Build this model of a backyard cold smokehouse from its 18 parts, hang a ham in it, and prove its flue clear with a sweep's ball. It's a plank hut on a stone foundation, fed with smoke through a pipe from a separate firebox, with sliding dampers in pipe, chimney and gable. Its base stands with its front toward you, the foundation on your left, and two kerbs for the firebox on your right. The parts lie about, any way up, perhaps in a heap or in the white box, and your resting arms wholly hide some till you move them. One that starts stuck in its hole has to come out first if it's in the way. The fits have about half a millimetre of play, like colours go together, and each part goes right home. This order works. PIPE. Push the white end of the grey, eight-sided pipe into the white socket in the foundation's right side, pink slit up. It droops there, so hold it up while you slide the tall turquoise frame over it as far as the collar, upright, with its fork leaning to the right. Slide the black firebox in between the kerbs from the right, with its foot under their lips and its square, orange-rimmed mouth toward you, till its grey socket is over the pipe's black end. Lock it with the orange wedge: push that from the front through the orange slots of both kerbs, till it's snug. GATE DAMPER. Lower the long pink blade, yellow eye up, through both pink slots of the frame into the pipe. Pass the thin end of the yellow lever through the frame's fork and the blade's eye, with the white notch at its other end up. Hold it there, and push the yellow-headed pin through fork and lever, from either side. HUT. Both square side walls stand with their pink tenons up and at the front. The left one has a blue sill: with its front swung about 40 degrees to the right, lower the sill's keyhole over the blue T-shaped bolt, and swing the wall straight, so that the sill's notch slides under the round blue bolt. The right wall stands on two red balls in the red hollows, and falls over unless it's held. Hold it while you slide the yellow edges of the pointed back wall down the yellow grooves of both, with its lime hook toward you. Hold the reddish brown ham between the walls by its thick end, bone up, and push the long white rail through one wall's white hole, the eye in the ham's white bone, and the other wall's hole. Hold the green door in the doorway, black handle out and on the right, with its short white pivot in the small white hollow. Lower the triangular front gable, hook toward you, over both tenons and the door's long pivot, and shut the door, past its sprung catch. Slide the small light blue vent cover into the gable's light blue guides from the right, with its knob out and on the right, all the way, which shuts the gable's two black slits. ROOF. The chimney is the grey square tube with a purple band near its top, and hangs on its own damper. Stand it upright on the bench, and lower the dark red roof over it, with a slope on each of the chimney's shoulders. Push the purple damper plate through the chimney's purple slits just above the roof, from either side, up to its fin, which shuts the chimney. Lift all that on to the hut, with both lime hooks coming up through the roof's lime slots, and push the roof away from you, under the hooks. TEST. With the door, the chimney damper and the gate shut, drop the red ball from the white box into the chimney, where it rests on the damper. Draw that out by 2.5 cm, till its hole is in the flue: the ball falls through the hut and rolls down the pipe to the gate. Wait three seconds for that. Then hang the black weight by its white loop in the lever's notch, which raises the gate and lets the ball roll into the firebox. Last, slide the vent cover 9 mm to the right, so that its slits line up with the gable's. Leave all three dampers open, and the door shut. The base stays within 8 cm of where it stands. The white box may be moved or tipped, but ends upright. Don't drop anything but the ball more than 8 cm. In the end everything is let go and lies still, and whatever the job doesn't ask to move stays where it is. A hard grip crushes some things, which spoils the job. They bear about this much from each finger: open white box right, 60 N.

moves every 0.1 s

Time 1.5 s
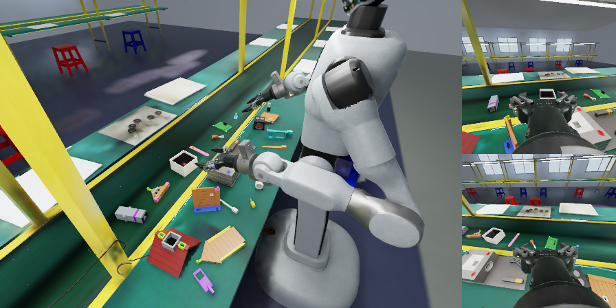C538 R518637533423558527532500595102e664601535 L469640432420530553555499584102e604612336

R496501504503493498500 L499499498495505503500
R492501508506485496500 L499498496490511506500
R491500516508484495500e488448550 L498498494487513507500
R491501516508484495500e484444549 L498498494487512507500
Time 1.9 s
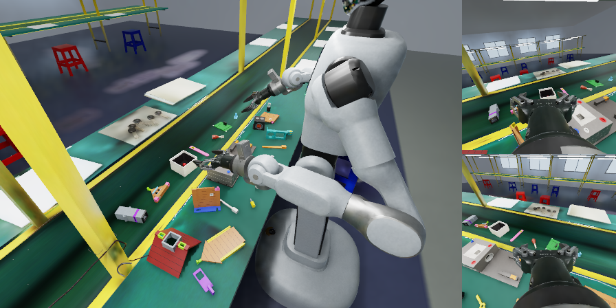C538 R514637534422561515513492599102e661589547 L469639431426531560566515573102e597608327

R492502514508483495500 L498498494488512508500
R492503515508484495500 L498498494488513507500
R492502515508484495500e485469521 L498499493487513507500
R493502514508484495500e484474518 L498498494488512508500
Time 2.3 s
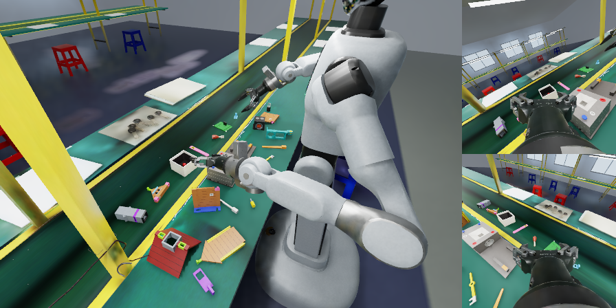C538 R510638537424565501486482597102e655576557 L468637429435535567576535556102e586601317

R494501515509484495500 L499499494488512507500
R495501513508484495500 L498499494488513507500
R496500511508485496500 L497498494488513507500
R497500511508485496500 L498499493487512507500
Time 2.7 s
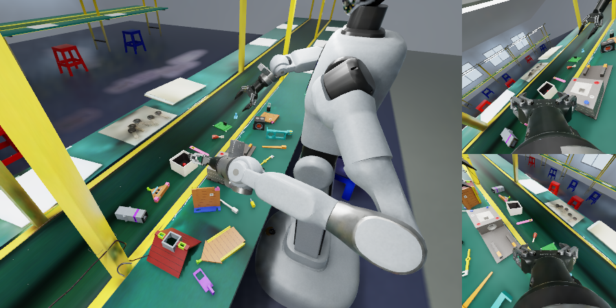C538 R509639541430571491461472588102e650573561 L468636428444541572580551533102e577593310

R499499508508485495500 L498498494487512508500
R499498508509485495500e487497507 L498498495488513507500
R500498505509485496500e487497506 L498499494488513507500
R501499506509485496500 L497498493488512508500
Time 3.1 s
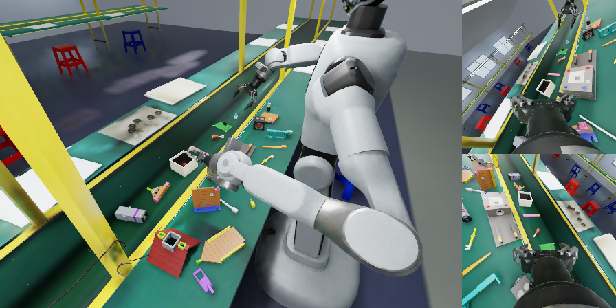C538 R509639542438577486440465572102e645572563 L468635426453548574577563508102e567584305

R502499505509485496500 L498498494488512507500
R502499504509485496500 L498498494488513507500
R502499503509485495500 L497498494488513507500
R501499503509485495500 L497499493487512507500
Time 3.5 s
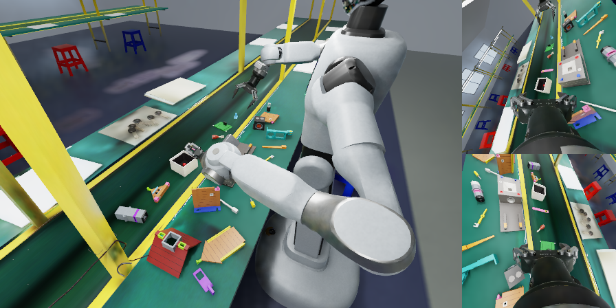C538 R511639543448584484423462551102e640574565 L467635425461557572569570482102e559577303

R501498503508485496500 L498498494487512507500
R502499503508485496500 L498498495488513507500
R502499504509485496500 L498498494488513508500
R501499502509484495500 L497498493488512507500
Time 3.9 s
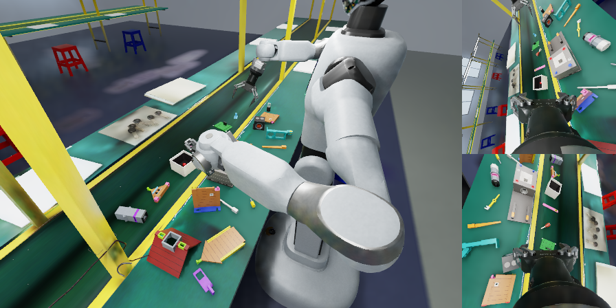C538 R513639544458589484411463527102e633575566 L467634423468566568556571457102e551571302

R502499502509484495500 L498497495488512507500
R501499503509485496500 L497497494488513508500
R502499504509485496500 L499498494488513507500
R502499503509484496500e484493505 L498498494488512507500
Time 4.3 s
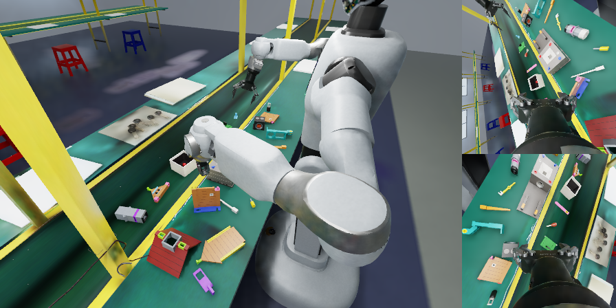C538 R514639545467594488406467501102e627576567 L467633420472574561538567436102e544566303

R502499504509484496500e485490505 L497498495488512507500
R503499506509484495500 L498497495488513507500
R502499506508484496500 L498497495488513507500
R501499507508484497500 L497497495488513507500
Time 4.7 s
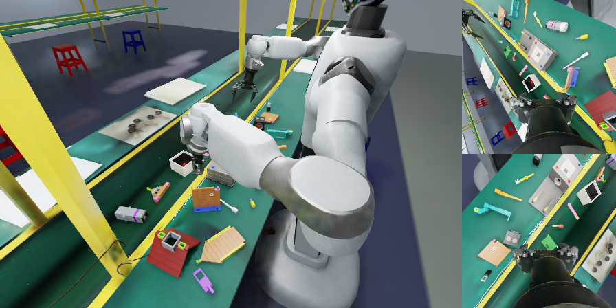C538 R516639547475597493407474474102e621573568 L467633418475582552518557420102e537560304

R501499509508484497500e490486504 L497497495488513507500
R501498509508483497500e490483505 L497496495488512508500
R502497513508483497500 L498496495488512508500
R502498514508484497500 L499496496489513507500
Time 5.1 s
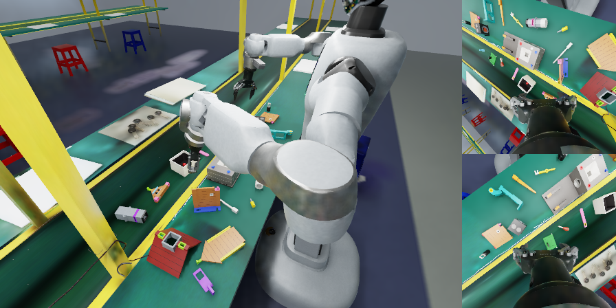C538 R517639551480598499416483449102e618569570 L466633415474587541497542409102e531555306

R501498513508484497500 L498496496488514507500
R500498512507483497500e495483503 L498497495488513507500
R500498513507483498500e496479504 L499496496488513507500
R502498516507485498500 L499497496489512507500
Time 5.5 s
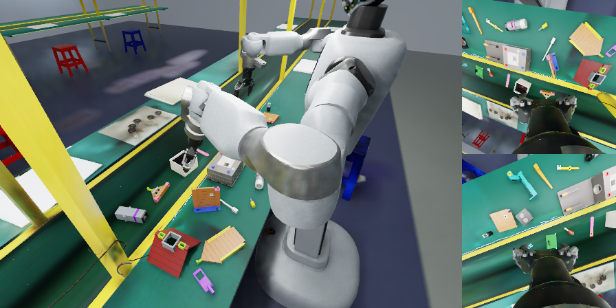C538 R518639556483598505431492428102e616564571 L465632413472591531476524406102e525550308

R502499510504491498500 L499497499493508505500
R501499507503493499500 L501499498495506503500
R501499508504491499500e499485502 L500499497494507504500
R501499507504490498500e498481502 L500498498493507504500
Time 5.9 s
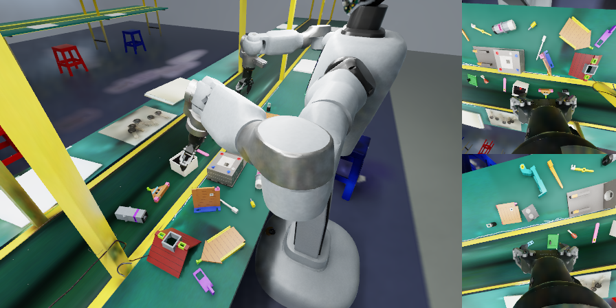C538 R518639559485598508441497419102e616561571 L464631412469592525466514407102e523548310

R502498508504492498500 L500498499494506503500
R500499504502497500500 L499498497492509504500
L499498494489512506500
Re500489501 L501499497493507504500
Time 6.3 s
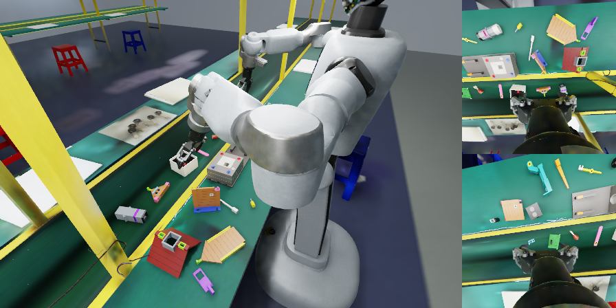C538 R518638560485598509445499416102e616559571 L464630410466592518454501411102e520545312

Re499489501 L502501500
R501499503
hold
hold
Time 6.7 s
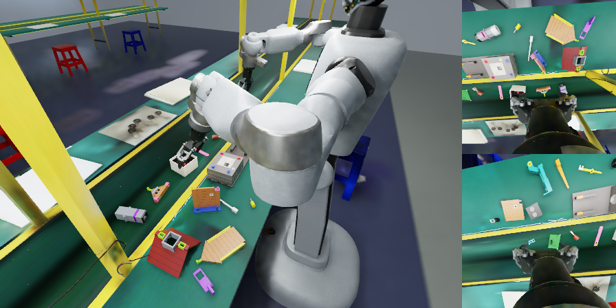C538 R519638560485598510445500416102e616557571 L464630410465592518453499412102e519544312

hold
hold
hold
hold
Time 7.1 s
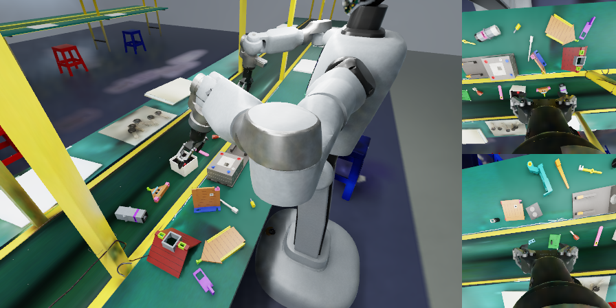C538 R519638560485598510445500416102e616556571 L464630410465592518453499412102e519544312

hold
R509508491502497498460
R518515481503495496460
R523520474503493495460
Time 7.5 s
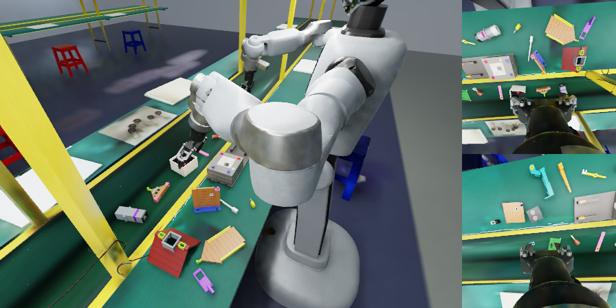C538 R523642556487598512449504414068e616556571 L464630410465592518453499412102e519544312

R523520476503493495464e499493500
R523521475503493495476e496491501
R522519477504493495487
R522519474503492495500
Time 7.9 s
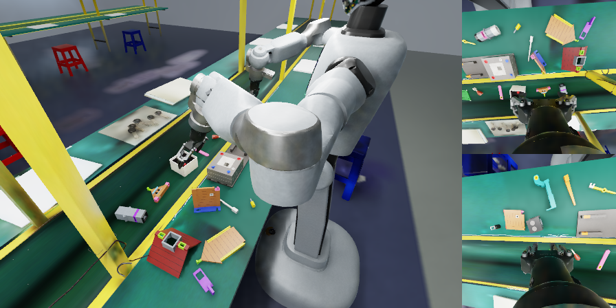C538 R532650548492598517457512410038e615555572 L464630410465592518453499412102e519544312

R522519474503492495500
R523520474503493495500e487495500
R524519475501493496500e491492500
R526517478499492496500
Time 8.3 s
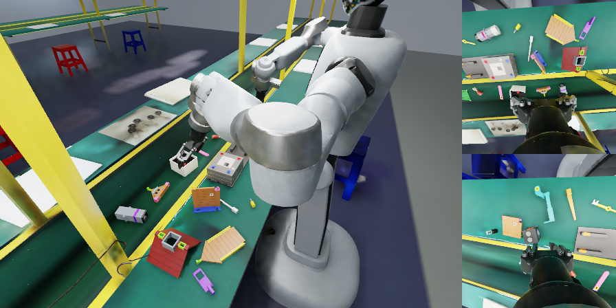C538 R541657538496598519467517407038e613555572 L464630410465592518453499412102e519544312

R527516479498493497500
R531515480495493497500
R534513481492494498500e526495500
R531511486492495499500e528493499
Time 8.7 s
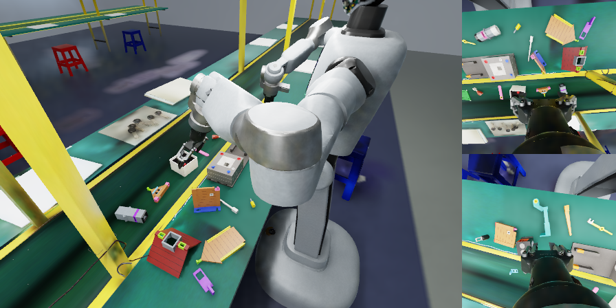C538 R553663531497599511476510403038e620554571 L464630410465592518453499412102e519544312

R521506492495496499500
R517504494496497499500
R516505493496497499500
R517506493496498499500
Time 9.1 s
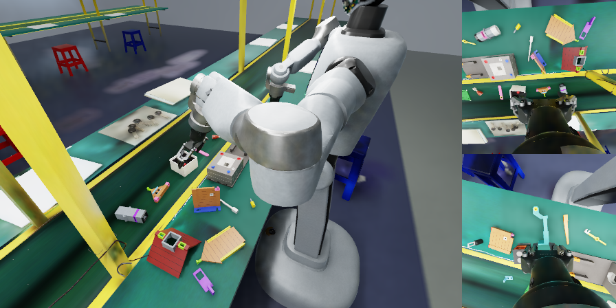C538 R560665528497600505481504402038e627553571 L464630410465592518453499412102e519544312

R514505493496498499500
R512503495497498499500
R509503496497498499500e505493499
R508503496497499499500e503493500
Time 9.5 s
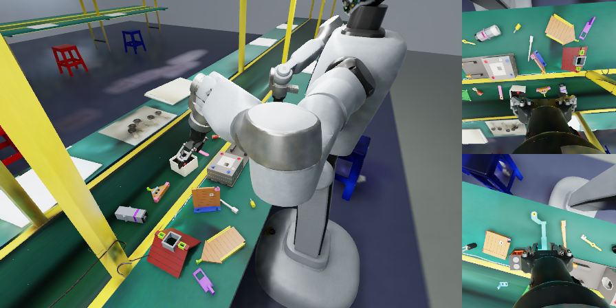C538 R564666526498600500484499401038e631553570 L464630410465592518453499412102e519544312

R507502499499499500500
R507502498499499500500
R508502495498498499500
R505501497
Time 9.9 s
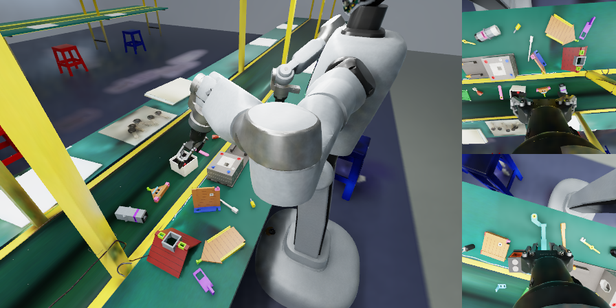C538 R566667526498600498485498401038e633552570 L464630410465592518453499412102e519544312

R503501499
hold
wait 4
R500503499
R500506499
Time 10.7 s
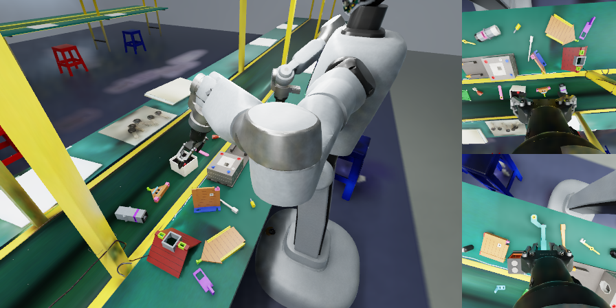C538 R567668525499600498486497401038e634552570 L464630410465592518453499412102e519544312

R500506500
R500506501
R499507500
R500506500
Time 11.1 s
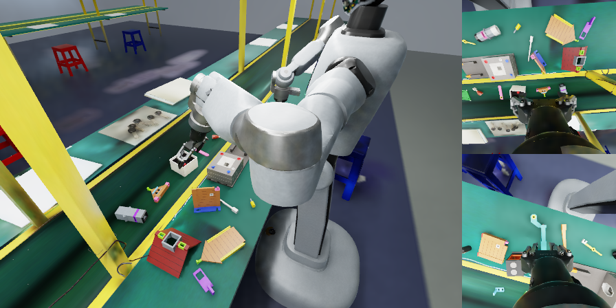C538 R567670525499600498486497401038e632552570 L464630410465592518453499412102e519544312

R500506500e491493502
R499507500e489492502
R498505502
R499505502
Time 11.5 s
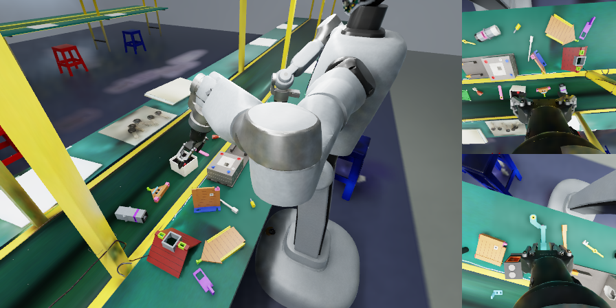C538 R567673525499600498486497401038e629551571 L464630410465592518453499412102e519544312

R498506501
R499506500
R499507500e490493501
R500507501e489492502
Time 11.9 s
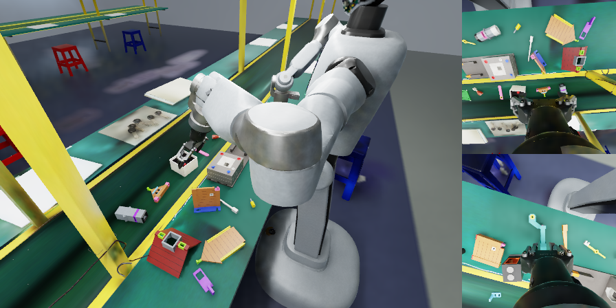C538 R567675525499600497486497401038e626551571 L464630410465592518453499412102e519544312

R499505503
R499505502
R498507501
R499506500
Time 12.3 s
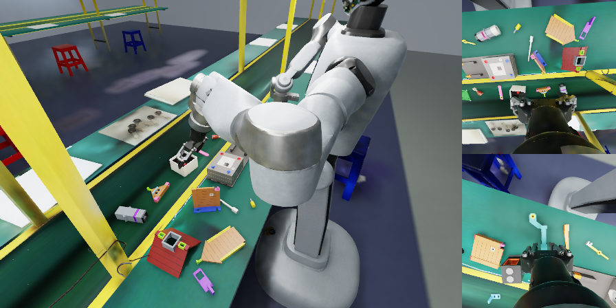C538 R567677525499600498486497401038e624550571 L464630410465592518453499412102e519544312

R500506500e489494501
R499507500e488493501
R499506502
R498506502
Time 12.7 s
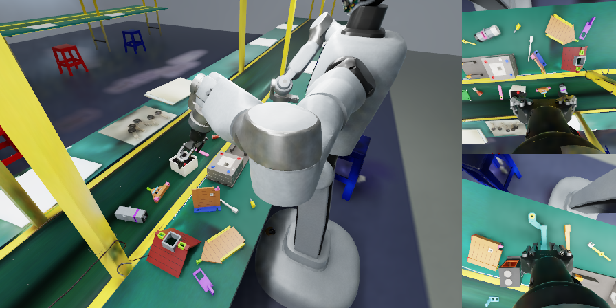C538 R567680525499600498486497401038e620549571 L464630410465592518453499412102e519544312

R499507501
R500506501
R500506501e490495500
R499507500e487494500
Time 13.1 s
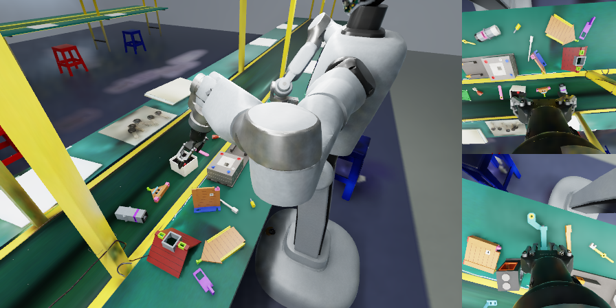C538 R567682525499600497485497401038e618549572 L464630410465592518453499412102e519544312

R498504502
R499503501
R498503501
R499503501
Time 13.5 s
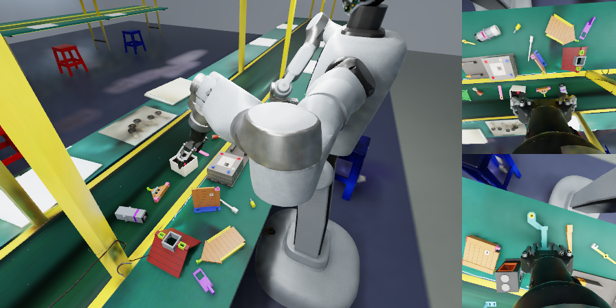C538 R567684525499600497486497401038e615549572 L464630410465592518453499412102e519544312

R500500500
hold
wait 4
R500500500500500500462
R500500500500500500462
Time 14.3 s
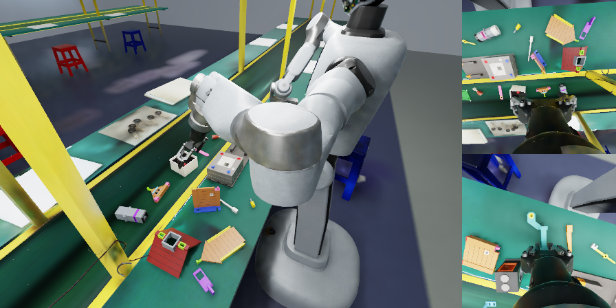C538 R567684525499600497486497401023e615549572 L464630410465592518453499412102e519544312

R500500500500500500473
R500500500500500500480
R500500500500500500480
R500500501500500500480
R500500501
R500500501
hold
R500500500
R500491500 L507503513505500499468
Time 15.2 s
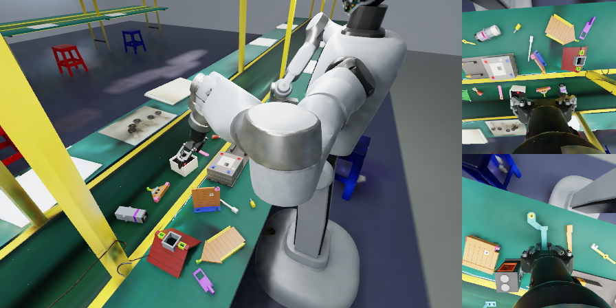C538 R567683525499600498486497401020e616549572 L464631411466592519453501412098e519544312

R499481499 L514507527510499498468
R498476497 L518510532512499496477
R497485497 L512506518507500498494
R488486493498498503490e499490500 L510505517506499498500
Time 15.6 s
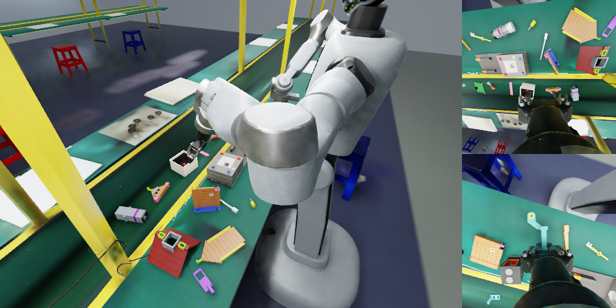C538 R567677525499600498486498401020e620547571 L469633420468590530454513412070e518544313

R481482490497497505490e497488499 L514507527510499497500
R477479488497496506490 L518509531512499497500
R486488491498497504490 L512506517507499498500
R482488490498497505490 L511502519506502497500
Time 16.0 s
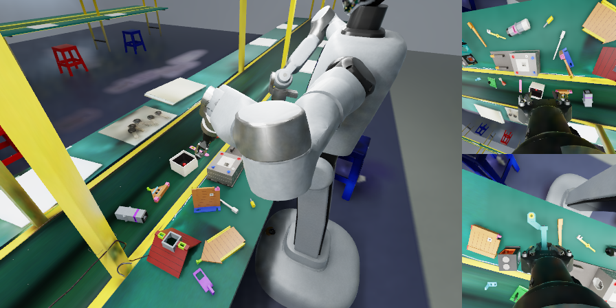C538 R560671521492600494490493401020e620543571 L475635432471586542457528414070e516543315

R475485487497496507490e493491499 L511499530509503496500
R469481485497495508490e491489499 L512500533510502495500
R483488491498496504490 L506501519505501497500
R482488489498496505490 L503495518504504497500
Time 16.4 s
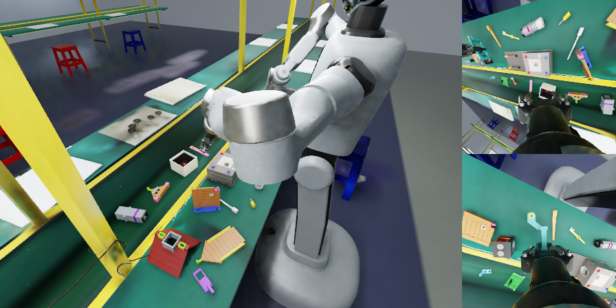C538 R551666517485598489497489401020e618540571 L479634443478582553455539420070e512540318

R475485487497496507490 L503487528506506496500
R470481484496495508490 L502484532507507496500
R480488490498497505490e490489499 L500490519504505498500
R480488491498497506490e489488498 L500490518504505497500
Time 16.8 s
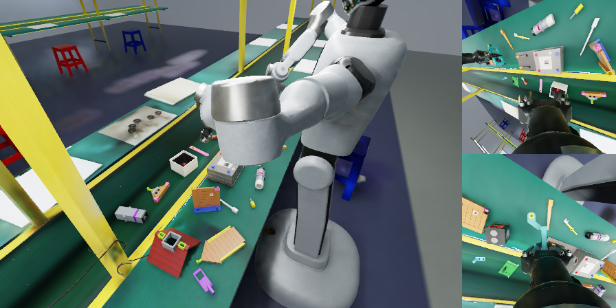C538 R542660512477596484503484401020e616538571 L481629453487579561451548427070e507536323

R477485487497496507490 L503486528506507495500
R473482486497495507490 L501483532506508496500
R481488490498497505490 L499490519503505498500
R480488491499497506490 L499489519504505497500
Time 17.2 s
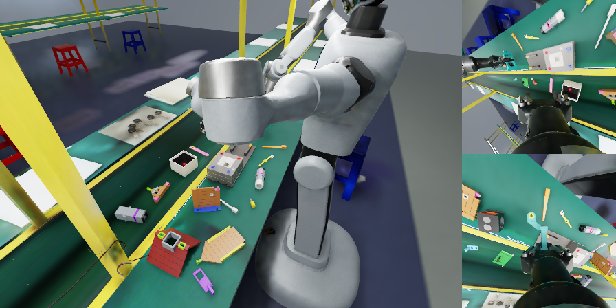C538 R534655508470593480509481402020e613535570 L483624464498574567447556436070e502532330

R476485487497496507490 L503486527506507495500
R471482484496495508490 L500483532507508495500
R481488492498497505490 L499490519504505497500
R481488491498497505490 L498490519503505498500
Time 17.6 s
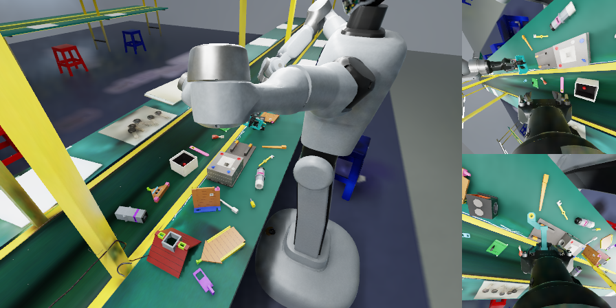C538 R526651504464590475515479403020e611535570 L484619473508570571445563445070e497530336

R475485487497496506490e488495498 L503485527505507496500
R470482485497495508490e487495498 L501482533507508495500
R481488491499497505490 L498490519504505497500
R481487490498497505490 L496497506e498492509
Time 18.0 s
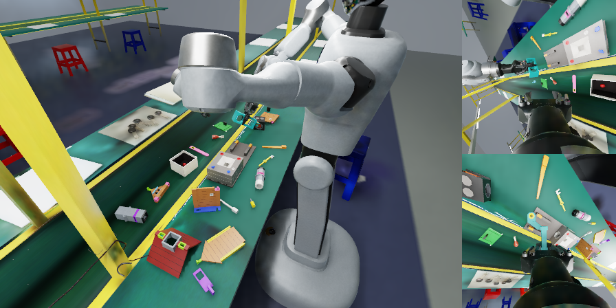C538 R517645499458585469523477405020e607533570 L486614483519564575444570455070e493529345

R474483485497495507490 L498498501e501491504
R470481485497495508490 L499499500
R471482485496495508490
R471482485496495508490
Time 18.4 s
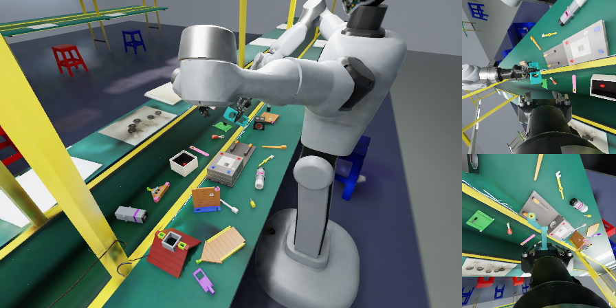C538 R505638493451578461532475409020e603533569 L486614483520564574444570455070e493527346

R473484486497496507490
R482489490498497505490
R486491492498497504490e495505500 Le501492503
R486491492498498504490 Le501491504
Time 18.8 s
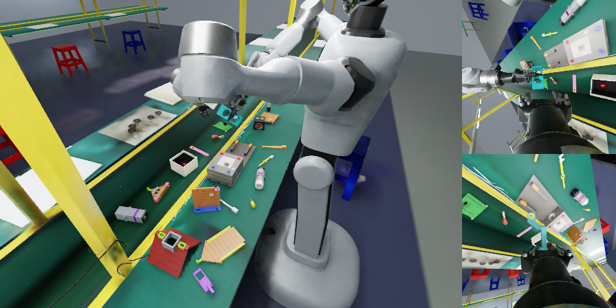C538 R499634490448574457537474411020e600534569 L486614483519563575444570455070e493526346

R486491492498498504490
R489492492499498503490
R490493494499498503490
R492494493499498503490
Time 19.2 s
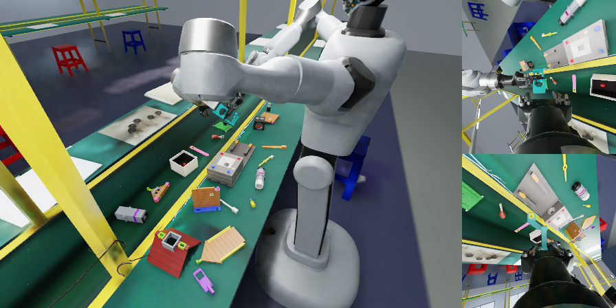C538 R494631488445570455541475412020e598534569 L486614483519564575444570455070e493525346

R493495495
R493495494499499502490
R493494495 Le501492504
R494495495499499501490 Le501491504
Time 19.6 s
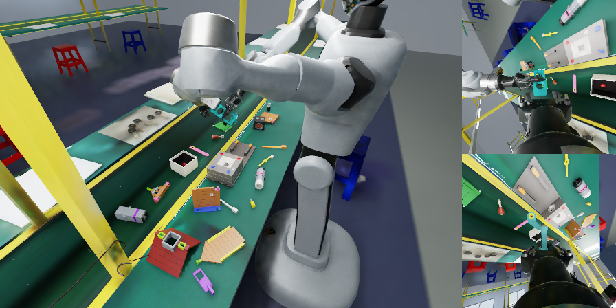C538 R492630487444569454542475413020e596534568 L486614483520564575444570455070e493523347

R496496495
R498498497
R500499497
R499498497
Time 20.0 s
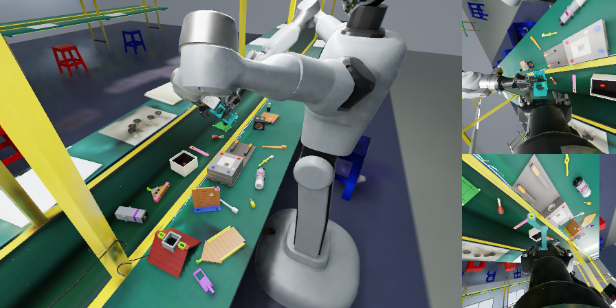C538 R491630487444569453542475413020e596534568 L486614483519564575444570455070e493523347

R499498497
R500498498
hold
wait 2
L502504507501500499500
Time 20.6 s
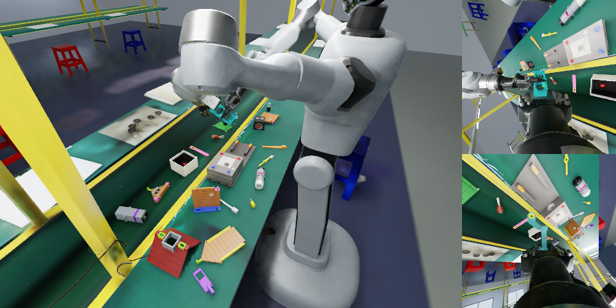C538 R491629486444569453542475413020e596534568 L486614484519563575444570455070e493523348

L504508512
L505509512
L502504507
L501503506
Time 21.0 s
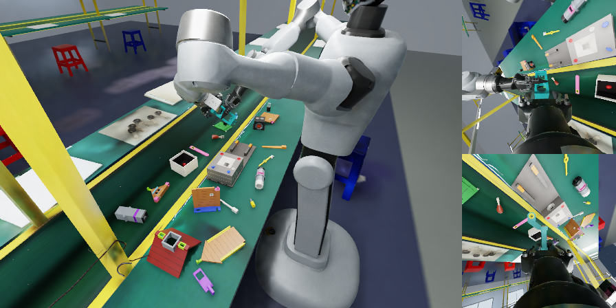C538 R491629486445569453542475413020e596534568 L488616487520563575445571456070e491523352

L501504506
L502505507
L501505505501499500500
L501504505
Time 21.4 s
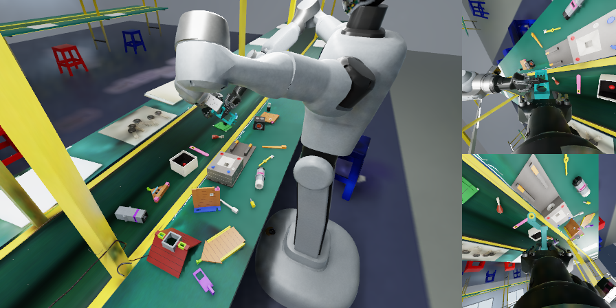C538 R491629486445569453542475413020e596534568 L488618490519562576445571456070e489524354

L502504505
L502504505
L501502503
hold
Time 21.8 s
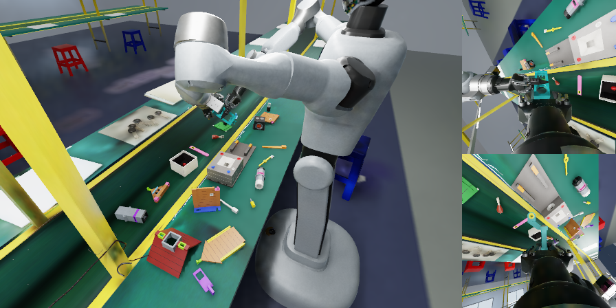C538 R491629486445569453542475413020e596534568 L489620491520562576445571456070e489524356

L499500501500500500460
L499500501500500500460
L500500501500500500460
L500500500500500500460
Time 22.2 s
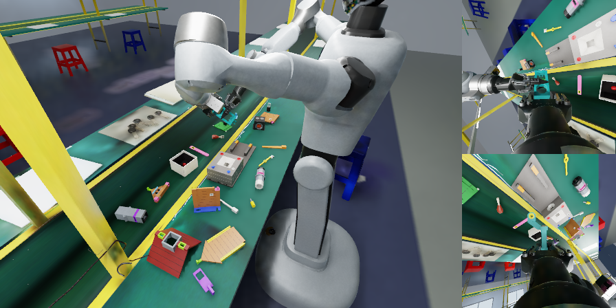C538 R491629486445569453542475413020e596534568 L488620491519562576445571456052e489524356

L500499500500500500460
L500499500500500500460
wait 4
R500501500500500500514
R500501500500500500512
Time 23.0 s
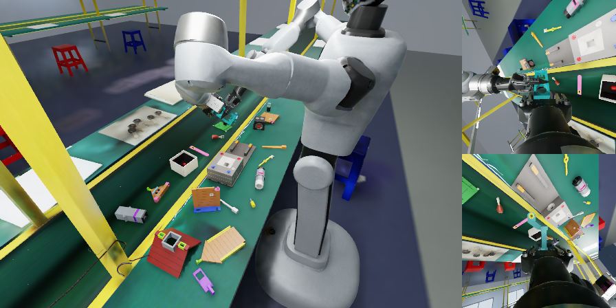C538 R491629486444568453542475413024e596534568 L488619491519562576445571456052e489524356

R500500500500500500510
hold
hold
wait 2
R507492505
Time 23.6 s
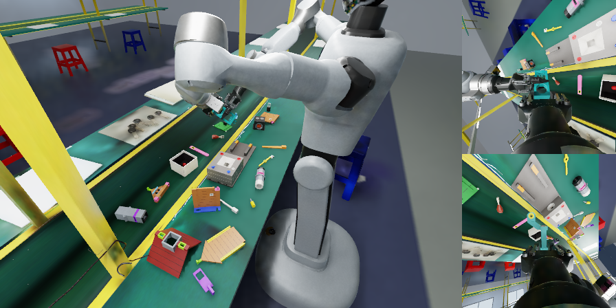C538 R492629486445569453543474413030e597534568 L488619491519562576445571456052e489524356

R514483511
R516477514
R516478514
R516478513
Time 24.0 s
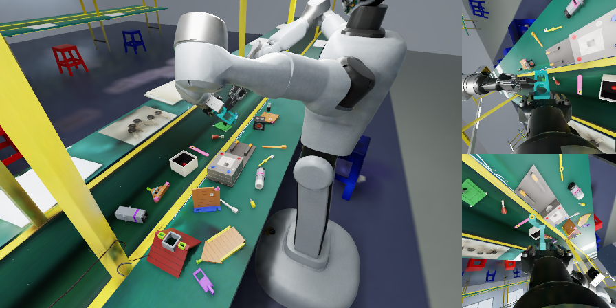C538 R498620491445569453543474413030e608532570 L488619491519562576445571456052e489524356

R516478514
R510487508
R503496503
hold
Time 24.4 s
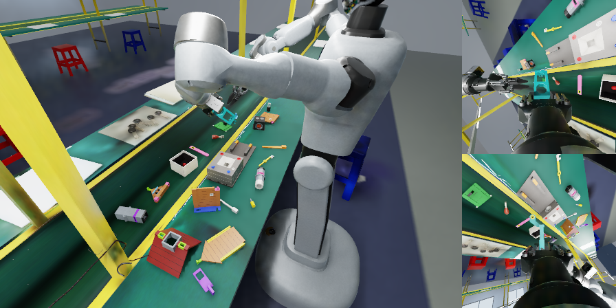C538 R501616493444568453543474413030e617532570 L488619491519562576445571456052e489525356

hold
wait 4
R508504504497501502507 L506514500500497496490
R517508507493502504507 L511528500501494492490
R523512509490503504505 L516537498500493490490
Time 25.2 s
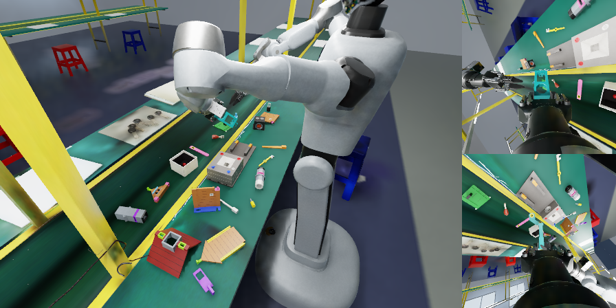C538 R505617496441563450543472414036e624536570 L491626491519560577453575453052e487528357

R515508505493502502500 L511523499500496493490
R515507504493502502500 L510521500501495493490
R518505504490501504500 L511527501501493491490
R523511507489502502500 L515534498500493490490
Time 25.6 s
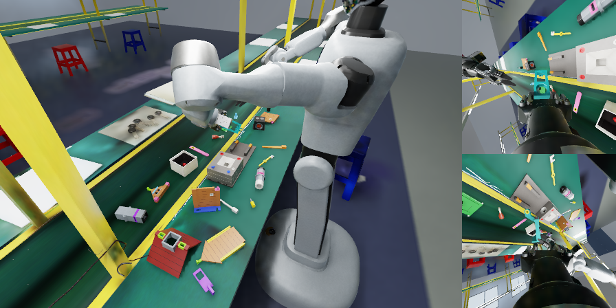C538 R511619497438555444543464417037e635542569 L494635491519558579464579451052e485535358

R524510507487501503500 L514527498501493487490
R527509505484500503500 L514521498501492483490
R529511507484501502500 L511515497500493482490
R528510507484500502500 L510508496500494483490
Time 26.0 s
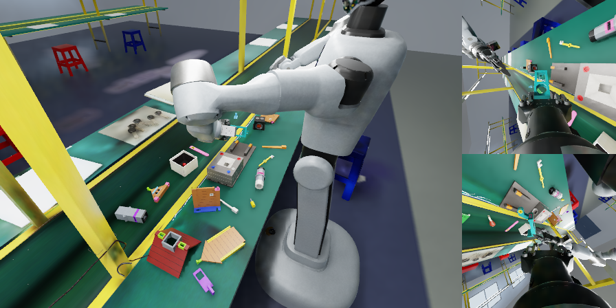C538 R524621498436536432547448428037e648549565 L501645489525552582492585448052e484543359

R528516507484501502500 L507503497501494483490
R526523508486504501500 L508501497501494483490
R517519505491503499500 L504501498500496490490e498498506
R505519502497504498500 L502499499500498493490e498494509
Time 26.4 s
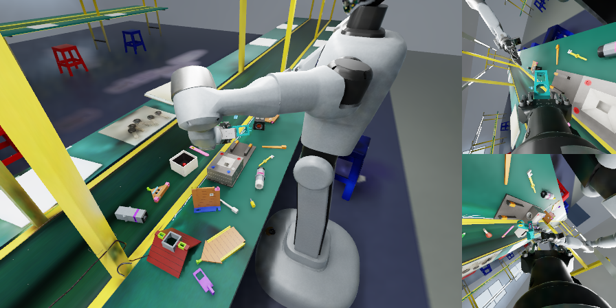C538 R532628500433523430545438436037e650550564 L504646488529546584513585449052e484545359

R497519501501506498500 L503500499500499493490
R500521498501505497500 L502501499500498494490
R500515497500504498500 L502501499500498495490
R500513498500503498500 L503500499501499495490
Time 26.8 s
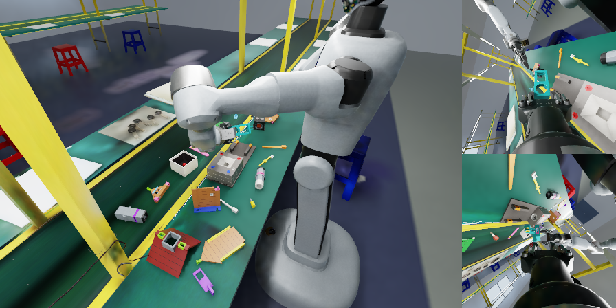C538 R531635500428526435539438432037e646550566 L505645488531544584520584449052e484545360

R500510499500502498500 L501500499501499496490e498496507
R499508499500502499500 L500500500500499497490e498493509
R499506499
R501504499e501504500 L502500500500498494490
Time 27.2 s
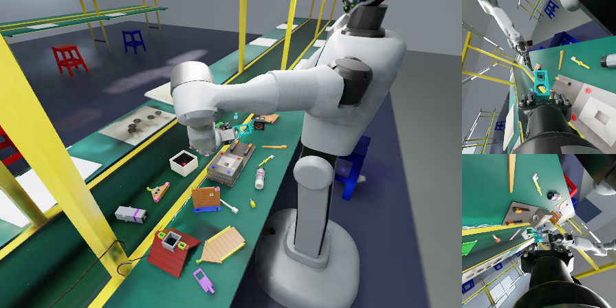C538 R531637499427527437537437431037e644550567 L505645487532542585526583450052e483545362

R500502501e504503499 L505500498500496489490
R499500502 L507501497500496488490
L503501498500498493490e498499507
Le498496508
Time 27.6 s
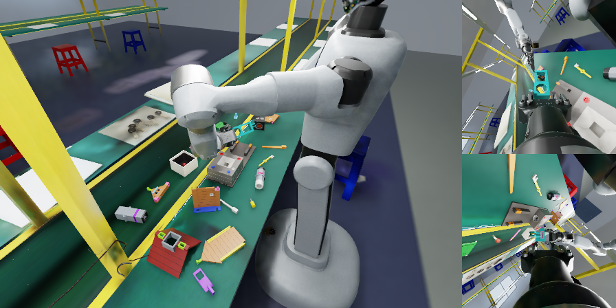C538 R531637499427527437537437431037e644551566 L507646486534538586538578451052e483546362

hold
hold
hold
hold
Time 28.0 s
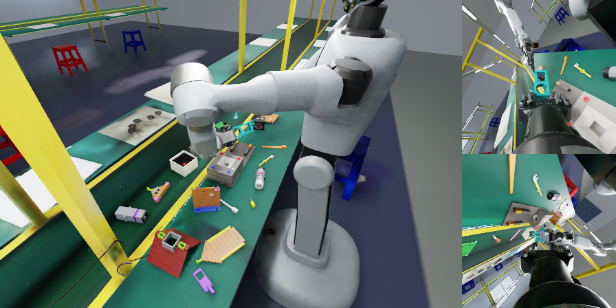C538 R531637499427527437537437431037e644551567 L507646486534538586538578451052e483545363

R495503496500501500500
R491505492
R491505489
R493504490499500499500
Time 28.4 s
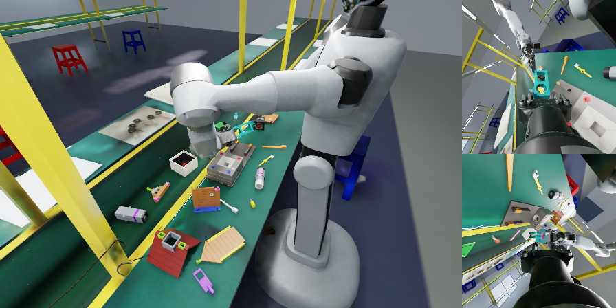C538 R527639497426527438535437431037e639551568 L507646486534538586538578451052e483545363

R494503493
R497501495
R497500495
R495501495
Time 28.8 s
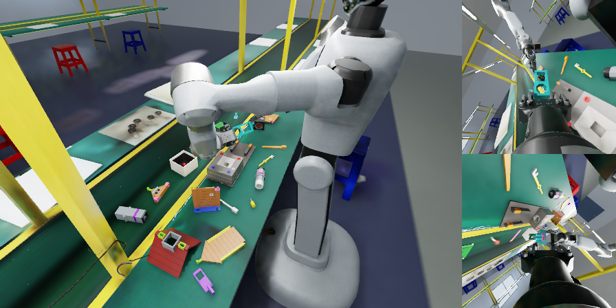C538 R526640496426527438535437431037e636551569 L507646486534538586538579451052e483545363

R494501494
R495501494
R497501497
R499500498
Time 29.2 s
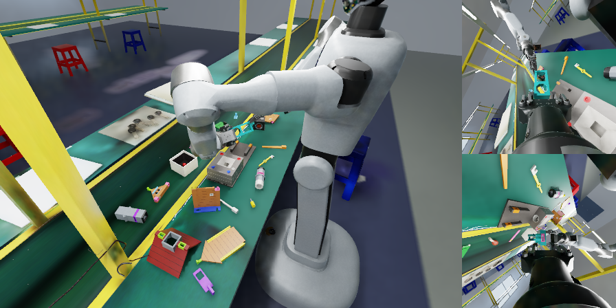C538 R524641494426527438535437431037e633552570 L507646486534538586538579451052e483545363

R499500499499500500463
R499500499499500500463
R500500499500500500474
R500499499500500500480
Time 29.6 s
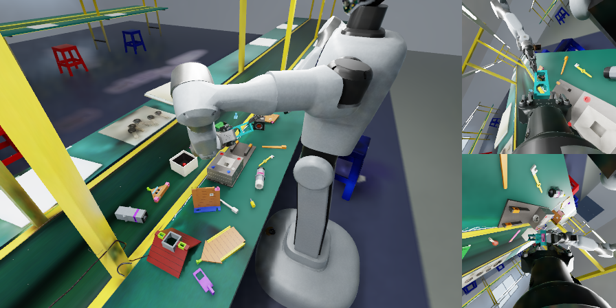C538 R524641494426527438535436431020e632552570 L507646486534538586538579451052e483545363

R500499499500499500480
R500499499500499500480
hold
hold
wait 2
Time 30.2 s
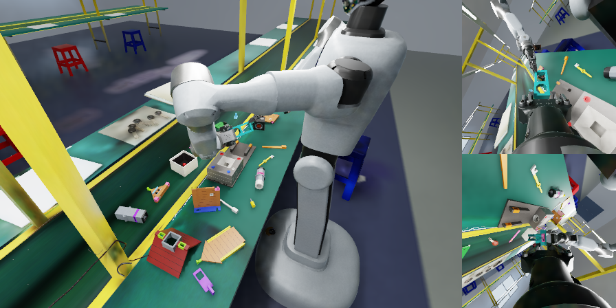C538 R524641494427527438535436431020e632552570 L507646486534538586538579451052e483545363

L501500500500500500514
L500500500500500500513
L500500500500500500511
hold
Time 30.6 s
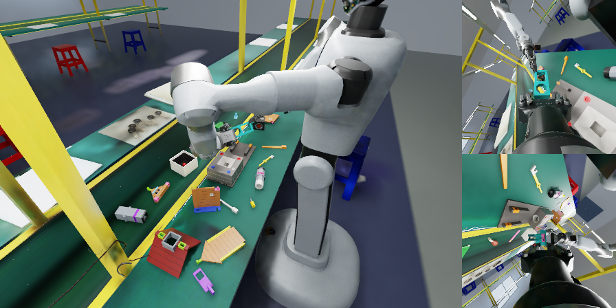C538 R524641494427527437535436431020e632552570 L507646486534538586538579451063e483545363

hold
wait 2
L497496492
L494493485
L493494483
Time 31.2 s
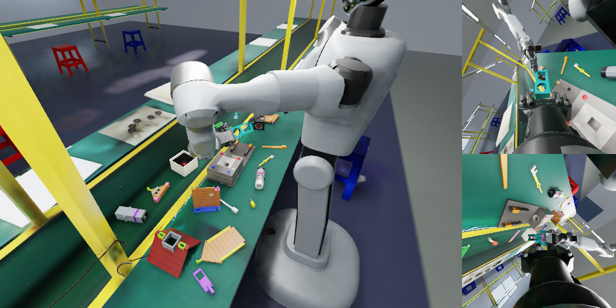C538 R524641494427527437535436431020e632552570 L505643483533537587538579451063e484544360

L497498490
L498498493
L498497492
L497497491
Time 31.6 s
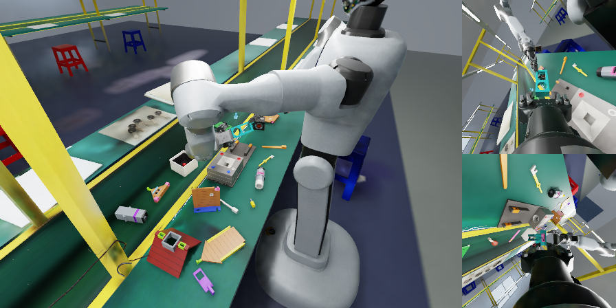C538 R524641494427527437535436431020e632552570 L503642480533537587538579451063e485542357

L499498492
L499499492e501495498
L498498492e501495498
L498498493
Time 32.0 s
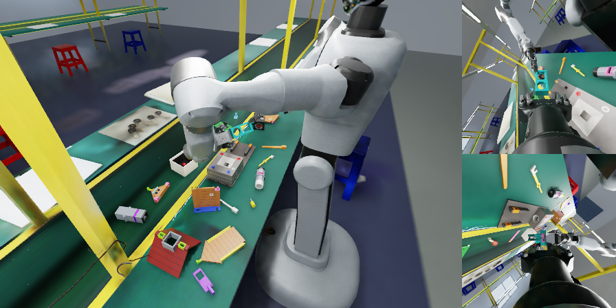C538 R524641494427527437535436431020e632552570 L502641477533538586538579451063e486541355

L499499496
L501501497
L501501498
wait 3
L511497493501493496491
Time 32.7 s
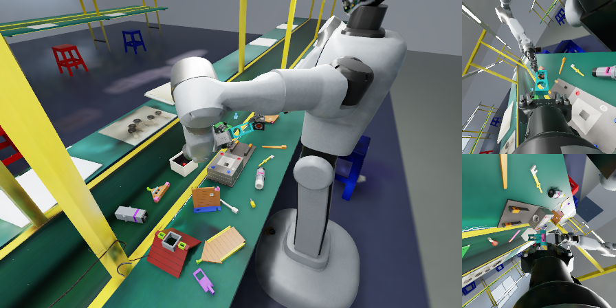C538 R524641494427527437535436431020e632552570 L502640476532537587539579452062e487541352

L522493487502486493491
L532492483503485490493
L533489485503485490500
L528493484501484491500
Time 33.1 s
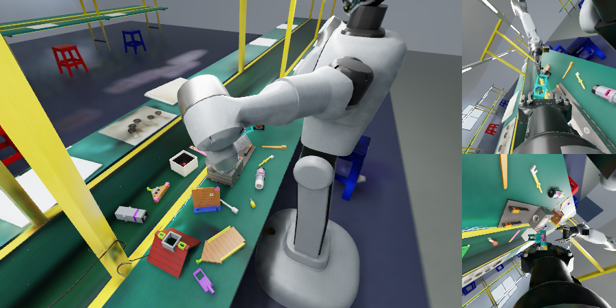C538 R524641494427527437535436431020e632552570 L511638469515532594557575466055e493543339

L528496483500484491500
L519506479496485492500
L512514475493486492500
L502520475491487494500
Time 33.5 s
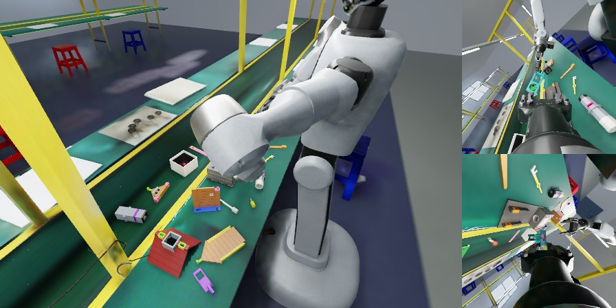C538 R524641494427527437535436431020e632552570 L515642460497538592571566475055e501546328

L498524475489489495500
L498517483492493497500
L497516484492493497500
L494522479489491496500
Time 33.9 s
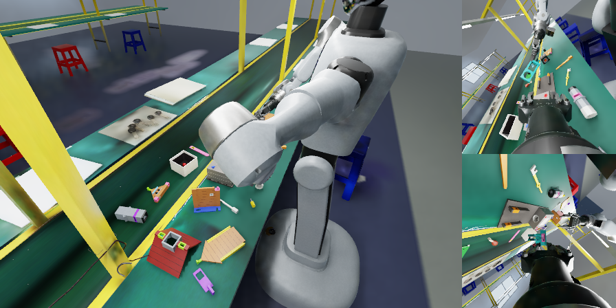C538 R524641494427527437535436431020e632552570 L514650453489549587577560476055e505546324

L496518483492493497500
L498517483492493497500
L497523477488491495500
L500516485492494496500
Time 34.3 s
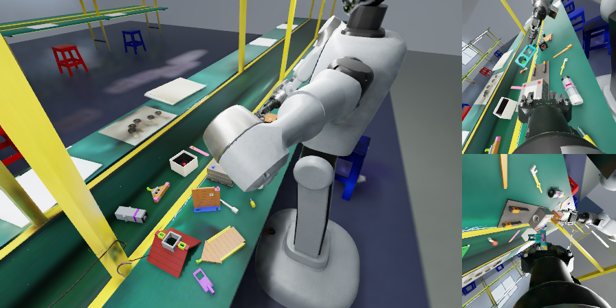C538 R524641494427527437535436431020e632552570 L511660443482563575583550477055e507547322

L505510490492495496500
L510514487488493493500
L518510492487494490500
L521507495488495489500
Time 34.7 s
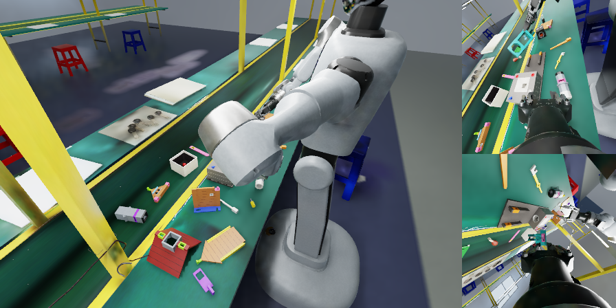C538 R524641494427527437535436431020e632552570 L515666438484577561591536478055e504547325

L524503497488496489500
L526503497488496488500
L524501500489497489500
L519501499491498491500e477492531
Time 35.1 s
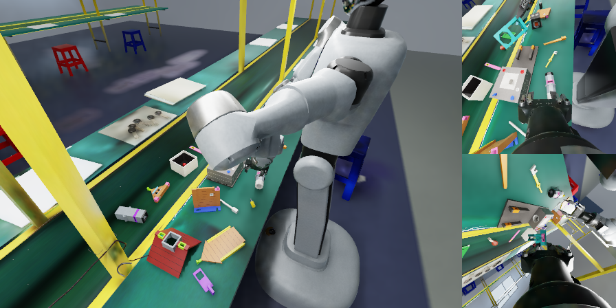C538 R524641494427527437535436431020e632552570 L525668436494589546597516480055e497546333

L515500501493498494500e479489532
L507501500496499497500
L507501500497500497500
L508501498496499496500e489491521
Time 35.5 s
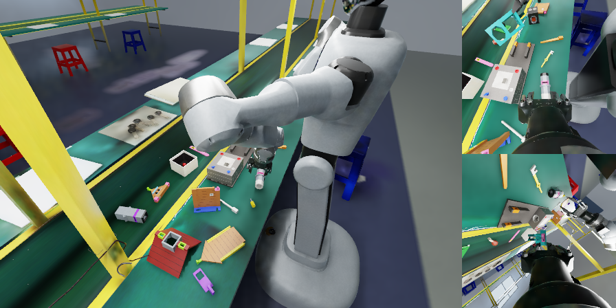C538 R524641494427527437535436431020e632552570 L530668435500592539598508481055e492543341

L507501499496499497500e487488526
L504502499496499498500
L506502499496499497500
L505501500496499497500
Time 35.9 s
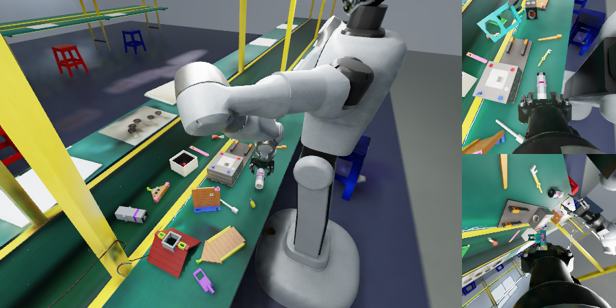C538 R524641494427527437535436431020e632552570 L533669435504594534598502483055e488540349

L504501500497499498500e492489523
Le493488519
L498501499
L499501499
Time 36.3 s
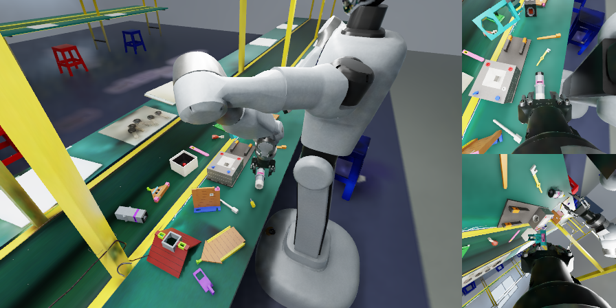C538 R524641494427527437535436431020e632552570 L534669434505595532599501483055e486538354

hold
hold
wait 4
L499509503
L499516506
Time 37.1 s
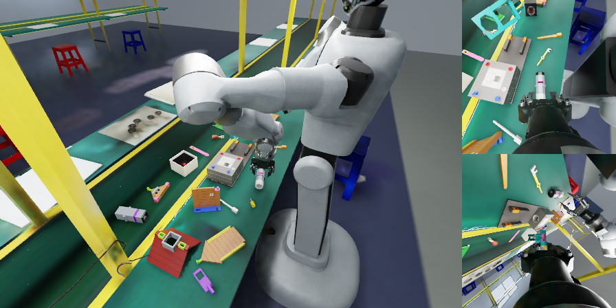C538 R524641494427527437535436431020e632552570 L534672435505595532599501483055e485539356

L498516507501500500500
L498513506e494504519
L499511504e494501520
L500509502
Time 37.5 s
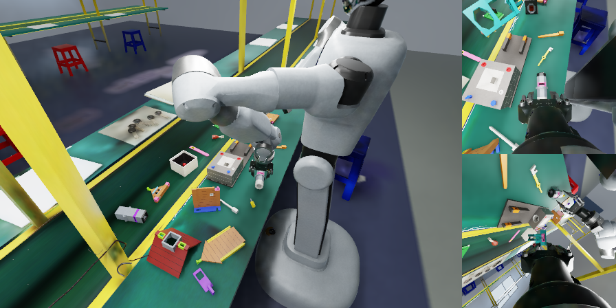C538 R524641494427527437535436431020e632552570 L533677438504594533599501483055e483542363

L500508501
L500505502
L500505503
L501505504e497501512
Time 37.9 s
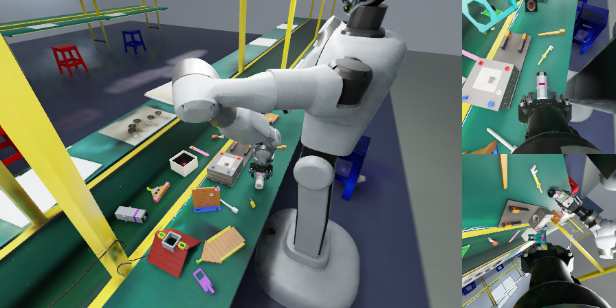C538 R524641494427527437535436431020e632552570 L533679438505594533599501483055e482544365

L501506503e497501514
L500505500
L499502499
hold
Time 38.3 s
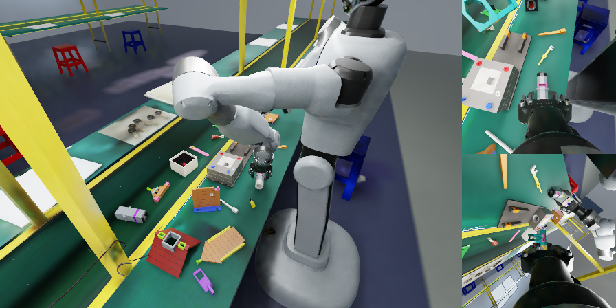C538 R524641494427527437535436431020e632552570 L533680439504594533599501483055e482544368

L501500499500499500460
L501501499500499499460
L502500499500500499460
L500500500500500500465
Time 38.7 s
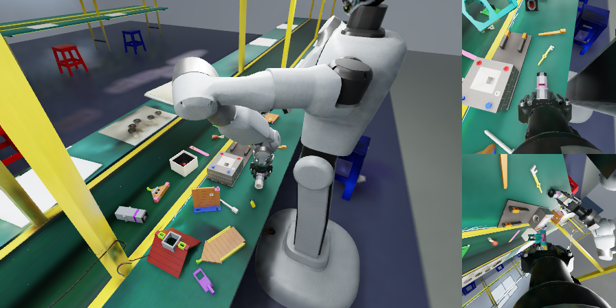C538 R524641494427527437535436431020e633552570 L533680439505594533599501484036e482544368

L500500499500500500465
L500500500500500500465
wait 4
R512493496502506500490 L500490501
R524486491503511500490 L500480503501499500490
R530482486501511500490 L502476505
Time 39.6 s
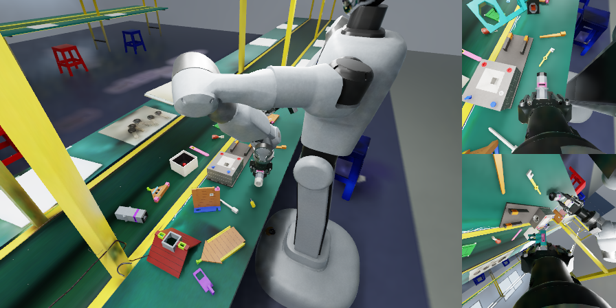C538 R530638492421529446528439426020e644551566 L533676439504594533599501485036e482541366

R528482487502512500490 L503483518505498499490
R529481488503513500490 L502488533508496499490
R528482486501511500490 L501492534508495499490
R528486491499510503490 L499493535508496500490
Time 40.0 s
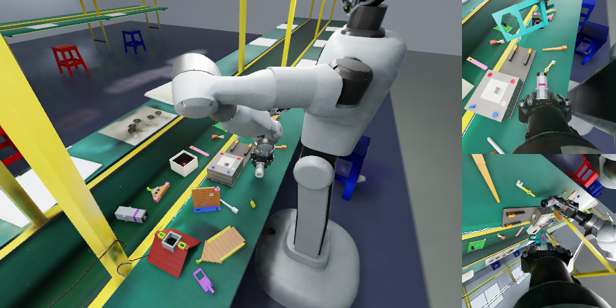C538 R540631488413530460517444419020e662550557 L533671450503591542600501490036e482543368

R530490495498510505490 L498494536508495501490
R532496498498510504490e518491486 L498493538508495502490
R524501502496507506490e500498500 L495493536506496505490e495506532
R517506506495504508490 L491492536505497507490e495502541
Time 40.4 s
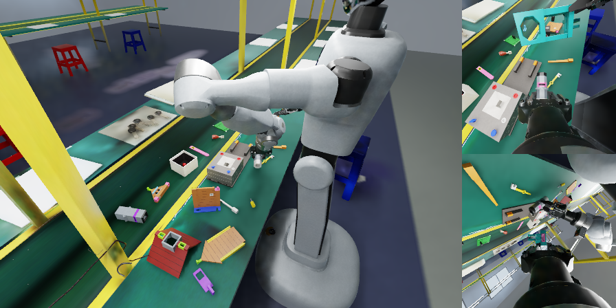C538 R550628488406518470514442420020e670550552 L531669464495586550600507498036e480547377

R514510509497503509490 L490491536504498508490
R506509511497505510490e543536459 L484494534501501507490
R498509511497507511490e541546452 L481496531498504506490
R494508509498506511490 L475496528498504506490e502480529
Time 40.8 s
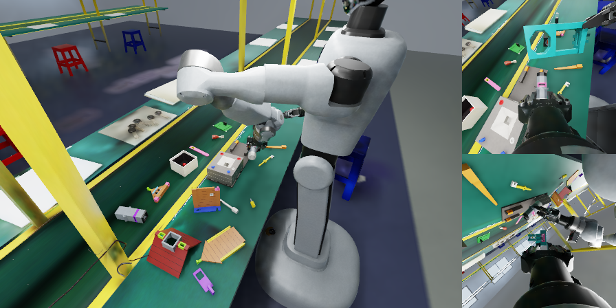C538 R552630491403503475519441422020e681564538 L525667476488586550599516496036e480544389

R488510507497507512490 L474499522496509501490e504471518
R482512507497509515490e519568435 L470504515493513497490
R479513507497509516490e513574421 L462506511492513497490
R479514509496510515490 L465506509492513496490
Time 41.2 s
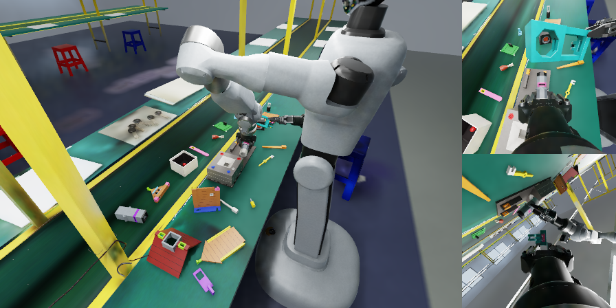C538 R545634493403481485523442422020e687587515 L517669482503591542596508475036e481534394

R487510507498507509490 L476503506495507499490
R495507503499503502490e501516465 L479505505497505500490
Re505506468 L487508501496508497490
R501500503 L480508502496506498490
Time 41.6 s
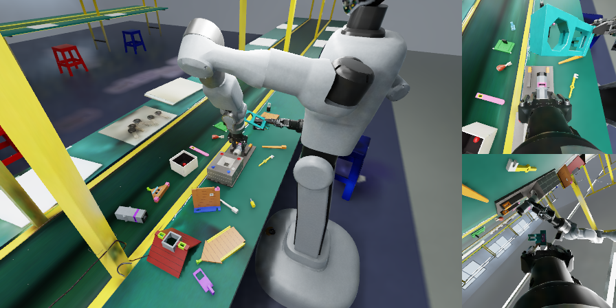C538 R542636494404476489523442422020e687597501 L510672482510593535593503465036e482532397

L485505503497504499490
Re502504474 L492505502
Re502506464 L496507500
R501500503 L498508498
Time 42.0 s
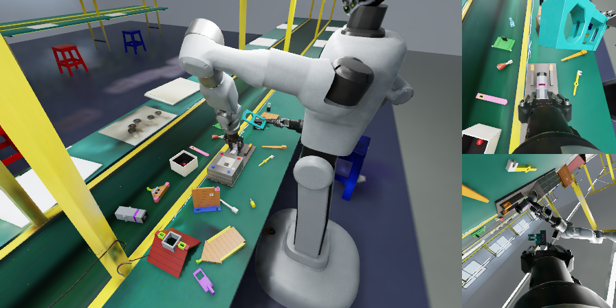C538 R542636494404476490523442422020e687598493 L507674482511594532593502462036e483532399

L499507498
Re499505467 L499506498
Re498507458 L499507498
R500500503 L499505499
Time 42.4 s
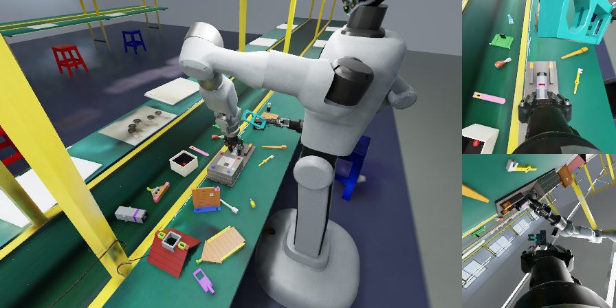C538 R542636494404476490523442422020e687599486 L507677481512594532592501462036e482534399

L499502500
Re498503482 Le499504496
Re498503482 Le499504496
hold
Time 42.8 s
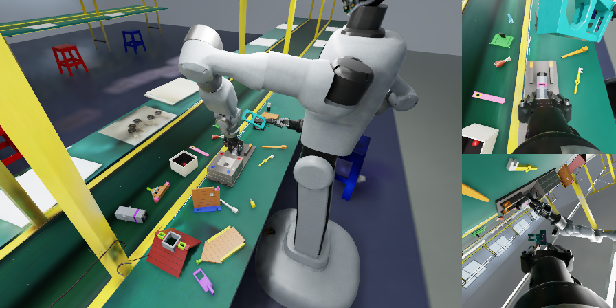C538 R542636494404476490523442422020e687600483 L507677481512594532592502462036e482535399

hold
hold
hold
hold
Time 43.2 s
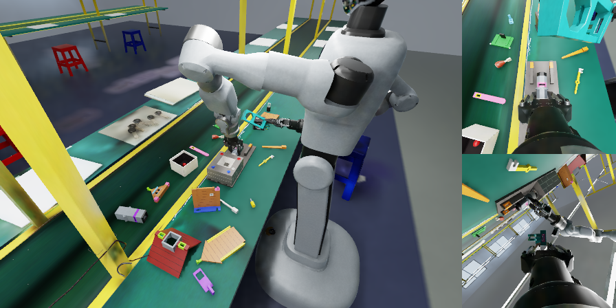C538 R542636494403476490523442422020e686600482 L507677481512594533592502462036e482535399

L500500499
L499499498
L499499496
L499500495
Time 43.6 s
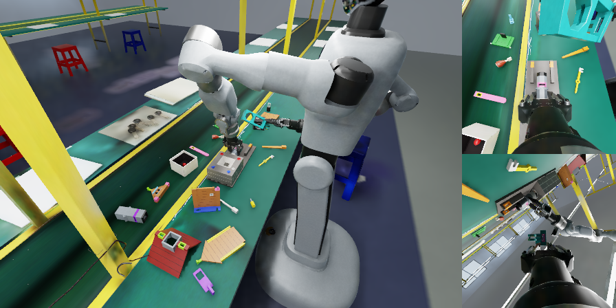C538 R542636494404476490523442422020e686600482 L506677481511594533593502462036e482535398

L500500495
L500500495
L500500496
L499500496
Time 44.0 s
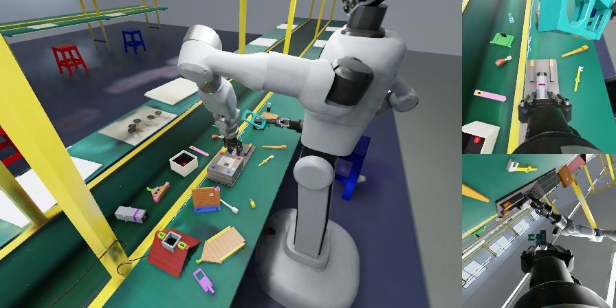C538 R542636494404476490523442422020e686600482 L506677480512594533593502462036e482535397

L499500494
L497500492
L496500492
L497500494
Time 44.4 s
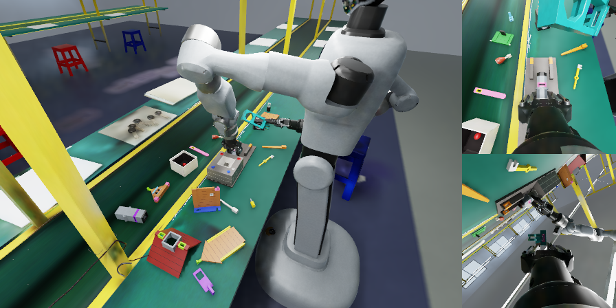C538 R542636494404476490523442422020e686600482 L505677477512594533592502462036e482534395

L498500496
L498500496
L499500497
L499500498
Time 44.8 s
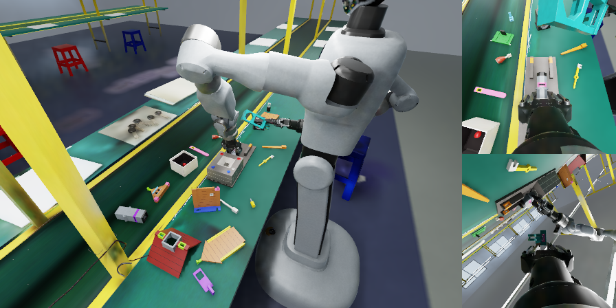C538 R542636494404476490523442422020e686600482 L505677476512594533592502462036e482534394

L499500498
L499500498
L499500498
L500500500
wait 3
R501495514501501496490
R502490528501503492490
R503485535502504491490e513479504
R502488521501502494490e508487499
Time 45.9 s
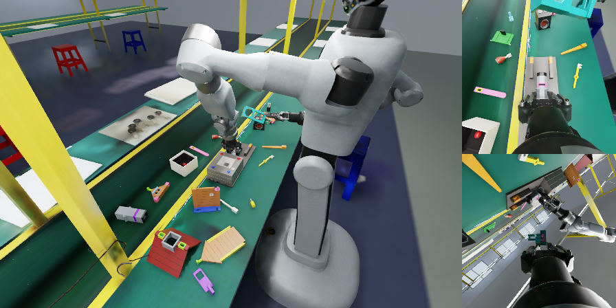C538 R543633503401486493514441421020e690594484 L505677476512594533592502462036e482534395

R502488522501502494490
R503489529500503491490
R503484534502504491490
R502488521502502495490
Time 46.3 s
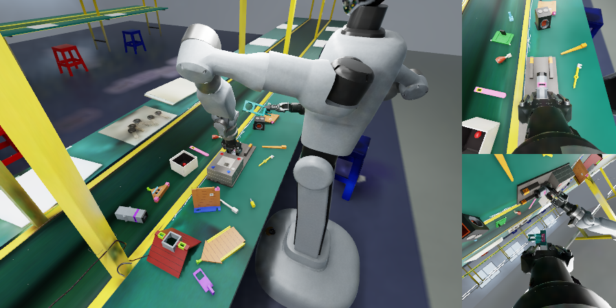C538 R544628515400498497503441420020e694587487 L505677476512594533592502462036e482534395

R501489521501502494490e506485516
R502490529500503491490e507480520
R502484532502503491490
R501489521502502494490
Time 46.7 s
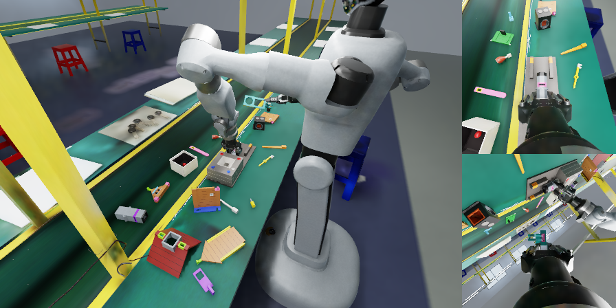C538 R545624526400509502493441419020e696580493 L505677476512594533592502462036e482534395

R501489521501502494490
R503489529500503492490
R502485534502503491490e503481521
R501490522502502494490e502486518
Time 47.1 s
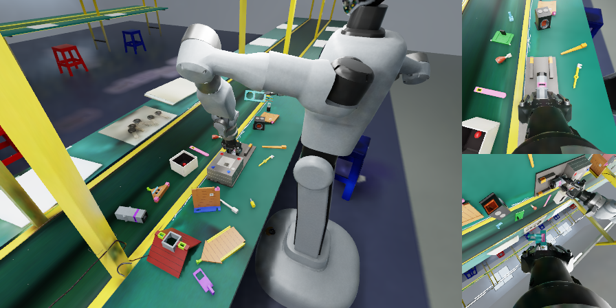C538 R546620537402520506483443420020e697575498 L505677476512594533592502462036e482534395

R501490520502501494490
R503490528501503491490
R502484535502503491490
R500488522502502495490e499490516
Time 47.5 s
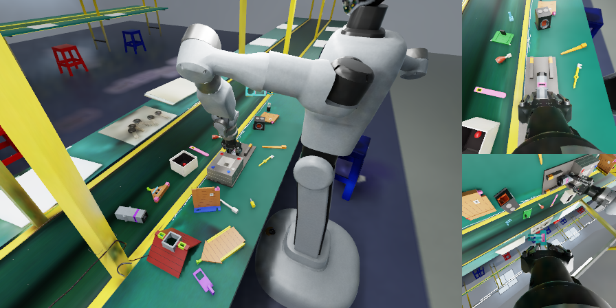C538 R547616548405531510474446420020e697572503 L505677476512594533592502462036e482534395

R500489523502502494490e498488519
R502490528501503491490
R502484535503503491490
R501489523501502494490
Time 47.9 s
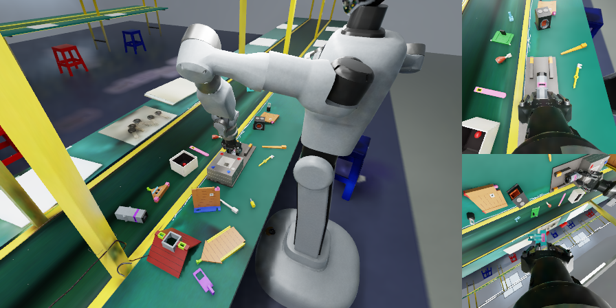C538 R548613558410542514465451421020e696569511 L505677476512594533592502462036e482534395

R501489525502502494490e495489520
R502489530501503492490e493483527
R502486536502504490490
R501491524502502494490
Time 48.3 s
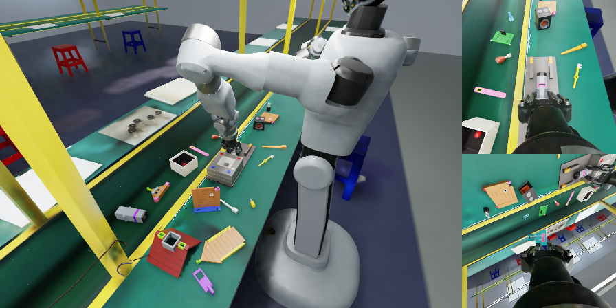C538 R549608569416551518456456422020e693564520 L505677476512594533592502462036e482534395

R500489525502502494490e492481522
R502490531500504491490e489474529
R500486537502504490490
R500491524501502494490
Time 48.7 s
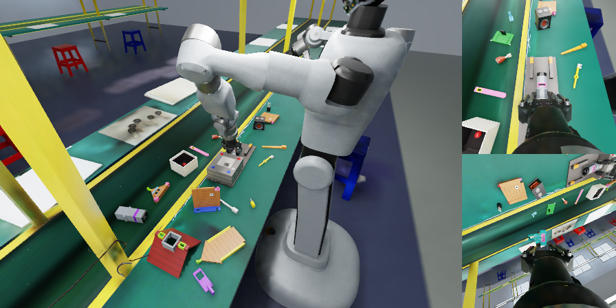C538 R549604580424561522448462424020e688557531 L505677476512594533592502462036e482534395

R484496512496505495490e480482531
R471502507491510493490e466478547
R474501502495505495490
R476504495495504497490
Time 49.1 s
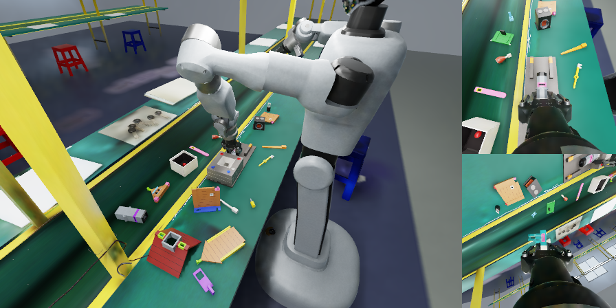C538 R541605583431568524438460433020e678552544 L505677476512594533592502462036e482534395

R473508491491508498490
R464508485491507498490
R478505492495504499490
R478505491495503499490
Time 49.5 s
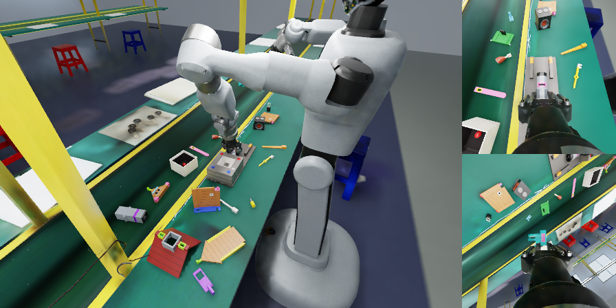C538 R530607578434572522431454444020e667551554 L505677476512594533592502462036e482534395

R473508490492507498490
R465509485490507498490
R478506491494504499490
R484509487496500496490
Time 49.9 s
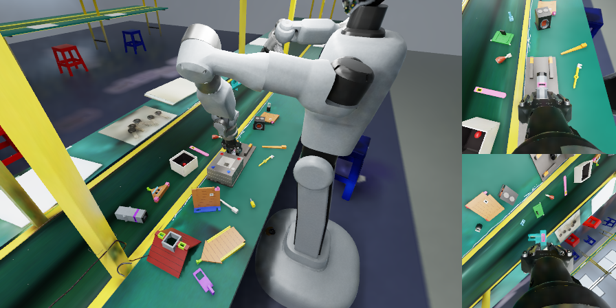C538 R520610574437576519426451454020e655551562 L505677476512594533592502462036e482534395

R484515479495500493490
R479516472494499493490
R487517470496495491490
R494518469498492489490
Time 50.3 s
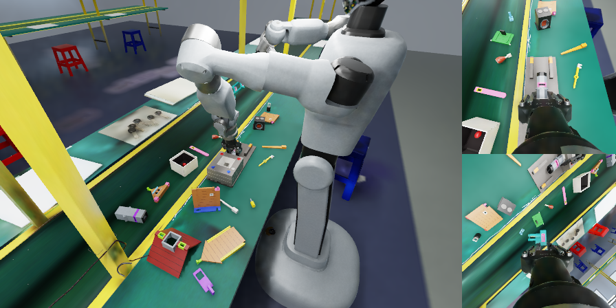C538 R514616562446584512423457454020e642551567 L505677476512594533592502462036e482534395

R496516471498492490490
R497515471498491491490e473507507
R498517470499491490490e470508507
R497515471498492491490
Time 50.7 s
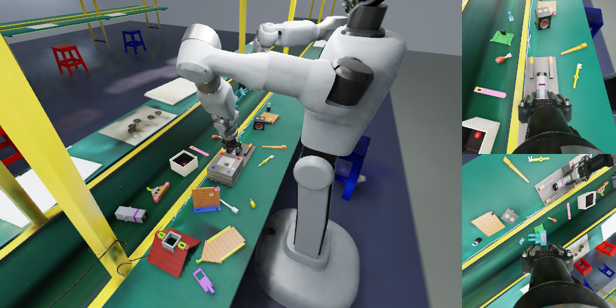C538 R514623550458591504424467445020e631552570 L505677476512594533592502462036e482534395

R496514470498491491490
R497516470499491489490
R498516471499491490490
R498515472499491491490
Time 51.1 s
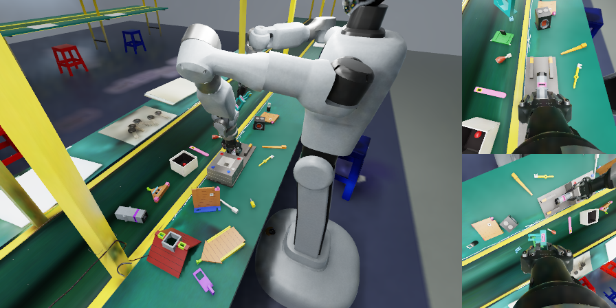C538 R513628538470595497428476436020e617553571 L505677476512594533592502462036e482534395

R499517471499491489490
R498516471499492490490
R497515471499492491490
R499517470498491489490e459490495
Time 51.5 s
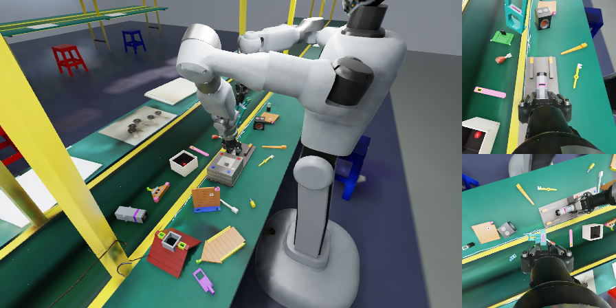C538 R513635526485599492433484427020e603554571 L505677476512594533592502462036e482534395

R499516472498492490490e460486493
R497514476500492491490
R497515471500491490490
R498515472499491490490
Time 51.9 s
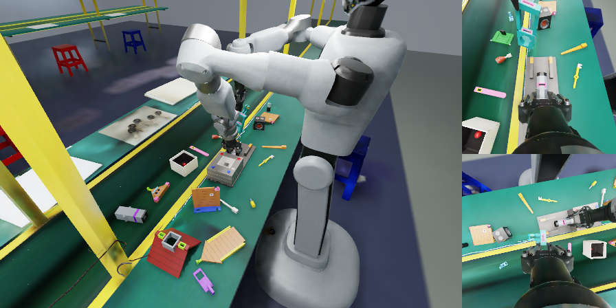C538 R512640514500599489442491419020e586550567 L505677476512594533592502462036e482534395

R499516473499492490490e458486483
R498517472499492490490e454482479
R497513476501491491490
R497514479500493492490
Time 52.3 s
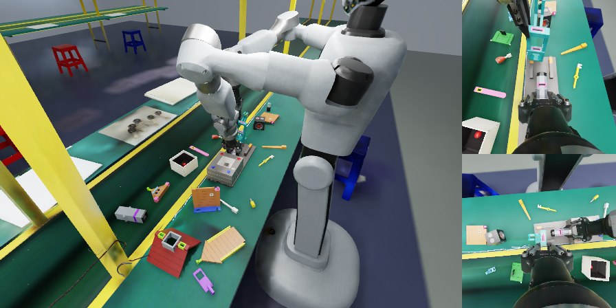C538 R512646502514598488451497413020e570547559 L505677476512594533592502462036e482534395

R498514480500494493490
R499514483500495493490e469488478
R499511485500496495490e473481478
R497506496502497497490
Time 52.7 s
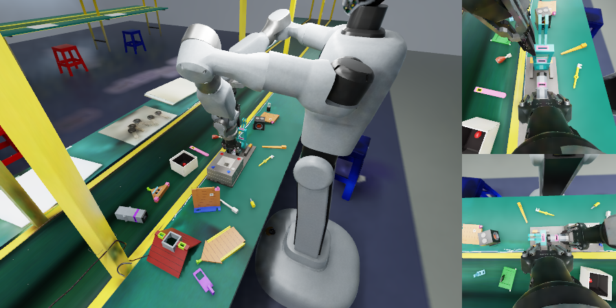C538 R512651495523597488457499410020e560545552 L505677476512594533592502462036e482534395

R498506498
R498508499
R499509498e493492493
R499508498e492489492
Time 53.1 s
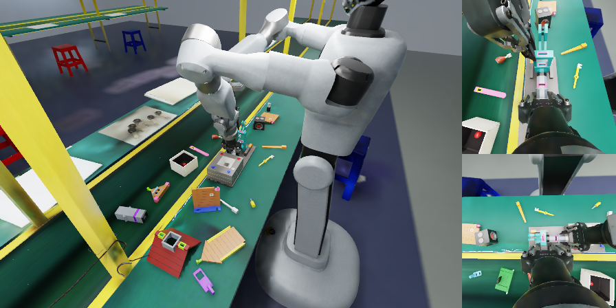C538 R511654493524596489458500409020e557544549 L505677476512594533592502462036e482534395

R499506500
R499507500
R499507499
R500505500
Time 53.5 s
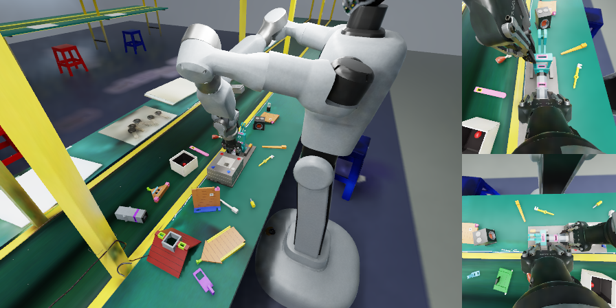C538 R511656493524596489458500409020e555544548 L505677476512594533592502462036e482534395

R500502500
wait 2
R499500500
R500499499
R499499497500501500490
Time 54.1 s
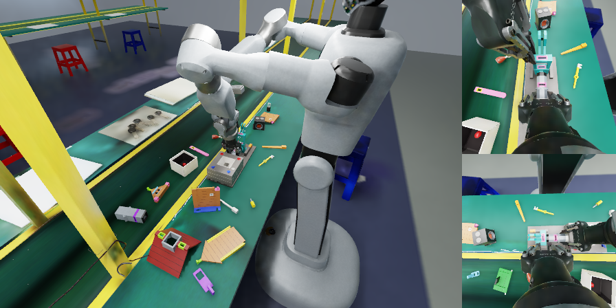C538 R510656492524596489457501410020e555544548 L505677476512594533592502462036e482534395

R499499496
R499499496
R498500497e496494495
R497500495e494494494
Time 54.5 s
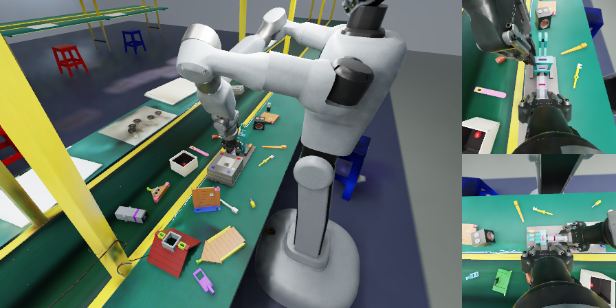C538 R510657491524596489457501410020e554543547 L505677476512594533592502462036e482534395

R497499494
R496499492
R496499490
R496499490
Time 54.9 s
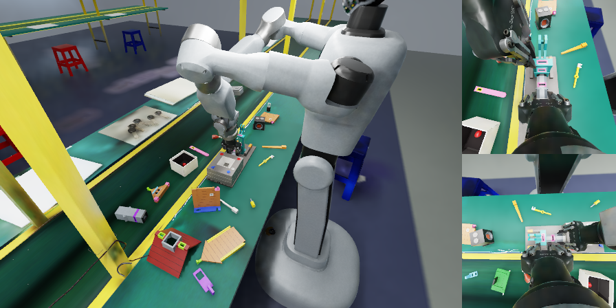C538 R509657489524596490457501410020e552542545 L505677476512594532592502462036e482534395

R496499491
R496499491
R497499492
R497499493
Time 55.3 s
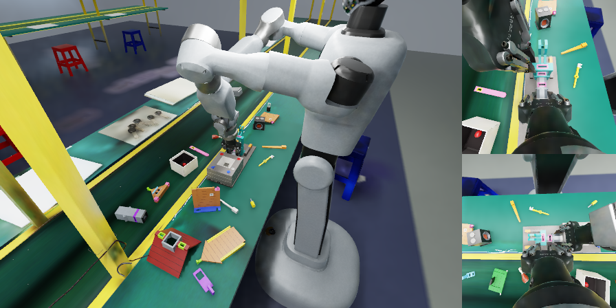C538 R508657486524596489457501410020e550543543 L505677476512594532592502462036e482534395

R497499492
R497500492
R497500491
R496499489
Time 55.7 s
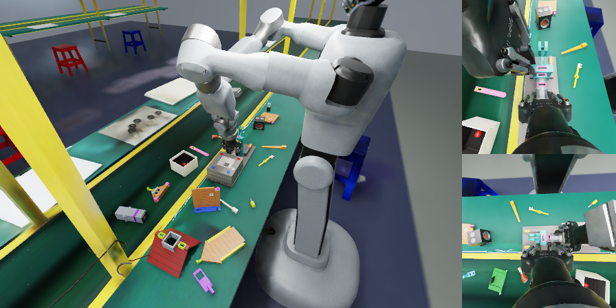C538 R507657486525596491457502410020e549543542 L505677476512594532592502462036e482534395

R500500500500500500490
R500500500
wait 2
R498500496
R497500493
R497500493
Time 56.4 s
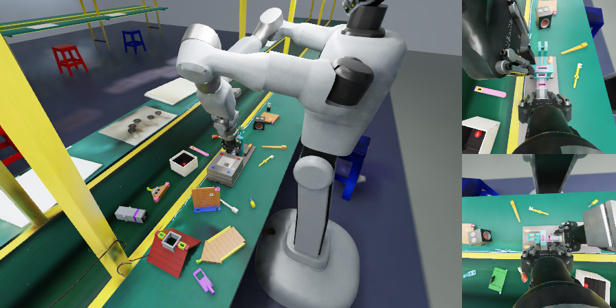C538 R507657485525596492458503409020e549543541 L505677476512594532593502462036e482534394

R496500491
R495500488
R500500500500500500490
R500500500
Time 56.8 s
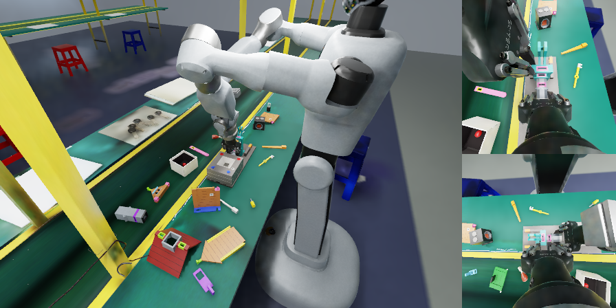C538 R507656485525596493458504409020e548543540 L505677476512594533593502462036e482534394

hold
hold
R498500495
R497500493
R497500493
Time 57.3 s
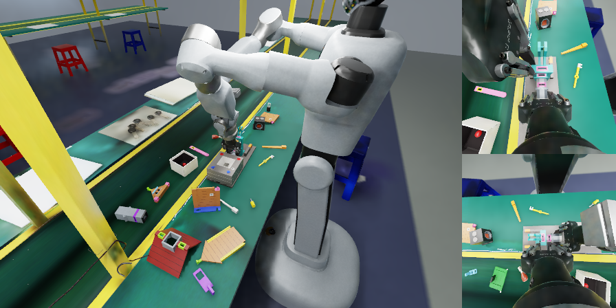C538 R507656485526596493458505409020e548543540 L505677476512594533593502462036e482534394

R496500490
R495500488
R495500488
R500500500500500500490
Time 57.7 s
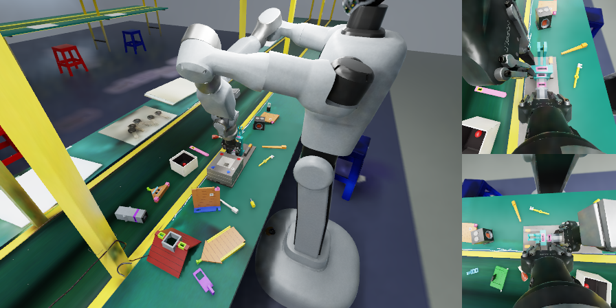C538 R507656485526596495459506409020e547543539 L505677476511594533593502462036e482534394

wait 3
R498500495
R497500492
R495500490
R494500487
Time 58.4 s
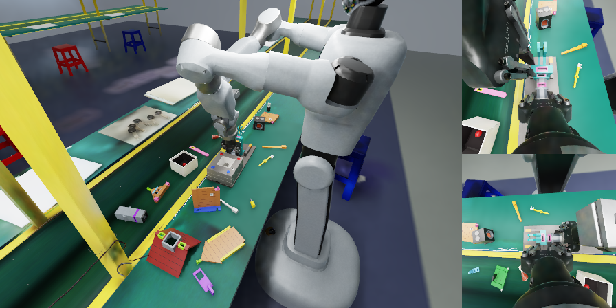C538 R507656485527596496459508409020e546543538 L505677476511594533593502462036e482534394

R493500484
R493500482
R500500500500500500490
hold
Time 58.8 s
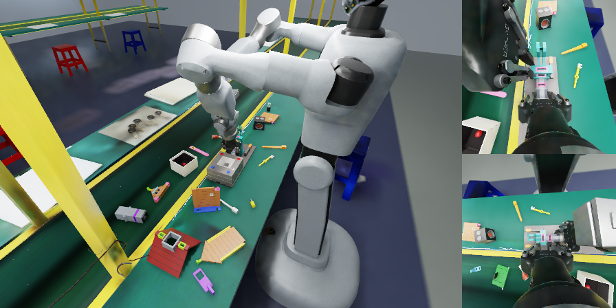C538 R506656485528596498460509409020e545543537 L504677476511594533593502462036e482534394

R499500498
R499500497
R498500494
R496500491
R495500489
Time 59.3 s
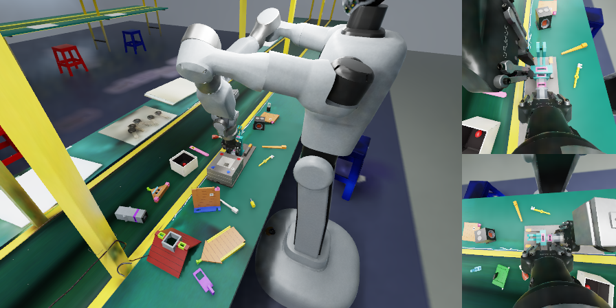C538 R506656485528596498460510409020e545543536 L504677476511594533593502462036e482534394

R494500486
R493500484
R492500481
R500500500500500500490
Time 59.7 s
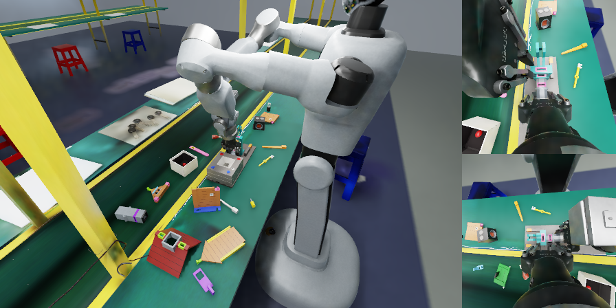C538 R506656485529596501461513409020e544543535 L504677476511594533593502462036e482534394

hold
R499500498
R499500497
R498500494
R496500491
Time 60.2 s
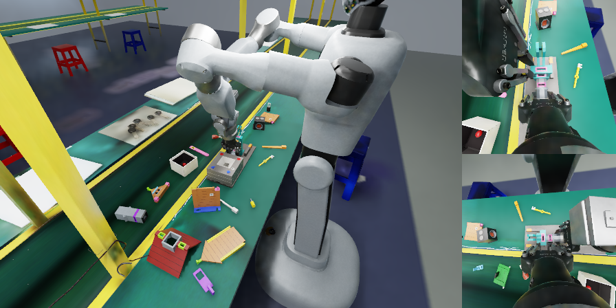C538 R506656485529596501461513409020e544542535 L504677476511594533593502462036e482534394

R495500489
R494500486
R493500483
R492500481
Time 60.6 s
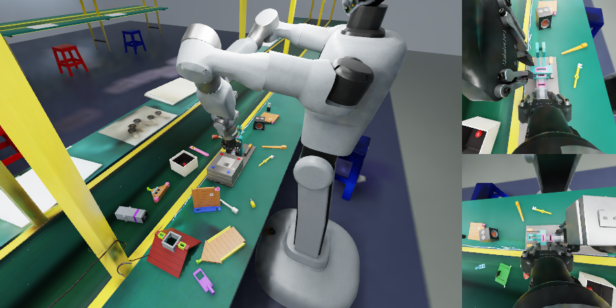C538 R506656485530595503461515409021e542543533 L504677476511594533593502462036e482534394

R500500500500500500490
hold
R499500498
R499500497
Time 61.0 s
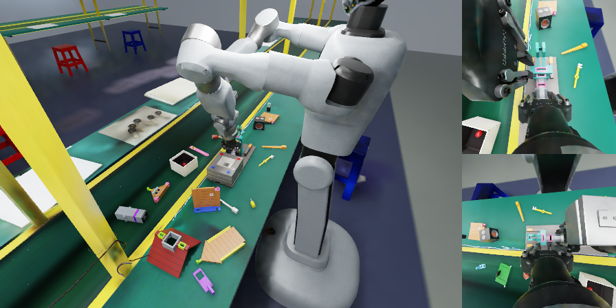C538 R506656485530595503461515409021e542543533 L504677476511594533593502462036e482534394

R498500494
R496500491
R495500488
R494500486
R492500483
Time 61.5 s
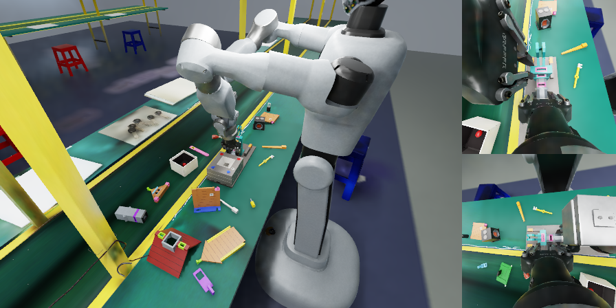C538 R506656485531595505462518409021e541543531 L504677476511594533593502462036e482534394

R491500481e493498488
R500500500500500500490
hold
R499500497
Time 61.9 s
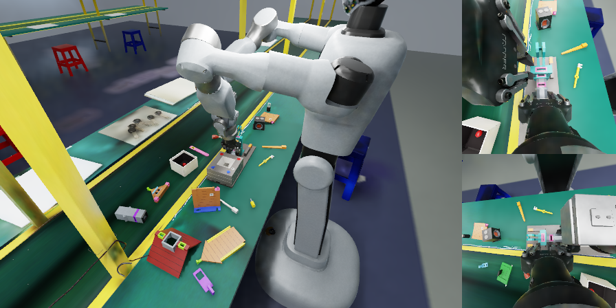C538 R506657485532595506462519409021e540542530 L504677476511594533593502462036e482534394

R499500497
R498500494
R496500491
R495500488
R494500485
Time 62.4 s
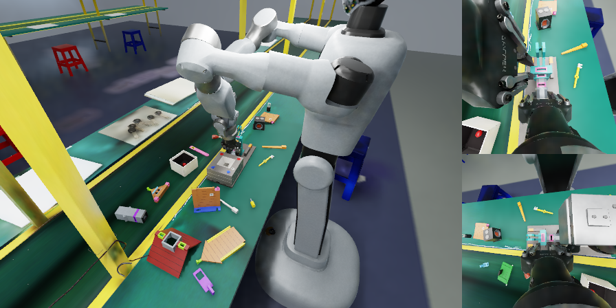C538 R506657485532594508463520409021e540542529 L504677476511594533593502462036e482534394

R492500482
R491500480
R500500500500500500490
hold
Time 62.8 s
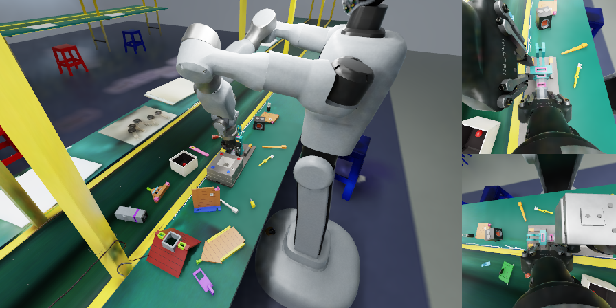C538 R506657485533594510463522410021e539542527 L504677476511594533593502462036e482534394

R499500498
R499500497
R499500497
R497500494
R496500491
R495500488
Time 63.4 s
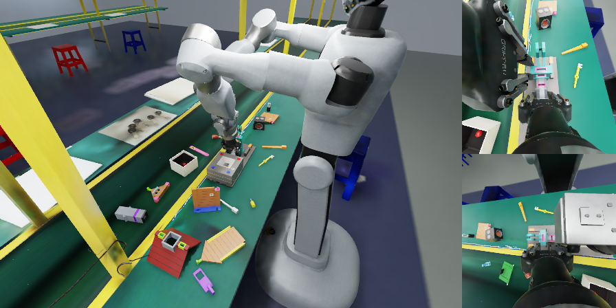C538 R506657485534594511464523410021e539542527 L504677476511594533593502462036e482534394

R493500485
R492500482
R491500480
R500500500500500500490
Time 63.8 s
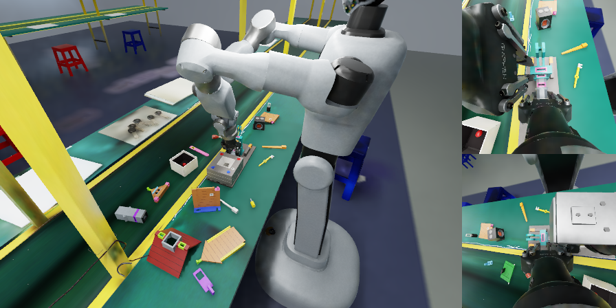C538 R506657485535593513464526410021e538543525 L504677476511594533593502462036e482534394

hold
R499500497
R499500497
R497500494
R496500490
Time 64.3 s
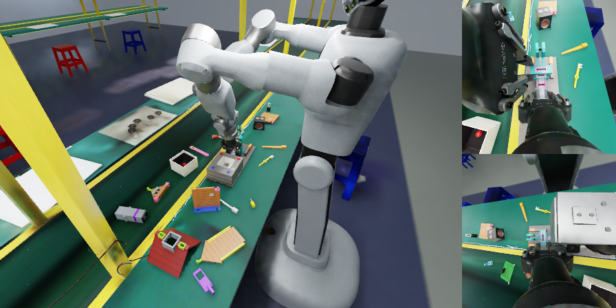C538 R506657485535593513464526410021e537543525 L504677476511594533593502462036e482534394

R495500488
R493500485
R492500482e495508492
R491500479
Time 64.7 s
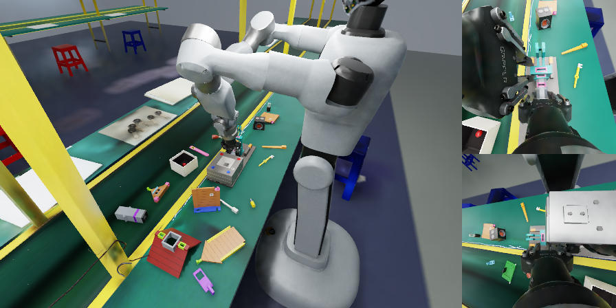C538 R506657485537592516465529411021e537544523 L504677476511594533593502462036e482534394

R491500479497500502490
R500500500500500500490
R500500500500500500490
R499500497
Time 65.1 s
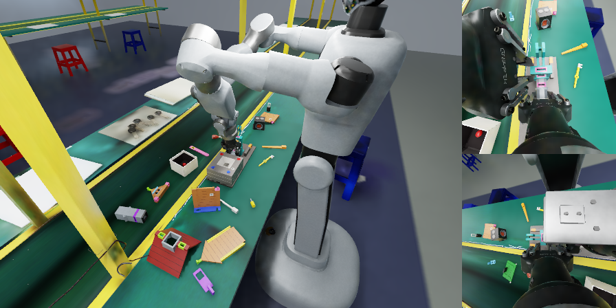C538 R506657486537591517465530411021e537546524 L504677476511594533593502462036e482534394

R499500497
R499500497
R499500498496501502490
R500500498493501504490
R500500498491502504490
R501499498491502504490e510488516
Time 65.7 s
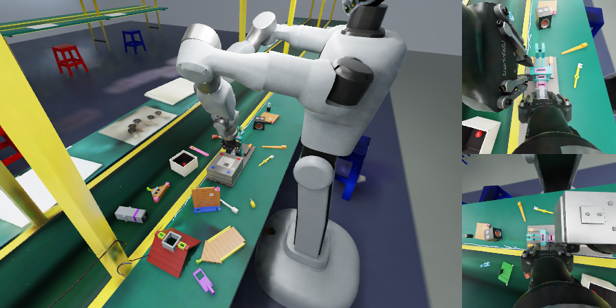C538 R506657485532594508462520410021e540544530 L504677476511594533592502462036e482534394

R502499500492502504490e511488516
R502499501493502504490
R502499501492501504490
R502499501492501503490
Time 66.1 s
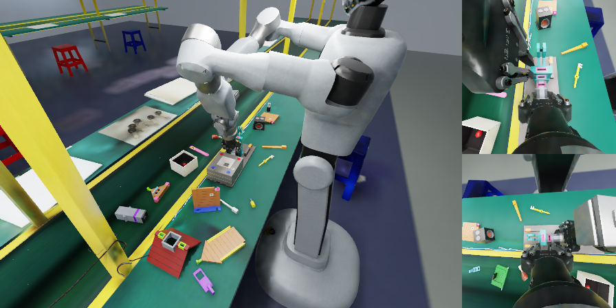C538 R506657485527596498460509409021e545542536 L504677476511594533592502462036e482534395

R503499502492502503490
R502499502492502504490
R502499502496501502490
R502499502
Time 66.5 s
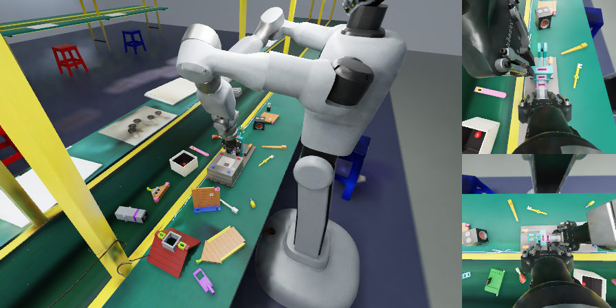C538 R507657485523596487457498410020e550542543 L505677476512594533592502462036e482534395

R501499502
R501499502
R501499502
R500499502
R500499502
R500499502
R500499502 L499500500500500500514
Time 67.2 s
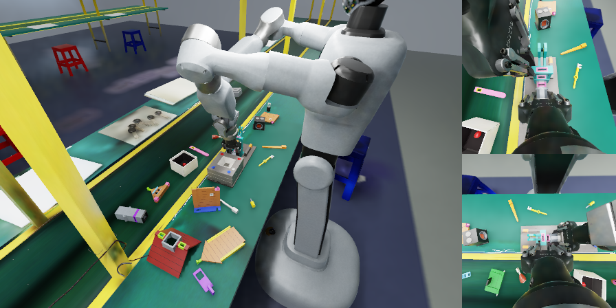C538 R507657485523596487458498409020e550542543 L505677476512594533592502462036e482534395

R500499502 L499500500500500500513
R499499502 L499500500500500500511
hold
hold
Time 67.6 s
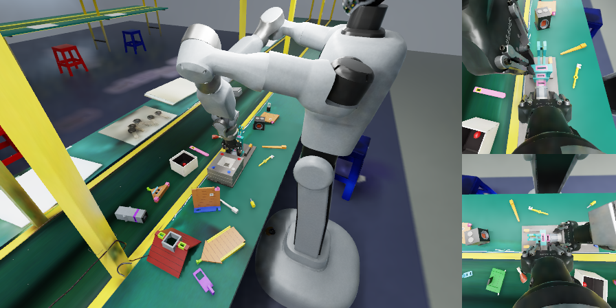C538 R507657486523596488458499409020e550542543 L505677476512594533592501462047e482534395

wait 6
R499500498
R499500496
R498501495501501499490
R498501495
R498501495
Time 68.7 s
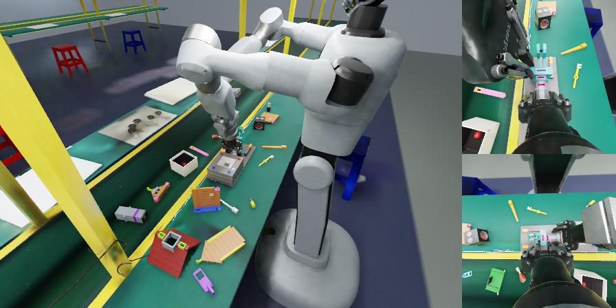C538 R506657484524596489457500410020e549542541 L505677476512594533592501462047e482534395

R498501493
R498501491
R497500490
R498500492e498508499
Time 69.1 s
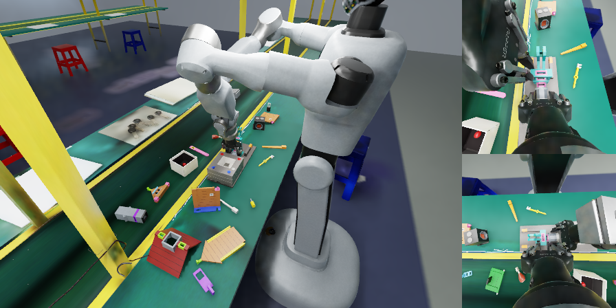C538 R506657483525596490457502410020e547543540 L505677476512594533592501462047e482534395

R497500490e498508498
R496500488
R496499488
R500500500500500500490
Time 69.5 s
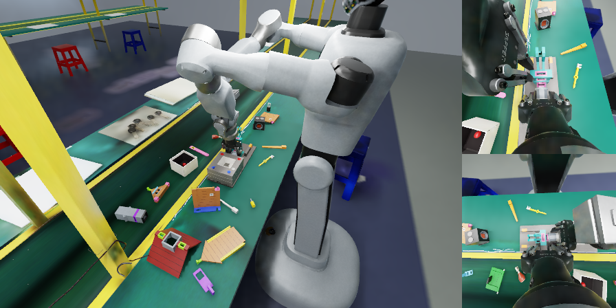C538 R505657483525596491457503410020e547544539 L505677476512594533592501462047e482534395

hold
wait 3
R501500497499501501490
R501500496498501502490
R502500495498501503490
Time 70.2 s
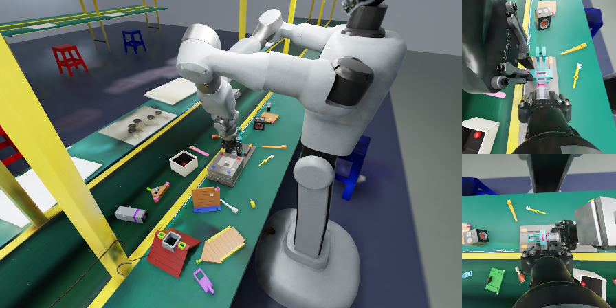C538 R506657483523597490456501410020e548544541 L505677476512594533592501462047e482534395

R502499494498501503490
R501499492498501502490
R501499493
R500500495
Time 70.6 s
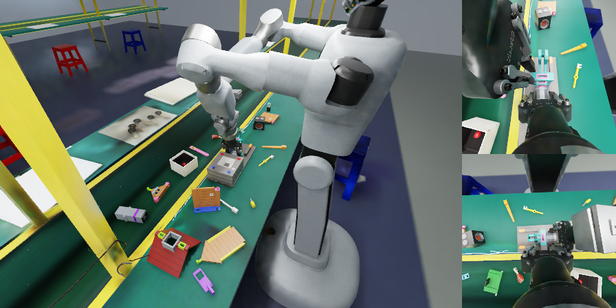C538 R505657481520597488455498411020e549544542 L505677476512594533592501462047e482534395

R499501493
R499501493e499506500
R500500493e500507501
R500500494
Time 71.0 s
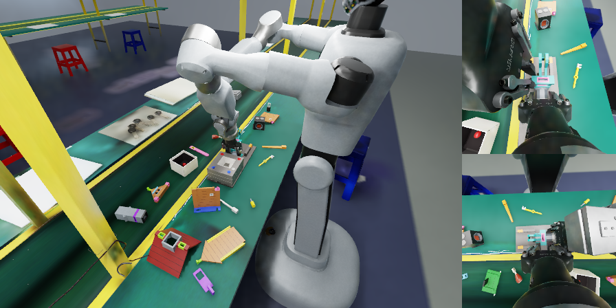C538 R505657479521597488455499411020e548545541 L505677476512594533592501462047e482534395

R500501495
R500500496
R500500496
R500500496
R500500496
R500500496
R500500497
R500500497
R500500497
R500500496
R500499497499500501514 L499493497
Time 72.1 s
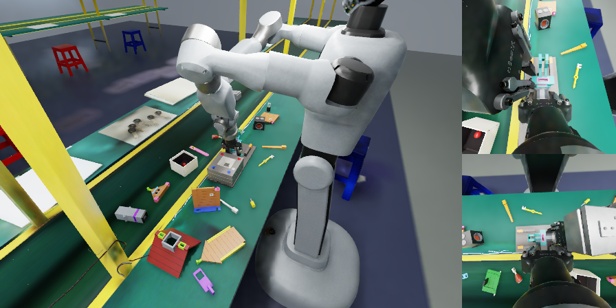C538 R504657479520597489455499411021e548546541 L505676476512594533592501462047e482533394

R500499497499500501512 L498487495
R500500497499500500510 L498486494
R502501501 L501493495
R500491503 L500489494
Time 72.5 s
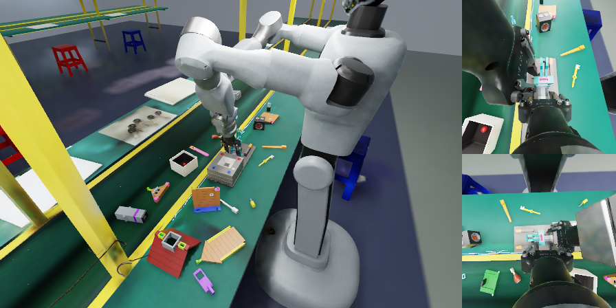C538 R504656478520597487455498411031e548545541 L504672475512594533593502462047e482530391

R497481504 L500482491
R495485503 L499486494
R497495502 L502496497
R501501502 L503501498
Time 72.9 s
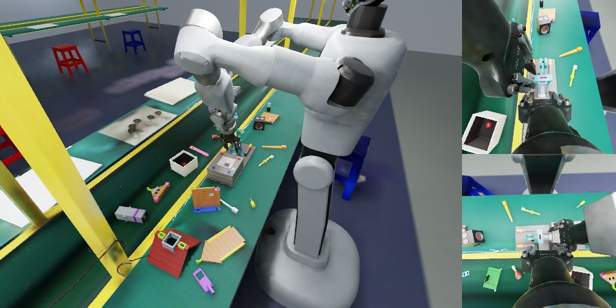C538 R503652478520597487455497411031e548543541 L503667474512594533593502462047e483526388

R501501502 L502501498
R501501502 L502501498
L502501499
hold
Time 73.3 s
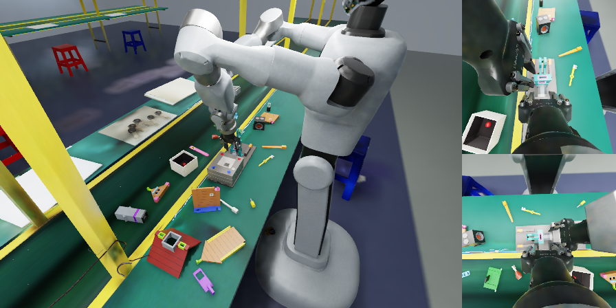C538 R503652478520597487455498411031e549543541 L503667473512594533592502462047e483526388

R500496501
R499493501
R497492501
R497491500
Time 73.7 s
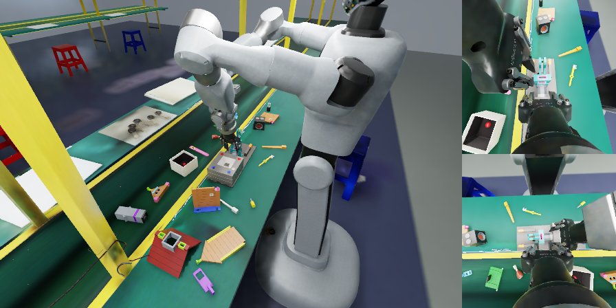C538 R503650479521597488455498411031e549542541 L503667473512594533592502462047e483526388

R496491500
R496491500e498489496
R497493500e498489496
R497496501
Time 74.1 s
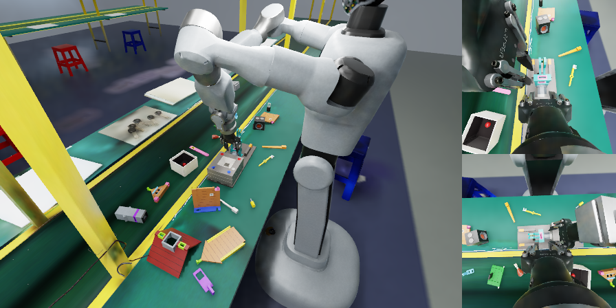C538 R502647479520597487455498411031e549539541 L503667473512594533592502462047e483526388

hold
hold
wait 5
R507503512501506500540
R514506525501511499540
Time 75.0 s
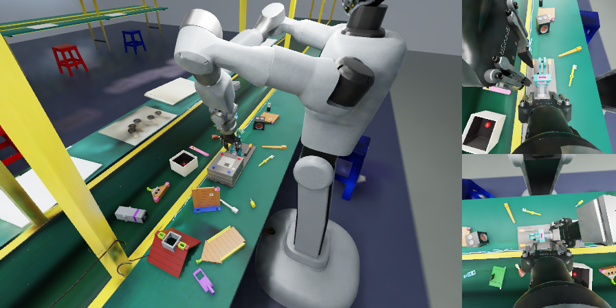C538 R502647480519597487452498412042e550538541 L503667473512594533592502462047e483526388

R518507533500512499540
R518506532499513500521
R519506531500513500510
R518506531500512499500
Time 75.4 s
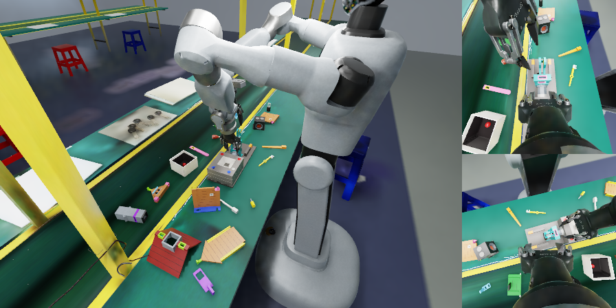C538 R510650495517597483435498424081e562538553 L503667473512594533592502462047e483526388

R518506530500512499500
R518507532500514500500
R518507530500513500500
R518506531500513500500
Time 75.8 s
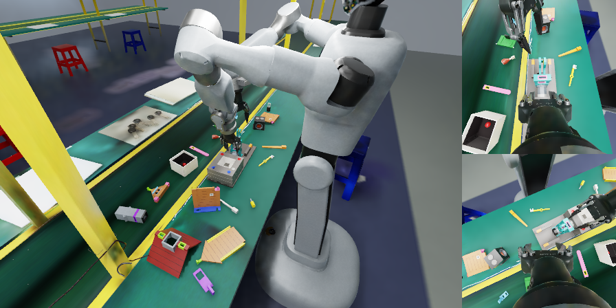C538 R516653507514597480422498437082e574539561 L503667473512594533592502462047e483526388

R518506531500513500500
R518506531500513500500
R518507530500513500500
R518507532500513499500
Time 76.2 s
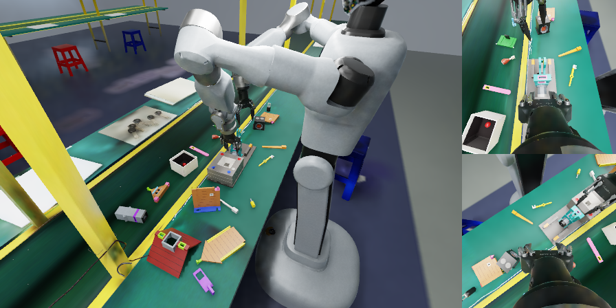C538 R523656519510597477412498453082e587540566 L503667473512594533592502462047e483526388

R518506531500512499500
R517506531500513500500
R517506532500514500500
R518507531500513500500
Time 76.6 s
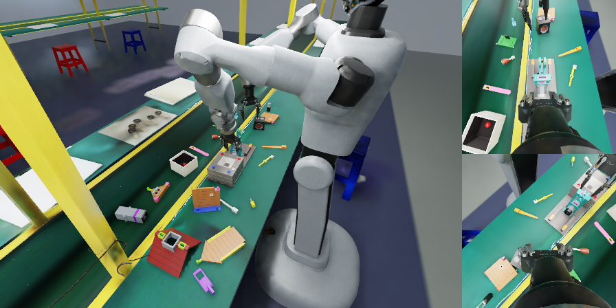C538 R529658532506597476405499470082e599541570 L503667473512594533592502462047e483526388

R517507531500513500500
R517507532500514500500
R517506531500514500500e531511503
R517506531500513499500e530511502
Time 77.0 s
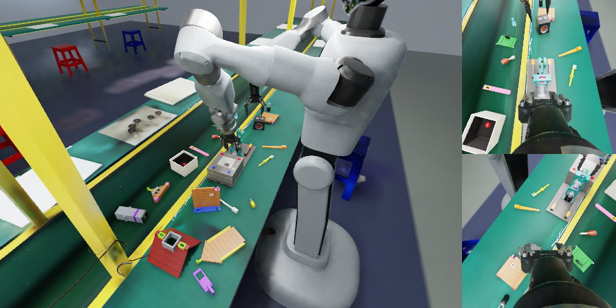C538 R536661545502597475401499488082e611544571 L503667473512594533592502462047e483526388

R517507531500513499500
R515506529500512500500
R510504519500508500500
R509504515500507500500
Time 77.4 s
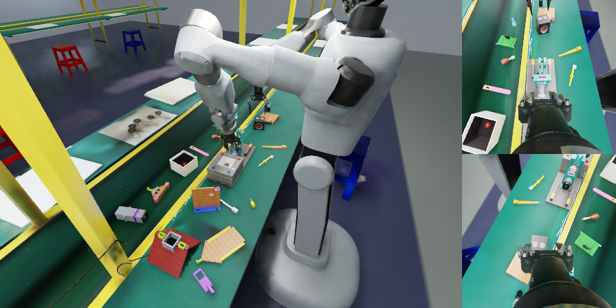C538 R540662555498597475400499502082e619546571 L503667473512594533592502462047e483526388

R509503514500507500500
R511504515500507499500
R508503512500505499500
R507503510500504500500
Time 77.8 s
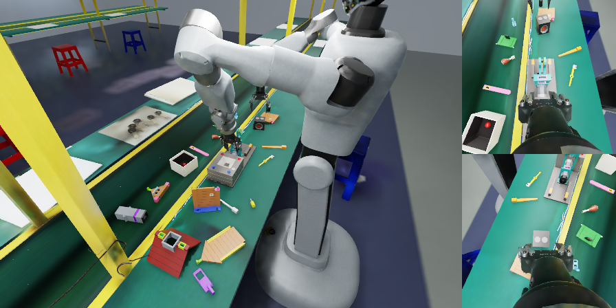C538 R543663560496597475400499510082e622546571 L503667473512594533592502462047e483526388

R506503508500504500500
R506503507500503500500
R505502507500503500500
R506502507500503499500
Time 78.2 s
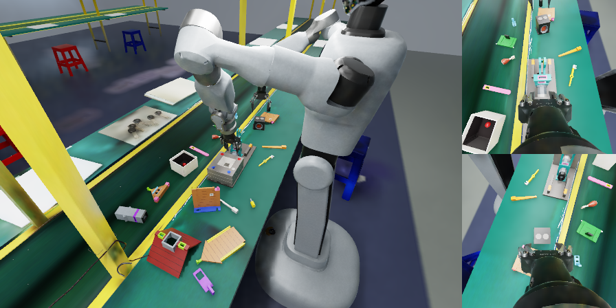C538 R544664563495597475401499514082e624547571 L503667473512594533592502462047e483526388

R505502506500503499500
R504502504
R503502502
R502501500
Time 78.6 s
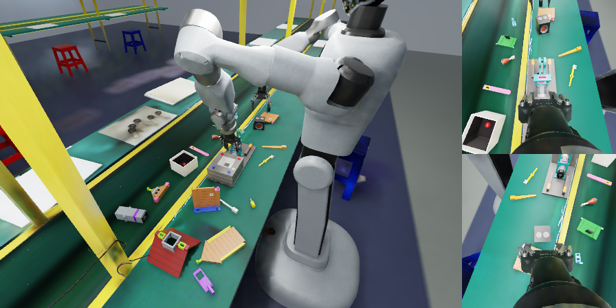C538 R545664564495597475401499516082e624547571 L503667473512594533592502462047e483526388

R502501500
R502501500
R502501500
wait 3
R500507497
R500513495499500501500
R500514495
R500512497
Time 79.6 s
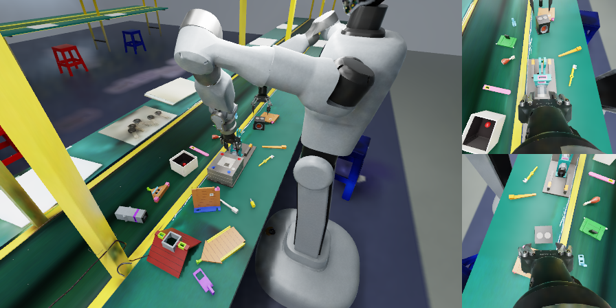C538 R546668563494597475401499517082e624548571 L503667473512594533592502462047e483526388

R499509497
R499505498
R499504498
R498506498
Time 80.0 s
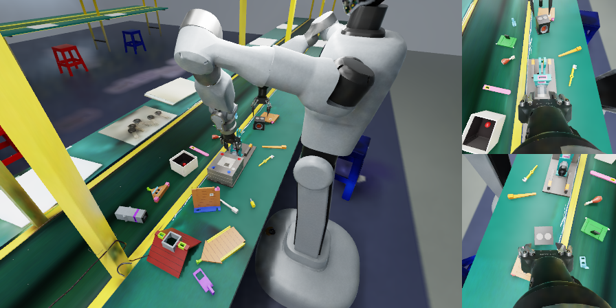C538 R546671562494596474401499516082e622549571 L503667473512594533592502462047e483526388

R499507498
R499507498
R499505499
R499502500
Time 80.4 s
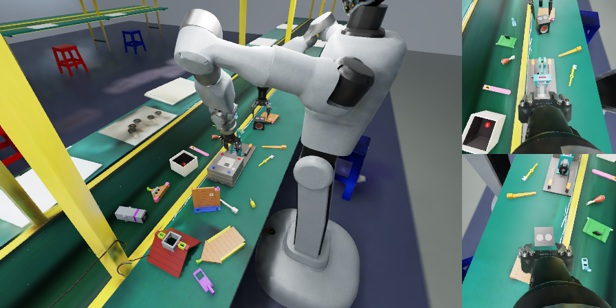C538 R546674561495596474401499516082e621549571 L503667473512594533592502462047e483526388

hold
R499500500500500501460
R499500500500500501460
R499500500500500500460
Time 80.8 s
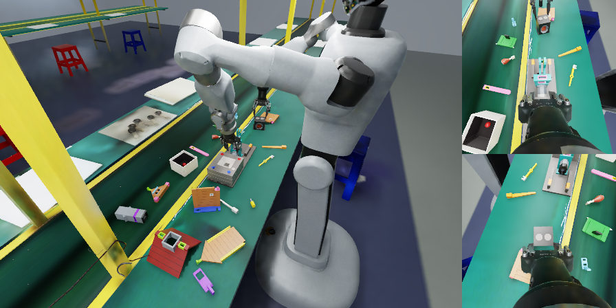C538 R545674561494596474401498517064e621549571 L503667473512594533592502462047e483526388

R500500500500500500460
R500500500500500500460
R500500500500500500460
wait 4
L497496496e500498492
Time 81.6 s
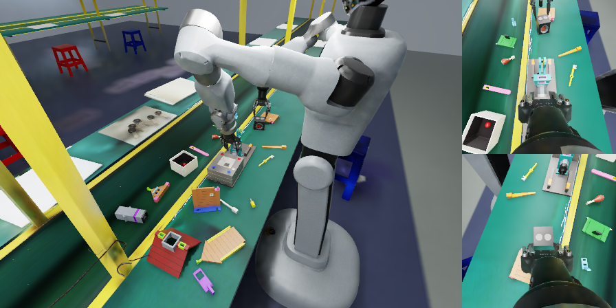C538 R545674561494596474401498517064e621549571 L503667473512594533592501462047e483526386

L490484487501501499500e502493473
L481467475502501497500e507487449
L477455465503501497500e513485430
L479449458504501497500e521489419
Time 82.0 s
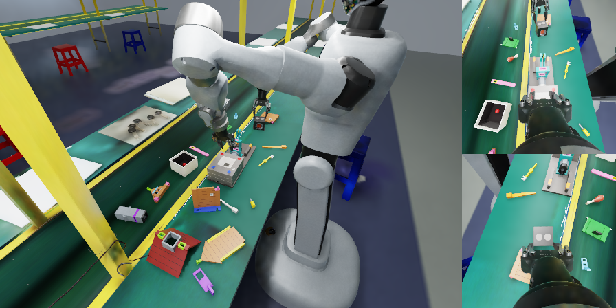C538 R545674561494596474401498517064e621549571 L497656463516593534592499460047e485522370

L487449454504501496500e529497417
L493454455504502497500e533506422
L499462460504502497500e534512434
L502471470503501498500e529514451
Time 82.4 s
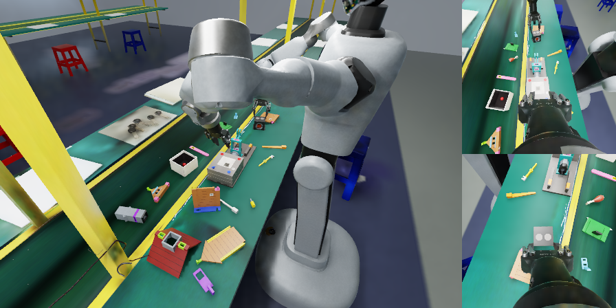C538 R545674561494596474401498517064e621549571 L494636443522590539590497457047e499524337

L502484483e518510472
L502493494e507504489
L501497500
hold
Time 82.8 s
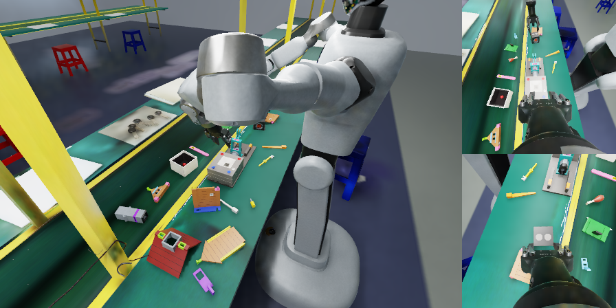C538 R545674561494596474401498517064e621549571 L494633440522589539590497457047e503527330

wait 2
L498501496e503502496
L495503487499499501500e508504490
L491507474498497502500e515506481
L491511463497496503500e522511473
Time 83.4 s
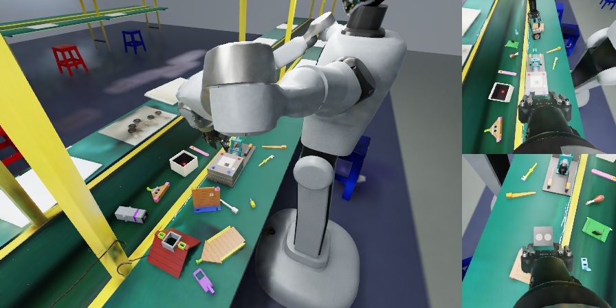C538 R545674561494596474401498517064e621549571 L491635432518591538591499459047e507529325

L494516457497495504500e528518468
L500519458497495503500e532526467
L509523464498496502500e533536468
L516526475500497501500e534546472
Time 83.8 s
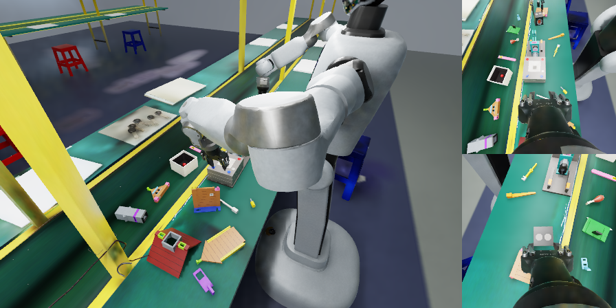C538 R545674561494596474401498517064e621549571 L491644415511593535594502465047e520541313

L526528491502499500500e531556478
L531527509504502500500e527564487
L535523526506505501500e522572497
L537518540506509502500e523600505
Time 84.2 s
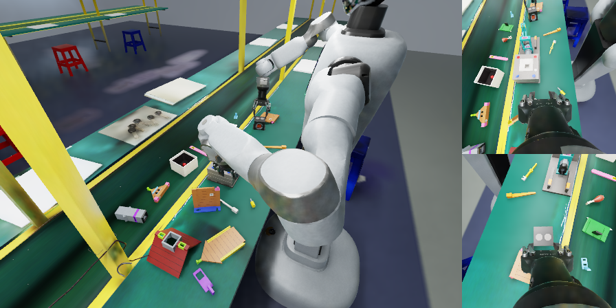C538 R545674561494596474401498517064e621549571 L502655419510592539592506461047e529564309

L543508568511510501500e508589521
L538498570510513505500e496567530
L539490571511514506500e491559537
L538482571511514507500e487550541
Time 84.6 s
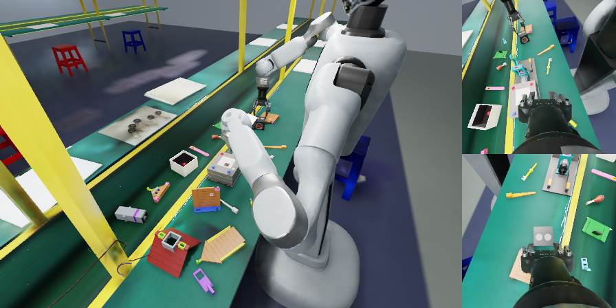C538 R545674561494596474401498517064e621549571 L517654448511586550583520448047e529594321

L535478564510514507500e483541543
L532476556509513507500e483532541
L526478544508511507500e485522535
L521482531506509505500e489514526
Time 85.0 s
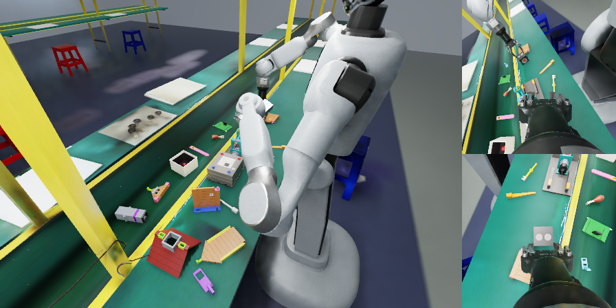C538 R545674561494596474401498517064e621549571 L529645469511581558570535438047e523607336

L513490517503505503500e493508516
L506496507e497503507
L502499501
hold
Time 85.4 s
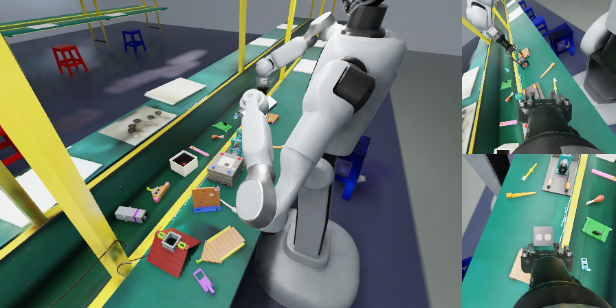C538 R545674561494596474401498517064e621549571 L531643472511580559568537437047e521608340

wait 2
L501502501500501501500e499500502
L501509501498503504500e497501505
L501517502497505507500e493502510
L502524503495508509500e490502514
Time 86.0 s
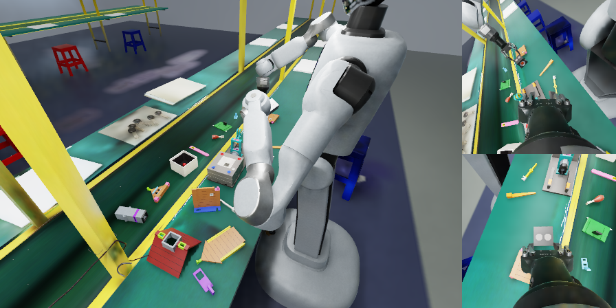C538 R545674561494596474401498517064e621549571 L531648472508582556561540432047e519608342

L501530503494510512500e487502518
L500532503493512515500e485502521
L499535501491514517500e484501523
L497534501492515519500e483499525
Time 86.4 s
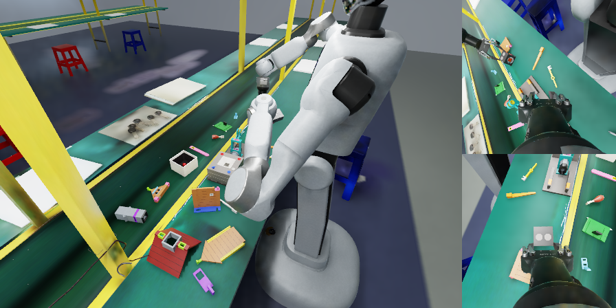C538 R545674561494596474401498517064e621549571 L531659474498588548541544421047e514609350

L494532500492516520500e483497524
L493529499492516520500e483496524
L491524500493514520500e484496524
L490519499493513519500e486495521
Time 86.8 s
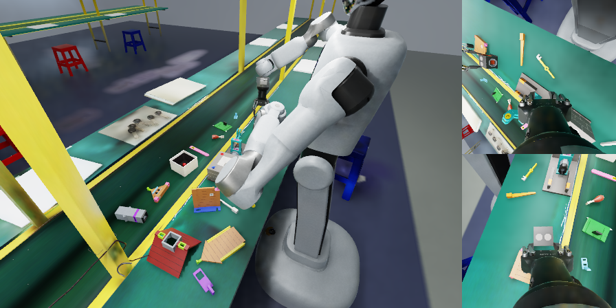C538 R545674561494596474401498517064e621549571 L526671474478589541506543410047e507607359

L491514500494512516500e489495518
L492510500496509512500e491496512
L495507499498505507500e495497506
L498504499499502503500e498499502
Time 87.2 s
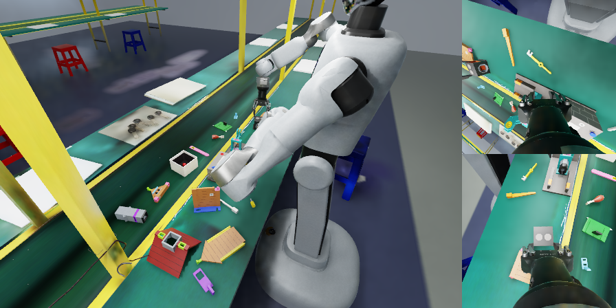C538 R545674561494596474401498517064e621549571 L524675474470587540490539408047e504606364

hold
hold
hold
hold
L497506503500500500460
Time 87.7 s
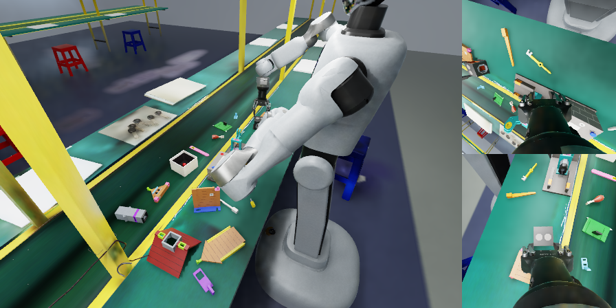C538 R545674561494596474401498517064e621549571 L524675474469586540489538408042e504606365

L495511505500500500460
L494512505499500500464
L497508502499500500484
L498506503e509509497
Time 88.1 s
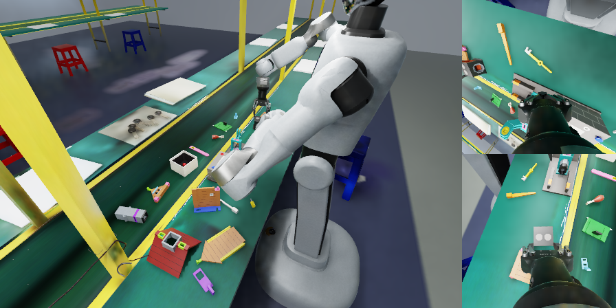C538 R545674561494596474401498517064e621549571 L522679476469587539489538408000e504607366

L498506503e511510496
L498507503
L497506504
L498507504
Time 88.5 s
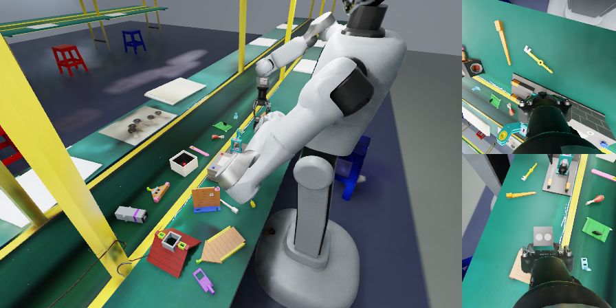C538 R545674561494596474401498517064e621549571 L521681477469587539489538408000e507609365

L498506503
L499503501
Le505504497
Le505504497
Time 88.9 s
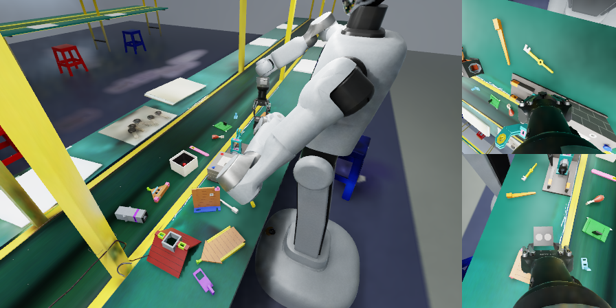C538 R545674561494596474401498517064e621549571 L521682477469587539489538408000e507610365

hold
hold
hold
R498486498
R497473495
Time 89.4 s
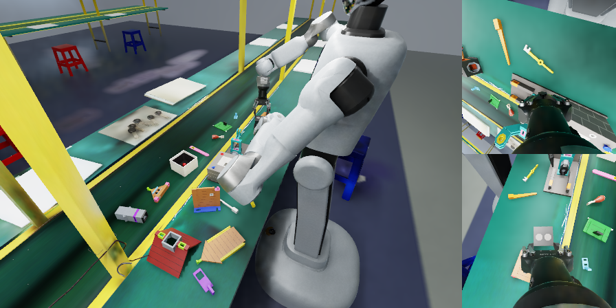C538 R546671560495597474401500517064e622549571 L521682477469587539489538408000e508611365

R487477483500503502490
R481488471500506502490
R484495467499505501490
R483496467499504501490
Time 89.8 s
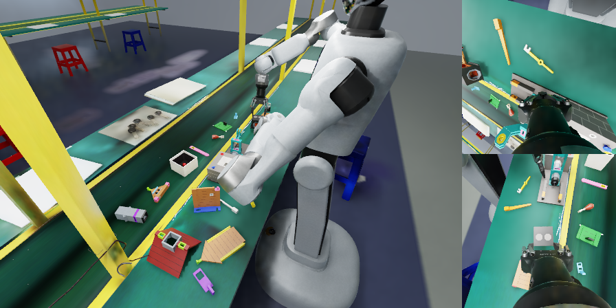C538 R541667552492597475403498524064e623548571 L521682477469587539489538408000e508611365

R483497467499505501490
R483497465499505501490
R483498465499505500490e489508501
R482498464499505500490e488509501
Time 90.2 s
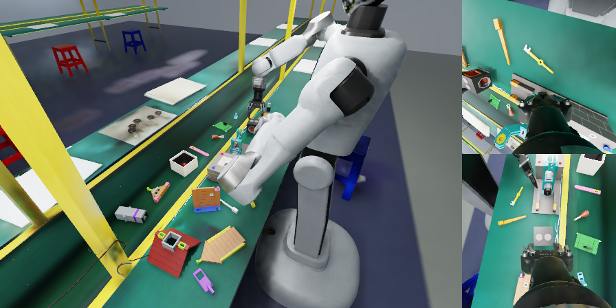C538 R534666538490596476406498533064e618549572 L521682477469587539489538408000e508611365

R482497464499505501490
R485500468499504501490
R487502473499503501490
R490502479499503501490
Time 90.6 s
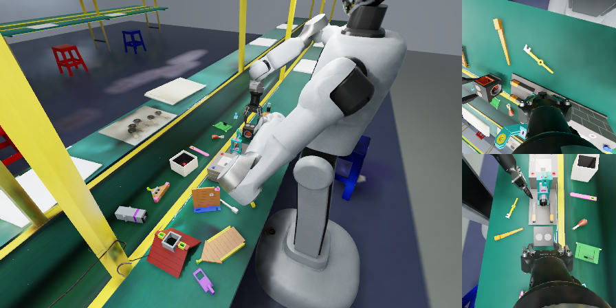C538 R528667527487596475408498540064e612551572 L521682477469587539489538408000e508611365

R491501483
R494501487500501500490
R495503491
R497505494
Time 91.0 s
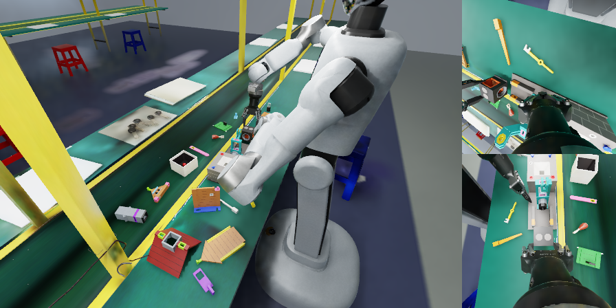C538 R526668523487596476409498541064e609553571 L521682477469587539489538408000e508611365

R497506497
R497506498
R497506497
R498506496
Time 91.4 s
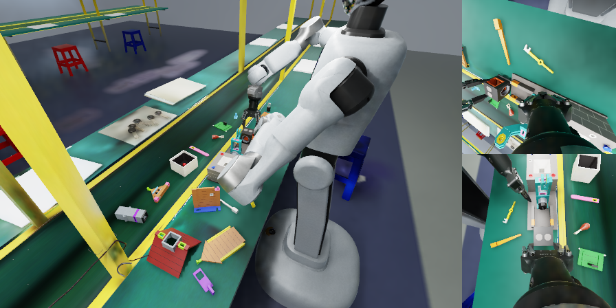C538 R526671522487596476409498541064e608554571 L521682477469587539489538408000e508611365

R498504497
R498502499
Re497496500
Re497495500
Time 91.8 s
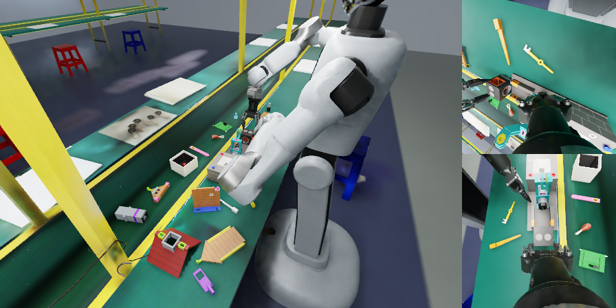C538 R525672521487596475409498541064e607554571 L521682477469587539489538408000e508611365

hold
L500501501
L499502501
L499503501
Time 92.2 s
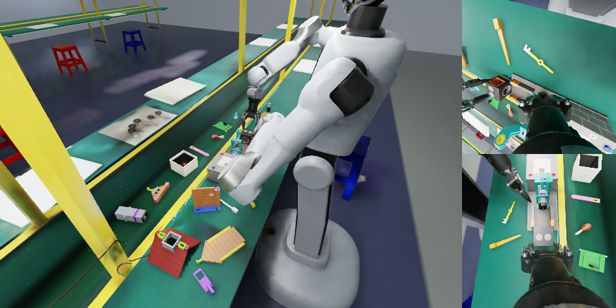C538 R525672521487596475409498541064e606553571 L520683477469587539489538408000e508611365

L499503501
L499502501
L499502502
L499503501e505505498
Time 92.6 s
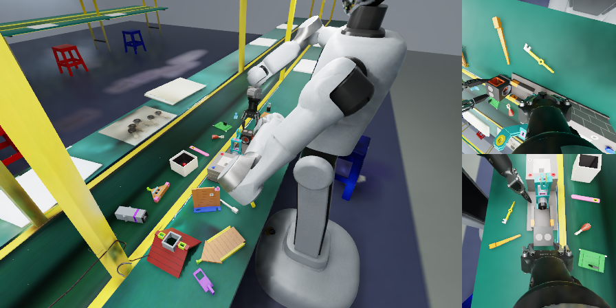C538 R525672521487596476409498541064e606553571 L520683478469586539489538408000e508611365

L499504501e506505498
L500505500
L500505500
L500500500
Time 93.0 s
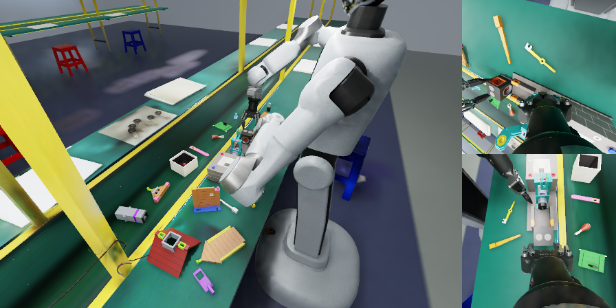C538 R525672521487596475409498541064e606553571 L520683479469586540489538408000e510612365

L500500500500500500500
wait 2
L500502500
L500503500
L500502500
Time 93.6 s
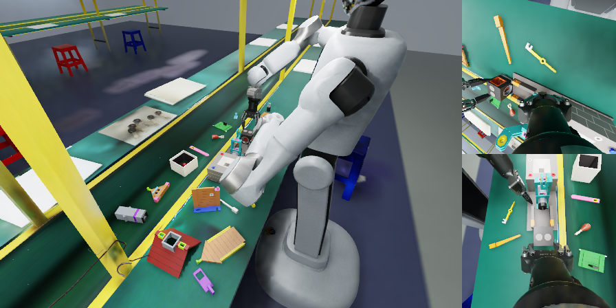C538 R525672521487596475409498541064e606553571 L520683480469586540489539409000e510612365

L500502499
L500502499
L500502499
L500502499
L500502499
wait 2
L500503499
L499504500
L499504499
L500504498
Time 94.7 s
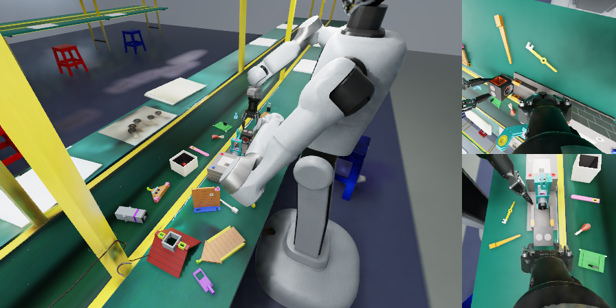C538 R525672521486596475409498541064e606553571 L519683480469586541489540409000e510612365

L500504498
L500503498
L500503498
L500504498
L500504497
L500504497
L500504498
L500505498
L500505498
L500505498
L500505497
L500505497
L500505497
L500505497
L500505497
L500505497
R500499498 L500505497
R499499497 L500505497
R498499496 L500505497
R498499496 L500505497
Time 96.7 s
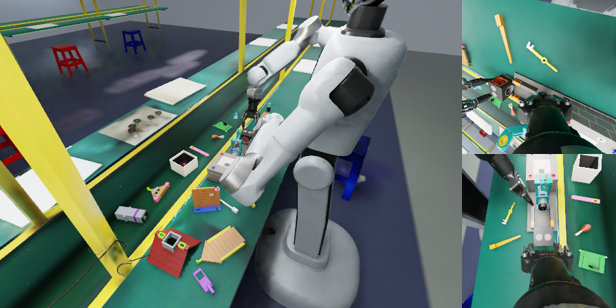C538 R525672521487596476409498541064e605553571 L519683481468585541489540409000e510612365

R498499496 L500505497
R498499495 L500505497
R497500494 L500505497
R496500492e491495499 L500505497
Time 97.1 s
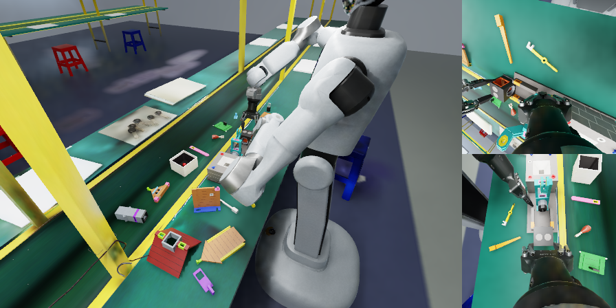C538 R524672519487596476409498541064e604553571 L519683481468585541489540409000e510612365

R496499492e490494499 L500505497
R497499494 L500505497
R497499494 L500505497
R497499493 L500505497
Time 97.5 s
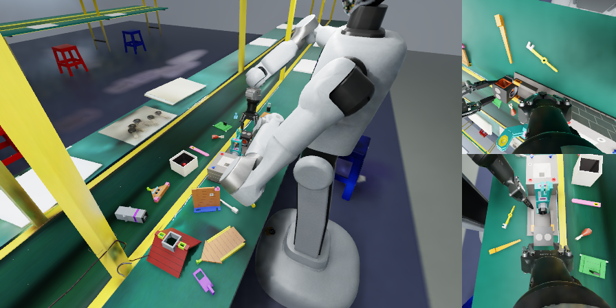C538 R523672516487596476409498541064e601552571 L519683481468585541489540409000e510612365

R497499495 L500505497
R497499495 L500505497
R496499494e491495498 L500505497
R496499492e489494498 L500505497
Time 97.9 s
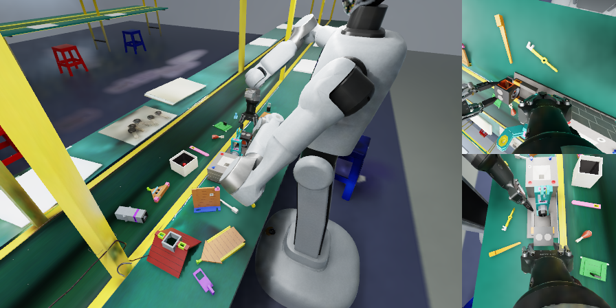C538 R522672514487596475409498541064e599552570 L519683481468585541489540409000e510612365

R498500496 L500505497
R498500496 L500505497
R497500494 L500505497
R496500493 L500505497
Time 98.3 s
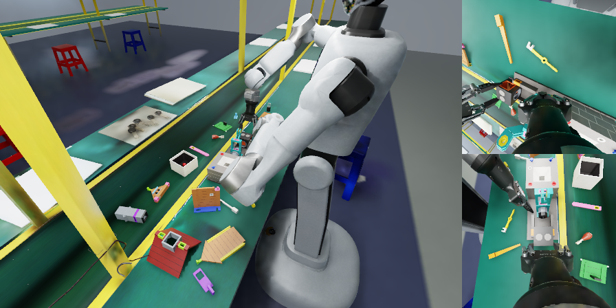C538 R521672512487596476409498541064e596551570 L519683481468585541489540409000e510612365

R497499495e491493498 L500505497
R497499495e491492498 L500505497
R497499496 L500505497
R497500494 L500505497
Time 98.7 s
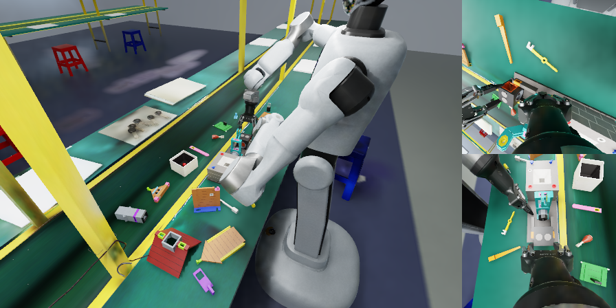C538 R520672510487596475409498541064e593549569 L519683481468585541489540409000e510612365

R498500496 L500505497
R497499495e491493498 L500505497
R496499494e489492497 L500505497
R497500494 L500505497
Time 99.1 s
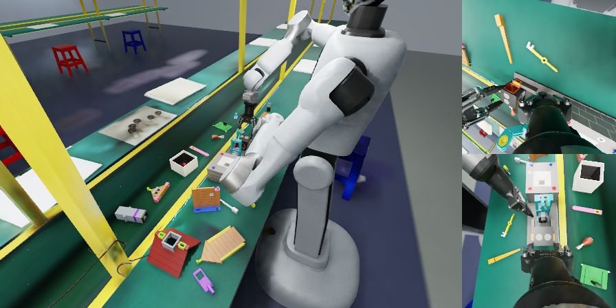C538 R519672508487596475409498541064e591548568 L519683481468585541489540409000e510612365

R498500496 L500505497
R498500496 L500505497
R497499494e490493496 L500505497
R496499492e487491495 L500505497
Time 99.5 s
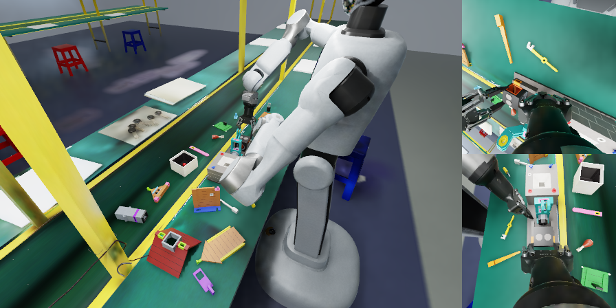C538 R518672505487596475409498542064e588546567 L519683481468585541489540409000e510612365

R498500496 L500505497
R498500496 L500505497
R497499495 L500505497
R496500493e488493495 L500505497
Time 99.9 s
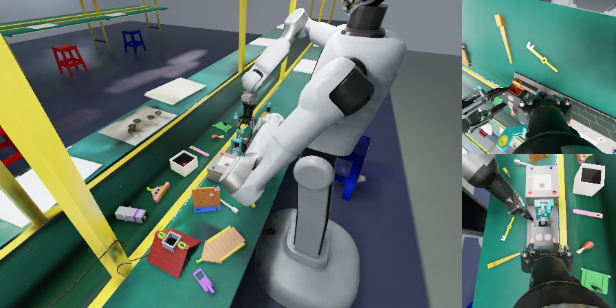C538 R518672503487596475409498541064e585545566 L519683481468585541489540409000e510612365

R497500495e489490495 L500505497
R498500497 L500505497
R498500496 L500505497
R497499494 L500505497
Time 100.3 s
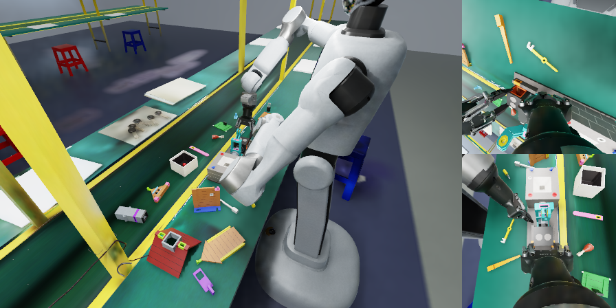C538 R517672502487596476409498541064e581543565 L519683481468585541489540409000e510612365

R497499496e490492495 L500505497
R497499495e488490494 L500505497
R497500495 L500505497
R497500495 L500505497
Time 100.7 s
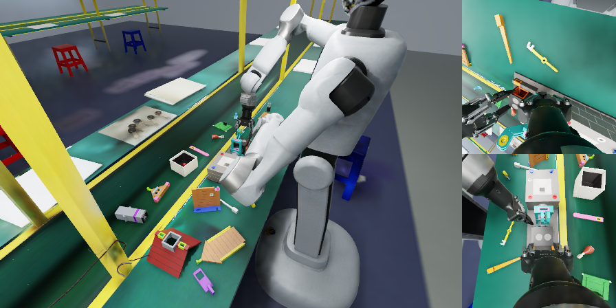C538 R516672500487596476409498541064e578540563 L519683481468585541489540409000e510612365

R498500496 L500505497
R498499497e491492495 L500505497
R498499497e492492495 L500505497
L500505497
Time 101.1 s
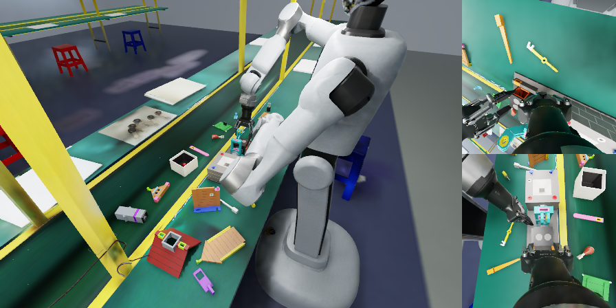C538 R516672499487596476409498541064e576539562 L519683481468585541489540409000e510612365

L500505497
L500505497
L500505497
L500505497
L500505496
L500505496
R499500499500500500514 L500505497
R499500499500500500513 L500505496
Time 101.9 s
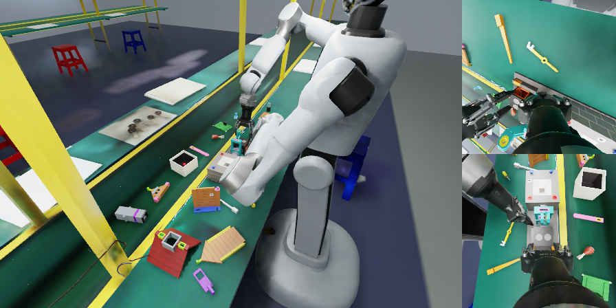C538 R516672499487596476409498541064e576539562 L519683481468585541489540409000e510612365

R499500499500500500511 L500505496
L500505497
L500505497
L500505496
L500505496
R502490503 L500505497
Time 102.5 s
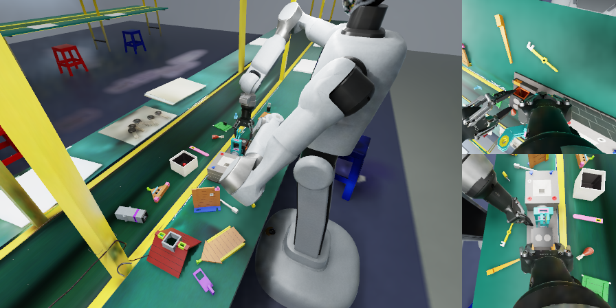C538 R515671499487596476409498541075e576538562 L519683481468585541489540409000e510612365

R503480506 L500505496
R503475507 L500505496
R504475507 L500505497
R504486505e505483498 L500505497
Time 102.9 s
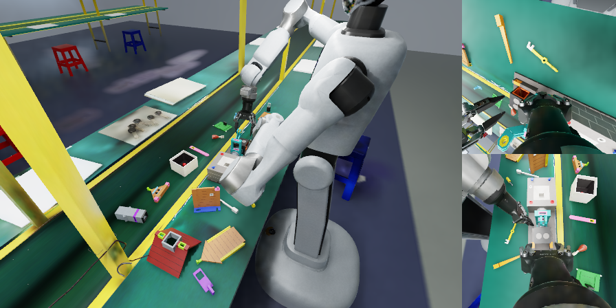C538 R516662501486596476409498542075e580533563 L519683481468585541489540409000e510612365

R501496502e499489497 L500505496
R502501501 L500505496
L500505497
L500505496
L500505496
L500505497
L500505496
L500505496
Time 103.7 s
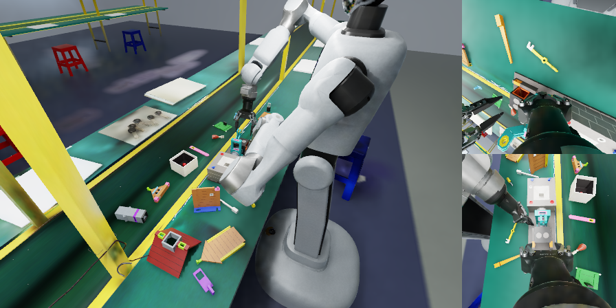C538 R516661502487596476409498541075e581531563 L519683481468585541489540409000e510612365

R512499490495500502460 L500505497
R523498480491501504460 L500505496
R530499477489502504469 L500505496
R531499475489503503488 L500505497
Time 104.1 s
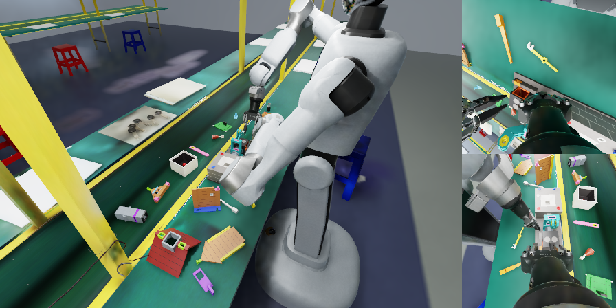C538 R524660494481592465410498543036e590533566 L519683481468585541489540409000e510612365

R531500476490505502500 L500505496
R531500476490506502500 L500505496
R532501478491510500500 L500505497
R534503480492514497500 L500505496
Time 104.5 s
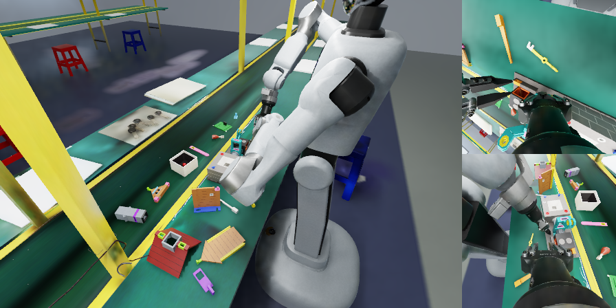C538 R535660486474586456416502554035e603539570 L519683481468585541489540409000e510612365

R523502486495509497500 L500505496
R521503488497510496500 L500505497
R522504489497515495500 L500505496
R530505485495516493500 L500505496
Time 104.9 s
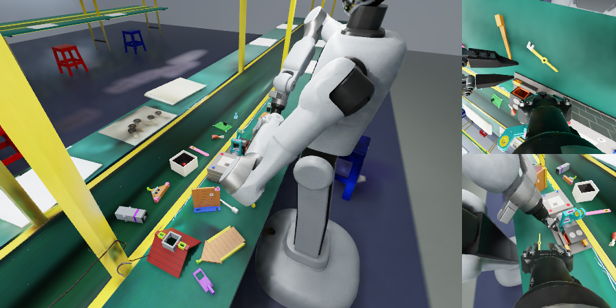C538 R544662481470585457428510569035e611544571 L519683481468585541489540409000e510612365

R529505486496516493500 L500505497
R527505492498516493500 L500505496
R526506496499516492500e521512500 L500505496
R523507504502516491500 L500505497
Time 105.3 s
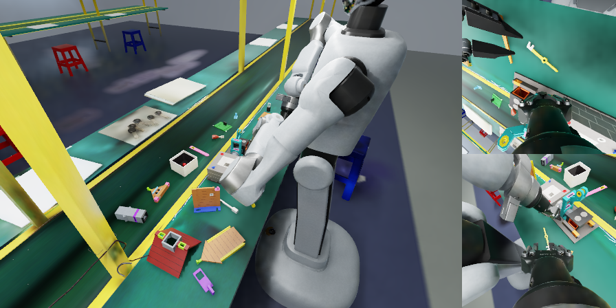C538 R555665480470588463448518584035e619549572 L519683481468585541489540409000e510612365

R519507508504515491500 L500505496
R515506513505514491500 L500505496
R515507517506513491500 L500505497
R512507520507513491500 L500505496
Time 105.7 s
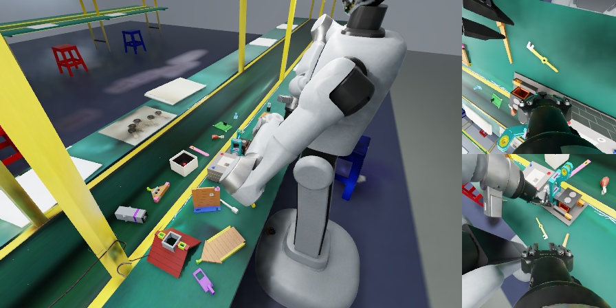C538 R562668487477594477470516594035e621550571 L519683481468585541489540409000e510612365

R513507520507513490500e490497501 L500505496
R511507520507512491500e486496501 L500505497
R511507521507512491500 L500505496
R511507520506511491500 L500505496
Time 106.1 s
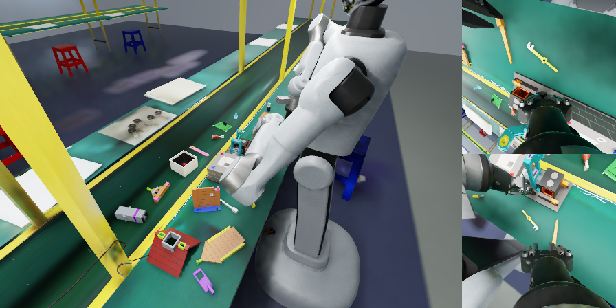C538 R568671496488599490490509599035e617550572 L519683481468585541489540409000e510612365

R507506517506509493500 L500505496
R505505514505508495500 L500505496
R502503507502504497500 L500505496
R502502506502503497500e490496500 L500505496
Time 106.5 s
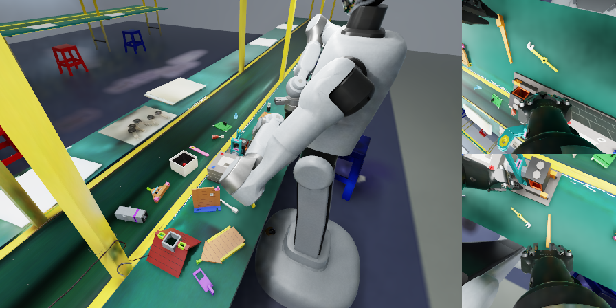C538 R571673500495600496501504600035e614550572 L519683481468585541489540409000e510612365

R503502508503504497500e489496500 L500505496
R502503509503504498500 L500505496
R503503507502504497500 L500505496
R503503507502504497500 L500505496
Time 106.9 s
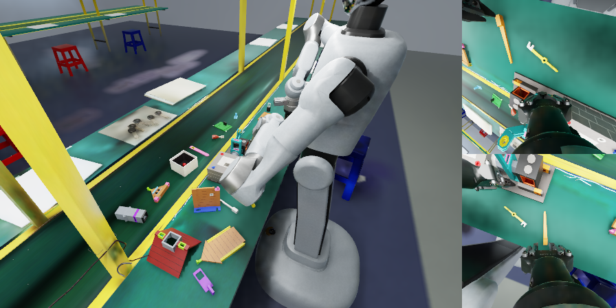C538 R573674503499600499507501600035e610550572 L519683481468585541489540409000e510612365

R501503507502503498500 L500505496
R502502506502503498500 L500505496
R500501503 L500505496
L500505496
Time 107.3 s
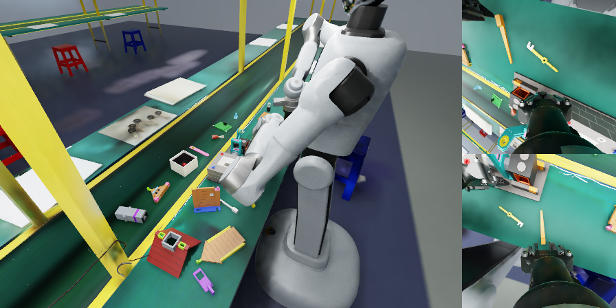C538 R574674505501600502510498600035e609550572 L519683481468585541489540409000e510612365

L500505496
L500505496
L500505496
L500505496
L500505496
L500505496
R500503500 L500505496
R500506500 L500505496
R500507501 L500505496
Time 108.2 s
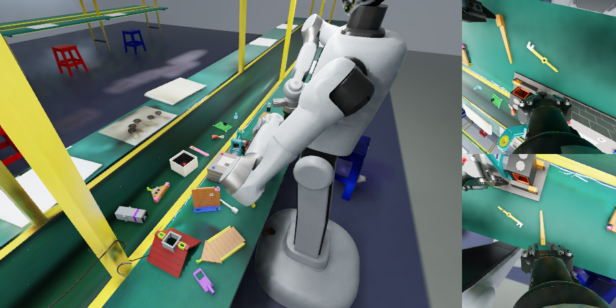C538 R573676505501600502510498599035e608551571 L519683481468585541489540409000e510612365

R500507500 L500505496
R500507500 L500505496
R500506500 L500505496
R500507500 L500505496
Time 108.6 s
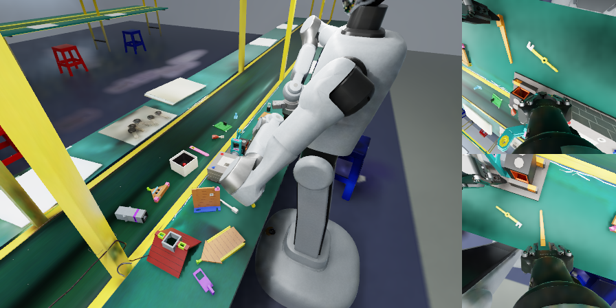C538 R573679505501600502510498599035e607552571 L519683481468585541489540409000e510612365

R500508500 L500505496
R501507500 L500505496
R501506500 L500505496
R501507499 L500505496
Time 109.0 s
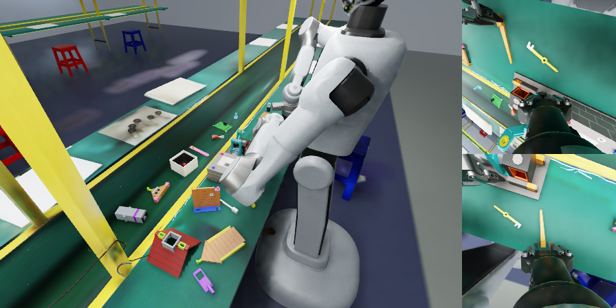C538 R573681505501600502510498599035e605553571 L519683481468585541489540409000e510612365

R501506499 L500505496
R501506500 L500505496
R500506500 L500505496
R501505500 L500505496
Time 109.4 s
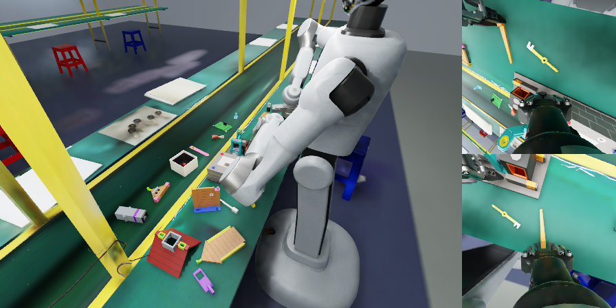C538 R573683505501600502510498599035e604555571 L519683481468585541489540409000e510612365

R501503500e503503500 L500505496
R501503500e504503500 L500505496
R500500500 L500505496
L500505496
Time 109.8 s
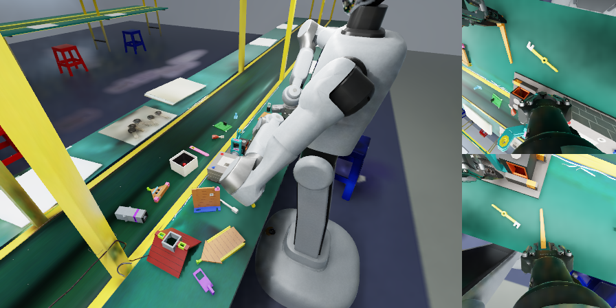C538 R573684505501600502510498599035e605555571 L519683481468585541489540409000e510612365

L500505496
L500505496
L500505496
L500505496
R500500500500500500465 L500505496
R500500500500500500465 L500505496
R500500500500500500476 L500505496
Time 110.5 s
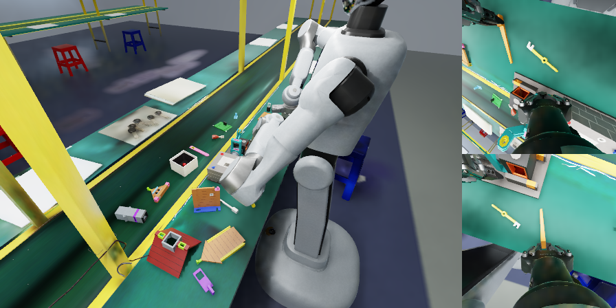C538 R573684505501600502510498599016e605555571 L519683481468585541489540409000e510612365

R500500500500500500484 L500505496
R500500500500500500484 L500505496
R500500500500500500484 L500505496
L500505496
L500505496
L500505496
L500505496
L500505496
L500505496
L500505496
L500505496
R500487499 L500505496
R499474499500501500490 L500505496
R489475487500507500490 L500505496
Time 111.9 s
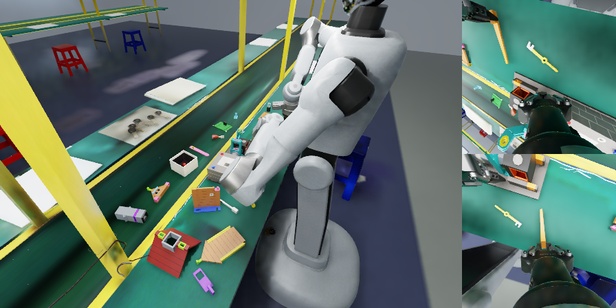C538 R573678505502600502513498599016e606553571 L519683481468585541489540409000e510612365

R479482476501512500490 L500505496
R483490480500507501490 L500505496
R484494479499507501490e481514496 L500505496
R484495477500512500490e476519493 L500505496
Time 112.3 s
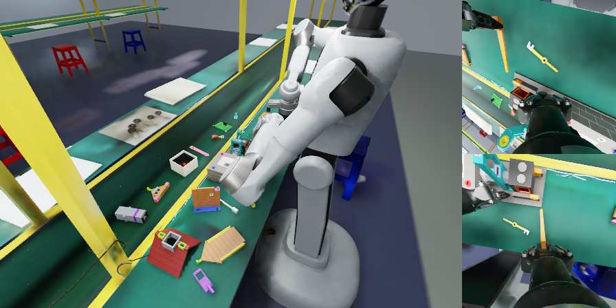C538 R567674497503600502529497596016e597556570 L519683481468585541489540409000e510612365

R483496478500509501490 L500505496
R485500482500506500490 L500505496
R486503486500507500490 L500505496
R486503488500506501490 L500505496
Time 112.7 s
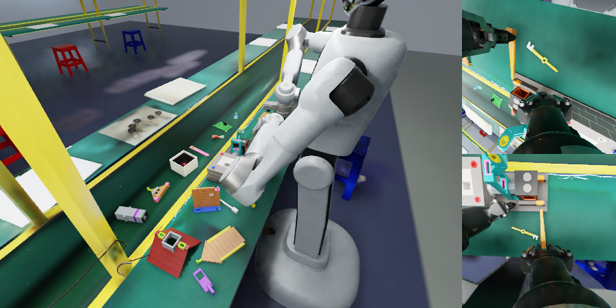C538 R561674490502600502539497592016e588561567 L519683481468585541489540409000e510612365

R491502490500505500490 L500505496
R494504495 L500505496
R496507499 L500505496
R497507500 L500505496
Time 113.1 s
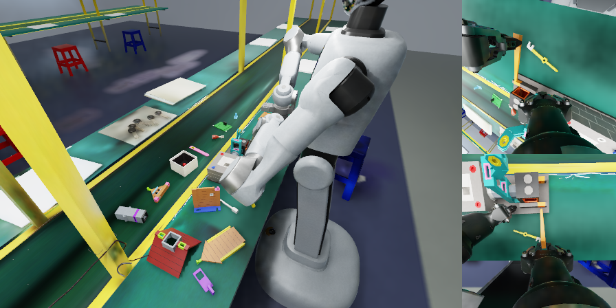C538 R558676488502600502543497590016e585564565 L519683481468585541489540409000e510612365

R498507500 L500505496
R498507501 L500505496
R498508501 L500505496
R499505500 L500505496
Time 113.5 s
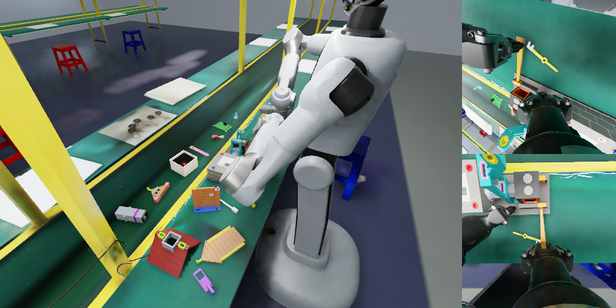C538 R557678489502600502543497590016e584565565 L519683481468585541489540409000e510612365

Re502505500 L500505496
Re503504500 L500505496
L500505496
L500505496
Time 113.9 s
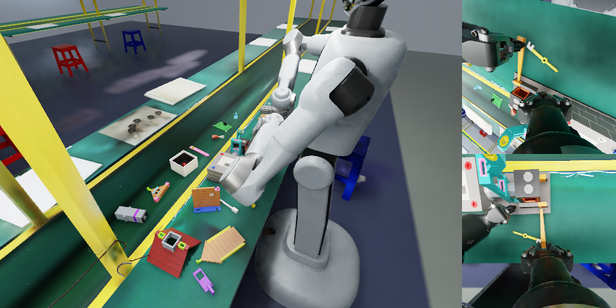C538 R557679488502600502542497591016e585566565 L519683481468585541489540409000e510612365

L500505496
L500505496
L500505496
L500505496
R499500501 L500505496
R498501502 L500505496
R496501503 L500505496
R495500503 L500505496
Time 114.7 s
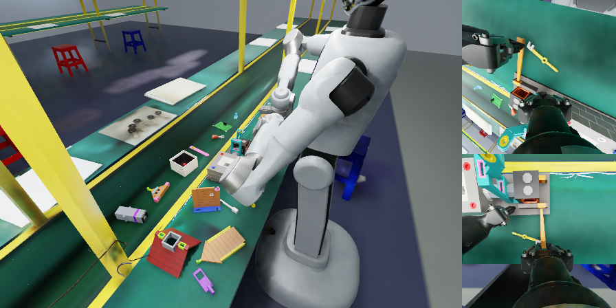C538 R557679489503600502542497591016e585566565 L519683481468585541489540409000e510612365

R495500502 L500505496
R496500501 L500505496
R495500502 L500505496
R493499502 L500505496
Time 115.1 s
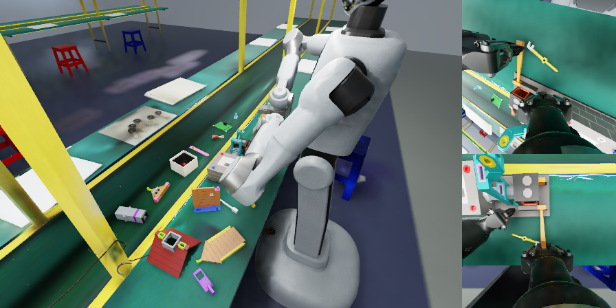C538 R555679490503600502542497591016e585566565 L519683481468585541489540409000e510612365

R492499502 L500505496
R492499502 L500505496
R492499502e503503500 L500505496
R492500502e503504500 L500505496
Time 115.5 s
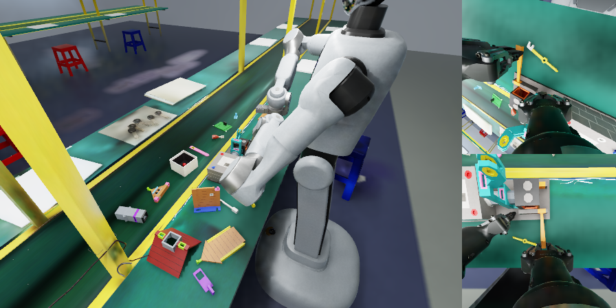C538 R553679491503600502542497591016e585566565 L519683481468585541489540409000e510612365

R492500503 L500505496
R493500503 L500505496
R494500503 L500505496
R493500502 L500505496
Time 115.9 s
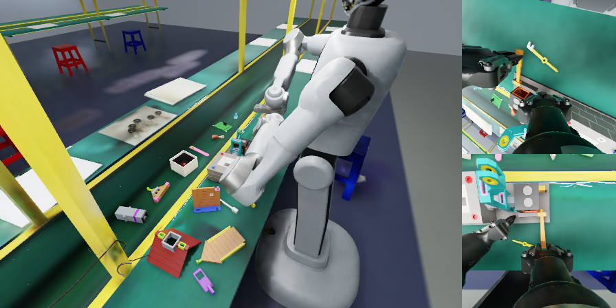C538 R550679492503600502542497591016e585566565 L519683481468585541489540409000e510612365

R493500502 L500505496
R493500502 L500505496
R493500502e502504500 L500505496
R493500502e502505500 L500505496
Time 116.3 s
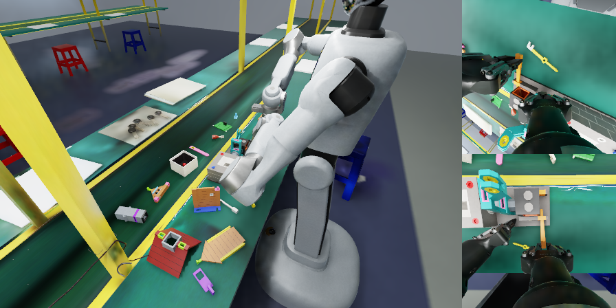C538 R548679493502600502542497591016e585566565 L519683481468585541489540409000e510612365

R493500502 L500505496
R493500503 L500505496
R494500502 L500505496
R493500502 L500505496
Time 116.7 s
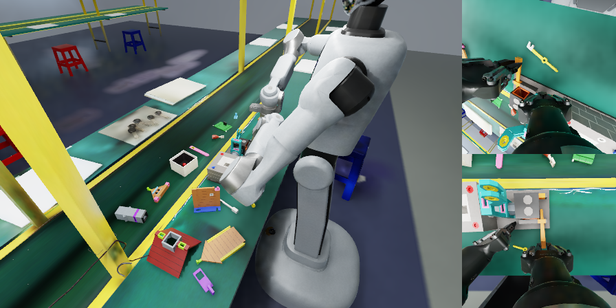C538 R545679495502600502542497590016e586566565 L519683481468585541489540409000e510612365

R493499502 L500505496
R493500502 L500505496
R493500502e502505500 L500505496
R492499502e502505500 L500505496
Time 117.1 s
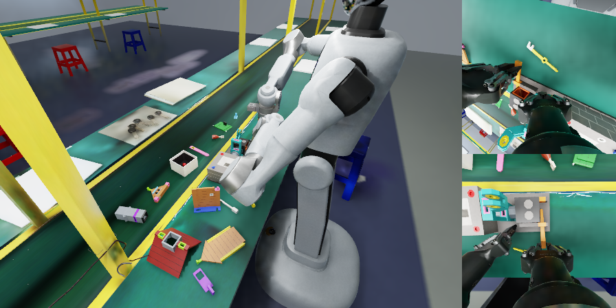C538 R543679496503600502542497591017e585567565 L519683481468585541489540409000e510612365

R493500502 L500505496
R493500503 L500505496
R493500502 L500505496
R493500502 L500505496
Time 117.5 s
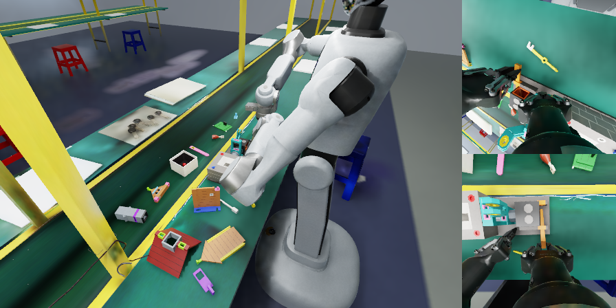C538 R541679497503600502542497591016e585567565 L519683481468585541489540409000e510612365

R493499502 L500505496
R493499503 L500505496
R492500503 L500505496
R491500503e501505499 L500505496
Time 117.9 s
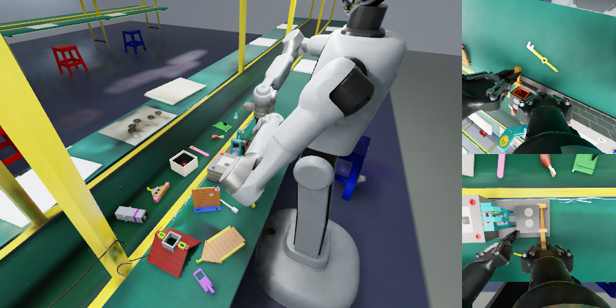C538 R538679498503600502542497591016e585567565 L519683481468585541489540409000e510612365

R492500503e501506499 L500505496
R492499503 L500505496
R500500500500500500490 L500505496
L500505496
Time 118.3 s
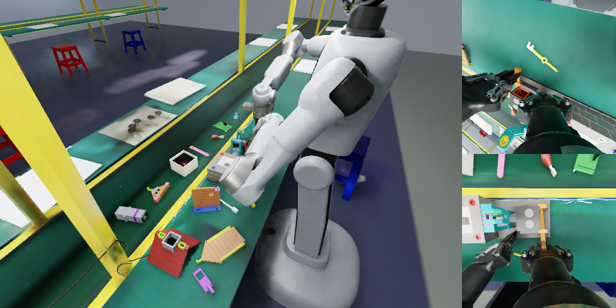C538 R538679498504600501542497591016e585568565 L519683481468585541489540409000e510612365

L500505496
L500505496
L500505496
R497500501 L500505496
R495500501500500502490 L500505496
R493500503 L500505496
R491500504 L500505496
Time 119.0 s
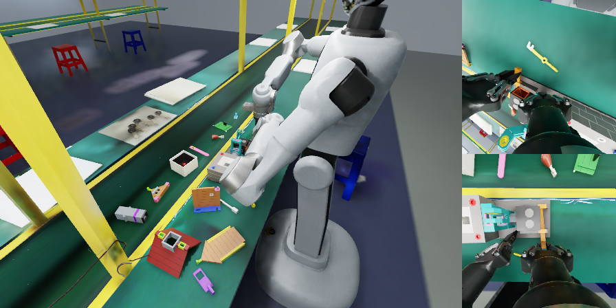C538 R538679498503600501541498591016e586568565 L519683481468585541489540409000e510612365

R500500500500500500490 L500505496
L500505496
L500505496
L500505496
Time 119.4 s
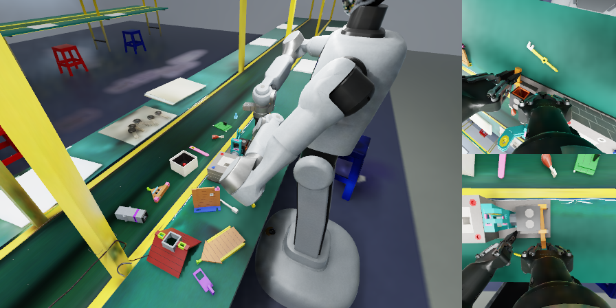C538 R538679498503600501541497591016e585568565 L519683481468585541489540409000e510612365

L500505496
L500505496
R499500500 L500505496
L500505496
R498500500 L500505496
R498499500 L500505496
R498499499 L500505496
R498499499 L500505496
R498499499 L500505496
R498499499 L500505496
R498499499 L500505496
R498499499 L500505496
R498499499 L500505496
R500500500 L500505496
L500505496
L500505496
L500505496
L500505496
L500505496
L500505496
L500505496
L500505496
L500505496
L500505496
L500505496
L500505496
R499499500 L500505496
R497499501 L500505496
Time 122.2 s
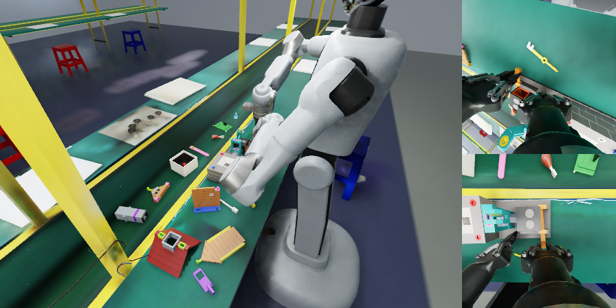C538 R538679498503600501542497591016e585568565 L519683481468585541489540409000e510612365

R497499501 L500505496
R497499501 L500505496
R497498500 L500505496
R497498500 L500505496
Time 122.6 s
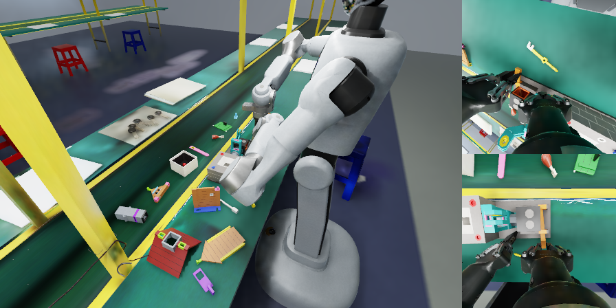C538 R538679498503600501542497591016e585568565 L519683481468585541489540409000e510612365

R497498500 L500505496
R498498500 L500505496
R498498500 L500505496
R499499499 L501505496
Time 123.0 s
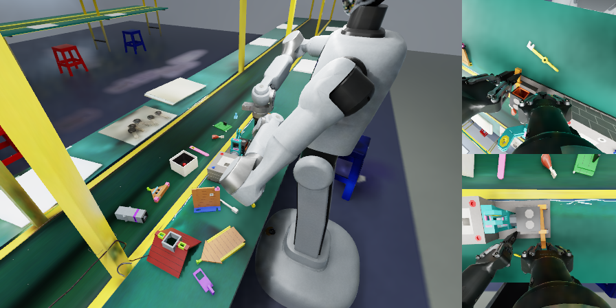C538 R537679498503600502542497591016e585568564 L519683481468585542488540409000e510612365

R499499499 L501505495
R500500500 L501505495
L501505495
L501505495
L501505495
L501505495
L501505495
L501506495
L501506495
L501505495
L501505495
L501506495
L501506495
R498500501 L501505495
R496501501 L501505495
R494501502 L501505495
R493500503 L501505495
R500500500 L502505495
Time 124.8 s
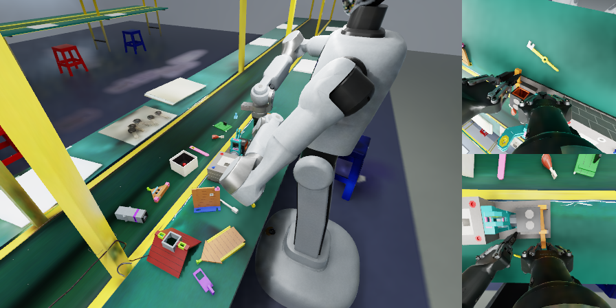C538 R536679498504600501541497591017e585568564 L519683481468585542488540409000e510612365

R500500500 L502505495
L502505495
L502505495
R499501500 L502505495
R498501501 L502505495
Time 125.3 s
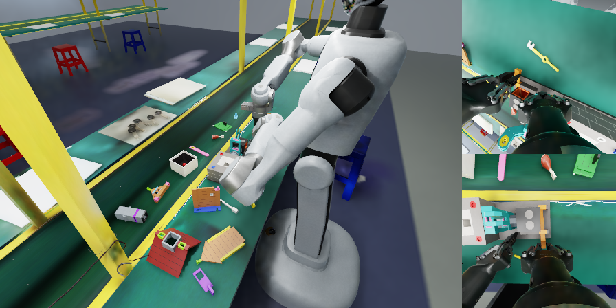C538 R536679499503600502542497591016e585568565 L519683481468585542488540409000e510612365

R497501502 L502505495
R496501502 L502505495
R495501502 L502505495
R500500500 L502505495
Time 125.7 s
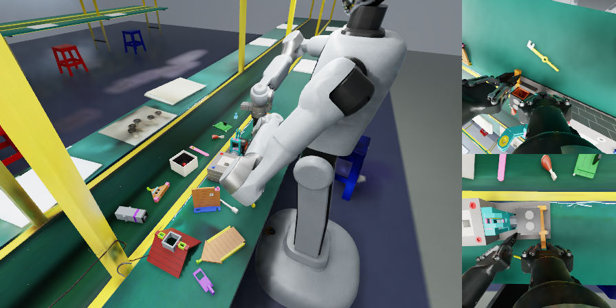C538 R536679499503600501541497591016e585568564 L519683481468585542488540409000e510612365

R500500500 L502505495
L502505495
L502505495
R499500501 L502505495
R497500501 L502505495
R496500502 L502505495
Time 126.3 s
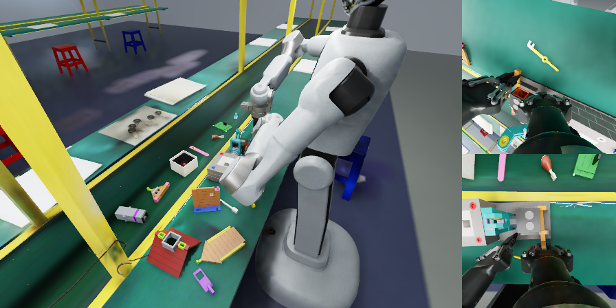C538 R536679499503600501541497591016e585568564 L519683481468585542488540409000e510612365

R496500502 L502505495
R496500502 L502505495
R496500502 L502505495
R496500501 L502505495
R496500501 L502505495
R496500501 L502505495
R497500501 L502505495
R497500501 L502505495
R497500501 L502505495
R497500501 L502505495
R496500501 L502505495
R496500501 L502505495
R497500501 L502505495
R497500501 L502505495
R497500501 L502505495
R497499501 L502505495
R497499501 L502505495
R497499501 L502505495
R497499502 L502505495
R497500502 L502505495
R497500502 L502505495
R497500502 L502505495
R497501502 L502505495
R497501502 L502505495
R496501501 L502505495
R496501501 L502505495
R497501500 L502505495
R497501500 L502505495
R497500500 L502505495
R497500499 L502505495
R497500499 L502505495
R497499499 L502505495
R497499500 L502505495
R498499500 L502505495
R498498500 L502505495
R498498500 L502505495
R497498501 L502505495
R496498502 L502505495
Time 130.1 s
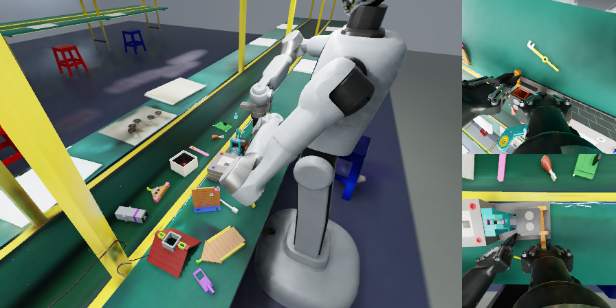C538 R535679499504600502541497591016e584568564 L519683481468585542489540409000e510612365

R495499503 L502505495
R495499503 L503505494
R495500503 L503505494
R495499502 L502505495
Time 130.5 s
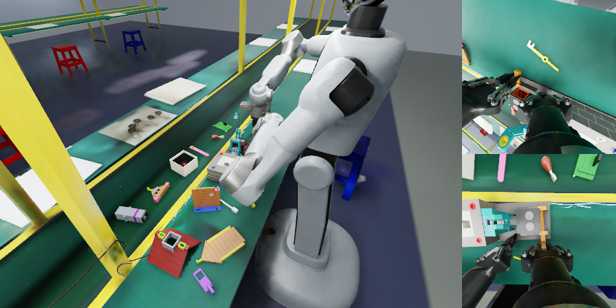C538 R535679499504600501541497591016e584568564 L518683481468585542489540409000e510612365

R494498502 L502505495
R494497502 L503505495
R494497502 L503505495
R493497502 L503505494
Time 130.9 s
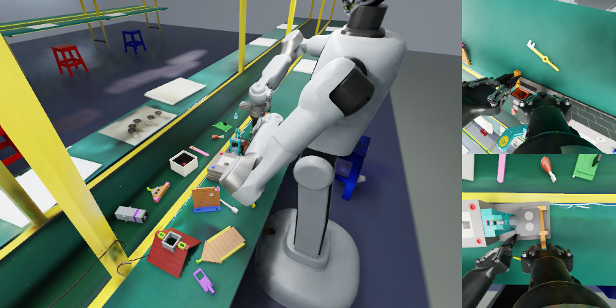C538 R534679500504600501541497591016e584568564 L518683482468585542488540409000e510612366

R493498502 L503506494
R492498502 L503506494
R492498502 L503506494
R493497502 L503506494
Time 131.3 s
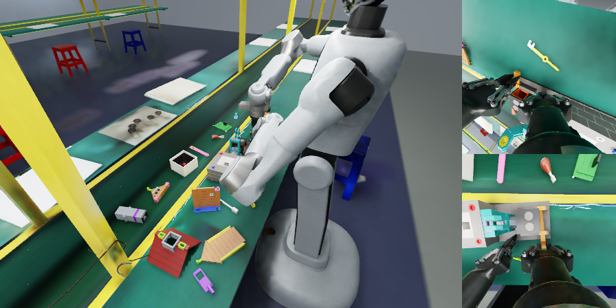C538 R534679500504600501541497591016e584567564 L518683482468585542488540409000e510612366

R493497502 L503506494
R493497502 L503506494
R493497502 L503506494
R492497502 L503506494
R492497502 L503506494
R492497502 L503506493
R492498502 L504506493
R492498502 L504506493
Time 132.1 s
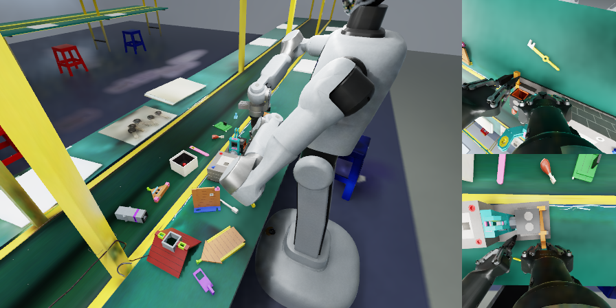C538 R534679501504600501541497591016e584567564 L518683482468585542488541409000e510612366

R492498502 L503506493
R492497501 L503506493
R492497502 L504506494
R492498502 L504506494
R492498501 L504506493
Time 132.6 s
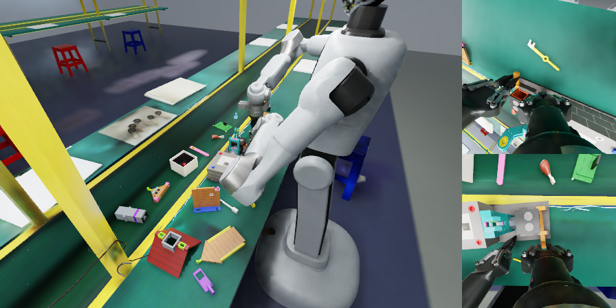C538 R533679501504600502541497591016e584567564 L518683482468585542488540409000e510612366

R492498501 L504506493
R492497502 L504506494
R492497502 L503506494
R492498502 L504506493
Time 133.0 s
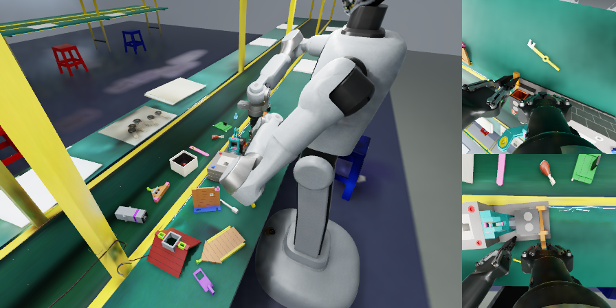C538 R533679502504600502541497591016e584567564 L518683482468585542488540409000e510612366

R492498502 L504506493
R492498502 L504506493
R493497502 L504506494
R493497502 L504506494
R492497502 L504506494
R492498502 L504506493
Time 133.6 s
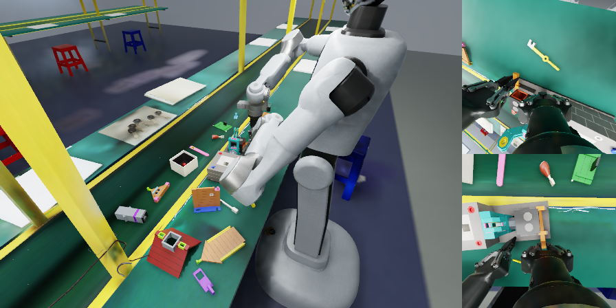C538 R532679502504600502541497591016e584567564 L518683482468585542488540409000e510612366

R492498502 L504506493
R492497502 L504506494
R492497502 L504506494
R492497502 L504506494
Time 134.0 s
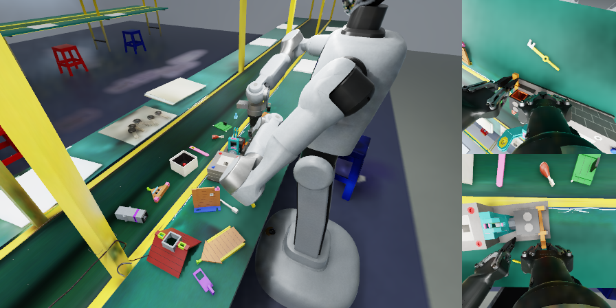C538 R532679502504600502541497591016e584567564 L518683482468585542488540409000e510612366

R492498502 L504506494
R491498502 L504506493
R491497502 L504506494
R492497501 L504506494
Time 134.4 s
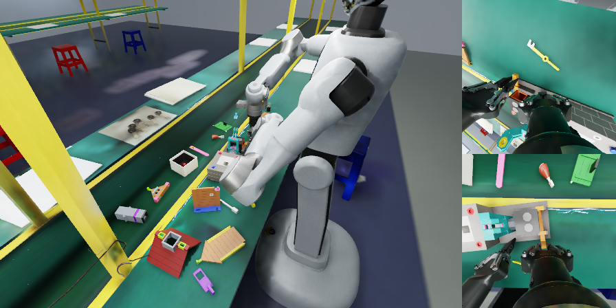C538 R531679503504600502541497591017e584567564 L518683482468585542488540409000e510612366

R492497501 L504506494
R492497501 L504506494
R492497501 L504506494
R492498500 L504506494
R491498501 L504506494
R491497500 L504506494
R492497500 L504506494
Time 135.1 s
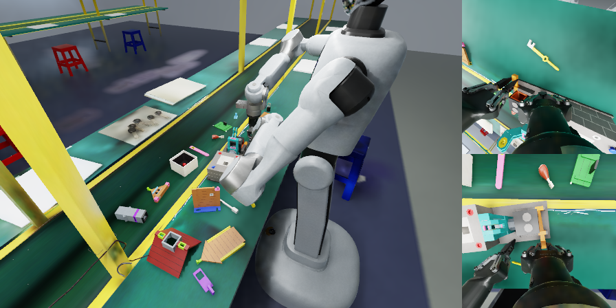C538 R531679503505600502541496591017e584567564 L518683482468585542489540409000e510612366

R492497500 L504505494
R491497500 L503505494
R491497500 L504506494
R491497500 L504506494
R491497500 L503505494
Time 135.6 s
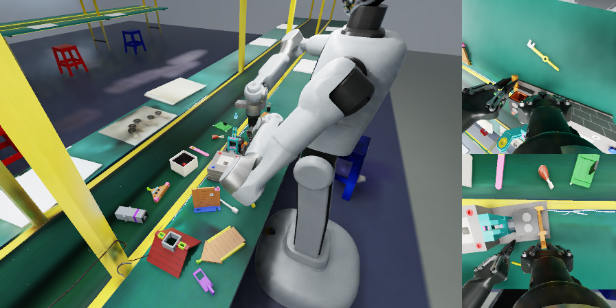C538 R530679504505600502541496591017e583567564 L518683482468585542489540409000e510612366

R500500500500500500490 L504505494
L504505494
L503505494
L503505494
L504505494
L504505494
L503505494
L503505494
L504505494
L504505494
L503505494
L503505494
R500500499 L504505494
R502500499 L504505494
R502500499 L503506494
R502500499 L503506494
R502500499 L504506494
R502500499 L504506494
L503506494
L503506494
L503506494
L503506494
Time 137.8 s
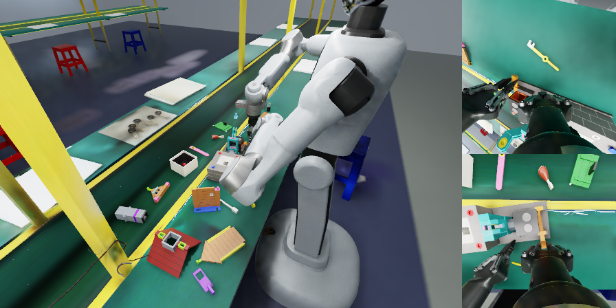C538 R530679504504600502541496591017e584567564 L518683482468585542489540409000e510612365

R501500499500500500514 L506497490
R501500499500500500512 L509489486
R499501501500500500510 L508489491
R501496503 L507483497
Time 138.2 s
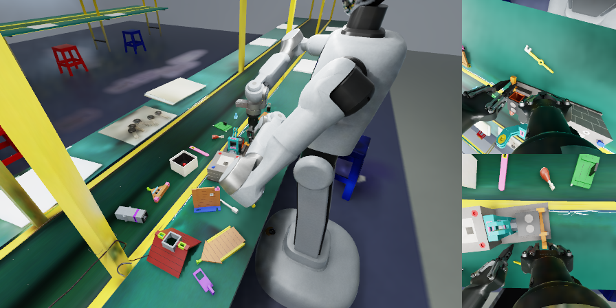C538 R530678503504600501541497591028e584566565 L521681477469587539489538408000e509611364

R501487503 L507479493
R500486502 L505484497
R500490502e506502502 L502492501
R501494502e506503501 L500497502
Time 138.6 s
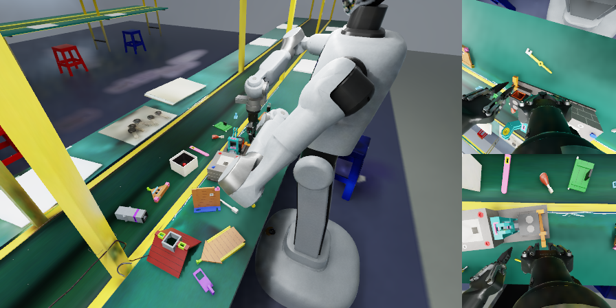C538 R529672503503600502541497591028e585565565 L523677475469587539489538408000e509611363

R501495501 L499497502
R502494501 L499497501
R501495502 L500497501e504503498
R501498502 L500498501e504503498
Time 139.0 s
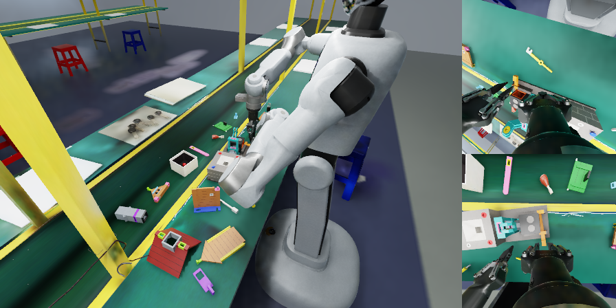C538 R529670503504600501541497591028e585564565 L522676475469586540489538408000e509611363

R502500502
R502501502
R501501502
R501501502
R501501501
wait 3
R510504497500498500472 L496507505
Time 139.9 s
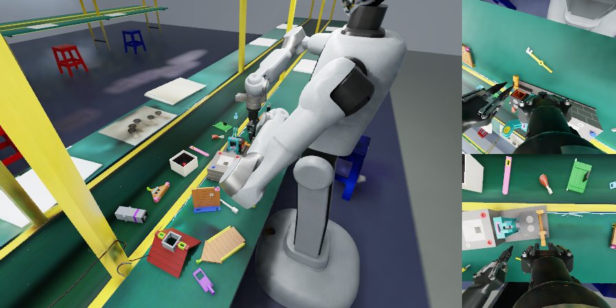C538 R530670504504600502541497591023e586564566 L522676476469586540489539408000e510611363

R518507493500496500472 L492514509
R516506492500496500482 L493513505
R512507493500497500500 L493512504498499499500
R510508495499497500500 L494512506
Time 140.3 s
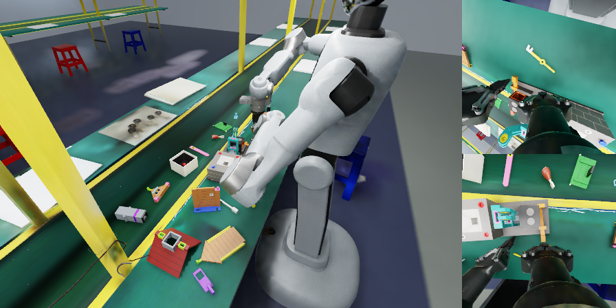C538 R535673501503600502536497593000e587566566 L520681479470587539489538408000e510612364

R512509495 L491511506
R508506497 L494508503
R504506497 L497503502
R501507499 L498502500
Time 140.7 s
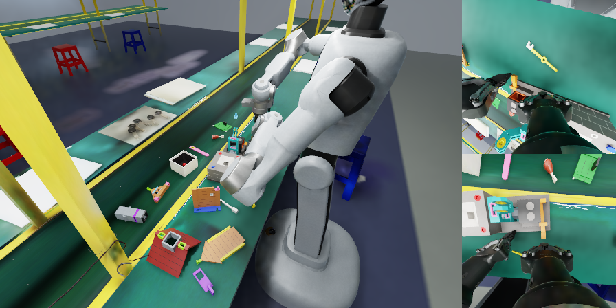C538 R537675501503600502535497594000e588567566 L519683480470587539490538408000e510613366

R500508500 L498502499
R500508499 L498502499
R500508498 L498502499
R500508499 L498502499
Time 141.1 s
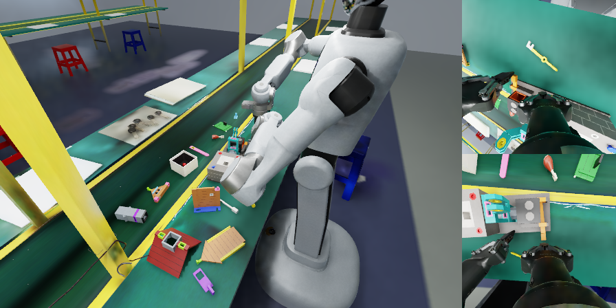C538 R537678501503600502535497594000e588568566 L519683480470587539490538408000e510613366

R500505499 L499501499
R500502499 L499501499
R500501498
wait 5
L500502499
L500503499
L499504499
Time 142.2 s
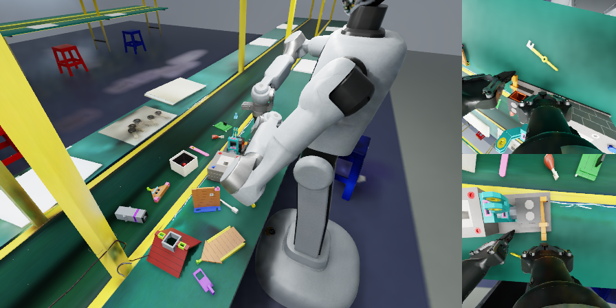C538 R537679500504600501535497594000e588569565 L518683481470587540489538408000e510613366

L499504499
L500500500
hold
hold
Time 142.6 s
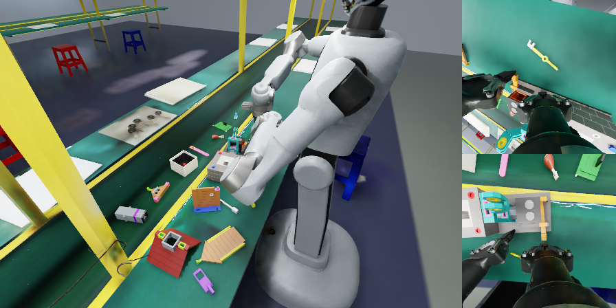C538 R537679500504600501535497594000e588569565 L518683481469587539490538408000e510613366

hold
L500502500
L499502500
L499502500
L500502500
L500502499
L500502499
L500502499
L500502499
L500502499
L500502499
L500503500
L499504500
L499504499
L500504498
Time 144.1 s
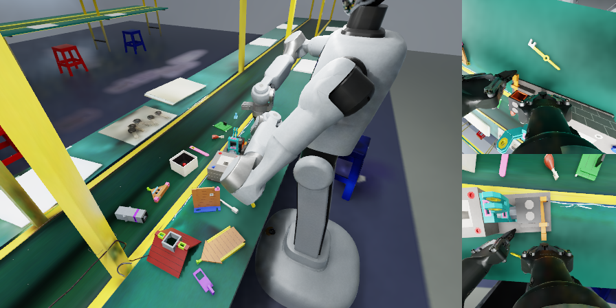C538 R537679500504600501535497594000e588569565 L518683482469586540490538408000e510613367

L500504498
L500504498
L500504498
L500504498
L500504498
L500504498
L500505498
L499506499
L499506498
L500506497
L500506496
L500506496
L500506496
L500506496
L500506496
L500506496
R497500501 L500506496
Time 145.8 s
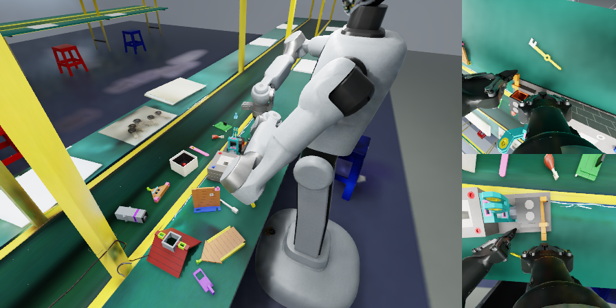C538 R537679500504600501535497594000e587569565 L518683483469586540489539409000e510613367

R494500502 L500506496
R494499502 L500506496
R494499501 L500506496
R492499502 L500506496
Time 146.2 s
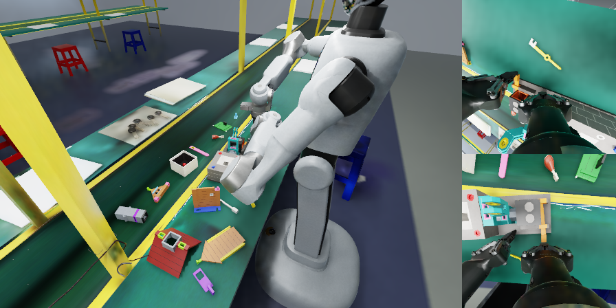C538 R536680501504600502535497594000e587569565 L518683483469586540489539409000e510613367

R494499501 L500506496
R494498502 L500506496
R493498501 L500506496
R492498502 L500506496
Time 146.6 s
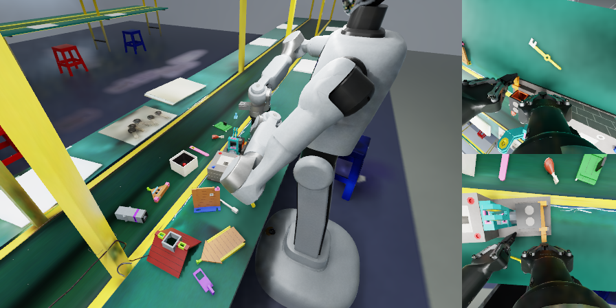C538 R534680502504600502535497594000e586569565 L518683483469586540489539409000e510613367

R493498501 L500506496
R494499501 L500506496
R495499501 L500506496
R495498501 L500506496
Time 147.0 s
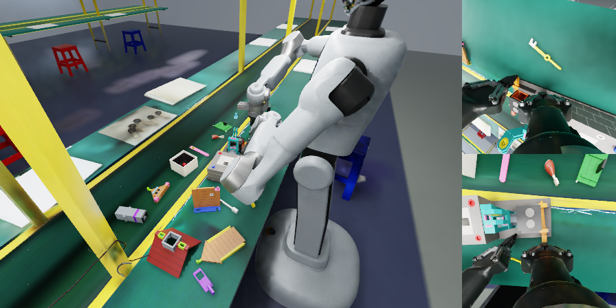C538 R532680502504600502535497594000e585569564 L518683483469586540489539409000e510613367

R494498502 L500506496
R493498502 L500506496
R492498502 L500506496
R493498503 L500506496
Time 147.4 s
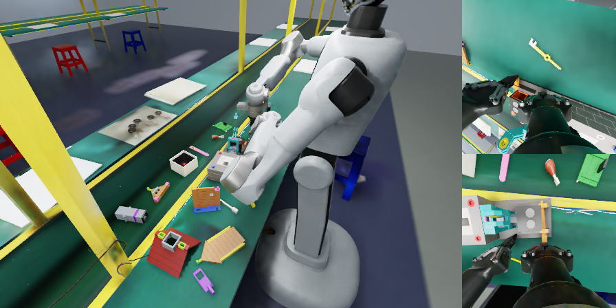C538 R532680502505600501534497594000e584568564 L518683483469586540489539409000e510613367

R493497503 L500506496
R493497503 L500506496
R493497503 L500506496
R493497503 L500506496
R494497502 L500506496
R494497502 L500506496
R500500500500500500500 L500506496
L500506496
L500506496
L500506496
R504492499 L503497492
R508484497 L506488488
R508475497 L509481488
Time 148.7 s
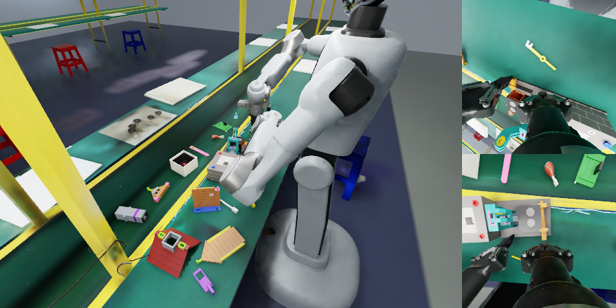C538 R534676502505600501535497594000e586567565 L519682479469587538490536407000e510613366

R506471497 L510475494
R502482499 L506484497
R502494499 L502493501
R504500500 L500497501
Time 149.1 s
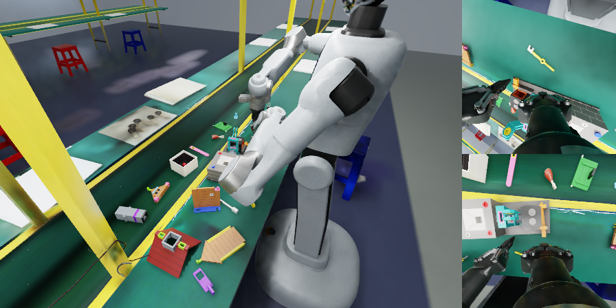C538 R534670501504600501535497594000e587564566 L521677477470587538490537408000e509612365

R503500499 L500497501
R503501500 L500497501
R503501500 L500498501
R502500500 L500498501
R502500499
hold
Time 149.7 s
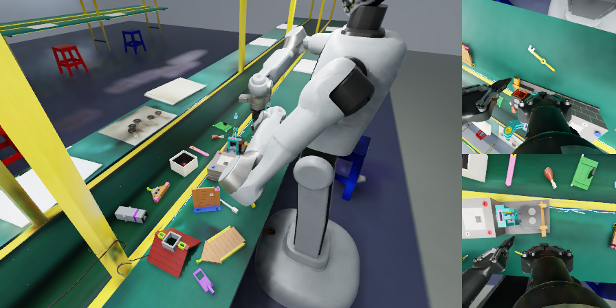C538 R534670501504600501534497594000e588564566 L521676477470587539490537408000e509612365

hold
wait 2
R486483502499499508538
R472465504497498516538
R465455504496498520530
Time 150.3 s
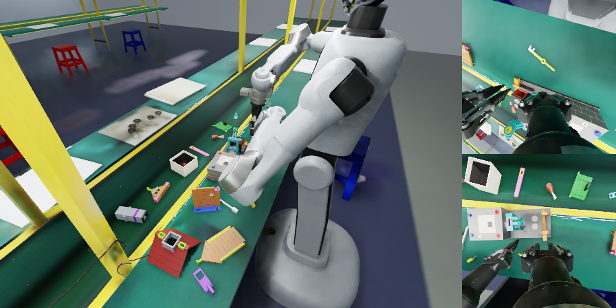C538 R527662502490600499533504594031e594561568 L521676478470587539490537408000e509612365

R466455504496497520511
R467456504496497520500
R466455505497498520500
R464460501499498519500
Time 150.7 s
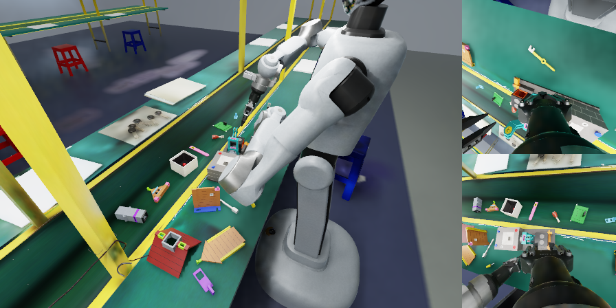C538 R515646504466594493527516595036e605557571 L521676478470587539490537408000e509612365

R460465497500498519500e509506500
R463483490502499516500e490513498
R467498485504501512500
R469505480506500510500
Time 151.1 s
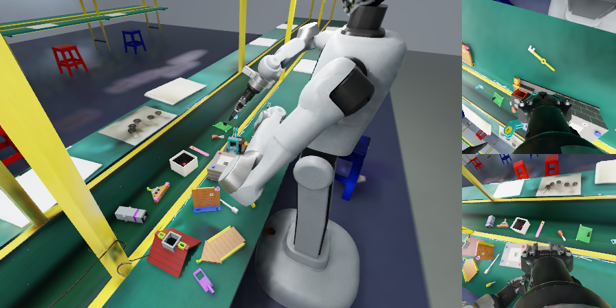C538 R498637500443582498522518596036e601560570 L521676478470587539490537408000e509612365

R482504487504499505500
R483507487502500503500
R473508487503502506500
R469511482503502506500e464524484
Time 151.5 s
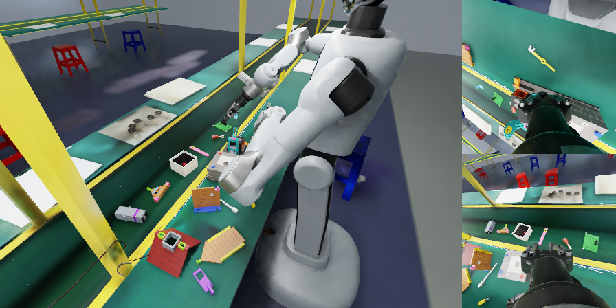C538 R488640495436577503522514597036e589565566 L521676478470587539490537408000e509612365

R480509487502502503500e477519488
R478507488498504501500
R471508487496506500500
R467511484495507500500
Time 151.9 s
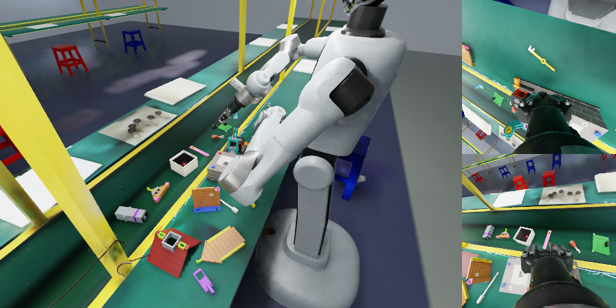C538 R479644490436577505528517594036e578572561 L521676478470587539490537408000e509612365

R477507489497505500500
R483515495499506497500
R481525498499509495500
R479530496499510494500e475523475
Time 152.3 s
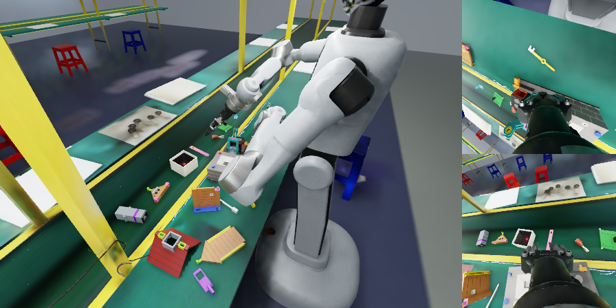C538 R471652487441580510539517591036e569577553 L521676478470587539490537408000e509612365

R486532501502510493500e479522475
R493534505504510493500
R496533506504509493500
R497523504503506495500
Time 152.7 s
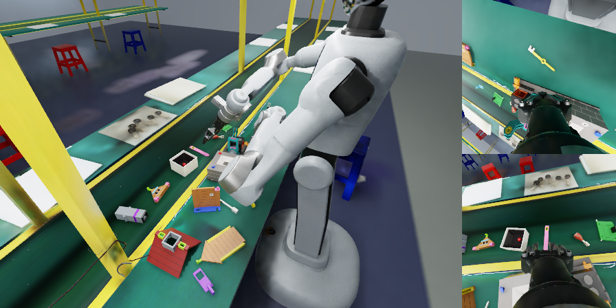C538 R469664489451584521551509585036e561584544 L521676478470587539490537408000e509612365

R497518504502504497500
R498518504502504497500
R499518503502505496500
R499514501502504497500e488499489
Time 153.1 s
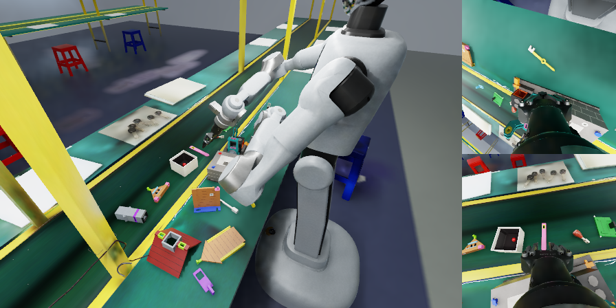C538 R469670491456586526556504583036e558587540 L521676478470587539490537408000e509612365

R498511502502503498500e489496492
R497508503502502498500
R497506502
R498506501501501499500
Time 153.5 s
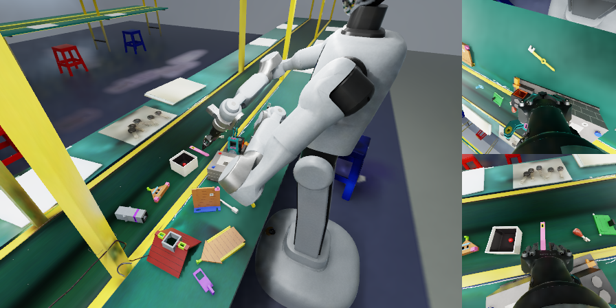C538 R468674492459587529559501581036e555586537 L521676478470587539490537408000e509611365

R499508501501502498500
R499508500
R499505500e494496496
Re495494498
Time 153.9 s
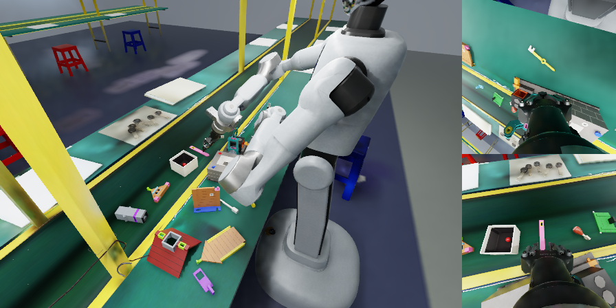C538 R469677492462587530561499580036e554586536 L521676478470587539490537408000e509611365

R498498500
R498499500
R499499499
hold
R498502500
R497505501501500500500
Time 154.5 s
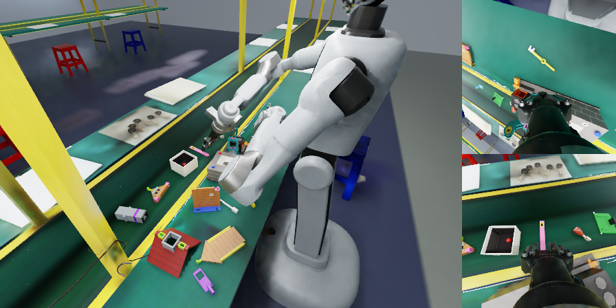C538 R468677492461587531561499580036e553585536 L521676478470587539490537408000e509611365

R497505502
R497506501
R496506502
R497506501
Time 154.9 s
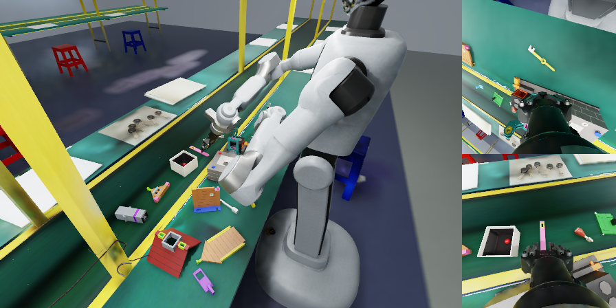C538 R466679493461587531561498579036e553586535 L521676478470587539490537408000e509611365

R497506501e496497497
R497507501e496497496
R497504503
R497505503
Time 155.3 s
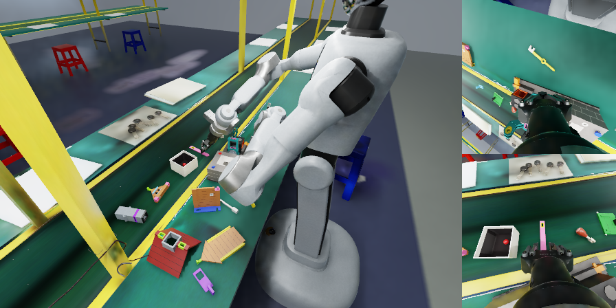C538 R465681493461587531561498580036e552586534 L521676478470587539490537408000e509611365

R496506502
R498505501
R499504500
R500505499
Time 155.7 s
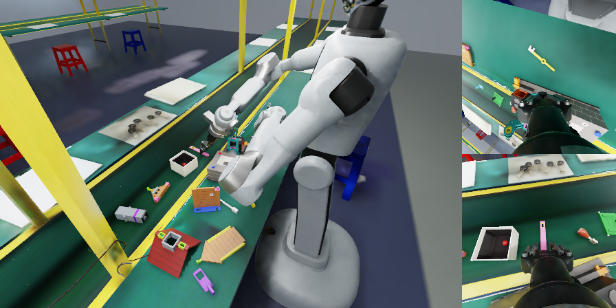C538 R464683494461587531561498579036e552586533 L521676478470587539490537408000e509611365

R500505500
R500504500
R500503500
R500504499
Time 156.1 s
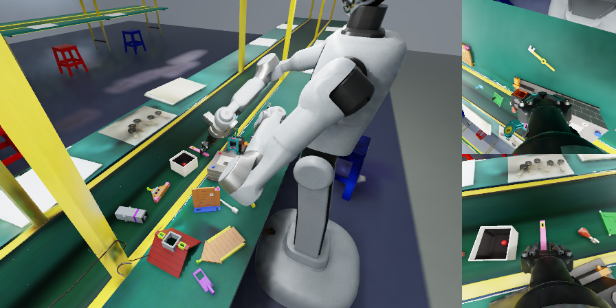C538 R464684494461587531561498579036e552587533 L521676478470587539490537408000e509611365

R500503499
R500500500
R500500500
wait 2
R500500500500500500463
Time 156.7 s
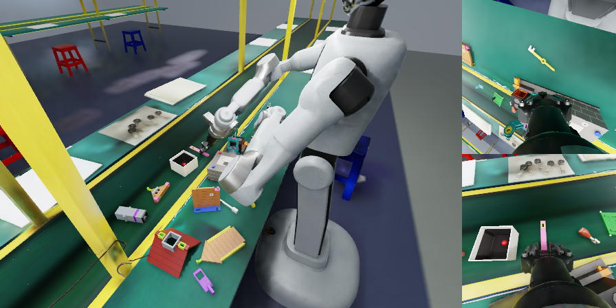C538 R464684494461587531561498580031e552587533 L521676478470587539490537408000e509611365

R500500500500500500463
R500500500500500500474
R500500500500500500481
R500500500500500500481
R500500500500500500481
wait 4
R501485499 L500491504509502500538
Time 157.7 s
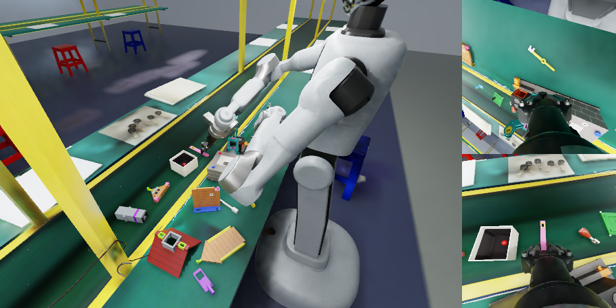C538 R464684494462587531561498580019e552586533 L521675478470586542489540409004e509611363

R501470498499500501490 L501481508516504500538
R502461492495498506490 L502480504516504499530
R506463489492496509490 L504480507515505499511
R509472489493496508490 L503486504511504499500
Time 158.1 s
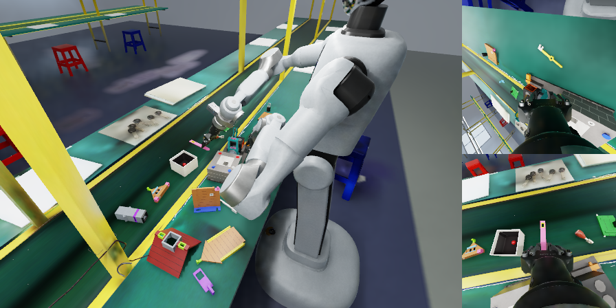C538 R466671491454586524558508581019e557582541 L521667481473574561484559421037e511605348

R510467485491495510490 L503483504512504500500
R512459480489494513490 L501478504516506501500
R515455481488494514490e537501529 L500476498516508502500
R516456479488494514490e539504526 L498476493515509503500
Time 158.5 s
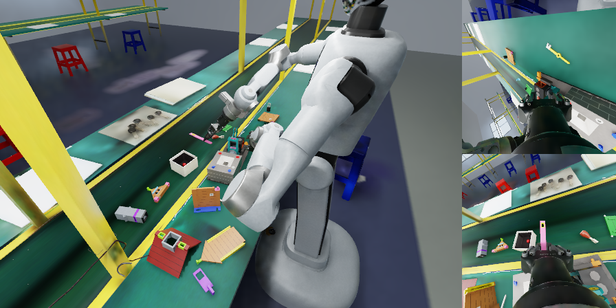C538 R470655484438578508548530582019e568580552 L521657482478558579475575439038e513596335

R518458480487494513490 L497475488514510505500
R518458479487493513490 L495477482512511506500
R522463486488493513490 L495476479511512508500
R527472489489492512490 L493477477510512509500
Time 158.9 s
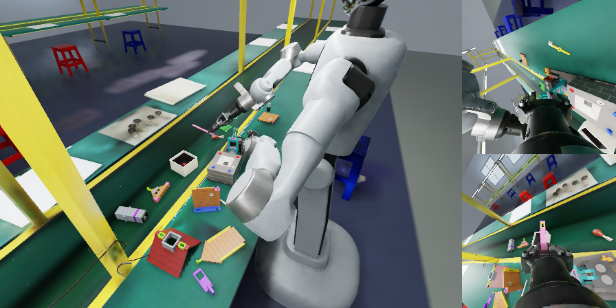C538 R476641477425566489533551580019e582580560 L520646477487541590461581457038e516582322

R534487498492491510490e559502518 L493481479509511507500
R538499503493490509490e563500515 L492482481509510507500
R532505506495493506490 L493487486506507506500
R531507507496494505490 L493489486505507505500
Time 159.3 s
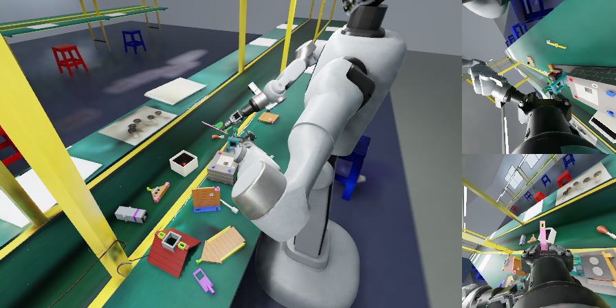C538 R488638477419553473515562577019e605579566 L518638469497529596448581474038e518570315

R534505505495491507490 L495484486508509505500
R534509509496492506490 L492487486507507506500
R533510510496493506490 L494489488506508505500
R534509509495492507490 L496485490507510504500
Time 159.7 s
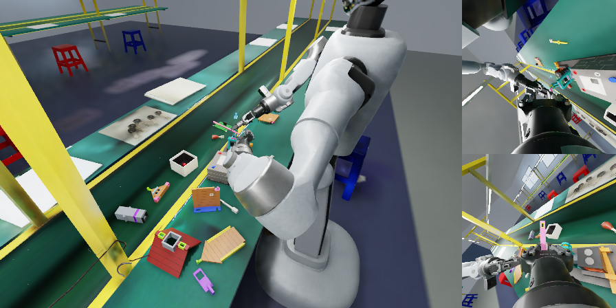C538 R503638478419539456494569572019e623574568 L518630463510516598439579493038e520565313

R532510510496493505490 L494488491506509504500
R532510511496493505490 L496489492506509503500
R534508509495492507490 L497488492506510503500
R531511511497493506490 L496489494506509503500
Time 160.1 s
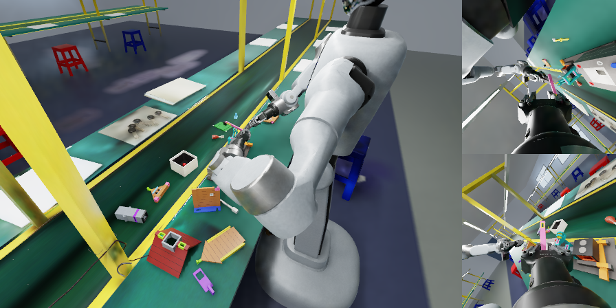C538 R516641480422527444479573565019e633570567 L517624460524507597435576510038e519565314

R532509507496492508490 L498489495508510504500
R534505503495489510490e511504496 L502490496510511506500
R523509504497494505490e508505497 L498496498506506504500
R513503498497495507490 L500499500508505505500
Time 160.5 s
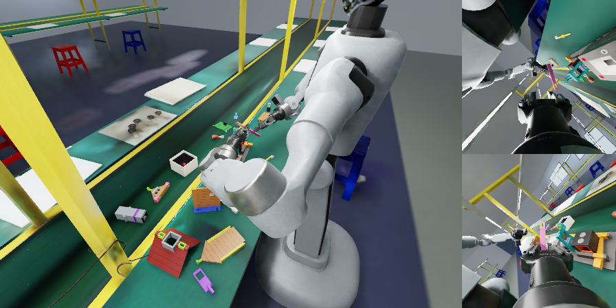C538 R527642480427514433462573557019e636571566 L519620458536498593433569528038e517569316

R515494486495490512490 L506497500512508508500
R513495481496490512490 L503500501508505505500
R509496482497493510490 L497502500
R507495483496493509490 L498501500
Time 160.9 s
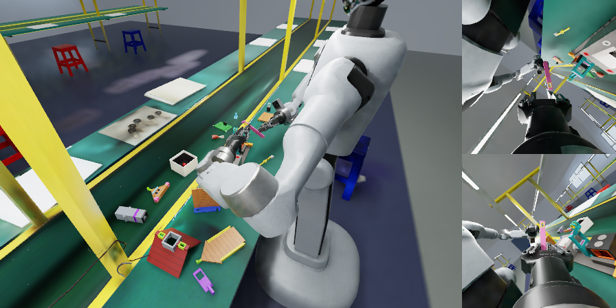C538 R531639473435498424444569546019e632577566 L520620458541492591431562537038e515573319

R504498491498496505490
R501499493499498504490
R502496492498497504490
R503496491498496504490
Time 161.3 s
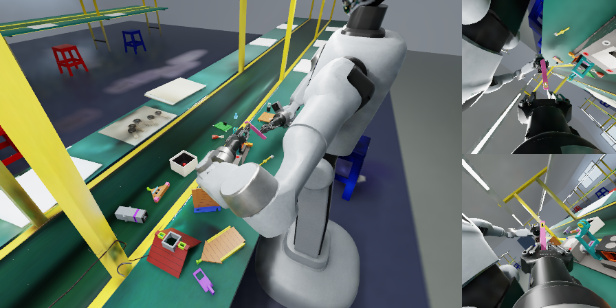C538 R533638469439492421438567541019e629581565 L520620458541492591431562537038e515573319

R502497493499497504490e500509496
R502497493499498504490e501510496
R501497493499498504490
R501497493499497504490
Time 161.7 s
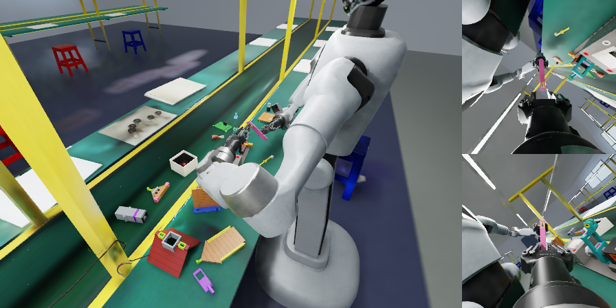C538 R533636466442487419433564538019e628584564 L520620458541492591431562537038e515573319

R501497495499498503490
R500498498
hold
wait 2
L503500506499499499500
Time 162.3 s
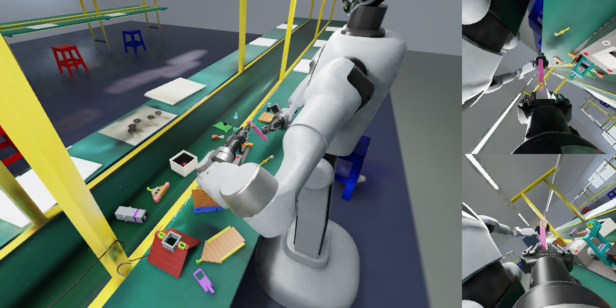C538 R533636465444486419431563537019e627585564 L520620459541492591431562537038e515574319

L505500511
L508499512
L507500510
L505500508
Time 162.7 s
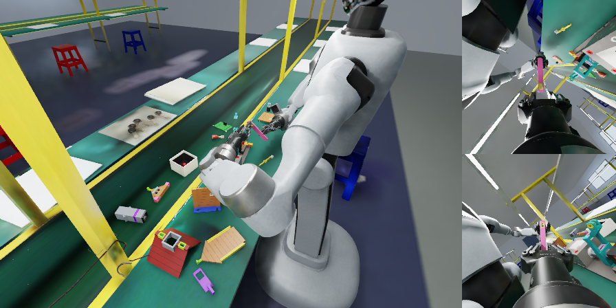C538 R533636465444486419431563537019e627585563 L521620463540492591431562536038e514575320

L504500504
L504500504
L504501505
L505500507
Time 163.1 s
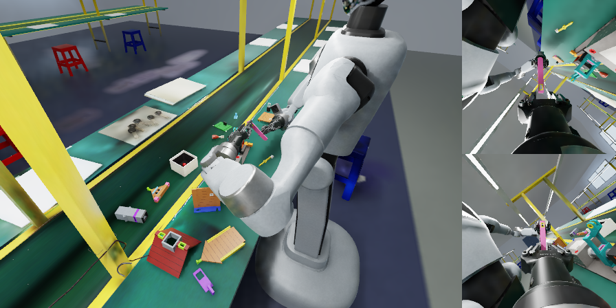C538 R533636465444486419431563537019e627585563 L522619465540492591431562536038e514576321

L504500506
L503500503
L502501501
L502501500500500500462
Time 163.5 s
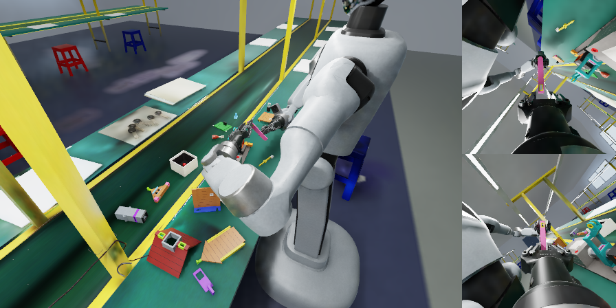C538 R533636465444486419431563537019e627585563 L523619466540492591431562536032e514577322

L502501500500500500462
L501501500500500499474
L500501500499500500482
L500500500500500500482
L501500500500500500482
L500501500
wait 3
R500500500500500500514
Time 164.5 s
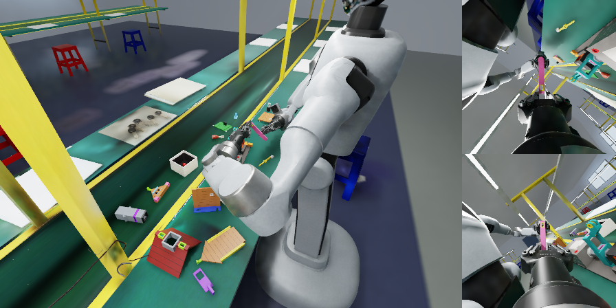C538 R533636465444486419431563537019e627585563 L523619466541492591431562536019e514577322

R500500500500500500513
R500500500500500500511
hold
hold
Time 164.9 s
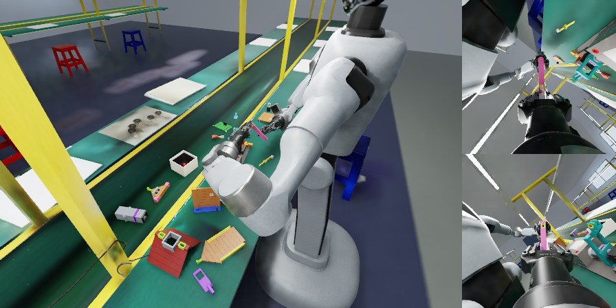C538 R534636465444486419431563537031e627585564 L523620466541492591431563536019e514577322

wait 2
R504502506
R507503510
R507504513
R504503508
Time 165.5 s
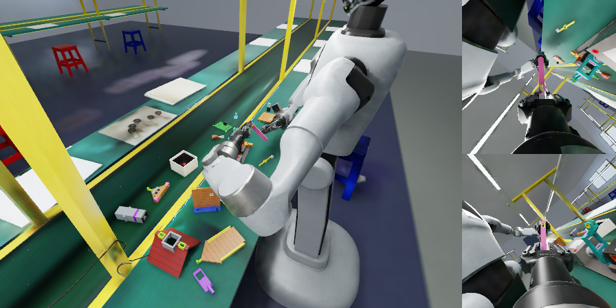C538 R536636468444485418431562536031e629584564 L523620466541492591431563536019e514577322

R503502506
R504502506
R504503508e510501498
R504503508e511501497
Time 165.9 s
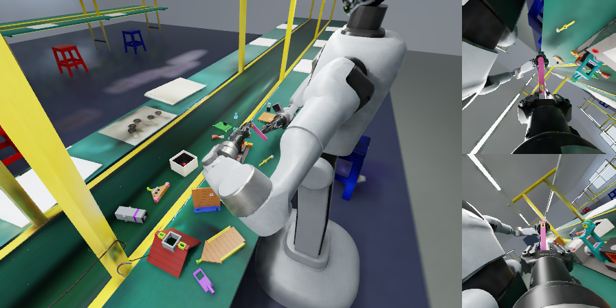C538 R537637470444485418431562536031e631584563 L523620466541492591431563536019e514577322

R504502508
R504502506
R502502504
R500501502
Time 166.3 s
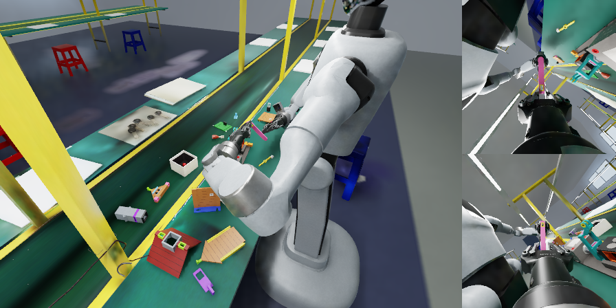C538 R538637472444486418431562536031e632583563 L523620466541492591431563536019e514577322

hold
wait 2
L494501501500501507490
L487502502501503515490
L481501504501503518490
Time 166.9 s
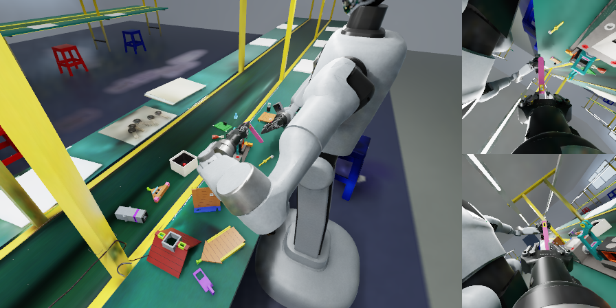C538 R538637472444486419431562537031e632583563 L521621466544498590424552539019e512577323

L482501504501503517490
L482499505501502517490
L481497507502502518490
L477488513502501518490
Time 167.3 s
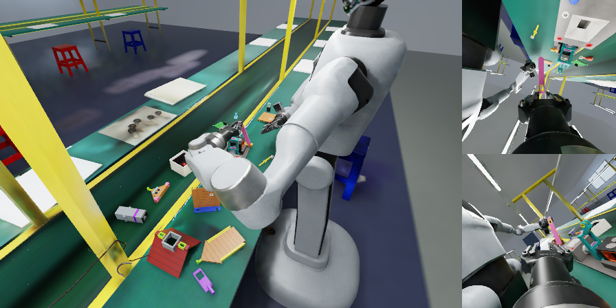C538 R538637472444486419431562537031e632583563 L513621469547509588415531542019e510576325

L474480518502499517490
L477476524501497517490
L483476528500495517490
L499487526500496513490
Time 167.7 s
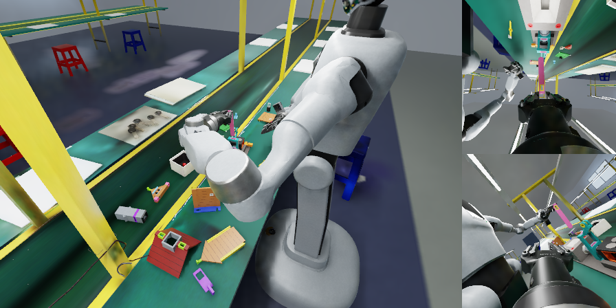C538 R538637472444486419431562537031e632583563 L503614478538519591407508537019e507574327

L511500520499497509490
L515508515498497506490
L513506511499498504490
L510503506
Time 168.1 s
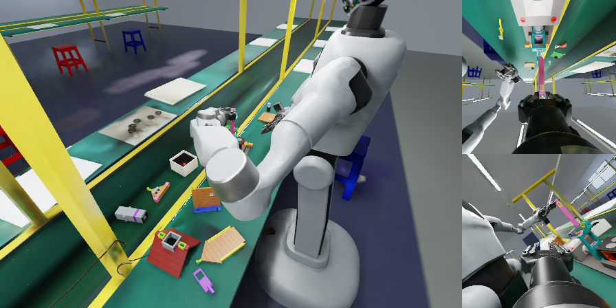C538 R538637472444486419431562537031e632583563 L506616484532524592405500533019e506575328

L505505502
L502509500
L502510500
L501509500
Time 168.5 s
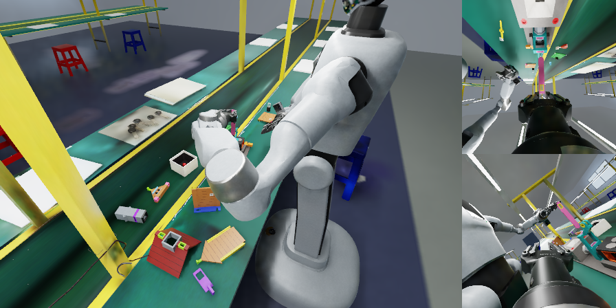C538 R538637472444486419431562537031e632583563 L507618485532524592406500533019e506576329

L501508500
L501509500
L501507500
L501504500
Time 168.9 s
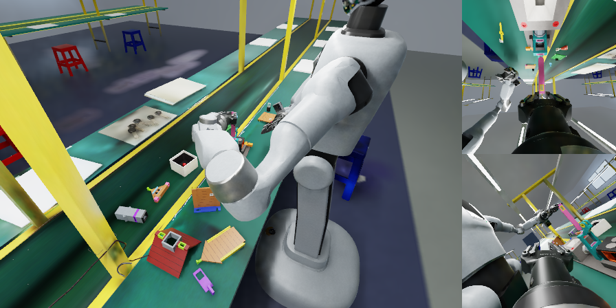C538 R538637472444486419431562537031e632583563 L507621485532524592406500533019e506577329

L501502500
L501501500
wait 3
L501502500
L501504500
L501506500
L500506500
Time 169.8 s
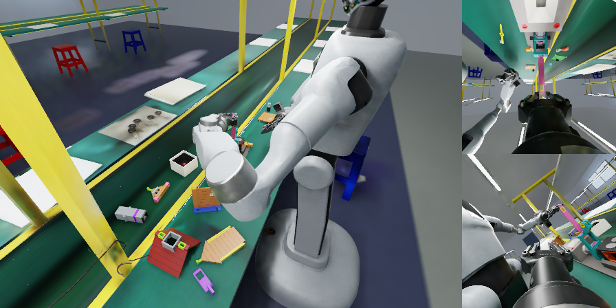C538 R538637472444486419431562537031e632583563 L507623485532524592406500533019e506578329

L500505500
L500504500
L500504500
L500505500
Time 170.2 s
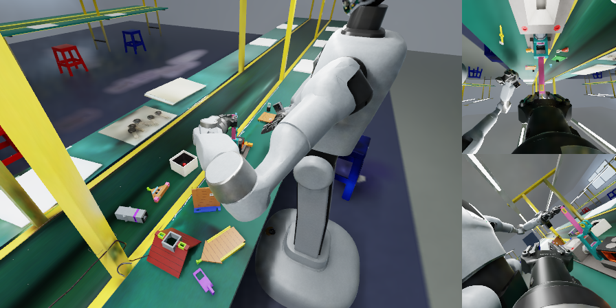C538 R538637472444486419431562537031e632583563 L507624485532524592406500533019e506578330

L500507500
L500507500
L499505500
L499505500
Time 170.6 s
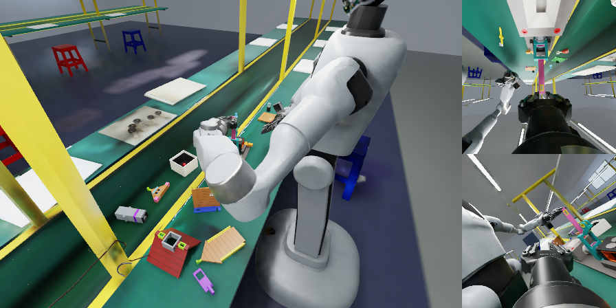C538 R538637472444486419431562537031e632583563 L507627485532524592406500533019e506579330

L500507499
L501508499
L500507500
L500507500
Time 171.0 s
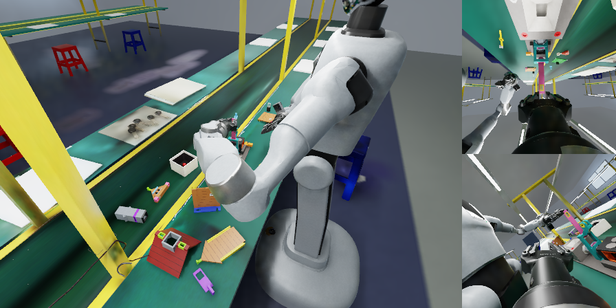C538 R538637472444486419431562537031e632583563 L507629485532524592406500533019e506580331

L500507500
L500507500
L500507500
L500507499
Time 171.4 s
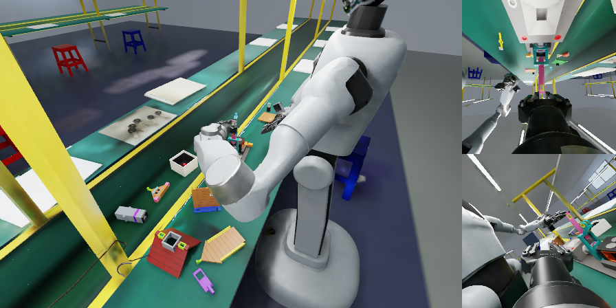C538 R538637472444486419431562537031e632583563 L507632485532524592406500533019e506581331

L500507500
L500507500
L500507500
L500507499
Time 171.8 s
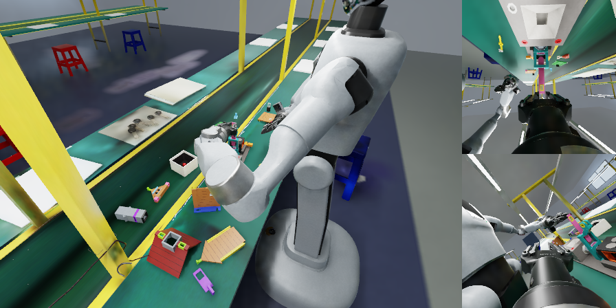C538 R538637472444486419431562537031e632583563 L507635485532524592406500533019e506582332

L500507500
L500507500
L500507500
L500507500
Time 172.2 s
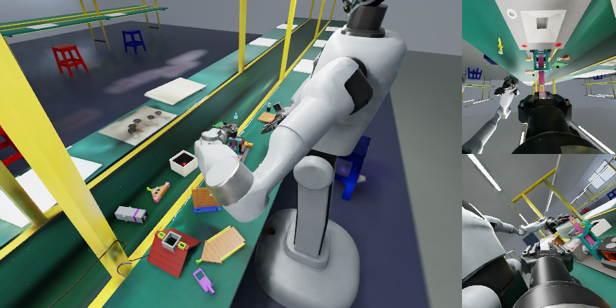C538 R538637472444486419431562537031e632583563 L507637485532524592406500533019e506583333

L500507500
L500507500
L500507499
L500507499
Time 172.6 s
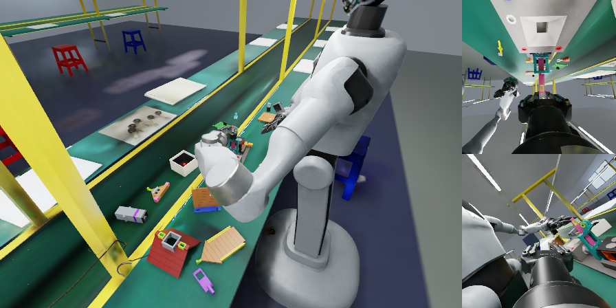C538 R538637472444486419431562537031e632583563 L507640485532524592406500533019e506584334

L500507500
L500508500
L500507500
L500507499
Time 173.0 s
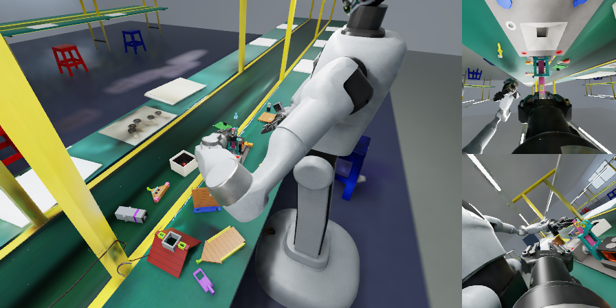C538 R538637472444486419431562537031e632583563 L507643485532524592406500533019e506585334

L500508499
L500508500
L500507500
L500507500
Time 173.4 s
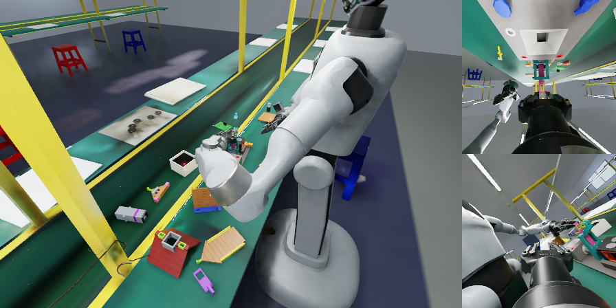C538 R538637472444486419431562537031e632583563 L507645485532524592406500533019e506586335

L500507500
L500507500
L500507499
L500506499
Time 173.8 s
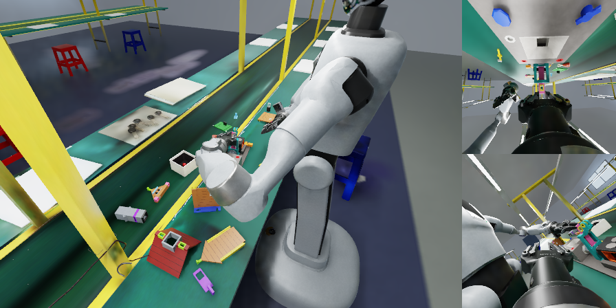C538 R538637472444486419431562537031e632583563 L507648485532523592406500533019e506587336

L500504500
L500503500
L500500500
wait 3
L500501500500500500514
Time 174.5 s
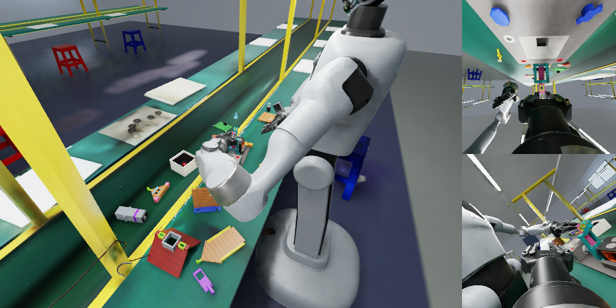C538 R538637472444486419431562537031e632583563 L507648485532523592406500533020e506588336

L500501500500500500514
L500500500500500500511
hold
hold
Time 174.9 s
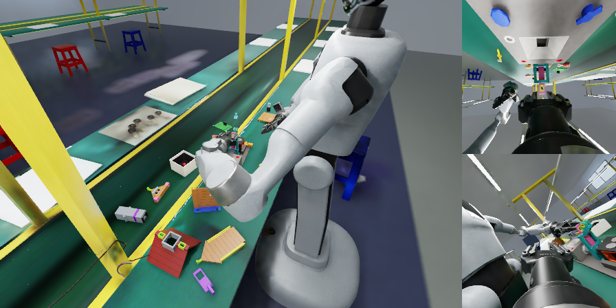C538 R538637472444486419431562537031e632583563 L507648485532523592406500533031e506587336

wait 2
L498498494
L496497489
L496497488
L498496492
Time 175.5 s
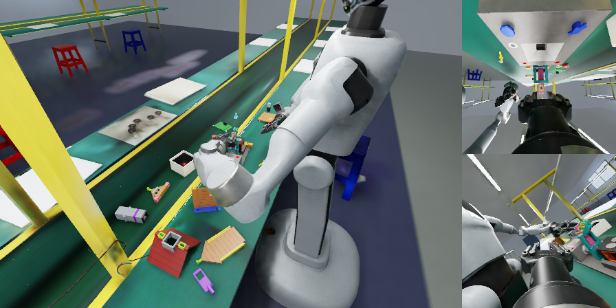C538 R538637472444486419431562537031e632583563 L506648481532524592405500533031e506586334

L499496494
L499496494
L498496493
L498496493
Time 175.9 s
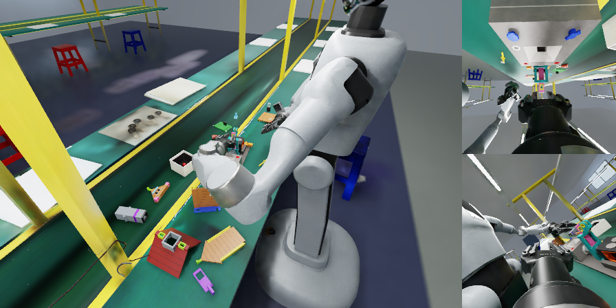C538 R538637472444486419431562537031e632583563 L505647478532524592406500533031e507584332

L498497495
L500497499
L500498500
L500498500
L500498500
L500498500
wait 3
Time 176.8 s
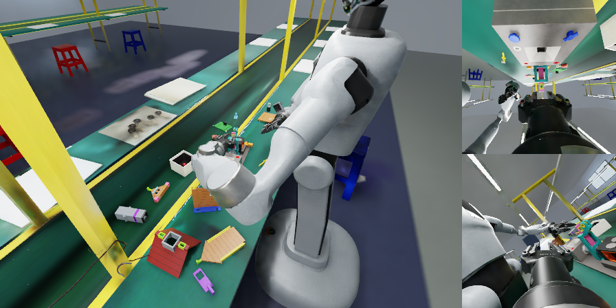C538 R538637472444486419431562537031e633582563 L505646478532523592406500533031e507583331

hold
R500493514499505497500 L514505495497504501493
R500485527498510494500 L527510490495509503493
R502485527499510494500 L529510491494509503495
R502491512499504498500 L528510491494509503500
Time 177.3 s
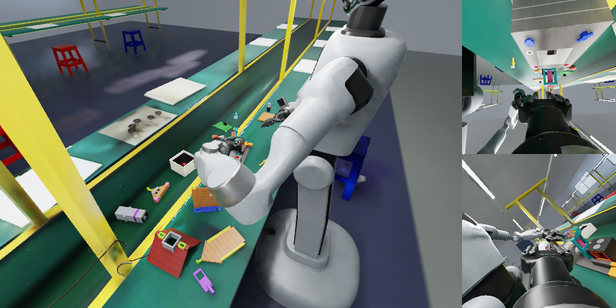C538 R538633481434488426440567543031e639576564 L514650474540531586410499543025e507582331

R500496501 L532510489494510503500
L528510490494509502500
L529510490494509503500
L531512490493510504500
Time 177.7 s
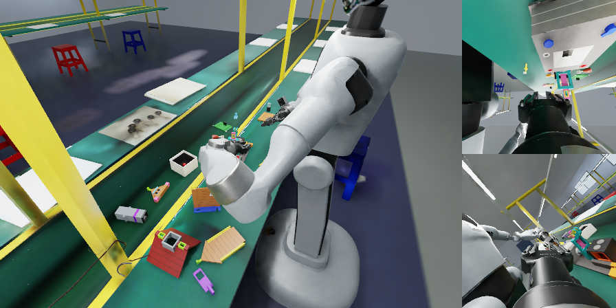C538 R538633481434488426440567543031e639575564 L526655469550540577416500555025e506581331

L530510491494509502500
L527514498494507503500
Re505502498 L528521502492507505500
Re506502498 L526517504493507505500
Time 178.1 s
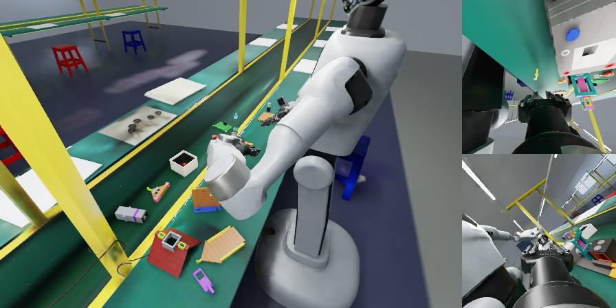C538 R538632481434488426439567542031e640576564 L536661467555550567422501563025e504582334

L520518509493505505500
L517523513492503506500
L518522513493503506500
L511513507496502503500
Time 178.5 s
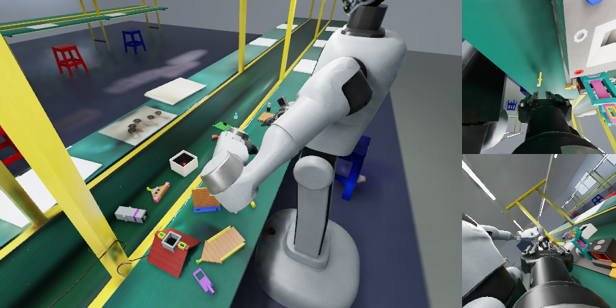C538 R538632481434488426439567542031e640576564 L544670471554561558426502567025e501587343

L508511506497502503500e489498517
L506514507496501504500e487497519
L508513507496502503500
L506511504496501502500
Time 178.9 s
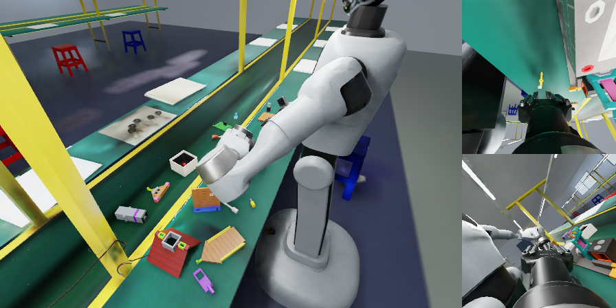C538 R538632481434488426439567542031e640576564 L547674474553566554427503568025e497587349

L502509504497501502500
L502508503
L502508503498500502500e491494512
L502508502497500503500e490492514
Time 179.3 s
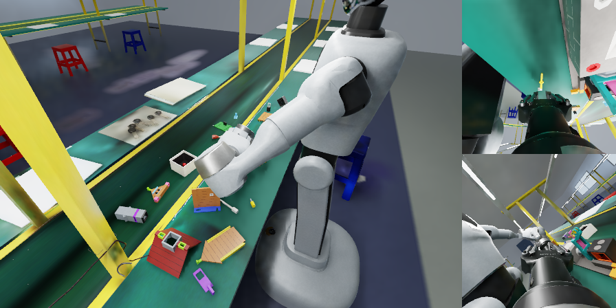C538 R538632481434488426439567542031e640576564 L548677475552568551427503569025e495588353

L502507503498501503500
L503505502
L501504501
L499503500e496497505
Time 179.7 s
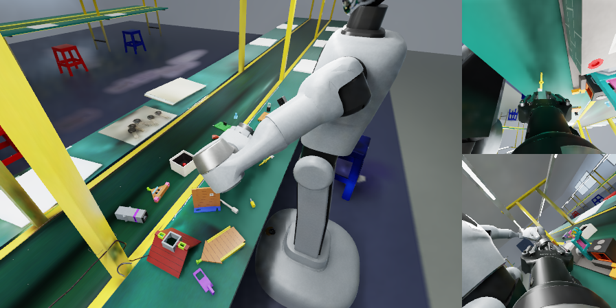C538 R538632481434488426439567542031e640576564 L549678476551570550428503569025e494587355

L499503499e496496504
L499502500
hold
hold
L500503502
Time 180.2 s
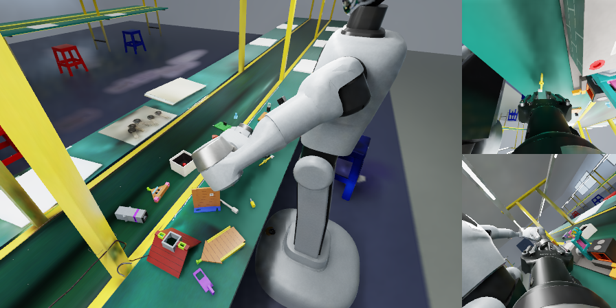C538 R538632481434488426439567542031e640576564 L549679476551570550428503569025e493586356

L502505503
L503504502
L503505501e495497509
L503506502499501500500e494496511
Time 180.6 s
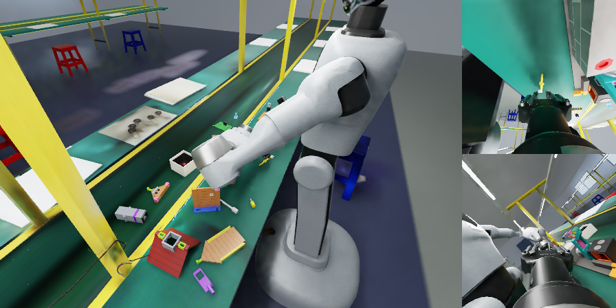C538 R538632481434488426439567542031e640576564 L551680477551570550428503569025e492586358

L502505502
L502505502
L504506502
L504504502
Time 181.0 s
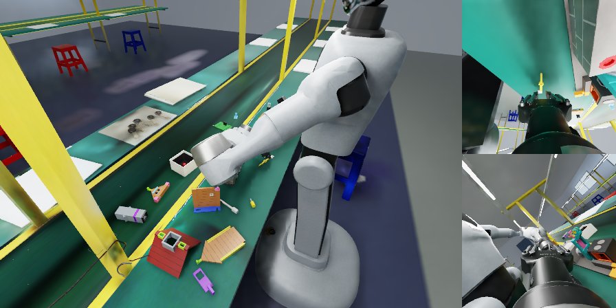C538 R538632481434488426439567542031e640576564 L552682479551570550428503570025e492587361

L504505502e496497508
L503506502e495497510
L502504502
L501504502500501500500
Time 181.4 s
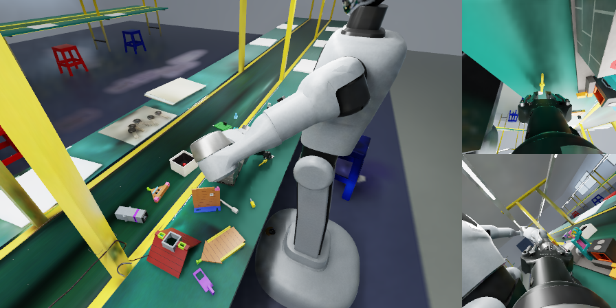C538 R538632481434488426439567542031e640576564 L553683479551570549429503570025e491587364

L502505503
L502506501
L501505499
L501504499
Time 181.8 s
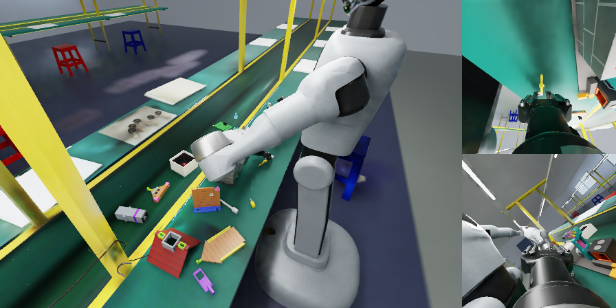C538 R538632481434488426439567542031e640576564 L553685480552570549429503570025e491587365

L501504500e497496505
L501504499e496495506
L499505498
L499504498
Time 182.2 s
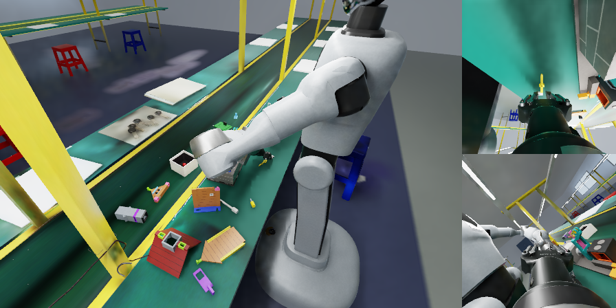C538 R538632481434488426439567542031e640576564 L554685481552569550429503571025e490586367

L498503498
L500500500500500500500
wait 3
L500501500500500500475
L500501500500500500475
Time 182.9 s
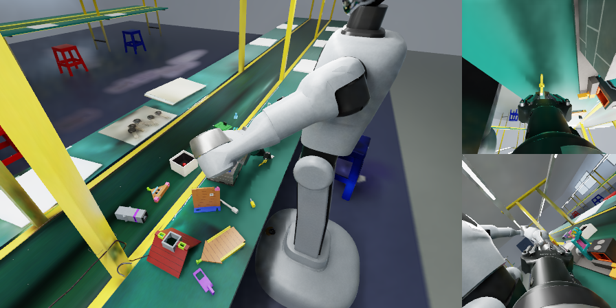C538 R538632481434488426439567542031e640576564 L554685481552569550429503571011e490586367

L500500499500500500486
L500500500500500500494
L500500500500500500494
L500500500500500500494
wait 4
R501487509507497503493 L500485498
R502474517513493506493 L501471496498500499494
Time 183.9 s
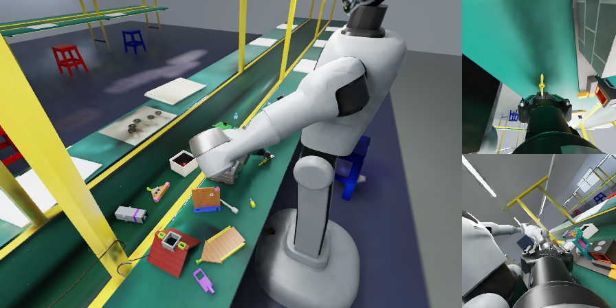C538 R539630483437491422437564544028e642572564 L554682480552570549429504570007e490584365

R499465524516492509494 L508466481493500496494
R500465522516491509500 L514468468489500493494
R499465522516491509500 L510461473490499488494
R499465522516492509500 L503450486495498485494
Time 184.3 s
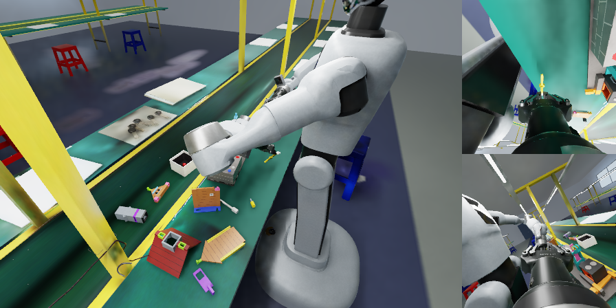C538 R539617492449504414424545548024e647560565 L558667469562568540430524567007e488577359

R498473517513493508500 L494453496498497487494
R497480512511494507500 L494461499499498489494
R497484509510494506500 L495464501500498489494
R496486508510494506500 L493464501500497489494
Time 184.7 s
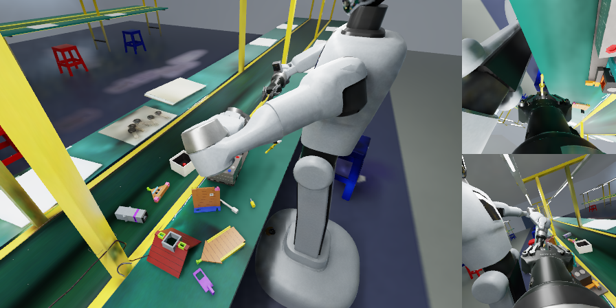C538 R538609496456514411416530546024e649556564 L557650468572556541434538564007e489572353

R494488506510494506500 L492464501500497489494e500487491
R494489505510494506500 L493464501500497490494e500488492
R493491504510493506500 L493465500500497490494
R492493503510493506500 L494464499500498489494
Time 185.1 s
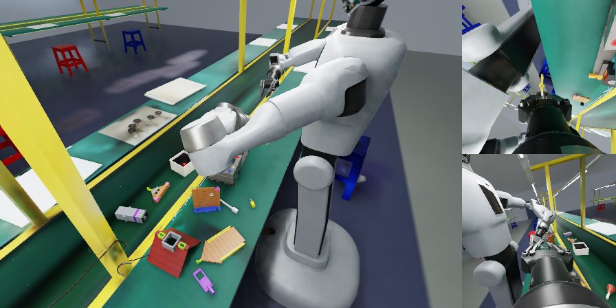C538 R536606498463525410411517542024e647557565 L555635468579544544438549562007e489568349

R491493502510494506500 L493464500500498489494
R491493502510494506500 L492465501499497489494
R492494501510493506500 L493464500499497489494
R491494501509493506500 L493464500500497489494
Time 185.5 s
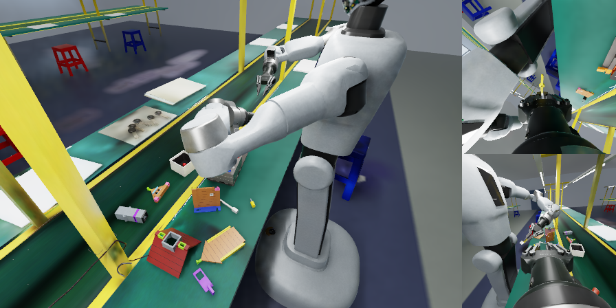C538 R533604499469535412406504535024e643559566 L553619468583530546446560559007e490566346

R491494501509493506500 L493464500500497489494
R491495501510493506500 L493464501499498489494
R491495501510494506500 L493467501500498490494
R490494501511492507500 L486475506499496487494
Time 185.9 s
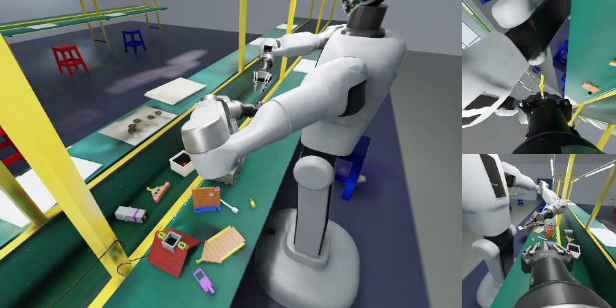C538 R530603499474546415404492525024e637561568 L550605468586516549455569556007e491565345

R489494500514490508500 L480482510497495484494
R486498490513489506500 L474498516496495484494
R486503480512488504500 L472509519496495485494
R492503481508491502500 L479511514496496491494e494505515
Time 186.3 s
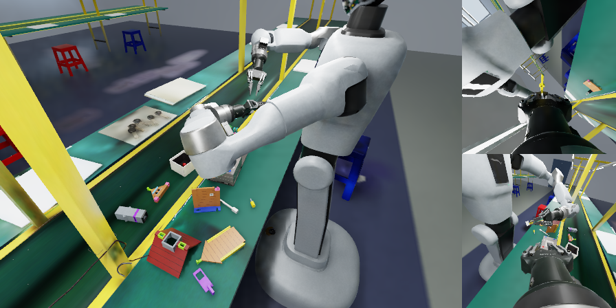C538 R525604495482560422402481508024e626563570 L541603475584500555467580550007e490569350

R498500490502496501500 L480512513496496491494e494504515
R501501498 L478509515497496490494
L479513514497496491494
L487508508498498495494
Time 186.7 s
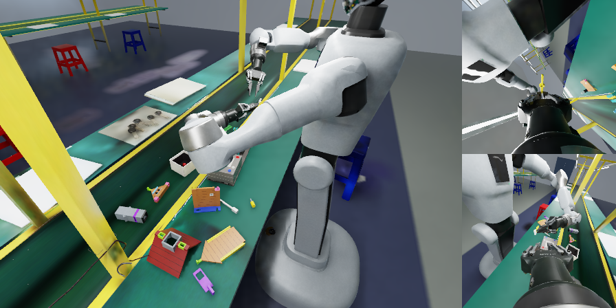C538 R524604494483560422402481506024e624564570 L534607480581493559475586545007e488572355

L490506506498498495494
L490504507499498494494
L490506507498498495494
Re500493501 L491505506498499496494e497500509
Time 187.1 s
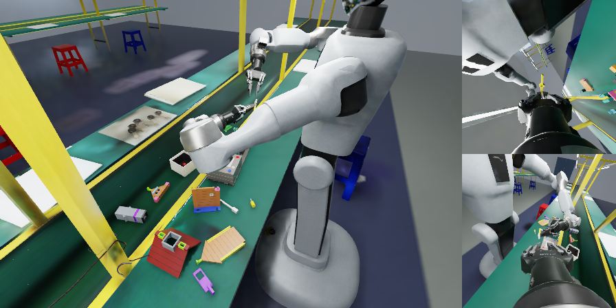C538 R525604493484560422402481506024e624564570 L530609483578488561481589542007e488574358

Re500492501 L493503504499499496494e497498509
L494503504500499497494
L494503504500499498494
L494502505499499497494
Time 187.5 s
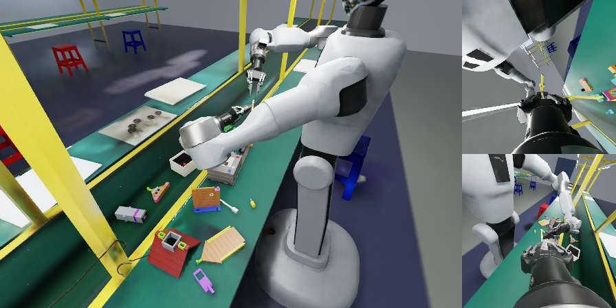C538 R525604494484560422402481506024e624562570 L527610485577486562484590541007e487574361

L495502504499499497494
L497501501
hold
hold
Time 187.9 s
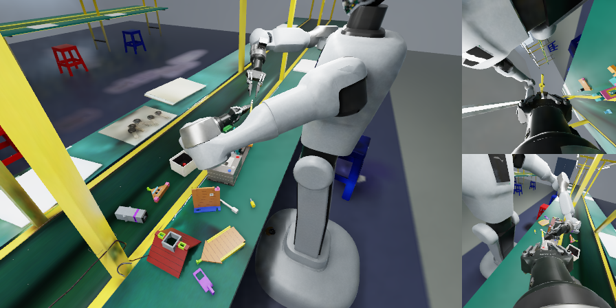C538 R525604494484560422402481506024e624562570 L526610485576485563485590540007e487575362

hold
R498505494
R497509489501500501500
R499511487
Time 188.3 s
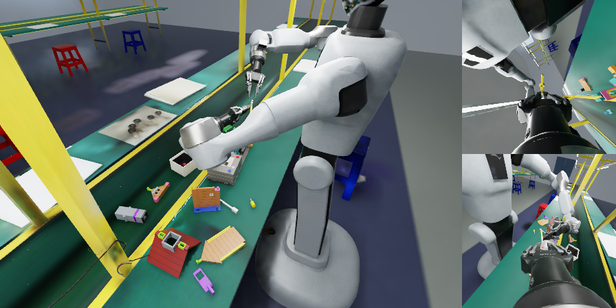C538 R524606492482561423402480506024e623562570 L526610485576485563485590540007e487575362

R501507491
R500506493
R499506493
R500506492
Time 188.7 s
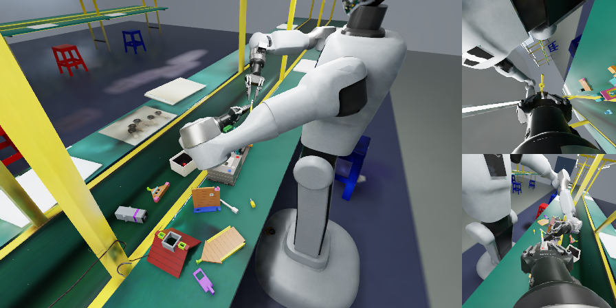C538 R523608489482561423402480506024e622563570 L526610485576485563485590540007e487575362

R501505494
R500505494
R500505493
R500505493e498497501
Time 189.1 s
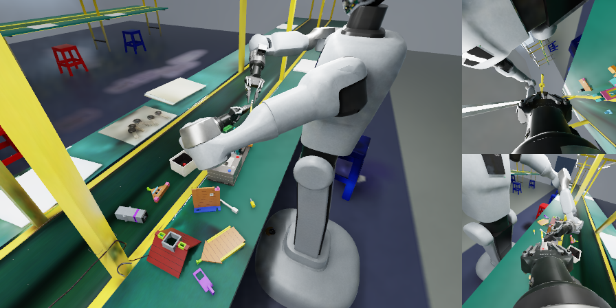C538 R523610487483561423402480506024e621564570 L526610485576485563485590540007e487575362

R501504495e499496501
R501501497
R500500498500500500476
R500499499500500500476
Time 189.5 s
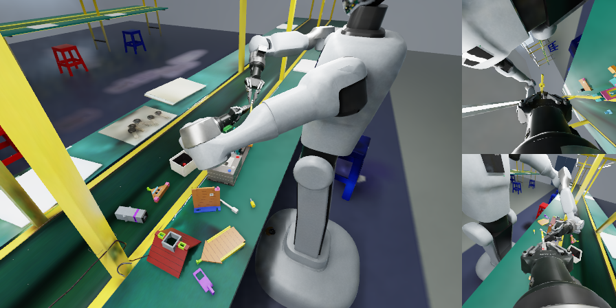C538 R523610486483561423402480506010e621563571 L526610485576485563485590540007e487575362

R501500499500500500486
R500500499500500500495
R500500499500500500495
R500500499500500500495
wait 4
L500500500500500500514
L500500500500500500512
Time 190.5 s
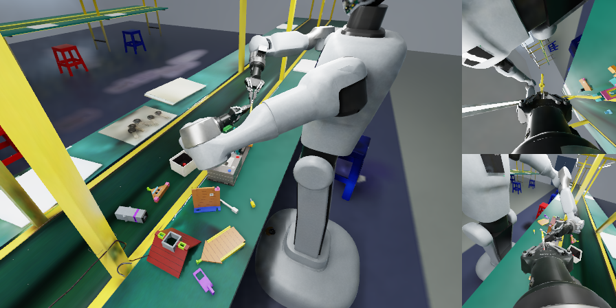C538 R523610486483561423402480506006e621563571 L526610485576485563485590540012e487575362

L500500500500500500509
hold
hold
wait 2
L494502495
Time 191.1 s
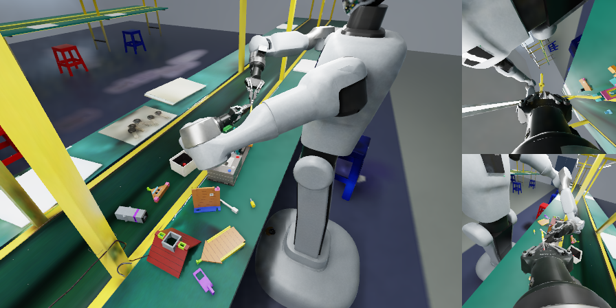C538 R523610486483561423402480506006e621563571 L526610485576484563485590540017e487575362

L489502491
L487503491
L492503494
L494502495
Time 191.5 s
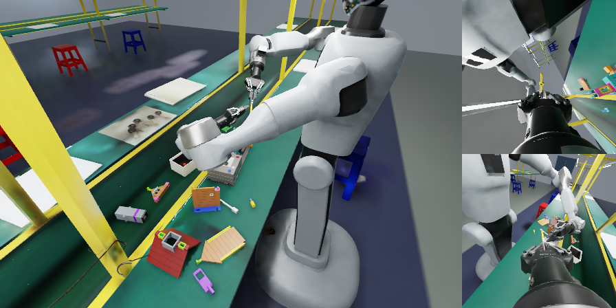C538 R523610486483561423402480506006e621563571 L522611482576484563485590541017e487575361

L493502494
L492502495
L493502495
L494502495
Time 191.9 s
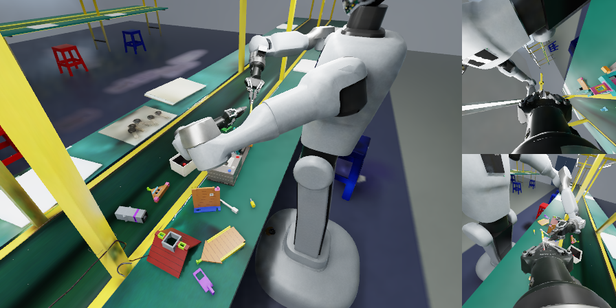C538 R523610486483561423402480506006e621563571 L520611480576484563485590541017e487574360

L493502495e498494501
L495502496e497493502
L497501498
hold
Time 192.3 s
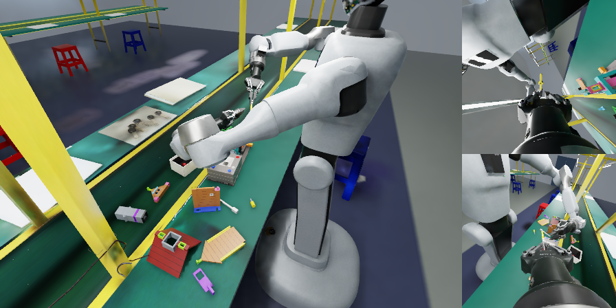C538 R523610486483561423402480506006e621563571 L518612479576485563485591540017e486572360

hold
hold
R502507513496503497495 L498501503498496503500
R504514526493505494495 L496502506496491507500
R504518531493506493495 L497500504497492507500
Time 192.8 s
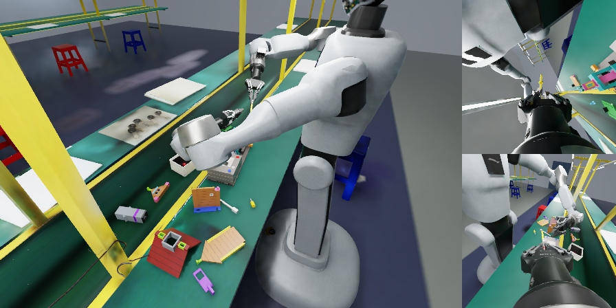C538 R524613492482557419402485511006e624563570 L516613480571492570477591535017e487570356

R497517529496507494495 L500498505498492507500
R492518531499508494495 L499500507497491507500
R492516528500507495495 L499498504497492506500
R490517527501508495495 L499498505497492507500
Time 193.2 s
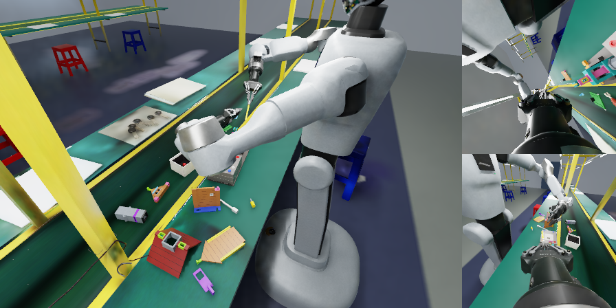C538 R521620504478557421403493521006e625564570 L515615483562503578463589526017e490567348

R488518528502508495495 L498499506497491508500
R488516526503508496495 L499498505497492507500
R488520524503507496495 L500498506497491507500
R488524522503507496495 L498499508496489509500
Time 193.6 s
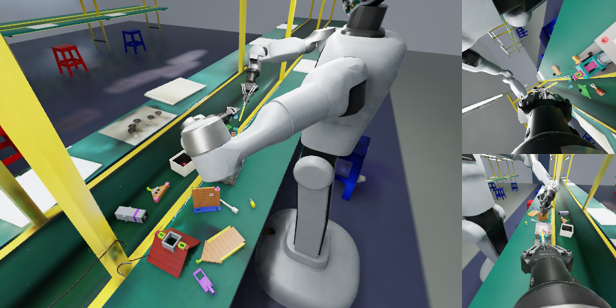C538 R517626514474561425405497530006e624564570 L513616486551513585452586516017e493564342

R491518514502505497495 L501498504497493506500
R496515502 L502497505498493506500
R497519495 L496501508496488510500
R500515494 L498499508495487511500
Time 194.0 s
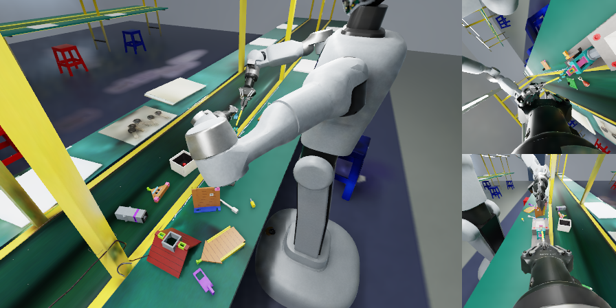C538 R514635516472563427406499535006e622566570 L510618489531525591438578499017e496561336

R501505497 L500497509495488510500
L500498509495488510500
L499499508495488510500
L500499508496488510500
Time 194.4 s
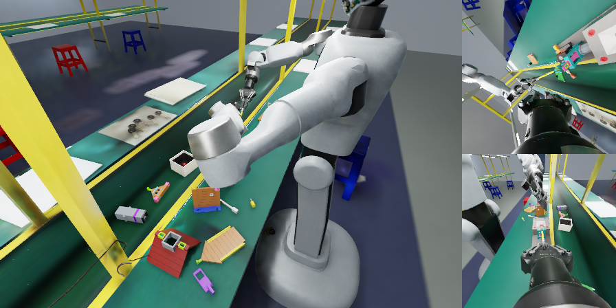C538 R515636516473563427406499535006e621567570 L506620493508536593429567480017e496561336

L499499509496488511500
L501500509495488510500
L501501509495488510500
L502501508495489509500
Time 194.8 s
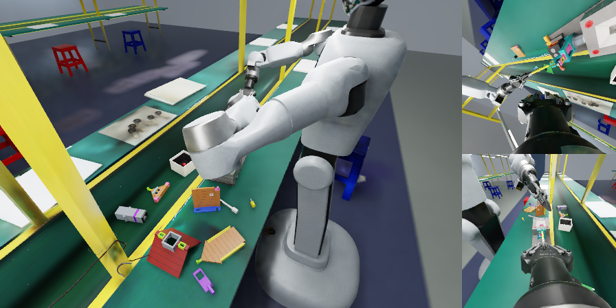C538 R515636516473563427406499535006e621567570 L503620497483543589425553460017e491563344

L503502506496491507500
L502501505497493506500
L500503504496492506500
L499502505496492506500
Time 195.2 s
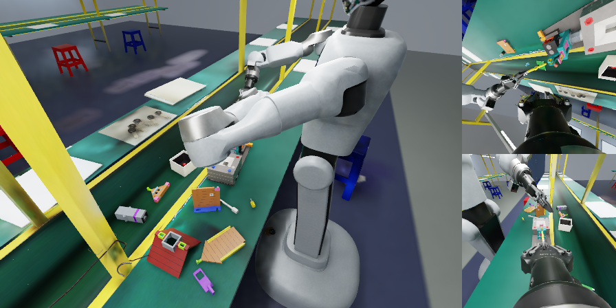C538 R515636516472563427406499535006e621567570 L501621499469545584426543449017e487566354

L501502506497492506500
L500502503498495504500
Re498495501 L503502501
Re498495501 L499501499
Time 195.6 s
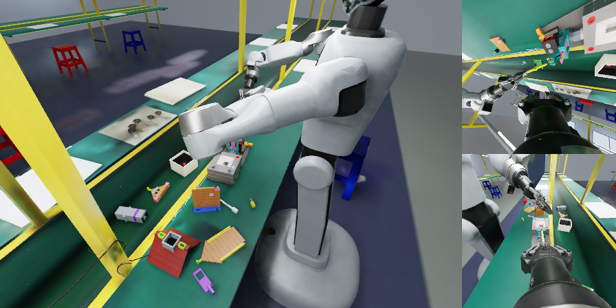C538 R514635516472563427406498535006e621566570 L501621501461545580427538443017e485569364

hold
hold
hold
hold
hold
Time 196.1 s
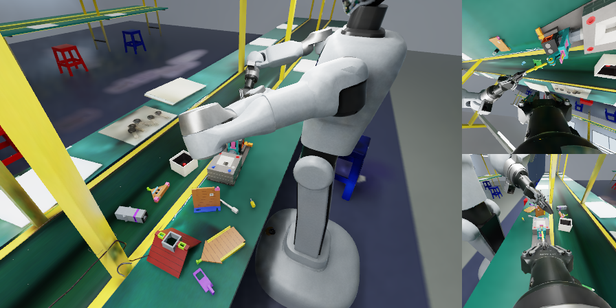C538 R514635516472563427406499534006e621566570 L501622501460545580427538443017e485569364

R499500499498500500495
R499501497
R499503496
R500503495
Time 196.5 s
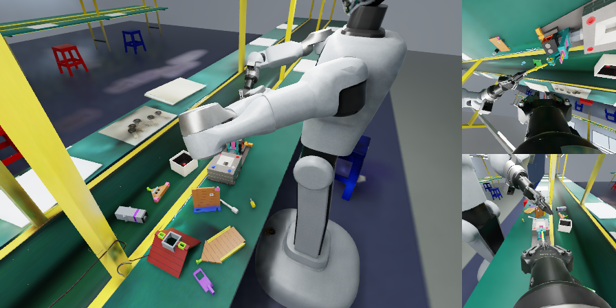C538 R514635515472561426406499535006e621566570 L501622501460545580427538443017e485569364

R500502495
R500503496
R499503495
R499504494
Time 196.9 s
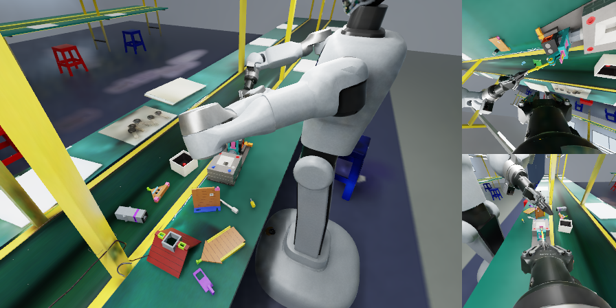C538 R513636514472561426406499535006e620566570 L501622501460545580427538443017e485569364

R499504493
R499504492
R499504493
R499504493
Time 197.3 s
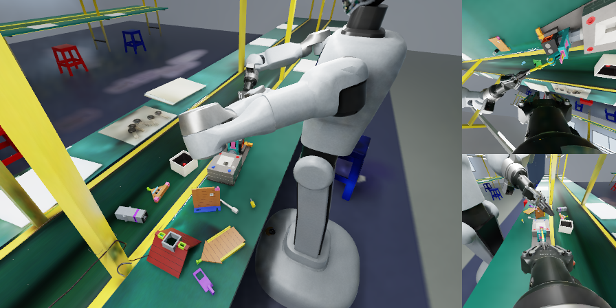C538 R513637511472561426406499535006e619567570 L501622501460545580427538443017e485569364

R498505493
R499504493
R499504494
R499504494
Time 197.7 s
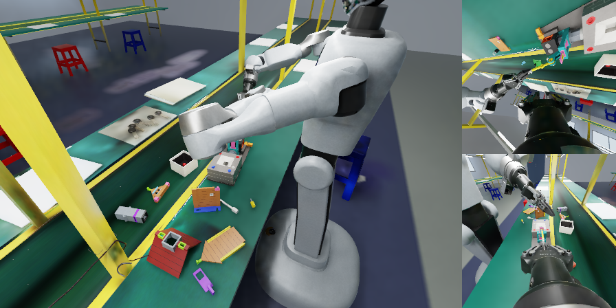C538 R512638509472561426406499535006e618568570 L501622501460545580427538443017e485569364

R499504493
R499504493
R499504493
R499504494
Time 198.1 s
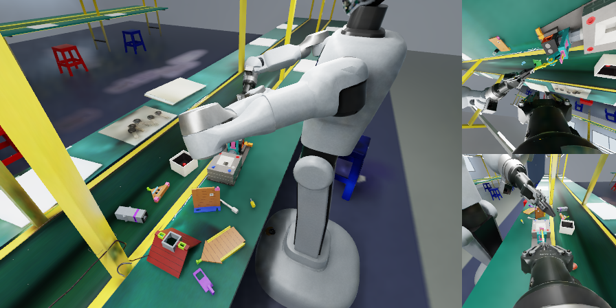C538 R511639507472561426406499535006e617568570 L501622501460545580427538443017e485569364

R499504493
R498504493
R499504493
R499504494
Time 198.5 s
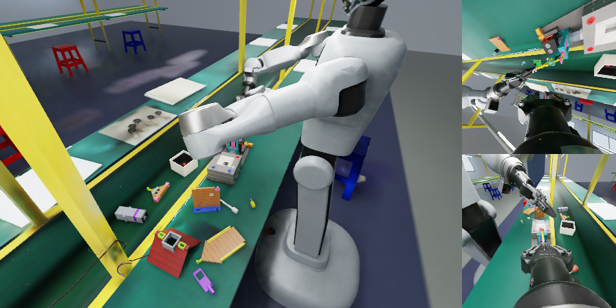C538 R510640504472561426406499535006e616569570 L501622501460545580427538443017e485569364

R499504493
R499504493
R499504494
R499504494
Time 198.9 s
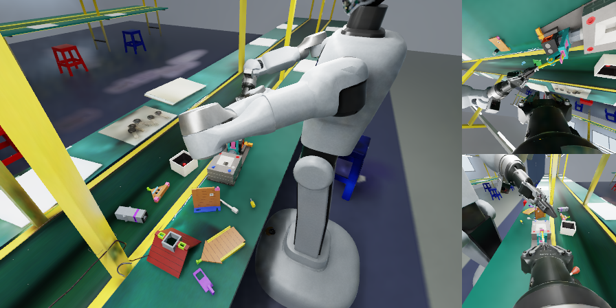C538 R510641502472561426406499535006e615570569 L501622501460545580427538443017e485569364

R499504495
R500503496
R500502498
R500502498
R500502499
R501501499
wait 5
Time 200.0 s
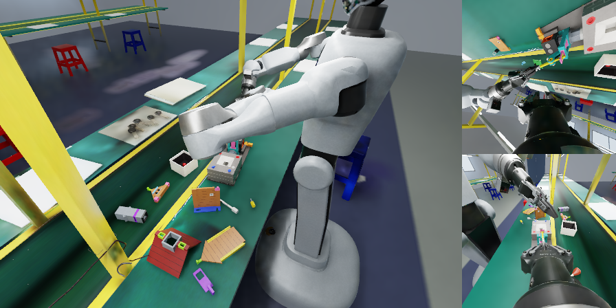C538 R509642501472561426406499535006e615571569 L501622501460545580427538443017e485569364

R500504500492500502495
R500507500485500505495
R500512504485501504495
R499510504486501503495
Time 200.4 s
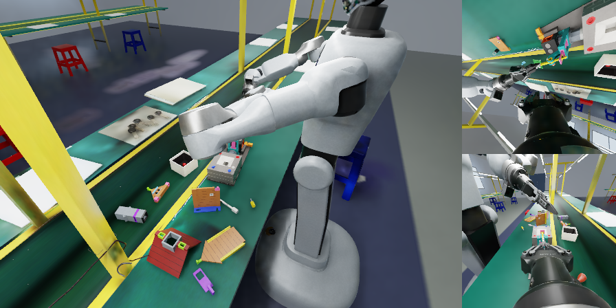C538 R510644501470544416406500534006e614575568 L501622501460545580427538443017e485569364

R499506504489500503495
R499507504490500503495
R498506503488500504495
R499507503489501503495
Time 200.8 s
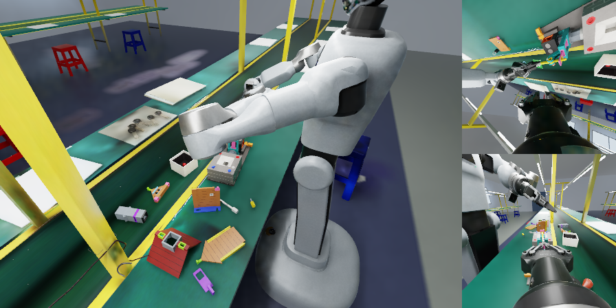C538 R510646501468528409406501533006e611581566 L501622501460545580427538443017e485569364

R499505503495501501495
R498502502
R498498501
R499498501
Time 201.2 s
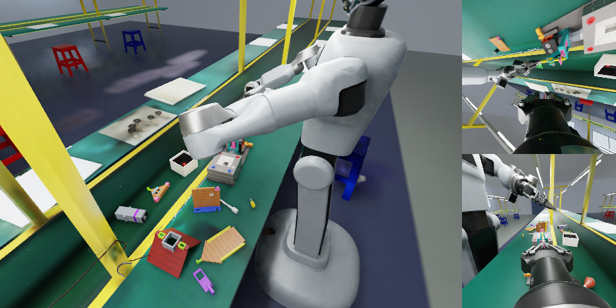C538 R510647502468526409406502534006e610584565 L501622501460545580427538443017e485569363

R499498501
R499498501
R499498501
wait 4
L503508487495503499514
L507515474490505498514
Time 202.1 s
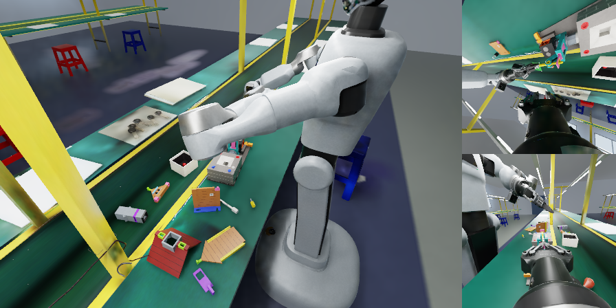C538 R510647502468525409406501534006e610584565 L502625497463550578426535442025e485567361

L507515469490505498510
L510515471490506498500
L510517469489506498500
L510515471490506498500
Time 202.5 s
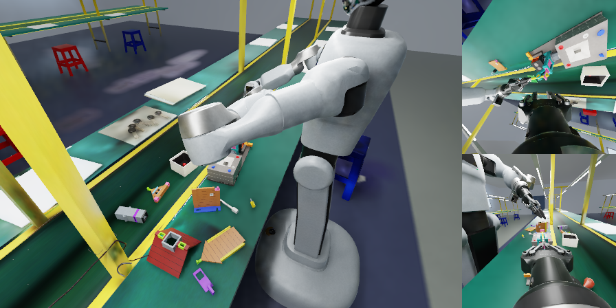C538 R510647502468525409406501534006e610584565 L505632484471563572422528444031e488562350

L509515471489506498500
L509516470489506498500
L509515471490506498500
L509516470489505498500
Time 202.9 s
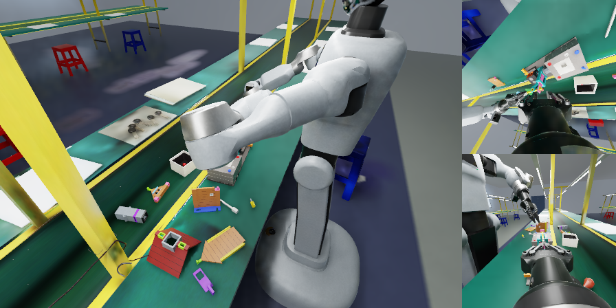C538 R510647502468525409406501534006e610584565 L509639471479575562418521446031e491557343

L509516470489505498500
L509516471490506498500
L508516470490506498500
L509516469489505498500
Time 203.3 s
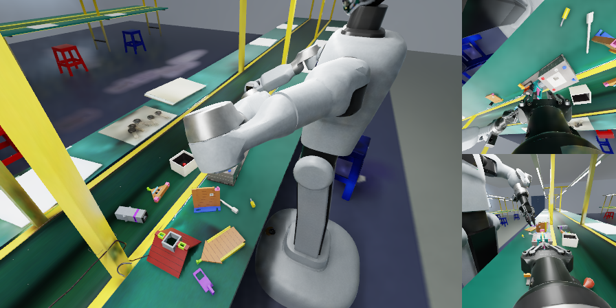C538 R510647502468525409406501534006e610584565 L512647458485585551415515450031e494555338

L509516471489505498500
L508516471489506498500
L507517469489506498500
L507517470489505498500
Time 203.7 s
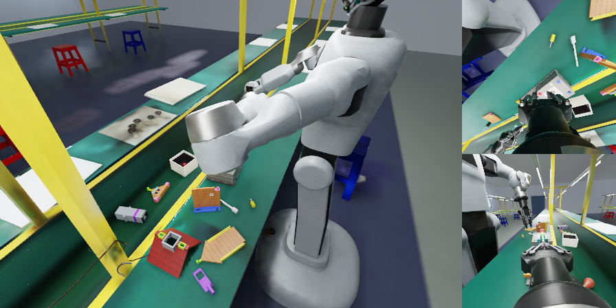C538 R510647502468525409406501534006e610584565 L516654445492592537411510456031e495553336

L508517470489505498500
L507517469489505498500
L507517470489505498500
L506517470489505498500e494490508
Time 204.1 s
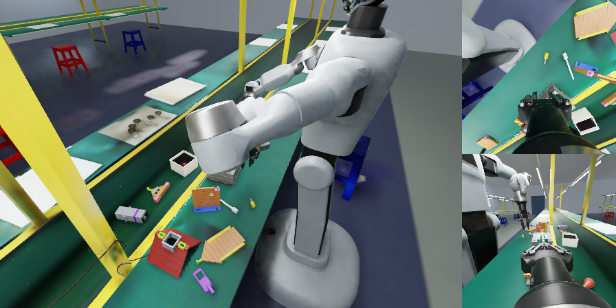C538 R510647502468525409406501534006e610584565 L520661432497597522408506462031e495552336

L507517469489505498500e492487512
L507517469489505498500
L508517469488506498500
L507517470488506499500e489490520
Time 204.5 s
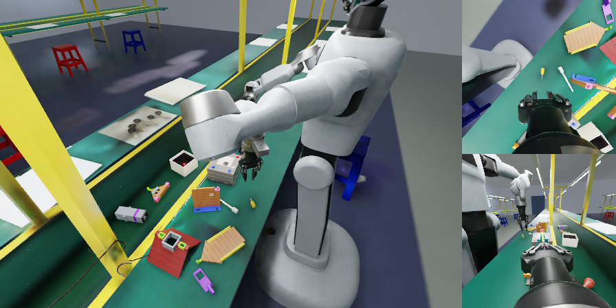C538 R510647502468525409406501534006e610584565 L523668419501600506405503469031e492549341

L507516472490505498500e488487522
L503510482494503499500
L502508486495502500500
L503508486495503499500e491489520
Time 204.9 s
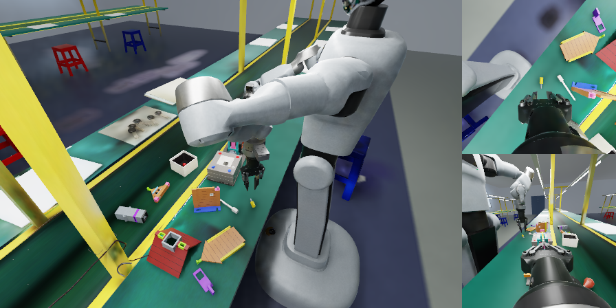C538 R510647502468525409406501534006e610584565 L525672411503600496404501474031e488546347

L504508485494502498500e490484524
L500506488495502500500
L501505491497502500500
L502505492498501500500e494487520
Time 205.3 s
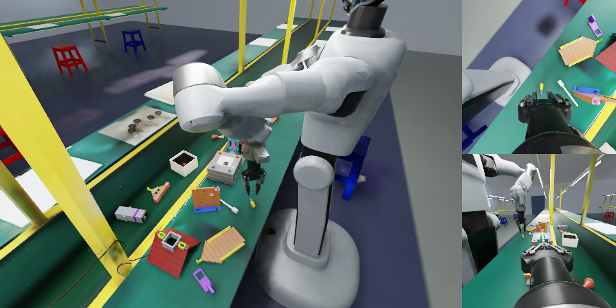C538 R510647502468525409406501534006e610584565 L526675407503599490403501476031e486542354

L502505492498501500500e493482526
L500503493497501500500
L501503493497501499500
L501503495e496489520
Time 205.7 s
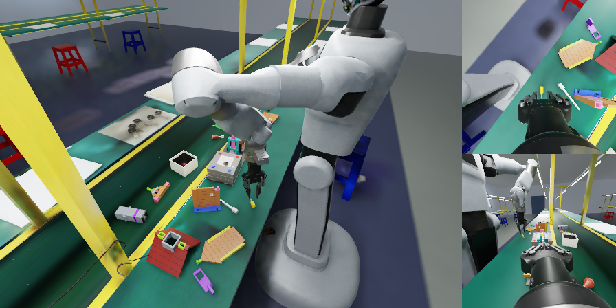C538 R510647502468525409406501534006e610584565 L526676404504599486402501478031e484538362

L501502496e497489518
L499500498
hold
hold
L500503500
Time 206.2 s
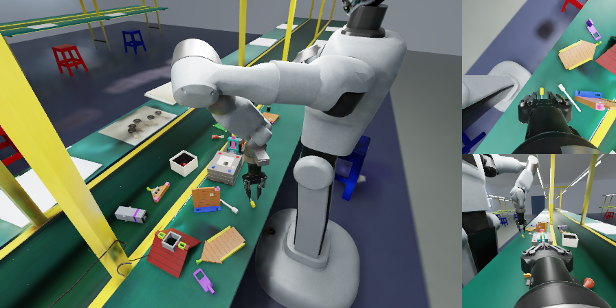C538 R510647502468525409406501534006e610584565 L526676403504599486402501478031e483535366

L500506499
L501506499e497496518
L501506499e497494523
L498506498
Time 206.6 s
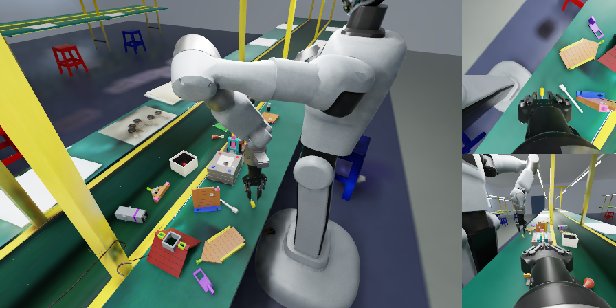C538 R510647502468525409406501534006e610584565 L526679403504599486402501478031e482534371

L499506498
L501506499e498501512
L501507499e498501514
L500506498499501501500
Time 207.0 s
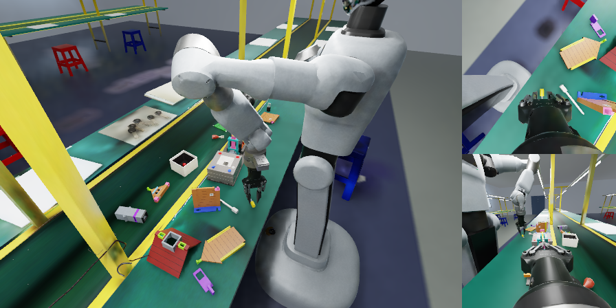C538 R510647502468525409406501534006e610584565 L526681402503599486402500479031e482535374

L499506499
L500507499
L499505500
L500505500
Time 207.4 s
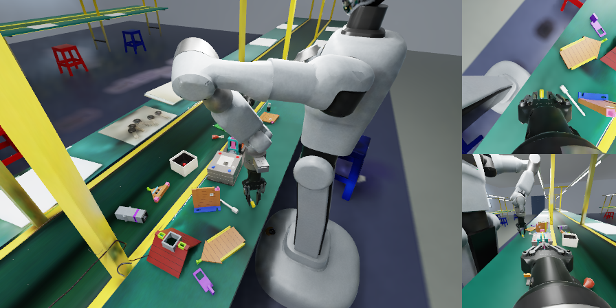C538 R510647502468525409406501534006e610584565 L526683402503599485402500479031e481536376

L501506500
L500506500
L500505500
L500504500
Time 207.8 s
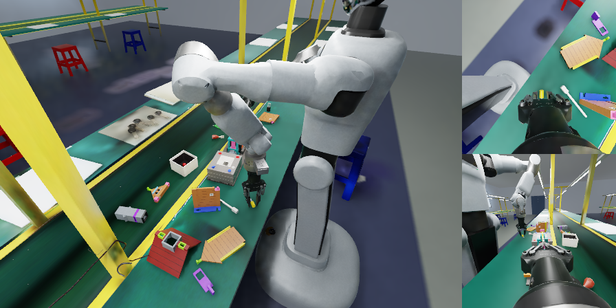C538 R510647502468525409406501534006e610584565 L526685402503599485402500479031e481538377

L501503500e500499506
L500500500
hold
hold
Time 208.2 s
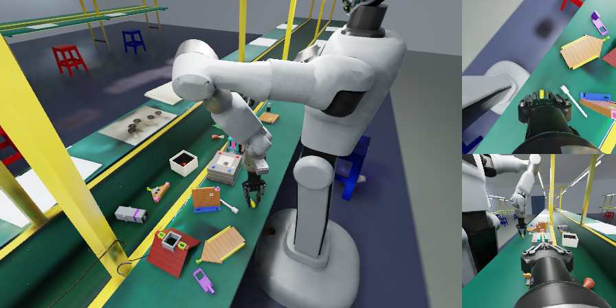C538 R510647502468525409406501534006e610584565 L526685402503599485402500479031e481538378

hold
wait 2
L500500500500500500469
L500500500500500500469
L500500500500501500480
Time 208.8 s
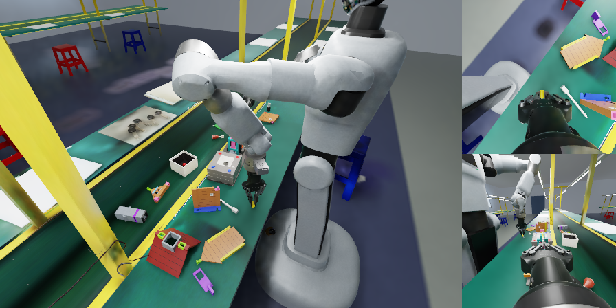C538 R510647502468525409406501534006e610584565 L526685402503599485402500479013e481537378

L500500500500501500488
L500500500500500500488
L500500500500500500488
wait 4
L500485501
L500470503499499500490
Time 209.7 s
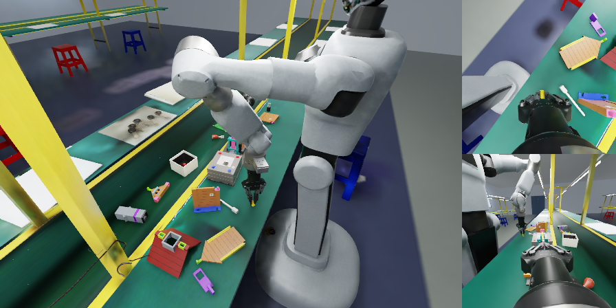C538 R510647502468525409406501534006e610584565 L526683402503599485402499479013e481536378

L501471517500495501490
L500479529502491501490
L499484532503491501490
L498491519502495502490
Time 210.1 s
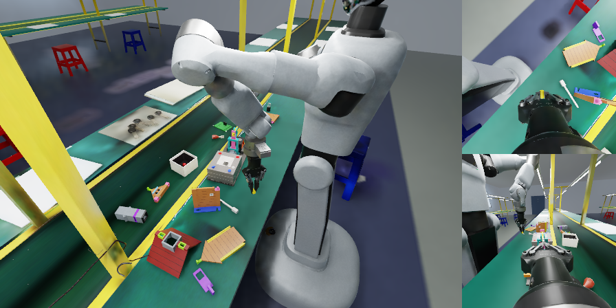C538 R510647502468525409406501534006e610584565 L527674410504599486405499468013e482529378

L498494516501496502490
L500493516501494501490
L498493519502495501490
L498494515501496501490
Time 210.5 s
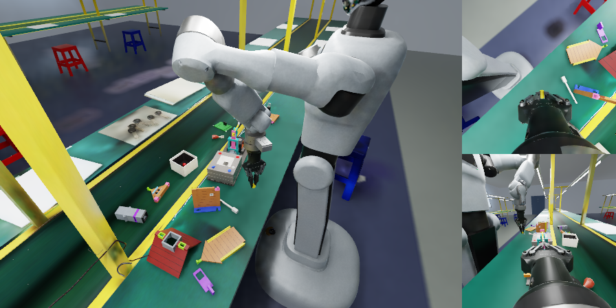C538 R510647502468525409406501534006e610584565 L527671417504599487408498461013e482528381

L498495513501497501490
L498496510501497501490
L498497509
L498497509501498500490
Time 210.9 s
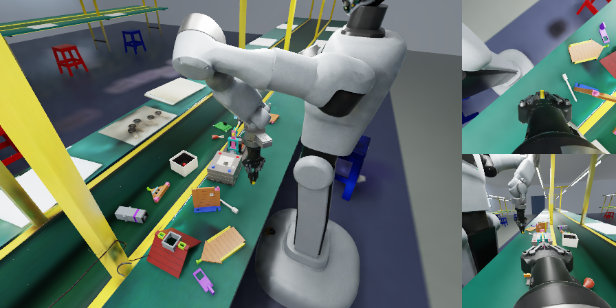C538 R510647502468525409406501534006e610584565 L526670420504599488409498458013e483527383

L498496509501497500490
L499496508
L499498506
L499499503
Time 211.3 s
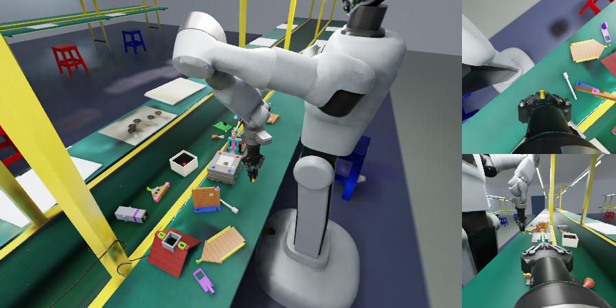C538 R510647502468525409406501534006e610584565 L526669422504599489410499456013e483527384

L499499502
L499499502
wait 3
L500494514501494501490
L500489528501489502490
L498486536502489502490
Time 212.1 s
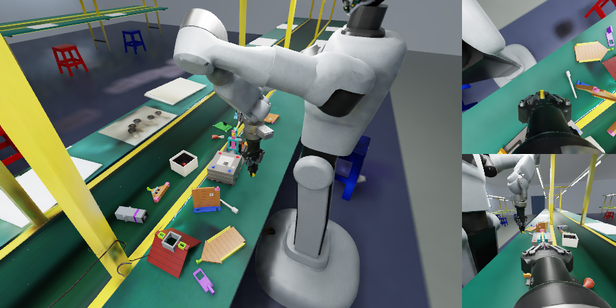C538 R510647502468525409406501534006e610584565 L527666430504599490416498446013e483526387

L497492523502494501490
L497492522502493501490
L499489528501490501490
L497486536502489502490
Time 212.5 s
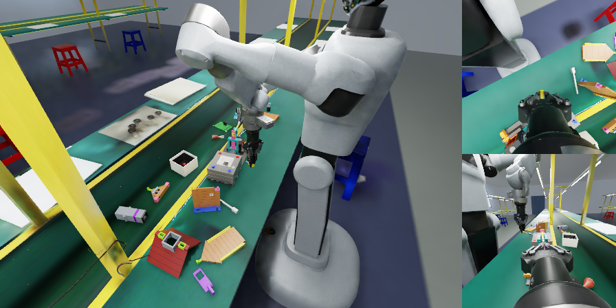C538 R510647502468525409406501534006e610584565 L526661440504600492423498436013e484525392

L497491523502493502490
L498492522502493502490e500503506
L500489528501490501490e500505510
L499487536502489501490
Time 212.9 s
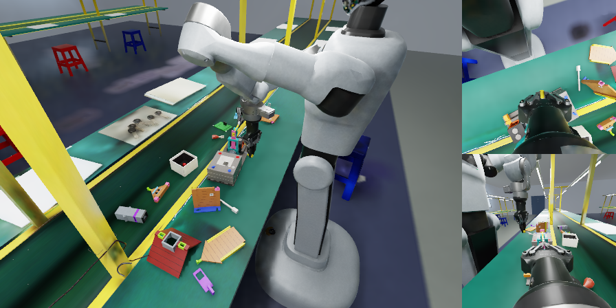C538 R510647502468525409406501534006e610584565 L526657451502600494433498426013e484525396

L498492522502493501490
L499492521502493501490
L500489528501489501490
L498486536502488501490e500509514
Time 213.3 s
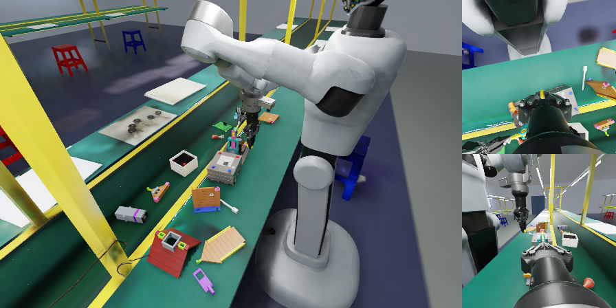C538 R510647502468525409406501534006e610584565 L526653462501600497443498418013e485524401

L497492522502493501490e497512504
L499493522502493501490
L500489528501490501490
L499486536502488501490
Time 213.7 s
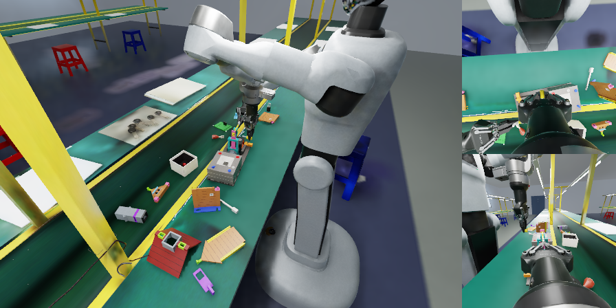C538 R510647502468525409406501534006e610584565 L525648473500600499455499411013e485527406

L498492522501493501490e499512507
L498495519501494501490e498515506
L500496521501492500490
L498495524502492500490
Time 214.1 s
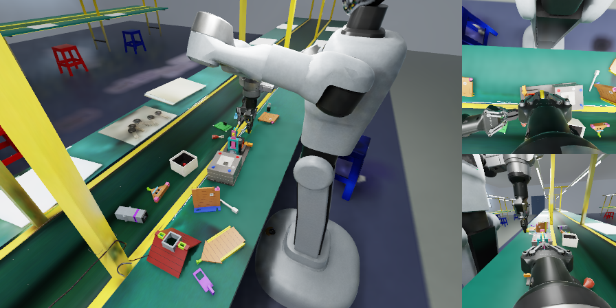C538 R510647502468525409406501534006e610584565 L525646482499600500465500406013e486530410

L497496519501494501490
L498498512501496501490
L499503506e499509502
L497507502e497512499
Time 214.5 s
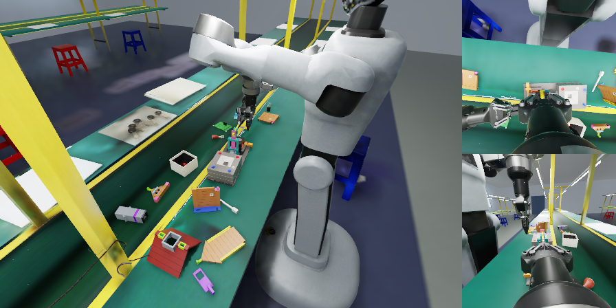C538 R510647502468525409406501534006e610584565 L524646487498600501469501405013e486532413

L497508500
L497507501
L497508501
L497509500
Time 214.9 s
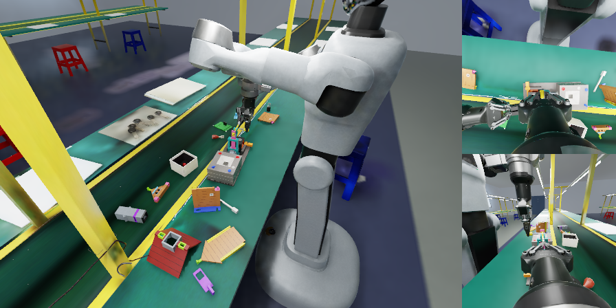C538 R510647502468525409406501534006e610584565 L523648487498600502470501405013e485534413

L498507500
L499504500
L500502500e499506499
L500502500e499506499
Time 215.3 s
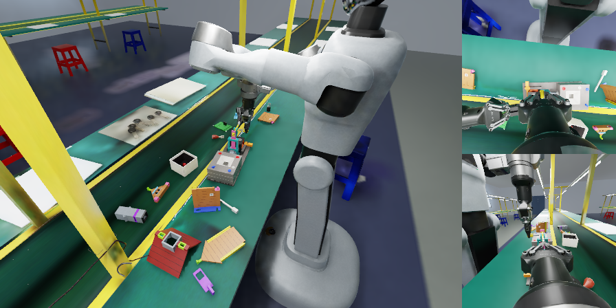C538 R510647502468525409406501534006e610584565 L522649487498600501469501405013e485536413

hold
hold
hold
L498501500
L497501500501500501490
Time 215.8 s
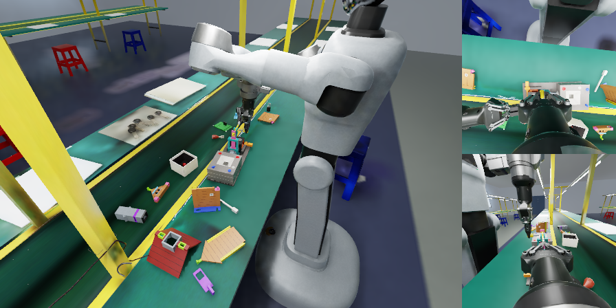C538 R510647502468525409406501534006e610584565 L522650487498600501469501405013e485536413

L496501501
L497501500
L497501500
L496501500
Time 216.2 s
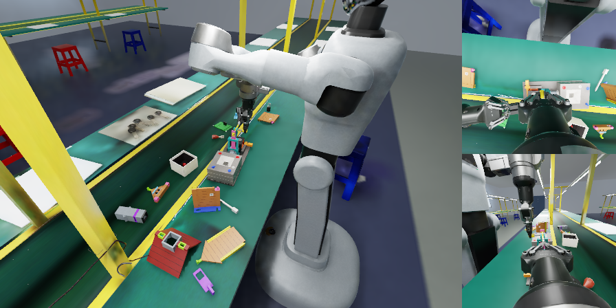C538 R510647502468525409406501534006e610584565 L521650488498600502469501405013e485536412

L496501501
L494501502
L492501502
L491500503e498506498
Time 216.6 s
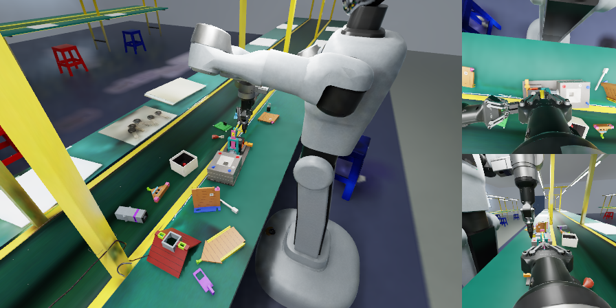C538 R510647502467525409406501534006e610584565 L519650488498600502469501405013e485537412

L493500502e498506498
L496500502
L496499502
L495499502
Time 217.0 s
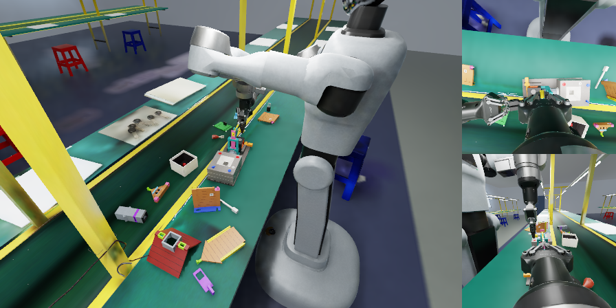C538 R510647502467525409406501534006e610584565 L517650489498600502469501405013e484538411

L496499502
L497500501
hold
hold
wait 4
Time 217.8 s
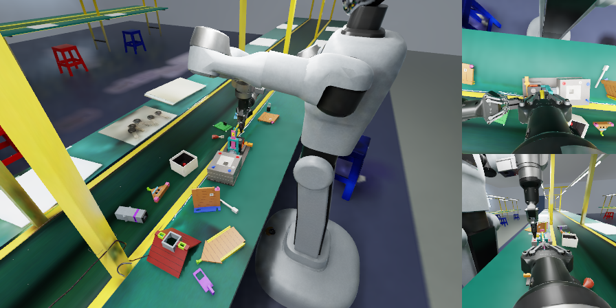C538 R510647502468525409406501534006e610584565 L516650489497600502469501405013e484538411

hold
R500500500500500500514
R500500500500500500513
R500500500500500500510
hold
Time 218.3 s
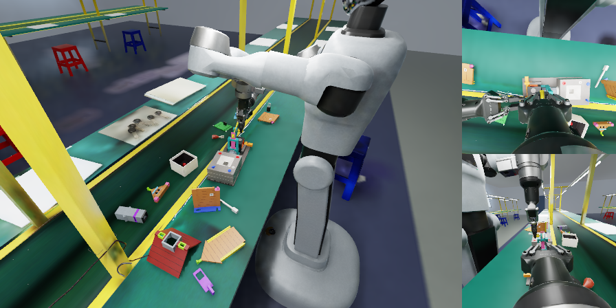C538 R510647502468525409406501534017e610584565 L516650489497600502469501405013e484538411

hold
hold
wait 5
L499500500500500501490
L498500501501500502490
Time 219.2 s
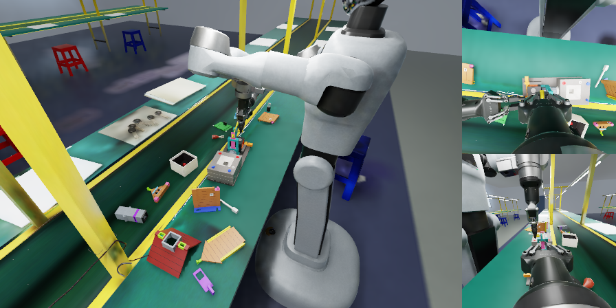C538 R510647502468525409406501534017e610584565 L516650489497600502469501405013e484538411

L496500501
L496500501
L495500501
L494500501
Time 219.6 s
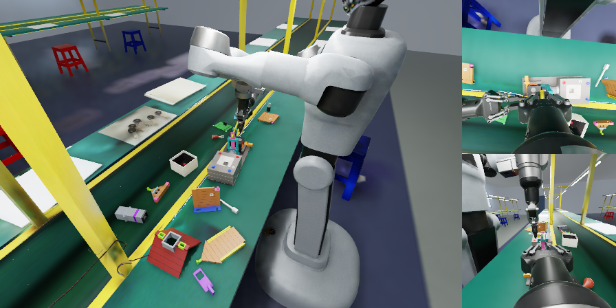C538 R510647502468525409406501534017e610584565 L515650489496600503469501405013e484538411

L495500501
L496500501
L497500501
L497500501
L497500501
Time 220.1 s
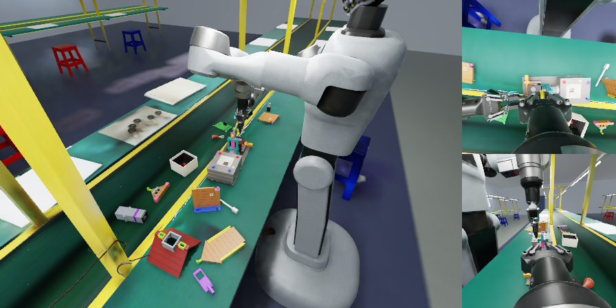C538 R510647502468525409406501534017e610583565 L515650489496600503469502405013e484538411

L498499500
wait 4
R503498509 L500500500500500501514
R506495519 L500500500500500501513
R502497516 L501500500500500500511
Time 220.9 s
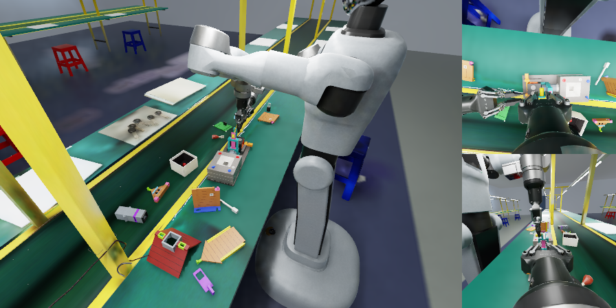C538 R512646506468525409406502533017e611583565 L513650490495600504469502405024e484537411

R500496515 L503494499
R503495513 L503487499
R502495516 L502484500
R500497510 L503492500
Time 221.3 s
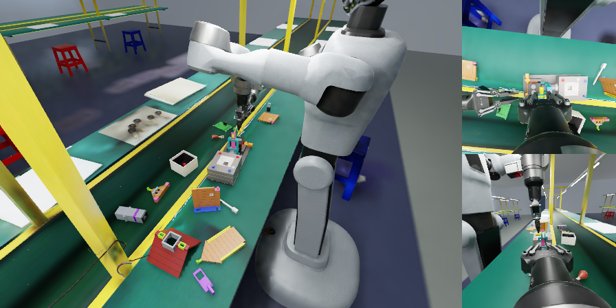C538 R513645510468525409406502533017e612582566 L513645490495600503470502405025e485535410

R498498504 L503494499
R499498501 L503493499
R499498501 L502491500
R498498501 L502493499
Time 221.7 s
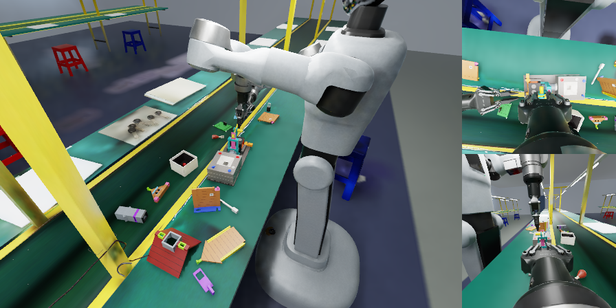C538 R513644511468525409406502534017e612582566 L514642490495600503470502405025e485533410

L502493499
L502493499
L502494500499500499500e503490502
L502498499e503492503
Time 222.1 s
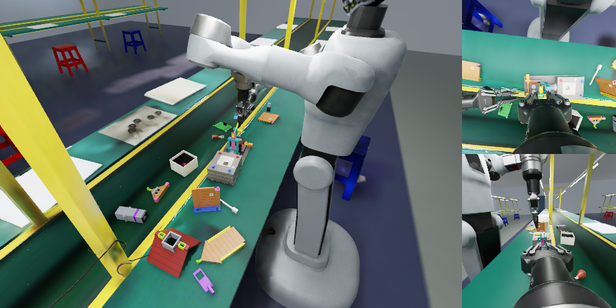C538 R513644511468525409406501534017e612581566 L514640489496600503470501405025e485531409

hold
hold
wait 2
L495503487500499500500
L488504473500497500500
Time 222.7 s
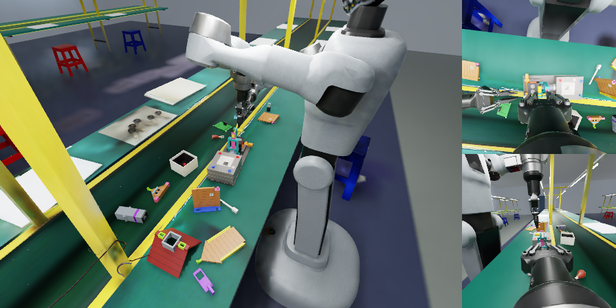C538 R513644511468525409406501534017e612581566 L512641486496600503471501404025e485530406

L485504467500496500500
L487504469500496500500
L488505468500496499500
L488505468500496499500
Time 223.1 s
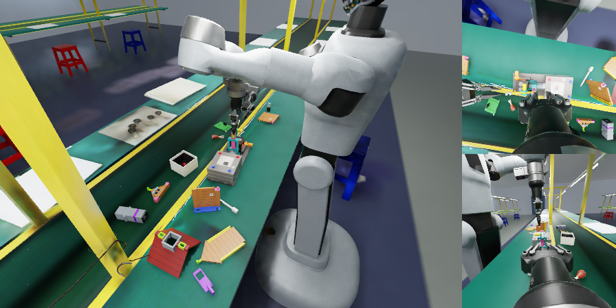C538 R513644511468525409406501534017e612581566 L506642473496600503477502403025e482530393

L487504468499496500500
L487504468499496500500e501494470
L487504469500496500500
L487504468500496500500
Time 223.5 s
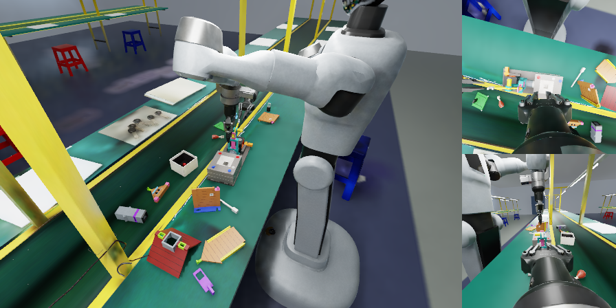C538 R513644511468525409406501534017e612581566 L500644461496600502484501401025e482529380

L488504467500496499500
L488504469500496499500
L487504469500496500500
L487504468500496500500
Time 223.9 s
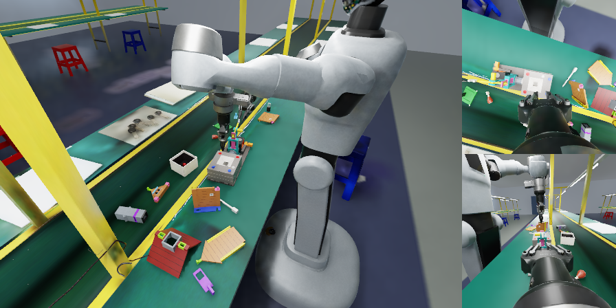C538 R513644511468525409406501534017e612581566 L494646448496600502490501401025e484530366

L488504469500496499500
L488505470500496499500
L486505469500496500500
L487504469500496500500
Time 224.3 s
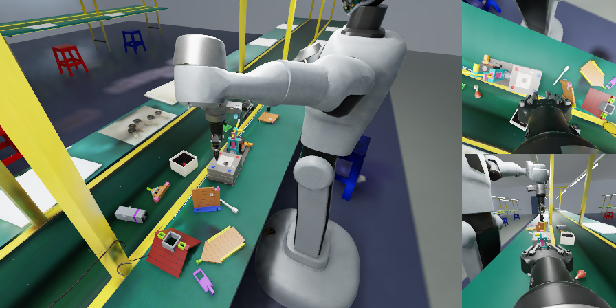C538 R513644511468525409406501534017e612581566 L488648435497600502496501400025e488532352

L488504469500496500500
L487504469500496499500
L487504470500496499500
L485504469500495500500
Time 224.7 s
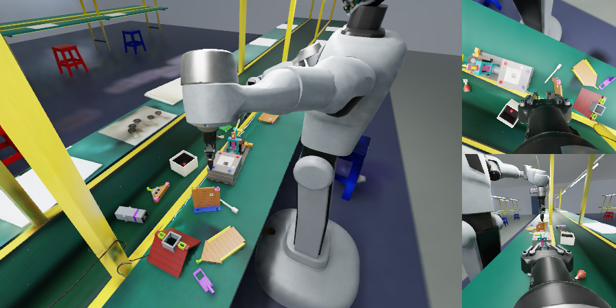C538 R513644511468525409406501534017e612581566 L482649422498600502501502400025e494534340

L486504469499495500500
L487504471499496500500
L491502482
L493502485500497500500
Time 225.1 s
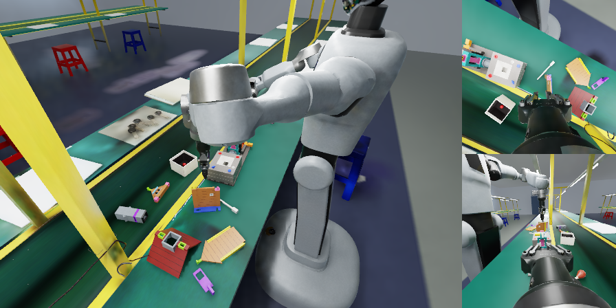C538 R513644511468525409406501534017e612581566 L478651413498600501506501400025e499536332

L492501485
L492502484500498500500
L494501488500498500500
L495501490
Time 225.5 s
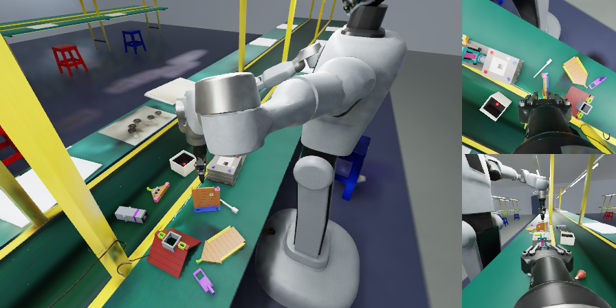C538 R513644511468525409406501534017e612581566 L475651408498600502508502400025e502537328

L495501491499499500500
L496501492
L496501492500498500500
L496501492
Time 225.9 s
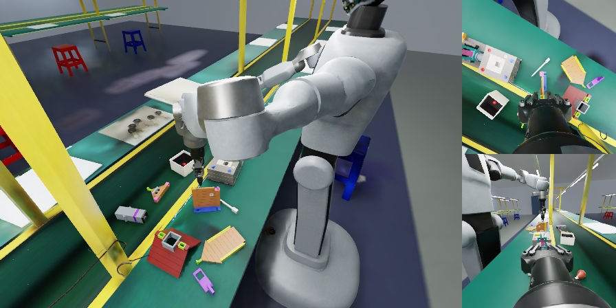C538 R513644511468525409406501534017e612581566 L474652405498600501510501401025e503538327

L497501493
L498500496
L499500498
hold
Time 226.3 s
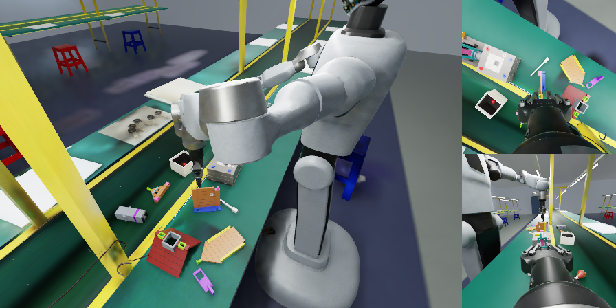C538 R513644511468525409406501534017e612581566 L473652404498600501510502401025e504539326

hold
L499506499
L500512499
L501514500
L501511500
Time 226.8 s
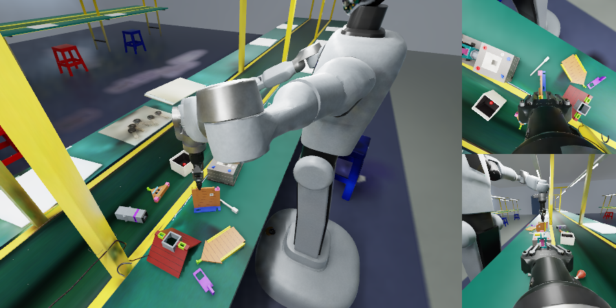C538 R513644511468525409406501534017e612581566 L473655403498600501510501401025e503539327

L500509500
L500506500
L500505500
L500506500
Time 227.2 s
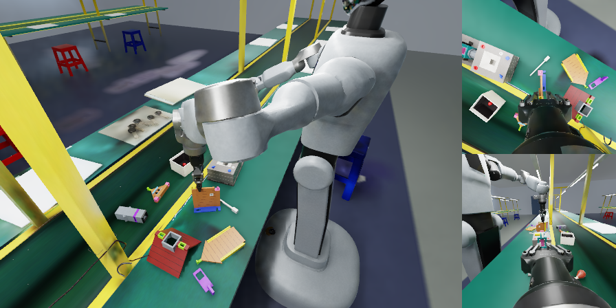C538 R513644511468525409406501534017e612581566 L473658403498600501510501401025e502539327

L500508500
L500508500
L500504500
hold
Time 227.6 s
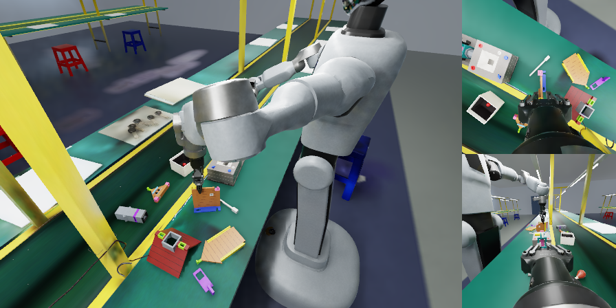C538 R513644511468525409406501534017e612581566 L473660403498600501510501401025e502540328

L500501501500499500475
L500501501500499500475
L500501500500500500485
L500500500500500500495
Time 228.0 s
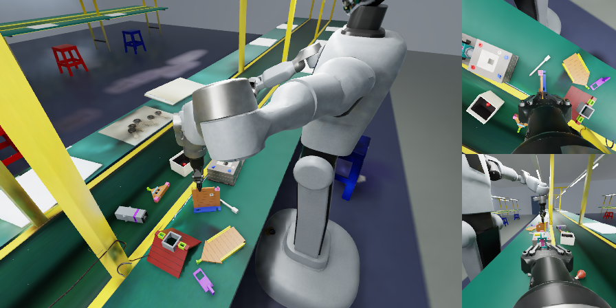C538 R513644511468525409406501534017e612582566 L473661403498600501511501401006e502540328

L500500500500500500495
L500500500500500500495
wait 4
R489508493500501498500 L501491501
R478515486501503496500 L501481501
R474518480502503495500 L500475503
R486511488501501497500 L500484503
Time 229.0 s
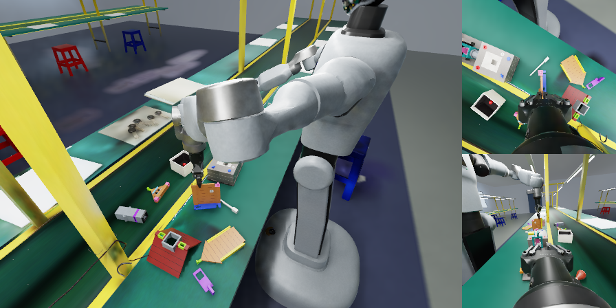C538 R505649506466528410407505537017e606585564 L473654403498600501511501401006e504539326

R486511489501501497500 L506484508503498501495
R479517488502503495500 L513478512505496502495
R475519481501502495500 L515473515506496503495
R485512488 L511483510504499501495
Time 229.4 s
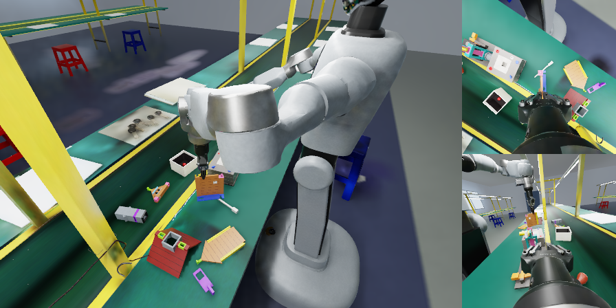C538 R496654500465531411409510539017e599588562 L477647407496600506516507402006e508539322

R485513490501502497500 L510484514504498501495
R478518488502503496500 L512479519504495502495
R475519480502502495500 L515475523505495503495
R485512488501502497500 L510485514503498502495
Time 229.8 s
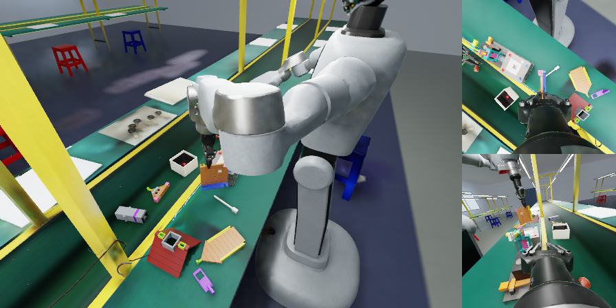C538 R489660495464534413411514543017e593591559 L481640414493599511522512403006e509539321

R485512490501502497500 L506491519501497500495
R479518488502503495500 L503492528500493499495
R475519480502502495500 L500490535500493500495
R485511489501501497500 L499495520500496501495
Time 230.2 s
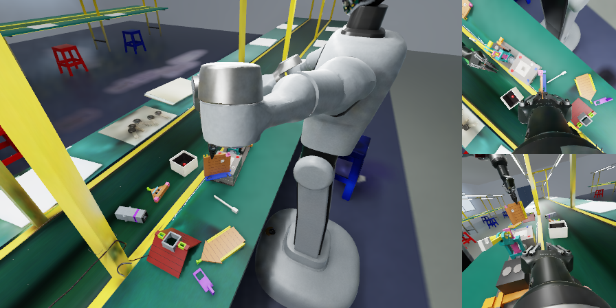C538 R480665490463538415413518546017e585593554 L484636424493599511530513405006e502534329

R484513491502502497500 L498496521499497500495
R478518489502503495500 L499497529498494499495
R477517482501502496500 L496495534499494500495
R484512489501502497500 L497497521499496500495
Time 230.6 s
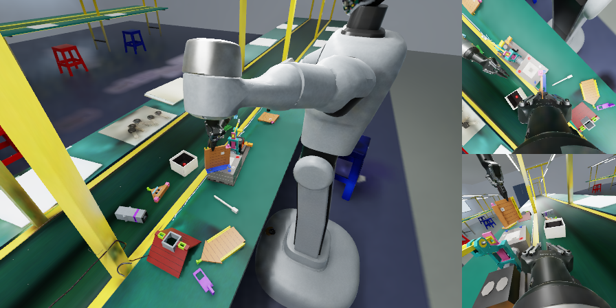C538 R472671484462541417416522549017e577596549 L483635435493599508537510408006e493530343

R494507498 L497497517499496500495
R500503501 L498497518499496500495
L498497517499497500495
L499497513e495491517
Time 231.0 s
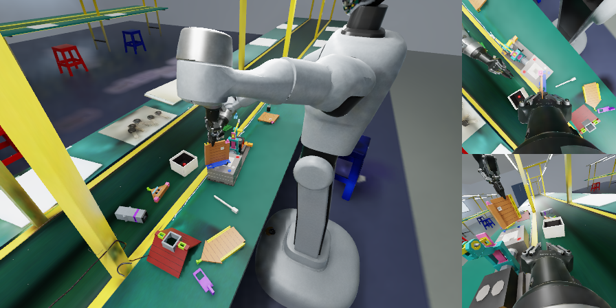C538 R471672484462542417416522550017e576597548 L483634441494600507541509409006e490528351

L499497511500498500495e497491514
L497498508
L498499507499498500495
L499498508
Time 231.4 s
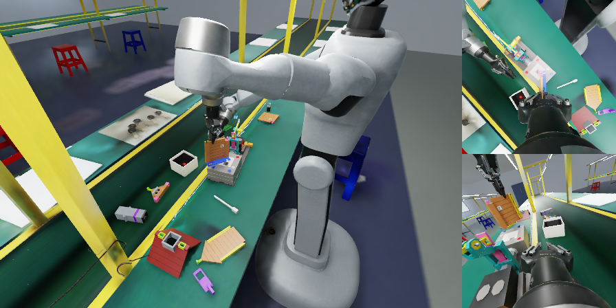C538 R471672484462542418416522550017e576597548 L483634445494600506543508410006e489526355

L499498508
L499498507500498500495
L500499504
L499499502
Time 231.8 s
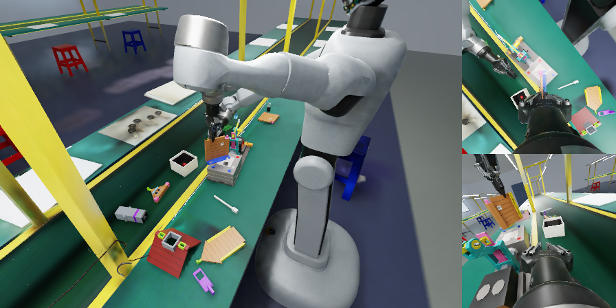C538 R471672484462542418416522550017e576597548 L483634447494600505545508411006e488525358

hold
Le501495502
L504501506497505498495
L505503509494509496495e493497526
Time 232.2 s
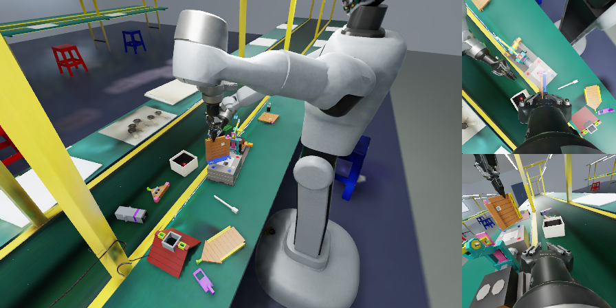C538 R471672484462542418416522550017e576597548 L484634448496600502541504409006e487524361

L503503508496506497495
L499505503
L500507501
L501508501
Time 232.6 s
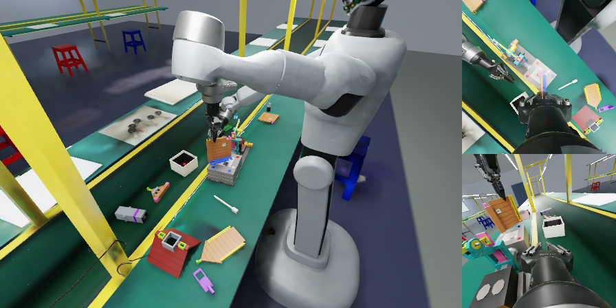C538 R471672484462542418416522550017e576597548 L485636450498600501538501407006e486525365

L500508500e500496505
L500508499e500496505
L499506499
L500504500
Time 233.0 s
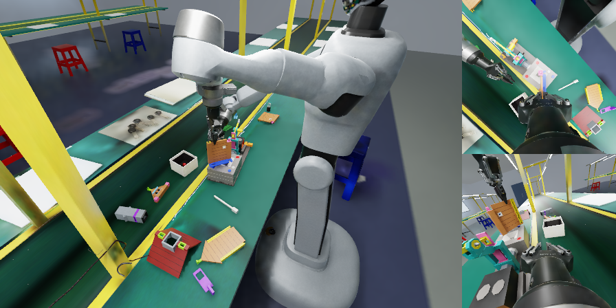C538 R471672484462542418416522550017e576597548 L484639449498600500538501407006e485524367

L500503500
hold
hold
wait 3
L500503500
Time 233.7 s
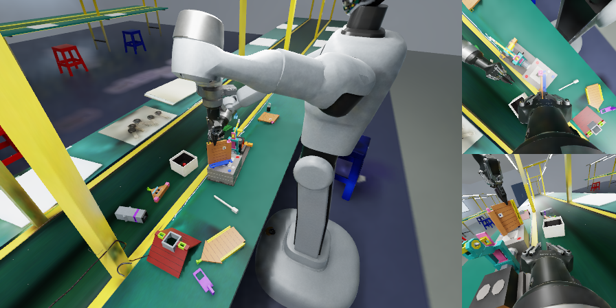C538 R471672484462542418416522550017e576597548 L484640449498600500538501407006e485525367

L500506501
L500505500
L500504499
L500504500
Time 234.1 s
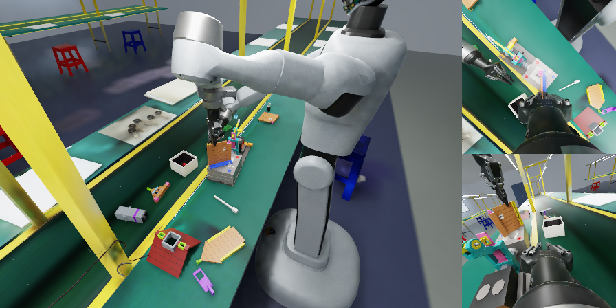C538 R471672484462542418416522550017e576597548 L485642449498600500538501407006e485525368

L500505500
L500504500
L500502500
hold
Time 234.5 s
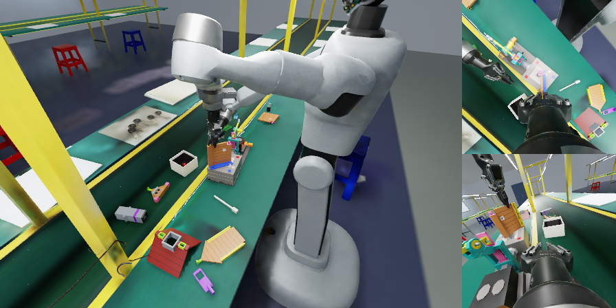C538 R471672484462542418416522550017e576597548 L485643449498600500538501407006e485526368

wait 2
L501500499500506500495
L502499499500512500495
L503499498500514500495
L503499498500514500495
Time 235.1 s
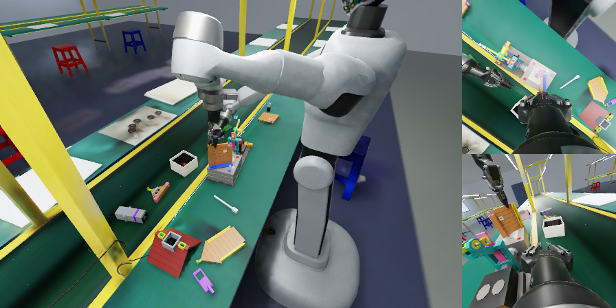C538 R471672484462542418416522550017e576597548 L485643449498600501522501403006e485525368

L502499498500514500495
L502499498500514500495
L502499498500514500495
L502499498500514500495
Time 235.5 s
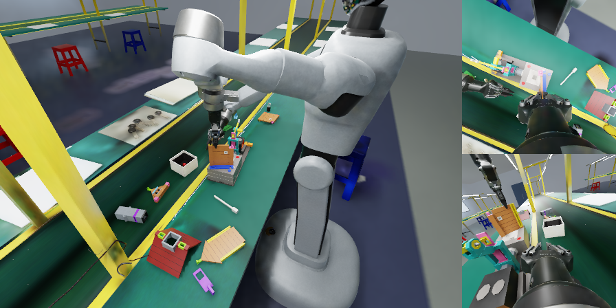C538 R471672484462542418416522550017e576597548 L487643448498600501501501400006e485524367

L502499498500513500495
L502499498500513500495
L502499498500513500495e500504494
L502499498501512500495e500504493
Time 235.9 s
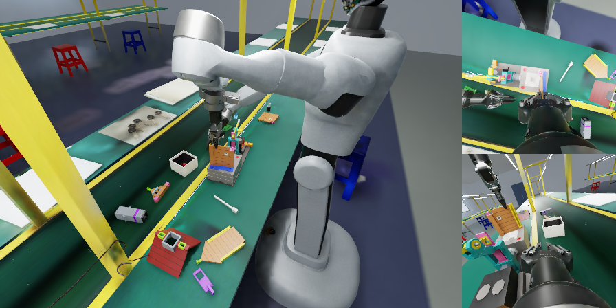C538 R471672484462542418416522550017e576597548 L488643447499600501482501402006e485525366

L501499498501509500495
L501499499500508500495
L501499499500507500495
L501499499500505500495
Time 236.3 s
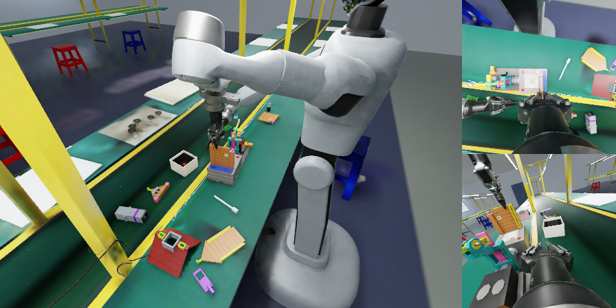C538 R471672484462542418416522550017e576597548 L488643447499600502472501404006e486525365

L501499499500505500495
L501499499500506500495
L500499499500503500495
hold
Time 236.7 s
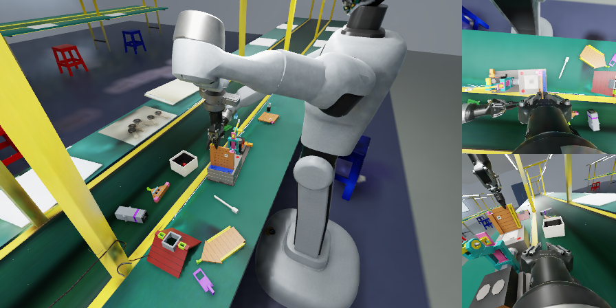C538 R471672484462542418416522550017e576597548 L488643446499600502467501406006e486525365

hold
hold
L500499500500501500514
L500499500500501500513
L500500500500500501510
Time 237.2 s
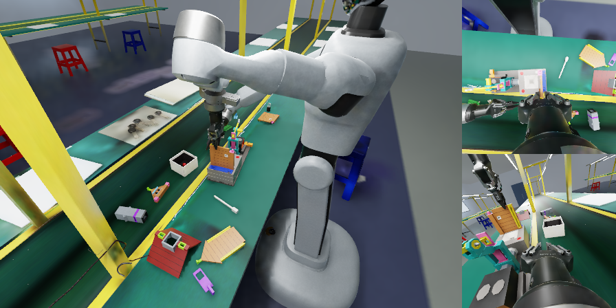C538 R471672484462542418416522550017e576597548 L488643446499600502466501406016e486524365

hold
hold
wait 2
L500491500
L500482500
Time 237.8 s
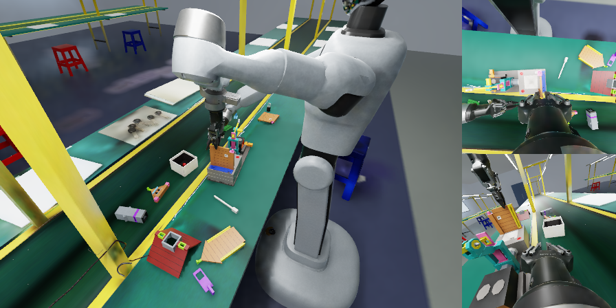C538 R471672484462542418416522550017e576597548 L488641446498600501466501406017e486524364

L499478502
L500478501
L500487501
L500496501
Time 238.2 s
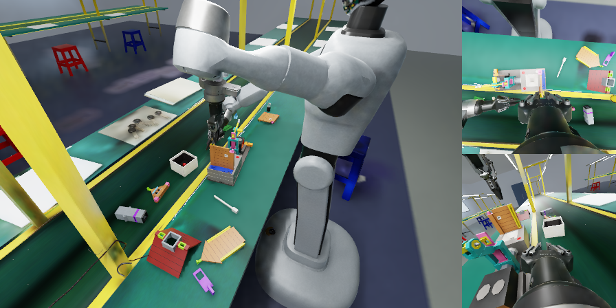C538 R471672484462542418416522550017e576597548 L488634447498600502466501406017e488521362

hold
hold
L497498486503496501540
L494495472506492502540
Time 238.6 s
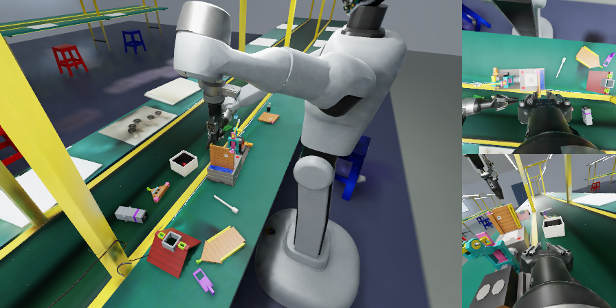C538 R471672484462542418416522550017e576597548 L486633443496600504470503405038e489522357

L493495465508490503540
L499497480505495502540
L500497480504495501540
L494495473507492503529
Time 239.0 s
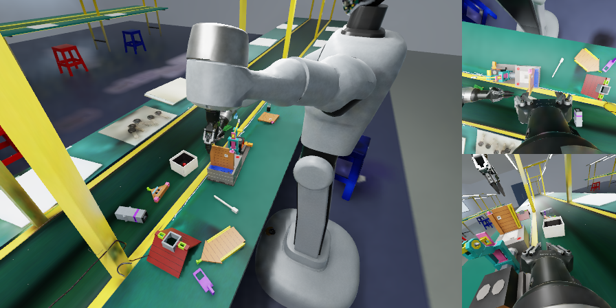C538 R471672484462542418416522550017e576597548 L483631432492599513480511403092e497526339

L492495465508490503513
L499497480504495501500
L501499480503495501500
L500499471505492502500
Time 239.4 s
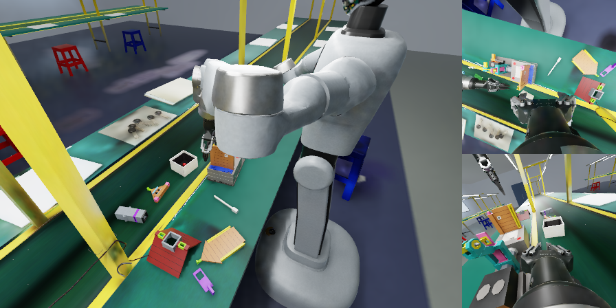C538 R471672484462542418416522550017e576597548 L481630421487597519490518402100e509535322

L502501464506490501500
L503500480503494501500
L508504482501494499500
L511507474500492498500
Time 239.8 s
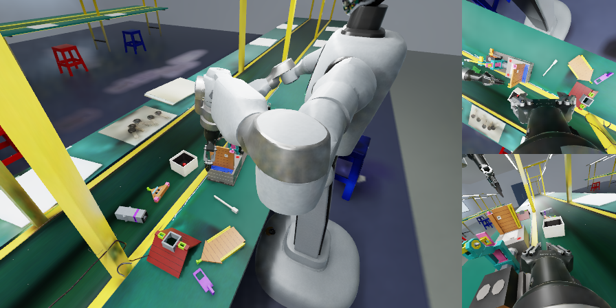C538 R471672484462542418416522550017e576597548 L482630412484597521499521402100e521547311

L514509468500491498500
L510505481500495499500
L510505483500495498500
L512508475499492498500
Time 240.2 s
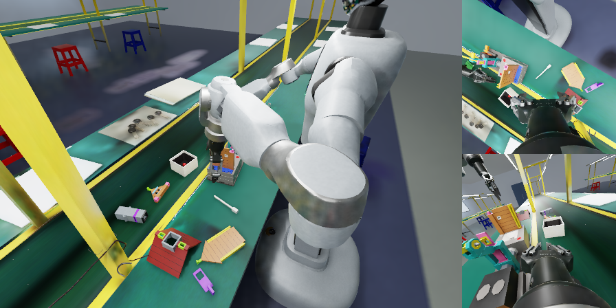C538 R471672484462542418416522550017e576597548 L486633401485597519510520403100e534558305

L515511470499491497500
L511506482499495498500e522505494
L510506481499494499500e522499494
L512508474499492498500
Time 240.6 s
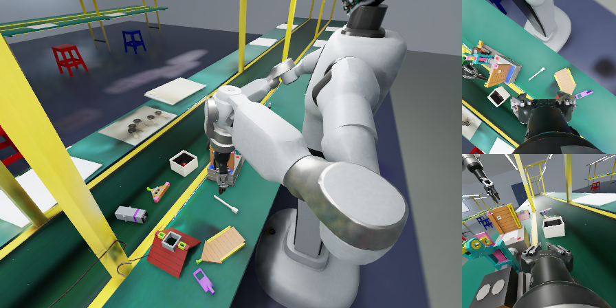C538 R471672484462542418416522550017e576597548 L491637391486598516521518404100e546563301

L516511469499491496500
L509506481499495498500
L509508481499494499500e520487495
L511512475498492498500e526482494
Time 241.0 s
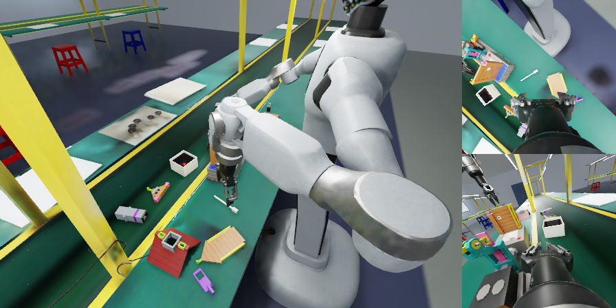C538 R471672484462542418416522550017e576597548 L496642380489599512533515407100e559564299

L515515469498490497500
L508509481499494498500
L503517487499495498500e501481498
L500527487498493498500e490475497
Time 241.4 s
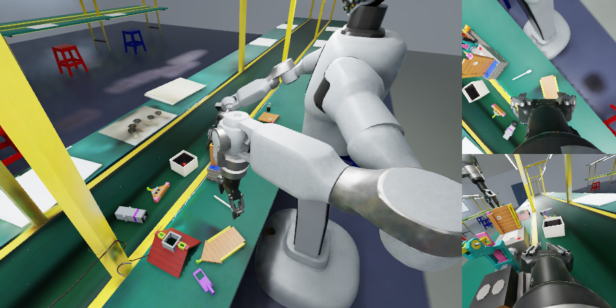C538 R471672484462542418416522550017e576597548 L499648372490599510543513410100e565559298

L502533481496492496500
L502521489498495497500
L499522492498495498500
L497530492498494498500
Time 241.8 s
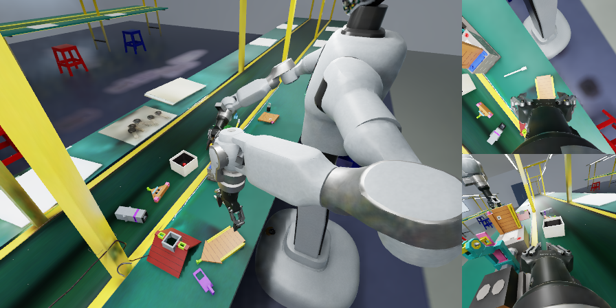C538 R471672484462542418416522550017e576597548 L498659368493600506550509414100e560555298

L498534490497494497500e473489502
L498523491498496498500e479490502
L498519492498497498500
L498519493498496499500
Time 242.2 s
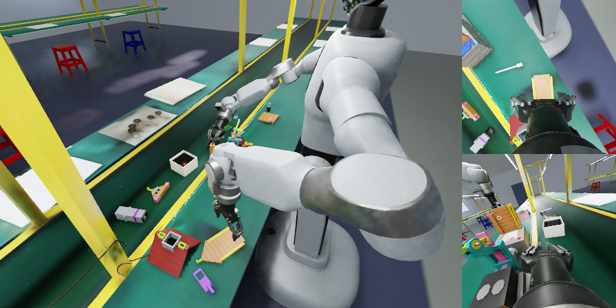C538 R471672484462542418416522550017e576597548 L497668365495600503556505417100e552552299

L499518495498497499500
L500515495499497499500
L499512496
L500510495499498499500
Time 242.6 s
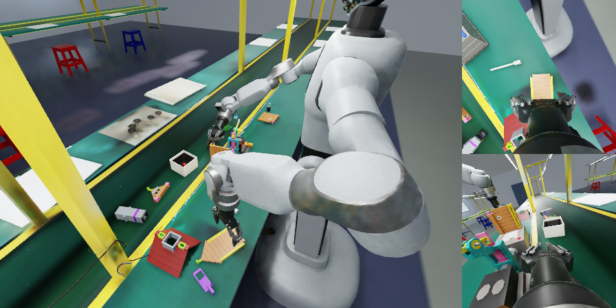C538 R471672484462542418416522550017e576597548 L497674364496600501558503419100e547552300

L499508497
L499507498499498499500
L500508497
L499508497
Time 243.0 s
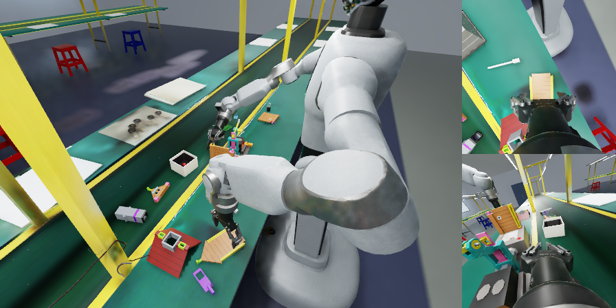C538 R471672484462542418416522550017e576597548 L497676363497600500560502420100e544552301

L500506497
L500502498
L500501499
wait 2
L499504499
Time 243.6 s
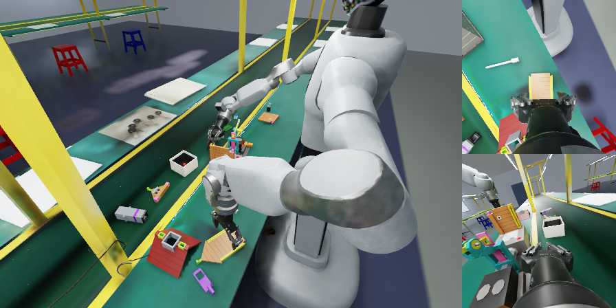C538 R471672484462542418416522550017e576597548 L497678363497600500560502420100e543552301

L499506500
L500506499
L500506500
L500507500
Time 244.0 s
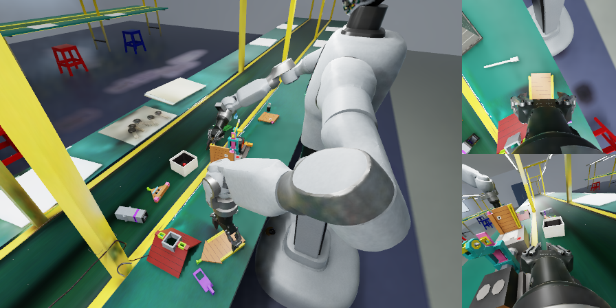C538 R471672484462542418416522550017e576597548 L496680363497600500560502420100e541551302

L500506500
L500506499499499500500
L500507500
L501506500
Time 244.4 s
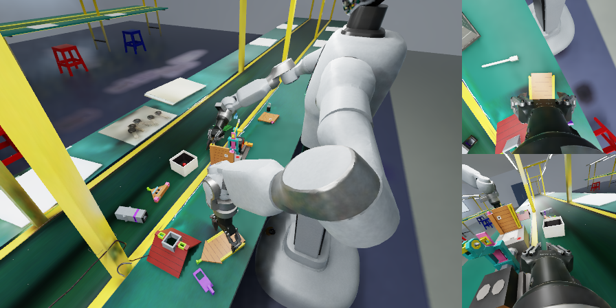C538 R471672484462542418416522550017e576597548 L496683363497600500560502420100e538551303

L501506499
L500507500
L500506500
L500505499
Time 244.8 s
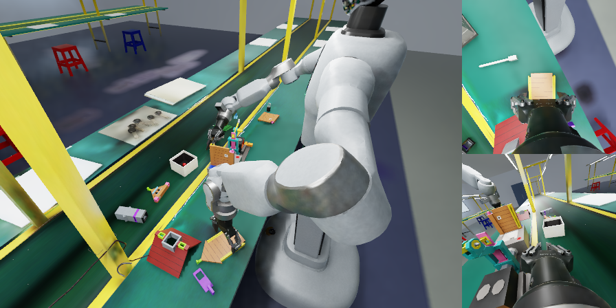C538 R471672484462542418416522550017e576597548 L496685363497600499560502420100e535551304

L500506499
L500506500
L501505500
L501504499
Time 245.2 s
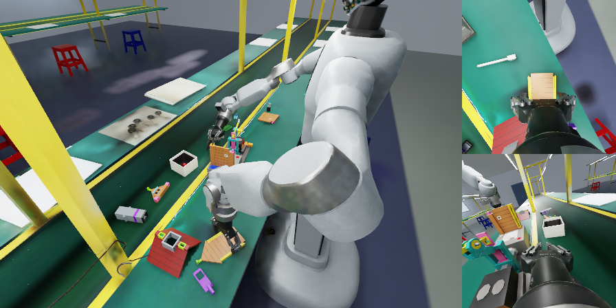C538 R471672484462542418416522550017e576597548 L496687363497600499560502420100e533551305

L501503499
L500503500
L500503500
L500502499
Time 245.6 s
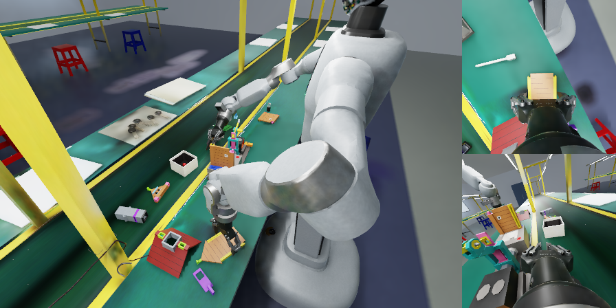C538 R471672484462542418416522550017e576597548 L496688363497600499560502420101e533551305

hold
L501501499500499500460
L501501499500499500460
L500500500500500500460
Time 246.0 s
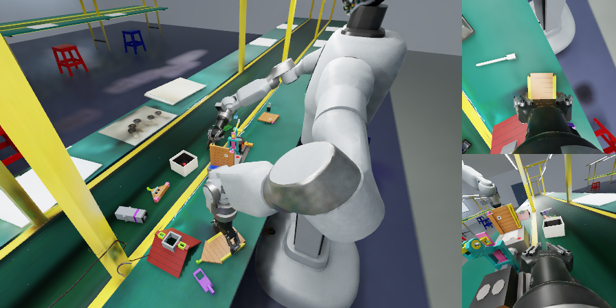C538 R471672484462542418416522550017e576597548 L496687363497600499561501421090e534551304

L500500500500500500460
L500498499499500500460
L500498499500500500460
hold
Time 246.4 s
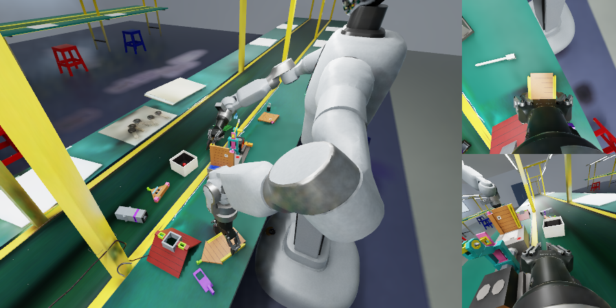C538 R471672484462542418416522550017e576597548 L496687362497600499561501421090e534551304

hold
hold
hold
hold
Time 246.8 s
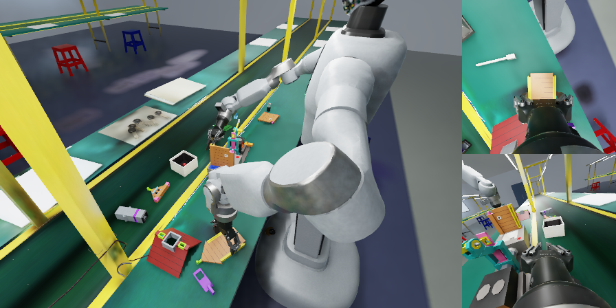C538 R471672484462542418416522550017e577596548 L496687362497600499561501421090e535551304

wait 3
R500480492497502494507 L501485501
R500459483494505488507 L502470502
R497445477492506488505 L510462516501507502490
R499445475492506489500 L519461526501513504490
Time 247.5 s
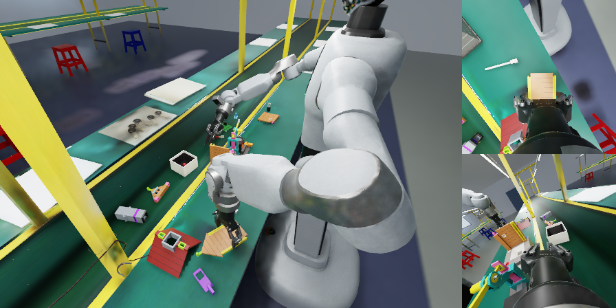C538 R470658478462542417427541554023e580592553 L499675365495600498556501417090e543552301

R501456475493505491500 L512470531502514504490
R500463476494504492500 L498479530504513505490
R500468477494504492500 L490483525503511505490
R499468477494504493500 L485486524504511505490
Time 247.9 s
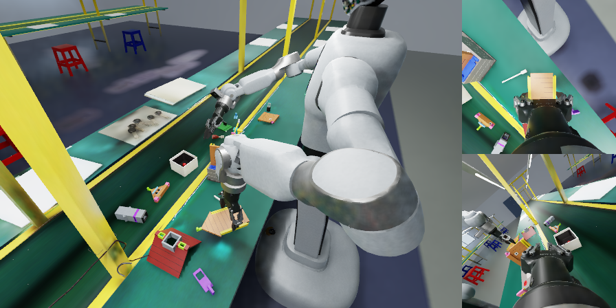C538 R470644469461539417437555555023e583591555 L498666376488599504540508409090e546552300

R499469476494505493500 L480488525505512505490
R499471475493505494500 L478489523505510505490
R500472474493504494500 L477489522504510505490
R499472474494505493500 L477489522504510505490
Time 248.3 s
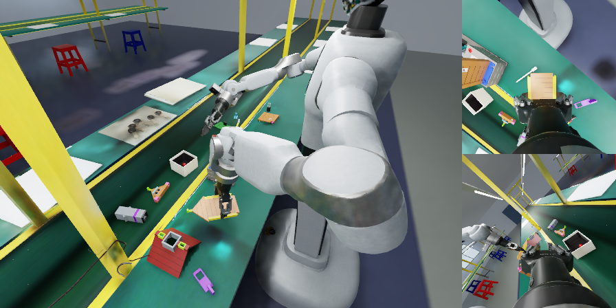C538 R469634461458536417449566555023e584591555 L490661386483598513524516404090e542552301

R498471473494505493500e494491502 L477489522504510505490
R494474470494504493500e485488500 L480487519504510506490
R488481471496503494500 L482484517505511506490
R487483470496503494500 L484483516505510505490
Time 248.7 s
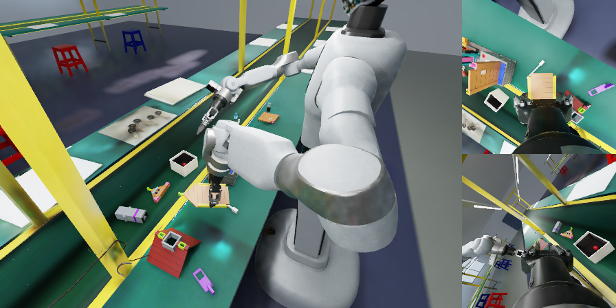C538 R465625450456534417460575553023e579589554 L483655394478595522506524403090e541553302

R483485471497504494500 L486480513505509505490
R479487471497504495500e472489489 L489477511505510505490
R478488471497503495500e469485489 L491476510505510505490
R487497485500501497500 L489475517505511507490
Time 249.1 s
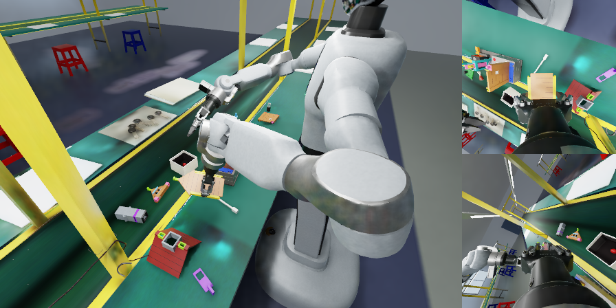C538 R458620439454534418469580551023e570587550 L478646399475591532490530405090e545554301

R496499495 L486475522506512509490e502497499
R499502501e496487504 L491483517504509506490e499495500
Re494484505 L492492518503508505490
L488494528503509506490
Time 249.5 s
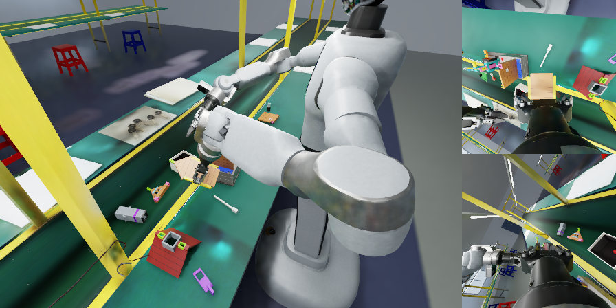C538 R458620438454535418469581551023e567583550 L473639407471586541473534410090e544553301

L487495529503508506490
L491497517502505504490
Re495484504 L494500512502504503490
Re494481504 L493499515502504503490
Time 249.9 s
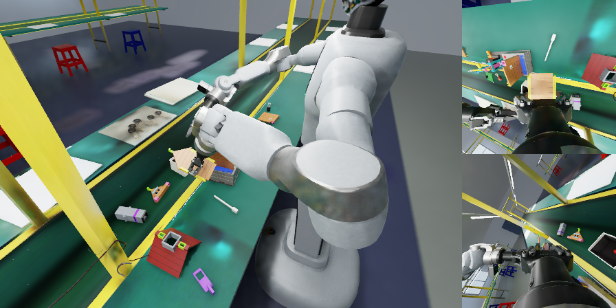C538 R457620438454534418470581551023e566582550 L470637415469583546463534414090e538552303

L493499515502504503490
L494499512501503503490
L495500509501502502490
Re496487502 L496500508
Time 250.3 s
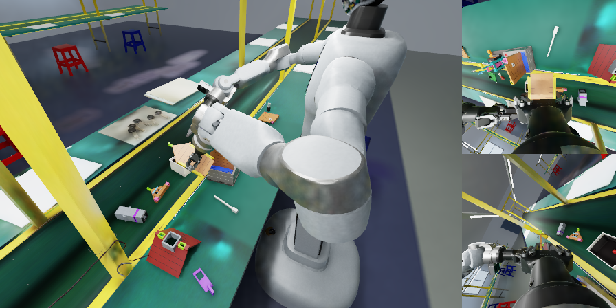C538 R458620438454535418470581551023e566580551 L468636420468581549457534416090e534552304

Re495485503 L496501506501501501490
L497501507501502501490
L497501507501502501490
L497500507
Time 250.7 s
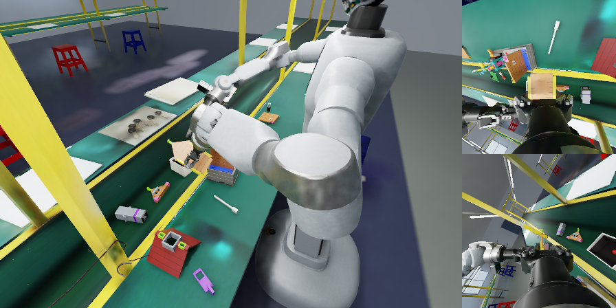C538 R457620439454535418469580551023e565577551 L466636423467580551455534418090e531551305

L499501503
Re497492501
Re498493501
hold
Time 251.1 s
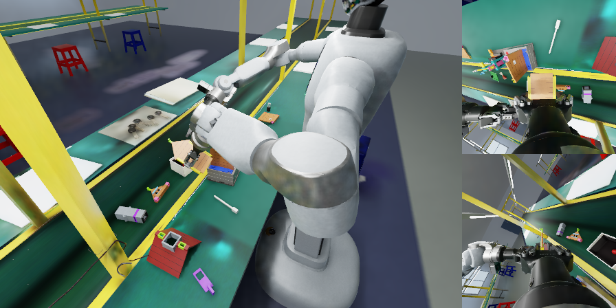C538 R457620439454535418470580551023e564575551 L466636424467579551454534418090e531551306

hold
hold
R495502491
R491505485
R492505484
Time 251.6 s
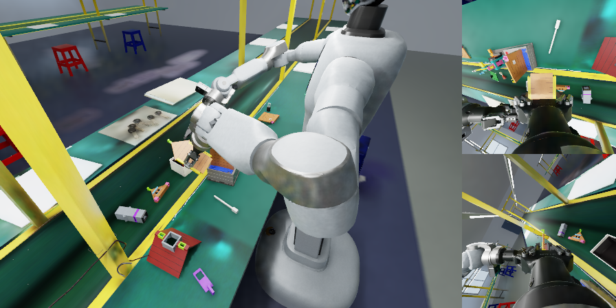C538 R455621435454534418469580551023e561576549 L466636424467579551455534418090e531551306

R493506489500501499500
R494505491
R496504492
R496504494e492496494
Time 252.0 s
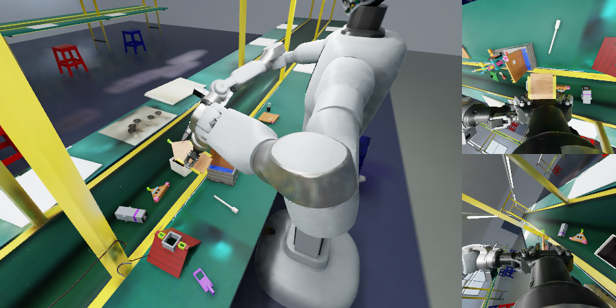C538 R453623431454534418470581551023e558577546 L466636424467579551455534418090e531551306

R497503496e493494496
R497503496
R496502495
R497503494
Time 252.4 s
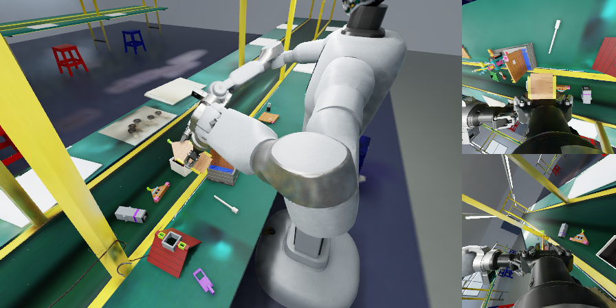C538 R452623429454535418470581551023e556576544 L466636424467579551455534418090e531551306

R498502496
R500502499
hold
R500502500500500499476
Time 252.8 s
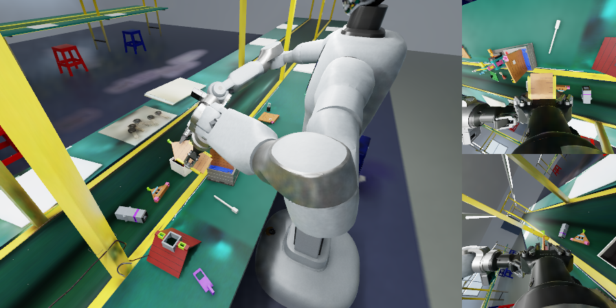C538 R451624428454535418470581551019e556576543 L466636424467579551455534418090e531551306

R500502500500500499476
R500501500501500499486
R501500500500499500494
R501500500500499500494
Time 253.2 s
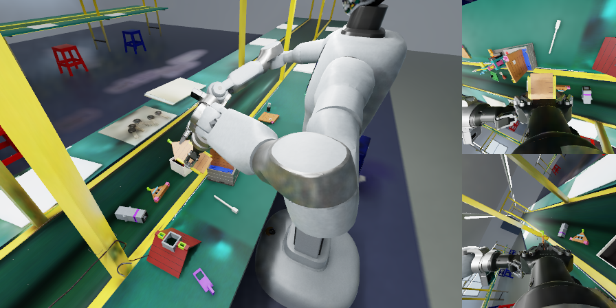C538 R451624429454535418471581551006e556576543 L466636424467579551455534418090e530551306

R500500500500500500494
hold
hold
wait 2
L499500500500501501514
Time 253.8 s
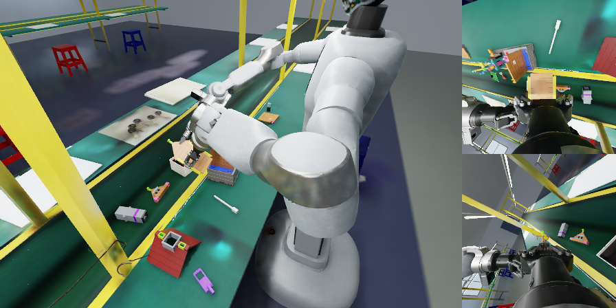C538 R451624429454535418471581551006e556576543 L466636424467579551454534418090e530551306

L499500500500501501512
L500500500500500500510
hold
hold
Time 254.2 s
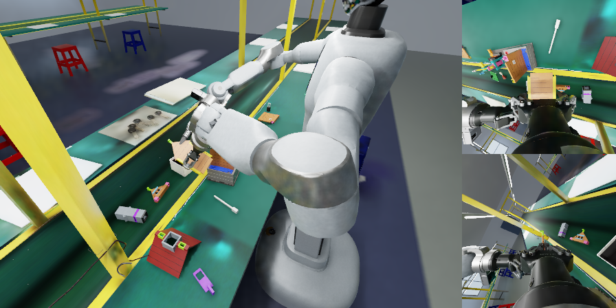C538 R451624428454535418471581551006e556576543 L466636424467579551454534418100e531551306

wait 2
L503493497
L505486493
L506482492
L506482492
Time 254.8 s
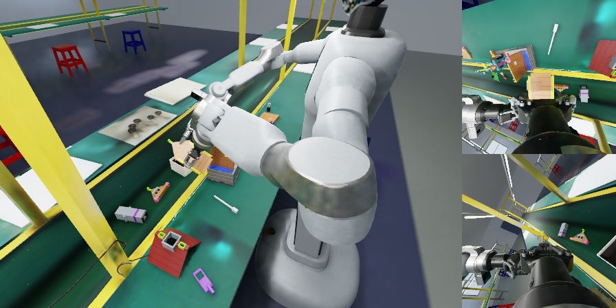C538 R451624428454535418471581551006e556576543 L468631420467580551454534418100e536552304

L504489496
L501495500
hold
hold
hold
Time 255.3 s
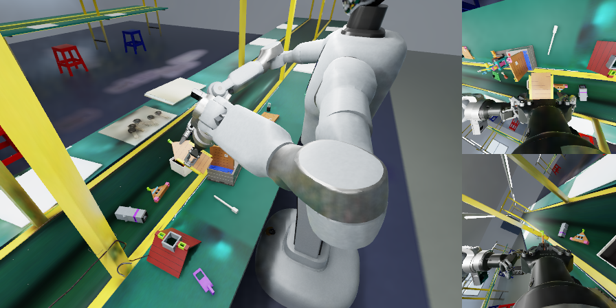C538 R451624428454535418471581551006e556576544 L468630420467579551454534418100e539553303

R514502507503501496494 L508497504504503499460
R527503514505502491494 L516494507508505499460
R534501517505501490494 L519494506510506499460
R523500510504500494494 L515498505506504499460
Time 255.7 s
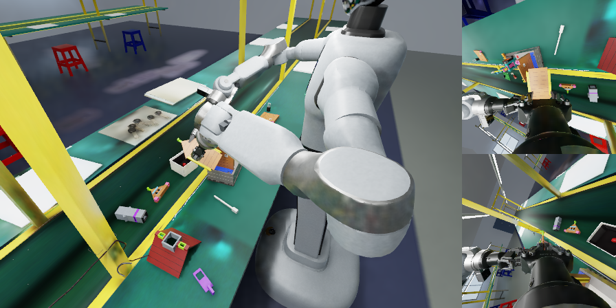C538 R460626434457545422481580557006e561572550 L474627422471574561449543425053e546554301

R523501510504501494494 L514499504506504499465
R530502514505501492494 L518495507509506499478
R535502517506501491494 L519496505509505498492e517493496
R523500510504501494494 L513499503505504499500e507490498
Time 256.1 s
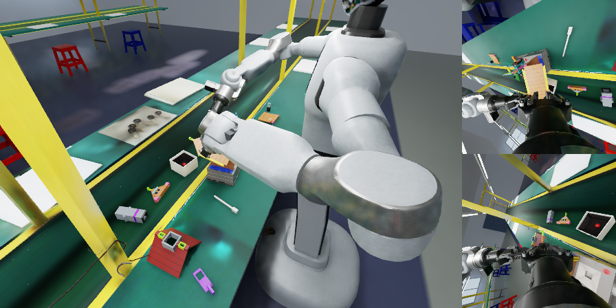C538 R471627440460555427491577563006e567568556 L481625425478567571444551435025e552554299

R524498508501499498494 L512497504506504500500
R531498512500497500494 L515494506509505499500
R536499516e527488518 L518496505509505498500
R524498509e516487511 L511498503506503499500
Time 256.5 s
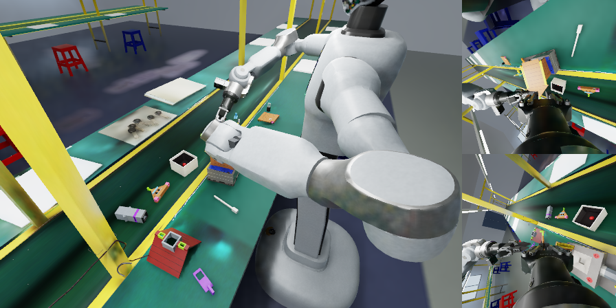C538 R482626444462556426491577563006e576565561 L487622428484558580440558445025e555552299

R524494506498495505494 L514497504507504499500e503491499
R530490507495492510494 L520494507511507499500e503490499
R528495509495494508494 L517496505509506499500
R530495507494494508494 L518497505509506499500
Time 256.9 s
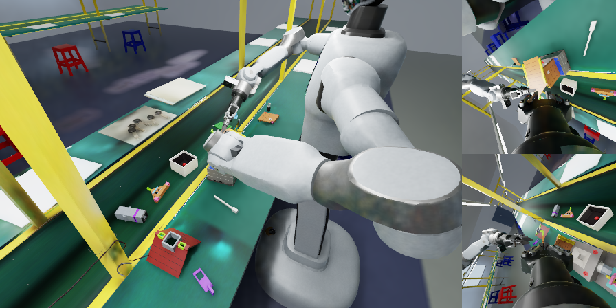C538 R492622447463546419475578557006e586564565 L495619431492547588436565460025e556550298

R532490508493492511494 L523494508512508499500
R525495508495495507494 L517497504508505499500
R524495507495495507494 L517497505508505499500
R531490506493492511494 L524493509512508499500
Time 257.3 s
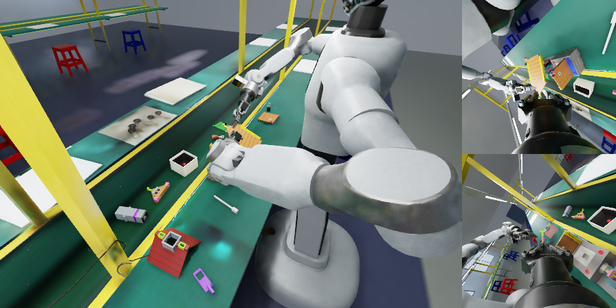C538 R503618449466533412457578546006e596566568 L504615434501532595433571477025e555549299

R524495508495495508494 L518498505509506498500
R524495508495495508494 L517498505509506499500
R531490507493493511494 L523494507511508499500
R524495507495495507494 L518497505508506498500
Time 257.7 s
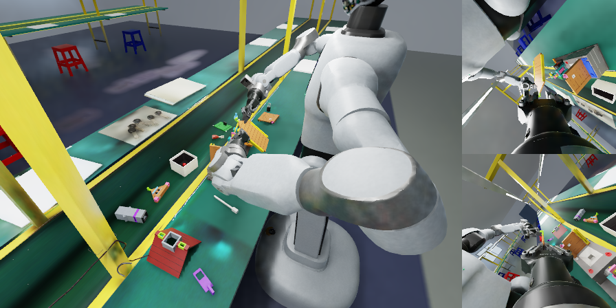C538 R514615452470521407443574535006e605566570 L512612437512518598433574495025e549549300

R524495507495495507494 L517497505509505499500
R530490508493492511494 L523494508512507499500
R523496509495495508494 L519498505508506499500
R518497508494496506494 L507502501502502499500
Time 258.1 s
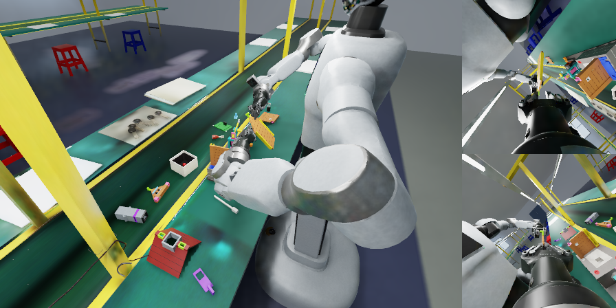C538 R524611454477509403430568523006e610567570 L519610439520505598433574509025e541550302

R520494508490494507494 L501502499
R513500507493496504494
R496505502497499498494
R488504498497500495494
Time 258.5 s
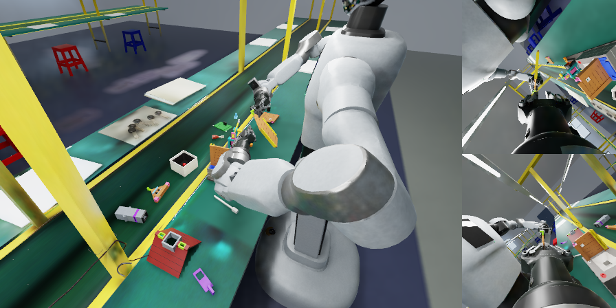C538 R526610456481500402428568514006e609569569 L519610439520505598433574509025e541550302

R488504498496501495494
R490504499497501496494e494510497
R492503499498500497494
R492501500498500498494
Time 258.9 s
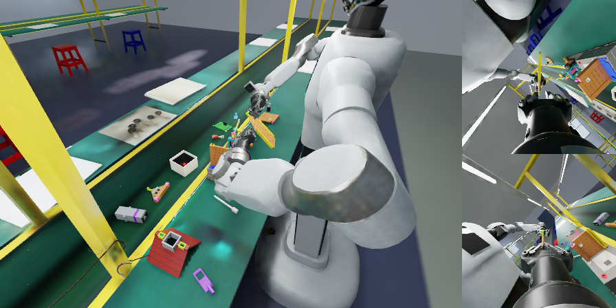C538 R522612455480498402432572512006e606572568 L519610439520505598434574509025e541550302

R493501500498501498494
R493501499498501497494
R493501499498500497494
R495501499
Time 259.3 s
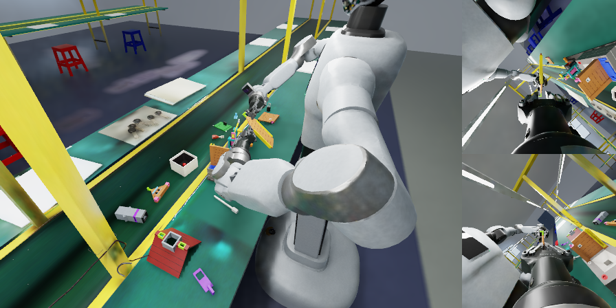C538 R520613455479496402434574511006e604574568 L520610439520505598434574509025e541550302

hold
hold
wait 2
L502501510
L503502518501501500500
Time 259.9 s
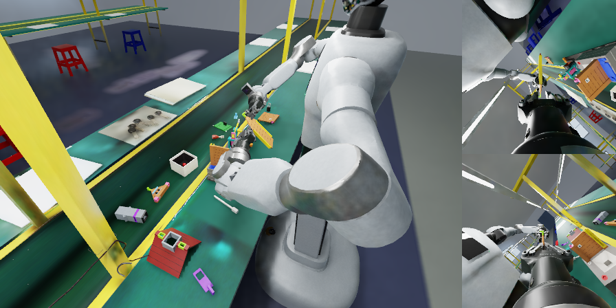C538 R519613455479496402434575511006e604574568 L520611441519506598434575509025e539550302

L506500519
L504500515
L503499512
L503499510
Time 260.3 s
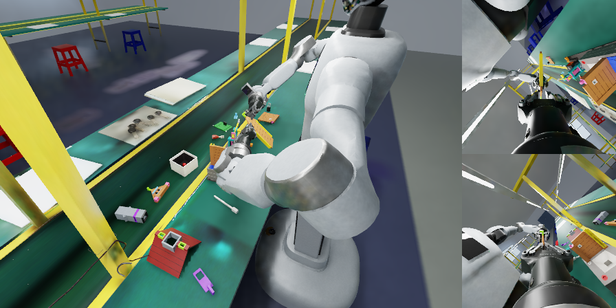C538 R519613455479496402434575511006e604574568 L521611447520505598434575510025e532550305

L502499509
L502499507
L502499506
L502499507
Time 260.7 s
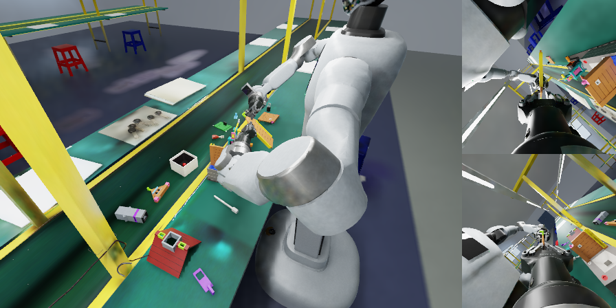C538 R519613455479496402434575511006e604574568 L521612449520505598434574510025e529550307

L503499508
L502499506
L501499503
hold
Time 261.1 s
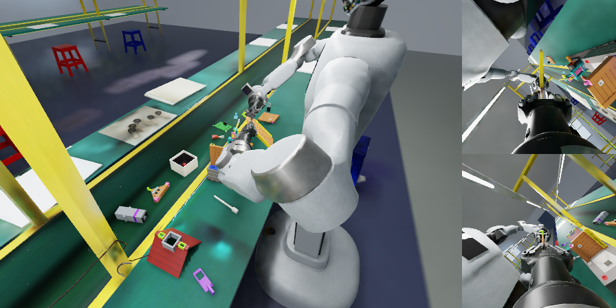C538 R519613455479496402434575511006e604574568 L522612451520505598434574510025e527550308

L500499501500500501475
L501499501500500501475
L501499501500500501486
L500499500500500500495
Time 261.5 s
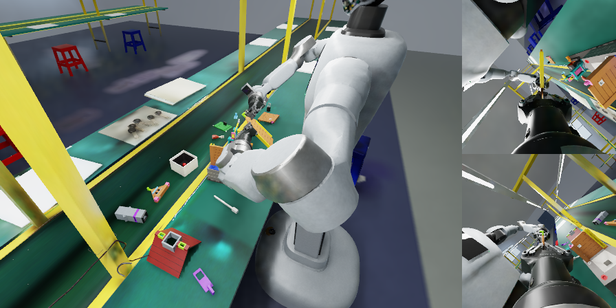C538 R519613455479496402434575511006e604574568 L522612451520505598434574510006e527550308

L500499500500500500495
L500500500500500500495
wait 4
R500500500500500500514
R500500500500500500513
R500500500500500500510
hold
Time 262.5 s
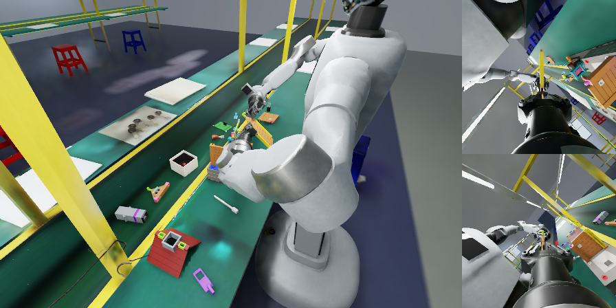C538 R519613455479496402434575511017e604574568 L522612451520505598434574510006e527550308

hold
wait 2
R502501510
R504501518
R502504521
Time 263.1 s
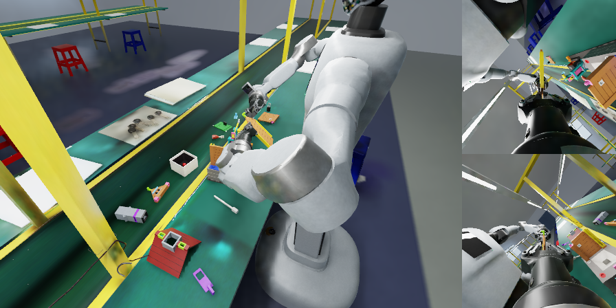C538 R520612459479495402434575510017e605573568 L522612451520505598434574510006e527550308

R501504513
R501503510
R503503511
R502504511
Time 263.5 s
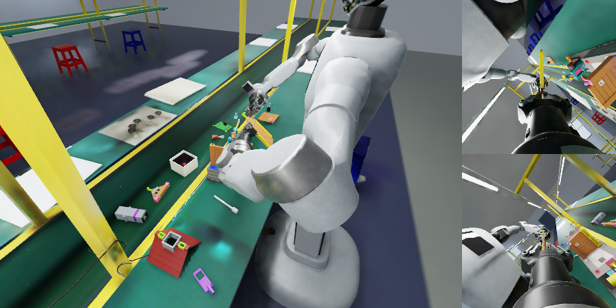C538 R521612463479495402434575510017e607572569 L522612451520505598434574510006e527550308

R502504510
R502503509
R501503509
R501503508
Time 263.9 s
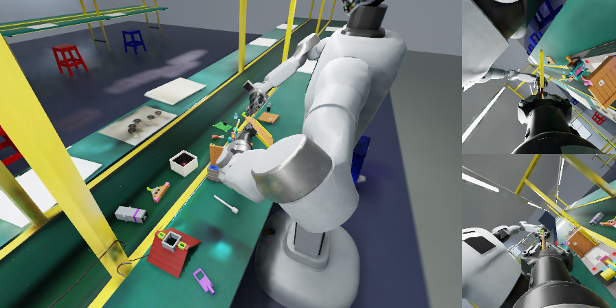C538 R521613466479495402434575510017e608572569 L522612451520505598434574510006e527550308

R501503507
R501503504
R501502502
R501502501
R501502501
R501502501
R501502501
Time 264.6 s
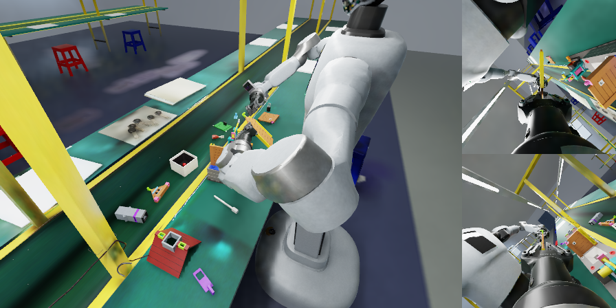C538 R522613467479495402434575510017e609571569 L522612451520505598434574510006e527550308

hold
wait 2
R506508512506498500500
R511516524512496500500
R507513525511498501500
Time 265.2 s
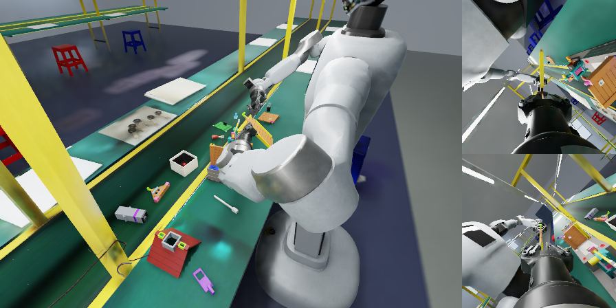C538 R525617473483506402434573516017e611568570 L522612451520505598434574510006e527550308

R507512524511498501500
R512516526513496500500
R508512523511498500500
R508512523511498500500
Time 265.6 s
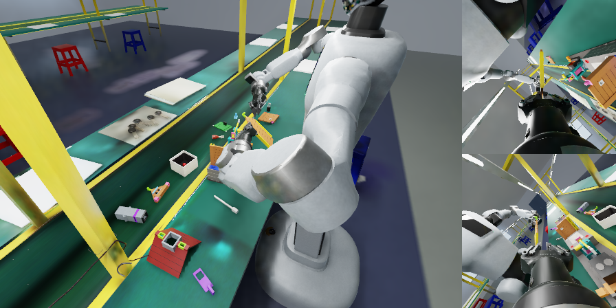C538 R529623483487522403433570525017e615563571 L522612451520505598434574510006e527550308

R512516526513496500500
R508512523511497500500
R507512524511497500500
R511515527513496500500e510495500
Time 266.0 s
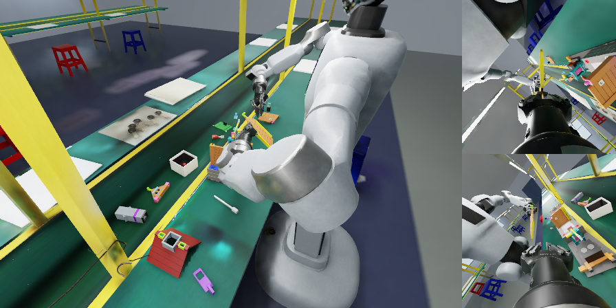C538 R534630493493540409431565533017e618559571 L522612451520505598434574510006e527550308

R508512523511498500500e510497500
R507510522510498501500
R511514526513496501500
R509511522510497500500
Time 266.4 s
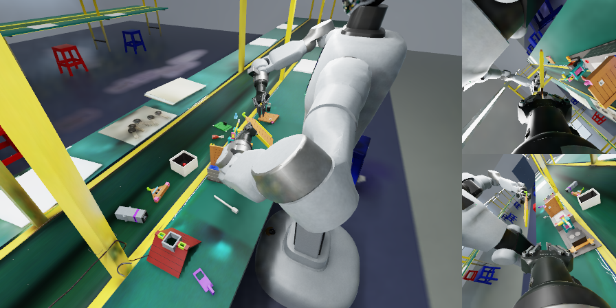C538 R538636503496555417429558541017e622557571 L522612451520505598434574510006e527550308

R509511521510497500500
R512516526513496500500
R509511521511497500500
R509512521511497500500
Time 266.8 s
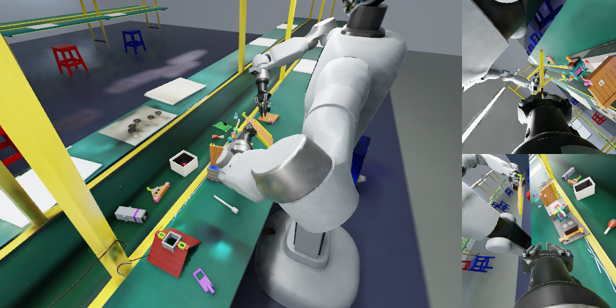C538 R542642513501569427427550547017e624555571 L522612451520505598434574510006e527550308

R512515525513496500500
R510512521510497500500
R510511520510497500500
R512515525513496500500
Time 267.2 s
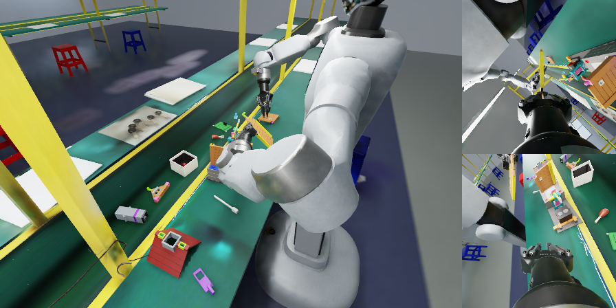C538 R546647521504579439425543551017e626553571 L522612451520505598434574510006e527550308

R509512520510497500500
R509512520510497500500e502491500
R512516526513496500500e504491500
R511512521511496500500
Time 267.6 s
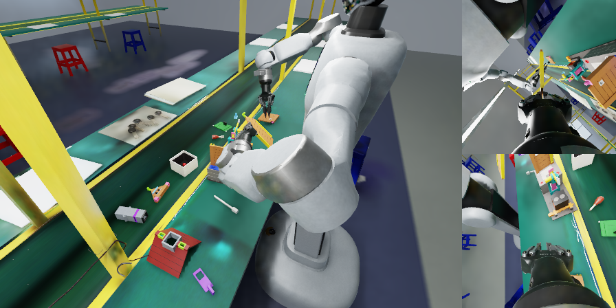C538 R551654533507589456422533554017e628550571 L522612451520505598434574510006e527550308

R510512520510496500500
R511515525513496500500
R510512520511497500500
R510512519510497500500
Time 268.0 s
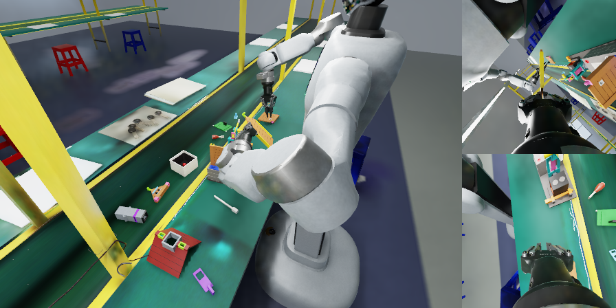C538 R555659541509595470420525554017e630550570 L522612451520505598434574510006e527550308

R511515525513496500500
R511513520510497500500
R510512518509497500500
R511514523511496500500
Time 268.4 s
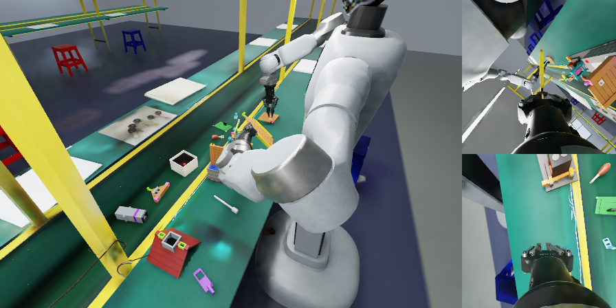C538 R560665553510599490417514554017e632550570 L522612451520505598434574510006e527550308

R511513519510496500500
R506507509505498500500
R505506507504499500500
R505507510506499500500
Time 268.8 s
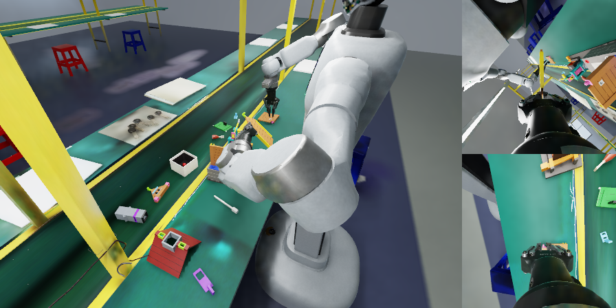C538 R562668559509600500415508552017e633550570 L522612451520505598434574510006e527550308

R507508508505498499500
R505506506504498500500
R504505506503499500500
R504504504502499500500
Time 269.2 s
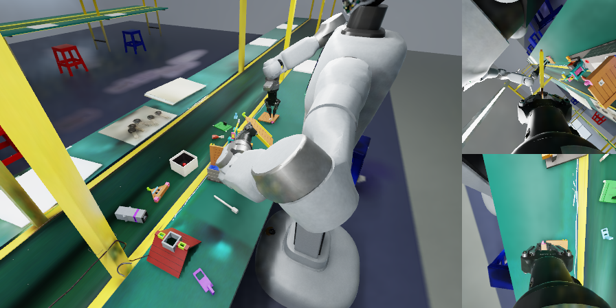C538 R564671562509599506414505551017e633550570 L522612451520505598434574510006e527550308

R503504505503499500500
R504504505503499500500
R504505504502499499500
R503503502
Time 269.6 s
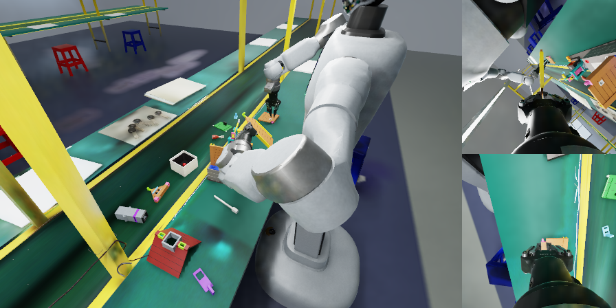C538 R565672564510599510414504550017e634550570 L522612451520505598434574510006e527550308

hold
hold
hold
R500508500
R501513500
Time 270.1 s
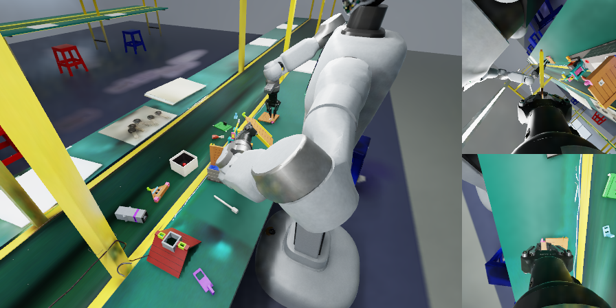C538 R565674565510599510413503550017e633551570 L522612451520505598434574510006e527550308

R503514499
R502511499
R501509500
R501505500
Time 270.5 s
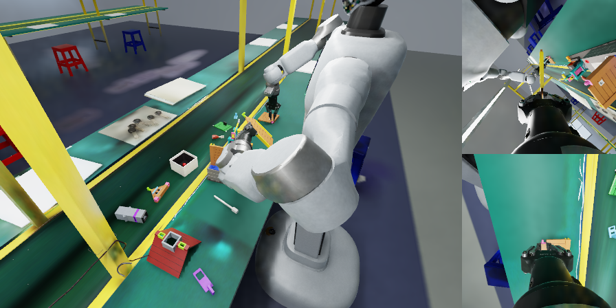C538 R566678565510599510413504550017e631552570 L522612451520505598434574510006e527550308

R501505499
R501506499
R501508499
R501507500
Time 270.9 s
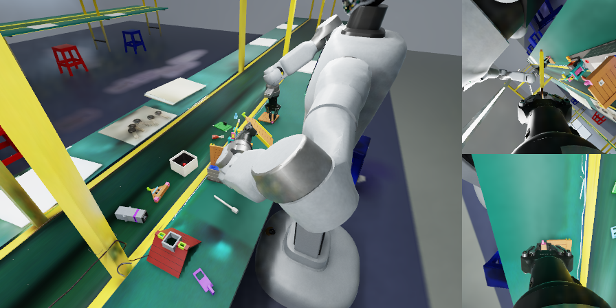C538 R566680565510599510413504550017e630552570 L522612451520505598434574510006e527550308

R501504499
hold
R500501499500500501482
R500501499500500501482
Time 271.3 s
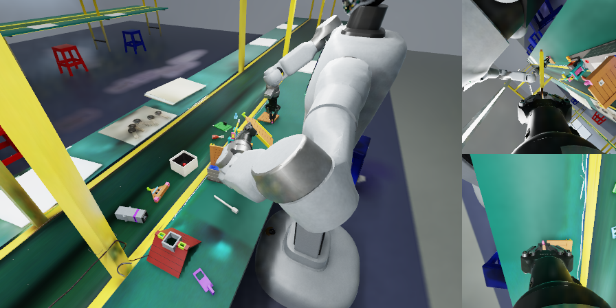C538 R566681565509599511413503550010e630552570 L522612451520505598434574510006e527550308

R501500498500500500490
R501500499500500500493
R500500499500500500493
R500500500500500500493
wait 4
R499486499 L502514498506505501495
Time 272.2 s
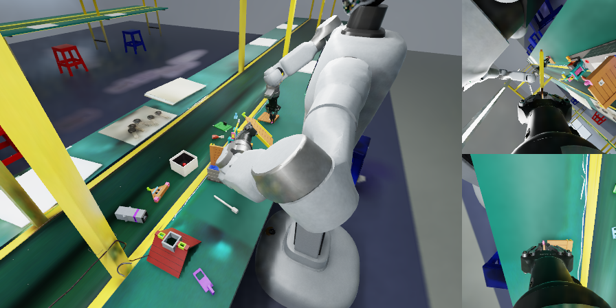C538 R567680564510599510413504550008e631552570 L522611451522502598433574513006e525551309

R498473498499500501493 L504528496511509501495
R495476500 L501533494506507500495
R488477495498497505493 L500530494505505500495
R484473488495495507493 L502526496508506500495
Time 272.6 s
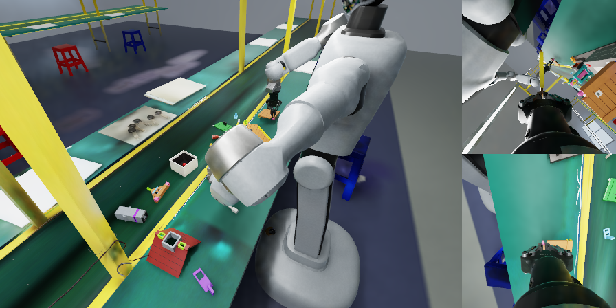C538 R565671562506600507412502547008e637550569 L524621450532489594436571530006e507556323

R481470487495496508493 L503530497508507500495
R482471487495496508493 L500523499508503497495
R481470484494495508493 L500517502508500494495e494534516
R481469484493495508493 L502514503508499494495e502536510
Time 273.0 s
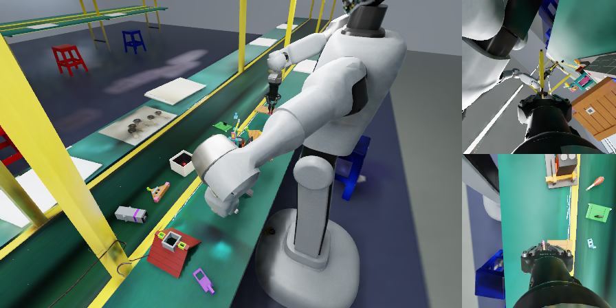C538 R558659555496600498409497541008e644549567 L526628450534475591442570541006e499568334

R487480492496497506493 L499509502504498497495
R487481493497497506493 L499503504503497496495
R484475486495496507493 L500499506506495493495
R480469484494495508493 L504500507506495491495e511528500
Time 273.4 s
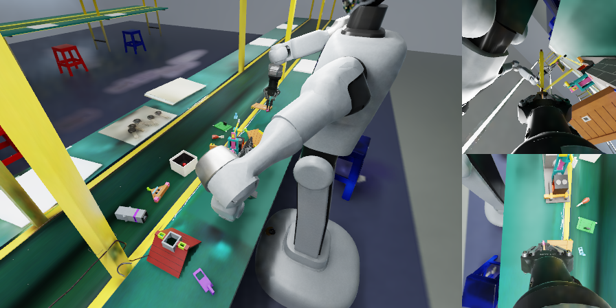C538 R553650549488599490407492536008e647550565 L525629452527466590445572543006e500577336

R487480492496497505493 L503501504503498495495e514520493
R487481493496497506492 L500499503503496494495
R485475488495496507492 L497497506504494492495
R482469486494496508492 L504497507505495491495
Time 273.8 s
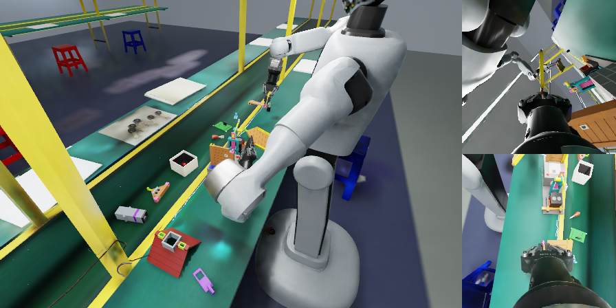C538 R548641544480596481406487532008e650550564 L525628454517459590450575543006e504584335

R487480491497497506492 L502496505504497495495e514516494
R488481493497497506492 L503496505503497495495e518517491
R485475487495496507492 L498496505504493492495
R481469486494495508492 L502495507505493490495
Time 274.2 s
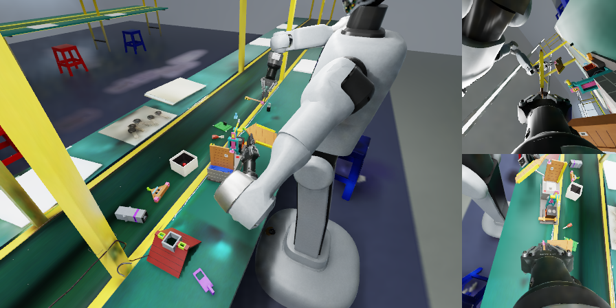C538 R543632538473592473406481528008e651550564 L525627457506453588454577544006e510591334

R488480492496497505492 L504496505503497495495
R486483492496498505492 L502495504503497495495e517513493
R482479484493497507492 L499493504504494493495e523517491
R478474482493497508492 L501493505504493490495
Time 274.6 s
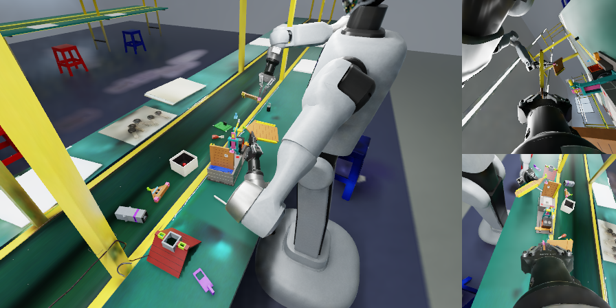C538 R537624532467587463406476526008e650550564 L525625459495449586459579545006e516596332

R486484491497499505492 L501494504503496494495
R483490488495500504492 L500491498501495496495
R478491478491501505492 L496487492499492495495e520496480
R476491475490501505492 L499484490499492494495e524495476
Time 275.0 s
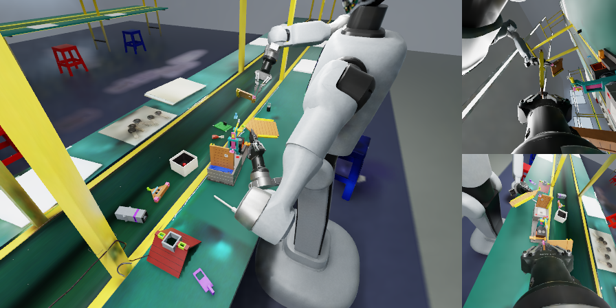C538 R529619525461580455409472529008e647549565 L524621457483450585461582541006e520596328

R487496486494501503492 L499488494500495496495
R485497486494501502492e491504503 L497487487496497501495
R479495478491502503492 L493484477491496503495
R474495473490502505492 L492480472490496504495e508452467
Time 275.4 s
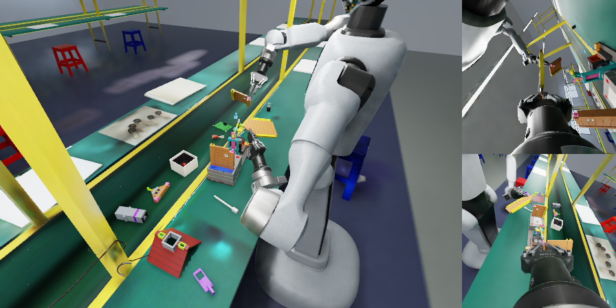C538 R522617517456572447411471535008e643550567 L521616450478457588457585531006e523586320

R485497485494501503492 L500485485495498501495e512474479
R486497485494501502492 L497486485495497502495
R479495478491502504492 L495483478492497503495
R476496472489502504492 L492481472489496504495
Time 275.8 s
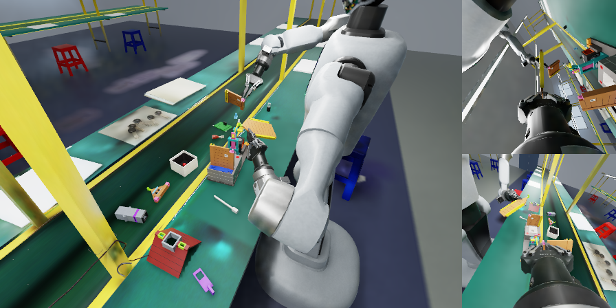C538 R514614508451563440413471541008e638550569 L519611442475467591452586519006e525572312

R486499484493501502492 L497486485494498502495
R486498485494501502492 L501493497
R478495479491502504492 L502497501
R476495472489502504492
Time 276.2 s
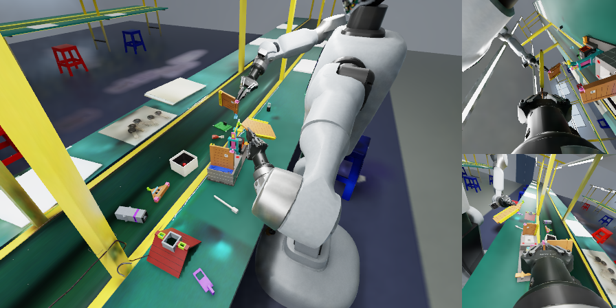C538 R507612500447552434416473546008e631551570 L518609439474469592451586515006e526564309

R486499484494501502492e487509502
R486499484494501502492e487511502
R478494479491502504492
R476494472489501504492
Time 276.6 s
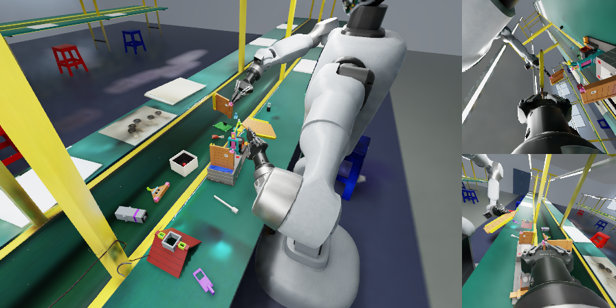C538 R499611492443542429418475551008e624555571 L519608439475469592451586515006e526564309

R485496483493501503492
R487499482493501502492
R482498475490500503492
R483500469489499503492 Le505503498
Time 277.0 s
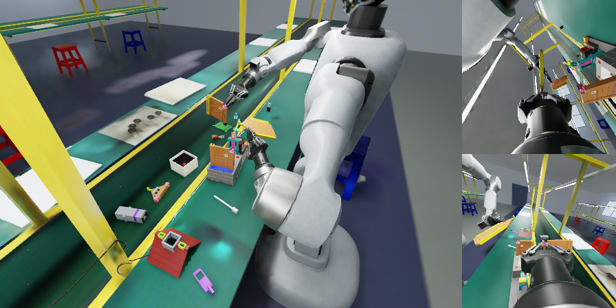C538 R493610483441530425419479555008e616559571 L519609439475469592451586515006e526564309

R497510474490497500492 Le506503497
R511518476492493497492
R515523477493492496492e488520496
R516522479493492497492e489521496
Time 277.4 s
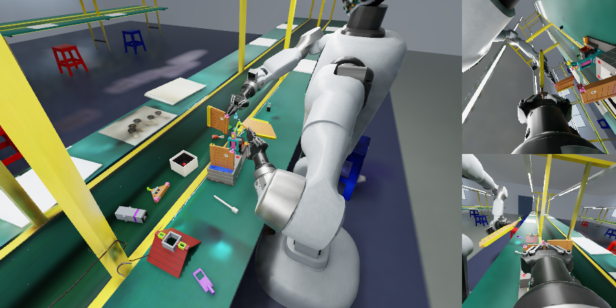C538 R497617473450522417414488549008e610566570 L519609439475469592451586515006e527564309

R519522480493491497492
R519522482494491496492
R511515489497495497492
R508514491497496498492
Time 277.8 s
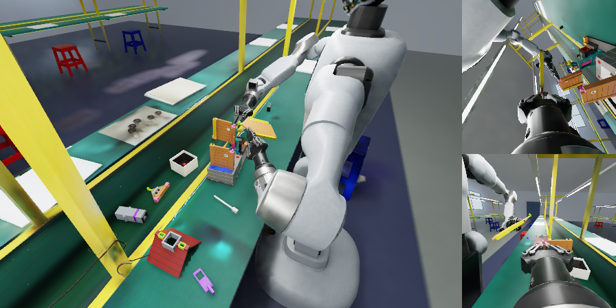C538 R504625466459518410409495540008e606572569 L519608439475469592451586515006e528564309

R510515490496495498492
R511518489497495497492
R508514491498496498492 Le505503498
R505509493498497499492 Le506503498
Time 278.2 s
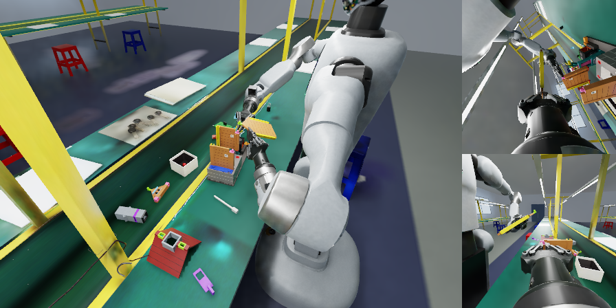C538 R508631462466515407406499534008e602575567 L519608439475469592451586515006e528565308

R503509497e499511497
R500509500e501510497
R498508500
R498506500
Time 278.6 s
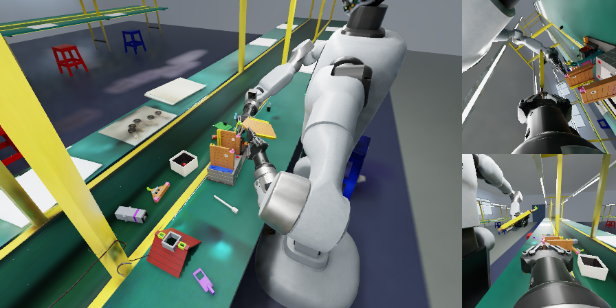C538 R509634462467515407406500534008e602578566 L519608439475469592451586515006e529565308

R498506500
R498507500
R499506499
R500503500
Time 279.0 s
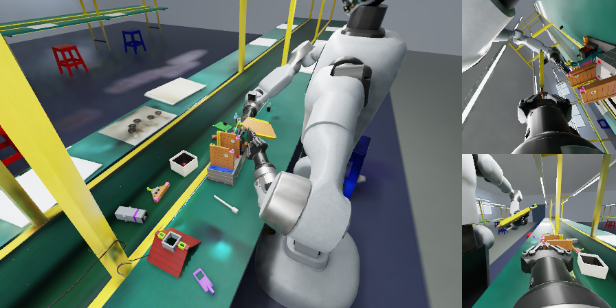C538 R509637462467514407406500534008e601580566 L519608439475469592451586515006e529565308

Le505503498
Le505503498
hold
hold
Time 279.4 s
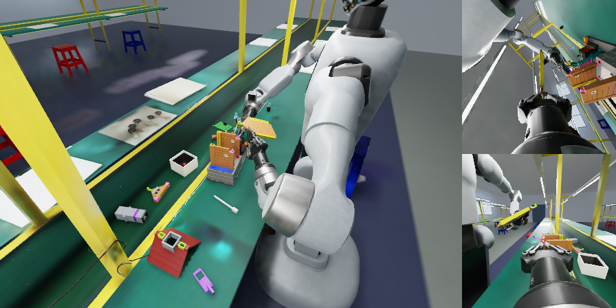C538 R509637462467514407406500534008e601580565 L519608439475469592451586516006e530565308

hold
R500501500
R501502500501501501492
R501504500
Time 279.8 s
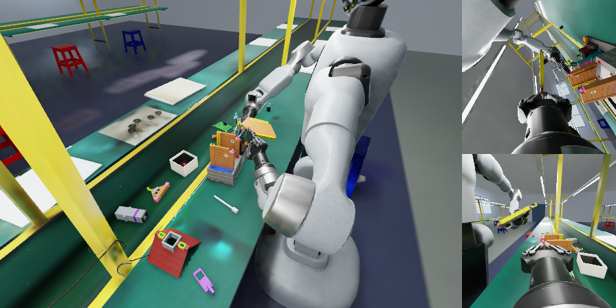C538 R509637462466515407406499534008e601580565 L519608439475469592451586515006e530565307

R501505500
R500506501
R500506500
R500505500e503508498
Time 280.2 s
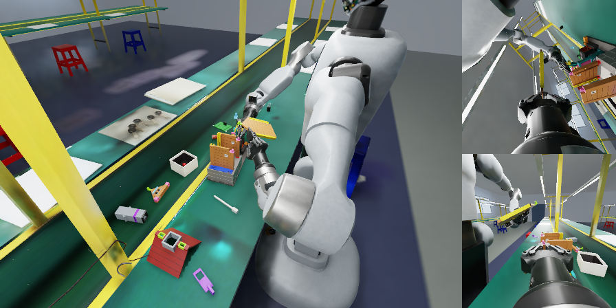C538 R509639462466515407406499534008e602581565 L519608439475469592451586515006e530565307

R500504500e504508497
R499502501
R500500500
hold
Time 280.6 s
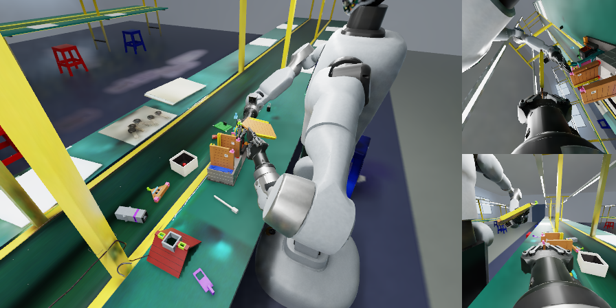C538 R509640462466515407406499534008e602582565 L519608439475469592451586515006e530565307

hold
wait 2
L489486514501504506495
L479472528502509513495
L474465530503510517495
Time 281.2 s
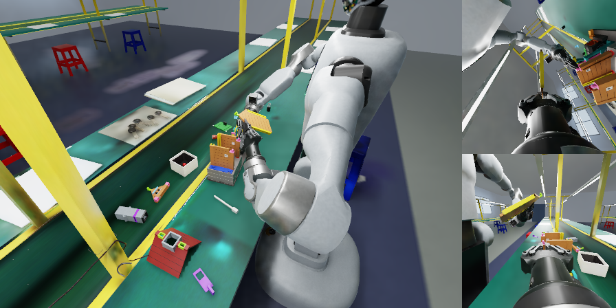C538 R509640462466515407406499534008e603582565 L515601447487465593444580522006e529566308

L476470527501509517495
L482480519499507517495
L487488511498506518495
L491497505496505518495
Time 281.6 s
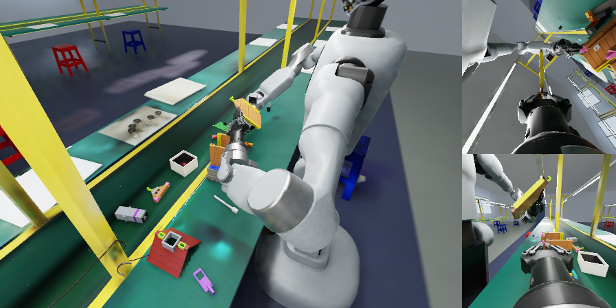C538 R509640462466515407406499534008e603582565 L510595454506466594428564528006e527568310

L491499503495504518495
L493501501495504518495
L494501499495503518495
L492502499495503518495
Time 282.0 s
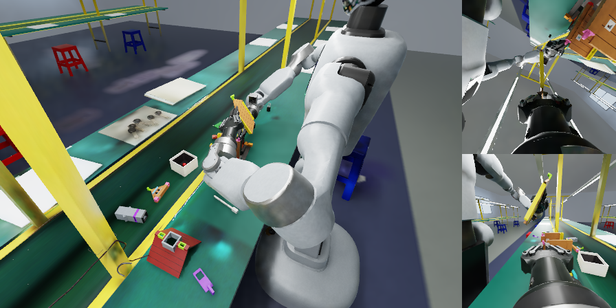C538 R509640462466515407406499534008e603582565 L509596454519475595417548529006e525566310

L490502500496503518495
L482501501496502518495
L477500502496502518495
L468498504498502518495
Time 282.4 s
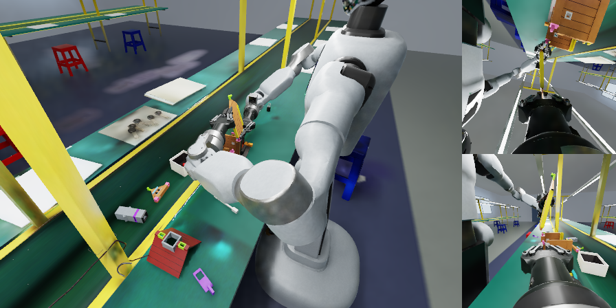C538 R509640462466515407406499534008e603582565 L502597455529489595408524531006e524567311

L464498505499502517495
L472499503499500511495
L476500502499500509495
L479503502499501509495
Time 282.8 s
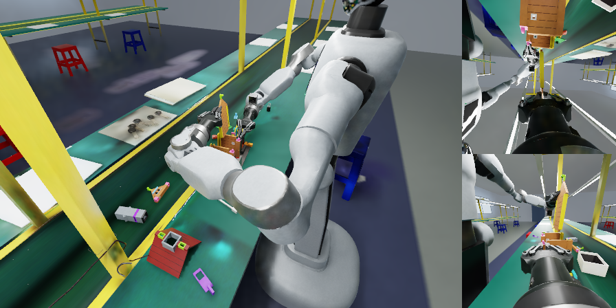C538 R509640462466515407406499534008e603582565 L494598457533496594406510533006e521573315

L477501502500500509495
L482502501499500507495
L489505500500500504495
L495507500
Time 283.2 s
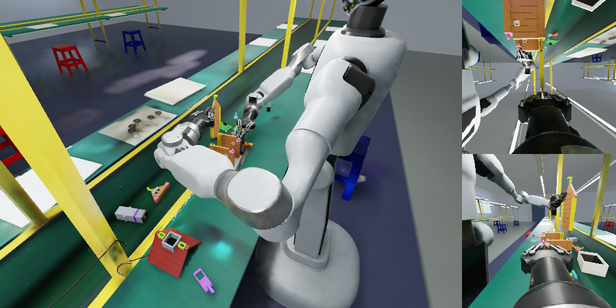C538 R509640462466515407406499534008e603582565 L487599457533499594406500533006e519577318

L498508500
L500508499
L500509499
L500509499
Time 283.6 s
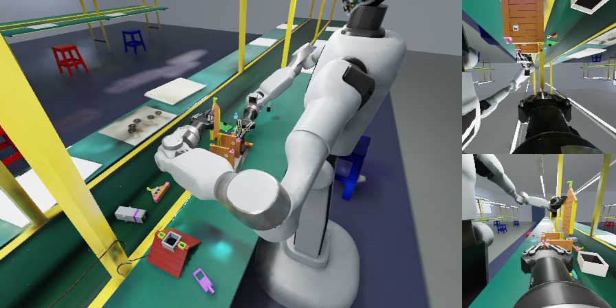C538 R509640462466515407406499534008e603582565 L486602458533499594406500533006e519578318

L500507499
L500504499
L500502499
hold
hold
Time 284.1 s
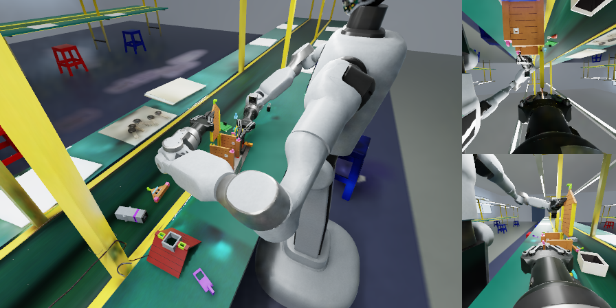C538 R509640462466515407406499534008e603582565 L486604457533499594406500533006e519579319

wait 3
L500502500
L500504499
L500505499
L500505499
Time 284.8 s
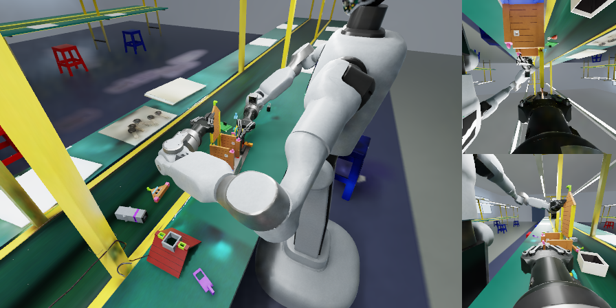C538 R509640462466515407406499534008e603582565 L486605457533499594406500533006e519579319

L500504500
L500506500
L500508500
L500511500
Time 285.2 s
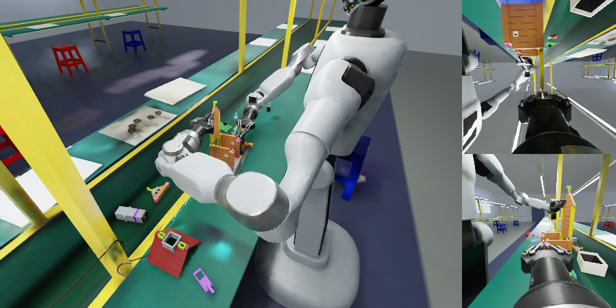C538 R509640462466515407406499535008e603582565 L486605457533498594406499533006e519580319

L500500500500500500495
hold
hold
hold
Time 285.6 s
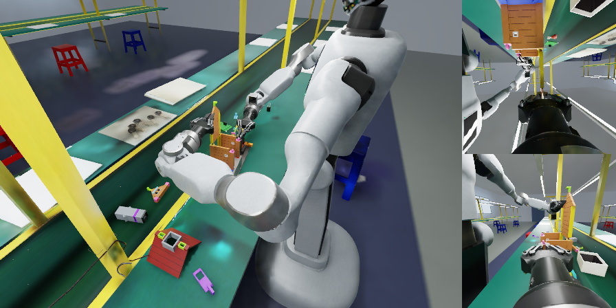C538 R509640462466515407406499535008e603582565 L486606457533498594406499533006e519580319

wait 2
L500502500
L500504500500499499495
L499504501
L500504500
L500503500
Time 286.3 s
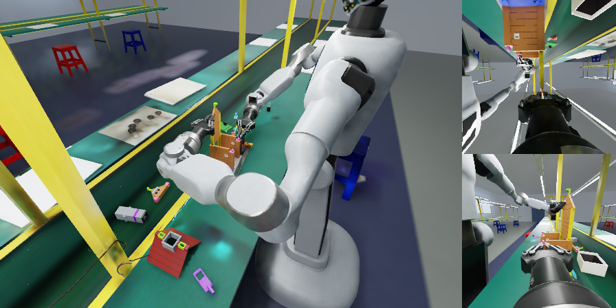C538 R509640462466515407406499535008e603582565 L487607457533498594406500533006e519581319

L501504500
L501504500
L500503500
L500503500
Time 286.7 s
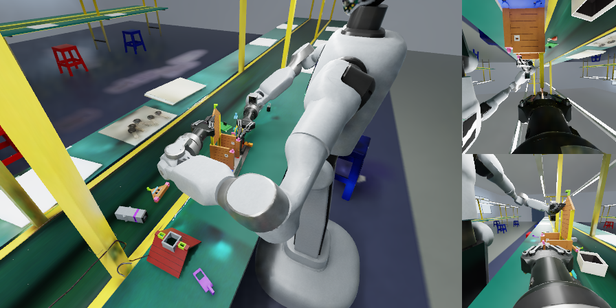C538 R509640462466515407406499535008e603582565 L487608457533498595405500533006e519581319

L500504500
L500505500
L500500500
L500500500
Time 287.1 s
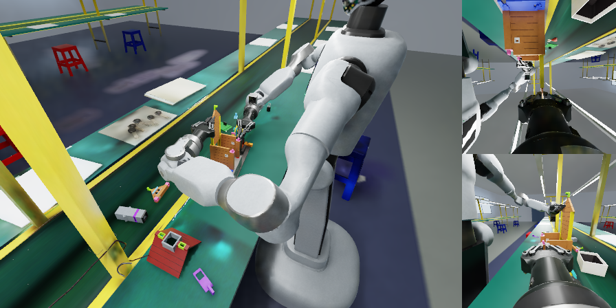C538 R509640462466515407406499534008e603582565 L487610457532498595405500532006e519582320

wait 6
L500503500
L500506500
L500505500
L500505500
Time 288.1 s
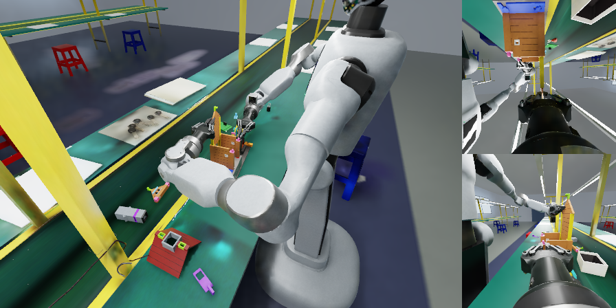C538 R509640462466515407406499534008e603582565 L487611457533498595405500533006e519582320

L500507500
L500507500
L500507500
L500507500
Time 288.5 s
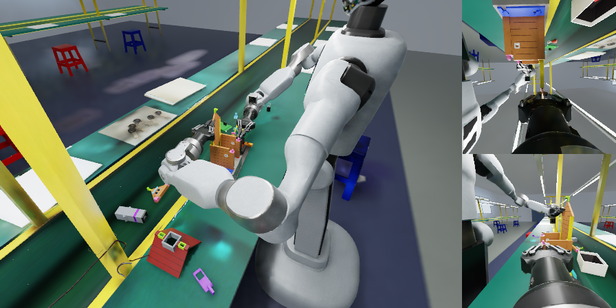C538 R509640462466515407406499534008e603582565 L487613457533498595405500533006e519584321

L500508500
L500508500
L500508500
L500507500
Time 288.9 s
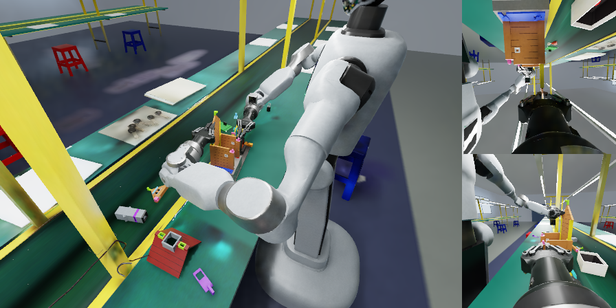C538 R509640462466515407406499534008e603582565 L487616457533498595405500533006e519585321

L500507500
L500507500
L500507500
L500508500
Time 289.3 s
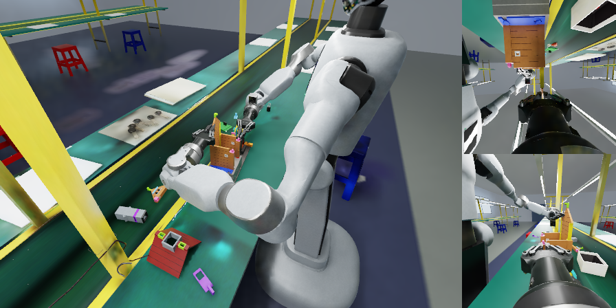C538 R509640462466515407406499534008e603582565 L487619457533498595405500533006e519587322

L500508500
L500507500e504508502
L500507500e505509502
L500507500
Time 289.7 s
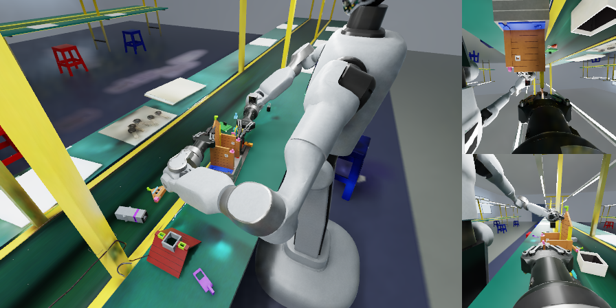C538 R509640462466515407406499534008e603582565 L487622457533498595405500533006e520589323

L500506500
L500506500
L500507500
L500507500
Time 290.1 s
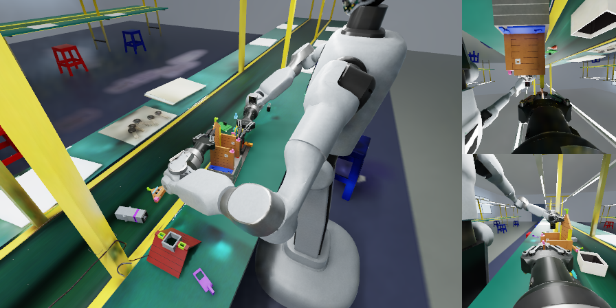C538 R509640462466515407406499534008e603582565 L487624457533498595405500533006e520591324

L500508500
L500508500
L500508500
L500508500e505509503
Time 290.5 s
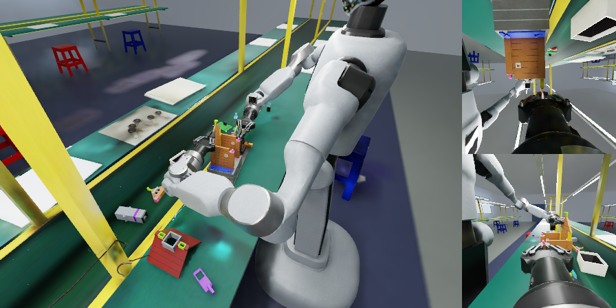C538 R509640462466515407406499534008e603582565 L486626457533498595405500533006e520592325

L500508500e506510503
L500506500
L500506500
L500507500
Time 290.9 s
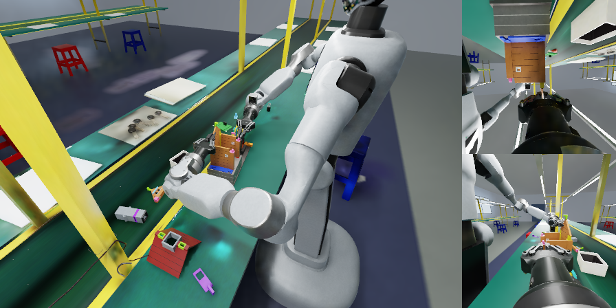C538 R509640462466515407406499534008e603582565 L487629457533498595405500533006e522595326

L500507500
L500507500
L500508500
L500506500e505508503
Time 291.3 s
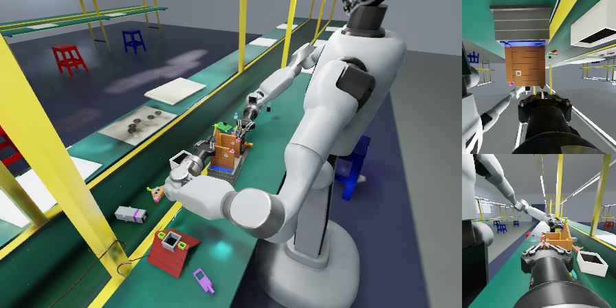C538 R509640462466515407406499534008e603582565 L487632457533498595405500533006e522596327

L500505500e506508502
L500504500
L500505500
L500504500
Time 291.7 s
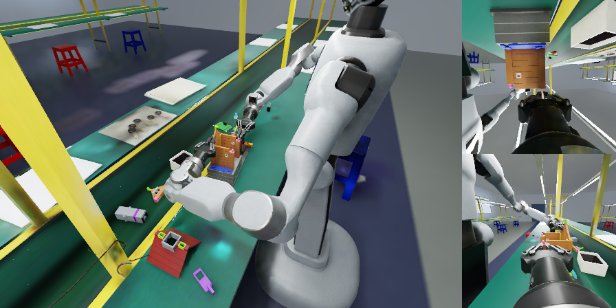C538 R509640462466515407406499534008e603582565 L487633457533498595405500533006e523598328

L500503500
L500500500
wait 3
R500500500500500500514 L500501500500500500514
R500500500500500500508 L500501500500500500513
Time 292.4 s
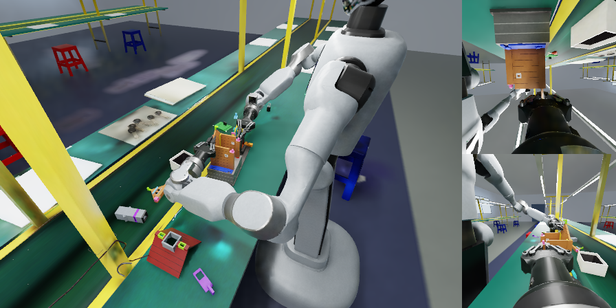C538 R509640462466515407406499534012e603582565 L487633457533498594405500533011e523599328

R500500500500500500505 L500500500500500500511
hold
hold
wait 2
R503498511 L496500490
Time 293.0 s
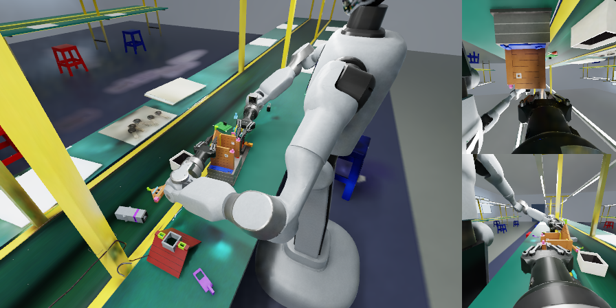C538 R510640462466515407406499534015e603582565 L487633457533498594406500533018e523598327

R506497520 L494500482
R505497524 L491501479
R502497515 L494500487
R499498507e507504499 L495500490
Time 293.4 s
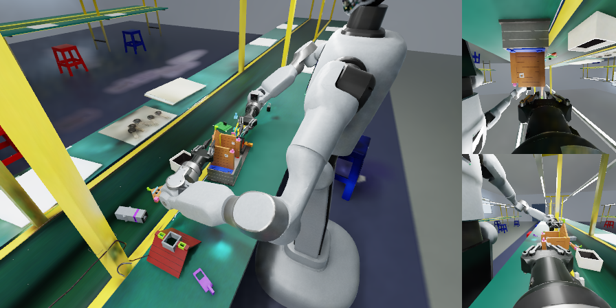C538 R512639468466515407406499534015e606580566 L485633450533498594406500533018e524596326

R498498503e505506498 L496499490
R499499502 L495500489
R500499502 L495500491
L496500492
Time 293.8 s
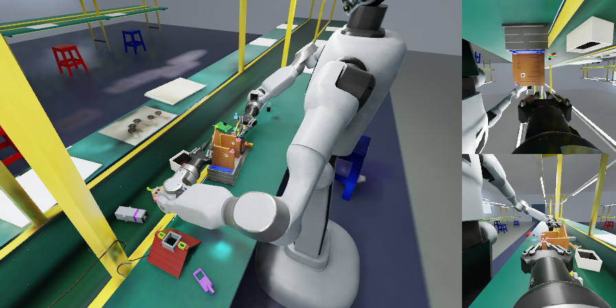C538 R512639469466515407406499534015e608581566 L484633447533498594406500533018e524596325

L496500492
L496500492
L496499493
L497499496
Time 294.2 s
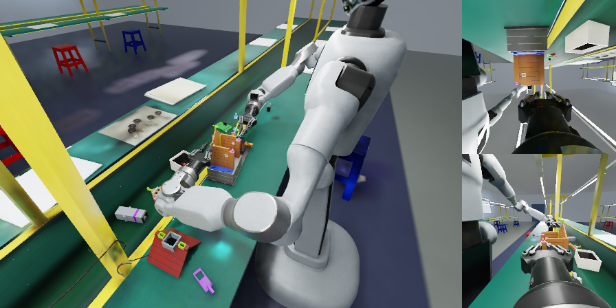C538 R511638469466515407406499534015e608581566 L483634444533498594406500533018e524595324

Re502505498 L499499498e503504500
Re502505498 Le503504501
hold
hold
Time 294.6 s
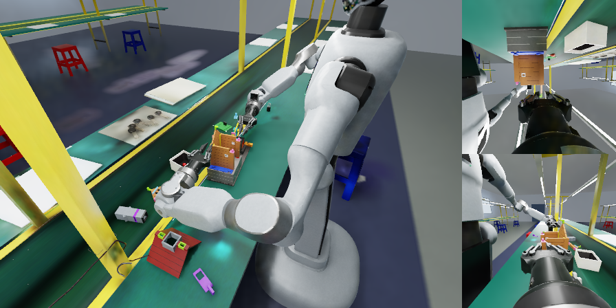C538 R511639469466515407406499534015e609582566 L482633444532498595405500532018e525596324

hold
R498488519498505501510
R497475538496510502510
R494479543498511501507
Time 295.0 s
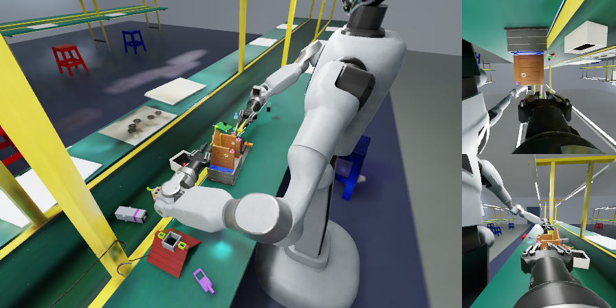C538 R511633479457512410410499543023e615579567 L482633444533498595405500533018e525596324

R492486536499510499500
R491488532499510499500
R486495533501511498500e518497500
R482502532502511497500e513500499
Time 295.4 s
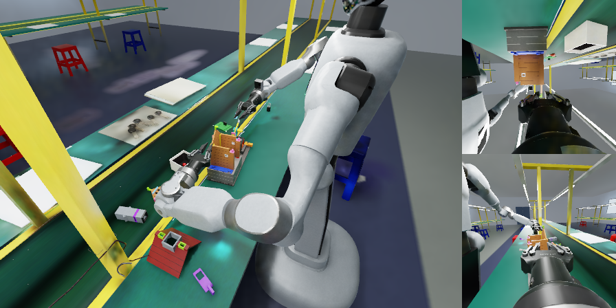C538 R506630492445513418417501556024e622575568 L482633444533498595405500533018e525596324

R481505532502511497500
R489504520501507498500
R488504520501507497500
R483506526501510496500
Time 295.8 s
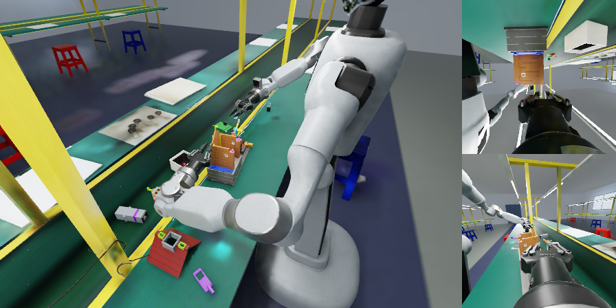C538 R500632502436517425424504565024e624574568 L482633444533498595405500533018e525596324

R480507533502512496500
R488504520502507498500
R488505520502507498500
R484510527502511497500
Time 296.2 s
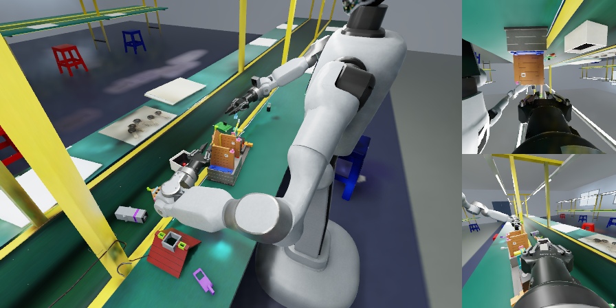C538 R494635512427522435434505575024e625574568 L482633444533498595405500533018e525596324

R484511529502512496500
R491520522502512497500
R497529518502512499500
R502533512501511498500e506513495
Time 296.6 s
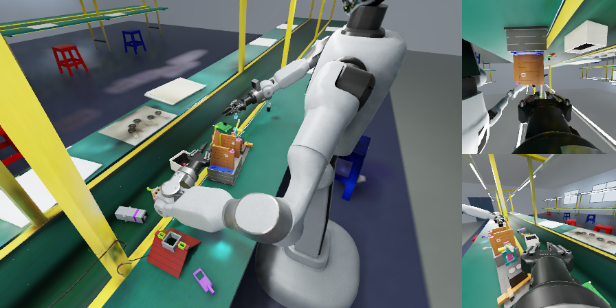C538 R491643522418526450449504586024e627575567 L482633444533498595405500533018e525596324

R504535509501510498500e506515494
R504534507501510499500
R505537506502511499500
R504524502501506499500
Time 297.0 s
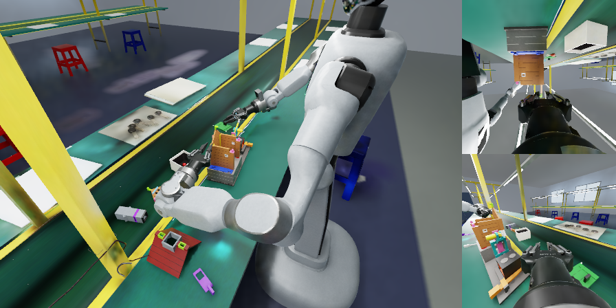C538 R492656525411528463462502593024e628580565 L482633444533498595405500533018e525596324

R505525500500505499500
R502530507502509500500
R506537504501510499500
R505525501500506499500
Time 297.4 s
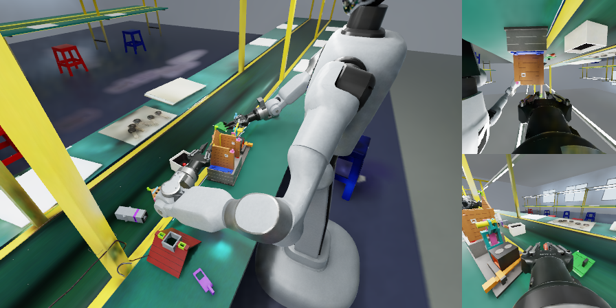C538 R494667528408528474473501596024e627585563 L482633444533498595405500533018e525596324

R504520502501505499500
R502518505501505500500
R503519501500504500500e503515492
R503516502501504500500e504514492
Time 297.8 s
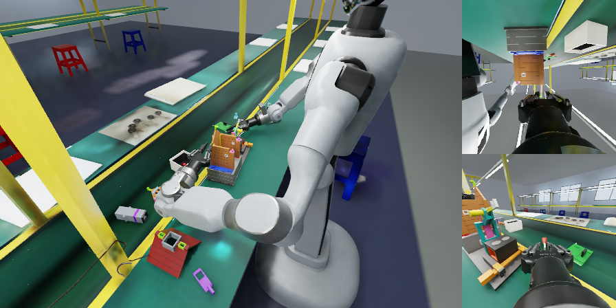C538 R495674529406529480479499598024e627590561 L482633444533498595405500533018e525596324

R501512502501504500500
R500509501500503500500
R500508501500502500500
R501508502501502500500
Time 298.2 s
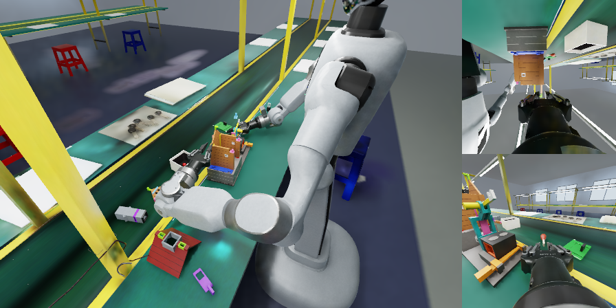C538 R496677530406529484483499599024e627592560 L482633444533498595405500533018e525596324

R501508502501503500500
R501508501
R500505499
R500503500e504505497
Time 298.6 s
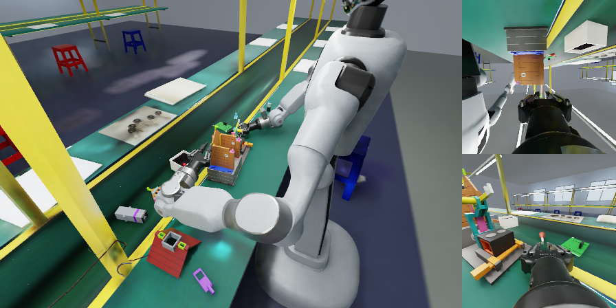C538 R496679531405529487486498599024e627594559 L482633444533498595405500533018e525596324

Re504504497
hold
hold
hold
R492503498
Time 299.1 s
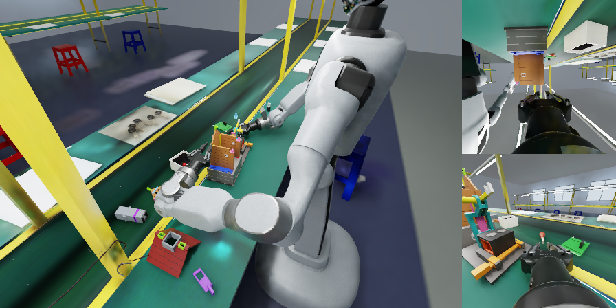C538 R496680530405529487486498599024e628595558 L482633444533498595405500533018e525596324

R485505497
R484503497
R490500500
R492501501
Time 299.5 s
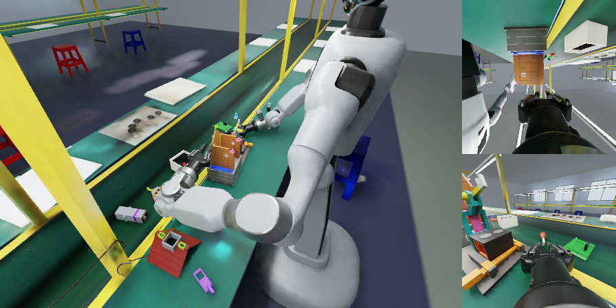C538 R491681529405529487485498599024e624598557 L482633444533498595405500533018e525596324

R492502500
R491501499
R492501500
R492501500e500507495
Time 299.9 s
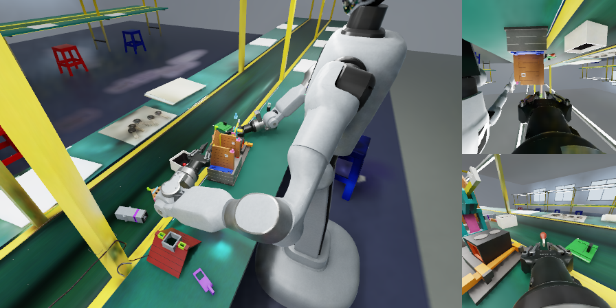C538 R488682529405529486485498599024e623599556 L482633444533498595405500533018e525596324

R492501500e500507495
R494502500
R497502500
hold
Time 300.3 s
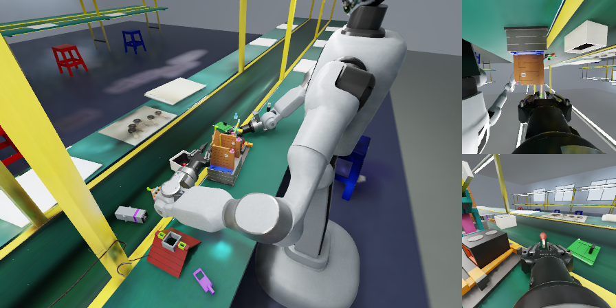C538 R486683529405529487486498599024e622601555 L482633444533498595405500533018e525596324

R500500500499500499476
R499499500499500500476
R499498500500500500485
R500500501500500500494
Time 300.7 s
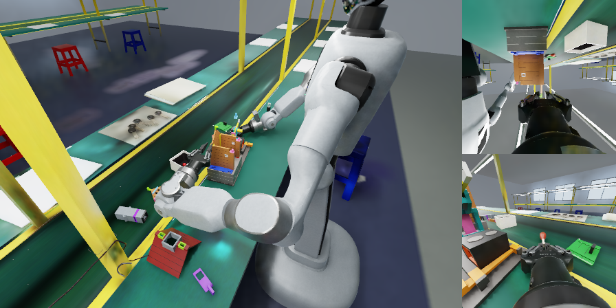C538 R486683528405529486485499599007e622601555 L482633444533498595405500533018e525596324

R500499500500500500494
R500500501500500500494
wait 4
R500486500 L489485509497503501525
R500473499500499500494 L479469517494506501525
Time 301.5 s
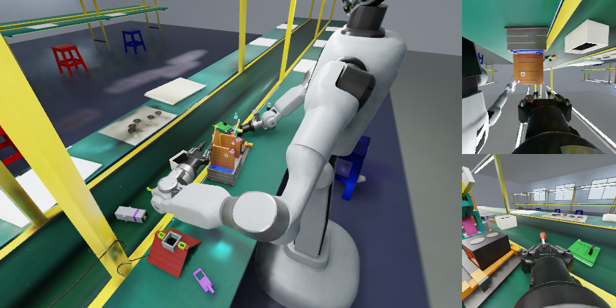C538 R486680528406530486485499599007e623599556 L480630446536501593407501536032e522595326

R499466493500495502494 L480471527495506505517
R499468487501491502494 L491490533494506507500
R500474487501490502494 L497498533495506506500e476497520
R500474487501490502494 L494496533495505507500e475493520
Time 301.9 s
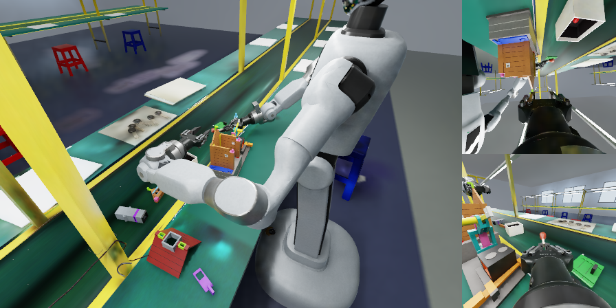C538 R486668524407527475473497596007e625593560 L476625459544512589410496544042e512595335

R501475486501489502494 L493499533494504508500
R500474486501489502494 L496498534495505507500
R500474487502489502494 L496499533495505507500
R500473486502488502494 L496499534495505508500
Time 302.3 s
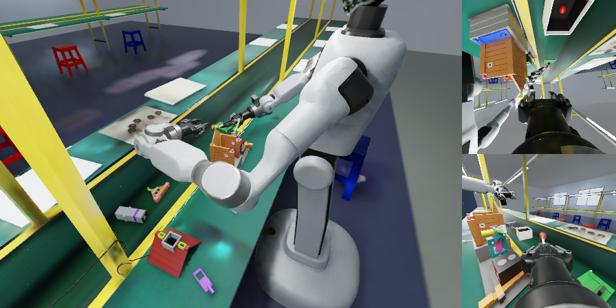C538 R486657517412526460457495590007e625589562 L475625472548525584415490551042e503594345

R500474487501489502494 L497498533495505507500e477488526
R499474488501490502494e500495502 L506500531495506506500e478485524
R500474486501489502494e499496502 L513505528493507506500
R500474487501489502494 L518505527494507505500
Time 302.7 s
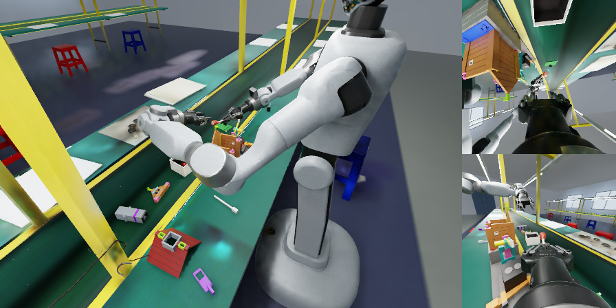C538 R486648512418524448445493583007e624586563 L477626483552535578420487559042e496591355

R500473487502489502494 L510501515497504502500
R499472487502489502494 L502500503
R499475487501490502494 L498502498e496491497
R499486493500495502494 L498501499e496490497
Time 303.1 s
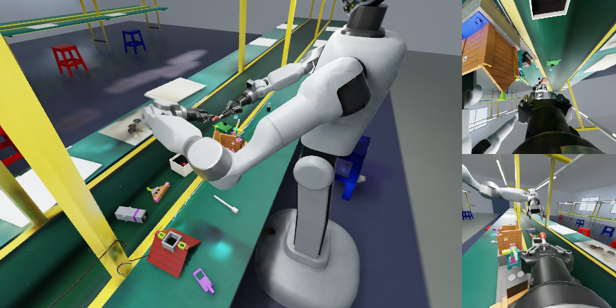C538 R486637506427523436432489573007e622583565 L480626487554538575423488562042e494589358

R499490494500496501494 L498501499
R500490492501495500494
R499487493501495501494
R499489493500495501494
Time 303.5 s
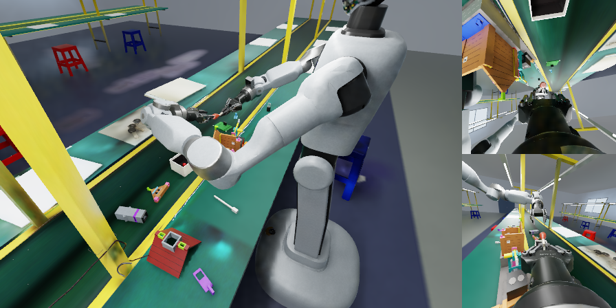C538 R486633504432523431427488568007e620583565 L480626487554538575423487562042e494588358

R499492494500496501494
R499493496 Le496491498
R500494496500497500494 Le496490498
R500493495500496500494
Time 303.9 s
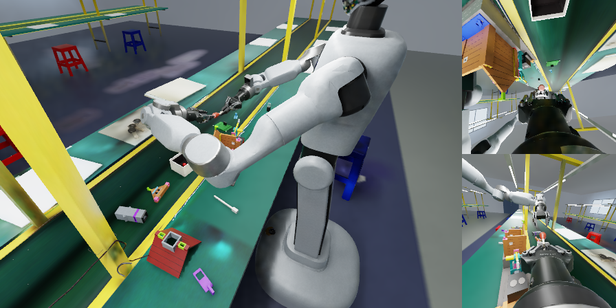C538 R487630502435523428424487564007e619582565 L480626487554538575423487562042e493586357

R498493497
R499496498
R500499498
hold
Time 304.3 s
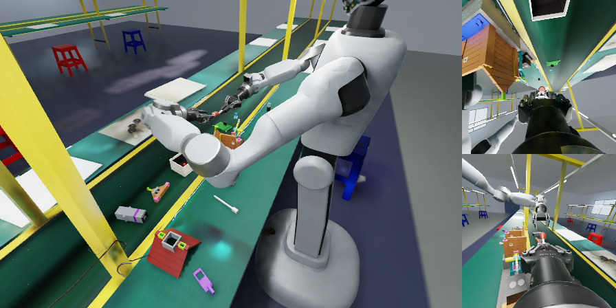C538 R486629502436523427424487563007e618582566 L480626487554538575423488562042e493586357

hold
hold
L503503506
L506505511
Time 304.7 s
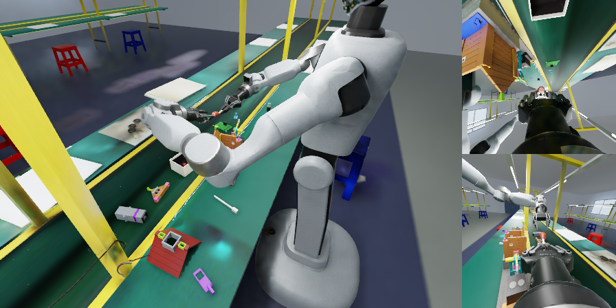C538 R486629502436523427424487563007e618582566 L480626489554538575422487562042e493586358

L509506513501501500500
L506504507
L504504505
L503504505e497496503
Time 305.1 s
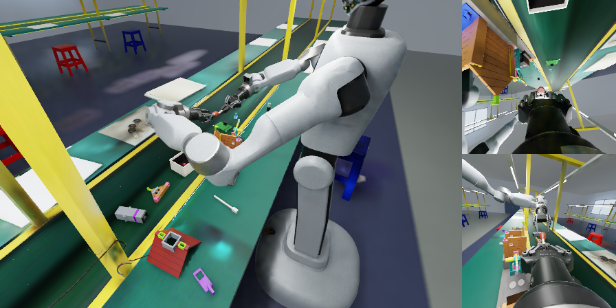C538 R486629502436523427424487563007e618582566 L482627492554537575423487562042e492587360

L505505506e497496504
L504503505
L504502505
L505502506
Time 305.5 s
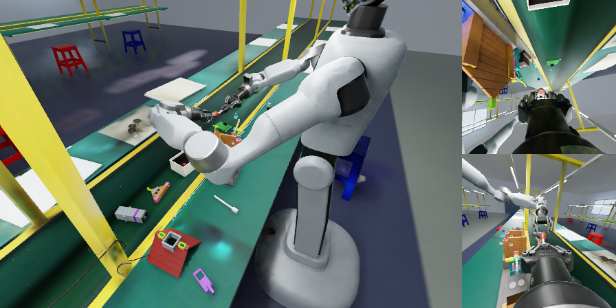C538 R486629501436523427424487563007e618582566 L483629494554537576423487562042e492586361

L505503505
L504502503
L502502501
L502502501499501499460
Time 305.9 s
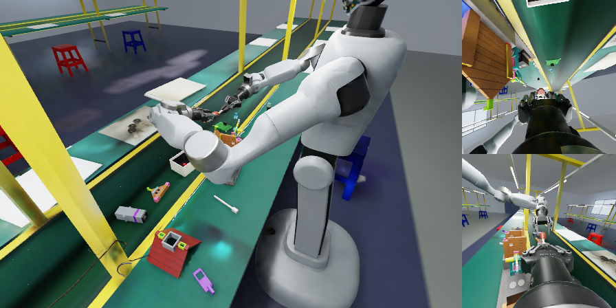C538 R486629501436523427424487563007e618582566 L484629495554537575423486562036e492587361

L502502501499501499460
L501501500500500500470
L500500500500500500477
L500500500500500500477
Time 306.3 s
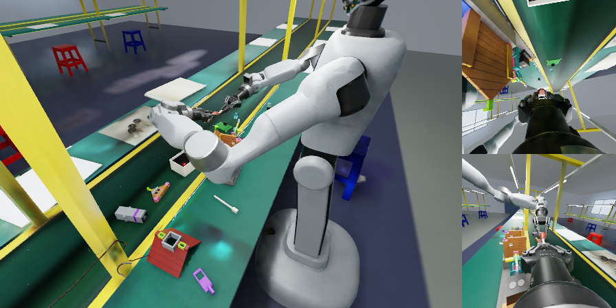C538 R486629502435523427424487564007e618582566 L485629495555537575423487563024e492587362

L500500500500500500477
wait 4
R500500499500499501514
R500500499500499501513
R500501500500500500510
R500501502
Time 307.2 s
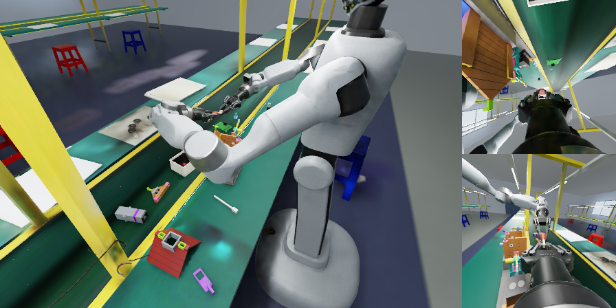C538 R486629501436522426423487563018e618582565 L485629495555537575423487563024e492587362

hold
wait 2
R506498508
R510497513
R510496514
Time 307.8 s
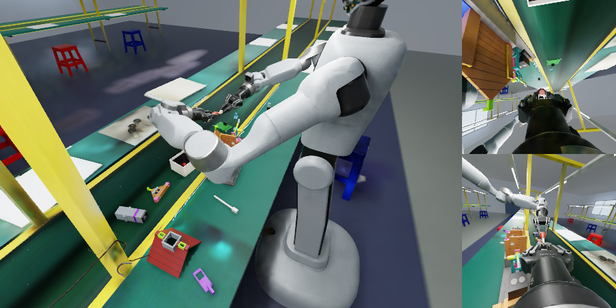C538 R488628504436523427423487563018e620581566 L485629495555537575423487563024e492587362

R506497507
R505497505
R506497505
R505497507
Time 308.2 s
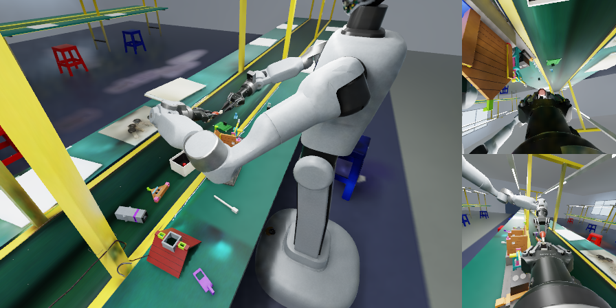C538 R491627507436523427423487563018e622579566 L485629495555537575423487563024e492587362

R505498506
R504498506
R505498506
R504497505
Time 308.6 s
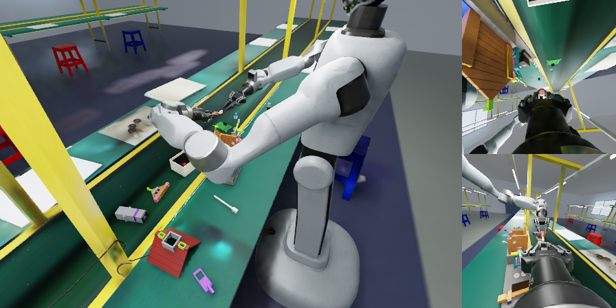C538 R493627509436523427424487563018e624578567 L485629495555537575423487563024e492587362

R502498503
hold
hold
hold
R499493498493501495514 L498490497506496503490
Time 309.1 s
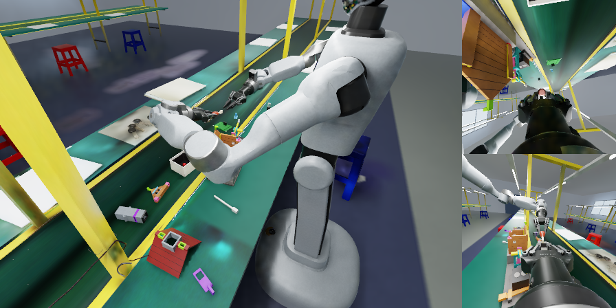C538 R493626510436522427424490564020e624578567 L484628495553536576422485561024e492587360

R497487497486501491514 L497481494512492506490
R496486496484501490510 L500477490514491507490
R494486497485501490500 L503476493514492507490
R495485496485501490500 L504475493514492507490
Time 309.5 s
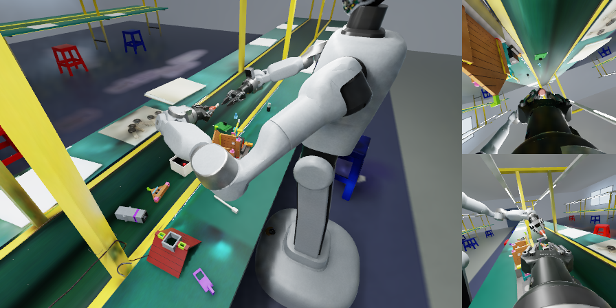C538 R492620509437514423425516564032e622579566 L481620493538525589417467545024e498587347

R495485497484501490500 L502475492514492507490
R495486496484501490500 L502476492514492507490
R495487496485501490500 L502475493514492507490
R496486495485501490500 L502476492514492507490
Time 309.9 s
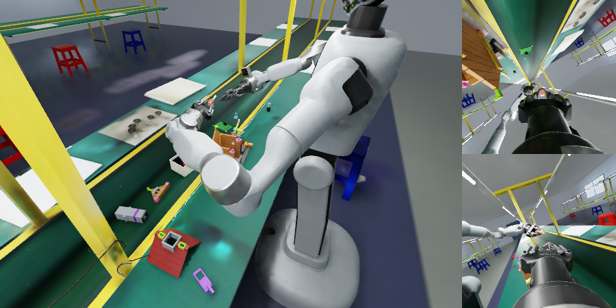C538 R490615508437507422430539560032e621581566 L480611490526511596417452528024e504587337

R496486496484501489500 L501475492514492507490
R496486495484501489500 L503486495508495504490
R496485494484500490500 L504495498
R497487494486500491500 L502498500
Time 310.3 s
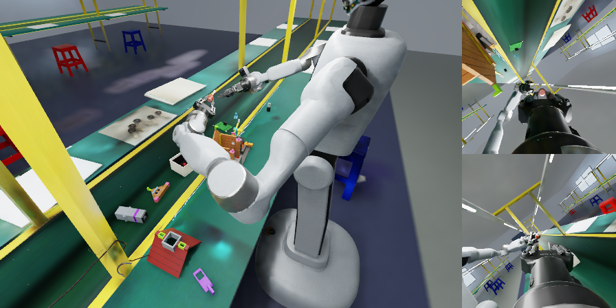C538 R488609506436497423440564547032e621582565 L480605489518501598418444515024e508587333

R497490495488501492500e502508497
R498491496490501494500e503507497
R499495497494500497500
R498496497496500497500
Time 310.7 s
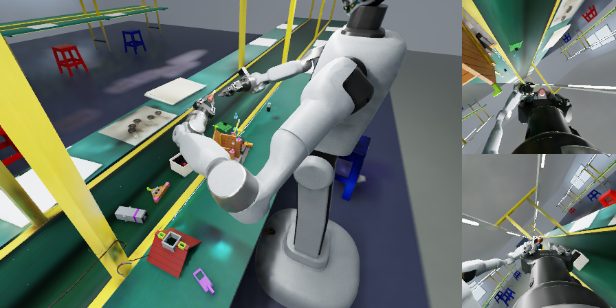C538 R487606505435493424446574539032e621584565 L480605489518501598419444515024e508587333

R497494498494500496500
R498493497492500495500 Le503506501
R498494497492500495500 Le504507501
R499495496495500497500
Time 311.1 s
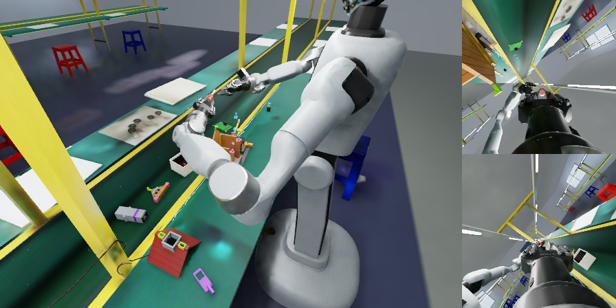C538 R486603505434489425451581532032e621584565 L480605489517500598419444515024e508588333

R500498497
hold
hold
hold
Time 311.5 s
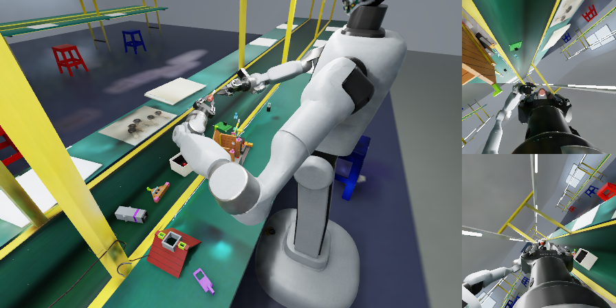C538 R487603504434489425451582531032e621584564 L480605489517500598419444515024e509588333

hold
R495499495
R490498492
R490496490
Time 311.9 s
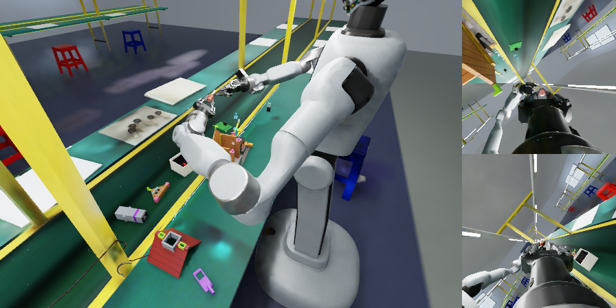C538 R484603502434489426452582531032e620585564 L480605489517500598419444515024e509588333

R492497492501500501500
R494498494
R496498496
R496498495
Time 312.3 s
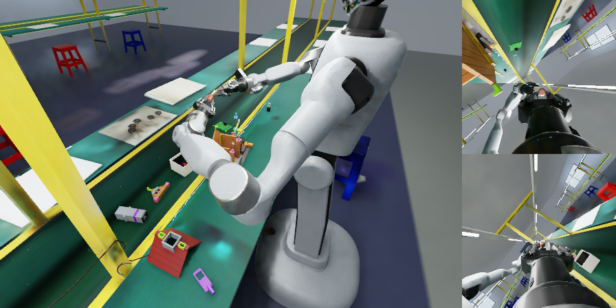C538 R482603500434490426451581532032e618586564 L480605489517500598419444515024e509588333

R495498494
R495497493
R496497494
R497498497
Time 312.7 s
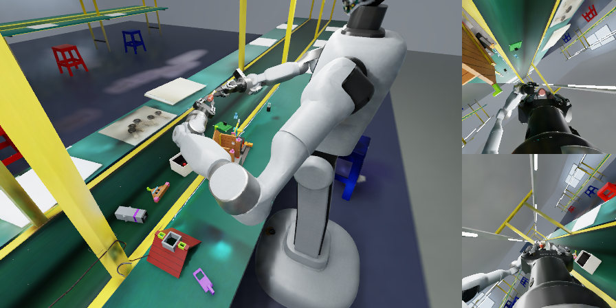C538 R481602498434490426451581532032e617587564 L480605489517500598419444515024e509588333

R498498499
R499499500500500500468
R499499500500500500468
R499499500500500500479
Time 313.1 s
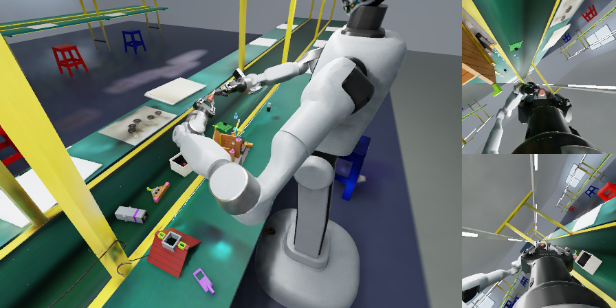C538 R481602498434490426451581532015e616587564 L480605489517500598419444515024e509588333

R499499500500500500486
R500500500500500500486
R500500500500500500486
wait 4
L500500500500501500514
L500500500500500500514
L501500500500500500512
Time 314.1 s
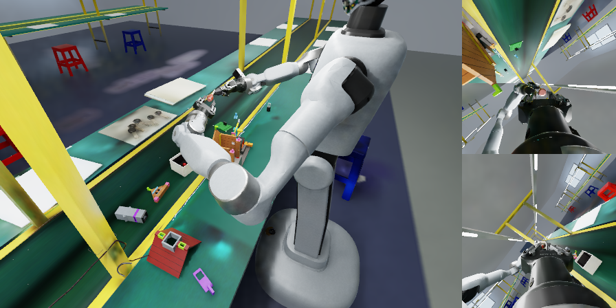C538 R480602498434490426451581532015e616587564 L480605489518500598419444515035e509588333

hold
hold
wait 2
L498500491
L497500485
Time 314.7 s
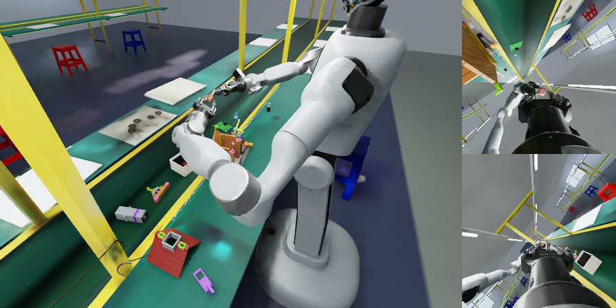C538 R480602498434490426451581532015e616587564 L480605487518500598418444515037e509587332

L496501484
L499499492
L499499493
L499498492
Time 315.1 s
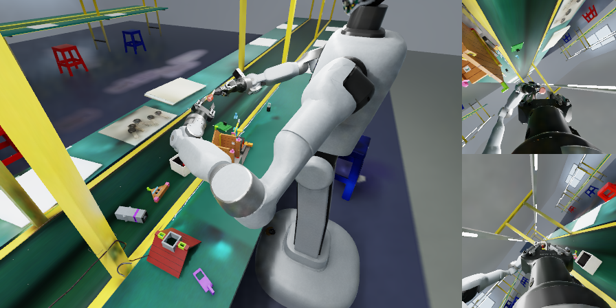C538 R480602498434490426451581532015e616587564 L479605483518501598418444515037e510585329

L498498492
L498498493e506504496
L499499493e507505496
L498499493
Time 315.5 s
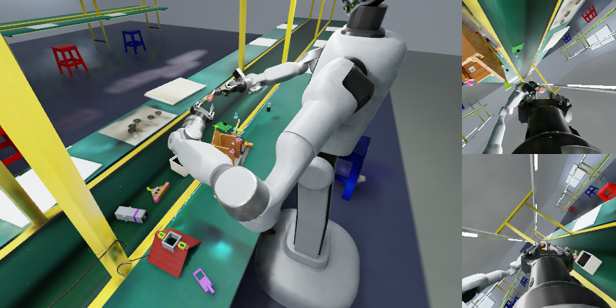C538 R480602498434490426451581532015e616587564 L479605479518501598418444515037e512586328

L499499495
L499498497
hold
hold
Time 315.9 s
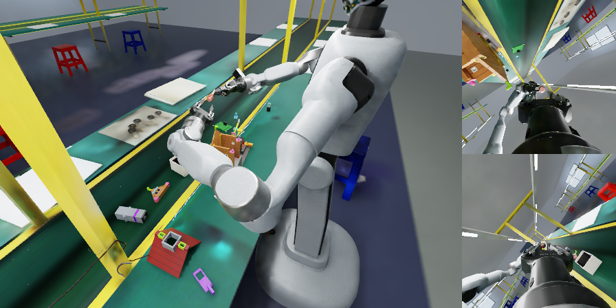C538 R480602498434490426451581532015e616587564 L478605478518501598418444515037e513585327

hold
hold
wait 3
R506493501505498503490 L498485500503497497500
R512486502509497506490 L496470499506495493500
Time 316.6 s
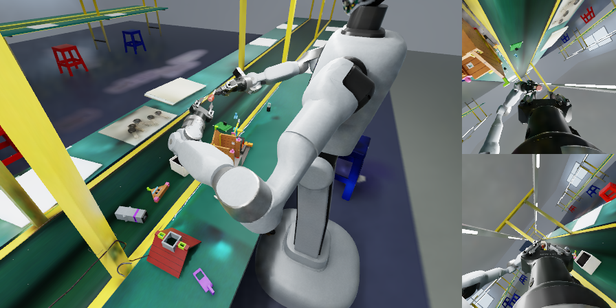C538 R482601498436491424449578535014e617586564 L477601478515497599416447511037e513584326

R513481504510497507490 L497466499507495492500
R514482503510496507490 L497466500507494492500
R515481503511496508490 L497466500507494492500
R514482503511497507490 L499466499507495493500e507501495
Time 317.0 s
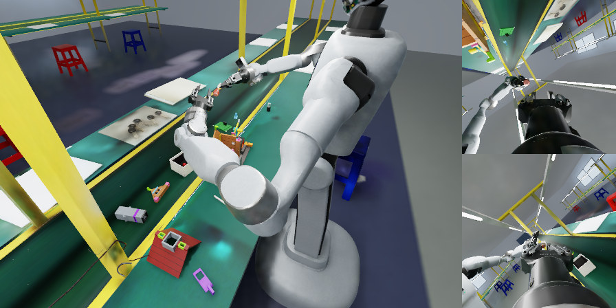C538 R487593499440497420439566543014e620579566 L476586478505485599410456498037e515582323

R517481500512495508490 L499471497507495490500e509502494
R522480496515493509490 L499474494508495487500
R523486489514493507490 L504500490505498486500
R523492481513492505490 L508523487502501487500
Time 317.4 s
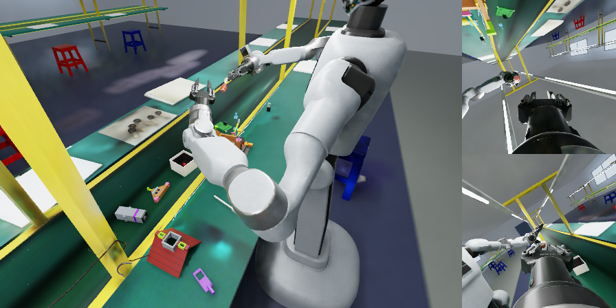C538 R496587496448508415428550549014e624573568 L476580475497475597404474491037e519581320

R519498480510493503490 L507529489500501489500
R518500478509493502490 L504530489500501490500
R521506474510492501490 L506532488500502490500e512511497
R522506471510491501490 L505538487499502489500e514514498
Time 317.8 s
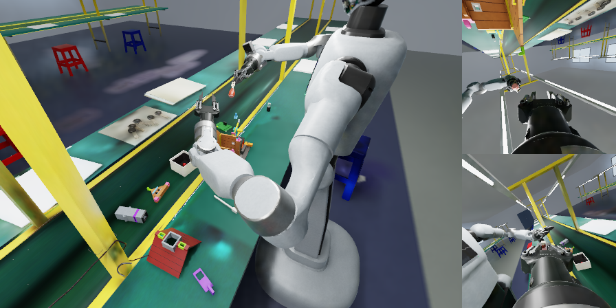C538 R503588486457519412422541547015e624571569 L480592470497476597401489494037e523582318

R522506471510492501490 L504535486500502489500
R522506470510492501490 L504534485500501490500
R522506470510491501490 L506535486500501489500
R521506470510491501490 L511533483499498490500
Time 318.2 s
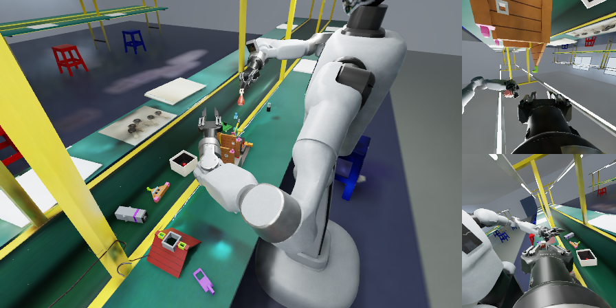C538 R512591475467532411416533543015e622570569 L482604464494475597400504495037e527584316

R522506469510491501490 L513530480498495492500e520498488
R522506470510491501490 L516527480497496493500e523497487
R518511472511492501490 L516521479498493494500
R514516474511493501490 L517519477497491495500
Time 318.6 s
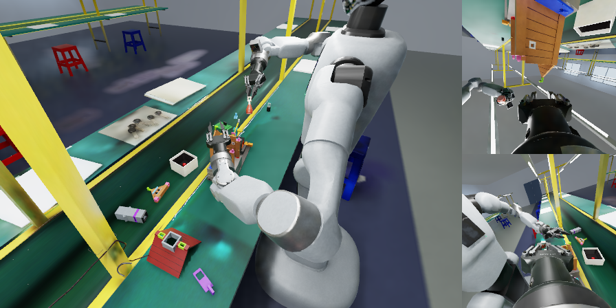C538 R519595464476545414411525538015e616569570 L488615454483480597402513486037e535581311

R513517475511493501490e478490502 L521519477497492494500
R506524480512495501490e475488502 L519517477498492494500
R499532485513497501490 L518517477497491494500
R497535486512497500490 L518517476497491495500
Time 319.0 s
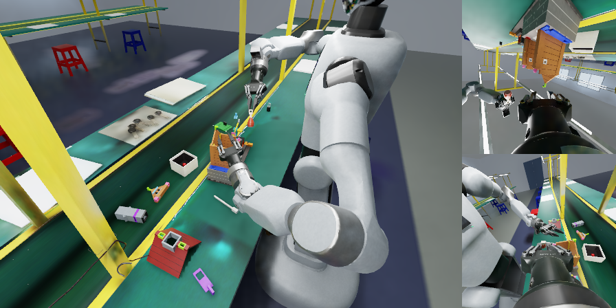C538 R519606456480560422409517537015e607567570 L496623445470486595406520473037e549579305

R500520490507498500490 L512509486499495497500e539505495
R498520492507498500490e479486500 L509510486499494497500e535503497
R495530492511498500490e471483498 L512513481497492496500
R496536489513497500490 L518519477497492494500
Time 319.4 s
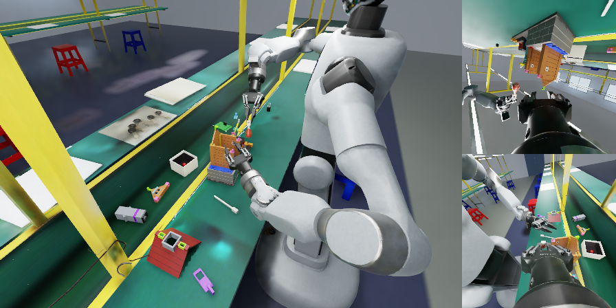C538 R518616452481570431408511537015e596563569 L501629438461491592410524464037e563579303

R498524492508498500490 L512511485499495497500e539501500
R497523492508499500490 L504505494e533508504
R493531493511499501490e464472491 L498501498
R496536490513497500490
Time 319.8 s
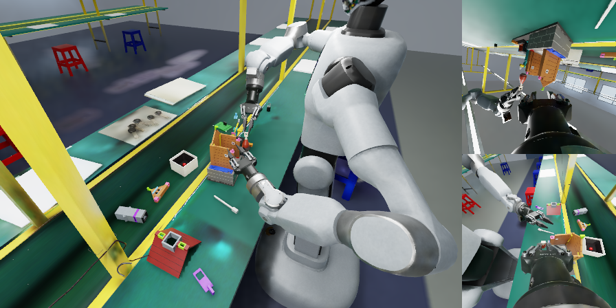C538 R515627448481578440407505536015e584557566 L503630435458492590412525461037e574580304

R498525495509498500490 Le524509506
R498523495507498500490 Le532513509
R495526495508499500490e470482485 L499501499
R496525494508499500490e468481483
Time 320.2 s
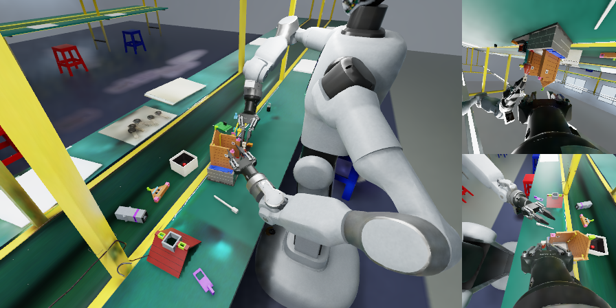C538 R514637445482584449406501534015e572552560 L503630435457492590412525460037e580583306

R496521497507499500490 Le530513512
R498516498505499500490 Le538517516
R498512500e487486491 L497500498
R498511502e489481492
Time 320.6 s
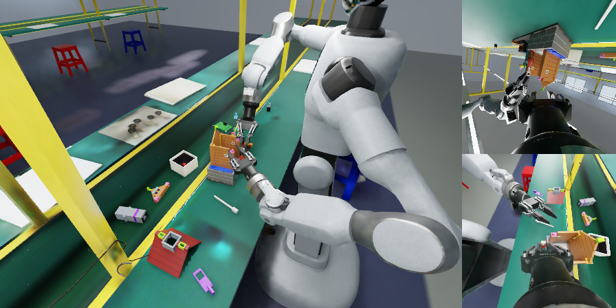C538 R512643444482586453406499533015e565548556 L503630435457492590412525461037e587586308

R496510505 Le528513515
R497510503 Le533515518
R498509502e491485492
R498509502e489479490
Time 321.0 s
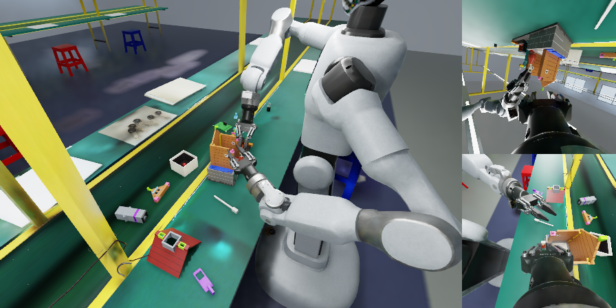C538 R511646444482586453406499533015e562543554 L503630435457492590412525460037e593589312

R497508505 Le521510514
R498506504 Le521510514
R500503502e497495497
Re497495497
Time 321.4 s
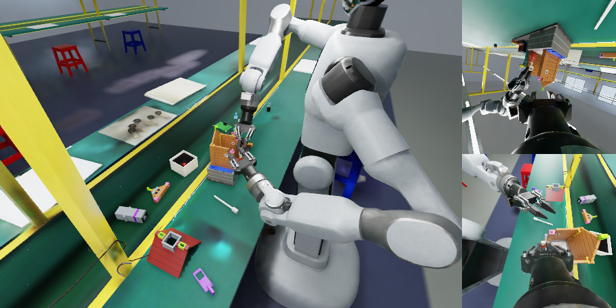C538 R511647445482587453406499533015e560540552 L503630435457492590412525460037e596591314

hold
hold
hold
R492501503
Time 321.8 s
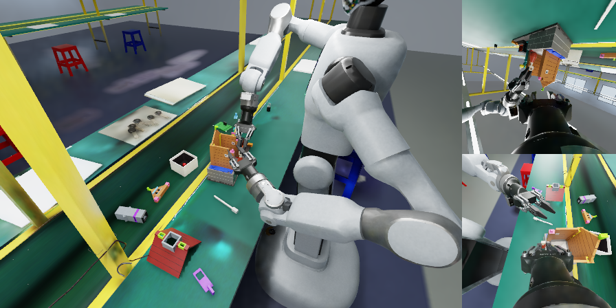C538 R510648445483587454406499533015e560539551 L503630435458492590412525461037e597591314

R483501506
R478500508e492484490
R481500508e491482489
R486501508
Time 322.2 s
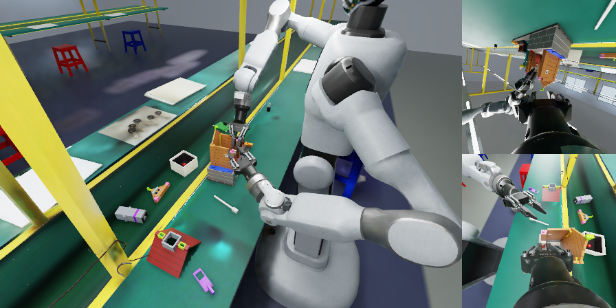C538 R504647447482587453406499533015e557535549 L503630435458492590412525461037e597591315

R492501505
R494501503
R493500502e495490493
R492500503e495489492
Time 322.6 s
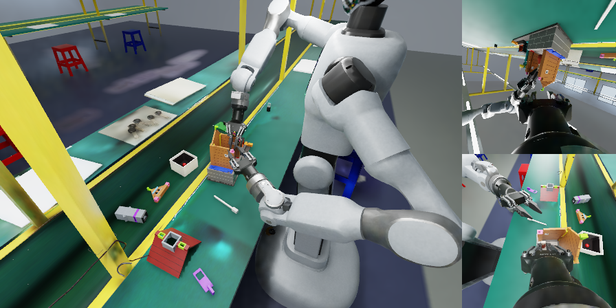C538 R501648449482587453406499533015e556533547 L503630435458492590412525461037e597591315

R492500504
R493501504
R493500503
R496500502
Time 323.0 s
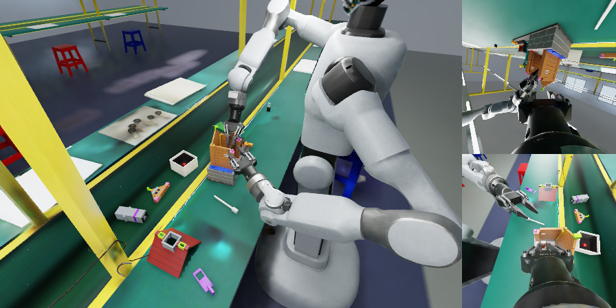C538 R498648450482587454406499534015e555532546 L503630435458492590412525461037e597591315

R498500501
hold
hold
L499495499504499493494
L498490498508498486494
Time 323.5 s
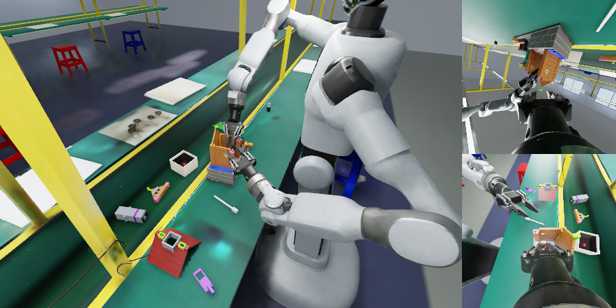C538 R498648450482587454406499534015e555532546 L502629434455492589415534460034e598591314

L499486498509499485500
L499485498510499485500
L498486498510498485500e505493499
L499487499510498484500
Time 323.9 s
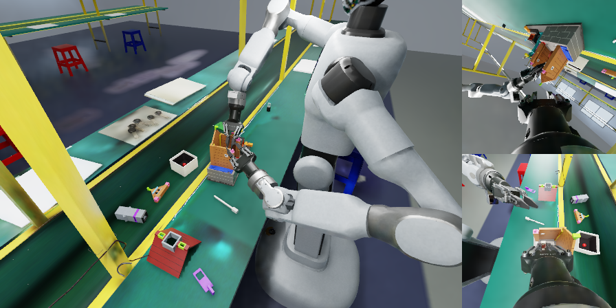C538 R498648450482587454406499534015e555532546 L501624433451490587426558465032e599588313

L498487498510498484500
L499487498510498485500
L499489497510498485500
L499490497510498485500
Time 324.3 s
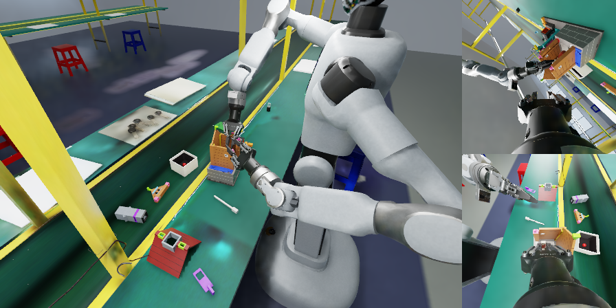C538 R498648450482587454406499534015e555532546 L499619432446489583443578473032e601585313

L499492497510497485500
L500493497510496485500
L500495496510496485500
L501496496511496485500
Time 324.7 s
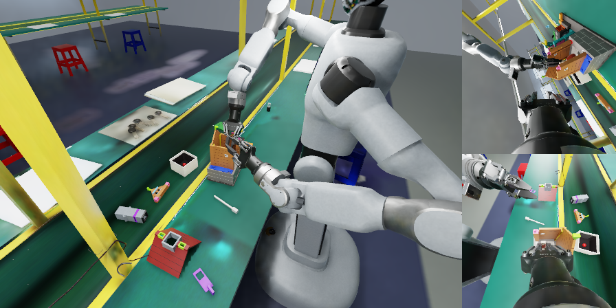C538 R498648450482587454406499534015e555532546 L498616429439490578464592484032e605582314

L502498496511496485500
L502499496511496485500
L502500496511496485500
L502500496511496485500
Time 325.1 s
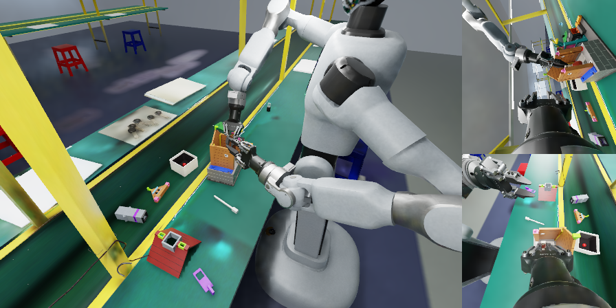C538 R498648450482587454406499534015e555532546 L498616427432492573485599498032e610580315

L502500496511496485500
L502499496511495485500
L502499497510495485500
L502499497511496485500e505490500
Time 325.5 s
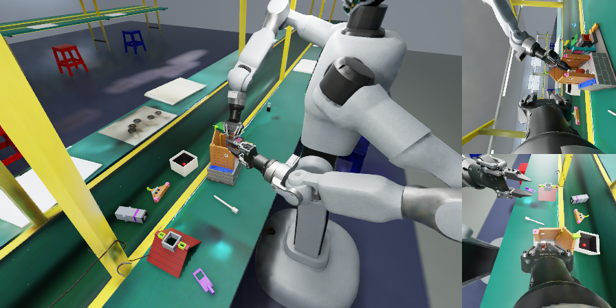C538 R498648450482587454406499534015e555532546 L497616424426496567504599511032e614578317

L502499496511496486500e504490499
L503501497510496485500
L503501496511496485500
L503500496512496486500
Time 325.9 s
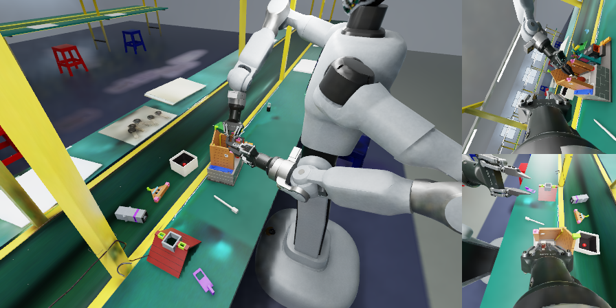C538 R498648450482587454406499534015e555532546 L497616421421502561526592530032e617573317

L503506494511496485500
L504509494511496485500
L505517491511497485500
L506525488511498485500
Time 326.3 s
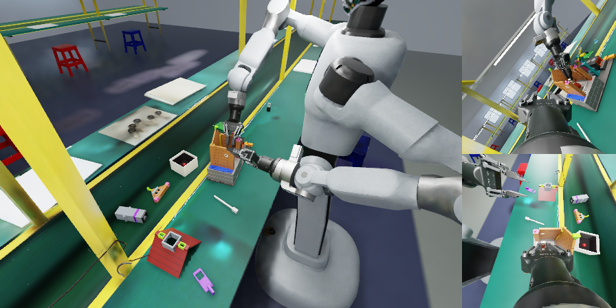C538 R498648450482587454406499534015e555532546 L498621417419509558543577547032e618570317

L508533485509498487500
L508535485508498488500
L507532487507499490500
L508532488507499490500
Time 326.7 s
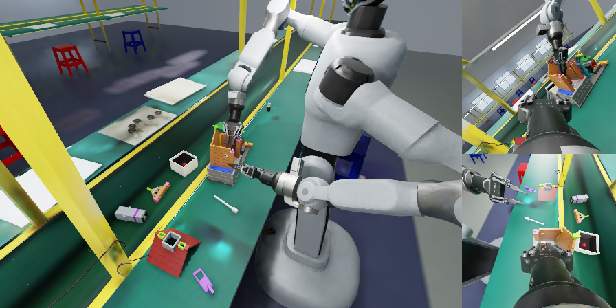C538 R498648450482587454406499534015e555532546 L500634411419515557552563558032e617570316

L509534487508499489500
L509531489507499490500
L508532488507499490500
L508534488508499489500
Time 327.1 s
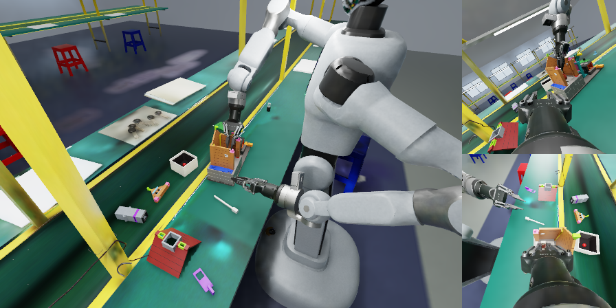C538 R498648450482587454406499534015e555532546 L503646406420520557559547566032e614571315

L508532488506500490500
L508531488507500490500
L509533487508499489500e491507497
L509532488507499490500e493507498
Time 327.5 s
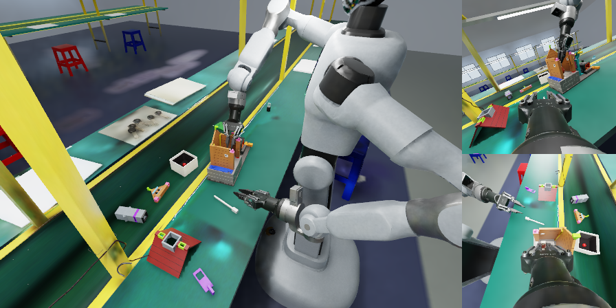C538 R498648450482587454406499534015e555532546 L505658400423524559563530571032e610573313

L508532488507499490500
L508532488507499490500
L508530488506499491500
L507519493504500494500
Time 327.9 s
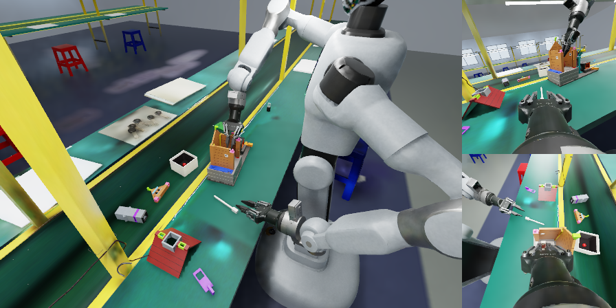C538 R498648450482587454406499534015e555532546 L507669395425528559564515575032e606576312

L505515495503501495500
L505515496504500495500e501506503
L505515495503500495500e505507505
L504513494502499496500
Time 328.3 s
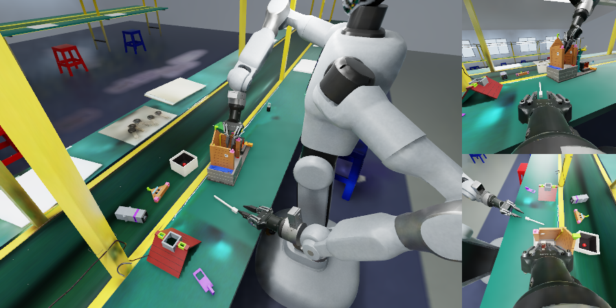C538 R498648450482587454406499534015e555532546 L509675393426530561565507576032e606578312

L501509495502500498500
L502508497502500497500
L504509498502500497500e506505505
L504508499502500497500e510506508
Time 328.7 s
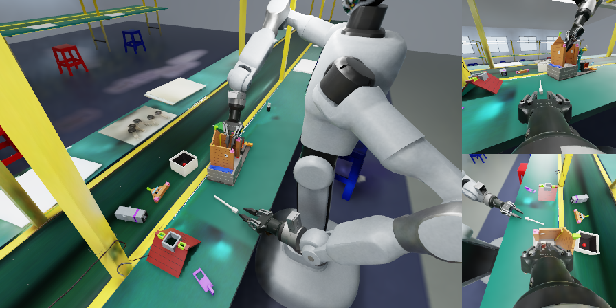C538 R498648450482587454406499534015e555532546 L509678392427530562565502576032e606580313

L502508496501499497500
L500505497
L501503499
L501502501e505503504
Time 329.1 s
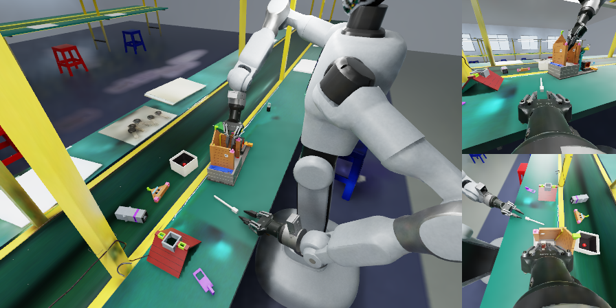C538 R498648450482587454406499534015e555532546 L510680391427531561565501576032e607581314

Le506503505
hold
hold
L498501502
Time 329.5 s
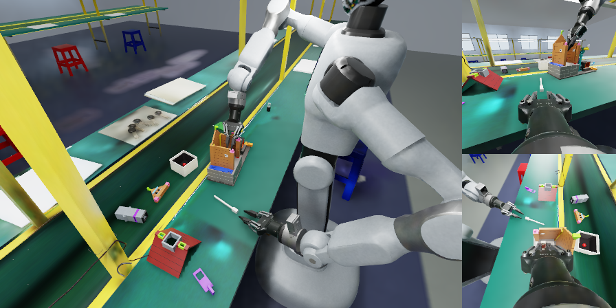C538 R498648450482587454406499534015e555532546 L509680391427531561565501576032e608581315

L496502504
L496501504
L497501504e511509511
L497502505501500500500e514511514
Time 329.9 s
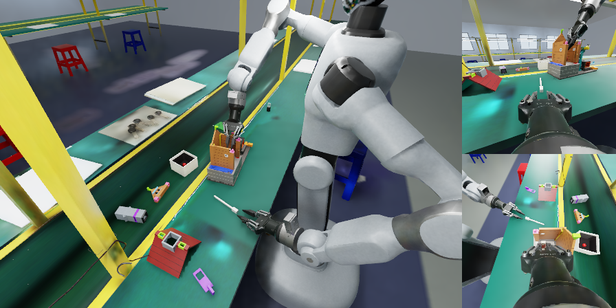C538 R498648450482587454406499534015e555532546 L508680393428531562565500576032e609583316

L496501503
L495502503
L496502504
L497501504e509508511
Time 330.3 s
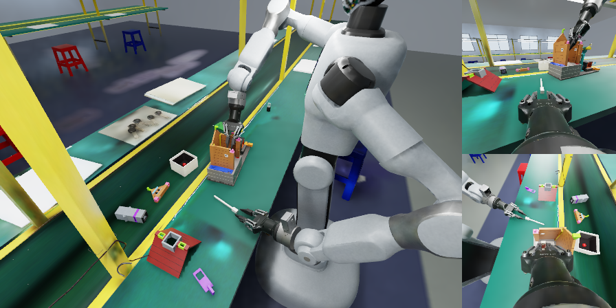C538 R498648450482587454406499534015e555532546 L506681394427531562565500576032e611586319

L497502504e511509513
L495502504
L495501503
L497502503
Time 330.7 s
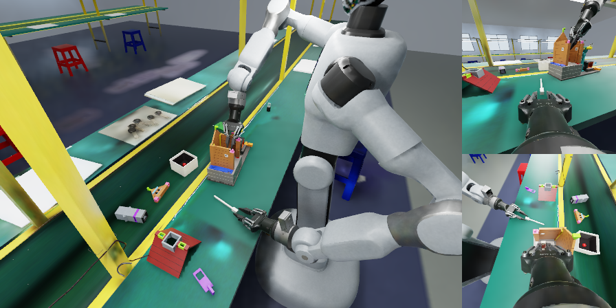C538 R498648450482587454406499534015e555532546 L504682396427531561565500576032e613589322

L497503504e506509510
L498504503e508509512
L499504501
L500504499
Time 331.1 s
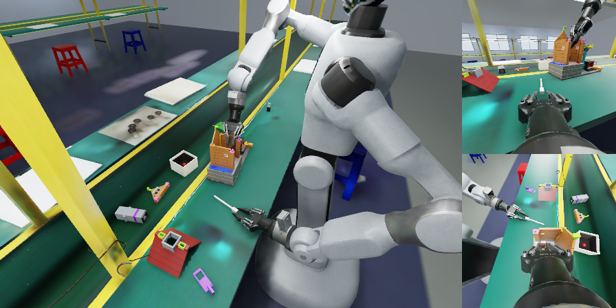C538 R498648450482587454406499534015e555532546 L503683397427531561565500576032e614591324

L501503500
L501503501
L501504501
L502503500e506504508
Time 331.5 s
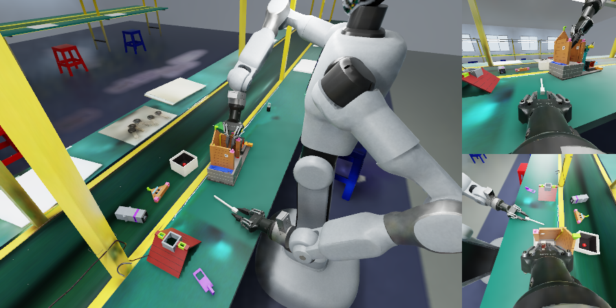C538 R498648450482587454406499534015e555532546 L503683397427530561565501576032e614592324

L503503500e507503508
L502503499500500499469
L502503500500500499469
L500500500500500500480
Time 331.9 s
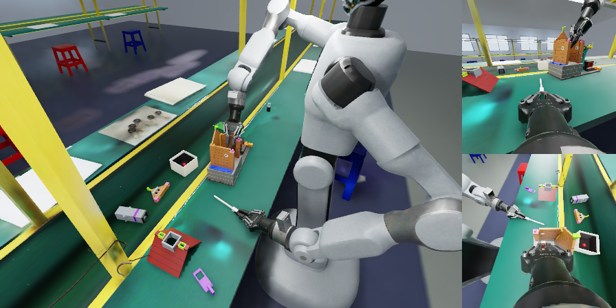C538 R498648450482587454406499534015e555532546 L503683397427530562565500576012e615592326

L500500500500500500489
L500500500500500500489
L500500500500500500489
hold
L499485501500502500490
L498469502500504500490
L492464505501511501490
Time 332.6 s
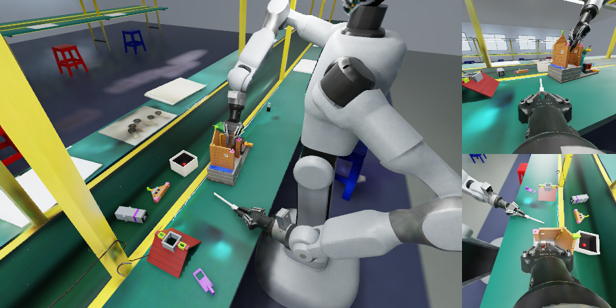C538 R498648450482587454406499534015e555532546 L503677397431531565568500573012e614588322

L488469508501517501490
L485475505500519501490e464494475
L488478506501520501490e464497480
L486479505501519501490
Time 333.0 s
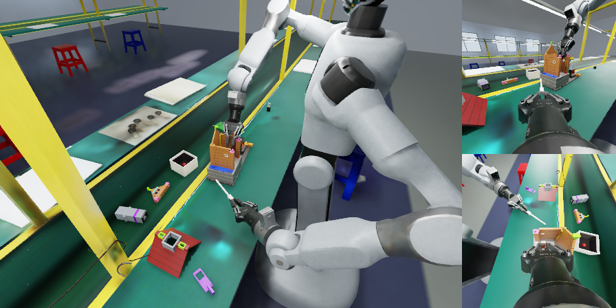C538 R498648450482587454406499534015e555532546 L498666401451529582586499551012e599584312

L485481503500519501490
L487481504500519501490
L487481504500519500490
L486481504500519500490e456503493
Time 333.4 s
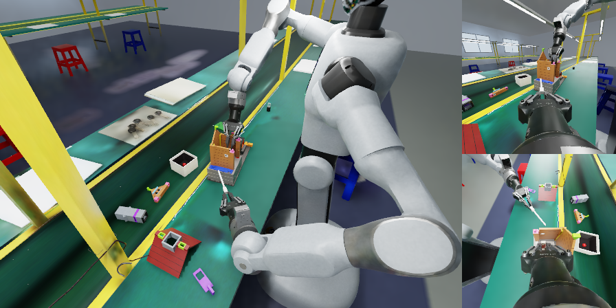C538 R498648450482587454406499534015e555532546 L494658404477528593597499524012e579582305

L485481503500519501490e457505498
L485481503501518501490
L486482503500519501490
L487483503500519500490
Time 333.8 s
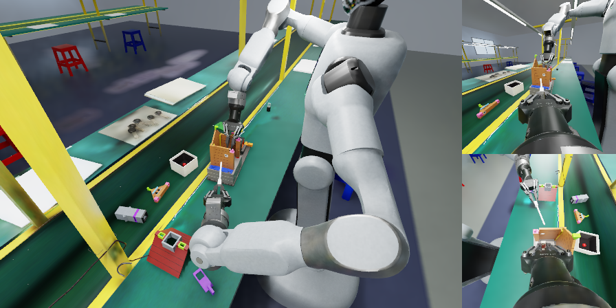C538 R498648450482587454406499534015e555532546 L489649406504527596600500496012e559583305

L486483503500518500490
L486486503500518500490
L487488504500519500490
L491498504500510500490e466499511
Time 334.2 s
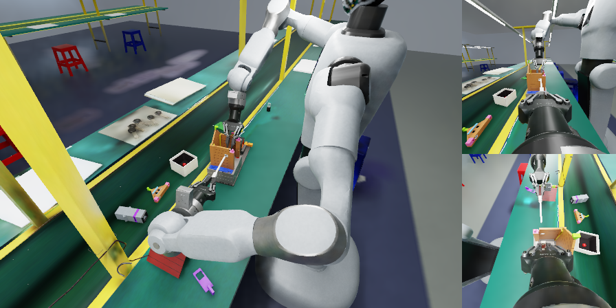C538 R498648450482587454406499534015e555532546 L484643408528527592596500471012e540586310

L495507503e482491502
L504512501
L502508503
L501506503
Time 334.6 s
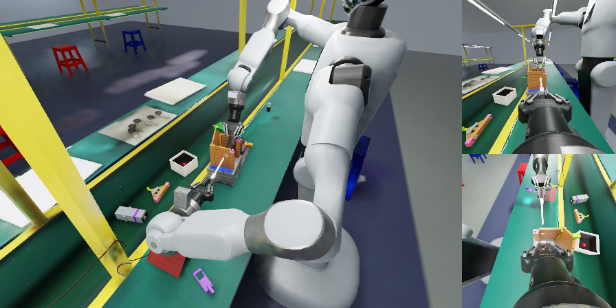C538 R498648450482587454406499534015e555532546 L484646409529527592595499470012e536584311

L502507503e493496501
L501507503e491494501
L501505501
hold
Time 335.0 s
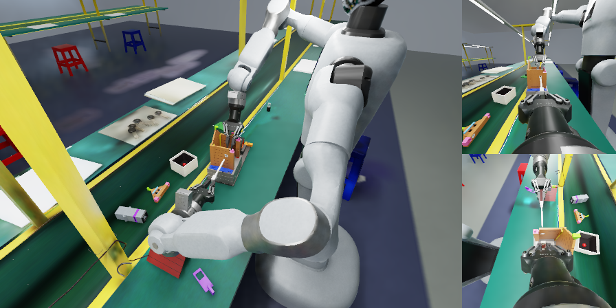C538 R498648450482587454406499534015e555532546 L485649410529527592595499470012e535583311

hold
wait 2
L501498501
L501498502
L503498504
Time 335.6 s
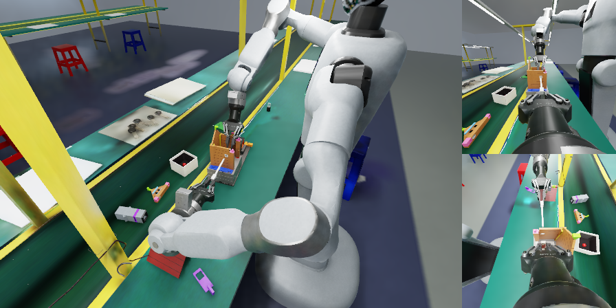C538 R498648450482587454406499534015e555532546 L484648411529527592595500470012e534583311

L503499506
L503500506e495493499
L503500506e494493499
L504500505
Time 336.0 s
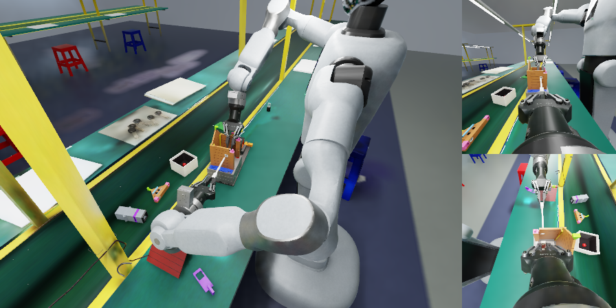C538 R498648450482587454406499534015e555532546 L485648413529527592596500470012e533581311

L504499506
L503500506
L503500505
L503500505
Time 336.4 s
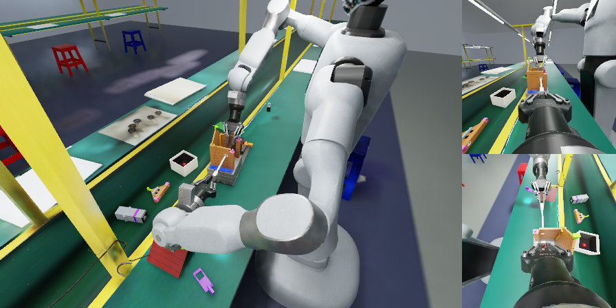C538 R498648450482587454406499534015e555532546 L486648415529527592595500470012e533581311

L503500505
L503500505
L503500505e496496500
L504500506e496496500
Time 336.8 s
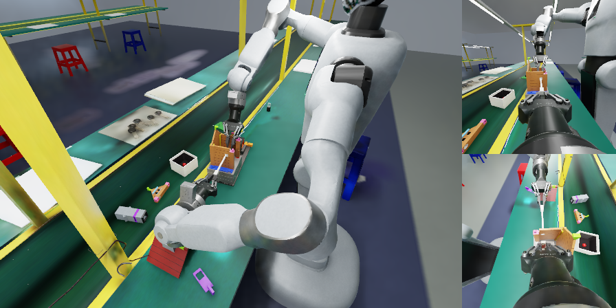C538 R498648450482587454406499534015e555532546 L487648417529527592596499470012e533581311

L504500507
L503500506
L503500506
L503500507
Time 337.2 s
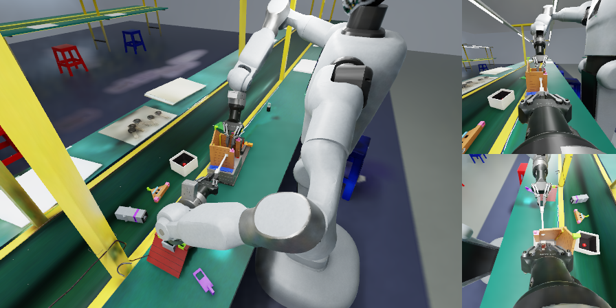C538 R498648450482587454406499534015e555532546 L487648419529527592595500470012e532581311

L503499507
L503499507
L503500508
L503500507
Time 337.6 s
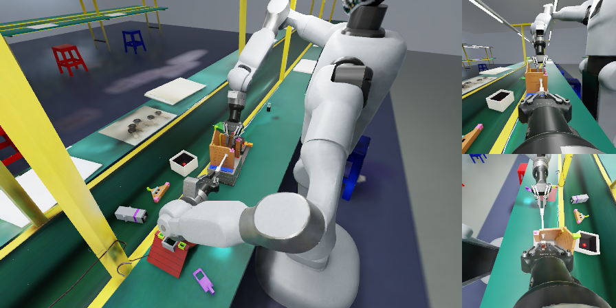C538 R498648450482587454406499534015e555532546 L488648421529527592595500470012e532581311

L503500507
L503500507
L503499507e497498500
L503499507e497497500
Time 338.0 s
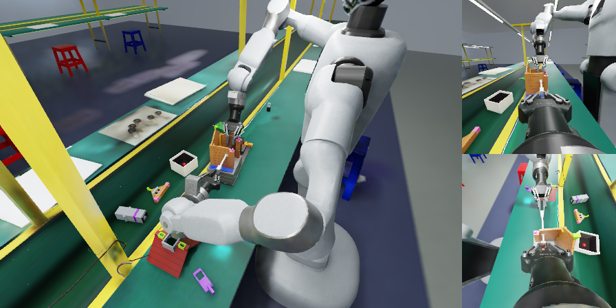C538 R498648450482587454406499534015e555532546 L489648424529527592595499470012e532582312

L503500507
L503500506
L503499506
L503500507
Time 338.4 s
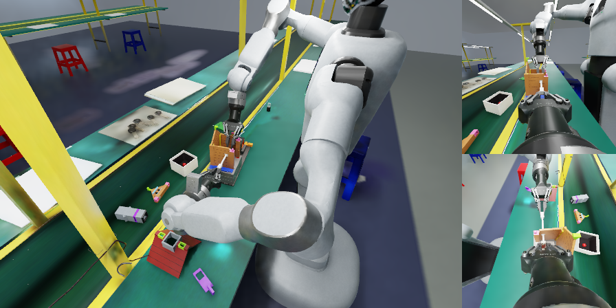C538 R498648450482587454406499534015e555532546 L490648426529527592595500470012e532581312

L503500507
L503500507
L503499508
L503499507
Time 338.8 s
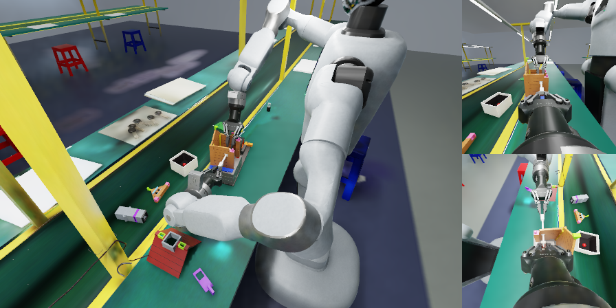C538 R498648450482587454406499534015e555532546 L490648428529527592595500470012e532582312

L503500507
L503500507
L503499507
L503499507
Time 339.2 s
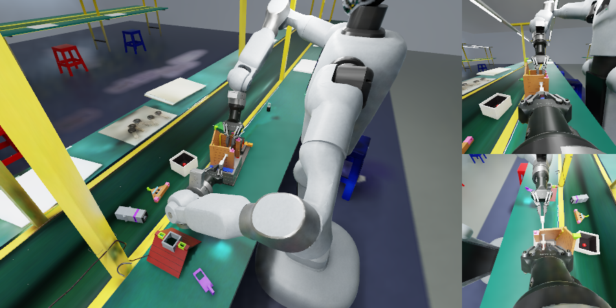C538 R498648450482587454406499534015e555532546 L491648431529527592595500470012e532583313

L504500508
L503500507
L503500507
L503500507
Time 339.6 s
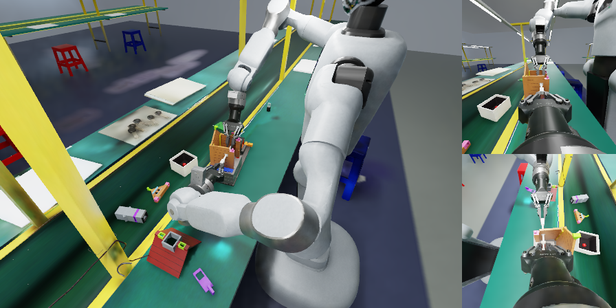C538 R498648450482587454406499534015e555532546 L492648433529527592595500470012e532584313

L503499507
L503499506
L503500507
L503500507
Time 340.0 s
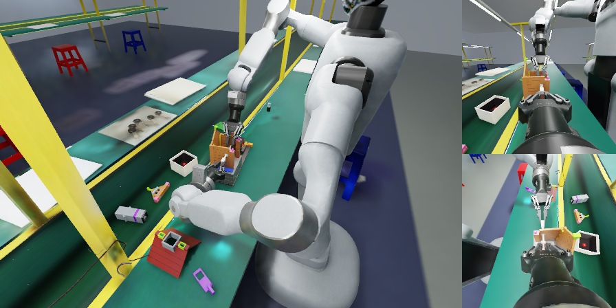C538 R498648450482587454406499534015e555532546 L493648436529527592595500470012e532585314

L503499507
L503500507
L503500506
L502499504
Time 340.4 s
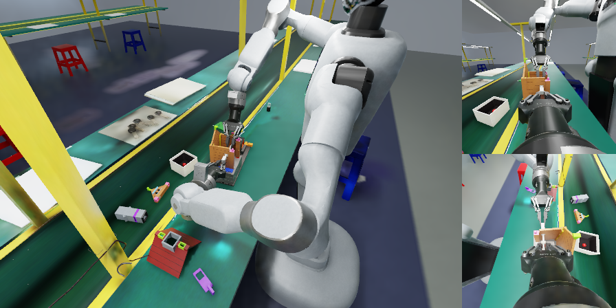C538 R498648450482587454406499534015e555532546 L493648438529527592595500470012e532586314

L502499502
hold
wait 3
R500500500499500500514
R500500500499500500513
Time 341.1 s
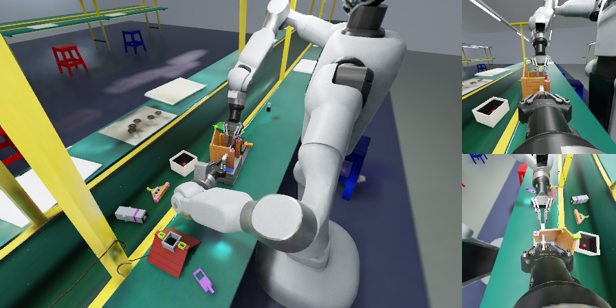C538 R498648450482587453406499533019e555532546 L494648438529527592595500470012e532586314

R500501501500500500511
hold
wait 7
L500500501
L501500503
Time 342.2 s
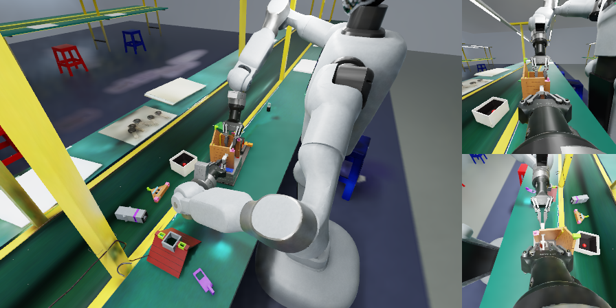C538 R498648450482587453406499533026e555532546 L494648438529527592595500470012e532586314

L501500504
L502500504
L501500504
L501500504
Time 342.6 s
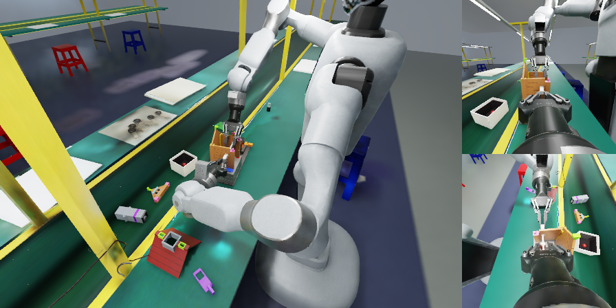C538 R498648450482587453406499533026e555532546 L494648440529527592595500470012e532587315

L501500504
L502500504
L501500503
hold
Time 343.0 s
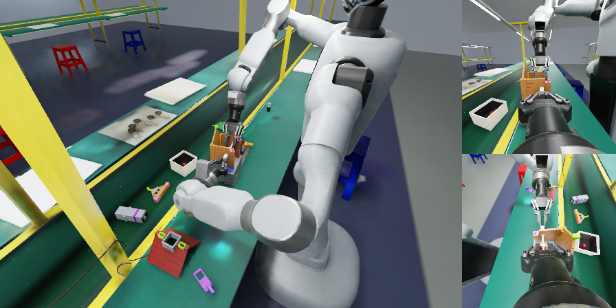C538 R498648450482587453406499533026e555532546 L495648441529527592595500470012e532587315

hold
hold
L500500500500500500514
L500500500500500500514
L500500500500500500511
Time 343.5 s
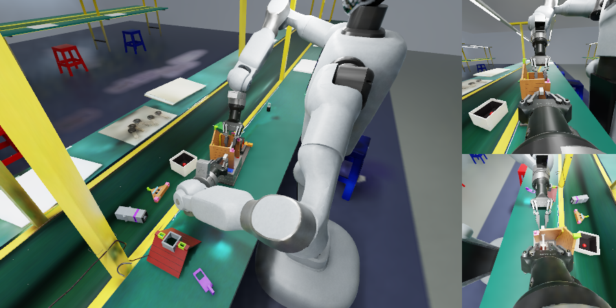C538 R498648450482587453406499533026e555532546 L495648441529527592595500470023e532587315

hold
hold
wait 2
L498499493
L496497487
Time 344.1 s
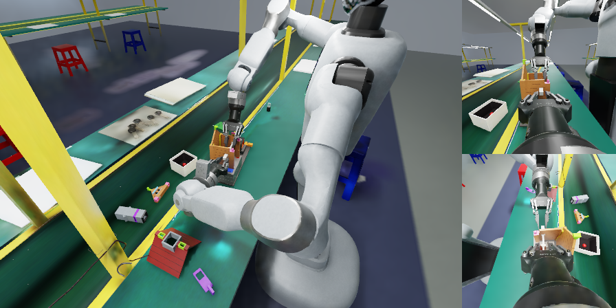C538 R498648450482587453406499533026e555532546 L495647441529526592595500470024e532587315

L494498485
L495499491
L497499493
L497498492
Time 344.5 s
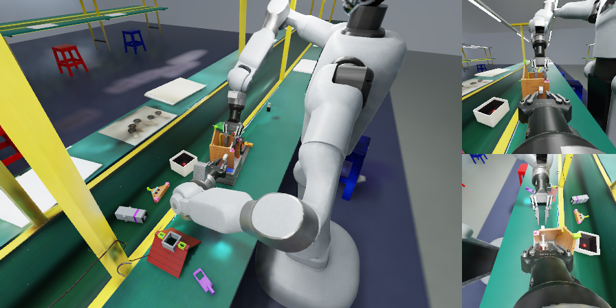C538 R498648450482587453406499533026e555532546 L494646436529527592595499470024e532584313

L496498491
L497499492
L497499492
L497498491
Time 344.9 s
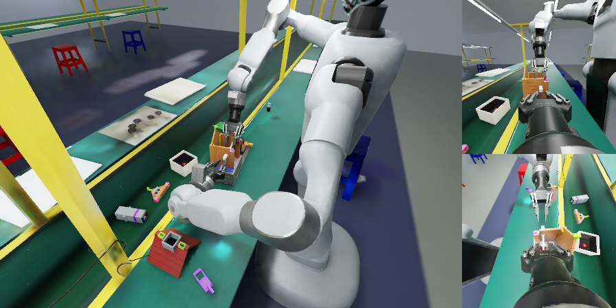C538 R498648450482587453406499533026e555532546 L493646433529527592595499470024e531583313

L497499494
L498500497
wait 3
R499500497
R498500495
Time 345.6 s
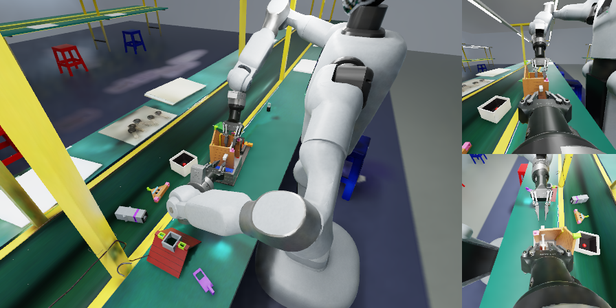C538 R498648450482587453406499533026e555532546 L492645432529527592595500470024e531582312

R499500495
R498499493
R498499492
R498499491
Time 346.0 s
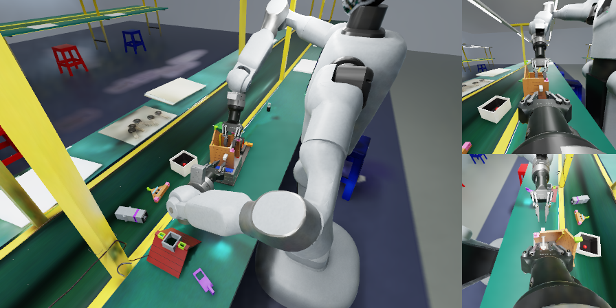C538 R497648448482587453406499533026e554533545 L492645432529527592595500470024e531582312

R498499493
R498499494
R498499495
R498499495
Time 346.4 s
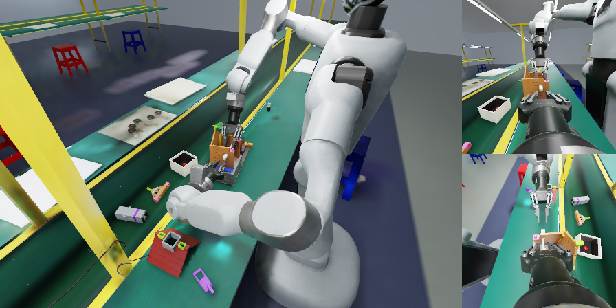C538 R497648446483587453406499533026e553533544 L492645432529527592595500470024e531582312

R498499495
R499499496
R499499497
R500499498
R500499498
R500499498e498496497
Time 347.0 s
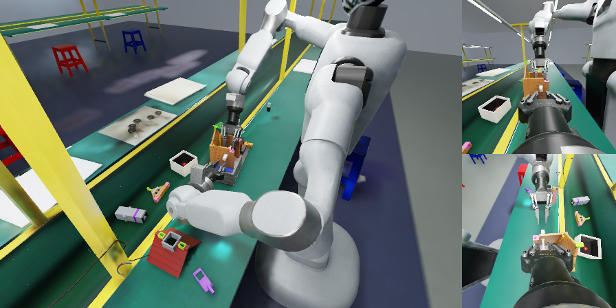C538 R496648445482587453406499533026e552533543 L492645432529527592595500470024e531582312

R500499498e498496497
hold
hold
hold
R502500506
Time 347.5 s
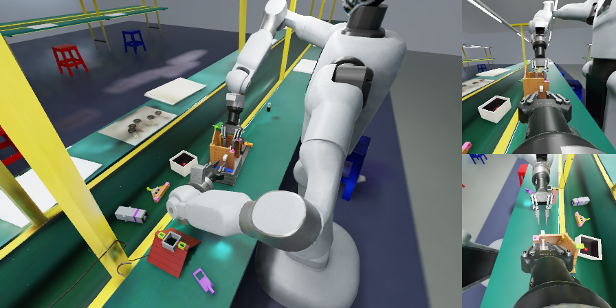C538 R496648445482587453406499533026e552533543 L492645432529527592595500470024e531582312

R504499512
R504485512
R502471509
R499477503
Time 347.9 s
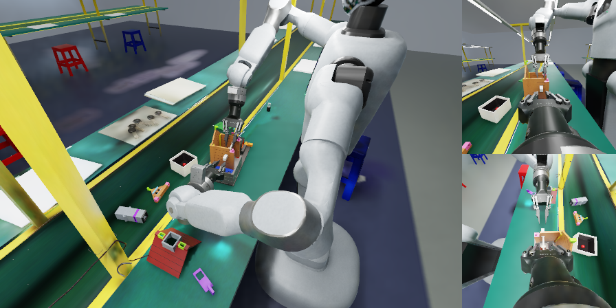C538 R498642449482587454406499533026e556528545 L492645432529527592595500470024e531582312

R498492500
R502500499
hold
hold
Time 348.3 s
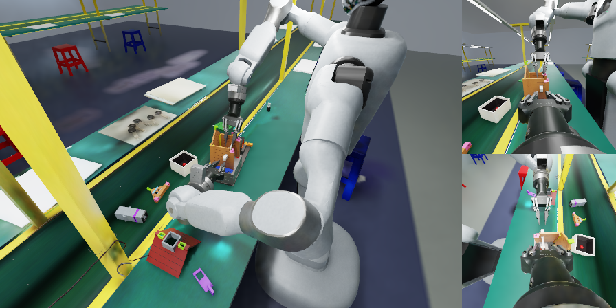C538 R498641449482587453406499533026e557526546 L492645432529527592595500470024e531582312

R500484502
R501469504
R498475502
R499491500
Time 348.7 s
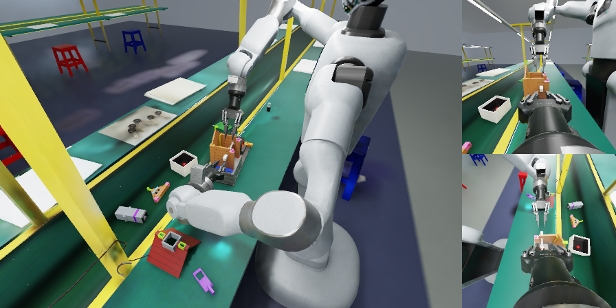C538 R498633450482587453406498533026e560522547 L492645432529527592595500470024e531582312

hold
hold
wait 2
R501498503494506501500
R501496505488511503500
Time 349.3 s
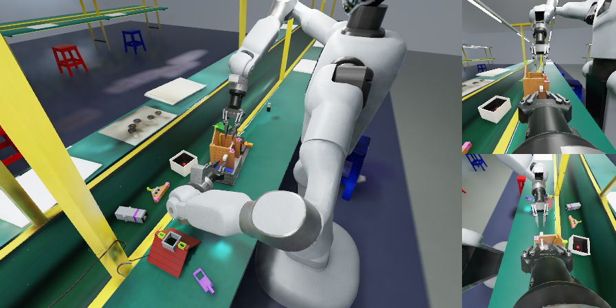C538 R497632451478583450408499539026e563524550 L492645432529527592595500470024e531582312

R504497507486512503500
R506498507486512503500
R505498508486513503500
R505498508487513502500
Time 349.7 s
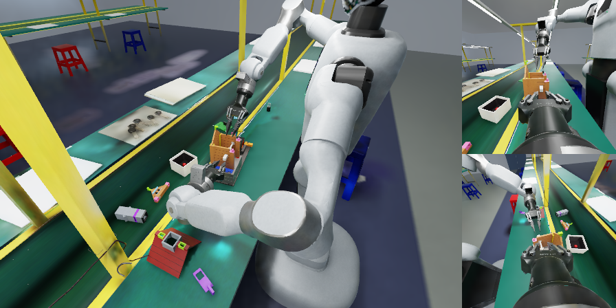C538 R498630454463570439416504555026e576534561 L492645432529527592595500470024e531582312

R504499509487513502500
R503499511487513502500
R502503519489515501500
R499505524491516501500
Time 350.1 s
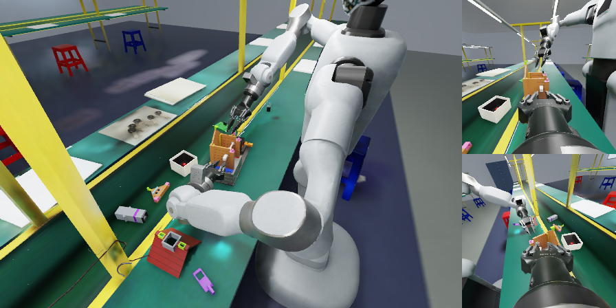C538 R498629461448558437429511569026e589542567 L492645432529527592595500470024e531582312

R497509530495516499500
R496511533498515498500
R495509529499512498500e522512505
R495510529499511498500e520512504
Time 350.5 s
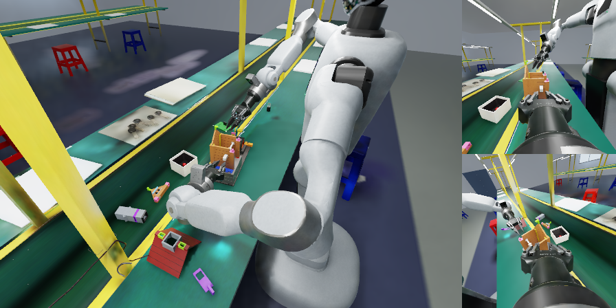C538 R497634474438558447444515581026e599546570 L492645432529527592595500470024e531582312

R492509532499513498500
R492509532499513498500
R492509532500512498500
R492510535500513498500
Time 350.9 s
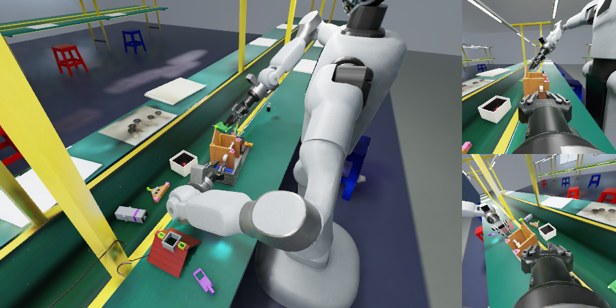C538 R494637487431559458460518590026e605549571 L492645432529527592595500470024e531582312

R493510532500512498500
R493510532500512498500
R492510534500513498500e511510501
R492510533500513498500e511511501
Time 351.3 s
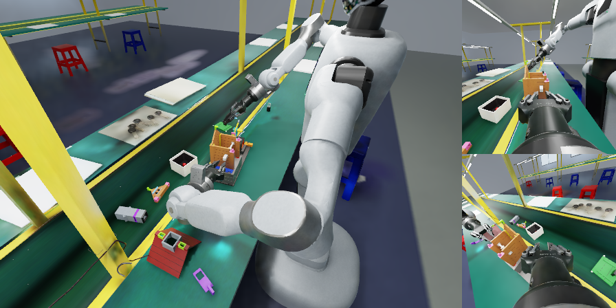C538 R491641500427562471478519596026e609551571 L492645432529527592595500470024e531582312

R493510532499513498500
R492510534499513498500
R492509533500512498500
R492509533500512498500
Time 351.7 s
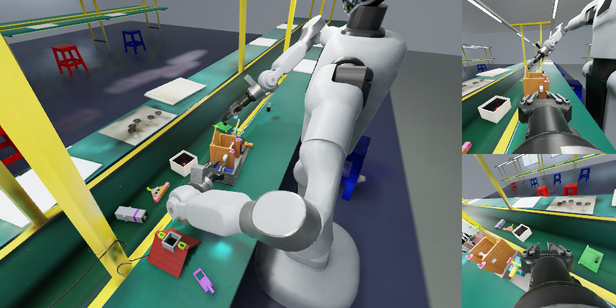C538 R489645513425564483496521598026e610553572 L492645432529527592595500470024e531582312

R492510534500513498500
R493509532501512498500
R496511531501512496500
R498514531501513495500e498509499
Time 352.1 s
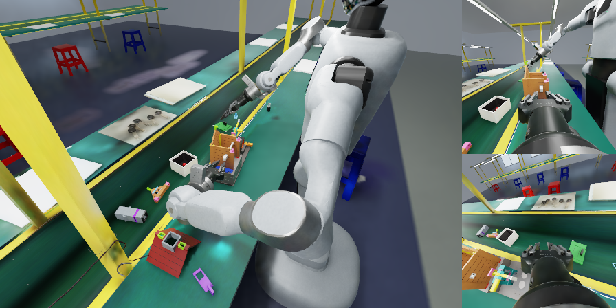C538 R488650527427568498516520597026e610554571 L492645432529527592595500470024e531582312

R499513526501511496500e498510499
R503516524501510494500
R505519527502512492500
R503514521502509494500
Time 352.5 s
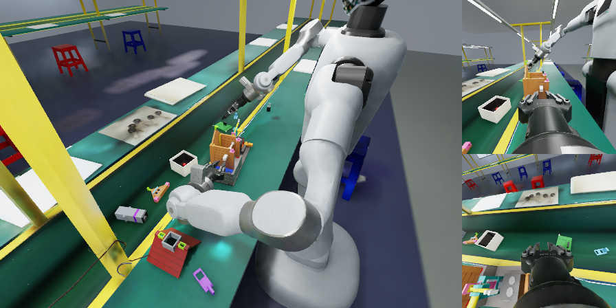C538 R490657538434574511533516593026e608557571 L492645432529527592595500470024e531582312

R504514520501509494500
R506519527502512492500
R504515521502509493500
R504515520502508493500e492509498
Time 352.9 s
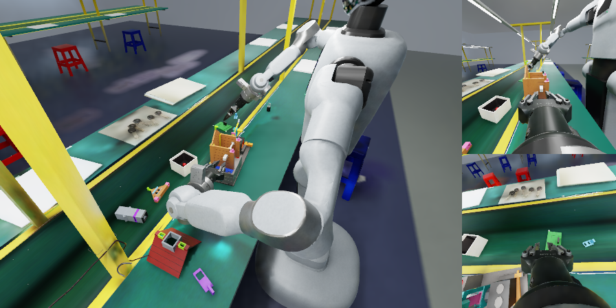C538 R493664547445581521547510588026e604558571 L492645432529527592595500470024e531582312

R505516523502509493500e492511498
R504515521501509494500
R501508512501505497500
R500506510501504497500
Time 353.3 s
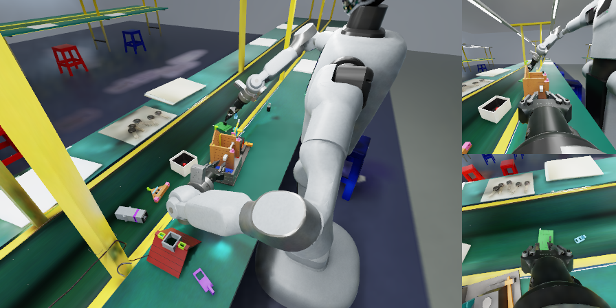C538 R495669554453584527556504583026e601561570 L492645432529527592595500470024e531582312

R502508510501505496500
R501507511501505497500
R501506509501504498500
R501505508501503498500
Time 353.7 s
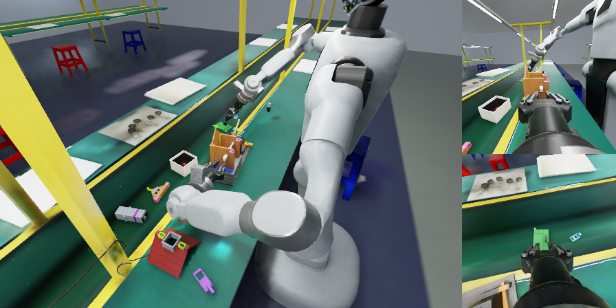C538 R497671558459586531562501579026e599562569 L492645432529527592595500470024e531582312

R500504506501502498500
R500504506501502498500
R500504505500503498500
R500504505500503499500
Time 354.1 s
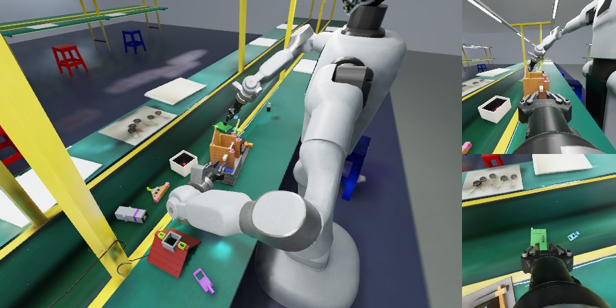C538 R497673560463587533564499577026e597562569 L492645432529527592595500470024e531582312

R499502504
hold
hold
hold
R496506502
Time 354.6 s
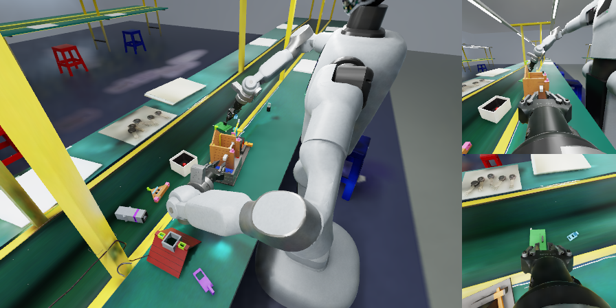C538 R497674561463587533565499576026e597563569 L492645432529527592595500470024e531582312

R494510503501500499500
R494511503
R495510503
R497509503501501500500
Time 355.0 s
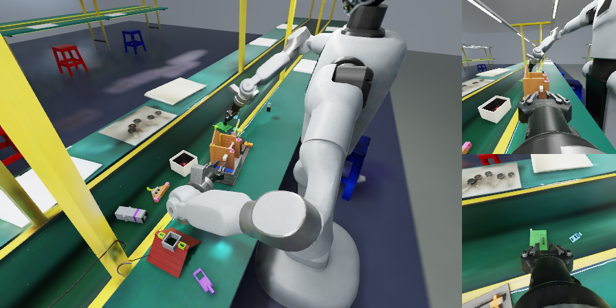C538 R495677562464587534565498576026e593565568 L492645432529527592595500470024e531582312

R499505502
R499505501
R498506503
R497507503
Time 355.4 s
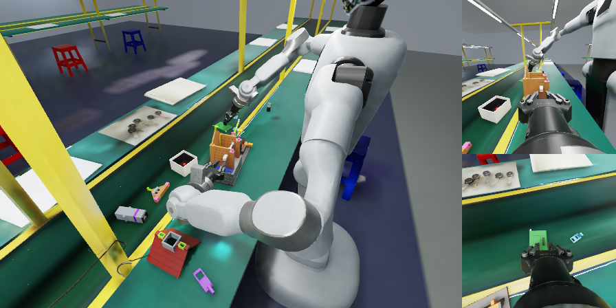C538 R494679563464587535566497575026e592566567 L492645432529527592595500470024e531582312

R498507503
R499504502
R501502500
R500501499500499500473
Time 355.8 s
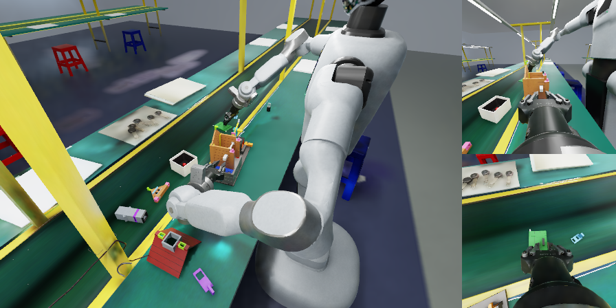C538 R493681563464587535566497575022e591566567 L492645432529527592595500470024e531582312

R500501499500499500473
R501501500500500499483
R501501500500500499494
R501501500500500500494
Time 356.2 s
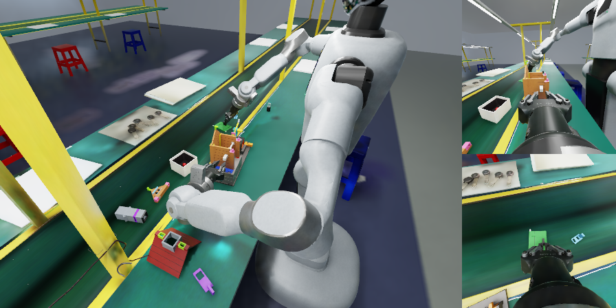C538 R493681563464587535566497575007e591566567 L492645432529527592595500470024e531582312

R501501500500500500494
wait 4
R500487499
R498474497500499500494
R487476485500493501494
R477485474500488502494
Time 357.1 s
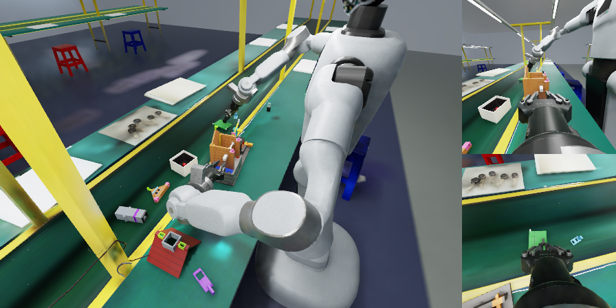C538 R492675559463587532561497579007e592564568 L492645432529527592595500470024e531582312

R480492475499489502494
R482495475499489501494e493505497
R479496473500488501494e490507496
R479496473499490501494
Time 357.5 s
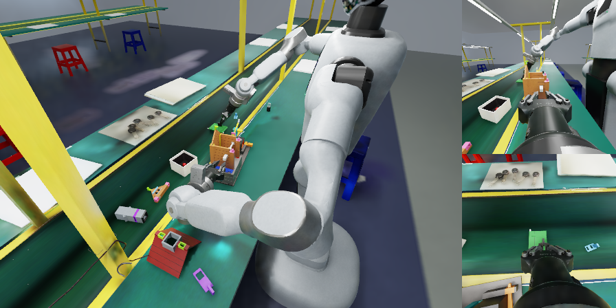C538 R485674548458587525546497589007e588565566 L492645432529527592595500470024e531582312

R480496474500489501494
R478496473500487501494
R480496475500489501494
R480496476500490501494
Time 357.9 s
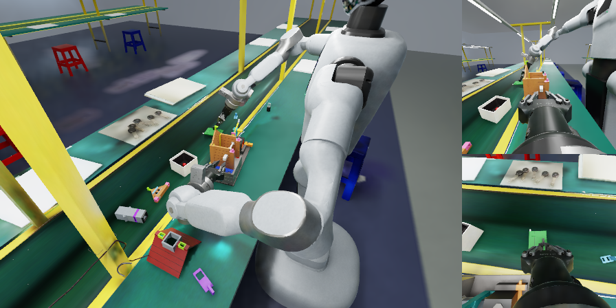C538 R478674538454587517531498595007e582565564 L492645432529527592595500470024e531582312

R478496472500488501494e487505493
R480496476500489501494e488505494
R480496475499489501493
R478496472499488501493
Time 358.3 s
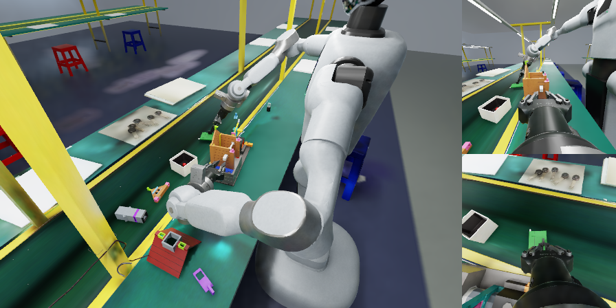C538 R471674526452587508514499599007e577566561 L492645432529527592595500470024e531582312

R480496476500490501493
R482497480500491501493
R484498481500491501493
R485498483500492501493
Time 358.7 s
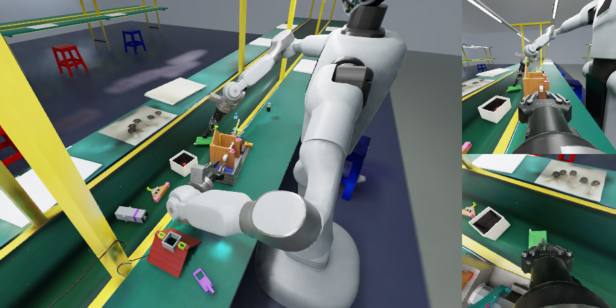C538 R465675517451587501500499600007e571566558 L492645432529527592595500470024e531582312

R487498487500494501493
R490497493500496501493e488490494
R493500497e489490495
R495503500
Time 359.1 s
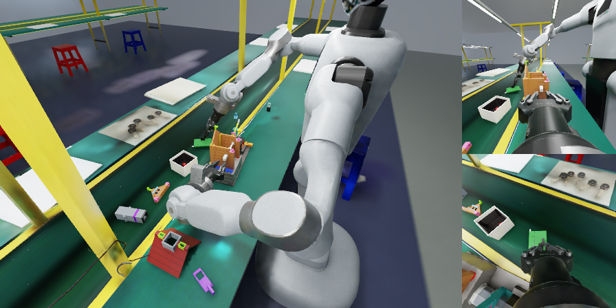C538 R462676514451587498495499600007e567564556 L492645432529527592595500470024e531582312

R497505500
R497505499
R496505499
R496505499
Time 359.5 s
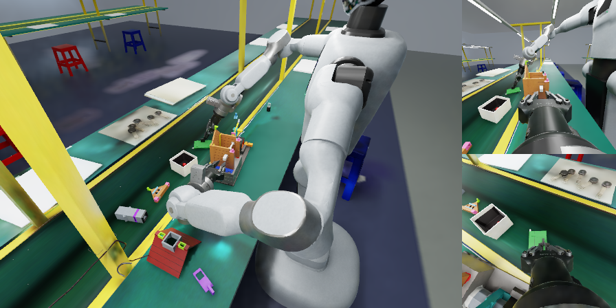C538 R462679514451587498495499600007e566565555 L492645432529527592595500470024e531582312

R497503499e494496496
R497500499e495494497
R496497500
R496496499
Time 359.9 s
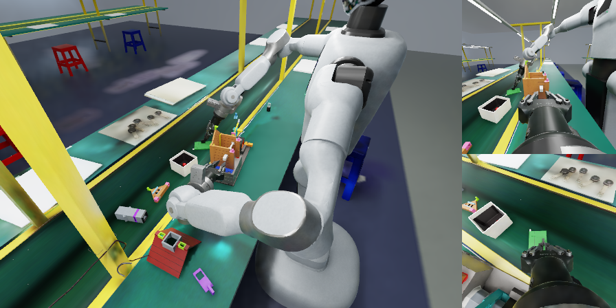C538 R462680514451587498494499600007e565565554 L492645432529527592595500470024e531582312

R496496499
R496496499
R497497499
R498498499
R498498500
R499499500
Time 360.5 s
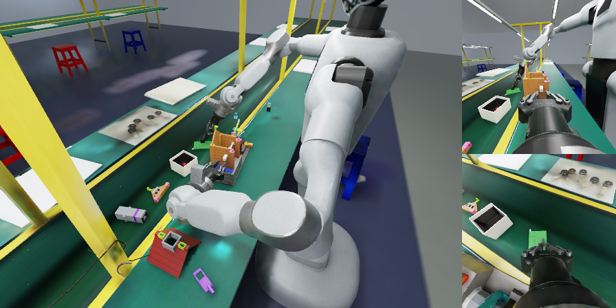C538 R462680514451587498494499600007e564564554 L492645432529527592595500470024e531582312

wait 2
R500501500
R500503500
R500504500
R501505500
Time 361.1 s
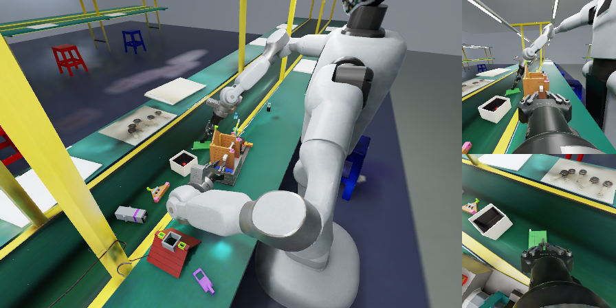C538 R461680514451587498495499600007e564565554 L492645432529527592595500470024e531582312

R501505500
R501505500
R501505500
R501506500e495498497
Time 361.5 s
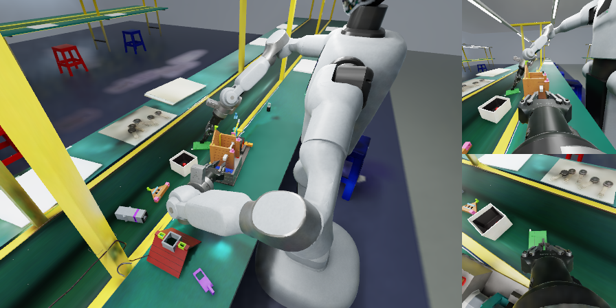C538 R460681514450587498495499600007e564565554 L492645432529527592595500470024e531582312

R500500500
R500500500500500500493
hold
R502502500
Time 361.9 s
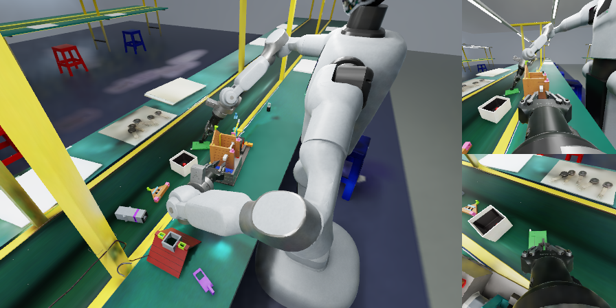C538 R460680514449586498495500600007e563564553 L492645432529527592595500470024e531582312

R502502500500500500514
R502502500500500500512
R502502501500500499510
R501502501
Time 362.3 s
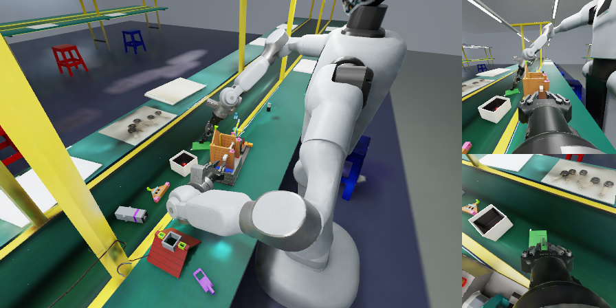C538 R460681514450586498495500600018e563564553 L492645432529527592595500470024e531582312

R500501501
hold
hold
R505492500
R510483501
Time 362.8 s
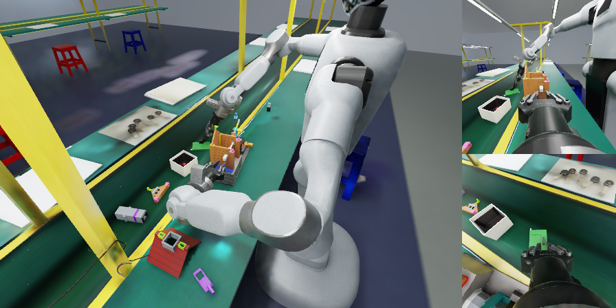C538 R462679514450587498495500600018e564563554 L492645432529527592595500470024e531582312

R511477502
R511477501
R506486499
R501494500
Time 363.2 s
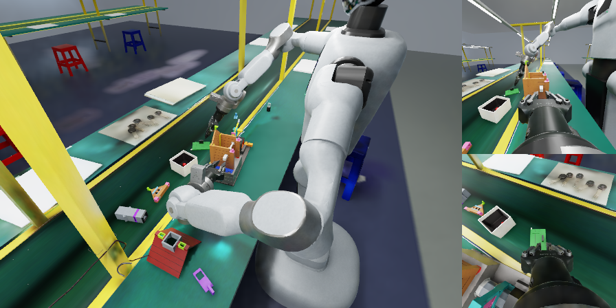C538 R465673514450587498495500600018e568559558 L492645432529527592595500470024e531582312

R499498500
R499498501
R499498501
R499498500
R499498500
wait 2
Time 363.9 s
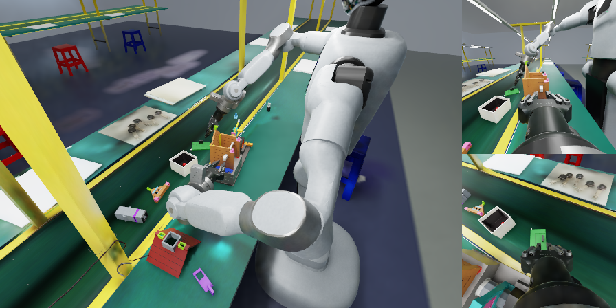C538 R465673514450587498495500600018e568559558 L492645432529527592595500470024e531582312

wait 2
L486506498494500502507
L472512495488500504507
L473508496490500504505
L475509496490500504500
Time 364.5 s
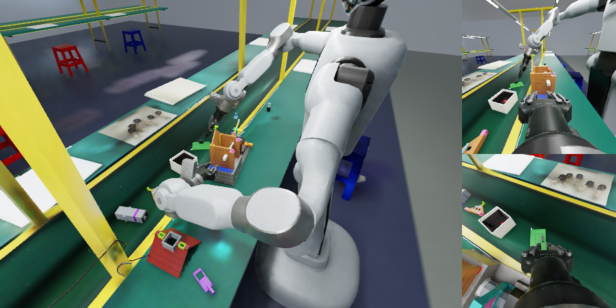C538 R465673514450587498495500600018e568559558 L483650430528541587595500470031e528582314

L471513495487500504500
L474508497490499503500
L475509497491499503500
L472514495488500504500
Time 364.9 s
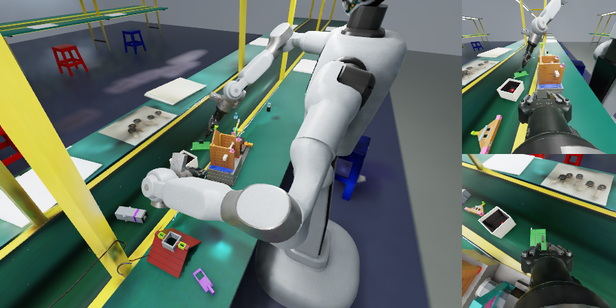C538 R465673514450587498495500600018e568559558 L472655428525557579595500470031e523584318

L475508498490500504500
L474508498490499503500
L471513496487500504500
L475509497491500503500
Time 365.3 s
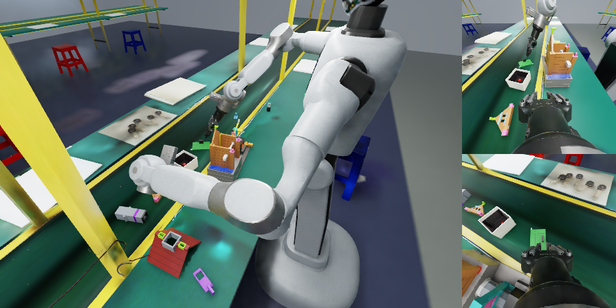C538 R465673514450587498495500600018e568559558 L460659426521570568595501470031e517587324

L475508497491499503500e483498513
L470514494487499504500e479497517
L474508498490500504500
L475509498490500503500
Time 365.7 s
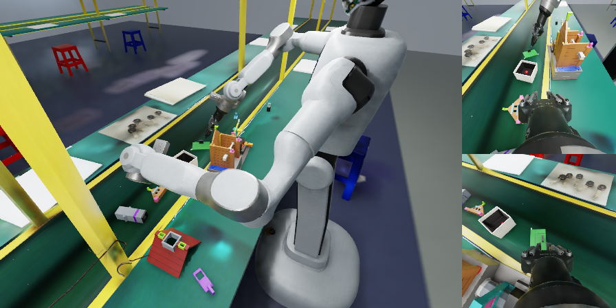C538 R465673514450587498495500600018e568559558 L449664424516581556595502470031e510586330

L471514494487500504500
L475509498490499503500
L476509496490499503500e482492517
L474511495489500503500e480490519
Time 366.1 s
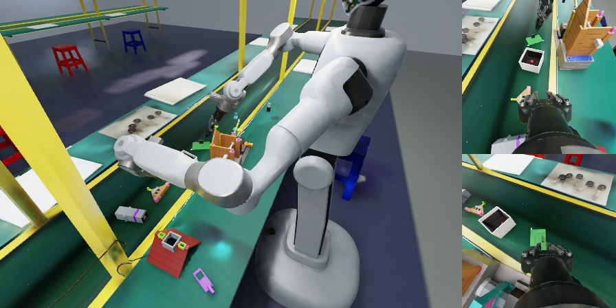C538 R465673514450587498495500600018e568559558 L440668422512589544596502470031e504586337

L475509497490500503500
L487506498494499501500
L490505497495499501500
L488506496494500502500
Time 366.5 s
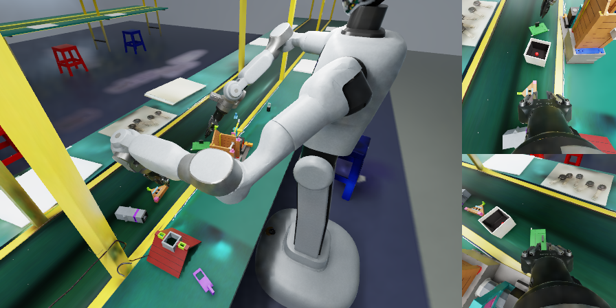C538 R465673514450587498495500600018e568559558 L432671420508594533596502471031e499584344

L488505500495500502500e490492510
L491504499496500501500e491490508
L491503497496500501500
L492503499497500501500
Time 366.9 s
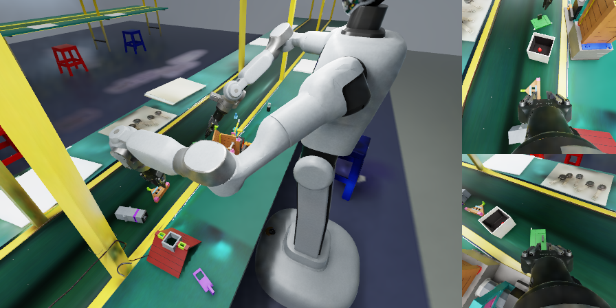C538 R465673514450587498495500600018e568559558 L428672420506596528595502470031e495582347

L494503500497500501500
L494503499497500501500
L494503499497500501500e494492506
L497502500e495492503
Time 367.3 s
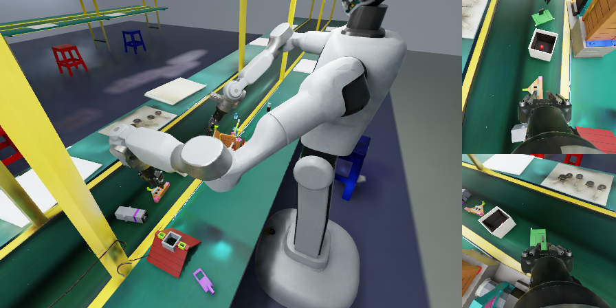C538 R465673514450587498495500600018e568559558 L426674420505597524595502470031e494581350

L498501499
hold
hold
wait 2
L500507503
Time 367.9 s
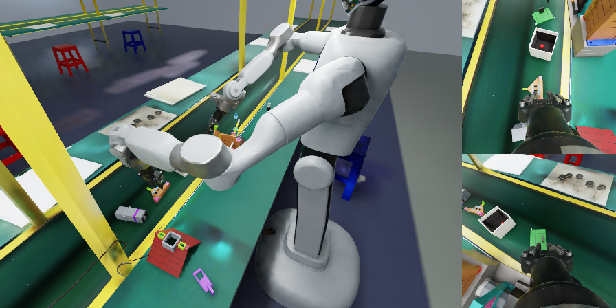C538 R465673514450587498495500600018e568559558 L425674420505597524595503470031e493580350

L500512505
L502513505
L502512502
L501510501
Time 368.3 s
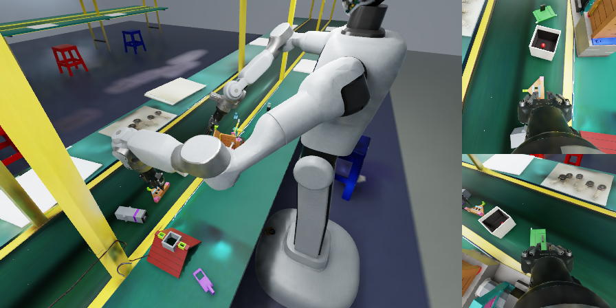C538 R465673514450587498495500600018e568559558 L425678421505597524596503471031e493582352

L501506501e497496502
L501505501e497495502
L500506500
L501508501
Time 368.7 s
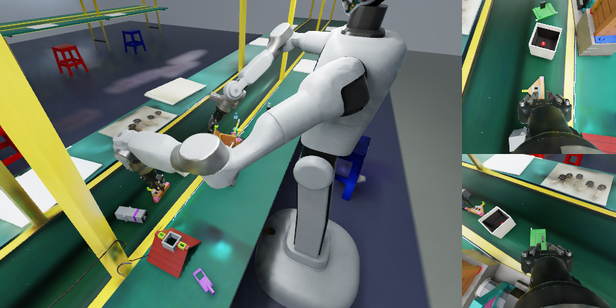C538 R465673514450587498495500600018e568559558 L425680422505597524596503471031e492581353

L502507502
L502505502
L501502500
L501501500500500499469
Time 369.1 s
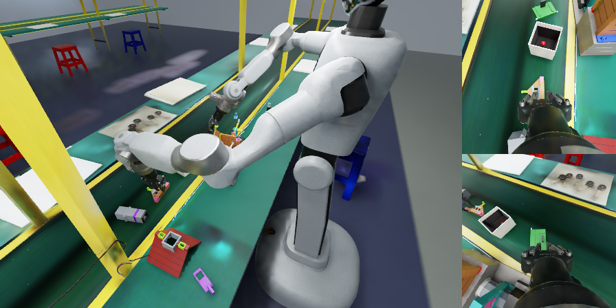C538 R465673514450587498495500600018e568559558 L425682422505597524596502471025e492582353

L501501500500500499469
L501501500500500500480
L501501501500500500488
L501500501500500500488
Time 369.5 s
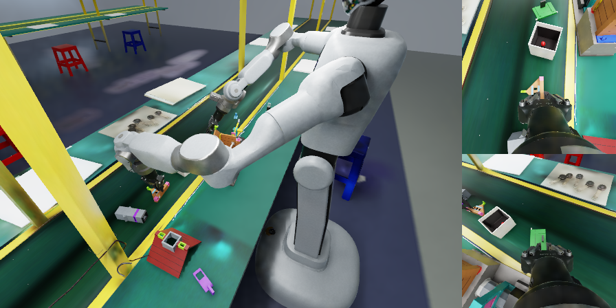C538 R465673514450587498495500600018e569558558 L426682422505597524596502471013e492581353

L500500499500500500488
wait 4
R505487491497493503506 L501486501
R509474482493487505506 L501471502501501501490
R505461482489488505500 L505464515504504507490
R498455482486491504500 L512466526507506512490
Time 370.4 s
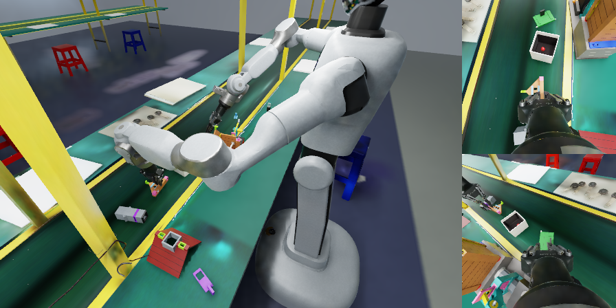C538 R467661507447582479480512597023e575554562 L426672424499596527595509469013e494578347

R493450483485492503500 L521469533509509513490
R492449483485491504500 L523470535509510513490
R490449484485492504500 L522469534509509514490
R491451485485492503500 L522469533509509514490
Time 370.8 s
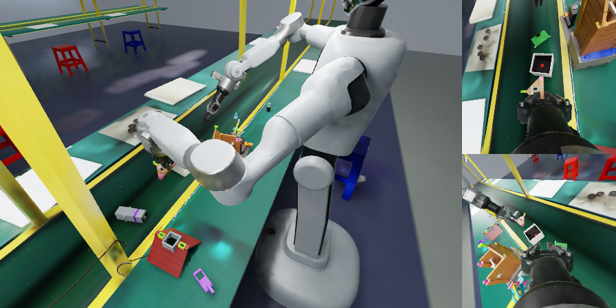C538 R465641498449572453466533588023e579549564 L434660437484591539586532461013e500576336

R491450484485492504500 L522470531509509514490
R491451486485492504500 L521470532509509514490
R493467486486492504500 L521472529508508513490
R492483487488493504500 L519473528508508512490
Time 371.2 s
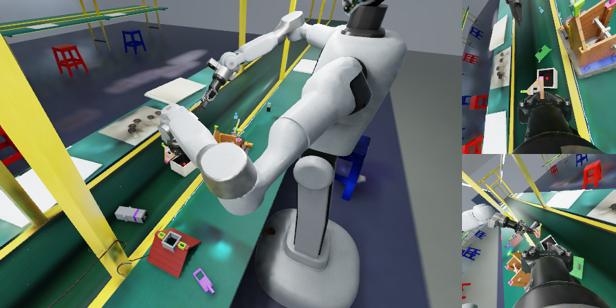C538 R462623490452556433453548574023e579549564 L441648448472581552573553457013e505573329

R496495489492495502500 L515480520506506508490
R496500489492494502500 L514480519505505508490
R496499485489492503500 L514477522506506511490
R497504489491494502500 L514481520506506509490
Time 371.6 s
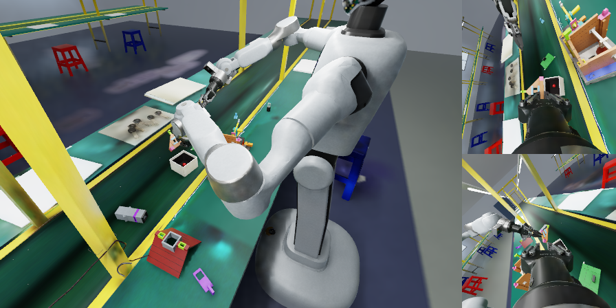C538 R461622485457544421445556561023e574553562 L446640456466572561562565457013e507572326

R498504496496498501500 L514482519506505508490
R498502499 L512480519506505509490
L514480519505505508490
L508489511503503505490
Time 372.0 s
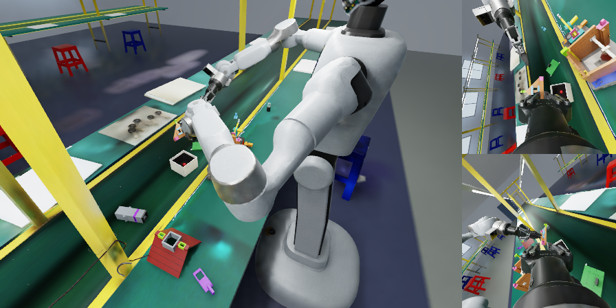C538 R460623484458542420444557560023e573555561 L451632463463563568551575458013e508572325

L506491509503503504490
L505491508503503505490
L507491509502503504490
L507493508502502503490
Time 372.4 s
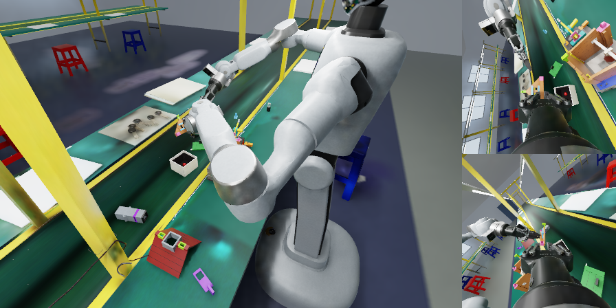C538 R460623484458542420444557560023e573555561 L452629466461559571545579459013e508572325

L505493507502502503490
L505495506502502502490
L504495506502501502490
L505495506501501503490
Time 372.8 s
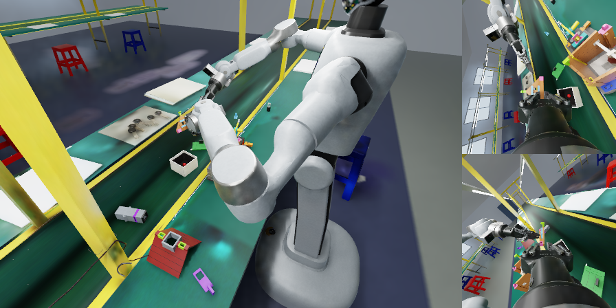C538 R460623484458542420444557560023e573555561 L454627468460556573542582460013e508572325

L505495505501502503490
L504497504
L502499502
hold
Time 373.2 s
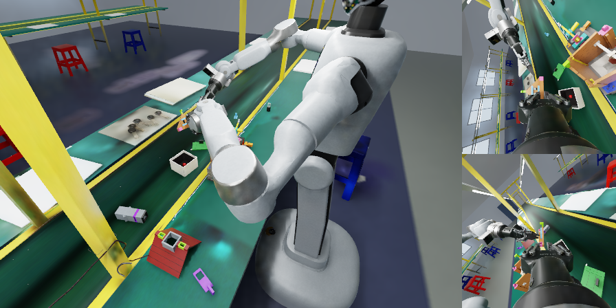C538 R460623484458542420444557560023e573555561 L455626469460554574540583460013e508572325

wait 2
R497503494
R494505489
R494505488
R494504491
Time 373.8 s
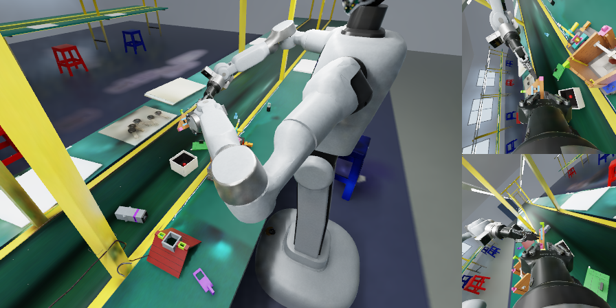C538 R459625480458542420444557560023e570557559 L455626469461554574540583460013e508572325

R495503494
R497502496
R497502497
R497502496
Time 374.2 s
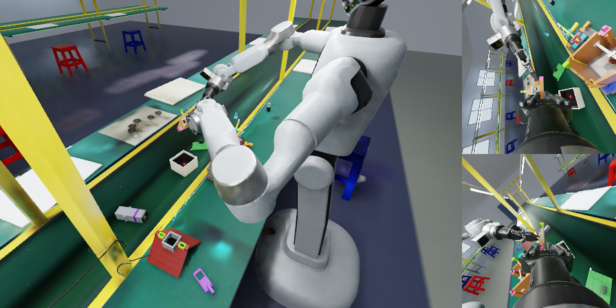C538 R457626478458542420444557560023e569557558 L455626469461554574540583460013e508572325

R497503494
R496503494
R497502496
hold
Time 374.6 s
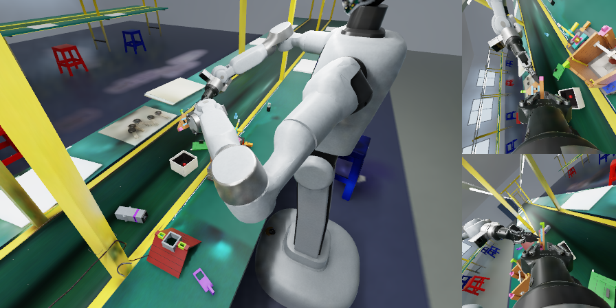C538 R456627476458542420444557559023e567558557 L455626469461554574540583460013e508572325

hold
R500500501500501500476
R500500501500501500476
R501499500500500500486
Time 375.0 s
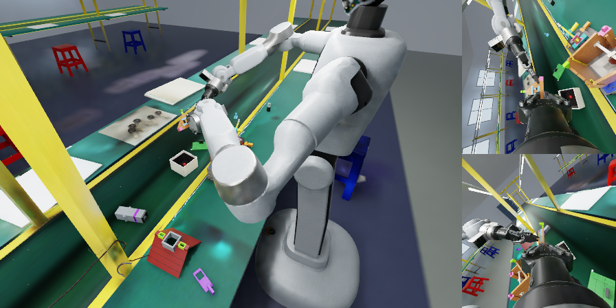C538 R456627476457542420444557560006e567558557 L455626470461554574539583460013e508572325

R500499500500500500494
R500500500500500500494
R500500500500500500494
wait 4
L499500500500499499514
L499500500500499499513
L500500500500500500511
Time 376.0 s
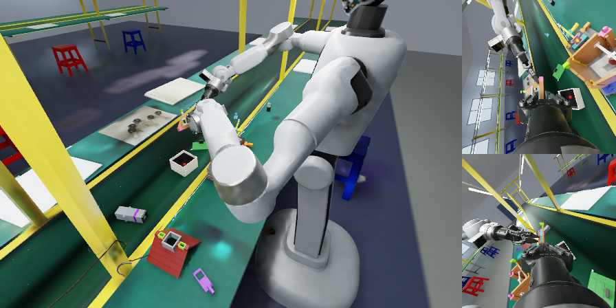C538 R456627476458542420444557560006e567558557 L455626470461554574540583460024e508572325

hold
hold
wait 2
L506491489
L512483477
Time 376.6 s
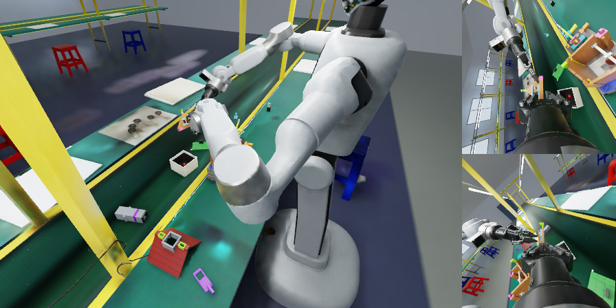C538 R456627476458542420444557560006e567558557 L456624466460555574540583460025e510571323

L509486485
L506495498
L503500502
hold
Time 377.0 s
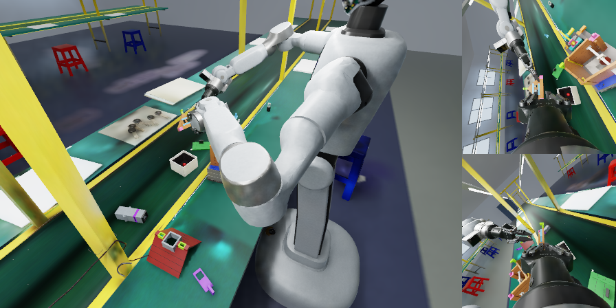C538 R456627476458542420444557560006e568558558 L458621464460554574540583460025e512567319

hold
R497496515502505503494
R494492529503510505494
R495490530502510505494
R495487521500511506494 L495511508502497494516
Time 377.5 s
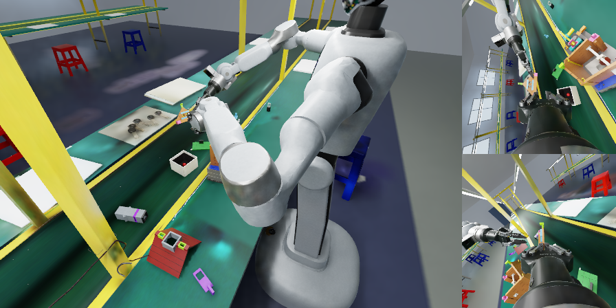C538 R454624486445542428449551569006e575557562 L458622465461555574541582461028e512568320

R495484517498513508494 L489522516504493487516
R500490509498508505494 L488517509502494491511
R502492499495507504494e516513506 L486517508501494492500
R499485494492510507494 L485523514503492488500
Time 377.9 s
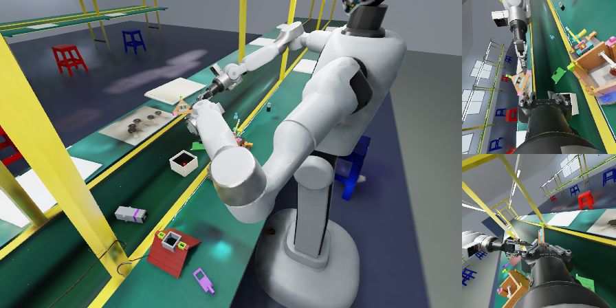C538 R452618490431532435455550574006e582560565 L454630471464557574557576469041e508575326

R502492494494507504494 L490517510502495491500
R502489492494506505494 L488519507501494491500
R497479493491509508494 L488524514502492487500
R498474495491503507494 L492527517502492487500
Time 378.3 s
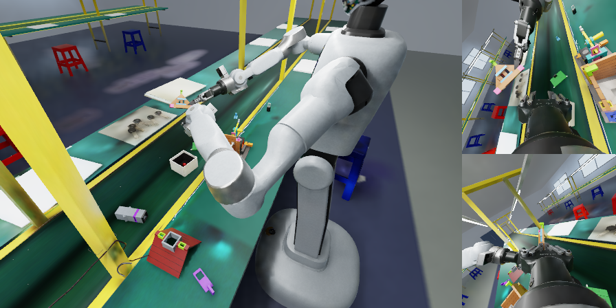C538 R452611488422519440457555572006e586564566 L451638477467560573571566477041e504582334

R496469499493496507494 L493526512501493488500
R490466508495495507494 L494522511500494490500
R490469506497492506494 L496525513500493488500
R491468503498487506494e485503494 L500529516500492486500
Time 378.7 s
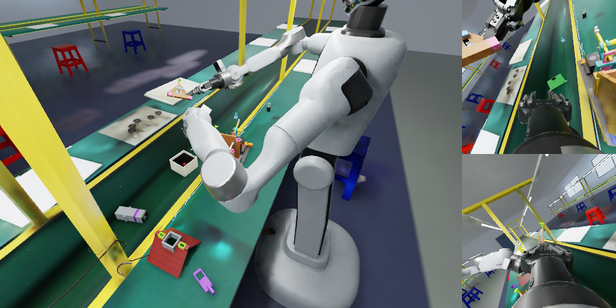C538 R450599488429507430444555562006e584564565 L451648483472565571584553485041e502589342

R492478504499492504494e489504495 L499521510500495491500
R493485502500492503494 L500520511500495490500
R500488492501486503494 L500525516500493487500
R496490496501491503494 L502520513500495490500
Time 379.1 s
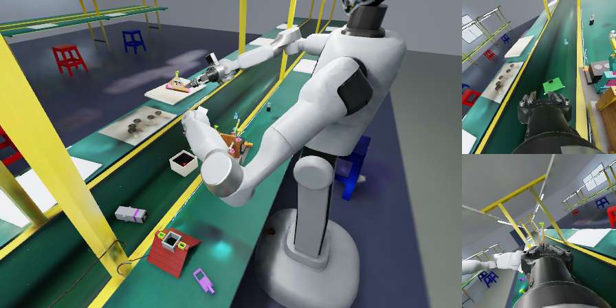C538 R449591486440503420433552552006e578564563 L452657490477568570592539492041e501596351

R496497502 L502520512500495490500
R499502501 L503523518500494487500
L507519517500496490500
L504518514500495491500
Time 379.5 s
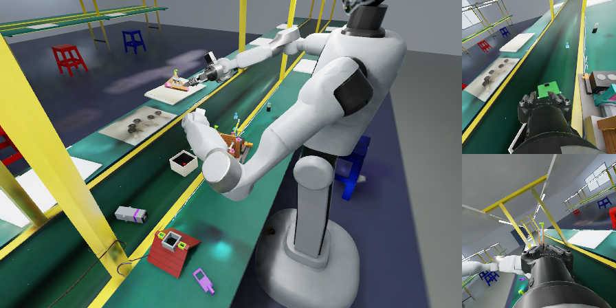C538 R448590487441503419432552552006e577564562 L455664497483570569597525498041e501601359

L504518515501495489500e497505519
L507518518501496489500e496504520
L499511507499497495500
L500509506499497496500
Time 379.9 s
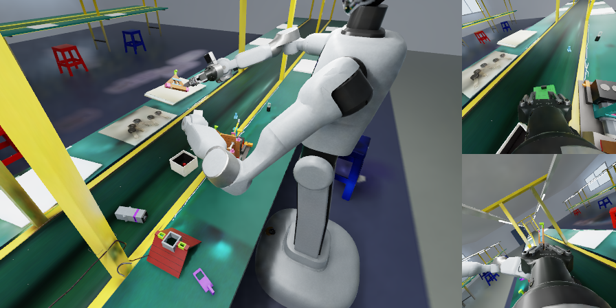C538 R448591487441503419432552552006e577564562 L457670503488571569599512504041e501603366

L502509508500498495500
L503508509500498495500
L501507505500498496500
L501506505500498497500e495495505
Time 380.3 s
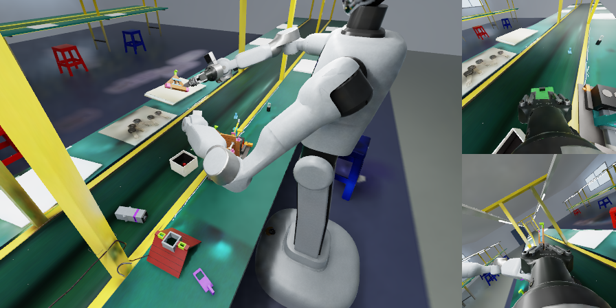C538 R448591487441503419432552552006e577564562 L459673506491571569600506506041e501605370

L501507504500498497500e493493504
L500506503500499498500
L499506503500499498500
L501505504500499497500
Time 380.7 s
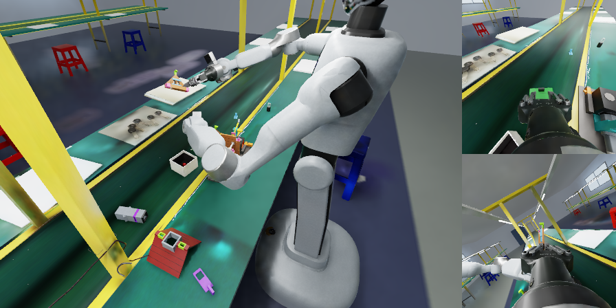C538 R448591487441503419432552552006e577564562 L459675508492571570600503508041e500603371

L501503502
L499502499e497496501
Le496496500
L498501498
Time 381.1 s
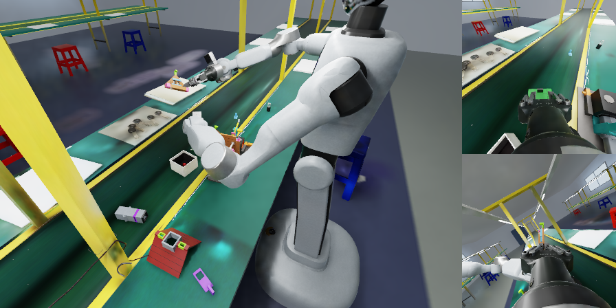C538 R448591487441503419432552552006e577564562 L460675509494571570600501508041e499603372

L498501498
L498501498
L498501499
hold
hold
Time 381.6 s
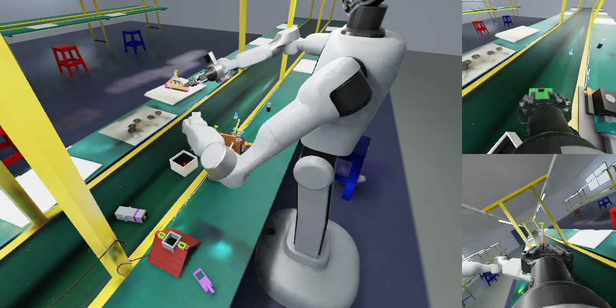C538 R448591487441503419432552552006e577564562 L459675509493572570600501509041e499603372

L500505505
L499509508
L499510509
L498508506500499501500
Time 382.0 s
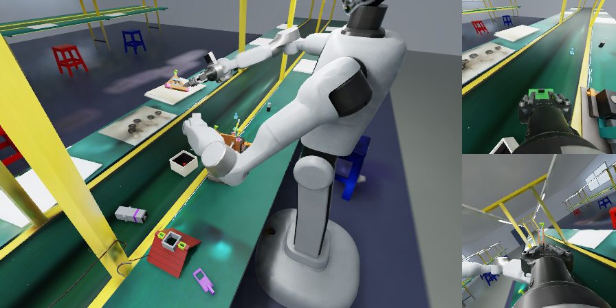C538 R448591487441503419432552552006e577564562 L459678511493571570600501509041e499604375

L498506505
L500506506e495495506
L500506506e494493506
L499506505
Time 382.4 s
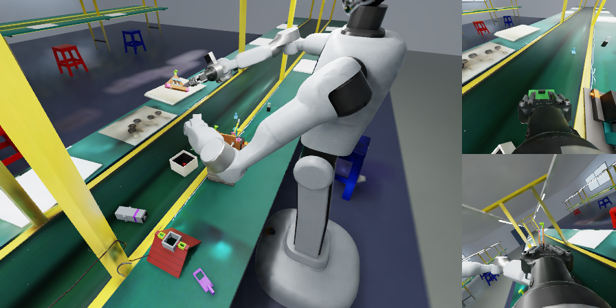C538 R448591487441503419432552552006e577564562 L458681513492571570600502509041e498603377

L499505505
L500503502
hold
L500500501501500500460
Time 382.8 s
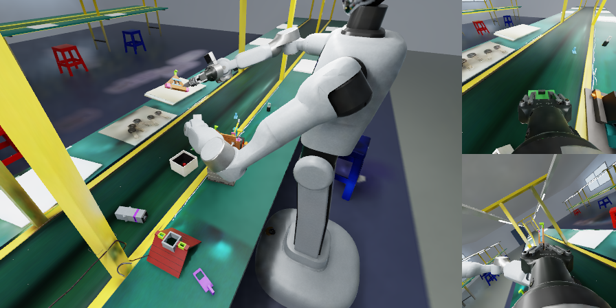C538 R448591487441503419432552552006e577564562 L458681514492571570600502509035e498603379

L500500501501500500460
L499500500500500500472
L500501499500500499477
L500501499500500500477
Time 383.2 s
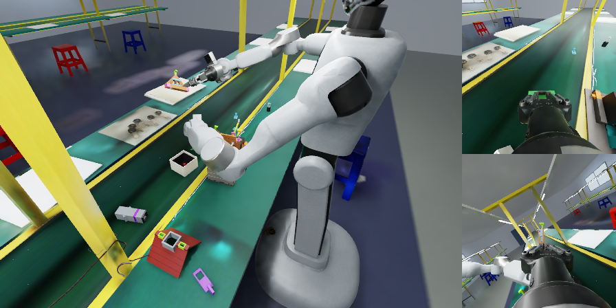C538 R448591487441503419432552552006e577564562 L458681515492571570600502509023e498603379

L500500500500500500477
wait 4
L501485499
L502470499
L500473502
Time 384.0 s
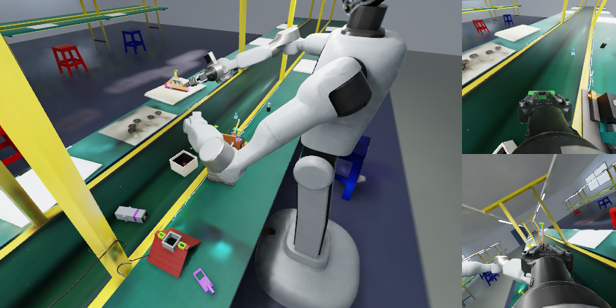C538 R448591487441503419432552552006e577564562 L458676513492571570600501510023e497601376

L506472500503503501490
L513472492503505501490e493485480
L514467490503505501490e492481477
L516465492503505501490
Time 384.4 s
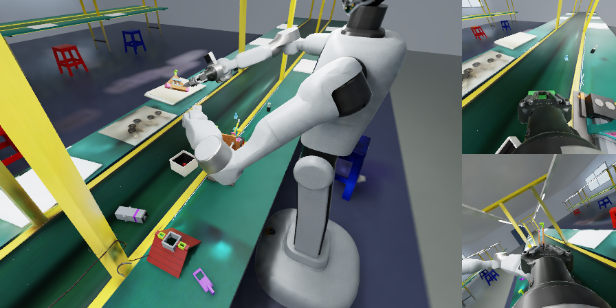C538 R448591487441503419432552552006e577564562 L462665510495569572600502505023e495596369

L518466492503505501490
L518466490503506501490
L511475495502504501490e494484487
L511475495502503501490e494482487
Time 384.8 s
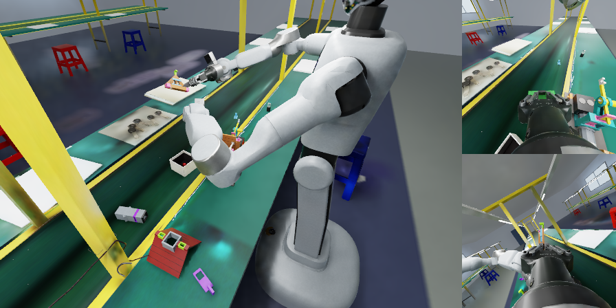C538 R448591487441503419432552552006e577564562 L468654506499567574600502499023e494590361

L515472491503505501490
L516467489504505501490
L512477495502503501490
L513476496502504501490e496483490
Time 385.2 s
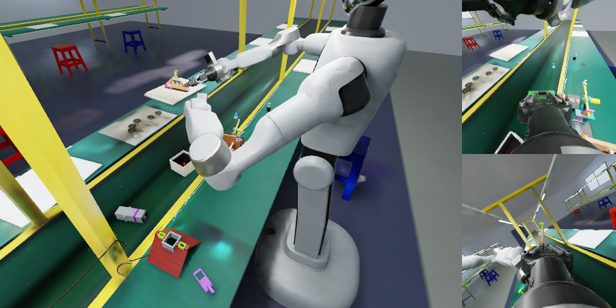C538 R448591487441503419432552552006e577564562 L473644502503565576600503494023e493585355

L515470492503505500490e496478485
L514467488503505501490
L513478494502504501490
L514477495502504501490
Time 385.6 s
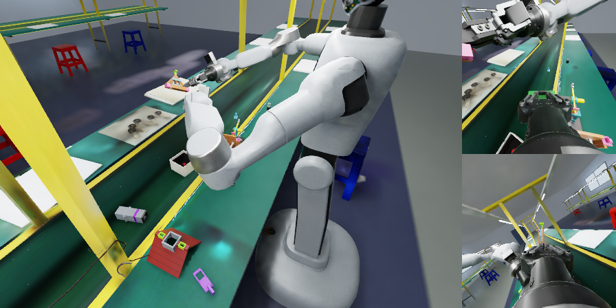C538 R448591487441503419432552552006e577564562 L478634498506563578599504488023e493578349

L515471491503505501490
L515465489504505501490e501477483
L511477494502503500490e499480490
L511479493502504501490
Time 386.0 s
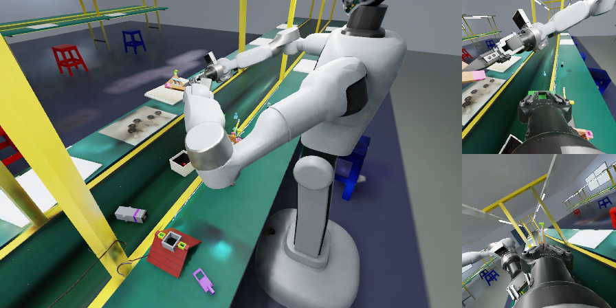C538 R448591487441503419432552552006e577564562 L482624495510560579598505483023e493572344

L515474490502505501490
L516466488503505501490
L512476494503503501490
L513481490503503504490
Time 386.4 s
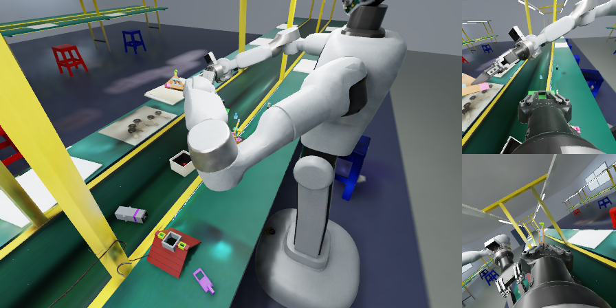C538 R448591487441503419432552552006e577564562 L487614490513558581597508478023e496567338

L518478484505504507490e512483477
L519476483505504508490e514481475
L521486481506503512490
L522492478508503516490
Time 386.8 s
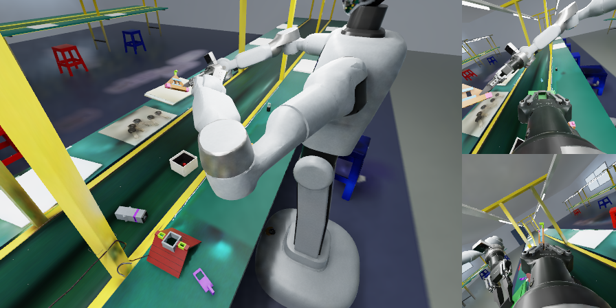C538 R448591487441503419432552552006e577564562 L492607483507552585594525476023e503562328

L524499475507502516490
L524500477507502516490
L525500478508502516490
L524500478508502516490
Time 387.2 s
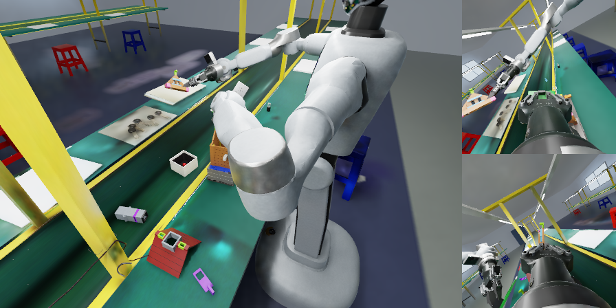C538 R448591487441503419432552552006e577564562 L499606473496543590583551479023e516556315

L524501477507502516490
L522501477507501516490
L521501479507501514490
L519501483506501511490
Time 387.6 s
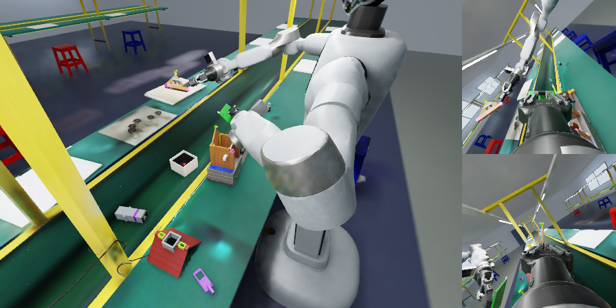C538 R448591487441503419432552552006e577564562 L506606463488532594568572485023e528548307

L514501486505500508490
L509500493503500504490
L508500494502501503490
L507498494503501505490
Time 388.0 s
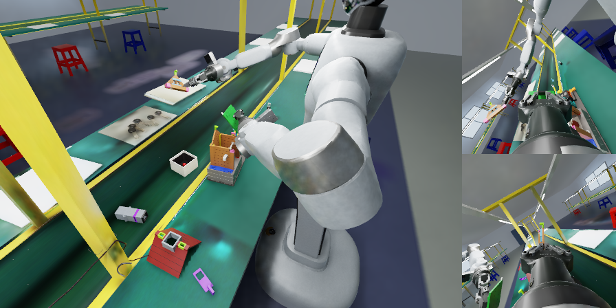C538 R448591487441503419432552552006e577564562 L509606460486526596562578488023e532545305

L506500493502500505490
L507500494502500504490
L507499495502500503490
L506500495502500503490
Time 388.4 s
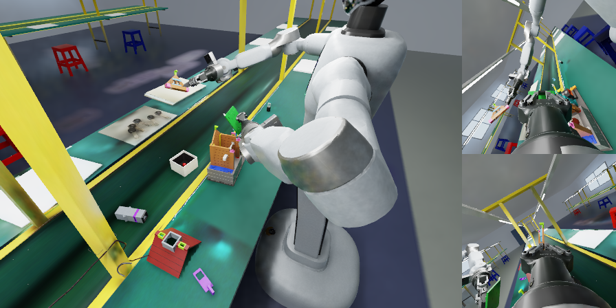C538 R448591487441503419432552552006e577564562 L511606457484523596556582490023e534542305

L506499495503501504490
L504500496
L501501498
hold
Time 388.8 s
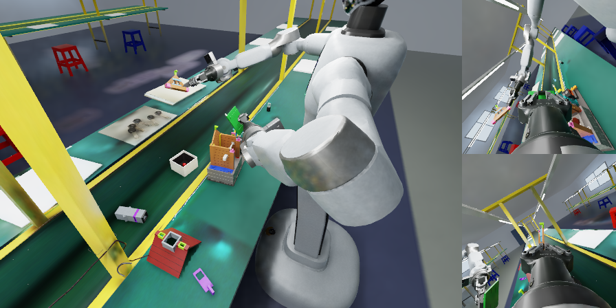C538 R448591487441503419432552552006e577564562 L513606456484520597554584491023e535541304

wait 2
L507499491503500507490
L514499481506500515490
R514506498502498501494 L514504478506500513490
R528512496504497501494 L510505481505499510490
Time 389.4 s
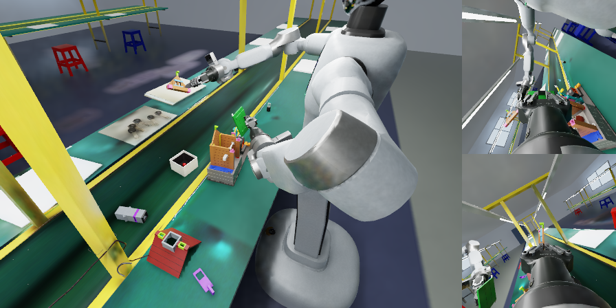C538 R451592486443504418430550551006e578564563 L518605449482508598537593499024e536539304

R535515497504497500494 L508505483504499510490
R521508498502498500494 L505504490502500506490
R520508497503498501494 L504505491502500506490
R528511496504497501494 L508503489504500510490
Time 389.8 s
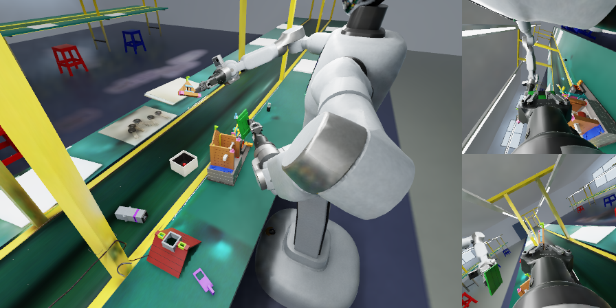C538 R462597484446508416428547551006e585563565 L521605444482501598525597504024e534539305

R534514497504496500494 L509507485504500511490
R521507498503498500494e515504504 L505506491502500506490
R521507497503498501494e516505504 L502515497501499505490
R528509496503497502494 L502521500502498508490
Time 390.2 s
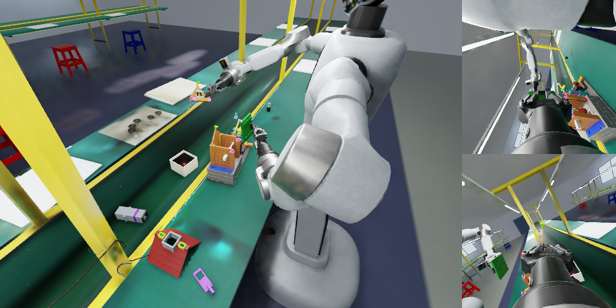C538 R472601483449512415425543551006e592563568 L523609441481494598514599508024e530544306

R533513497504497501494 L504528499501499509490
R521508498 L502518499500500505490
R520508497502498500494 L498521505498499502490
R527511496503497501494 L495528511498498502490
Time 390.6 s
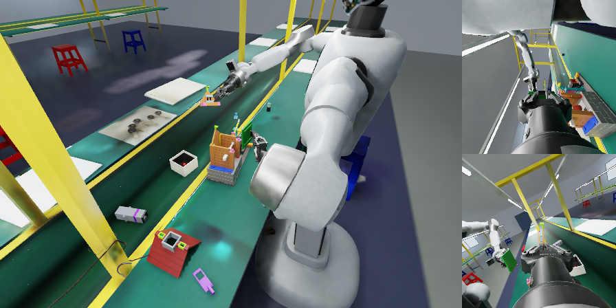C538 R482606481453516413423540550006e598563569 L524618443480493598506599508024e523554310

R533514496504497501494 L496534514498498502490
R522509497503498500494 L496523508
R522508497503498500494 L497523508498499501490
R528511497504497501494e519504502 L495530511497498502490
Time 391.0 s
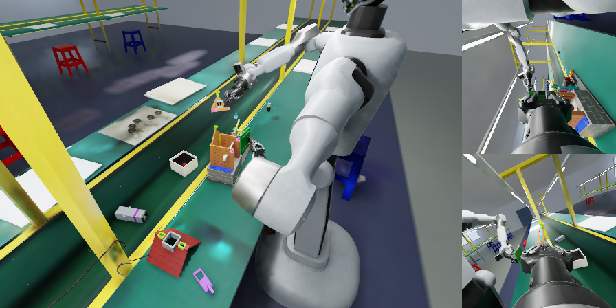C538 R493610480456521413421537549006e604562570 L522629447478495597504600506024e518564315

R533513496504496500494e523504502 L495535514497499503490
R520507497 L496523508
R519508495502497500494 L494521508498499502490
R526514494503495501494 L492526510498498502490
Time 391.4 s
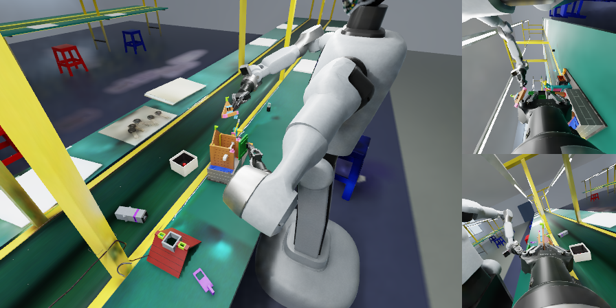C538 R503615478461524411418534546006e610563571 L521640451476498597501600503024e514573320

R532517492503494500494 L492530513498498502490
R520511496502497499494 L494519507
R518511494502496498494 L492511504
R523518491503493498494 L488511503
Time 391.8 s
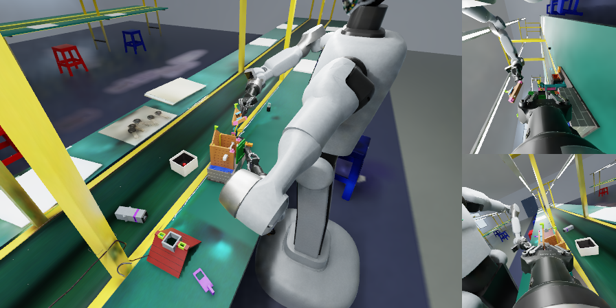C538 R511620476466528410416534542006e613563571 L519647454475499597500600501024e512579324

R528522488503492498494 L486512505e502510503
R516513492501496498494 L490507503e503507501
R517512492501495498494 L496503501
R523517490502493498494
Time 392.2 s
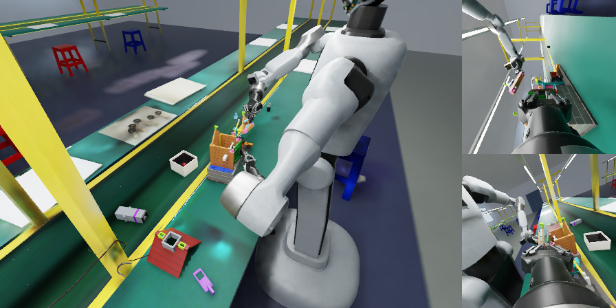C538 R520628472476532408413535535006e612564571 L515650455475499597500600501024e513581325

R527522488503492497494e498510498
R517513492502495498494e500509499
R513513494502496499494
R518521495505496498494
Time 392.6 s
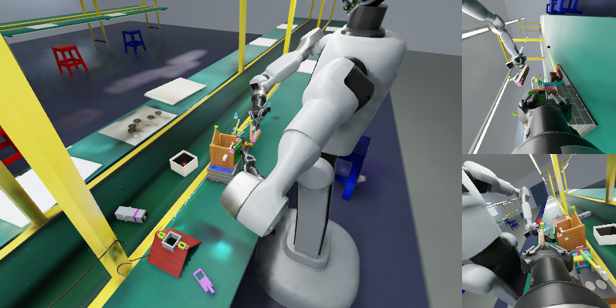C538 R528636469485538409411536530006e611566570 L515650455475499597500600501024e513582325

R524527493506495496494
R522529497507498496494
R517531502509500496494
R516529504509501495494
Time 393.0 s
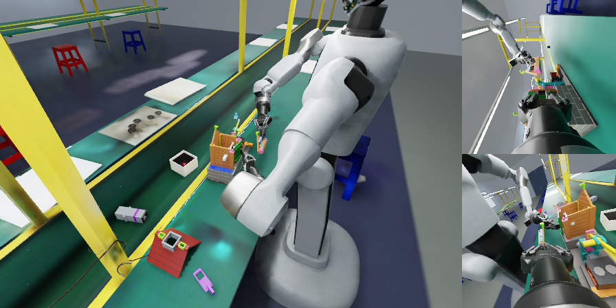C538 R536649468490549413413537532006e611567570 L515650455475499597500600501024e513582325

R510518502505501497494
R508515502504501498494
R507516503505501498494
R508515503505501498494 Le505502497
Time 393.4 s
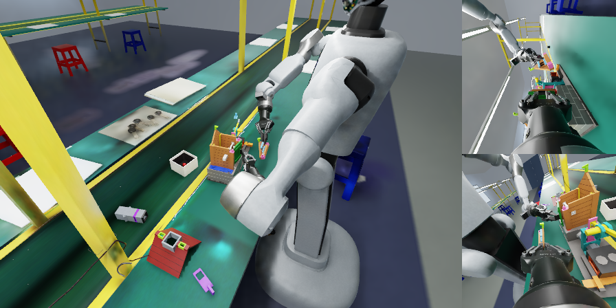C538 R539656469490556417414538536006e612567570 L515650455475499597500600501024e513582325

R507512502504501498494e506505499 Le505502497
R506510502503501498494e506505499
R503506501502501499494
R502505501502501500494
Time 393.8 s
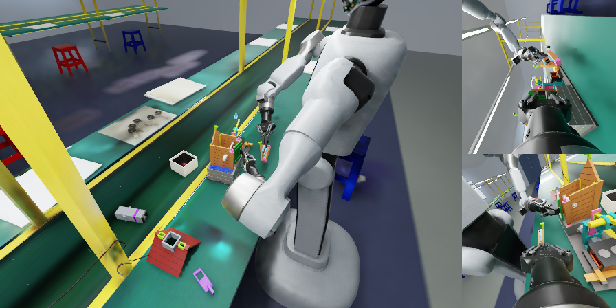C538 R541660470491559420416538538006e613568570 L515650455475499597500600501024e514582324

R502506501502501500494
R503507502502500499494
R504507502502500499494
R502504501
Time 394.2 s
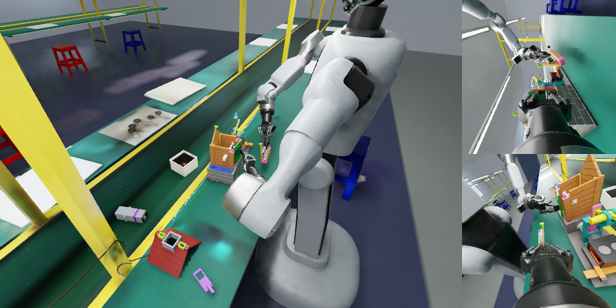C538 R542662471491562422416538539006e613568570 L515650455475499597500600501024e514582324

hold
hold
hold
L501501501501501499490
L501502501502502499490
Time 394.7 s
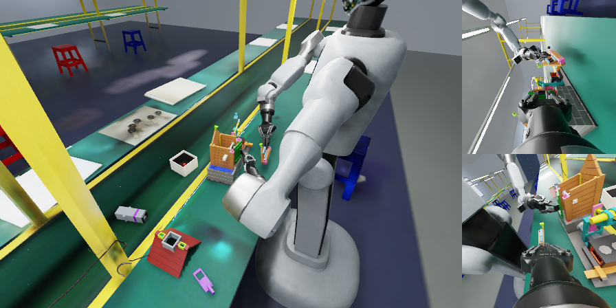C538 R542662470491562422416538539006e613568570 L516650455476498597501600502024e514582324

L500505501
L499507500
L500505500
L500504500
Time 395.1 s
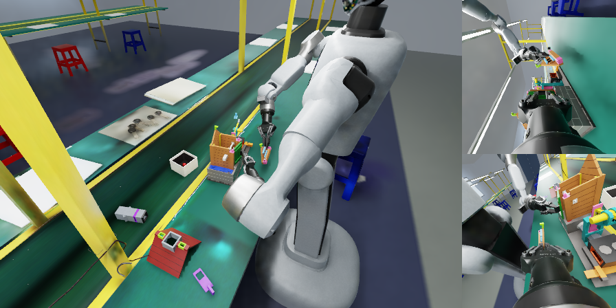C538 R542662471491562422416538539006e613568570 L515652455477497597500600503024e514584325

L500504500
L500500500
hold
hold
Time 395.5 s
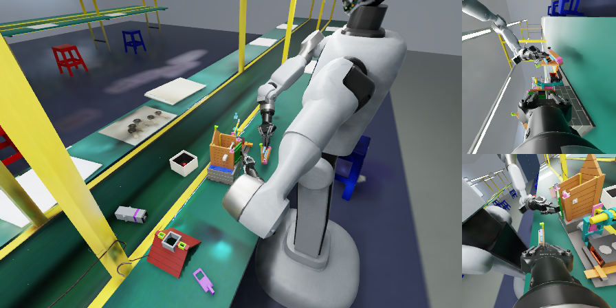C538 R542662471491562422416538539006e613568570 L515652455477497597500600503024e514584325

hold
hold
hold
L501502500
L501502501
L500502501
L500502501
L501501501
hold
L501501501
hold
L501500501
hold
hold
L500500500
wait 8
L501500499
hold
L501500499500501500490
L501502499
L501504498
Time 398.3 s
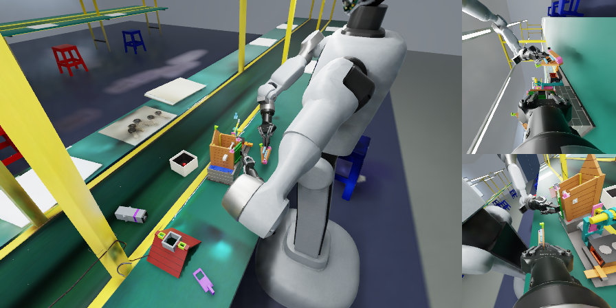C538 R542662471491562422416538539006e613568570 L515652455477497597501600503024e514584325

L501504498
L502503499
L501502499
L501502499
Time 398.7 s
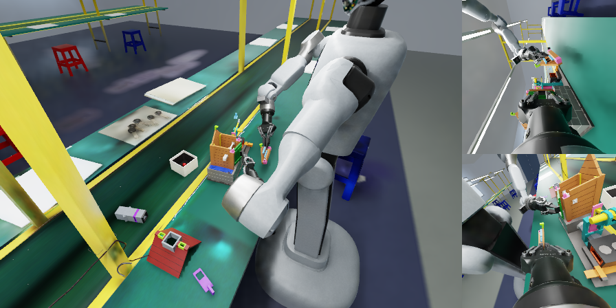C538 R542662471491562422416538539006e614568570 L515652455477497597500600503024e513584325

L501502499
L501502499
L500500500
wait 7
R492480497500500501494
R485460495499501503494
R477448493499500506494
R477450492499500507494
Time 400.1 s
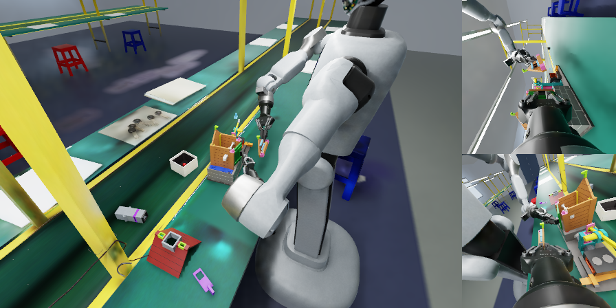C538 R537648469488561422415535540006e614564570 L515652455477497597500600503024e513584325

R471454489499498511494
R467458489499497513494
R463460487499497514494e486503499
R461461487499496515494e484505499
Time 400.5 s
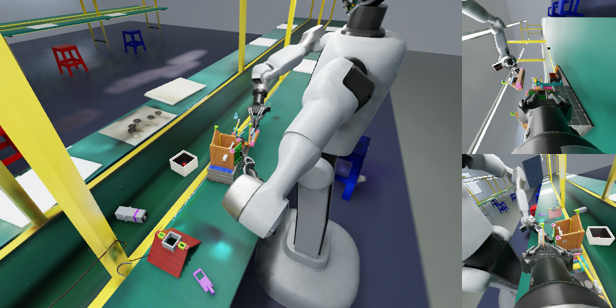C538 R523631464480557420409519537006e611563571 L515652455477497597500600503024e513584325

R460466486500496516494
R459471486500497516494
R467490489499499511494
R477507493499500506494
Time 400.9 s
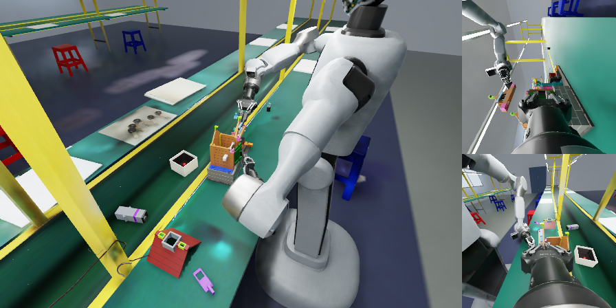C538 R509623459472552419406502534006e603565570 L515652455477497597500600503024e513584325

R485514495500501503494
R488511495
R492507496499500501494
R496508498
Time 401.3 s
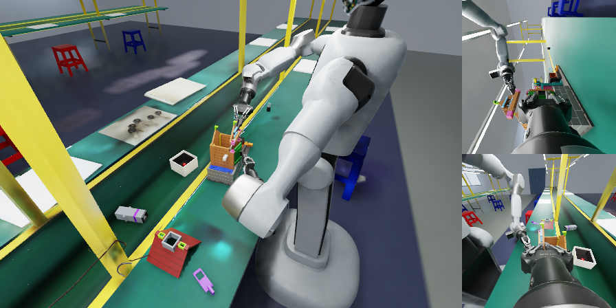C538 R505627458470551419406500534006e599568569 L515652455477497597500600503024e513584325

R499509500
R499508499
R499507499
R500507499
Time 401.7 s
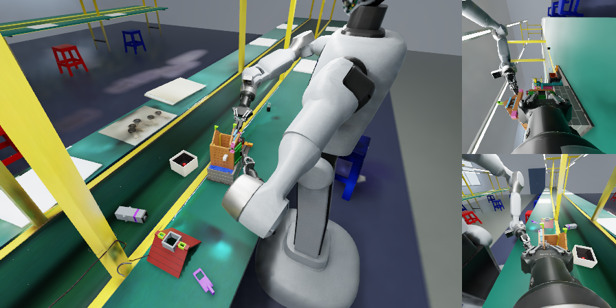C538 R505630458470551419406500535006e599569568 L515652455477497597500600503024e513584325

R500508500
R499505499
R499502499
hold
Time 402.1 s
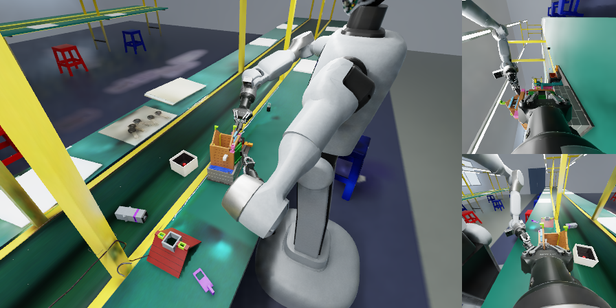C538 R505632458470551419406500535006e598570568 L515652455477497597500600503024e513584325

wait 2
R499502499
R500504499500500501494
R500504500
R501504500
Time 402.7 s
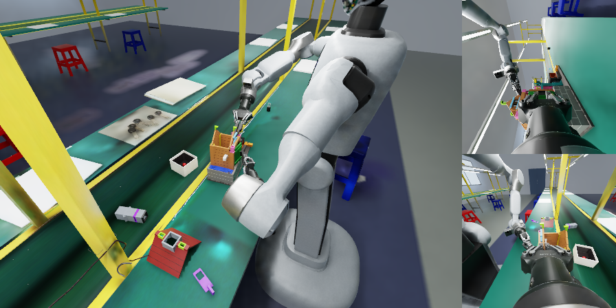C538 R505633458470551419406499534006e598570568 L515652455477497597500600503024e513584325

R500503500
R500504500
R500504500
R500506500
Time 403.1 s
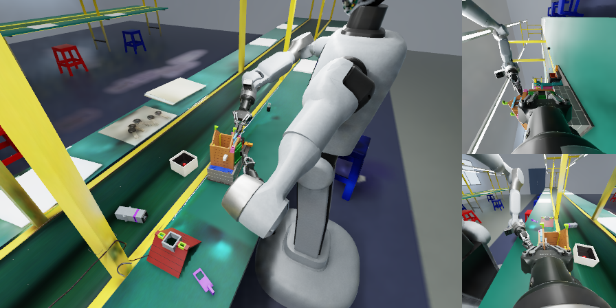C538 R505635458470551419406499534006e598571568 L515652455477497597500600503024e513584325

R500506500
R500506500
R500505501
R500500500
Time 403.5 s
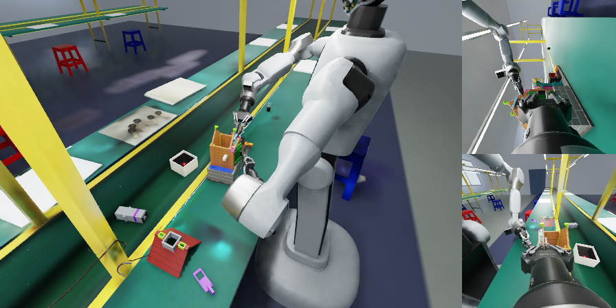C538 R505636458470550419406499534006e598571567 L515652455477497597501600503024e513584325

hold
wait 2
R500500500
R500502500
R500503500
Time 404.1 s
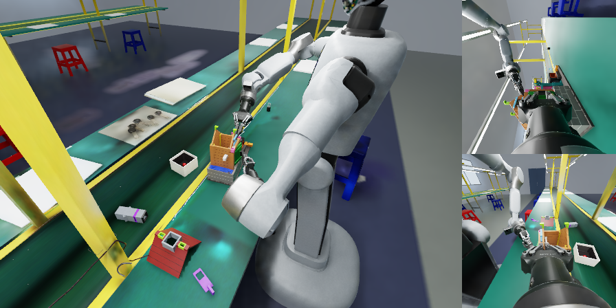C538 R505636458470551419406499534006e598571567 L515652455477497597501600503024e514584325

R500503500
R500503500
R500502500
hold
hold
hold
R500500500
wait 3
L499500501500496500490
L498500503501492500490
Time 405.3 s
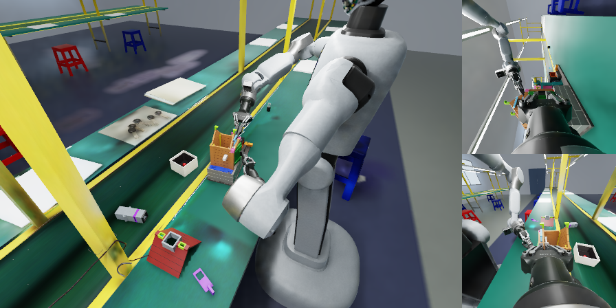C538 R505636458470551419406499534006e598571567 L515652455474497596500600503024e514585326

L497500504501491500490
L497500504500491500490
L497500504500491499490
L497500504500491499490
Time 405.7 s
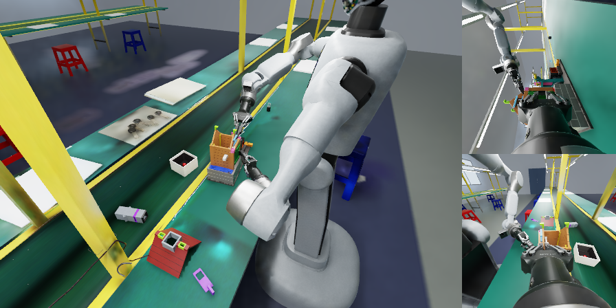C538 R505636458470551419406499534006e598571567 L513652457461497592500600503024e516590327

L497500503500491500490e513516500
L497500503501490500490e516518500
L498500502501494500490
hold
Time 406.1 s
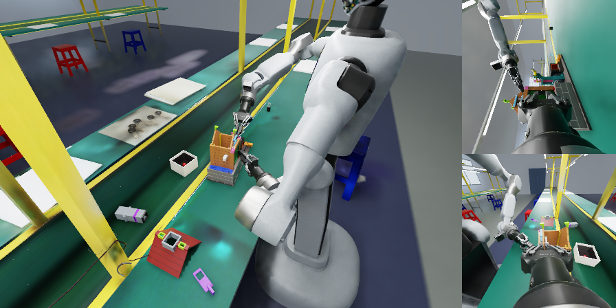C538 R505636458470551419406499534006e598571567 L512652457452496588499600504024e520595327

hold
hold
L500500501500500500514
L500500501500500500513
L500500501500500500511
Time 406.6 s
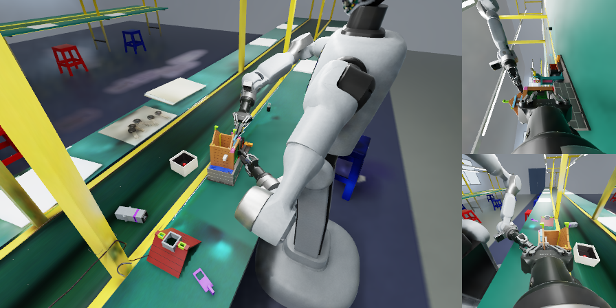C538 R505636458470551419406499534006e598571567 L512653458452497588500600503034e520595327

L499498501
L499498500
L499498500
hold
L502499494
L505500488
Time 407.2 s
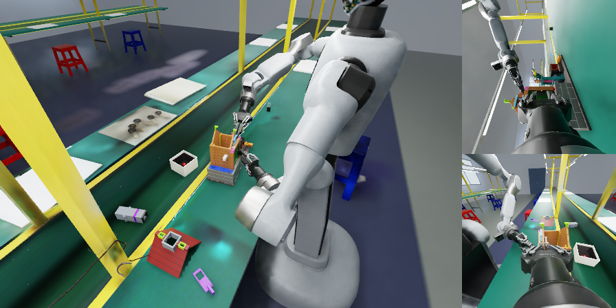C538 R505636458470551419406499535006e598571567 L512652457452496588499600504035e520595327

L507502487
L505501493
L503500494e510499491
L503499493e512499490
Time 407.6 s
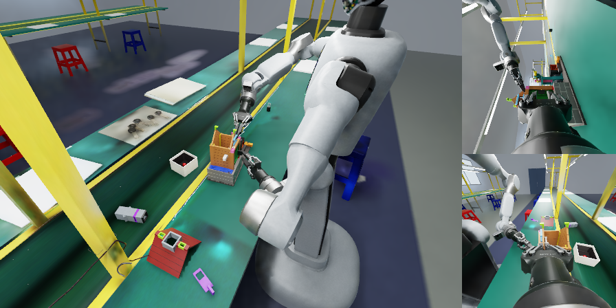C538 R505636458470551419406499535006e598571567 L515653453453496588499600504035e523594324

L502501492
L503500494
L503499494
L503500493
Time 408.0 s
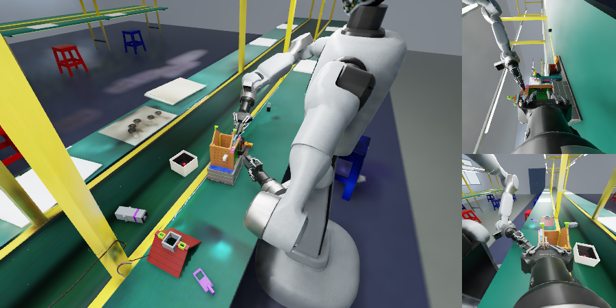C538 R505636458470551419406499535006e598571567 L516653450452496588499600504035e524593322

L502500496e508499494
L502500499e507501496
L499500499
hold
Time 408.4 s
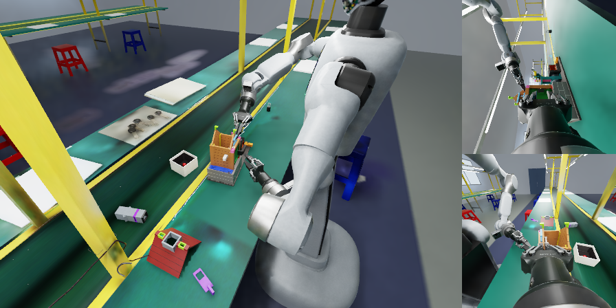C538 R505636458470551419406499535006e598571567 L517653450452496588500600504035e526593321

hold
hold
L506500503501506502465
L512500505501512503465
L508502502500510503477
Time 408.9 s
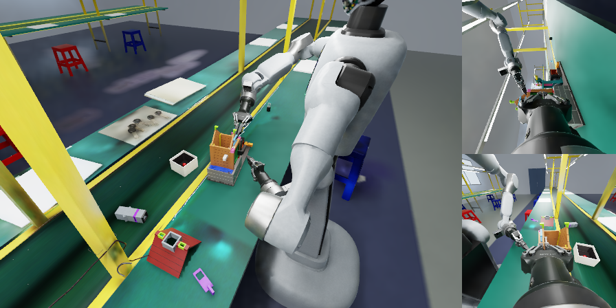C538 R505636458470551419406499535006e598571567 L520652451462494592497600506002e525592321

L500503503499504502500
L497502505
L496500506e505503498
L496500506e507503498
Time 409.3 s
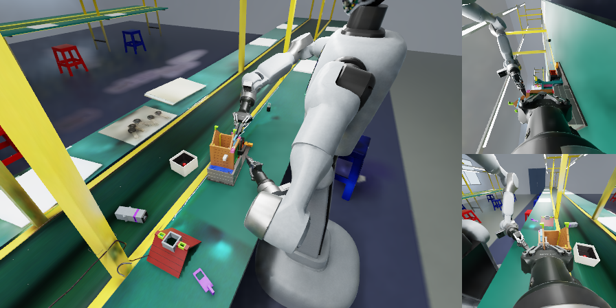C538 R505636458470551419406499535006e598571567 L518652453464494593496600505000e525591321

L496500506
L496500506
L497500504
L498500502
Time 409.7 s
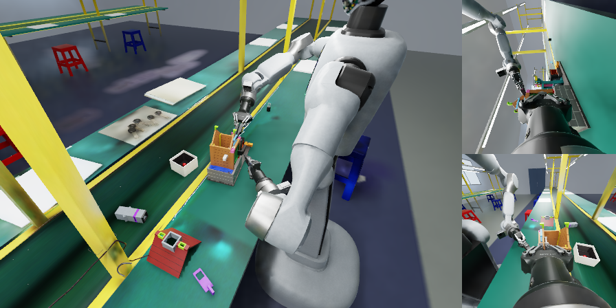C538 R505636458470551419406499535006e598571567 L517652454464494593496600505000e525592321

hold
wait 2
L497501502
L495500503
L495500502
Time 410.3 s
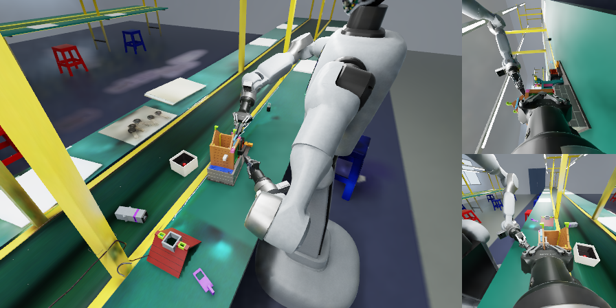C538 R505636458470551419406499535006e598571567 L516652455464494593496600505000e525592322

L496500501
L495500501
L494500502
L495500501
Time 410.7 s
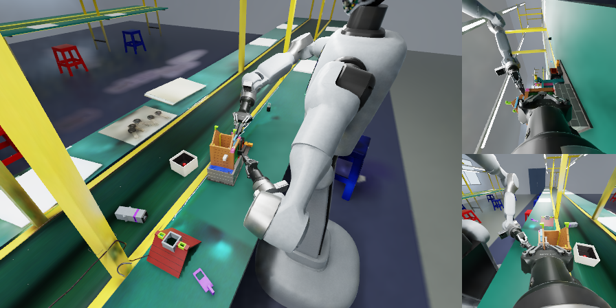C538 R505636458470551419406499535006e598571567 L515652456464494593496600505000e524592322

L497500501e504500497
L497500500e505500497
L497500500
L497500500
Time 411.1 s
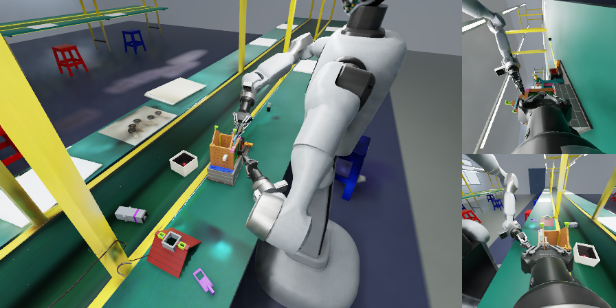C538 R505636458470551419406499535006e598571567 L515653456464494593497600505000e526592321

L497500499
L497500499
L497500500
L498500500
L503500496
L506500493
L509500492
L510501494
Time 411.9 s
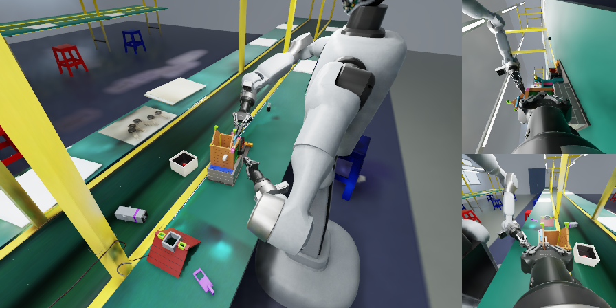C538 R505636458470551419406499535006e598571567 L516653454463494593496600505000e526592321

L511501495
L510500495
L510500495
L509500495e509499494
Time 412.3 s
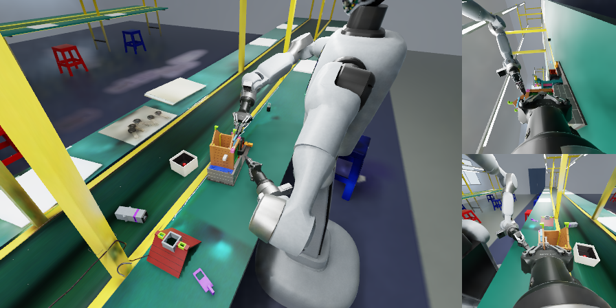C538 R505636458470551419406499535006e598571567 L518653452463494593496600505000e527592320

L507500497e509500495
L503500498
L502499500
L503500500
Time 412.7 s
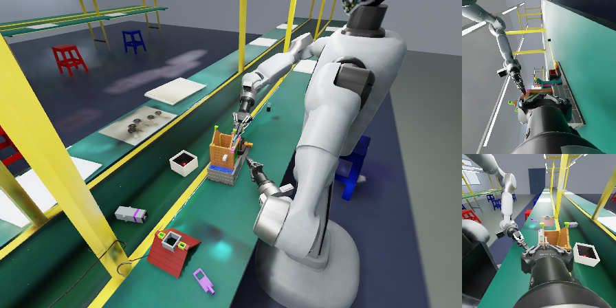C538 R505636458470551419406499535006e598571567 L519653452463494593496600505000e529592319

L503500500
L503499500
L502499500
hold
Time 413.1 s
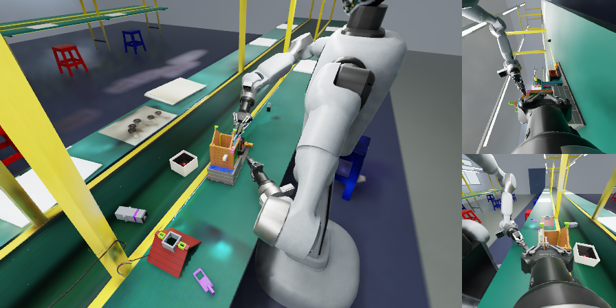C538 R505636458470551419406499535006e598571567 L520653452464494593496600505000e529592319

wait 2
R500500500500500500514
R500500500500500500513
R500500500500500500510
hold
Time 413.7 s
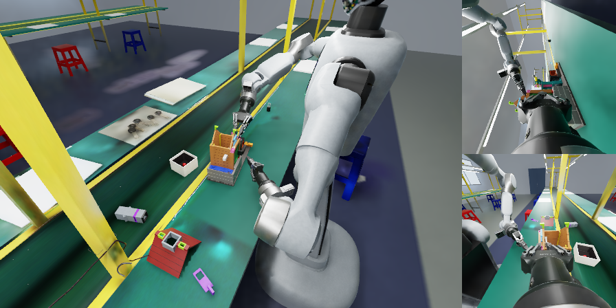C538 R505637458470551419406499535017e598571567 L520653452464494593496600505000e529592319

hold
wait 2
R503494509
R506489517
R505486522
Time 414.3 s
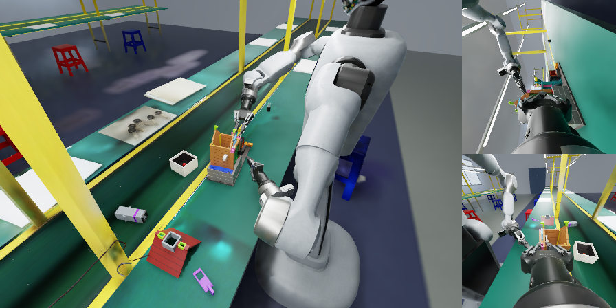C538 R507635462471551419406500534017e601569568 L520653452464494593496600505000e529592319

R504484522
R502490513
R499495505
R499497499
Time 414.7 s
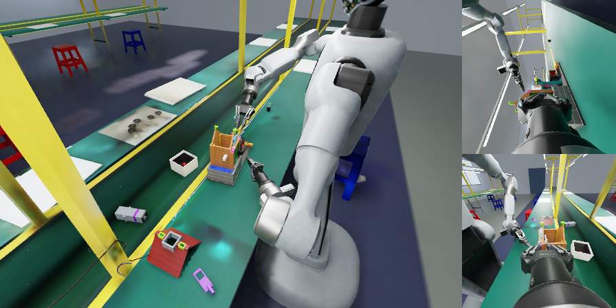C538 R508632466470551419406500535017e606567570 L520653452464494593496600505000e529592319

R499498500
hold
R499498500
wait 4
R501499515501505499506
R501499530501510498506
R501499538501512498505
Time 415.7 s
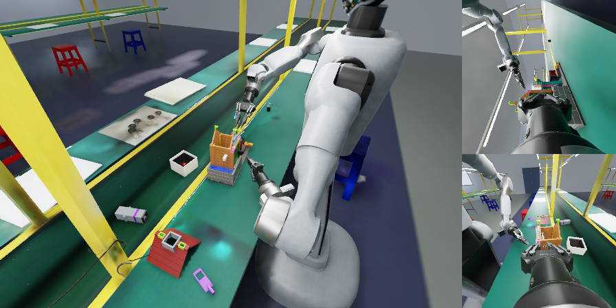C538 R508631474464552423410501543022e612565570 L520653452464494593496600505000e529592319

R502499537502511498500
R502499537502512498500
R501498537501512499500
R502501537501511498500
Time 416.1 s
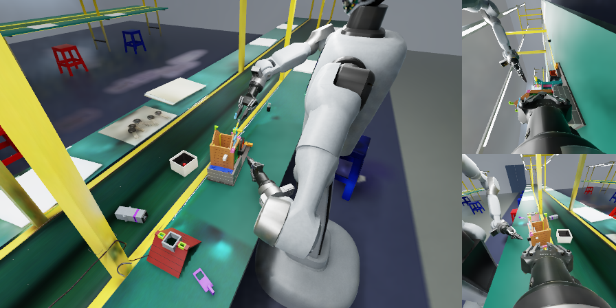C538 R509630490453555430418502557023e624561570 L520653452464494593496600505000e529592319

R502503537502512498500
R502504537502512498500
R504507535501511498500
R503511535501512497500
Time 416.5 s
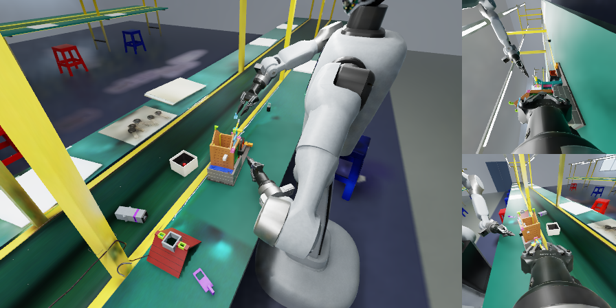C538 R510631502445557439427502568023e633559569 L520653452464494593496600505000e529592319

R503514536501512497500
R505515535501511497500e518501495
R505517536501511497500e516501495
R503515536501512498500
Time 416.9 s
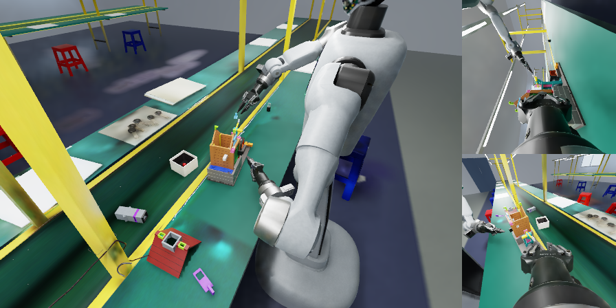C538 R511637519437560450441504580023e640558567 L520653452464494593496600505000e529592319

R503515536501512498500
R505516535500511497500
R505517535500511497500
R505516536501511497500
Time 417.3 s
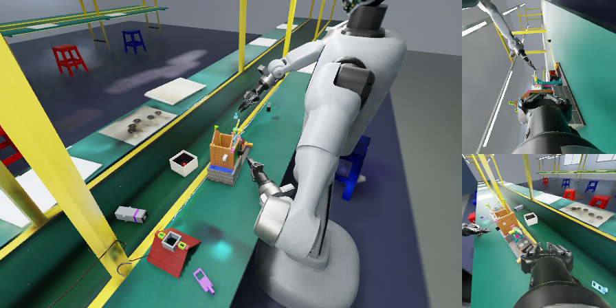C538 R512642533431562461454505589023e644557566 L520653452464494593496600505000e529592319

R506516536501511497500
R505517536501512497500
R506517536501512497500
R506517534501511497500
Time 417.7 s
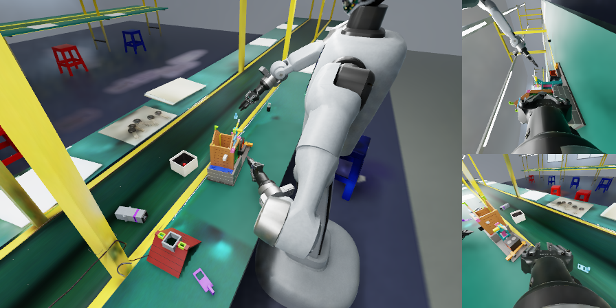C538 R513647548428564474470505595023e646556566 L520653452464494593496600505000e529592319

R506517535501511497500
R505518534501511497500
R504520535502510497500
R504521533502510497500
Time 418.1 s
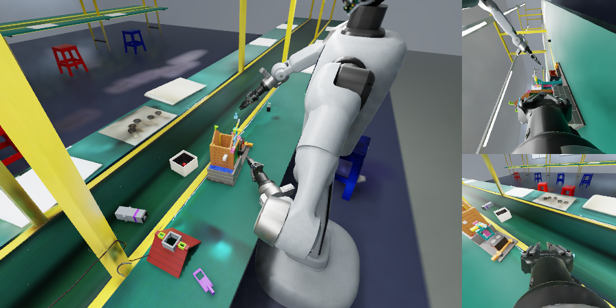C538 R514654562427567486485504599023e646556566 L520653452464494593496600505000e529592319

R503522531501510498500
R503523530501509498500
R503525531502509497500
R502524530502509497500
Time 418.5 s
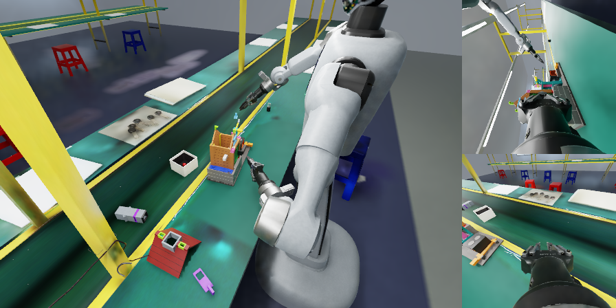C538 R515661575427569498499502600023e643559567 L520653452464494593496600505000e529592319

R502524529502509498500
R502523527502508498500e493513500
R503517517501505498500e496511500
R501513515501504499500
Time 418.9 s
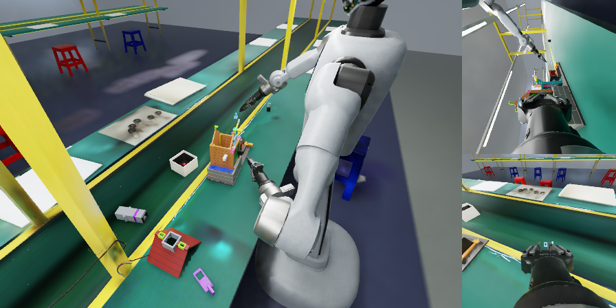C538 R515669584429570506508500600023e640562567 L520653452464494593496600505000e529592319

R501512515501504499500
R501512514501504499500
R501510511501504499500
R501508509500503499500
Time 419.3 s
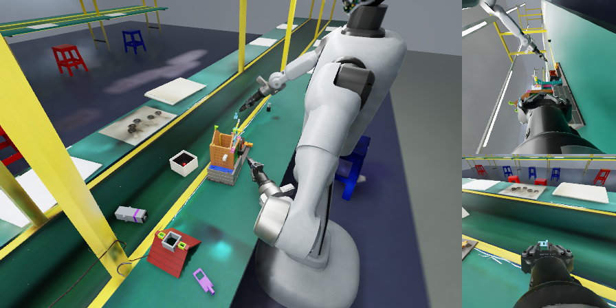C538 R515672590430570511514498599023e638564567 L520653452464494593496600505000e529592319

R501507506500502499500
R501507507
R501507505500502499500
R502507506
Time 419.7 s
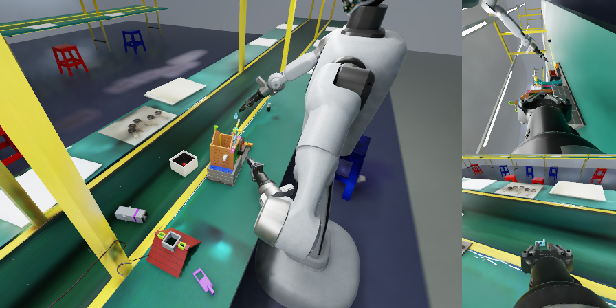C538 R515674593430571513517498599023e637565567 L520653452464494593496600505000e529592319

R501507505501502499500
R501505503
R501503499
R501502499
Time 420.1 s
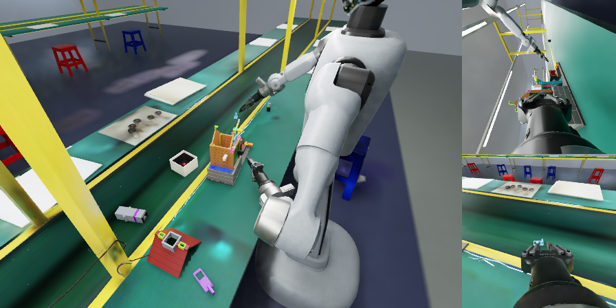C538 R515675594431571515518497598023e636566567 L520653452464494593496600505000e529592319

R501502499
R501502499
R501502499
R501502499
R501502499
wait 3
R496505500
R492508500501501500500
R491509501
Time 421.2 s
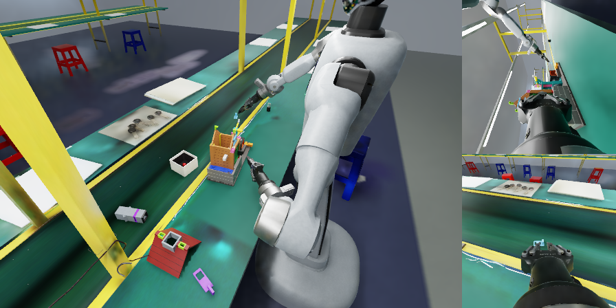C538 R513677593431571516519497598023e635568568 L520653452464494593496600505000e529592319

R493507500
R495506502501501500500
R495505502
R495506501
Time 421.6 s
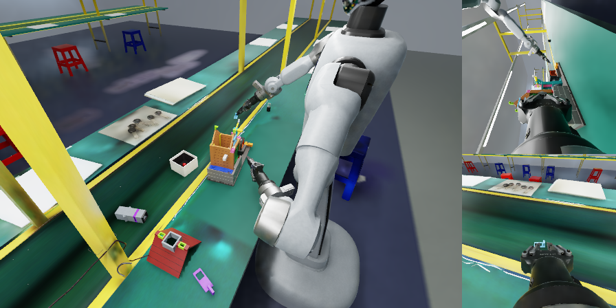C538 R511679593431571517519496598023e632570568 L520653452464494593496600505000e529592319

R496505503
R497505503
R498503502
R500501500
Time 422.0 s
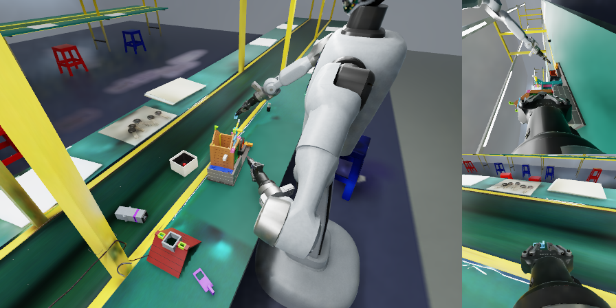C538 R509681594431571517520496598023e630571568 L520653452464494593496600505000e529592319

R501500500500500500476
R501500500500500500476
R500500500500500500486
R500500501500500500495
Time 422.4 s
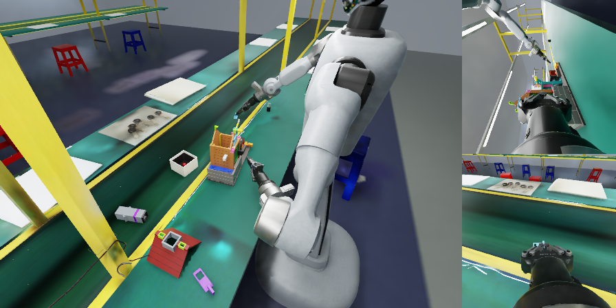C538 R509681594431571517520496598005e631571568 L520653452464494593496600505000e529592319

R501500501500500500495
R501500501500500500495
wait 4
R501486498
R501473496
R500475482500503501495
R502486469500505502495
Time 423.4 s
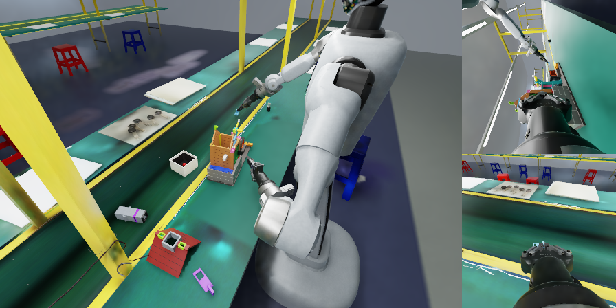C538 R511674591432571520524495597005e635567568 L520653452464494593496600505000e529592319

R504496461498502501495
R506498463498503500495
R507498464499505500495
R507499460499503501495
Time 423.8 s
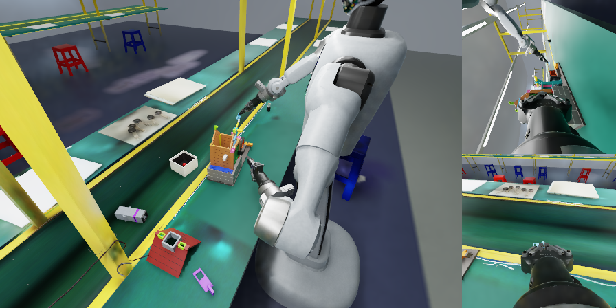C538 R514673578433571524530496595005e637567567 L520653452464494593496600505000e529592319

R508499460499503501495
R509500461499505500495
R507499460498504500495
R505499459498503501495
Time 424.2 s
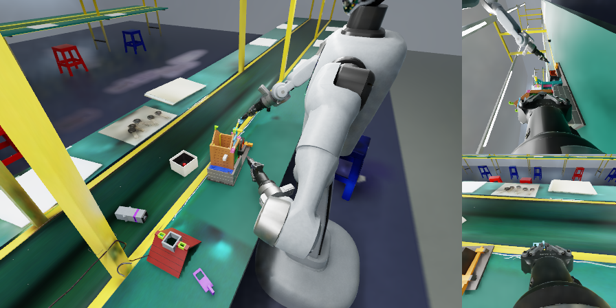C538 R518673564435570528537497593005e638568567 L520653452464494593496600505000e529592319

R506499460498504501495
R507500459498504500495
R506500463498503500495e498516497
R504501467498502501495e498516496
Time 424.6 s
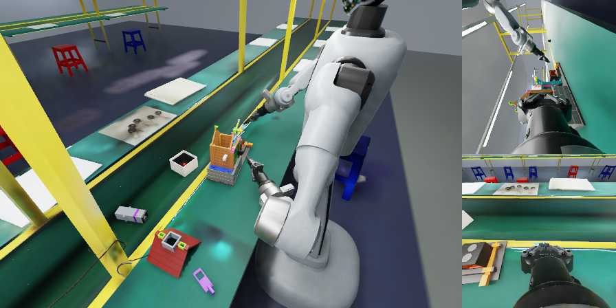C538 R521673552437571531542498591005e637572566 L520653452464494593496600505000e529592319

R503500474499503501495
R501499478
R500499482
R500504490499500500495
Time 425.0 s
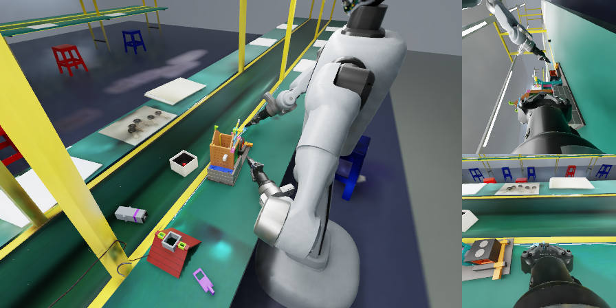C538 R523674544437571532545499589005e635576565 L520653452464494593496600505000e529592319

R499507495
R499508498
R500507499
R499507498
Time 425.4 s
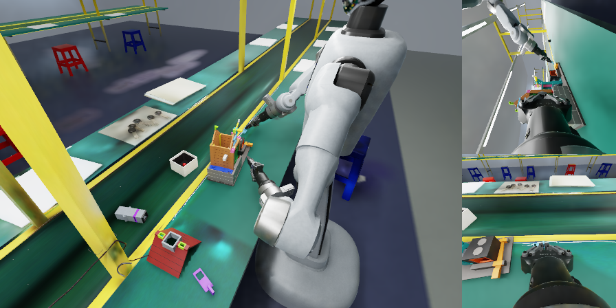C538 R523677544438571533545499589005e634577565 L520653452464494593496600505000e529592319

R498507498
R498506498
R499502498
R499500498
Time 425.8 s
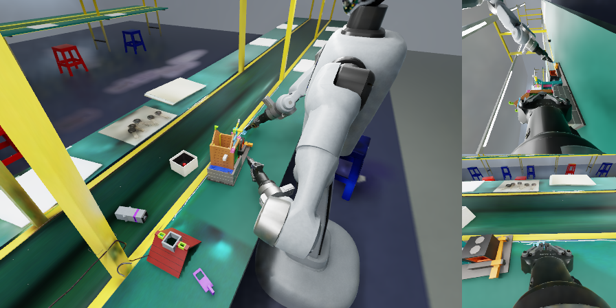C538 R523679544438571533545499589005e634579565 L520653452464494593496600505000e529592319

R498499498
R498499498
R498499498
hold
R499501499
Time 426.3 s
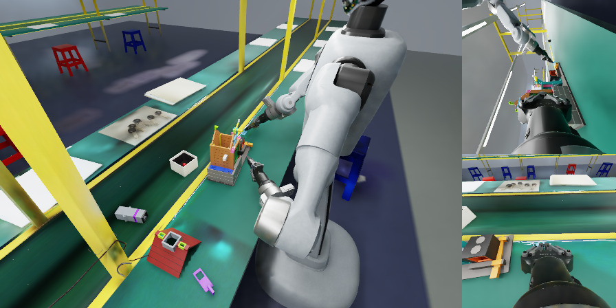C538 R523678543437571532545499589005e633579565 L520653452464494593496600505000e529592319

R499502499
R500503500
R501504500
R501504500
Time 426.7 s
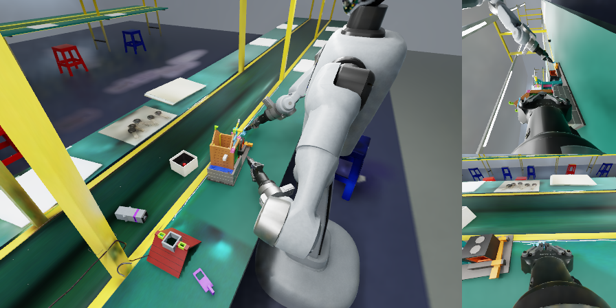C538 R523679543437571532545499589005e633579565 L520653452464494593496600505000e529592319

R501504500
R500504500
R500504500
R501505500
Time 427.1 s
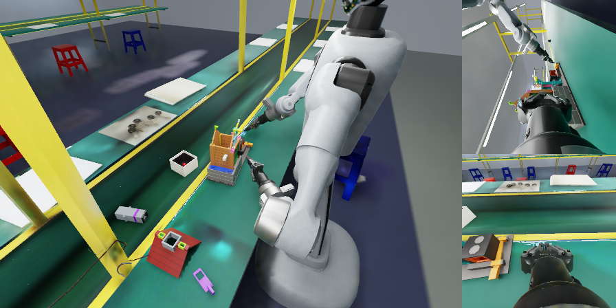C538 R522680543437570532545499589005e633580564 L520653452464494593496600505000e529592319

R500500500
R500500500500500500495
hold
hold
R501501500500500500514
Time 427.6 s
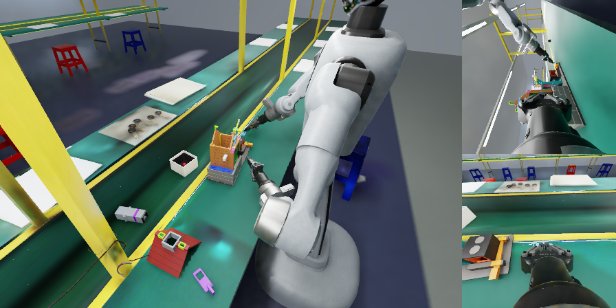C538 R522680543437570532545500589006e633580564 L520653452464494593496600505000e529592319

R501501500500500500513
R500501500500500500510
hold
hold
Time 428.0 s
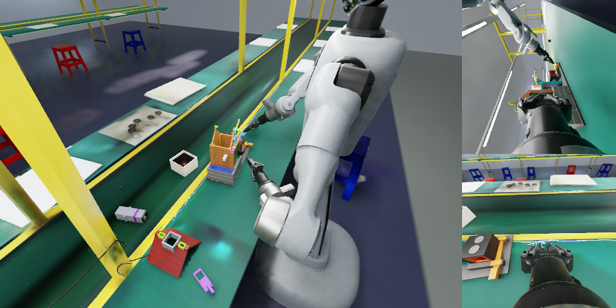C538 R522680543437570532545500589017e633580564 L520653452464494593496600505000e529592319

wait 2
R506493497
R512487495
R516484494
R516484493
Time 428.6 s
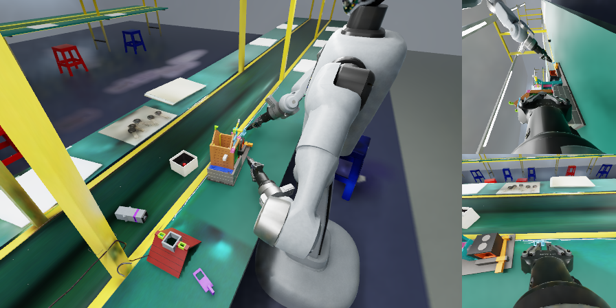C538 R526675541436570532545500589017e636577565 L520653452464494593496600505000e529592319

R510490496
R504497498
hold
hold
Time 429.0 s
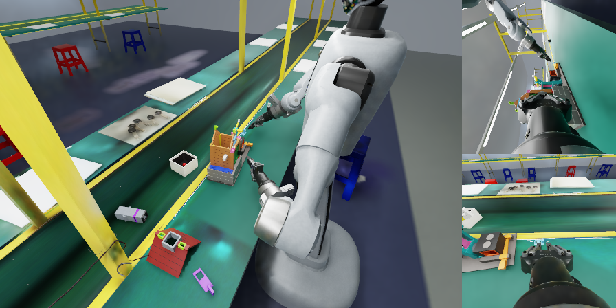C538 R528674540436570532545500589017e638574565 L520653452464494593496600505000e529592319

R500500502500492500512
R500500504500484501512
R502500512502482501508
R501501512502482501500
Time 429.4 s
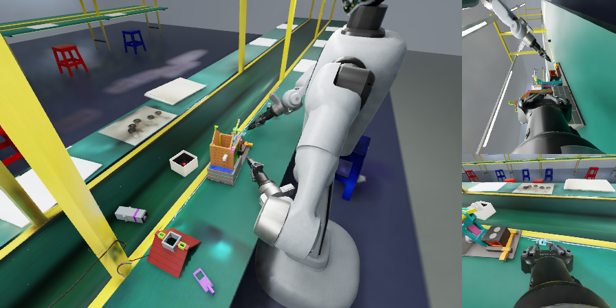C538 R527674539429569515522501597028e642568565 L520653452464494593496600505000e529592319

R500501510501482501500
R501501512501482501500
R501501512501482501500
R500501513501483501500
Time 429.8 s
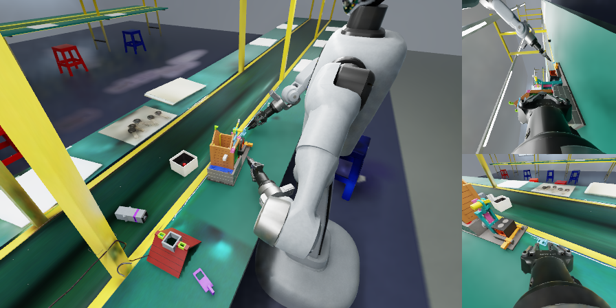C538 R526674540427568494493502600028e645563565 L520653452464494593496600505000e529592319

R498500512501483501500
R497499513502482502500
R497499513501482502500
R496499512501482502500
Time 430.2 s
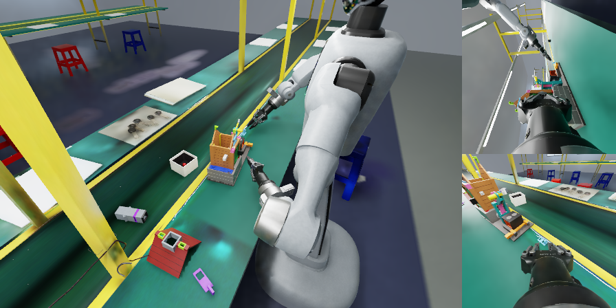C538 R526674542430566473465501594028e644563566 L520653452464494593496600505000e529592319

R495499512501482502500
R495499511501482502500
R495499511501482502500
R495499511501483502500
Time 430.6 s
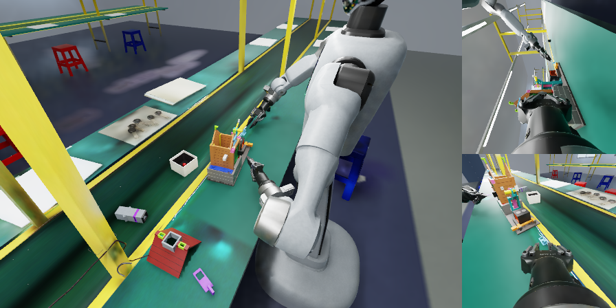C538 R526674543439565454440500580028e638567567 L520653452464494593496600505000e529592319

R494499511501483503500e481518501
R494499510501482503500e478520500
R495500510500482502500
R495500510500482502500
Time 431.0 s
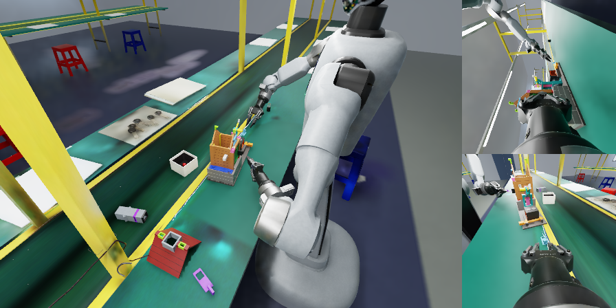C538 R526674544453563438420499560028e628574567 L520653452464494593496600505000e529592319

R493499511501482502500
R494499510501482502500
R493499508501491502500
R494499506
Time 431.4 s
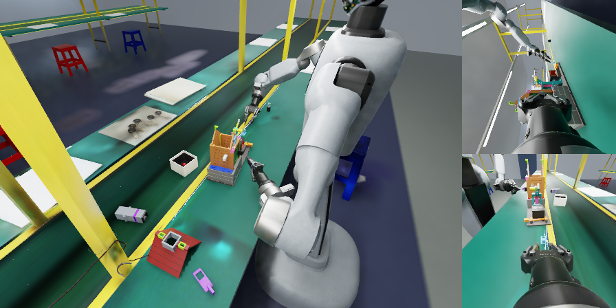C538 R524674546464562430410496543028e618579567 L520653452464494593496600505000e529592319

R499499503
R499499502
R499499502
R499499502
hold
R497504496
R495507492500501499500
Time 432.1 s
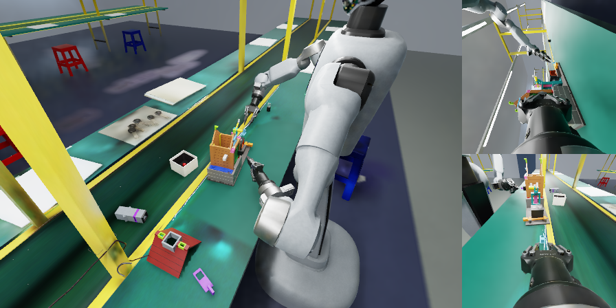C538 R523675546463563431410496544028e617579567 L520653452464494593496600505000e529592319

R495508489
R496507489
R498507491
R498506492
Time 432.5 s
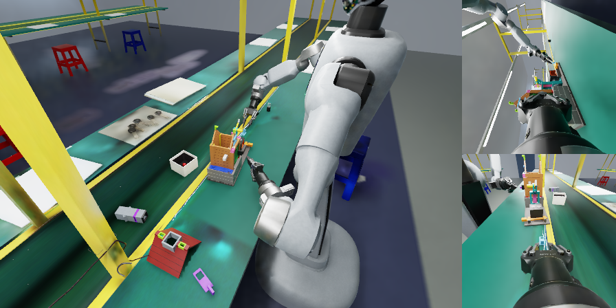C538 R522677543463563431411496545028e616580566 L520653452464494593496600505000e529592319

R498506492
R498506492
R499506493
R500504495
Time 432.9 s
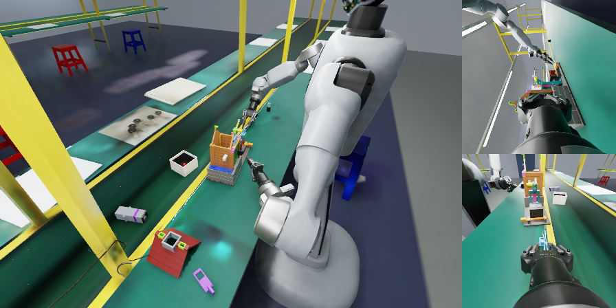C538 R521679541463563431410496544028e615581566 L520653452464494593496600505000e529592319

R501502497
R501501498500500499472
R501501498500500499472
R501501498500500500482
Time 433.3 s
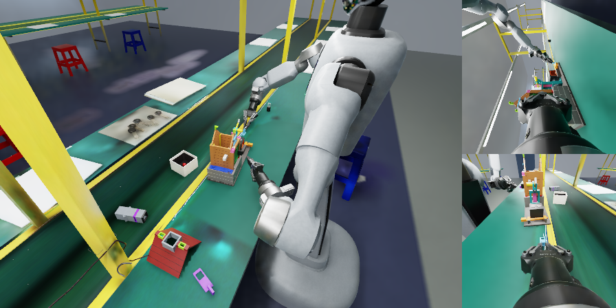C538 R521679541464563431411497545011e615581566 L520653452464494593496600505000e529591319

R501501499500500500489
R501501499500500500489
R501501500500500500489
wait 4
R501484499500500501490 L498477495497506503500
R500468497501500502490 L495454490494510506500
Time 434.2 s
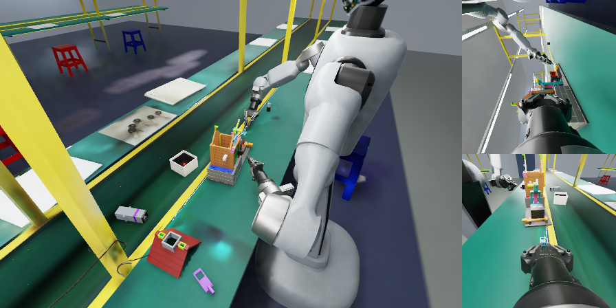C538 R522676540464563431411497545011e618579567 L519648449469497595493600501000e527584316

R497458489505498510490 L491440489494511507500
R495456479507496516490 L496438493494512506500
R500457471507495517490 L492441498491511506500
R500458470508496518490 L491444505489511506500
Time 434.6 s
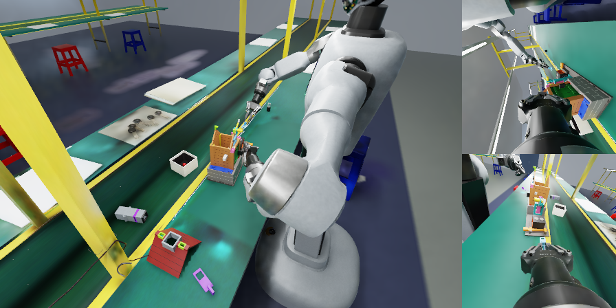C538 R521660534453562437412474540011e631569568 L516627446485509598484598488000e525554309

R501458470508496518490 L490453519487509505500
R501458469508495518490 L486465528485507504500
R500461472507495517490 L488470532486507503500
R501464473506496515490 L487475530486506504500
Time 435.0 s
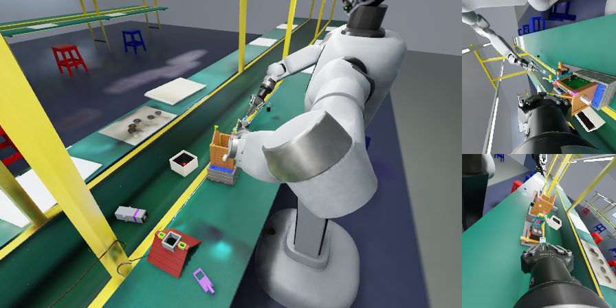C538 R522645523442557442420449530011e643560566 L510616456494532595478592467000e528543307

R501473481505498511490 L491481523491504503500
R500473480505497511490 L491480524491504503500
R499471478506497514490 L488483526486504502500
R499475481505498511490 L489480523491504503500
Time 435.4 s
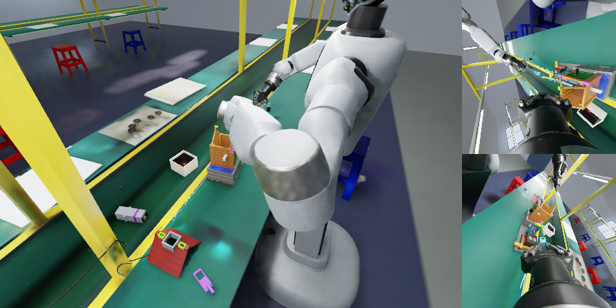C538 R523635516434551444429433523011e650555564 L506610466498548588474584453000e522555311

R500482477504498511490 L488481523491504503500
R497483472505498515490 L483484525486504503500
R500488474503498511490 L485481523491504503500
R500493471502498510490 L485482522491503503500
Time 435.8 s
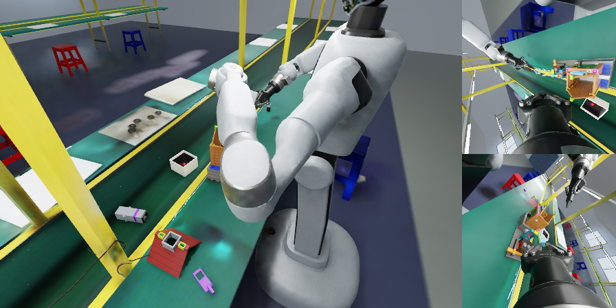C538 R522630506427542446442420516011e652553563 L502605474501562578468574441000e508570325

R497495468503499514490 L483485524486503503500
R499497467501499511490 L487483524490503502500
R499498466500499511490 L488488520490503503500
R497497465502499514490 L490493519487504504500
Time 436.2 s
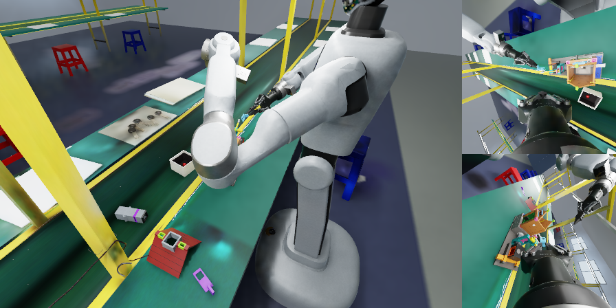C538 R521629495420530447458410512011e650557564 L497600482502576565462561430000e493573346

R500499467501498511490 L493492518490503503500
R498498467501498512490 L502507506493503507500e487479518
R496498465502499514490 L513522497493504511500e493479505
R498499468501499511490e491529498 L518522494493504510500
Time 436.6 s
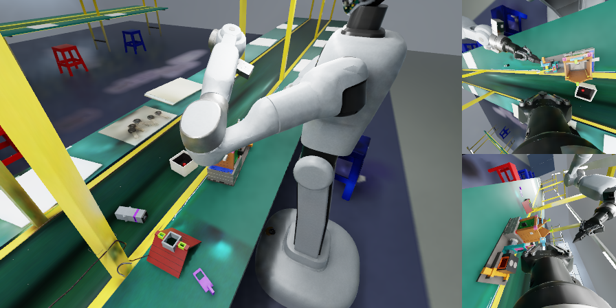C538 R521629481417517446475403508011e644565565 L499604484495583556453548426000e487567356

R498498472501499510490e493528496 L521521493495504509500
R496496474501500511490 L522523491497503511500e498492499
R497498472501499511490 L526527489497504510500e498489499
R498500480501499508490 L520519491498504507500
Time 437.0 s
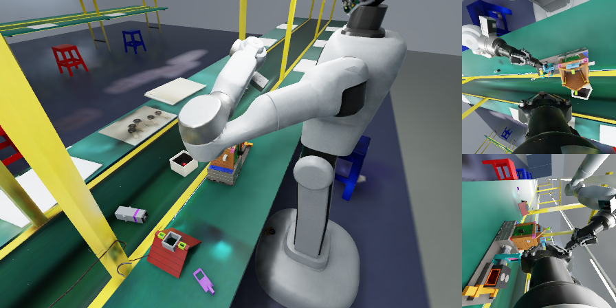C538 R520628471416506446490401505011e641576563 L506614481485584553443537426000e486565357

R496502482501499507490 L510508496499502502500
R494502482501500508490 L503501499e498487500
R494502482500500508490 Le498483499
R496502488501500505490
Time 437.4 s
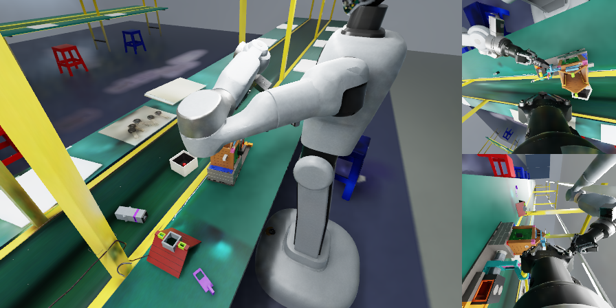C538 R519629464416498445501400503011e637584562 L508615480485584553442536427000e485561357

R494504496
R493505501
R492505502 Le498486500
R492504503 Le498483500
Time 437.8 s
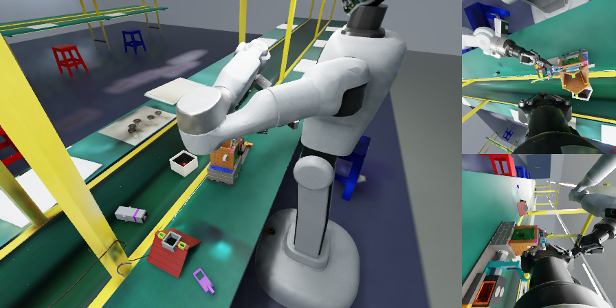C538 R518632463416498445501400503011e635587561 L508615480485584553442536427000e485559357

R492502502
R492502503
R492501503
R494500502 Le499489500
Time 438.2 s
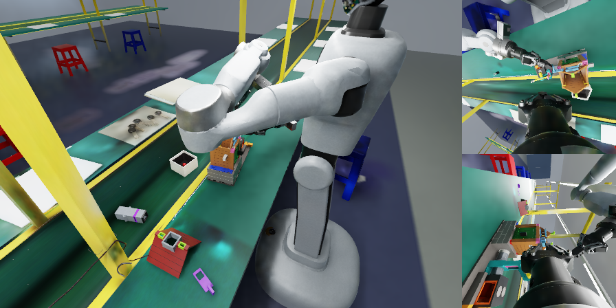C538 R516633464416498445501400503011e634588561 L508615480485584553442536427000e485558357

R496498501 Le499489500
R497497501
R497497501
R497497501
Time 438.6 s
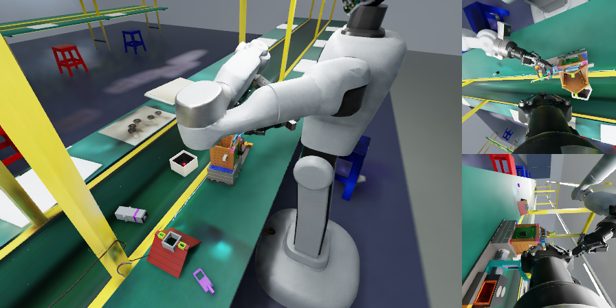C538 R515633464416498445501400503011e634588561 L508615480485584553442536427000e485556356

R498497501
R499498500
R499499500
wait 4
R500500498
R500501496499499500490
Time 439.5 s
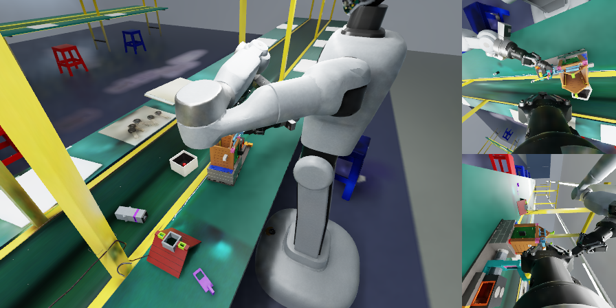C538 R515633464416497445502400503011e633589560 L508615480485584553442536427000e485555356

R499501495
R499501496
R499501496
R499501496
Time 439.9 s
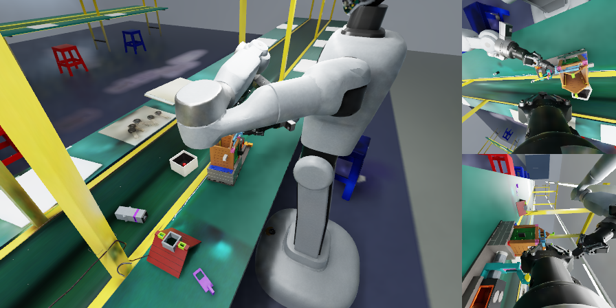C538 R514633462417496445502400504011e632590560 L508615480485584553442536427000e485555356

R499501494
R499501493
R500501495
R500501494
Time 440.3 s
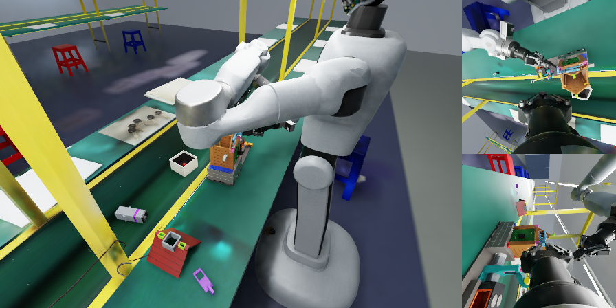C538 R513632460417496445502400504011e631591560 L508615480485584553442536427000e485555356

R500502493
R500500500
R500500500
hold
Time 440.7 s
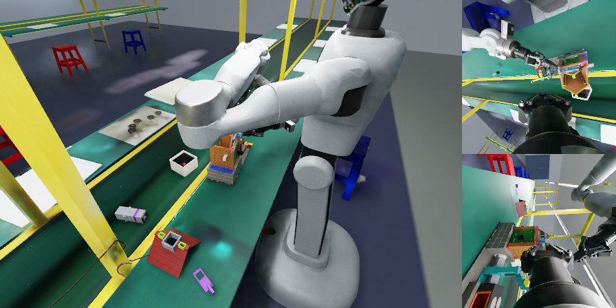C538 R513632460417497445502400504011e631592559 L508615480485584553442536427000e485555356

hold
R499500497
R498500494
R499501495
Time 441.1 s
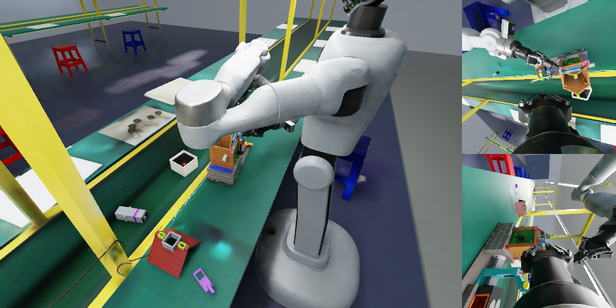C538 R513632459417496445502400504011e630592559 L508615480485584553442536427000e485555356

R500500500
hold
R501500500
R501500501
hold
R500500498
R499500495
R499500493
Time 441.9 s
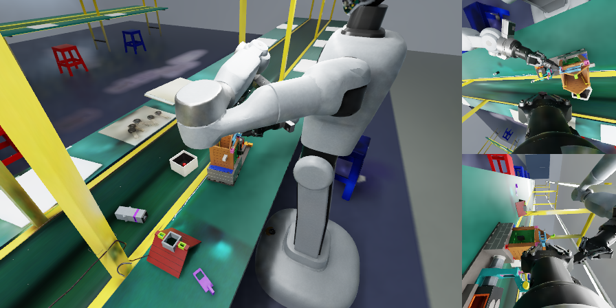C538 R512632458416497445502400504011e630592559 L508615480485584553442536427000e485555356

R500500500
R500500500
hold
hold
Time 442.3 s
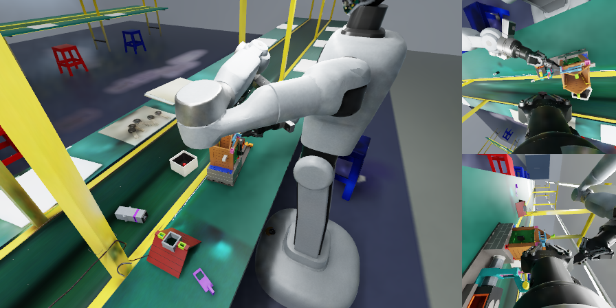C538 R512632458417497445501400504011e630593559 L508615480485584553442536427000e485555356

R499500497
R498500495
R498500493
R500500500
R500500500
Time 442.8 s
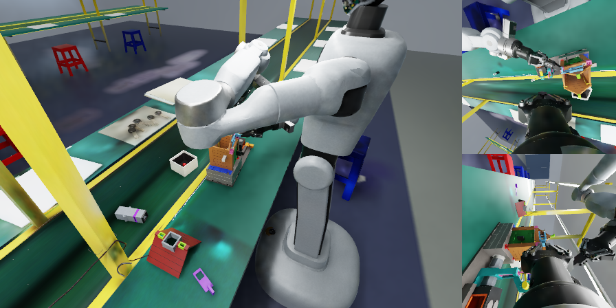C538 R512632457417497445501400504011e629593559 L508615480485584553442536427000e485555356

hold
hold
R499500497
R498500494
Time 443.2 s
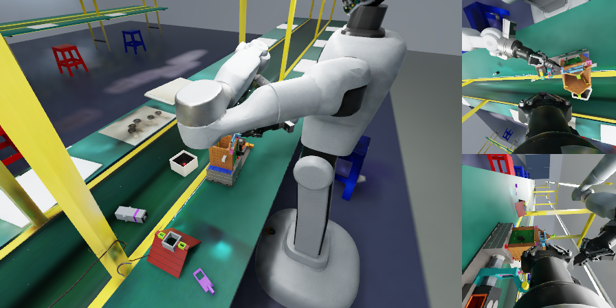C538 R511632457417497445501400504011e629593559 L508615480485584553442536427000e485555356

R498500492
R500500500
R500500500
hold
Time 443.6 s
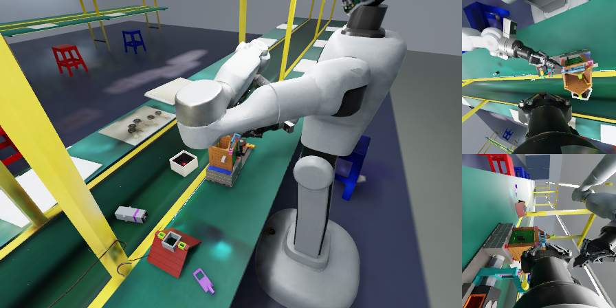C538 R511632456417497444501400504011e629594558 L508615480485584553442536427000e485555356

hold
hold
R500499500500502501490
R501500500501504501490
R503500500501504500490
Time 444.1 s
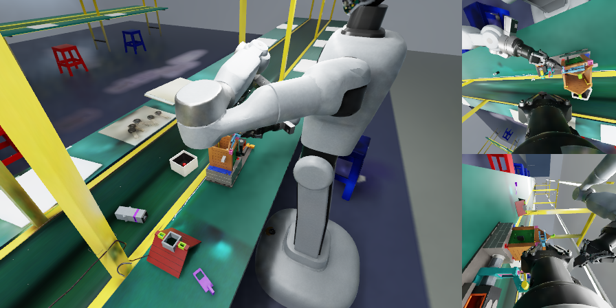C538 R511632456415497447502400503011e629595558 L508615480485584553442536427000e485555356

R502500500500504500490
R503500500500503500490
R503500499500503500490
R503501500
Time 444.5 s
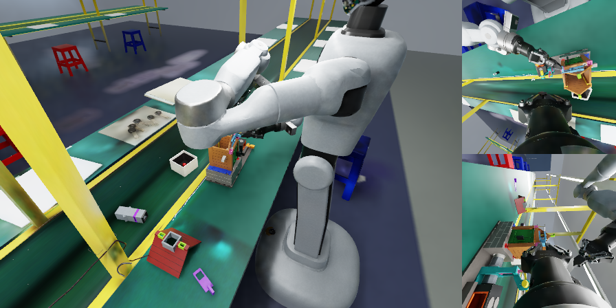C538 R512632456413497451502400502011e630596557 L508615480485584553442536427000e485555356

R503502500
R502503500
R502505500
R502504500
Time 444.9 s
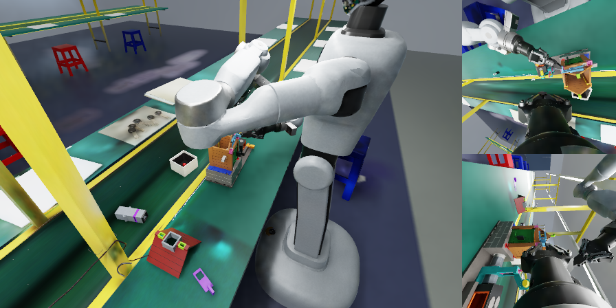C538 R512632456413497452502400503011e630596557 L508615480485584553442536427000e485555356

R502503500
R502502500
R502502500
R502502499
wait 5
R501501500
R502501500
R502501500
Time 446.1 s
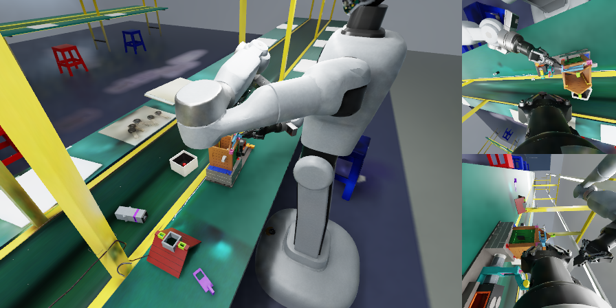C538 R513632456413496451503400503012e630596557 L508615480485584553442536427000e485555356

R502501499
R502501499
R502502500
R503502500
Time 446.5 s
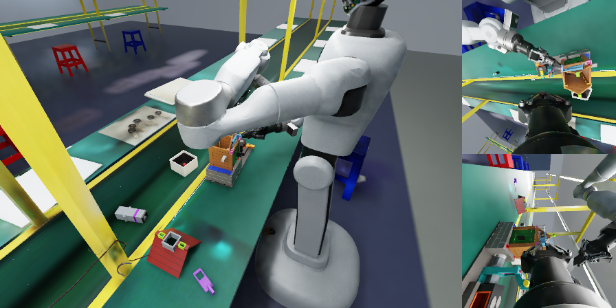C538 R513632456413496451503400503012e631596557 L508615480485584553442536427000e485555356

R502502500
hold
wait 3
R499500499
R498500498
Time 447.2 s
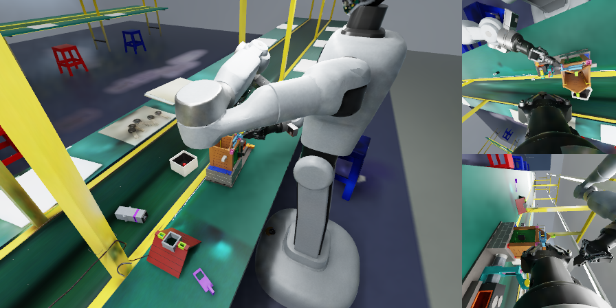C538 R514633456413497451502400503012e631596557 L508615480485584553442536427000e485555356

R498500496
R498500496
R498500495
R498500494
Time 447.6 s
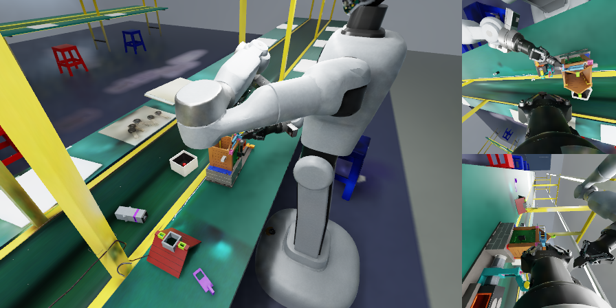C538 R513633455413497452502400502012e630597556 L508615480485584553442536427000e485555356

R498500494
R498500494
R498500494
R498500494
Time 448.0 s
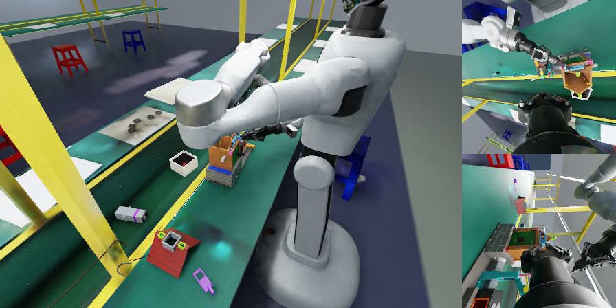C538 R512633453413497452502400503012e629598556 L508615480485584553442536427000e485555356

R498500495
R498500495
R498501494e502507494
R498501494e502508494
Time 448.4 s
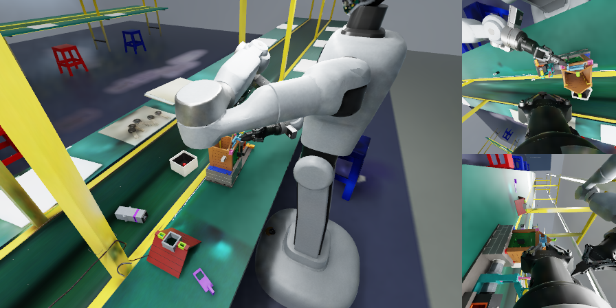C538 R511633451413497451503400502012e629600555 L508615480485584553442536427000e485555356

R498500495
R498500496
R498500496
R499500496
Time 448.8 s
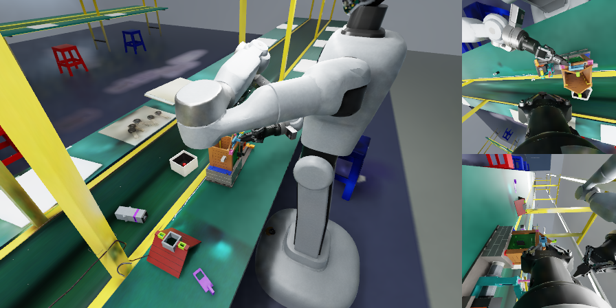C538 R511633450413497451502400502012e628602554 L508615480485584553442536427000e485555356

R499501496
R499500496
R499500496
R499500496
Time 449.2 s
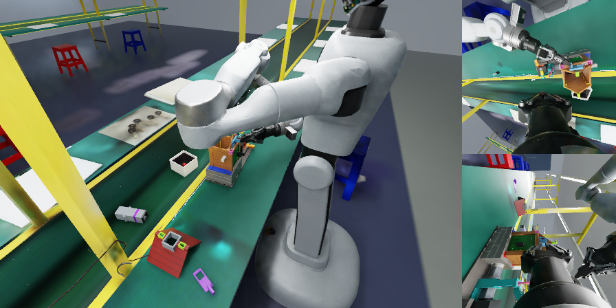C538 R510633449413497451502400502012e628603553 L508615480485584553442536427000e485555356

R499500497e503505496
Re504504496
hold
hold
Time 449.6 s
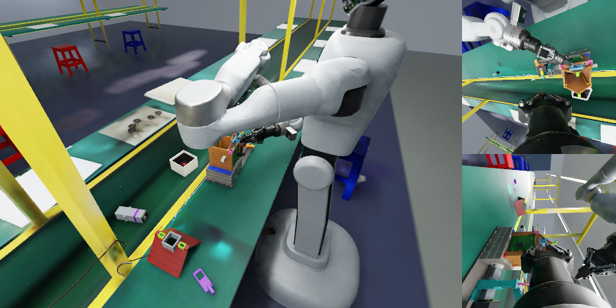C538 R510633448413497451502400502012e629603552 L508615480485584553442536427000e485555356

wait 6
R500500500500500500514
R500500500500500500507
hold
hold
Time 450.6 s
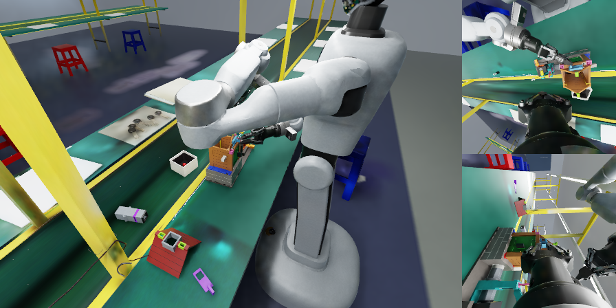C538 R510633448413497451502400503019e629604552 L508615480485584553442536427000e485555356

hold
hold
R505499504
R510499506
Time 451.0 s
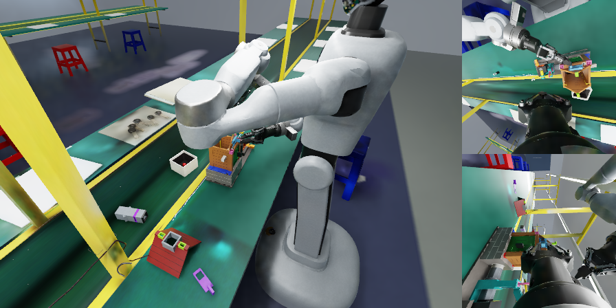C538 R511633449413497451502400503019e629603552 L508615480485584553442536427000e485555356

R511501507
R509501505
R508501504
R508501503
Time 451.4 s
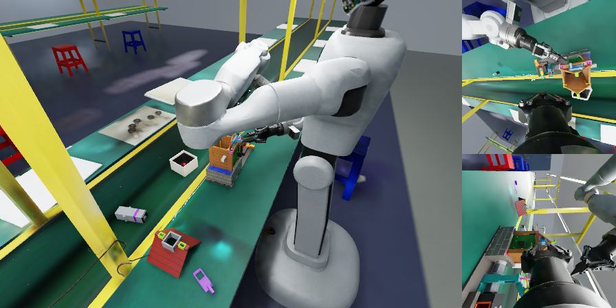C538 R515633451413497452502400503019e632600554 L508615480485584553442536427000e485555356

R508500503
R508500503
R506500502
R504501501
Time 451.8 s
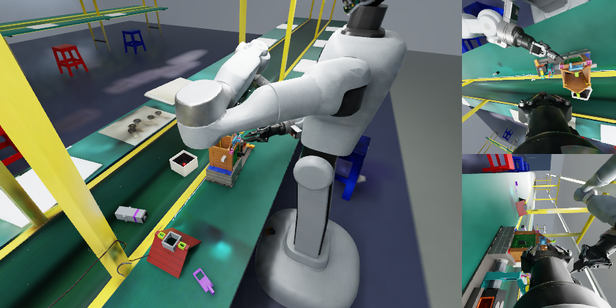C538 R517633452413497452502400502019e634599554 L508615480485584553442536427000e485555356

R502500500e505501498
Re505502498
hold
hold
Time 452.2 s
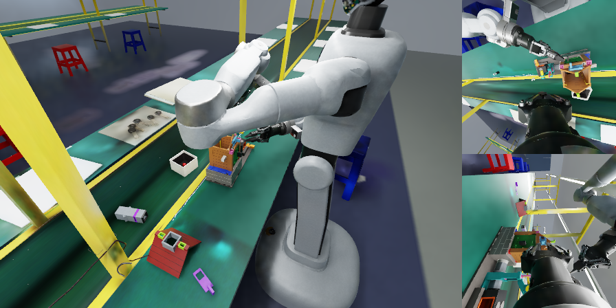C538 R517633452413497451502400503019e635599554 L508615480485584553442536427000e485555355

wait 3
L494506488499498500540
L487512476499495500540
L486516470499494499540
L494511481499497499526
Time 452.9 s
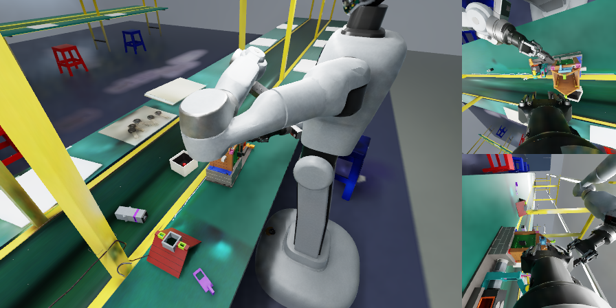C538 R517633452413497451502400503019e635599554 L502619472482584551448535422044e489556346

L493510481499498499514
L489512476499496499506
L485516469498494499500
L494510482
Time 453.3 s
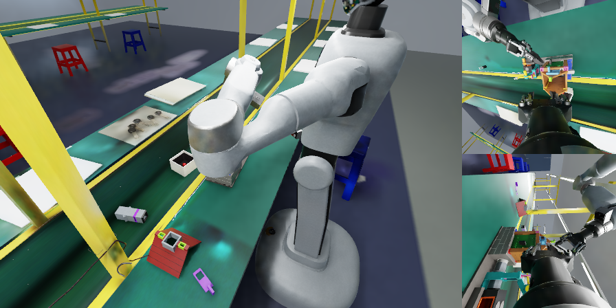C538 R517633452413497451502400503019e635599554 L497623462480585548453535419054e495556336

L493510481499497500500
L489512476499496500500
L487516469498495499500
L493510482499497499500
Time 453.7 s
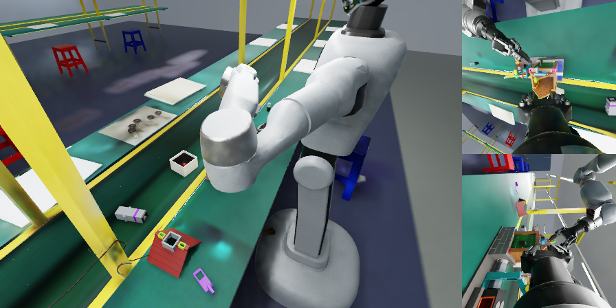C538 R517633452413497451502400503019e635599554 L492627454477586546458534416054e501556328

L493510482499497499500
L489513476499496499500
L485516469498494499500
L491510481499497499500
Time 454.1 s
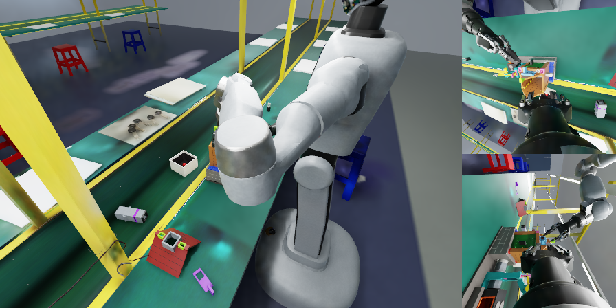C538 R517633452413497451502400503019e635599554 L487632443475587543464533413054e509555320

L490511483499497500500
L485514478498496501500
L481517471498495500500
L488510482
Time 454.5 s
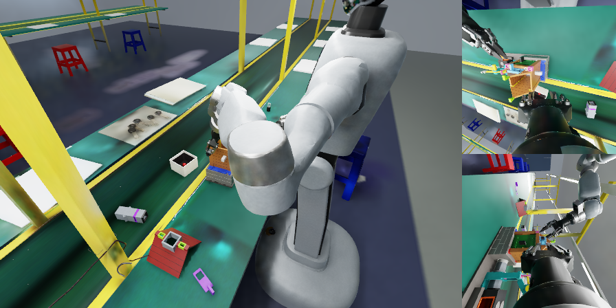C538 R517633452413497451502400503019e635599554 L481637435472587540469532410054e514554316

L486511484498498501500
L481514483497498503500
L475518477496497503500
L485511486
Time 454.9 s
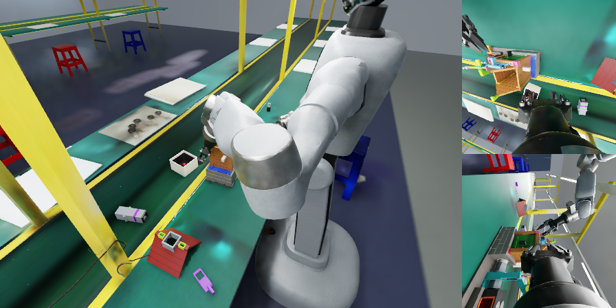C538 R517633452413497451502400503019e635599554 L473642428468587536470527409054e516554314

L484511486498498501500
L479514483498498503500
L474518477496497503500
L485512485497498502500
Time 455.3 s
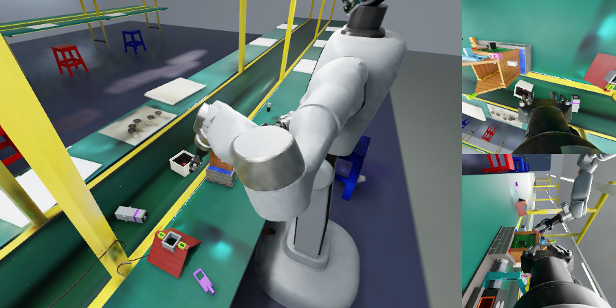C538 R517633452413497451502400503019e635599554 L464647421463587532472523407054e517553313

L484511487498498502500
L480515484498498503500
L474518478497497503500
L484512486498498502500
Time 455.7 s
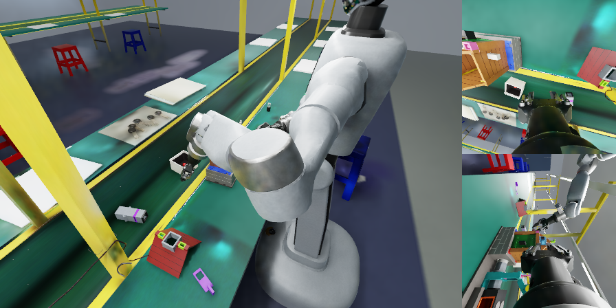C538 R517633452413497451502400503019e635599554 L456652415459587529474519405054e517554313

L483511486498499502500
L479514484497499503500
L474518478496497503500
L485512487498498502500
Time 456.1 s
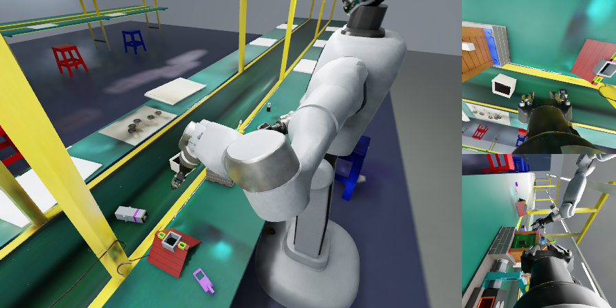C538 R517633452413497451502400503019e635599554 L447657408455586524475514404054e516555314

L484511486498498502500
L479514483497498503500
L474517478496497504500
L484512487498499502500
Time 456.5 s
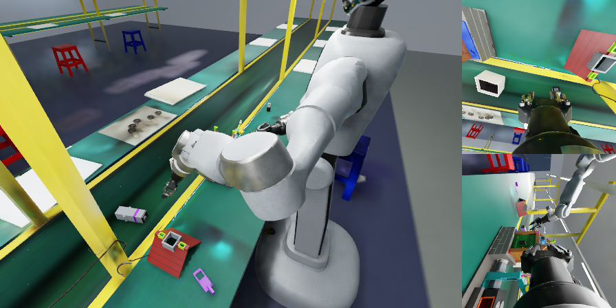C538 R517633452413497451502400503019e635599554 L439662402450584520478510403054e515556315

L484512487498499502500
L478514483497498503500
L477517480497497503500
L484511486498498502500
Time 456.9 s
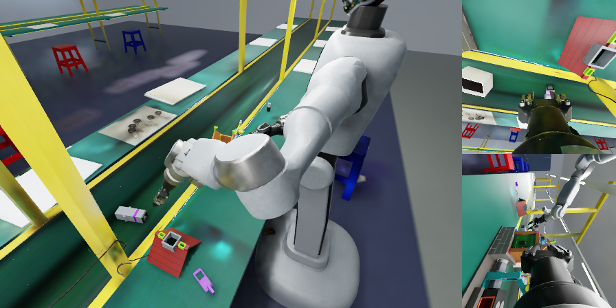C538 R517633452413497451502400503019e635599554 L432667396447583517479506402054e513557317

L487510488498499501500
L487509490498499502500
L488509489
L491508492499499501500
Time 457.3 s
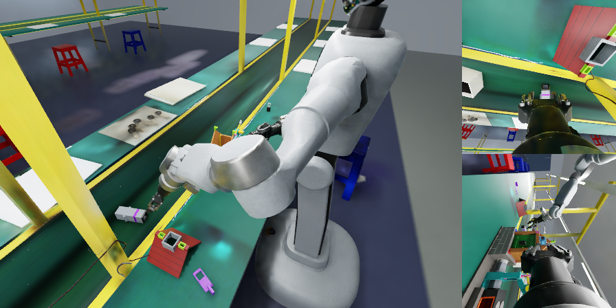C538 R517633452413497451502400503019e635599554 L426670392444582514481504402054e512558318

L492506493
L495505496499500501500
L495504496
L496505497
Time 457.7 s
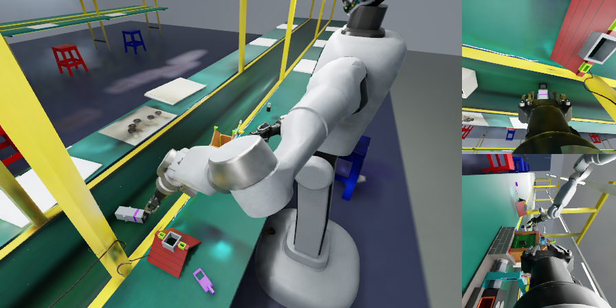C538 R517633452413497451502400503019e635599554 L423672390443581513482502402054e511559319

L495505496499499501500
L495505496
L498503498
L499501498
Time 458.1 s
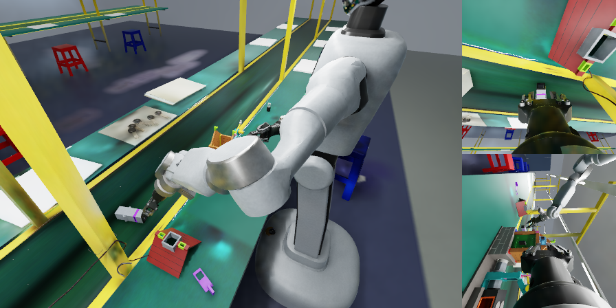C538 R517633452413497451502400503019e635599554 L421673388442581511483502402054e510559320

hold
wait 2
L495510502500500503500
L491517502500500505500
L493518502500500504500
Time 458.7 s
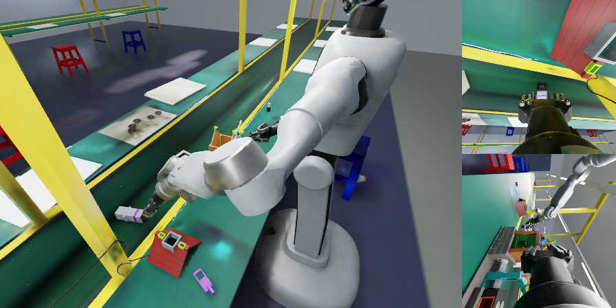C538 R517633452413497451502400503019e635599554 L419677389439578512482501402054e508561321

L492513500500499503500
L493511500500499502500
L494509501500500502500
L495507500
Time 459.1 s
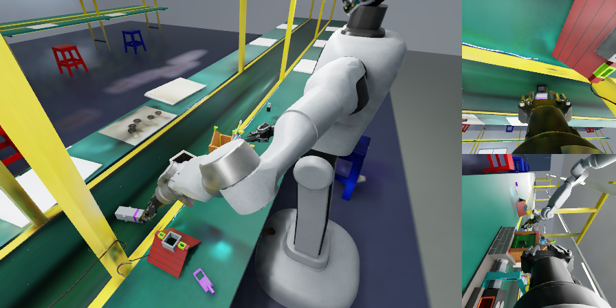C538 R517633452413497451502400503019e635599554 L416681389436576511483501401054e506564324

L497505500
L496505500
L496506501
L496506501
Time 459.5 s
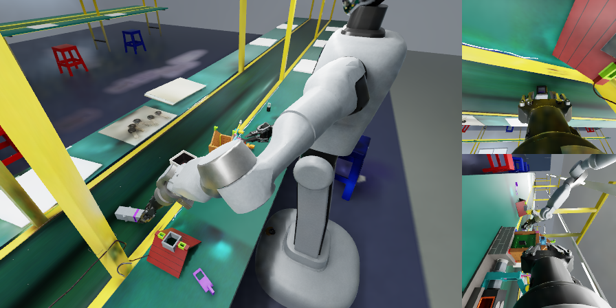C538 R517633452413497451502400503019e635599554 L415683390436576511483500401054e505565325

L497504500
L498502500
hold
L501501501500499501460
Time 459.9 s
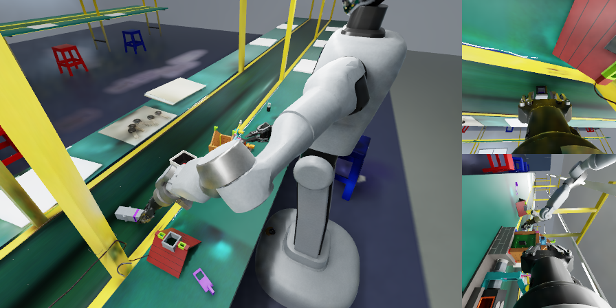C538 R517633452413497451502400503019e635599554 L414684389435575511483500401048e505566326

L501501501500499501460
L502501501500500500460
L501501501500500500465
L501500501500500500465
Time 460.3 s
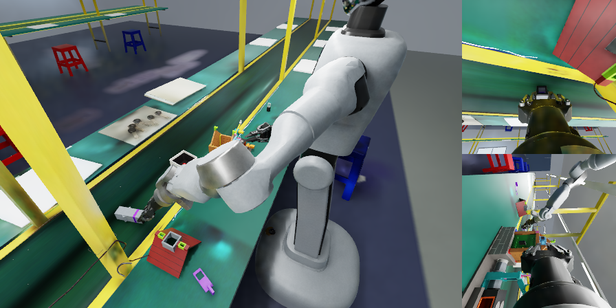C538 R517633452413497451502400503019e635599554 L414684389435575511484500401036e505566326

L501500501500500500465
hold
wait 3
R495481505501502503500 L501485500
R490461510501504506500 L502470500500499499490
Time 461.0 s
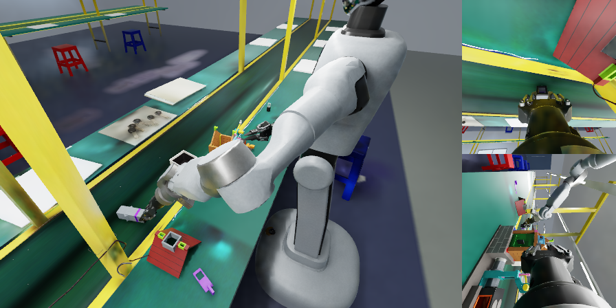C538 R516629453412495453504400502019e635598554 L415681389436576510484500401036e506564325

R486449512500504508500 L507455499503493497490
R486449511500504508500 L514448501505489495490
R492470507500502505500 L516453503505490496490
R498489502 L514459504504492497490
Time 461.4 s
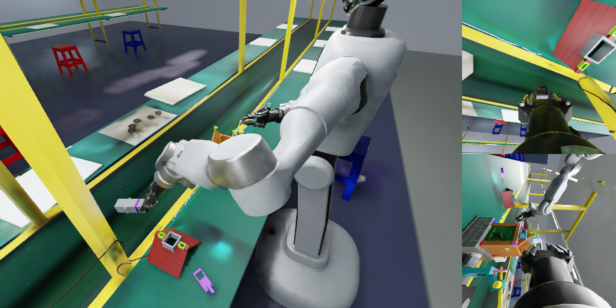C538 R512614456411488456513401501019e635596556 L422664388441580505499505400036e511558319

Re506503496 L514464502504492496490
Re507504495 L506475502503495498490
L506474501503495498490
L512470497503492496490
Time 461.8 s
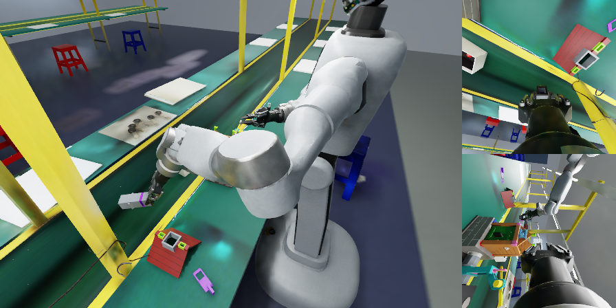C538 R512614457411488457513401501019e637596555 L427656388445584503507508401036e514555316

L510461499504491497490
L506475501503495498490
L506475501503495498490
L511469497503491496490
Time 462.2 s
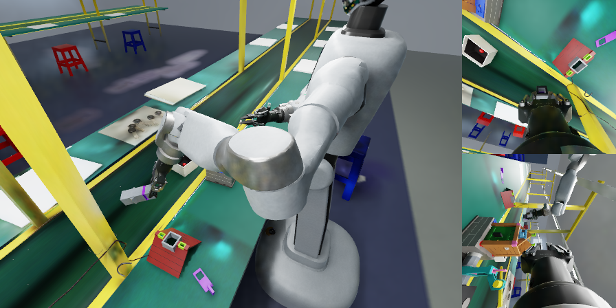C538 R512614457411488457513401501019e637596555 L433644387451587500520512403036e517553314

L510461499504491497490
Re505504496 L505474500503495499490
Re505504496 L508477501502495498490
L517474502503492495490
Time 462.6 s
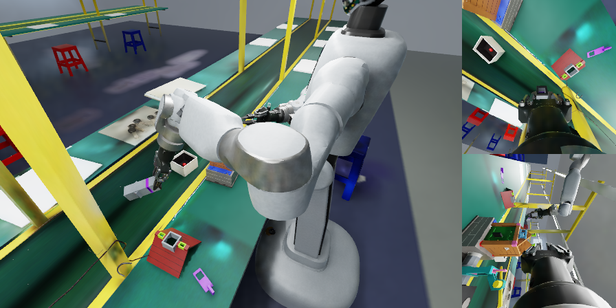C538 R512614457411488456513401501019e638597554 L438634388457590499530513406036e519552313

L517467505504491496490
L522481509504494495490
L526493516504498495490
L529499516503499495490
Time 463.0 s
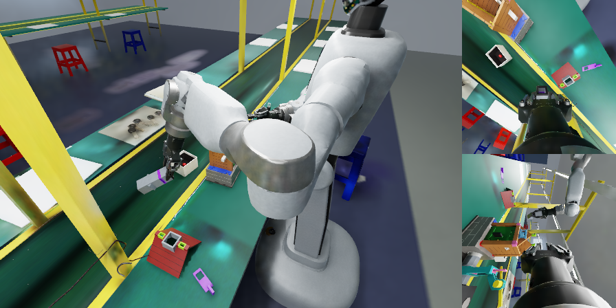C538 R512614457411488457513401501019e638597554 L448629391464593500538515409036e519552312

L516497510502499497490
L516499512502500497490
L522502515503499496490
Re504503496 L529504519503500495490
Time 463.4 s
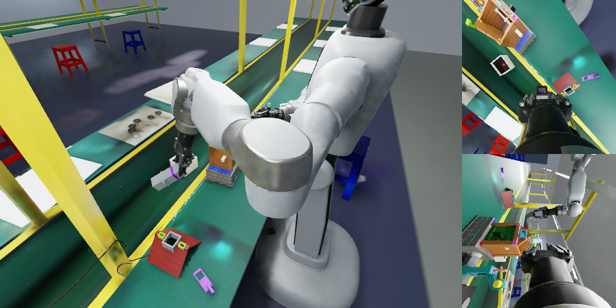C538 R512614457411488456513401501019e639597554 L459630398471596504540516410036e518552313

Re505503496 L518503511501500497490
L518503511501500497490
L524505514502499495490
L530506518503500494490
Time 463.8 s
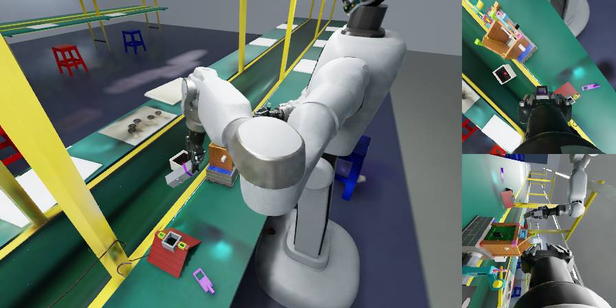C538 R512614457411488457513401501019e640598553 L468632404477597506541515410036e516552314

L517503511502500496490
L518504511502500496490
L524505515502499495490
L530506518502500494490
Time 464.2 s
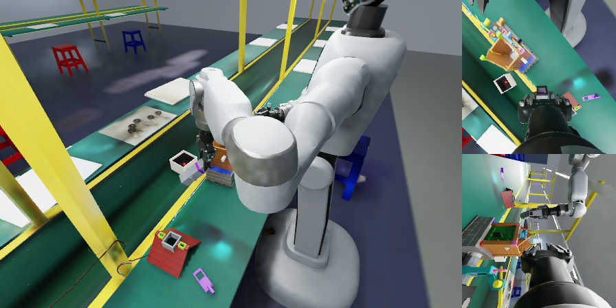C538 R512614457411488456513401501019e640598553 L478634410485598509542515411036e514553316

L517503511502501497490
L517504511502500497490
L524505515502499495490
L531506519503500494490
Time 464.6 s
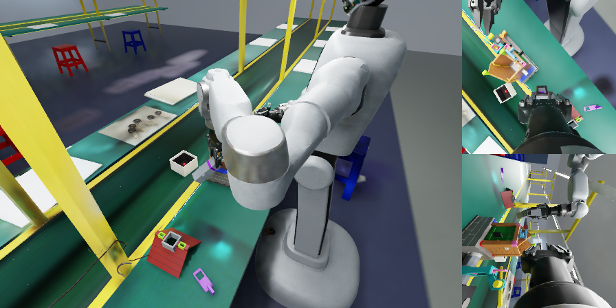C538 R512614457411488456513401501019e640598553 L488636415492599512543514411036e511553318

L517503511502500497490e495494504
L517504511502500497490e494494505
Re504503497 L523505515502499495490
Re504503496 L530506518502500494490
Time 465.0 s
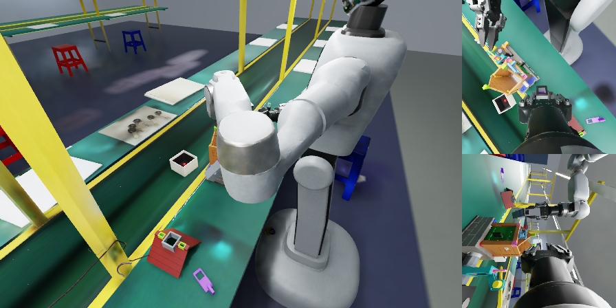C538 R512614457411488456513401501019e640598553 L498639421499599514544514411036e508553321

L517503511502500497490
L518504511502500497490
L524505516503499495490
L531506519503500494490
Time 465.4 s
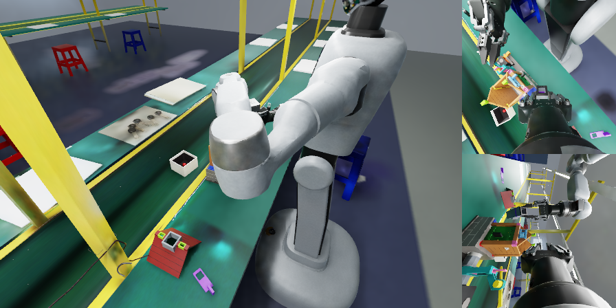C538 R512614457411488457513401501019e641598552 L508641427505598518545513412036e505554324

L517504511501500497490
L517504511501500496490
L523505516503499495490e490499510
L528507518503500494490e489500513
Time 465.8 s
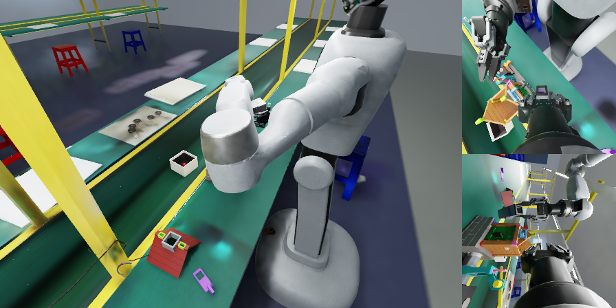C538 R512614457411488456513401501019e641598552 L518643433513597521546513412036e501555328

L517504510501500497490
L517503511502500497490
L524505516503500495490
L530506518502500494490
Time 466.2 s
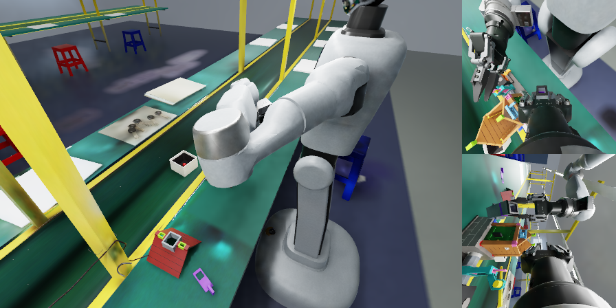C538 R512614457411488456513401501019e641598552 L528645439519595523547512412036e498557332

L517504511501499496490
L517504512503499495490
L522506518504497494490
L524507520504497493490
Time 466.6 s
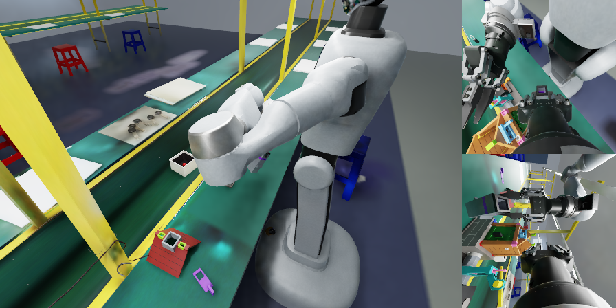C538 R512614457411488456513401501018e641598552 L539648445527592527549511414036e496561336

L518506520506494491490
L511506521508490489490
L504506518509488489490
L500505516509487490490
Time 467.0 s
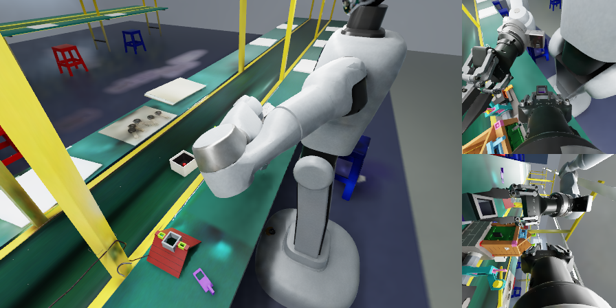C538 R512614457411488456513401501018e641598552 L545649453537583542562512423036e499566333

L497505515509486490490
L496504514509487490490
L494505513508487490490
L494505514508487490490
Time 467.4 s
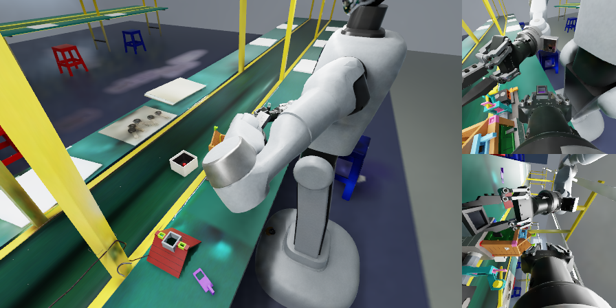C538 R512614457411488456513401501018e641598552 L545650459540570559577510437036e504568327

L494506514509487490490
L495506513509486490490
L496508511508486489490
Re503503497 L497508511507488490490
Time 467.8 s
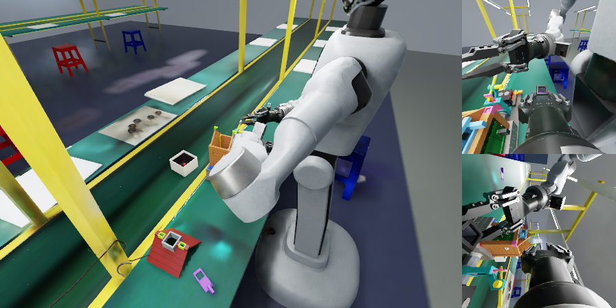C538 R512614457411488456513401501018e641599552 L544652465537554575588504454036e508571325

Re503503497 L495507506504493495490
L496508502501497498490
L496509501
L497510500
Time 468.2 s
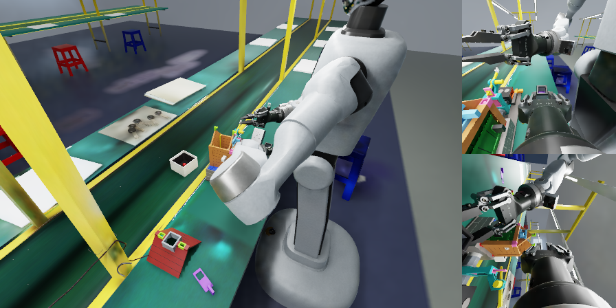C538 R512614457411488456513401501018e642599552 L544655466536552578590501457036e508573325

L496509501
L496508501501499500490
L496508501
L496509500
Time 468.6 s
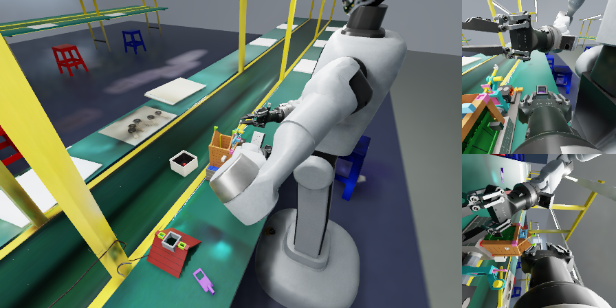C538 R512614457411488457513401501018e642599551 L544658467536551578591501458036e508575326

L496505500
L496502500
L496501500
L496501500
L497500500
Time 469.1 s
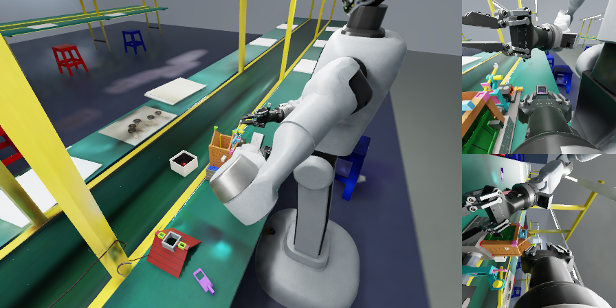C538 R512614457411488456513401501018e642599551 L544659466536551578591501458036e508575327

L498500500
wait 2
L499501500
L499502500
L499503500
L500504500
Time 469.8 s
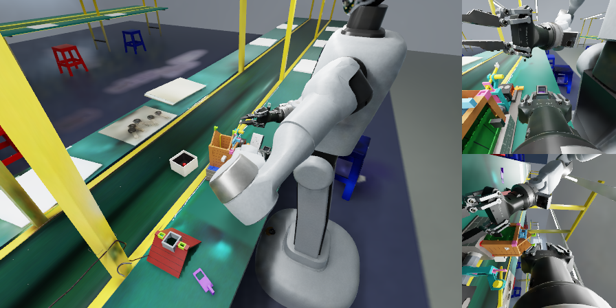C538 R512614457411488456513401501018e642599551 L543659466535551579591502458036e508575327

L501504501
L501504500
L501503500
L501504500501499500490
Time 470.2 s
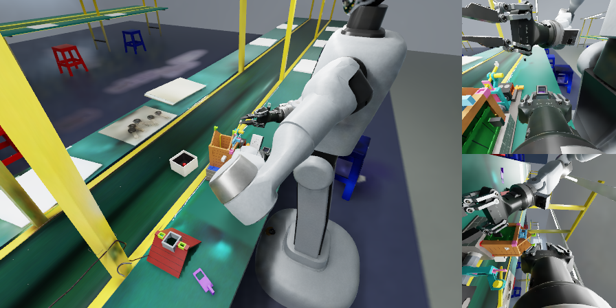C538 R512614457411488456513401501018e642599551 L542661467535550579591502459036e508576327

L502503500
L502505499
L500500500
hold
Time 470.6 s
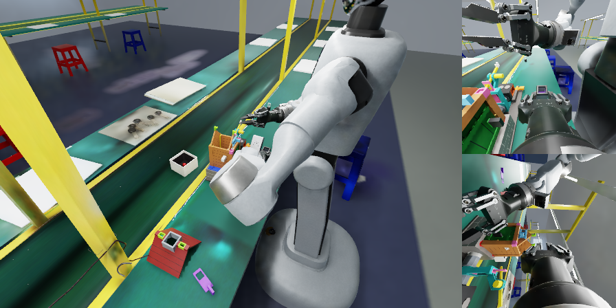C538 R512614457411488456513401501018e642599551 L543660467534549580591503459036e508576327

hold
hold
L500501499500500500514
L500501500500500500513
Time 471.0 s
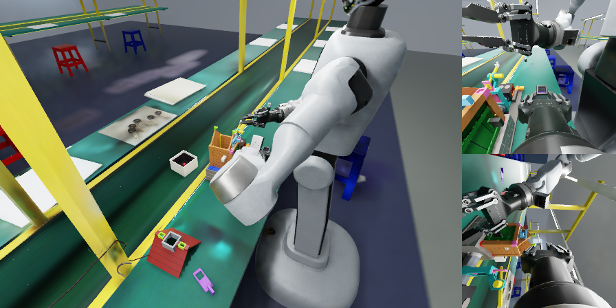C538 R512614457411488456513401501018e642599551 L543660467534550580591502459040e508576327

L500501500500500500511
hold
hold
hold
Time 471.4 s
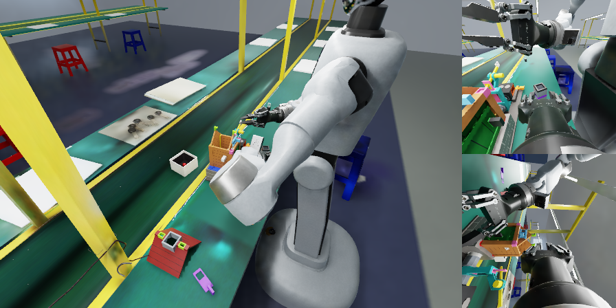C538 R512614457411488456513401501018e642599551 L542661467534550580591502459047e508576327

hold
L497495492
L494491485
L493490485
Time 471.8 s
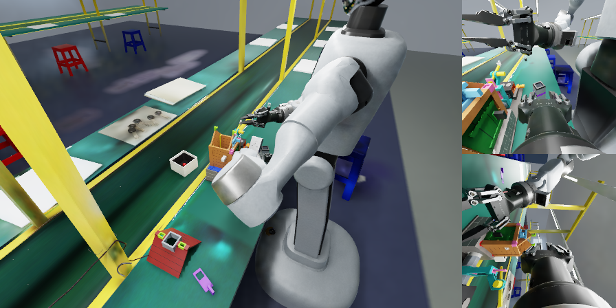C538 R512614457411488456513401501018e642599551 L541660463534550579591502459047e509573324

L497492494
L497493495
L496492494
L495493494
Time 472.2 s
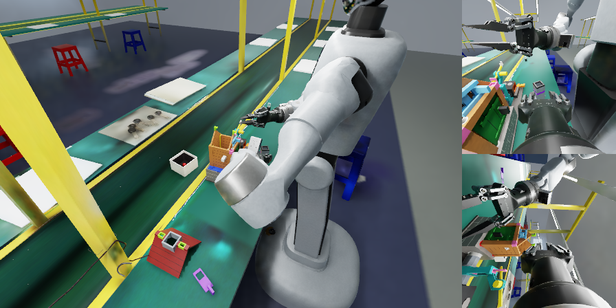C538 R512614457411488456513401501018e642599551 L540658460534550579591502459047e511570322

L497493496
L497493496
L497494495
L497494495
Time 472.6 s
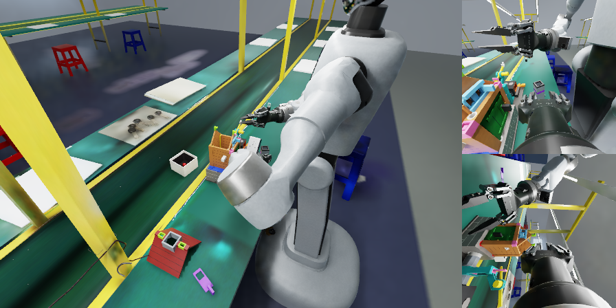C538 R512614457411488456513401501018e642599551 L539656457534550579591502459047e512567320

L498495497
L498496500
L499497502
L499497501
L499497501
L499498501
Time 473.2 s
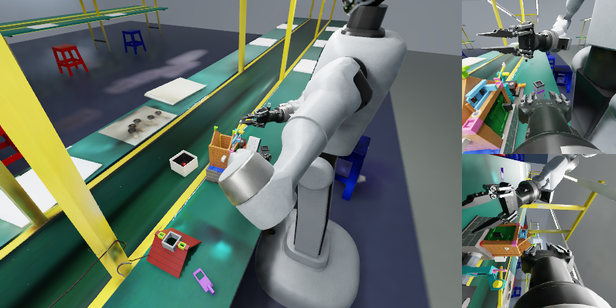C538 R512614457411488456513401501018e642599551 L538655456534550580591502459047e513566319

L500498501
hold
hold
hold
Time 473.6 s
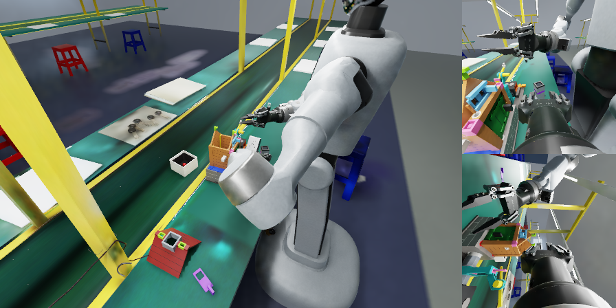C538 R512614457411488456513401501018e642599552 L538655457534550580591502459047e512567319

hold
R494497513 L504494505499506502507
R488495527501500501500 L508488511498512505507
R487494529 L506486513499510505500
R487495529 L508486511499510504500
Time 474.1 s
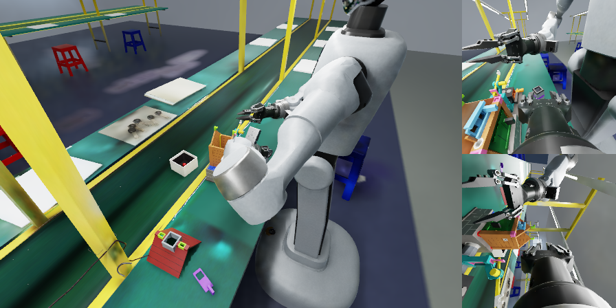C538 R508612465411488456513401501018e642595554 L541651460542554573585506447054e509568322

R486493531 L510486511497513505500
R487495529501500502500 L507486513499511505500
R488494528 L505488511499510505500
R486495532 L506492508497512506500
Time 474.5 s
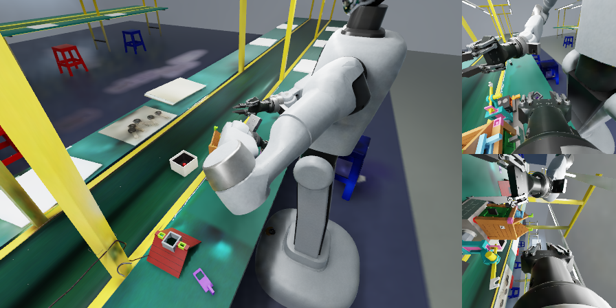C538 R504610474412487455514401502018e642591557 L544647463549559565576508436054e504570328

R487494530 L504491509499511506500
R487495529 L502495506499510506500
R486494531501500501500 L501498505498511507500
R487494529 L500498506499510506500
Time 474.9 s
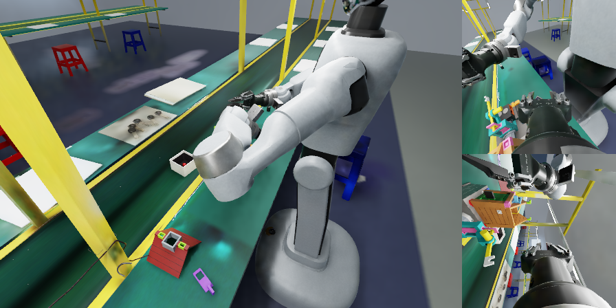C538 R498608487412486455515401501018e641587559 L547643466554565554561514422054e497571337

R493497517 L498500504498511507500
R499499506 L497502503497513509500
L496503504497515509500
L495506503496515509500
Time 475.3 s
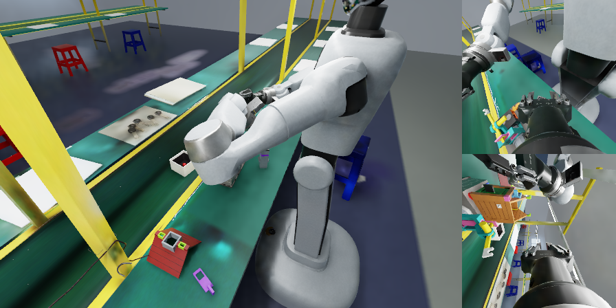C538 R497607490412486455516401500018e641586560 L547644467555574540542517411054e491571349

L491508503494515508500
L489509503493515508500
L486511503493513507500
L488511502493510505500
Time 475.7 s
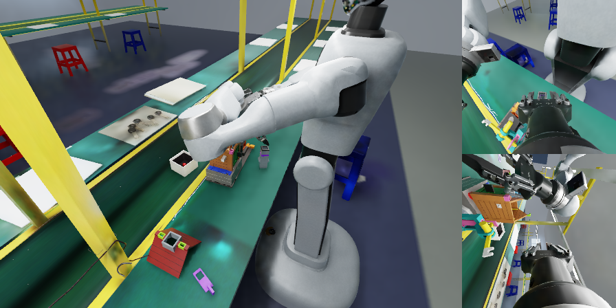C538 R497607490412486455515401500018e641586560 L543647468553582521521511403054e485569364

L488510502494508505500
L493506501497504503500
L495505501497503502500
L494507499496505502500
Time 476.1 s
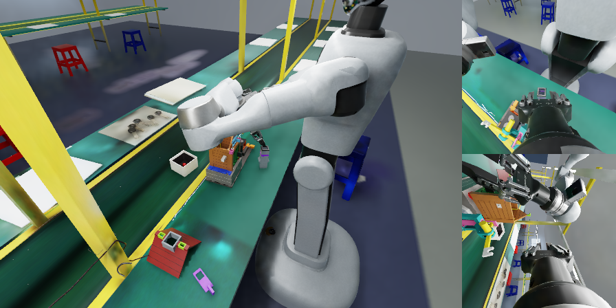C538 R497607490412486455516401500018e641586560 L541649468551585513514507401054e483568371

L493506501497506503500
L492507501496505503500
L494507501496505503500e495485523
L495505501497503502500e495482516
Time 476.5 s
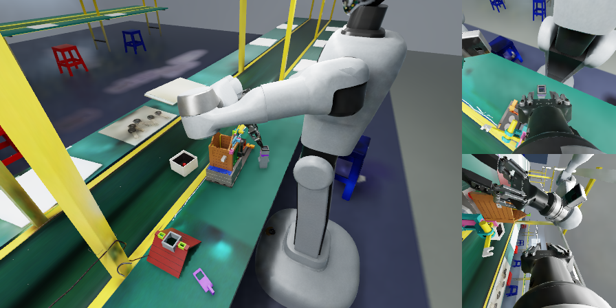C538 R497607490412486455516401500018e641586560 L539651468549587504505502400054e481565379

L496503500
L498502500
hold
hold
L505509500
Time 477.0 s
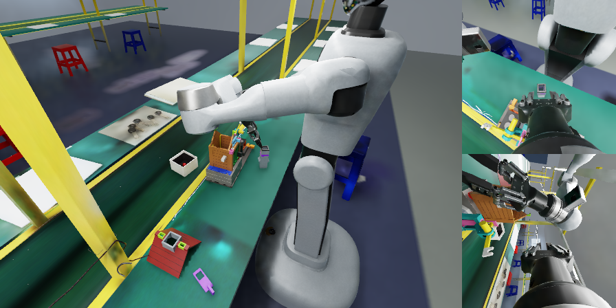C538 R497607490412486455516401500018e641586560 L538652468548588503505501400054e481563381

L508515500
L510516498
L505509499
L504507499e499496503
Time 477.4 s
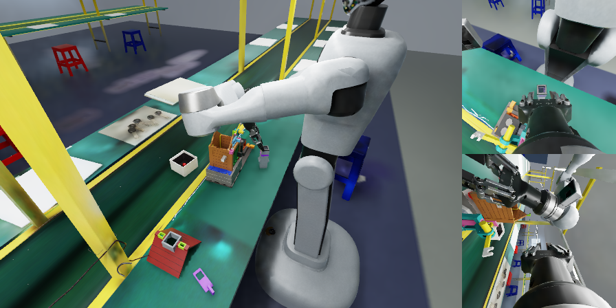C538 R497607490412486455516401500018e641586560 L541657468548588503505501400054e481565382

L504508500e499495503
L504507499
L503506499
L503507500
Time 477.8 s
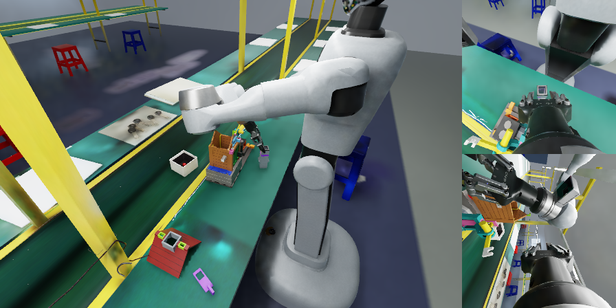C538 R497607490412486455516401500018e641586560 L543660468548588503505501400054e481565383

L504508499
L504507499
L502504499
L501502500
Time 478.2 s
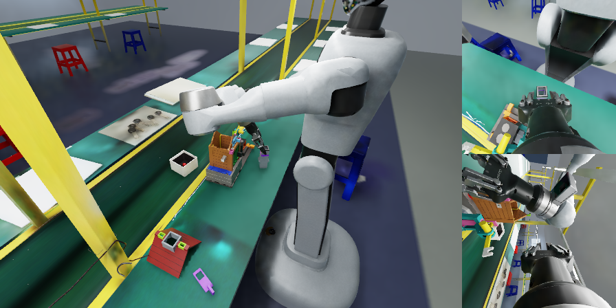C538 R497607490412486455516401500018e641586560 L544662468548588503505501400054e481566384

L500501500501500500460
L500501500501500500460
L500501499500500500460
L501500499500500500465
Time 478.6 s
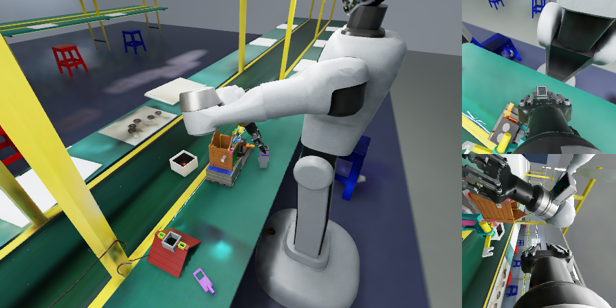C538 R497607490412486455516401500018e641586560 L544662468548588504505502400036e481566383

L500500499500500500465
L500500499500500500465
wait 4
L500485499
L499470499501499500490
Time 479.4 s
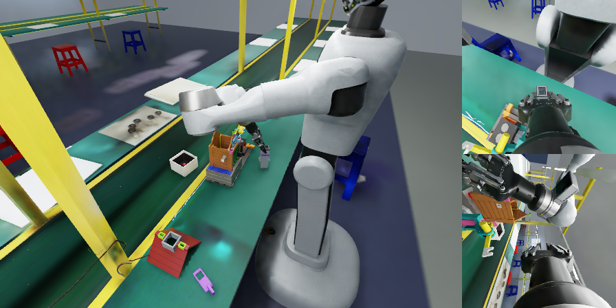C538 R497607490412486455516401500018e641586560 L544658467548587504505501400036e481564380

L493457496508496498490
L489452489512493497490
L487450484514490496490
L490448485516491496490
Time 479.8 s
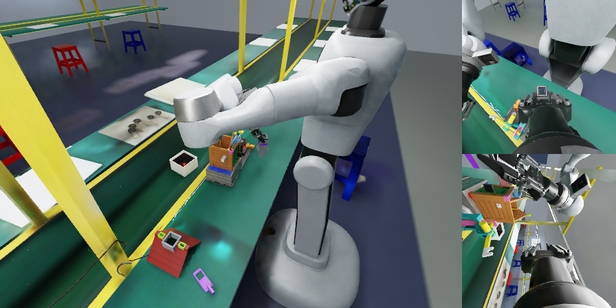C538 R497607490412486455516401500018e641586560 L538639463551583524518517403036e485558357

L487449484516491496490
L488448485516491496490
L485449486515490497490
L484451487515489497490
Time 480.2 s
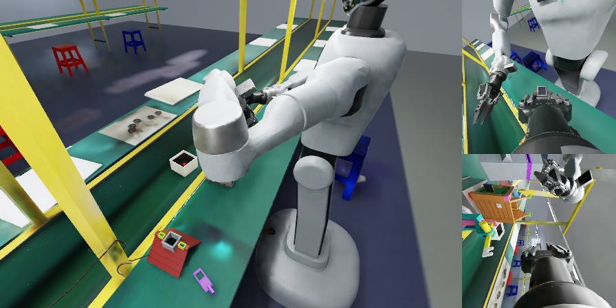C538 R497607490412486455516401500018e641586560 L532618456550572549533536413036e499553331

L476466499511488498490
L470482509507488499490
L473489512504490499490
L471495514502489500490
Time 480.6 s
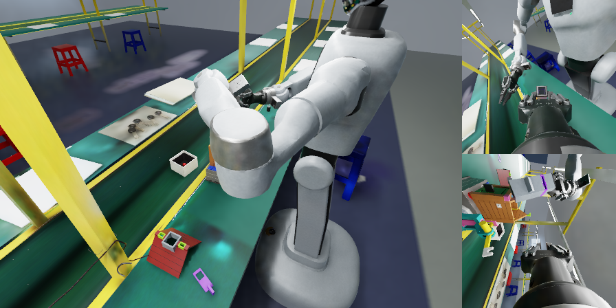C538 R497607490412486455516401500018e641586560 L521611459542566562547543423036e506552323

L469499519501489500490
L467501520501489500490
L479501513501493500490
L480501512501493500490
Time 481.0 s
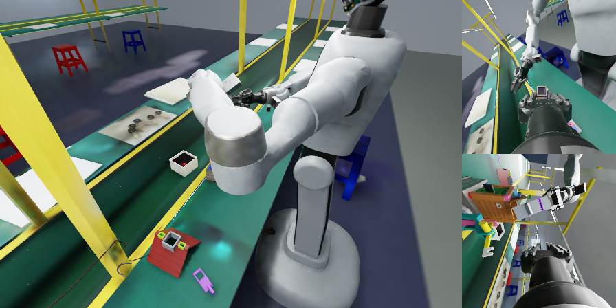C538 R497607490412486455516401500018e641586560 L510611465534565568557544430036e504553325

L473502517501490500490
L468502520501489500490e491508510
L480501512500494499490e494507507
L479500513501493500490
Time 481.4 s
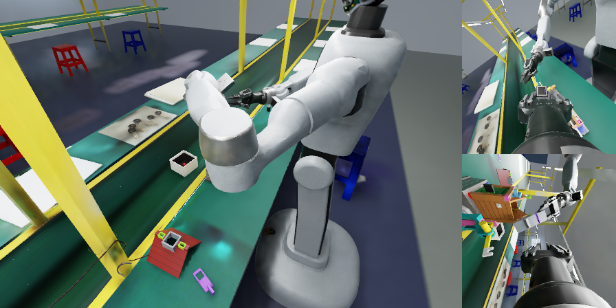C538 R497607490412486455516401500018e641586560 L500612471525565572565544438036e501555328

L471501517501490500490
L469502520501489500490
L480500513501493500490
L480500512501493500490
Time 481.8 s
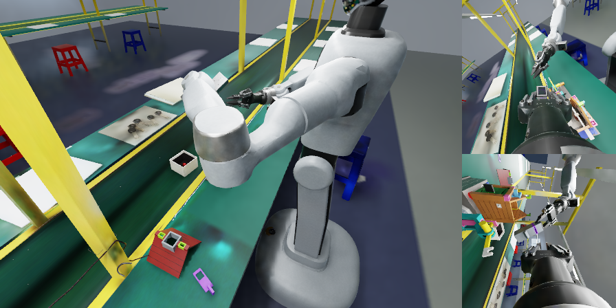C538 R497607490412486455516401500018e641586560 L490613477516564575572544447036e499556331

L472501517501490499490
L468501520501489499490
L479500513500494500490
L480502513500494500490
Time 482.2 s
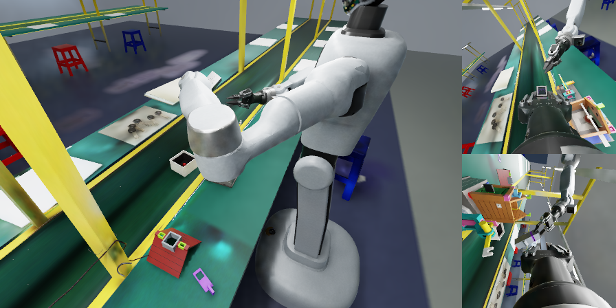C538 R497607490412486455516401500018e641586560 L480615483507564577579544456036e495557336

L473505517499491499490
L469506520499489499490
L475515519496492497490
L483526517492495495490
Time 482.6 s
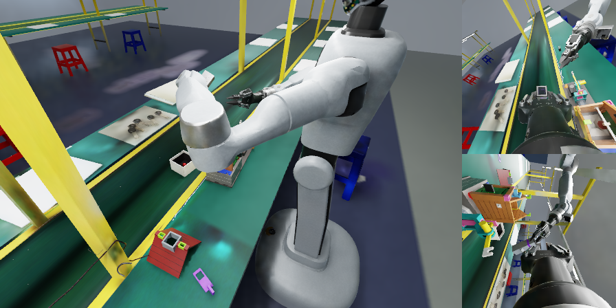C538 R497607490412486455516401500018e641586560 L471620491500567574585539464036e490559345

L486529515490497495490
L489530512490498494490
L490531512489498494490
L492530510489499494490
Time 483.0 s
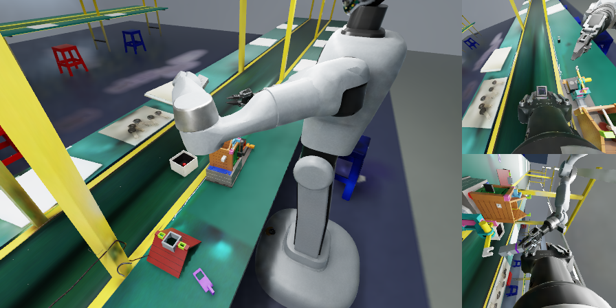C538 R497607490412486455516401500018e641586560 L468634496506578562588525460036e484561360

L493529511490499494490
L490531510489498494490
L492530510490499494490
L491527509491499495490
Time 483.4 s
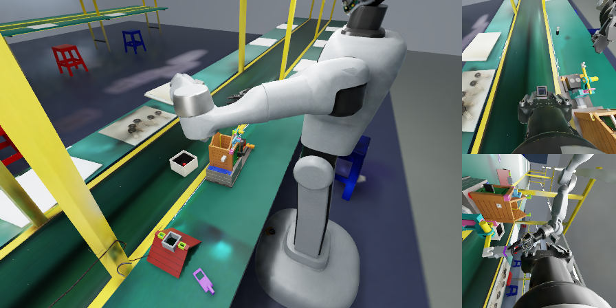C538 R497607490412486455516401500018e641586560 L467647500513586550590511457036e481562375

L491525508491499496490
L493522507492499496490
L493518505494499497490
L493511503497498498490
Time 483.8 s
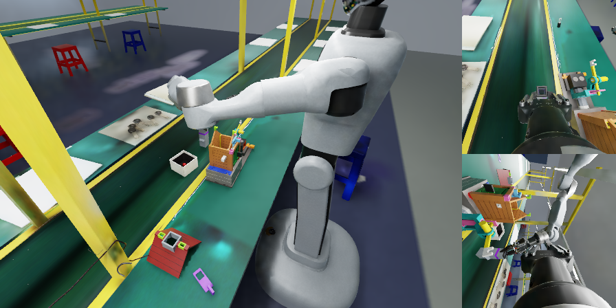C538 R497607490412486455516401500018e641586560 L465655502517589542590503457036e481563387

L496510501e500495509
L499509501e499494507
L498508500
L498506502
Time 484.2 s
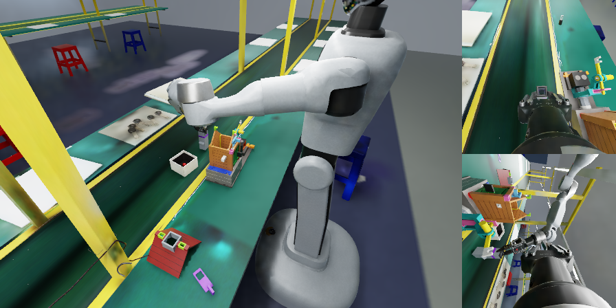C538 R497607490412486455516401500018e641586560 L465659502517590541591502458036e481562389

L499506502
L500507501499500500490
L499507502
L499504502
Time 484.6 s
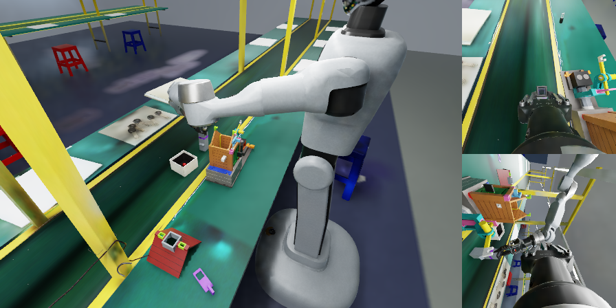C538 R497607490412486455516401500018e641586560 L465661503517590540591501458036e481563390

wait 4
L500500501
L500502501
L500503501
L500504500
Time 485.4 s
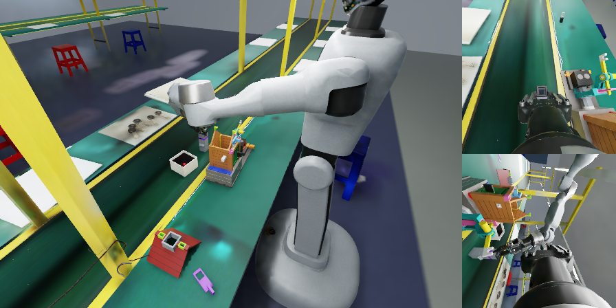C538 R497607490412486455516401500018e641586560 L465662503517590540591501458036e481564391

L500503500
L500504500
L500505500
L500507499e500496503
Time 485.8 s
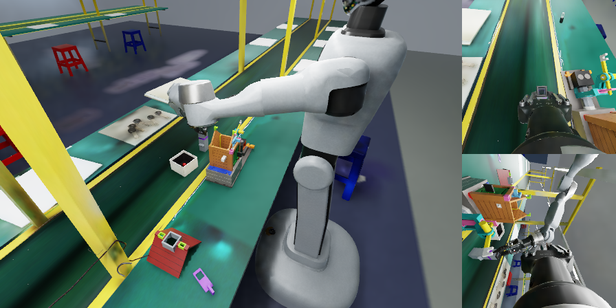C538 R497607490412486455516401500018e641586560 L465662503518589541591501458036e481564391

L500500500
L500500500500500500490
hold
hold
L500501500500500500514
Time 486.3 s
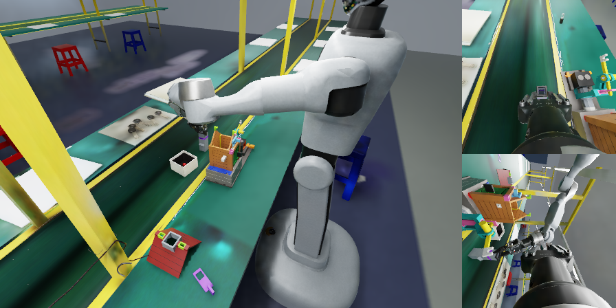C538 R497607490412486455516401500018e641586560 L465662504518589541591502458036e481562392

L500501500500500500513
L500501500500500500511
hold
hold
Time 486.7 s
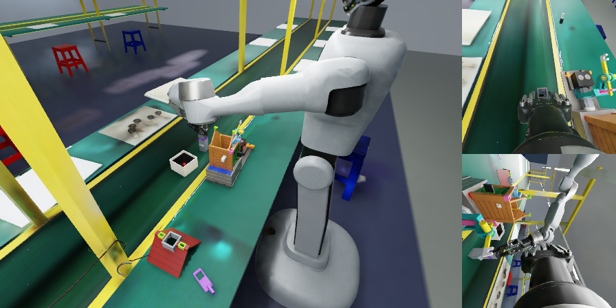C538 R497607490412486455516401500018e641586560 L465663504518589541591501458047e481562391

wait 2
L497489494
L495478489
L493471487
L496471488
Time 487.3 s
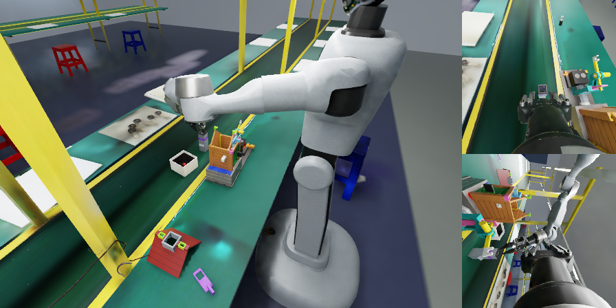C538 R497607490412486455516401500018e641586560 L462655499517589541591502458047e480558387

L500483494
L501494499
L504500501
L503500500
L503500500
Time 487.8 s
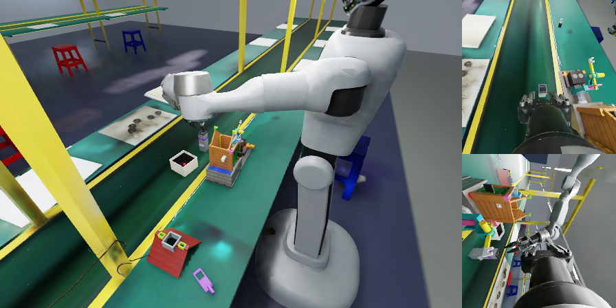C538 R497607490412486455516401500018e641586560 L462652498517589542591502458047e480556385

L502500500
hold
hold
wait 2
L500501485499504503517
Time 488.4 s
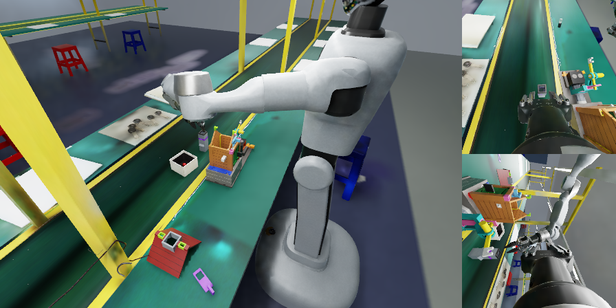C538 R497607490412486455516401500018e641586560 L462652497517590541590502457050e480556384

L500502470498508506517
L499502463497510507511
L501501464497510507500
L501501465498510507500
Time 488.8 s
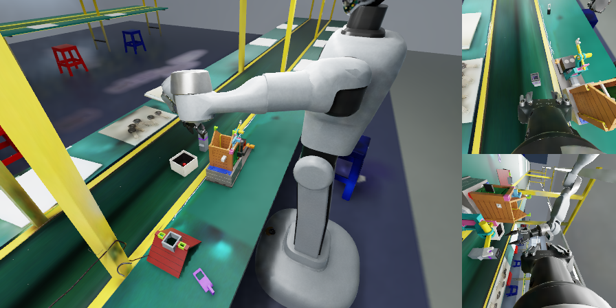C538 R497607490412486455516401500018e641586560 L461653483513593535583509445063e480552375

L501502464498510507500
L501502464497511507500
L502501465497511507500
L501501465498510507500
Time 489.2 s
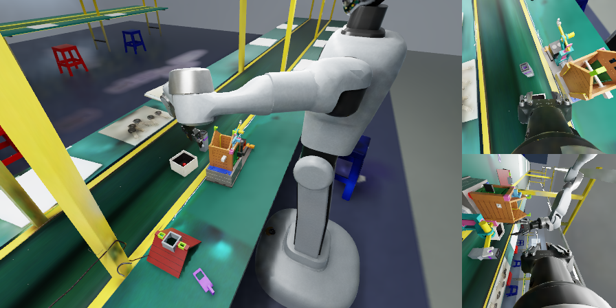C538 R497607490412486455516401500018e641586560 L461654468508595530573515433063e482548365

L502502465498510507500
L502502465497510507500
L502501466497511507500
L501501465498511507500e511499472
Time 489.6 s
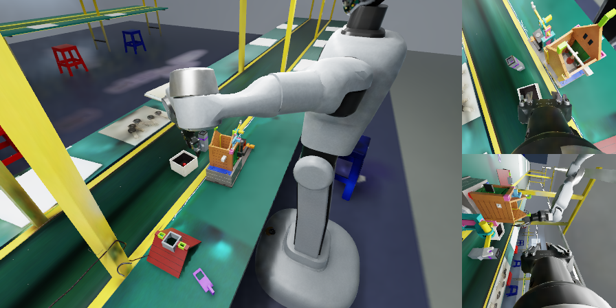C538 R497607490412486455516401500018e641586560 L460655453501597525560520423063e485544355

L501501464498510507500e512501470
L502501466498510506500
L503501467497510506500
L502502465497510507500
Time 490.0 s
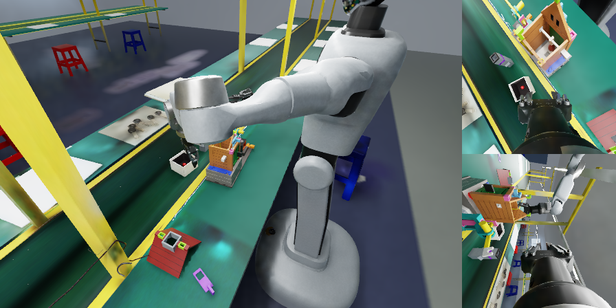C538 R497607490412486455516401500018e641586560 L460656438494597522547522414063e491544343

L503502465498510507500
L503502466498510507500
L502501466498510507500
L502501467498510506500
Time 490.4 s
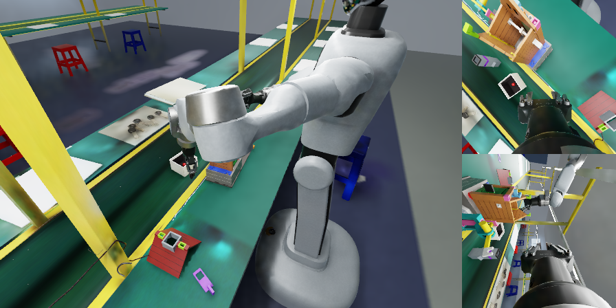C538 R497607490412486455516401500018e641586560 L460657423487597519531522408063e499544331

L502502466498510506500
L501502467498510507500
L502502467498510507500
L502501467498510507500
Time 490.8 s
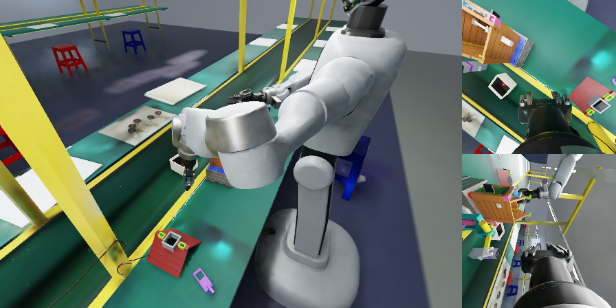C538 R497607490412486455516401500018e641586560 L459657408479596518515521403063e510546320

L502501466498510506500
L502502467498510506500
L501502467498510507500
L502502467498510507500
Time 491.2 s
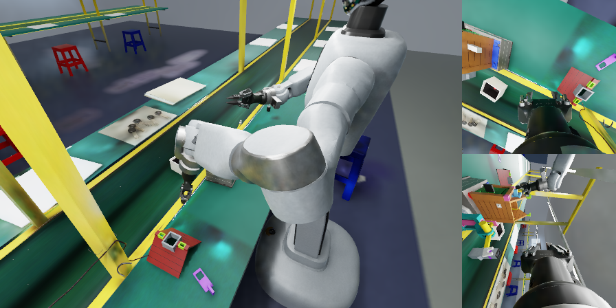C538 R497607490412486455516401500018e641586560 L459658393471594518498518402063e525550309

L502502467498509506500
L502502467498509506500
L501502466497509507500
L501502466498509507500e537500488
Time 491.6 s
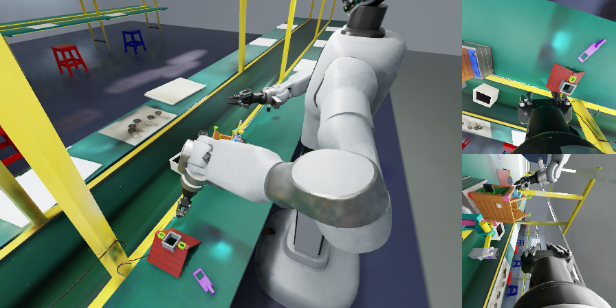C538 R497607490412486455516401500018e641586560 L459659379464591519482513402063e541554302

L501502467498510506500e536496490
L500502464497509506500
L499502466498508506500
L501502478499504503500
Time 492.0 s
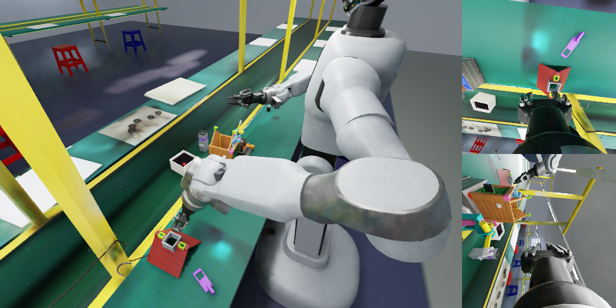C538 R497607490412486455516401500018e641586560 L459660366459589521469508405063e555553299

L500501481498503503500e509488498
L499500483498505504500e507485499
L500501481499504503500
L500501484499503502500
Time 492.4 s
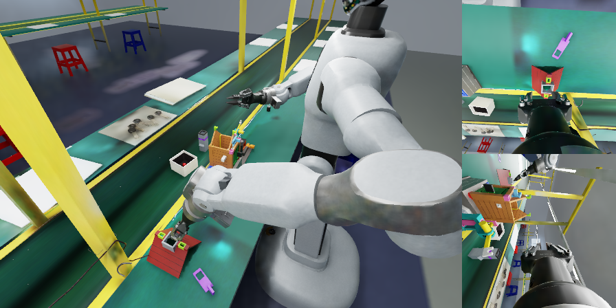C538 R497607490412486455516401500018e641586560 L459660360456587522462504408063e558549298

L499500487499502502500
L499500490499502502500
L499500491499502502500e500490500
L499500492e499489500
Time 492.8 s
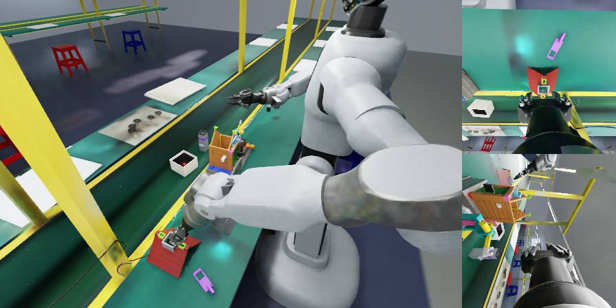C538 R497607490412486455516401500018e641586560 L459661356454586522460502409063e560547298

L499501491499502501500
L499500492
L499500494
L499499497
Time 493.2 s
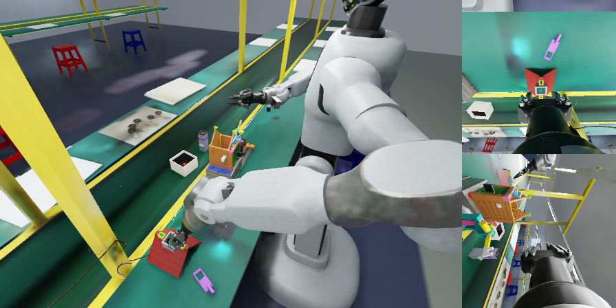C538 R497607490412486455516401500018e641586560 L459661354454586523458501409063e560545298

hold
hold
L495507502500501501500
L492513504
L494515504
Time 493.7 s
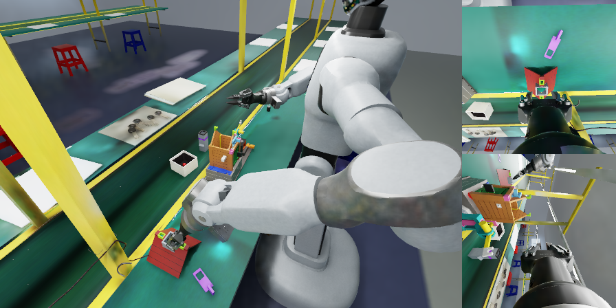C538 R497607490412486455516401500018e641586560 L457664355453585523457501410063e557546298

L496508500
L496506500
L496507501
L496508502
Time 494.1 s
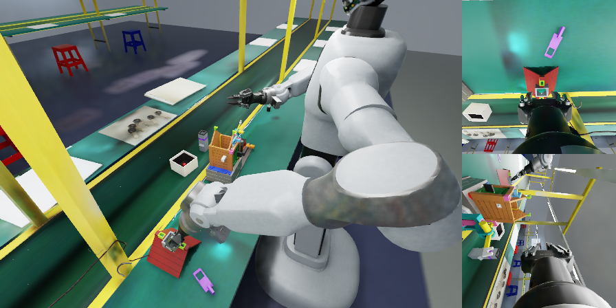C538 R497607490412486455516401500018e641586560 L455667356453585523457501410063e553546299

L497507500
L497506500
L496507500
L496507501
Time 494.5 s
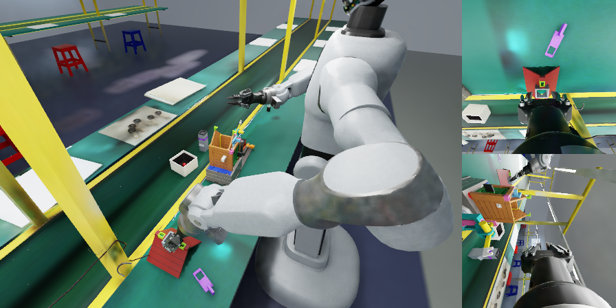C538 R497607490412486455516401500018e641586560 L454669357453585523457501410063e550547300

L498504499
hold
L500500499500500499460
L500500499500500499460
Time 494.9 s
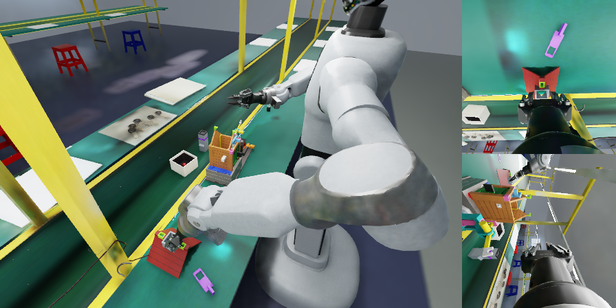C538 R497607490412486455516401500018e641586560 L454670356454586523457501410049e549547300

L499500500500500500460
L499499500500500500460
L499499500500500500460
L500500500500500500460
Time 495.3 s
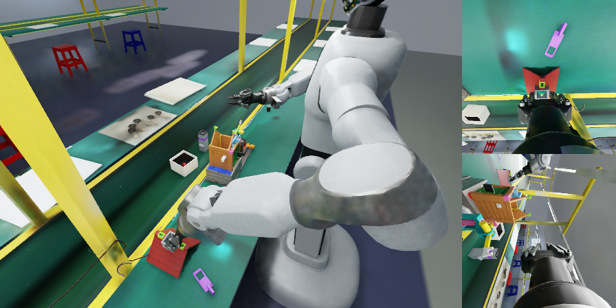C538 R497607490412486455516401500018e640586560 L454670356454586523457501410046e549547300

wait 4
R489506508504498499500 L500490502
R478512517509497498500 L499481503
R471513524512498498500 L498475505501500501490
R480508517508499498500 L500483505
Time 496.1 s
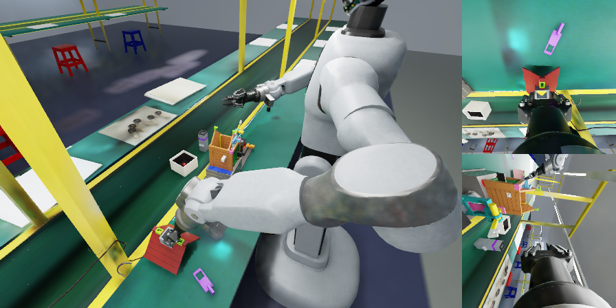C538 R490612496413495451512401489018e636587561 L453663357454586523457501410046e553547299

R481507517507498498500 L500486516503499501490
R477512518509497497500 L499485527505498502490
R471513524511498498500 L498481532506498502490
R480508516508498499500 L499487522504499501490
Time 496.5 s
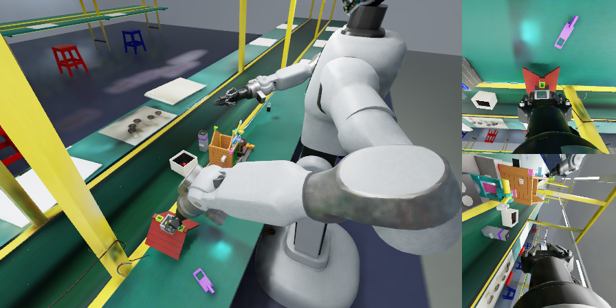C538 R482617502415504447509403477018e629588561 L453657366451583527460506408046e554548299

R481509516508498498500 L498487522504499502490
R477513518510497497500 L499485527505498502490
R472513523511498497500 L499482535506499503490e493498501
R481509516507499498500 L499488525504499502490e493497501
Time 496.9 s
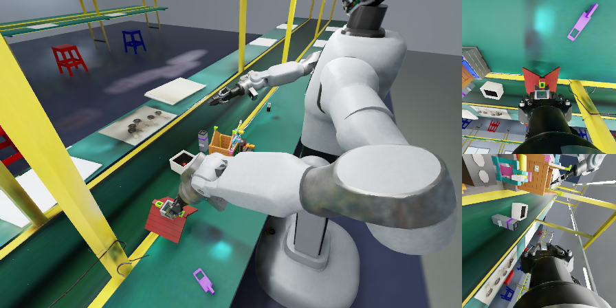C538 R473621509418515445507407465018e621589562 L451651376448580531463511408046e552548299

R481509515507498498500 L500489524504499501490
R477515517509497497500 L499485528505498502490
R471513523511498497500 L498481535506499503490
R481510516507499498500 L500487524505500501490
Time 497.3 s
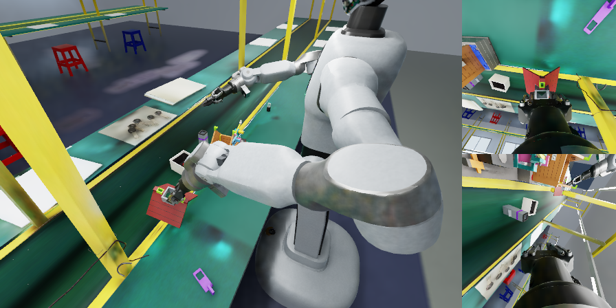C538 R465626516420525445505412453018e612590562 L451646386446577535465517408046e549549300

R481509515507498498500 L500487523504499501490
R478515517510497497500 L498484528505497502490
R471512522511497497500 L499481537507499503490
R481508515507498498500e474487502 L500488523504500502490
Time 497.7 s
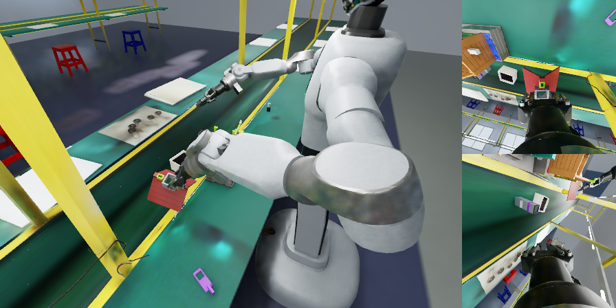C538 R456632523424535445504418443018e602589562 L450640397443572538467522408046e545550301

R491503507e488486504 L501490522503500502490
R499503501 L500486529504501503490
R500502501 L501483537504503503490
L501490522502501502490
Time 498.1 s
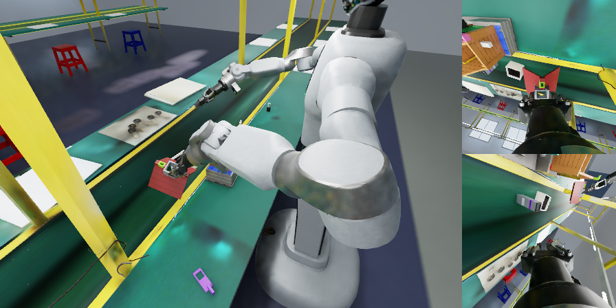C538 R455632524424536446503419441018e600585563 L449635407440569542465525410046e540550302

L501490523501504503490
Re498490504 L501488530501506505490
Re497488505 L501485537502507506490
L502491523501505503490
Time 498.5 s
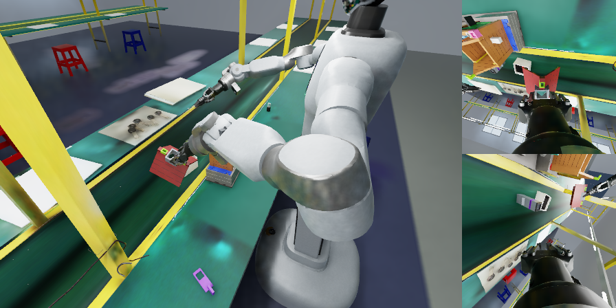C538 R455632524424536446503419441018e599583564 L449630419440564548457524413046e533550305

L502492522501505503490
L501488529501506505490
L501485536501507506490
Re498489504 L501491523501505504490
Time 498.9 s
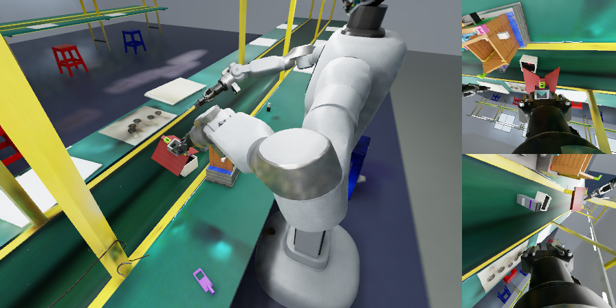C538 R455632524424536446503419442018e599583564 L450626429440560553449522417046e526550308

Re498489504 L502492523501504503490
L502492530501504502490
L503490537502505502490
L500493522502503502490
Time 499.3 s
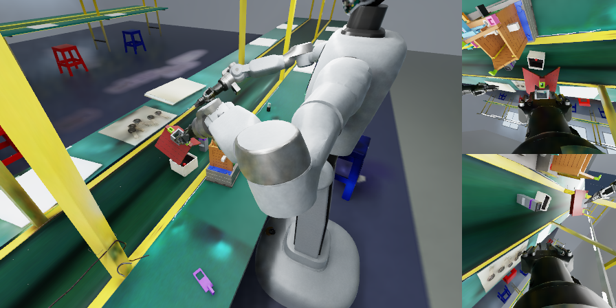C538 R455632524424536446503419441018e598581565 L451623441442557558443522421046e517550313

L501495522501502501490
L502495530502502501490
Re498491503 L504492538503504501490
Re497490503 L501496521
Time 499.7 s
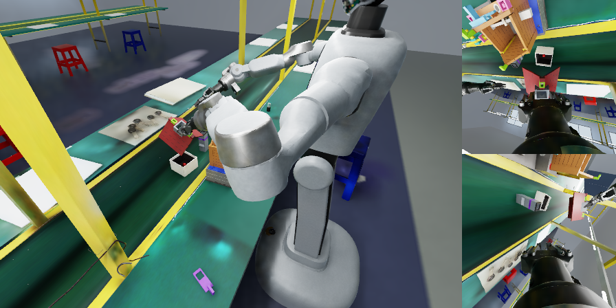C538 R455632524424536446503419442018e598579565 L452620453443555561440523424046e509550320

L501496521501502500490
L502495529502502500490
L503493537503503501490e477507524
L501497522e487507514
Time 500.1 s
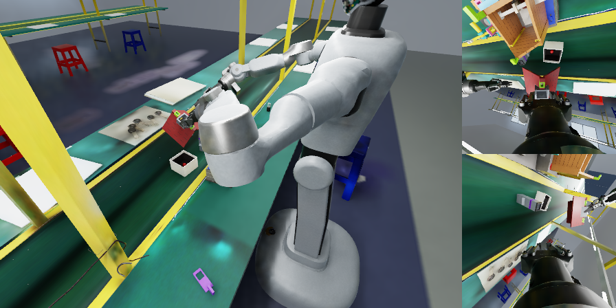C538 R455632524424536446503419441018e598578565 L453619464445553565437525426046e501551328

L502501521500500499490
L503503529498500498490
Re498492502 L507503537
Re498492502 L502501521
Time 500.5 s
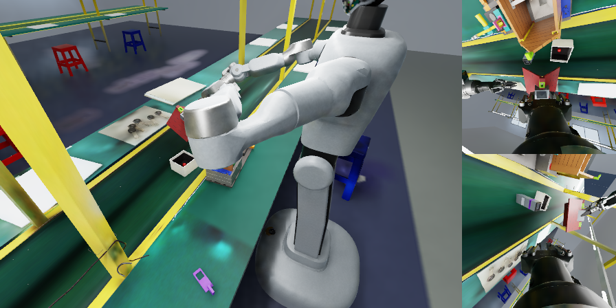C538 R455632524424536446503419442018e597577566 L455619476447555564437525426046e493552340

L504510517495497497490
L506520521491495495490
L511518529491497495490
L506521523490495495490
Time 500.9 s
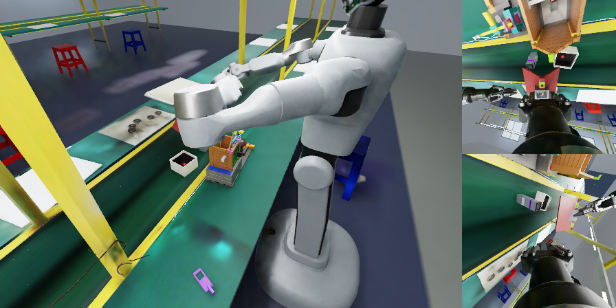C538 R455632524424536446503419441018e597577566 L458627484447566553444520420046e485553356

L506523524490494494490
L506521522491495495490
L505520521491495495490
Re498493502 L506523521489494494490
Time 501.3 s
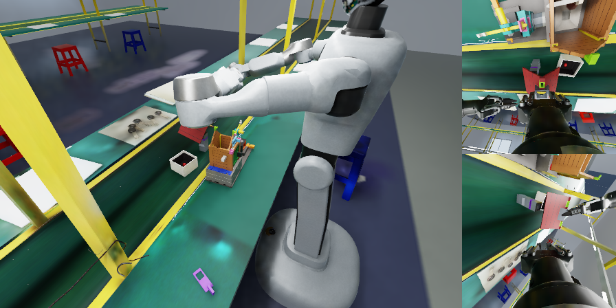C538 R455632524424536446503419442018e597576566 L462637493450577539451512413046e480555377

Re498493502 L505521521490495495490
L503520518492495496490
L502520514493495497490
L503517513494497497490
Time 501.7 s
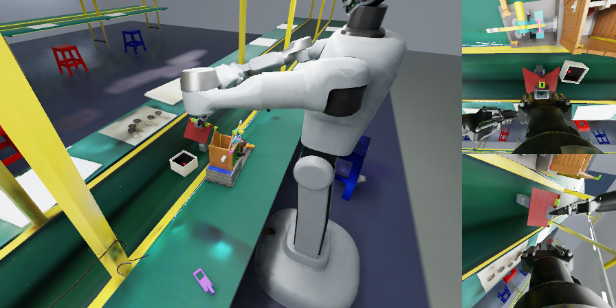C538 R455632524424536446503419441018e597575566 L465645500453584526457504410046e480557394

L501514509495497497490
L499509505497497499490e502493517
L500508502e501491510
L498508500
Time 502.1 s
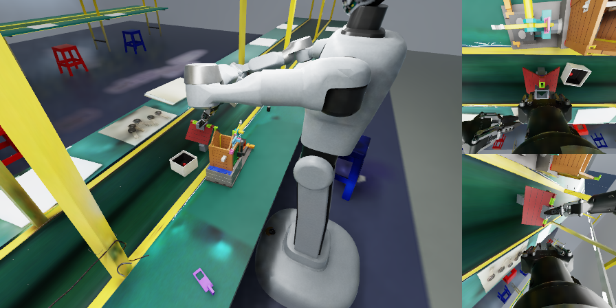C538 R455632524424536446503419441018e597574566 L465649502454586522459502409046e481556401

L499510499
L500509500
Re498494501 L501509500
Re498494501 L500509500
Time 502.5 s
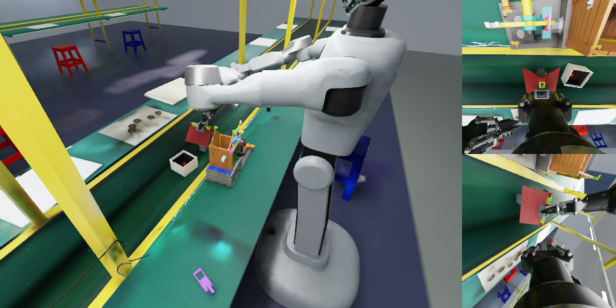C538 R455632524424536446503419442018e596574566 L465652502454586522460502409046e482557402

L500508500e500496503
L501505499e500494503
hold
hold
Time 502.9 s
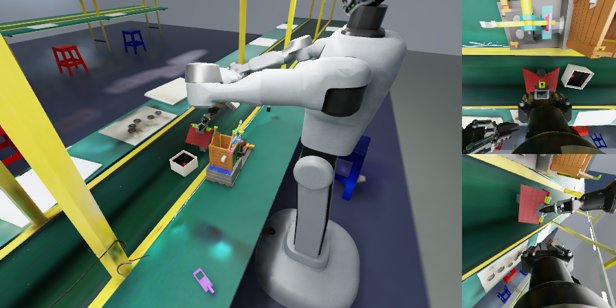C538 R455632524424536446503419441018e596573567 L465653502454586522460501409046e482556402

hold
hold
L501501499
L502502499
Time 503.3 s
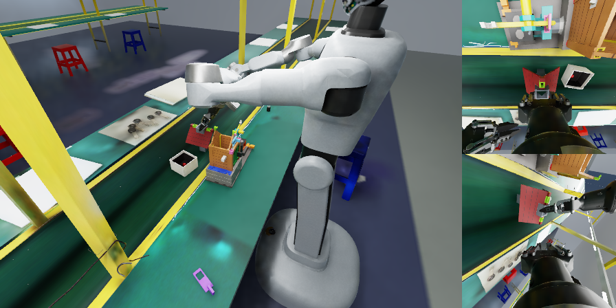C538 R455632524424536446503419441018e596573567 L465654502454586522460502408046e482556402

L502503499
L502505499
L501505499
L501505499
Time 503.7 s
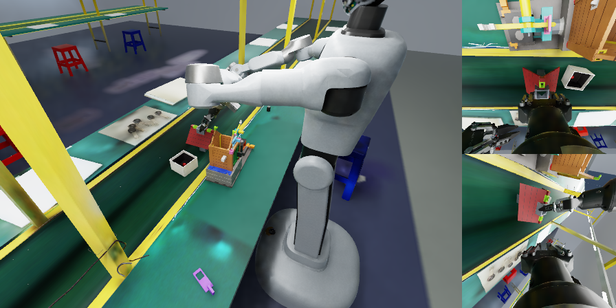C538 R455632524424536446503419441018e596573567 L466655501454586522460502409046e482557402

L500505500
L500506500
L500507500
L500508500
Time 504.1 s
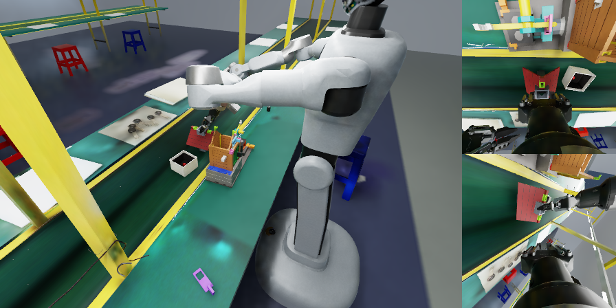C538 R455632524424536446503419441018e596573567 L466657502454586522460502409046e482558403

L500507500
L499507500
L499507500
L500507499
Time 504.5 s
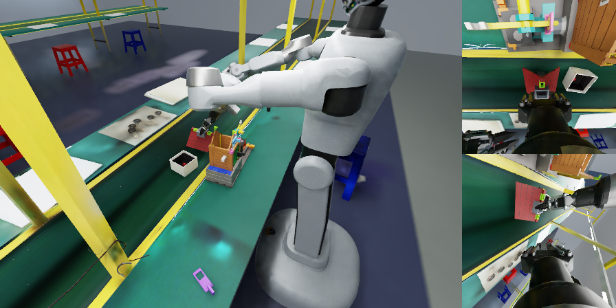C538 R455632524424536446503419441018e596573567 L466659501454586522460502409046e482559403

L500507500
L500508500
L500507500
L500507500
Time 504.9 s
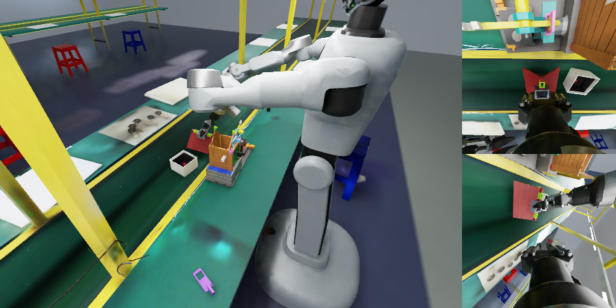C538 R455632524424536446503419441018e596573567 L466662502454586522460502409046e482561404

L499507500
L499507499
L500507499
L500508500
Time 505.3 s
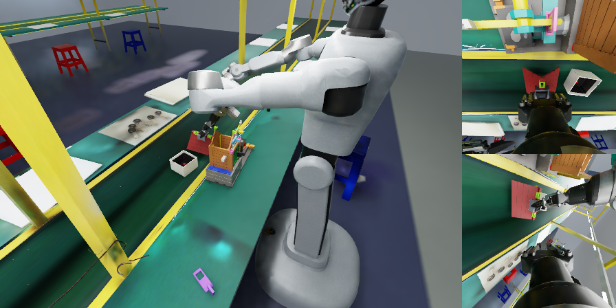C538 R455632524424536446503419441018e596573567 L466664502454586522460502409046e483562404

L500508500
L499507500
L499507500
L500507499
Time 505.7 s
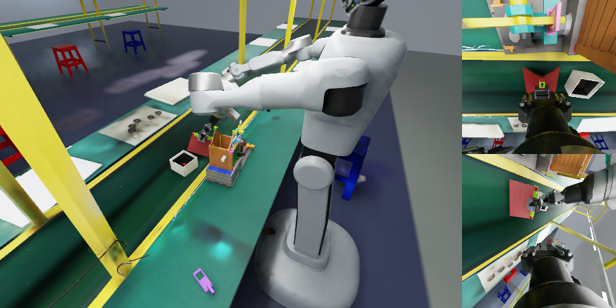C538 R455632524424536446503419441018e596573567 L466667502454586522460502409046e483564404

L500507499
L500508500e501511498
L500507500e502511498
L500507499
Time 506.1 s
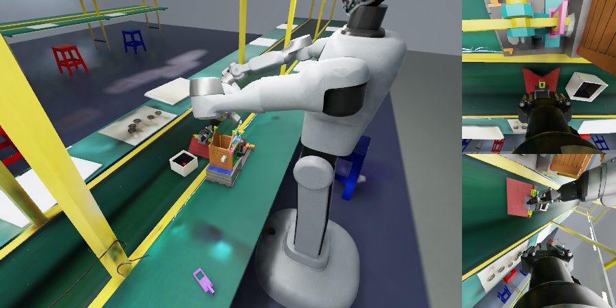C538 R455632524424536446503419441018e596573567 L466670502454586522459502409046e483567404

L498506499
L499505500
L499504500
L500503500
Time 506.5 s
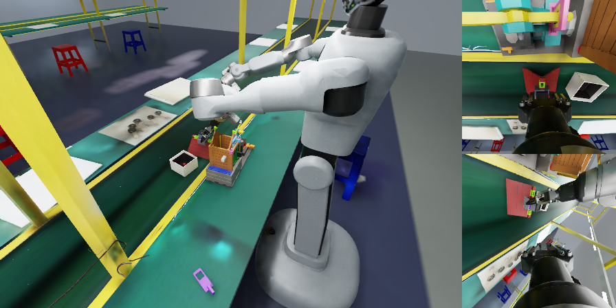C538 R455632524424536446503419441018e596573567 L465671502454586522460502408046e484567404

L500502499
L501502499
L501502499
L501502499
L500502499
L500500500
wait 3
L500500500500500500514
L500500500500500500513
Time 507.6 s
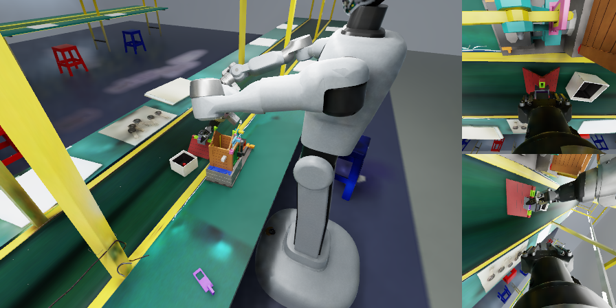C538 R455632524424536446503419441018e596573567 L465671502453586522460502409050e484567404

L500500500500500500511
hold
hold
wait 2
L506489497
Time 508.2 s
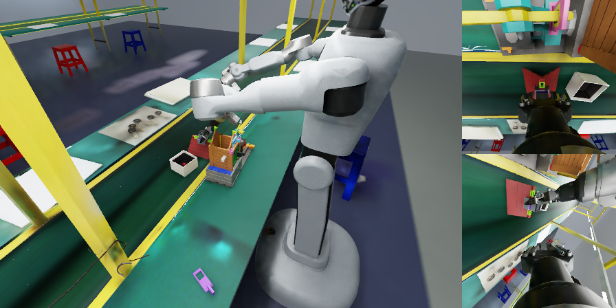C538 R455632524424536446503419441018e596573567 L466671501454586522460501408057e483567404

L512477495
L515469496
L516469496
L516470494
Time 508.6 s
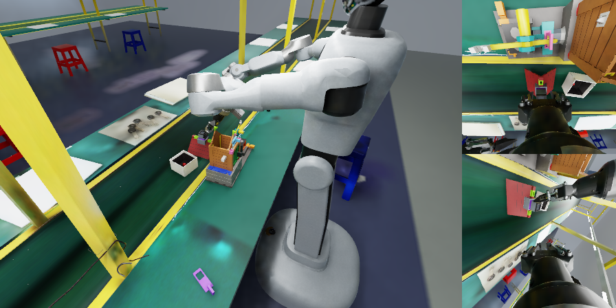C538 R455632524424536446503419441018e596573567 L471660499454586521460501408057e482562402

L516470495
L510481498
L504493500e499492501
Le500494501
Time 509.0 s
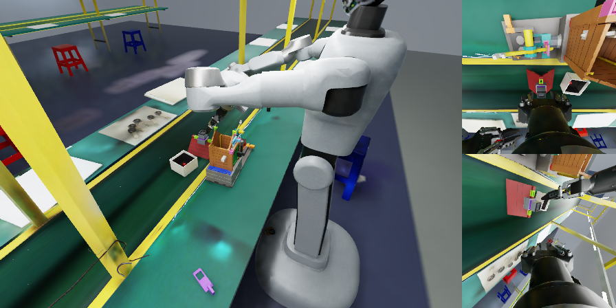C538 R455632524424536446503419441018e596573567 L474654498454586522460502409057e481558401

hold
hold
hold
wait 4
L496488484502494495468
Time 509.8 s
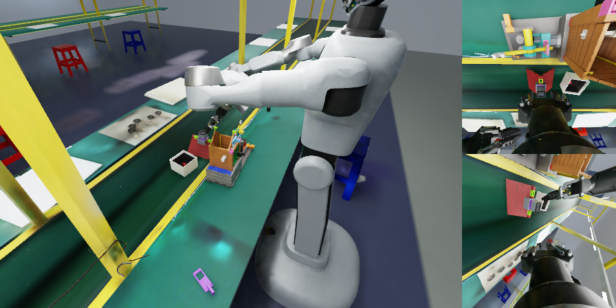C538 R455632524424536446503419441018e596573567 L475654496455587522461503408053e481557398

L491475468505489490468
L485465462507486489477
L489466464506487488493e499478449
L490467464506487489500e503477451
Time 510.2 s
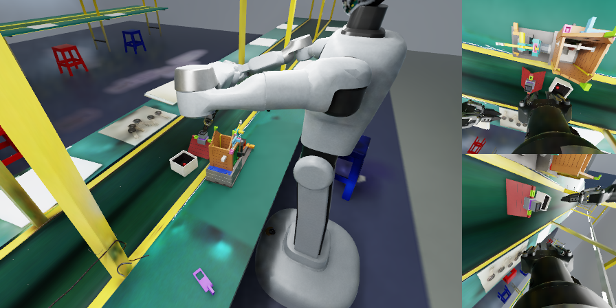C538 R455632524424536446503419441018e596573567 L470641481466592521481515403025e480551379

L487466464506487490500
L492477465506488491500
L493484467506488493500
L497491472505490495500
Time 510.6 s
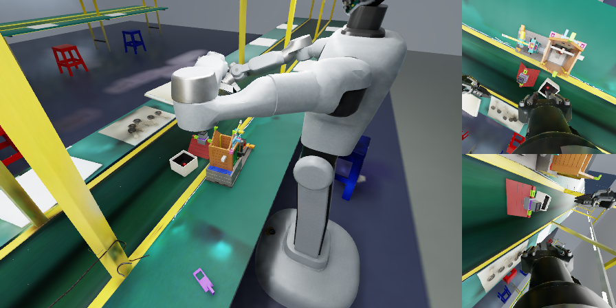C538 R455632524424536446503419441018e596573567 L467633467474594523501524403025e484548360

L499498472505491497500e512495466
L503506469505490498500e514498464
L503509464504489498500
L505511466505490498500
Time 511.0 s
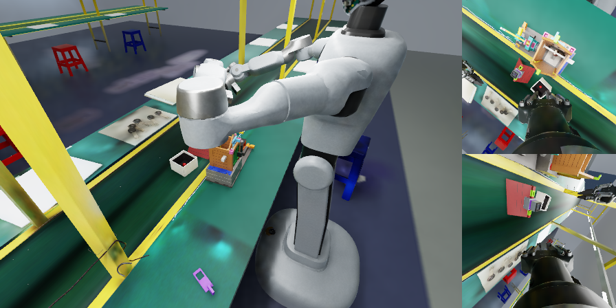C538 R455632524424536446503419441018e596573567 L466634454473593526517532407025e490548345

L504511466505489498500
L505512465505489498500
L505511466505489499500
L505512464505489498500
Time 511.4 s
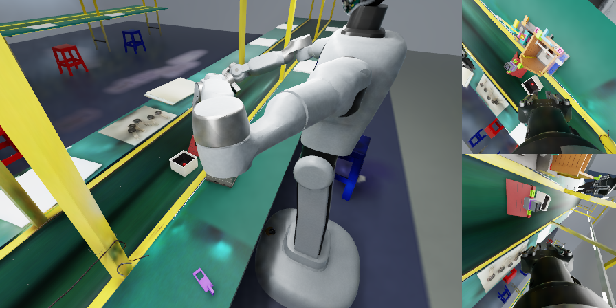C538 R455632524424536446503419441018e596573567 L467638440470591529533538414025e500551329

L505512465505490498500
L504512464505489498500
L505512465505489498500
L505512465505489498500
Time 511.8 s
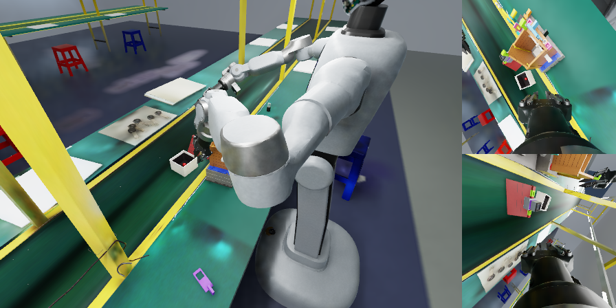C538 R455632524424536446503419441018e596573567 L467642426467589531547544424025e514551316

L505512465505488498500
L505512465504488498500
L504512465504489498500
L504512465505489498500
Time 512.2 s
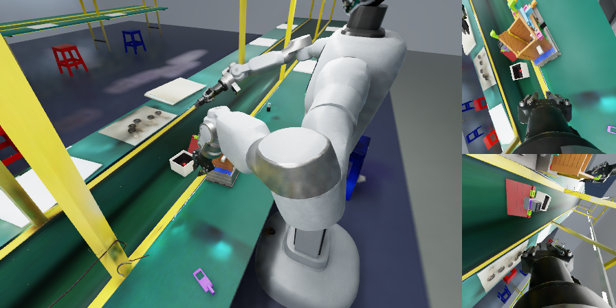C538 R455632524424536446503419441018e596573567 L468647411463587532560548436025e528550307

L504512464505489498500
L505512465505489498500
L504511465505488498500
L504511464506488497500
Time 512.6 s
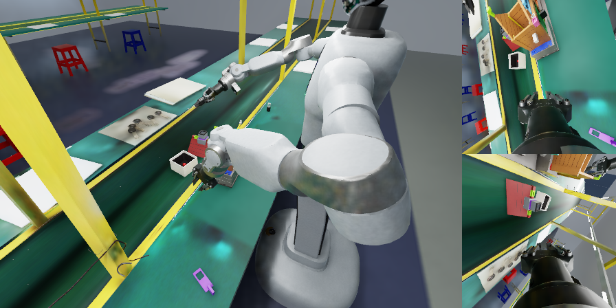C538 R455632524424536446503419441018e596573567 L469651398460586533571552451025e543547301

L502510468505489498500
L500509465506487498500
L501506464508485497500
L500505473504490498500
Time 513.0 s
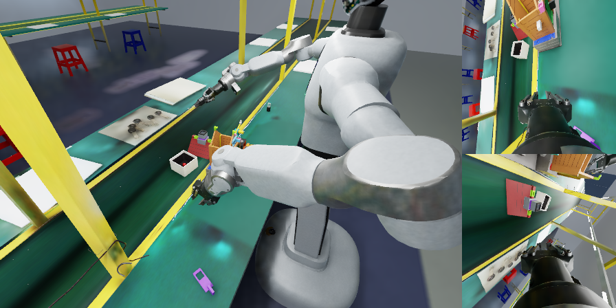C538 R455632524424536446503419441018e596573567 L469653384457584533580553470025e556545299

L498502478505490498500e515493499
L498500476508487498500e521493499
L497501465508484498500
L498501468509484497500
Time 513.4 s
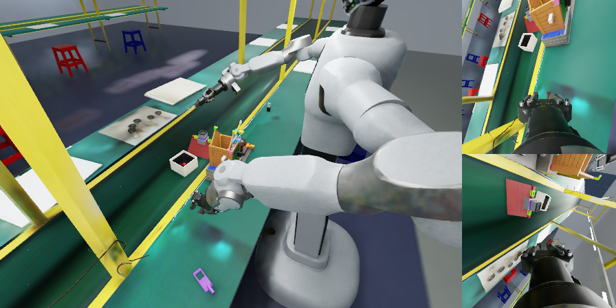C538 R455632524424536446503419441018e596573567 L469653374453581535585552493025e565543298

L497500468509484497500
L497500467509483497500
L500503466508483496500
L501505465507484496500
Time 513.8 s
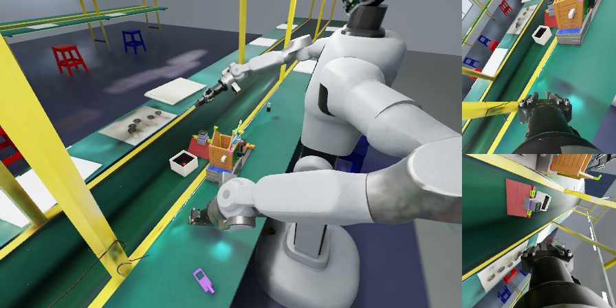C538 R455632524424536446503419441018e596573567 L468654362450580534586546520025e574543298

L506509465505485493500
L510513465503486491500
L507509475501491494500
L509511476500492492500
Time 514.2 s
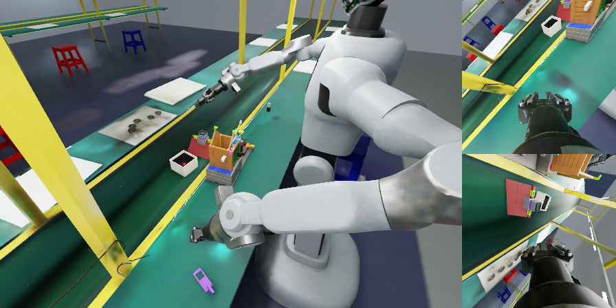C538 R455632524424536446503419441018e596573567 L472658350453583529586535537025e578543299

L513515473500491489500
L510512474500492492500
L511513474500492492500
L515516471500491489500
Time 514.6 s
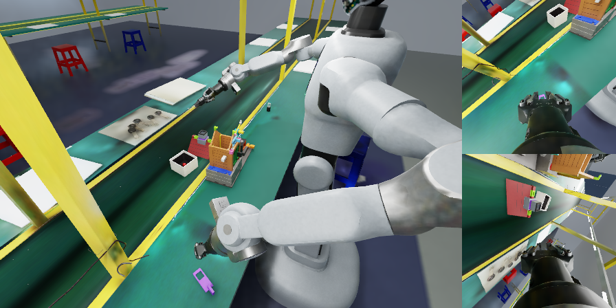C538 R455632524424536446503419441018e596573567 L476663342460588525585525546025e578543299

L512515474499492490500
L511514474499492491500
L513514475500492490500
L513514474500492491500
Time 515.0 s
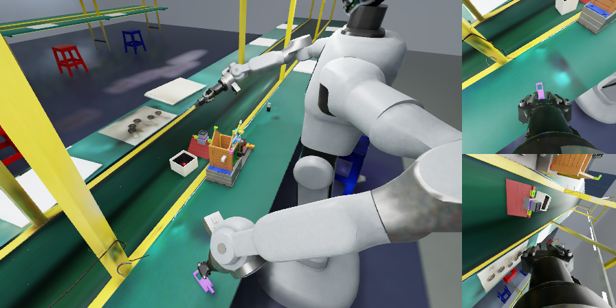C538 R455632524424536446503419441018e596573567 L482670331472594521581512557025e575543298

L507508484500495495500
L506506487499496496500
L506506488500496495500
L507507487500497495500
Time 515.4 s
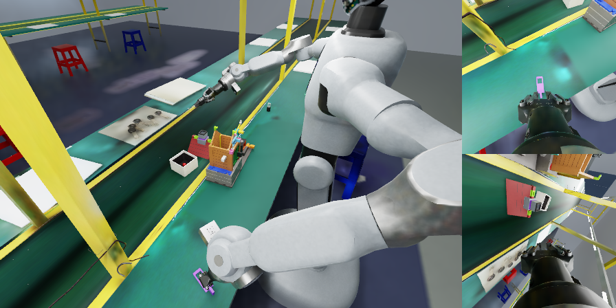C538 R455632524424536446503419441018e596573567 L484673326477595520578506562025e573543298

L506506487499497496500
L505505491500497497500
L504504493500498498500
L504504492500498498500
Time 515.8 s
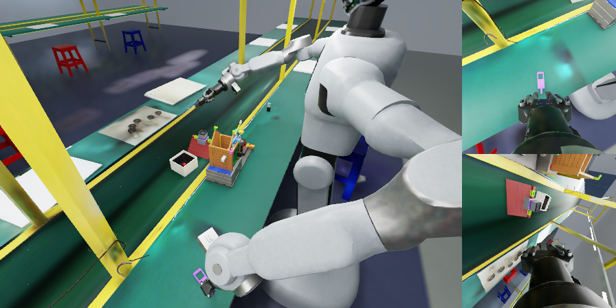C538 R455632524424536446503419441018e596573567 L486674323480596519576503564025e572543298

L504504493500498497500e492495500
L504504492500497497500e491494500
L501502494
L500500495
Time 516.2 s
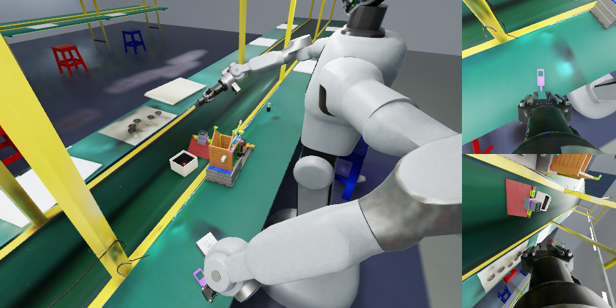C538 R455632524424536446503419441018e596573567 L488676321482597518575501567025e570542298

L499499498
L499499498
L499499498
hold
hold
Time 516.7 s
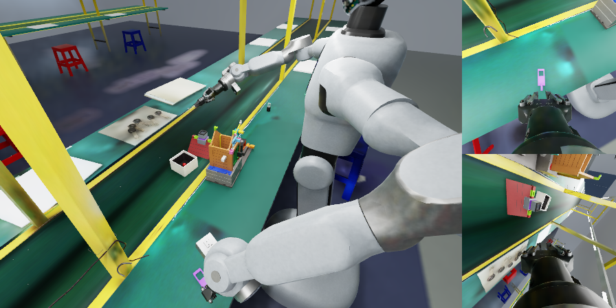C538 R455632524424536446503419441018e596573567 L487676320482597518575501567025e570542298

L499503500
L499506502
L500506502
L499506502
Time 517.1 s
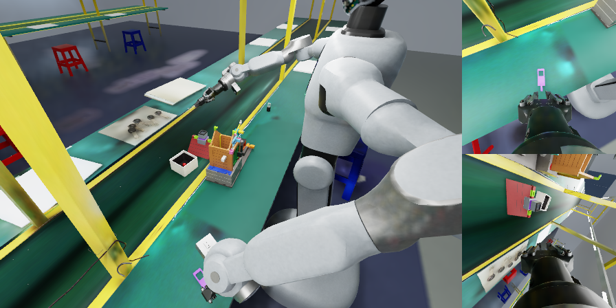C538 R455632524424536446503419441018e596573567 L487677321482597518575501567025e568542298

L499507501
L499506502
L499506501
L498507502
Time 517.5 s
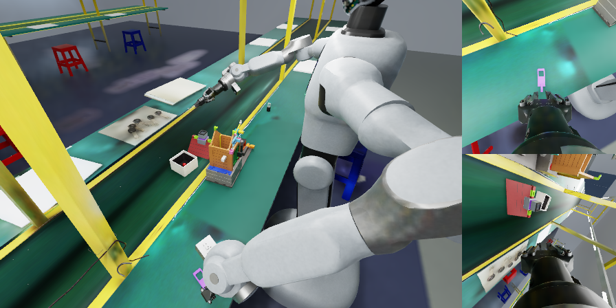C538 R455632524424536446503419441018e596573567 L487680321482597518575501567025e566543298

L499506501
L499506502
L499507502e492498500
L499506502e492498500
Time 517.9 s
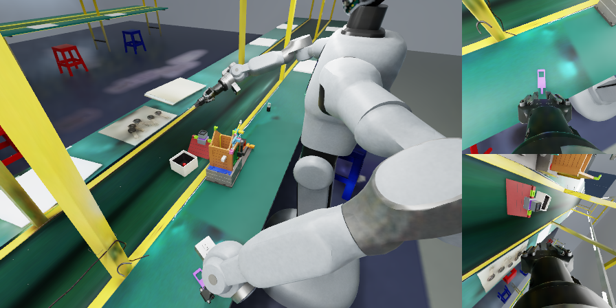C538 R455632524424536446503419441018e596573567 L486682322482597519575501567025e564544298

L501506500
L500507500
L500506501
L499505501
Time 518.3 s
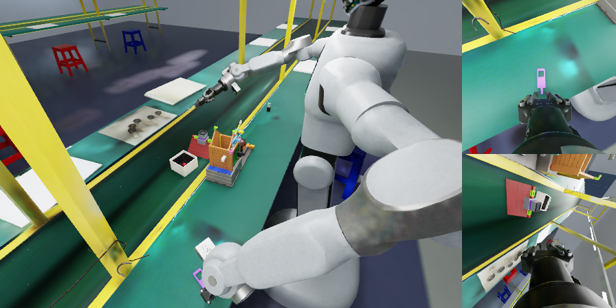C538 R455632524424536446503419441018e596573567 L486684322482597518575501567025e562544298

L500504500
L500504500
L500503500
L500500500
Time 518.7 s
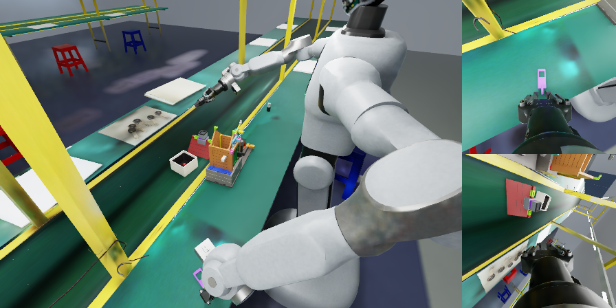C538 R455632524424536446503419441018e596573567 L485684322482597519574501567025e562544298

L500500500
hold
hold
hold
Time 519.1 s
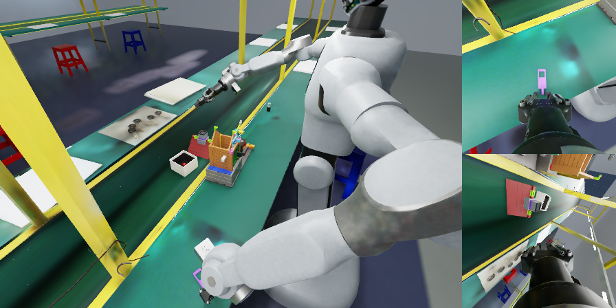C538 R455632524424536446503419441018e596573567 L485684322482597518575501567025e562544298

hold
L501499500500500500475
L500499500500500500475
L500500500500500500486
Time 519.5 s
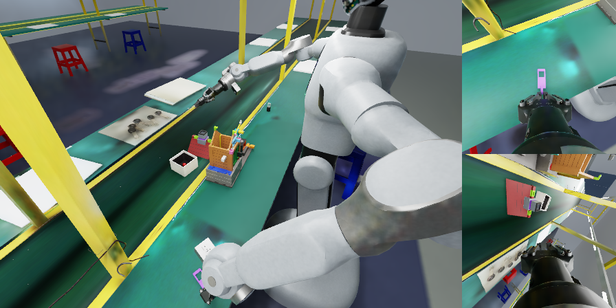C538 R455632524424536446503419441018e596573567 L485684322482597518574501567006e562544298

L500500500500500500495
L500500500500500500495
L500500500500500500495
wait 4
R503504496504494502535
R505507493509489505535
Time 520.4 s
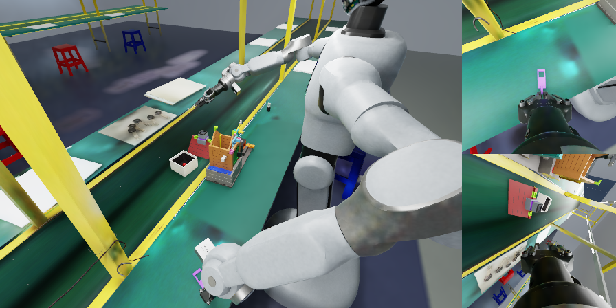C538 R456633523426537443509422438036e595573566 L485684322482597518574501567006e562544298

R505509492510488505526
R505509491510487505508
R505509491510487505500
R504509492510487506500
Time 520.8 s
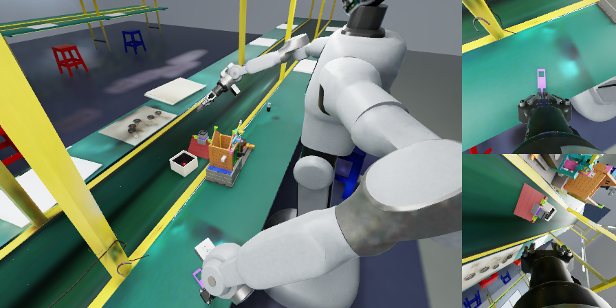C538 R459637520435540435528433431053e591571566 L485684322482597518574501567006e562544298

R504509491511487506500
R505509492511487505500
R505507491510487505500
R504508492510487506500
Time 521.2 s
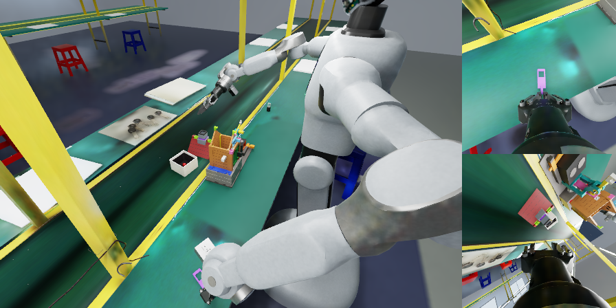C538 R462641517445546430547448429053e586570565 L485684322482597518574501567006e562544298

R505509491511487506500
R505509491511487505500
R505508490510487505500
R504508491510487506500
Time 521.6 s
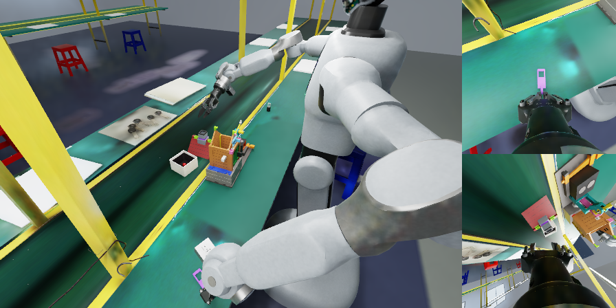C538 R464645514453552428562461431053e582568563 L485684322482597518574501567006e562544298

R505509491510487505500
R505509491511487505500
R505508490511486506500
R506508489510486506500
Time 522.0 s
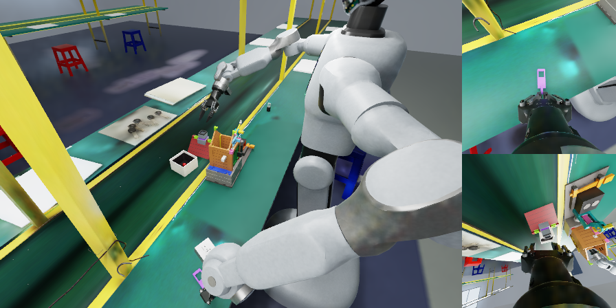C538 R467649511463560429579480442053e578565562 L485684322482597518574501567006e562544298

R505508490509488505500
R505506492508490504500
R504505492507491503500
R502502494503495502500
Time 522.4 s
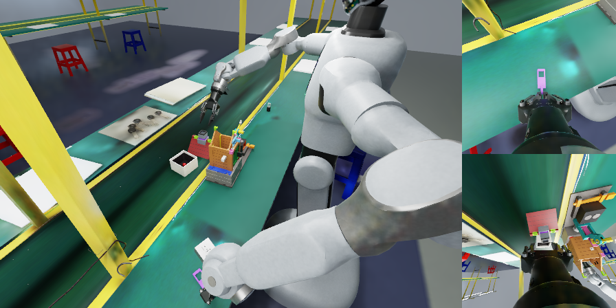C538 R469652509469566431587490451053e575563561 L486684322482597518574501567006e562544298

R502502494503495502500
R504505495505493502500
R504505493506492503500
R502504493505493503500
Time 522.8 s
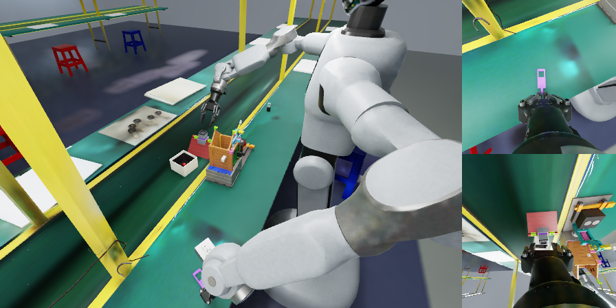C538 R470653508472569433590495457053e573562560 L486684322482597518574501567006e562544298

R501502495502496501500
R500500497
hold
hold
R497507493
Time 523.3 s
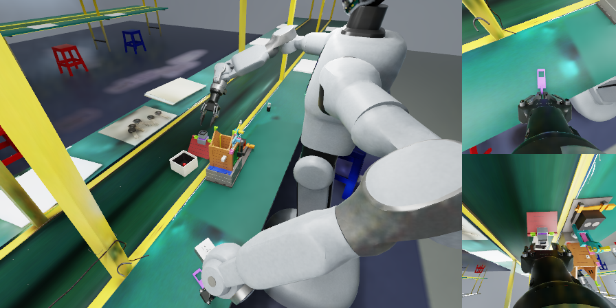C538 R470654507473570434592497460053e572562560 L486684322482597518574501567006e562544298

R495512488
R496514487500500500500
R497512490
R497509493
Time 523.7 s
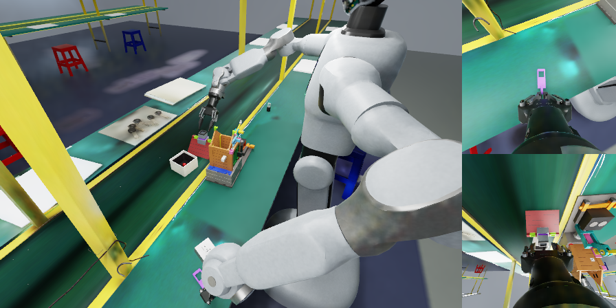C538 R468658503473570434592497460053e570564558 L486684322482597518574501567006e562544298

R498507494
R498507495
R499505497
R499505496
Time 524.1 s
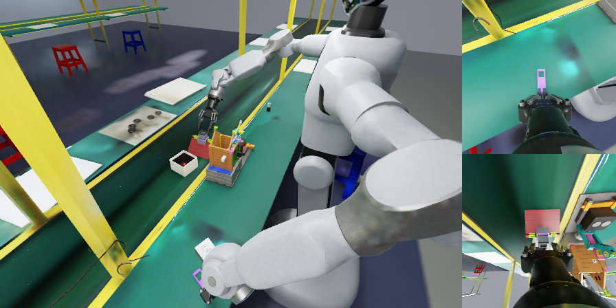C538 R467660501473570434592497460053e568566557 L486684322482597518574501567006e562544298

R498506496
R499507494
R500505496
R500502499
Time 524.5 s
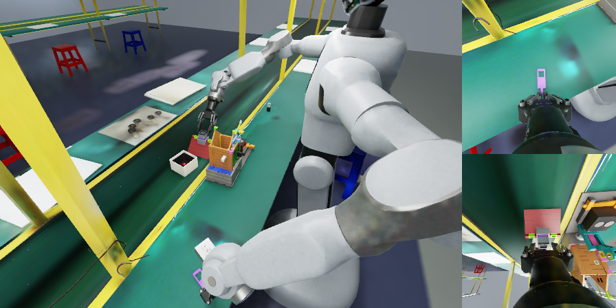C538 R467662499473570434592497460053e567566556 L486684322482597518574501567006e562544298

hold
R500501500501500500460
R500501499501500500460
R500501499500500500460
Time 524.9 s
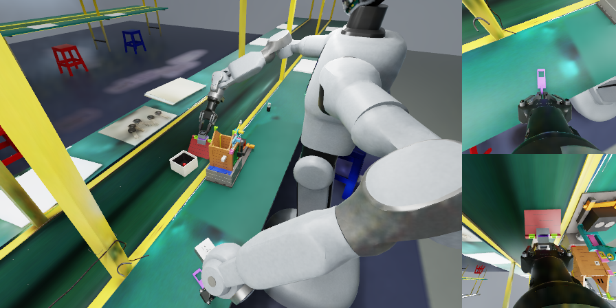C538 R467662500473570434592498460036e567566556 L486684322482597518574501567006e562544298

R500500499500500500464
R500500499500500500464
R500500499500500500464
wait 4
L498486503
L496471506501501500494
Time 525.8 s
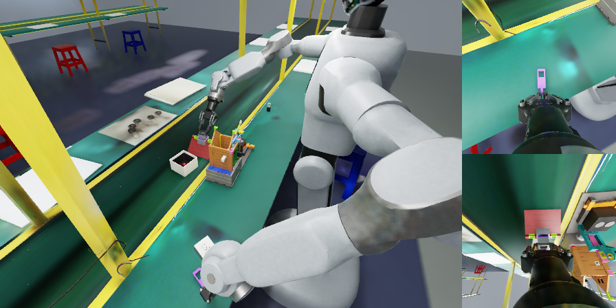C538 R467662499473570434592498460036e567566556 L486682322483597518574501567006e563543298

L488474518501504502495
L482486526501507502495
L481491532502509501494
L480491530501508502494
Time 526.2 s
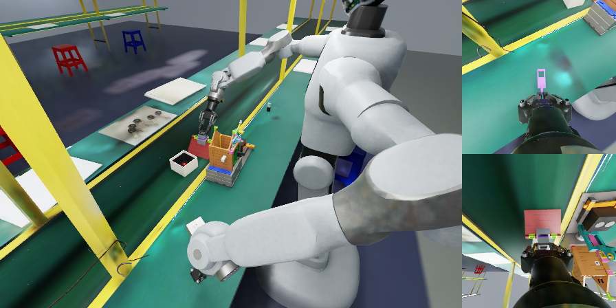C538 R467662499473570434592498460036e567566556 L479674333483596522581501559006e561543298

L480491530501508502495
L479491532501508502494e477501502
L485494520501505501494e483499502
L488495519501505501494
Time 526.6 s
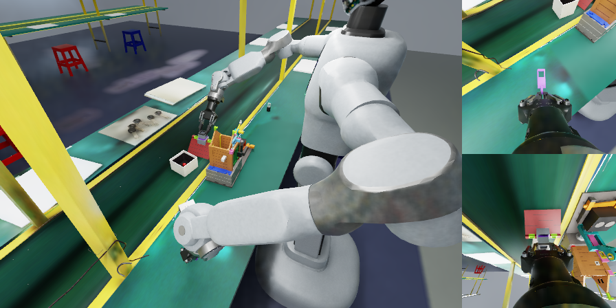C538 R467662499473570434592498460036e567566556 L472671344483595524586502551006e553544299

L484494523500507501494
L479492531501508502494
L485494520501505501494
L488494518501505501494
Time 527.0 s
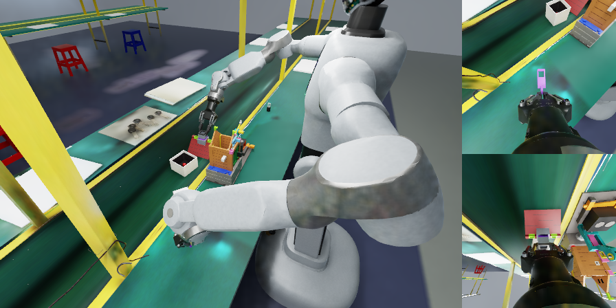C538 R467662499473570434592498460036e567566556 L466669353484595527590503543006e547545300

L483492524501507502494
L479490532501508502495
L486494519500505501494
L490494519501505501494
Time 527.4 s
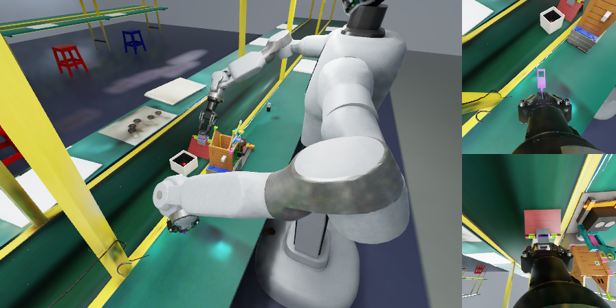C538 R467662499473570434592498460036e567566556 L461666363485594529594504535006e540547302

L490492526501506502494
L487489535502507503494
L493492523501505502494
L495493521501505501494
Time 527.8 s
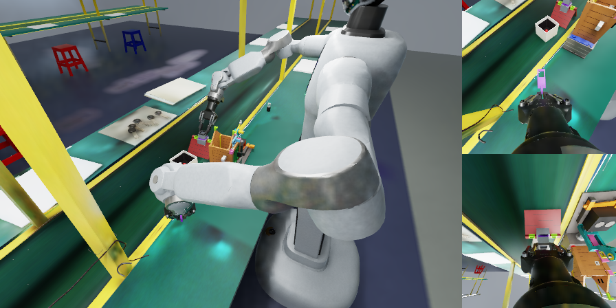C538 R467662499473570434592498460036e567566556 L457663374485594532596506527006e535548304

L494491529502506501494
L491488537502508503494
L495492523501505502494
L496492523501505501494
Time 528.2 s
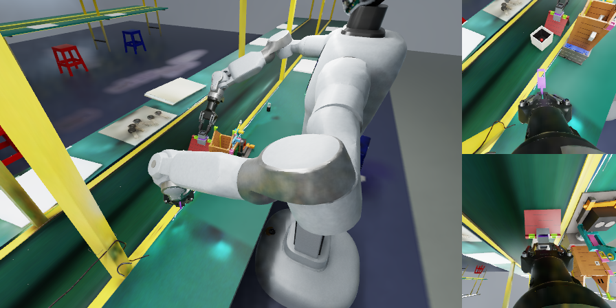C538 R467662499473570434592498460036e567566556 L455660385486593535598508519006e529550306

L494491528502506502494
L491488536502508503494
L495492522501505502494
L495492524502505501494
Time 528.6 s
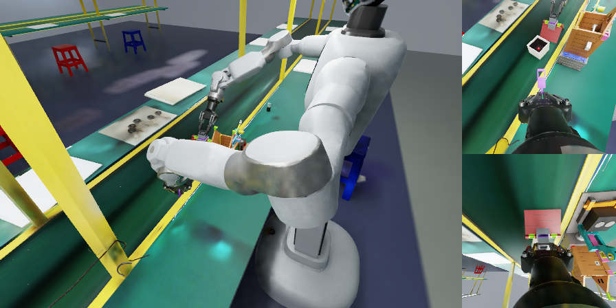C538 R467662499473570434592498460036e567566556 L453657396487592538599510510006e524551309

L494491528502506501494
L491488536502508503494
L493492522501505502494
L495494522501505501494
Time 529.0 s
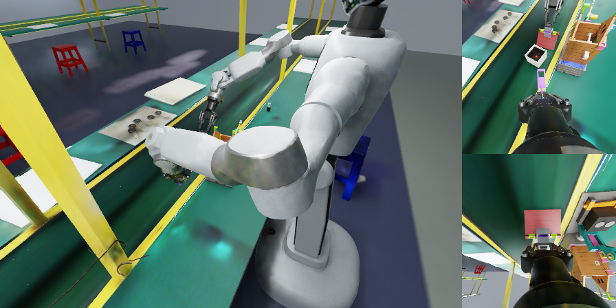C538 R467662499473570434592498460036e567566556 L451653408489591541599511502006e517552314

L494493529500506501494
L493491537501507502494
L495494523501504502494
L496500520499504500494
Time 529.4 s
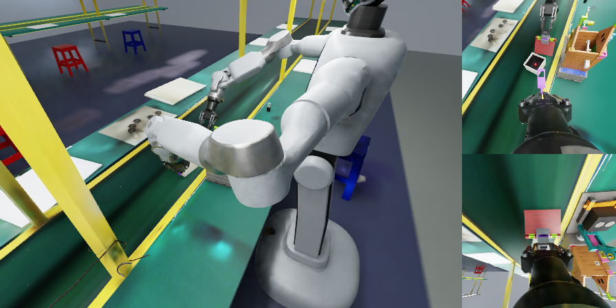C538 R467662499473570434592498460036e567566556 L450651419491590542599513494006e510552319

L497502529497505499494
L498502538497506499494
L498501522498504500494e485506516
L497502520498503500494e485506518
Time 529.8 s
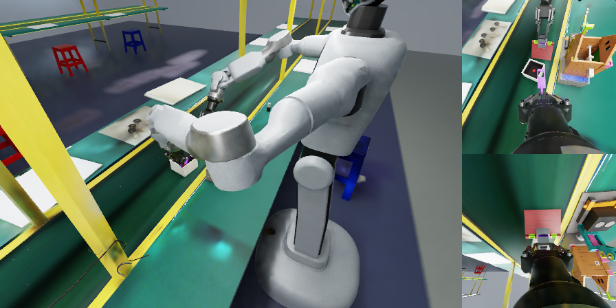C538 R467662499473570434592498460036e567566556 L450652431495592539598512486006e501554329

L499505528497504499494
L502506537496507498494
L499504521497504499494
L496504519498502500494
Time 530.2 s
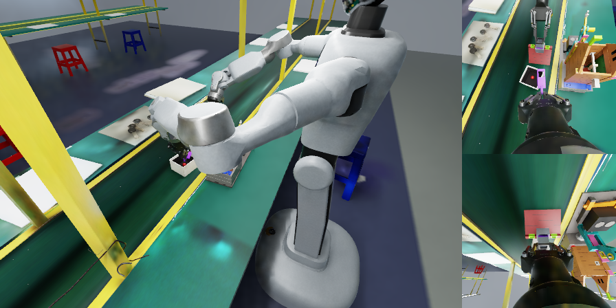C538 R467662499473570434592498460036e567566556 L450654443499593536597509479006e493555340

L498506526496504499494
L502506537496506498494
L498503522498503499495
L496504518497503500494e488492527
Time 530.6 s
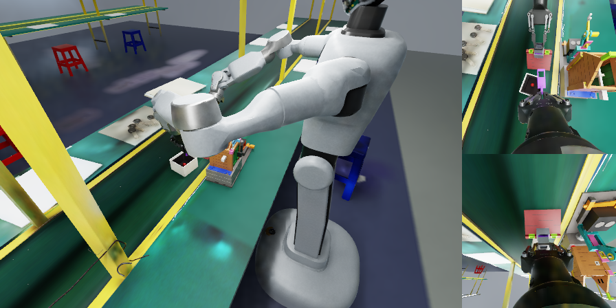C538 R467662499473570434592498460036e567566556 L451656454503595531596506473006e486556352

L497506526496504499494e485490538
L500504537496506499494
L497503520498503499494
L496505517498503500494
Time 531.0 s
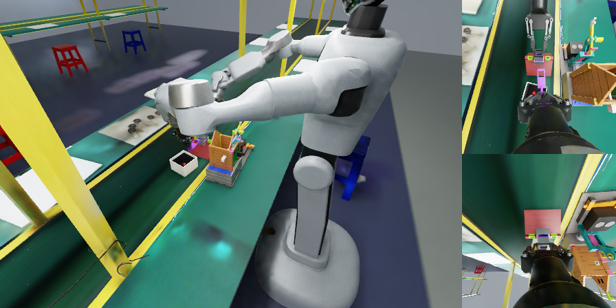C538 R467662499473570434592498460036e567566556 L451658465506596527594503466006e482554367

L497507519497503499494
L501507524498504499494
L498507516498502500494
L497506509e498493520
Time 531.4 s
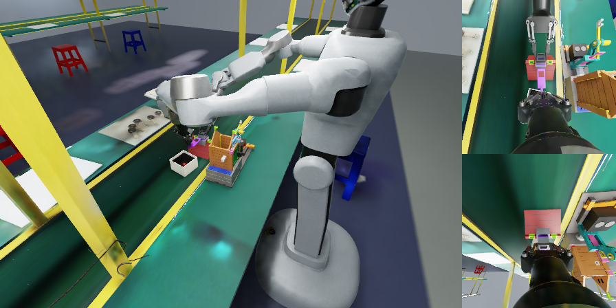C538 R467662499473570434592498460036e567566556 L452660473509597524593501462006e480555377

L500507507e498493515
L497507502
L499508501
L500508503
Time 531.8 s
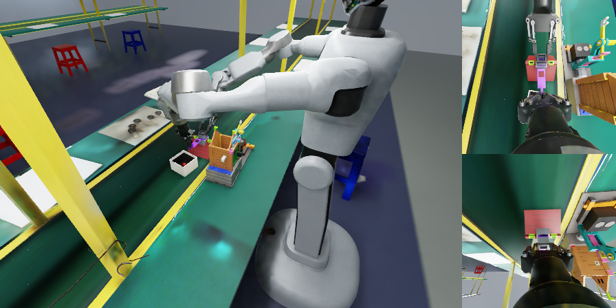C538 R467662499473570434592498460036e567566556 L452663475508597523592501462006e480553380

L501508503
L500507503
L500506502e499496508
L500504501e499494507
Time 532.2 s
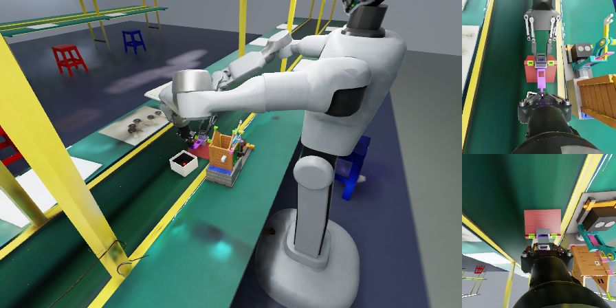C538 R467662499473570434592498460036e567566556 L453666476509597524593501462006e480554382

L498501499
L498499500
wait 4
L499498501499501500494
L499496502
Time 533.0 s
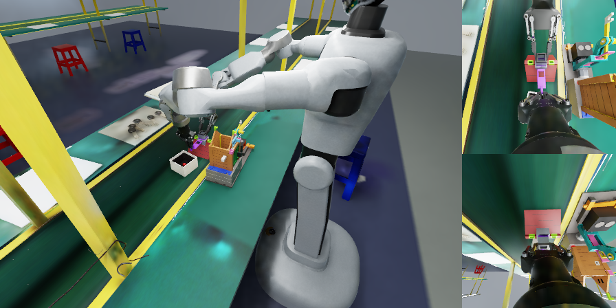C538 R467662499473570434592498460036e567566556 L453665476509597523592501461006e480553383

L500496505
L501498504
L502500504e500493509
L502501504e500492510
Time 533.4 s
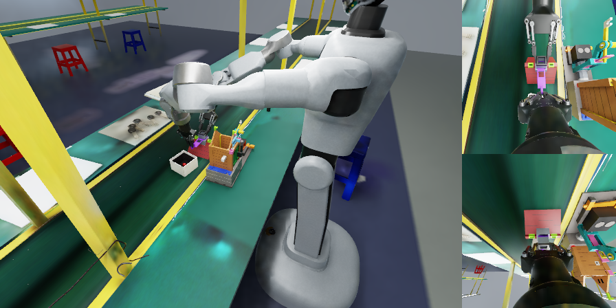C538 R467662499473570434592498460036e567566556 L453665478509597523592501461006e480551385

L500503502
L500504500
L501503502
L502502503
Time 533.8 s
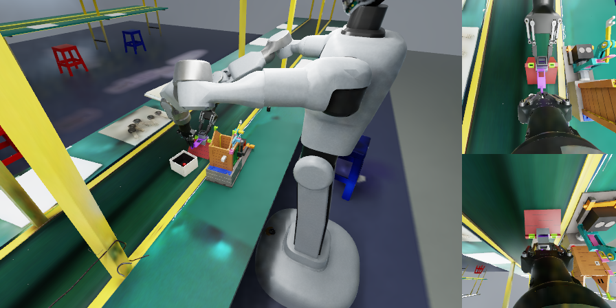C538 R467662499473570434592498460036e567566556 L453665479508597523592501461006e480550387

L502501504e500494509
L503501505e500493510
L500500500
L500500500
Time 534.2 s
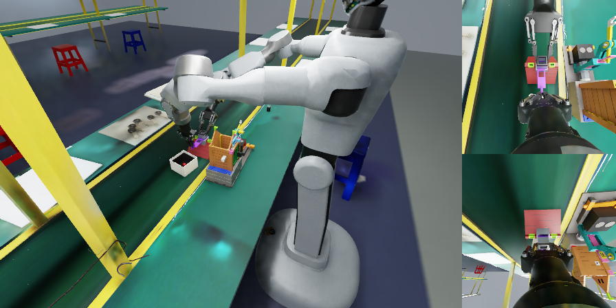C538 R467662500473570434592498460036e567566556 L453666479508597522592501461006e480548389

hold
hold
L502500501499500500495
L503499502
L504499505
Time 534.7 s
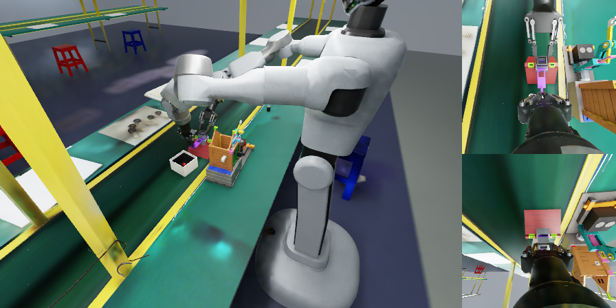C538 R467662500473570434592498460036e567566556 L453666479508597521592501462006e480548389

L505499507
L505499508e501493511
L500500500
L500500500500500500495
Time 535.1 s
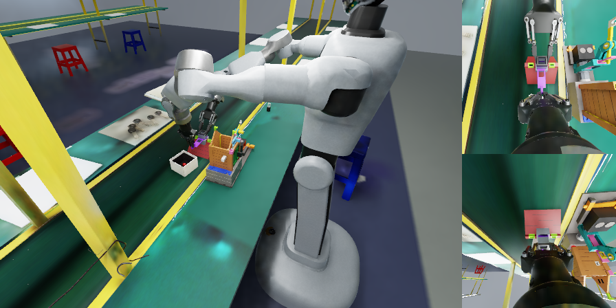C538 R467662500473570434592498460036e567566556 L454666479508597521592500462006e480546391

hold
hold
hold
L499499501498500502495
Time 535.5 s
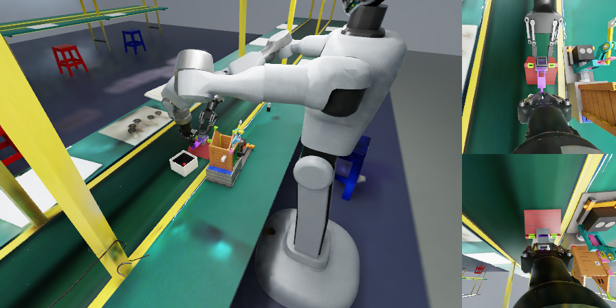C538 R467662500473570434592498460036e567566556 L454666479508598521593500462006e480546391

L499499502496501503495
L501499505497502502495
L503499507
L501499504e502491512
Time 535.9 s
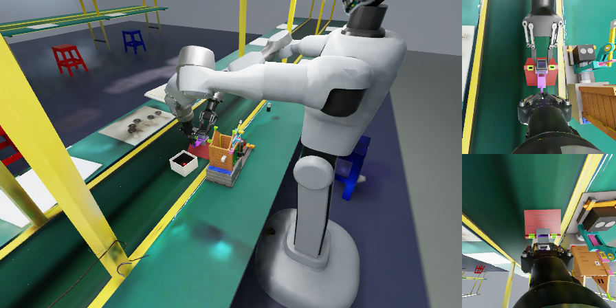C538 R467662499473570434592498460036e567566556 L455666481507598518592501461006e480545395

L501500504e502490512
L500500504
L501500504
L501500504
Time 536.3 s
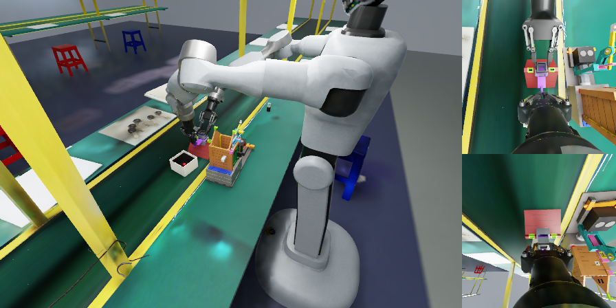C538 R467662499473570434592498460036e567566556 L456666483507598518592501460006e481543398

L502500506
L502500506e502494511
L501499506e502493511
L500499504
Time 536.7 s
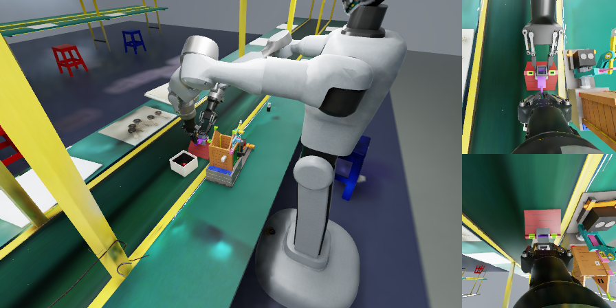C538 R467662499473570434592498460036e567566556 L457666486507598518592501461006e482542401

L501500504
L501500505
L502500506
L501499506
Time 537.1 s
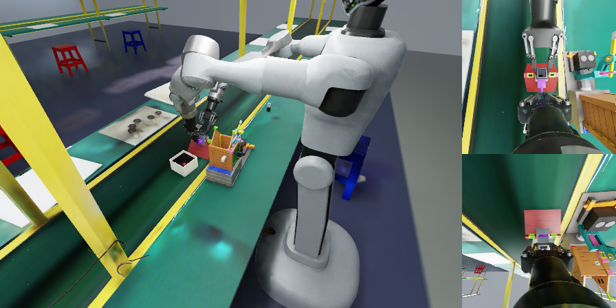C538 R467662499473570434592498460036e567566556 L458666488506598517592501460006e482541403

L501499506e503496509
L502499506e503495510
L501500504
L501500505
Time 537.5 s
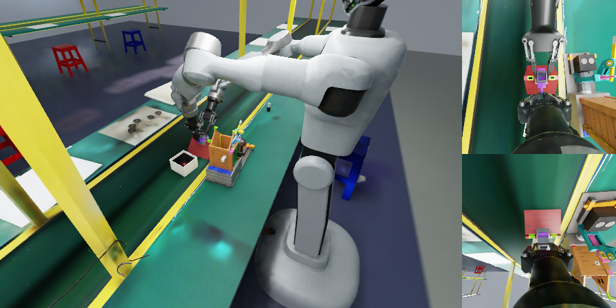C538 R467662499473570434592498460036e567566556 L459666490506598517592501461006e483541406

L502500506
L501500505
L501499505
L502499506
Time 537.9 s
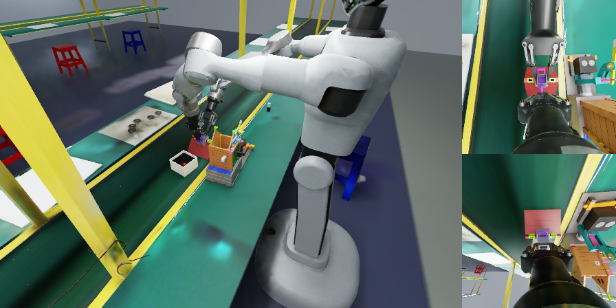C538 R467662499473570434592498460036e567566556 L460666493506598517592501460006e483541408

L502499506
L501499504
L501499503e502497506
L501499503e502497506
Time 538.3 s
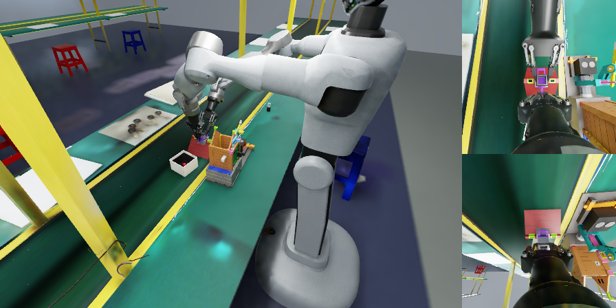C538 R467662500473570434592498460036e567566556 L460666493506598517592501461006e483541409

L500500503
L501500503
L501499502
L501499502
L501500502
L501500502
L501499502500500500514
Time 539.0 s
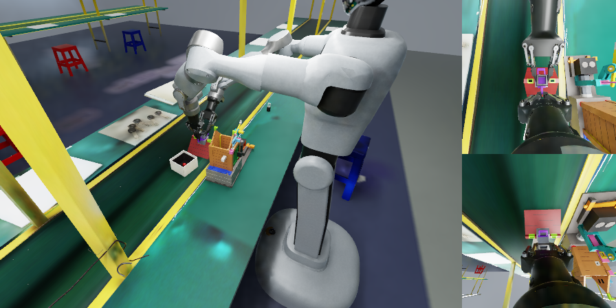C538 R467662500473570434592498460036e567566556 L460666493506598517592501461007e484540410

L501499502500500500514
L501500502500500500511
R499500503
R499500503
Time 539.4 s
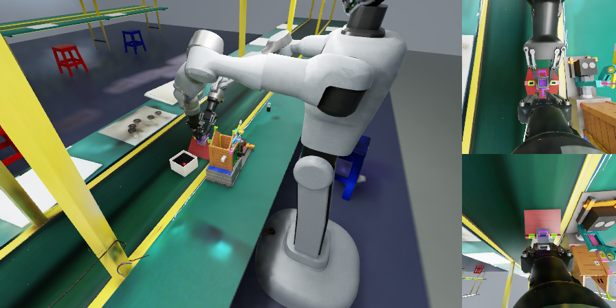C538 R467662499473570434592498460036e567566556 L460666494506598517592501461018e484540410

R499500503
R499500503
R500500502 L495494490
L492489482
L491489480
L497496488
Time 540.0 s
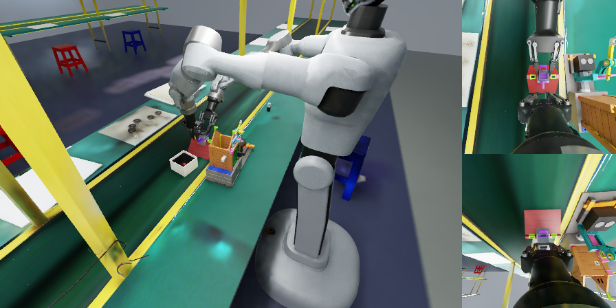C538 R467662499473570434592498460036e567566556 L457662489506598518592502462018e483537405

L499497490
L498496489
L496495489
L498496491
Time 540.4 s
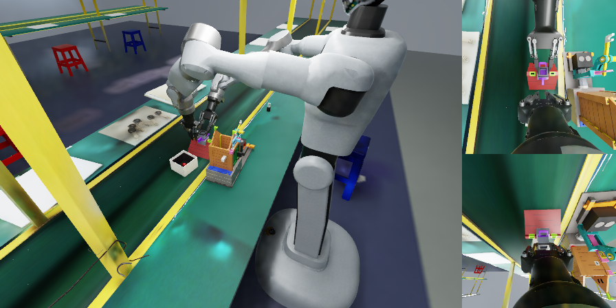C538 R467662499473570434592498460036e567566556 L456660486506598518592501461018e483535402

L499497492
L498498492e501492499
L498498492e502491500
L497497492
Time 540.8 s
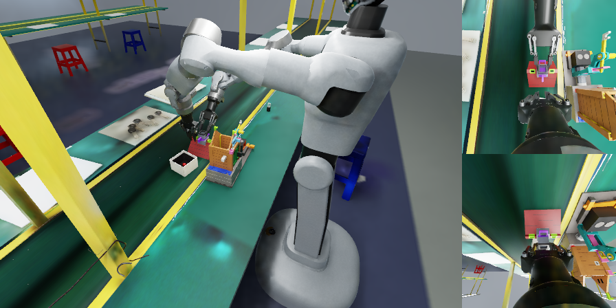C538 R467662499473570434592498460036e567566556 L455659483506598517592501461018e483533401

L499498495
L500500497
L501501498
L501501498
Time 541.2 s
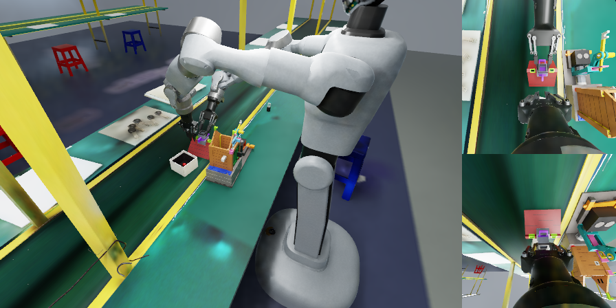C538 R467662499473570434592498460036e567566556 L454658483506598517592501461018e483532401

hold
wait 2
L498493512502500498500
L496485526503500497500
L493481534505499497500
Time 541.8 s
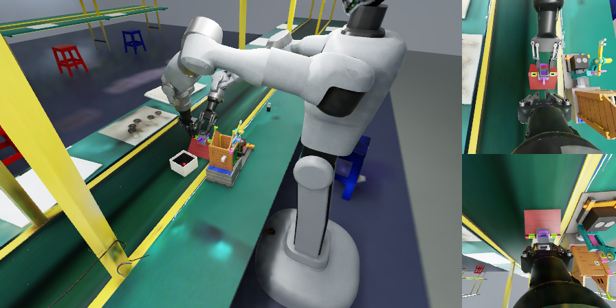C538 R467662499473570434592498460036e567566556 L454654488509598520592499461018e483533404

L494481534505499497500
L492482531505499497500
L493481533505500497500
L492477528505501495500
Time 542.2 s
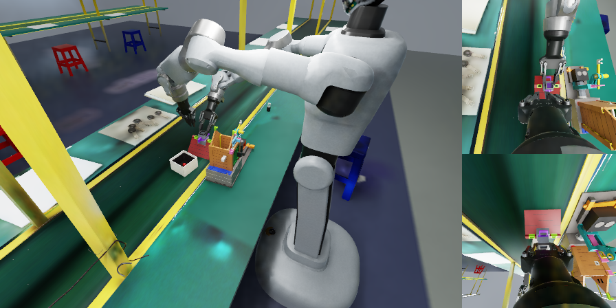C538 R467662499473570434592498460036e568566556 L453647501516595526592496460018e485535410

L491472524505501494500e502514512
L489479515504500497500e500511504
R500490500 L493489493502501499500
R501479500 L499495473499504500500
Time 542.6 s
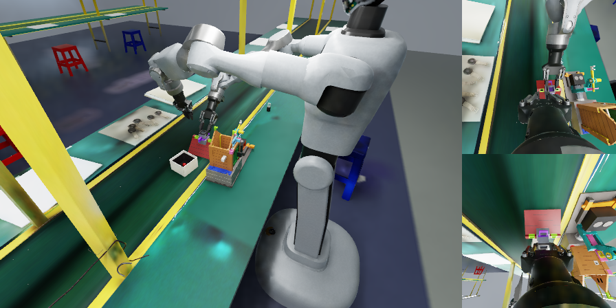C538 R468661500474571435592497460036e568565557 L451640502520594529590494457018e484537411

R500471499 L500495465498504500500
R505467496499498503490 L502494466498505499500
R510464494499496505490 L504494466498505499500e495494471
R512465494500496505490 L501494468499504500500e496495471
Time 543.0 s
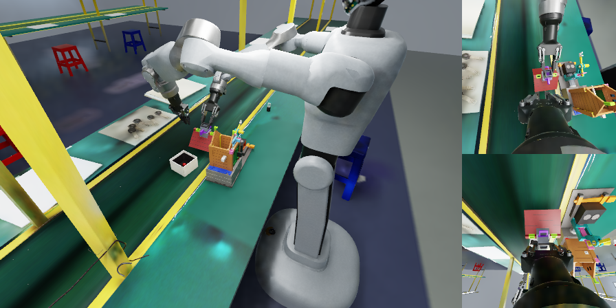C538 R471649499473570434593500462036e573559561 L450638487522594525587492452018e483533400

R506476495500498503490 L503495483
R505480495499498502490 L504495488500502500500
R506481496499497503490 L503494486500502501500
R505480497499498503490 L500493485
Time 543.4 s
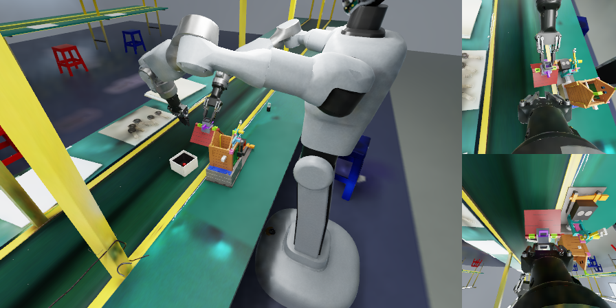C538 R474642498473569433594502465036e577556563 L451635481522594525586493450018e482530393

R504483497500498502490 L501495488500502501500
R503486497 L502497491
R501488497500498502490 L501497493
R501489498 L500497494
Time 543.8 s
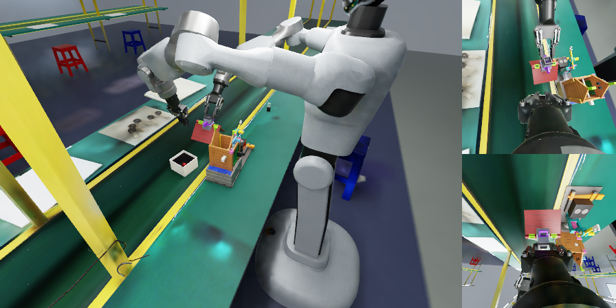C538 R476638498474569432594504467036e579554564 L451633477522595524586493449018e482528389

R502489498499499502490 L500498494
R501489498 L501498494501501500500
R501490498500499502490 L501498493
R500492498 L500498496
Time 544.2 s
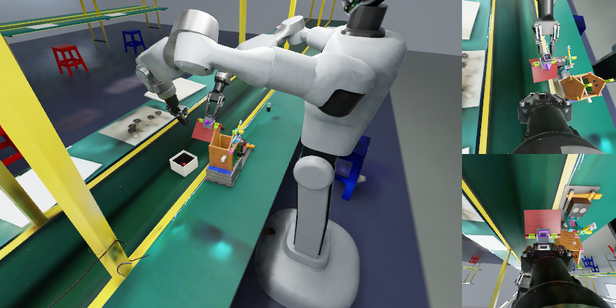C538 R477635497473568432595505468036e581553565 L451632474522594525585494448018e483527386

R499494498
R498496499
R497496499
R497496499
R498496499
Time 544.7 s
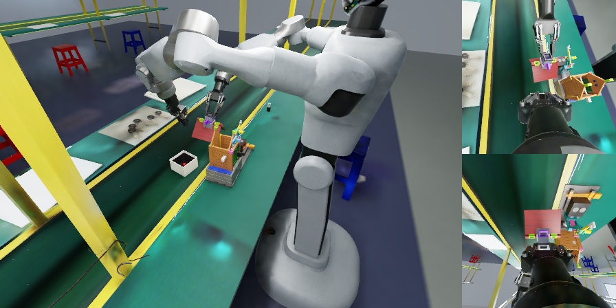C538 R477634497473568432595505468036e582552565 L451632474522594525585494448018e483527386

R498498500
hold
R506486498500498502490 L501493488501501502500
R513472496500496503490 L501486476502502503500
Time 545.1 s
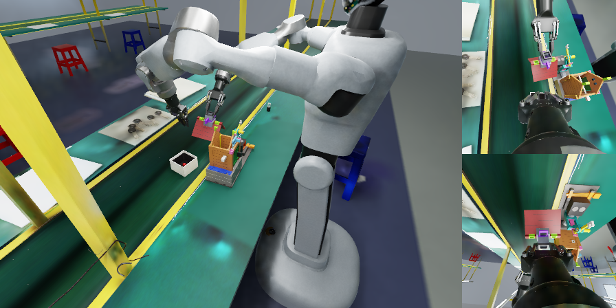C538 R479631497473568431595507470036e583551566 L451630471521594525585496447018e483525383

R515464496499496504490 L501482470502502502500
R509478497500497503490 L503490482
R511479497500497503490 L504497494
R515473496500496503490 L503501499
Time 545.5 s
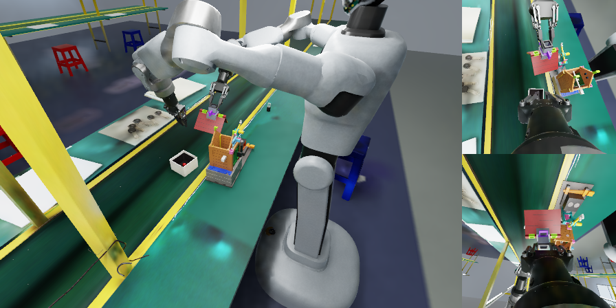C538 R483620496473566430596511474036e589547568 L452626465520594526584498445018e485522375

R515465496500496504490
R509477497500498503490
R511478497499497503490
R515474496499496503490
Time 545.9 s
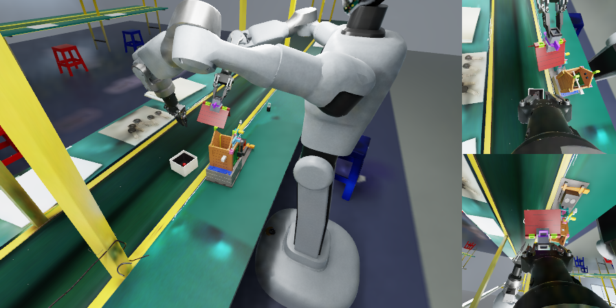C538 R488610495474565429596515479036e595544569 L452626465520594526584498445018e485522375

R515465496500496504490
R509477497500498503490
R509478493500498502490
R514475489499498501490
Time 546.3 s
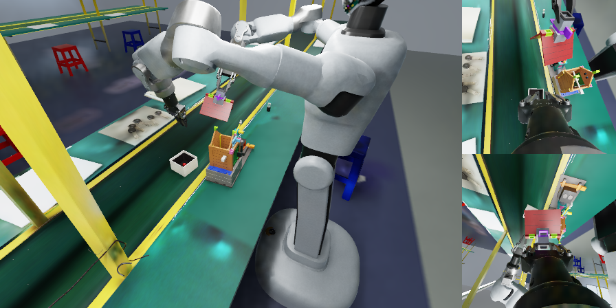C538 R493600492474564428597519482036e599541570 L452626465520594526584498446018e485522375

R515466486499498502490
R509480493
R507487484500501499490
R507489473500503495490
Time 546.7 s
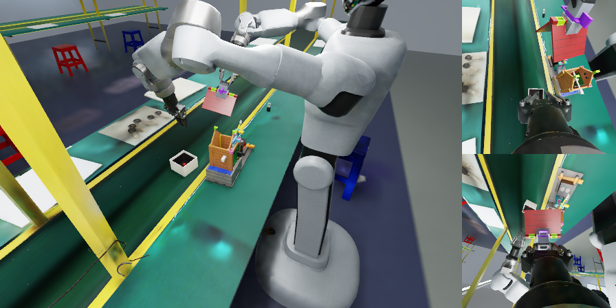C538 R496592487474564428596518480036e602539570 L452626465520594526584498446018e485522375

R509484464499503495490e492497498
R506490477e495500499
R506493476500502497490
R505493470500504494490
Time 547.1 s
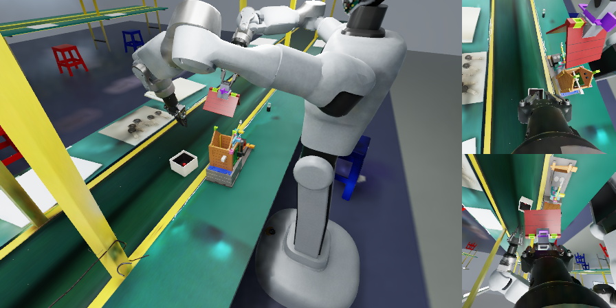C538 R498587476474565429596512475036e599537569 L452626465520594526584498446018e485522375

R508488461500503494490
R505493476500502497490
R504499476500502496490
R502504470500505494490
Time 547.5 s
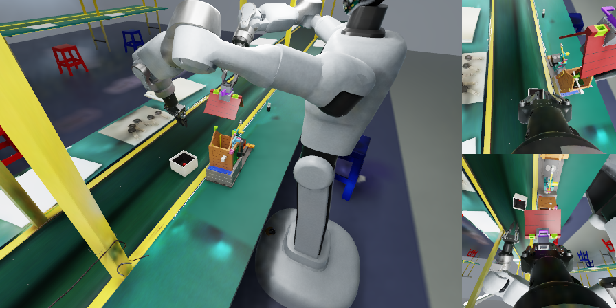C538 R499585465474567431595505469036e594535568 L452626465520594526584498446018e485522375

R505504462500504494490
R503517473500502495490 Le501495503
R499530483501501497490e483495493 Le501495503
R497538488501502497490e484494493
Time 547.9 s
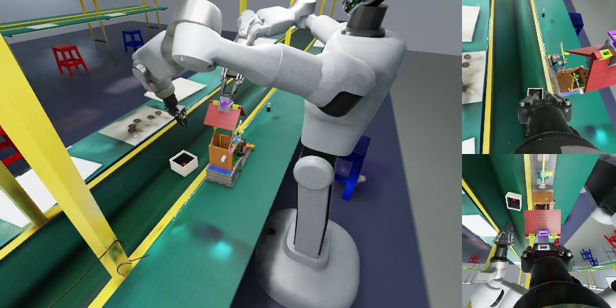C538 R498592455474568432594500465036e586534565 L452627465520594526584497446018e485521376

R500525493
R500522495
R497524495500500498490
R499527495501501497490e487498494
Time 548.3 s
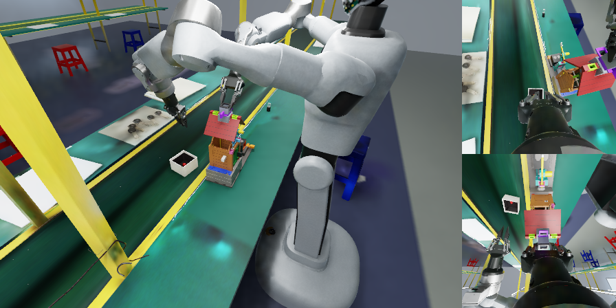C538 R498602453475570433593499464036e582535564 L452626465520594526584498446018e485521376

R498521496e490495494
R499516497
R500514498
R500512500
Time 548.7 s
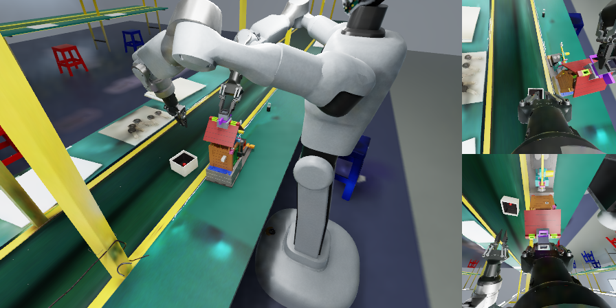C538 R497607452475570433593499464036e579534562 L452627465520594526584497446018e485521376

R501511500
R501510500e497495497
R501510500e496494497
R501510501
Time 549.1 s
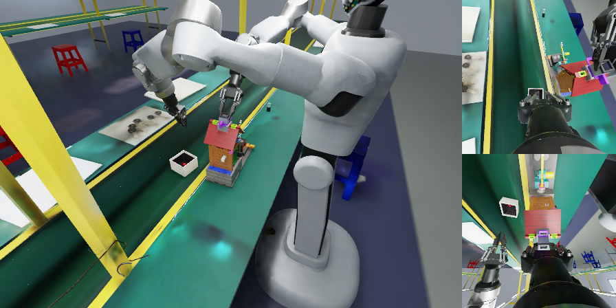C538 R497610452475570433593498464036e578533562 L452627465520594526584497446018e485521376

R500508500
R500505500
R500503500
R500502500
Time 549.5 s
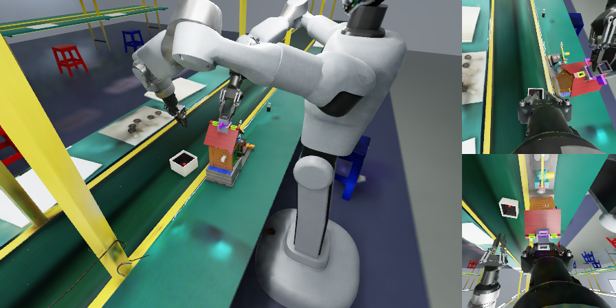C538 R497612452475570433593498464036e578534562 L452627465520594526584497446018e485521376

R501502500
R501502500
R501502500
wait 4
R500503500
R500505499
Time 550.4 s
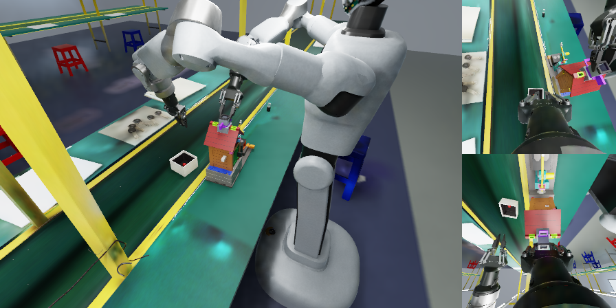C538 R497613452475570433593498464036e578534562 L452627465520594526584497446018e485521376

R500505499
R500504500
R499504501
R499504501
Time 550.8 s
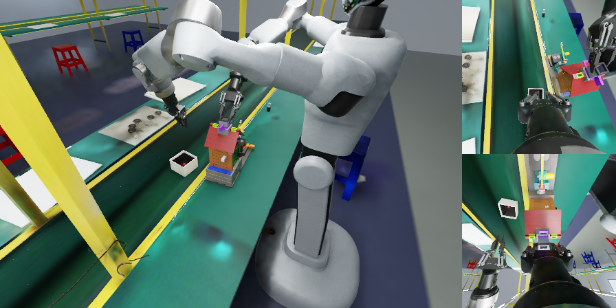C538 R497614452475570433593498464036e577535562 L452627465520594526584497446018e485521376

R499505501
R500500500
hold
hold
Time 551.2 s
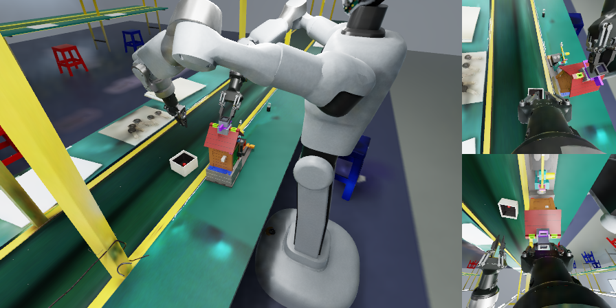C538 R497614452475570433593498464036e577535562 L452627465520594526584497446018e485521376

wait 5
R500500501
hold
R501499501
hold
R500499501
R500499502
R500501502
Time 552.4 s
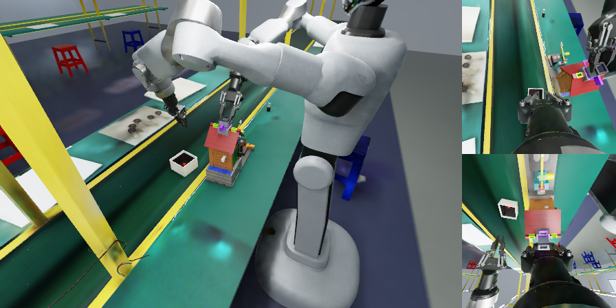C538 R497614452475570433593498464036e577535562 L452627465520594526584497446018e485521376

R500503501
R500504500
R500500500
R500500500
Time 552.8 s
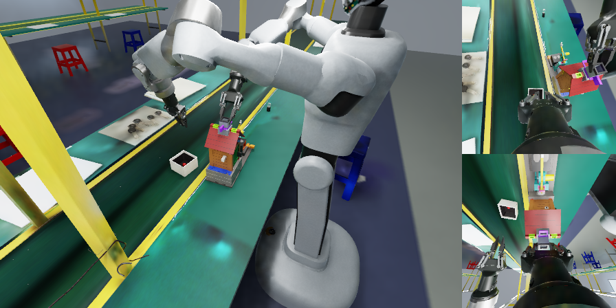C538 R497615452475570433593498464036e577535562 L452627465520594526584497446018e485521376

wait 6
R499501500
R499503499
R499506499
R499508500
R499506500
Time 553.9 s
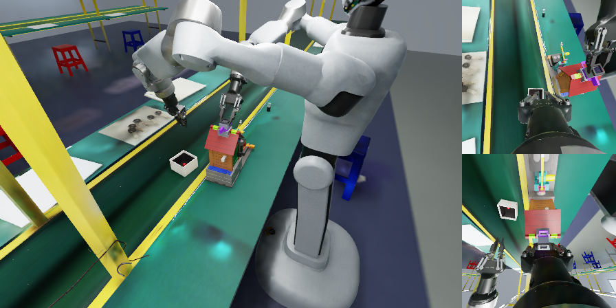C538 R497617452475570433593498464036e577536562 L452627465520594526584497446018e485521376

R499505500
R499505499
R500505500
R500504500
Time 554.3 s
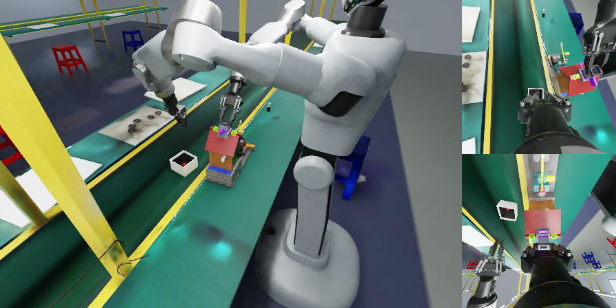C538 R497619452475570433593498464036e576537562 L452627465520594526584497446018e485521376

R499502500
hold
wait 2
R498501500
R497501501
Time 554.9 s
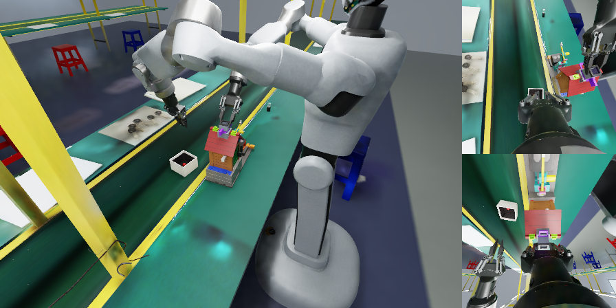C538 R497619452475570433593498464036e576537562 L452627465520594526584497446018e485521376

R496501502
R495500502
R500500500
R500500500
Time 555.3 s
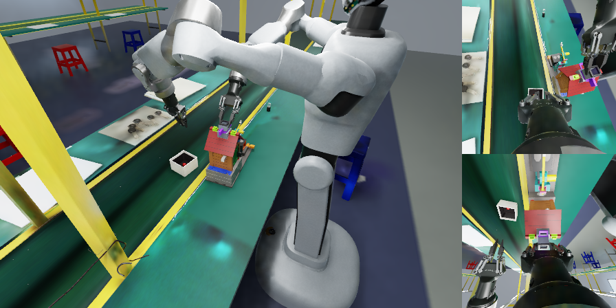C538 R497619452476570433593498464036e576537562 L452627465520594526584497446018e485521376

R500499501
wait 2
R499500502
R498500503
R497499503
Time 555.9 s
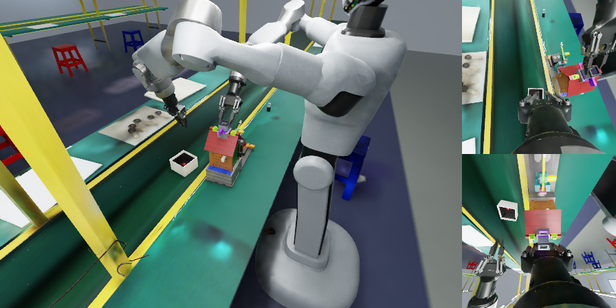C538 R496619452475570433593498464036e576537562 L452627465520594526584497446018e485521376

R496499503
R496500502
R495500502
R497500501
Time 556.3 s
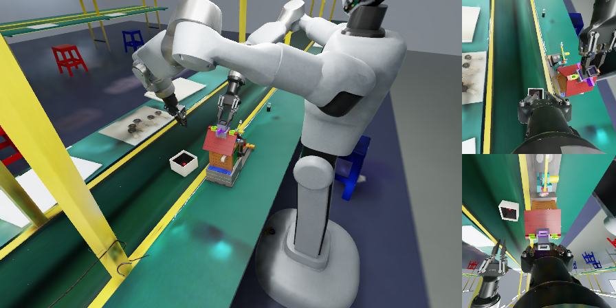C538 R495619453475570433593498463036e576537561 L452627465520594526584497446018e485521376

hold
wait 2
R499500500
R498500501
hold
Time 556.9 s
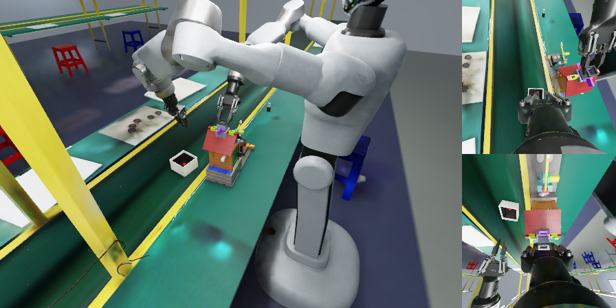C538 R495619453476570433593498464036e575537561 L452627465520594526584497446018e485521376

hold
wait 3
R499500501500500500514
R499500501500500500512
R499500501500500500511
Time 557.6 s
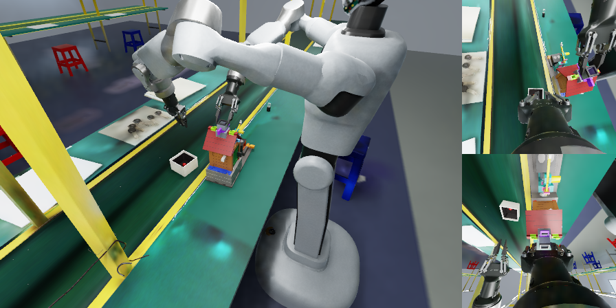C538 R494619454475570433593498464045e576537561 L452627465520594526584497446018e485521376

hold
R502500499
R502500499
R502500499
R505491507
R508482516
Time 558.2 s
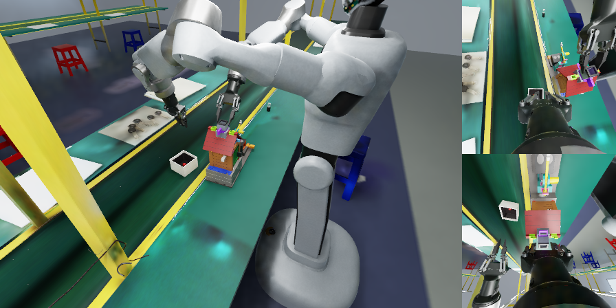C538 R496617455476570433593498464047e578536562 L452627465520594526584497446018e485521376

R506477522
R507477521
R504487512
R500495504
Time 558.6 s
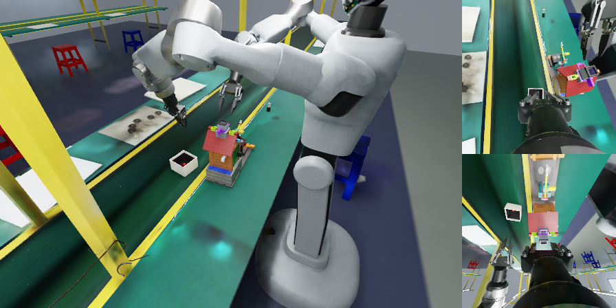C538 R498610462475570433593498464047e585532565 L452627465520594526584497446018e485521376

hold
hold
hold
L496514501497499502511
L493529501494498505511
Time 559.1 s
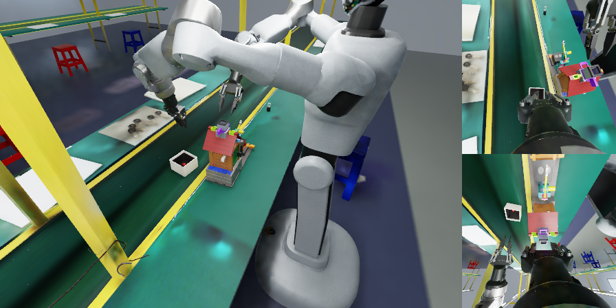C538 R498610462476570433593498464047e585532565 L450630466517595524584499446024e485522378

L495533500493497504508
L495533499493497504500
L492534501493497505500
L494531500494497504500
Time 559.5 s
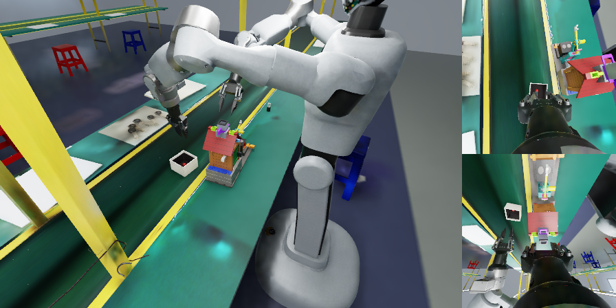C538 R498610462476570433593498464047e585532565 L448643466510598516587499450029e483526386

L493532500493497505500e496518516
L491532500493496505500e496519518
L496529503495497503500
L496516501497498502500
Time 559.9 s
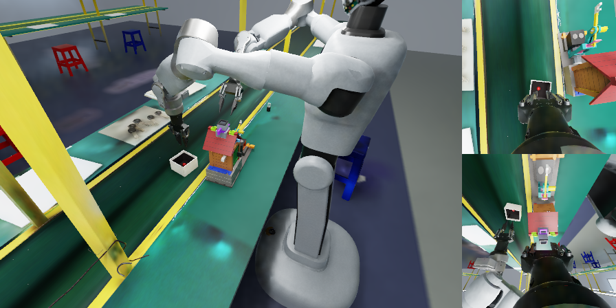C538 R498610462476570433593498464047e585532565 L446655467504600508588500453029e482532393

L494514499497498503500
L494516499496498503500
L498516500496499502500
L496512499497499502500
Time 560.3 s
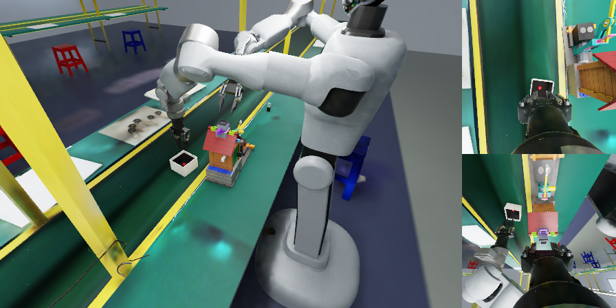C538 R498610462476570433593498464047e585532565 L444661467501600503589501455029e482535398

L495509498
L497509498498499501500
L497509499498498501500e502501510
L497508500498499502500e502500511
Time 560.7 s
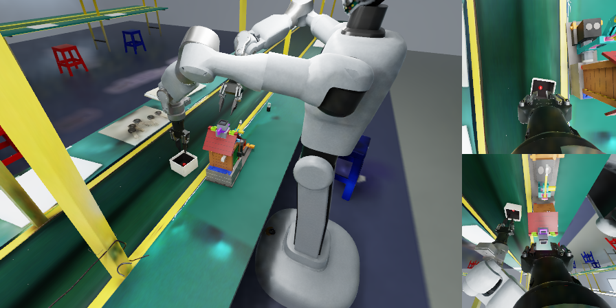C538 R498610462476570433593498464047e585532565 L444664467499600501590501456029e482537401

L496507498
L498505499
L498504498
L499502499
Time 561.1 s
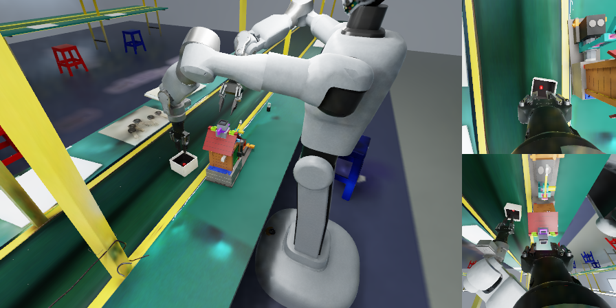C538 R498610462476570433593498464047e585532565 L443666467498600500590502456029e482537402

hold
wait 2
L499513499
L500524499
L501528498
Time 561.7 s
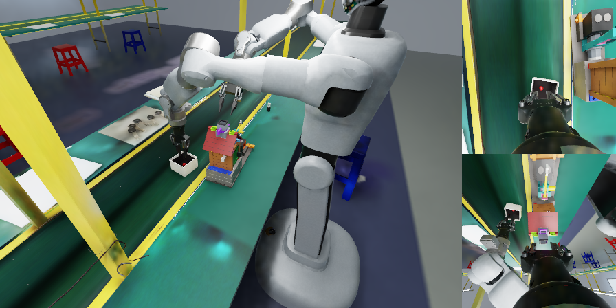C538 R498610462476570433593498464047e585532565 L443672467498600500590502456029e482541403

L499523498
L498518499
L499514500
L499512500
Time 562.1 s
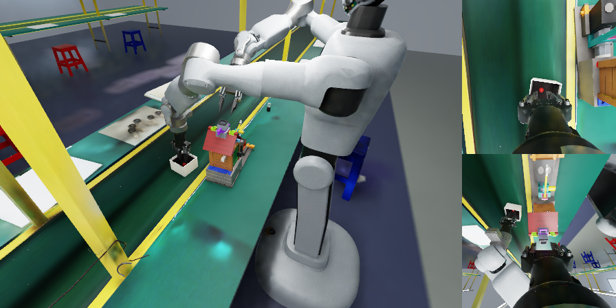C538 R498610462476570433593498464047e585532565 L443679466498600500590502456029e482546405

L499510499
L499508499
L499506500
L499506500
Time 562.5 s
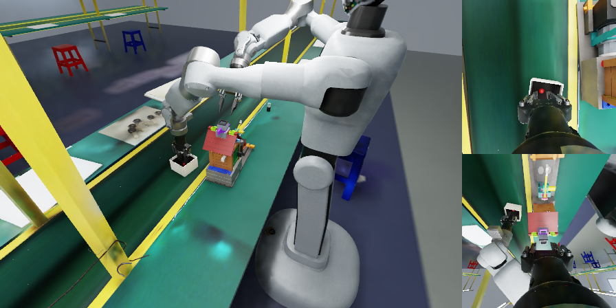C538 R498610462476570433593498464047e585532565 L443682466498600500590502456029e482549406

L499507500
L500507500
L500505500
L499502500
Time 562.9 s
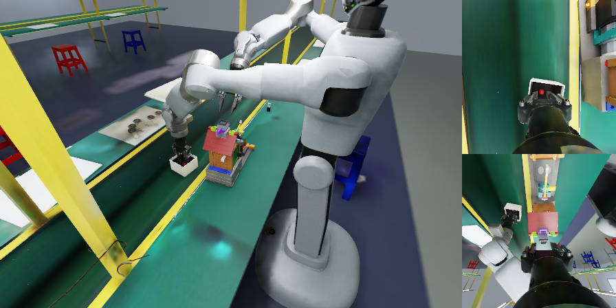C538 R498610462476570433593498464047e585532565 L443685466498600500590502456029e482550406

hold
L500500500500500500471
L500500499500500500471
L500500499500500500482
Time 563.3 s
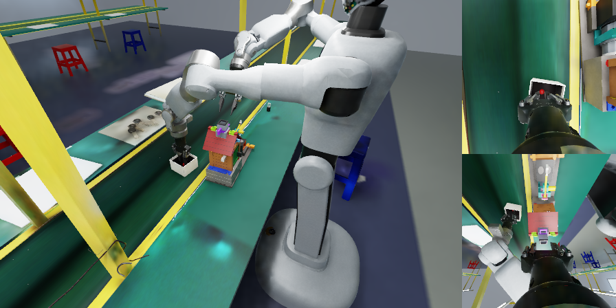C538 R498610462476570433593498464047e586532565 L443685466498600500590502457017e482550406

L500500500500500500484
L500500500500500500484
L500500500500500500484
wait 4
R505484504496502501500 L500484500
R509467507493504502500 L500468500
R510458509492506503500 L499456499503500501490
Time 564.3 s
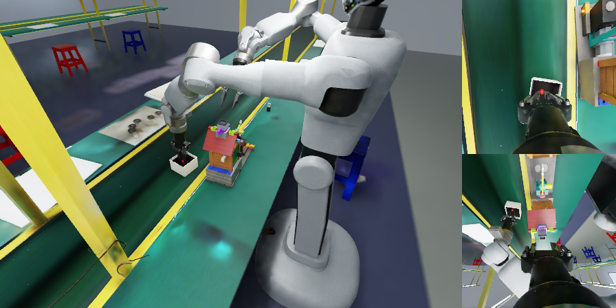C538 R500602463472565430592497460047e592532567 L442676466497600500590503456017e482544403

R511458508492505503500 L501455498506501501490
R507476505495503502500 L505460495511502503490
R502492502 L507464494517502504490
L512472491518503503490
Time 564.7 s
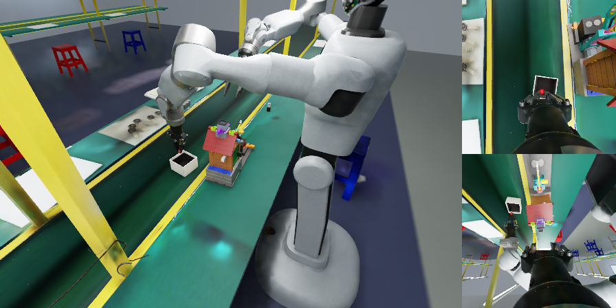C538 R502593465468561427590497457047e601533569 L441660463491598519589516457017e482533382

L512476492518503503490
L512477495519504504490
L510476493519503504490
L510477492519503504490
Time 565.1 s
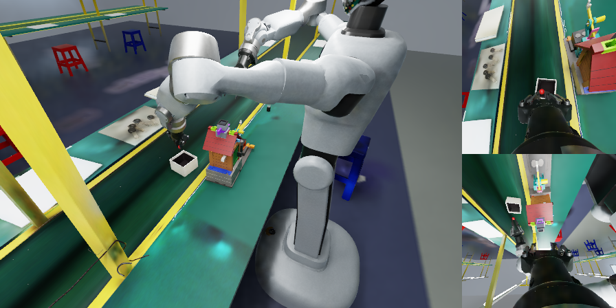C538 R502593465468561427590496457047e601533569 L443651461487590542586532459017e486532359

L508478492519503504490e521514443
L508478491518502504490
L507476493519502504490
L507476493519503504490
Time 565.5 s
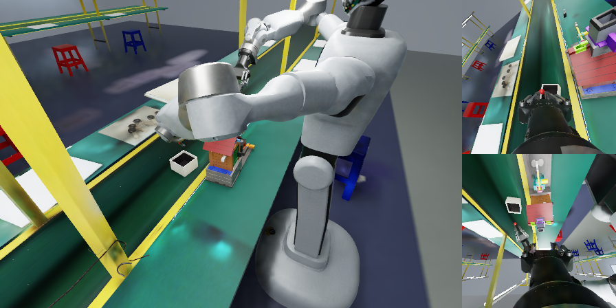C538 R502593465468560427590496457047e601533569 L445639457483571568581550469017e496538336

L505478490518502505490
L505479489518501505490
L506479490518502504490
L505478490518502503490
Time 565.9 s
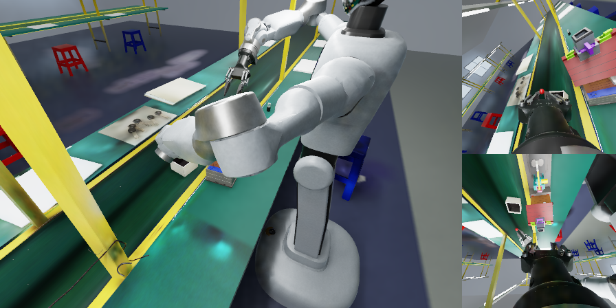C538 R502593465468560427590496457047e601533569 L447628453481548586576563481017e506543323

L503476490518501503490
L501472493516497501490
L502468497514495498490
L505471502510497498490
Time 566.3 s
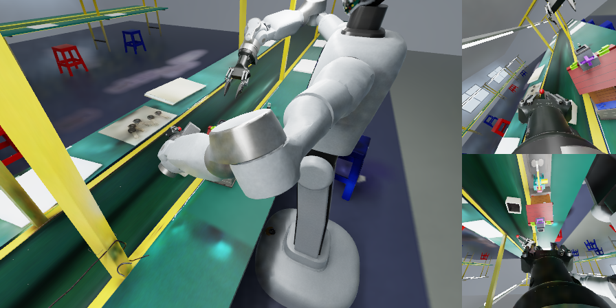C538 R502593465468560427590496457047e601533569 L448617450478529593576565498017e513547317

L504471507505495495490
L503466512503492491490
L506465514503493491490
L510466513501494489490
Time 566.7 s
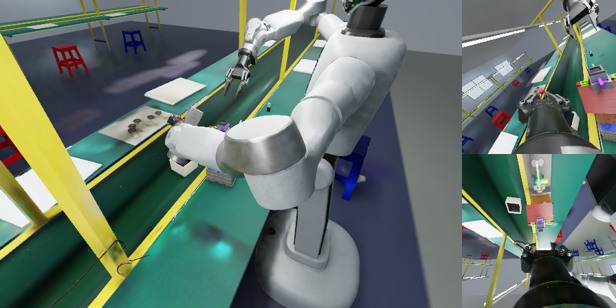C538 R502593465468560427590496457047e601533569 L449606453471529591583554510017e517547313

L510465511500494486490
L509471510501497491490
L513478505500500489490
L516480500499501483490
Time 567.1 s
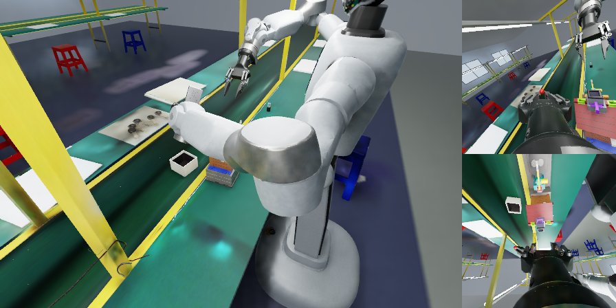C538 R502593465468560427590496457047e601533569 L454596456474535590592536513017e521548311

L524483500498506486490
L532496500497510488490
L521501499498507493490
L519503499498507495490
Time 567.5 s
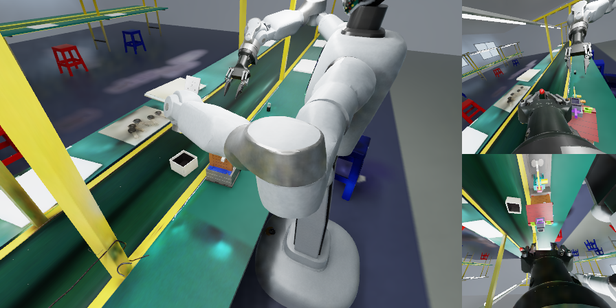C538 R502593465468560427590496457047e601533569 L465595456490541591597522501017e521548311

L528508500497511494490
L526508500497510495490
L526509500497510494490
L532511500496512493490
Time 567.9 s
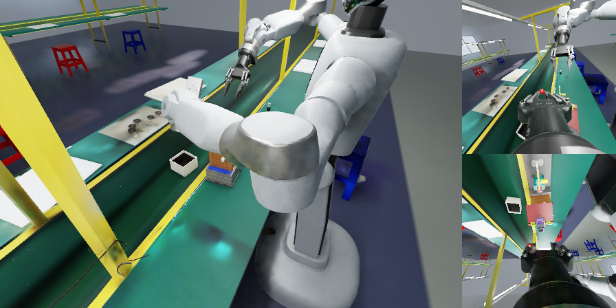C538 R502593465468560427590496457047e601533569 L477599456508546589598514484017e519547312

L527509500497510494490
L524509499498509495490e492501506
L524510499497509495490
L520507500498508496490
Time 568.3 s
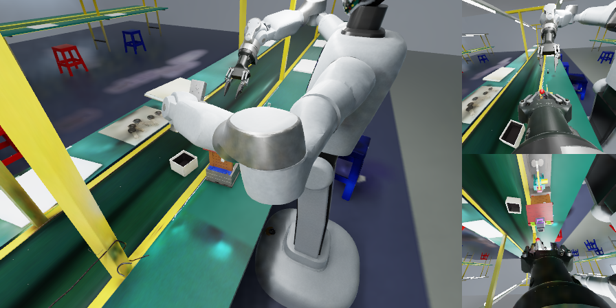C538 R502593465468560427590496457047e601533569 L489603456524548584595505470017e515546315

L516505501499506496490
L509504500499504497490
L503507500
L500508500
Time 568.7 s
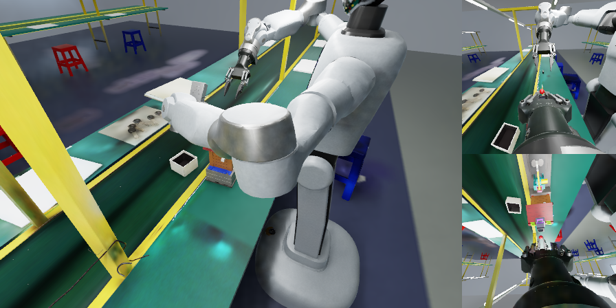C538 R502593465468560427590496457047e601533569 L492605456530548583594502465017e513545317

L500509499
L500508500
L500508500
L500508500
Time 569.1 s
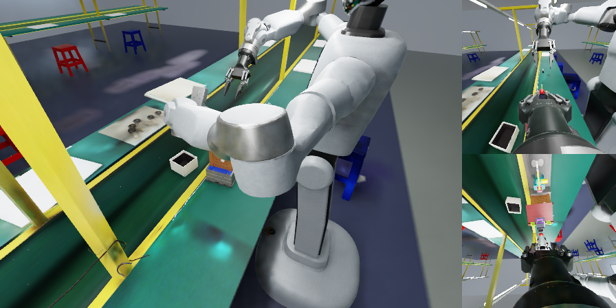C538 R502593465468560427590496457047e601533569 L493608456530548583594502465017e513545317

L500508500
L500505500
L499502500
hold
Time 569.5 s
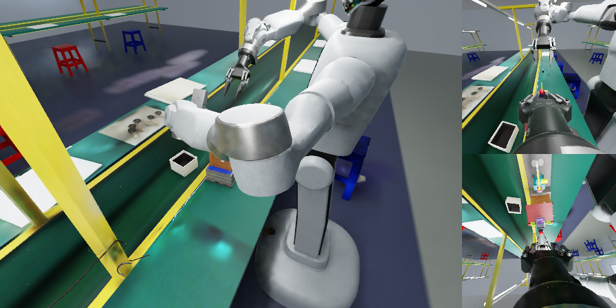C538 R502593465468560427590496457047e601533569 L493610456530548583594502465017e512545317

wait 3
L500502499
L501503499
L501503499
hold
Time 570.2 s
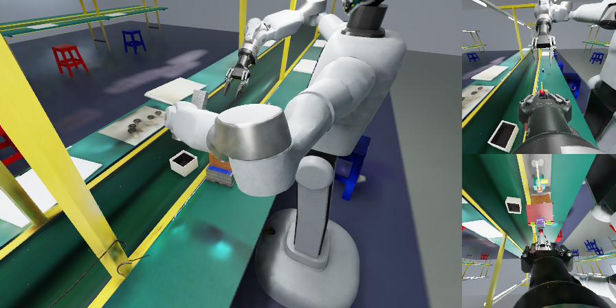C538 R502593465468560427590496457047e601533569 L493611456530548583594502465017e512545317

L500500500500500500514
L500500500500500500510
L500500500500500500507
hold
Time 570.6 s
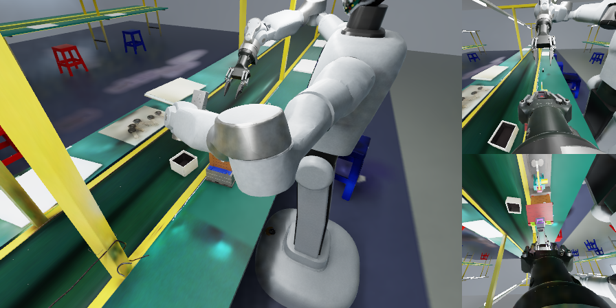C538 R502593465468560427590496457047e601533569 L493611456530548583594502465025e513545317

hold
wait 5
L502492485495501502500
L503484471490502503500
L497486472490501504500
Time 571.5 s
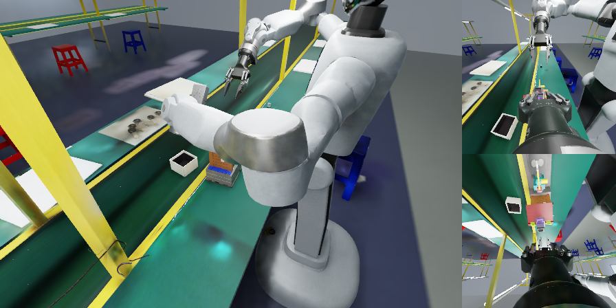C538 R502593465468560427590496457047e601533569 L493609448529557577593501464025e517546314

L494497479490501505500
L496501487493500503500
L495503495496500502500
L494509497496500501500
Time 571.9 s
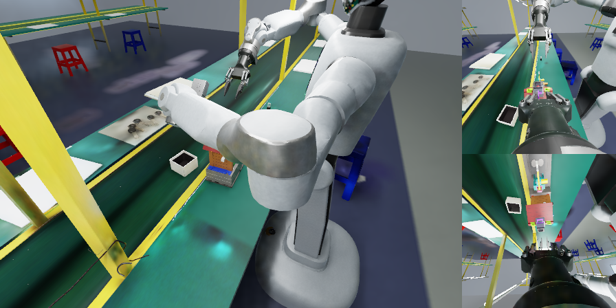C538 R502593465468560427590496457047e601533569 L491610443527565571593502463025e518546313

L494509498496499501500
L495509497496499501500
L496507498497500501500
L496507499497500500500
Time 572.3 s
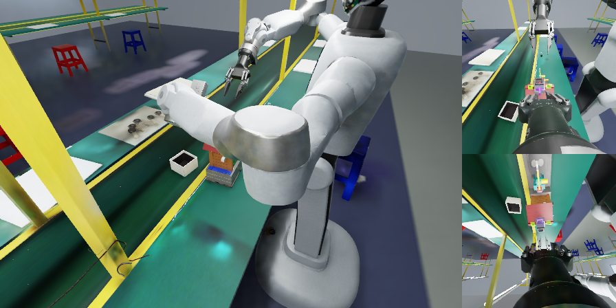C538 R502593465468560427590496457047e601533569 L489613443526568568593501464025e517546314

L495507498497499500500
L495507498
L496505498498499501500
L498503499
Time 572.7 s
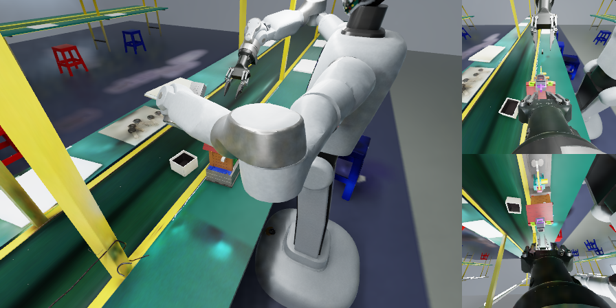C538 R502593465468560427590496457047e601533569 L487616442524571567594501465025e516545315

hold
hold
hold
L502504505
L503508509
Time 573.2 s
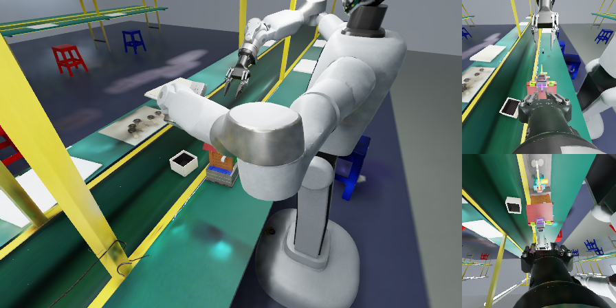C538 R502593465468560427590496457047e601533569 L487617443523571566594501465025e515545315

L505509508
L504507506
L503505505
L504505505
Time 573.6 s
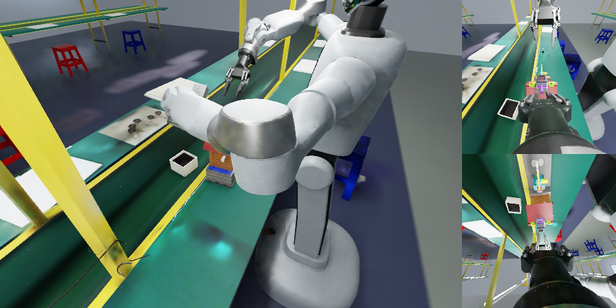C538 R502593465468560427590496457047e601533569 L488620446523571566594501465025e513544317

L504505505
L504505505
L503505504
L502503502
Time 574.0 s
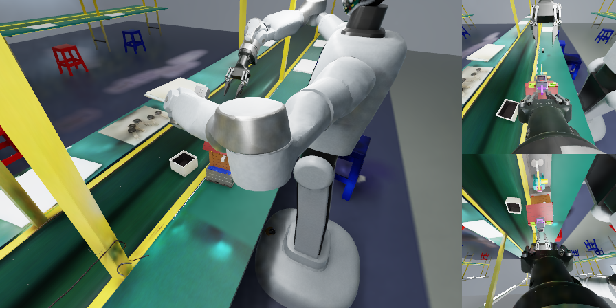C538 R502593465468560427590496457047e601533569 L489621447524571566594501465025e511544318

hold
L501500501500501499475
L501500501500501499475
L500500500500500500485
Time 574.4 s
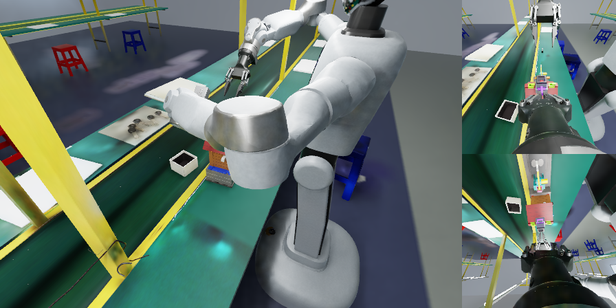C538 R502593465468560427590496457047e601533569 L489621448525571566593501464006e511543319

L500500499500500500495
L500500500500500500495
L500500500500500500495
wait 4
L499500497
L498500494
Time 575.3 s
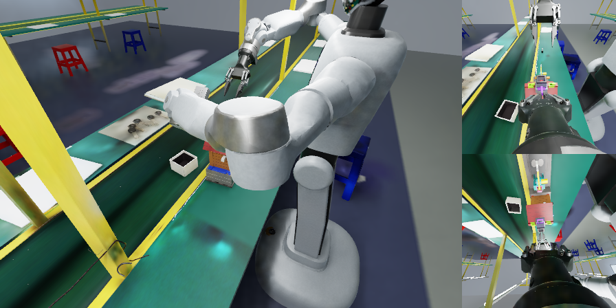C538 R502593465468560427590496457047e601533569 L489621447525571566593501464006e511543318

L498500495
L497500495
L496500493
L497500494
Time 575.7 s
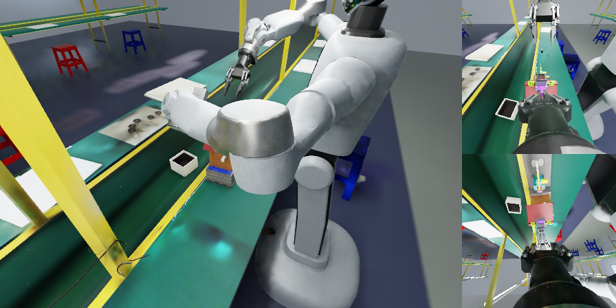C538 R502593465468560427590496457047e601533569 L488621445525571566593500464006e512544317

L497500495
L497500494
L497500495
L496500495
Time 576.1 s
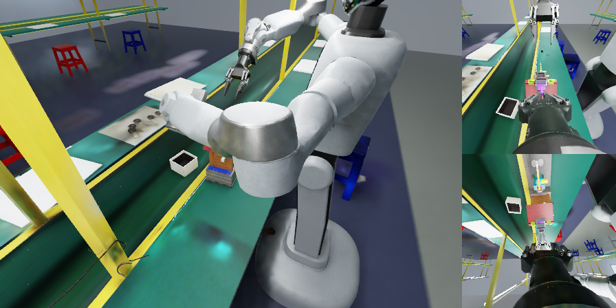C538 R502593465468560427590496457047e601533569 L488621443525571566593500464006e514545316

L496500493
L497500494
L498500497
hold
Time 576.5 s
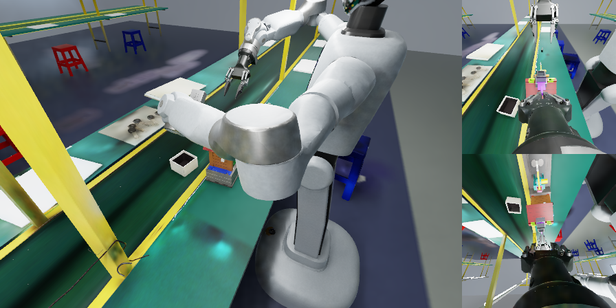C538 R502593465468560427590496457047e601533569 L487621441525571566593500464006e514545316

hold
hold
hold
hold
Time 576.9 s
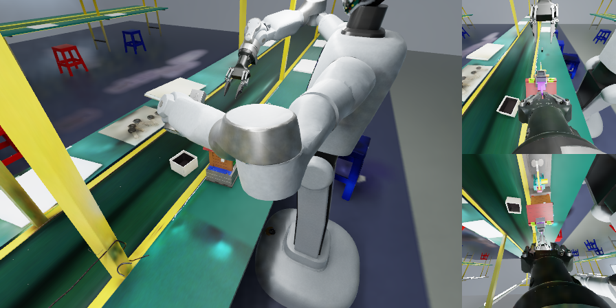C538 R502593465468560427590496457047e601533569 L487621441525571566593500464006e515545316

hold
L500500500500500500519
L500500500500500500519
L500500501500500500516
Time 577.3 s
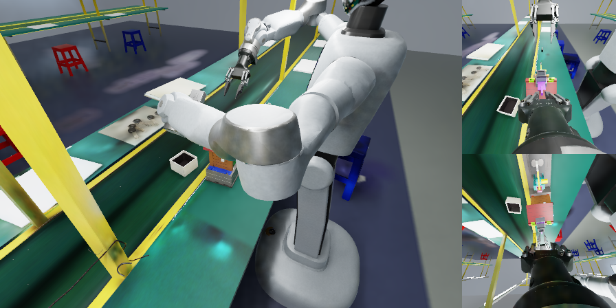C538 R502593465468560427590496457047e601533569 L487622441525571566594500465022e515545315

L500500501500500500505
hold
hold
hold
L500493500
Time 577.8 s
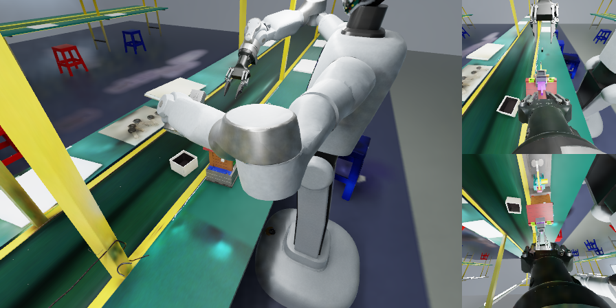C538 R502593465468560427590496457047e601533569 L487621441525571566594500465024e515545315

L501487500
L498481495
L497479490
L494478487
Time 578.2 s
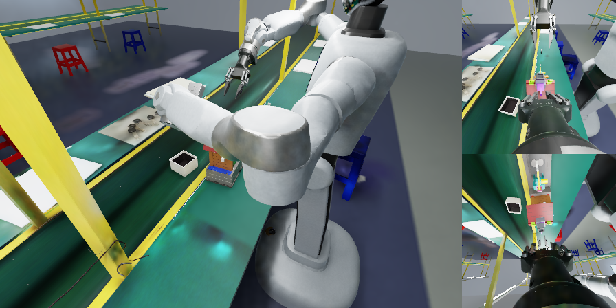C538 R502593465468560427590496457047e601533569 L486614438525571566593500464024e517546314

L492478486
L494487492
L497495498
hold
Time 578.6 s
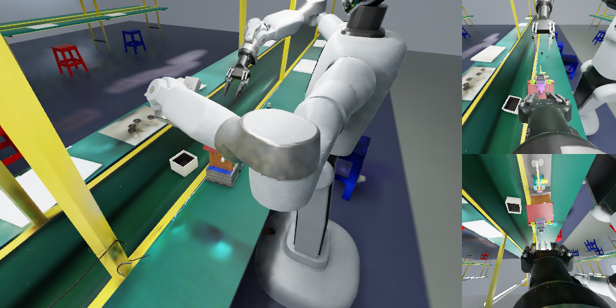C538 R502593465468560427590496457047e602533569 L485610435525571566594500465024e519547312

hold
R499488513497507502495
R499476527493514503495
R499470534492517504500
R499470534492517505500
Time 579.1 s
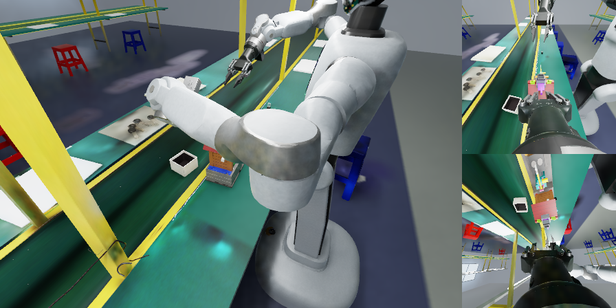C538 R501585476451552430580495440043e617537570 L485610435525571566594500465024e519547312

R500470532492516505500
R500470533492517505500
R500470533492517505500
R500470532492516504500
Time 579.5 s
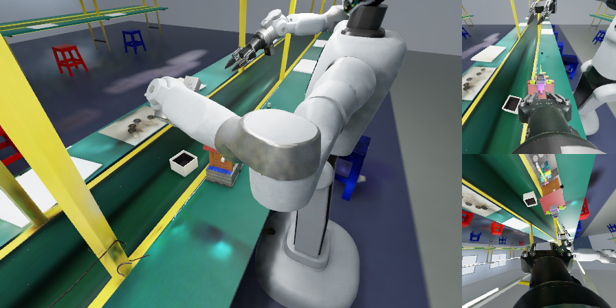C538 R501573489432540439563491423043e635542569 L485610435525571566594501465024e519547312

R500470532492516504500
R500470533492517505500
R500471533492517505500
R501471533492516505500
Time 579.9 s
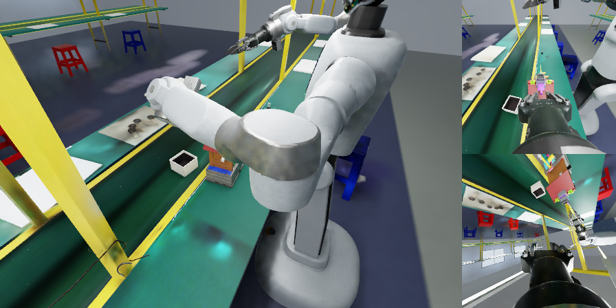C538 R500561503416529454543484411043e648547565 L485610435525571566594501465024e519547312

R505479533490514505500
R508488533489512504500
R507497523492508502500
R510506521492506501500
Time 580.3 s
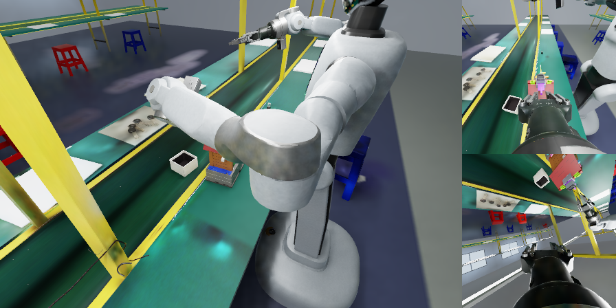C538 R502556514409519464531474408043e658553560 L485610435525571566594501465024e519547312

R515512524488505502500
R515514526488505502500
R514517527489505501500
R516516528488505502500e525498481
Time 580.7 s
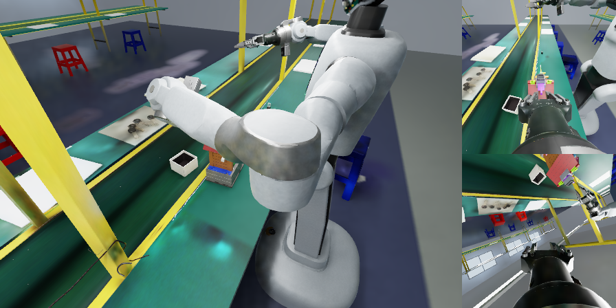C538 R508560524406509467526459412043e668557553 L485610435525571566594501465024e519547312

R515517528488506501500e522495482
R516518528488506501500
R517516528488505502500
R516518529488505501500
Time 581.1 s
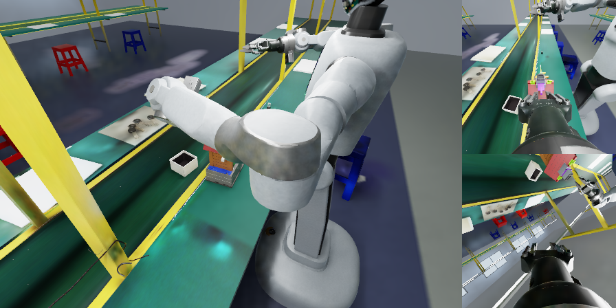C538 R515566534404501473522445419043e677556546 L485610435525571566594501465024e519547312

R515517529488505501500
R516518529487506501500
R515517527488506501500
R516517526487505499500e508491492
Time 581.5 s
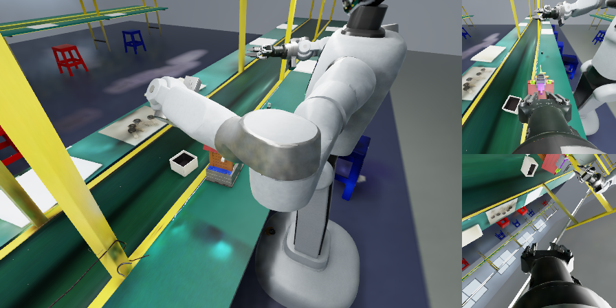C538 R521572545402495481517432429043e681556541 L485610435525571566594501465024e519547312

R517518528485506498500e508489491
R512513521490505498500
R512512518489505497500
R514513521485505496500
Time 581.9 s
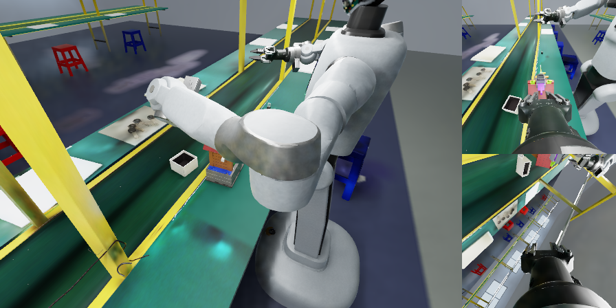C538 R526576553401495489510419443043e684553538 L485610435525571566594501465024e519547312

R517517525483507494500
R516517525483507494500
R516515523484506494500e506490492
R516514524484506494500e505489493
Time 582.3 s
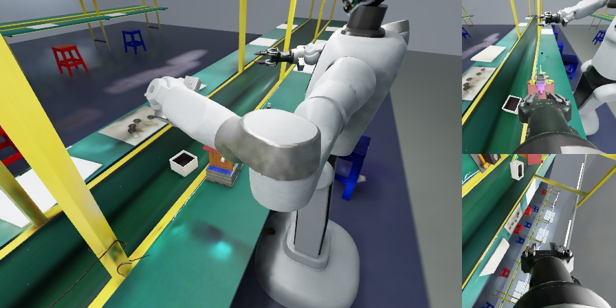C538 R532582563400502498499406465043e687551533 L485610435525571566594501465024e519547312

R516514524484507494500
R516514524484507494500
R516514524484506494500
R516514525484506494500
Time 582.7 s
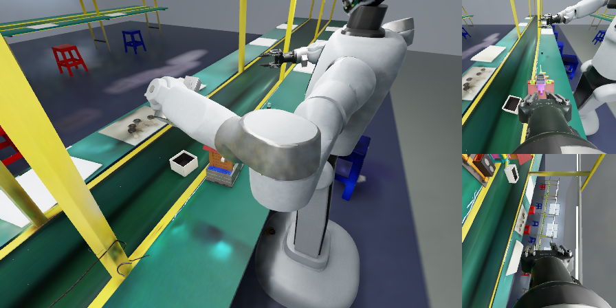C538 R538588573401512506488401490043e689548531 L485610435525571566594501465024e519547312

R517514525484507494500
R517514524484507494500e500486500
R516514524484507495500e498484502
R516515524484506494500
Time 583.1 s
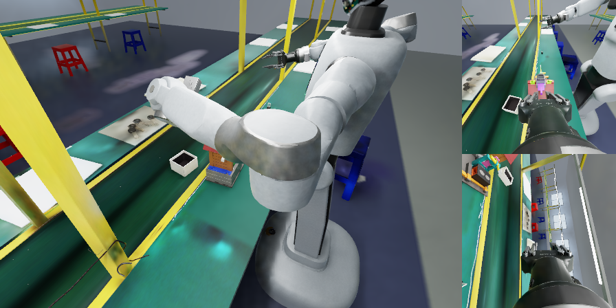C538 R545594583403522511480403517043e689544530 L485610435525571566594501465024e519547312

R516515523483506494500
R515513525484506494500
R515516523484506494500
R515518523484506494500
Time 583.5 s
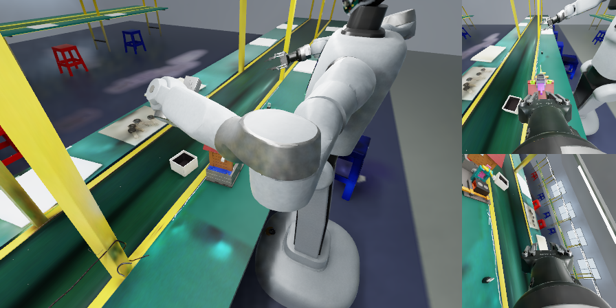C538 R551600592407533513475413543043e687541532 L485610435525571566594501465024e519547312

R515524520485504493500
R514528519486504493500
R509521513491503495500
R508523510492502495500e489495513
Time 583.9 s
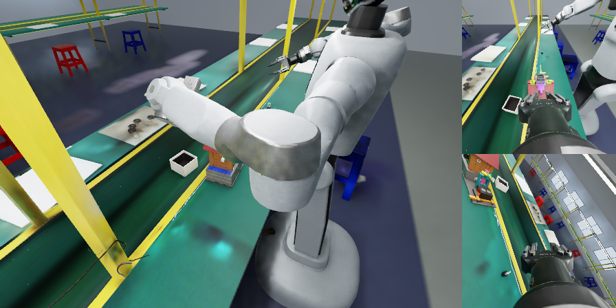C538 R556609598410542511471424558043e684540536 L485610435525571566594501465024e519547312

R508530509490501494500
R510535510489501493500
R510535510489502493500
R511536510489502493500
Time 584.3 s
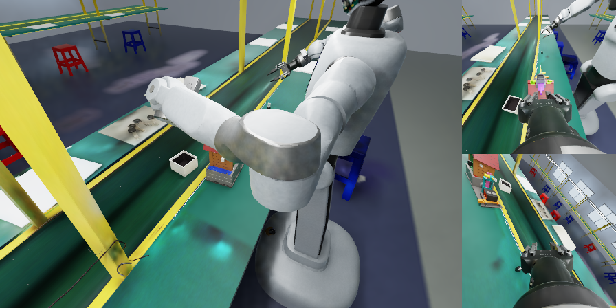C538 R560623602415552505466438571043e678540544 L485610435525571566594501465024e519547312

R510536510490501493500
R510536510490501493500
R510536510489502493500
R511536510489502493500
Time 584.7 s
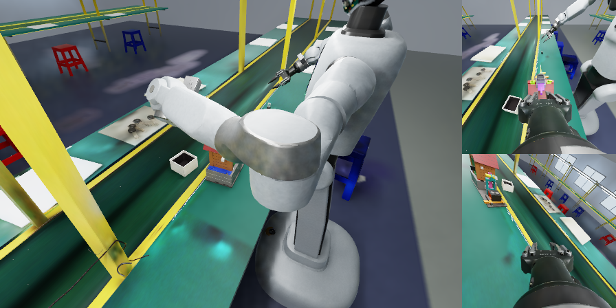C538 R564637605420560497463454581043e670543551 L485610435525571566594501465024e519547312

R511536511490501493500
R511536511490501493500
R511536511489502493500
R512537511489502492500
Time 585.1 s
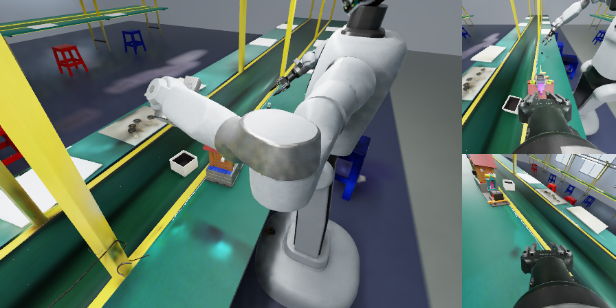C538 R568651609426566488461472588043e661548558 L485610435525571566594501465024e519547312

R512537511490502492500
R510533510491501493500
R508523507494501496500
R506519507496501497500
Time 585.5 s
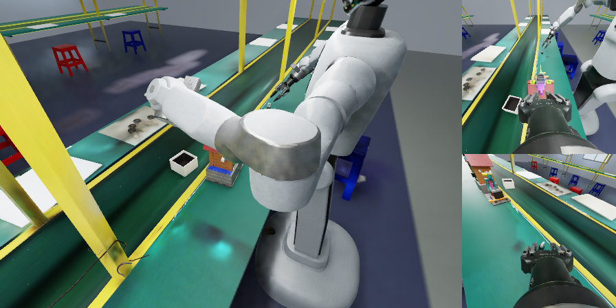C538 R571662612430569481461485591043e650554564 L485610435525571566594501465024e519547312

R507519505495501496500
R505518505496500496500
R505514505497500497500
R504512504497500497500
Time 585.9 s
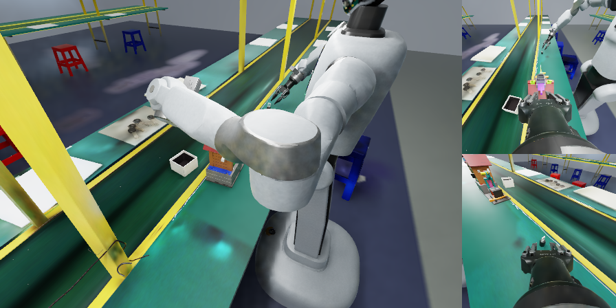C538 R573668614433571477461493592043e643558566 L485610435525571566594501465024e519547312

R504510503497500498500
R502509502498501498500
R504509502498501498500e496511500
R502508502e495513500
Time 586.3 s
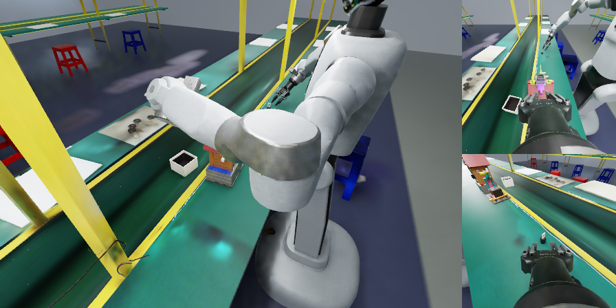C538 R574672614435572475462497592043e640562567 L485610435525571566594501465024e519547312

R501508503498500499500
R500504501
R499502502
hold
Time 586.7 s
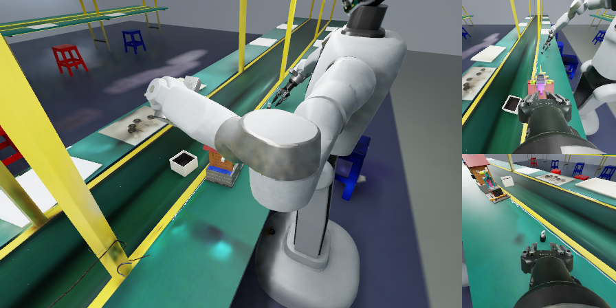C538 R575673615436572474461499592043e638564567 L485610435525571566594501465024e519547312

hold
R498500499
R498500499
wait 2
R492507497
R487512495
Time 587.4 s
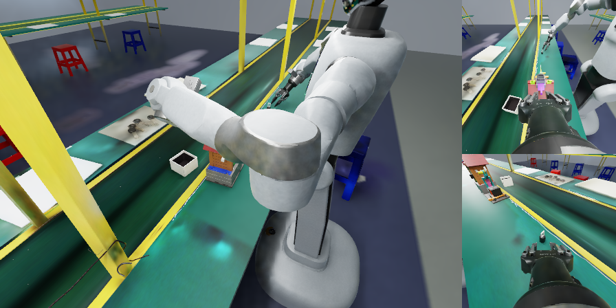C538 R572675614435572474462498592043e637565567 L485610435525571566594501465024e519547312

R487513493500498500500
R492511495
R494509497
R496508498
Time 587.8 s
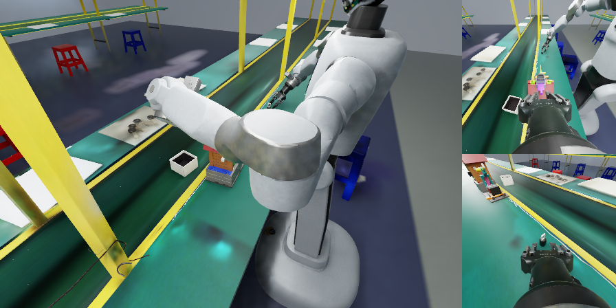C538 R568678612435571473460498592043e635568567 L485610435525571566594501465024e519547312

R497507498
R498506498
R498505499
R498506498e499508498
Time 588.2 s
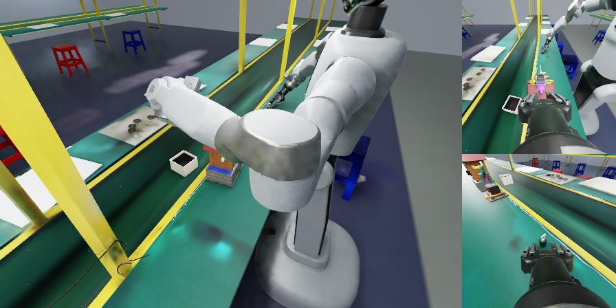C538 R566681611436572473460498592043e633569567 L485610435525571566594501465024e519547312

R497507498e499509498
R496503500
hold
hold
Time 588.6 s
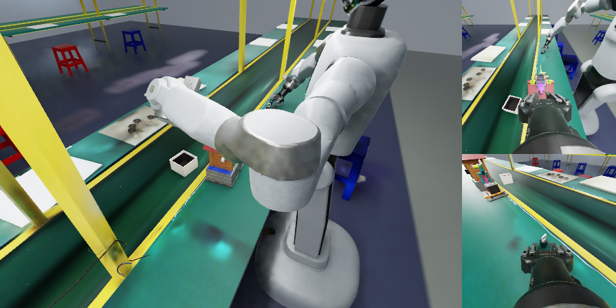C538 R565682611436572473460499592043e633571567 L485610435525571566594501465024e519547312

R501500501500500500460
R501500501500500501460
R500500500500500501468
R500500500500500500476
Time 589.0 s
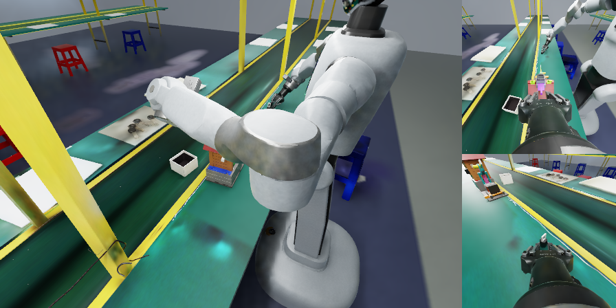C538 R565682611435571473460498592025e634571567 L485610435525571566594501465024e519547312

R500500500500500500476
R500500500500500500476
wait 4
R499490499 L513499508501498495500
R498480498 L526498516503496491500
R497474499500501500490 L531499517503495490500
R488480488499504499490 L532501517503495489500
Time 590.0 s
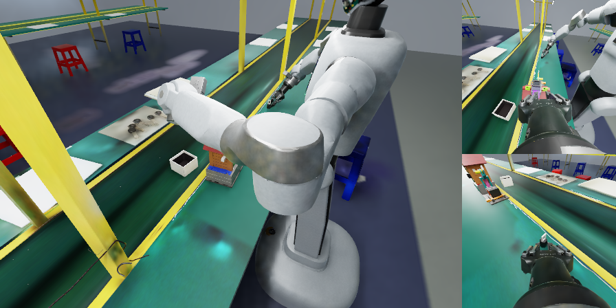C538 R565676611436572475462499592025e638565567 L493608441528565571595491471024e520548311

R479485478498506498490 L533502518503496489500
R476487470497505498490 L533504517502496489500
R475488470497505498490 L531508517502495490500
R474488471498506498490 L531513516503495490500
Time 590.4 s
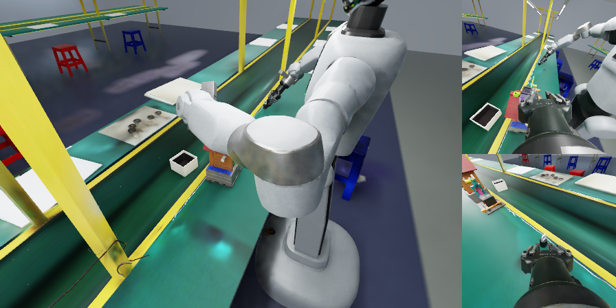C538 R556672601437575479471503596025e646558566 L505610449532557576595478477024e521548311

R473487470498506498490 L532515516503496490500
R483490480498503500490 L520510509501498494500
R484491481499503500490 L520510509501498494500
R481491480499506498490 L523514515503496491500
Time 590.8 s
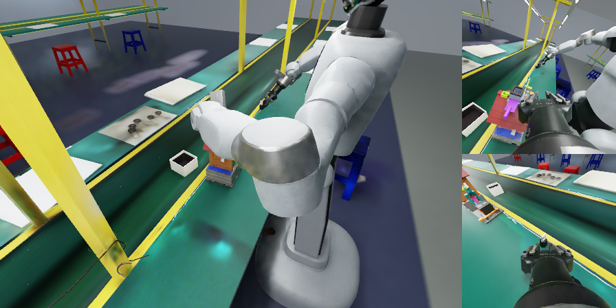C538 R549669593438576482479506598025e649555564 L514615454533551579593468481024e520548312

R474487470497505498490 L532518516502497489500
R482490481498503499490 L519511508501498494500
R483491483499504499490 L519510509502498494500
R481491480499506498490 L522514514502496492500
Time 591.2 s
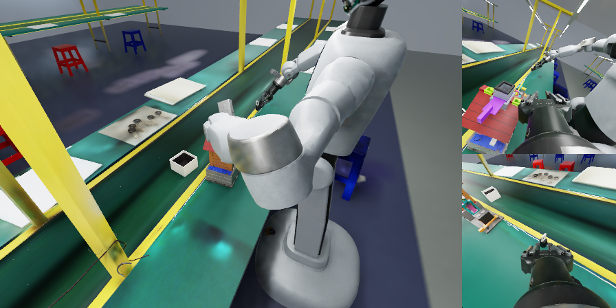C538 R542667585440578485487509599025e651553564 L522620459535545583590459485024e515548315

R474487470498505498490 L531519515502496490500
R483491481498503499490 L519511509501497494500
R483491481498503500490 L520512508501498493500
R480491479499506498490 L522514514503496492500
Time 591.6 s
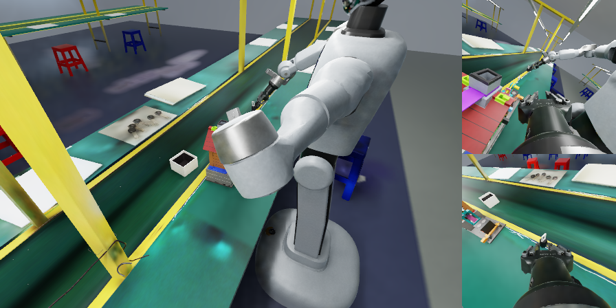C538 R535664577441580488495511599025e650553564 L531625465535538586586450487024e509549320

R473487470498505498490 L529520514502496490500
R481491479 L518513508500498494500
R482492482 L516515507500498494500e488514513
R479492481 L518520512502496493500e484521520
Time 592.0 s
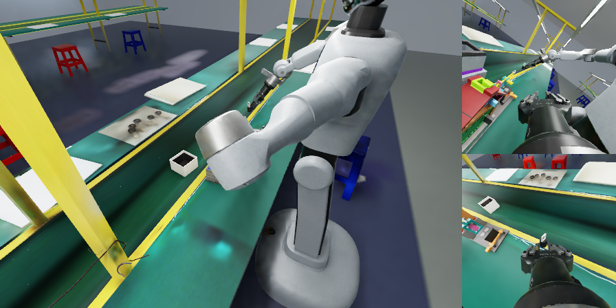C538 R527661569442581489499512599025e648555565 L540631469534532588581442490024e502553328

R471488472 L523526513502496492500
R482491482 L513516507501498495500
R482492484500498502490 L512518506501498495500
R477491482500497502490 L515523511502496494500
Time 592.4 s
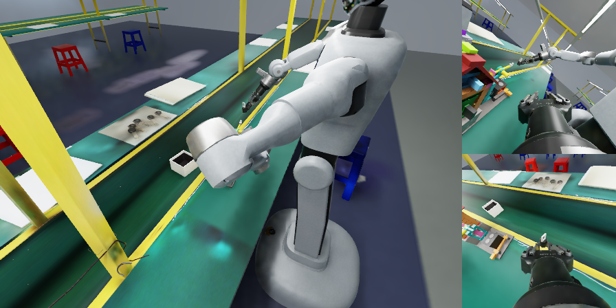C538 R519658561442580488497512599025e644557566 L547638474533526591576435491024e496561336

R471488473500496502490e486514504 L521530511501496493500
R482492484e492511502 L510519506500498496500
R483493483500497502490 L510519507500498495500
R479493481500496502490 L514523511502496494500
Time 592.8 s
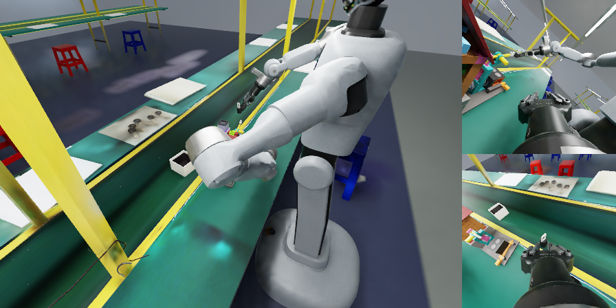C538 R511655553441579486492512599025e640561567 L553646477532522592570429493024e493571345

R471489474500496503490 L522529511502497493500
R482492485 L510520507500498496500e507527506
R489492480502496501490 L501508502e508512494
R491491474504495501490 L496501501
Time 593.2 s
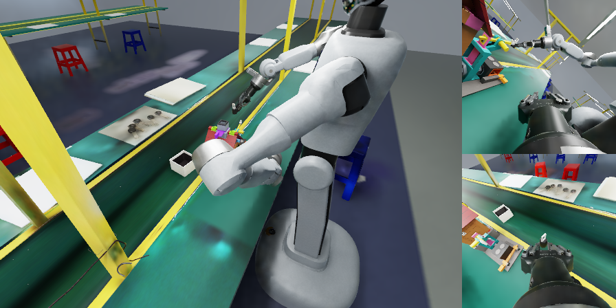C538 R504652545440579485487509599025e635563568 L557652480531520593567426494024e494581348

R487487464504493502490
R499489465506493501490
R508490466508493500490
R514491464508492500490 Le505504494
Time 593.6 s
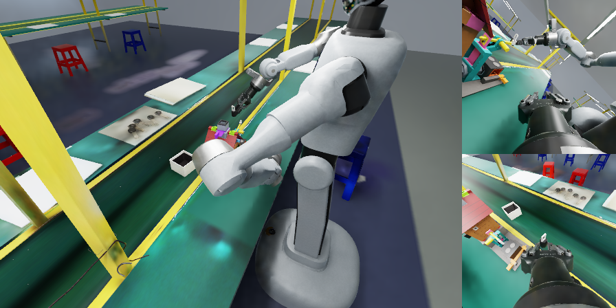C538 R504648532441580487478499598025e632564569 L557652480531520593567426494024e494581348

R509494478504495500490e499491502 Le506505493
R511495478505496500490e497491502
R513493476508495500490
R517492463508492499490
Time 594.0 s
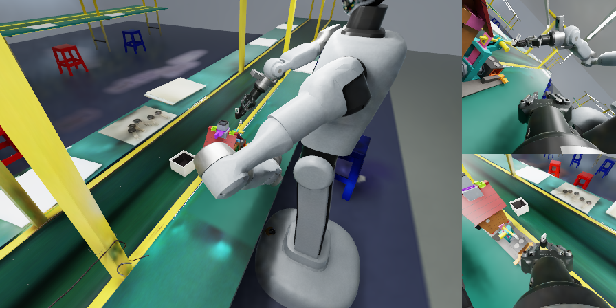C538 R509646522442581491471490595025e632562569 L557653480530520593567426494024e496582347

R509495478505495500490
R508497478503495500490
R509500480505496500490
R509499476505495500490 Le505504494
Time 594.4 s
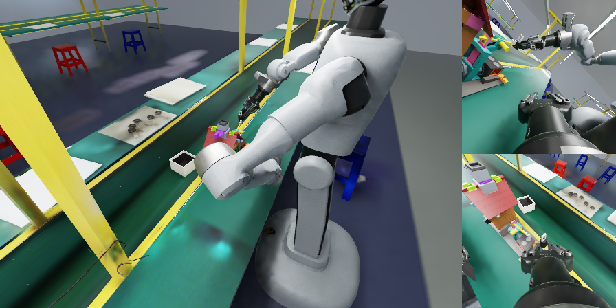C538 R512645515442581493466484593025e629561570 L557653480530520593567426494024e496582347

R508499480504496499490 Le505504494
R505499487503497499490
R502504491
R500507495
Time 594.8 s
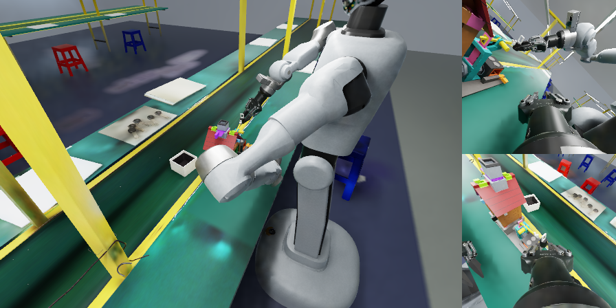C538 R514645509443582494462480590025e624559571 L557653480530520593567426494024e497583345

R500508497
R499508499e491492502
R499509498e488490502
R499508499
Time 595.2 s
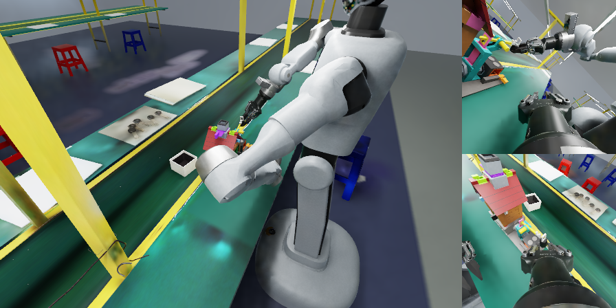C538 R514648507443582494462480590025e620557571 L557653480530520593567426494024e497583345

R500506499
R500503500
Re497495501
Re497494501
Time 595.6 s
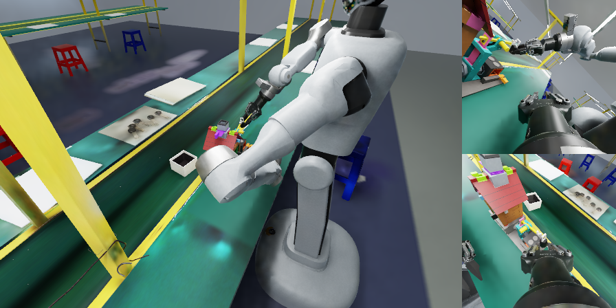C538 R514650507444582494462480590025e619557571 L557653480530520593567426494024e497583345

hold
hold
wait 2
R499500498501500500490
R498500496503500500490
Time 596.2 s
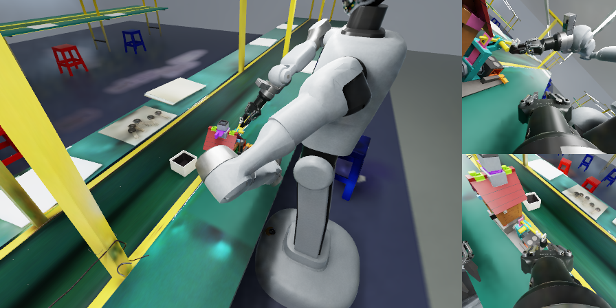C538 R514650507443582496463479590025e617556571 L557653480530520593567426494024e497583345

R498501494
R499501492e484489501
R499501495e484485501
R499501497
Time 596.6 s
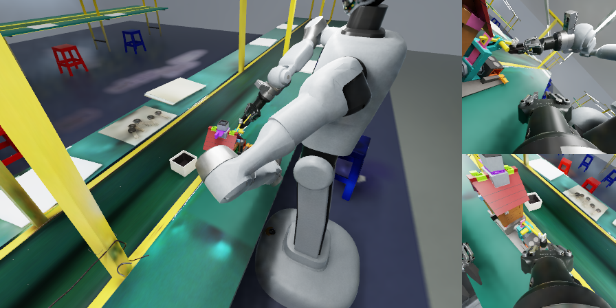C538 R513650505443582496462478590025e611553572 L557653480530520593567426494024e497583345

R499501496
R498501495
R498501495e484487499
R498502496e483484499
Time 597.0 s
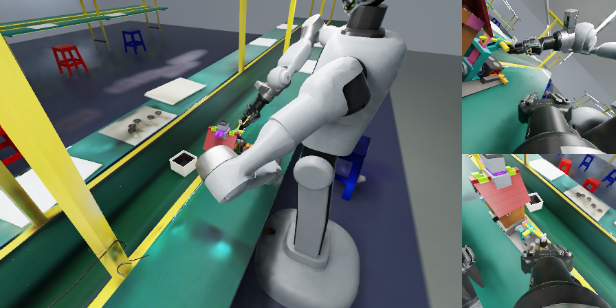C538 R512650503443582496462478590025e607552571 L557653480530520593567426494024e497583345

hold
hold
hold
hold
R501503501
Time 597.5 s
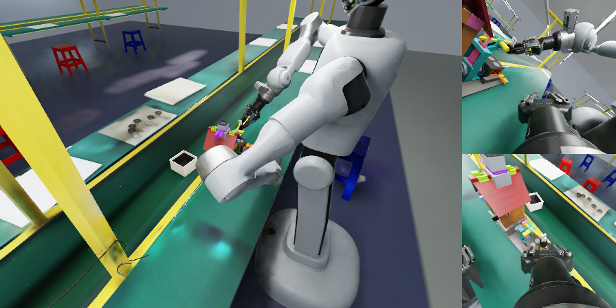C538 R512651503443582496462478590025e605550571 L557653480530520593567426494024e497583345

R501505501
R501505501
R501506500498499501490e496491499
R500507499496499502490e500491500
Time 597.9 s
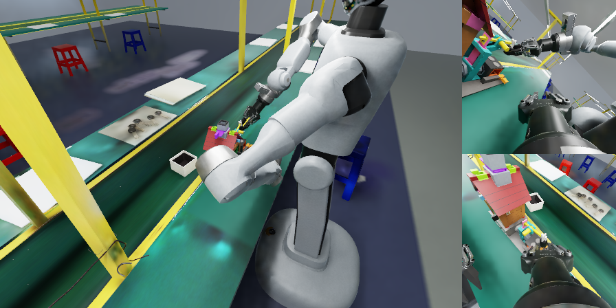C538 R512652503443582495462479590025e605549571 L557653480530520593567426494024e497583345

R501506502497499501490
R501506501495500501490
R500507500492500503490
R501508500493500502490
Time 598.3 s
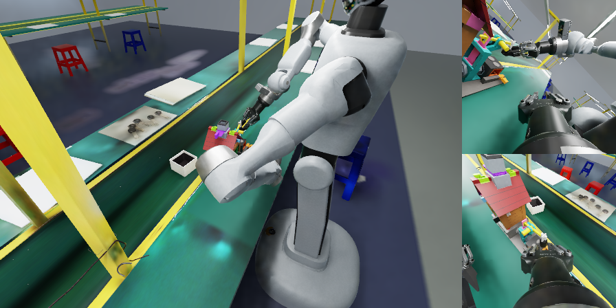C538 R512655502440579487461486591025e608549571 L557653480530520593567426494024e497583345

R502508500494501501490
R499506498493500503490
R501507499493500502490
R500500500500500500490
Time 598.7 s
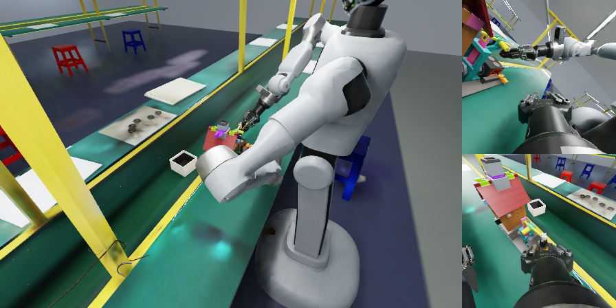C538 R511657502438576481462492592025e611551572 L557653480530520593567426494024e497583345

R500500500500500500490
R499499495
R500501500
hold
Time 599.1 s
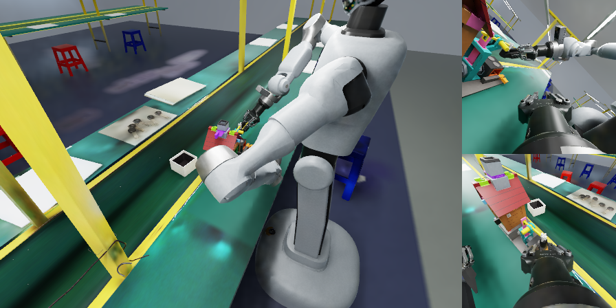C538 R511657502437575480462493592025e611551572 L557653480530520593567426494024e497583345

hold
R502502500
R503503500498500501490
R503506498495500501490
R502508498494500501490
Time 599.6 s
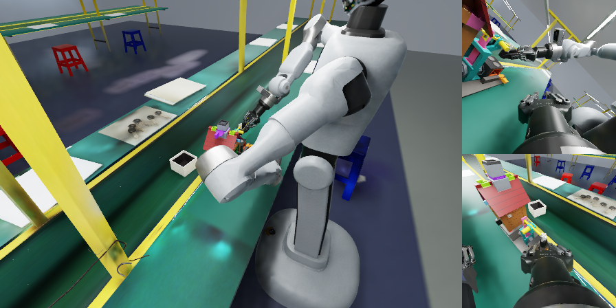C538 R511658501436573476462496592025e612551572 L557653480530520593567426494024e497583345

R501506500496500501490
R501506500
R501506500
R501507499
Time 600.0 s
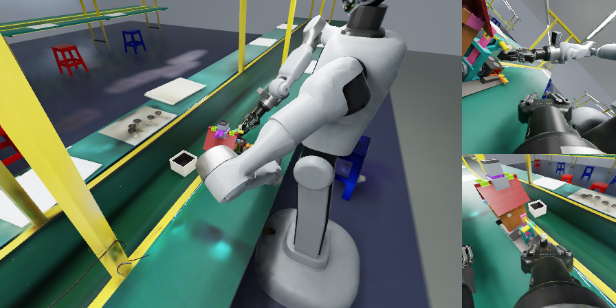C538 R511660501435572475462499592025e612553572 L557653480530520593567426494024e497583345

R501507499
R501505499
R501502499
hold
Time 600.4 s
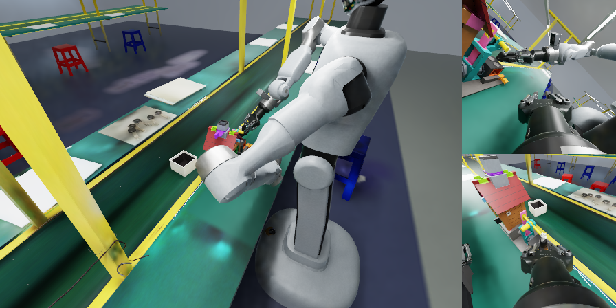C538 R511661501436572475462499592025e611553572 L557653480530520593567426494024e497583345

hold
hold
hold
hold
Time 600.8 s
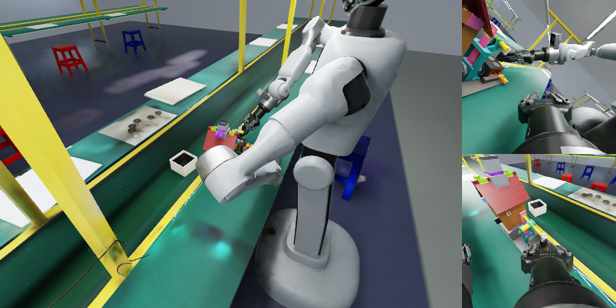C538 R511662501436572475462498592025e611553572 L557653480530520593567426494024e497583345

hold
hold
hold
hold
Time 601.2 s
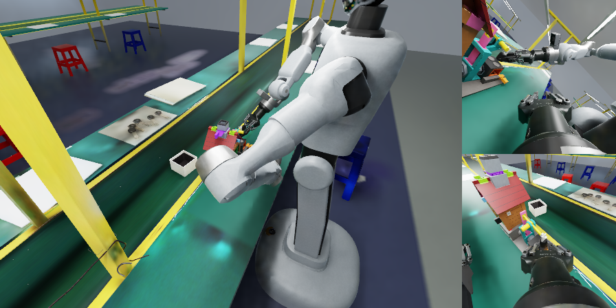C538 R511662501436572475462498592025e611553572 L557653480530520593567426494024e497583345

hold
hold
hold
hold
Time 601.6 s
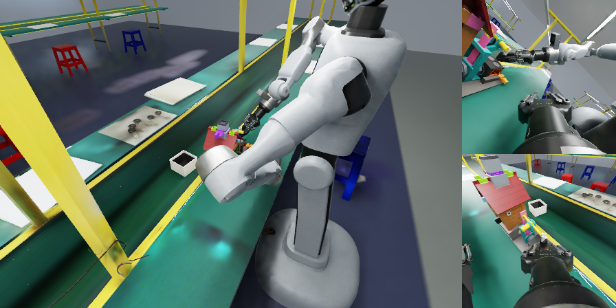C538 R511662501436572475462498592025e611553572 L557653480530520593567426494024e497583345

hold
hold
hold
hold
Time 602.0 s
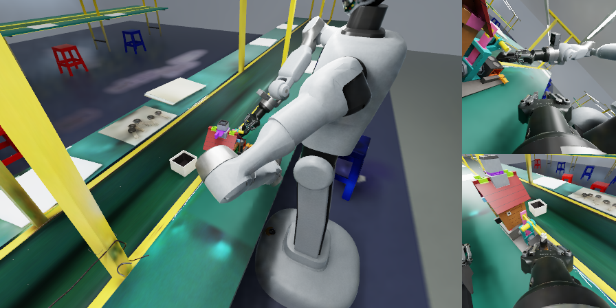C538 R511662501436572475462498592025e611553572 L557653480530520593567426494024e497583345

hold
hold
hold
hold
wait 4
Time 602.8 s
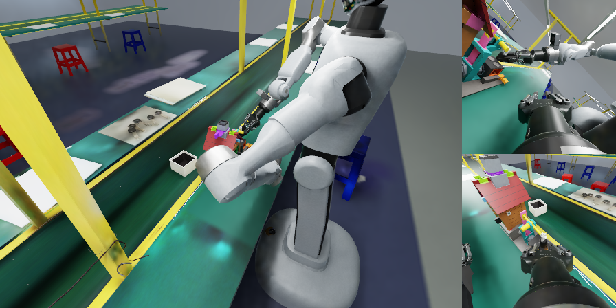C538 R511662501436572475462498592025e611553572 L557653480530520593567426494024e497583345

hold
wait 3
R500500500500500500514
R500500500500500500512
R500500500500500500511
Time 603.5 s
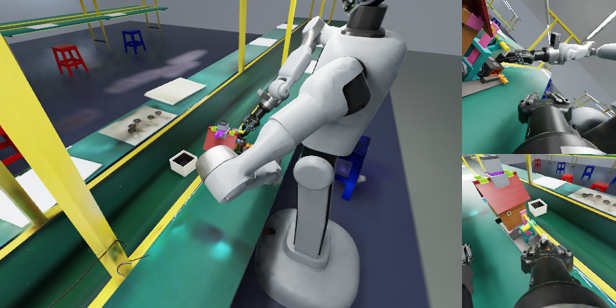C538 R512662500436572475462499592034e612553572 L557653480530520593567426494024e497583345

hold
hold
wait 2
R509490505
R517480509
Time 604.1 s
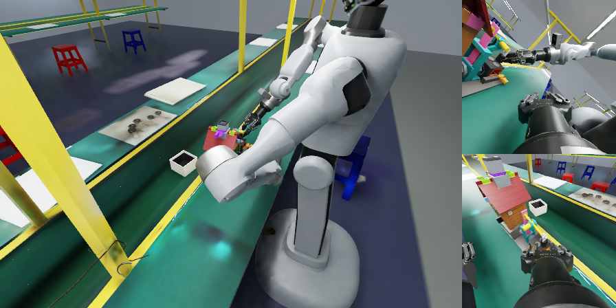C538 R514659502436573475461498592036e615552571 L557653480530520593567426494024e497583345

R520475510
R521474509
R512484505
R502493502
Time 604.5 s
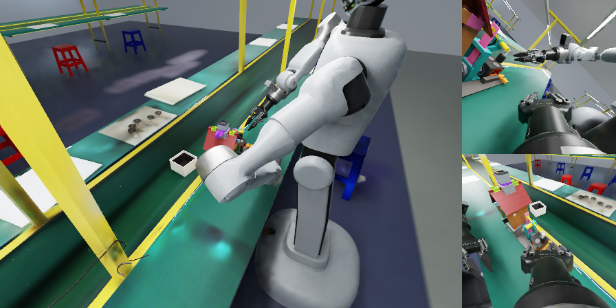C538 R520652504436572475462498592036e629549570 L557653480530520593567426494024e497583344

hold
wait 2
L488496491502495495494
L477491483503491490494
L479496485501492492495
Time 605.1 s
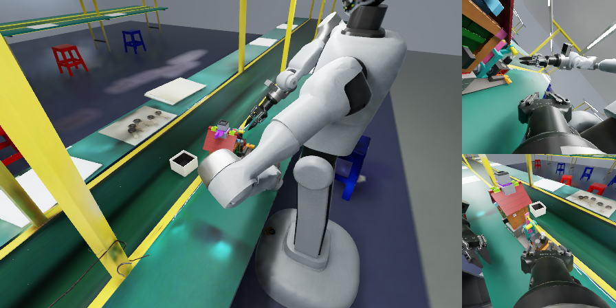C538 R520652504436572475462498592036e630549570 L552651475525515596561421497020e500581339

L479493487502492492500
L475490483504491490500
L480495485502493493500e515498480
L479495486502492492500e515498480
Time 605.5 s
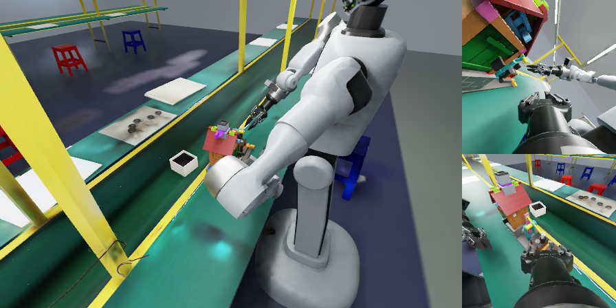C538 R520652504436572475462498592036e630549570 L543647469515509598550414500019e504579332

L474490483503490489500
L480495486502493493500
L480494487502493493500
L474491483503490489500
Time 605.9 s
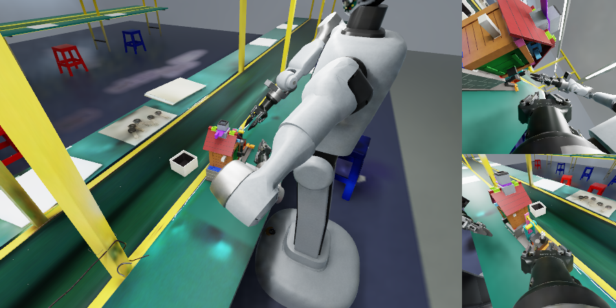C538 R520652504436572475462498592036e630549570 L533644463504503600538407502019e508577327

L481494485502492492500
L482494486502493492500
L475490483503491490500
L481493486502493493500e511494488
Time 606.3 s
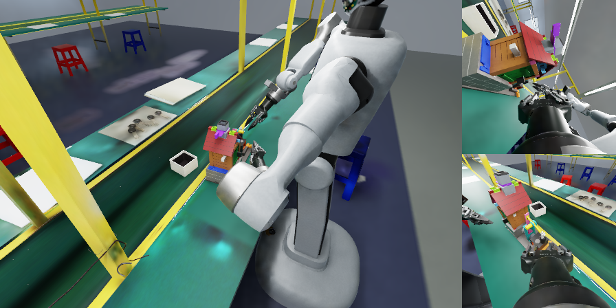C538 R520652504436572475462498592036e630549570 L524641456492501600525403503019e512573322

L484493488502493492500e510495490
L480491487503492491500
L482492486503493492500
L490495493502497496500
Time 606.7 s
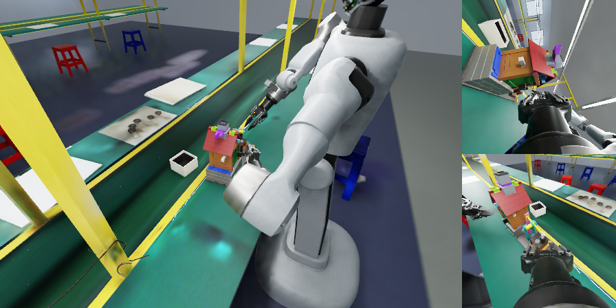C538 R520652504436572475462498592036e630549570 L517639451482499598514401501019e515571319

L493497495501497496500
L490496494501496495500
L491495493501497496500
L493495495501497497500
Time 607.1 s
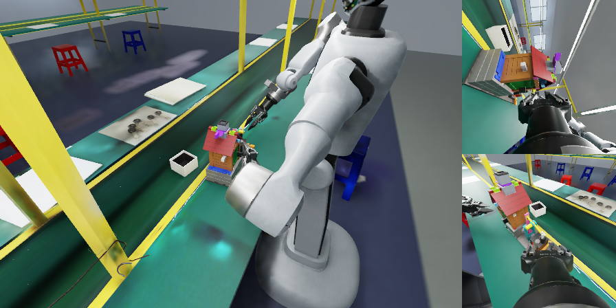C538 R520652504436572475462498592036e630549570 L513638448478499597509400501019e516569317

L494497496501497497500
L495497496501498497500
L495497496501498498500
L495497497501498498500
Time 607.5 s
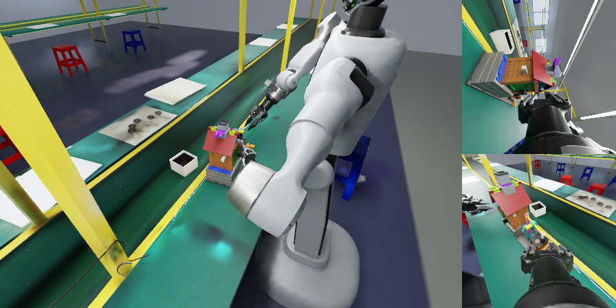C538 R520652504436572475462498592036e630549570 L510637446474498597505400500019e516568316

L496497498501498498500
L497498499
hold
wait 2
L499499505
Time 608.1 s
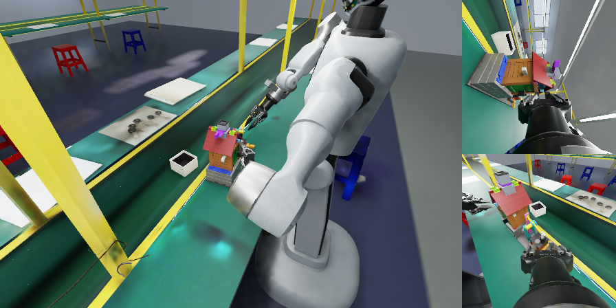C538 R520652504436572475462498592036e630549570 L509636446473498596504400499019e516568316

L498498509
L499498510500501499500
L498498509
L499499506
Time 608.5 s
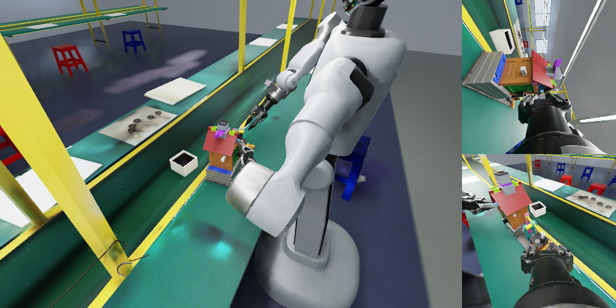C538 R520652504436572475462498592036e630549570 L509636449473499596503400499019e516569317

L499499506
L498499507
L497499509
L498499506
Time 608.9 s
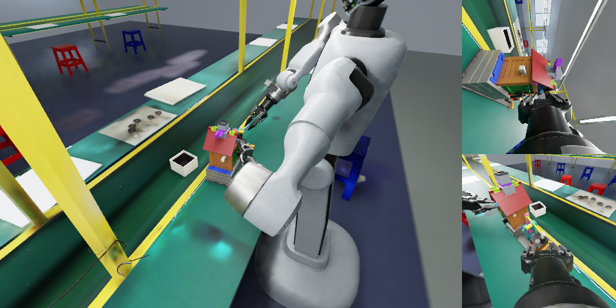C538 R520652504436572475462498592036e630549570 L508636451474498596503400499019e515570318

L499499503
hold
L499500501500500500481
L499500500500500500481
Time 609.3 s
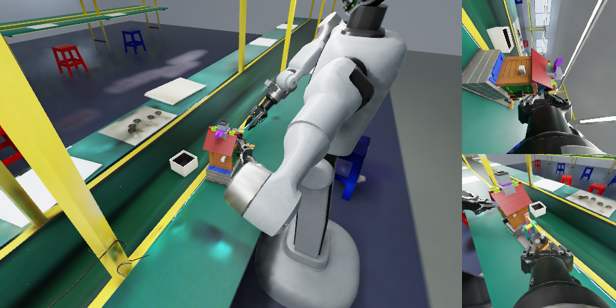C538 R520652504436572475462498592036e630549570 L508636452474498596503400499011e515570318

L499500500500500500490
L500500501500500500489
L500500500500500500489
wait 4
L501500501
L502500502
L502500503
L503500504
L503500504
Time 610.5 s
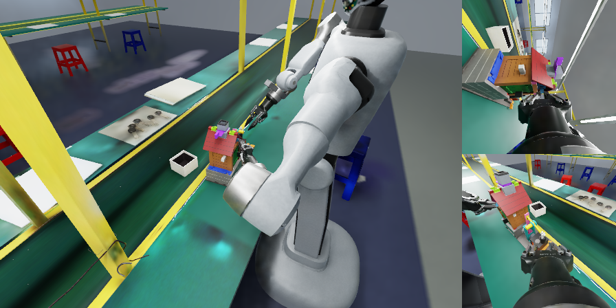C538 R520652504436572475462498592036e630549570 L509636453474498596503400499011e515571319

L503500505
L502500503
hold
hold
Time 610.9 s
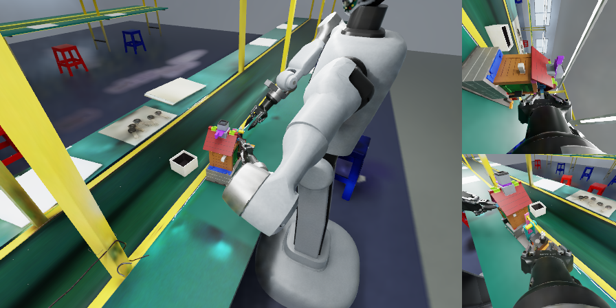C538 R520652504436572475462498592036e630549570 L509636454474498596503400499011e514571319

hold
L501500500500500500514
L501500500500500500508
L500500500500500500505
hold
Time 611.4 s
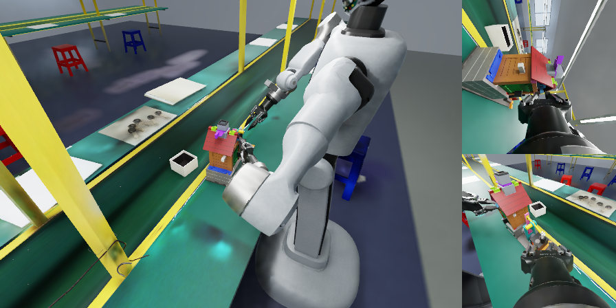C538 R520652504436572475462498592036e630549570 L509636454474498596503400499019e514571319

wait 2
L508500493
L515500488
L513501490
L509501490
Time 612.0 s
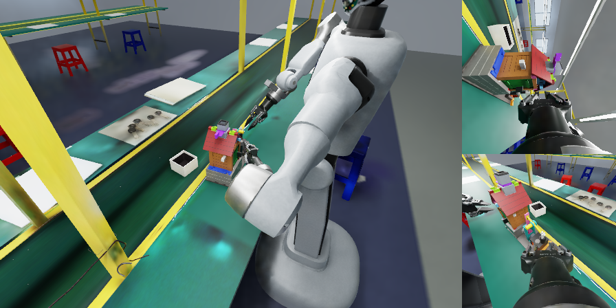C538 R520652504436572475462498592036e630549570 L513635451474498596503400499019e515570318

L506500488
L506502488
L505501491
L505501492
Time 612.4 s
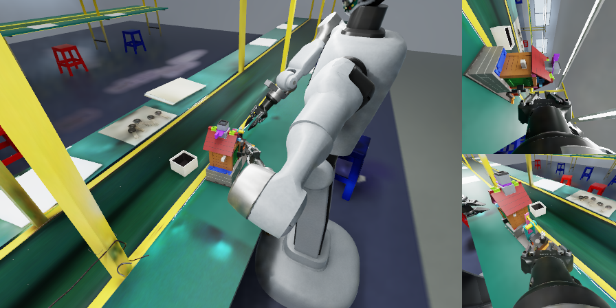C538 R520652504436572475462498592036e630549570 L515635447474498596503400499019e517569316

L504501492
L504501492
L504501492
L503501494
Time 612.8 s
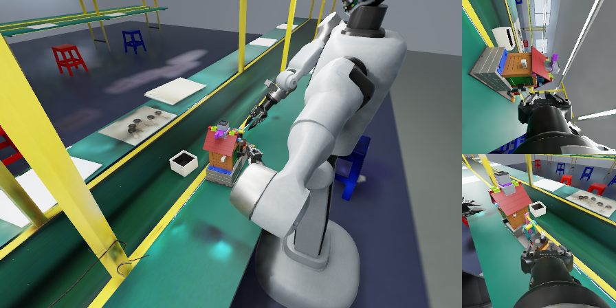C538 R520652504436572475462498592036e630549570 L516635444474498596503400499019e517567315

L502501497
L501501498
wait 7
R503505487497499503500 L501495486
R506510474495498506500 L501490472
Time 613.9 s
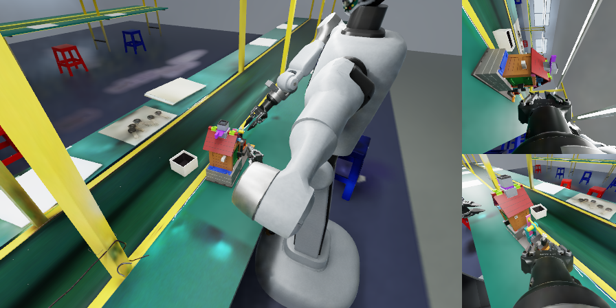C538 R520652501433569472461499592036e628550571 L517634439474498596503400499019e519565314

R511516468494497505500 L502490467
R510516467494497506500 L502493482
R510517467494497507500 L501498496
R511517468494497505500 L501498502
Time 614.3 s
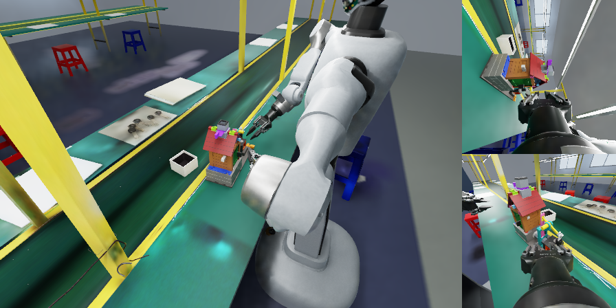C538 R523657488427558464458503590036e621557571 L517633432473499596503400500019e522558311

R511517469494498505500 L501498502
R509516468494498506500e482530497 L501498502
R511517468494497505500e484531495 L500498502
R508515469494497506500
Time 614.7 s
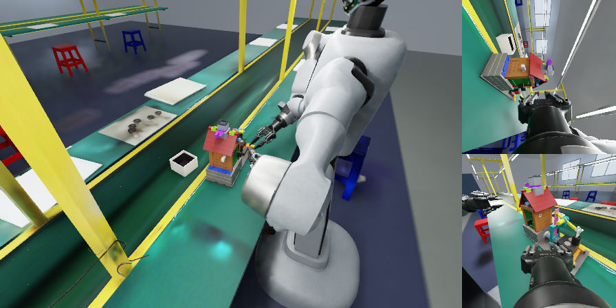C538 R526662475423548457454507589036e613567570 L517632433474499596503400499019e522558311

R507515469494497507500
R507515471495498506500
R505511482497499503500
R504507485497499503500
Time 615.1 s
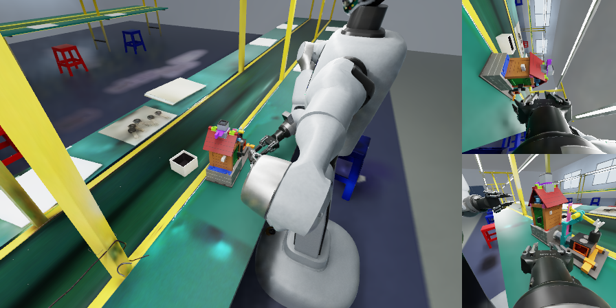C538 R529666466421539452451509587036e607578567 L517632433474498596503400499019e522558311

R502506486497499504500
R503508485497498503500e501519493
R502506488498499502500e505516494
R501504491499500502500
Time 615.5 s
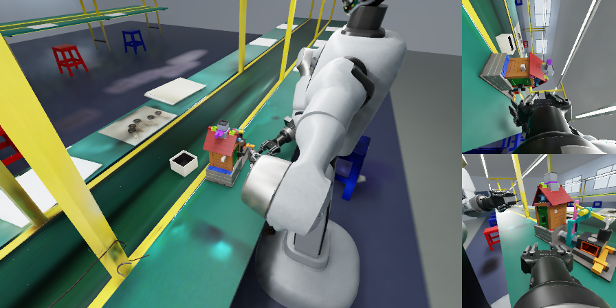C538 R530668461421534450450510586036e607584565 L517632433474498596503400499019e522558311

R501503491499500502500
R501503492498499502500
R501503493
R501503493499499502500e506510496
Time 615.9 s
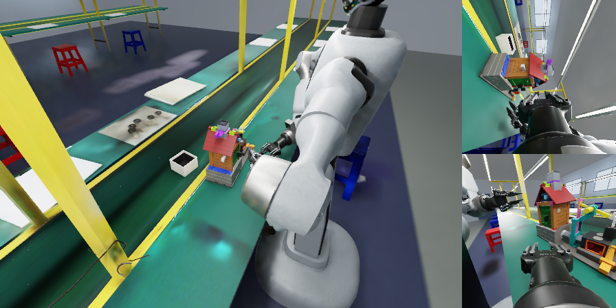C538 R530669458420532448449510585036e606587563 L517632433474498596503400499019e522558311

R501501493e509510496
R501502498
hold
hold
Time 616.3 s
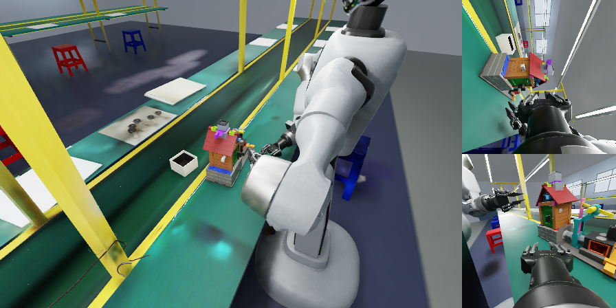C538 R531670457420530448448510585036e608589562 L517632433474498596503400499019e522558311

hold
hold
hold
hold
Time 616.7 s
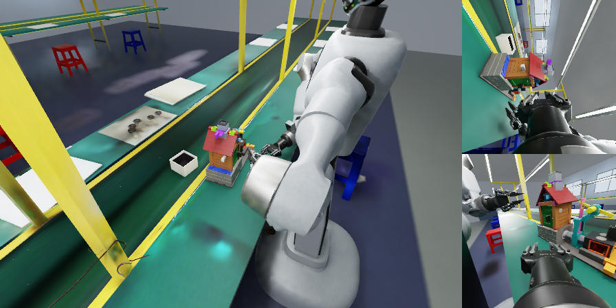C538 R531670457420530448448510585036e608589562 L517632433474498596503400499019e522558311

hold
hold
hold
hold
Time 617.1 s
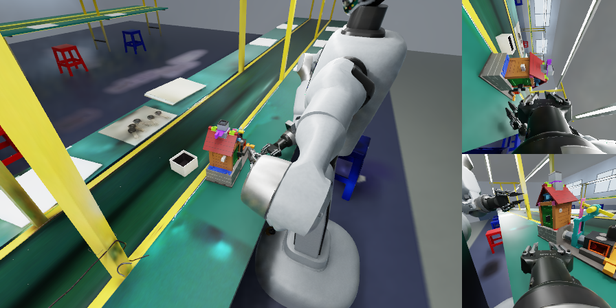C538 R531670457420530448448510585036e608589562 L517632433474498596503400499019e522558311

hold
hold
hold
hold
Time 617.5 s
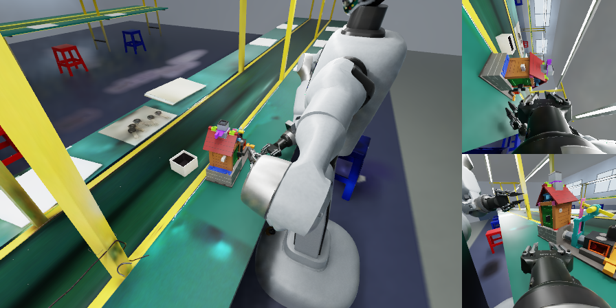C538 R531670457420530448448510585036e608589562 L517632433474498596503400499019e522558311

done
